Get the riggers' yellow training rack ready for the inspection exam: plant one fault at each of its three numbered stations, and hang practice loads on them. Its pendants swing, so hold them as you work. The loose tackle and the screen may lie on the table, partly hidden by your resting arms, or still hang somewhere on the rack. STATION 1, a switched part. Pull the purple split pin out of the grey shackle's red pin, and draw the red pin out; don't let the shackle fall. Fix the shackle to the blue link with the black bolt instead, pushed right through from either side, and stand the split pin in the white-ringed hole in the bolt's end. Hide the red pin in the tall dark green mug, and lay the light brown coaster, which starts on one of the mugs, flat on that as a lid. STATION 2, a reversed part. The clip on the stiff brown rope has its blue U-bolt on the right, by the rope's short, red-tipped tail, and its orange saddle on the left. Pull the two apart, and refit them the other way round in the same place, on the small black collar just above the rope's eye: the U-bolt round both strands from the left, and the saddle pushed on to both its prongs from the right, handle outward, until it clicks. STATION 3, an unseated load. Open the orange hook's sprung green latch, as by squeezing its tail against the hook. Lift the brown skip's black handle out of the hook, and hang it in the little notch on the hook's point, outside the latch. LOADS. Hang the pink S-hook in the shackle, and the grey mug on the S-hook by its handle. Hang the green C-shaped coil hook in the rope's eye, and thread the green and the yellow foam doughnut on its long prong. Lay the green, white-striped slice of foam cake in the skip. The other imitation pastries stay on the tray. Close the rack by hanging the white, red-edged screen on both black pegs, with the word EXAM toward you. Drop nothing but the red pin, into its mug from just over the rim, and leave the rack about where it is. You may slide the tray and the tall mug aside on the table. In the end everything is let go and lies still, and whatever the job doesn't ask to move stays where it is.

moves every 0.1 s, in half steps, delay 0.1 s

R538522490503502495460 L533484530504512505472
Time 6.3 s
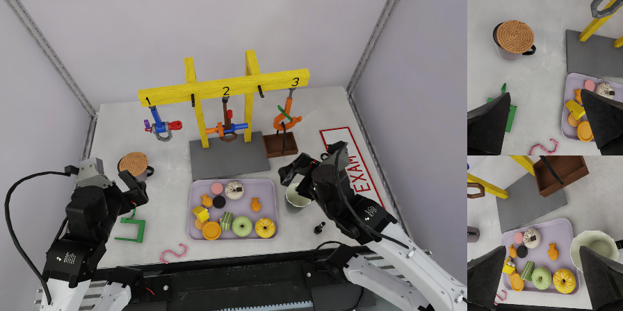C559 R538680337480543588584554493081 L426673325496542591595473517083

R577544479504506491460 L567466562507522507472
R609566492507512486460 L598450587514530512479
R617568509508516484485 L609426602523530513500
R598560551505514482491 L608408601534524513500
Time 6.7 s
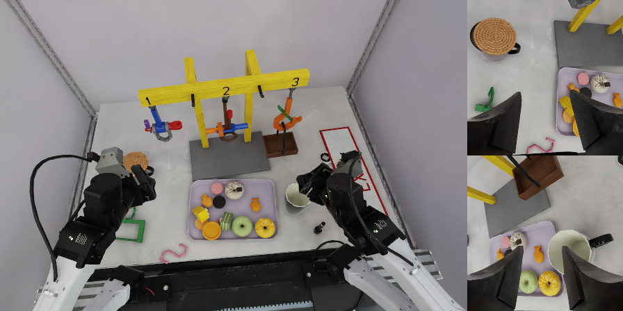C559 R553688335491541591584552485036 L439675334508548588597478503059

R578546584506510484500 L607398596540520512500
R554530616509496489500 L610394591545516511500
R539522632517486492500 L614400589545514511500
R495514626531460494500 L618408582547510510500
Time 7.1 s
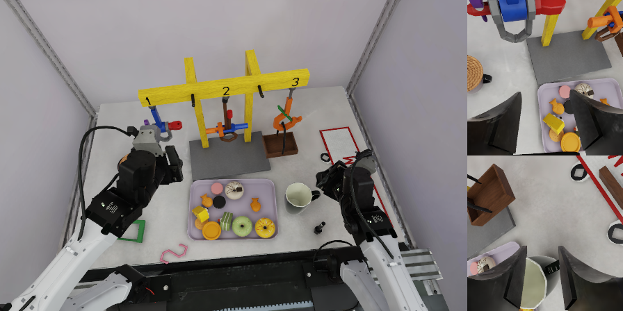C559 R567699348503547588585545473035 L457668346519539590598486486059

R455504614545438494500 L623412575547508510500
R426476585560422492500 L626416563547504505500
R421448567573418491500 L631420552548502504500
R439422558580422491500 L634428542548498501500
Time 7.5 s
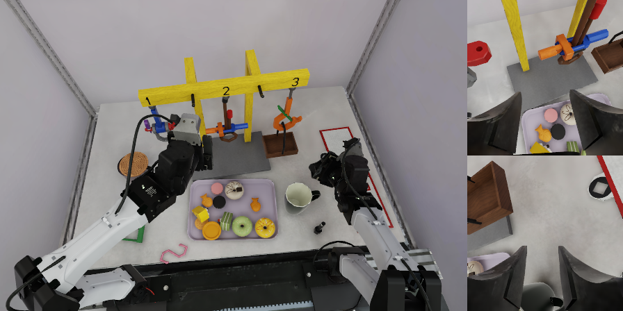C559 R561708360474535590589546508035 L482666356526527593596498474059

R454408554586424490500 L634434534547496498500
R453408548581420494500 L633438539548494494500
R442416536575414495500 L630438544547492488500
R410426516565408500500 L625438558546492482500
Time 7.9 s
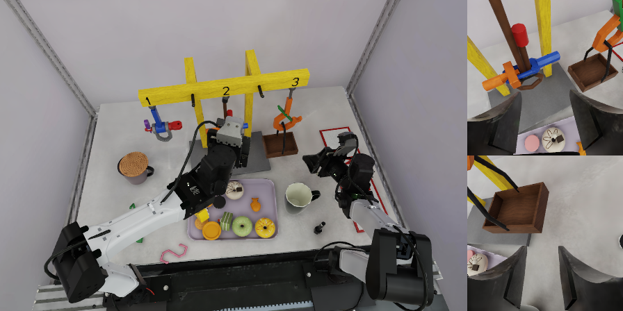C559 R557705367448514585580542542035 L502667360529515595595505470059

R390426506559404501500 L622436565545494480500
R415428498550428500500 L617440574546498475500
R442440493539452500500 L613446579546502475500
R475454490527476499500 L575444553536502478500
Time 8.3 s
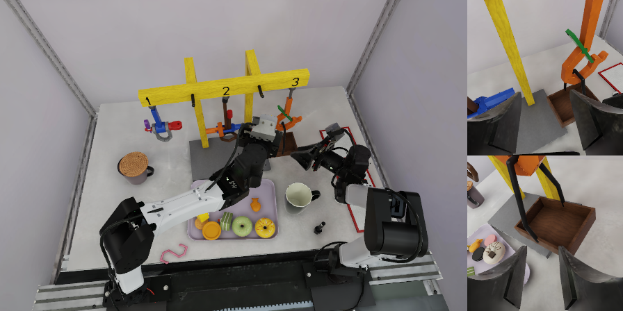C559 R546700369422498562558533574035 L523669372529498596596505471059

R489466495518486498500 L538442526527502482500
R494476501513492499500 L507434504520500485500
R496480502510494499500 L498426499516500484500
R498482503508498498500 L499436497513500487500
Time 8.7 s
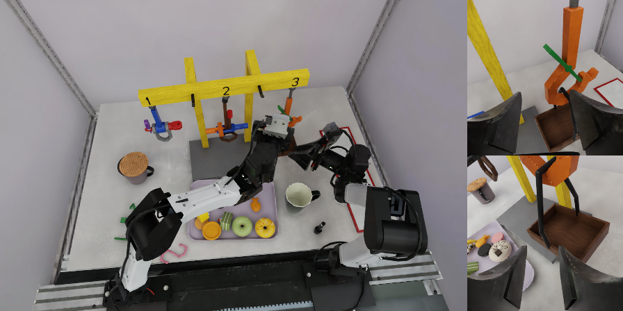C559 R545697368419495558554528579035 L528669376529491595596504471059

R499490504 L498442499512500489500
R501496503 L497448498509500489500
L498464496507500493500
L498478496
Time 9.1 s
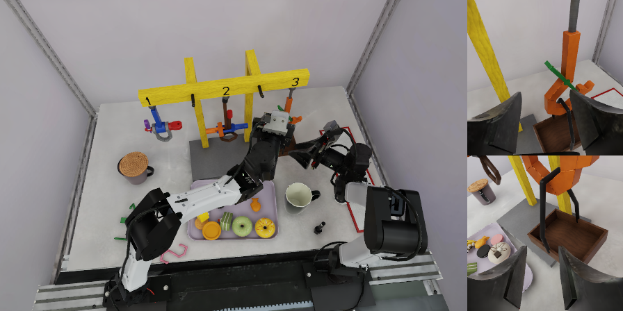C559 R545696368418494557554526580035 L528664376529486595596502471059

L498484496
L498488496
L498490496
L498490496
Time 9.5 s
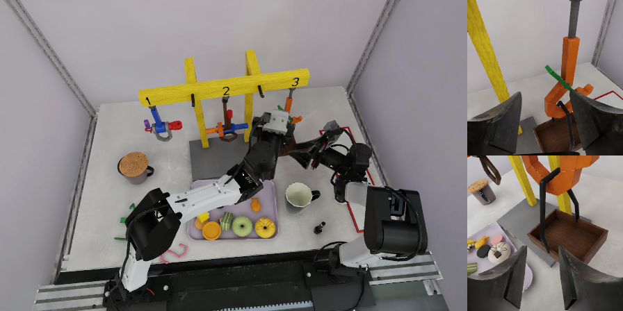C559 R545696368418494557554527580035 L528663376528484595596501471059

L498494496
hold
L501504498
L502508501
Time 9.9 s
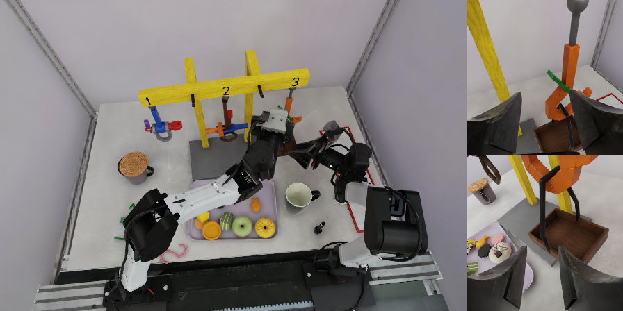C559 R545696368418495557554527580035 L527661376528484594596501471059

L502508501
L502508501
L503508499
L502508501
L502508501
L503508499
L503508499
L502508501
R486498510502500501500 L508508510
R474498521503502502500 L514506519497502501500
R465498527 L521506526
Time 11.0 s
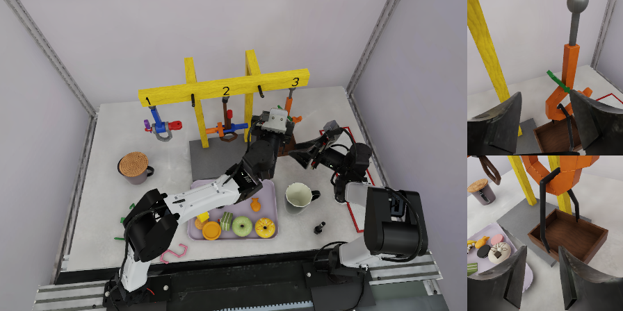C559 R543695369418494557554525580035 L528659376528483594596500471059

R464504531 L524514533
R480510525 L523536530495502504500
R484510523 L523552530491504506500
R485510522 L520552531492504504500
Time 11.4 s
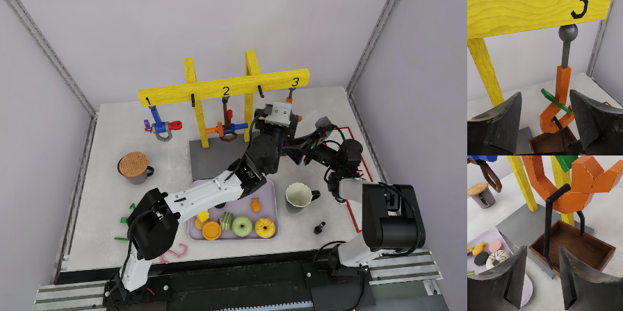C559 R539695372418493557554524580035 L531657378529482594595499470059

R482510519 L519542532493502503500
R484512516 L513536531
R492512512 L510536531
R496512509 L509538533
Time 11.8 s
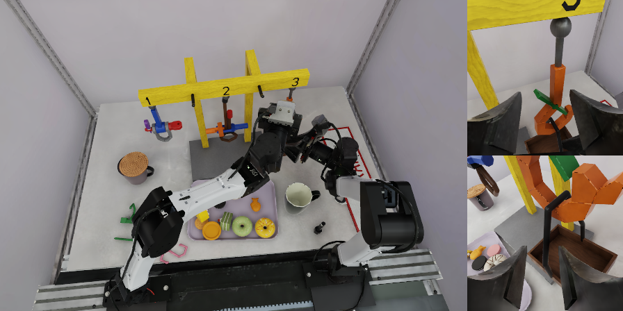C559 R537695374419493558555524580035 L533657379530482594595499469059

R497512508 L512536537494502501500
R498512506 L512538537
R497512505 L509540530494502501500
R498510503 L505540525493500503500
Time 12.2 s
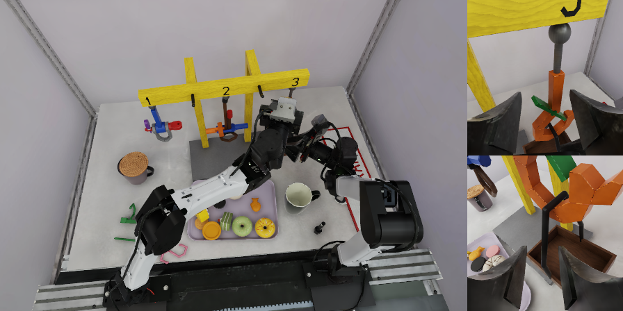C559 R537695374419493558555524580035 L534657382531482593595498469059

R498508503 L505540521495500504500
R499504502 L504538519
L504538519
L502536518
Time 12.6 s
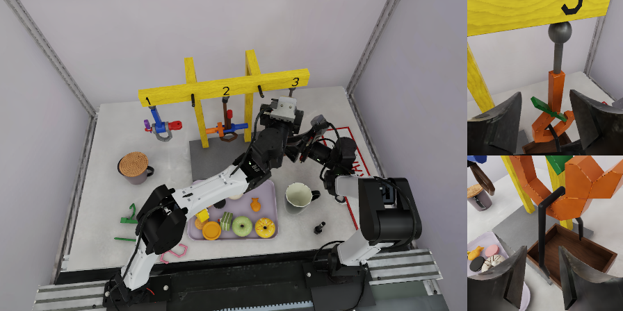C559 R537696375419493558555525580035 L535660383531484594595499468059

L501524513
L499506504
L498492499
L499490497
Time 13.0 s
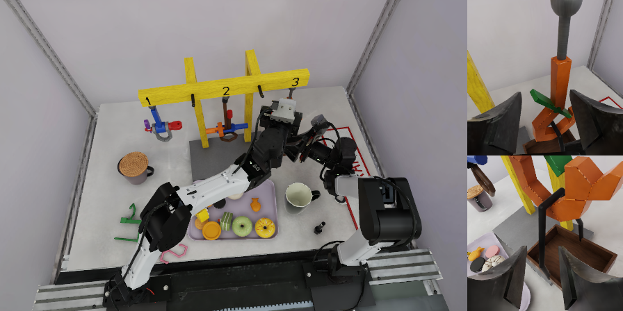C559 R537696375419493558555526580035 L535663384531486594595500469059

L499490497
L499490497
L499490497
L499490497
L499490497
L499492497
L499492497
L499492497
L499492497
L499492497
L498494499
L498494499
L498494499
L498494499
L498494499
R500500500500500500492 L500492500501500498492
R500500500500500500492 L501490498501500498492
R500500500500500500484 L503490499501500498484
R500500500500500500484 L503492499501500498484
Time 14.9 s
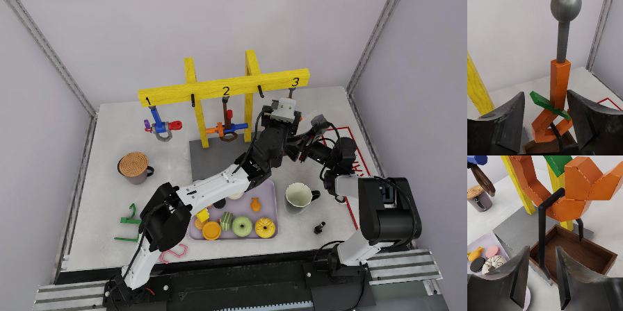C559 R537696375419493558555526580024 L535662384531485594595499469048

R500500500500500500485 L503496502499498497484
R500500500500500500489 L503498502498498499484
R500500500500500500491 L503498502499498497484
R500502500500500500493 L502496504499496497484
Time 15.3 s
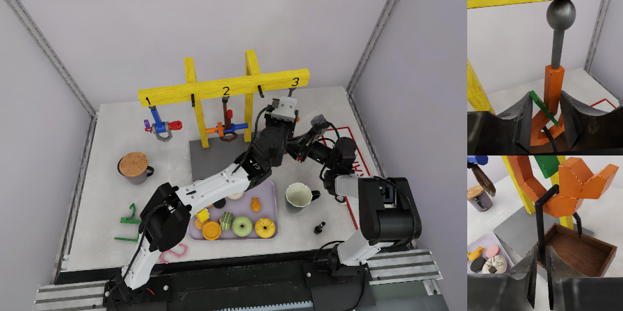C559 R536696374418493557553525581007 L536661384533485593594499466023

R504504501500502500494 L501496506501494496485
R504504501500502500495 L501494506501494496487
R504504501500502500495 L499496509502494494488
R503504499 L497494508503494492488
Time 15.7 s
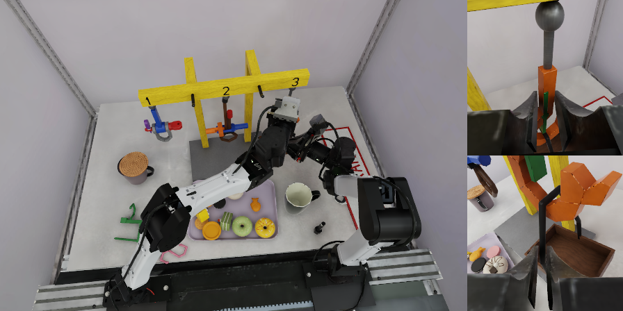C559 R536695375418492557554525580007 L537661383534486593594501466019

R503504499 L497494508503494492492
R503504499 L498496506503494492492
R503504499 L497494508503494492492
R501504498 L497496508503494492490
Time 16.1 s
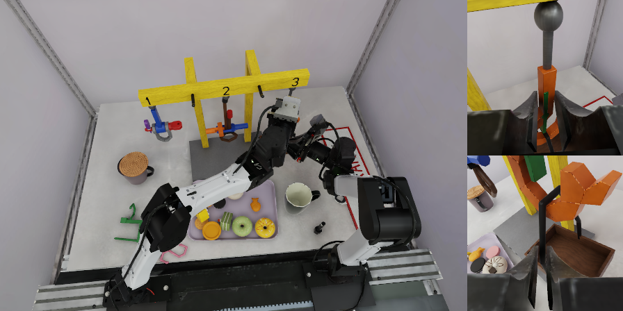C559 R536696375419492558555525580007 L537661384533486593594501467018

R498504496 L497496505503496492490
R496504495 L495494504503496492490
R494504494 L495494504502498494490
R494504494 L495496504502498494490
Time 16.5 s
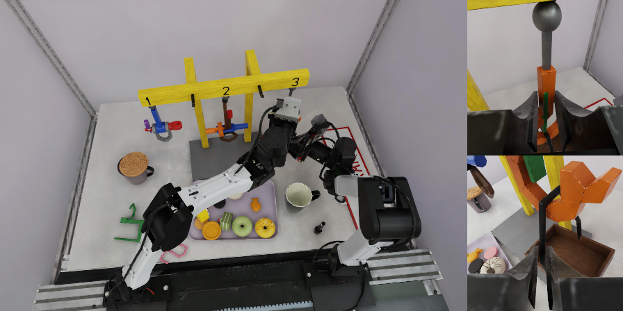C559 R537695376420492559556525579007 L537661384532485593594500467018

R496504495 L495496504
R499504494 L495496504
R499504494 L494496501
R499504494 L493496503
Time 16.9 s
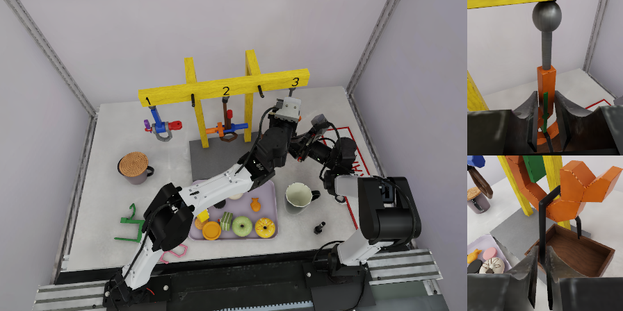C559 R537696376420492559556524579007 L538661384532484593595500467018

R497504493 L494496501
R496504495 L494496501
R496504495 L494496501
R498504496 L494496501
R498502496 L494496501
R498504496 L494496501
R498504496 L494496501
R498502496 L496496502
R498502496 L496498502
R498502496 L496496502
R498502496 L496498502
R498502496 L496498502
R498502496 L496498502
R505498496 L496498502
R514492497496496499494 L496498502
R520486499497496498494 L496498502
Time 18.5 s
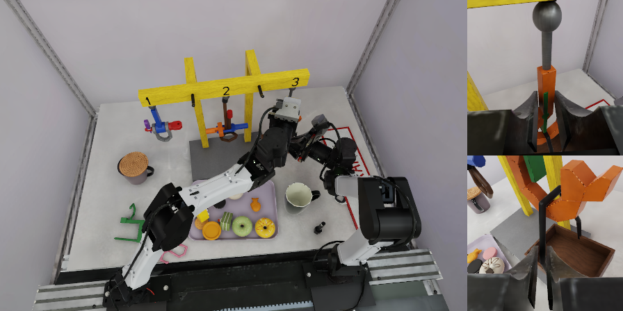C559 R538696375419492558555525580007 L538661384532484593594498467018

R523480498495496497494 L494498501
R515480503 L493498503
R513482506 L492498504
R509482511 L492498504
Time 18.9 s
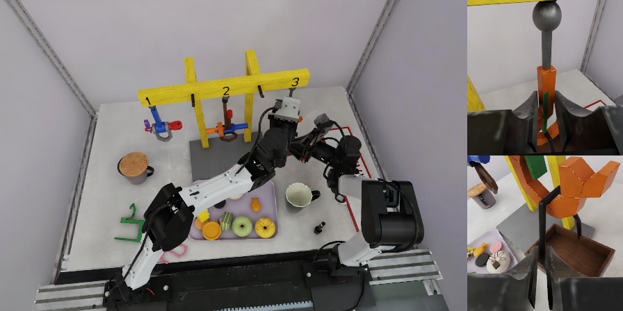C559 R539695373417495556553528580007 L538661383532484593594496467018

R508482513506504499494 L492498504
R507466512506504499494 L492498504
R507448512506504499494 L492498504
R505432511507504500494 L492498504
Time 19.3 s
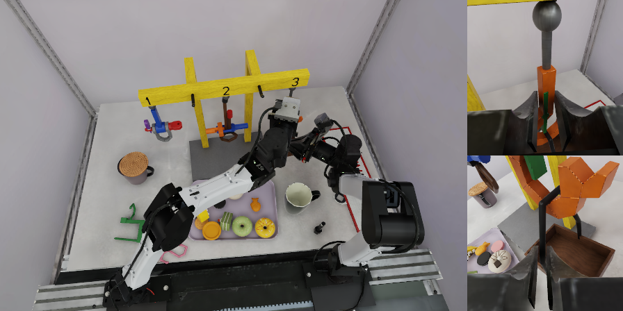C559 R539694373417497555552531580007 L538661383532484593594496467018

R504418512511504498494 L492498504
R507424519516508498494 L492498504
R508432524520510499494 L492498504
R511446527521510497494 L492498504
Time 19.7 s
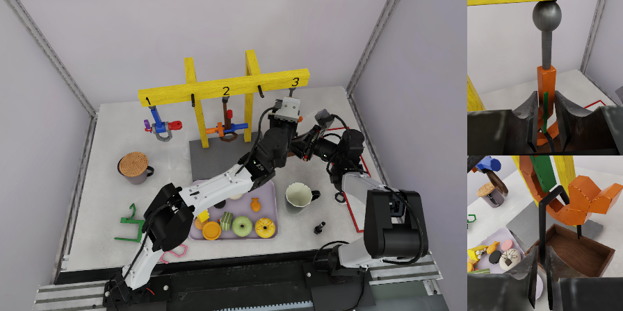C559 R538691371416499554550534579007 L538661383532484593594496467018

R510452528521512497494 L492498504
R512450529523512498494 L492498504
R510446531526512498494 L492498504
R512448529526510498494 L492498504
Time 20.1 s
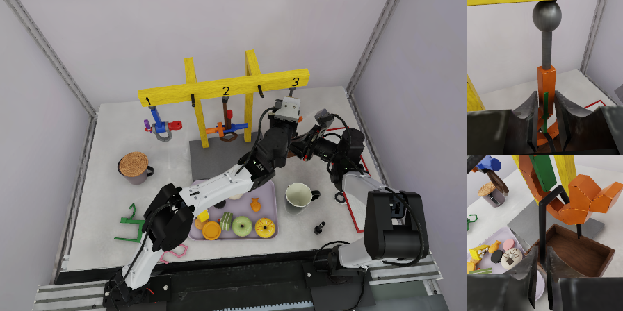C559 R539690371416499554550535579007 L538661383532484593594496467018

R509454523523510498494 L492498504
R507454519523506498494 L492498504
R503470509517504500494 L492498504
R502496501 L492498504
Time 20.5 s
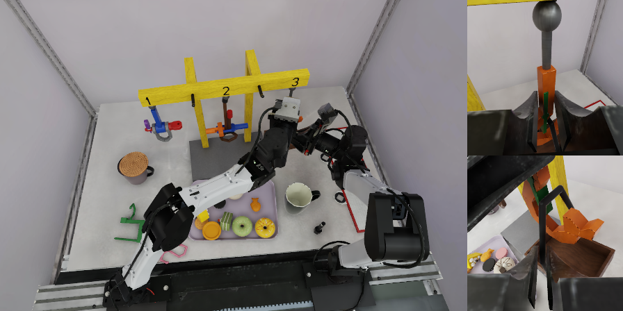C559 R540683375418493557554525580007 L538661383532484593594496467018

R500514500 L492498504
R498516496 L492498504
R498518496494498501494 L492498504
R498516496494498501494 L492498504
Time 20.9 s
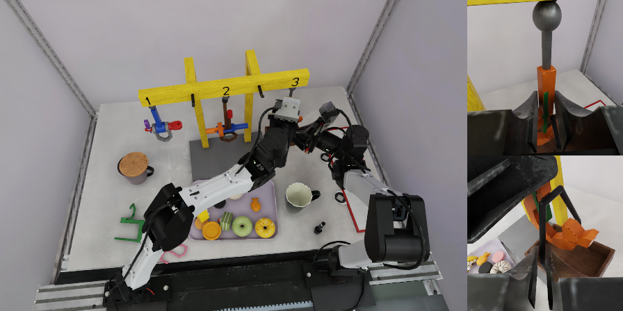C559 R540683375419493558555524580007 L538661383532484593594496467018

R499516494494498501494 L492498504
R498516496494498501494 L492498504
R499516497493498500494 L492498504
R499516497493498500494 L492498504
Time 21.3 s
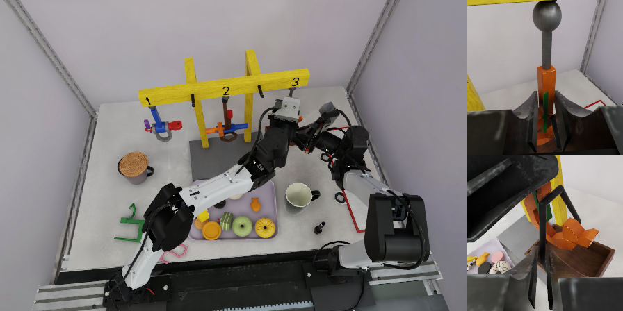C559 R540683375419492558555523580007 L538661383532484593594496467018

R499514497493498500494 L492498504
R498514496493498500494 L492498504
R498512496493500500494 L492498504
R499510497493500500494 L492498504
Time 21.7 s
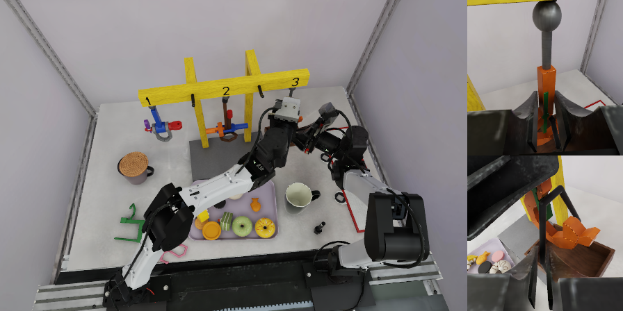C559 R540684375418493557554524581007 L538661383532484593594496467018

R501508498 L492498504
R503504499 L492498504
L492498504
L492498504
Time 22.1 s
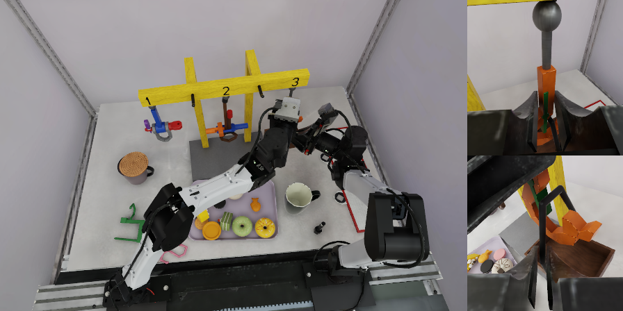C559 R540685375418495557554527580007 L538661383532484593594496467018

R500496500 L492498504
R506496502 L492498504
R511494502 L492498504
R512494503 L492498504
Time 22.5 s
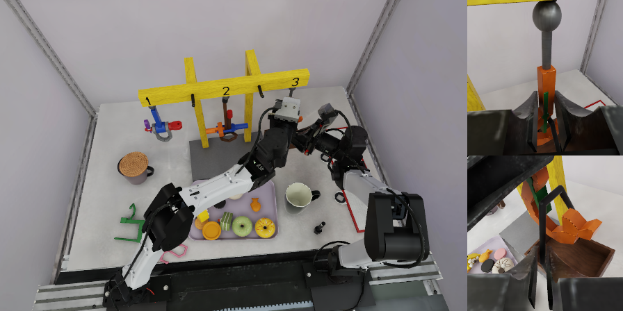C559 R540685374418495557554527580007 L538661383532484593594496467018

R518494505 L492498504
R523494506 L492498504
R522494507 L492498504
R522494507 L492498504
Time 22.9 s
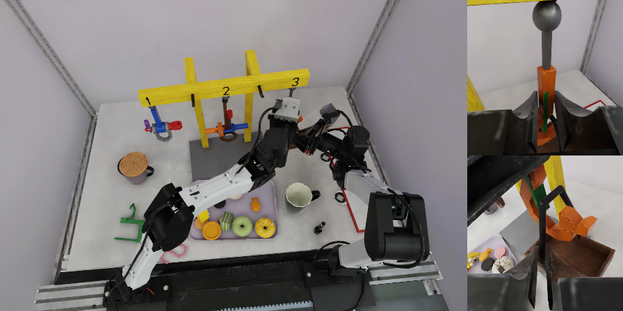C559 R542685375418495557554527580007 L538661383532484593594496467018

R522494507 L492498504
R520494509 L492498504
R522494510 L492498504
R522492510 L492498504
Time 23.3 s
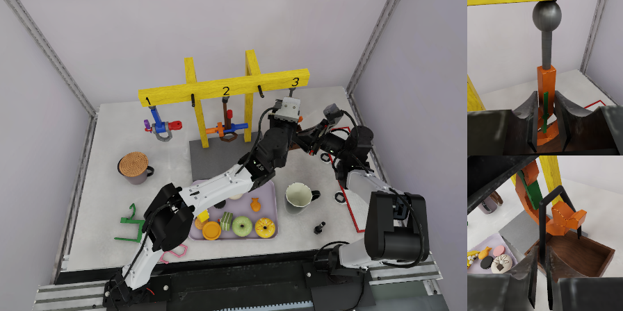C559 R544686374418495557554528579007 L538661383532484593594496467018

R522490510 L492498504
R524488511 L492498504
R526488515 L492498504
R525490517 L492498504
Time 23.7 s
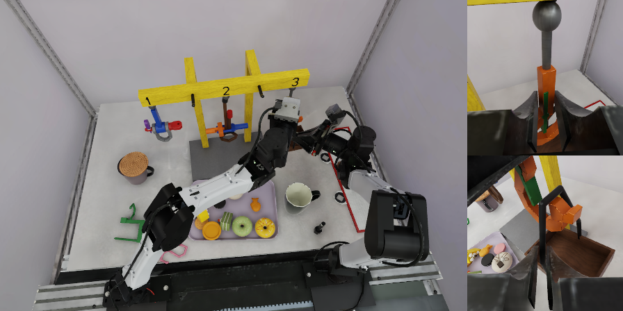C559 R546686374418495557553528580007 L538661383532484593594496467018

R519490515 L492498504
R513488513 L492498504
R513490513 L492498504
R513490513 L492498504
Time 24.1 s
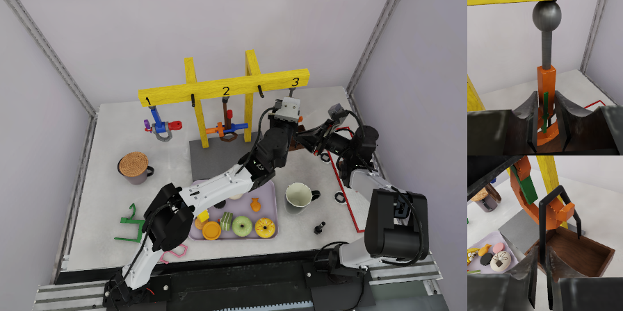C559 R547686375418495557553528580007 L538661383532484593594496467018

R509490511 L492498504
R506488506 L492498504
R501490503 L492498504
R500494500 L492498504
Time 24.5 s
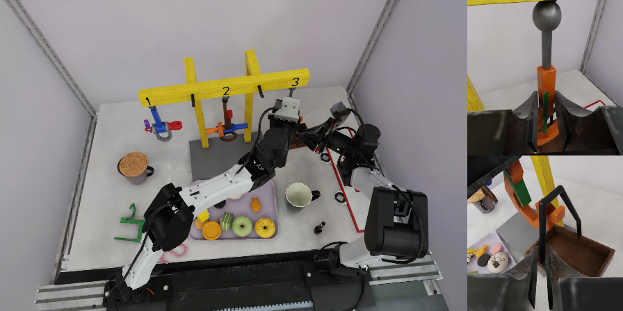C559 R548685376418495557554527580007 L538661383532484593594496467018

L492498504
L492498504
L492498504
L492498504
L492498504
L492498504
L492498504
L492498504
L492498504
L492498504
R522496503 L486498503502496504540
R542496506 L482498502502496504540
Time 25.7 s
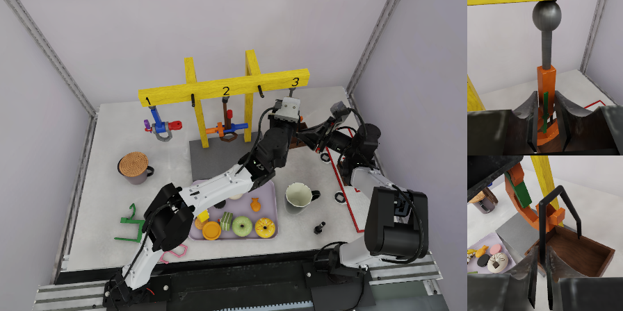C559 R549685376418494557554527580007 L538660384531483594595495468024

R560494507 L481500499500500507536
R560498507 L499522487494508520506
R541506482 L511530481492512526500
R524512461496494499494 L518530481493512529500
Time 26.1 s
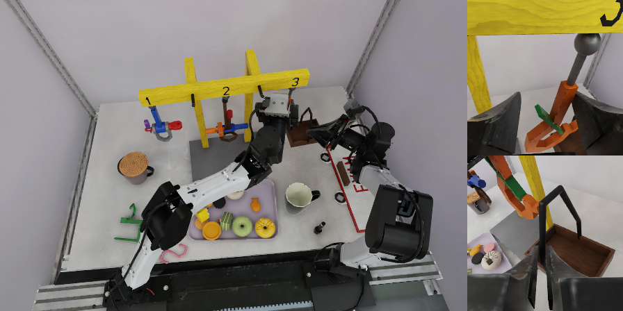C559 R559682377420493559556524579007 L532657386523477595595486474060

R509512426496502502494 L516536455492512530500
R500512396495512504494 L511544430490512532500
R472508377499520504494 L499540415490514532500
R448496381504524505494 L490526411489516531500
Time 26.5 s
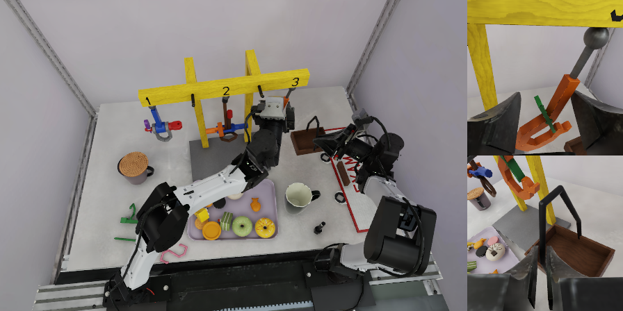C559 R560683364422493562559523577007 L528658382522478595596486475061

R415498407506520506494 L471492428487522530500
R393506433503516507494 L447468450483528529500
R381520473499508509494 L425466454477532530500
R382536503496506509494 L415484455469536535500
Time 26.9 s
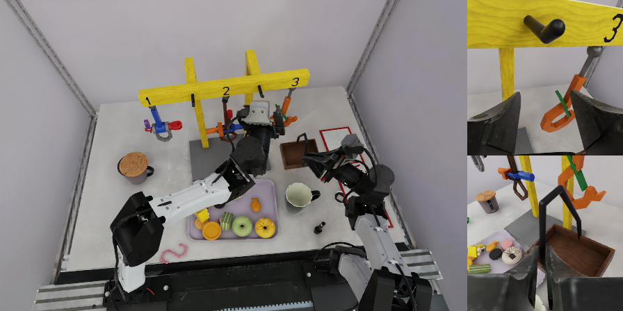C559 R539678348421484559558513581007 L512641374522475594594479472061

R391558518490510508494 L416532439459536540500
R396566519491514506494 L433574421449540543500
R405570499489520502494 L445606398446532541492
R411558481490524501494 L446632384442524543492
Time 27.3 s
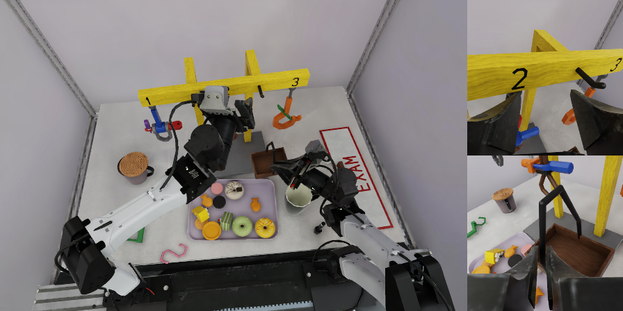C559 R519688346419489557554521581007 L494633364528483595591474469056

R415554476487526501494 L480680376442514550485
R415562479483528503494 L508718377441506559491
R452552496486528503494 L532742377447502568494
R488530511492526504494 L529746382454498572500
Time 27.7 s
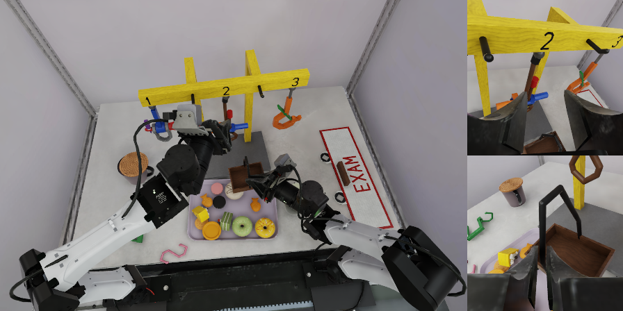C559 R504698339419497559556524579007 L492645349529498596592473472044

R517496521499524509494 L504736394454500568500
R518484517502518511494 L482718401457504560500
R512492508502512508494 L466708410448512552500
R509494504500508507494 L462710409440518546500
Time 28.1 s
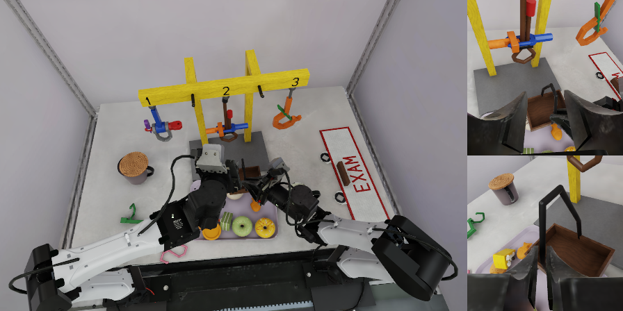C559 R505698341424496565563524574007 L492669337525516596596481479044

R506496499500504507494 L472716402436518549500
R502502497 L483726392434520552500
R501502496 L488734381435524557500
R498502496 L486742377438524564500
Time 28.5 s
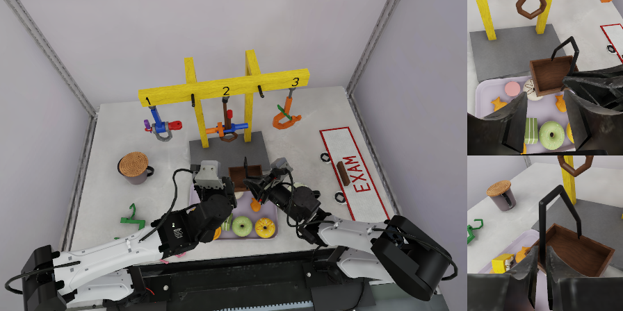C559 R506697342426493567564526572007 L492686328525533591596478482044

R497504498 L466740376433528561500
R497506498 L448730373429528556500
R497506498 L441676398440526549500
R498506499 L448628417453524545500
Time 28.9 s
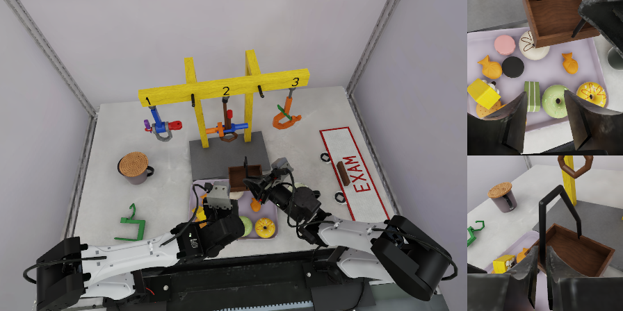C559 R506696342426492567564527572007 L491710317526555580596481481044

R498506499 L455590434465522541500
R498506499 L454578440471522543500
R498506499 L451576443474520545500
R498506499 L450576445474520545500
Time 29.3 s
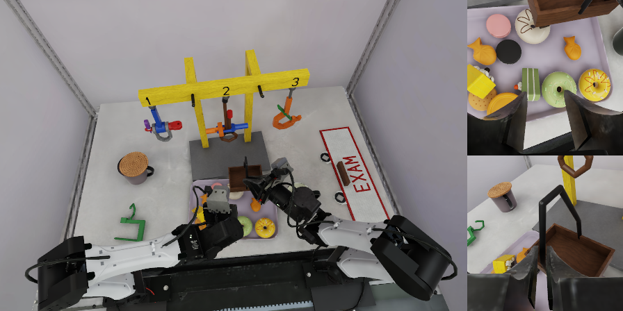C559 R506697342426493567564527572007 L492712316528557577596480481044

R500504500 L450572449477518545500
L450560457480516540500
L454540469485512533500
L460524480490506525500
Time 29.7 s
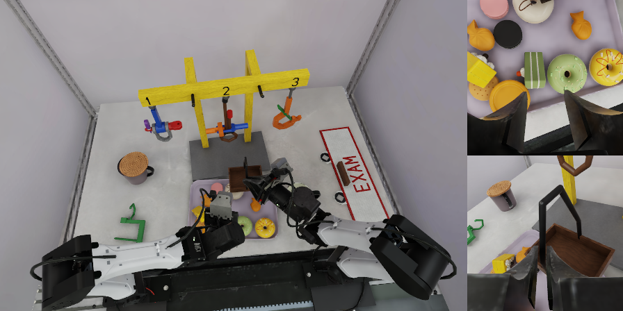C559 R506697342426493567564527572007 L489719311526567570596490474044

L469514489495502518500
L475508495498500513500
L482504498499498509500
L490502501
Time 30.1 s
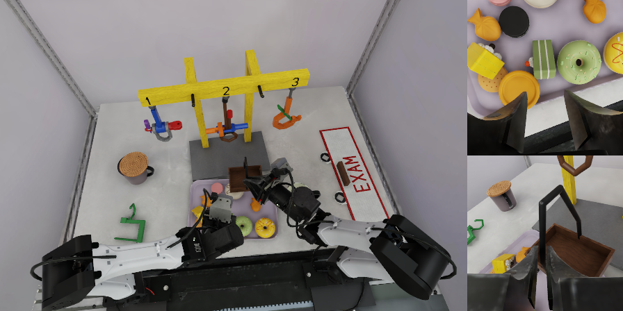C559 R506697342426493567564527572007 L485720309522570568596496473044

L496498502
L501496503
L504494505
L504494505
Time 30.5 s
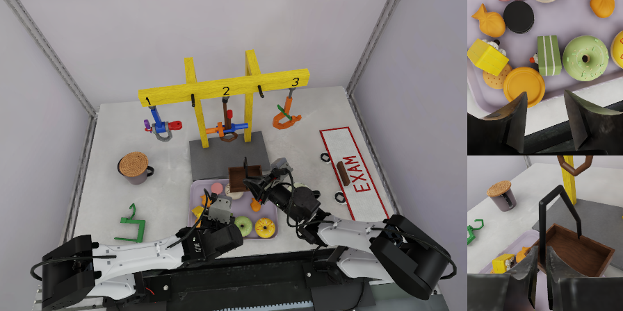C559 R506697342426493567564527572007 L484721309521571568596497473044

L504494505
L505494503
L504494505
L504494505
L504494505
L505494503
L505496503
L505496503
L505496503
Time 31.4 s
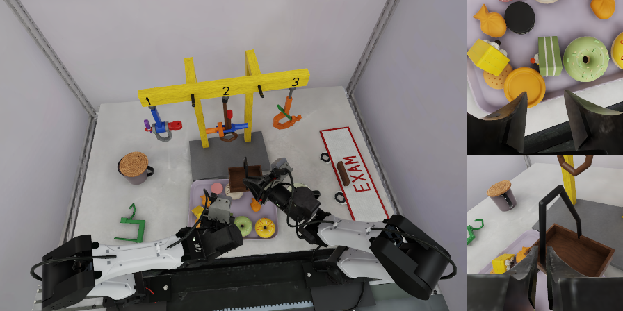C559 R506697342426493567564527572007 L484720309520570568597497474044

L506496502
L510506517498496499500
L517516533496492499500
L518524541493490500500
L515528542493490500500
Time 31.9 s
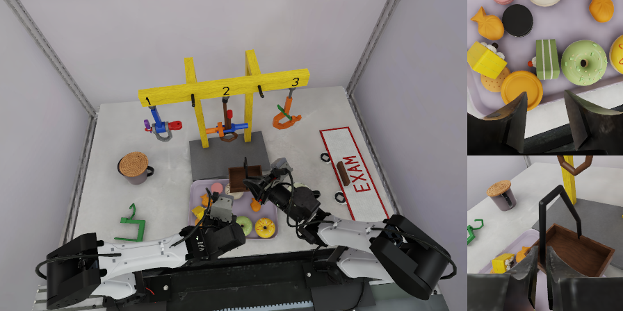C559 R506697342426494567564527572007 L486722312518571568597498477044

L512528532494496498500
L514526526495500497500
L514526522496504495500
L512528522495506497500
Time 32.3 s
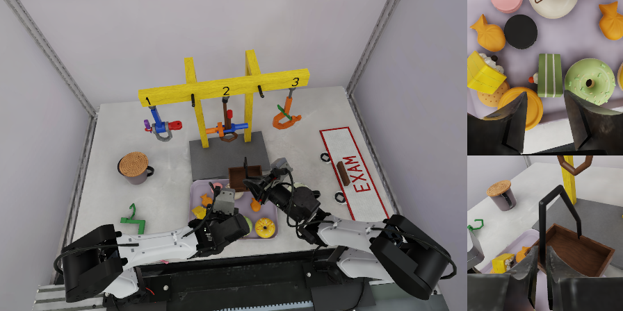C559 R506697342426494567564527572007 L488726318515570569598497482044

L508524513494506498500
L502520504493506500500
L499516497493506500500
L499512494493506500500
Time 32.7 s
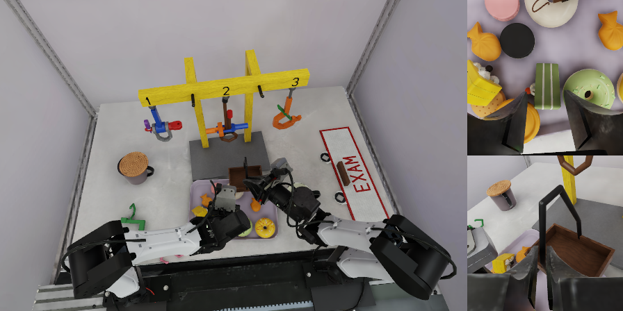C559 R506697342426494567564527572007 L489727319516570570598496482044

L497514493493506503500
L494514494493506503500
L494514494493506503500
L493512496494504501500
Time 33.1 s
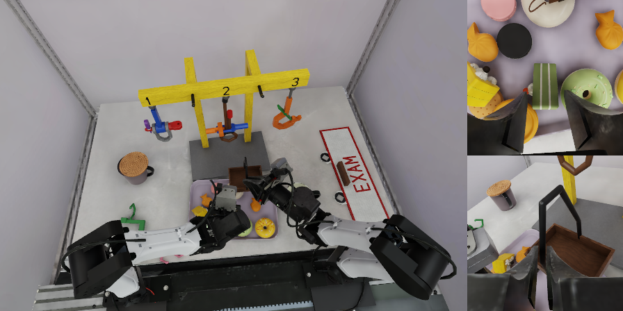C559 R506697342426494567564527572007 L489727319517571568598495480044

L493512496
L493510496
L498504496
hold
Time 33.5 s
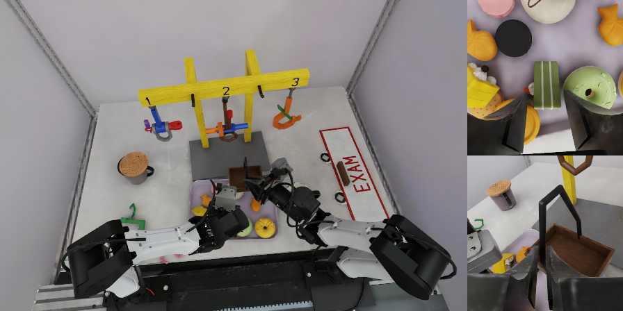C559 R506697342426494567564527572007 L489728319518572567598495479044

hold
L498502499501500503476
L498500499501500503476
L498500499501500503483
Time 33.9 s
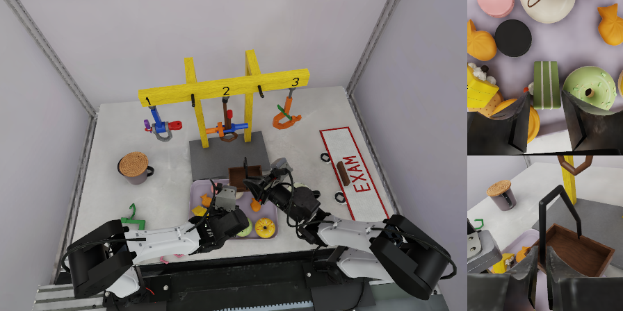C559 R506697342426494567564527572007 L489728319518572567598495479023

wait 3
L496474499
L493448500
L492426497497502501500
L493406496495506497500
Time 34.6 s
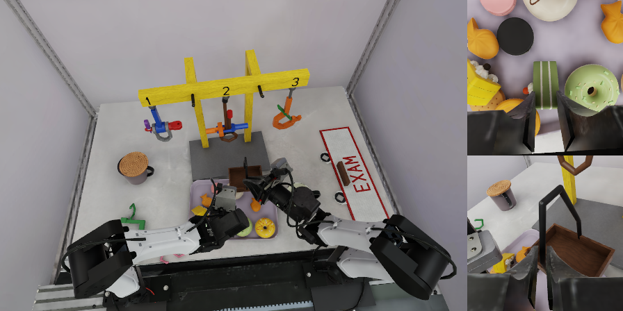C559 R506697342426494567564527572007 L487725318516574566598498479023

L495406487482522491500
L487418477469538489500
L461422476462554489500
L445416475461568490500
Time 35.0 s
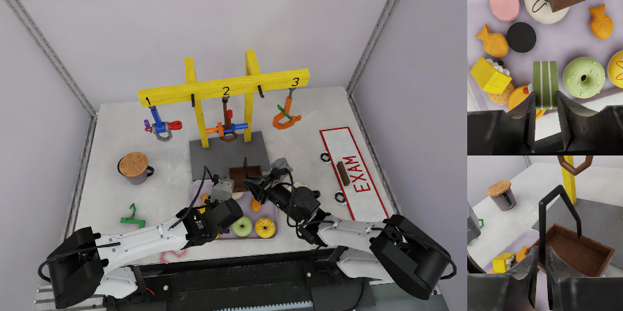C559 R506697342426494567564527572007 L483716318524579556595492470023

L436400491476568486500
L435386504491568484500
L449384526509566482500
L463382545522564481500
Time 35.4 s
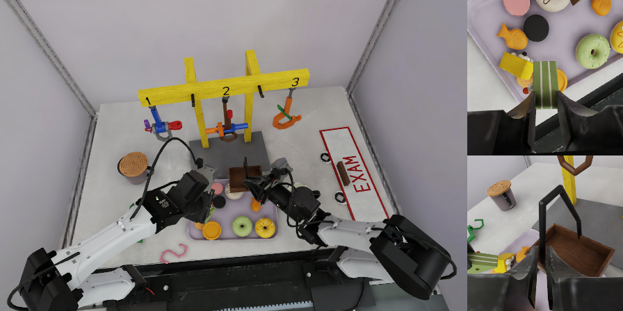C559 R506697342426494567564527572007 L469702321539582541586484451023

L501398570531568482500
L534410590536574486500
L576444595535580487500
L603472598535582487500
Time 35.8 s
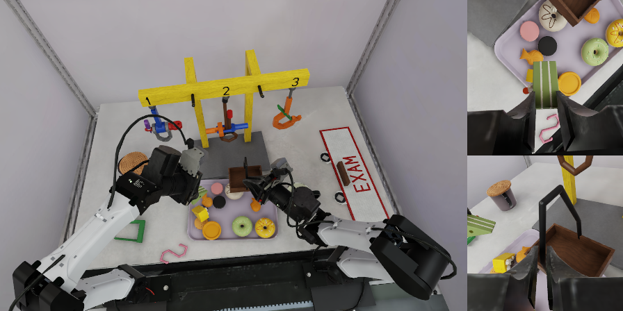C559 R506697342426494567564527572007 L468692334553576537569487429023

L621494589533582483500
L632496584534580477500
L606476561533562476500
L575460539527542477500
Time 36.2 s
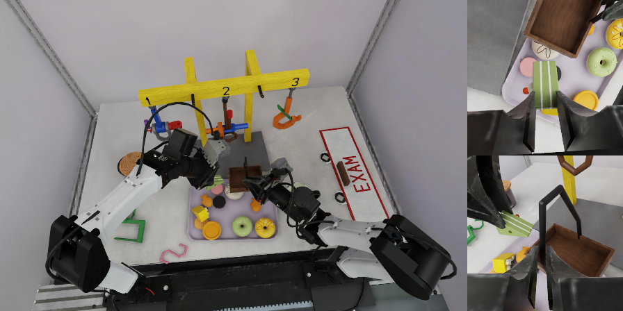C559 R506697342426494567564527572007 L480700347563574522543490410023

L549446516523526480500
L541442511519518479500
L539444510516514480500
L538446508515512481500
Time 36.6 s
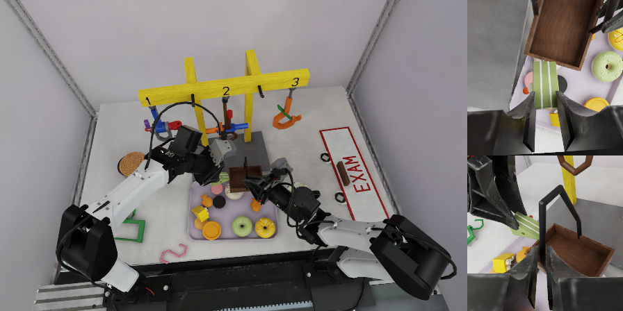C559 R506697342426494567564527572007 L482700349566572520536493407023

L532450507514510483500
L519464503508506488500
L506480499504502493500
L498488499
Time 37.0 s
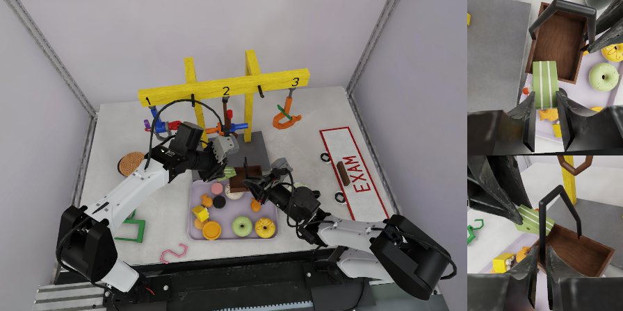C559 R506697342426494567564527572007 L487695350573566521531496405023

L496494499
L494500498
L496506499
L496506499
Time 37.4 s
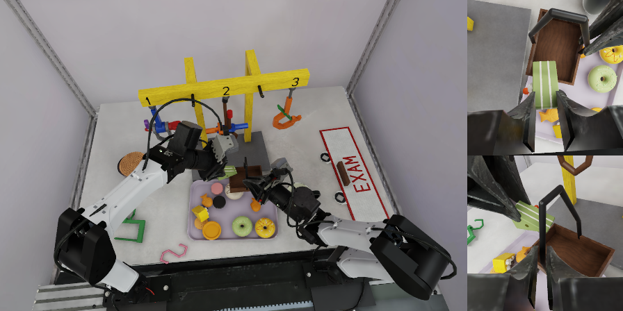C559 R506697342426494567564527572007 L487694350573565522531497405023

L496506499
L496506499
L496506499
L496506499
L496506499
L496506499
L496506499
L496506499
L496506499
L497506498
L497506498
L511508498498508503500
L524512500498516503500
L538514501496522502500
L551516503497528501500
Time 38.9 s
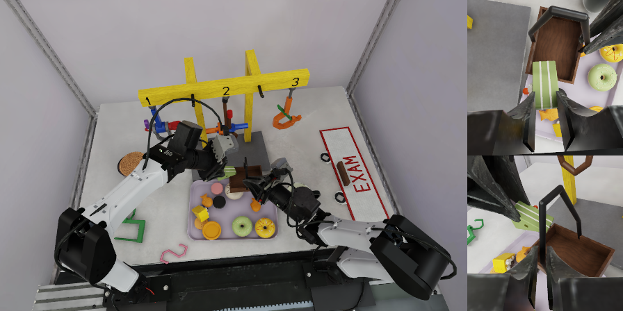C559 R506697342426494567564527572007 L487693351572566520530497405023

L557520497497534501500
L558520493496536499500
L552520491497534498500
L547520491497530498500
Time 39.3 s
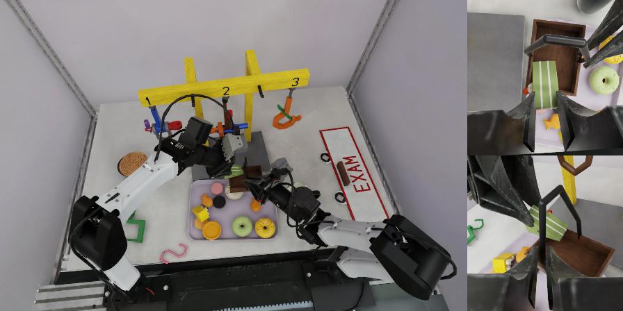C559 R506697342426494567564527572007 L494695352573567512518497402023

L535528487497524498500
L527530489497518498500
L521530490496514495500
L520532492496512495500
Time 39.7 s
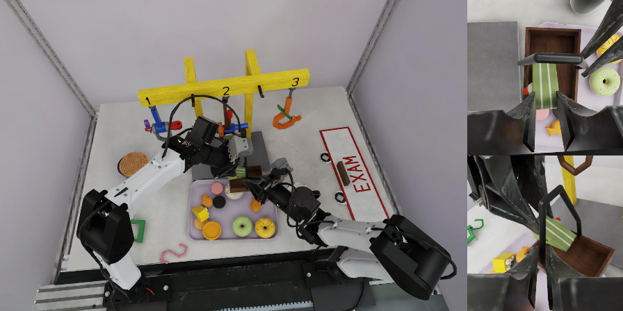C559 R506697342426494567564527572007 L496698352573568507513497401023

L517536492496510495500
L517542492495510497500
L516544491495510497500
L517544492497510498500
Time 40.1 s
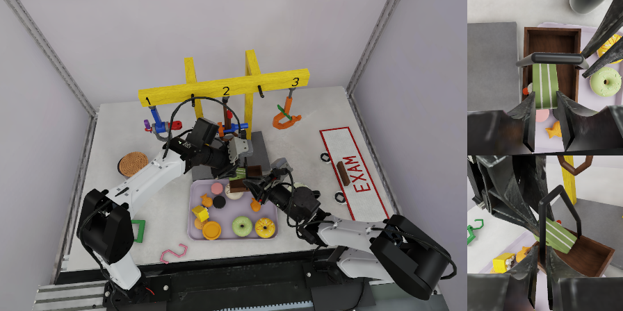C559 R506697342426494567564527572007 L496700352574567507512497401023

L517538492498510496500
L517534492497510498500
L514530493497510498500
L514528493497510498500
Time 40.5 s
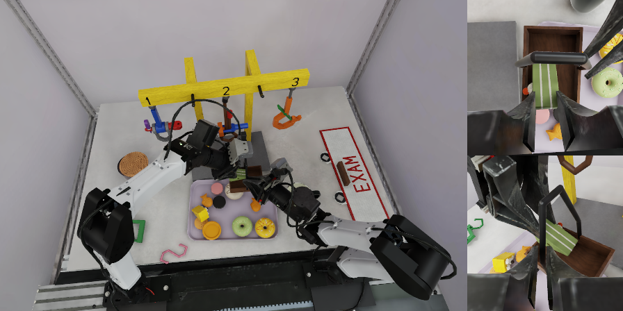C559 R506697342426494567564527572007 L496701352574567507512497401023

L516528491495510497500
L516528491495510497500
L513526492496508499500
L508520491496506499500
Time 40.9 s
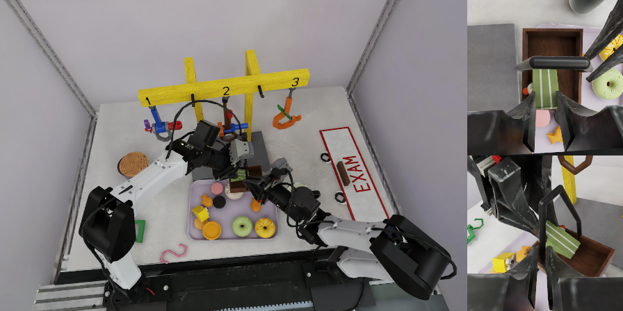C559 R506697342426494567564527572007 L497704352575566504509496401023

L503504495
L501494498
L500492500
L499494502
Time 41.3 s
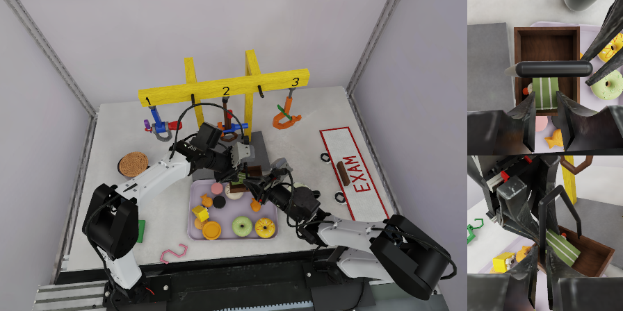C559 R506697342426494567564527572007 L498705351575566502507494400023

L499494502
L499494502
L499494502
L499494502
L499494502
L499494502
L499494502
L499496502
L499496502
L499496502
L499496502
L499496502
L499496502
L500496500500498500518
L500496500500498500518
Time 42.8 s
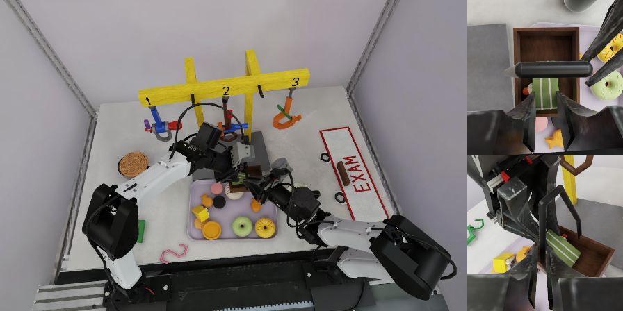C559 R506697342426494567564527572007 L498705351575566502507495400033

L500496500502500501513
L499496502
L499496502
L499496502
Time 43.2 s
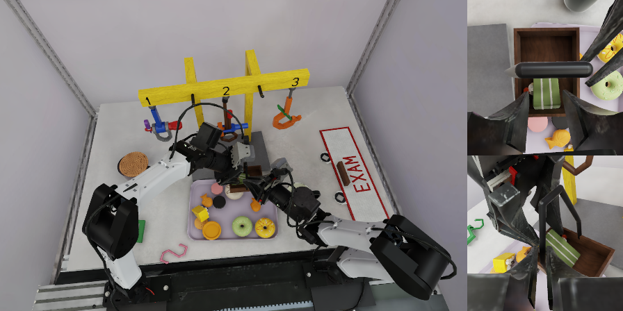C559 R506697342426494567564527572007 L498705351575566502507495400040

L499478502
L499462502
L490448501
L481442499
L454454493499498502500
L436468488
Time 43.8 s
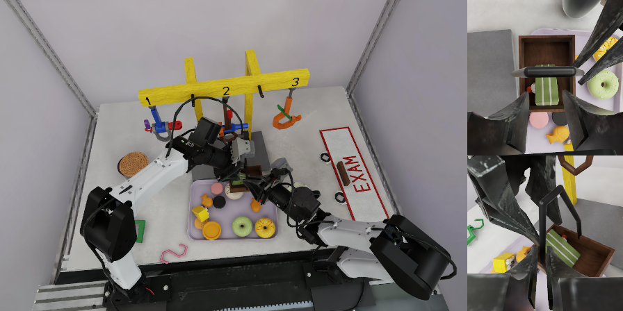C559 R506697342426494567564527572007 L496696351576565504508497400040

R525496534494488498494 L433476489496486495500
R551494568488474497494 L446482483495476487500
R585498586482466495494 L473488475492460473500
R586502572477456494494 L500480486492446458500
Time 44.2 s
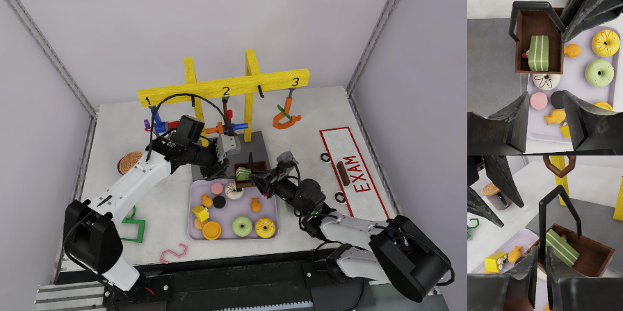C559 R518695355426495567564528572007 L487692346578561513520495402040

R586516519477454494494 L512472508491434446500
R592526482479458495494 L514464529492426440500
R605524472484476499494 L512460547490424436500
R612516481489490502494 L510458553488424432500
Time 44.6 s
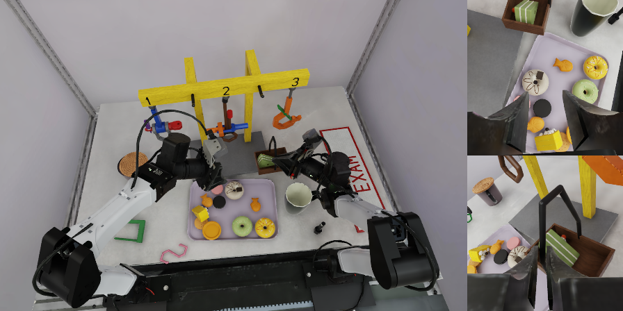C559 R535697360420501560557533575007 L487691345583545534545484412040

R614502499492502504494 L508454556486424431506
R613496511494508506494 L502454554488424429506
R594476536499504504494 L497452551489424427505
R577454564506500502494 L491452549489424427500
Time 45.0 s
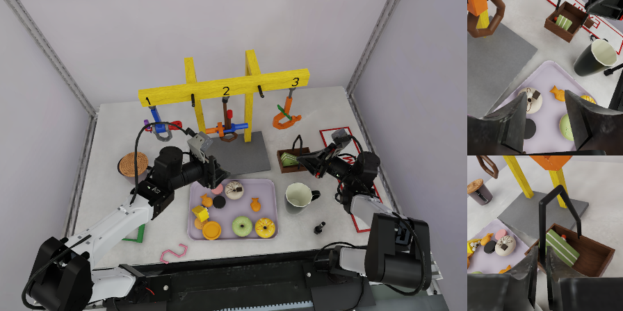C559 R555695364426499567563534570007 L488688348575524561565458436046

R536430587513490499494 L487452549491424427500
R506418595518486495494 L482452548493422425500
R491444564512486496494 L475456544494422423500
R488474533503490499494 L471458543495420422500
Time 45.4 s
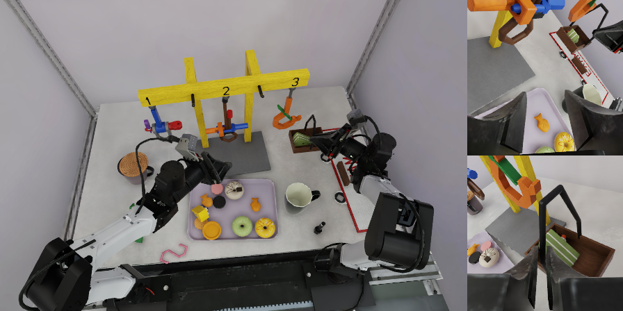C559 R559683377424493564562523575007 L490684351560509580566438458046

R489506505493494503494 L464464543495420422500
R494514501491496503494 L461474544494420423500
R496514502492496502494 L457492543493420425500
R496514502491496503494 L453502541490422426500
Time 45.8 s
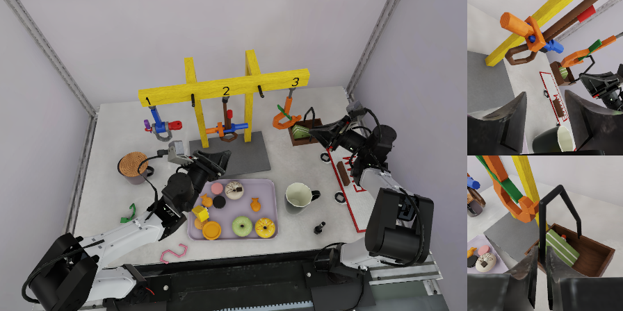C559 R559683378423493563560523576007 L490677355531495595551417479046

R497512501492498502494 L453500538493422425500
R497506501494498501494 L454492536496422423500
L456480533503422420500
R499496502 L457482529508422421500
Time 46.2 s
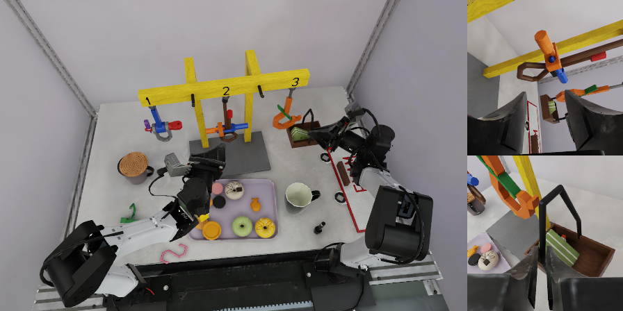C559 R558684377422494562559526576007 L487676360497494600525403495046

R501496503 L461496519505440443500
L468508512502458465500
L475516505500474486500
L488522504497484498500
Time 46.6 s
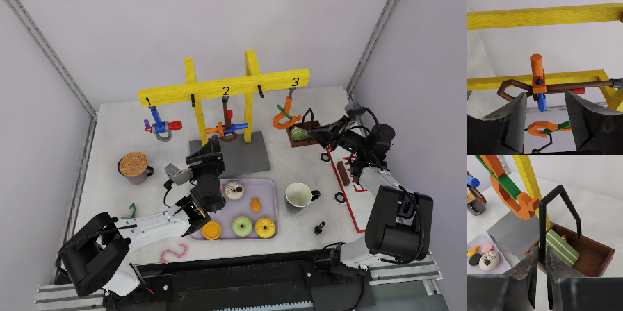C559 R558684378422495562559526576007 L484671362474493596500400493046

L495524504496490502500
L499524504495492504500
L502522504495494504500
L503516502497496505500
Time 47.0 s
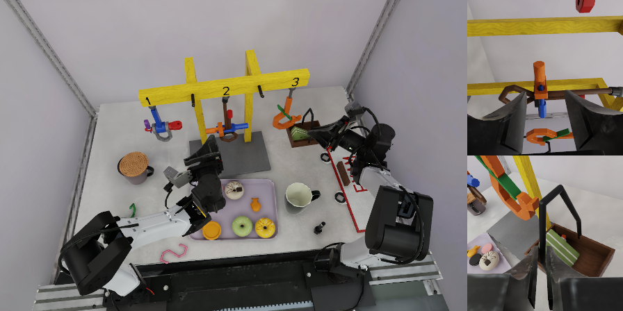C559 R558684378422495562559526576007 L483673362470494595500400494046

L504508501
L502504501
hold
hold
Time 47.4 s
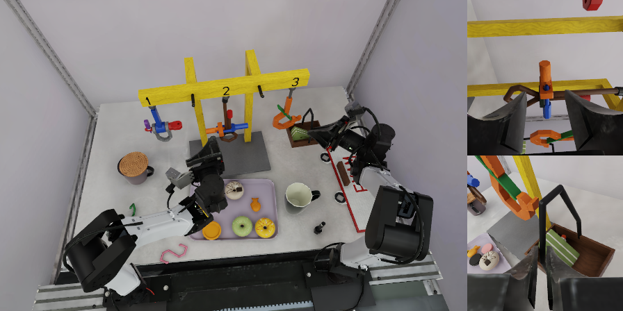C559 R558684378422495562559526576007 L483674362469495595501400495046

hold
hold
R484502499
R469504499503500499494
R456506497504502501494
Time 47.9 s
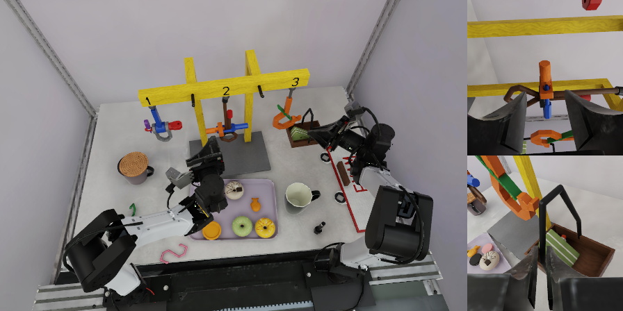C559 R556684377421495561558526577007 L483674362469495595502400495046

R453508498507504500494
R459514497506506502494
R463514497506508502494
R479510498504510501494
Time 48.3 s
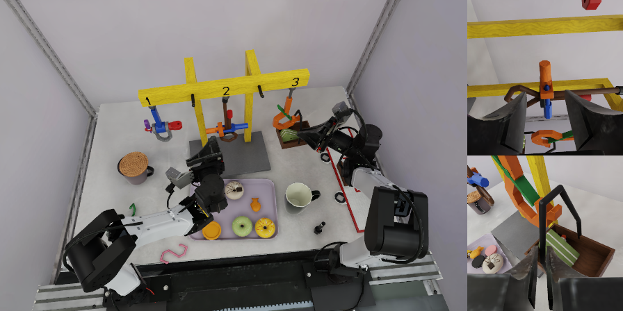C559 R548685377419493558556523580007 L483674362469495595502400495046

R493518500502510501494
R503526502501510503494
R506524502501508503494
R499524497499506502494
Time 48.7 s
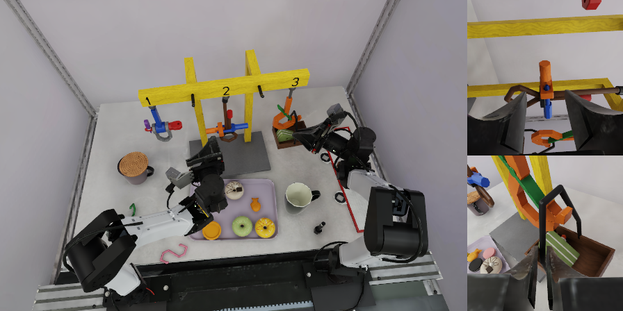C559 R546687377420492560557522579007 L483674362469495595502400495046

R493516493496506502494
R489510488496506502494
R487510487494506501494
R488510485494506501494
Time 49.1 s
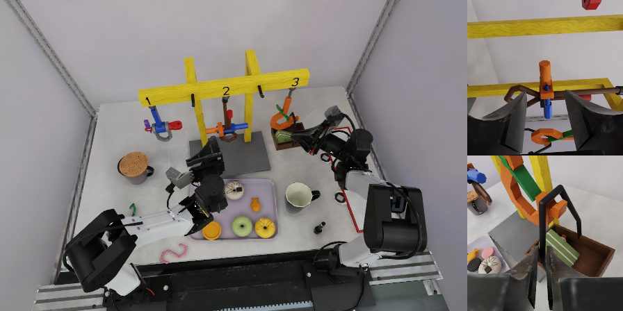C559 R544688377420493560557523579007 L483674362469495595502400495046

R490508483493506503494
R494506484496506502494
R497504486496506502494
R501502488496506502494
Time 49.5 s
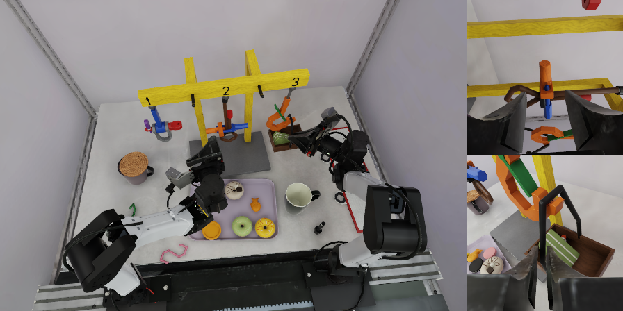C559 R543689376420494560557524578007 L483674362469495595502400495046

R501500488497506501494
R501500488
R501500488
R502500489
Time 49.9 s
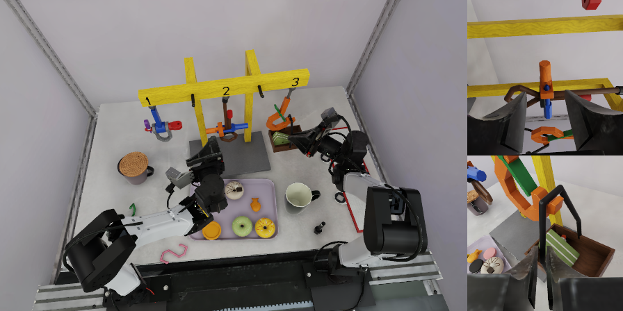C559 R543689376421494561558524577007 L483674362469495595502400495046

R502500494
hold
hold
hold
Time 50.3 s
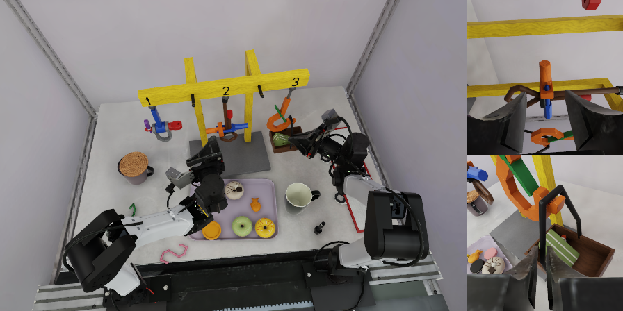C559 R543689375422494562560525576007 L483674362469495595502400495046

hold
R500500500499498502524
R500502500499498502524
R500500500499498502521
hold
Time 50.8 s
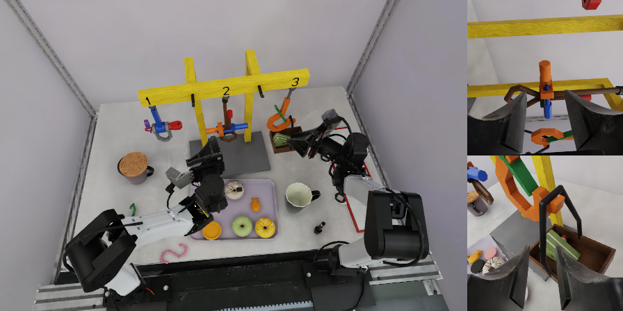C559 R543689375422494563559526576029 L483674362469495595502400495046

hold
hold
hold
R516502487
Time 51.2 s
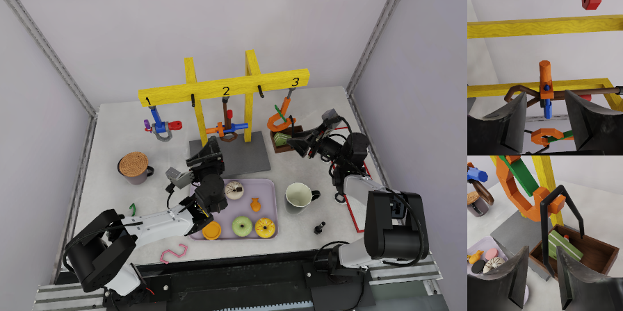C559 R543689375422494563559526576029 L483674362469495595502400495046

R532502473
R544504460
R551496452499502502500
R526480447492508512500
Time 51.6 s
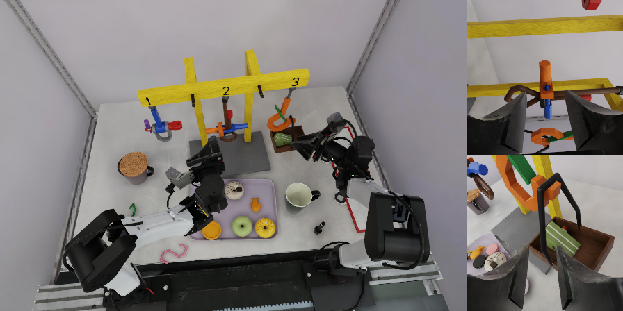C559 R549689370423494564560527575029 L483674362469495595502400495046

R501472445483514522500
R466468453470524540500
R449466468460534555500
R431476492451540566500
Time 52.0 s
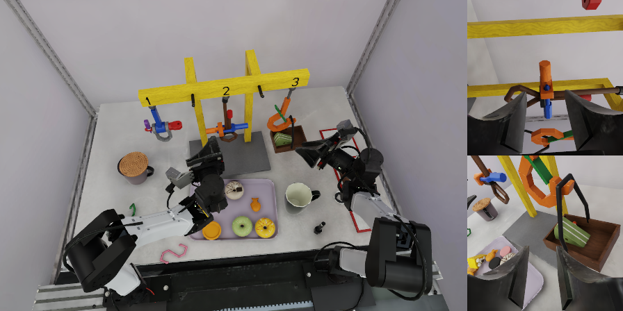C559 R544683362427488568559539570029 L483674362469495595502400495046

R433482513448546571500
R441488530445550574500
R448494538447554575500
R454492539449556576517
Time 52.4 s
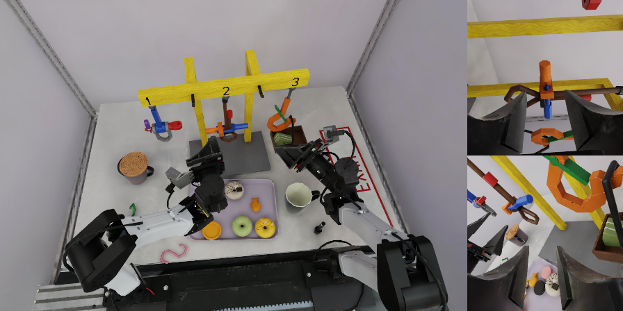C559 R525678360443484580547574548032 L483674362469495595502400495046

R457494539450558575517
R460486538451560576512
R460472541458560578500
R459462540462562578500
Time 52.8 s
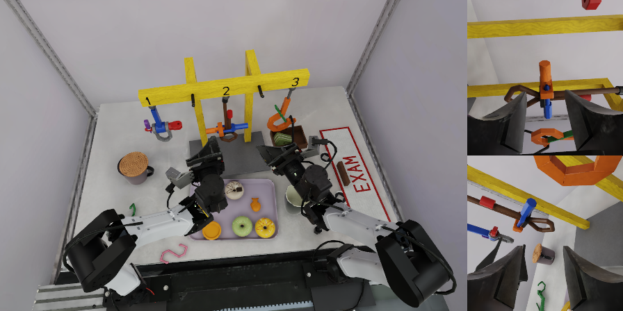C559 R513677360460490591529593523046 L483674362469495595502400495046

R458470537463562576500
R483484529470550555500
R508496527482538534500
R529504525490528515500
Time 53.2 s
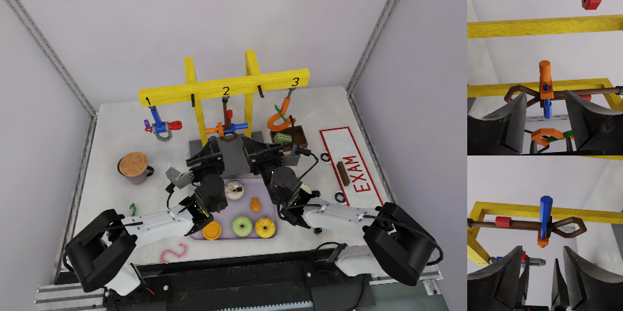C559 R504672363480494598501600506046 L483674362469495595502400495046

R524506521494520506500
R515506517496512499500
R510508514495510497500
R505506511496506495500
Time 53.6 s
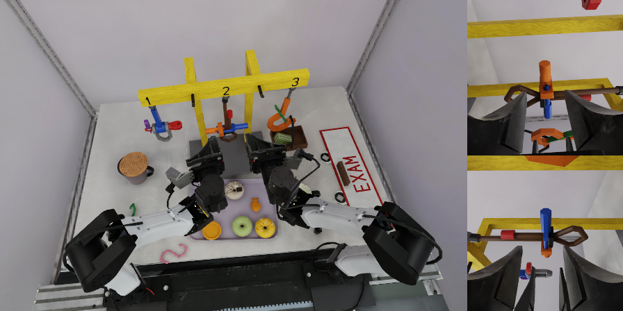C559 R506672364487496599498600504046 L483674362469495595502400495046

R503502509
R501500506
hold
hold
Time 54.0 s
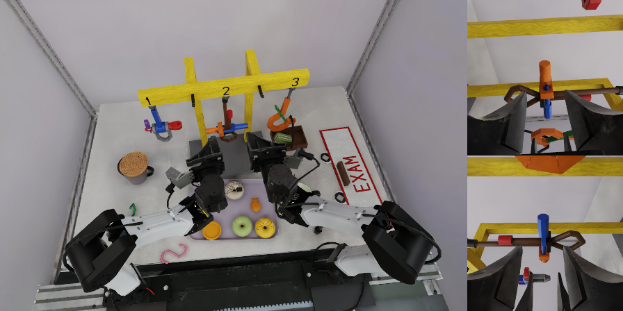C559 R507672366489497599499600503046 L483674362469495595502400495046

hold
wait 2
R498496513 L499498519497504498500
R499496531501502498500 L500498539494506494500
R498496542 L500500550492508494500
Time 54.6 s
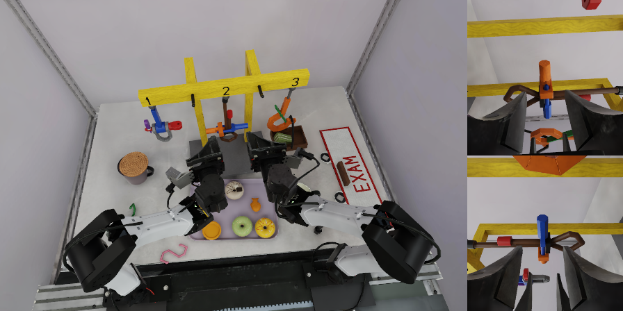C559 R507672369492497600500600503046 L483672365470495595499400495046

R495498543 L496508555492508497500
R491498535 L495520550491508503500
R489498531 L498524547492506504500
R485498529503494499500 L500518532494506506500
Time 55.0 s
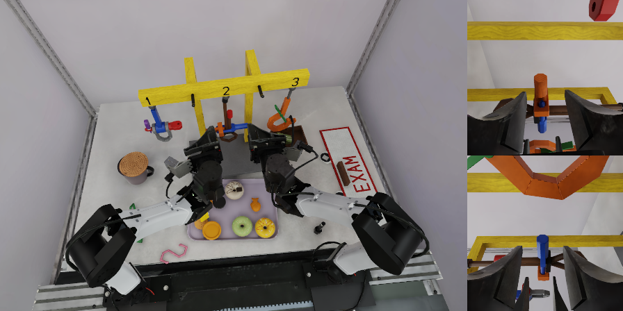C559 R508672375493498600500600502046 L482673372471498596498400497046

R485498529503494499500 L502510518496504502500
R488496518503494499500 L504504505
R490490508504494501500
R494488498506496502500
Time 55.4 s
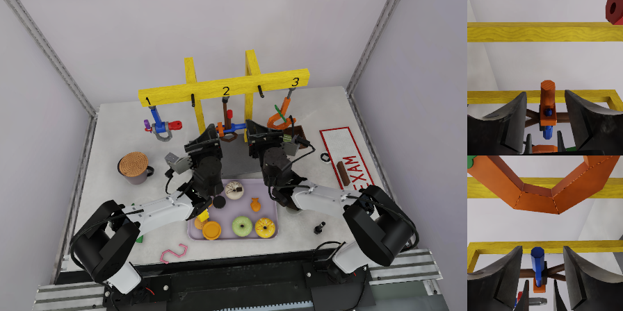C559 R507674379493499600501600501046 L482674374472498596498400498046

R495488497506496502500
R495488497506496502500
R495490497504496501500
R495492497
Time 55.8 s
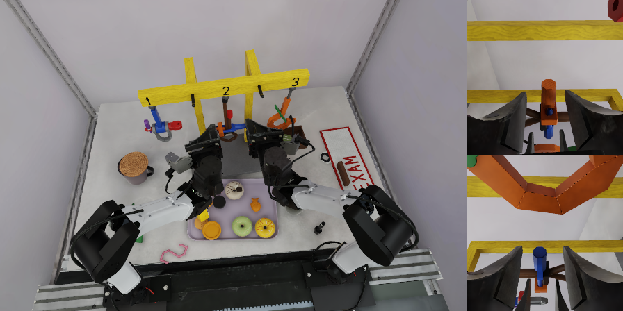C559 R506673379492498600501600502046 L483675374473499596499400499046

R497496498
L497498501
L497496501
L497496501
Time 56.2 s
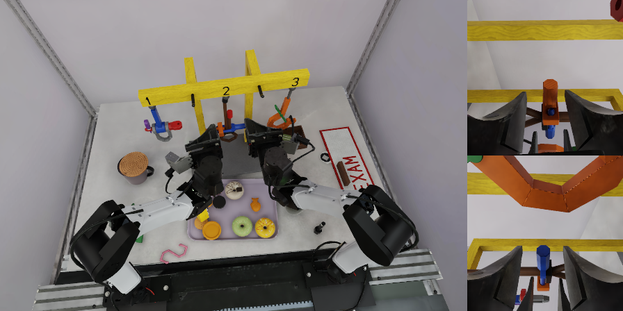C559 R506672378491496599501600504046 L482675374473499596499400499046

L497496501
hold
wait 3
R500502500499500502460 L500498500500500500460
R500502500499500502460 L500498500500500500460
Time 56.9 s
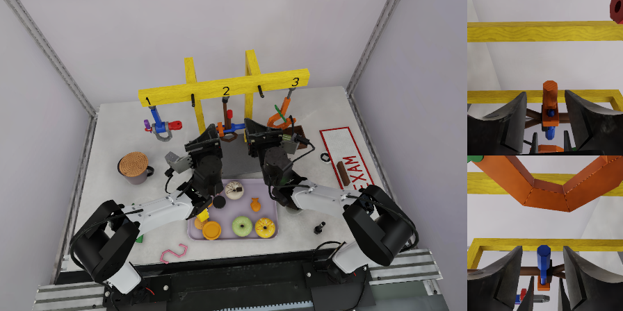C559 R506672378491496599501600504034 L482675374473499596499400499034

R500502500499500502467 L500498500500500500467
R500504500500500500485 L499508497498500503486
R500502500500500500485 L499506497498500503486
R500502500500500500485 L499506497498500503486
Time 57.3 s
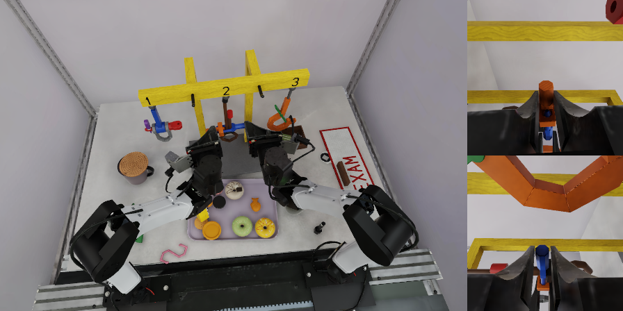C559 R506672378491496599501600504016 L482674374473499596498400498016

R507502500 L486506496
R513500502 L473506494
R518500502 L462506492
R523498501 L456506490
R525498502 L458506491
R526498501 L465506491
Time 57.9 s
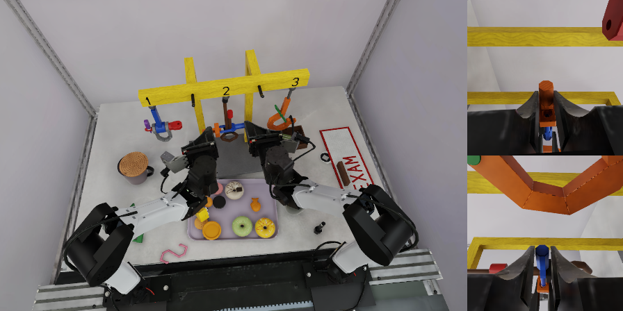C559 R507672379490496599501600504016 L477674374473500596498400499016

R521498495 L477502492
R521498495 L478500490
R522498496 L477498492
R525496495 L482498491
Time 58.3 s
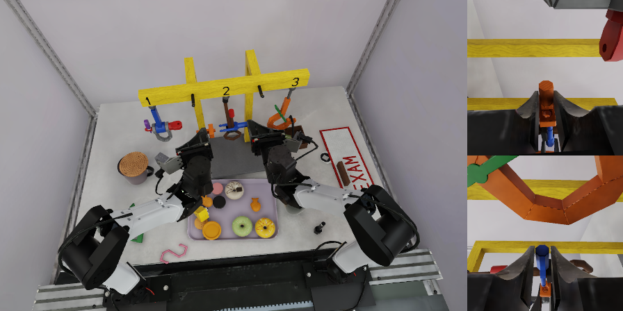C559 R508672380490496599500600504016 L474675373472500596498400500016

R527496496 L491498492
R523496494 L496500492
R518496495 L497502493
R510498492 L496502492
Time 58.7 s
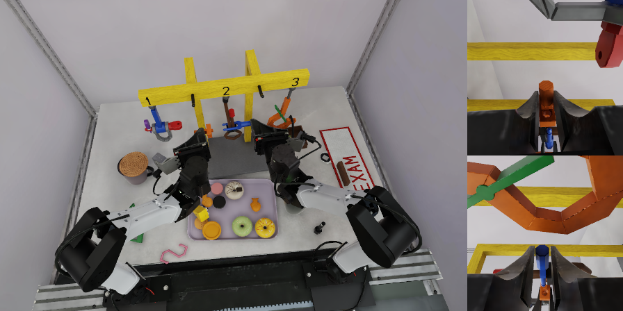C559 R511672380491496599500600504016 L473674373472500596498400499016

R508496491 L496502492
R510496492 L496498495
R510496492 L498492496
R509496494 L500492500
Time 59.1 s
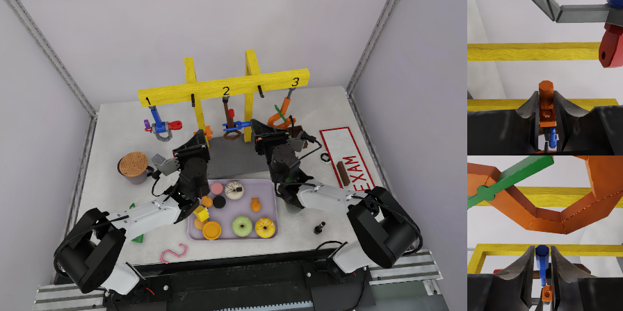C559 R511672380490496599501600504016 L473675372473500596500400500016

R505496496 L500494500
hold
hold
hold
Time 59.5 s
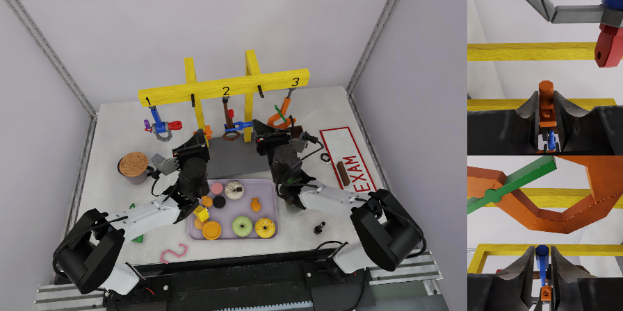C559 R512671379491497600501600503016 L473675372473500596499400499016

hold
hold
hold
hold
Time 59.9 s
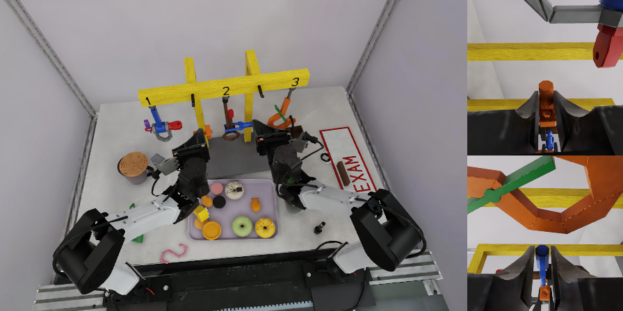C559 R512671379491497599501600503016 L473675372473499596499400499016

hold
R515494503 L506502477
R531490504 L511502455
R545492504 L512506438496504507490
R554494502 L512502431494506513490
R543498479 L501518438482512534490
R533500457 L492540444469518554490
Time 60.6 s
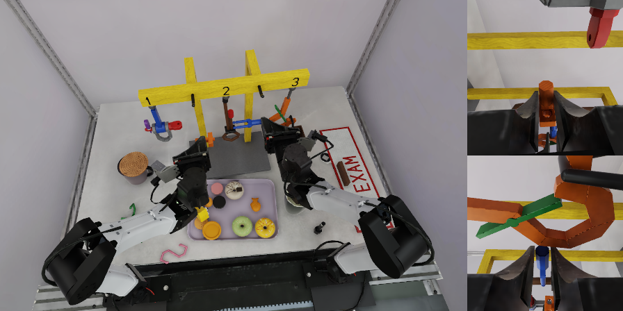C559 R521670379492496600500600504016 L474674362478500598504400501016

R533464450505490503490 L499562451458526570490
R538430458512488508490 L515578452450536577490
R546404464517482507490 L535590456445544581490
R552400462518478505490 L549592456443550582490
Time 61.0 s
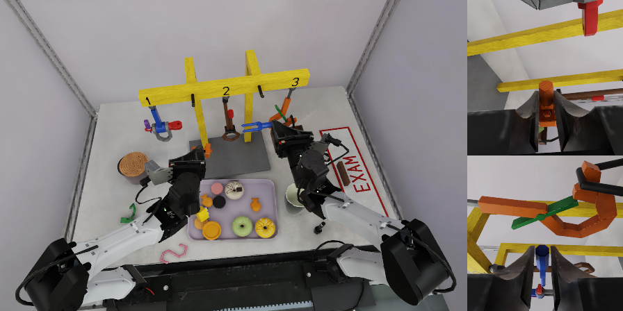C559 R528659372490488599496599511016 L473680356489511599531406514016

R552422441516468494490 L559576455443556577490
R551440421516458487490 L563560453445558571490
R536484396512446475490 L562562450446560570490
R522532382508438462490 L557576447443562570490
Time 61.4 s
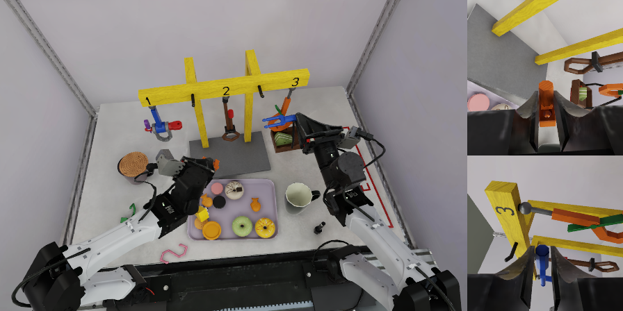C559 R543644361480474595496597526016 L480686351506533594562425522016

R489572384510430449490 L551584445442564572490
R470586391515424442490 L542584444442566569490
R447580414526424440490 L538576444444568566490
R440566431538426439490 L533572443444568561490
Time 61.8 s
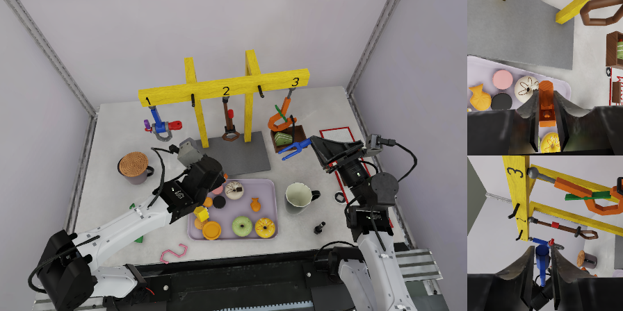C559 R545655344447476581511593534016 L487696345519562576589456513016

R430558453555430440490 L528570444445570560490
R431560473565438443490 L525568445447570558490
R445572482570442446490 L521566444447572558490
R452572478573444448490 L519562443446572555490
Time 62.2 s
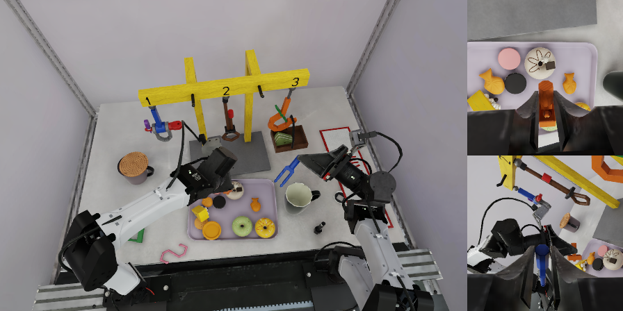C559 R539667342422479559517584552016 L491703341522580555597477494016

R475568469577444446490 L514560440444574554490
R493570464577442446490 L510558435443574553490
R500548471561456459490 L501560431439572551490
R503524485544472474490 L492560430435570550490
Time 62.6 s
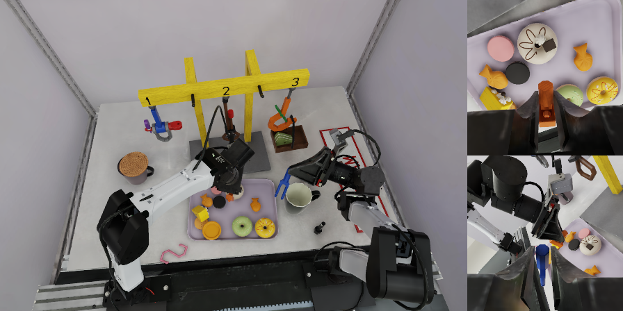C559 R537679338406486530515562577016 L496710338517595528594493466016

R505502496529488486490 L476562431431566545490
R504492505519496493490 L464560435428562543490
R504494512509500497490 L459558439436550534490
R504492515507502500490 L461554447445538528490
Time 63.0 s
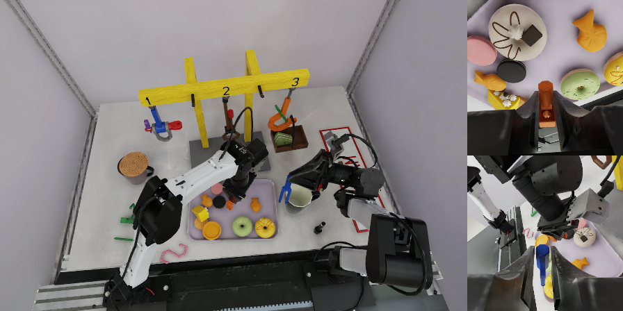C559 R537681335403488522513552584016 L495720334504600498581496441016

R504494515 L467552456461524519490
R502498511 L475548469474514514490
R500502507494502501490 L481532478484506509490
R499500504494500501490 L482522481487504508490
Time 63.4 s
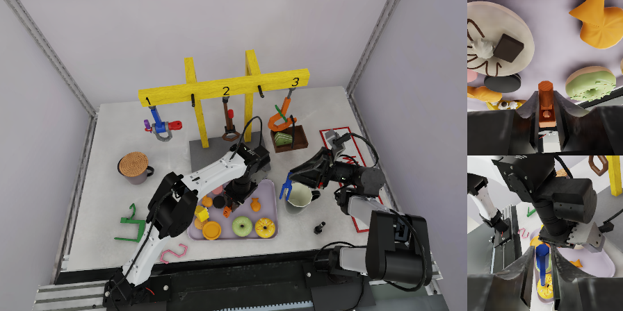C559 R538680337403488522514549586016 L493727331498599486574492434016

R501500503494500501490 L483516482489502509490
L484510484490500508490
L482510483489500509490
L483510482489498509490
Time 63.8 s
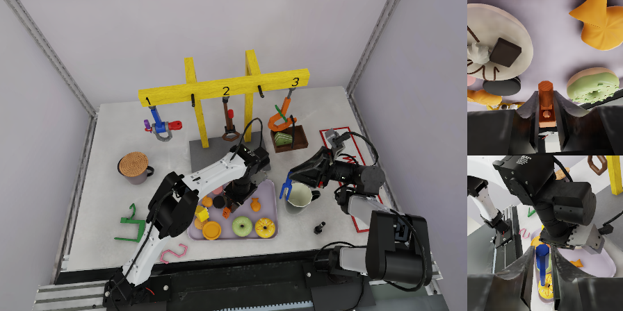C559 R538680337403488522514549586016 L493727331498599486574491433016

L484510484490498508490
L484508484490498508490
L486504488493498507490
L491500492494500506490
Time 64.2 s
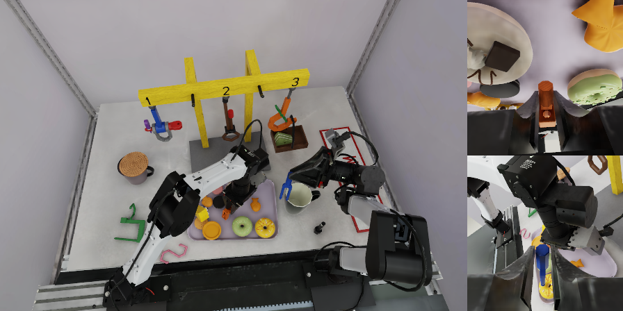C559 R538680337403488522514550586016 L492729330496598482574491434016

L496498495
hold
L503494502
L507494504
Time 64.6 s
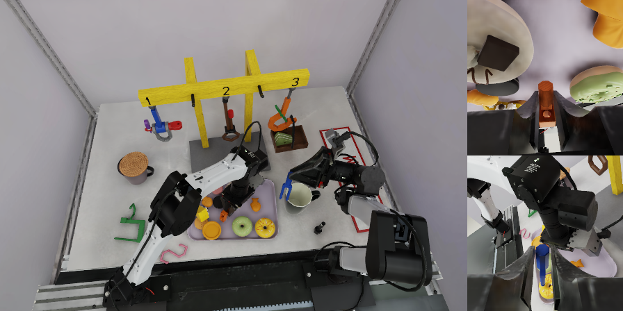C559 R538680337403488522514550586016 L491729329494598479575491434016

L507494504
L507494504
L507494504
L507494504
L505496503
L503498502
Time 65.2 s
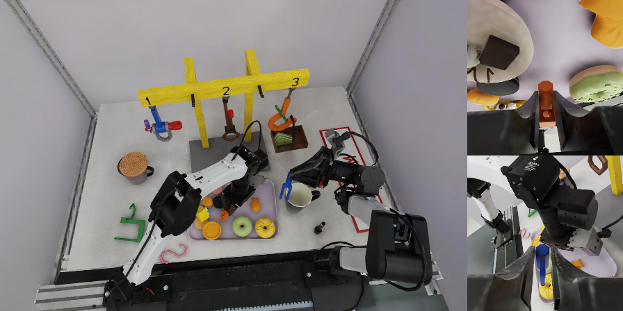C559 R538680337403488522514550586016 L491729329494598480574491434016

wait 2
L502504501
L502510501
L502512501
L502518501
L502524501
L500524500
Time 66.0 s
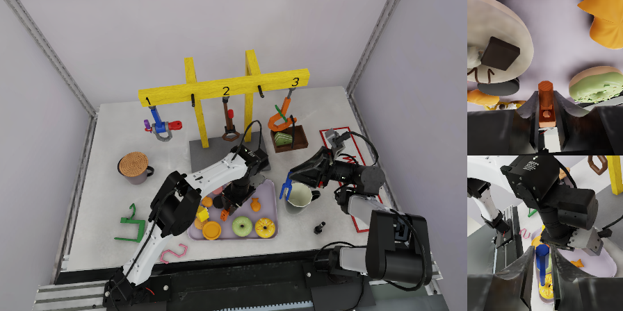C559 R538680337403488522514550586016 L492729329495598481574491434016

L498528499
L496532495
L494532494
L494530494
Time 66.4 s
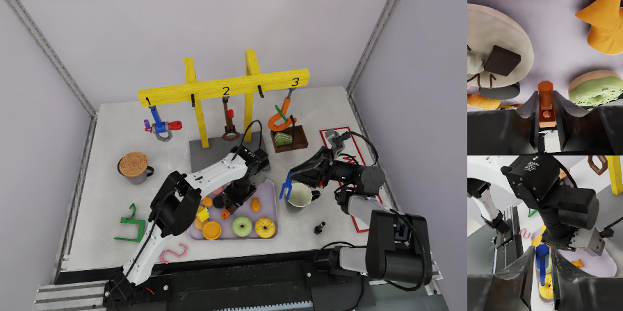C559 R538680337403488522514550586016 L492730330496598482574491434016

L494526494
L494526494
L493524493
L493524493
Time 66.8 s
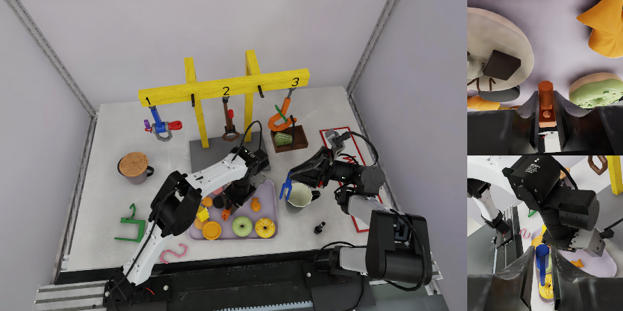C559 R538680337403488522514550586016 L492731330496598482574491434016

L493522493
L500500500500500500490
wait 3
L502498501500500500515
L502498501500500500515
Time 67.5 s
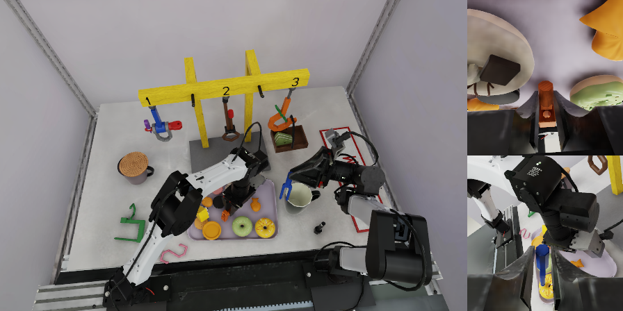C559 R538680337403488522514550586016 L492731330496598481574491434022

L502498501500500500514
L502496501
L503494502
L503494502
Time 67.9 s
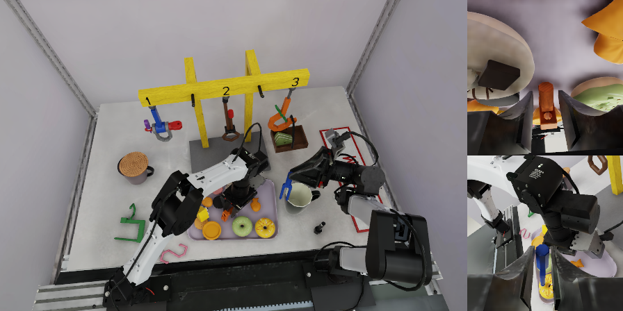C559 R538680337403488522514550586016 L492732330495598481574491434029

L503494502
L504476505
L504458508
L505440511503500495500
L503432509502500494500
L496426507506500480500
L492416509512498465500
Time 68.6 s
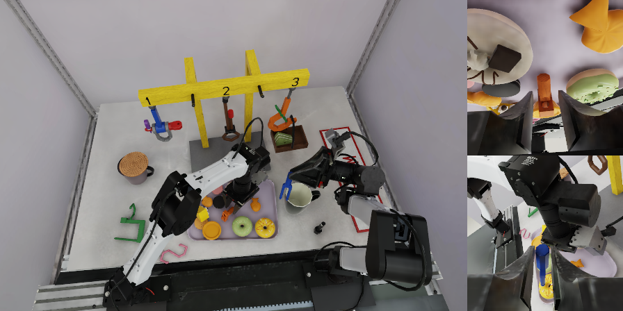C559 R538680337403488522514550586016 L493726331499598482574488433029

L485406512522498442500
L488400518531496425500
L498406525535496412500
L508418532538498408500
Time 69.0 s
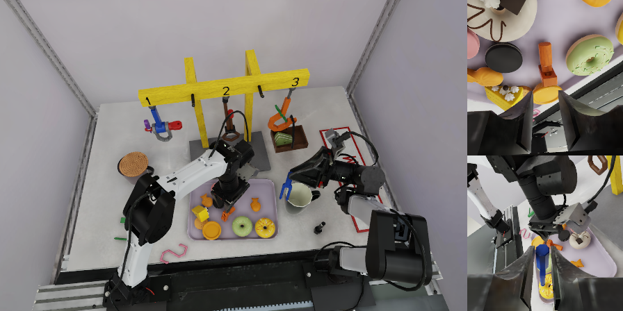C559 R538680337403488522514550586016 L485714329527596491571473435030

L514430536538500405500
L514434536538500405500
R454496510499486502490 L518426538540502404515
R410494519499470504490 L519414539546502403515
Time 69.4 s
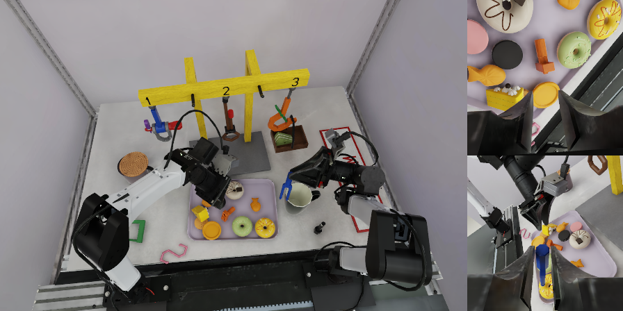C559 R536680338403488519511551586016 L481710330562578504561455435039

R370492526501460503490 L520406538549504403511
R355492530504462501490 L520400535550506401500
R357492527507470497490 L517390536547508401500
R356492524509474494490 L512382532547510401500
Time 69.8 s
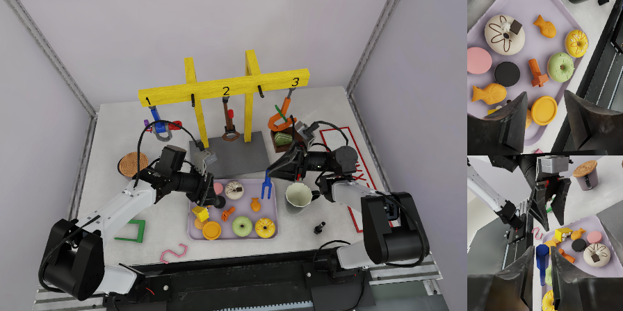C559 R517679340401487498492551586016 L480706333585551516545445430044

R356500521507476490490 L507362533547516401500
R354506520503476488490 L500348532549520403500
R399510514502484489490 L503364521545520426500
R447510508503492492490 L501394510536518447500
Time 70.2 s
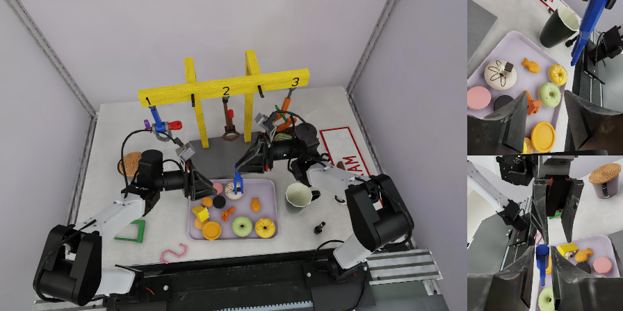C559 R494679343402492483481551584016 L480693339598509519521444420044

R486508500 L498430496525516466500
R497496501506498499490 L499452490518512481500
R498488499508498503490 L499466490515508488500
R498486499509498504490 L497478493510504492500
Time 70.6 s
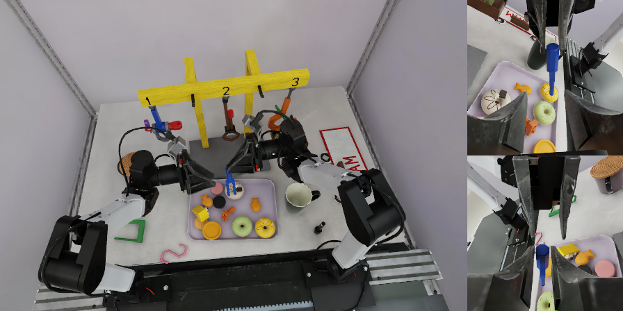C559 R494681343402495484483553583016 L480687339599498514511448415044

R497484498509498504490 L498486496506502494500
R498484499509498504490 L497492498
R498484499508498503490 L497496498
R498488496505498503490
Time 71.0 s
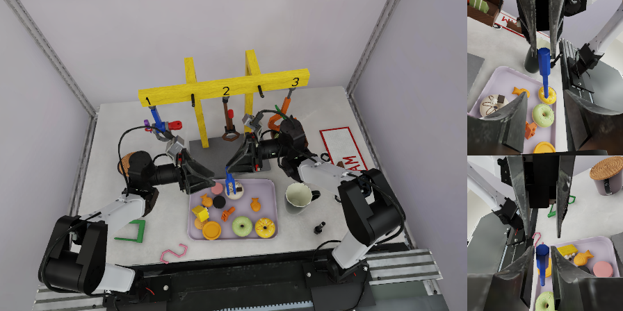C559 R494681344402494483483551584016 L480686339599496513509449414044

R499492494
R500494493
R500496493
R502498494
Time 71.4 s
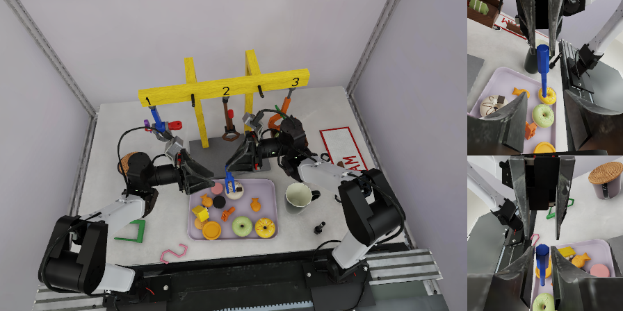C559 R493680344402493483482549586016 L480686339599495513509450414044

R501500496
R501500496
R501502496
hold
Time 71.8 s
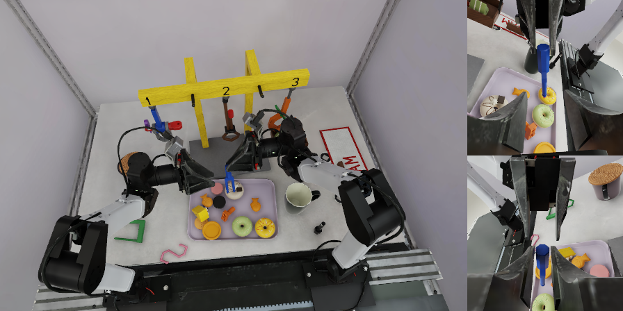C559 R493679344402493483482549585016 L480686339599495513509450414044

hold
hold
hold
R501502498
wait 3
L516500506498498499500
L532500510498496499500
L545498511
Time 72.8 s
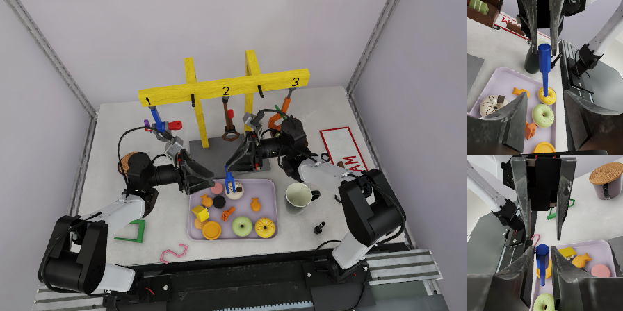C559 R494679344402493483482549585016 L481687339599496514510448415044

L555492515502494497500
L554484517505494496500
L549478523506494494500
L545472526511494495500
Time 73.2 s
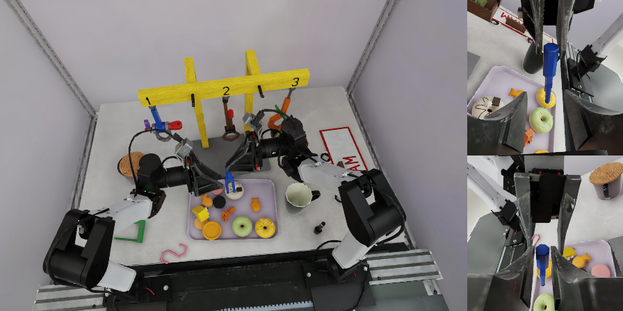C559 R494679344402493483482549585016 L487690339599498515511445418044

L545468526512496493500
L535466519513496495500
L525466517513498495500
L517466514513498495500
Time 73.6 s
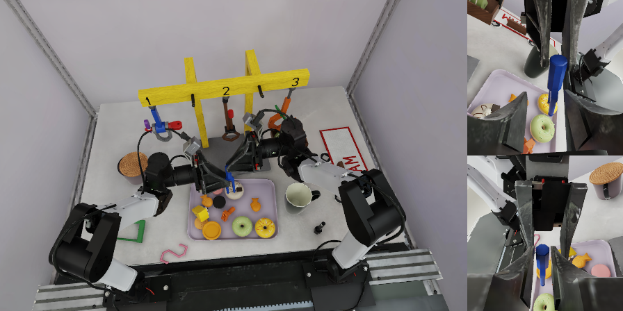C559 R494679344402493483482549585016 L491690340599498516512444418044

L513466513513498495500
L514466512513500495500
L514468512512500493500
L513470509512500493500
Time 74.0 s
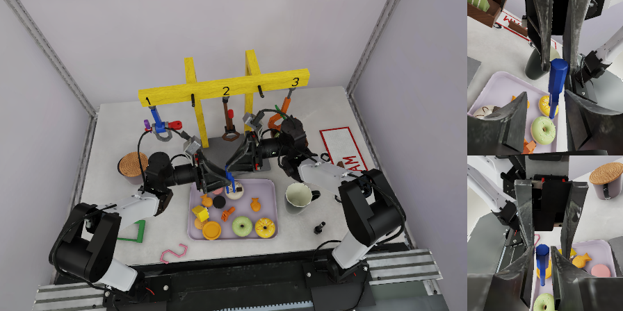C559 R494679344402493483482549585016 L492688342599496516512447416044

L508482506508500496500
L504492501
hold
hold
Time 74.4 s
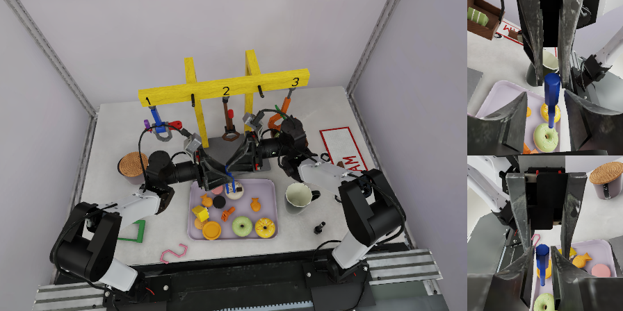C559 R494680344402493483482550585016 L493686342598494516511449414044

hold
hold
L500502500499500502460
L500502500499500502460
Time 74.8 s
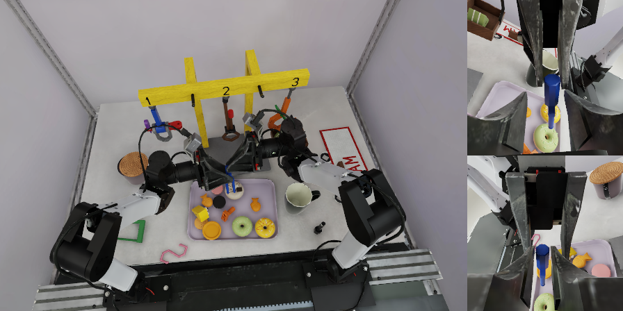C559 R494680344402493483482550585016 L493686342598494516511449415032

L498502499499500502469
R501498496 L495506504499498502486
R501500496 L495506504499498502486
R501500496 L496506502499498502486
R501500496 L496506502
R501500496 L499506502
R501500496 L499506502
R501500496 L499506502
L499506502
L499506502
L500506500
L500504500
L500504500
L499504502
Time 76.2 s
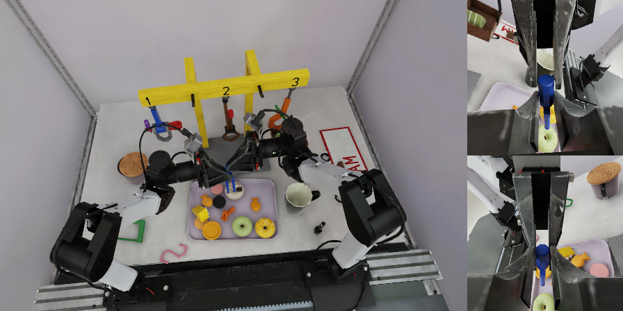C559 R494680344401493485484550585016 L494686342599494515510450414016

hold
R499498497500498500522
R499498497500498500522
R499498497500498500520
R497498508 L501494496
R496498509 L501494496
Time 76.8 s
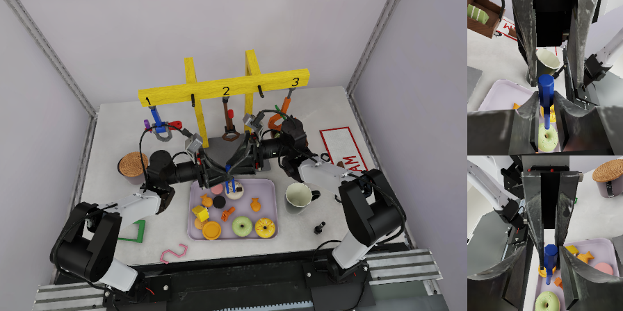C559 R494680343402493482481550584037 L493687342599495516512449415016

R496498509 L501494496
R496498509 L501494496
R520498513 L501494496
R542500516 L501494496
R554500510497504498500 L501494496
R561504502493502496500 L501494496
R530520470474502485500 L469468496491480489490
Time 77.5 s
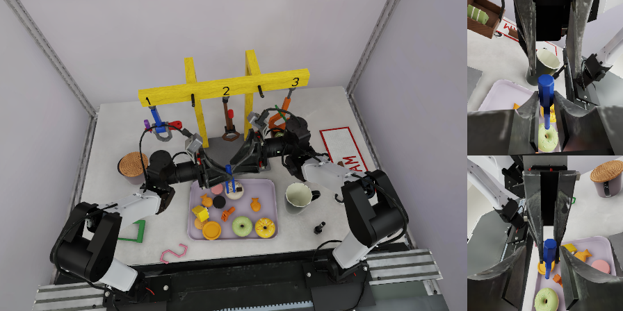C559 R499678344402493483482549585037 L493687342599495516512449415016

R498536438455502477500 L437442494481456482490
R481564424437508465500 L409416499474438471490
R472584423426514455500 L395390513476428460490
R480602448420522446500 L400394534475426452490
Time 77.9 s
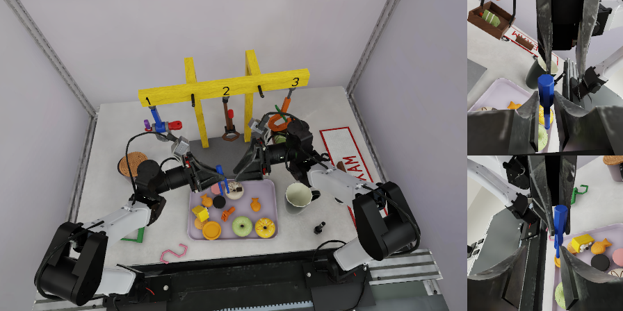C559 R498680333402500482486566574037 L484677339592487538524442422016

R489614466416530441500 L404418549467426449490
R496620481417534437500 L422432563463428444490
R497624486418536435500 L430434571465428441490
R496622495421536435500 L450452577462430438490
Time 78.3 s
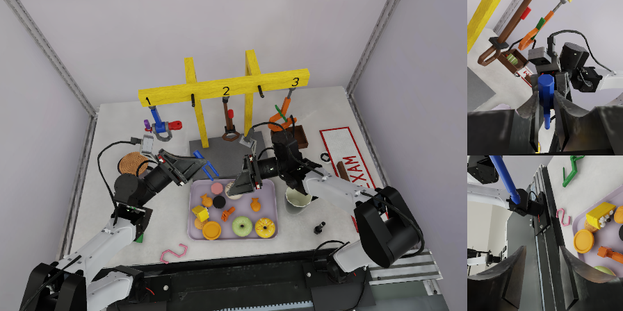C559 R495690327402519490512587548037 L474664346568473568531427440016

R496624502422538433500 L468468580460430437490
R492614512426540431500 L480482580460432437490
R488596518433542431500 L477492588460430437490
R486580517441546429500 L465512592459426439490
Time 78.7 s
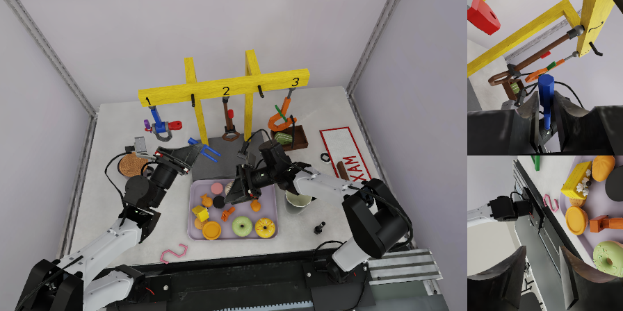C559 R491704327412548495547588508037 L475662357534476591522408467016

R491574513445548427500 L454528590461424440490
R503570502450552423500 L454556587462420445490
R514566500453554420500 L456580584462418453490
R528562495458558419500 L464560558473438468490
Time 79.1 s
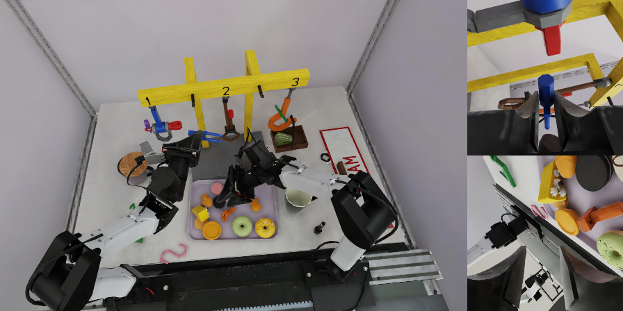C559 R487708327427568498568572484037 L473669368501489599509401489016

R538558494460560416500 L468532529486458478490
R547562498464560413500 L473500508496476488490
R552566501466560410500 L484484502501486491490
R551578510466558410500 L494484501501494496490
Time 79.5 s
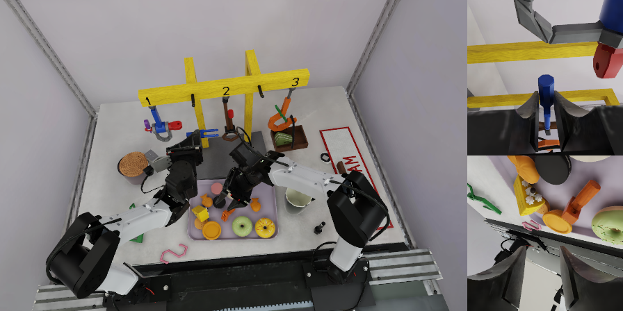C559 R486711328453588502579543457037 L470675372483496598503400496016

R552588513466558407500 L502484501
R548574508471542428500 L504486501
R549554499480528448500 L504490498
R548532489487516465500 L502494497
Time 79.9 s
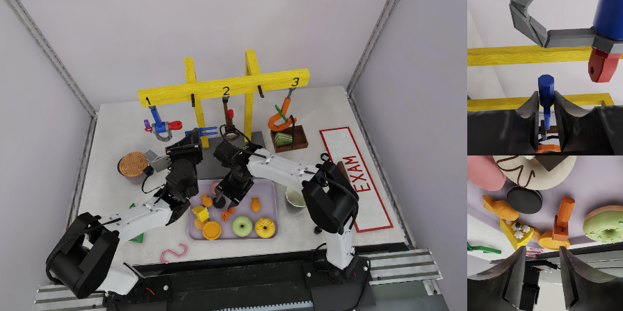C559 R486720332480598498577514437037 L470674373482496598502400496016

R539518488492510476500 L499496497
R529516493493506481500 L499494497
R525514495494504484500 L499492497
R521514495495502487500 L500494500
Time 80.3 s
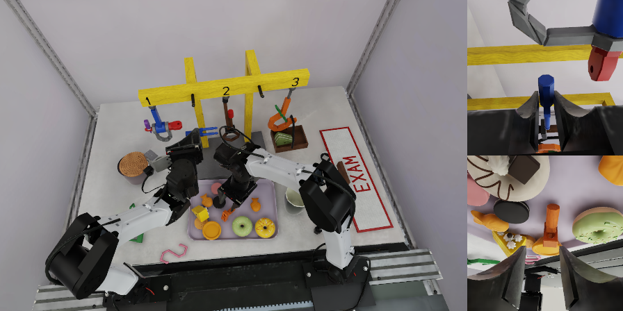C559 R489720331486599497575508434037 L470673372482496598502400496016

R514512497497502491500
R511512498497500493500
R506508499
hold
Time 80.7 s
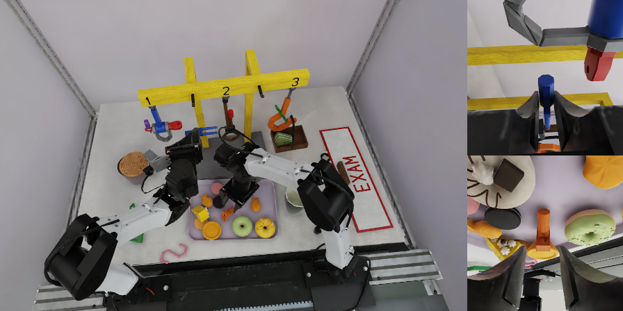C559 R491722330491600495575503434037 L470673372482496598501400496016

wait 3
R497512501 L509502501
R497524501502502501500 L515500503497500498490
R497534501 L522500503
R498542499 L525504502495500497490
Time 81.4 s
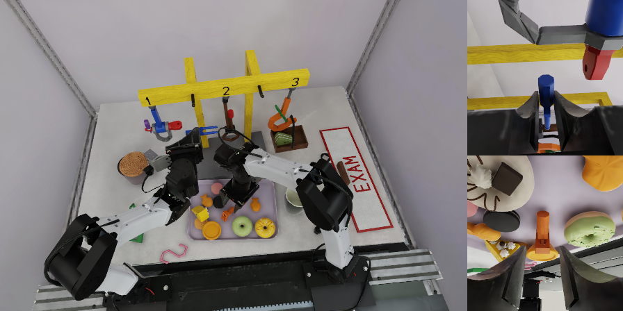C559 R491724331491599496575504434037 L472671372483495598500400495016

R501546496 L528514505494498498490
R499544494 L533522508493496500490
R498542496 L539526510493496500490
R496538495 L542526509493496500490
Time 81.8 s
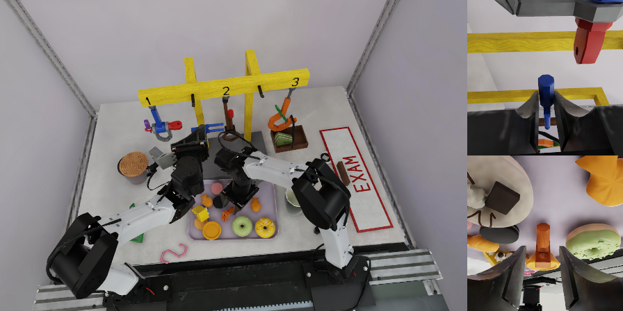C559 R491728330491600496575504433037 L477669373484496599498400495016

R496540495 L538526508493494503490
R497540493 L540522508493494503490
R500532493 L540522508495494504490
R500522493 L542524509495496504490
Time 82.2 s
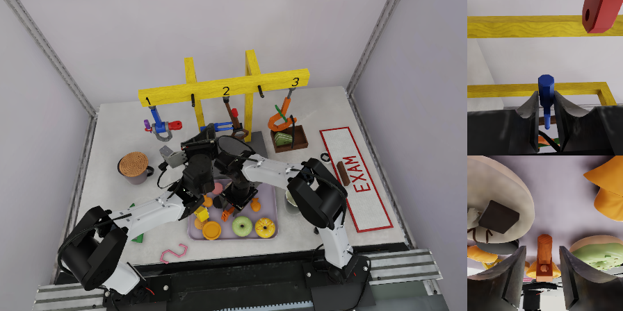C559 R490732330491599496575504433037 L483669374483496598498400496016

R501514496 L527530506496496502490
R501510496 L514534504495496504490
R502510494 L502532504496496502490
R502510494 L498526503
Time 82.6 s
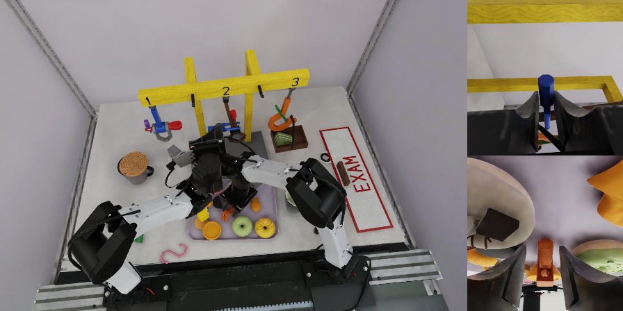C559 R490733330490599496574505433037 L487670374483497598499400496016

R503510492 L499524502
R503508495 L499524502
R502504497 L499524502
R502504497 L499524502
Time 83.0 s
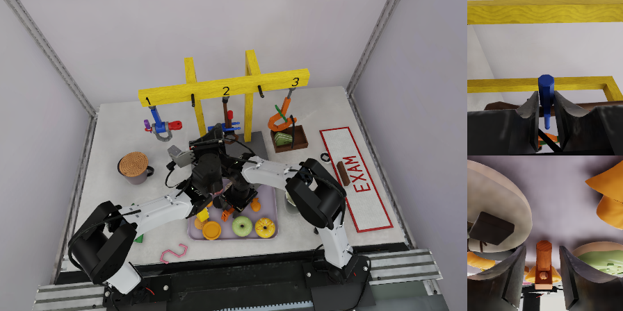C559 R490734330491599496574504433037 L487671374482497598499400497016

R504504498 L499522502
R505504496 L498516499
R505504496 L498508499
R505504496 L498504499
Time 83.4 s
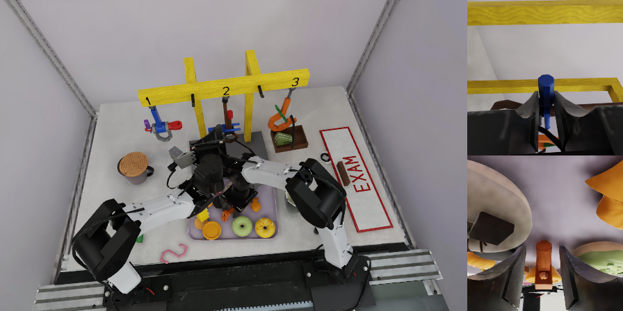C559 R490734330491599496574504433037 L487673375481497598499400497016

R505504496 L498506499
R505504496 L498508499
R505504496 L498508499
R505504496 L498506499
R505504496 L500506500
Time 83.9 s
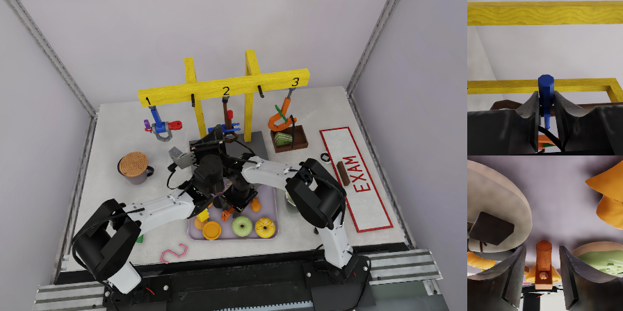C559 R490734330491599496574504433037 L487673375481497598498400497016

R505504496 L500506500
R505504496 L500506500
R505504496 L500506500
R503504495 L500506500
R505504496 L500506500
R505504496 L500506500
R505504496 L500506500
R505504496 L500506500
R505504496 L500504500
R505504496 L500504500
R505504496498500499463 L500504500
R505504496498500499463 L500504500
R500504500500500500476
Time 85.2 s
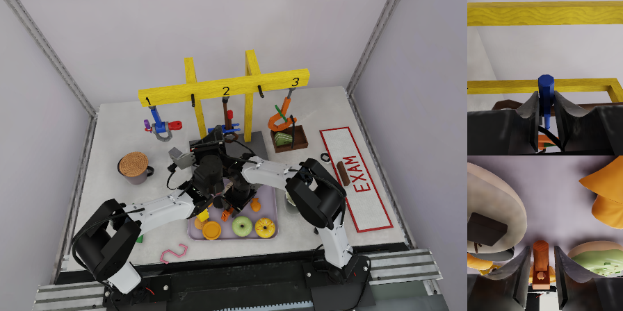C559 R491734329492600494574502433016 L487673374481497598499400497016

R498504503502500501485
R498504503502500501485
R498504503502500501485
R499498504501500510490
R498494506501500520490
R500490507500500529490
R498484506499498533490
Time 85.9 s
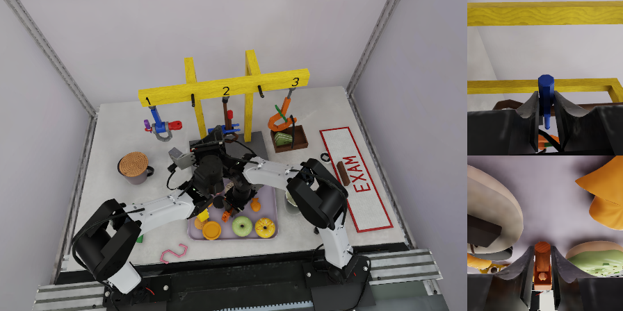C559 R491733329484599494573507432016 L487674374481498598499400498016

R498474511500496536490
R503464514502494537490
R509452516503494538490
R512442518505494539490
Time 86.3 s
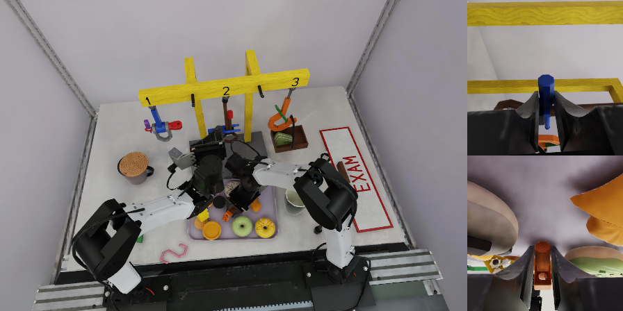C559 R492733329473596492571514431016 L487674374481498598499400498016

R516428523515494539490
R515416527523492537490
R518408531534492532490
R523406534540492530490
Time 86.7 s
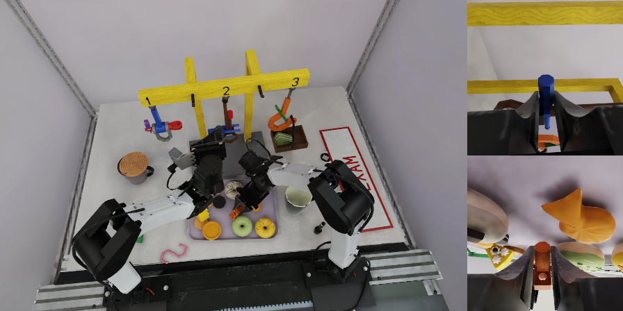C559 R498727330464593497569525432016 L487674374481498598499400498016

R514428529532492524490
R508450524522492517490
R498468521514494512490
R494476516511494509490
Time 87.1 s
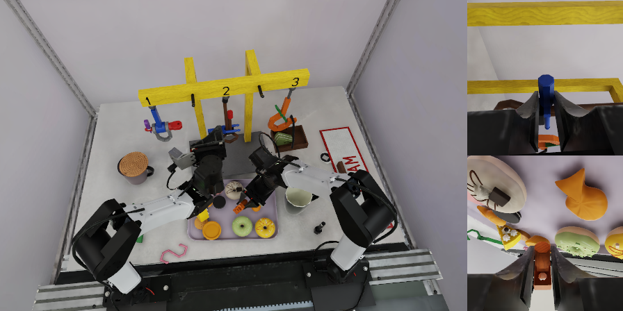C559 R501721332458591505568535436016 L487674374481498598499400498016

R494476516509496508490
R494476516509496508490
R494478516509498508490
R494478513507498507490
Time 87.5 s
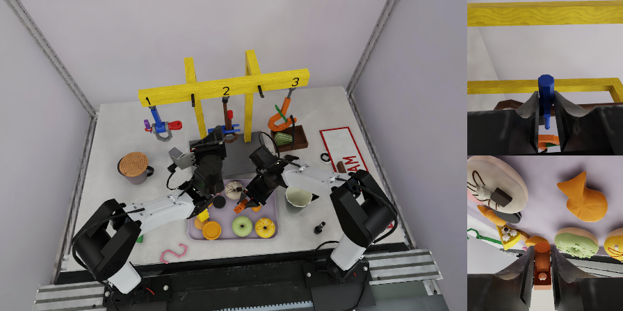C559 R501721333457590506569537437016 L487674374481498598499400498016

R492478509506498509490
R492482504503498507490
R493488503
R496494502
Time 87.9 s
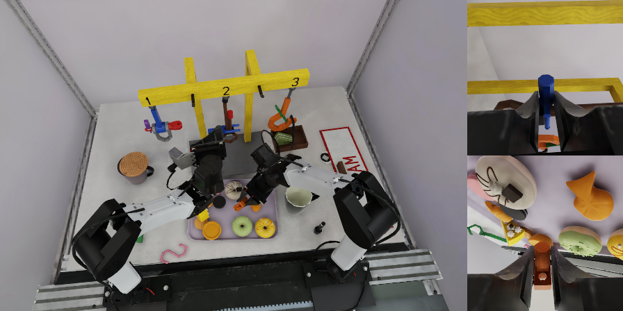C559 R501719333455589508568540439016 L487674374481498598500400498016

R496496502
R498498503
hold
hold
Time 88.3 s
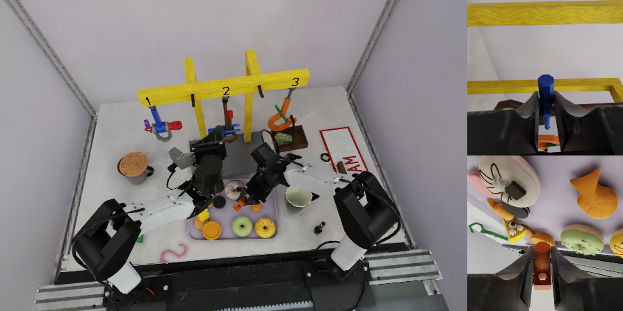C559 R500718334454588508568541439016 L487674374481498598500400498016

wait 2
R484472477527504499490
R468444454554508498490
R478432447573522499490
R494434452579538500490
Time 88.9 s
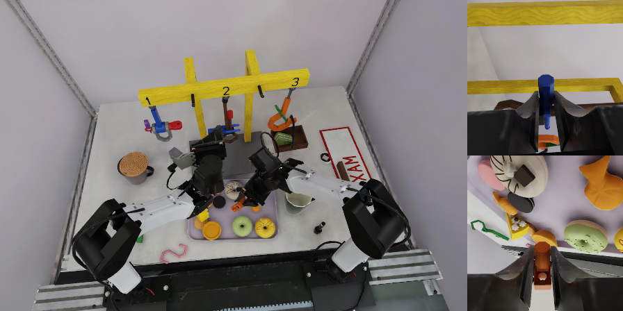C559 R496710325452585523569553450016 L487674374481498598500400498016

R534470503574564501490
R560498540569580501490
R558486561569582512490
R546454567571580526490
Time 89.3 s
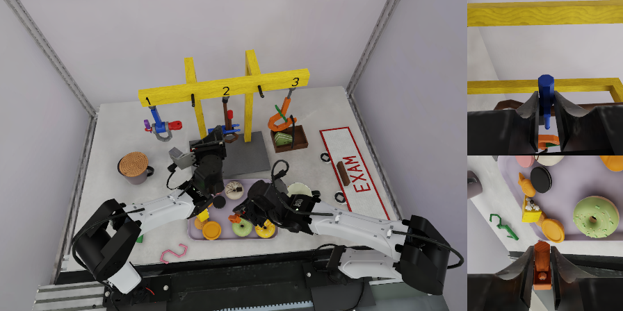C559 R500707322461567563555572457016 L487674374481498598500400498016

R533434594574574530490
R530430621575574529490
R546464647562572512490
R564498659550572497490
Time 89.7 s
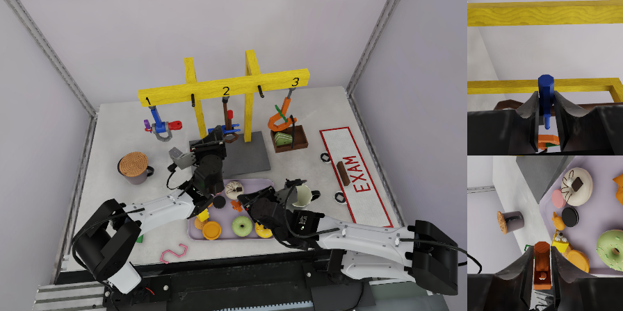C559 R501699334472542586536588468016 L487674374481498598500400498016

R574506663539564495490
R571496656536556497490
R554458642537542510490
R538426634540534520490
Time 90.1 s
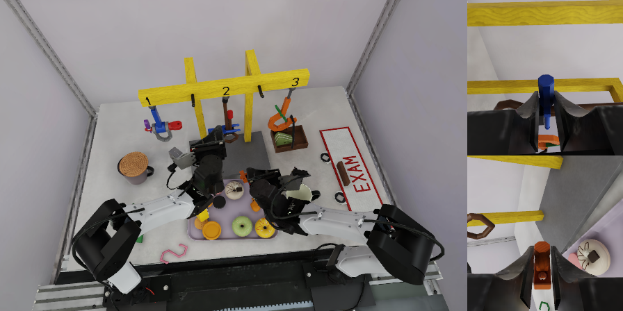C559 R512701361501529596528592472016 L487674374481498598500400498016

R521386623546524531490
R508364614550516536490
R509356595552508537490
R509356583553504536490
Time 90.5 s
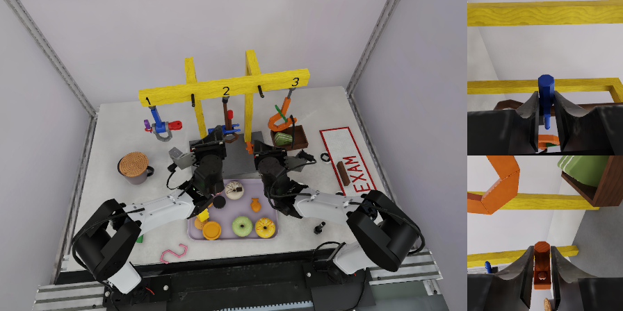C559 R515683379508508599510599491016 L487674374481498598500400498016

R506396552539500524490
R498438528526500515490
R491478506513498506490
R492498502506498502490
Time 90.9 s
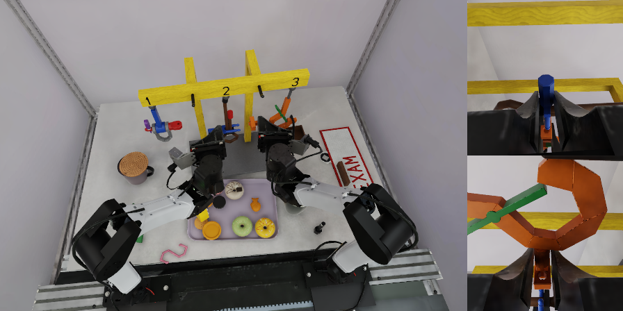C559 R516672384508496600501600504016 L487674374481498598500400498016

R492504502
R492506502
R494508501
R496506499
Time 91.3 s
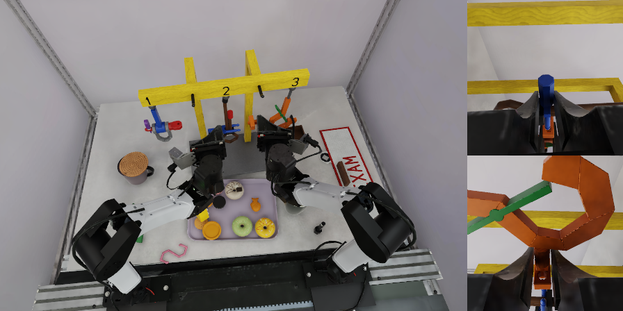C559 R515672384508495600501600505016 L487674374481498598500400498016

hold
hold
hold
R503504499
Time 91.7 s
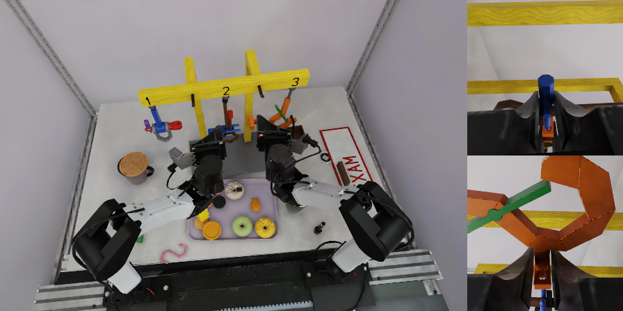C559 R515672384508494599501600506016 L487674374481498598500400498016

R503506499
R503504499
R501504498
R501504498
R501504498
R500504500
R500504500
R500504500
R500504500
R500504500
R500504500
R501504498
R500504500
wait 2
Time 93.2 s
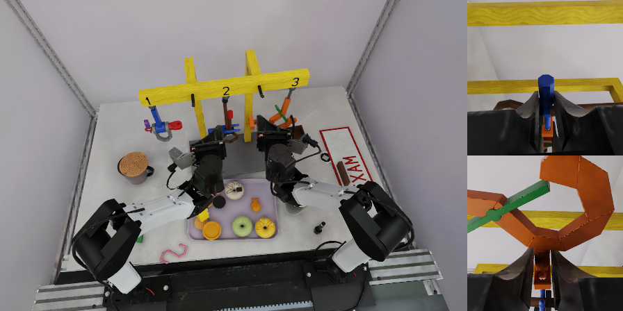C559 R515672384508494600501600505016 L487673374481498598499400498016

hold
R492502490
R485500483497500501490
R478500476496500502490
R477498473
R489492481498502506490
R501486488500504507490
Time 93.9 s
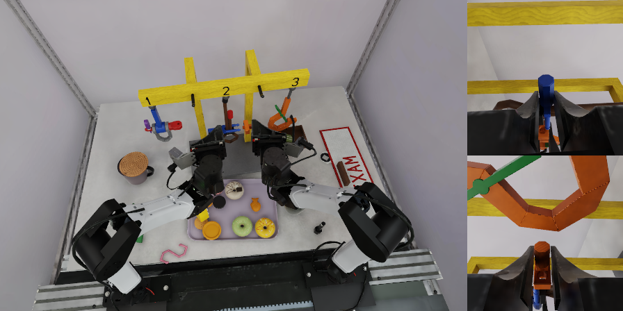C559 R511674381506497600503600502016 L487673374481498598499400498016

R508482496502504508490
R508480496503504507490
R508478496504502508490
R508476496504502508490
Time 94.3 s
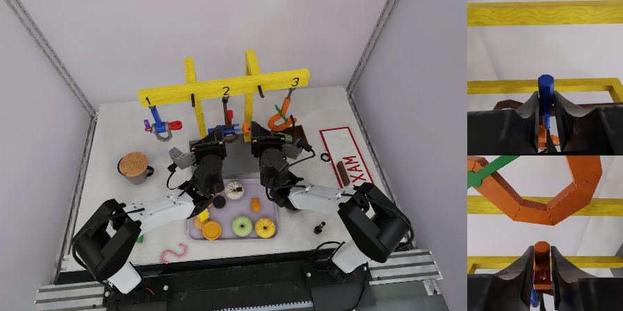C559 R511675381507498600503600502016 L487673374481498598499400498016

R505478496504502508490
R505482496503502507490
R501492498
hold
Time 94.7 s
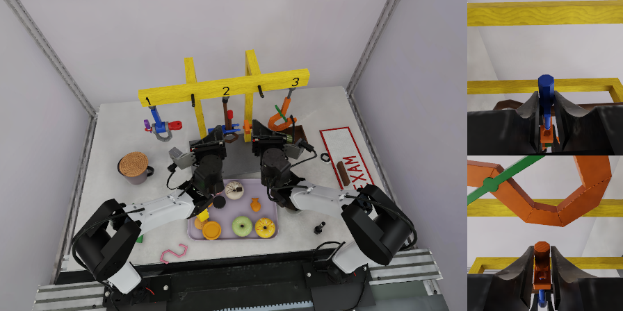C559 R512672380508497600500600503016 L487673374481498598499400498016

hold
hold
R490500501
R479500498
R472500498
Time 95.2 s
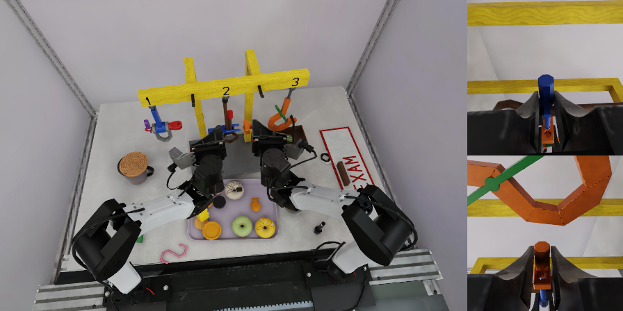C559 R511672380508497600500600503016 L487673374481498598499400498016

R468498500
R468502505
R465508505
R459510504
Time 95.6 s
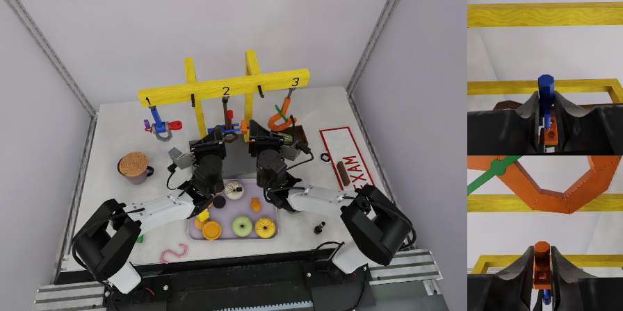C559 R508670379510496599498600504016 L486673375480498598499400497016

R460514502
R462514503498494496490
R458514501498492496490 L506502499
R452514499498490496490 L507502497
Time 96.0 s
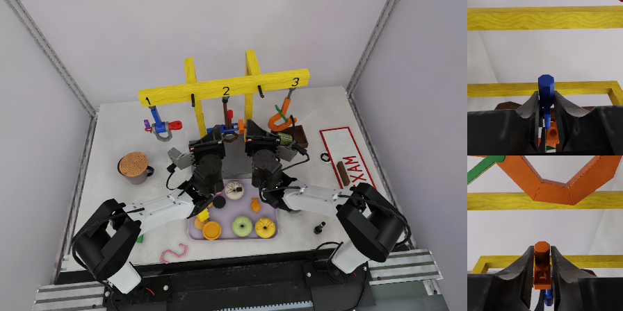C559 R507670379513496599498600504016 L485673375479498598499400497016

R448514499498490496490 L507502497
R451514498498488496490 L509502497
R452514496498486496490 L511502498
R453514498499484494490 L512502496
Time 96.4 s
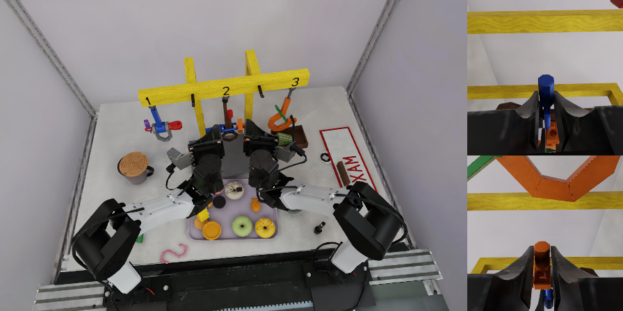C559 R507670379515496599498600504016 L485673375478498598499400497016

R453514498499484494490 L512502496
R453514498498484496490 L512502496
R453514498499484494490 L512502496
R455514496499484494490 L512502496
R457514495499484494490 L515502496499506502490
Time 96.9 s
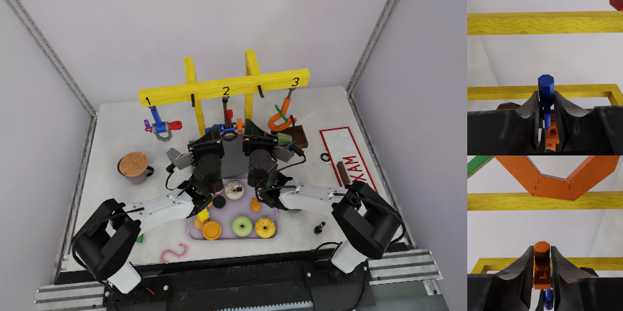C559 R506670380516496599498600505016 L484673375477498597499400497016

R457514495499484494490 L515502496499506502490
R457512495499482494490 L515502496499506502490
R457512495499482494490 L515502496499506502490
R468512500499482494490 L515500496499506502490
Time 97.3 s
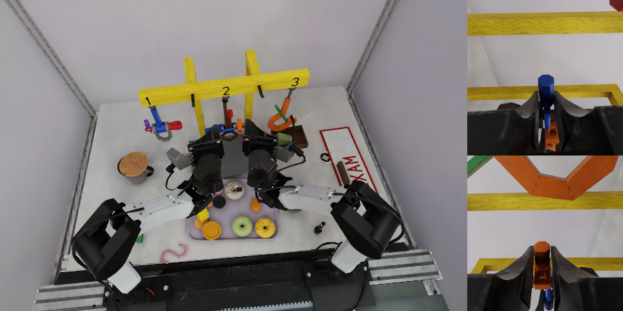C559 R506670380516496599498600505016 L484673375477498597499400497016

R478510507499480494490 L515502496499506502490
R488510511499478494490 L515502496499506502490
R496510517499478494490 L515502496499506502490
R497510512499480494490 L515502496499506502490
R500508507499482494490 L512502496
R504508505499484494490 L506502499
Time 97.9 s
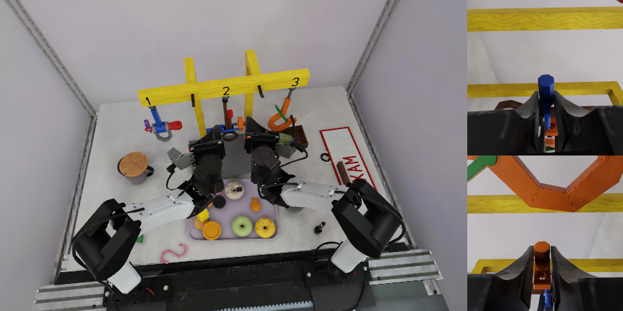C559 R508671383512496599498600505016 L486673375480498598499400498016

R507506504499484494490
R505506503499486494490
R504504501499486494490 L494498501
R506504502499488494490 L492498502
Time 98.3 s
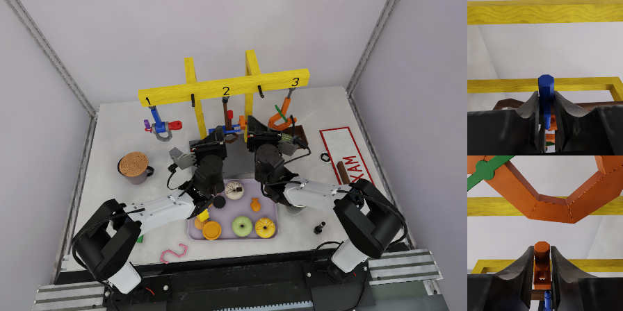C559 R508671383508496600498600504016 L487674374482498598499400498016

R512504503499488494490 L491500503
R518504505499490494490 L491498503
R517504504501492496490 L491500503
R513504502501496496490 L489500502
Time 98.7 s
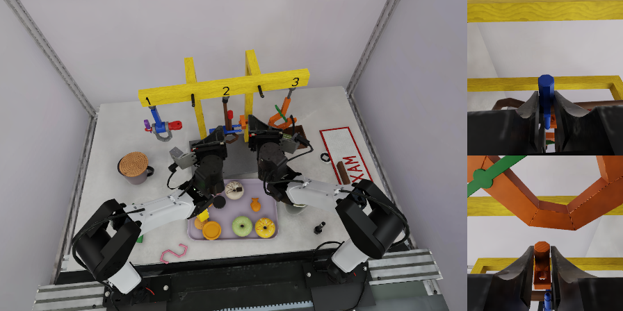C559 R509671384504496600498600504016 L488674374483498599500400498016

R513504499 L486500503500494500490
R513504499 L486500503500494500490
R513504499 L486500503
R513504499 L487500501
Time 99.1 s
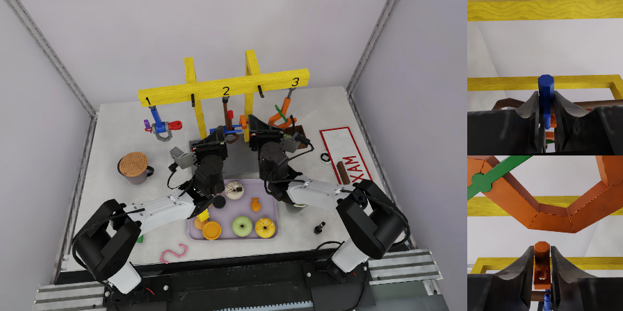C559 R509671384504496600498600504016 L488674374483498599500400498016

R513502499 L489500502
R512504501 L489500502
R509504501 L489500502
R505502503 L489500502
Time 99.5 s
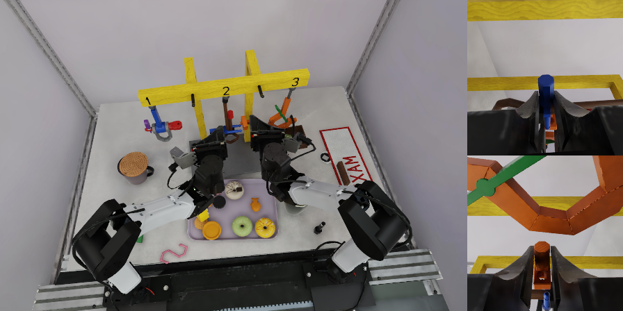C559 R510671384502495600499600505016 L488674374483498599500400498016

R505502503 L493500500
R503502502 L496500499
R503502502
hold
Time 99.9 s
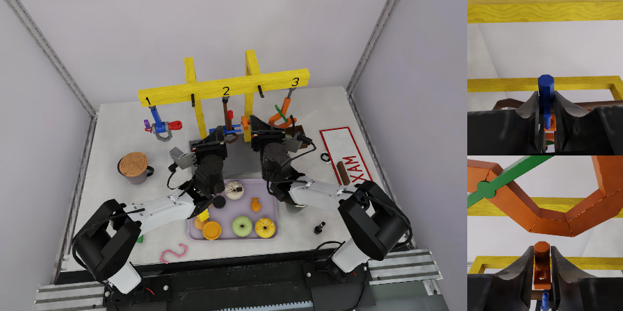C559 R510671384502495600500600505016 L488674374482498598500400498016

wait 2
R506502494499504502490
R508504488
R508504484499506502490
R509500480501508503490
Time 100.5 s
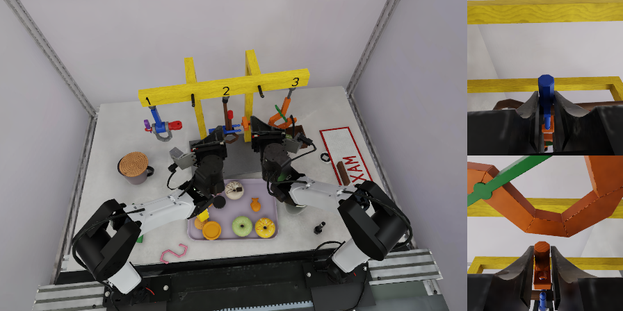C559 R511673383504497600502600503016 L487674374482498598500400498016

R507492478502508504490
R507490476502508504490
R502488479502506504490
R498486484504504505490
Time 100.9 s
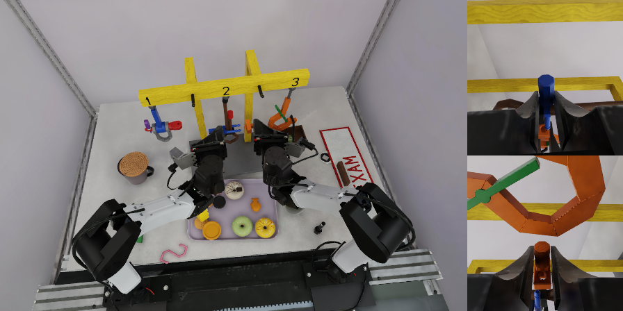C559 R513674381508497600502600503016 L487674374482498598500400498016

R497488491
R496492492
R494490491
R494490491
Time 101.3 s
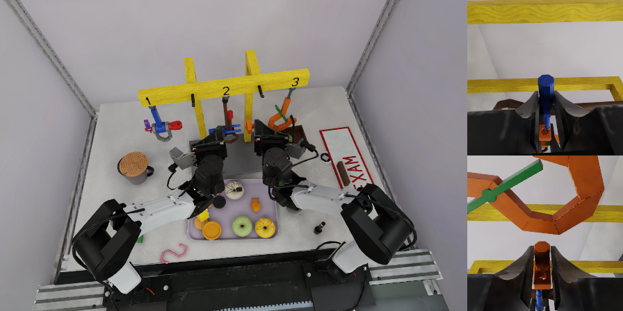C559 R514673381509497600502600503016 L487674374482498598500400498016

R493490493
R498490496
R499490497
R501492498
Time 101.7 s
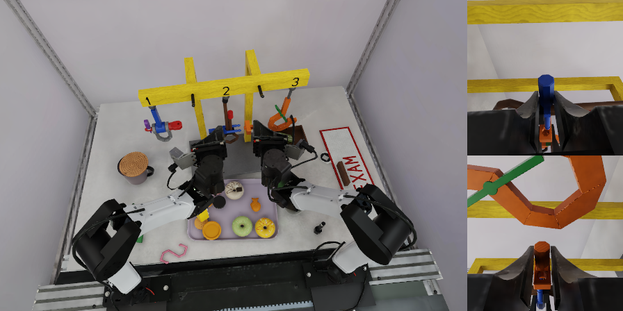C559 R513672380509496600501600504016 L487674374482498598500400498016

R501496498
hold
hold
hold
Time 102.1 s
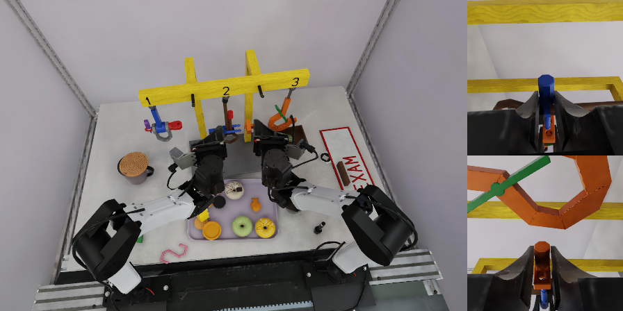C559 R513672380509495599500600505016 L487674374482498598500400498016

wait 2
R488502499
R479502498
R472502498
R468502500
R467502507
R463502509
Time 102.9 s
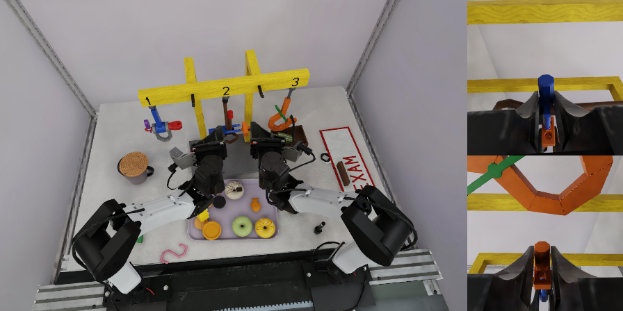C559 R510672378509495599500600505016 L487673374481498598500400498016

R460502509
R458502505
R456502504 L504502501
R453502502498494499490 L507502500
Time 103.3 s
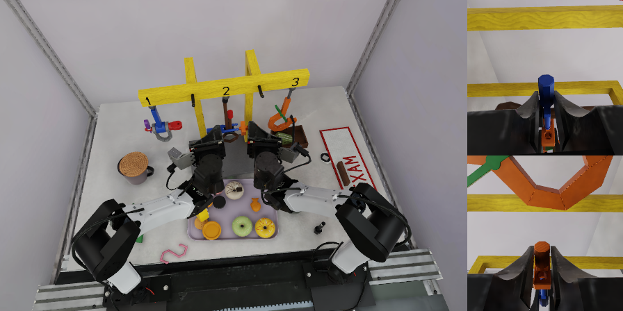C559 R509672379514495599500600505016 L486673375479498598500400498016

R448502501498492499490 L508502498
R444502501498490499490 L511502498
R444504501498488496490 L511504498
R447506500498486496490 L514504497
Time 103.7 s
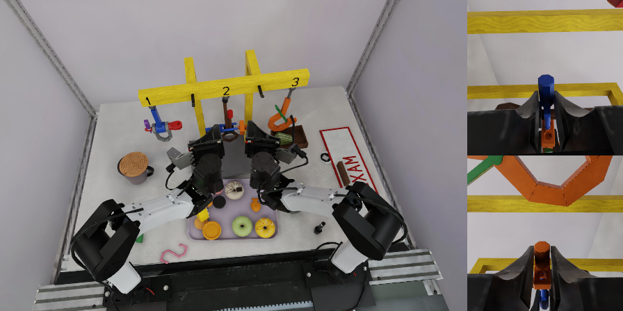C559 R508671379517495598499600505016 L485673375478498597500400498016

R448506501498484496490 L514506497500506500490
R448506501498482496490 L514504497500506500490
R448506501498482496490 L514504497500506500490
R448506501498482496490 L514504497
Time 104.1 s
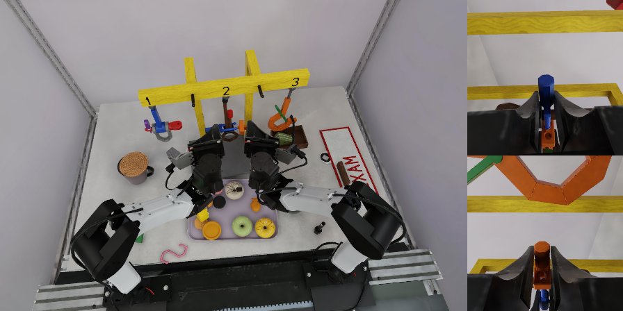C559 R508671379518495598499600505016 L484673375478498597500400498016

R450504500498482496490 L514504497500506500490
R452504496499482497490 L517502497500506500490
R452504496499482497490 L517502497500506500490
R462502503499480497490 L517502497500506500490
R472502510499478497490 L517502497500506500490
R480502515499476497490 L517502497500506500490
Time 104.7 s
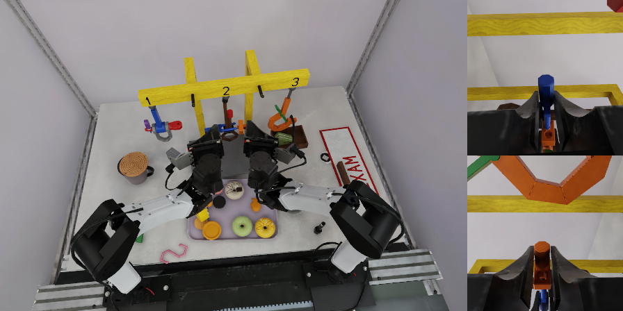C559 R507672379518495598500600505016 L484673375477498597500400498016

R488502518499476497490 L517502497500506500490
R488502514499478497490 L514502497
R504502515499486497490 L498504503
R519502518499490497490 L496504502
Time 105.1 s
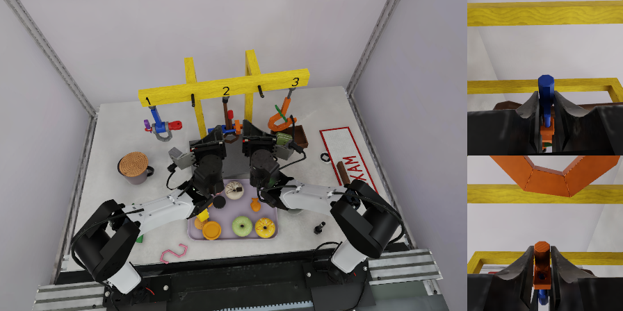C559 R504672380508495600499600505016 L487673374481498598499400498016

R525502520499494497490 L498502503
R527502518 L499502502
R533502520499500497490 L499504502
R537502520 L499504502
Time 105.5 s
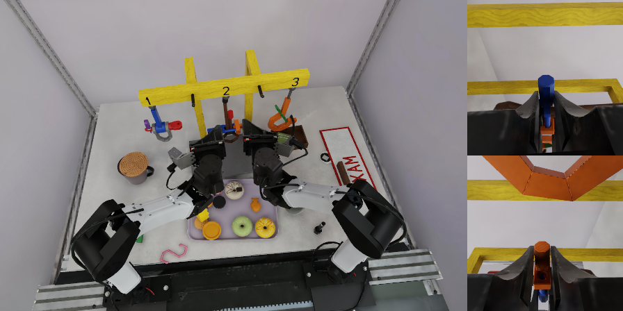C559 R504672381501495600499600505016 L486673374481498598499400498016

R543500522
R546500521499504497490 L499504502
R546500521499508497490 L499504502
R544500520499510497490 L499502502
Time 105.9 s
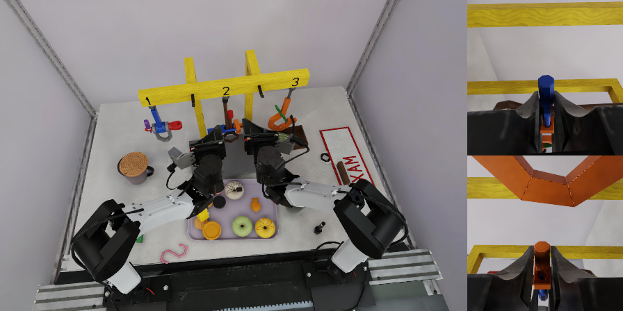C559 R504672381496495600499600505016 L487673374481498598499400498016

R545500518499514497490 L496502502
R544498517501514498490
R544498517501514498490
R544498517501514498490
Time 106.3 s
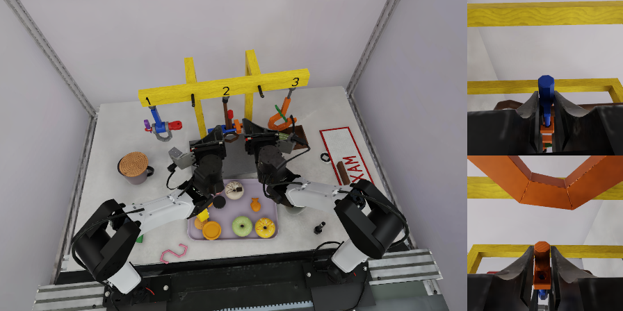C559 R505672381496496600500600504016 L487674374481498598499400498016

R542498516501514498490
R538496516501514498490 L494498501
R534496513501514498490 L494498501
R533496512501514498490 L494498501
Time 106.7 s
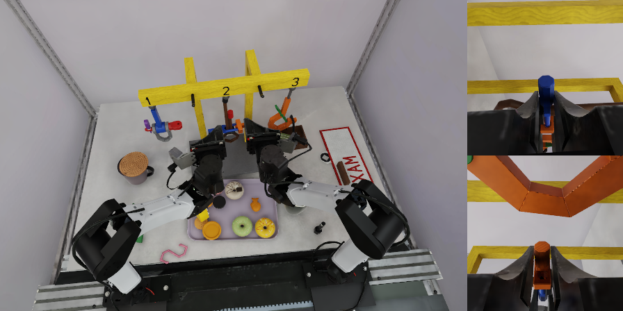C559 R505672382496496600500600504016 L487674374482498598499400498016

R533496512501514498490 L494498501
R533496512501514498490 L494498501
R533496512501514498490 L494498501
R533496512501514498490 L494498501
R525496510501514498490 L494498501
R518498505501516498490 L494498501
R513498502501518498490 L494498501
R507498497501520498490 L494498501
R499500494501520498490 L494498501
R490500493501516498490 L494498501
R488500497501512498490 L492498502
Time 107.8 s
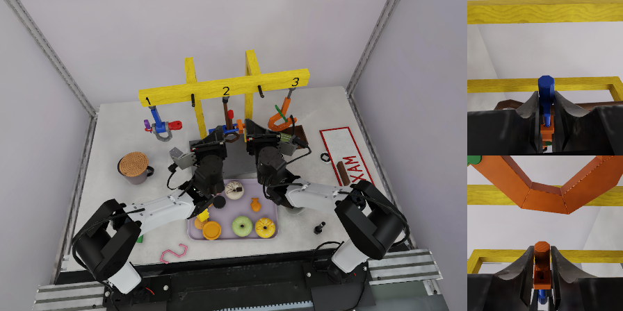C559 R507672381504496600500600504016 L488674374482498598499400498016

R486500500501506498490 L491498503
R486500503 L491498503
R484498502 L491500503
R483498500 L491500503
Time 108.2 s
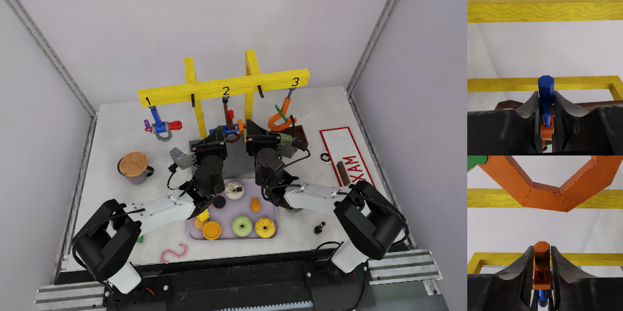C559 R507672381506496600500600504016 L488674374482498598499400498016

R476500500 L493500503
R473498501 L493500503
R476500500 L496500502
R475500498
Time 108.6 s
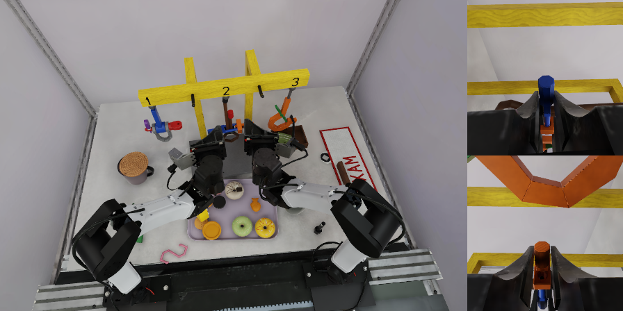C559 R505672381509495600501600505016 L486674374480498598500400498016

R472500495
R467500495 L504498501
R472500495 L504498501
R479498495 L504498501
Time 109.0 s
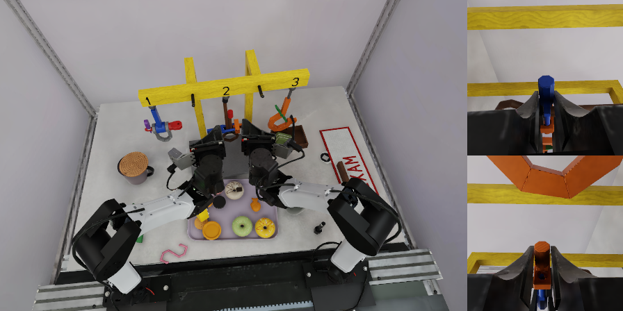C559 R504672381510495599501600505016 L486674375479498598500400498016

R481500497 L506498499
R481500497500494500490 L506498499
R481500497500494500490 L506498499
R481500497500494500490 L506498499
R481500497500494500490 L506498499
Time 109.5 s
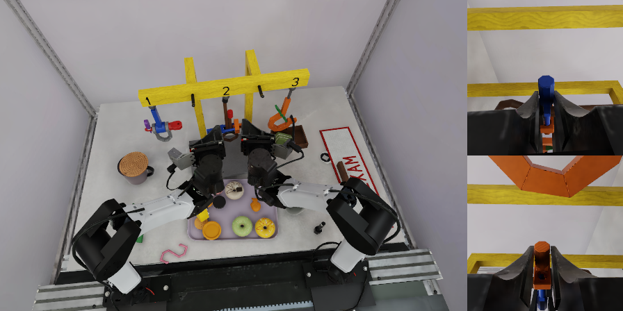C559 R504672381511495599501600505016 L486674375479498598500400498016

R482498495500492500490 L506500499
R484498494500492500490 L507500497
R486500496500494500490 L508500498
R488500497 L507500497
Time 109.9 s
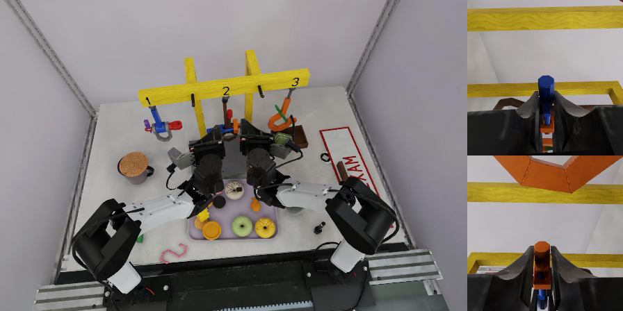C559 R503672381510495599501600505016 L486674375479498598500400498016

R489500498 L506500499
R492500497 L504500498
R492500497 L504500498
R492500497 L504500498
R492500497 L504500498
R492500497 L504500498
R492500497 L504500498
R494500498 L504500498
R494500498
R494500498
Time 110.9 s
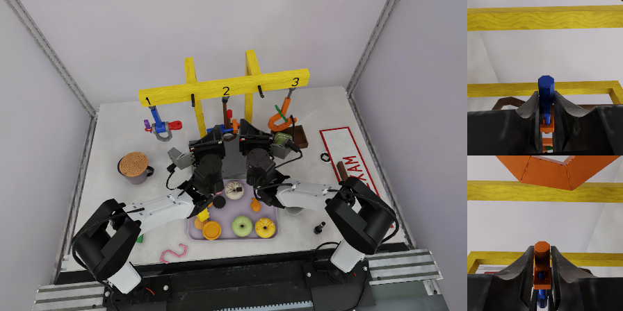C559 R503672381509495599501600505016 L486673375479498598500400498016

R494500498
R497500498
R500500500500492500490
R503498502501488498490
R508498503499484497490
R512498503499482497490 L506500499
R522500503499490497490 L504500501
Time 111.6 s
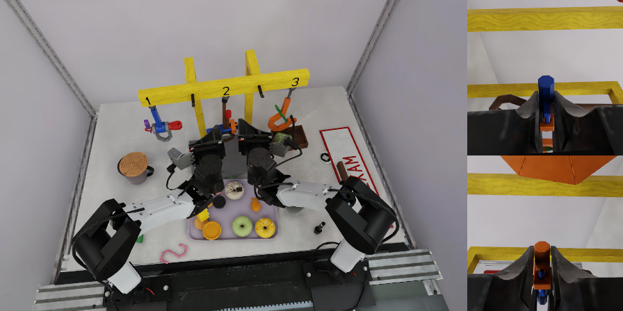C559 R501672381501495600501600505016 L485673375478498598500400497016

R523500501 L506500499
R524502500 L506502499
R526502498 L506502499
R526500498 L506502499
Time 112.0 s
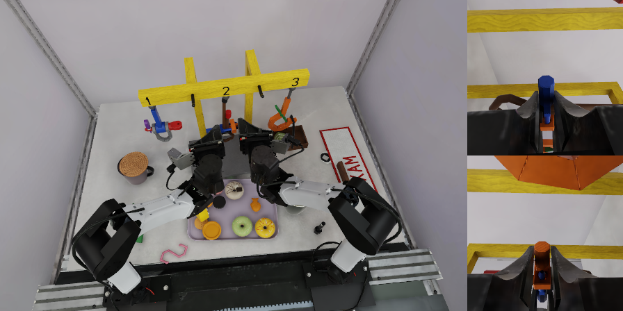C559 R501672382499495600501600505016 L485673375478498598500400497016

R526500498 L506502499
R526502498 L506502499
R526502498 L506502499
R526502498 L506502499
R526502498 L506502499
R526502498 L506502499498504499526
R526502498 L506502499498504499526
R526502498 L506502499498504499524
R524502497 L502508501
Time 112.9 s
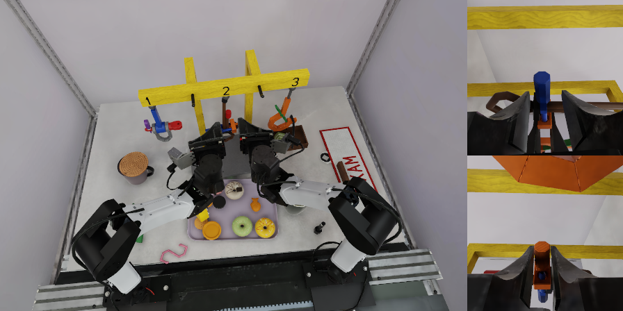C559 R501672382499495600501600505016 L486672375479497598499400497040

R524502497 L500510500
R524502497 L500510500
R524502497 L500510500
R524502497 L499510502
R518502498 L496510502
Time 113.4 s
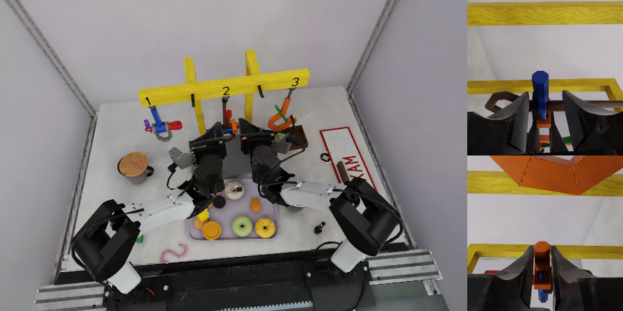C559 R502672381499495600501600505016 L488672374482497598498400497040

R506502499500504500525 L491508503
R496502499500502500525 L485506504499494502500
R494502501500504500523 L489506481499494502500
R508502506500510500500 L487494458504490498500
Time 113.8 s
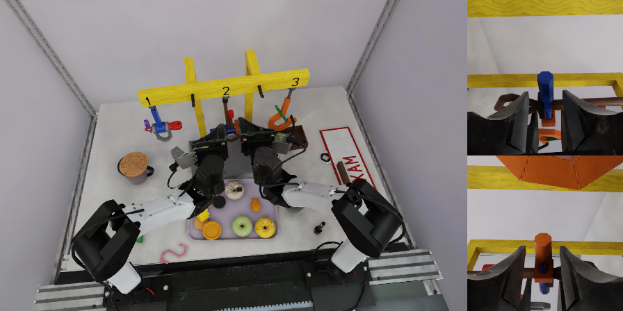C559 R500672379494495600501600505039 L489675374485500599501400500040

R518502512500514500500 L487500441504490498500
R518504512498514499500 L484506434502490497500
R522504493498516499500 L459538460502482494500
R526506472498516499500 L440572486499478494500
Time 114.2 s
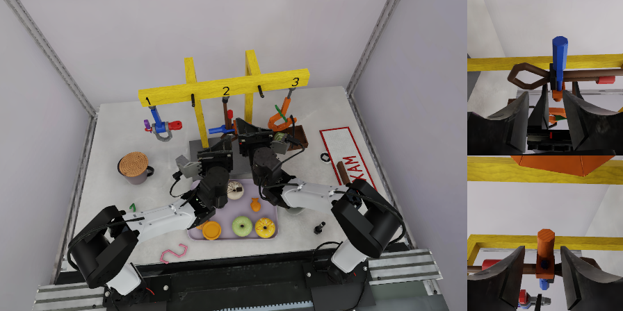C559 R499672379492495600501600505040 L494679364491503600504400503040

R525506449498516499500 L423606496496476495500
R531502439500518500500 L416622499495478497500
R515488438502520501500 L402614487492480504500
R495486439504522501500 L388596480493482510500
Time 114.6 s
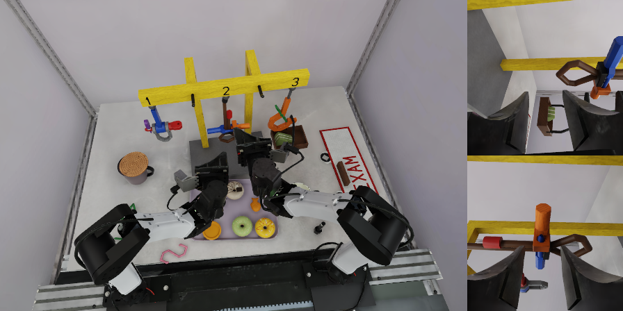C559 R497672368489495599501600505040 L486701360488512599511402513040

R459484453503520499500 L378536463495492528492
R436484469500518500500 L374490454498500547492
R418480493499514502500 L373438453503508564494
R404480503500508500500 L375410460506512577500
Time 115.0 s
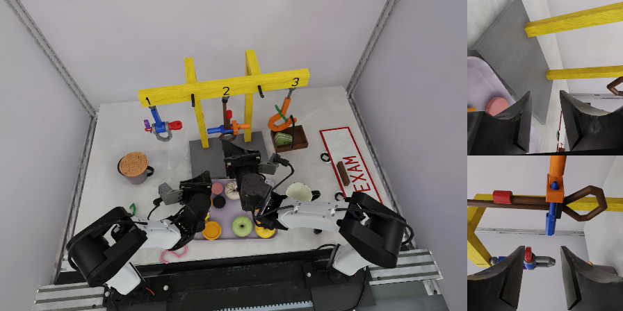C559 R484667358487492599498600508040 L469708352488517598530407520033

R401484511496498495500 L369432472504514592500
R397484517493488493500 L360468478497512604500
R395482521491488489500 L366470495496514610500
R386482520488488489500 L382454503497518611500
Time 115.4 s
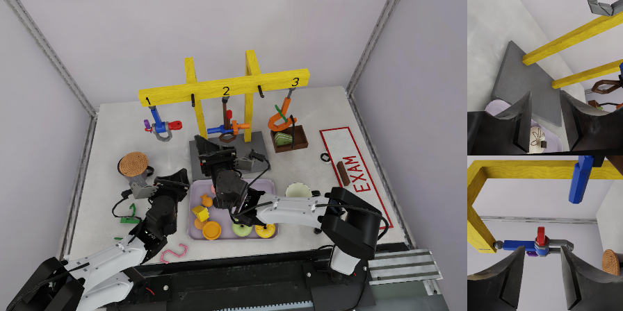C559 R467660358478491597495600508040 L450697348490509599563424514033

R417506516489494488500 L414410510503522606500
R453530512487500487500 L444376515511528599500
R491546513490506486500 L470346523515532589500
R505538518492512490500 L479338527516532583500
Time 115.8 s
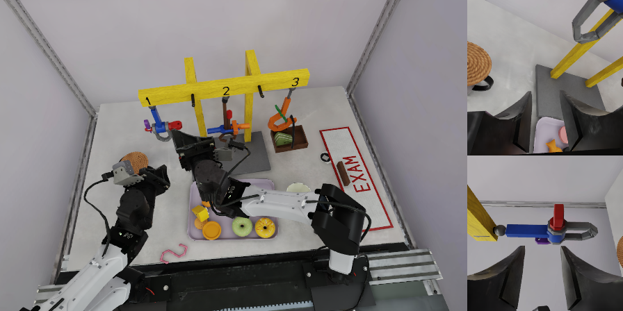C559 R455657357471494595497600506040 L439682350501505600591458501033

R508530520494512494500 L483346539514532577500
R508526520493512496500 L489354553511534573500
R509522518495512497500 L489404545508524553500
R508512513497510498500 L491450528505514535500
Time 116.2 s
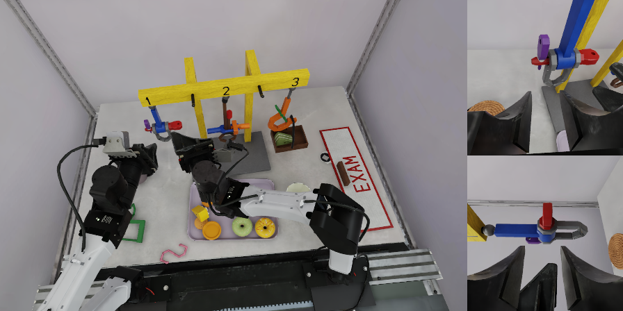C559 R455661358472497596500600503040 L437660357519504598598491481033

R508498510499508502500 L490486508505504518500
R506490506501506503500 L484486506508496510500
R503490502 L477474509511492505500
L475468512515490503500
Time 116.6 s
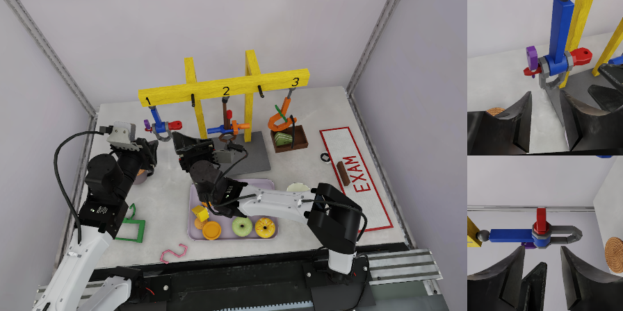C559 R456660359475497597500600503040 L438662356524509597597495476033

L476468510513490502500
L483468510514492500500
L490472508513494499500
L494476506511496498500
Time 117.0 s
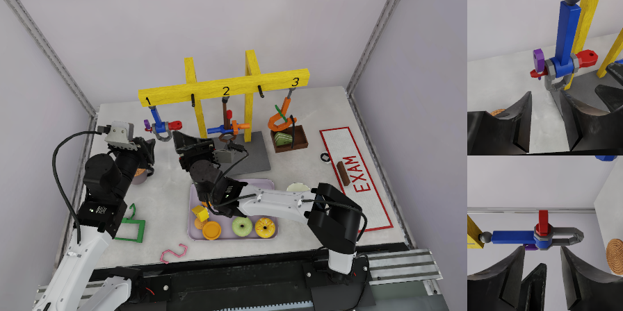C559 R456660359475497597500600503040 L437659357522505597598497478033

L492486504506496499500
L495494504
hold
hold
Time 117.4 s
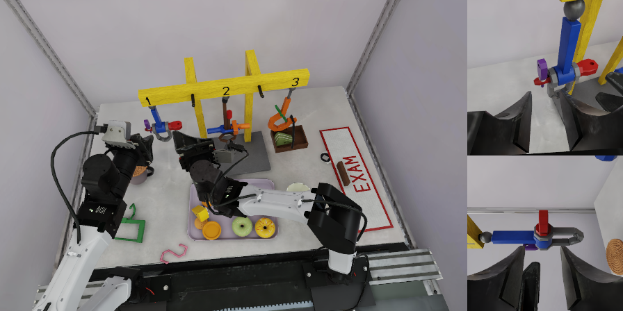C559 R456660359475497597500600503040 L436658358520502598598498480033

hold
hold
hold
hold
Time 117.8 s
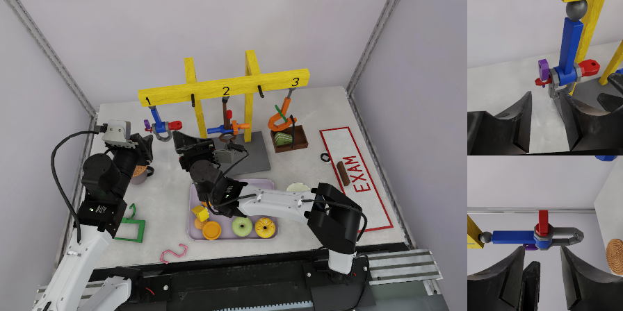C559 R456660359475497597500600503040 L436658358520502598598498480033

L501504498
L501506498
L501506498
R497502515 L501500513500496500500
R494500530502502501500 L500494529503490502500
R490498539 L501492542503490502500
R491490549 L502490544506492502500
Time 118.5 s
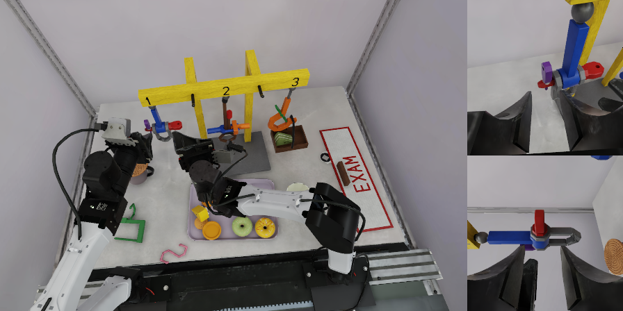C559 R455663361476498597501600502040 L435659361517504599599498484033

R494480549 L504486541509496501500
R494476544 L505482539510498499500
R492482540 L507480526510500499500
R490488539 L506478516510500499500
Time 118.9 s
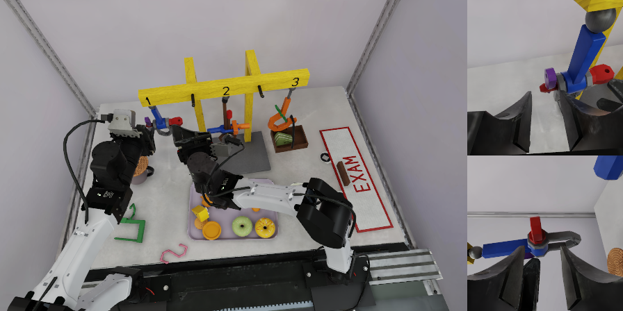C559 R454662367477497597499600503040 L435660367515504599599498485033

R493492529 L504478505510500499500
R497492519 L503478502509500501500
R501492513 L503482502507500500500
R501490510 L503484502507500500500
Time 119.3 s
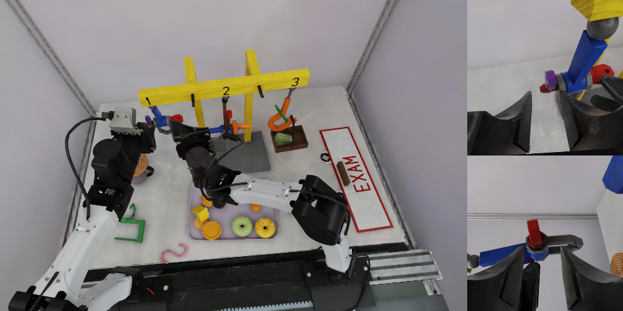C559 R452662370476496597499600503040 L435659368515503599599499485033

R502490508 L504486501507500500500
R503490509 L504490501
R503492509 L503496499
R503496507
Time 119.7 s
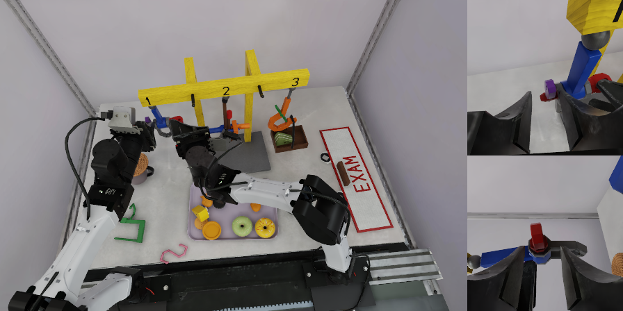C559 R452661371476496597498600503040 L436657368515499599599499485033

R502498504 L500506500
L500508500
L500508500
L500508500
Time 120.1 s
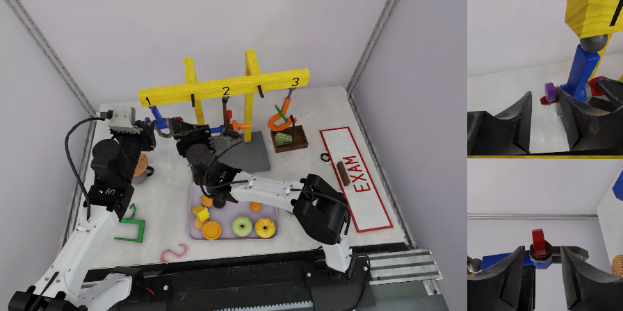C559 R453661371476497597499600503040 L436656368515499599599499485033

L500508500
L500508500
L500506500
L500506500
L500506500
L500506500
L500506500
L500506500
L500506500
L500506500
L500506500
L500506500
L500506500
R500498500502500501495 L500506500497500501495
R500498500502502501495 L501506498497500501495
R500498500502500501494 L501506498497500501494
R500498500502502501494 L501504498497500501494
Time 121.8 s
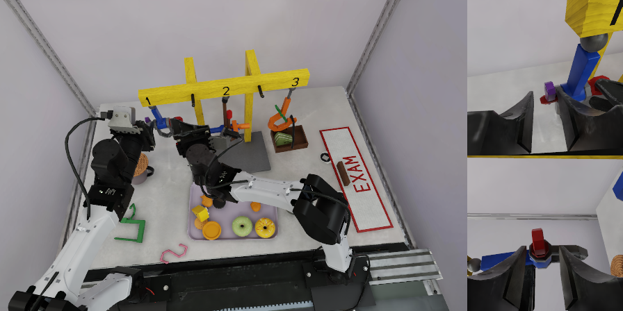C559 R453661371476497597500600503035 L436657368515499599599499485028

R498498499500500500494 L500504500497500501494
R498500499500500500494 L500502500498500499494
R498502499500500500494 L500496500501500498494
R498502499500500500494 L500492500503500499494
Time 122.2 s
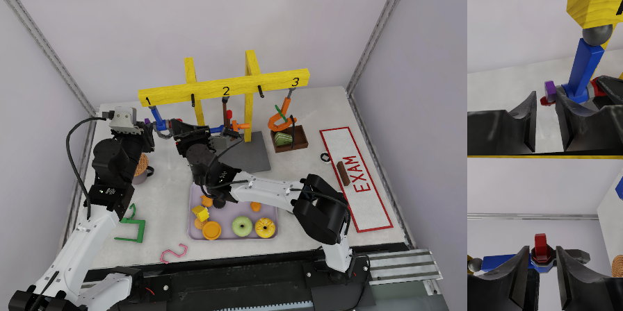C559 R453660371476496597499600504026 L436658368515502599599499485019

R498500499500500500494 L500490500503500499494
R498502499500500500494 L500490500503500499494
R498502499500500500494 L500490500503500499494
R498502499500500500494 L500490500503500499495
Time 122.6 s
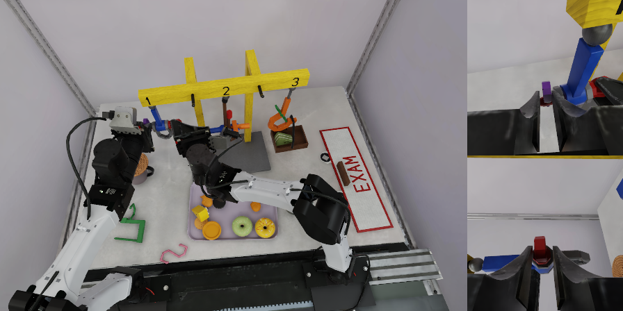C559 R453660371476496597499600504018 L436658368515502599599499485010

R498502499500500500494 L498490499503500499495
R498502499500500500494 L498492499503500499495
R498502499500500500495 L498492499503500499495
R498502499498500499495 L498492499503500499495
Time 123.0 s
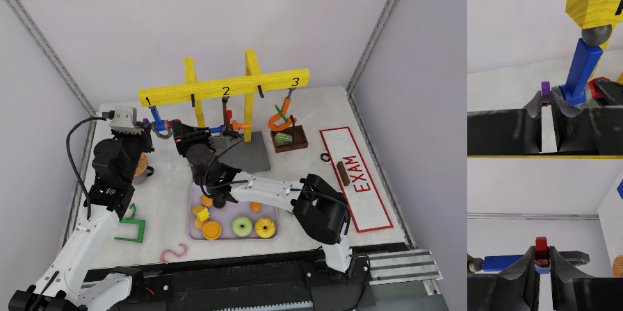C559 R453660371476496597499600504013 L436658368515501599599499485009

R498502499498500499495 L498494499503500499507
R500500500499500502495 L498494499
R500500500499500502507 L498494499
L500494500
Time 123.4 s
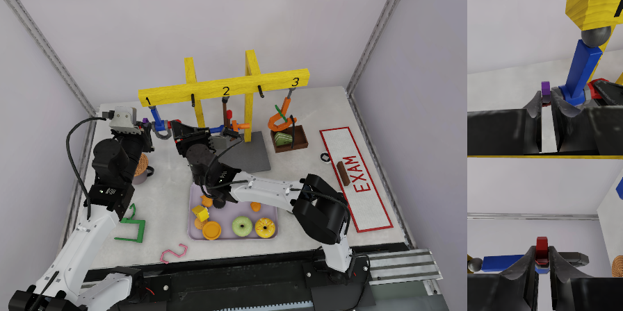C559 R453660371476496597499600504012 L436658368515501599599499485009

L501494498
L501496498
L500494500
L500496500
L500496500
L501496498
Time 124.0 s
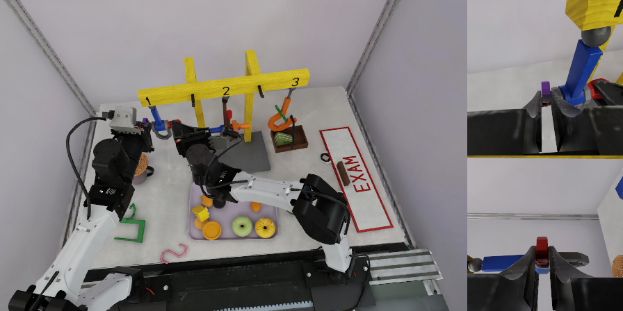C559 R453661371476496597499600504012 L436658368515501599599499485009

L500496500
L500496500
hold
hold
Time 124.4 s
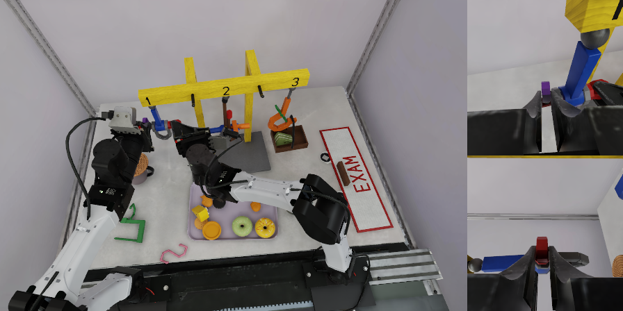C559 R453661371476496597499600504012 L436657368515501599599499485009

hold
L500486500
L500474500
L500462500
L501454498
L501456498
L498460499
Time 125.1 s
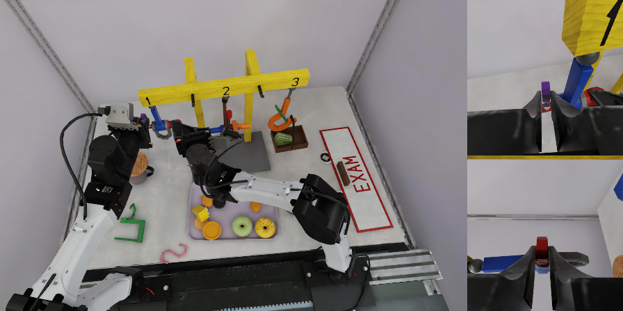C559 R453660371477496597499600504012 L436650368515497599599499485009

L498486499492500502500
L499510502489500502500
L501526503486500503500
L501530503486500503500
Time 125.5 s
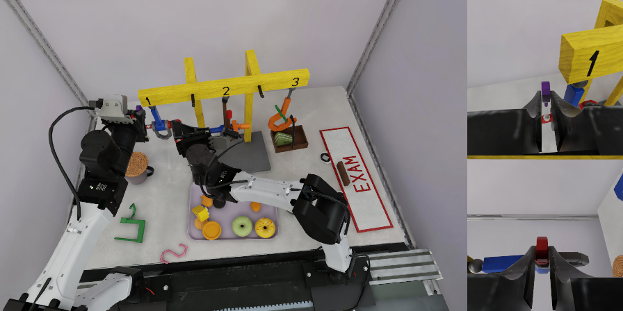C559 R453660371477496597499600504012 L436644368515495599599499485009

L501526503489500502500
L501524503489500502500
L501520503492500502500
L501516503493500500500
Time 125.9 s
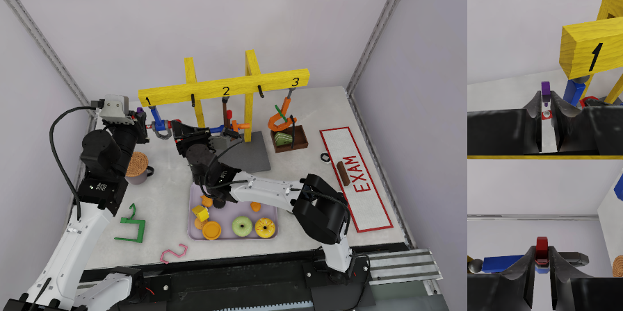C559 R453660371477496597499600504012 L436647368515498599599499485009

L499508504
L501504503
hold
hold
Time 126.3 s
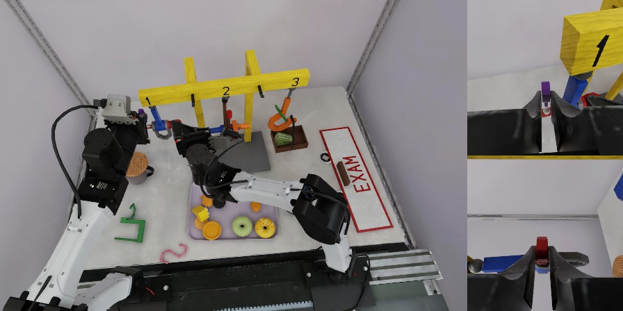C559 R453660371477496597499600504012 L436648368515501599599499485009

hold
L497496476
L495496451
L483516426490502501500
L472538409477502499500
L467592413453506498500
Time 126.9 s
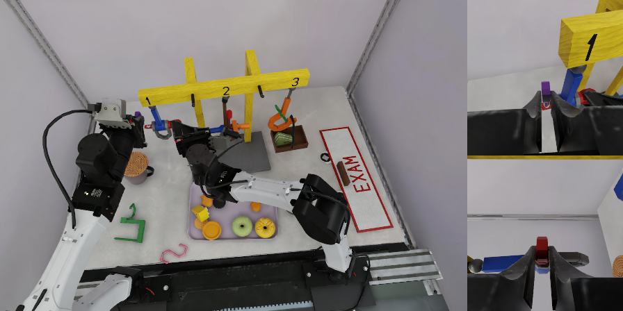C559 R453660371477496597498600504012 L434644360515499599599499485009

L468646426431508495500
L477686444416512492500
L491702453410514490500
L499702458414516488500
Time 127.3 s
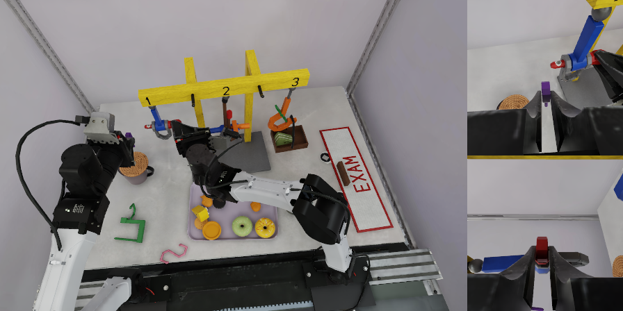C559 R453660371477496597499600504012 L427663350517532593599492485009

L502696461418516486500
L500690457424516485500
L499686451426516484500
L501684448426518484500
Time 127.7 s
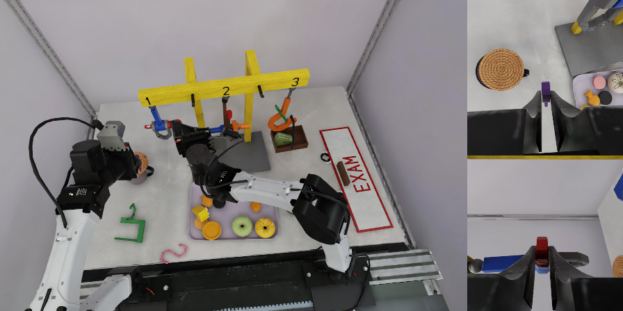C559 R453660371477496597499600504012 L425683347522558578597481487009

L505678446426520484500
L516674443424524488500
L527670441422528491500
L548650436425536500500
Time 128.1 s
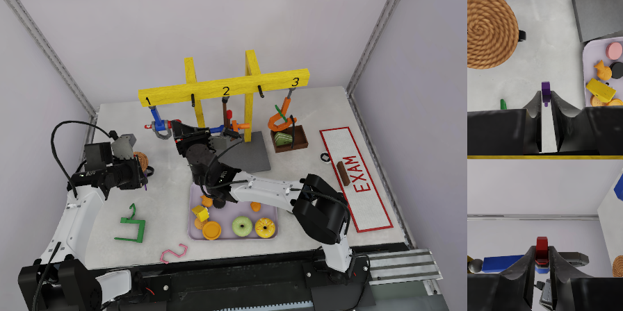C559 R453660371477496597499600504012 L425707344530581551595471489009

L562626436431544506500
L561590449452540506500
L542568463470530509500
L513560470483516508500
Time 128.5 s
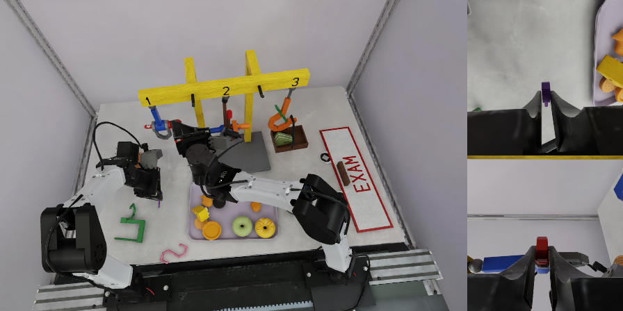C559 R453660371477496597499600504012 L433724338535592519593468481009

L502562475489510505500
L498550477492506504500
L501540474493506503500
L501526474493506503500
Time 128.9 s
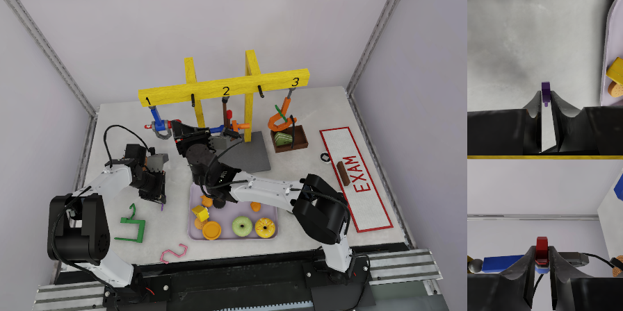C559 R453660371477496597499600504012 L433729339534592518593469480009

L502520475493506503500
L503520471492506502500
L501520469492506502500
L500518471492504502500
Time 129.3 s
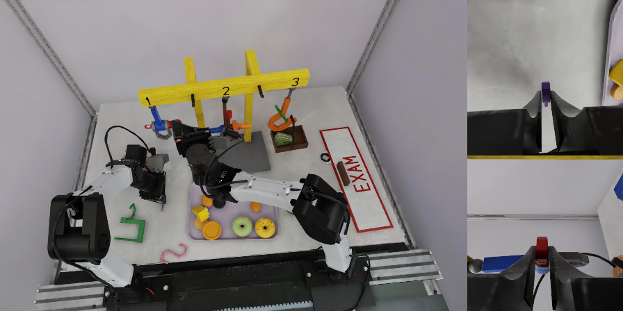C559 R453660371477496597499600504012 L433730337534593516593470479009

L501510481494502501500
L501504491
hold
hold
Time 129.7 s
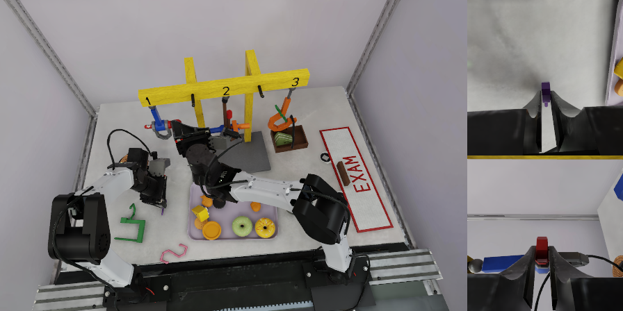C559 R453660371477496597499600504012 L433731336534593515593470478009

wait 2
L499506497
L498510496
L498516496
L497518501
L500500500500500500500
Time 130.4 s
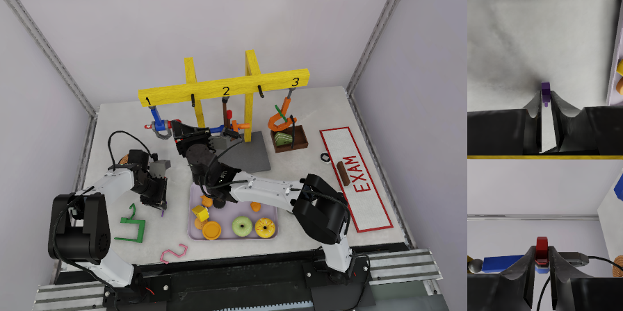C559 R453660371477496597499600504012 L433732334534593514593469479009

hold
hold
hold
L500500500500500500524
L500500500500500500524
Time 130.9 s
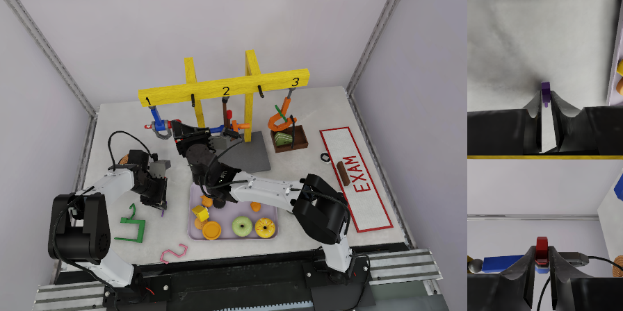C559 R453660371477496597499600504012 L433732334534593514593469479014

L500500500500500500519
hold
hold
hold
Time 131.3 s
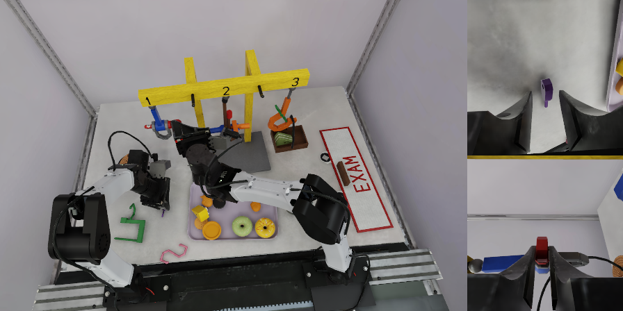C559 R453660371477496597499600504012 L434732334534593514593469479032

hold
L492484497
L489466495
L482448495503498499500
L477432499504498498500
L471408526522492488500
L464396546536488478500
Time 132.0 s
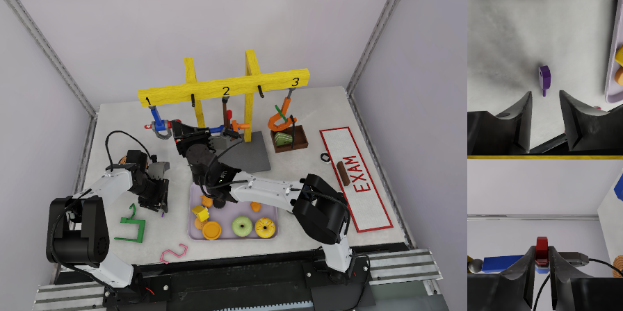C559 R453660371477496597499600504012 L431728332534593512593469479032

L465384559554488469500
L472374570567492465500
L488366579581500465500
L499362584589506468500
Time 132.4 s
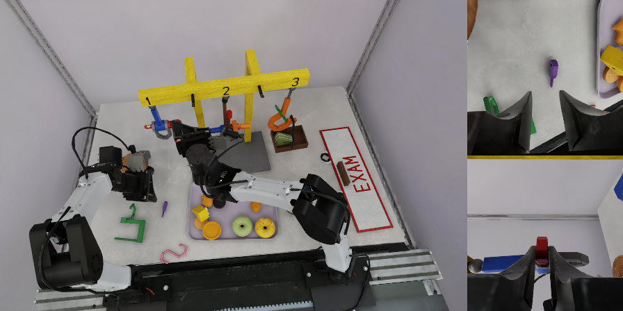C559 R453660371477496597499600504012 L424714339542583537591463479032

L510364582594512471500
L516366576594514471500
L515362571594514474500
L511354565598514477500
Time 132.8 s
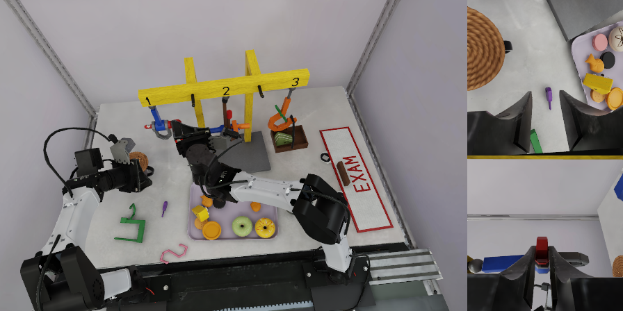C559 R453660371477496597499600504012 L425701348551557564586465462032

L513342557600516483500
L515334549602518489500
L541332547600522495500
L563332547598524498500
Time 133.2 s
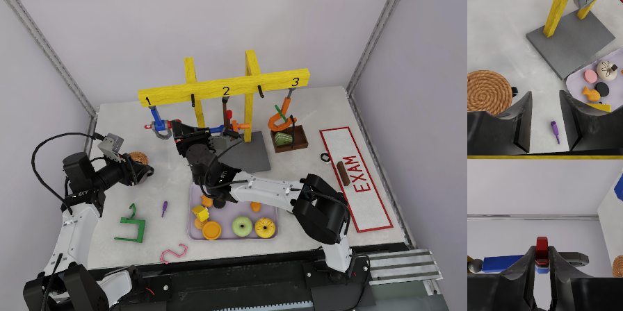C559 R453660371477496597499600504012 L427685356557521579582482446032

L553368533575520500500
L539400517553514500500
L513434506532506500500
L506458502518504498500
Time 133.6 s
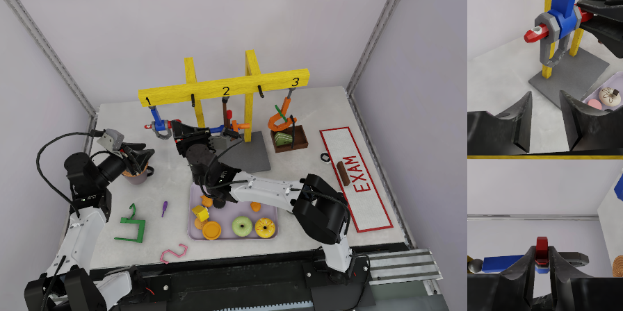C559 R453660371477496597499600504012 L432675360562504578578496438032

L503470499511504498500
L502474497509504497500
L502480497508502498500
L501486498
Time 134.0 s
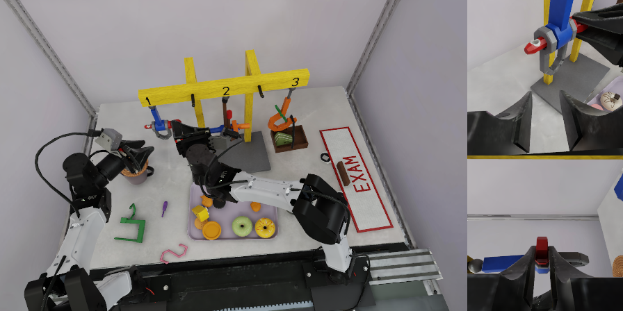C559 R453660371477496597499600504012 L433672360563500577577497437032

L501492498
L498496499
hold
hold
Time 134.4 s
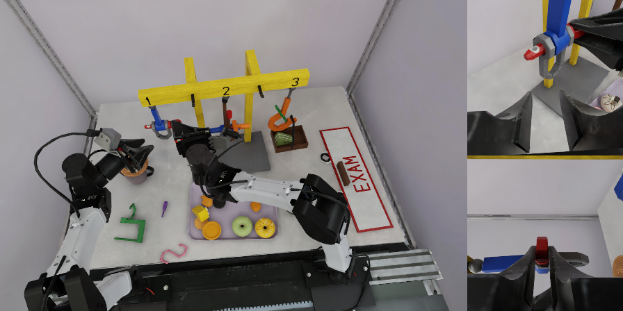C559 R453660371477496597499600504012 L433671361564499577577498436032

hold
L507498512502498504500
L515496524504498505500
L519494537506496506500
L519492547507494507500
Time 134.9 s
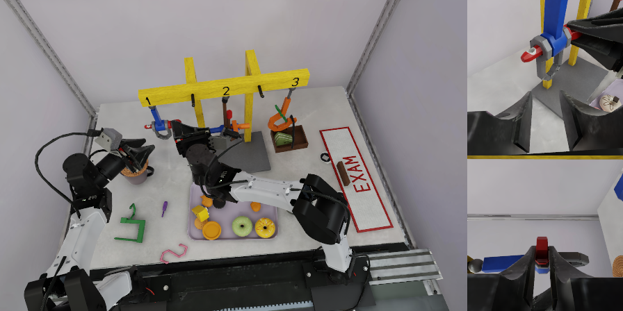C559 R453660371477496597499600504012 L435672361565499576576498435032

L513490552509492508500
L508480553512490508500
L507476551512492508500
L507476551511492505500
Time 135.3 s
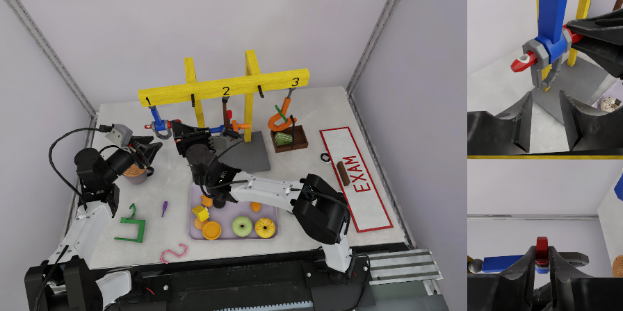C559 R453660371477496597499600504012 L439673365565500576576499435032

L504478541511492505500
L498478532509492504500
L493478524508494506500
L493478522508494506500
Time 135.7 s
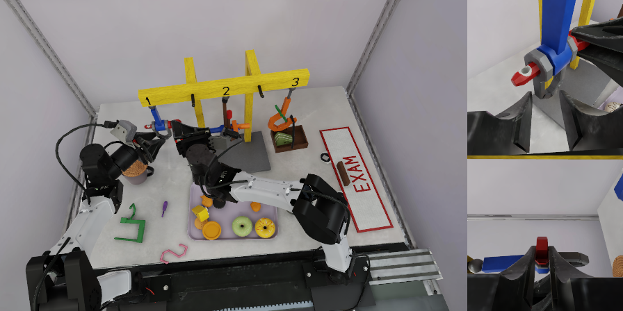C559 R453660371477496597499600504012 L440673368564500577577499436032

L494478520508494506500
L494482520507494504500
L495486518505496503500
L497494512
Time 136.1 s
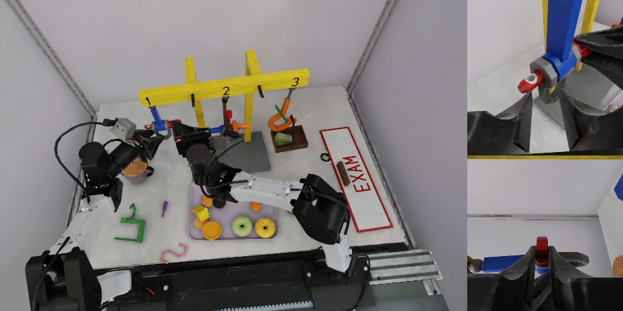C559 R453660371477496597499600504012 L439671370563498578578503437032

L499500504
hold
hold
hold
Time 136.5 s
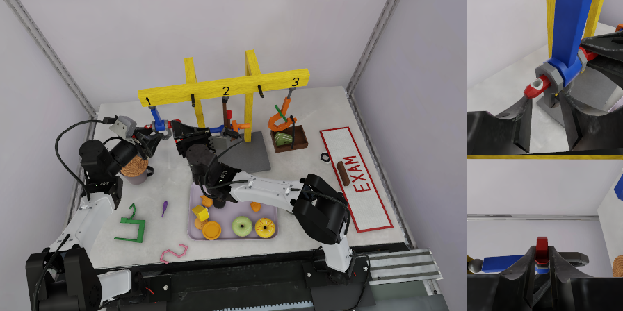C559 R453660371477496597499600504012 L439671371562499578578503438032

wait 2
L501500498500500500468
L501500498500500500468
L501500498500500500480
L498498499500500500489
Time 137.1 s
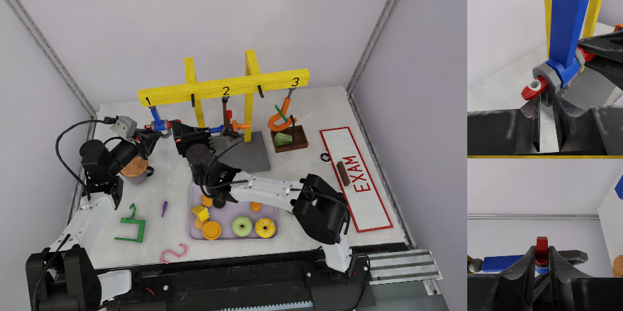C559 R453660371476496597498600504012 L439671371563499578578503438012

L498500499500500500489
L498500499500500500489
L497500498
L498500496
L498502496
L501502496
L501502496
L501502496
L499502494
L499502494
L501502496
L501502496
L501502496
L501502496
L502502497
hold
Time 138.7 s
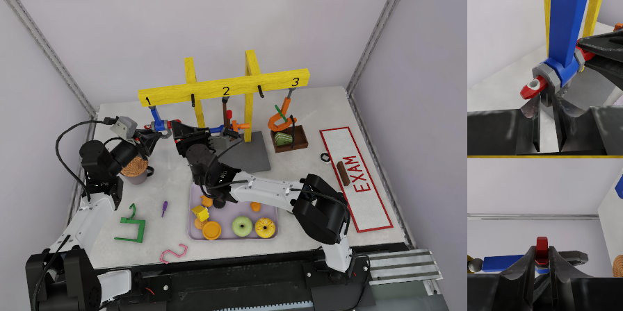C559 R452660371476496597498600504012 L439671370562499578578503438012

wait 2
R506502502
R512502503499500502500
R515502503499500504500
R520502506
R526500508498502506500
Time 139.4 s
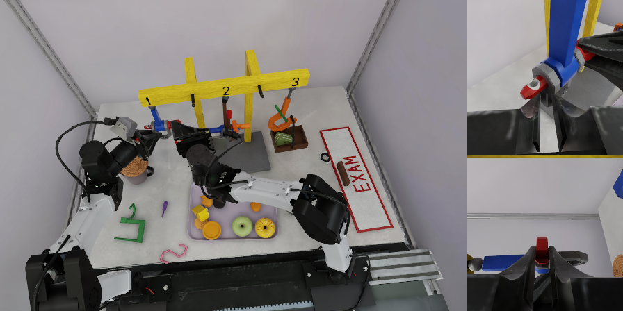C559 R453661371476495597497600504012 L439671370562499578578504438012

R527498511497502505500
R532496514497502501500
R537496517499506494500
R538494518498508492500
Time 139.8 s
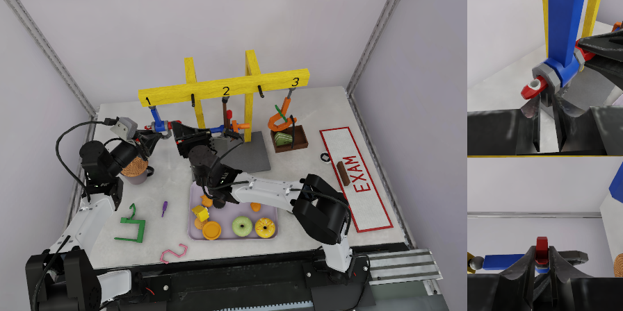C559 R453661371474495596497600504012 L440671370563499578578504437012

R542494521501510488500
R545492523500512486500
R545494523500512486500
R548494525499510490500
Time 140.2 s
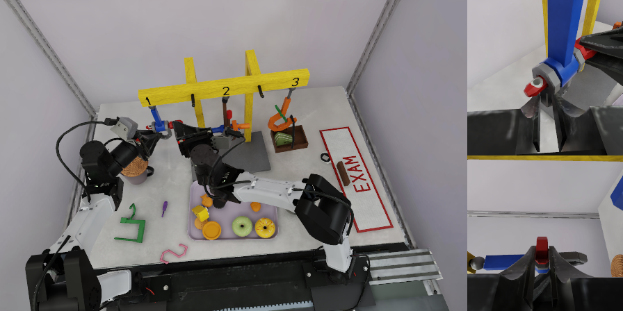C559 R454660371474495596500600505012 L440671370563499578578504437012

R550494526499510494500
R553494526498510496500
R553494528497510501500
R553494528498510503500
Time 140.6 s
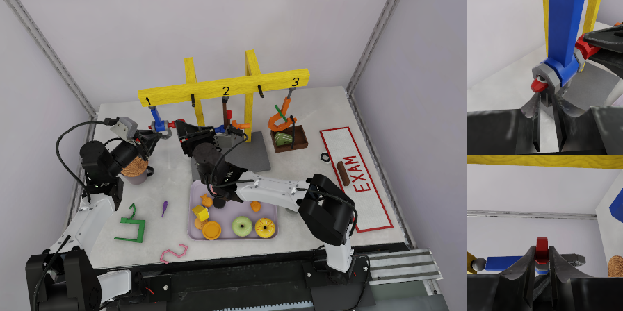C559 R456660371474495596501600505012 L440671370563499578578504438012

R551494527498510506500
R547494527498510506500
R541494525498512503500
R538492523498512503500
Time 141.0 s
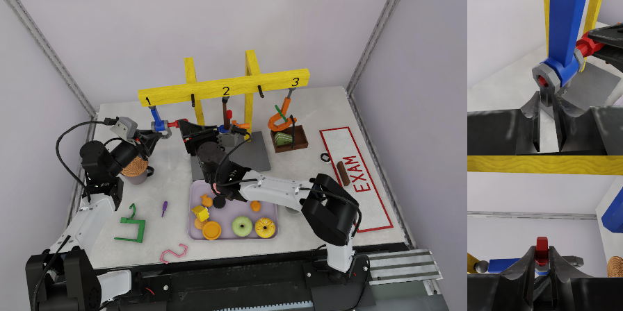C559 R458660372473496596500600505012 L439671370562499578578504438012

R538492523499512502500
R538492523499512502500
R536492522499512502500
R530492520499510502500
R516492508499506502500
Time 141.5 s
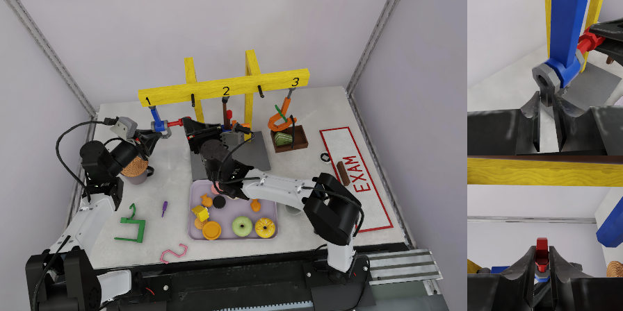C559 R461660374475496597500600504012 L439671370562499578578504438013

R511494505501506503500
R511494505501506503500
R510494507501506503500
R510494507501506503500
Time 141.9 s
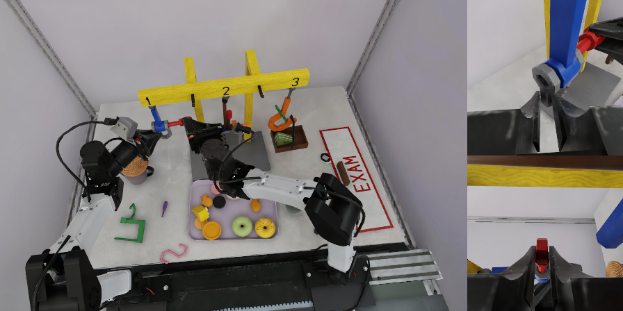C559 R461660374475497597500600503012 L440671370562499578578504438013

R510494507
R510494507
R508494506
R516494506501504506500
R520494506500504507500
R526494508501504510500
R516494501501498510500
R501494491502494504500
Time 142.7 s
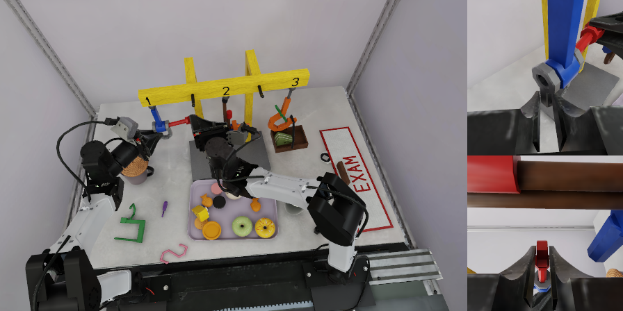C559 R466661376481497598498600503012 L440671370564499577577504437013

R505492496504494498500 L495500504
R507490500506496492500 L492500504
R509490504505498489500 L492500504
R513492509504500493500 L492500504
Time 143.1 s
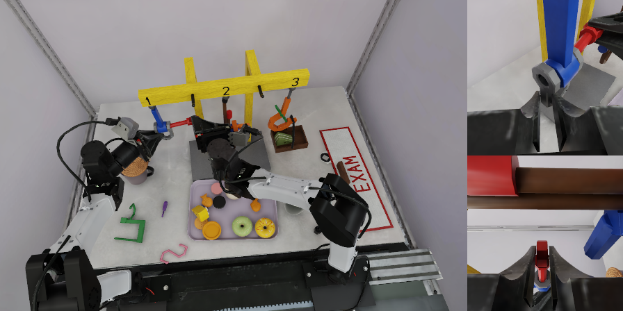C559 R467660376480497598499600503012 L441671369565498576576503435013

R518492512503502502500 L489500505
R522494515502502508500 L489500505
R525494520501504513500 L492500504
R528492523501506510500 L492500504
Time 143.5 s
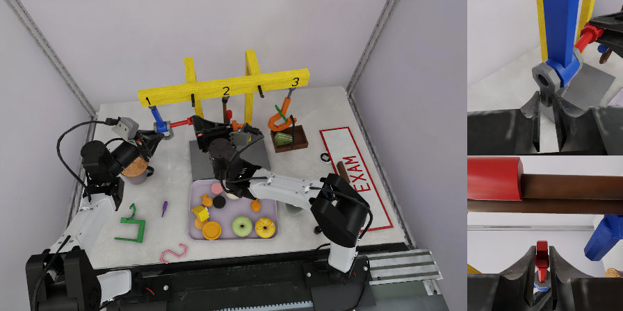C559 R468661376481497598498600503012 L441671370565499576576503435013

R528490523502504504500 L492500504
R506490506 L496500502
R471492478502482497500
R455494470502476497500
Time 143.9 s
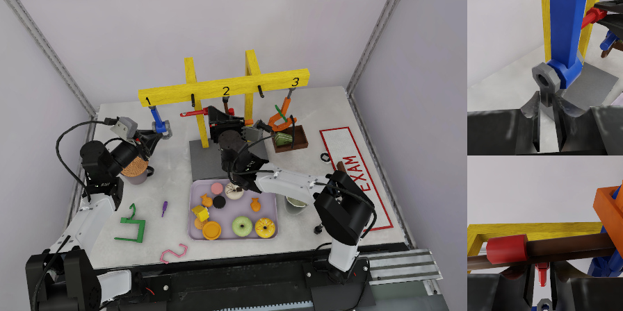C559 R479660384495497600497600503012 L440671370563499578578503437013

R450498471502476497500
R448502470501474496500
R448502470501474496500
R448502470501474496500
R448502470501474496500
R450504471501476496500
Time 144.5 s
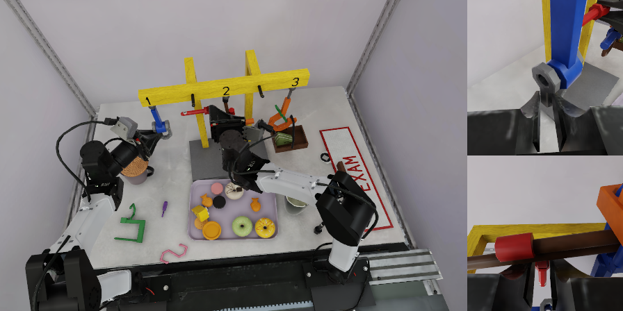C559 R479659384494496600497600503012 L440671370563499578578503437013

R455502474501478496500
R461502479502482497500
R470502484501486498500
R481502492501490498500
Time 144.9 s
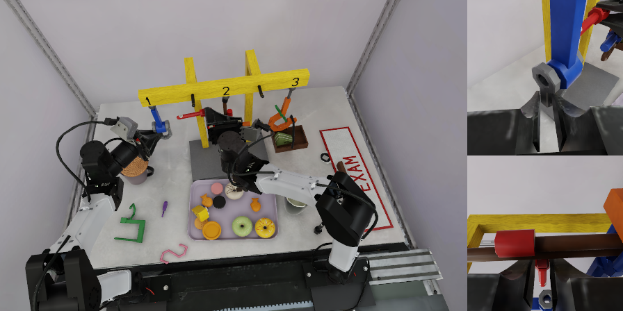C559 R475659381487496599498600504012 L440671370563499578578503437013

R492502497
hold
hold
R502502504
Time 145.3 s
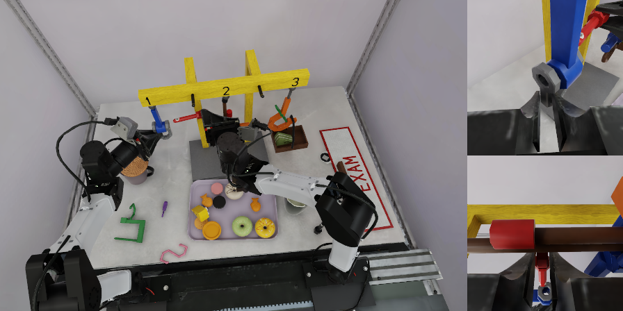C559 R474659381484496599498600504012 L440671370563499578578503437013

R502502504
R502502504
hold
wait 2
R502504501
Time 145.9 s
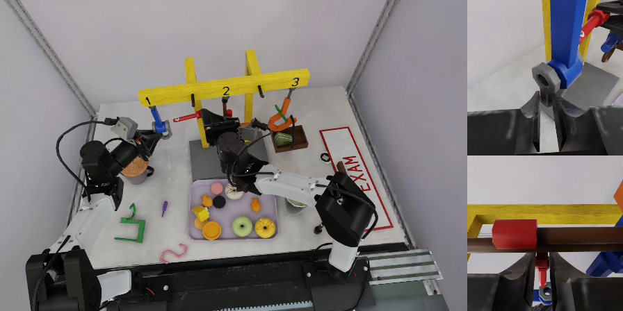C559 R474659380484495599498600504012 L440671370563499578578503437013

R500504500
R499506502
R499506502
R499506502
R505506479498500499505
R512506457
R521504440499500494500
R527480427503498492500
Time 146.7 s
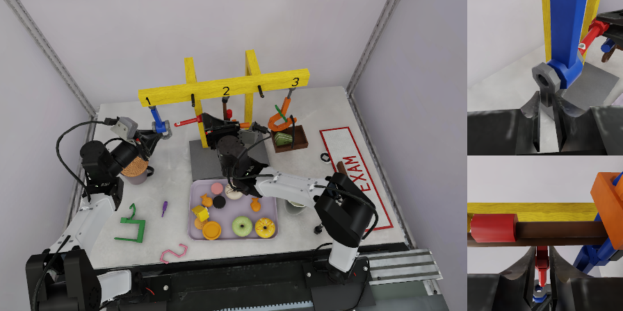C559 R474665377483499599502600501012 L440671370563499578578503437012

R547454430511492473500
R564454437512488453500
R586472447514486432500
R596494454513484417500
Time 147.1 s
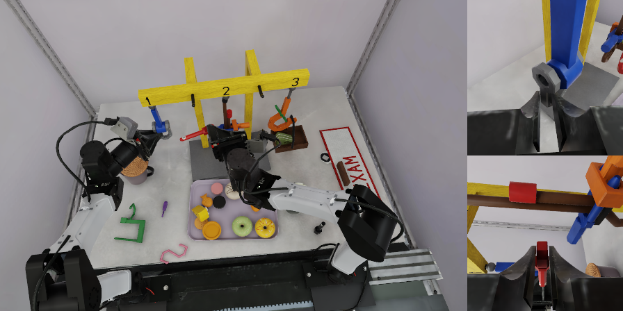C559 R482659365478497597516598507012 L440671370563499578578503437012

R612522462512486407500
R622540469511486401500
R622556462510484399500
R621560453510482396500
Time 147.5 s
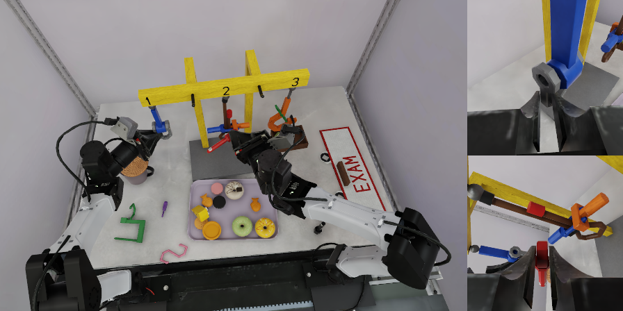C559 R501661360473499596552584515012 L440671370563499578578503437012

R616566443510480396500
R612572438509478397500
R612580433510476399500
R613586432509476400500
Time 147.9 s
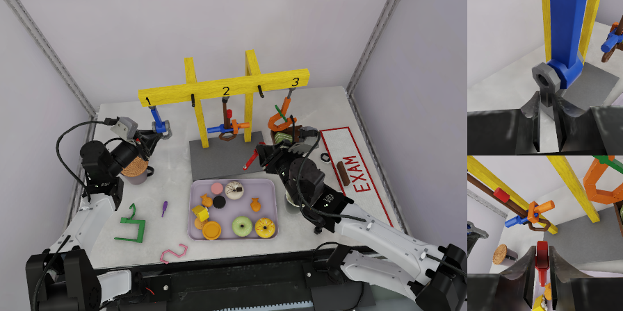C559 R520669351467506594581552525012 L440671370563499578578503437012

R607590427509474400500
R602592424509474400500
R567572446505480424500
R539556471500486447500
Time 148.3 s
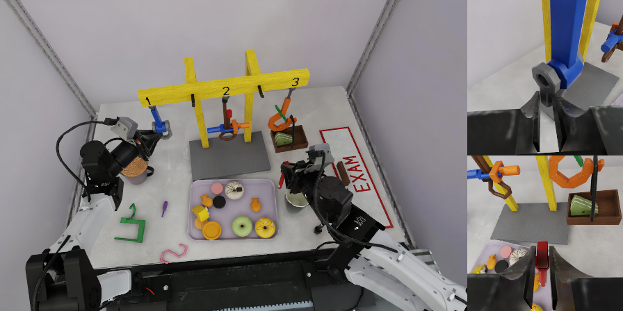C559 R537679340461512591592514537012 L440671370563499578578503437012

R516536491497492469500
R506528499493496481500
R504520501495498489500
R504514501494500494500
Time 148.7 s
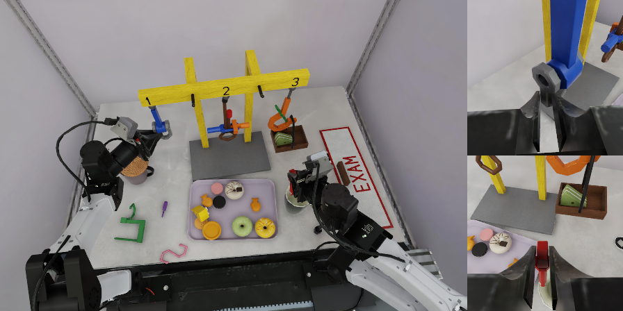C559 R539681338460516590592503540012 L440671370563499578578503437012

R502510501
R500506500
hold
R500494500
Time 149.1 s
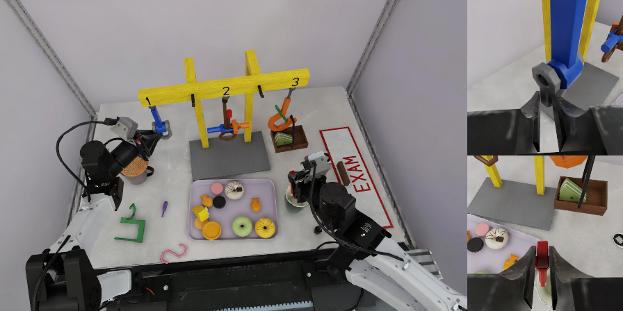C559 R539684338460520590592502540012 L440671370563499578578503437012

R500492500
R500492500
R499492502
R499494502
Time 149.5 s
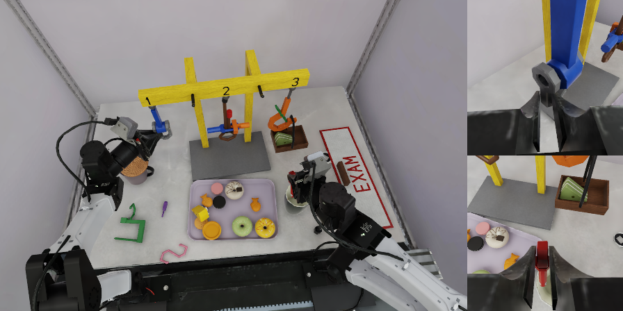C559 R539684338460520589591502541012 L440671370563499578578503437012

R499494502
R500492500
R500492500
R500492500
R499494502
R499494502
R499494502
R500492500
R500492500
R500494500
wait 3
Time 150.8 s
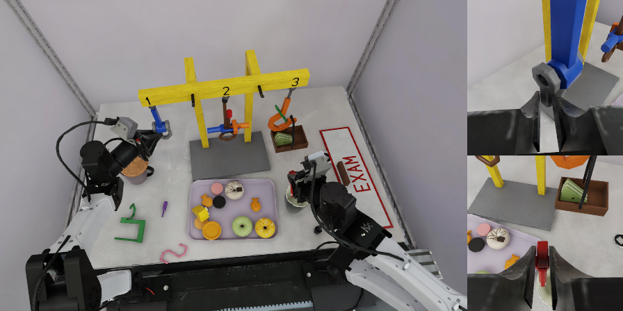C559 R539683339460519590591503540012 L440671370563499578578503437012

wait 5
R509520511501494498500
R518538519501488496500
R522556522500484493500
R512572511499478490500
R493568496500476493500
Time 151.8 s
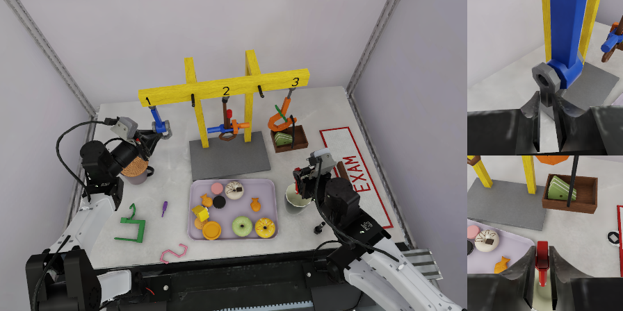C559 R545689343462522590592502538012 L440671370563499578578503437012

R488558489503478495500
R487552487506482499500
R493552488506488499500
R499554490504492498500
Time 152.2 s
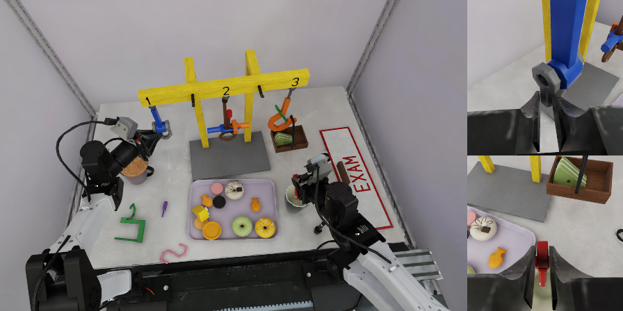C559 R544698341456522587590502544012 L440671370563499578578503437012

R501556491504494498500
R499540494504494498500
R499526497504494498500
R498512499504494498500
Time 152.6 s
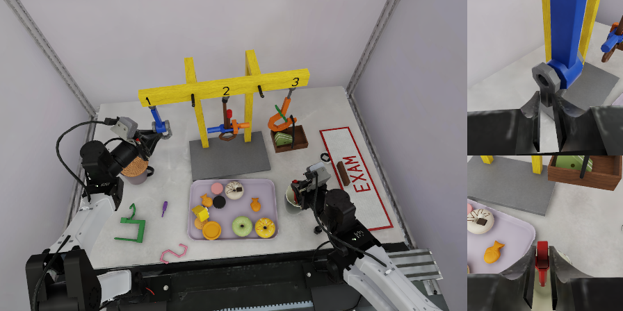C559 R544702340456521587589502545012 L440671370563499578578503437012

R498508499504494498500
R497514498502494497500
R498514496501494496500
R498514496501496496500
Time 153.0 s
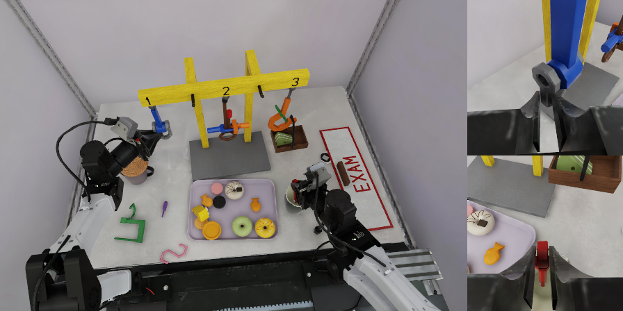C559 R544703340455521587589502546012 L440671370563499578578503437012

R499510497
R498506499
hold
hold
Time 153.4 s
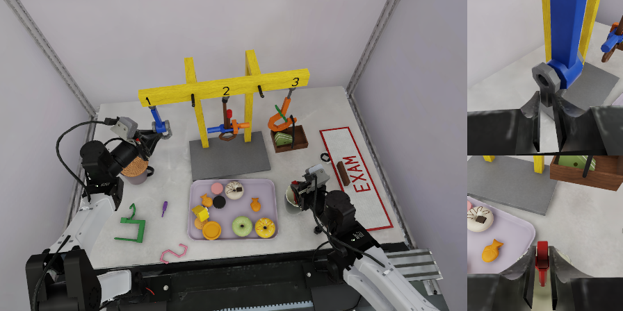C559 R544704340454521586588500547012 L440671370563499578578503437012

hold
hold
hold
R500502500500500500522
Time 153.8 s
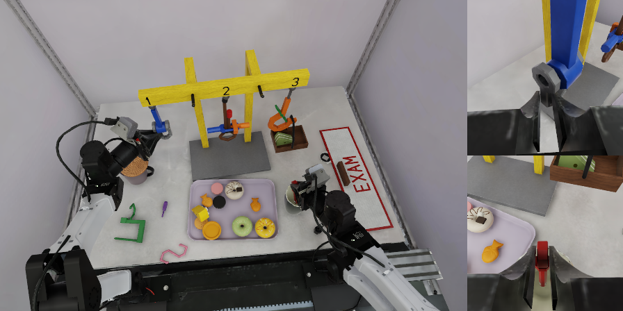C559 R544704340454521586588500547012 L440671370563499578578503437012

R503500499500500500522
R503500499500500500518
R501504498
R499504497
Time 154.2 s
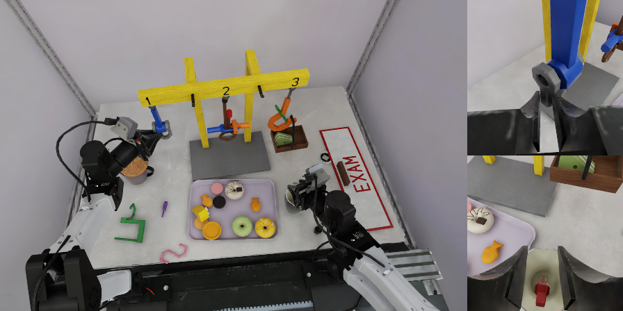C559 R544703340454520587588500547033 L440671370563499578578503437012

R499504497
R499504497
R501504498
R501504498
R496474502
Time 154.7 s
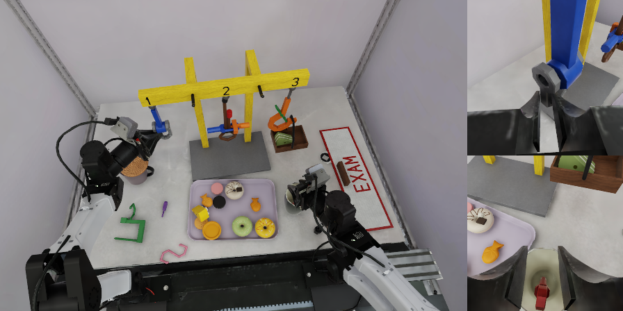C559 R544703340454520586588500547033 L440671370563499578578503437012

R493444507
R491414513
R489384519
R493394514496502502500
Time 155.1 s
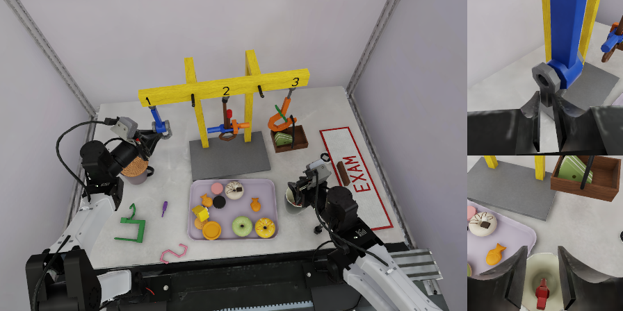C559 R543694342453519586588500547033 L440671370563499578578503437012

R497412508491504503500
R518454495470510509500
R537488484450518517500
R556522470433528525500
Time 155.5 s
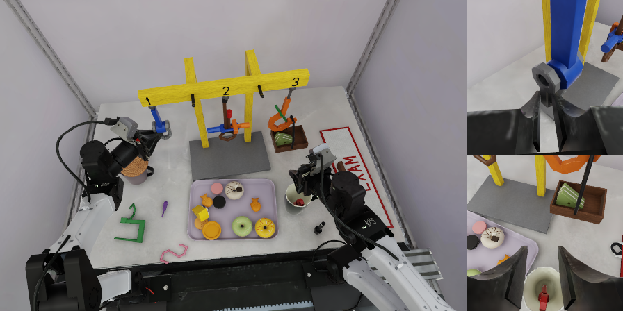C559 R546682343457526586590507543033 L440671370563499578578503437012

R562540458421532529500
R557550447416532532500
R553554442413532533500
R547552440413534536511
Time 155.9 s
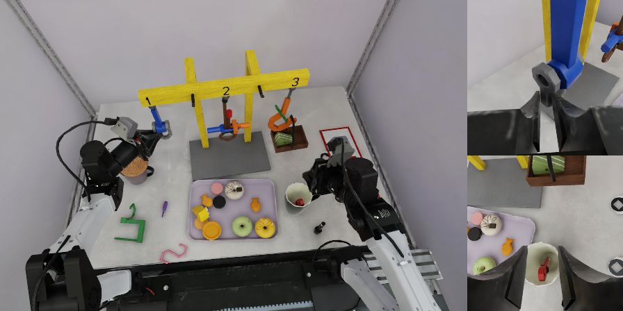C559 R556688338468553579594530518035 L440671370563499578578503437012

R540548437413534536511
R534542439416536535508
R529538440417538534500
R524534439421540531500
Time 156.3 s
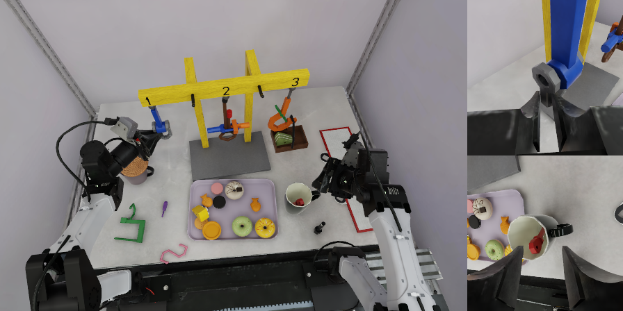C559 R563695333473575561590543488044 L440671370563499578578503437012

R522532438421542529500
R521532437422546527500
R520530438421548524500
R519528440421550524500
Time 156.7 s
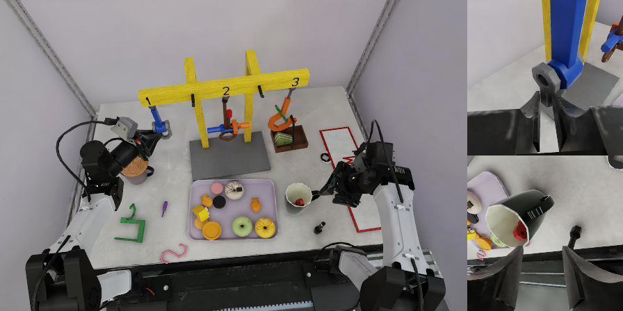C559 R567700327473590535579542454044 L440671370563499578578503437012

R516526443419550523500
R514526444419550523500
R511526445418550522500
R506524444417548524500
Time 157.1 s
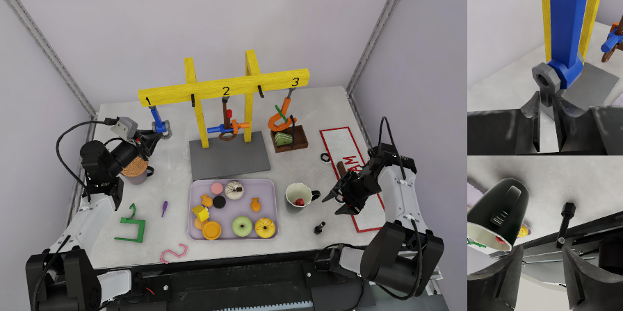C559 R570706323467594509561528426044 L440671370563499578578503437012

R501522441417548524500
R496508452436536517500
R493494459456522511500
R489484466471512507500
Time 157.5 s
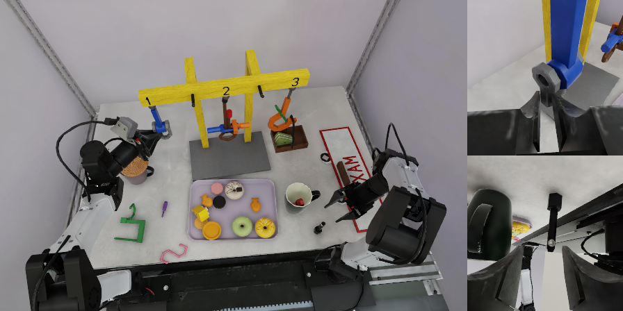C559 R571711321459591491545511411044 L440671370563499578578503437012

R488482468477508506500
R490484469477508506500
R490484469477506506500
R491486470479506505500
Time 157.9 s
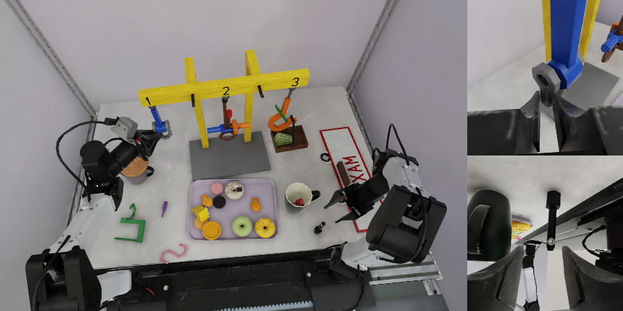C559 R571710320458590488542508410044 L440671370563499578578503437012

R492488476482502505500
R493490481488502504500
R495494489493500503500
R498496496
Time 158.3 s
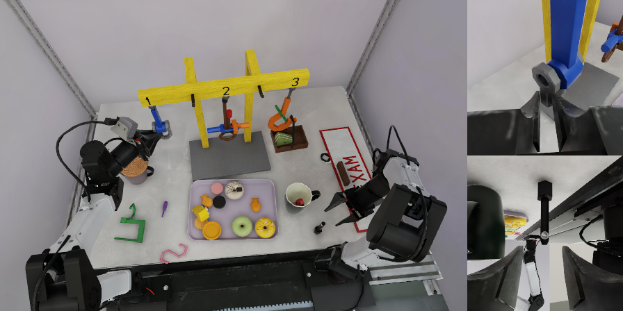C559 R570709317457588483541503409044 L440671370563499578578503437012

hold
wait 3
R494512498
R484524494
R477534492
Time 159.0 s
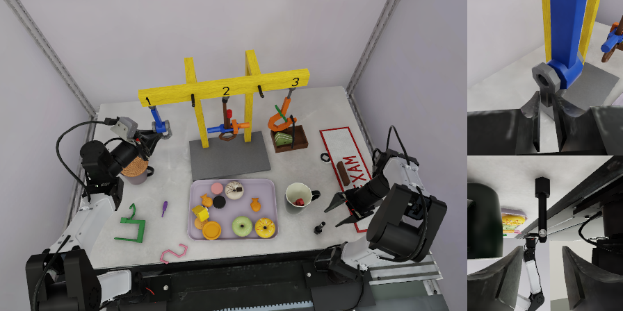C559 R569710315456587481541501409044 L440671370563499578578503437012

R473540494
R474540502508502498500
R477538506511502498500
R484526513512504496500
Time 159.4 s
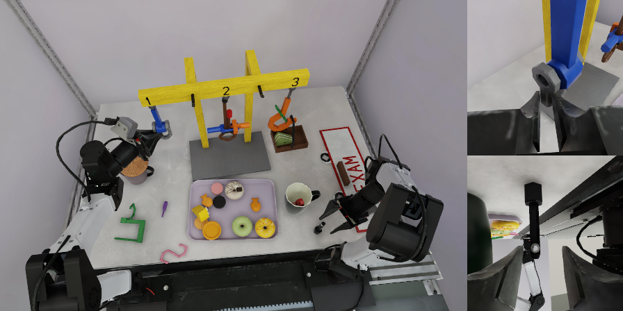C559 R566715312455587478541498409044 L440671370563499578578503437012

R486522514514502497500
R487520515514502497500
R485520512513502499500
R488514511510500499500
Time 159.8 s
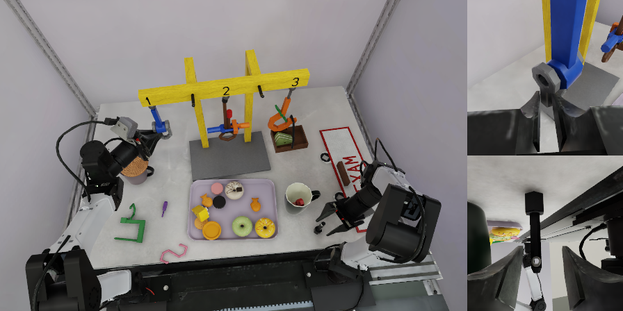C559 R564718312456588479540498408044 L440671370563499578578503437012

R488514514512500501500
R488514514512500501500
R486518510510500499500
R484518509509500501500
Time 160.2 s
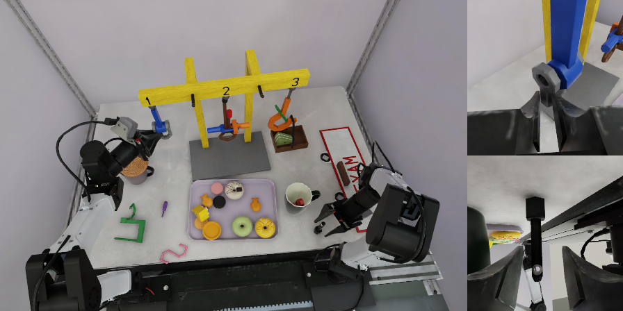C559 R563720312457588480540499408044 L440671370563499578578503437012

R488512511509500501500
R491508513509502501500
R494504513509502501500
R492504512509500501500
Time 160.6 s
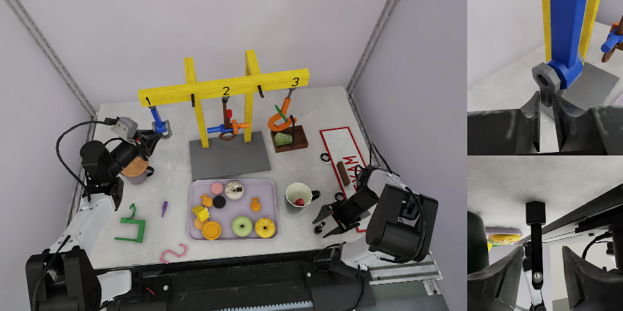C559 R563721312457588480540499408044 L440671370563499578578503437012

R493502510509500501500
R493502510509500501500
R494502508506500502500
R496500507
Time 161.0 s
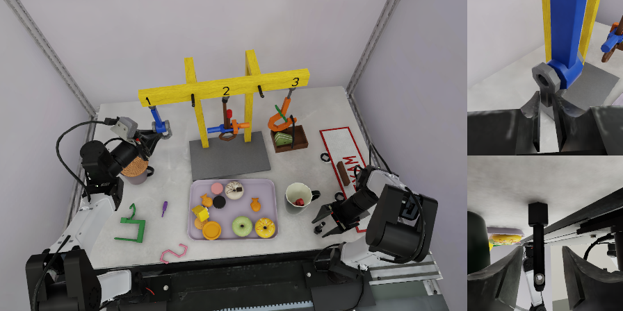C559 R562722313456588482540501408044 L440671370563499578578503437012

R498500506
hold
hold
hold
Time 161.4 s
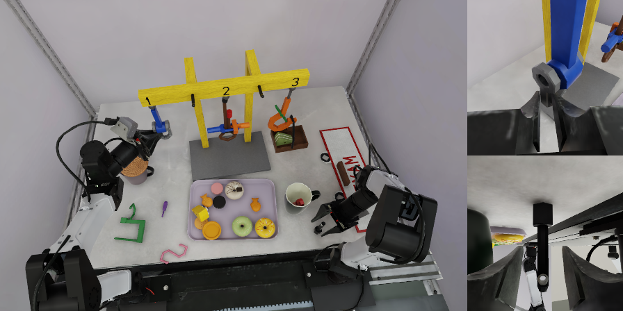C559 R562722313456588483540503408044 L440671370563499578578503437012

hold
R500500500501500498492
R501500498500500500492
R501500498500500500484
R501500498500500500484
R501500498500500500484
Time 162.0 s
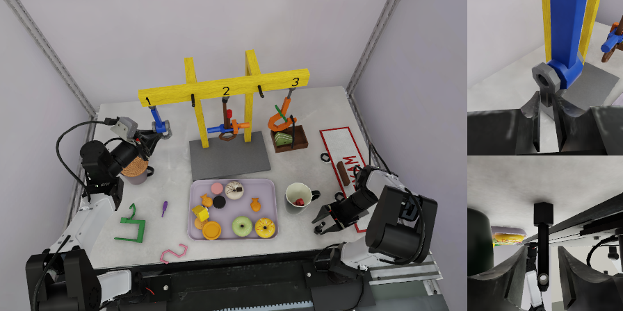C559 R562722313456588484540503408026 L440671370563499578578503437012

R501500498500500500484
R501500498500500500487
R499500497500500500489
R499500497500498500491
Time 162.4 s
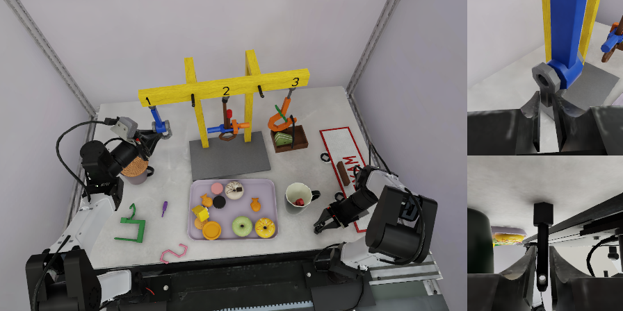C559 R562722313456588484540503408012 L440671370563499578578503437012

R499500497500498500495
R501500498500500500495
R501480498500500500495
R500460500
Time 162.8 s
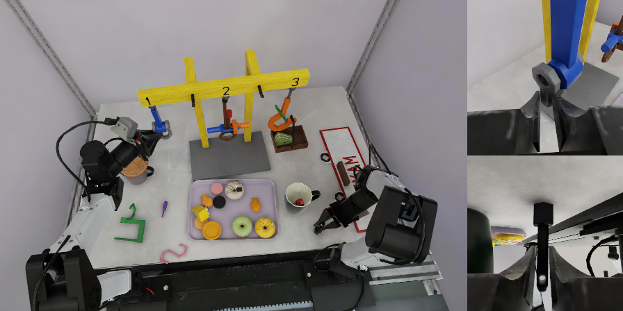C559 R562722313456588484540503408012 L440671370563499578578503437012

R510444507498496499490
R522434515497492498490
R560444540497478493490
R593460555495466489490
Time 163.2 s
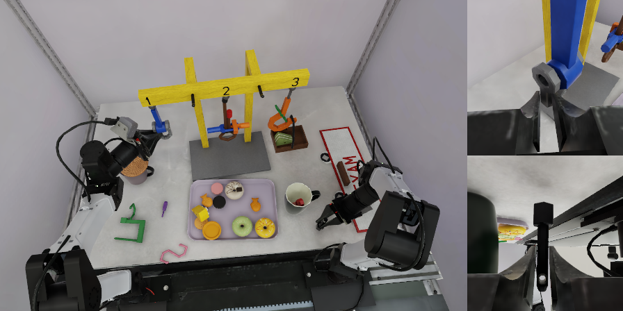C559 R564714316458590486542505410012 L440671370563499578578503437012

R616468571498454484490
R625472576505446479490
R611464579525440473490
R600458581540438469490
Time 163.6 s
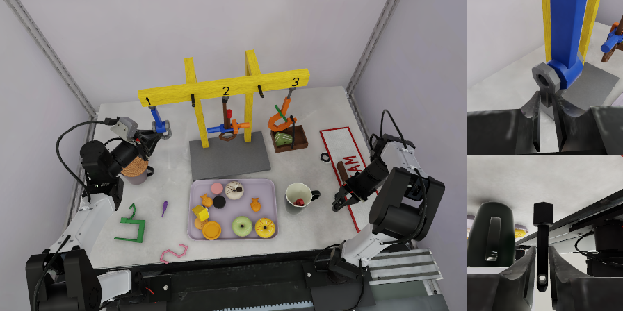C559 R582709333473595486563507423012 L440671370563499578578503437012

R585470581554442469490
R576482587563448470490
R571498598576452474490
R571500613587456474490
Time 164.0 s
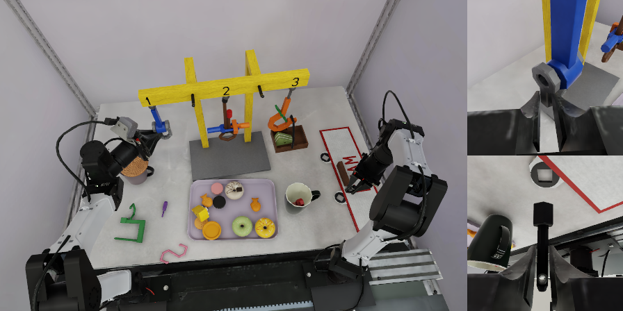C559 R591708342484598508580518443012 L440671370563499578578503437012

R568506621596460475490
R561512628598462479490
R559518646604466478490
R564516663610468475490
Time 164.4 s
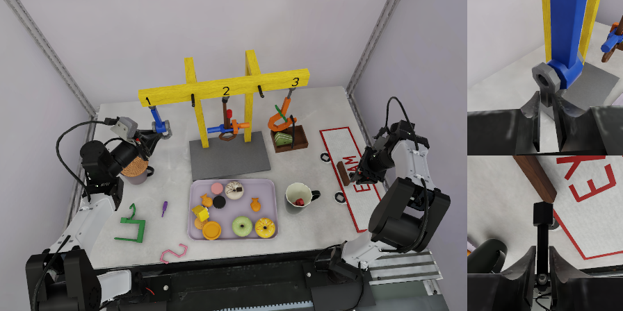C559 R597715352485590541588530465012 L440671370563499578578503437012

R570520665609476470490
R577516662609484467490
R570510639592490468490
R563510617574492473490
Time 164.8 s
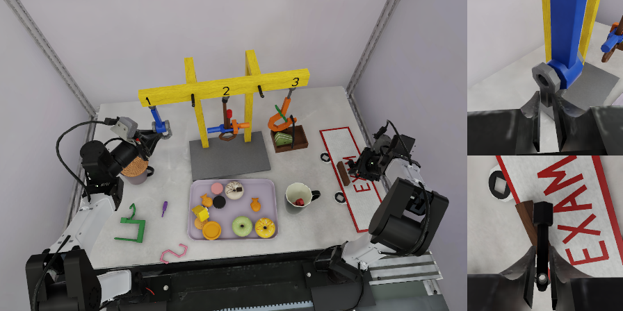C559 R602725364488572568592533480012 L440671370563499578578503437012

R549514588555494479490
R539516567541494482490
R532502553532496485490
R528488545526496486490
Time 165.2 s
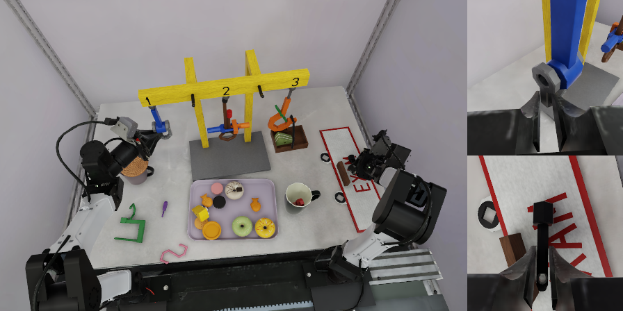C559 R605732370490562578594531486012 L440671370563499578578503437012

R526476539522496488490
R523478534518498491490
R520482528517498492490
R520482528516498491490
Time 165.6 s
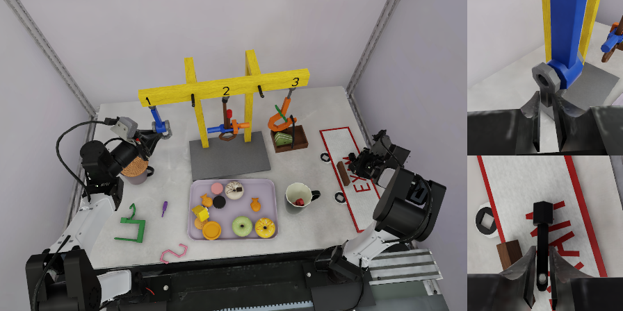C559 R606732372491560580594530488012 L440671370563499578578503437012

R519484525514498493490
R514488522512498493490
R510488517509498494490
R508488513507500497490
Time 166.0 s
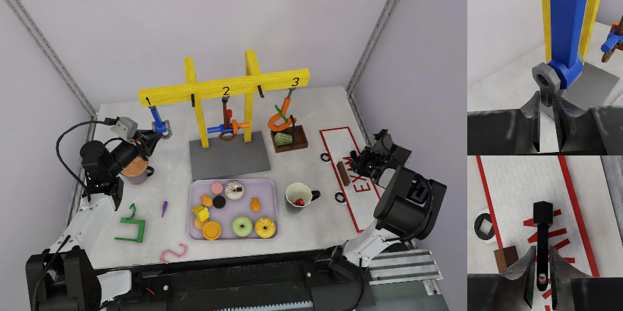C559 R608731374491557582595529490012 L440671370563499578578503437012

R504490508
R504492505
R502496504
R502496501
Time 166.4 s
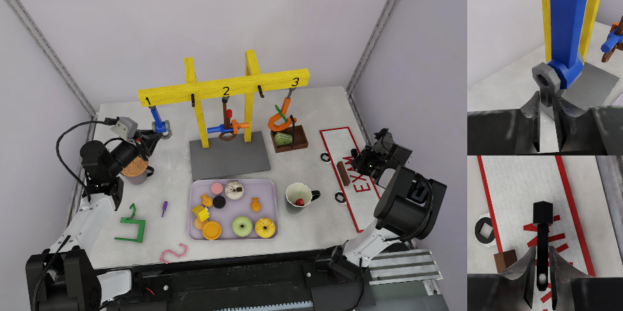C559 R608730375492555583595528491012 L440671370563499578578503437012

R502496501
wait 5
R498506499
R498512499
R498512499
R498518499
R501522498
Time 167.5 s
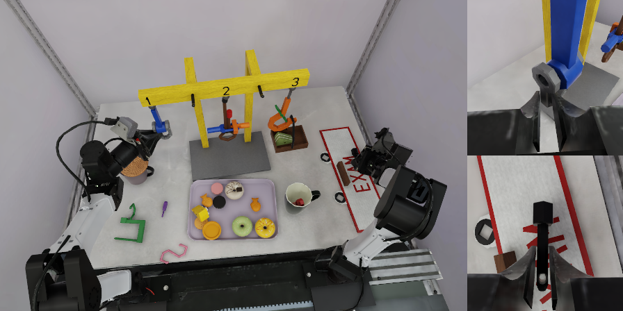C559 R608730375492555583595528491012 L440671370563499578578503437012

R501526498
R499530497
R498524496
R496518495
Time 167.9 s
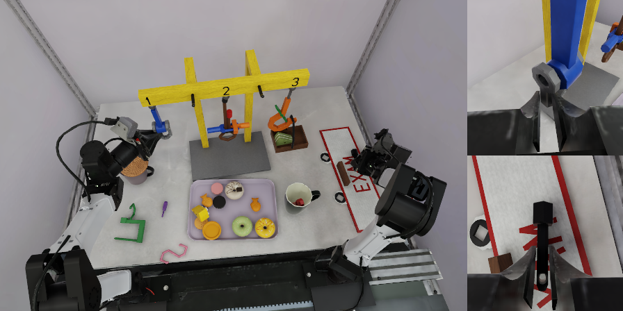C559 R609733376492555583595528490012 L440671370563499578578503437012

R494516494
R494516491
R494516491
R492516490
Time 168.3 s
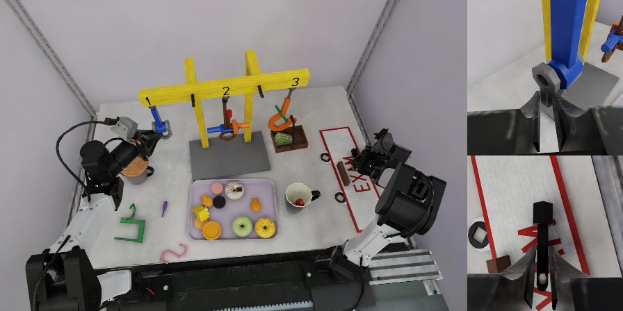C559 R609732376492554584596528491012 L440671370563499578578503437013

R492518490
R492516490
R500500500500500500490
hold
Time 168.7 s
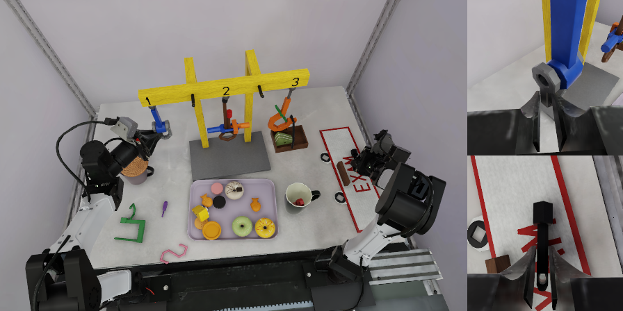C559 R609733376492554584596527491012 L440671370563499578578503437013

hold
hold
R500500500500500500516
R500500500500500500516
R500500500500500500514
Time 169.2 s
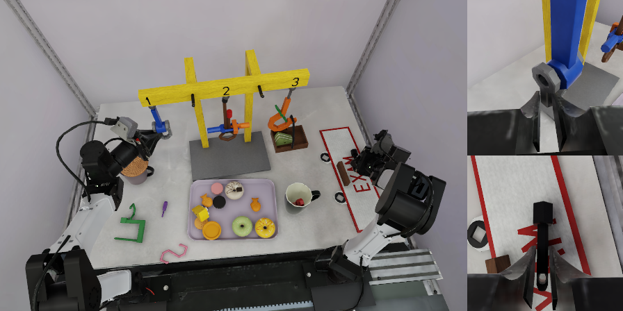C559 R609733376491553585596528492026 L440671370563499578578503437013

R502504497
R502504497
R502504497
R502504497
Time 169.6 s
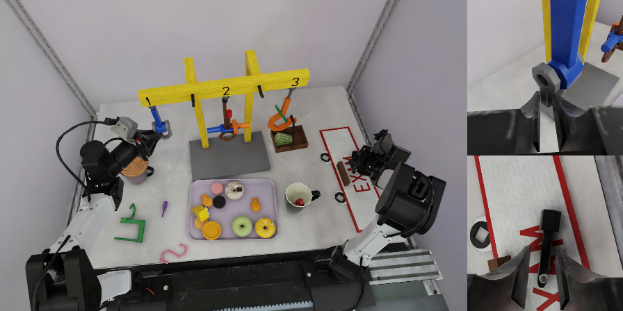C559 R609733376491553585596528492026 L440671370563499578578503437013

R502486497
R502468497
R502450501496502499500
R498434506494502498500
R495418535488500489500
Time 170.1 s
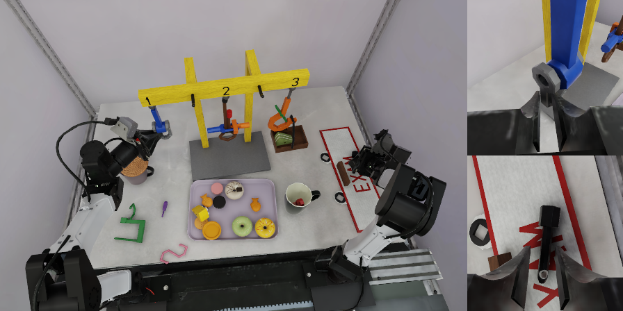C559 R609731375493558581595528488026 L440671370563499578578503437013

R490406561481500482500
R484428571462502477500
R480462562443506474500
R489514527424512473500
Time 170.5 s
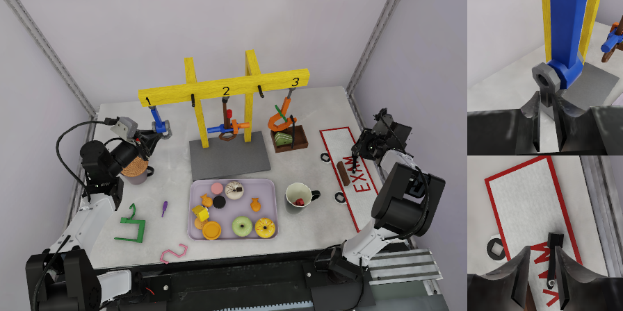C559 R608717388499564577598517487026 L440671370563499578578503437013

R496552495412518472500
R501552467409520467500
R502532461413518461500
R499514458419516455507
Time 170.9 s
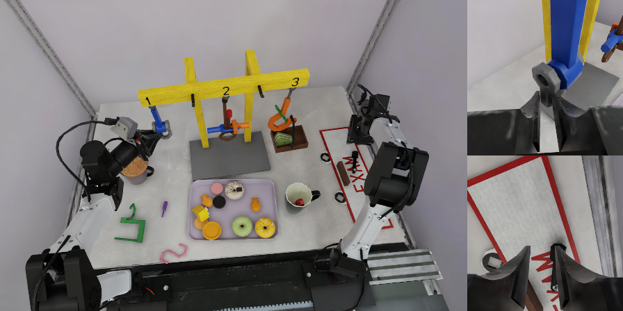C559 R607724393516589542597493479027 L440671370563499578578503437013

R497508455423512450507
R495506446423508446505
R496502442423506443500
R500492447442504457500
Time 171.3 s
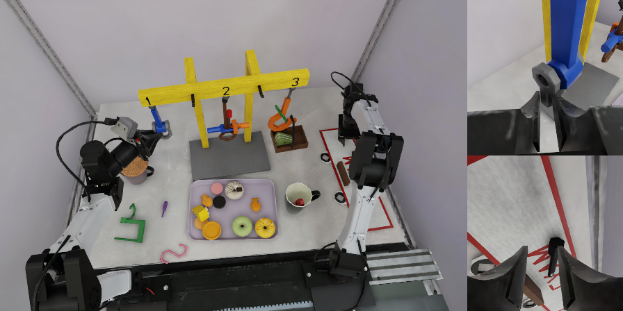C559 R605728392537592512592465484033 L440671370563499578578503437013

R506482451462504470500
R508472455478504483500
R512466472489504488500
R508470484497504491500
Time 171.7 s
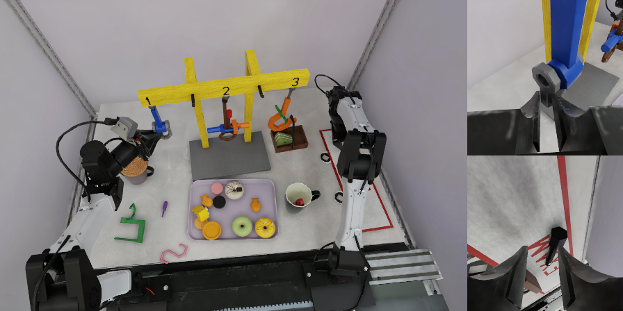C559 R605728388544590501589457489033 L440671370563499578578503437013

R507472493498502492500
R504476498502502494500
R502478501
R499484502
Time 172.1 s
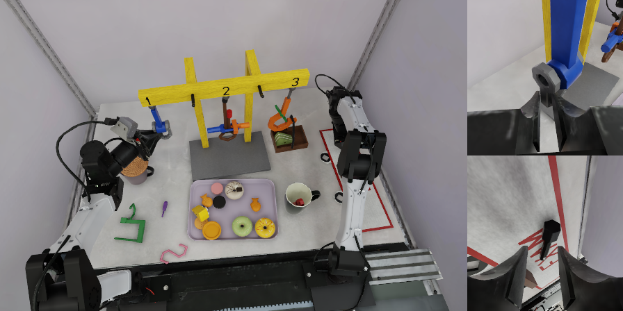C559 R606726386547588499588453489033 L440671370563499578578503437013

R497488501
R498490503
R498490503
R498490503
R503492502502510501500
R511496502502520501500
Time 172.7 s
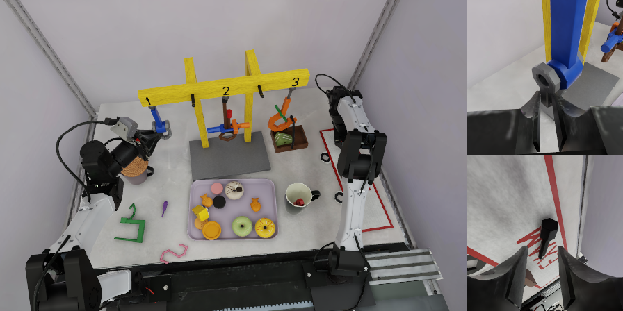C559 R606725386547588499587453488033 L440671370563499578578503437013

R513502502502524501500
R500500500500500500500
R500500500500500500500
R497508498
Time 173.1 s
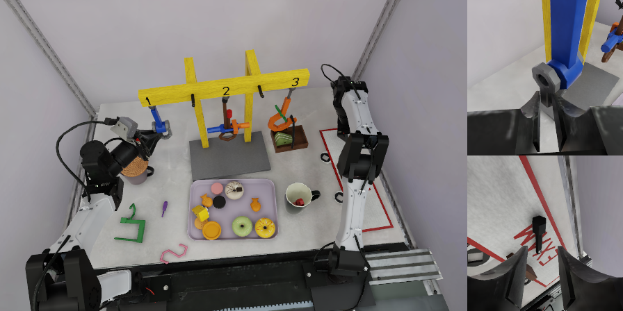C559 R606719388548588502586453480033 L440671370563499578578503437013

R502494508
R502498508
R501502506
R501502506
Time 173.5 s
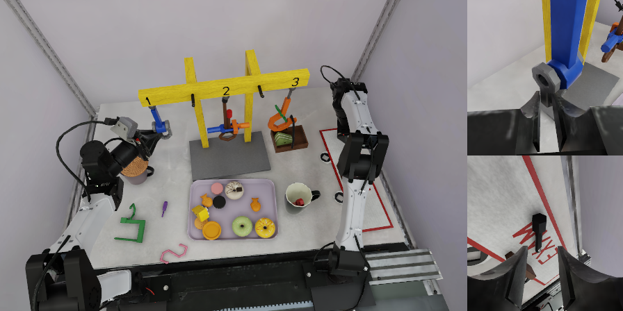C559 R606719389548588502586453480033 L440671370563499578578503437013

R504506505
R505512503500500500500
R506514502
R507520500497502501500
R508526498
R509528497496504502500
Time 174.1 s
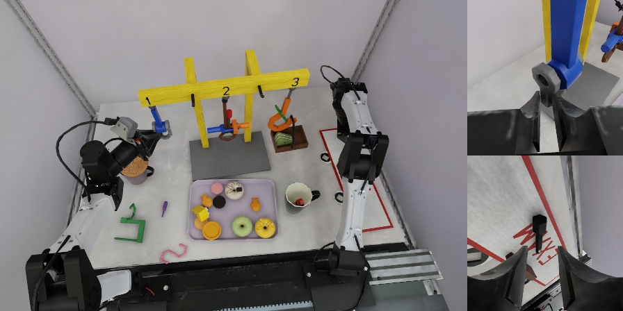C559 R606719389548588503586454479033 L440671370563499578578503437013

R512532496494504501500
R514538493494506501500
R514542493493506503500
R514546493493508503500
R516552491492508502500
R513554492492508502500
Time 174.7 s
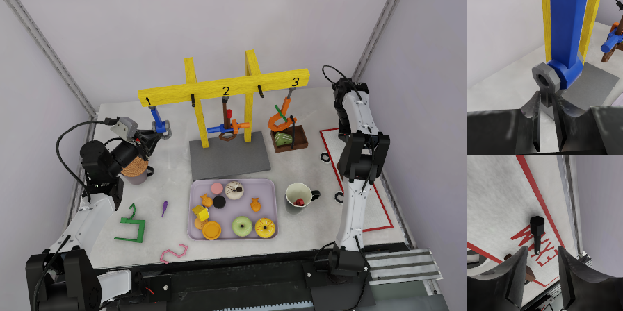C559 R608719389548588503586454478033 L440671370563499578578503437013

R513560492491508503500
R514564490489508502500
R514568490489506502500
R514570490488508504500
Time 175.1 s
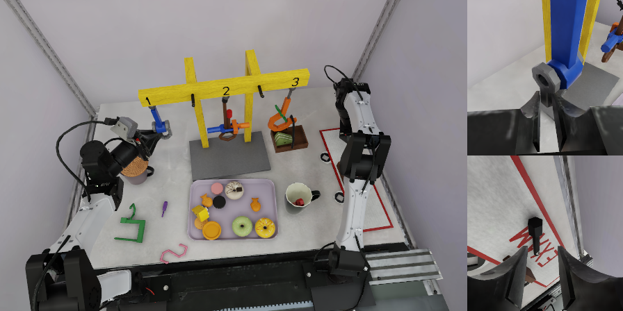C559 R609720389548588502585454476033 L440671370563499578578503437013

R514572490488508504500
R513572487488508504500
R513572487488508504500
R512566489491508503500
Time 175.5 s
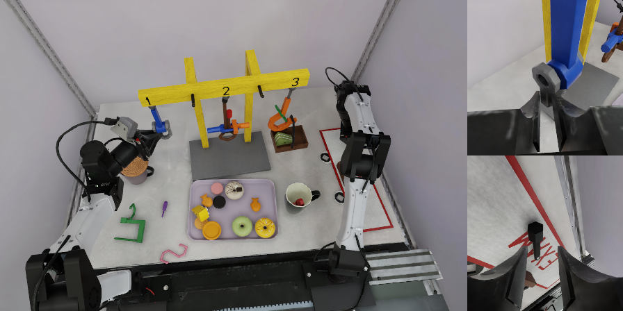C559 R610722388548588500585454475033 L440671370563499578578503437013

R511566488488506504500
R511572488488506504500
R510576485485508504500
R510574485487508505500
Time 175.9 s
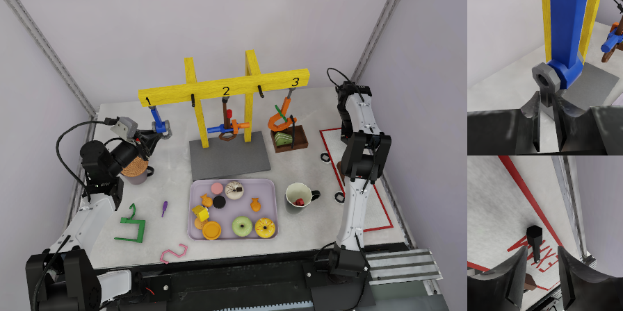C559 R611725388548588499584453474033 L440671370563499578578503437013

R509566487488506504500
R508556488491506503500
R504550491491504503500
R504550491491504503500
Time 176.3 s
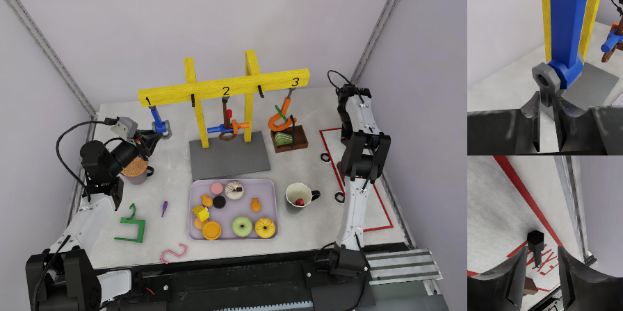C559 R612726388548588497584453473033 L440671370563499578578503437013

R504550491491504503500
R504550491491504503500
R504546491492504504500
R502530494495502504500
R501510498
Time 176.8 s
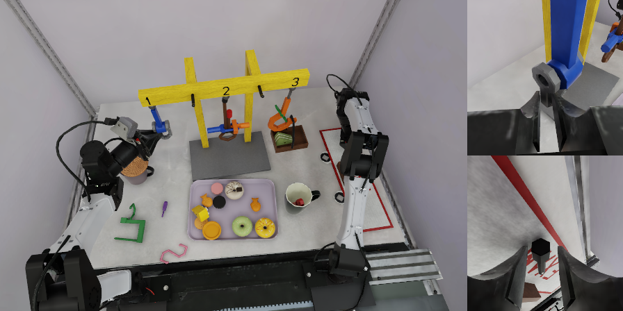C559 R612732387547588493584453474033 L440671370563499578578503437013

hold
hold
R498504499501500503493
R500506500501500503493
R501506498500500500494
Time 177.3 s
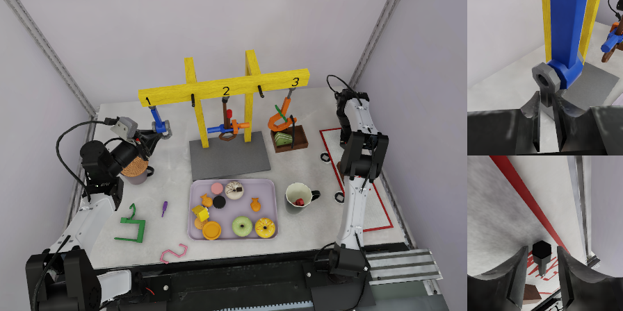C559 R612732387546588494585454473027 L440671370563499578578503437013

R501506496
R502506497
R502508497
R502506497
R502506497
R502506497498500499492
R502506497498500499492
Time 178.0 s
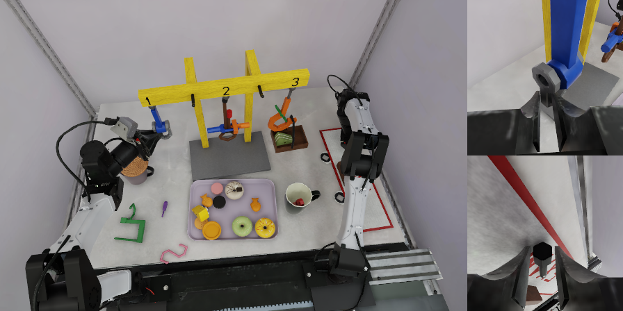C559 R612733387546588494585454473023 L440671370563499578578503437013

R502506497498500499485
R502506497498500499486
R502506497498500499492
R502506497498500499492
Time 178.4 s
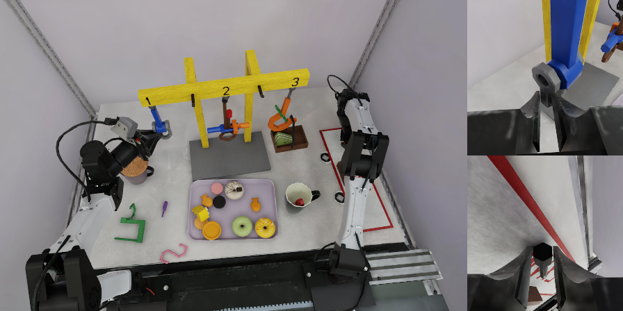C559 R612733387546588494585454473022 L440671370563499578578503437013

R501506496498500499492
R502506497
R502506497
R501506496
R502506497
R502506497
R502506497
R502506497
R502506497
R501506496
R501502498498500499514
R501498503498500499506
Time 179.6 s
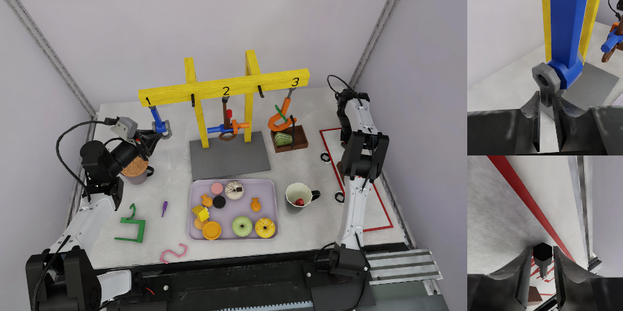C559 R612733387546588494584454473023 L440671370563499578578503437013

R500496507
R492496512
R492496512
R493496507
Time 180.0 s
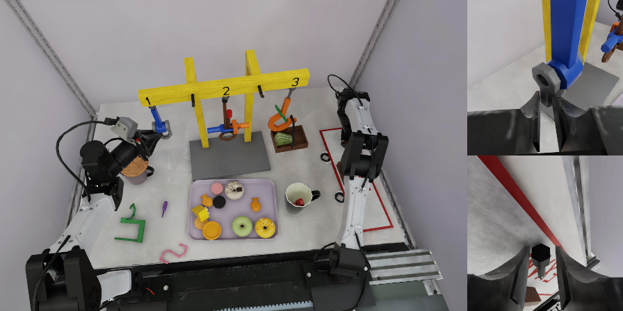C559 R613732388547588493584453473027 L440671370563499578578503437013

R491496499
R489496495
R488496492
R489496488
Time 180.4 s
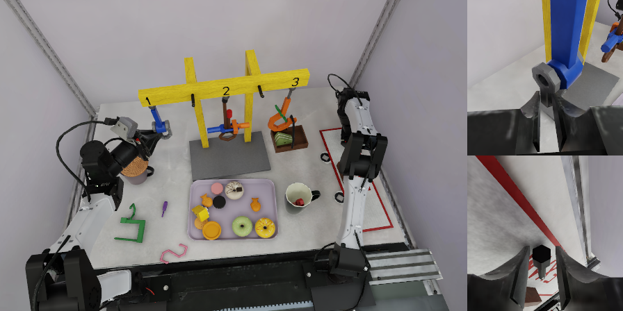C559 R613732388547588494584453473027 L440671370563499578578503437013

R489496488
R489496491
R489500491
R492502490
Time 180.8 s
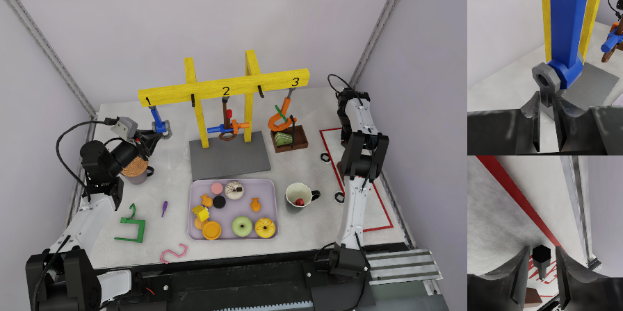C559 R613732388547588495584453472027 L440671370563499578578503437013

R493504488
R495506487493498503500
R493506488493498503492
R493506488493498503492
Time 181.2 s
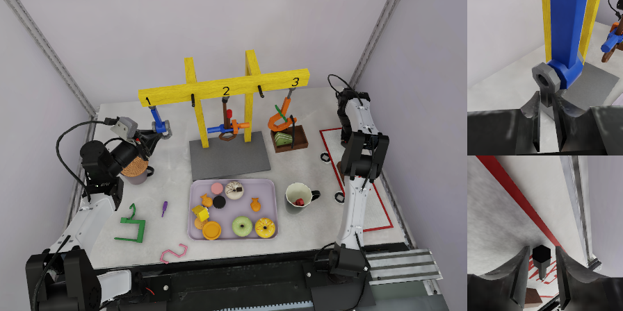C559 R613732388547588495584453472025 L440671370563499578578503437013

R493506488493498503485
R493504488494498501486
R493504488494498501492
R493504488493498503492
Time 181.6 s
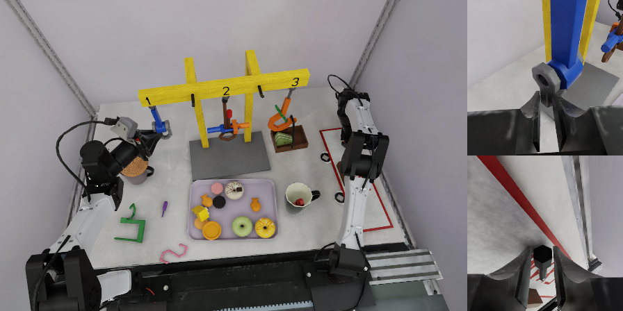C559 R613733388547588495584453472022 L440671370563499578578503437013

R493504488493498503492
R493504488493498503490
R493504488493498503490
R493504488493498503490
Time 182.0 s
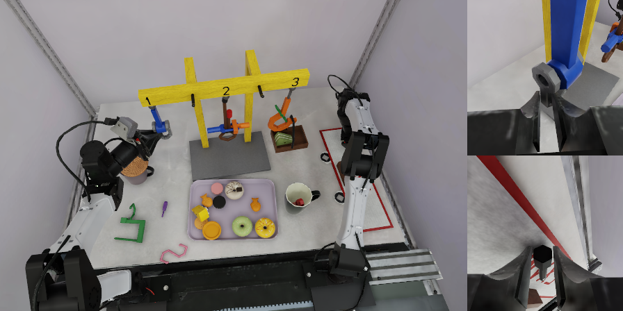C559 R613733388547588495584453472022 L440671370563499578578503437013

R493504488493498503490
R493504488493498503490
R493504488493498503490
R493504488493498503490
R493504488493498503490
R493504488493498503490
R493504488493498503490
R493504488493498503490
R492500490493498503514
R491496489493498503509
R488494489493498503507
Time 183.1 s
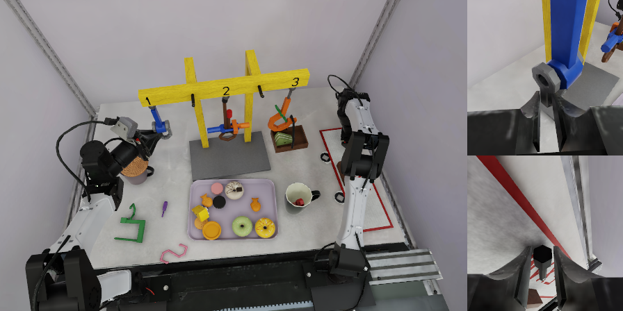C559 R614732388549587495583451472030 L440671370563499578578503437012

R481494492496500507500
R478490493494504508500
R478486490494510508500
R480486491494510508500
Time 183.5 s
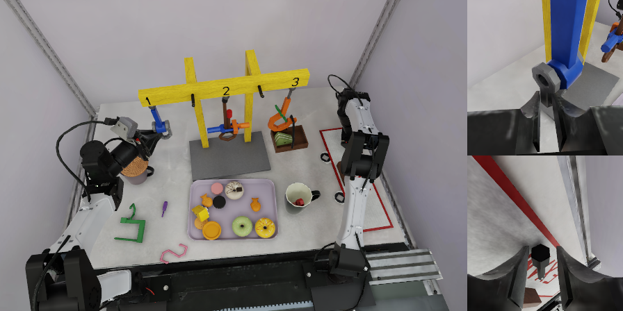C559 R613732388547588494583453471030 L440671370563499578578503437012

R483486486494506506500
R487486484493502503500
R490486486494500501500
R491486489
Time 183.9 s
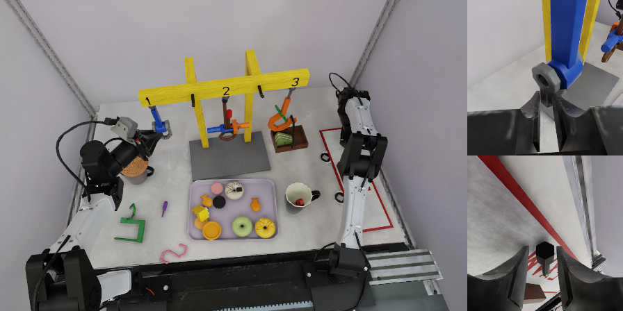C559 R612732388546589493583454469030 L440671370563499578578503437012

R491486489
R492486490
R492488494
R494488498
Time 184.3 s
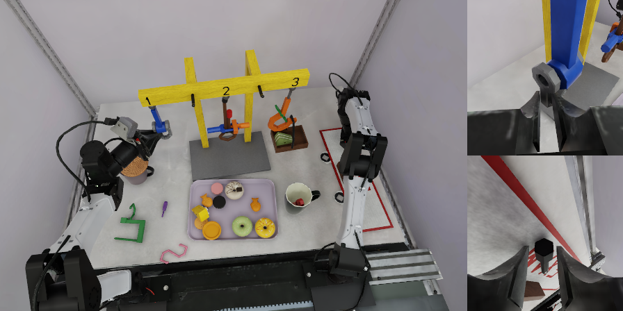C559 R612732386545589490583454470030 L440671370563499578578503437012

R496490502
R499490504
R499490504
R499492504
R501492506
R501492506
R502496504503500499495
R503498502503500499495
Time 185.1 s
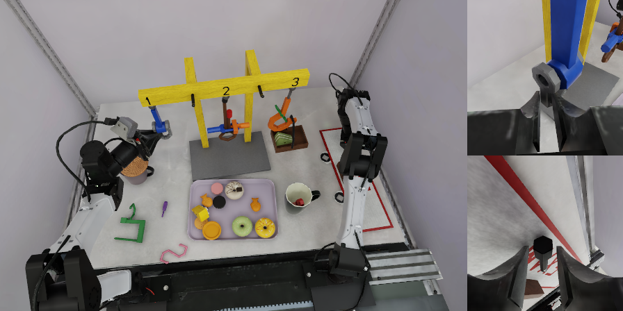C559 R612731386545589489583454470029 L440671370563499578578503437012

R506502502
R506506502
R506504502
R505502503
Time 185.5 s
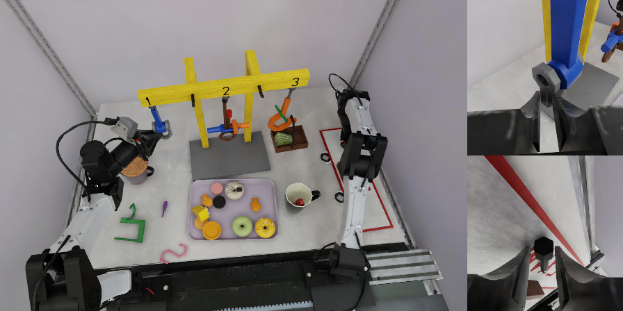C559 R611732385545589489583454470026 L440671370563499578578503437012

R504498505504500501492
R504498505504500501492
R502498504503500499485
R502500504503498499486
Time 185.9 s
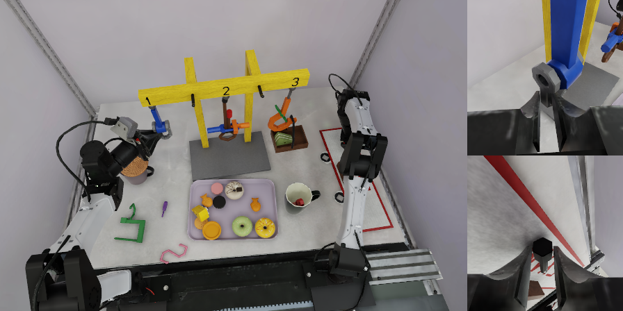C559 R612732386545588489583454470022 L440671370563499578578503437012

R502500504503498499492
R502500504503498499492
R501502506502500501492
hold
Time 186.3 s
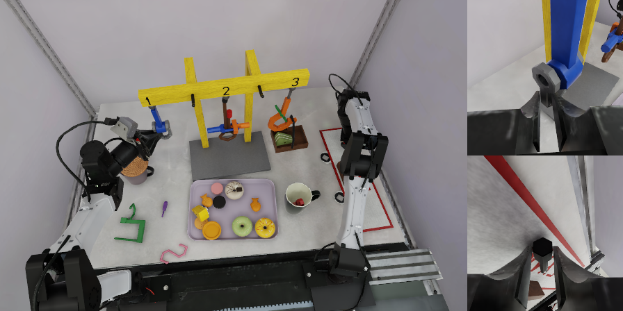C559 R612732386545589490583454470022 L440671370563499578578503437012

hold
hold
R502500504
hold
R501504498
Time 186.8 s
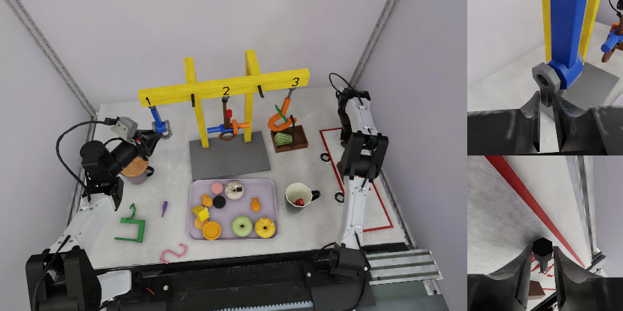C559 R611731387545589492584455469022 L440671370563499578578503437012

R502506497
R502506494
R502508494
R501510491
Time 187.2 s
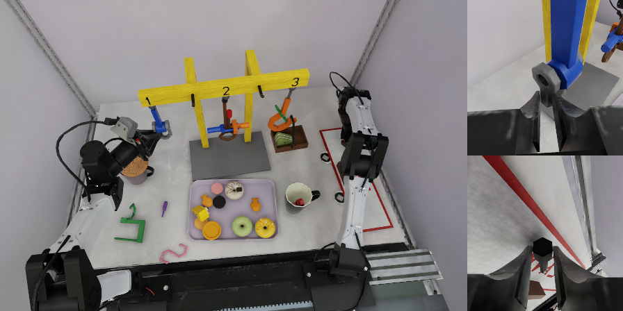C559 R612731387545589492584455468022 L440671370563499578578503437012

R501510491
R490490493 L501500496
R479470498 L502500489
R461450500499502502490 L502500489
R445436499504504505490 L501500491
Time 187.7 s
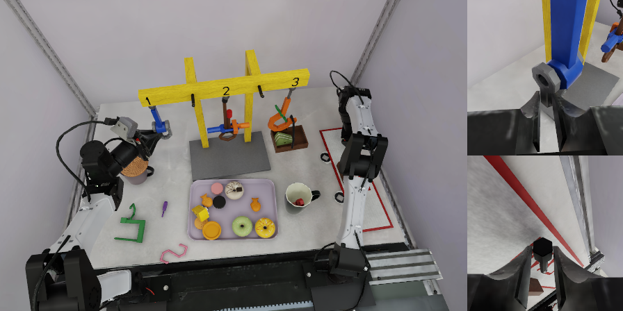C559 R612727388545589493583455468022 L440671370563499578578503437012

R411432479512510515490 L501500491
R383430467522514524490 L501500491
R365422453535518531490 L501500491
R362398465556522531490 L498500492
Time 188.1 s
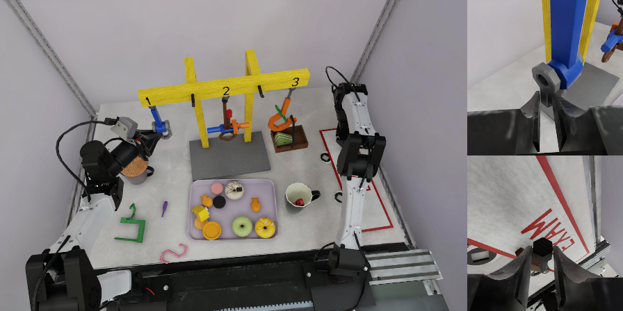C559 R599722381537592489586462466022 L440671370563498578578504437012

R364396481573522532490 L498502492
R362412482577520532490 L499504494
R359432480579518536490 L502508497
R358442482579516536490 L500506500
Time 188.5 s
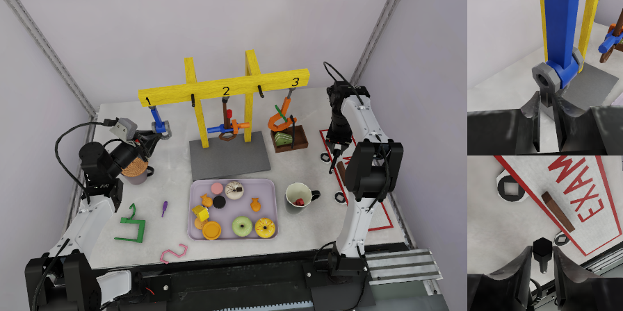C559 R578707369523596517586488451022 L440671369563498578578504437012

R355440489584516540490 L500504500
R354432498589516543490
R351428503589516547490
R349424509588516552490
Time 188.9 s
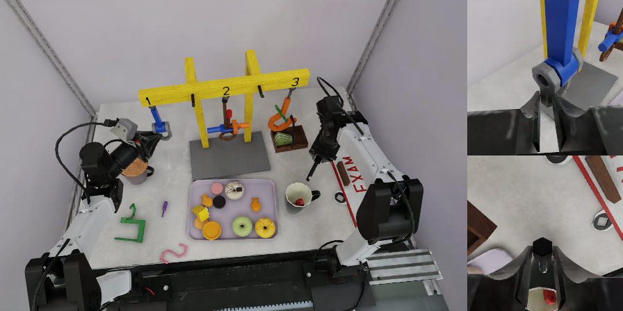C559 R558700361510587548584519450022 L440671369563499578578503437012

R345422519586516555490
R345422523584516559490
R347420530581518559490
R351414535580518561490
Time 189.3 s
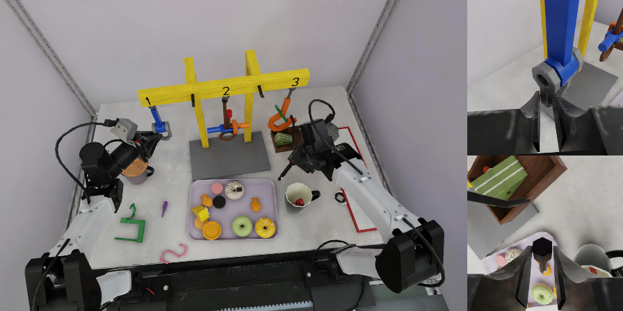C559 R535694358493568573577551460022 L440671369563499578578503437012

R353408536579520562490
R356400536578518567490
R356392531577518571490
R360382529577518576490
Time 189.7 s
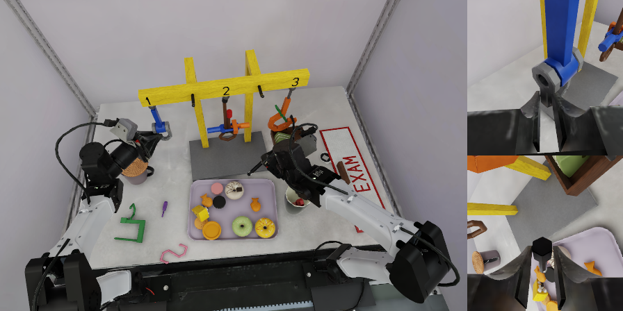C559 R515689358483545587565572476022 L440671369563499578578503437012

R363380528572518580490
R367378526567516583490
R376372534563514588490
R381362541561512592490
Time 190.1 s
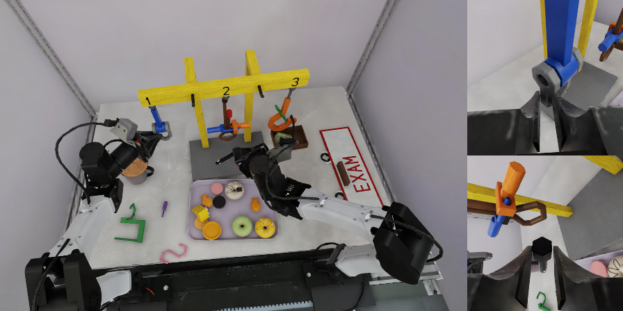C559 R491682362477513597541591498022 L440671369563499578578503437012

R387356554562510595490
R388340562565506601490
R428352539554504585490
R470376509539500564490
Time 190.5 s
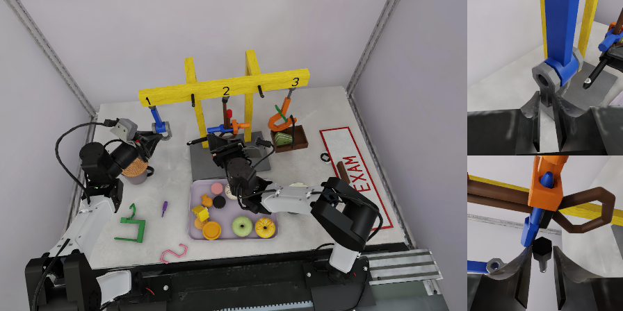C559 R473674374481487597513598516022 L440671369563499578578503437012

R504396486528500545490
R509406482522498536490
R507422483518498531490
R504432483515498524490
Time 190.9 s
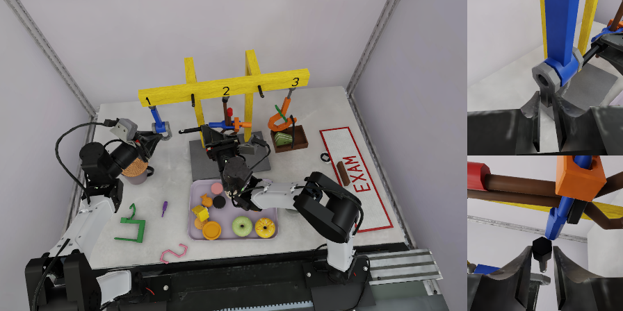C559 R474669374484480597505598521022 L440671369563499578578503437012

R502440482513496521490
R500454486509496516490
R502466489507498512490
R504474493504498508490
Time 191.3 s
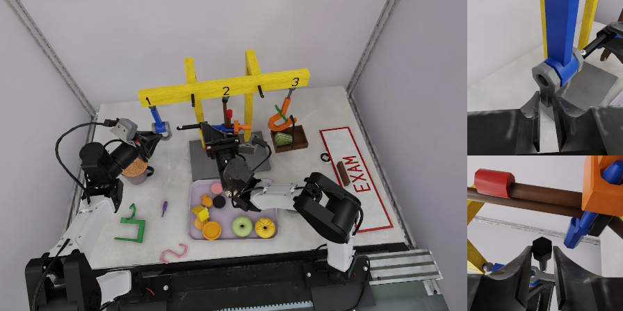C559 R474664372485475596499597525022 L440671369563499578578503437012

R503482495
R501492498
hold
R497508501
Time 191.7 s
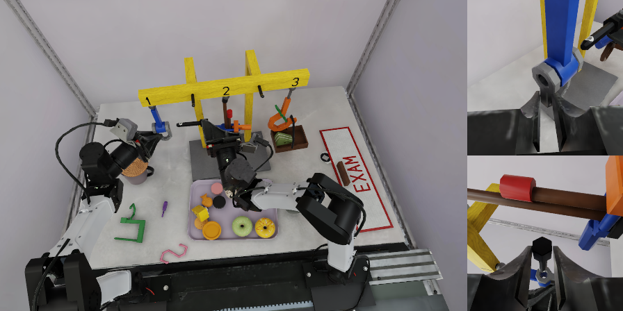C559 R475661372485473595495596527022 L440671369563499578578503437012

R496510502
R496510502
R492510502
R486512500
R481512499
R477516499
R476524500496500495490
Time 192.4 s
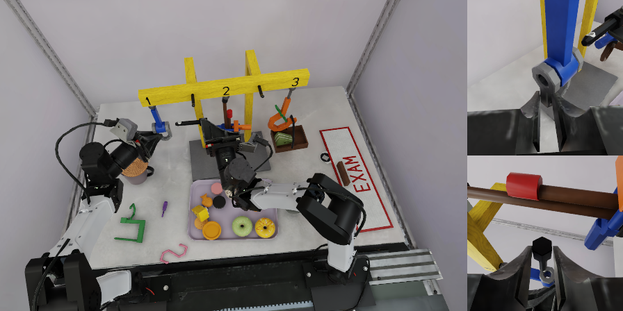C559 R473658371485471594493596528022 L440671369563499578578503437012

R475532505496502492490
R478538507496502492490
R483546510494502491490
R489548509493504488490
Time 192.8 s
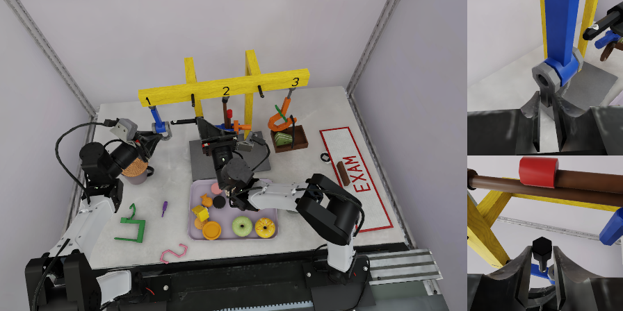C559 R471657370484470594491595529022 L440671369563499578578503437012

R492544509494504491490
R492542509494504491490
R492544509494504491490
R492538509494502491490
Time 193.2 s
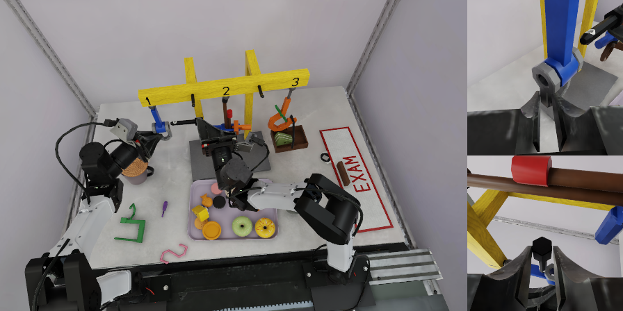C559 R471660371485472595493596527022 L440671369563499578578503437012

R496526507497502493490
R499510502
hold
hold
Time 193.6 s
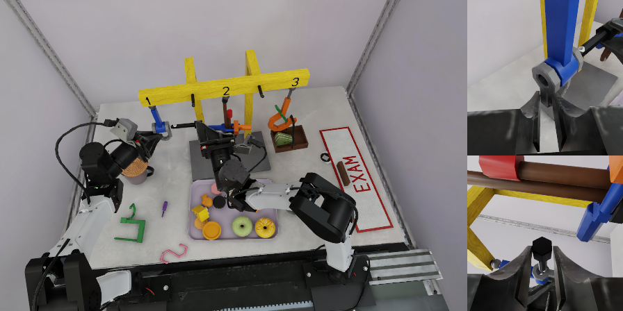C559 R470662371485473595495596526022 L440671369563499578578503437012

hold
R503496499
R503494499
R503494499
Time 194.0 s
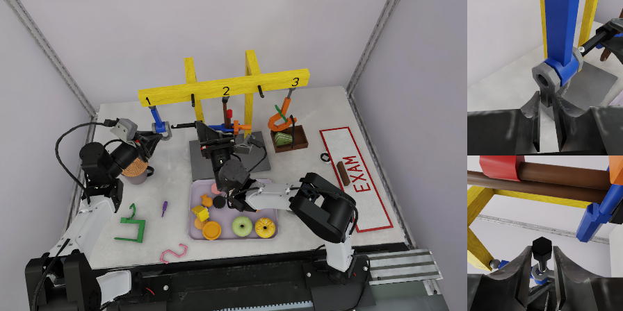C559 R470662371485473595496596526022 L440671369563499578578503437012

R503494499
R503494499
R503494499
R503494499
R503494499
R503494499
R503494499
R504492498
R506488499
R504488498
R505486496
R503484495
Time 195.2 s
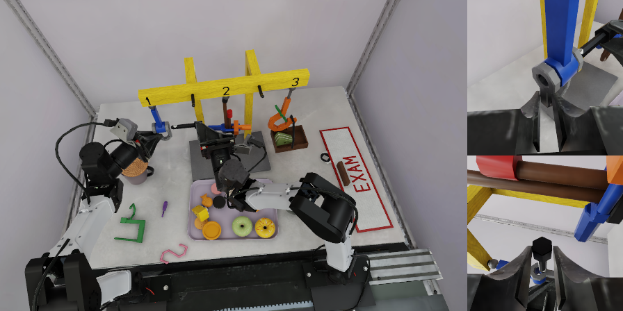C559 R470663372484474595497597526022 L440671369563499578578503437012

R505484496
R505482496
R505482496
R503484495
R503488495
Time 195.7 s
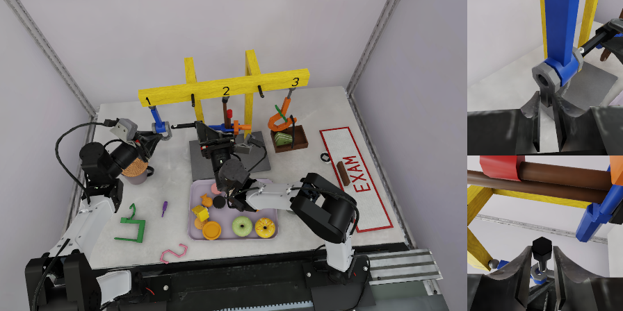C559 R471661371485473595496596526022 L440671369563499578578503437012

R499496497
hold
R497506501
R498506499
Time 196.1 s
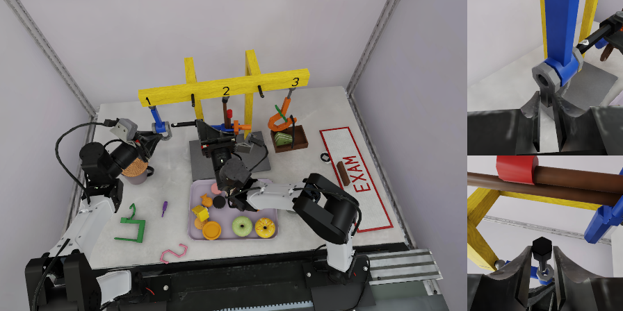C559 R471660371484473595495596527022 L440671369563499578578503437012

R497510501
R496514502
R496514502
R496514502
R496514502
R496514502
R497514501
R497514501
R496514502
R498516503
R498516503
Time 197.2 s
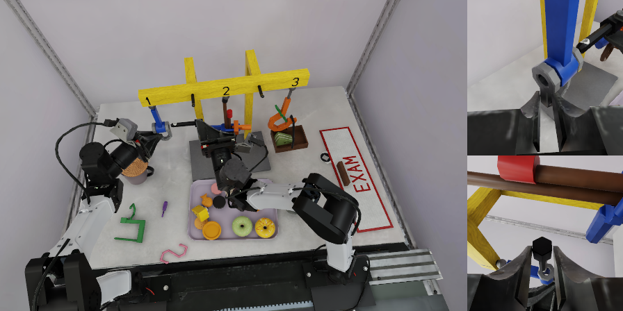C559 R471661371484472595495596527022 L440671369563499578578503437012

R499510502
hold
hold
hold
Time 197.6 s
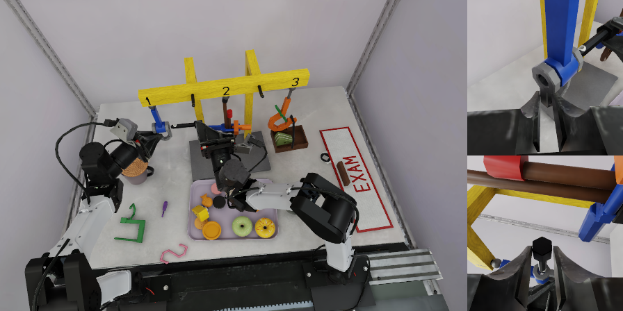C559 R470662371484473595496596527022 L440671369563499578578503437012

L507500500
L512500501
L516502501
L520502499
L518502498
L513502499
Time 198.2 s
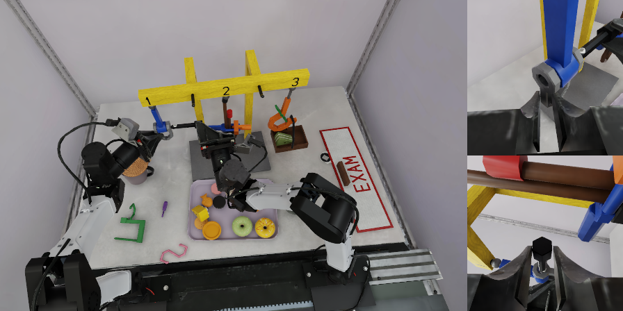C559 R470662371484473595496596527022 L441671369562499578578503438012

L508502498
L509502497
L508502496
L508502496
L508502496
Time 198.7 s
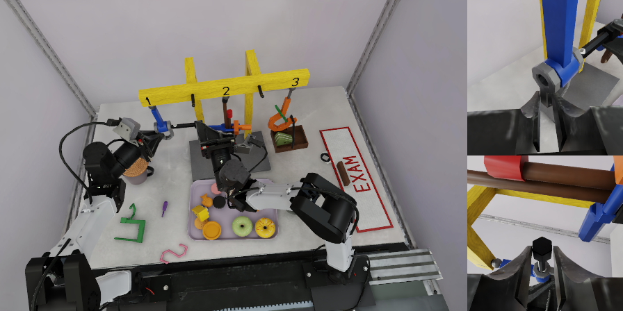C559 R470662371484473595495596527022 L441671369562499579579503438012

L507502497
L508502496
L508502496
L506502494
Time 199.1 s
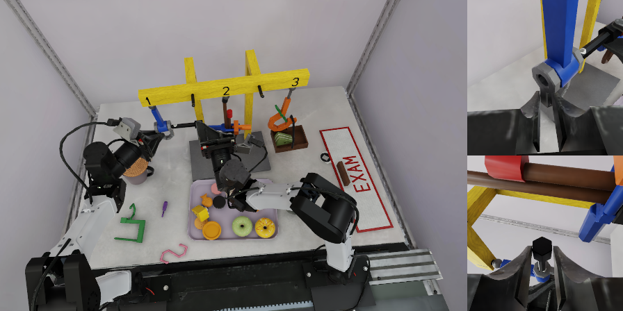C559 R471662371485473595495596527022 L441671370561499579579503439012

L505502496
L505502496
L505502496
L505502496
L505502496
L505502496
L502502497
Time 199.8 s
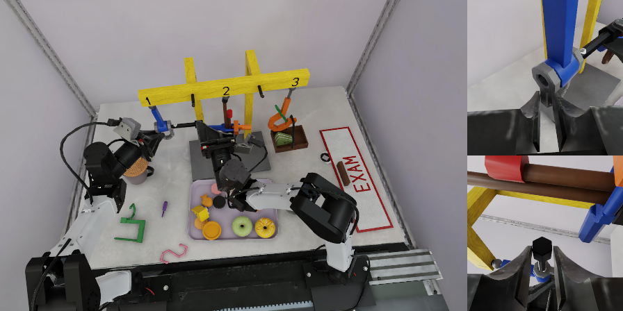C559 R471662371485473595495596527022 L441671370561498579579504439012

L502502497
L502502497
L502502497
L502502497
L502502497
L502502497
L502502497
R494500498498500499505 L498502499502502501505
R487498498 L494500498
R482498498 L491500499
R478498500 L487500498
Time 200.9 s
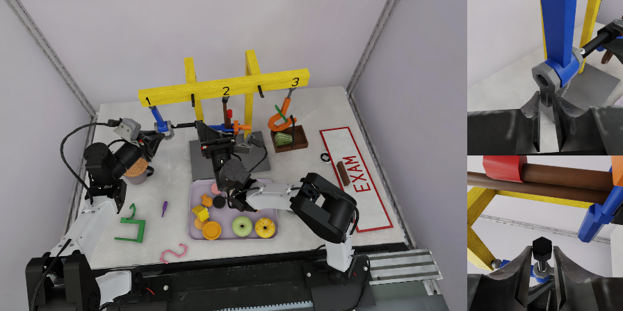C559 R470662371484473595495596526022 L442671369562498579579504439012

R473496501 L484500499
R469496499 L480500501
R469498499 L482500502
R473500501 L482500505
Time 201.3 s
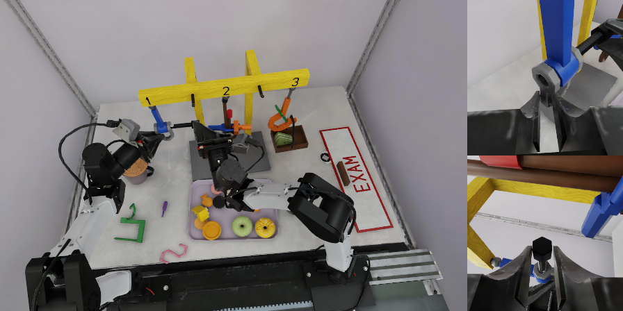C559 R467661371483473595494596526022 L441671369564498577577504436013

R474500502500504493500 L481498507
R474500502501506491500 L483500508
R477500502501504491500 L484500506
R477500502500504493500 L487500505
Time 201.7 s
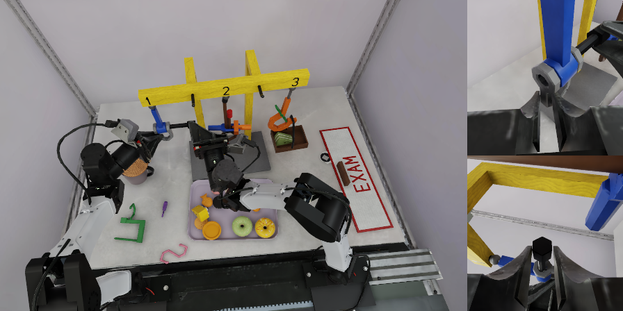C559 R464661370483473595494596527022 L441671368564498577577504436013

R479502503499506494500 L486500507
R479502503499506497500 L486500507500494500500
R477504502498506499500 L488500507
R484504502498506499500 L491500506
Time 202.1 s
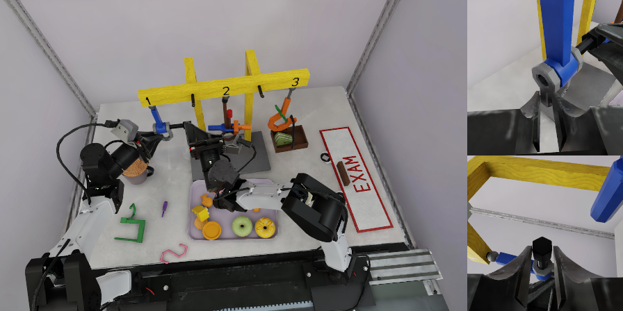C559 R462661370483473595494596527022 L441671368564498577577504436013

R491502503498506499500 L494500506
R493502503 L497500505
R493502503 L497500505
R493502503 L497500505
R493502503 L495500504
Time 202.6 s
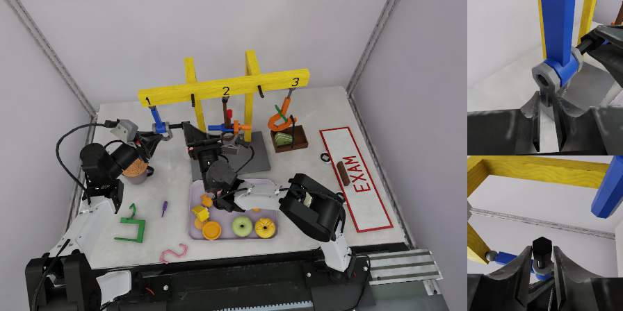C559 R461661370483473595494596527022 L440671369563498577577504437013

R495502504 L497500505
hold
hold
hold
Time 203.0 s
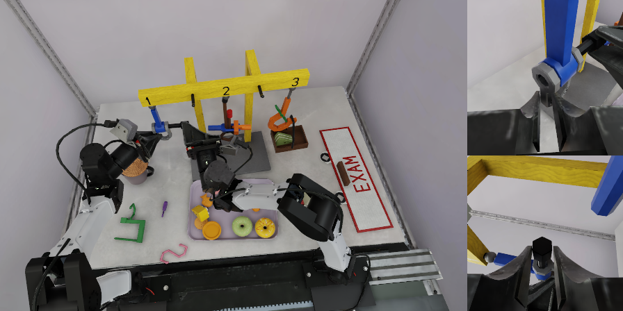C559 R460661370485473595494596526022 L440671369562498578578504438013

hold
R494502498501500496500
R488500497502500494500
R485500497502500494500
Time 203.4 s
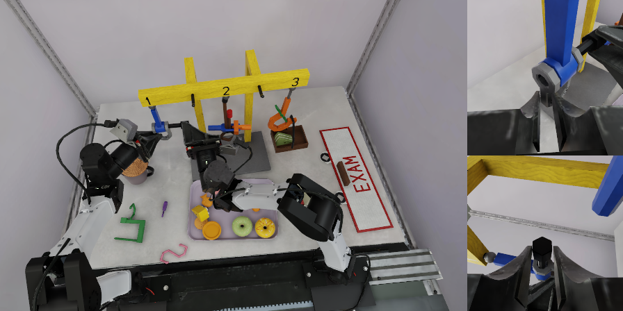C559 R460661371485473595495596526022 L440671369562498578578504438013

R482502495500500493500
R478502493501498491500
R477502492501496491500
R471502490502494497500
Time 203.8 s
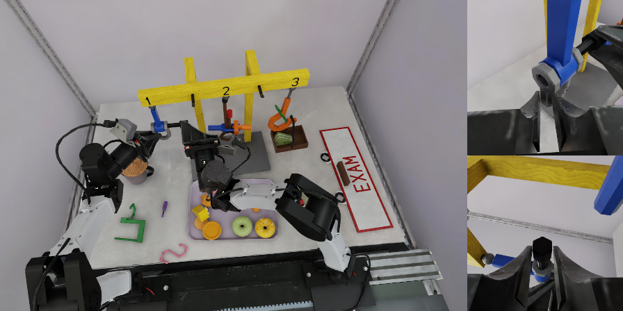C559 R460661371488474596497596526022 L439671370561498579579504439013

R467502488501492503500
R468502483501490506500 L502498497
R464500478502488508500 L505500496
R461500476501486513500 L508500496
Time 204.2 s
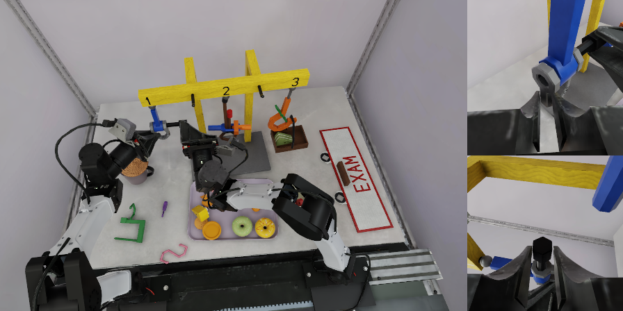C559 R459661372491474596495596526022 L438671370560498580580504440013

R459498475501484513500 L508500496
R457496471502484508500 L509500494
R453496466503482502500 L509500494
R456496468503484499500 L508500496
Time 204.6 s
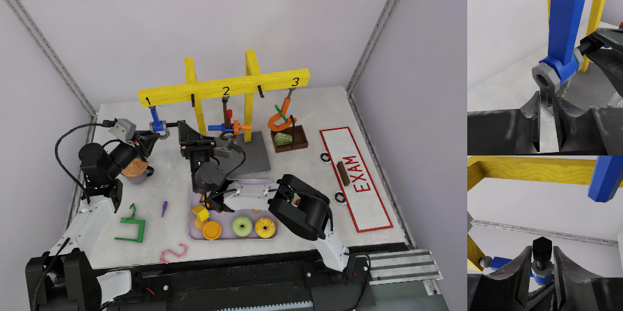C559 R457662371493474596491596525022 L438671370561498579579505439013

R456496468503486495500 L505498496
R452496468503486492500 L505500496
R450496467503484492500 L505500496
R450496467504482491500 L505500496
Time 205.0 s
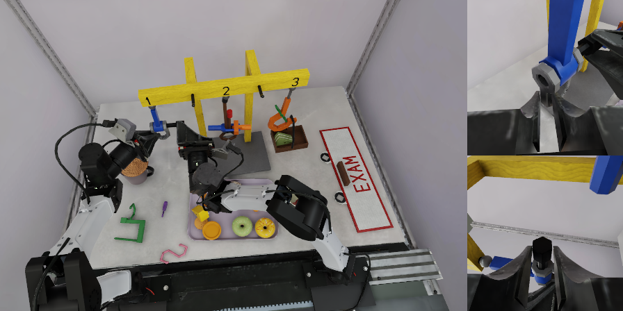C559 R457661371496475597492597525022 L438671370561498579579505439013

R450496467506480492500 L505500496
R450496467506478492500 L505500496
R450496467506478492500 L505500496
R450496467506478494500 L505500496
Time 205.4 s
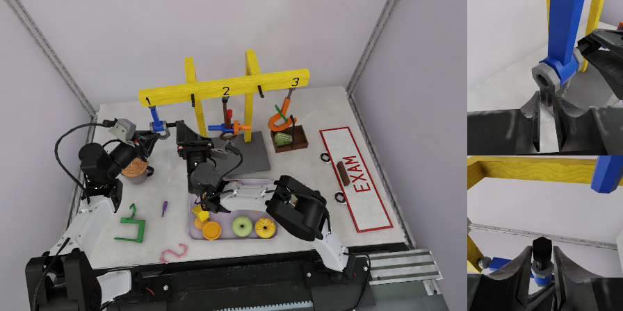C559 R457661371497475597493597524022 L438671370561498579579505439013

R450496467506478494500 L505500496
R450498467504476493500 L505500496
R451498465506476492500 L505500496
R451496465507476493500 L505500496
R449494465507476490500 L507498497
R447492464506476487500 L506498499498502499506
R447492464506476487500 L507496500
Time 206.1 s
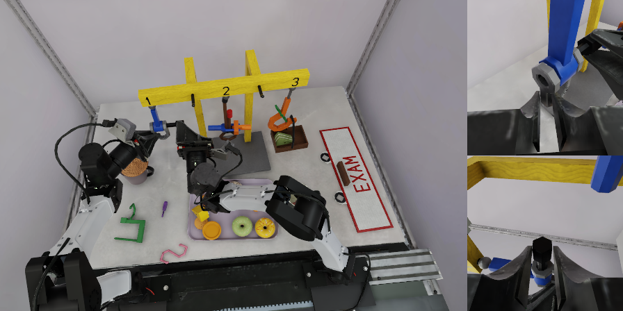C559 R457661372497475597493597524022 L438671370561498579579504439013

R447492464506476487500 L507496500
R447490464507476490500 L506494502
R447490464507476490500 L508494503
R445490463507474490500 L506494502
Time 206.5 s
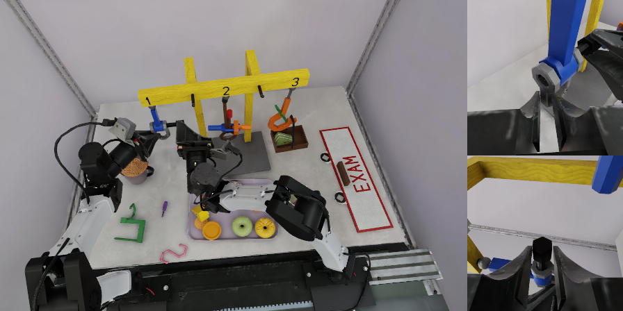C559 R457661372498476597494597524022 L438671370561499579579503439013

R445490463507474490500 L506494502
R445490463507474490500 L506494502
R445490463507474490500 L506494502
R445490463507474490500 L506494502
R445490463507474490500 L506494502
R445490463507474490500 L506494502
R445490463507474490500 L506494502
R445490463508474491500 L506494502
R445490463508474491500 L506494502
R447490464508468491500 L508494503
R449492465507462490500 L509494504
R450492467508456491500 L511494502
R454492469508450491500 L512494503
R455492467508446491500 L515494503
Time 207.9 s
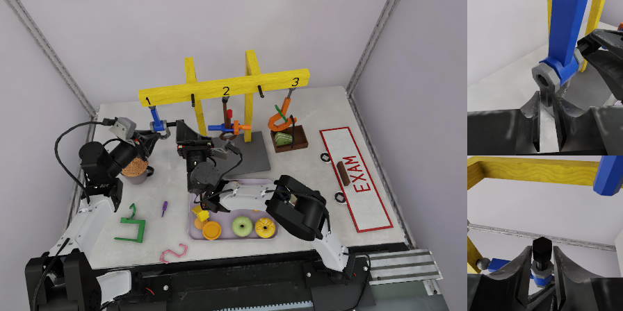C559 R457661372496475597494597525022 L439671370560499580580503440013

R457492467508444491500 L515494503
R456494465507448493500 L513494502
R454494464506454492506 L511494502
R455494463504460493500 L512494501
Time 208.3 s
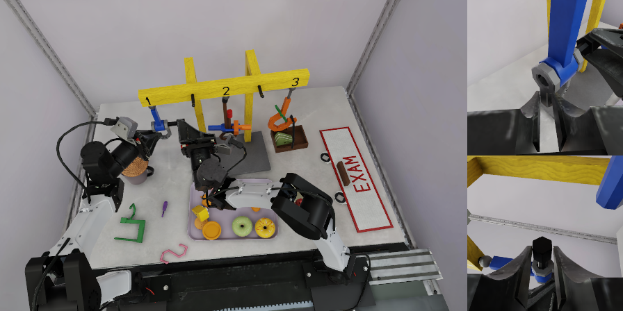C559 R457661372487474596493596526022 L439671370560499580580503440013

R455494463504462493500 L512494501503504502500
R456494461504464493500 L512494501503506502500
R456494461504464493500 L513494499503506502500
R456494461504464493500 L513494499503506502500
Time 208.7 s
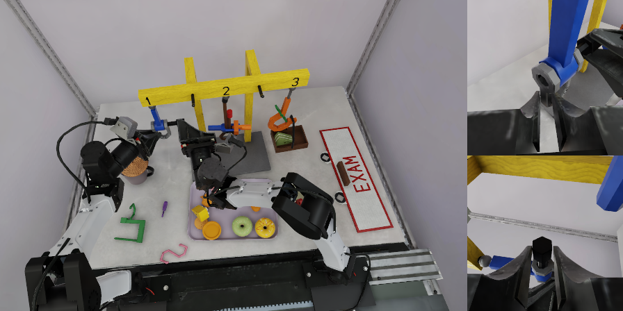C559 R457661373487474596493596526022 L439671370559499580580503441013

R456494461504464493500 L513494499504506501500
R456494461504464493500 L513494499504506501500
R456494461504464493500 L513494499504506501500
R456494458505464496500 L513494499504506501500
R455494455504464498500 L513494499504506501500
R455494453504464501500 L513494499504506501500
R453494452503464502500 L513494499504506501500
R450496449505464496500 L513494499504506501500
R448496445506466492500 L513494499504506501500
R448496445504466493500 L513494499504506501500
R449496447504466493500 L513494499504506501500
R449496447504464493500 L513494499504506501500
R449496447504466493500 L513494499504506501500
R449496447504466493500 L513494499504506501500
R449496447504466493500 L513494499504506501500
R449496447504466493500 L513494499504506501500
R448496448504466493500 L513494499504506501500
R449496447504466493500 L513494499504506501500
R449496447504466493500 L513494499504506501500
R449494447509466494504 L513494499504506501500
R449494447513466495500 L513494499504506501500
R449494447519466493500 L513494499504506501500
R449494447522466496500 L513494499504506501500
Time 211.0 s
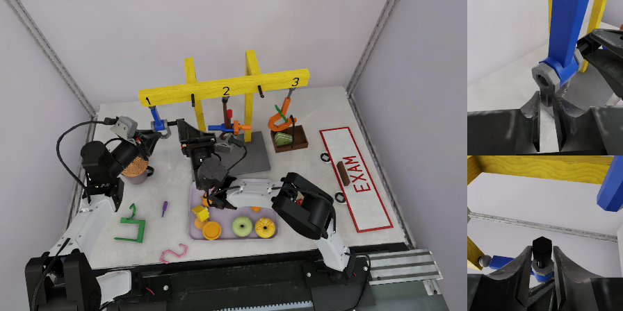C559 R457661372486472595494596527022 L439671370560499580580502440013

R446494447526466498500 L510494499505506503500
R448494448527466499500 L510494499505504503500
R450494449527466499500 L506494502505504503500
R450494449528466497500 L504494501505502503500
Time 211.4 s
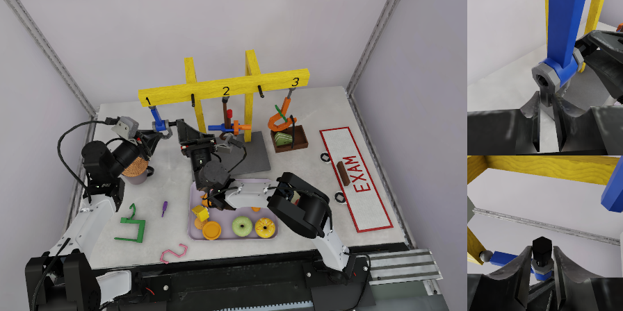C559 R457661372487466593494594533022 L440671370561499580580502439013

R450494452528466497500 L503494502
R452494453528468497500 L502494501
R450494452524468497500 L501494503
R452494453519468496500 L501494503
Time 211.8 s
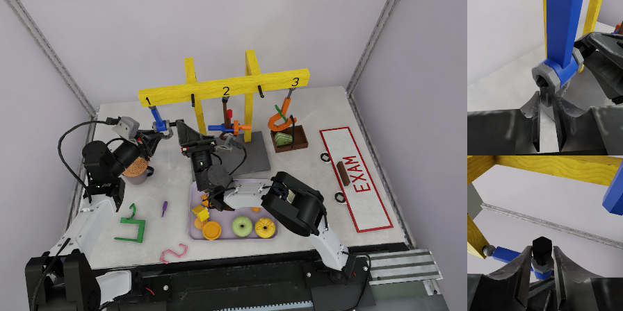C559 R457661371486459590493591541022 L441671370561499579579502439013

R451494455516468494500 L499494502
R451494455513468495500 L498494503
R451494455512468496500 L498494503
R454496457512470496500 L498494503
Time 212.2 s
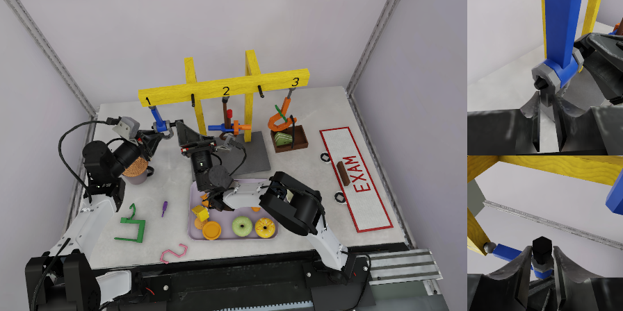C559 R456661371485458589494591542022 L441671370562500579579502438013

R454496457512470496500 L498494503
R454494457512470496500 L497494505
R456494458512470496500 L497494505
R456494458511470498500 L497494505
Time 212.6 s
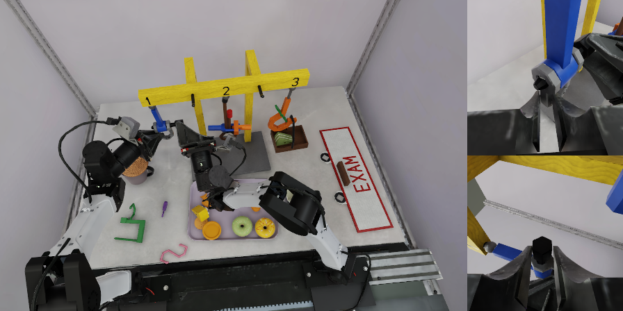C559 R456661371485458589494591542022 L441671370562500579579502438013

R453496459505470496500 L497494505
R451496462501470496500 L497494505
R450496464496470495500 L497494505
R449494465493470496500 L497494505
R449494465498470496500 L497494505
R449492465505472496500 L498494503
R449492465512472496500 L499494502
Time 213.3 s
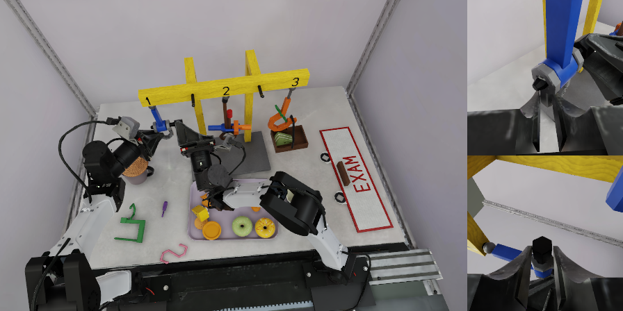C559 R456661371484459590493591540022 L441671370561500579579502439013

R447490467517474497500 L499494502
R447492467515474496500 L499494502
R455494467514474497500 L499494502
R460494466509476497500 L502494501
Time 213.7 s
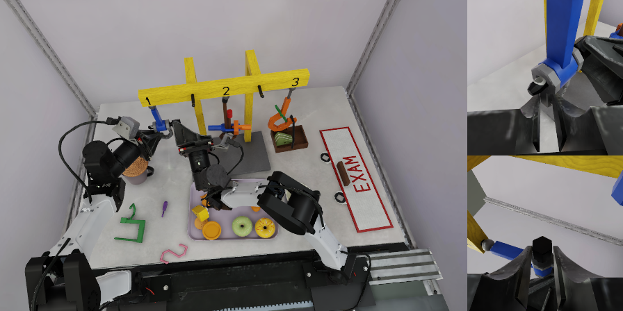C559 R454661371483457589492590542022 L441671370561500580580503439013

R460494466509476497500 L502494501
R460494466509476497500 L500494500
R462494467509476497500 L500494500
R462494467509476497500 L500494500
R462494467509476497500 L499494502
R462494467508476496500 L499494502
R462494467508476496500 L500494500
R461494469503476495500 L500494500
R458494469499476494500 L501494498
R456494468494476494500 L502494497
R455492470490476493500 L501494496
R454492469496476495500 L502492494
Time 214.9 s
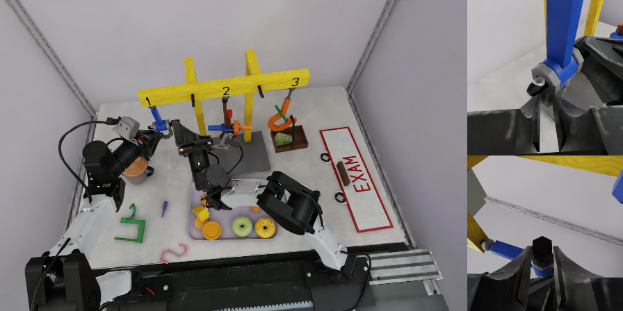C559 R453661371482458589492591541022 L440671370560500580580503440013

R455492467503478495500 L503492492
R455490467509480497500 L507494490
R454490464514480497500 L508492488504504501500
R454490464514480497500 L508494488504504501500
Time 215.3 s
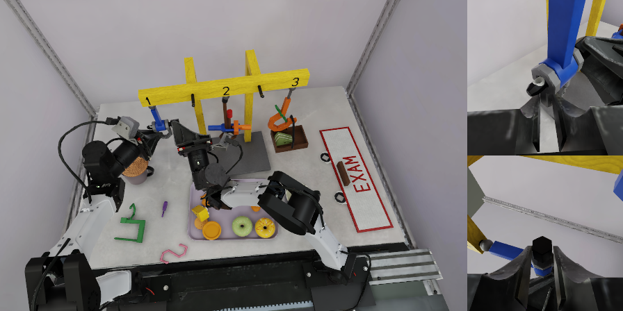C559 R453661372482458589491591541022 L440671370559500581581503441013

R454492464512478496500 L509494487504506501500
R459492465511480495500 L509494487504506501500
R460492466509480494500 L511494488504506501500
R462492467509480494500 L511494488504506501500
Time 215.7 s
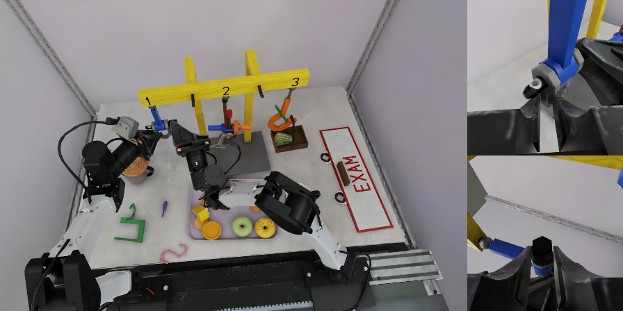C559 R452661371482456588491590543022 L440671370559500581581503441013

R464492468509480494500 L509494489504506501500
R464492468509480494500 L509494489504506501500
R464492468509480494500 L509492489504506501500
R464492468509480494500 L509492489504506501500
R465492469509480494500 L509494489504506501500
R465492469509480494500 L509492489504506501500
R465492469509480494500 L509492489504506501500
R465492469509480494500 L509494489504506501500
R465492469508480496500 L509492489504506501500
R465492469508480496500 L509494489504506501500
R465492469508480496500 L509494489504506501500
R465492469508480496500 L509494489504506501500
R472494467508486496500 L509492489504506501516
R479494467507490497500 L509492489504506501516
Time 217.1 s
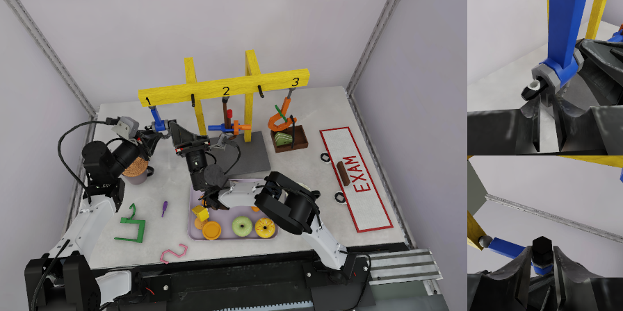C559 R451661371481456588491590543022 L440671370559500580580503441015

R486494467506494499500 L507492490504506501513
R497496469504500501500 L494490498507500500500
R504498469503504502500 L479492481507498500500
R508498470502508504500 L467492463507498500500
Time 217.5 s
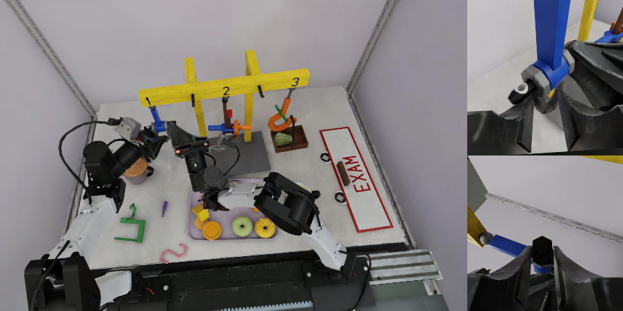C559 R451661369482456588492590544022 L442671368563501578578502437029

R508498474502506504500 L454496450503496499500
R513498487501506503500 L448498448497496498500
R517498500 L441520458472490491500
R518498502 L441548465448484484500
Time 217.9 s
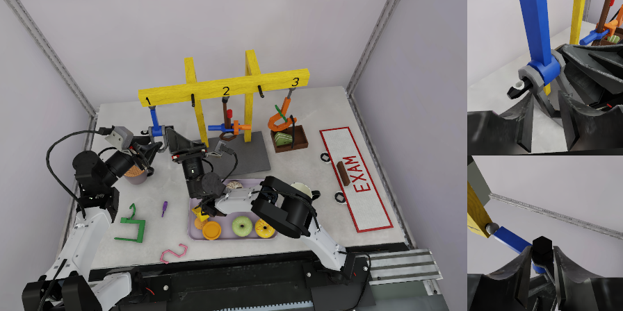C559 R450661365483455588489589544022 L438668358566498575575502434029

R517498504 L443582474422478476500
R517498504 L446598480409472470500
R517498504 L443620474404466471500
R514498504 L440642464401462472500
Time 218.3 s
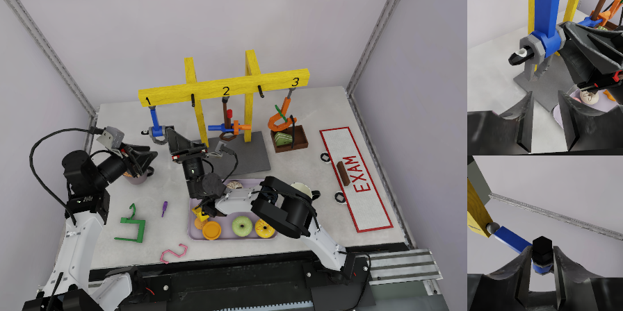C559 R450661365484454587490589545022 L436676352564516575576472441029

R511498505 L433660445405458484506
R507498507 L426662431411456496506
R506498506 L428666425412458516500
R506498506 L434676422409464531500
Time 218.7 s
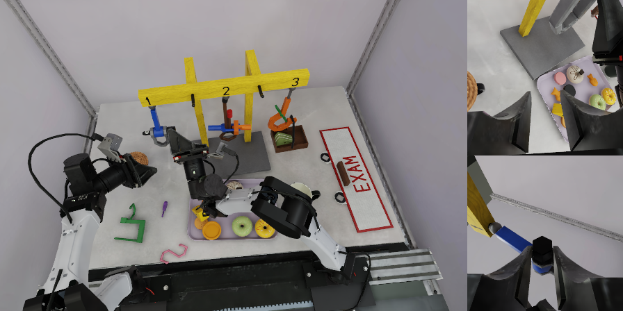C559 R451661365484454587490589545022 L432689345559536572578451461034

R504498508 L446676433408474547500
R504498508 L454676443406482557500
R504498505 L469660457413494569500
R502498504 L467636470423500578500
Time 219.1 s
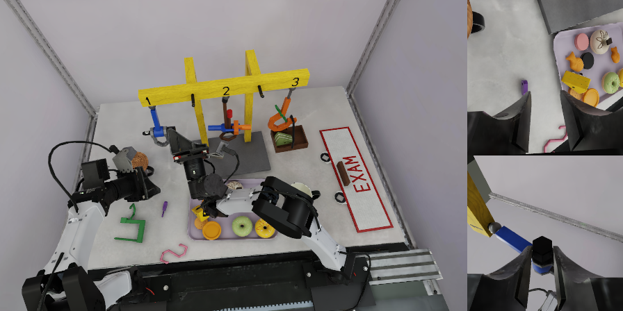C559 R451661365483454587491589545022 L433710337548571551587453483034

L475606473444508590500
R503498502 L480588469460512596500
L467556470475506577500
L446532483485494558500
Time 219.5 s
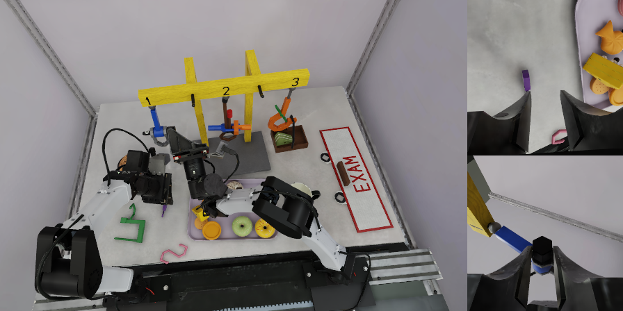C559 R451661365483455588492589545022 L441723333526592527594481473034

L430514496490484539500
L431508502493482532500
L441508499492484526500
L443512495492484523500
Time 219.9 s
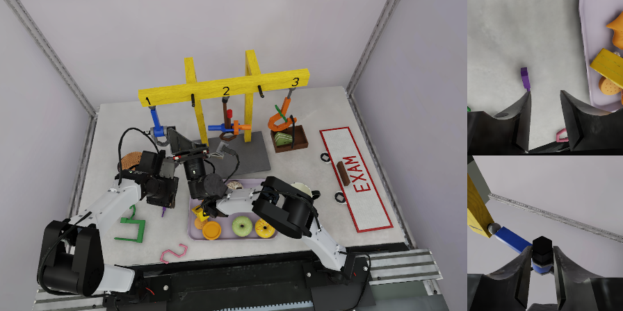C559 R451661365484455588492589545022 L439723333520594528596487475034

L450512495494486520500
L462508496494492516500
L477502499498496511500
L487500501500498507500
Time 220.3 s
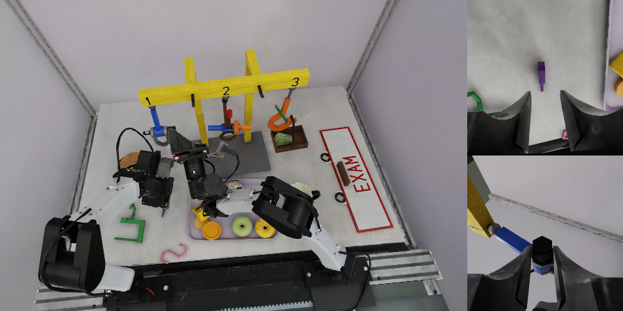C559 R451661365484455588492589544022 L434724333512596525598493481034

L494500501
hold
hold
hold
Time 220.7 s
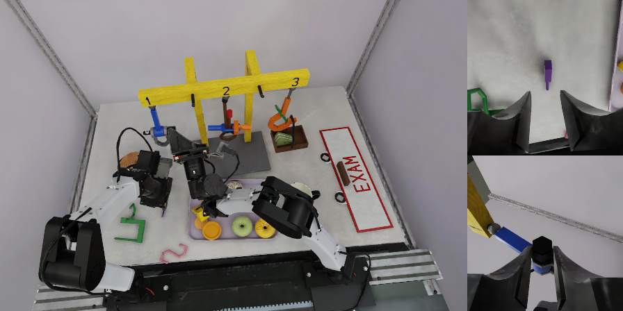C559 R451661365484455588492589544022 L433724333510596525598495482034

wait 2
L506514509498504499500
L510528517
L510538521
L510542524499504497500
L509540523
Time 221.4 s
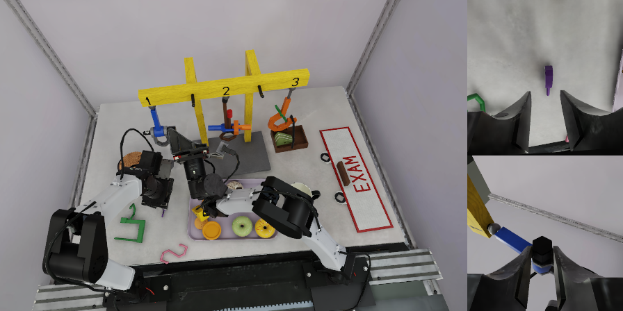C559 R451661365484455588492589544022 L433729334509597522598495482034

L508540520504504498500
L508532513
L507524504
L504518498
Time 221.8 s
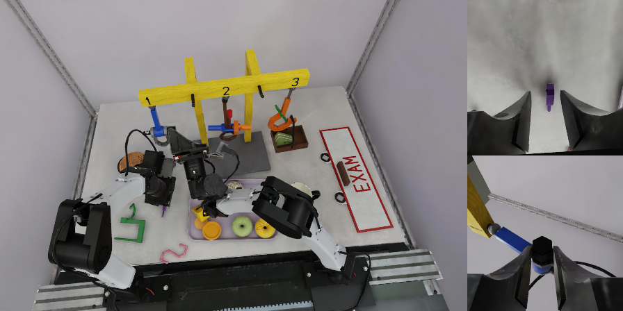C559 R451661365484455588492589544022 L434732337509596525598495482034

L503514495
L504514491
L502514489
L502514489
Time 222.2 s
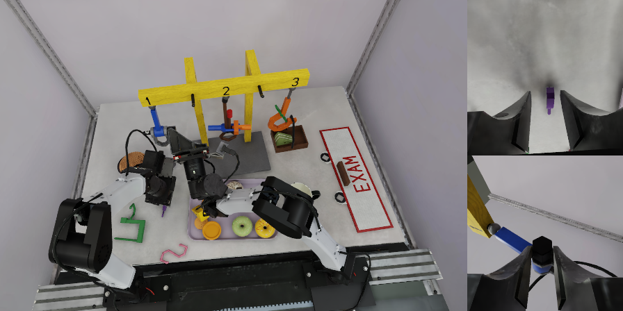C559 R451661365484455588492589544022 L434733337509596525598495481034

L500510493
L502504497
hold
hold
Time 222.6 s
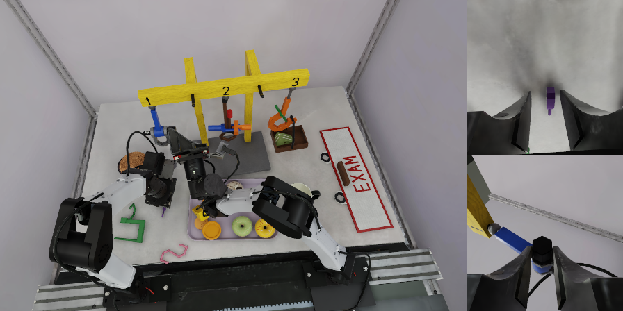C559 R451661365484455588492589544022 L433733337510597524598495481034

L501504498498500499495
L501504498498500499495
L501504498498500499490
L499502497500500500490
L499502497500500500490
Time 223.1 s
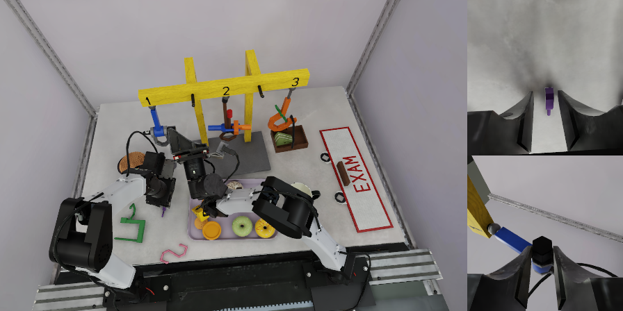C559 R451661365484455588492589544022 L434733337511596525598494480024

L499502497500500500490
L498504496498500499490
L498504496497500501491
L499504494497500501494
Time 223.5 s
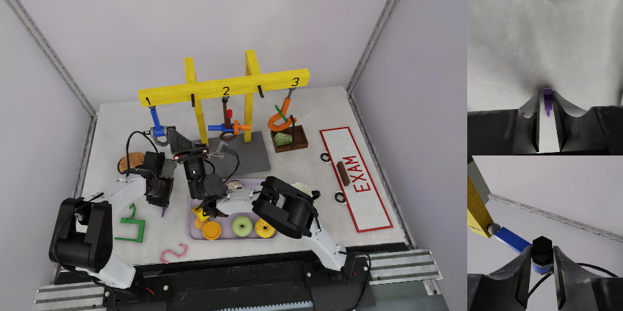C559 R451661365484455588492589544022 L434733337511596525598494480010

L499502494497500501495
L499502494497500501495
L499504494497500501495
L499504494497500501495
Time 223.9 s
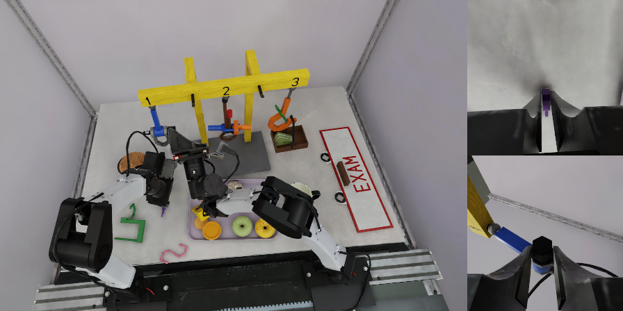C559 R451661365484455588492589544022 L434733337511596525598494480009

L498480489497500501505
L495456482
L480442487504494501500
L467426495513490502500
L429414527538476501500
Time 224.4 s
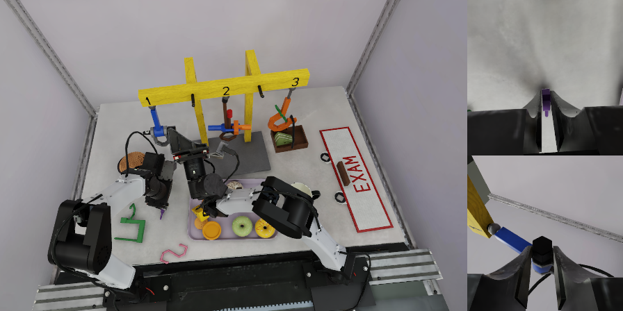C559 R451661365484455588492589544022 L432729335511596526598494482009

L396416548551464503500
L381404552560460504500
L386388563563462506500
L411360568565472507500
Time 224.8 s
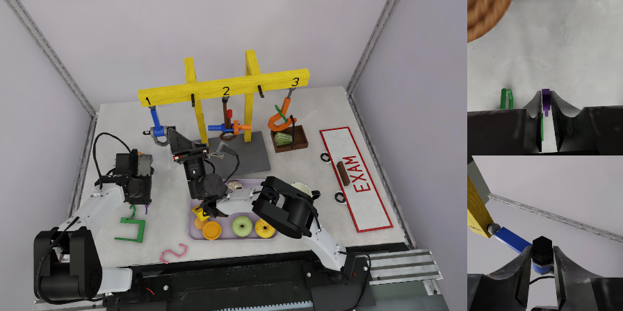C559 R451661365484455588492589544022 L418721338504589545600496500009

L426342571565478507500
L447328575565486510500
L461310587568492510500
L481300593573498510500
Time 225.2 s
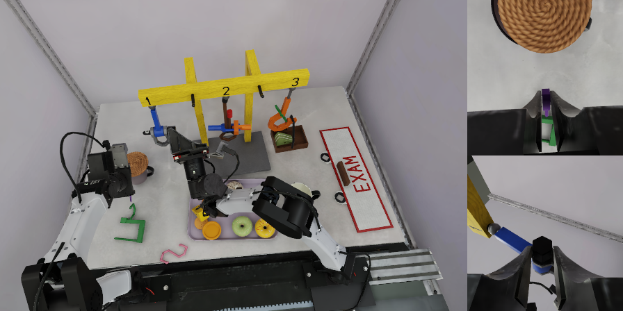C559 R451661365484455588492589544022 L409702346496574567600498509009

L494296592574502511500
L505292575579504512500
L512284561580506513500
L523274537581508511500
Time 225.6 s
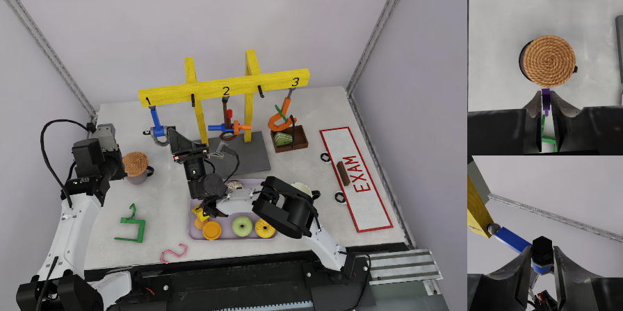C559 R451661365484455588492589544022 L409684355494554584600500508009

L530262523583510510500
L543264507582514507500
L557268497580518506500
L588300509570526499500
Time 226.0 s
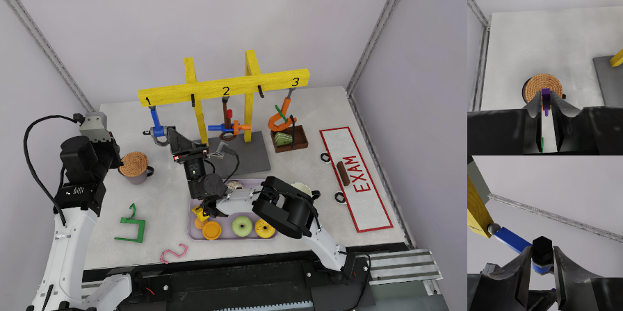C559 R451661365484455588492589544022 L413664356497530595600502503009

L613324523564532495500
L632366540551536489500
L638400549542536485500
L592418538534524485500
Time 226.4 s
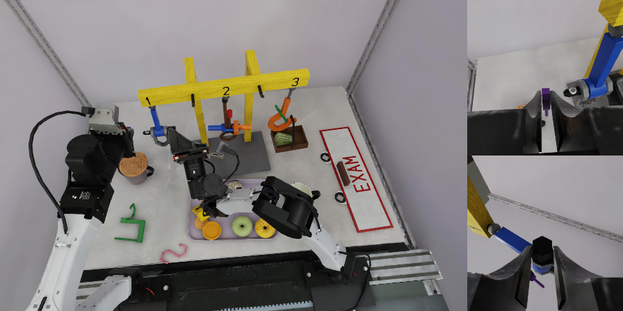C559 R451661365484455588492589544022 L432654362516514598599502483009

L550418519531512487500
R496498495 L515412503529504486500
R494498494 L508412498528502487500
R496498495 L508414498527504489500
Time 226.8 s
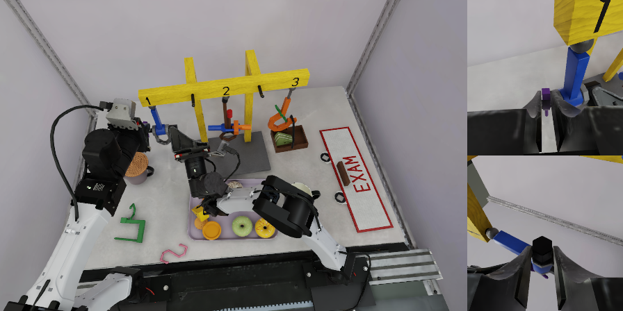C559 R452661367485455588493590544022 L437654365520513597598500480009

R496498495 L508414498528504490500
R496498495 L508416498527502492500
R496498495 L505428496523502494500
R496498495 L503450495515500496500
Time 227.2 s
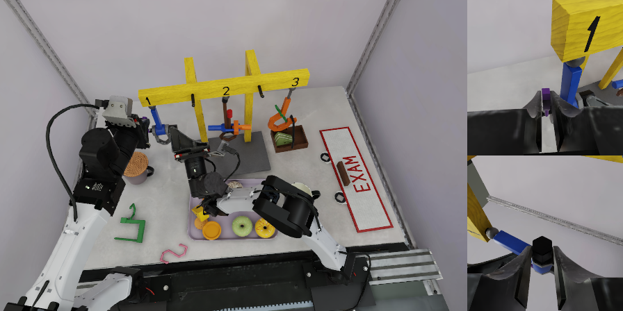C559 R451661366485455588492589544022 L438646366522503598598499478009

L500480493
L501506496
R503500502 L500522500492500502500
R503500502 L499524502492500502500
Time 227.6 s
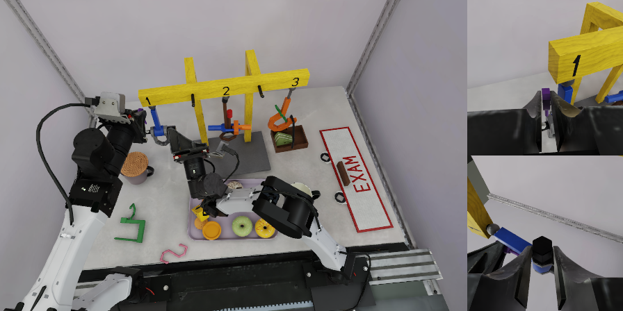C559 R451661366484455588492589544022 L438641365522497598598498478009

R503500502 L499524502492500502500
R503500502 L500524500492500502500
R503500502 L500522500492500502500
R503500502 L499520502494500501500
R503500502 L499516502
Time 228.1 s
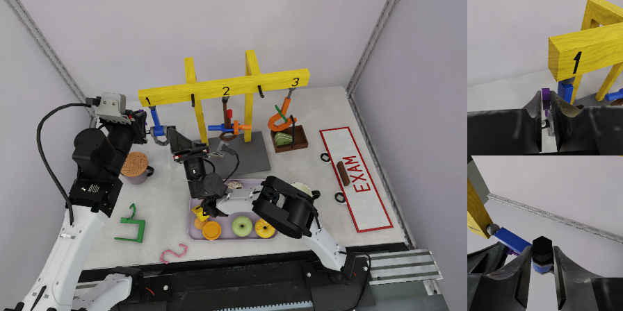C559 R451661366484455588492589544022 L438643365522499598598498478009

L501512503
L501510503
L501510503
L501510503
L499508502
L499506502
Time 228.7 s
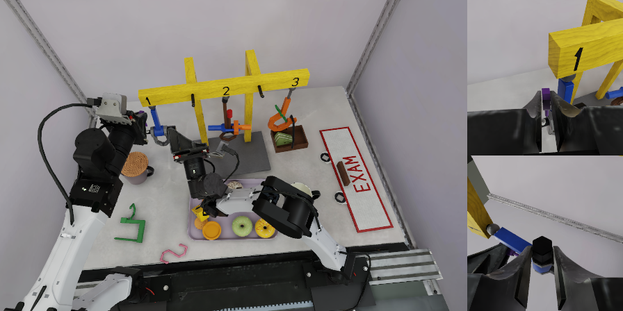C559 R451661366484455588492589544022 L438644365522500598598498478009

hold
hold
hold
hold
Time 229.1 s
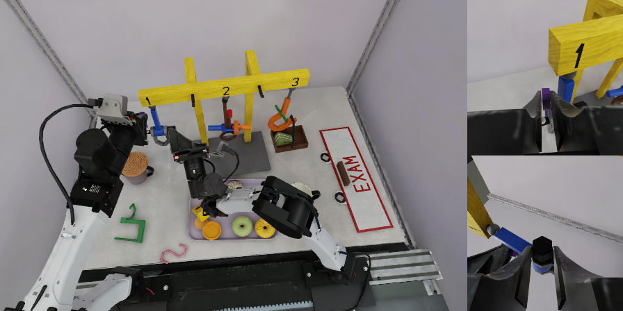C559 R451661366484455588492589544022 L438644365522500598598498478009

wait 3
L499500502
L494504501
L492508502
L491510503
L489504502
L492496502
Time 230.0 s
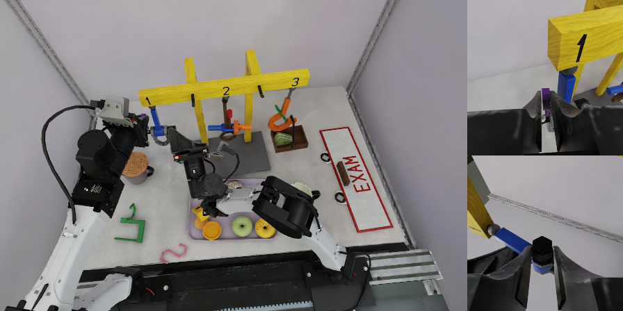C559 R451661365484455588492589544022 L437647365523502597597498477009

L496492499
L496490499
L496492499
L496492499
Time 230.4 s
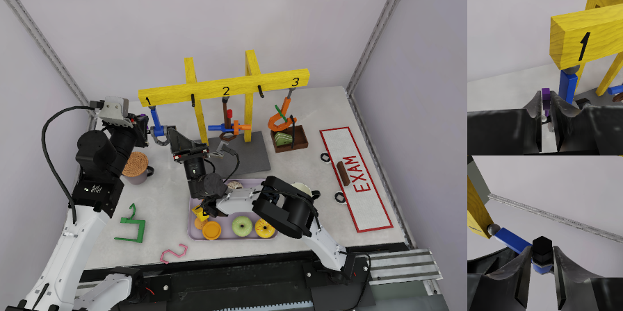C559 R451661365484455588492589544022 L437647365523501597597498477009

L496492499
L496494499
L496496499
L498496499
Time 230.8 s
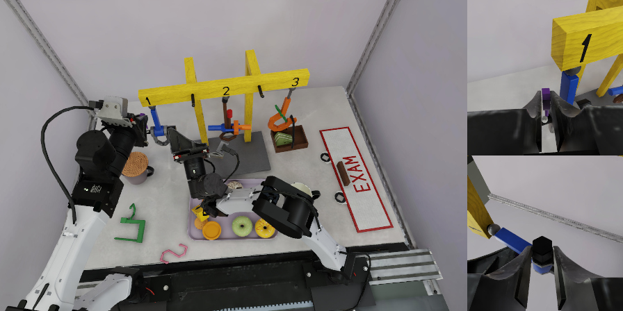C559 R451661365484455588492589544022 L437646365522500597597498478009

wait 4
L499502497
L498506496
L498512496
L496516495
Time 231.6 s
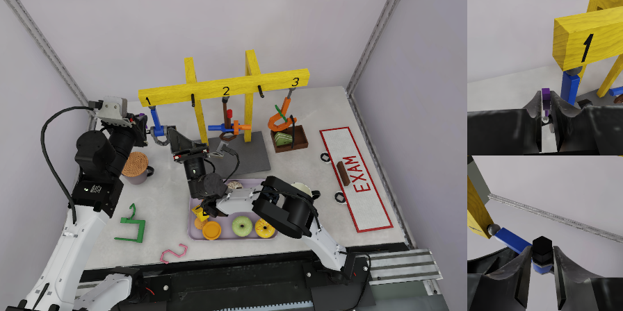C559 R451661365484455588492589544022 L437647365523500597597498477009

L496514495
L496512495
L498508496
L498512496
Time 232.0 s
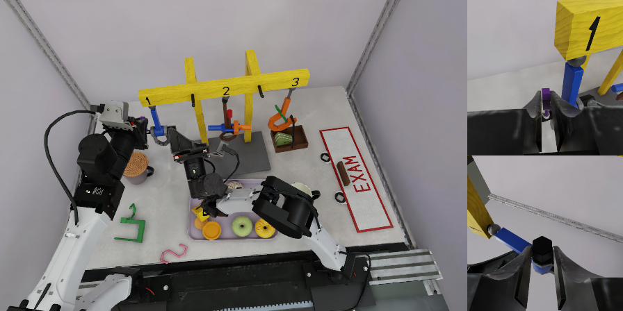C559 R451661365484455588492589544022 L436650365522500597597498478009

L499518497
L501520496
L501520496
L501516496
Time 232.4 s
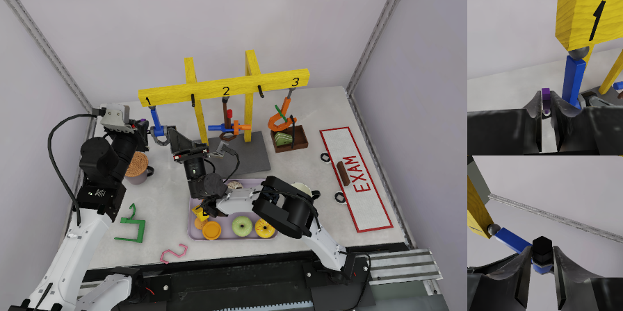C559 R451661365484455588492589544022 L436653365522501597597498478009

L499510494
L501504496
hold
L499498497
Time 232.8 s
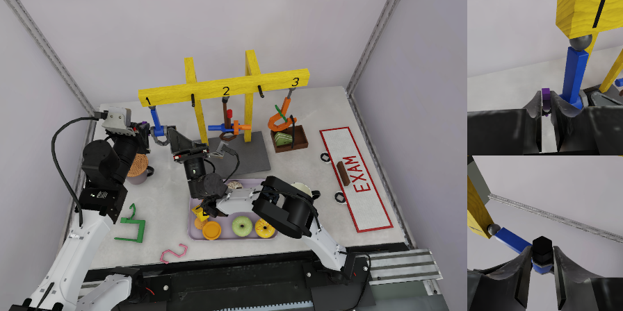C559 R451661365484455588492589544022 L436654365522500597597498478009

hold
hold
hold
hold
L499498497500500500520
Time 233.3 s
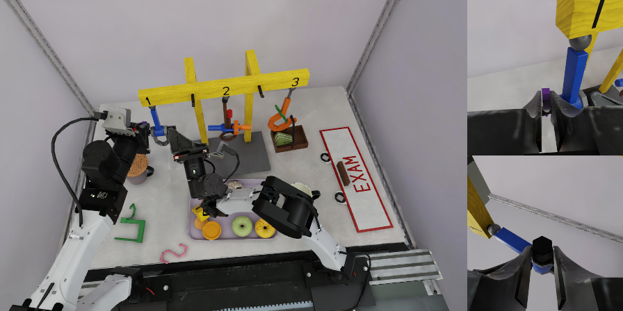C559 R451661365484455588492589544022 L436654365522500597597498478009

L501500498500500500520
L500500500499500502516
hold
L501504503
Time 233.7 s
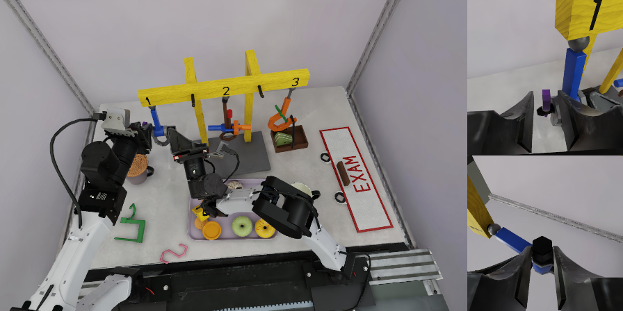C559 R451661365484455588492589544022 L436653364522499597597498478028

L501504503
L501504503
L496504481
L492504458
L489504437
L486506423
R499500504 L490510447
R499500509 L493522474492500502500
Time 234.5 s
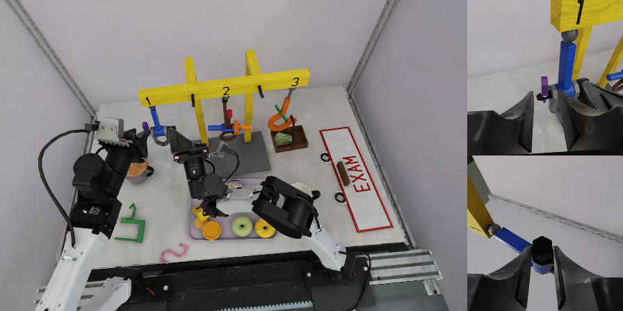C559 R451661365484455588492589544022 L435649353522495597597499478028

R497500512 L498532496489500502500
R494500516 L499538504487500501500
R496500514 L499532504489500502500
R496500514 L498528503492500502500
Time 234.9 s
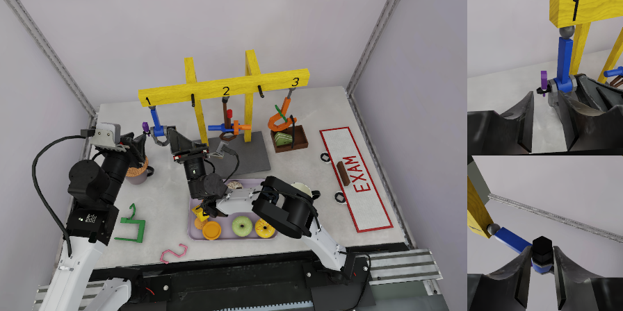C559 R451661365484455588491589544022 L434651353523497597597498477028

R496498514 L498524503492500502500
R496498514 L499516502
R496498514 L500504500
R496498514
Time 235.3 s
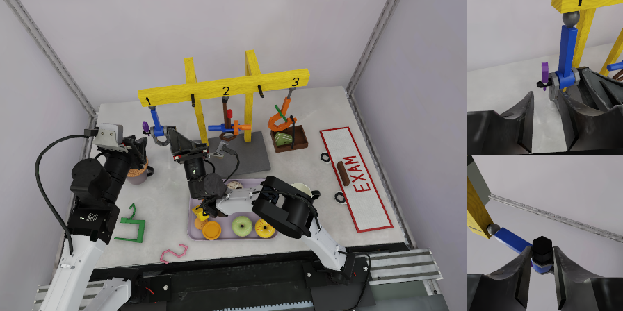C559 R451661366484455588491589544022 L434654353522501597597498478028

R497498512 L501494498
R496498507 L500494500
R496498502 L500492500
R494498498 L500494500
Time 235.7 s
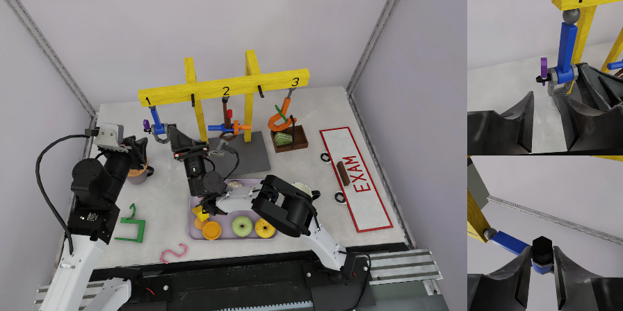C559 R451661368485455588492589544022 L434655353522501597597498478028

R495498497 L500494500
R497498498 L500492500
L500494500
L500494500
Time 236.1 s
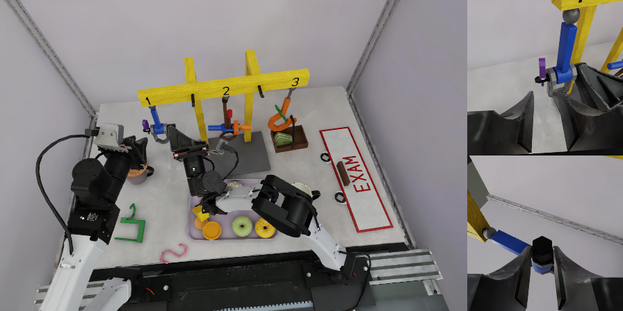C559 R451661367484455588492589544022 L434655353522501597597498478028

L500494500
L500494500
L500494500
L500494500
L500494500
L500494500
L500494500
L500494500
L500494500
L500494500
L500494500
R501498498501500503517 L500494500
R501498498501500503517 L500494500
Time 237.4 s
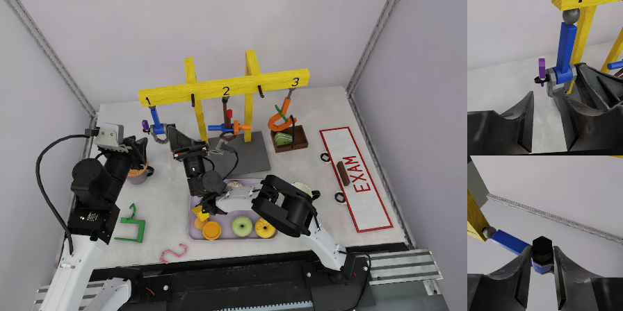C559 R451661367484455588491589545031 L434655353522501597597498478028

R500500500500500500514 L500494500
R499506502 L500494500
R499510502 L500496500
R499510502
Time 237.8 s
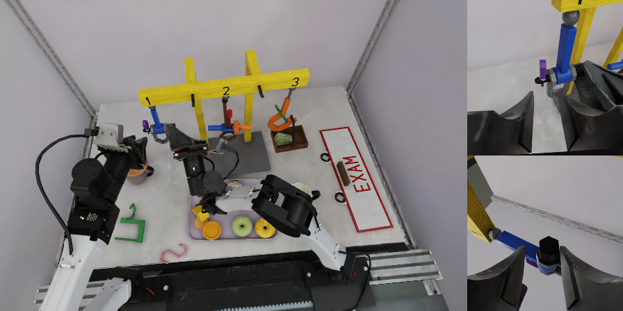C559 R451660367484454587490589545038 L434654353522501597597498478028

R499510502
R503522481493498493500 L472526498498486477500
R508532460488498492500 L446554495496470456500
R522538442483496486500 L432590505500460435500
R537516434482496488500 L435618514506456422500
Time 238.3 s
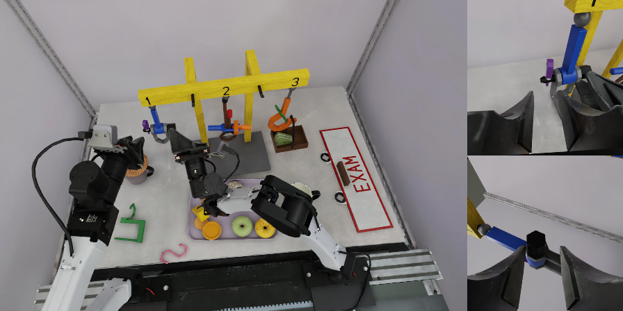C559 R451669365480459589496591541038 L430658353514498599598487486028

R580480435485498480500 L448624528517456417500
R617460451486500471500 L456616533529454414500
R647464464486500459500 L464594529539450413500
R654474471487498451500 L469574520545448412500
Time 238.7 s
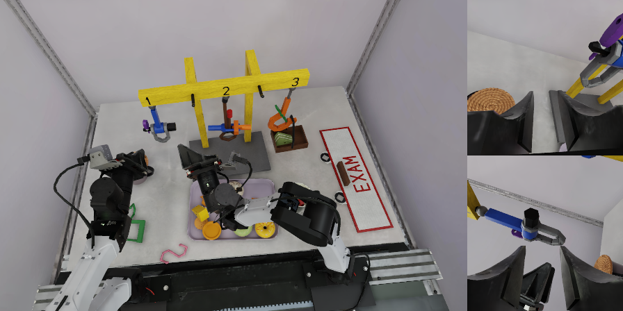C559 R464667354472470591508594533038 L424683358492497600589454506028

R653494477486494442500 L483552508547446411500
R644518476484492434500 L482538498547442411500
R638536470481490427500 L487536477547440409500
R636548466480488422500 L487542458542440408500
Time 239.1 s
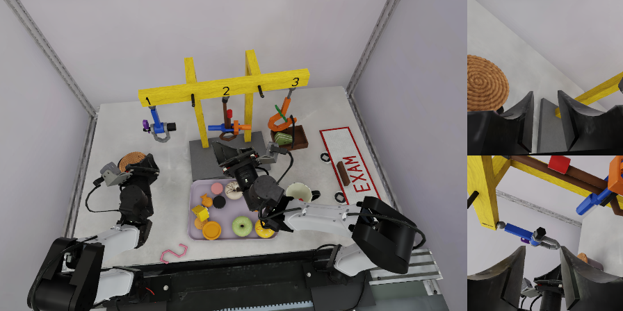C559 R490659351465480592526592530038 L428696363468492594564425515028

R637562462479488421500 L477554441539440406500
R638572460476490417500 L464566435536440406500
R638584456475490416500 L441588441534438410500
R639588454475490416500 L428610446529438414500
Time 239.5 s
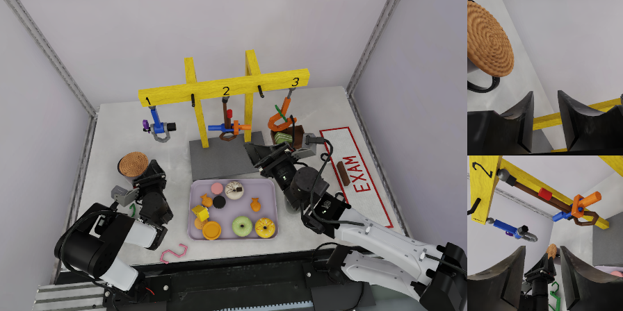C559 R515661346459499591554580525038 L429705358441497581518402510028

R643572452475490418500 L436590455520452438500
R643550449478490425500 L454556464512466465500
R641538441480488429500 L470528473506480484500
R639538437480488429500 L480524477498486496500
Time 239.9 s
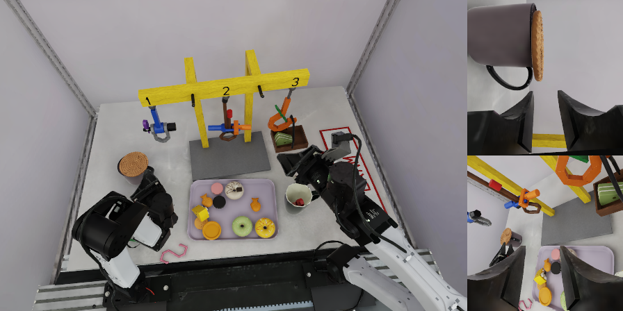C559 R537665342463517591575564518038 L424710356432504573496400502028

R636540427479486428500 L483526479493490500500
R631536424479486428500 L485526480491490503500
R627532419479486428500 L486524481489492505500
R624530419479484428500 L488522485489494505500
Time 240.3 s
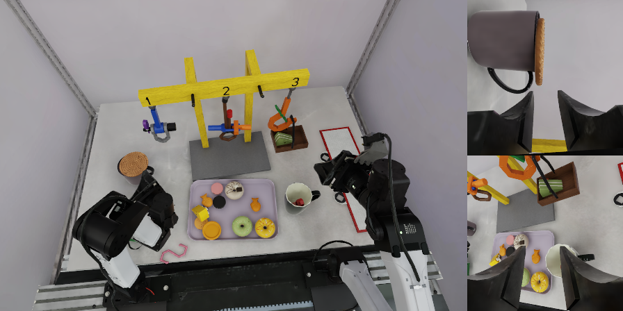C559 R562667333477536590592539508038 L423711355429505570494400501028

R620526419479484428500 L493516488492498504500
R616524424479482428500 L498512492493500503500
R566522445482476447500 L501506496
R517516468489470466500
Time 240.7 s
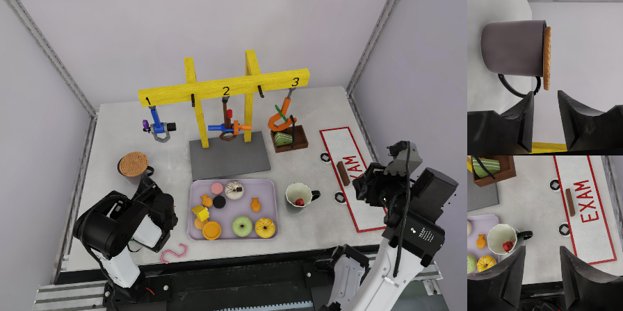C559 R586670322497551586600508498038 L422714354428506569496400505028

R479510488495466482500 L503496499
R482502495501478488500 L503494502
R489498498502488494500 L503494502
R494496498502492494500 L503492502
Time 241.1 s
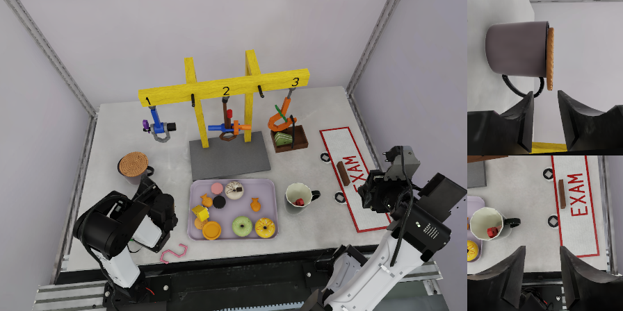C559 R584671321491553584600503509038 L422714353428506569497400506028

R496496499501494496500 L503494502
R498496499 L503494502
L502494501
L502494501
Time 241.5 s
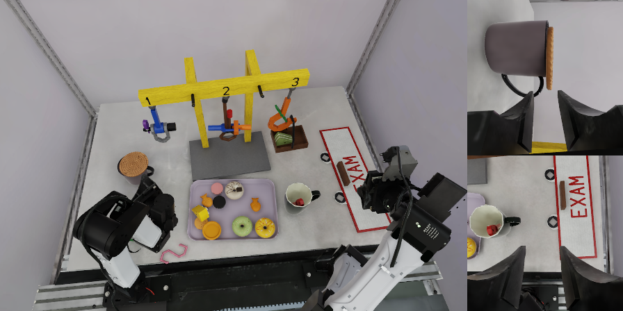C559 R583670321490553584599501512038 L422714353428506569496400505028

L502496501
hold
hold
hold
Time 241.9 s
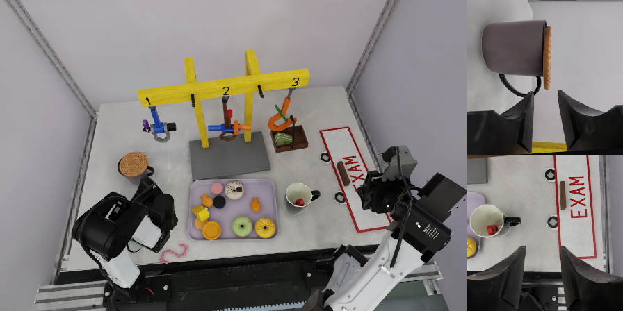C559 R583670321489553584599501512038 L422713354428506569496400504028

L492500516
L483500529
L474502538
L470504545
L483504537
L494500527
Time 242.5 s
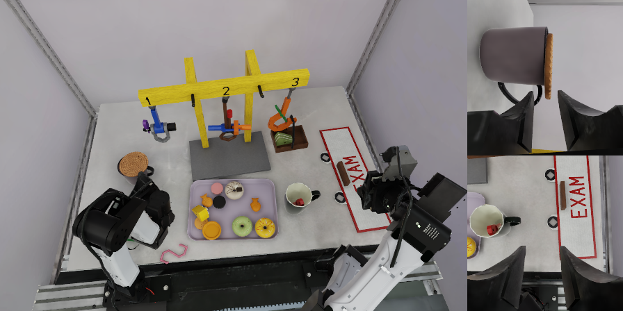C559 R583670321489553584599501512038 L418714357427507568495400505028

L503496521
L502496518
L499498516
L500498514
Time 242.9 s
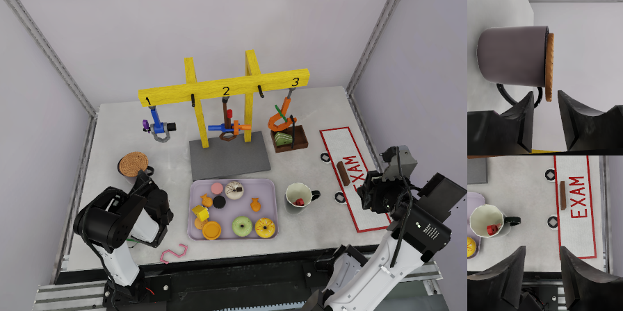C559 R583670321489553584599501512038 L418714358428507569495400505028

L498498511
L498498506
hold
hold
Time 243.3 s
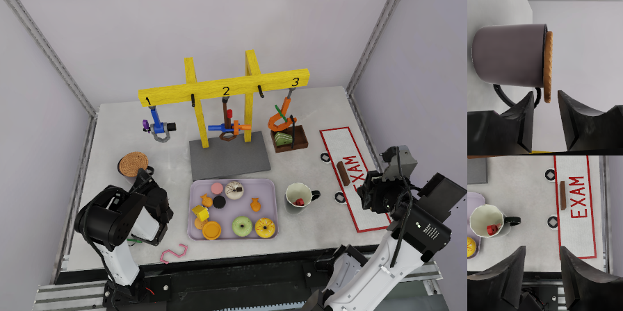C559 R583670321489553584599501512038 L418713359429506570496400505028

hold
hold
hold
L500500500502500501472
L500500500502500501472
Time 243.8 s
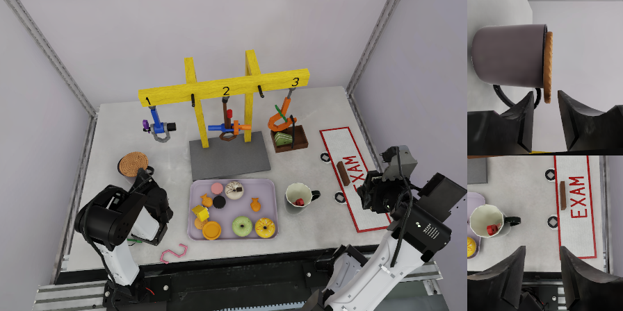C559 R583670321489553584599501512038 L418713360429506570496400505018

L500500500500500500483
L499504497497500501492
L499502497497500501493
L499502497497500501493
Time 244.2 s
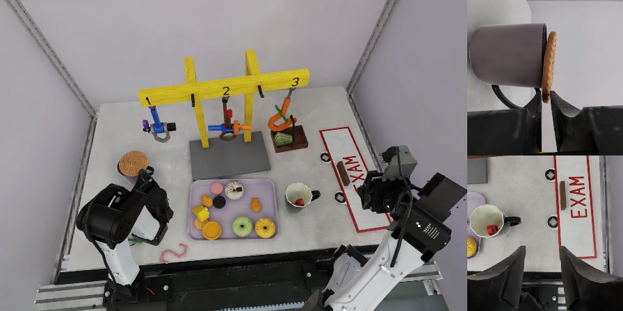C559 R583670321489553584599501512038 L418713360429506570496400504009

L499484497
L499466497
L515452496501502503493
L531446494505504503493
L573460481507512507493
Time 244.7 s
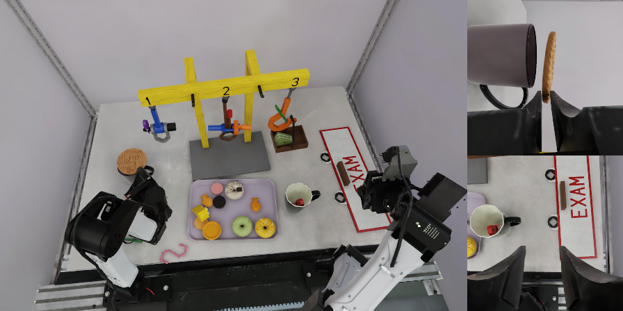C559 R583670321489553584599501512038 L418707359429504570496400502009

L609468470509520511493
L633470457512526508493
L631472446513528502493
L622484440508528498493
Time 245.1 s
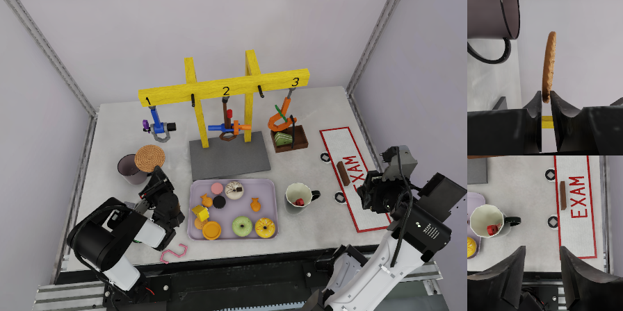C559 R583670321489553584599501512038 L440703355443499582500400498009

L619490441505530496493
L622494444501532496493
L623496446499532497493
L628498449499532497493
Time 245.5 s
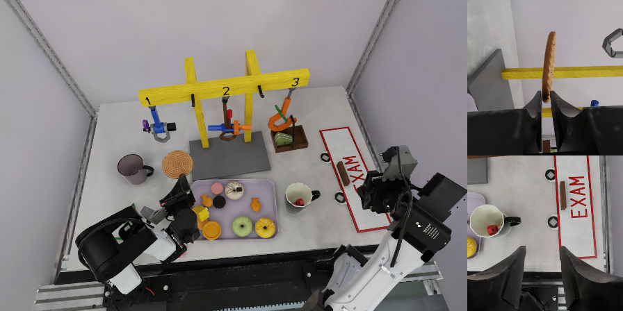C559 R583670321489553584599501512038 L461702346462498593500400498009

L634502451499530497493
L634506451499530497493
L634512448498532499493
L631510446497534498493
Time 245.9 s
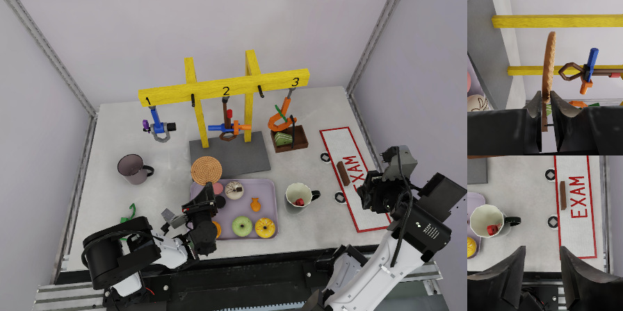C559 R583670321489553584599501512038 L484701338482498598499400498009

L632500444496536495493
L637488443494540494493
L643486442492544494493
L646490441492542497493
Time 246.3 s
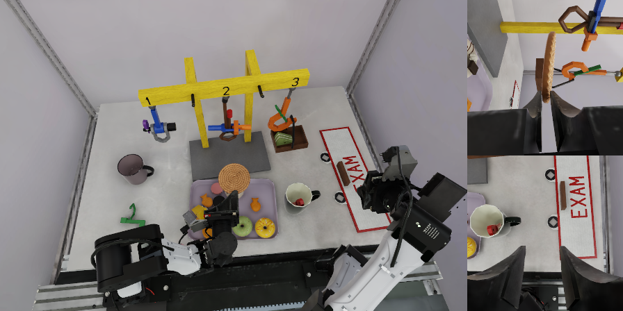C559 R583670321489553584599501512038 L504698330501500600495400500009

L648492441493540500493
L652506443499532504493
L652518446504528508493
L647542447509520511493
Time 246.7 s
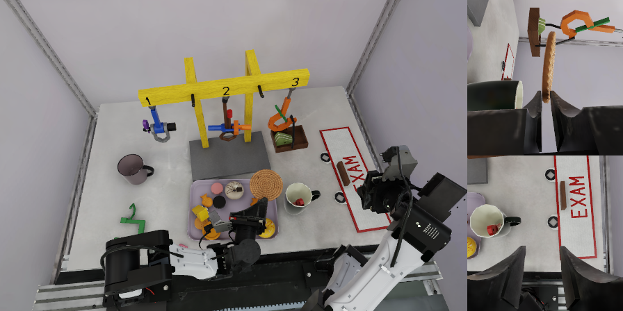C559 R583670321489553584599501512038 L529698321519501598496400501009

L639550447515514510493
L594530460514508504493
L547506474511502498493
L507482490506498494493
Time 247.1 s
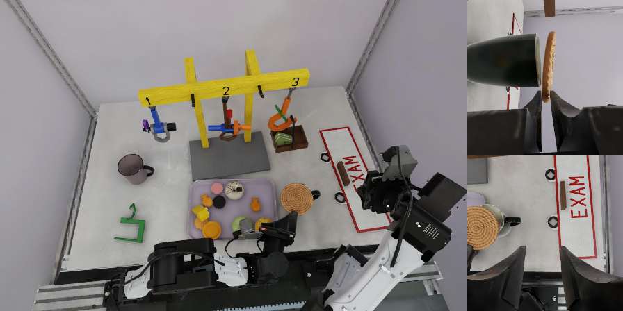C559 R583670321489553584599501512038 L544706315526497597504400496009

L498472496505496489493
L498480496502496489493
L498482496501496491493
L499488497500498493493
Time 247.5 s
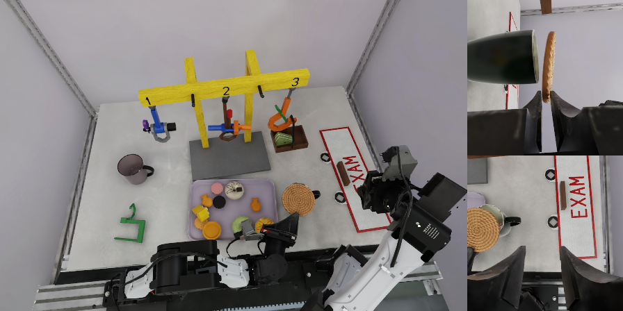C559 R583670321489553584599501512038 L543704316524495597501400495009

L501492496
L502492497
L503496495
L503496495
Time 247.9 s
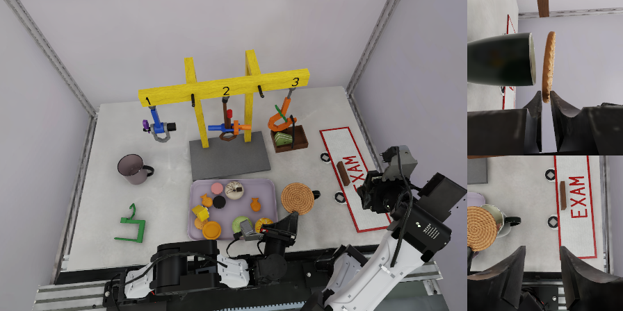C559 R583670321489553584599501512038 L543704316524495597500400495009

L503496495
hold
hold
hold
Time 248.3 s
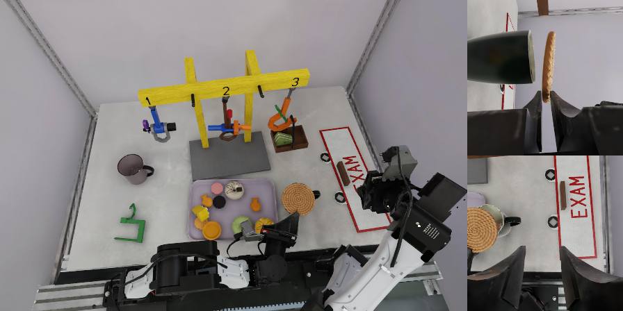C559 R583670321489553584599501512038 L543703315524495597499400495009

hold
L507500512493500500493
L511500519484500502493
L510500521486500503493
L510500521483502503493
L507506526484502506493
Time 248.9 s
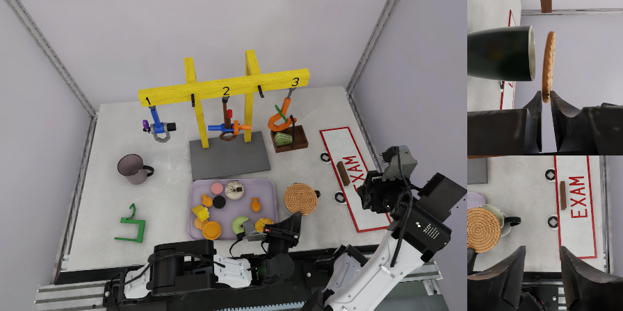C559 R583670321489553584599501512038 L546702316525501597498400501009

L505516528483500508493
L502518523488500507493
L499520516489500505493
L497522512495502504493
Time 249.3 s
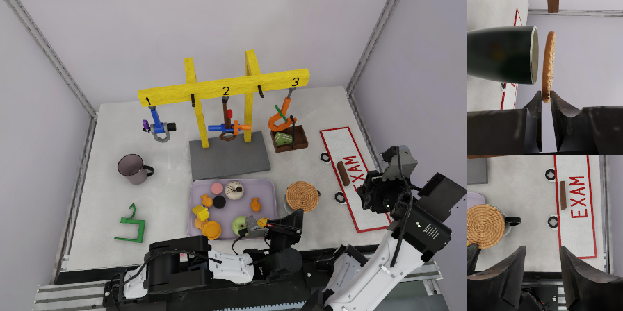C559 R583670321489553584599501512038 L547704318524506597500400507009

L497522512
L497516512
L496516514
L494516513
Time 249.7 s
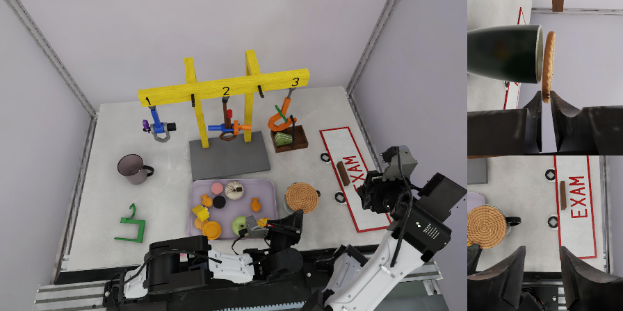C559 R583670321489553584599501512038 L547704318525507597500400507009

L494516513
L494516513
L494516513
L495516511
L496516507
L496518502
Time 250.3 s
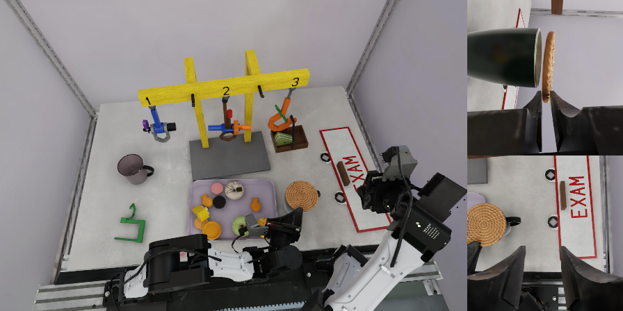C559 R583670321489553584599501512038 L547704319525507597499400507009

L497518498
L497518498
L498514499
L498506499
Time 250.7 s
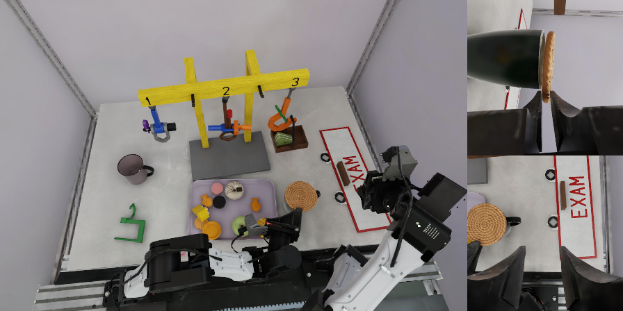C559 R583670321489553584599501512038 L546706319525508597501400508009

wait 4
L499500502
L498500506
L499500509
L498500511
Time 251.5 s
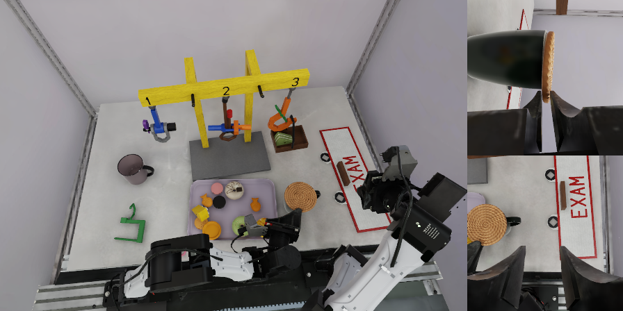C559 R583670321489553584599501512038 L546706319525508597501400508009

L498500511
L499500509
L499500504
L499500504
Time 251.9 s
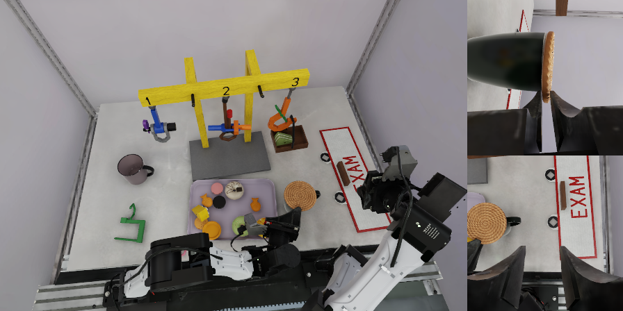C559 R583670321489553584599501512038 L546706320525508597501400508009

L499500504
hold
hold
hold
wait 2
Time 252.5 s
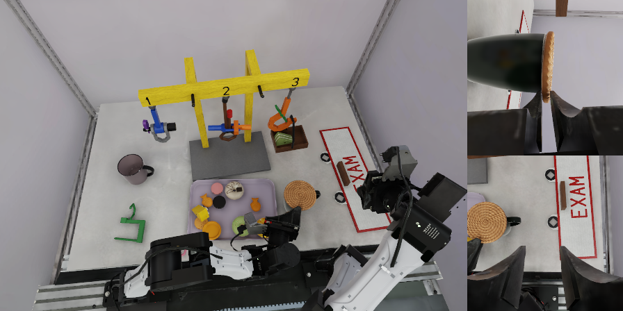C559 R583670321489553584599501512038 L546706321525508597501400508009

hold
L500500500499500502514
L500500500499500502512
L500500500500500500510
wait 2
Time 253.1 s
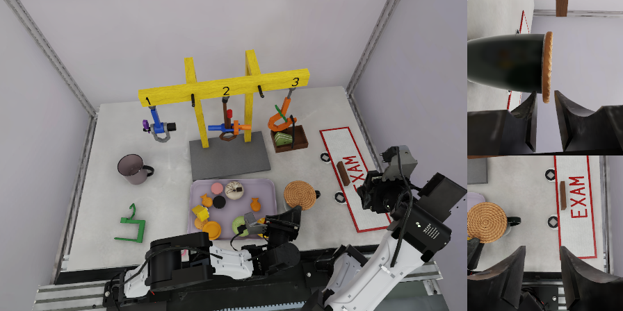C559 R583670321489553584599501512038 L546706321525508597501400508020

hold
L495498479
L490496462
L482494447498502506500
L476486443496504509500
L457490449491514535500
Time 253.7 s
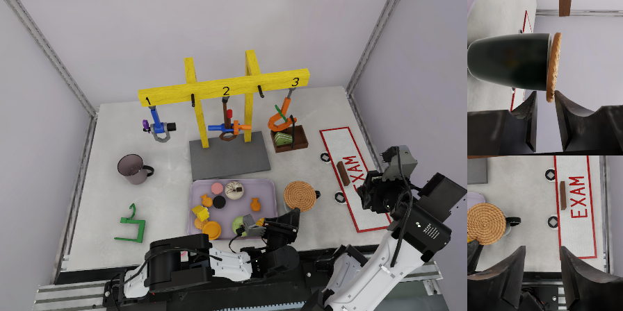C559 R583670321489553584599501512038 L544709317526510596505401509020

L441492465487522552500
L426498477483532565500
L422510479479540575500
L413528482477546581500
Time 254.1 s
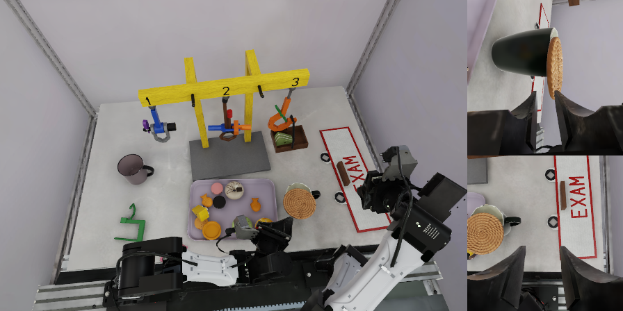C559 R583670321489553584599501512038 L533706312535526590535407514020

L407540481474552586500
L401546475474560586507
L399544471473564583507
L394546467474570579505
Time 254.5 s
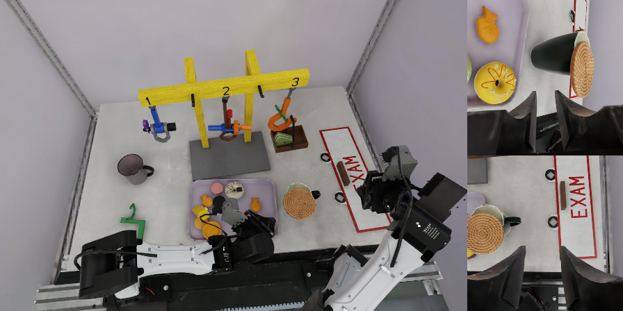C559 R583670321489553584599501512038 L520709312539548578565425513026

L391548465473574576500
L382550464474578574500
L376550462475582570500
L367544461475586565500
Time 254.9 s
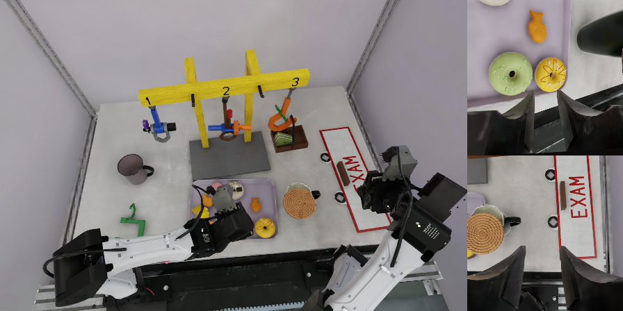C559 R583670321489553584599501512038 L502715311539571558588453498026

L361540460475588563500
L358530457477592559500
L355524453478594555500
L351520446478596550500
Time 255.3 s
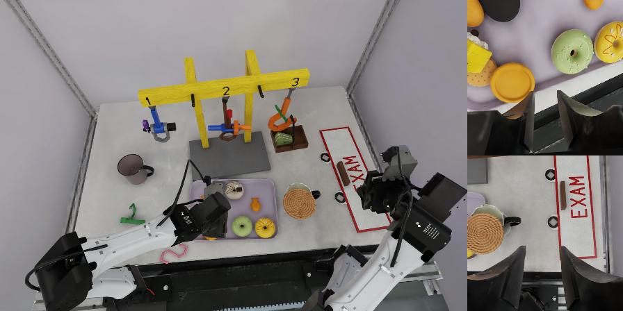C559 R583670321489553584599501512038 L480719309533588535592478469026

L348518443479598549500
L349520437478598548500
L352524434478598548500
L354530431473596547500
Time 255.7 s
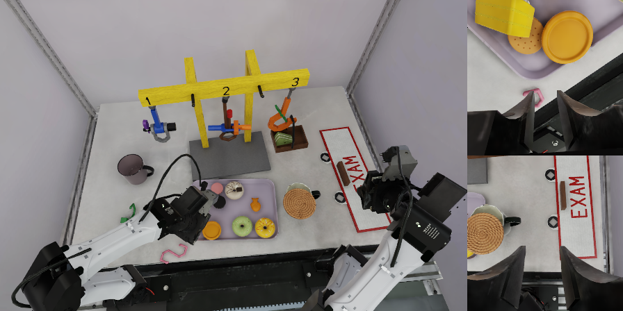C559 R583670321489553584599501512038 L454722303519598511573494432026

L353532428470596548500
L399520446478570533500
L440506467485546519500
L476496486494526508500
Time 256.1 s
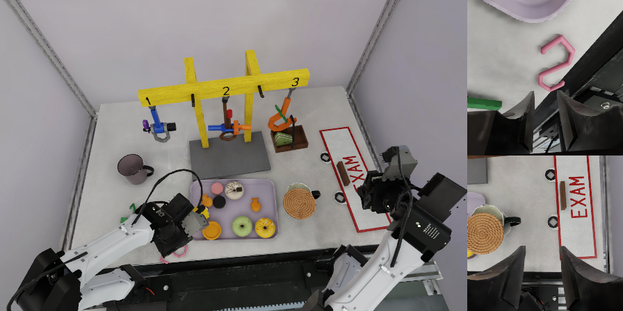C559 R583670321489553584599501512038 L440725296505600496548494413026

L489494495498514503500
L492494497499506502500
L493496496
L495496497
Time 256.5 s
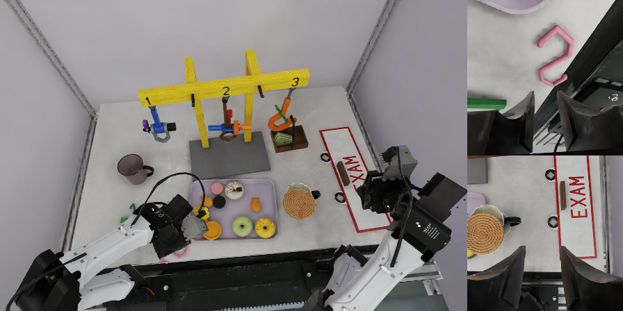C559 R583670321489553584599501512038 L440725297505600496545494411026

L497498498
hold
hold
hold
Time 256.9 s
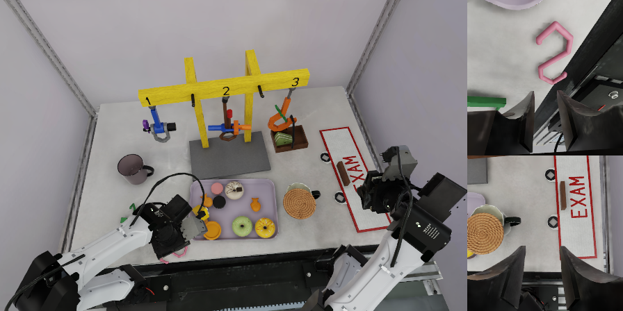C559 R583670321489553584599501512038 L439725296505600495544494411026

hold
R465530488489502502500
R429562476479504503500
R402594466471506507500
R414606456471522507500
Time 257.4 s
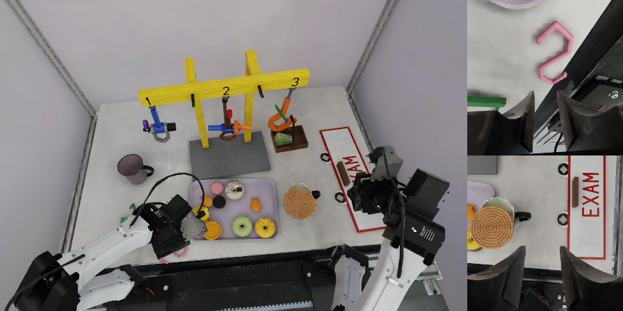C559 R570677317476560577596503528038 L439725296505600495544494411026

R444606465472548505500
R454608479474562502500
R451602479485568497500
R445604475492566494500
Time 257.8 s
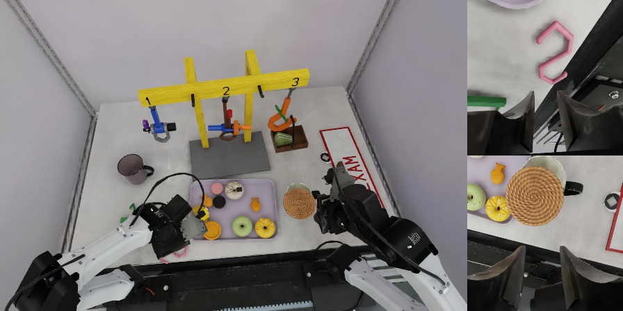C559 R555691308473572564595510529038 L439725296504600495544494411026

R442616490507570490500
R441624509523574487500
R469590525527566492500
R488542535531552504500
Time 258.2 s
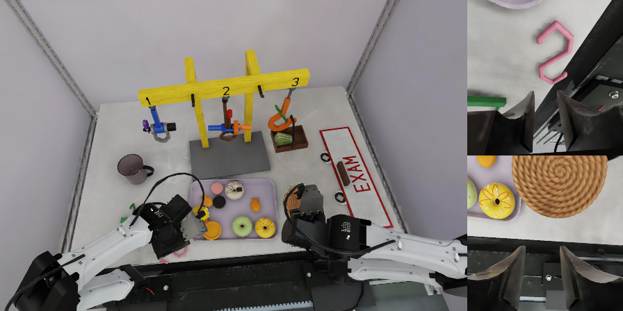C559 R544711303499577564600495508038 L439725296504600495544494411026

R501496534528532516500
R510482528523518513500
R519490522518512502500
R521494519515508496500
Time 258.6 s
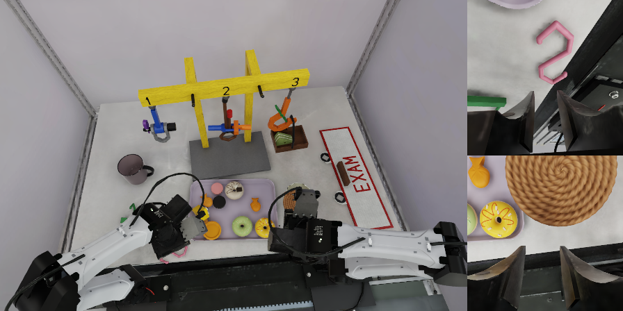C559 R541711306500572569600505495038 L439725296504600495544494411026

R520496513512504493500
R518500509508502491500
R516500506504500493500
R513502502502498494500
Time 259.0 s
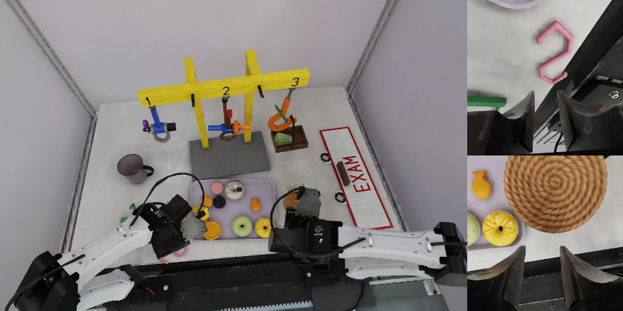C559 R542710308502568573600505492038 L439725296504600495544494411026

R510502499
R504502498
hold
hold
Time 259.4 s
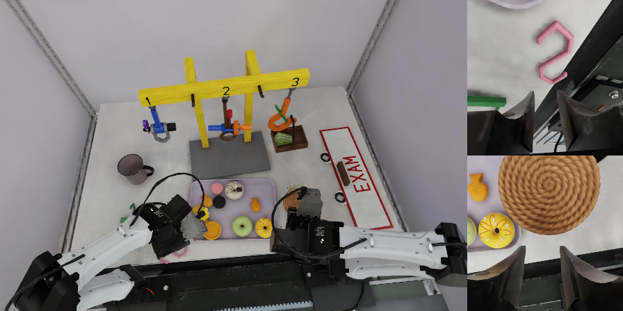C559 R543710308503568573600504493038 L439725296504600495545494411026

hold
R504500508
R509498518
R511498527
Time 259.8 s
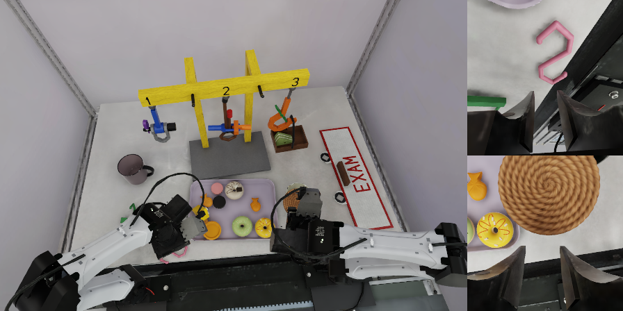C559 R545710310505568573600501493038 L439725296504600495545494411026

R507498529
R498500528
R492502526497496505500
R486502524497494505500
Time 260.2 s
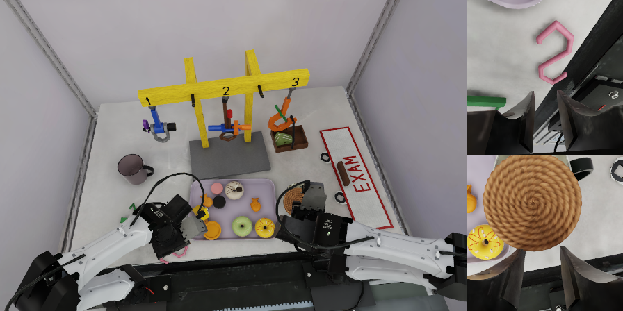C559 R548710314507567574600499491038 L439725296504600495545494411026

R483502522496494507500
R481502518496494509500
R482502517496496509500
R482502517498496511500
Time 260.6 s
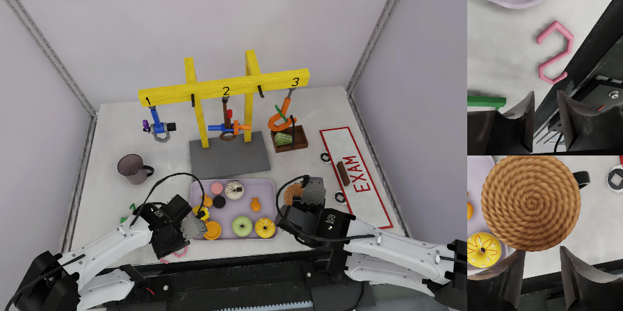C559 R549710317508568573600497492038 L439725296504600495545494411026

R481500518498496511500
R481500514498496511500
R477500509497496512500
R478500504498496513500
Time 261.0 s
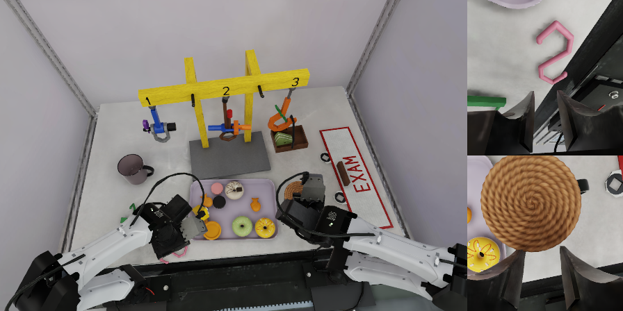C559 R549710319508568573600497493038 L439725296504600495545494411026

R479500503498498513500
R479500503498498513500
R480500501498498513500
R482500502499500512500
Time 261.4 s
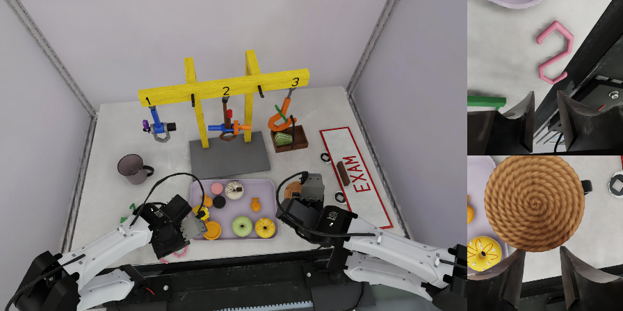C559 R548710319505568573600499494038 L439725296504600495545494411026

R487500501500500507500
R494500501
R497500501
hold
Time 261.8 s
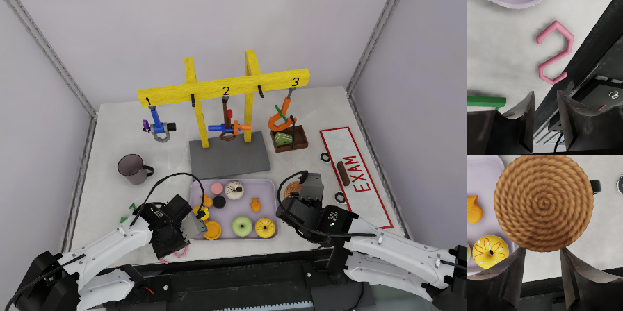C559 R546710319503569573600502494038 L439725296504600495545494411026

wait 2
L500506500
L499512502501500503500
L499512502
L499516504
L503518507
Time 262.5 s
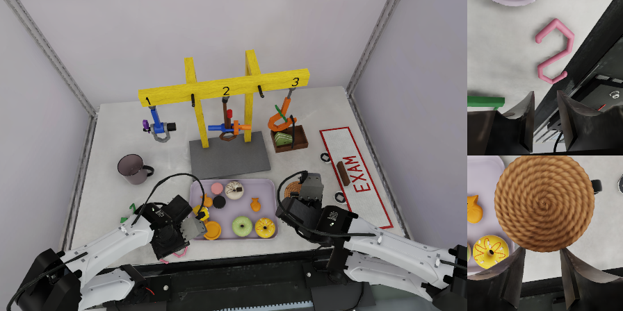C559 R546710319503569573600502494038 L438726296502600494545493411026

L504518508
L503518509506502499500
L505520511506502499500
L505518511506502499500
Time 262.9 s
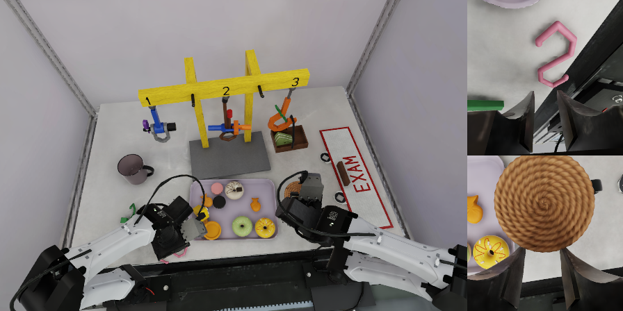C559 R546710319503569573600502494038 L438728296502600494545494411026

L505518511506502499500
L505518511507502497500
L505516511507502497500
L505518511506502499500
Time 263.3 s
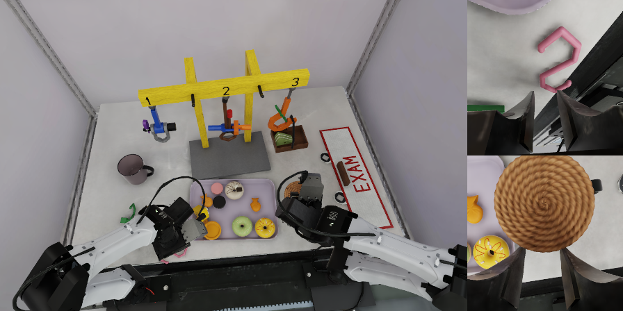C559 R546710319503569573600502494038 L438730296501600494545494411026

L504520512
L504518512
L504518512506500499500
L504518512507500500500
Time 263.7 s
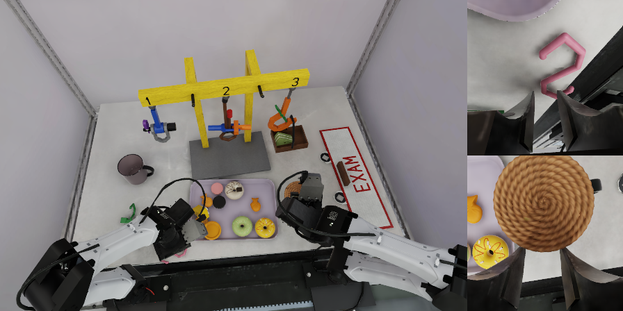C559 R546710319503569572600502494038 L438733296501600495545495411026

L504518512506502499500
L503512509506502499500
L500500500500500500500
hold
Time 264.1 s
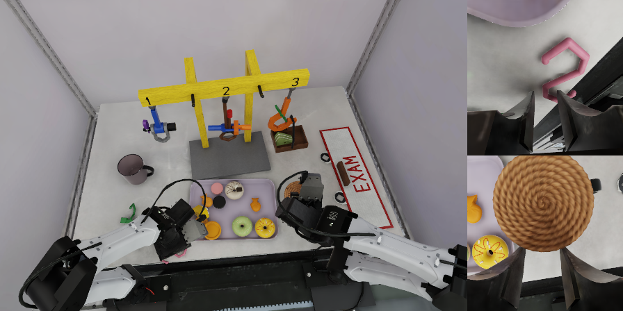C559 R546710319504569573600502494038 L438733297500600495545495411026

L500498500
L502496501
L502494501
L503492502
L504492505
L504492505
L509492508501500498492
L514492512501500498492
L515492513501500498494
L514492514
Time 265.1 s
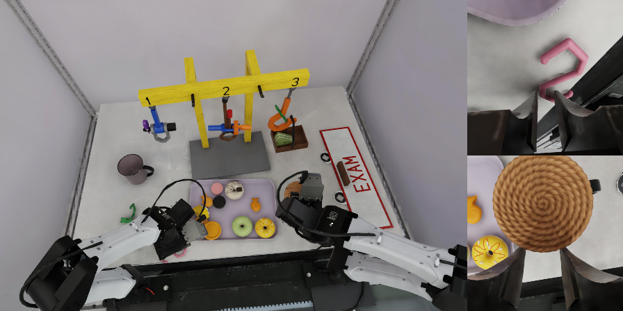C559 R546710319504569573600502494038 L438733296499600494545495411019

L513492513
L514492512505502496500
L514490512505502496500
L513490513505500496500
L511492512505500496500
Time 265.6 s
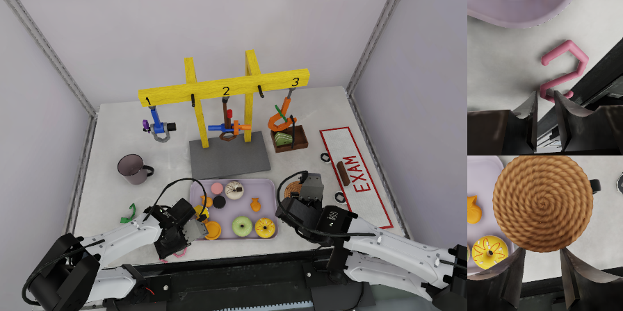C559 R546710319504569573600502494038 L438733297499600494546495411019

L509494508
L503498502
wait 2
L502500501
L502504501
L502506501
L500508500
L500508500
L500508500
L498508499
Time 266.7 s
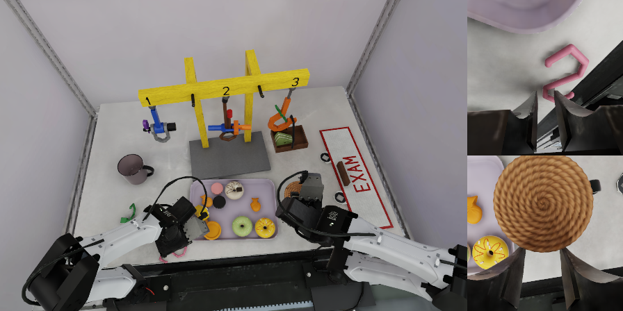C559 R546710319503569573600502494038 L439733298500600495546496411019

L498508499
L499508497
L498508496
L496506495
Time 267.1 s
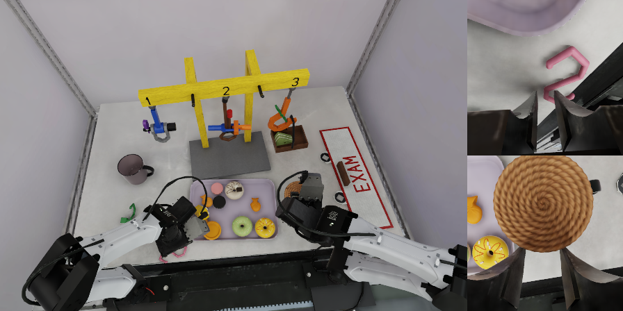C559 R546710319503569573600502494038 L440733299501600496546496411019

L494506494
L494506494
L494504494
L496504495
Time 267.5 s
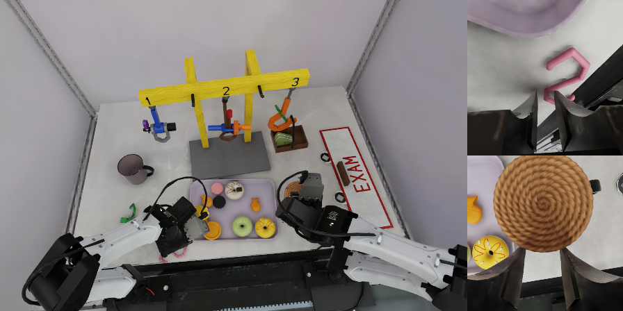C559 R546710319503569573600502494038 L439733298501600496546496411019

hold
L500500500
hold
L500498500
L500496500
L502494501
L502492501
L502490501
L502490501
L503490502500500500492
L503490502501500498492
L503490502501500498489
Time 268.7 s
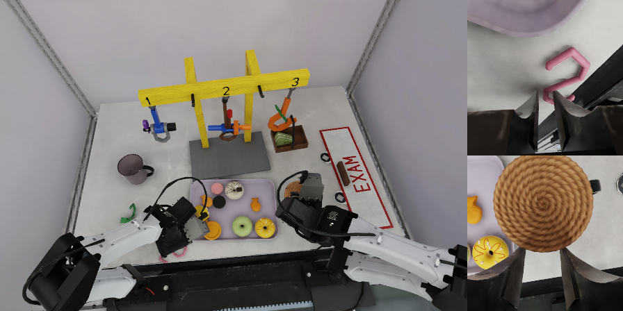C559 R546710319503569573600502494038 L439733298500600495546496411010

L503492502501500498492
L505492503501500498493
L506492506501500498494
L506492506504500498495
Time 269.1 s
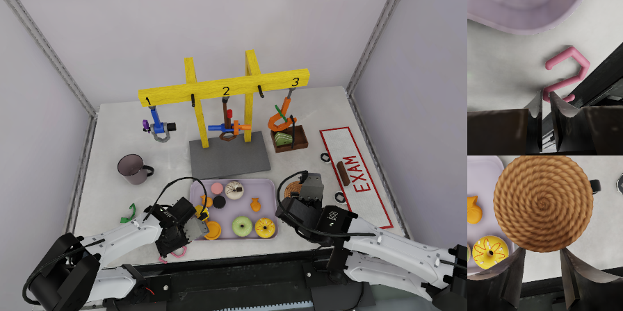C559 R546710319503569573600502494038 L439733298500600495546495411008

L504496505504500498495
R496500481 L502474501
R494500462 L500452500
R479506449488492497500 L503432514503498492494
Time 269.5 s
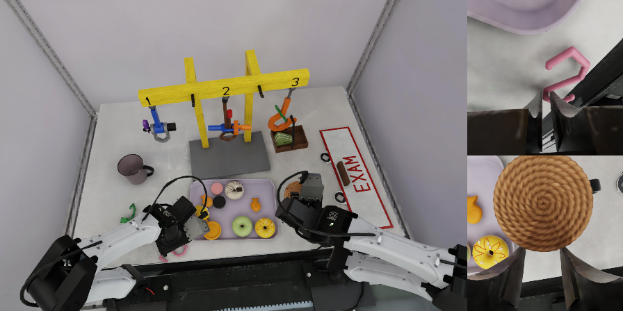C559 R545710317502569573600502496038 L440730299501600497546496411008

R472512448478488493500 L507424526506498484494
R449520454462476484500 L506426555513498466494
R425526450448462480500 L510430579519498450494
R408534455438450478500 L517434596527500434494
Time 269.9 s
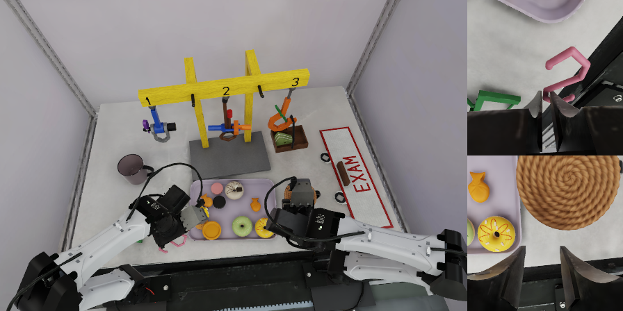C559 R537711311501579562599493508038 L440717308517598507552497415008

R403538461431442478500 L530434607535506427494
R409548475427436483500 L540432616544512421494
R417556487427436487500 L548422626549514417494
R445560504422436494539 L549410634555514414494
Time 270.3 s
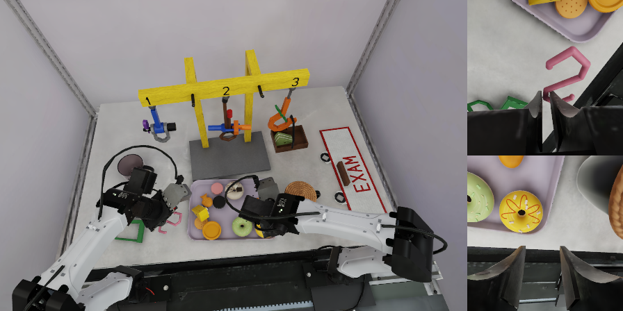C559 R525717310500594534593487535044 L440710321547585523556492417008

R468560515420438501539 L551398640560516415494
R486538507438454506527 L546396637561516413494
R490518493459466511500 L540396631562516414494
R488500478478476512500 L530388624565518414494
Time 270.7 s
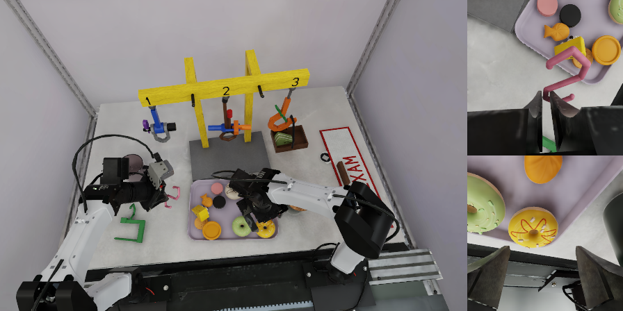C559 R524723316499600509586496551076 L442701337570560539554491417008

R488494478485484512500 L525384618565520414494
R491494482490490508500 L524392615560530418494
R492496483490494508500 L523398612557540423494
R495496487492496504500 L520416581548538443494
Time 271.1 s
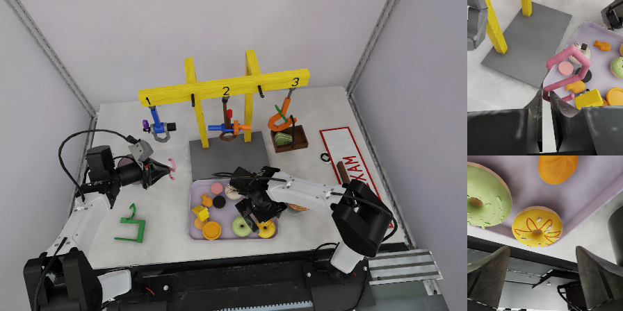C559 R523723314496600504582501557076 L445690356587518546548492413008

R497496491495498504500 L514432551540532459494
R500496493 L508450524532526473494
R501496496 L502466504524520485494
R502496497 L498478492517514492494
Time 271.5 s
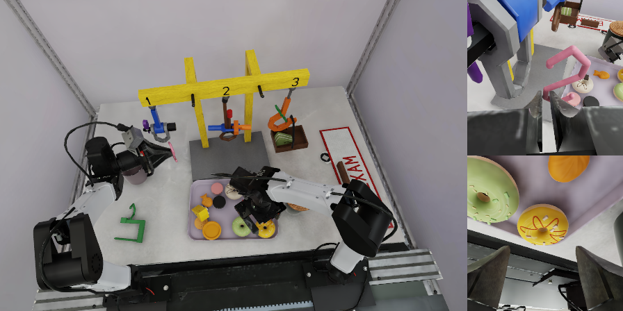C559 R522723313494600502582504557076 L447684363592501540540495408008

R503496499 L496490488511508498494
R503496499 L494504491506506499494
L493510493
L493512493
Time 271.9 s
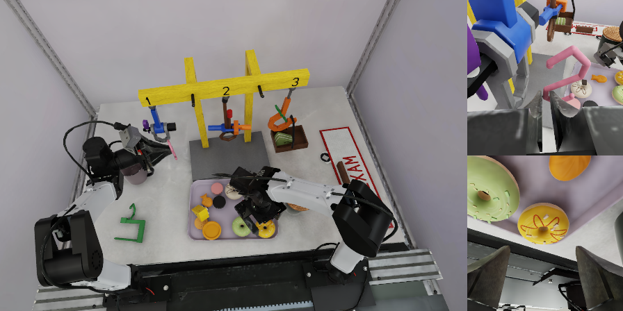C559 R523722313494600502582504557076 L447682362593498537537498407008

L493512496
L497512498
L498508499
hold
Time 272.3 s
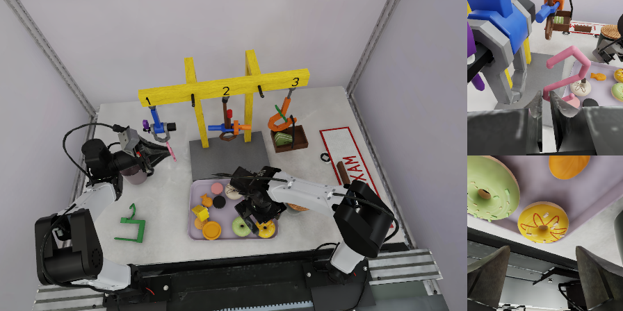C559 R523722313494600502582504557076 L447683362593498536536499407008

hold
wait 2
L488506507493502500494
L478510512484504499494
L474510521482504498494
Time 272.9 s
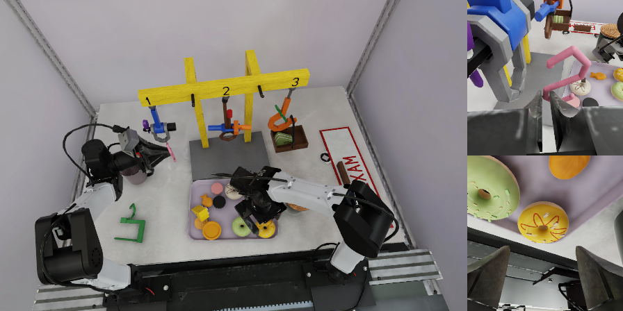C559 R523722313494600502582504557076 L445685362593499536535494407008

L474502531487504498494
L479494534496504499494
L483492537
L483488539
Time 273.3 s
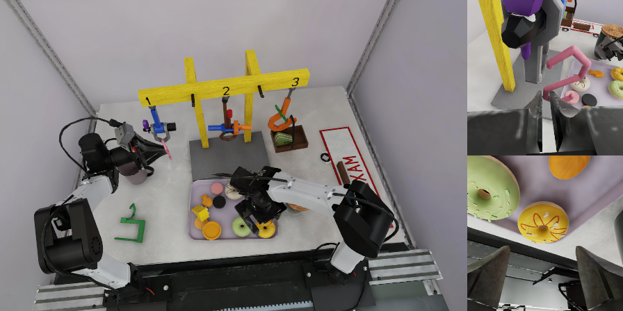C559 R523722313494600502582504557076 L442686366594500535535489407008

L484486538
L490486529
L493486517
L499488509
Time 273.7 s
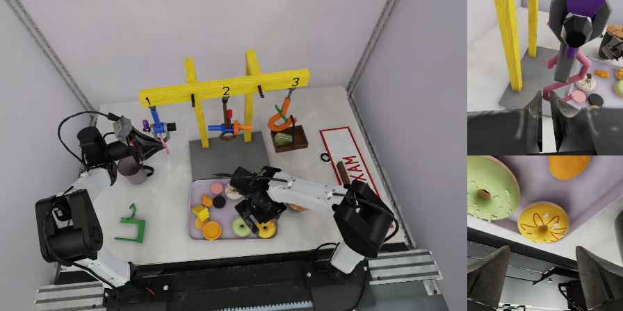C559 R523722313494600502582504557076 L440686371594500535535489407008

L498494506
L498500506
L498506506
L498510506
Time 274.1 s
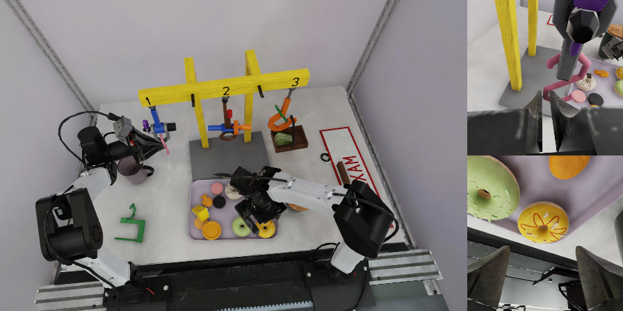C559 R523722313494600502582504557076 L440687371594500535535488407008

L498510506506502502494
L499512504506502502494
L501512503506502502494
L500508500
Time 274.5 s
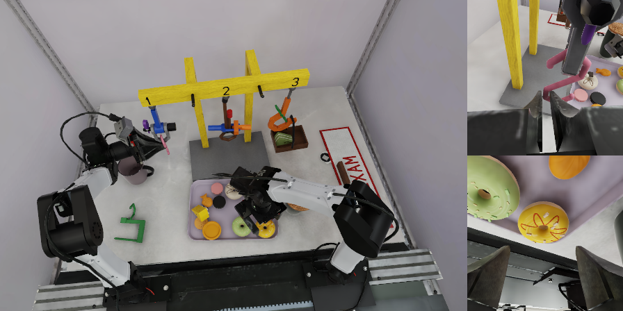C559 R523722313494600502582504557076 L439689372594500535535489407008

L501504498
hold
hold
L501502498503502502515
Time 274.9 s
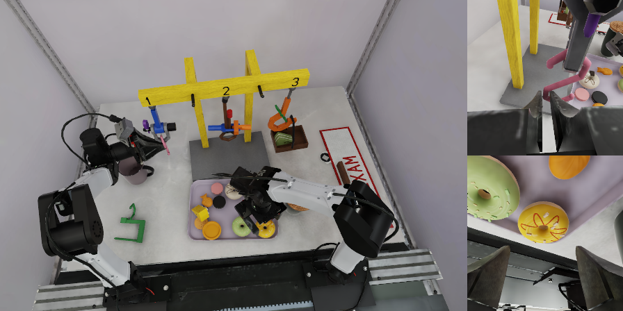C559 R523722313494600502582504557076 L439690372594500535534489407008

L501502498503502502515
L501502498502502501513
hold
hold
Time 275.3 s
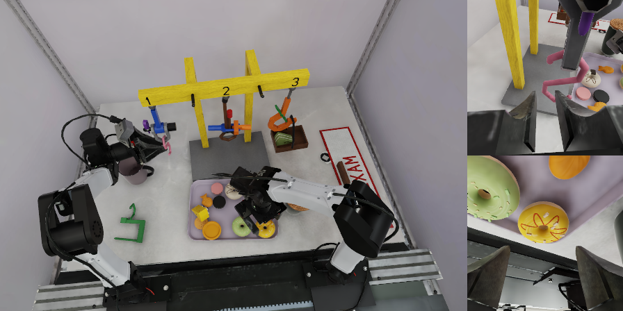C559 R523722313494600502582504557076 L439690372594500534534492406021

hold
hold
L481498492
L461498486
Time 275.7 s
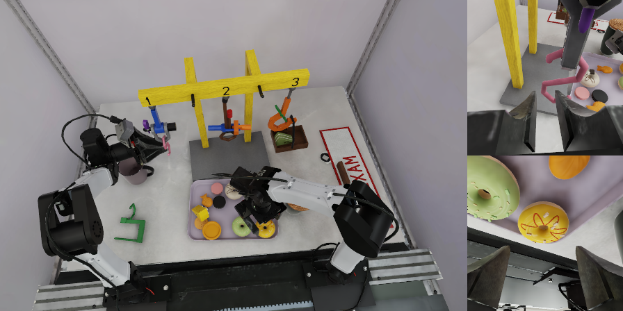C559 R523722313494600502582504557076 L439690371594500534533490406021

L445498482501498503500
L440494481501498506500
L445496492497492519500
L448506499490488532500
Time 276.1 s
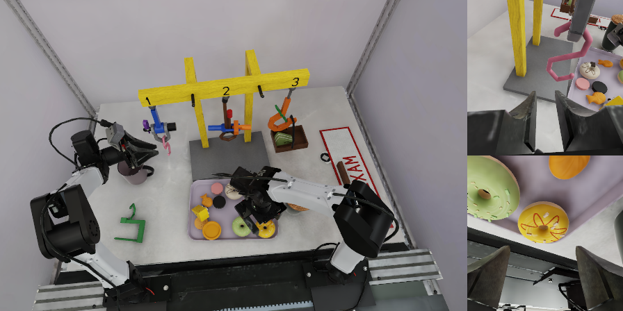C559 R523722313494600502582504557076 L429692371593502538538490408021

L445532504477484549500
L434562509464478565500
L420584509451478576500
L415592501446482580500
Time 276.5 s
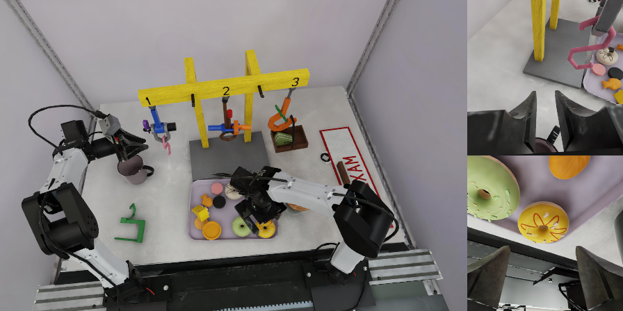C559 R523722313494600502582504557076 L419694375584531544549493413021

L410586502446486584500
L407578502446490584500
L402572502448490585507
L407566502448492585507
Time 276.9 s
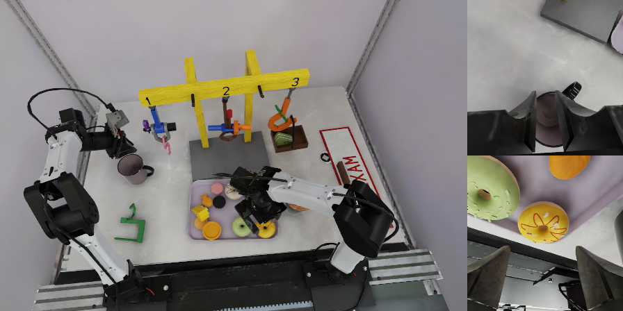C559 R523722313494600502582504557076 L406702378565565539556494417023

L434548494460496563505
L458528487473496540500
L479510481485498522500
L488496489494498513500
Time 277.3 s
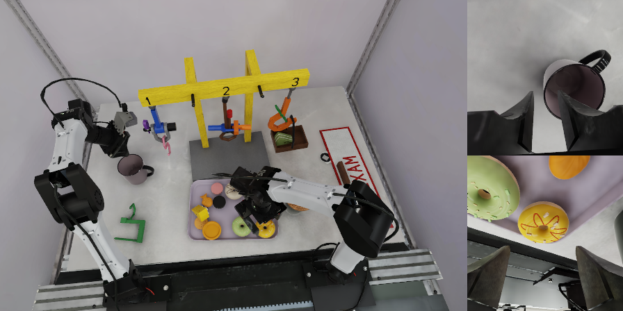C559 R523722313494600502582504557076 L399708377547584528559493419028

L494492498499500509500
L497490501500500507500
L501490503
L501488506
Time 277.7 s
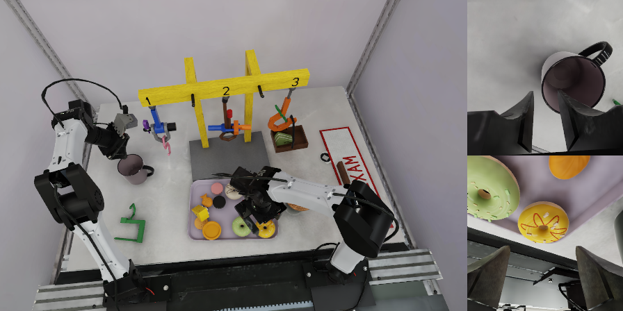C559 R523722313494600502582504557076 L397708376544586526559493420028

L503488507
L504490505
L503494502
hold
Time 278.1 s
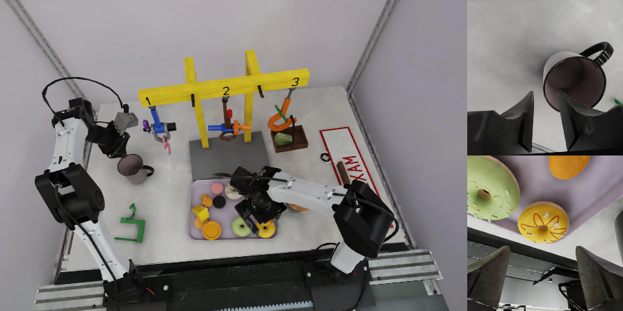C559 R523722313494600502582504557076 L398707377544586526559495419028

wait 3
L501512503500496500500
L498528506500494500500
L497542508
L497554505
L497556505
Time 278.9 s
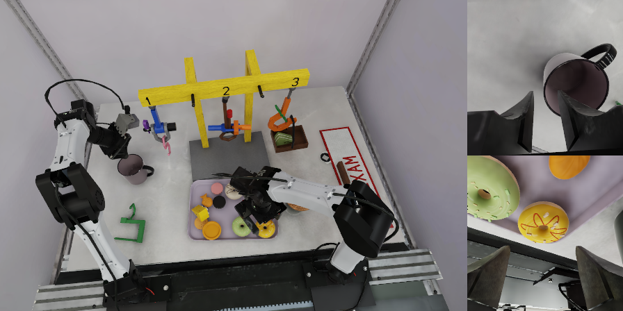C559 R523722313494600502582504557076 L398711377544586526559494420028

L496556507
L496542507
L494528508
L496518507
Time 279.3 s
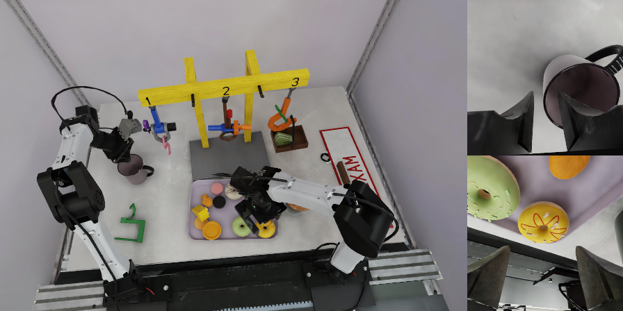C559 R523722313494600502582504557076 L398716377543586527559495420028

L496518502
L498518499
L498518499
L498516499
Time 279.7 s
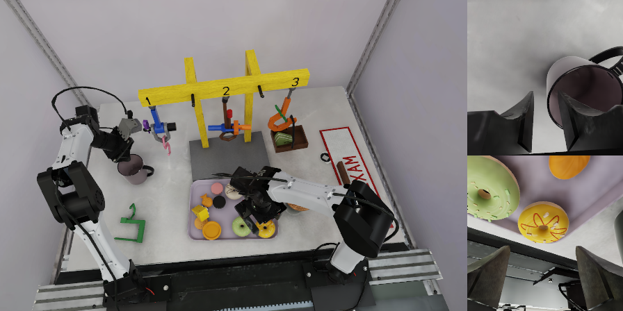C559 R523722313494600502582504557076 L398716378543586528560496420028

L498512499
L498510499
L499510497
L499510497
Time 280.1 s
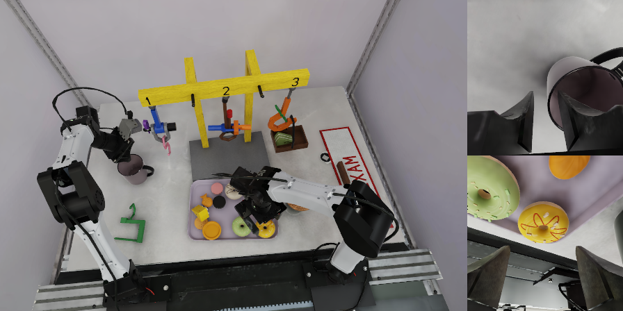C559 R523722313494600502582504557077 L398717378543586528561496421028

L499508497
L499506497
L498506499
L498506499
L500504500
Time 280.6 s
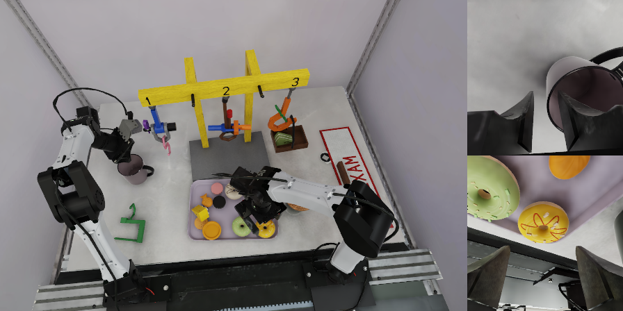C559 R523722313494600502582504557077 L398718378543586528561495421028

hold
hold
hold
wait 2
L500498500501500498472
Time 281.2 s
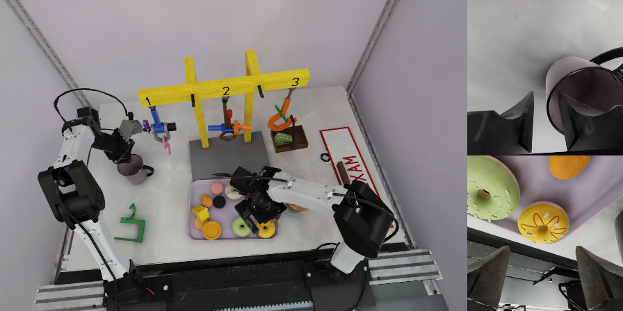C559 R523722313494600502582504557077 L398718378543586527561495421023

L500498500501500498472
L500498500500500500483
hold
hold
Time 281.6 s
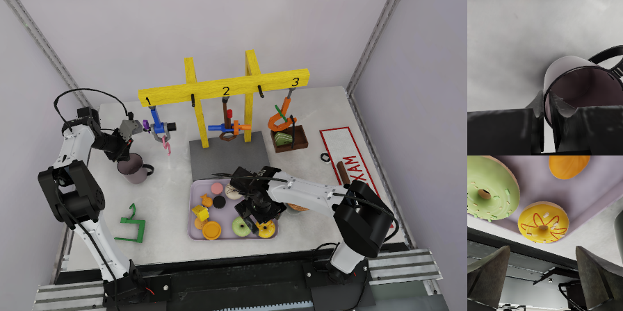C559 R523722313494600502582504557077 L398718378543586527561495421005

hold
L500476500
L500456500
L505442496502496497496
L512430496503494492496
L539440478505480479496
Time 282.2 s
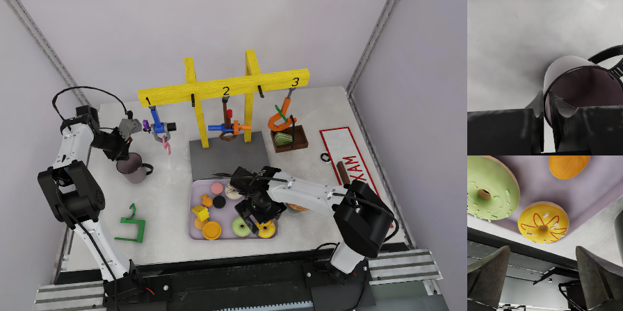C559 R523722313494600502582504557077 L398716377543586526561494421005

L565446464505468465496
L590448445511456452496
L605442440517450442496
L611430447528450437496
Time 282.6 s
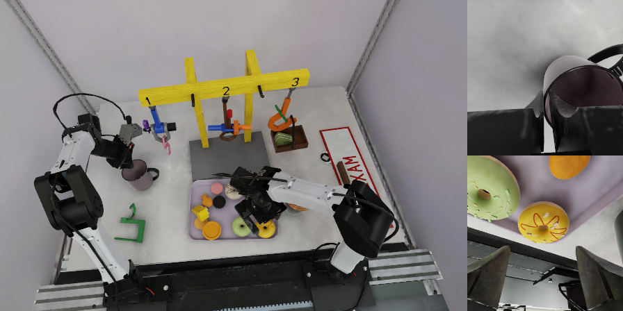C559 R523722313494600502582504557077 L406718365549582529573479435005

L611422457537452434496
L603400480540454430496
L595382499541454429496
L567386526538468444496
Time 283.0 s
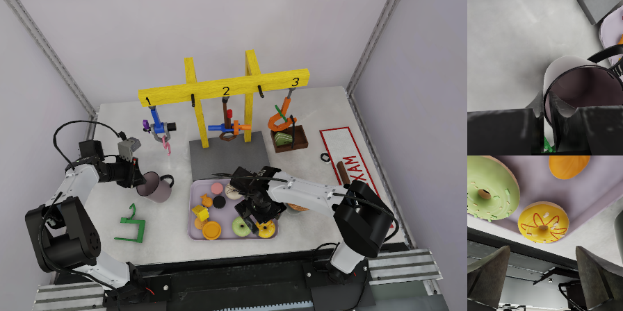C559 R523722313494600502582504557077 L420715352556566549582464455005

L546406536532484459496
L533428534525498473496
L527448525519504482496
L525456517517506485496
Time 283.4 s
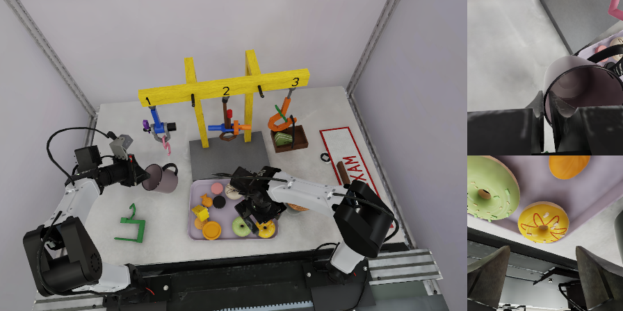C559 R523722313494600502582504557077 L423709354557556560582458461005

L524458514518508488496
L522462510517510490496
L517468507512508493496
L512476503509506497496
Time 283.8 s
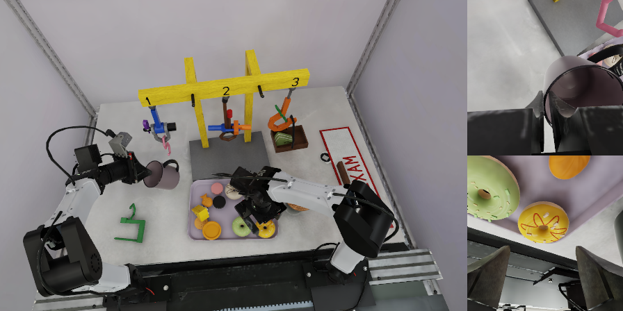C559 R523722313494600502582504557077 L425705356561549562579456457005

L506484502506504499496
L502492501
hold
L494502501
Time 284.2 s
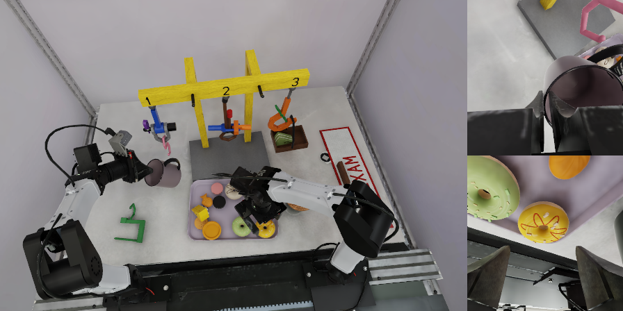C559 R523722313494600502582504557077 L426704356563547562578456455005

L494502501
L496502502
L496502502
L494502501
L496502502
L497502501
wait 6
L499502509499504497496
L500504517501510496496
L502504526501514491496
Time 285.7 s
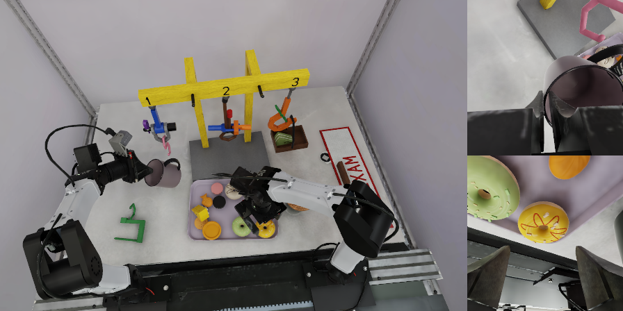C559 R523722313494600502582504557077 L426704358563547561577457453005

L507508529501520488496
L512508515501518488496
L512502503501514488496
L507498507501510491496
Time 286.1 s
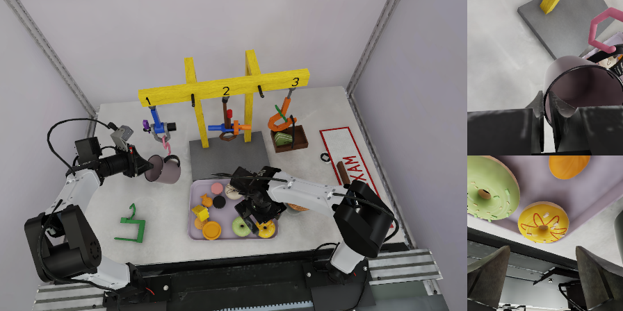C559 R523722313494600502582504557077 L426705361567546558574456449005

L503496517501506491496
L497498529500506493496
L495502533498504492496
L494502534498504492496
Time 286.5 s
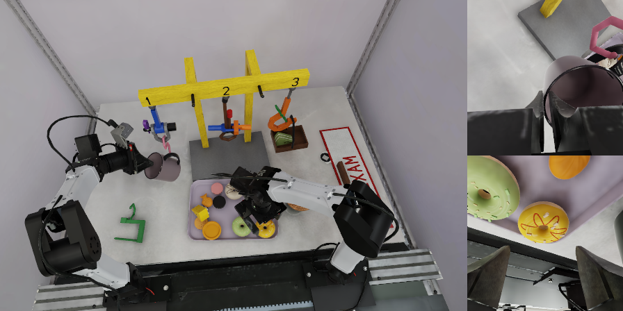C559 R523722313494600502582504557077 L425704365568546558573457448005

L495502533498504492496
L498500521498504492496
L502502508498504492496
L510514499501504481496
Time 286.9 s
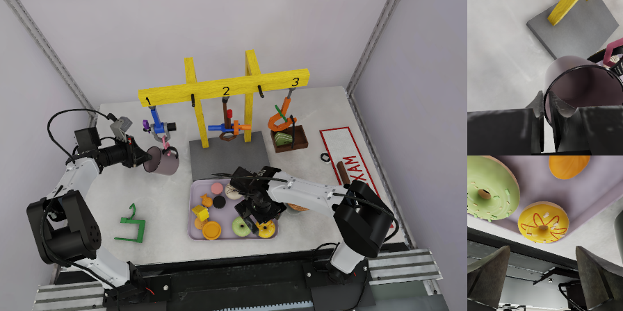C559 R523722313494600502582504557077 L423704370568545558573457447005

L513524499505504472496
L516534501507504464496
L518546498506504458496
L522544500506504456496
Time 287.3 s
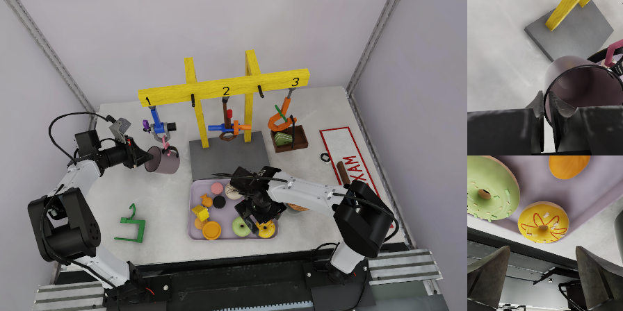C559 R523722313494600502582504557077 L424709371573535559568451446005

L522534503510506456496
L518516502512506465496
L516514501511504469496
L514514497508502470496
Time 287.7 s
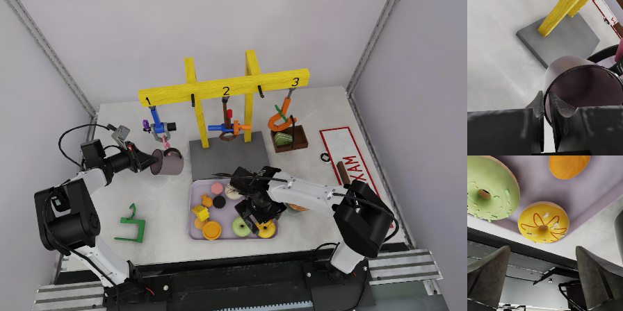C559 R523722313494600502582504557077 L427713372577521560560444442005

L515516496507502468496
L516518494507504468496
L513516495507502471496
L512516493506502473496
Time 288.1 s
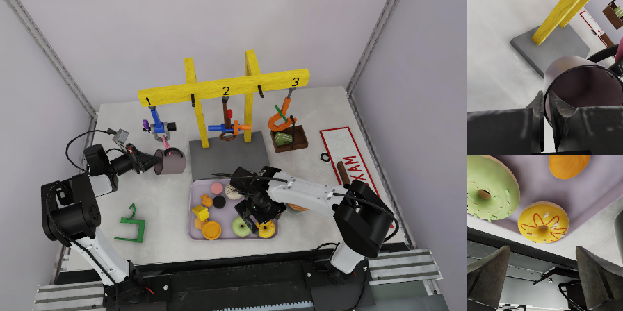C559 R523722313494600502582504557077 L429715373580508559551439439005

L508516491506500477496
L506512492501500484496
L502510489499498490496
L501510488497496493496
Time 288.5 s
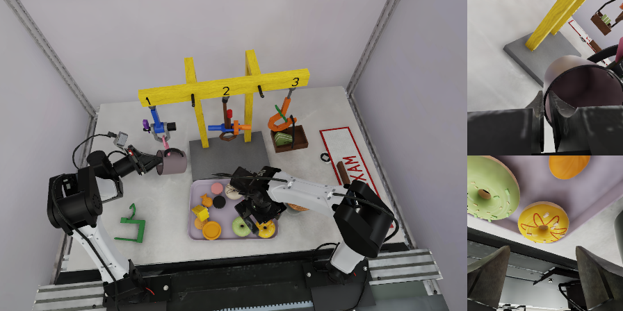C559 R523722313494600502582504557077 L430715374581500558546438436005

L501512488494496494496
L501518488492496494496
L498518492492496494496
L497512498495496497496
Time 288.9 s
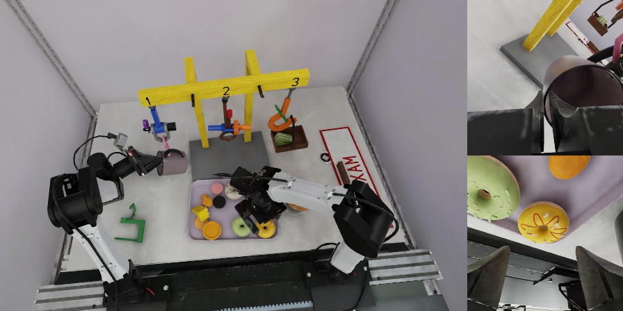C559 R523722313494600502582504557077 L431716372581499558545437437005

L494506501
L496506502
L496506502
L499506502
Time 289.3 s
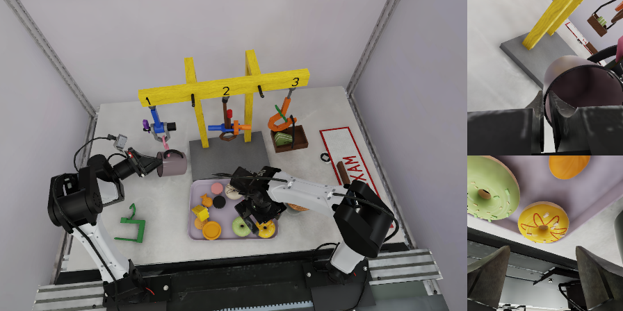C559 R523722313494600502582504557077 L431716372581499559544436437005

L499506502
L499506502
L499506502
L499504502
L499504502
L499504502
L500504500
L500504500
L500504500
L500504500
L500504500
L500504500
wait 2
L500504500499498502520
L500504500499498502520
L500504500499500502518
L500496500
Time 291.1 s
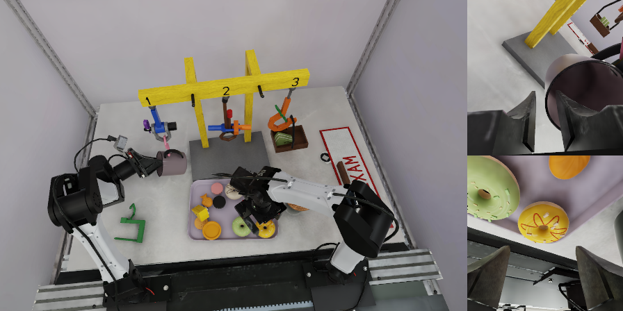C559 R523722313494600502582504557077 L430718372580500560546435439024

L502492501
L502490501
L501490503
L483482496
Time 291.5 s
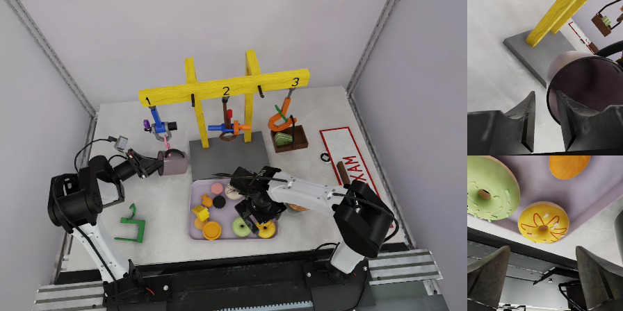C559 R523722313494600502582504557077 L430718372580501560546435440024

L467476488
L451470479
L443462474
L442460464506504502500
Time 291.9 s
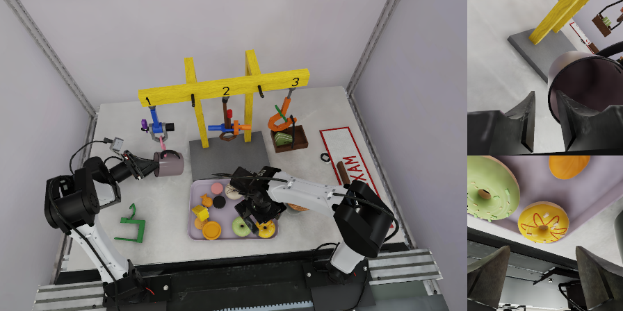C559 R523722313494600502582504557077 L424717370579501562547434441025

L445466453503504502500
L466484436491494513500
L489502420477484523500
L514516404460478538500
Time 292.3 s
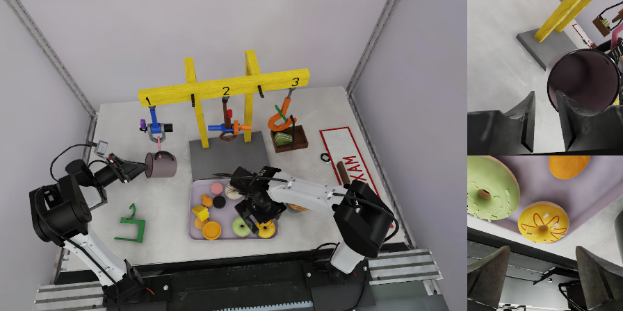C559 R523722313494600502582504557077 L416713362574508567555436447025

L523532397446472548500
L521550389433474556500
L523562376425476558500
L511566358423480564500
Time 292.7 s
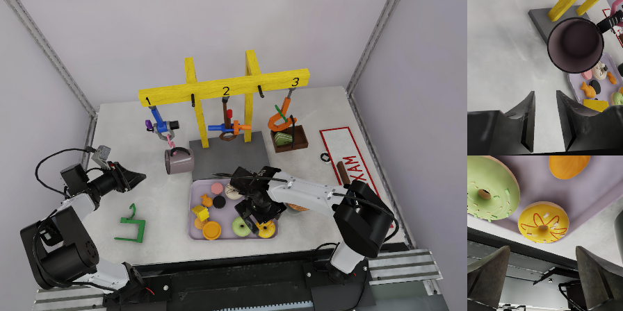C559 R523722313494600502582504557077 L418712351560537571575444466025

L499564340424482567500
L486562327426486571512
L478558317429490570512
L474564314431492567508
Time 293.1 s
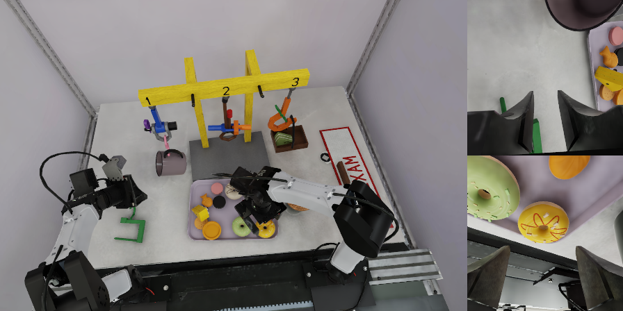C559 R523722313494600502582504557077 L419716328534576556594468486036

L469568313432492565500
L476556361450494546500
L480538412465494530500
L484520456480494515500
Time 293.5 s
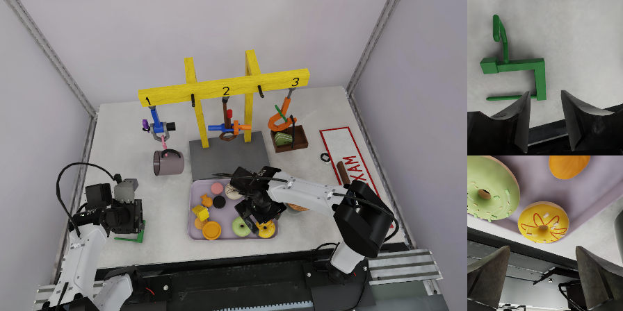C559 R523722313494600502582504557077 L417721311515591539599487492036

L491512477488496507500
L498510484493498503500
L503508488
L504508491
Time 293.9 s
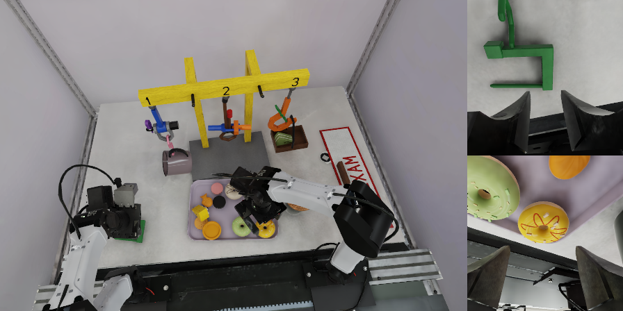C559 R523722313494600502582504557077 L415722309512593536599490493036

L504504493
L502502497
hold
hold
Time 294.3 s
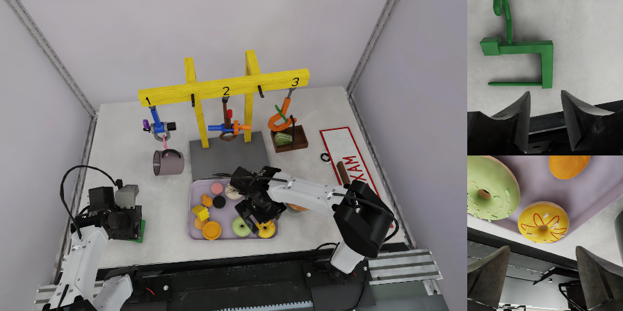C559 R523722313494600502582504557077 L416722308512593534599490493036

hold
hold
hold
hold
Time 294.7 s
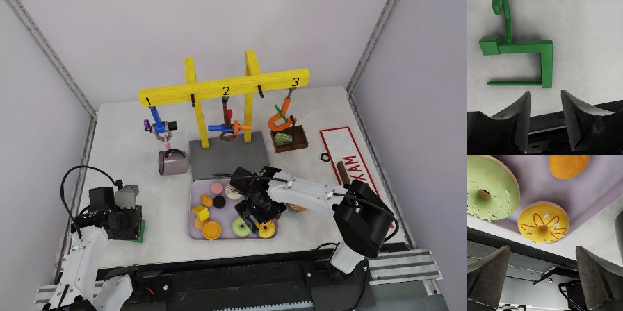C559 R523722313494600502582504557077 L416722308512593534599490493036

hold
hold
hold
hold
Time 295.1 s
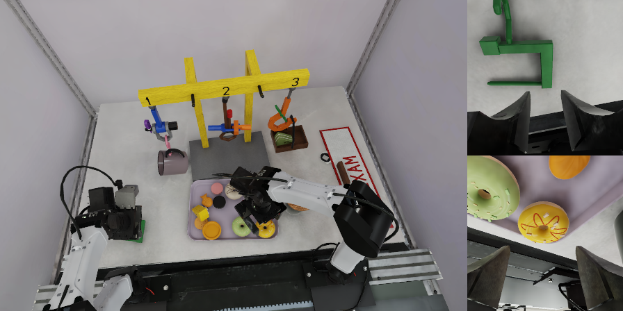C559 R523722313494600502582504557077 L416722308512593535599490494036

hold
hold
hold
hold
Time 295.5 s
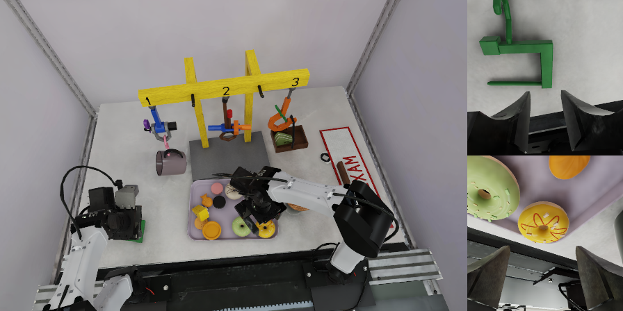C559 R523722313494600502582504557077 L416722308512593535599490494036

hold
hold
hold
hold
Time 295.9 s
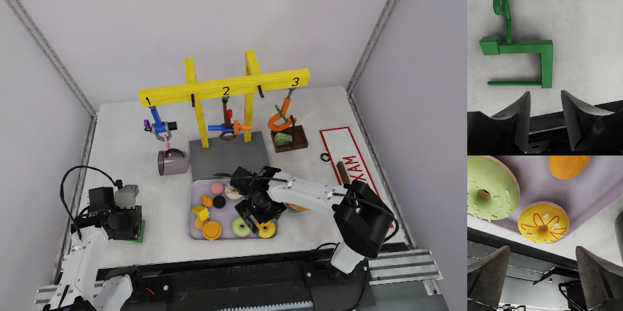C559 R523722313494600502582504557077 L416722308512593535599490494036

hold
hold
hold
hold
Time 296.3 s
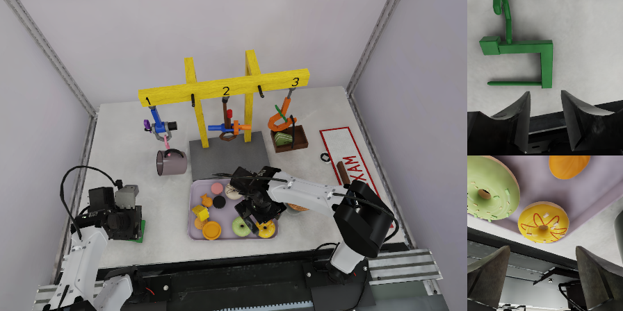C559 R523722313494600502582504557077 L416722308512593535599490494036

hold
hold
hold
hold
hold
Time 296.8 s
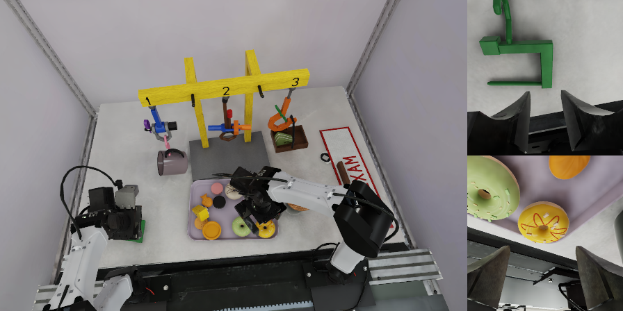C559 R523722313494600502582504557077 L416722308512593535599490494036

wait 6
R500516500 L502512511499500502500
R502532501 L504524522499498504500
R503544499 L504534527500498507500
R502548501 L502538530500498507500
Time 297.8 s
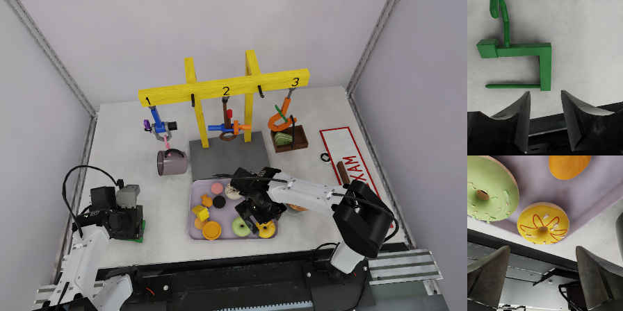C559 R524726312495600502582503557077 L418726309513594533599489492036

R498546503 L494534530503496509500
R494542506 L490532529504496508500
R495532504 L491532528506496506500
R497520505 L492532526506496506500
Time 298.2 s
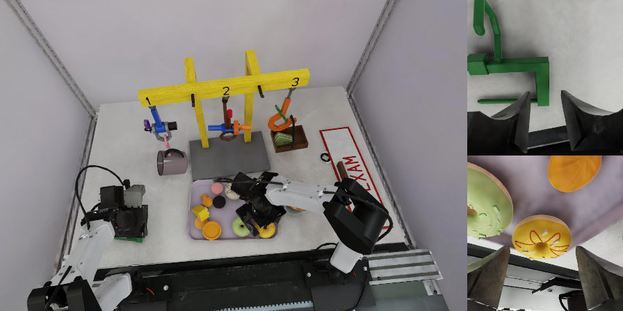C559 R523730312495600501582503557077 L418730311512594532599490493036

R497510505 L493522522506496506500
R498510503 L492512519506498506500
R498510503 L493502514504498505500
R498510503 L492500512503498507500
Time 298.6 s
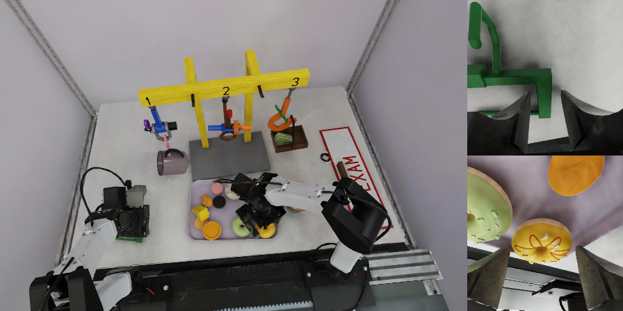C559 R523730312495600501582503557077 L418733313511593534599490494036

R498510503 L493502507
R496510502 L494502506
R496510502 L494502506
R496510502 L495500504
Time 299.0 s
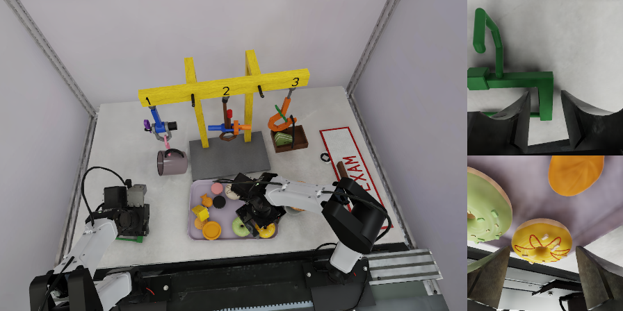C559 R523730312495600501582503557077 L417733314509593535600492494036

R498510503 L496500502
R498510503 L496500502
R496510507502500501493
R492510509502500501493
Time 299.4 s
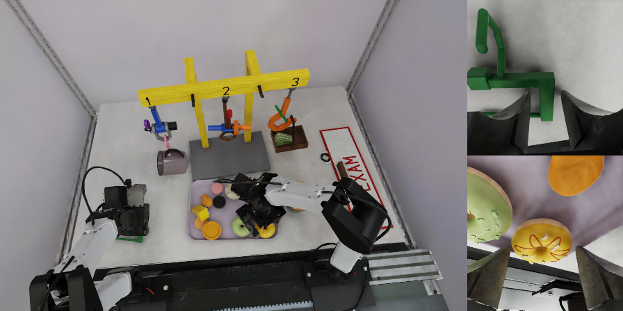C559 R524731312496600502582502557073 L417733314509593535600493495036

R492508509502500501494
R488508507
R488508507
R488508507
R488508507
R488508507
R488508507
R488508507
R489508505
R489508505
R489500505
R489490505
R487490508499484504500
R483490510499468504500
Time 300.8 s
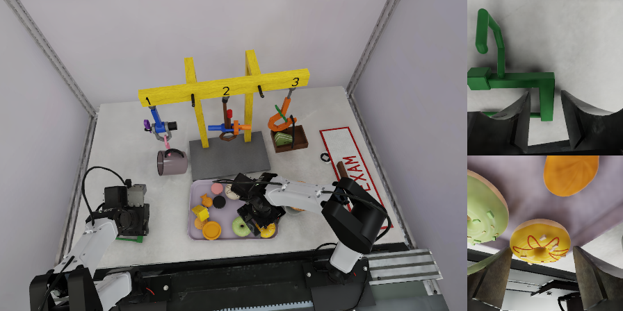C559 R524731313496600502582502558070 L417733314509593535600493495036

R485496512501468503500
R485500512501476503500
R487504508501486503500
R488504507501492503500
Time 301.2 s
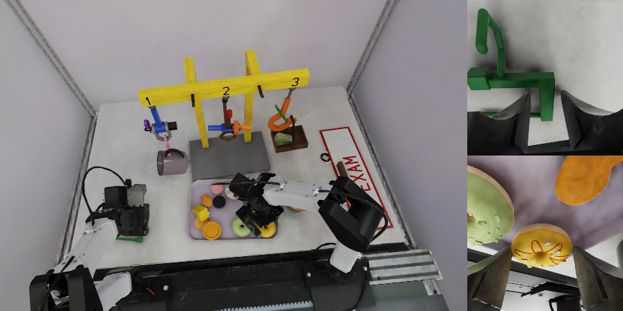C559 R524732314495600501575503566070 L417733314509593535600493495036

R491502506
R492498504
R496496502
R497496501
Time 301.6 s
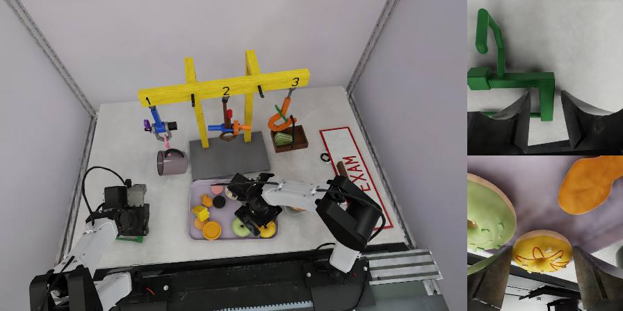C559 R523733314494600502574503567070 L417733314509593535600493495036

R497496501
R497494501
R497494501
R497494501
R494494501
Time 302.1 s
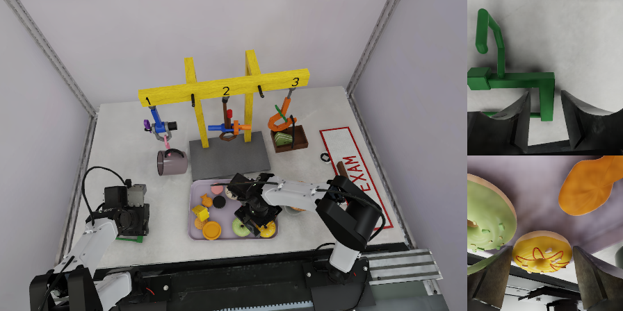C559 R523733315494600502574503568070 L417733314509593535600493495036

R494496501
R497496501
hold
hold
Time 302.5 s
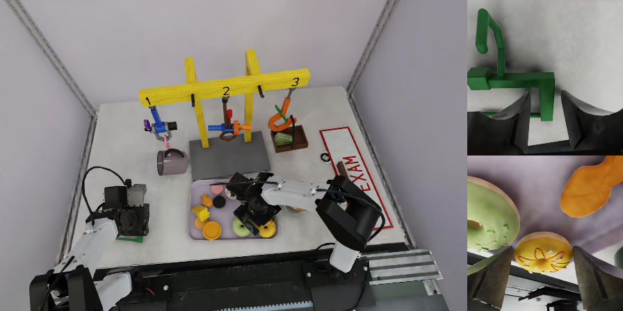C559 R522732315493600502573503568070 L417733314509593535600493495036

hold
hold
hold
hold
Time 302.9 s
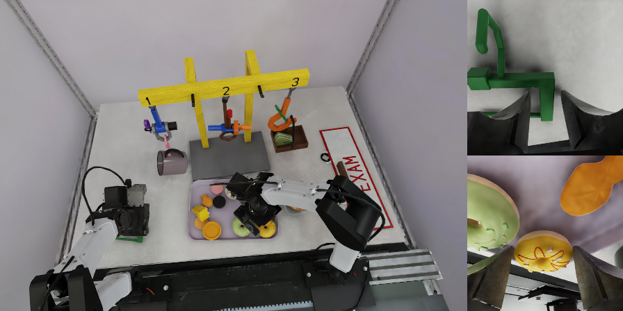C559 R522732315494600502573503568070 L417733314509593535600493495036

hold
R500500500500500500480 L497500501500500500464
R500500500500500500480 L497500501500500500464
R500500500500500500485 L500500500500502500478
R500500500500500500492 L503500499499502497486
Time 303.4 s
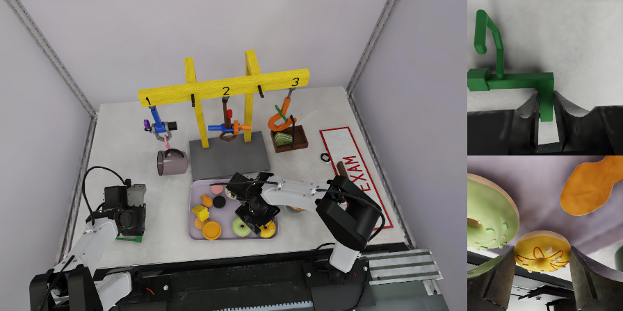C559 R522732315494600502573503568058 L416733314507594535600494495016

R500500500500500500492 L503500499499502497486
R500500500500500500492 L503500499499500497486
R500472500 L503474499
R500446500 L503450499
R505418496497504501490 L507430500501506498490
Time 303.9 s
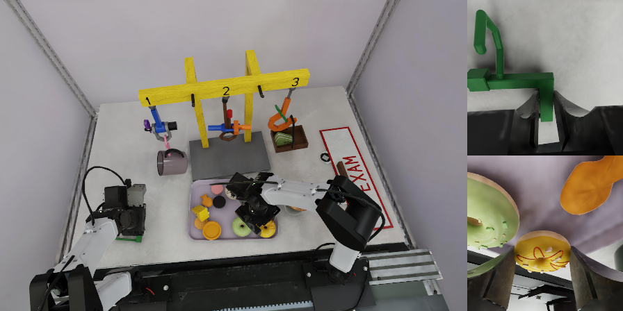C559 R522729315495600501573503568058 L417731313508594533600494495016

R514402490494508501490 L510416507504510501490
R537384474482520502490 L527430511508528503490
R556376460469532503490 L542450509506548506490
R554366469463532504490 L559470513511566509490
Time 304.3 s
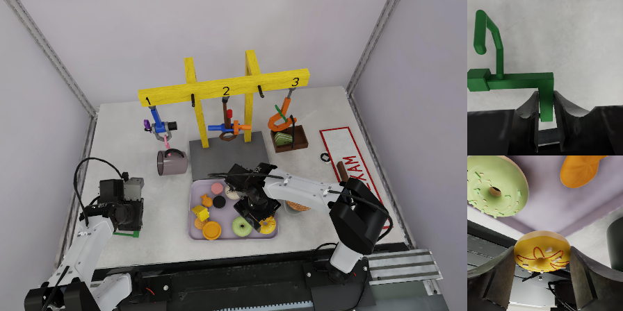C559 R523716314492600497576508565058 L419723316509593536599495486016

R544360477462528506490 L566474520518576512490
R506372509477500513490 L568472531527580513490
R479390534491476518490 L568468539536582515490
R457422550501450520490 L568468543540582515490
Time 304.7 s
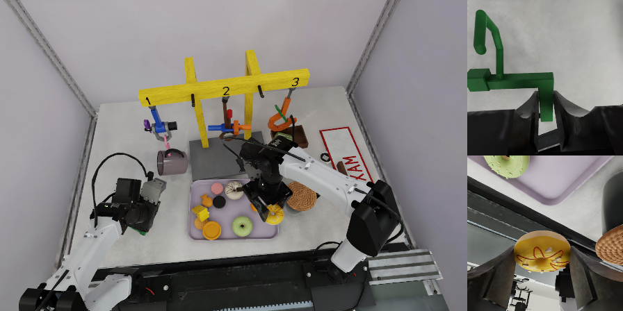C559 R524695318483598489579520558058 L428721318518591536587503450016

R445448557507436522490 L568468543545582516490
R448460542511428527490 L568470539545580516490
R449458526514426533490 L568468536548580515490
R453456516520426538490 L569464534550580515490
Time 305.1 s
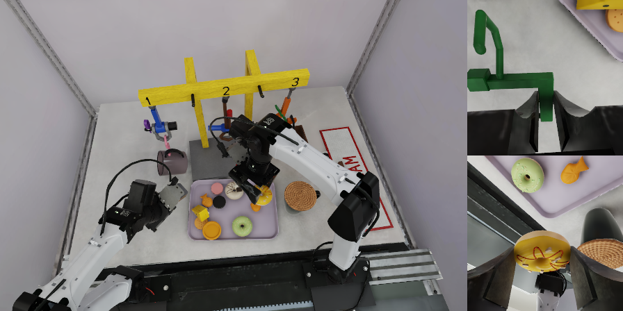C559 R516688328475596490555523580058 L437719322527586543560520422016

R447456515526428544490 L573462532552580516490
R441464520532430546490 L575460529555580515490
R433462527539430550490 L577458525558580515490
R431458528543430558490 L579456522559578513490
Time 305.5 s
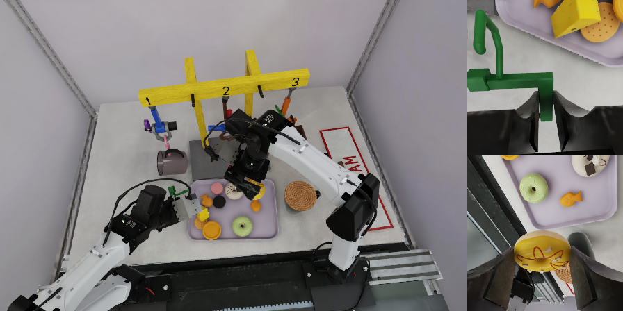C559 R510685331463592488523521595058 L446717325538580547525540412016

R431456521545430562490 L583452520562576512490
R449464511534448549490 L590452517564576512490
R464472507523466534490 L594452515564574512490
R472478505515482524490 L596454514567574511490
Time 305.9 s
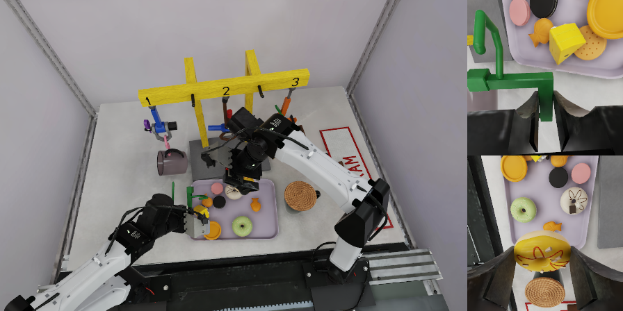C559 R504682334448585490494508600058 L456715327550572548489560421016

R482486502509490516490 L602454513568574510490
R487488498505494513490 L608466512568574510490
R489486498504496512490 L611474507567574511490
R492486497503498509490 L614482502569574512490
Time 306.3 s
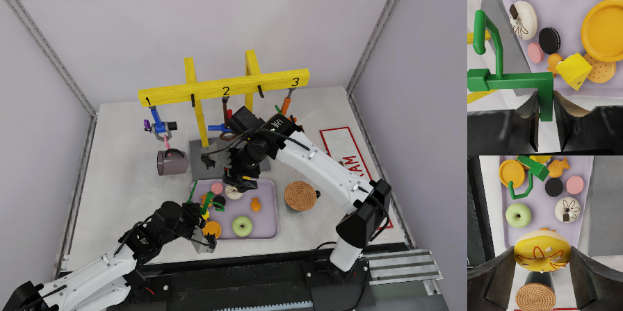C559 R503682335445583490490505599058 L471716327561566544455575451016

R495486497504498508490 L616484499570574511490
R498492499 L588474501557556502490
L559460506541536493490
L537446510531518487490
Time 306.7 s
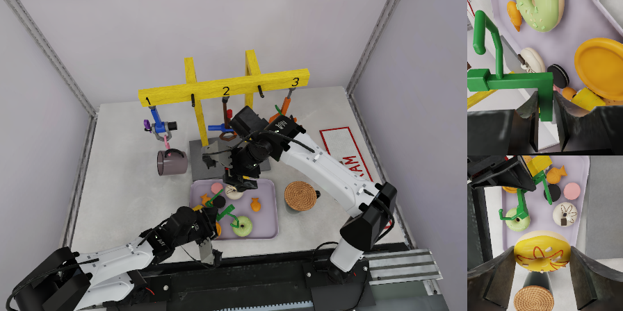C559 R502680335442581492489502599058 L480719327566564539440576477016

R500506500 L526450508522512486490
R500506500 L519462503515508488490
R500506500 L516468501509506489490
R500506500 L512474501508504491490
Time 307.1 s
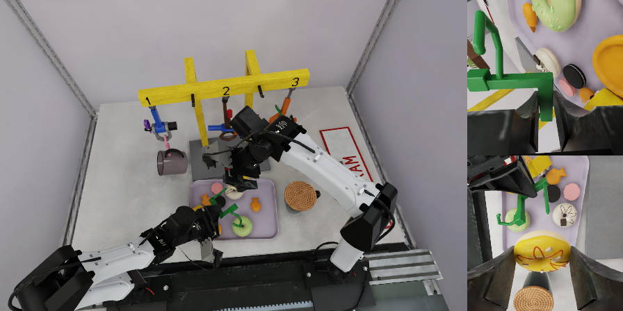C559 R502680335442581492489502599058 L483715328570559541442580484016

R500504500 L508482498504502493490
R502504501 L506488499
R502504501 L502498497
R502504501 L499504497
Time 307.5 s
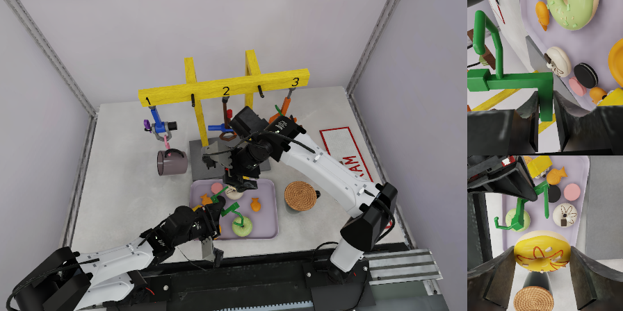C559 R502680335442581492489503599058 L484713328572555542444582488016

R502504501 L498504499
R502504501 L498504499
R502504501 L497504501
R502504501 L497504501
R502504501
R502504501
R502504501
R502504501
R502504501
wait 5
R497506501
R494512501
R493512503
R489514502
R484512506
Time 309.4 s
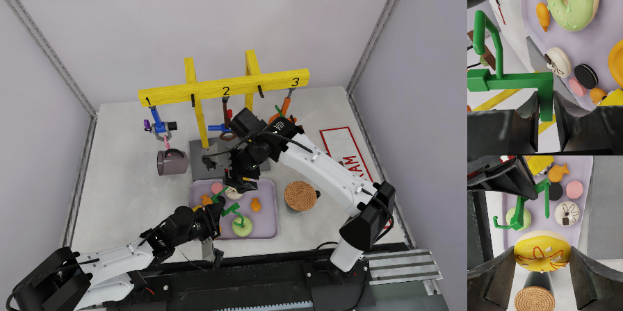C559 R502683334444582490489504599058 L484713328572556541444582487016

R482508505502500504490
R481508507
R480508508
R481508507502500504490
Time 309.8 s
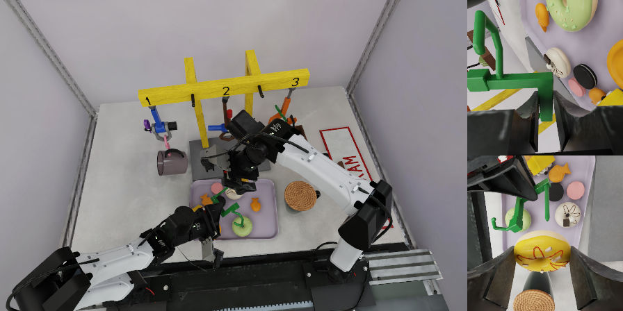C559 R501685335444582490489504599058 L484713328572556541444582487016

R479510505
R479510505
R481510507
R479508505
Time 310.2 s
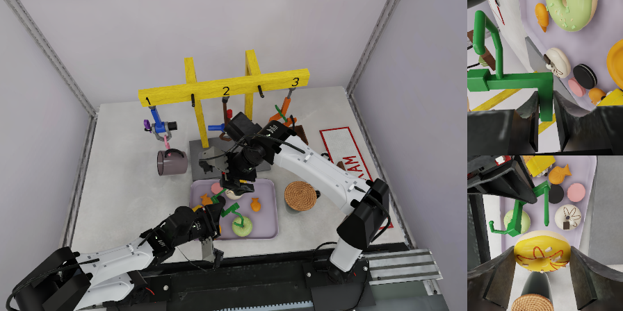C559 R500687335445582489488505599058 L484713328572556541444582487016

R479510505
R479508505
R479510505
R478508504
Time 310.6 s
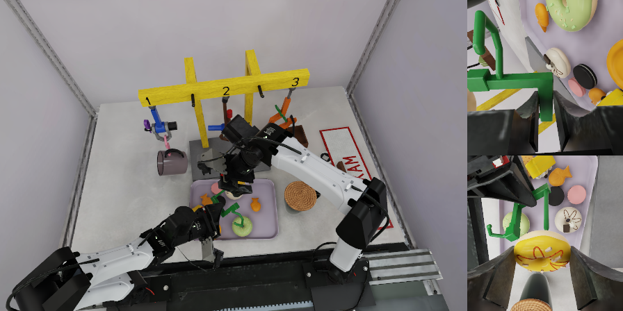C559 R499689335445583489488504599058 L484713328572556541444582487016

R479508503
R479508503
R478510504
R479508505
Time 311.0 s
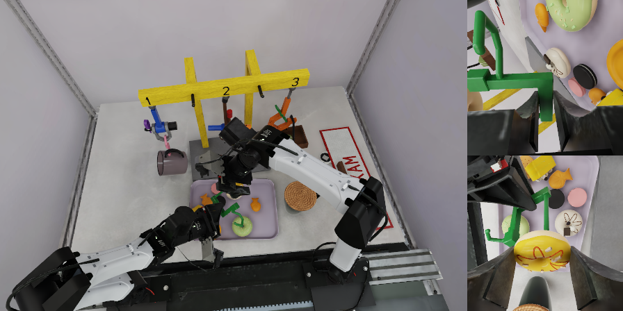C559 R497691334445582489487504599058 L484713328572556541444582487016

R479510505
R478510504
R478508504 L502496501
R475510505 L503494502
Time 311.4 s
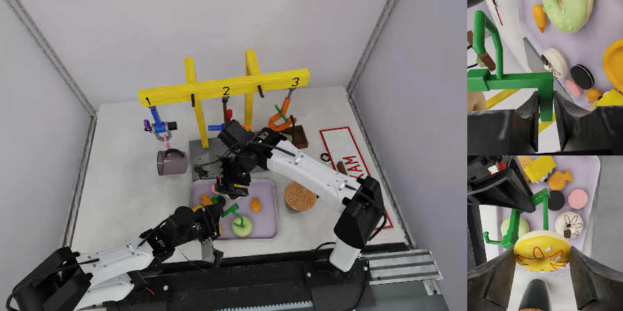C559 R497693334445583489488505599058 L484714328571557541443581486016

R475512505 L503492502
R475512505 L503490502
R473514504 L505488503
R472514503 L507486504505502496490
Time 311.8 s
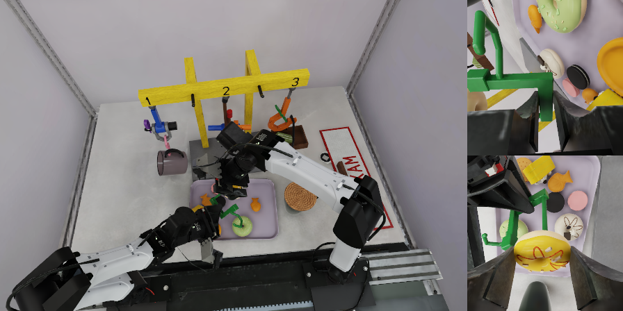C559 R496695335445583490488504599058 L483715327570559541442580484016

R472514503 L508484506506502494490
R470516502 L509482504506504494490
R468518500500500507490 L511480505507504493490
R467518502500498507490 L513478506507504493490
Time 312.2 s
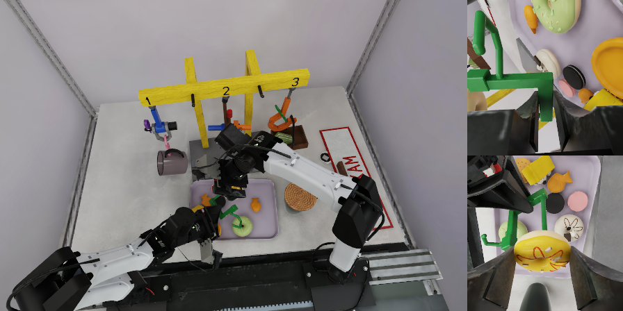C559 R495696335445583491489504599058 L482716327569560540442579483016

R466522501498498506490 L514476504507504493490
R500500500500500500490 L514474504507504493490
R500500500 L516472506508504491490
L516472506510504492490
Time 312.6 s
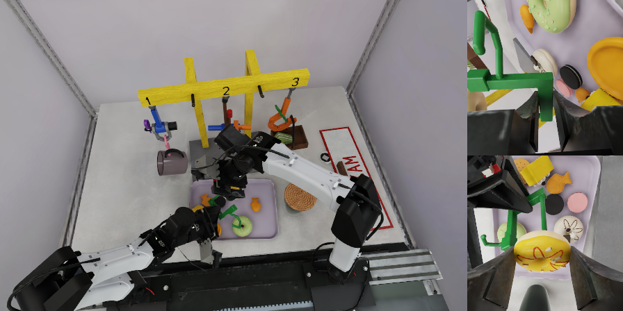C559 R495697335445583491489504599058 L482717327569561540441579482016

L516472506510504492490
R494502498 L516472506510504492490
R489506498 L516472506510504492490
R488508499 L514474504509504494490
R484512499 L514474504509504494490
R479514498501500503490 L514474504507504493490
R478516497 L514474504507504493490
R472520498 L513474506507504493490
R468524498499498504490 L513474506507504493490
R466524497499498504490 L513474506508504491490
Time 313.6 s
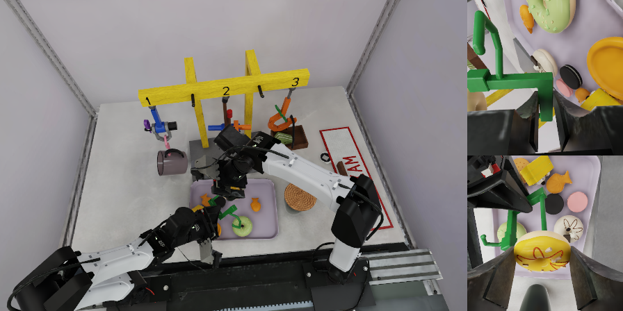C559 R495697335446583491489504599058 L482717327569561540441579482016

R462528496500498507490 L513474506508504491490
R456532497500498507490 L513474506508502491490
R455532496499496509490 L513472506508502491490
R500500500500500500490 L514470507509502489490
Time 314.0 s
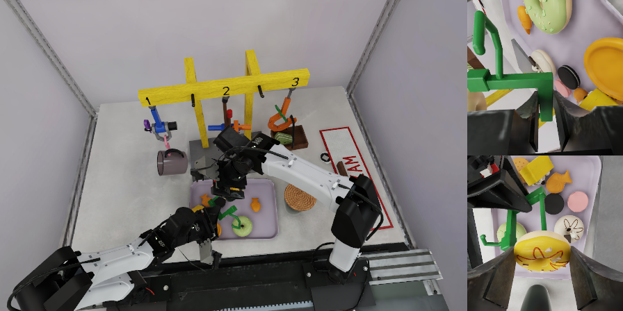C559 R494698335446584492490503599058 L481718327568562540440578482016

R500500500 L516468508509502489490
R500498500 L516468508509502489490
R498498499 L516468508509502489490
R498496499 L516468508509502489490
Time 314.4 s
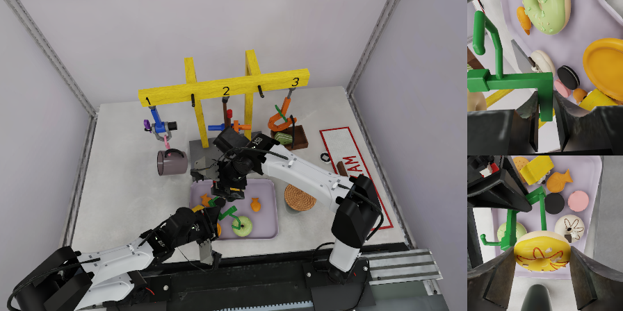C559 R495698334446584491490504599058 L482718327568562539440578482016

R498494499 L515468510509502489490
R499492502 L514468512509500489490
R499490502 L512468511509500489490
R496490502 L511468512508500488490
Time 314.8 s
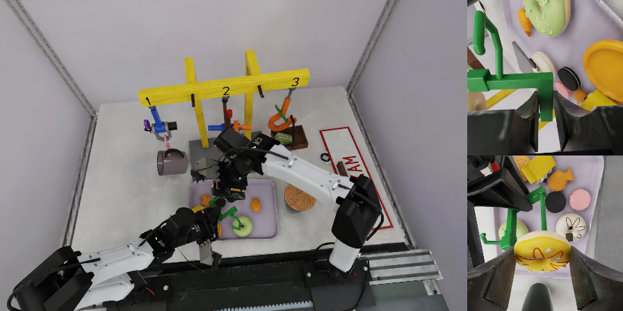C559 R495698334447584491490504599058 L482718326569562539439578483016

R494490501 L511470512508498488490
R493492503 L511470512508498488490
R493492503 L510472514508498491490
R493492503 L510472514508498491490
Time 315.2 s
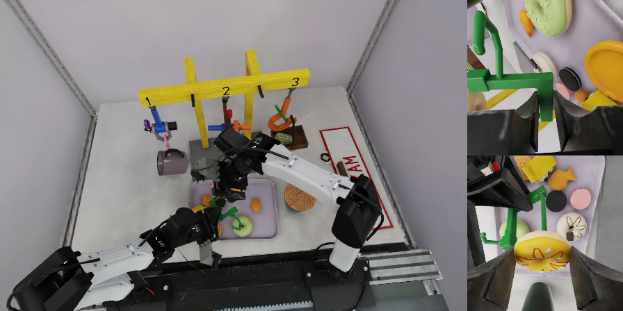C559 R496697334447585491490504599058 L482717326569561539440578484016

R499480504 L510472514508498491490
R504468505501498506490 L508474513508498491490
R507458504500498507490 L507476512507498490490
R507452500502496508490 L504482508506498492490
R510448499501496510490 L501490506504498493490
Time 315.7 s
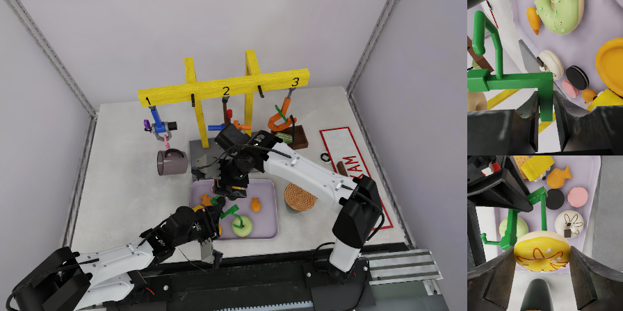C559 R497693334446584492490503599058 L484713328571557540443581487016

R512446501499496509490
R516444501499496509490 L494508501
R519444501499496509490 L491518499495498504490
R521444502500496507490 L486528496493496507490
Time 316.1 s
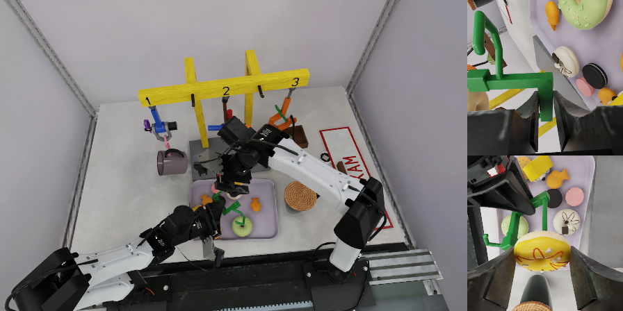C559 R498688335445583491489504599058 L486709329575551542447584491016

R522440500500498507490 L483538493491496511490
R519448501503498507490 L480542494488494511490
R513460499501498506490 L477552492484494516490
R509470497500498507490 L475560490482494517490
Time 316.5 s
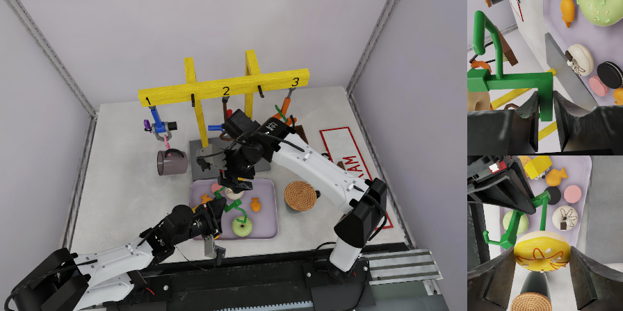C559 R500684335445583490488504599058 L487706329577547543450586495016

R503468499502498508490 L475560490482494517490
R499468502503500509490 L476558489482494517490
R498468503502500511490 L479556488483496515490
R496470502503500509490 L481550489486496514490
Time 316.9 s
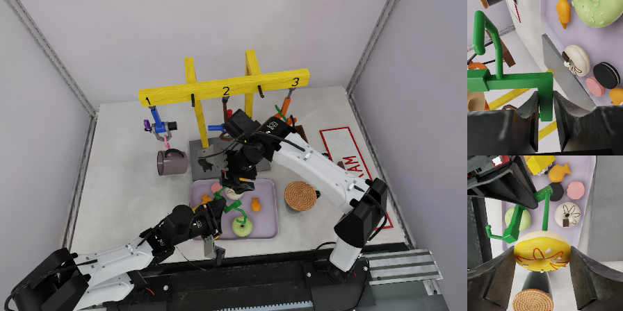C559 R501683335445583490488505599058 L486709329575551542447584492016

R497474501503500509490 L484538492488496511490
R499480497503498507490 L488526492493498507490
R501486496 L492514494
R501492498 L497506498
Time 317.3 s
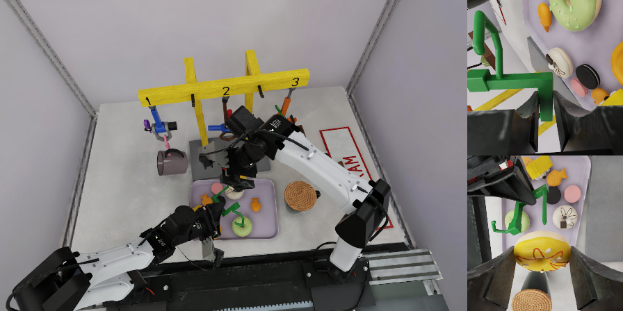C559 R500681335442581490487503599058 L484713328572556541444582487016

hold
L504494501
L503494502
L503494502
L503494502
L503494502
L503494502
L501494503
L503494502
L502494501
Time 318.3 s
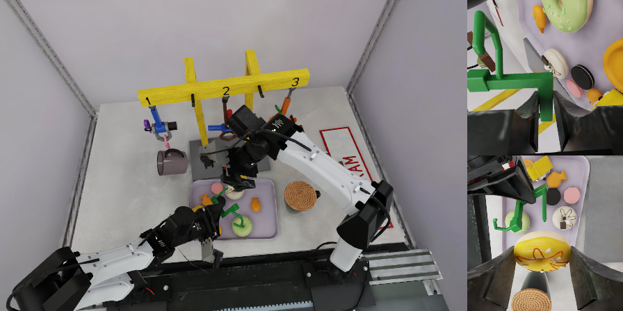C559 R500680335442581490487503599058 L484714328572557541443581487016

L503496499
hold
hold
hold
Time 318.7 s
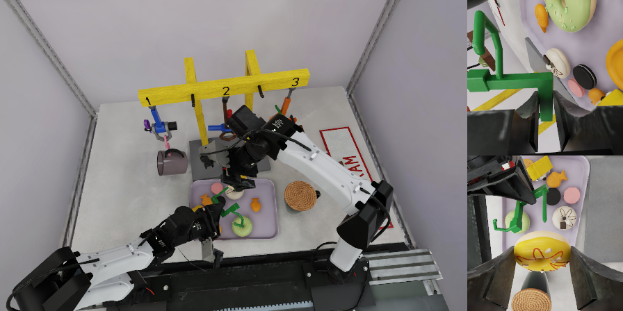C559 R500680335442581490487503599058 L484713328572556541444582487016

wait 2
R497508501501502496490
R496516502500502493490
R493522503499502490490
R492528504499502487490
R491534503499502487490
R489538505498502484490
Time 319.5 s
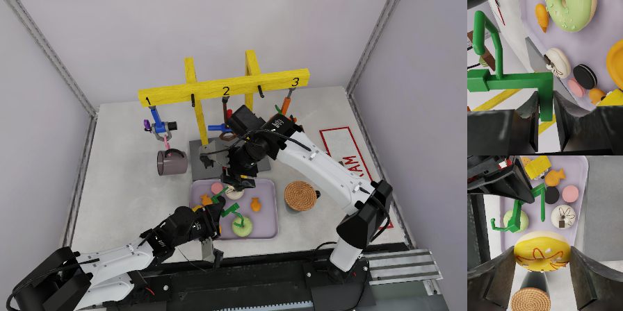C559 R501681336443582491488502599058 L484713328572556541444582487016

R487538501497502486490
R484538499497502486490
R487530498498502489490
R487528498498502492490
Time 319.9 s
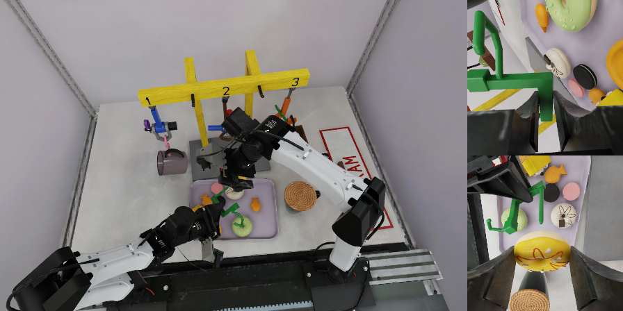C559 R500684336447584491488503599058 L484713328572556541444582487016

R484528499499502494490
R486526500
R481530499
R482536498497504493490
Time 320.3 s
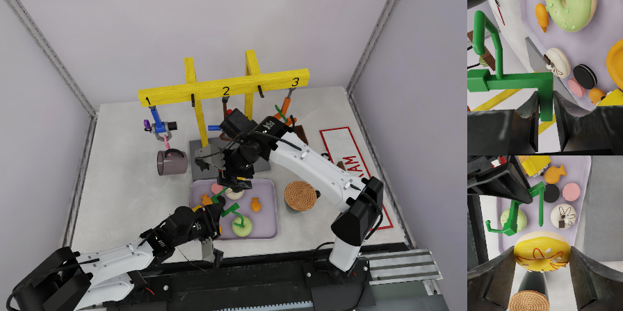C559 R499684336446584491487502599058 L484713328572556541444582487016

R482536498497504493490
R487536498496504492490
R489536498496502492490
R492536497496502492490
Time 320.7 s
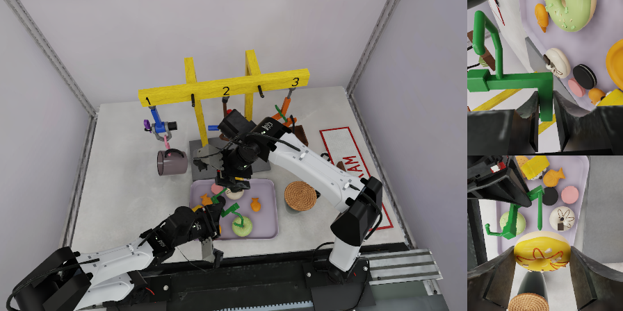C559 R498685336446584492488502599058 L484713328572556541444582487016

R492534497496502492490
R493534496496502492490
R495530497496502492490
R497520498
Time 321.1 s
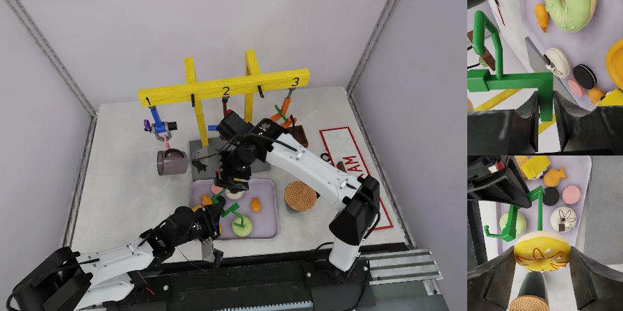C559 R497689336449585490488504599058 L484713328572556541444582487016

R500506500
hold
hold
hold
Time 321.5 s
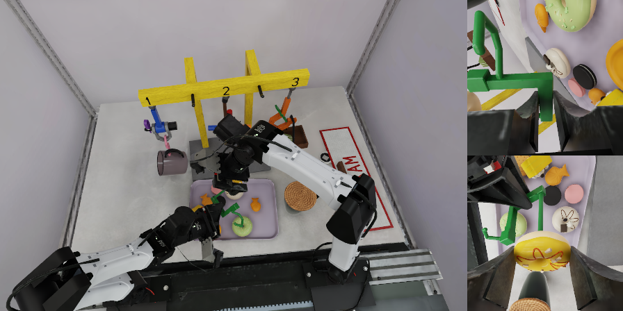C559 R497689336449586490489505599058 L484713328572556541444582487016

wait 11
R498500496
R494502494
R490506493
R486506493
R483508496
R483510500
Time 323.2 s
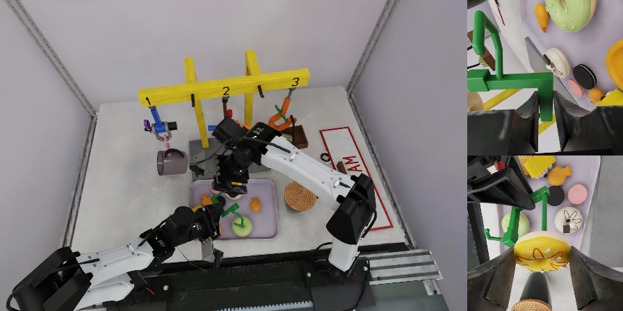C559 R496691334450586489488506599058 L484713328572556541444582487016

R485510504
R483512503
R482514502
R483514503
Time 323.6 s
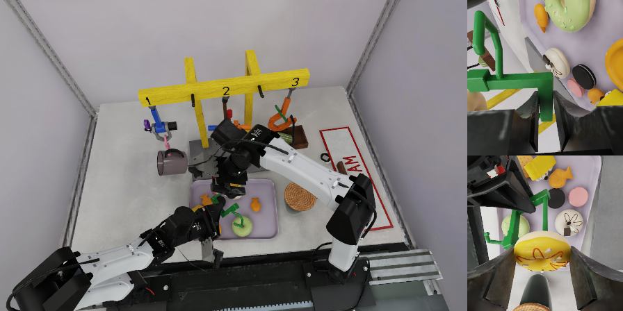C559 R495692334449586490488505599058 L484713328572556541444582487016

R483516503
R482518502
R483518503
R482520502
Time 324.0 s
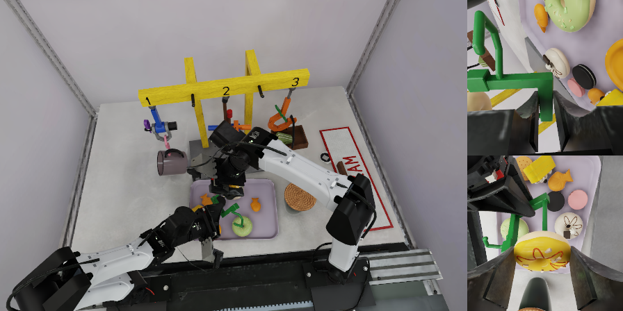C559 R494693334449585490488504599058 L484713328572556541444582487016

R481522504
R481524504
R481526504
R481530504
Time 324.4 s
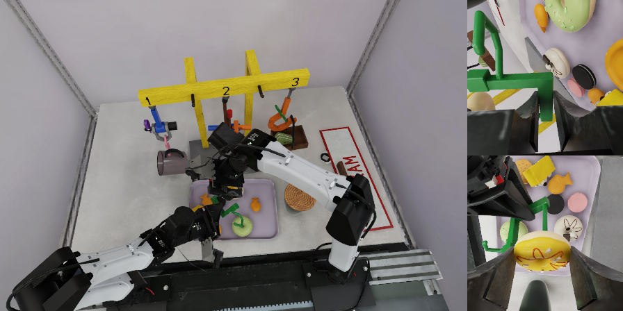C559 R493694334448585491488504599058 L484713328572556541444582487016

R481530504
R481534504
R479536503
R481534504
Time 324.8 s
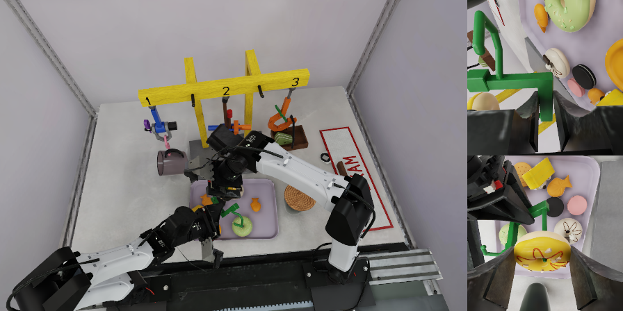C559 R491696334448585491488503599058 L484713328572556541444582487016

R479534503
R479534503
R482534502
R479536503
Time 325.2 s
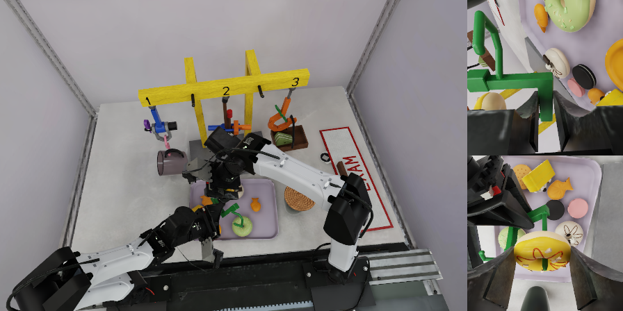C559 R490698334448585491488503599058 L484713328572556541444582487016

R479536503
R481534504
R483530503
R488524504
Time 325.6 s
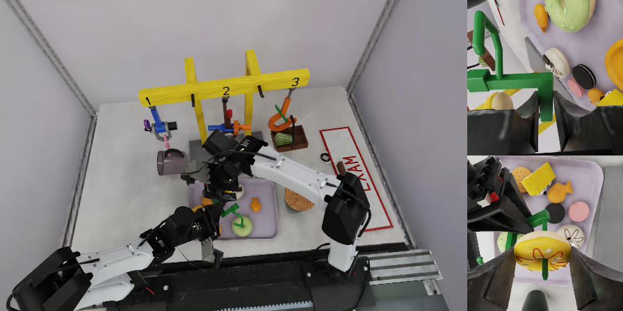C559 R489700334448585491488503599058 L484713328572556541444582487016

R488522504
R491522503
R491522503
R491520503
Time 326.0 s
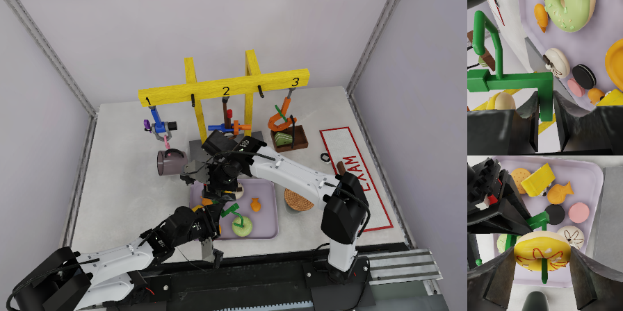C559 R488701334448585491488504599058 L484713328572556541444582487016

R493512503
R497504501
hold
R502496501
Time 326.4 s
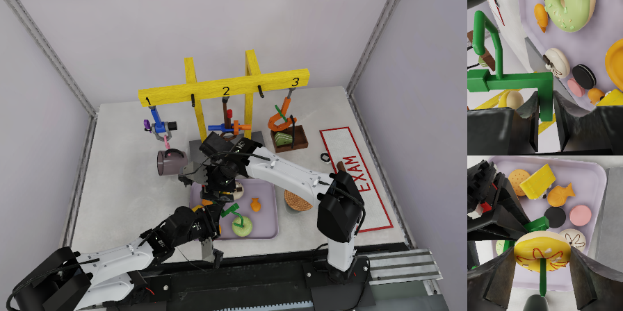C559 R487703334449586490489505599058 L484713328572556541444582487016

R502496501
R502496501
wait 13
R501496498502500501519
R501498498502500501519
R501498498502500501516
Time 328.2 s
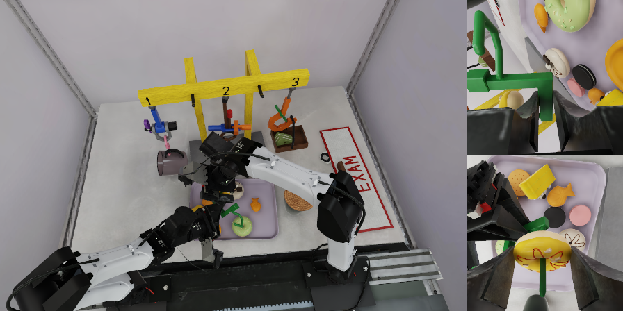C559 R487703334449586490489504599075 L484713328572556541444582487016

hold
hold
hold
R500496500
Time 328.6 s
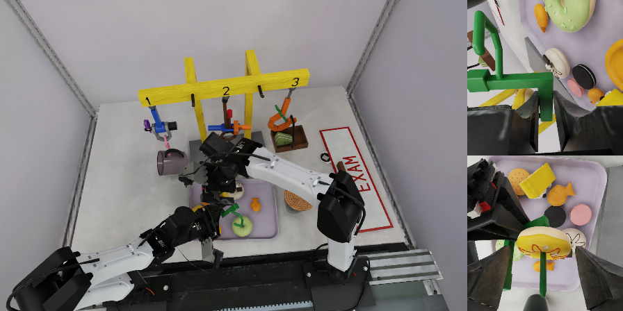C559 R488703334450586490489505599076 L484713328572556541444582487016

R509472504 L475494462497506505490
R521450505 L448490424495512511490
R533436505499502502500 L408480414496504509490
R540424505497504501500 L379496414494496513490
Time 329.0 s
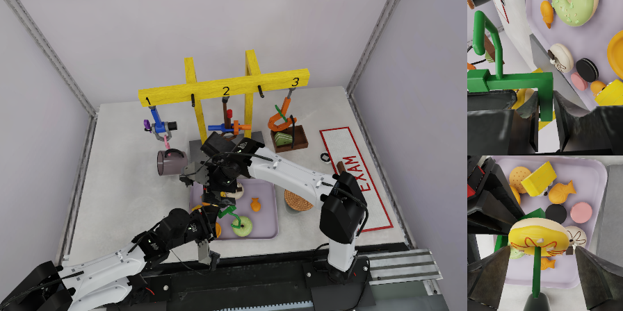C559 R490698333449585491489504599076 L477701321576548544449586494016

R546448507488522492500 L359516441491478513490
R548476501478536485500 L350534462487464513490
R549514492471554475500 L364560498482454517490
R552538487467570466500 L386578527476450518490
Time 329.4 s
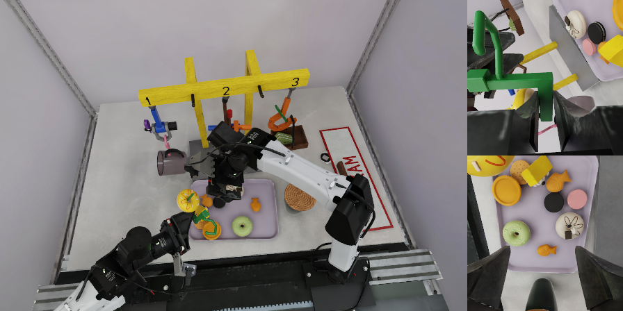C559 R495693333451587493500509600076 L460693316572539557457590494016

R555550486471580461500 L436600570468458522490
R560560482473586458500 L475600601469466518490
R563564477475592459500 L502578583478480512490
R563556475480594462500 L508534553494490501490
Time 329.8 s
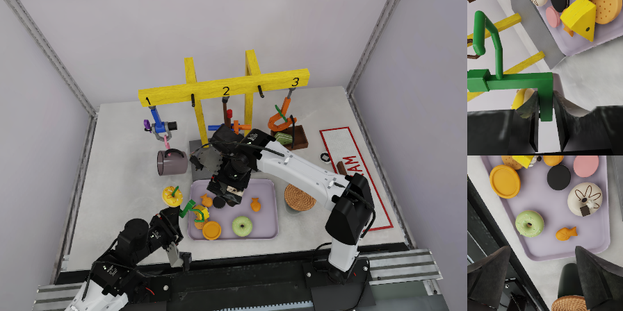C559 R501698330463593498537517591076 L452710326552562558447577465016

R554542476484596470500 L507480526514496490490
R549528477488596475500 L505464518518496488490
R534526482492598480500 L501490510507496493490
R524532485495598482500 L498506506
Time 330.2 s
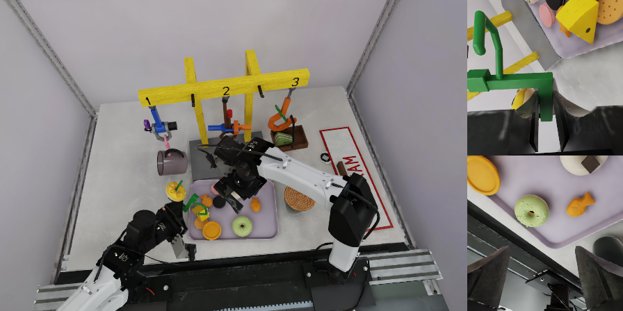C559 R507704324478597505577515562076 L453706329555555563451582471016

R509552487496598481500 L498510503
R499568487497598479500 L496512502
R486576481496598481500 L496510499
R477584473495598482500 L496506499
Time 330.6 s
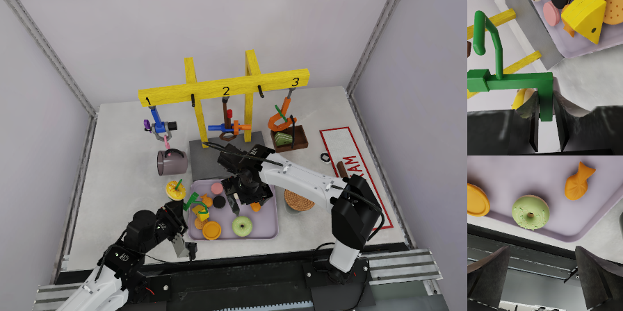C559 R507710321487599510596510528076 L453707330555555563452582470016

R476584467487600487500 L498504499
R477580463482600491500
R484558477486576493500
R487540487490550493500
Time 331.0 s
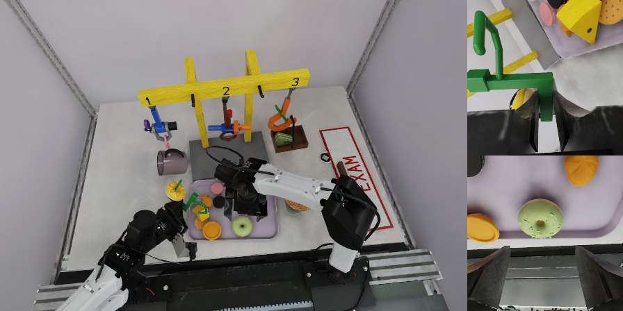C559 R502718316494599509599507485076 L452708330554556563452582469016

R492526494492526494500
R497526493493514493500
R503526492492508490500
R506526492492506490500
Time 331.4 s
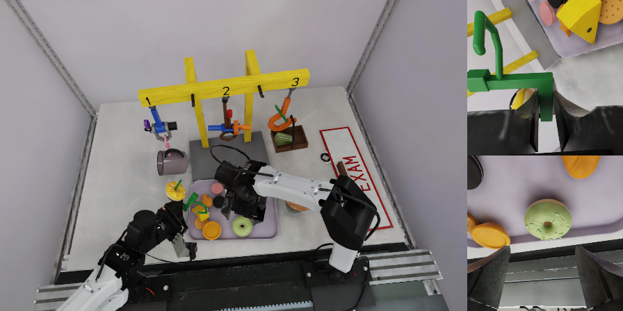C559 R500720317494599509596508475076 L452708330554556563452582469016

R507522493492502490500
R506512494494500494500
R504502498
R501496498
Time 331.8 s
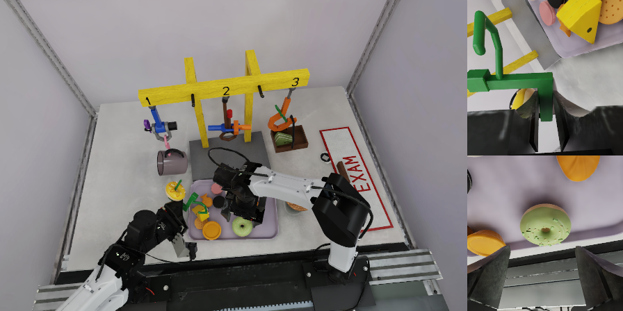C559 R500722316497600506596505474076 L452708330554556563452582469016

R503496499
R503496499
R503496499
hold
hold
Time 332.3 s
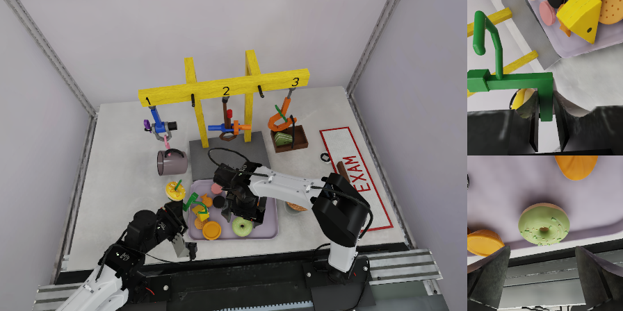C559 R501722316498600506596504474076 L452708330554556563452582469016

R498496503
R498496503
R496496502
R496498502
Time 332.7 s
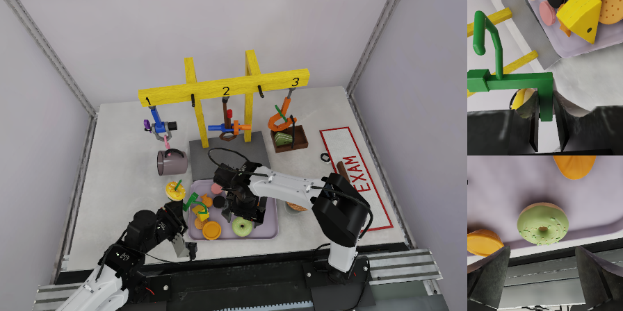C559 R501722316498600506596504474076 L452708330554556563452582469016

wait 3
R501516503
R502532504
R502544504
R504554501
R507560497
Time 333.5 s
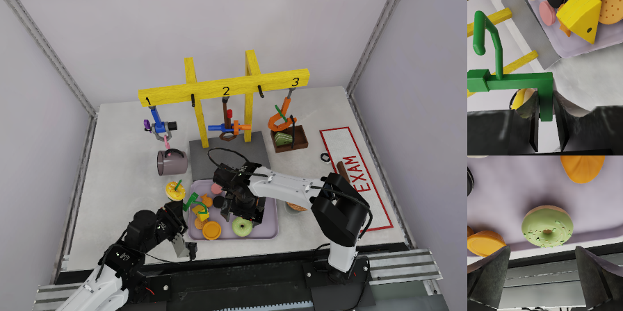C559 R500725316496600506597505474076 L452708330554556563452582469016

R507558497
R506544499
R506530499
R506520499
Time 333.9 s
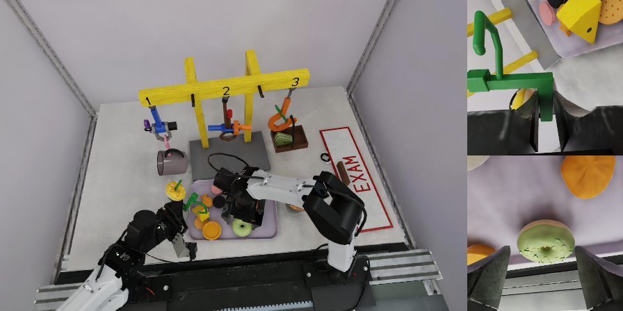C559 R500730316497600506597505475076 L452708330554556563452582469016

R507518497
R508518496
R509518497
R509516497
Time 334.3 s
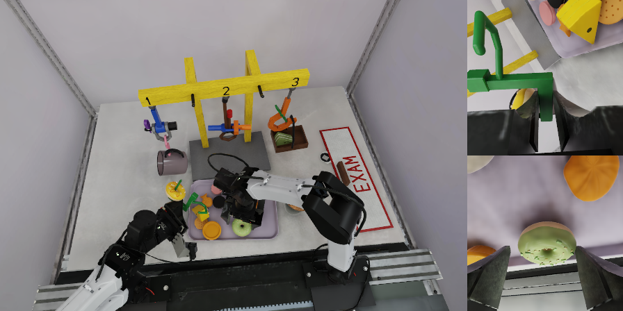C559 R500731316497600506597505475076 L452708330554556563452582469016

R507510497
R503506499
hold
hold
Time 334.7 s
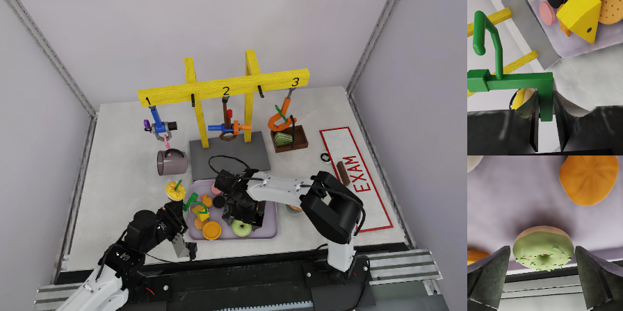C559 R501732316497600506597504475076 L452708330554556563452582469016

hold
hold
R502500501500502500473
R502500501500502500473
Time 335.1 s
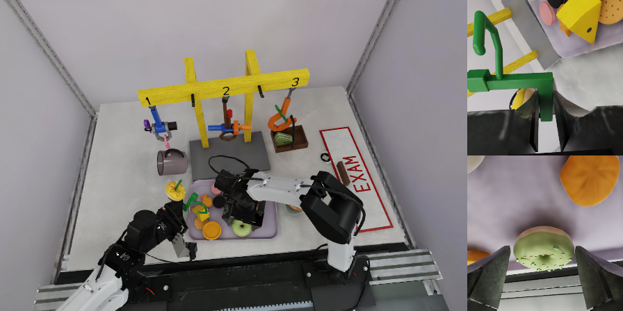C559 R501732316497600506597504475064 L452708330554556563452582469016

R502500501500502500481
R502498501500502500491
R502498501500502500491
R502498501500500500491
R500470500
R501442498
R508414506
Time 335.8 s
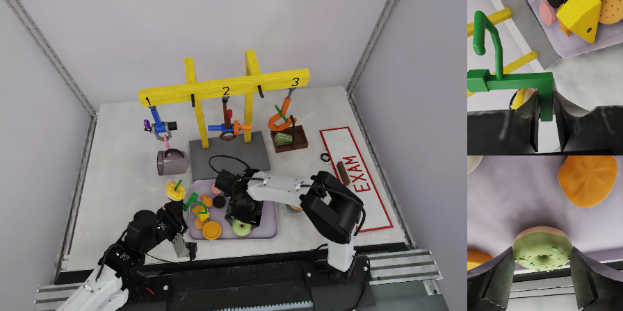C559 R502731316499600505597502474059 L452708330554556563452582469016

R513388516502498504490
R536374539504496512490 L542506499499514502490
R564370552504492515490 L586512498496528502490
R590376553504488515490 L624514494499540502490
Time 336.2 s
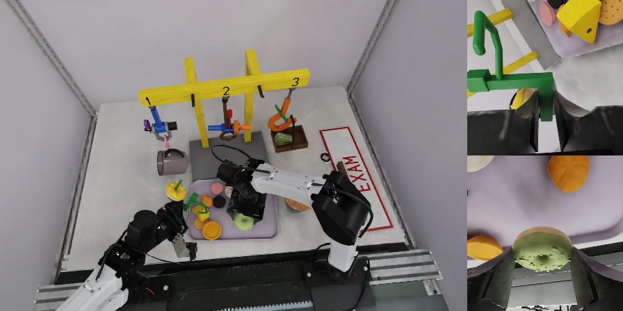C559 R506719321496600505596505473059 L456710329556558559449580469016

R600380548504484515490 L642504497505544496490
R603382533508478517490 L647468507517542485490
R604384524510474517490 L657440517527540475490
R608384512515472517490 L624426523526528472490
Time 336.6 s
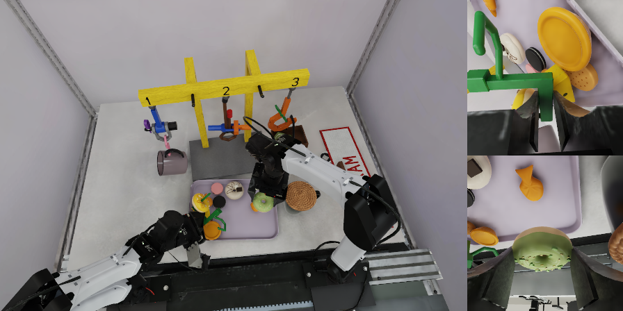C559 R523705330489599507596512474059 L473722325562568540436573474016

R608384505518470517490 L586426522525518473490
R606384489526462515490 L549428521521510476490
R602382477533454512490 L537436517518508481490
R542402470539438510490 L531448511513508485490
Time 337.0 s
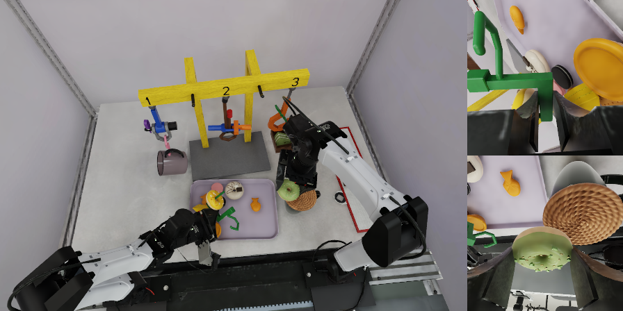C559 R541690331482597515597520485059 L480719327567562540440578481016

R483422472544424506490 L529452510512506486490
R415456479543416505490 L525458510511506488490
R376480487539414502490 L519466508508504491490
R381482509540416505490 L511482502505504496490
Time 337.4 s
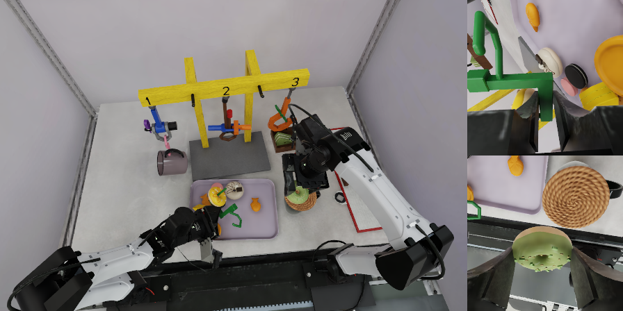C559 R537684323473594520594522525059 L483714328571557541444581486016

R396480526538418508490 L504494498
R416472547536418515490
R423464554536414522490
R404466546533408527490 L498504499
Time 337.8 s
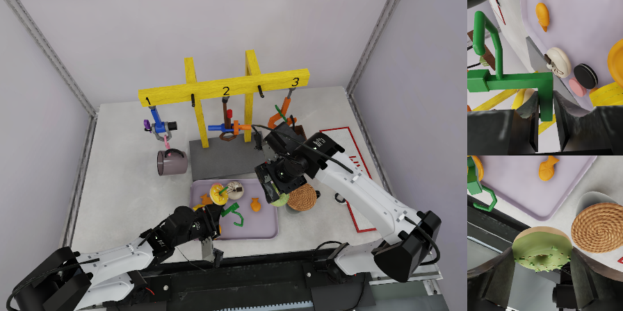C559 R527685326465592518578518560059 L484713328572555541444582488016

R384474536529404532490 L498504499
R370480528524400533490 L497504498
R364484519523398534490 L496504499
R376476523525398534490 L496504499
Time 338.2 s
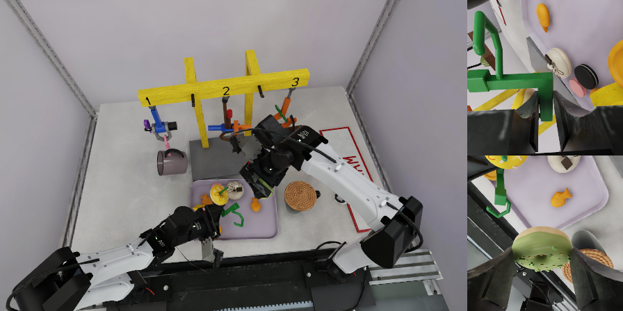C559 R515687331452587505544519588059 L484712328573555541444582488016

R391470523528400533490 L496506499
R421466517524424528490 L496508499
R447466508519450522490 L496508499
R467470495510470517490 L497506501
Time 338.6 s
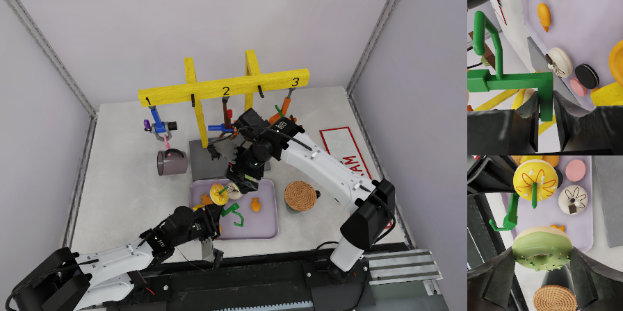C559 R505687336444583493508514599059 L484713328572555541444582488016

R475472490507482514490 L497506501
R474472492505486513490 L497504501
R476472493504490512490
R477474494505492511490
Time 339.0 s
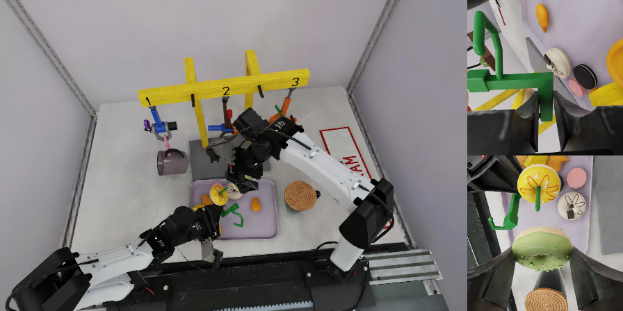C559 R504685336442581491502512599059 L484713328572556541444582488016

R486482496502494508490
R495494497
hold
hold
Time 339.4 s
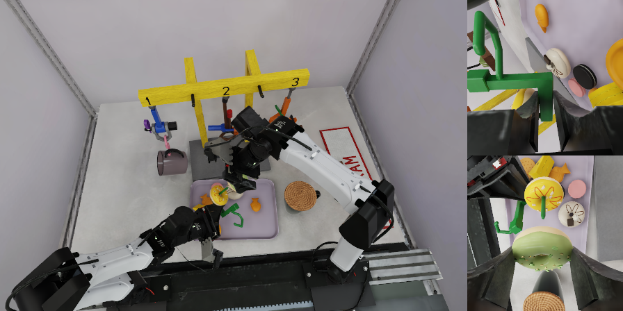C559 R502684335440579490499512599059 L484713328572556541444582488016

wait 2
R494508501
R490514501
R484520502
R484526502
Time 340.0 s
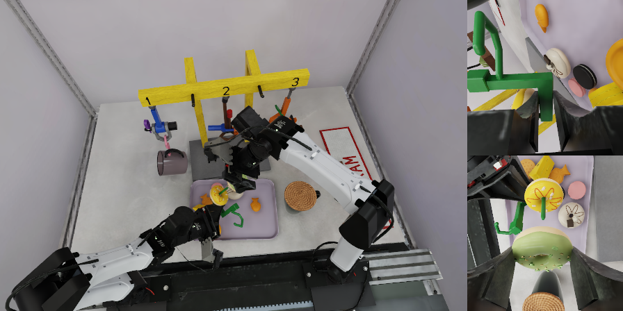C559 R501684335439579490498511599059 L484713328572556541444582488016

R486532500
R488536499498504496490
R490538501496504495490
R487538501496506495490
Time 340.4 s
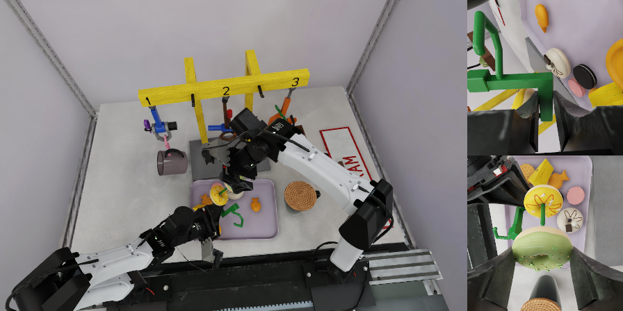C559 R499685335439578490497510599059 L484713328572556541444582488016

R492534502496506495490
R494532501497506493490
R499528502497506493490
R501526503497506493490
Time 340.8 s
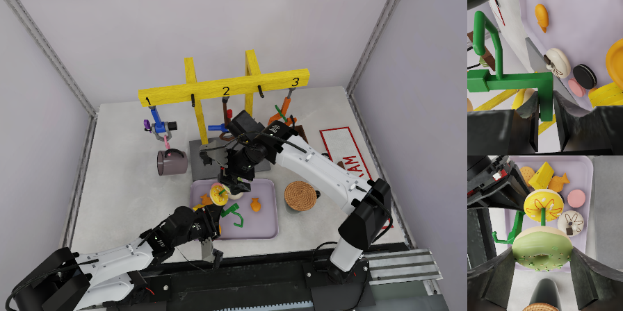C559 R498686335438578490497510599059 L484713328572556541444582488016

R503526502497506493490
R503526502497506493490
R503524502497504493490
R502516504499504494490
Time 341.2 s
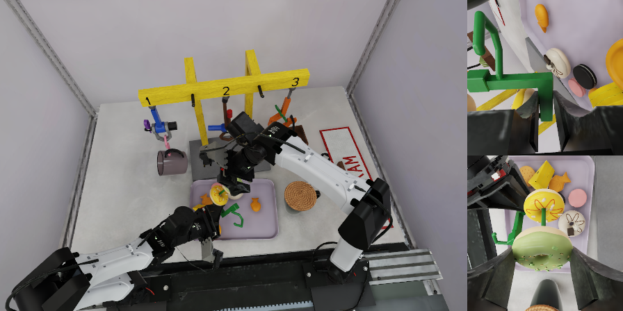C559 R498689335439579490499512599059 L484713328572556541444582488016

R501506503
hold
hold
hold
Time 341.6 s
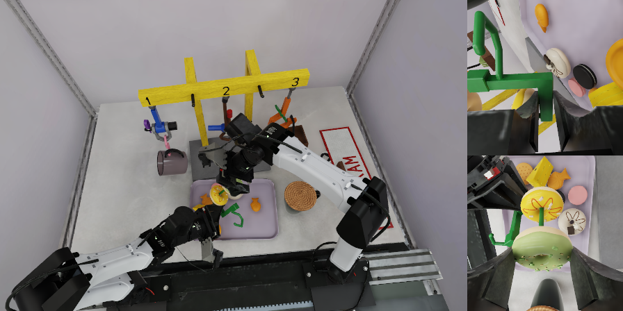C559 R498690335440580491500511599059 L484713328572556541444582488016

hold
R499502497
R495506497
R493512496
R491512496
R489512498
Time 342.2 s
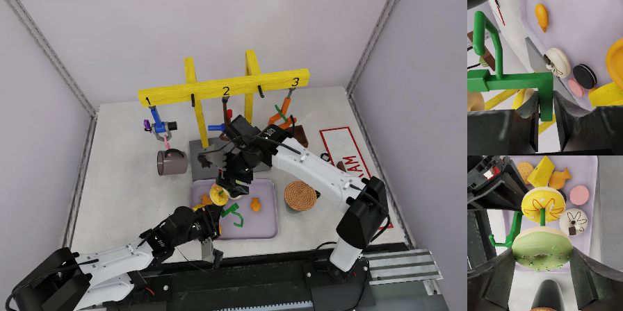C559 R498692334441580490500512599059 L484713328572556541444582487016

R488510499
R488508499
R487510501
R487514501
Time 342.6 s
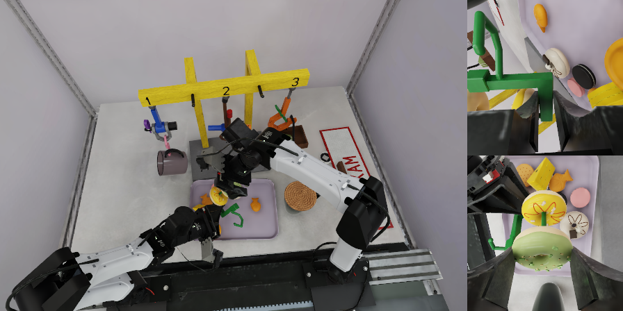C559 R496693334440580491500511599059 L484713328572556541443581487016

R489516502
R489518502
R489518502
R489516502
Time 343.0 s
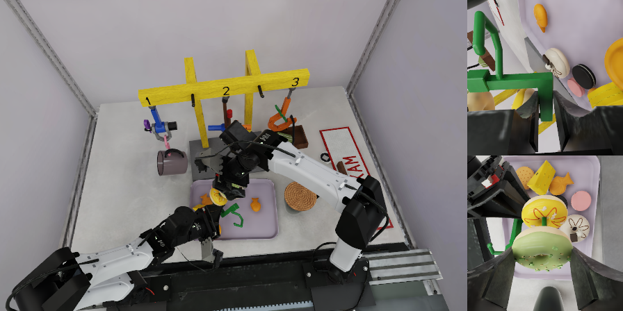C559 R495695334440580491500511599059 L484713328572556541443581487016

R489516502
R489518502
R491516503
R491516503
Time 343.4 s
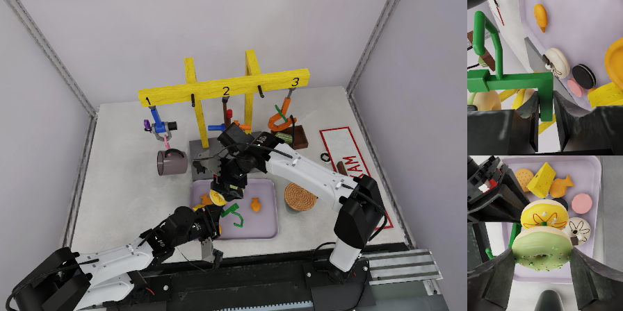C559 R493697334440580491500511599059 L484713328572556541443581487016

R489518502
R490516501
R490518501
R489518502
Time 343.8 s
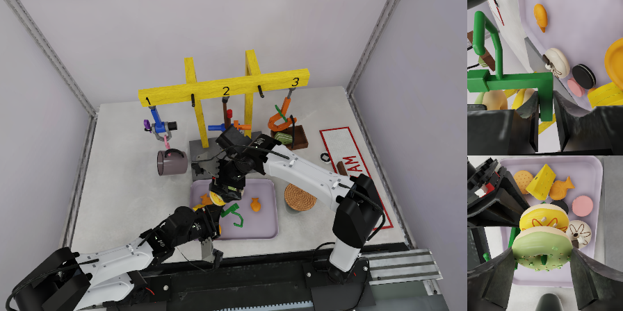C559 R492699334440580491500511599059 L484713328572556541443581487016

R490516501
R492512502
R496508502
R498504503
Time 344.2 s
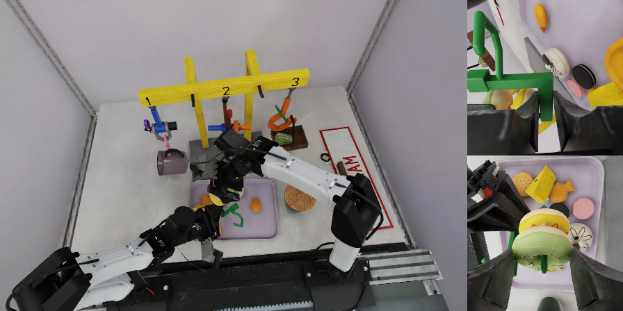C559 R491700334440580491500511599059 L484713328572556541443581487016

R498504503
R499504502
R499504502
hold
hold
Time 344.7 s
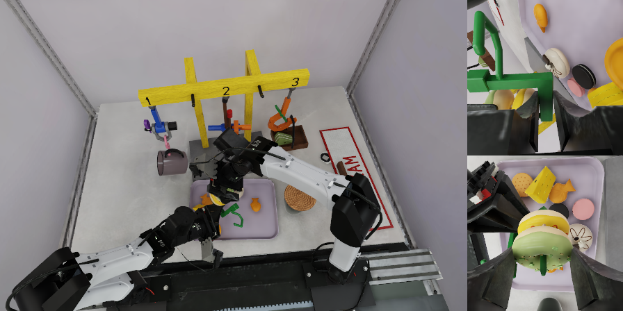C559 R491701334440580491500511599059 L484713328572556541443581487016

hold
R502500501500500500518
R500500500500500500518
R502500501500500500515
hold
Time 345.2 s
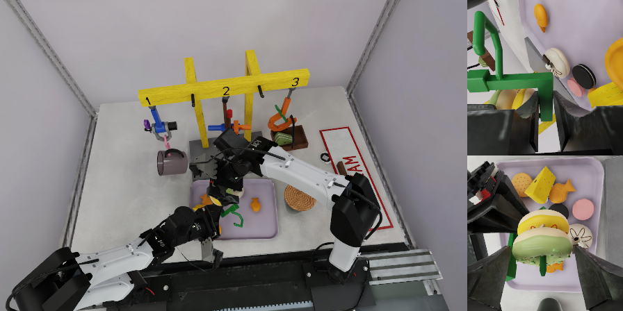C559 R491701334440580491500511599075 L484713328572556541443582487016

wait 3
R516478501
R529456503
R549436502
R564414505502502501500
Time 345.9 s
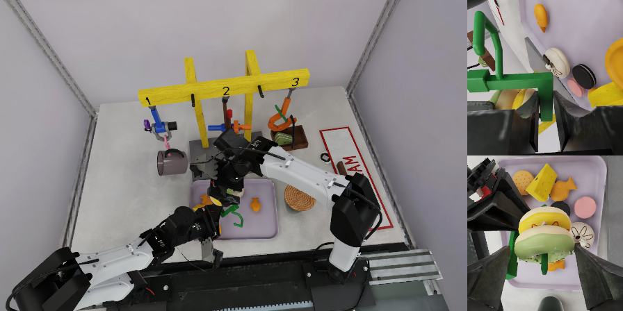C559 R493701333443581489501513599075 L484713328572556541444582487016

R595402501502512504500
R619398491501518506500
R639408476499524502500
R651430462494528498500
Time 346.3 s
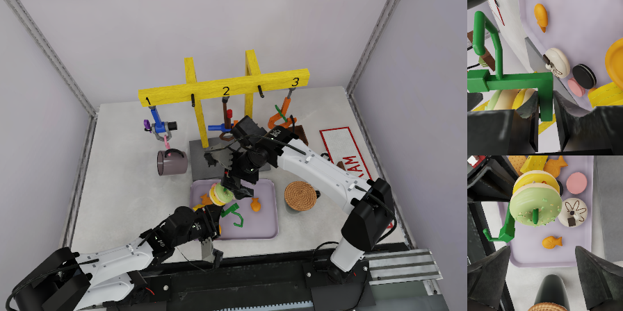C559 R510687335441580499513511598075 L484713328572556541444582487016

R653460451490532493500 L503494514491484482490
R656478448487534491500 L504488529481470463490
R653498458487542487471 L505484542472458445490
R653512470487548484471 L503486550466450436490
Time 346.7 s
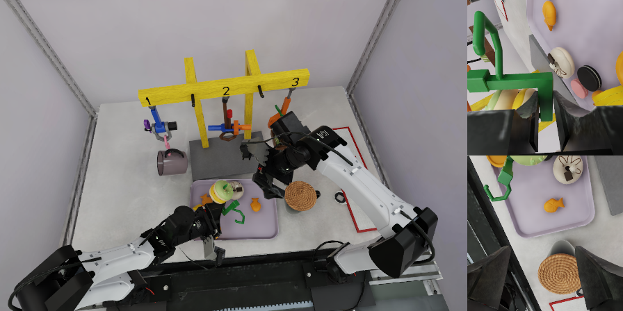C559 R532684330444583507533514593058 L486712331575548545458588477016

R638536506486550478479 L501484552465446431490
R625554536486552474500 L499478555467444427490
R614558560486552474500 L498474557466442424490
R612562570486554474500 L497470558468442423490
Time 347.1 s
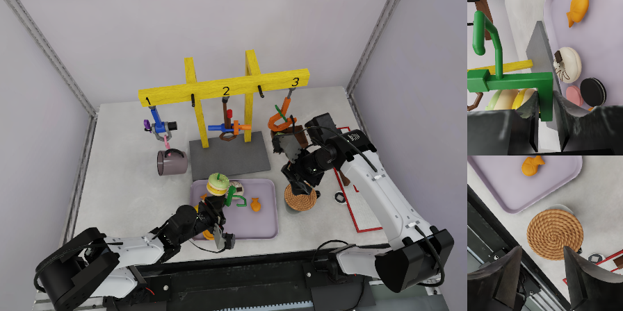C559 R551691335457589514559516579047 L486713337574535557492589456016

R626548560485558476500 L499466559470442419490
R637536547487562477500 L504460563474442417490
R645530528484562477500 L508458563476442414490
R646530519481560478500 L506458562477444412490
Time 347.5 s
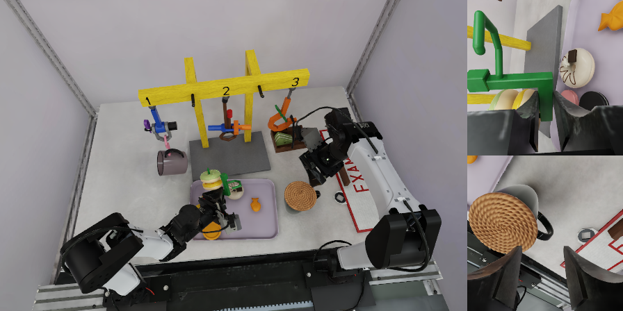C559 R570698342472595517583514555047 L486713344567521571532578447016

R635542528478552478500 L505464561480444412490
R628550543478546478500 L501468559480444412490
R610556569481540478500 L500474558480444412490
R595558588486536478500 L498478557481444413490
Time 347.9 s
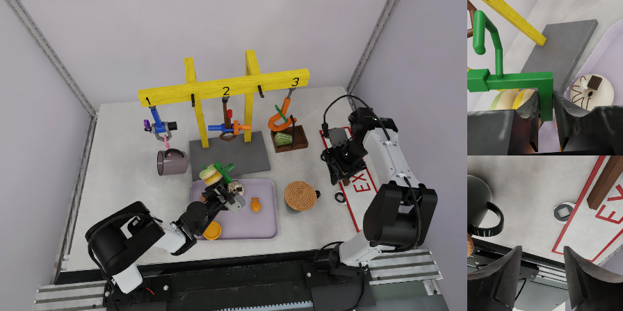C559 R587709348485598508594512532047 L488711352552507585569555453016

R575562603490534479500 L494482556481444413490
R562566609493534478500 L493488553481446413490
R542540577497526483500 L493494536486460435490
R527512542501518488500 L492498519492472458490
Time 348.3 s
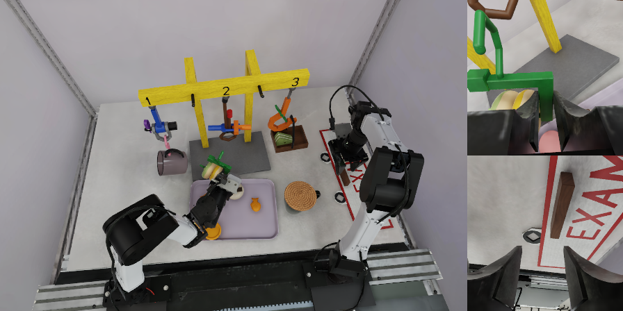C559 R594721363493600504598506519047 L490709359533498594592524468016

R517486511503512492500 L493504507496484478490
R512474503503508495500 L496506502496490488490
R511474505505506496500 L499506502497494493490
R509474504504504498500 L502504501496494495490
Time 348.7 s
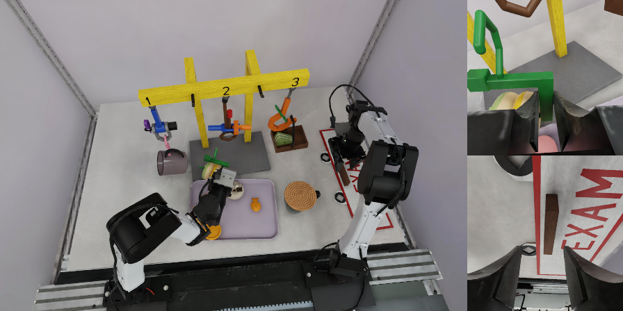C559 R595722364494600504599505516047 L489709359529497596594518472016

R509476501 L502504501
R507480497 L502504501
R504484493 L500510500
R502488494 L498512499
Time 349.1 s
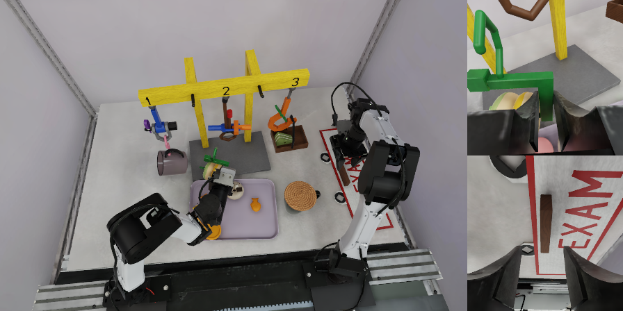C559 R596720364495600505599504515047 L489709359527496596595515474016

R499488497 L500510500
R500492500 L500506500
R499496502
hold
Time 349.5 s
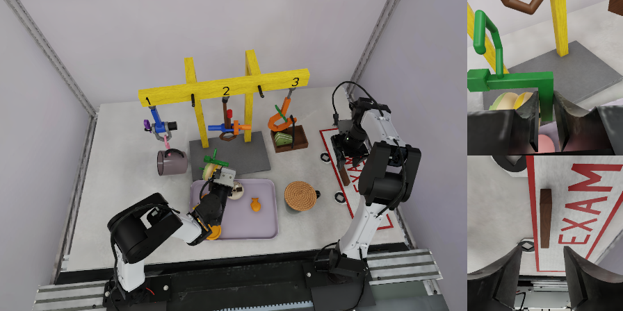C559 R596718364495600506599504515047 L489710359527498596595516474016

hold
hold
L503496499
L503496499
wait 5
L499492516504502498490
L495488533505500496490
L492484548506500494490
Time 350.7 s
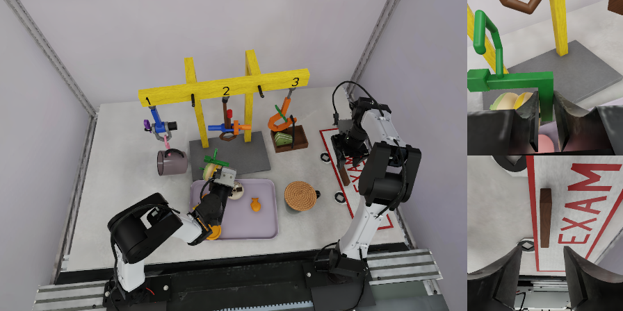C559 R596718364495600506599504515047 L490709360527498596595516473016

L491488557506500494490
L487494559
L488498557
L491500557
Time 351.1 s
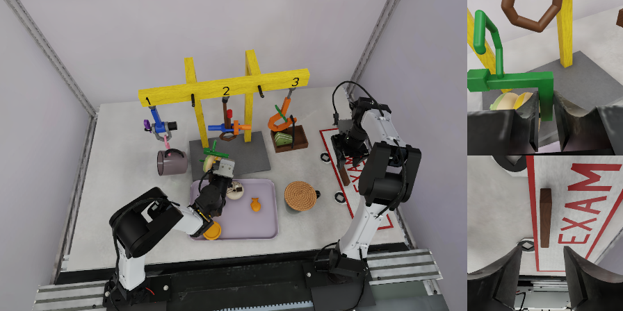C559 R596718364495600506599504515047 L489707368526494597596514475016

L491502557
L495508554
L497512551
L508514539497504505490
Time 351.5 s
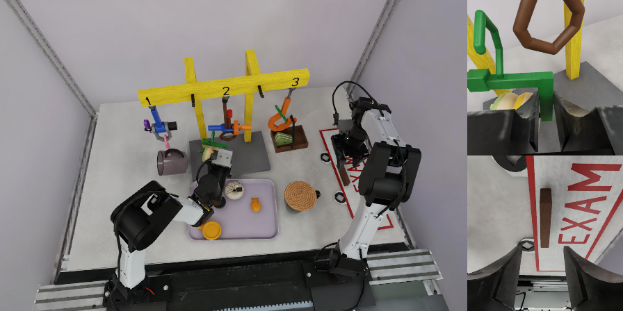C559 R596718364495600506599504515047 L488706376525492596596513476016

L517514528497502505490
L525512520
L533512515
L519512511
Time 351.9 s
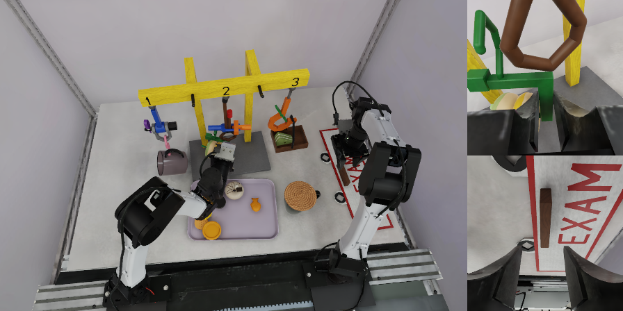C559 R596718364495600506599504515047 L491705381526493596596513475016

L523514506
L519514503
L518512505
L511512505
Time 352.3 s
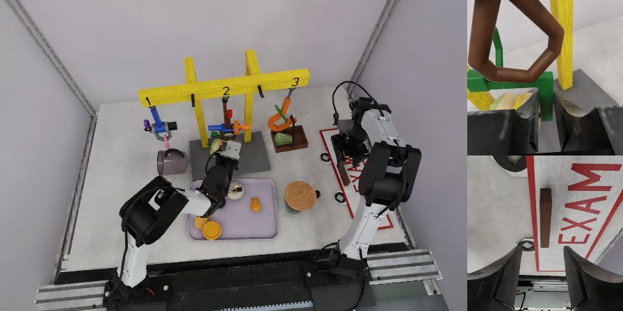C559 R596718364495600506599504515047 L496705381528493596595513473016

L507512504
L507512504
L508512506
L513512506
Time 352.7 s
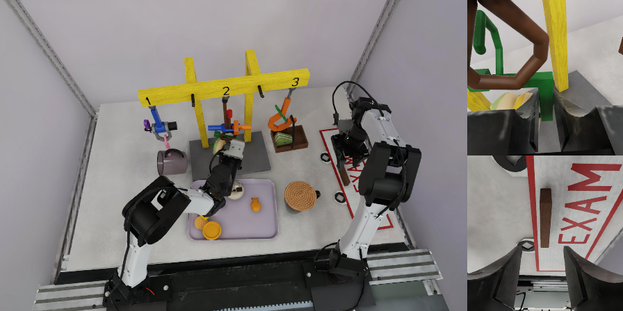C559 R596718364495600506599504515047 L498705382528493596595513473016

L509512504
L502512504
L496512502
L493512503
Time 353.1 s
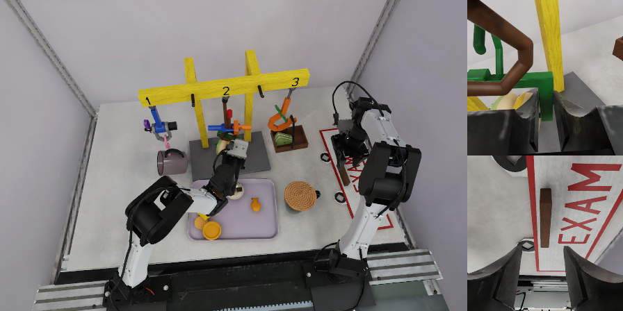C559 R596718364495600506599504515047 L500705382528493596595513473016

L493510503
L493510503
L496510502
L496506502
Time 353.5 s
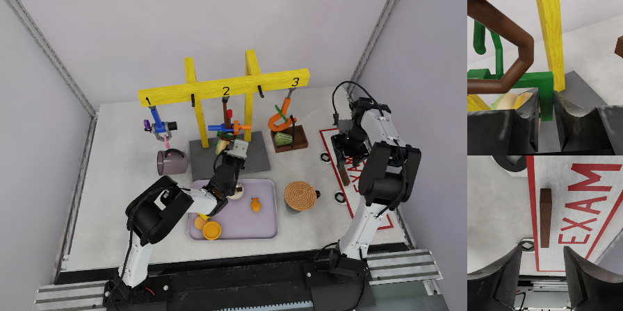C559 R596719364495600506599504515047 L500706382527494596596514474016

L497504501
hold
hold
hold
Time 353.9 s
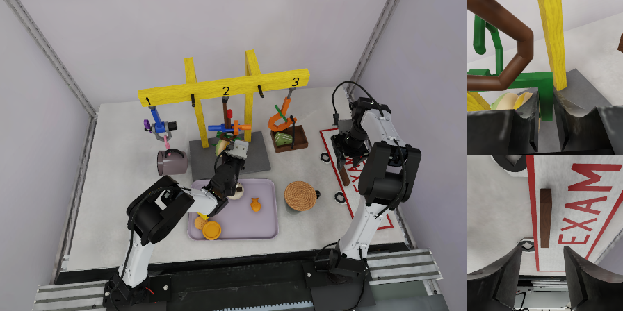C559 R596719364495600505599504515047 L499707382526495596596515475016

hold
L503500492
L506500484503502499490
L508502477506502499490
L507502471
L501506467
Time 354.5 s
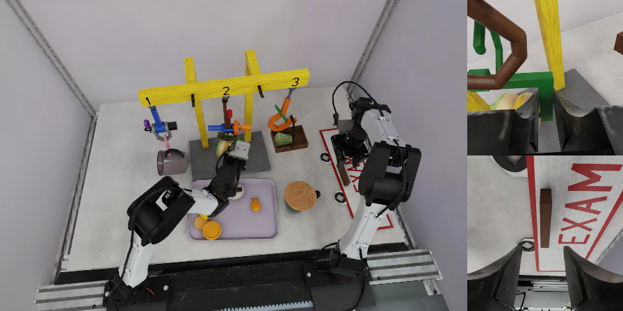C559 R596719364495600505599504515047 L501706380527493596595515474016

L495512465
L491514467
L490510469
L490512476
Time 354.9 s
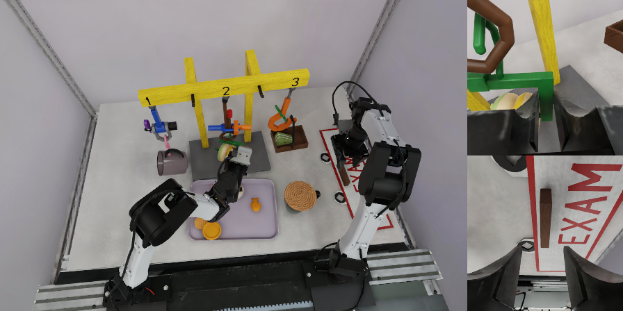C559 R596719364495600505599504515047 L502708376527493596595516474016

L491514482
L490514486
L491520489
L491526489
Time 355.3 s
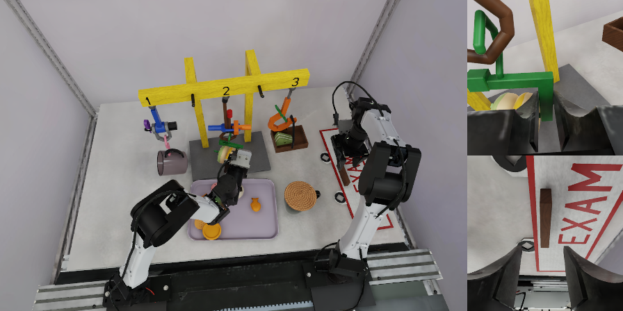C559 R596719364495600505599504515047 L501709375527492596596515475016

L493528488
L493522488
L493516488
L493510488
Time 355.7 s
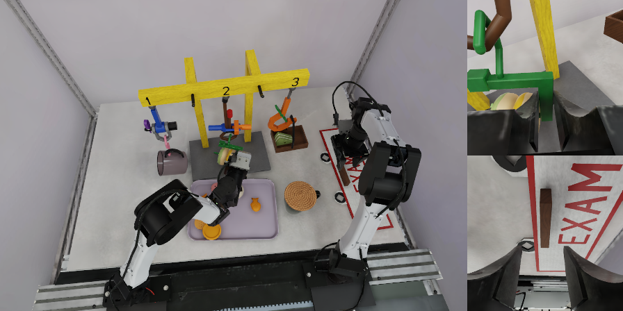C559 R596719364495600505599504515047 L501711375527492596596515475016

L493510488
L492510490
L494510491
L496504495
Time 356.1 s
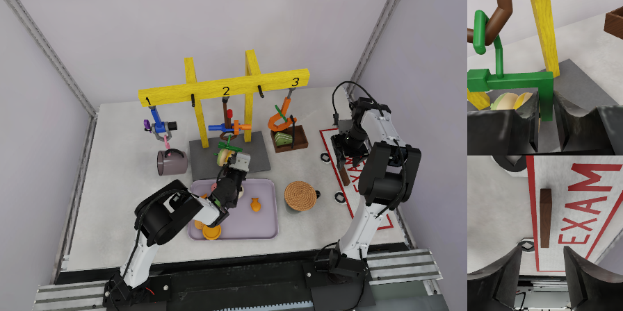C559 R596719364495600505599504515047 L500712374527492596595515475016

hold
hold
hold
hold
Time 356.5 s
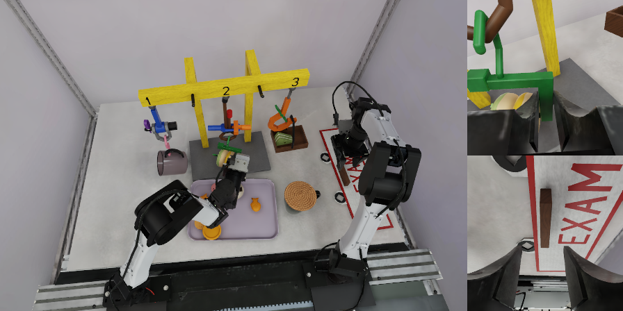C559 R596719364495600505599504515047 L500712374527492596596515475016

L503502502500492500490
L504502505499484497490
L504500508499476494490
L505500513499472494490
L500500517497470493490
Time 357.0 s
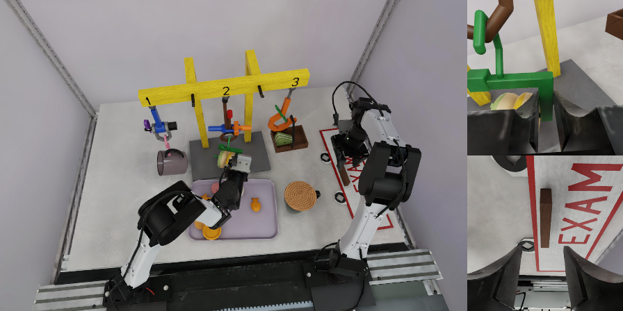C559 R596719364495600505599504515047 L502712374518490598598513483016

L498500518497468493490
L496500514498476496490
L495500511497484498490
L496500507497490501490
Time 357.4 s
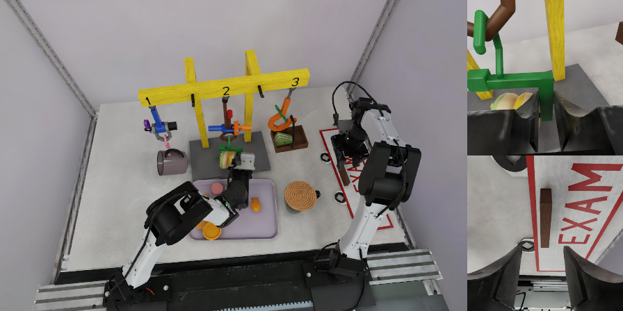C559 R596719364495600505599504515047 L502712375509489599599510493016

L497500508496494502490
L502500508496496502490
L504500508
L503500507
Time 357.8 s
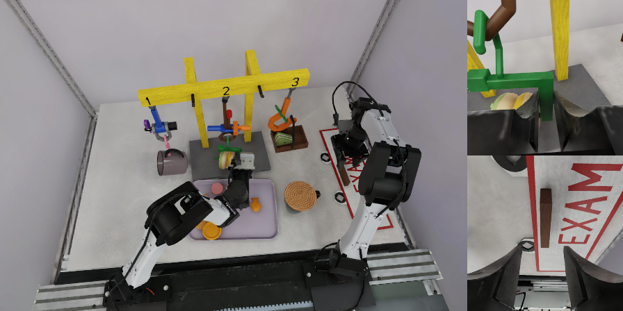C559 R596719364495600505599504515047 L501712375506490599599510495016

L504500505
hold
hold
hold
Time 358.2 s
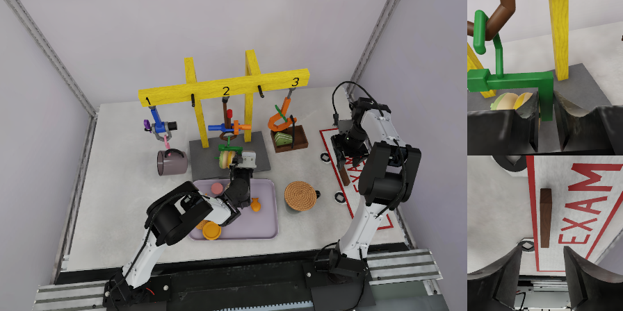C559 R596719364495600505599504515047 L502712376506491599599511495016

hold
hold
L499500502501500498514
L499500502501500498510
L500500500501500498509
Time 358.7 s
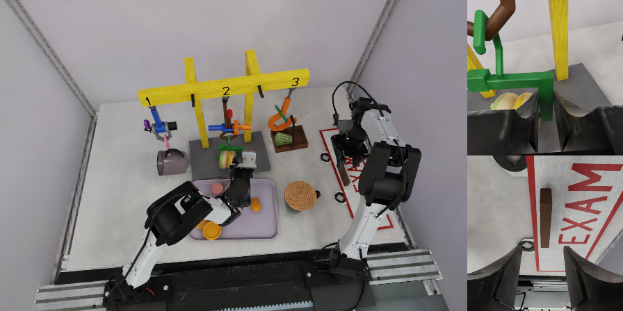C559 R596719364495600505599504515047 L502712376506491599599511495026

hold
hold
hold
R504514498 L501500488
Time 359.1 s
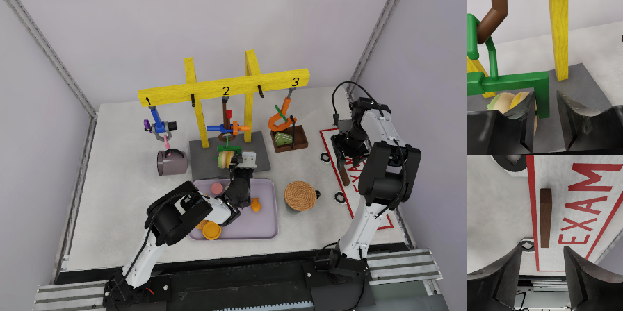C559 R596719364495600505599504515047 L502712376506491599599511495026

R505530496 L501500477
R505542496 L501500462
R507544500 L501502452
R509542508 L496500437
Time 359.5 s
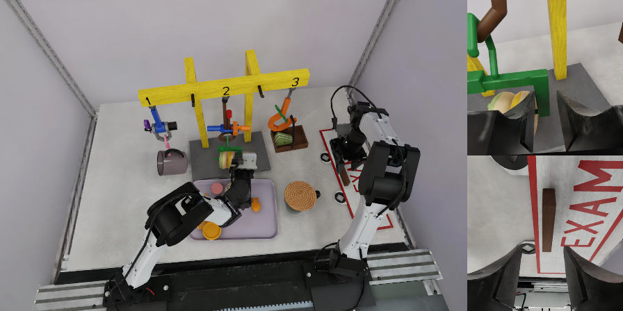C559 R595724362495600503599505515047 L503713372507491599599511494026

R509538511 L492490430
R510536514 L486480423
R509536511 L486464421
R511524509 L486456445506496494500
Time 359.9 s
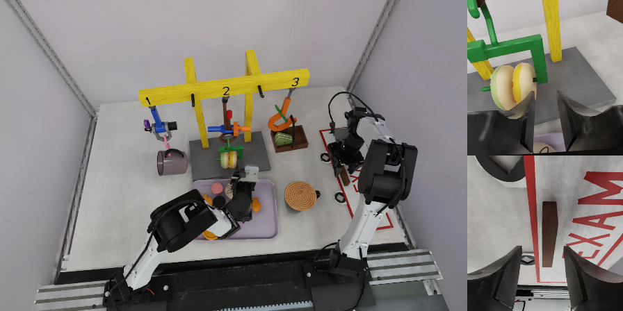C559 R595730362495600503599504515047 L503715361508493599599512493026

R509514508 L485458468505496496500
R509504508 L483468489504494498500
R509500508 L483478493
R508500506 L483480493
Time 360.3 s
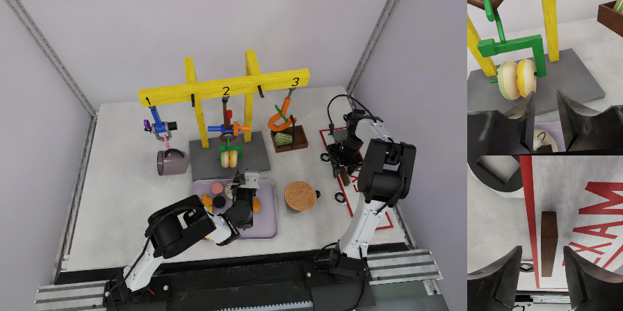C559 R595731363495600504599504515047 L504713359507491599599510494026

R508500503 L484480494
R508500503 L489480495
R506500502 L492484497
L498494499
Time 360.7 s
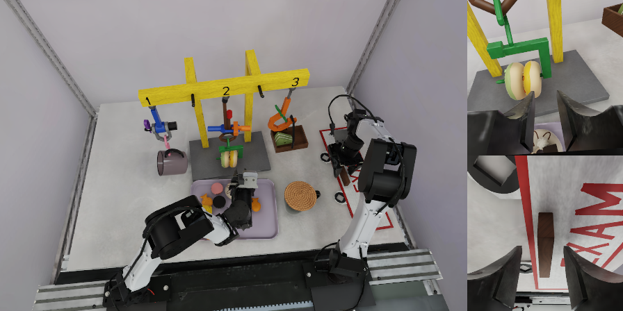C559 R596731363495600505599504515047 L502710358505490599599510496026

hold
L500506500
L500506500
L500506500
L501504498
L503504499
L500504500
L502504501
L502504501
L500504500
hold
L500504500
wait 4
R500500500500500500460
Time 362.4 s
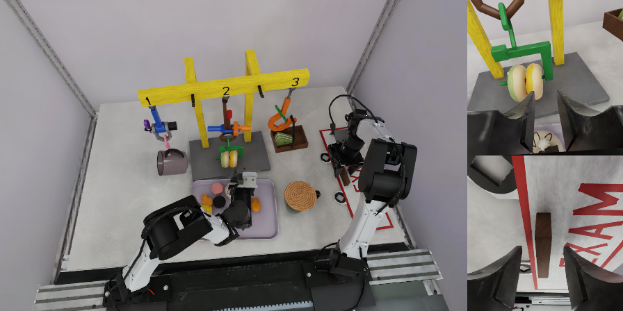C559 R596731363495600505599504515041 L502710358505490599599511496026

R500500500500500500460
R499500502500500500466
R500500500500500500487
R500500500500500500487
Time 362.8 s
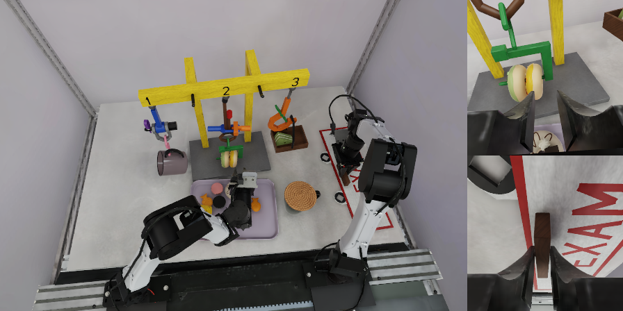C559 R597731363496600505599504515014 L502710358505490599599511496026

R500500500500500500487
R500476500 L458512484487502523515
R500454500 L419520467476502547515
R498424503505502496490 L382520450469504561511
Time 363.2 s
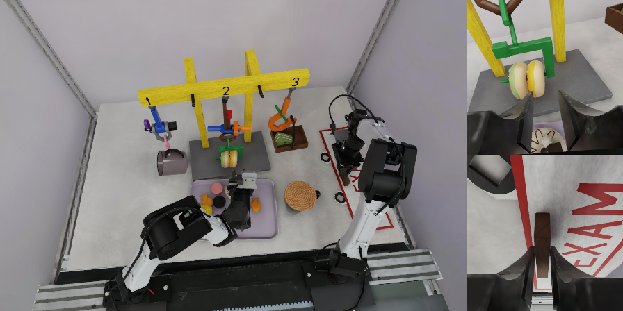C559 R597731363495600505599504515014 L496715355506497600598521495040

R496396507513504492490 L379500450471506558500
R487366508530508484490 L376498451472506553500
R483336510544512477490 L373510449470506555500
R478322512557516473490 L374512444471506550500
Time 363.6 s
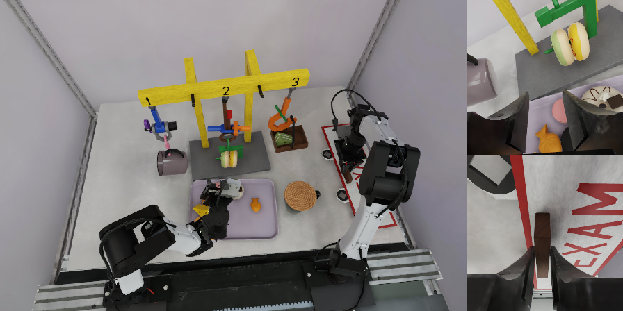C559 R596719364500599512599498513014 L475712346506512599590543489040

R476332503559518472490 L372504443473506544500
R483354493557522476490 L373484449480504530500
R490370493557526476490 L373470453484504520500
R495372504562526479490 L379450465490502508500
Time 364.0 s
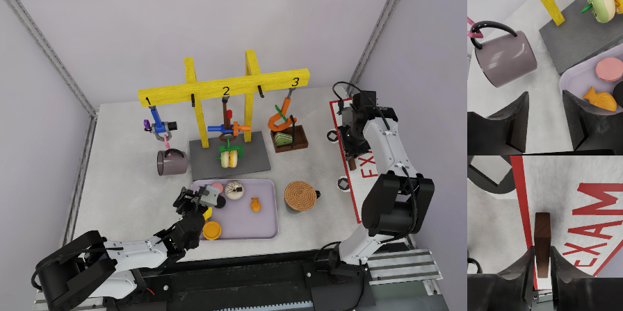C559 R592697362513592537599484505014 L455707338505520598584552485040

R499368509568528481490 L386440472493502503500
R498364513573528484490 L390440477491502503500
R500362514575528485490 L392450478483504508500
R497362515576526491490 L391472468465504513500
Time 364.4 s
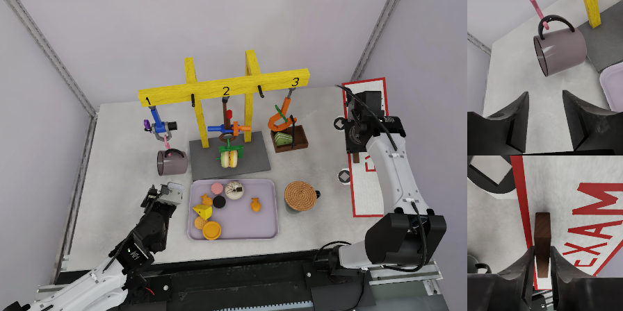C559 R590682361524577558597476491014 L434694334499515599589546493040

R496360514578526495490 L394478460451506513500
R491360511579524500490 L405494434438506502500
R483358508580524506490 L416510410429508491500
R474358507581520511490 L447492392442508478500
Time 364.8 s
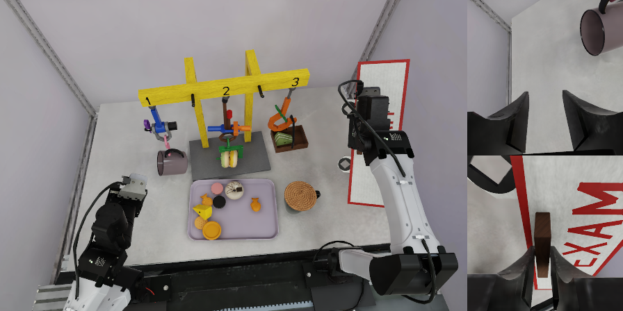C559 R587668361531557576595479477014 L412686327488534593589545495040

R469360503581518519490 L470466386458508469500
R460368499581514526490 L498438395475504459500
R452370496580510532490 L510420406482500452500
R441378494577504540490 L510426435487496436500
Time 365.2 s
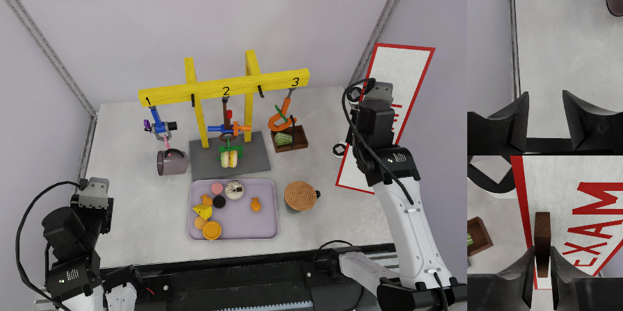C559 R580655360530534589595494470014 L401676310481549585595531503040

R434384494572500546490 L510444463490498421500
R425398490566494552490 L526476491496510435500
R416410489560490557490 L544492506503520456500
R405426487552486562490 L557492509509526480500
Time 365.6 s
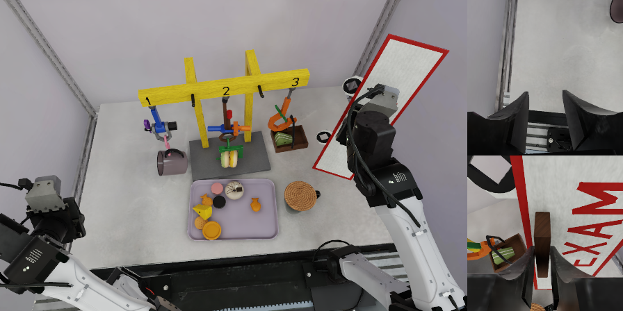C559 R568645359520517596596518477014 L397671304490560579599499513040

R399436485547482566490 L547480505511518495500
R391452482541480568490 L529480507509514497500
R385464481534478571490 L520482509508512498500
R380480477527478574490 L512484508506510499500
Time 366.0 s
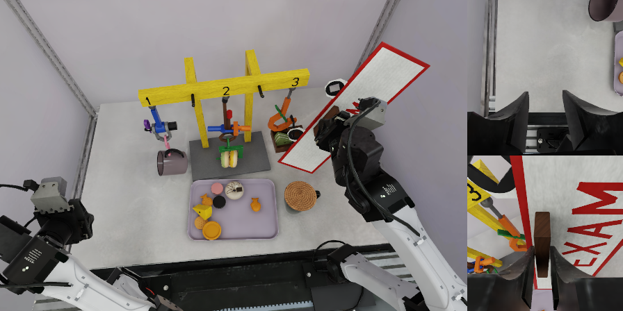C559 R547646355502508600589546495014 L402669304496557582600497507040

R377488478521478577490 L506488506504506501500
R379500476514482577490 L501492503
R379502476511486577490
R377500482507494582490
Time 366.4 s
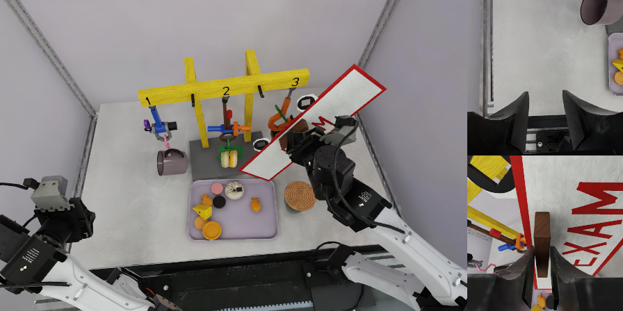C559 R526653350486507599574567505014 L403668305498556583600497504040

R378504488505498583490
R390484498506504588490
R402462502508510592490
R417434509510512596490
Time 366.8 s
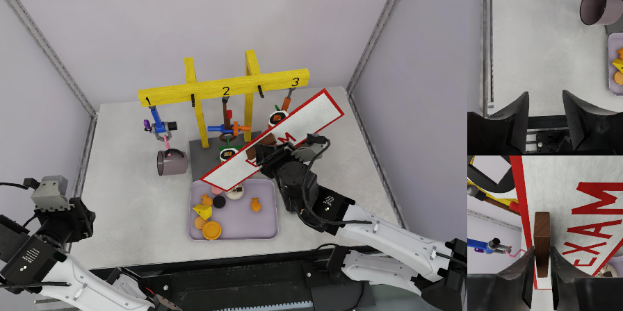C559 R509659349482507598556583504014 L403668305498556583600497504040

R426416510514512598490
R435406511514512598490
R440394510514510598490
R461396505513508581490
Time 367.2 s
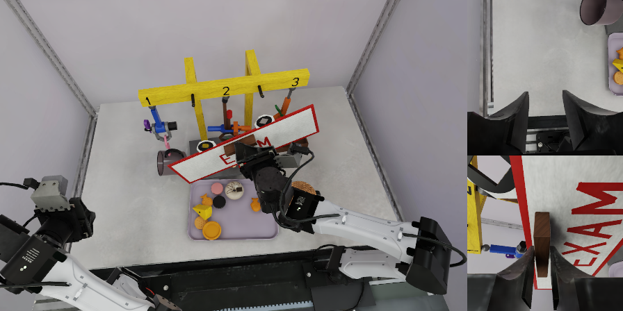C559 R496658351485502599528596503014 L403668305498556583600497504040

R484400502514506562490
R502412497512504547490
R507426497511504534490
R503434495510502528490
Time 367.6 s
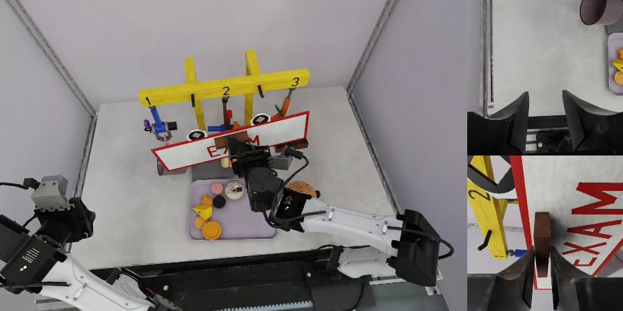C559 R494653352488497599512599504014 L403668305498556583600497504040

R503438495509502526490
R502446494507500522490
R501462496504500515490
R502482497503500507490
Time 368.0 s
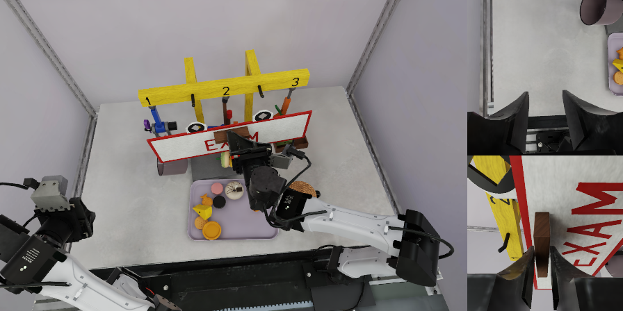C559 R494645351490492599501600508014 L403668305498556583600497504040

R502494497
hold
hold
hold
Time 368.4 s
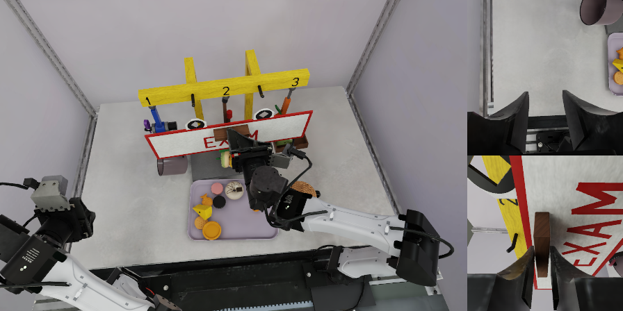C559 R494644351490492599500600508014 L403668305498556583600497504040

hold
R501504498
R500506500
R500508500
R499508502
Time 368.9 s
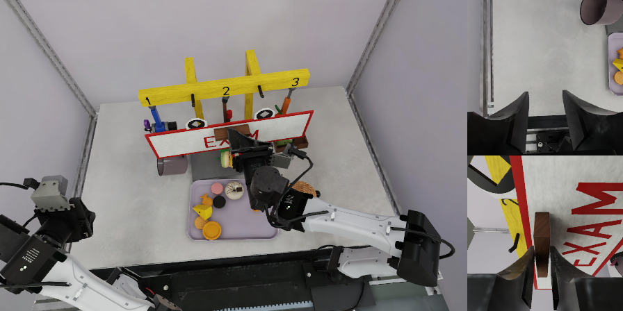C559 R494644351490492599499600508014 L403668305498556583600497504040

R499508502
R500508500
R500508500
R502508501
R500508500
R500508500
R500506500
R500506500
R500506500
R500504500
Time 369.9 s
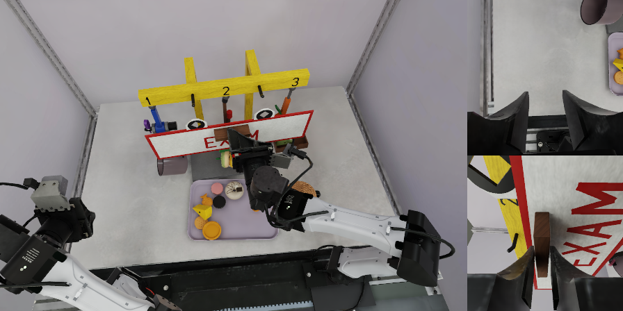C559 R494644351490492599500600508014 L403668305498556583600497504040

hold
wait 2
R499494502
R499488504
R498484506
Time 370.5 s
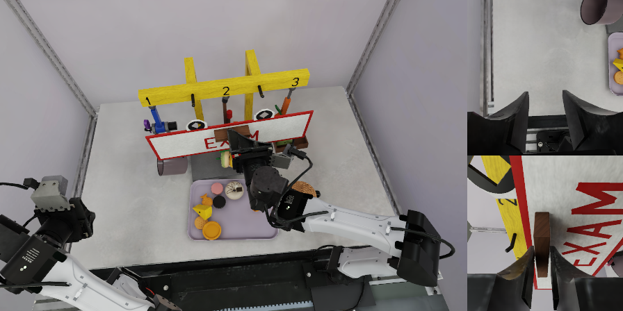C559 R494645351490493599502600508014 L403668305498556583600497504040

R497476508
R496468507
R494462508501498506490
R496458509503500507490
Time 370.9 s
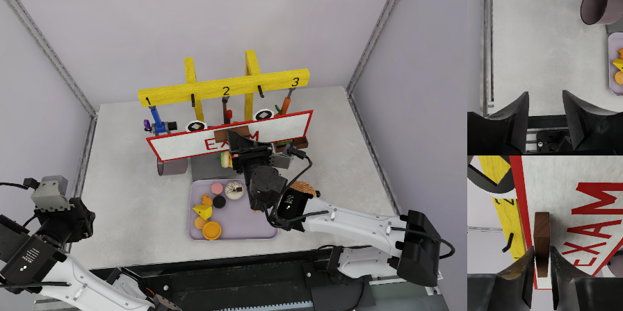C559 R494644351490493599503600507014 L403668305498556583600497504040

R495460511503500507490
R495462511503500507490
R496462514
R494464516
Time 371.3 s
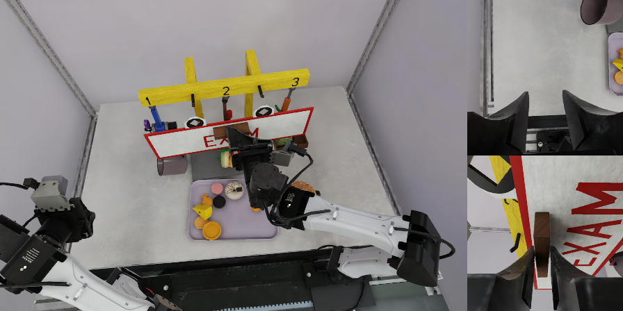C559 R494641351490492599502600508014 L403668305498556583600497504040

R493468517
R492470519
R489472519
R489478519
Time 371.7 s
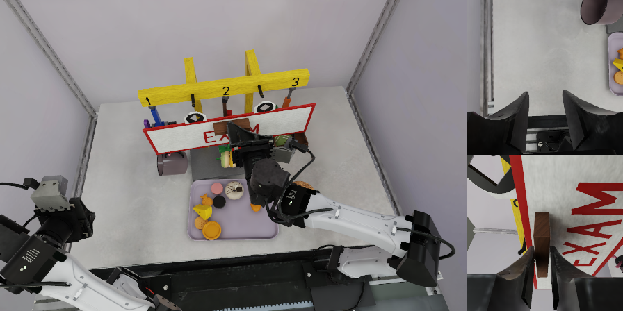C559 R494638352490492599501600508014 L403668305498556583600497504040

R487484523
R488490525
R487490527
R485488529
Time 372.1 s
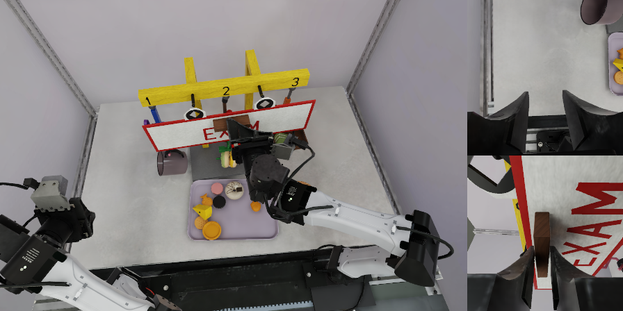C559 R494637355490492599502600508014 L403668305498556583600497504040

R485486529
R487484527
R488488528
R487488527
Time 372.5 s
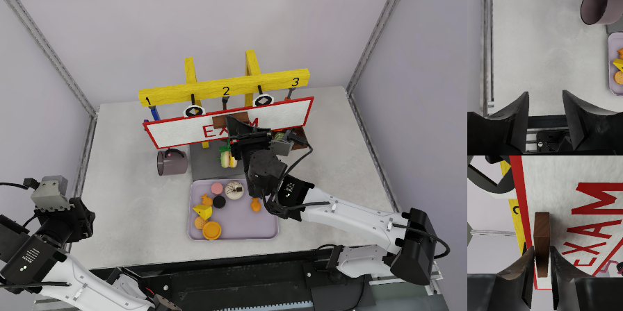C559 R493638357490493599503600508014 L403668305498556583600497504040

R487490527501498506490
R487488527501498506490
R488490528503498507490
R489492531501500506490
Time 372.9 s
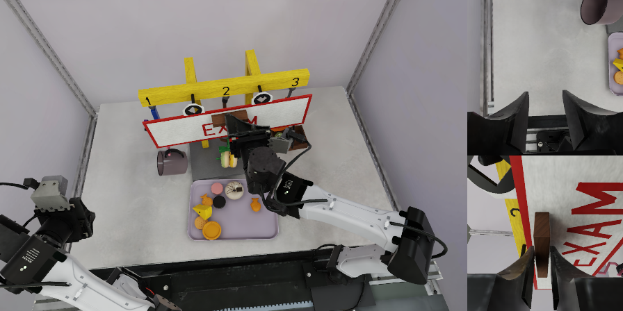C559 R493638358489493599502600508014 L403668305498556583600497504040

R489496534
R486498532
R487498527
R485500522501498506490
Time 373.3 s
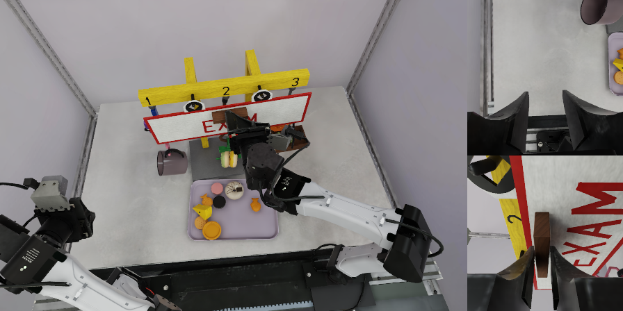C559 R493639362491493599503600507014 L403668305498556583600497504040

R486502517501496506490
R487502515503496507490
R488502514503496507490
R489502512501498506490
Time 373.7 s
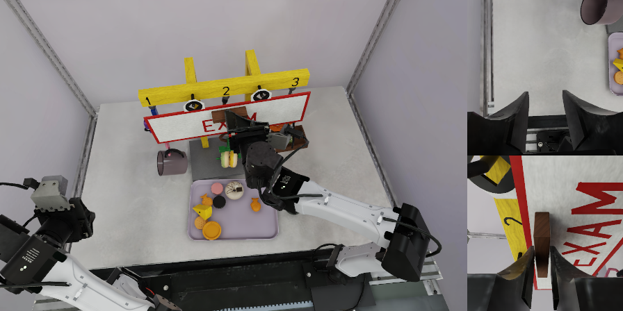C559 R492639362490493599502600508014 L403668305498556583600497504040

R491502513
R491504513
R491504513
R492502512
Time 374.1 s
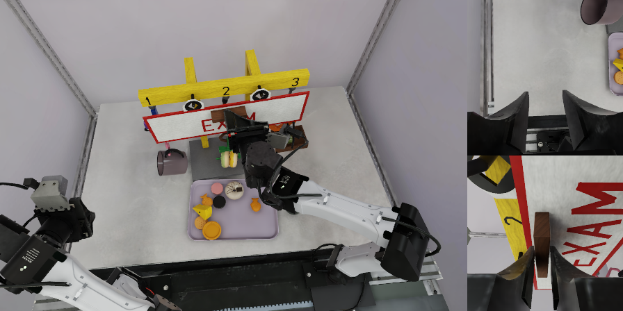C559 R492639363490492599501600508014 L403668305498556583600497504040

R494502506
R496500502
R496498499
R496498499
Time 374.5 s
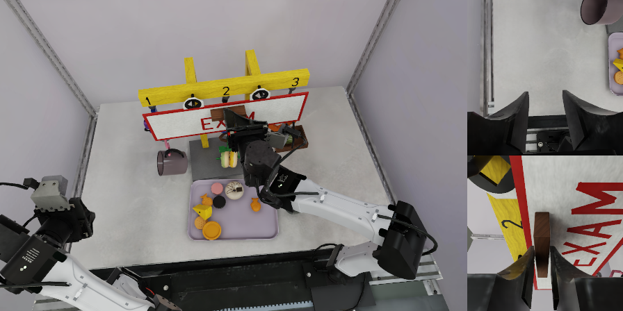C559 R492640364491492599499600508015 L403668305498556583600497504040

R496498499500498500531
R496498499501498498531
R497498501501498498528
R503496499
R506494499
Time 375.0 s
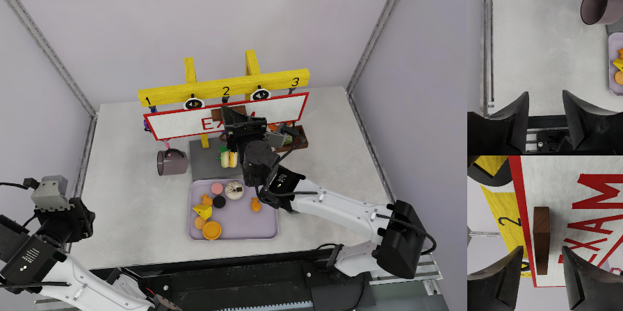C559 R490640364489492599500600508044 L403668305498556583600497504040

R507494500
R507494500
R509496482
R512496465
R514498447
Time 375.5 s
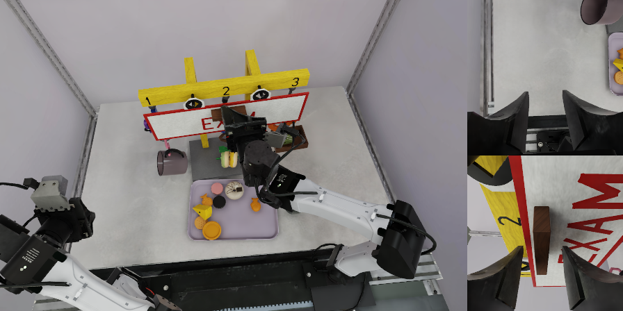C559 R491640364489492599501600508044 L403668305498556583600497504040

R517500435
R522508428
R524514429
R525518423
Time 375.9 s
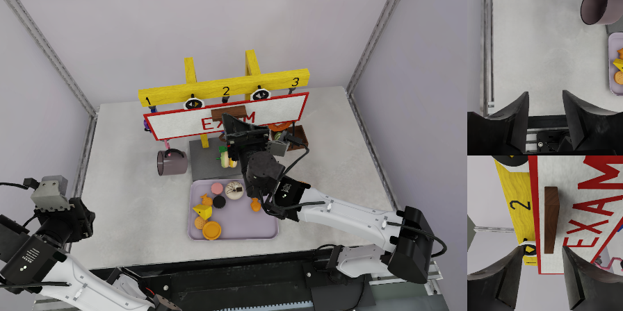C559 R491638353488491599499600509044 L403668305498556583600497504040

R527520417497506498500
R529520411497506498500
R531520410497506498500
R527524441498508496500
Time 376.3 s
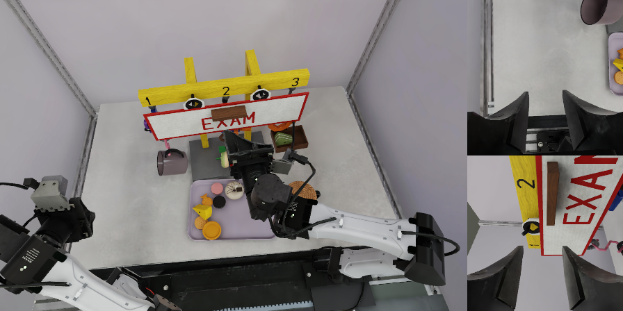C559 R493638339486491599497600509044 L403668305498556583600497504040

R523524472498508496500
R518524495499510494500
R513526499497506493500
R508526498497504493500
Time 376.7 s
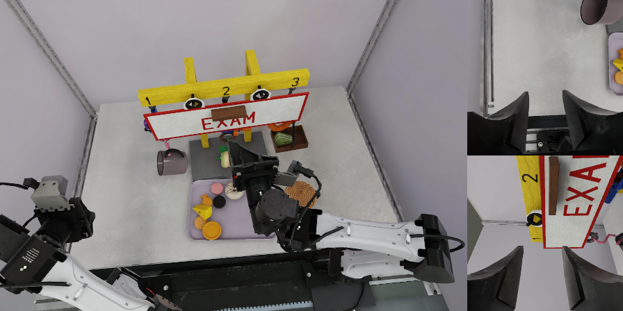C559 R495638336489491599497600509044 L403668305498556583600497504040

R507528497497502493500
R505524496497502493500
R504516498
R504504498
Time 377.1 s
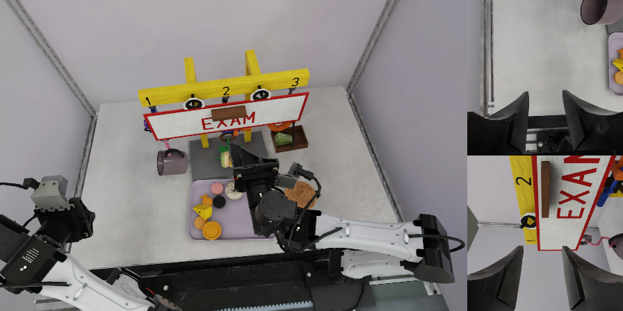C559 R495641336490492599500600508044 L403668305498556583600497504040

hold
hold
R497502498
R496504499
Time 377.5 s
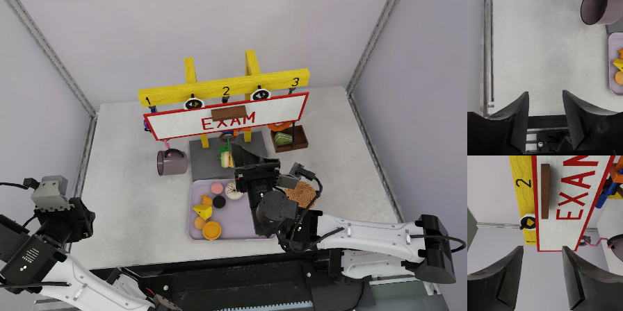C559 R496641336491492599500600508044 L403668305498556583600497504040

R496502499
R496502499
hold
hold
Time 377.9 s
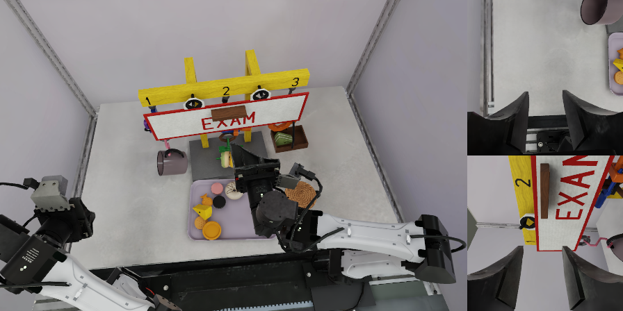C559 R496641336490492599500600508044 L403668305498556583600497504040

hold
hold
hold
hold
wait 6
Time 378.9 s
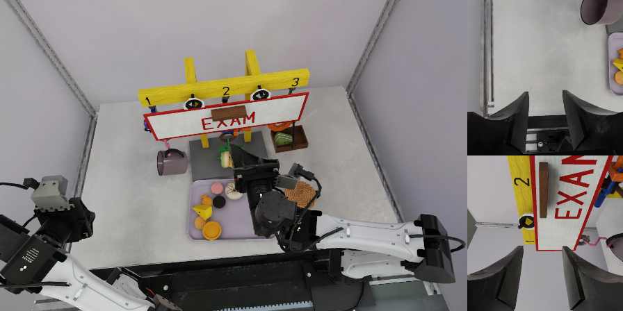C559 R496641336490492599500600508044 L403668305498556583600497504040

done
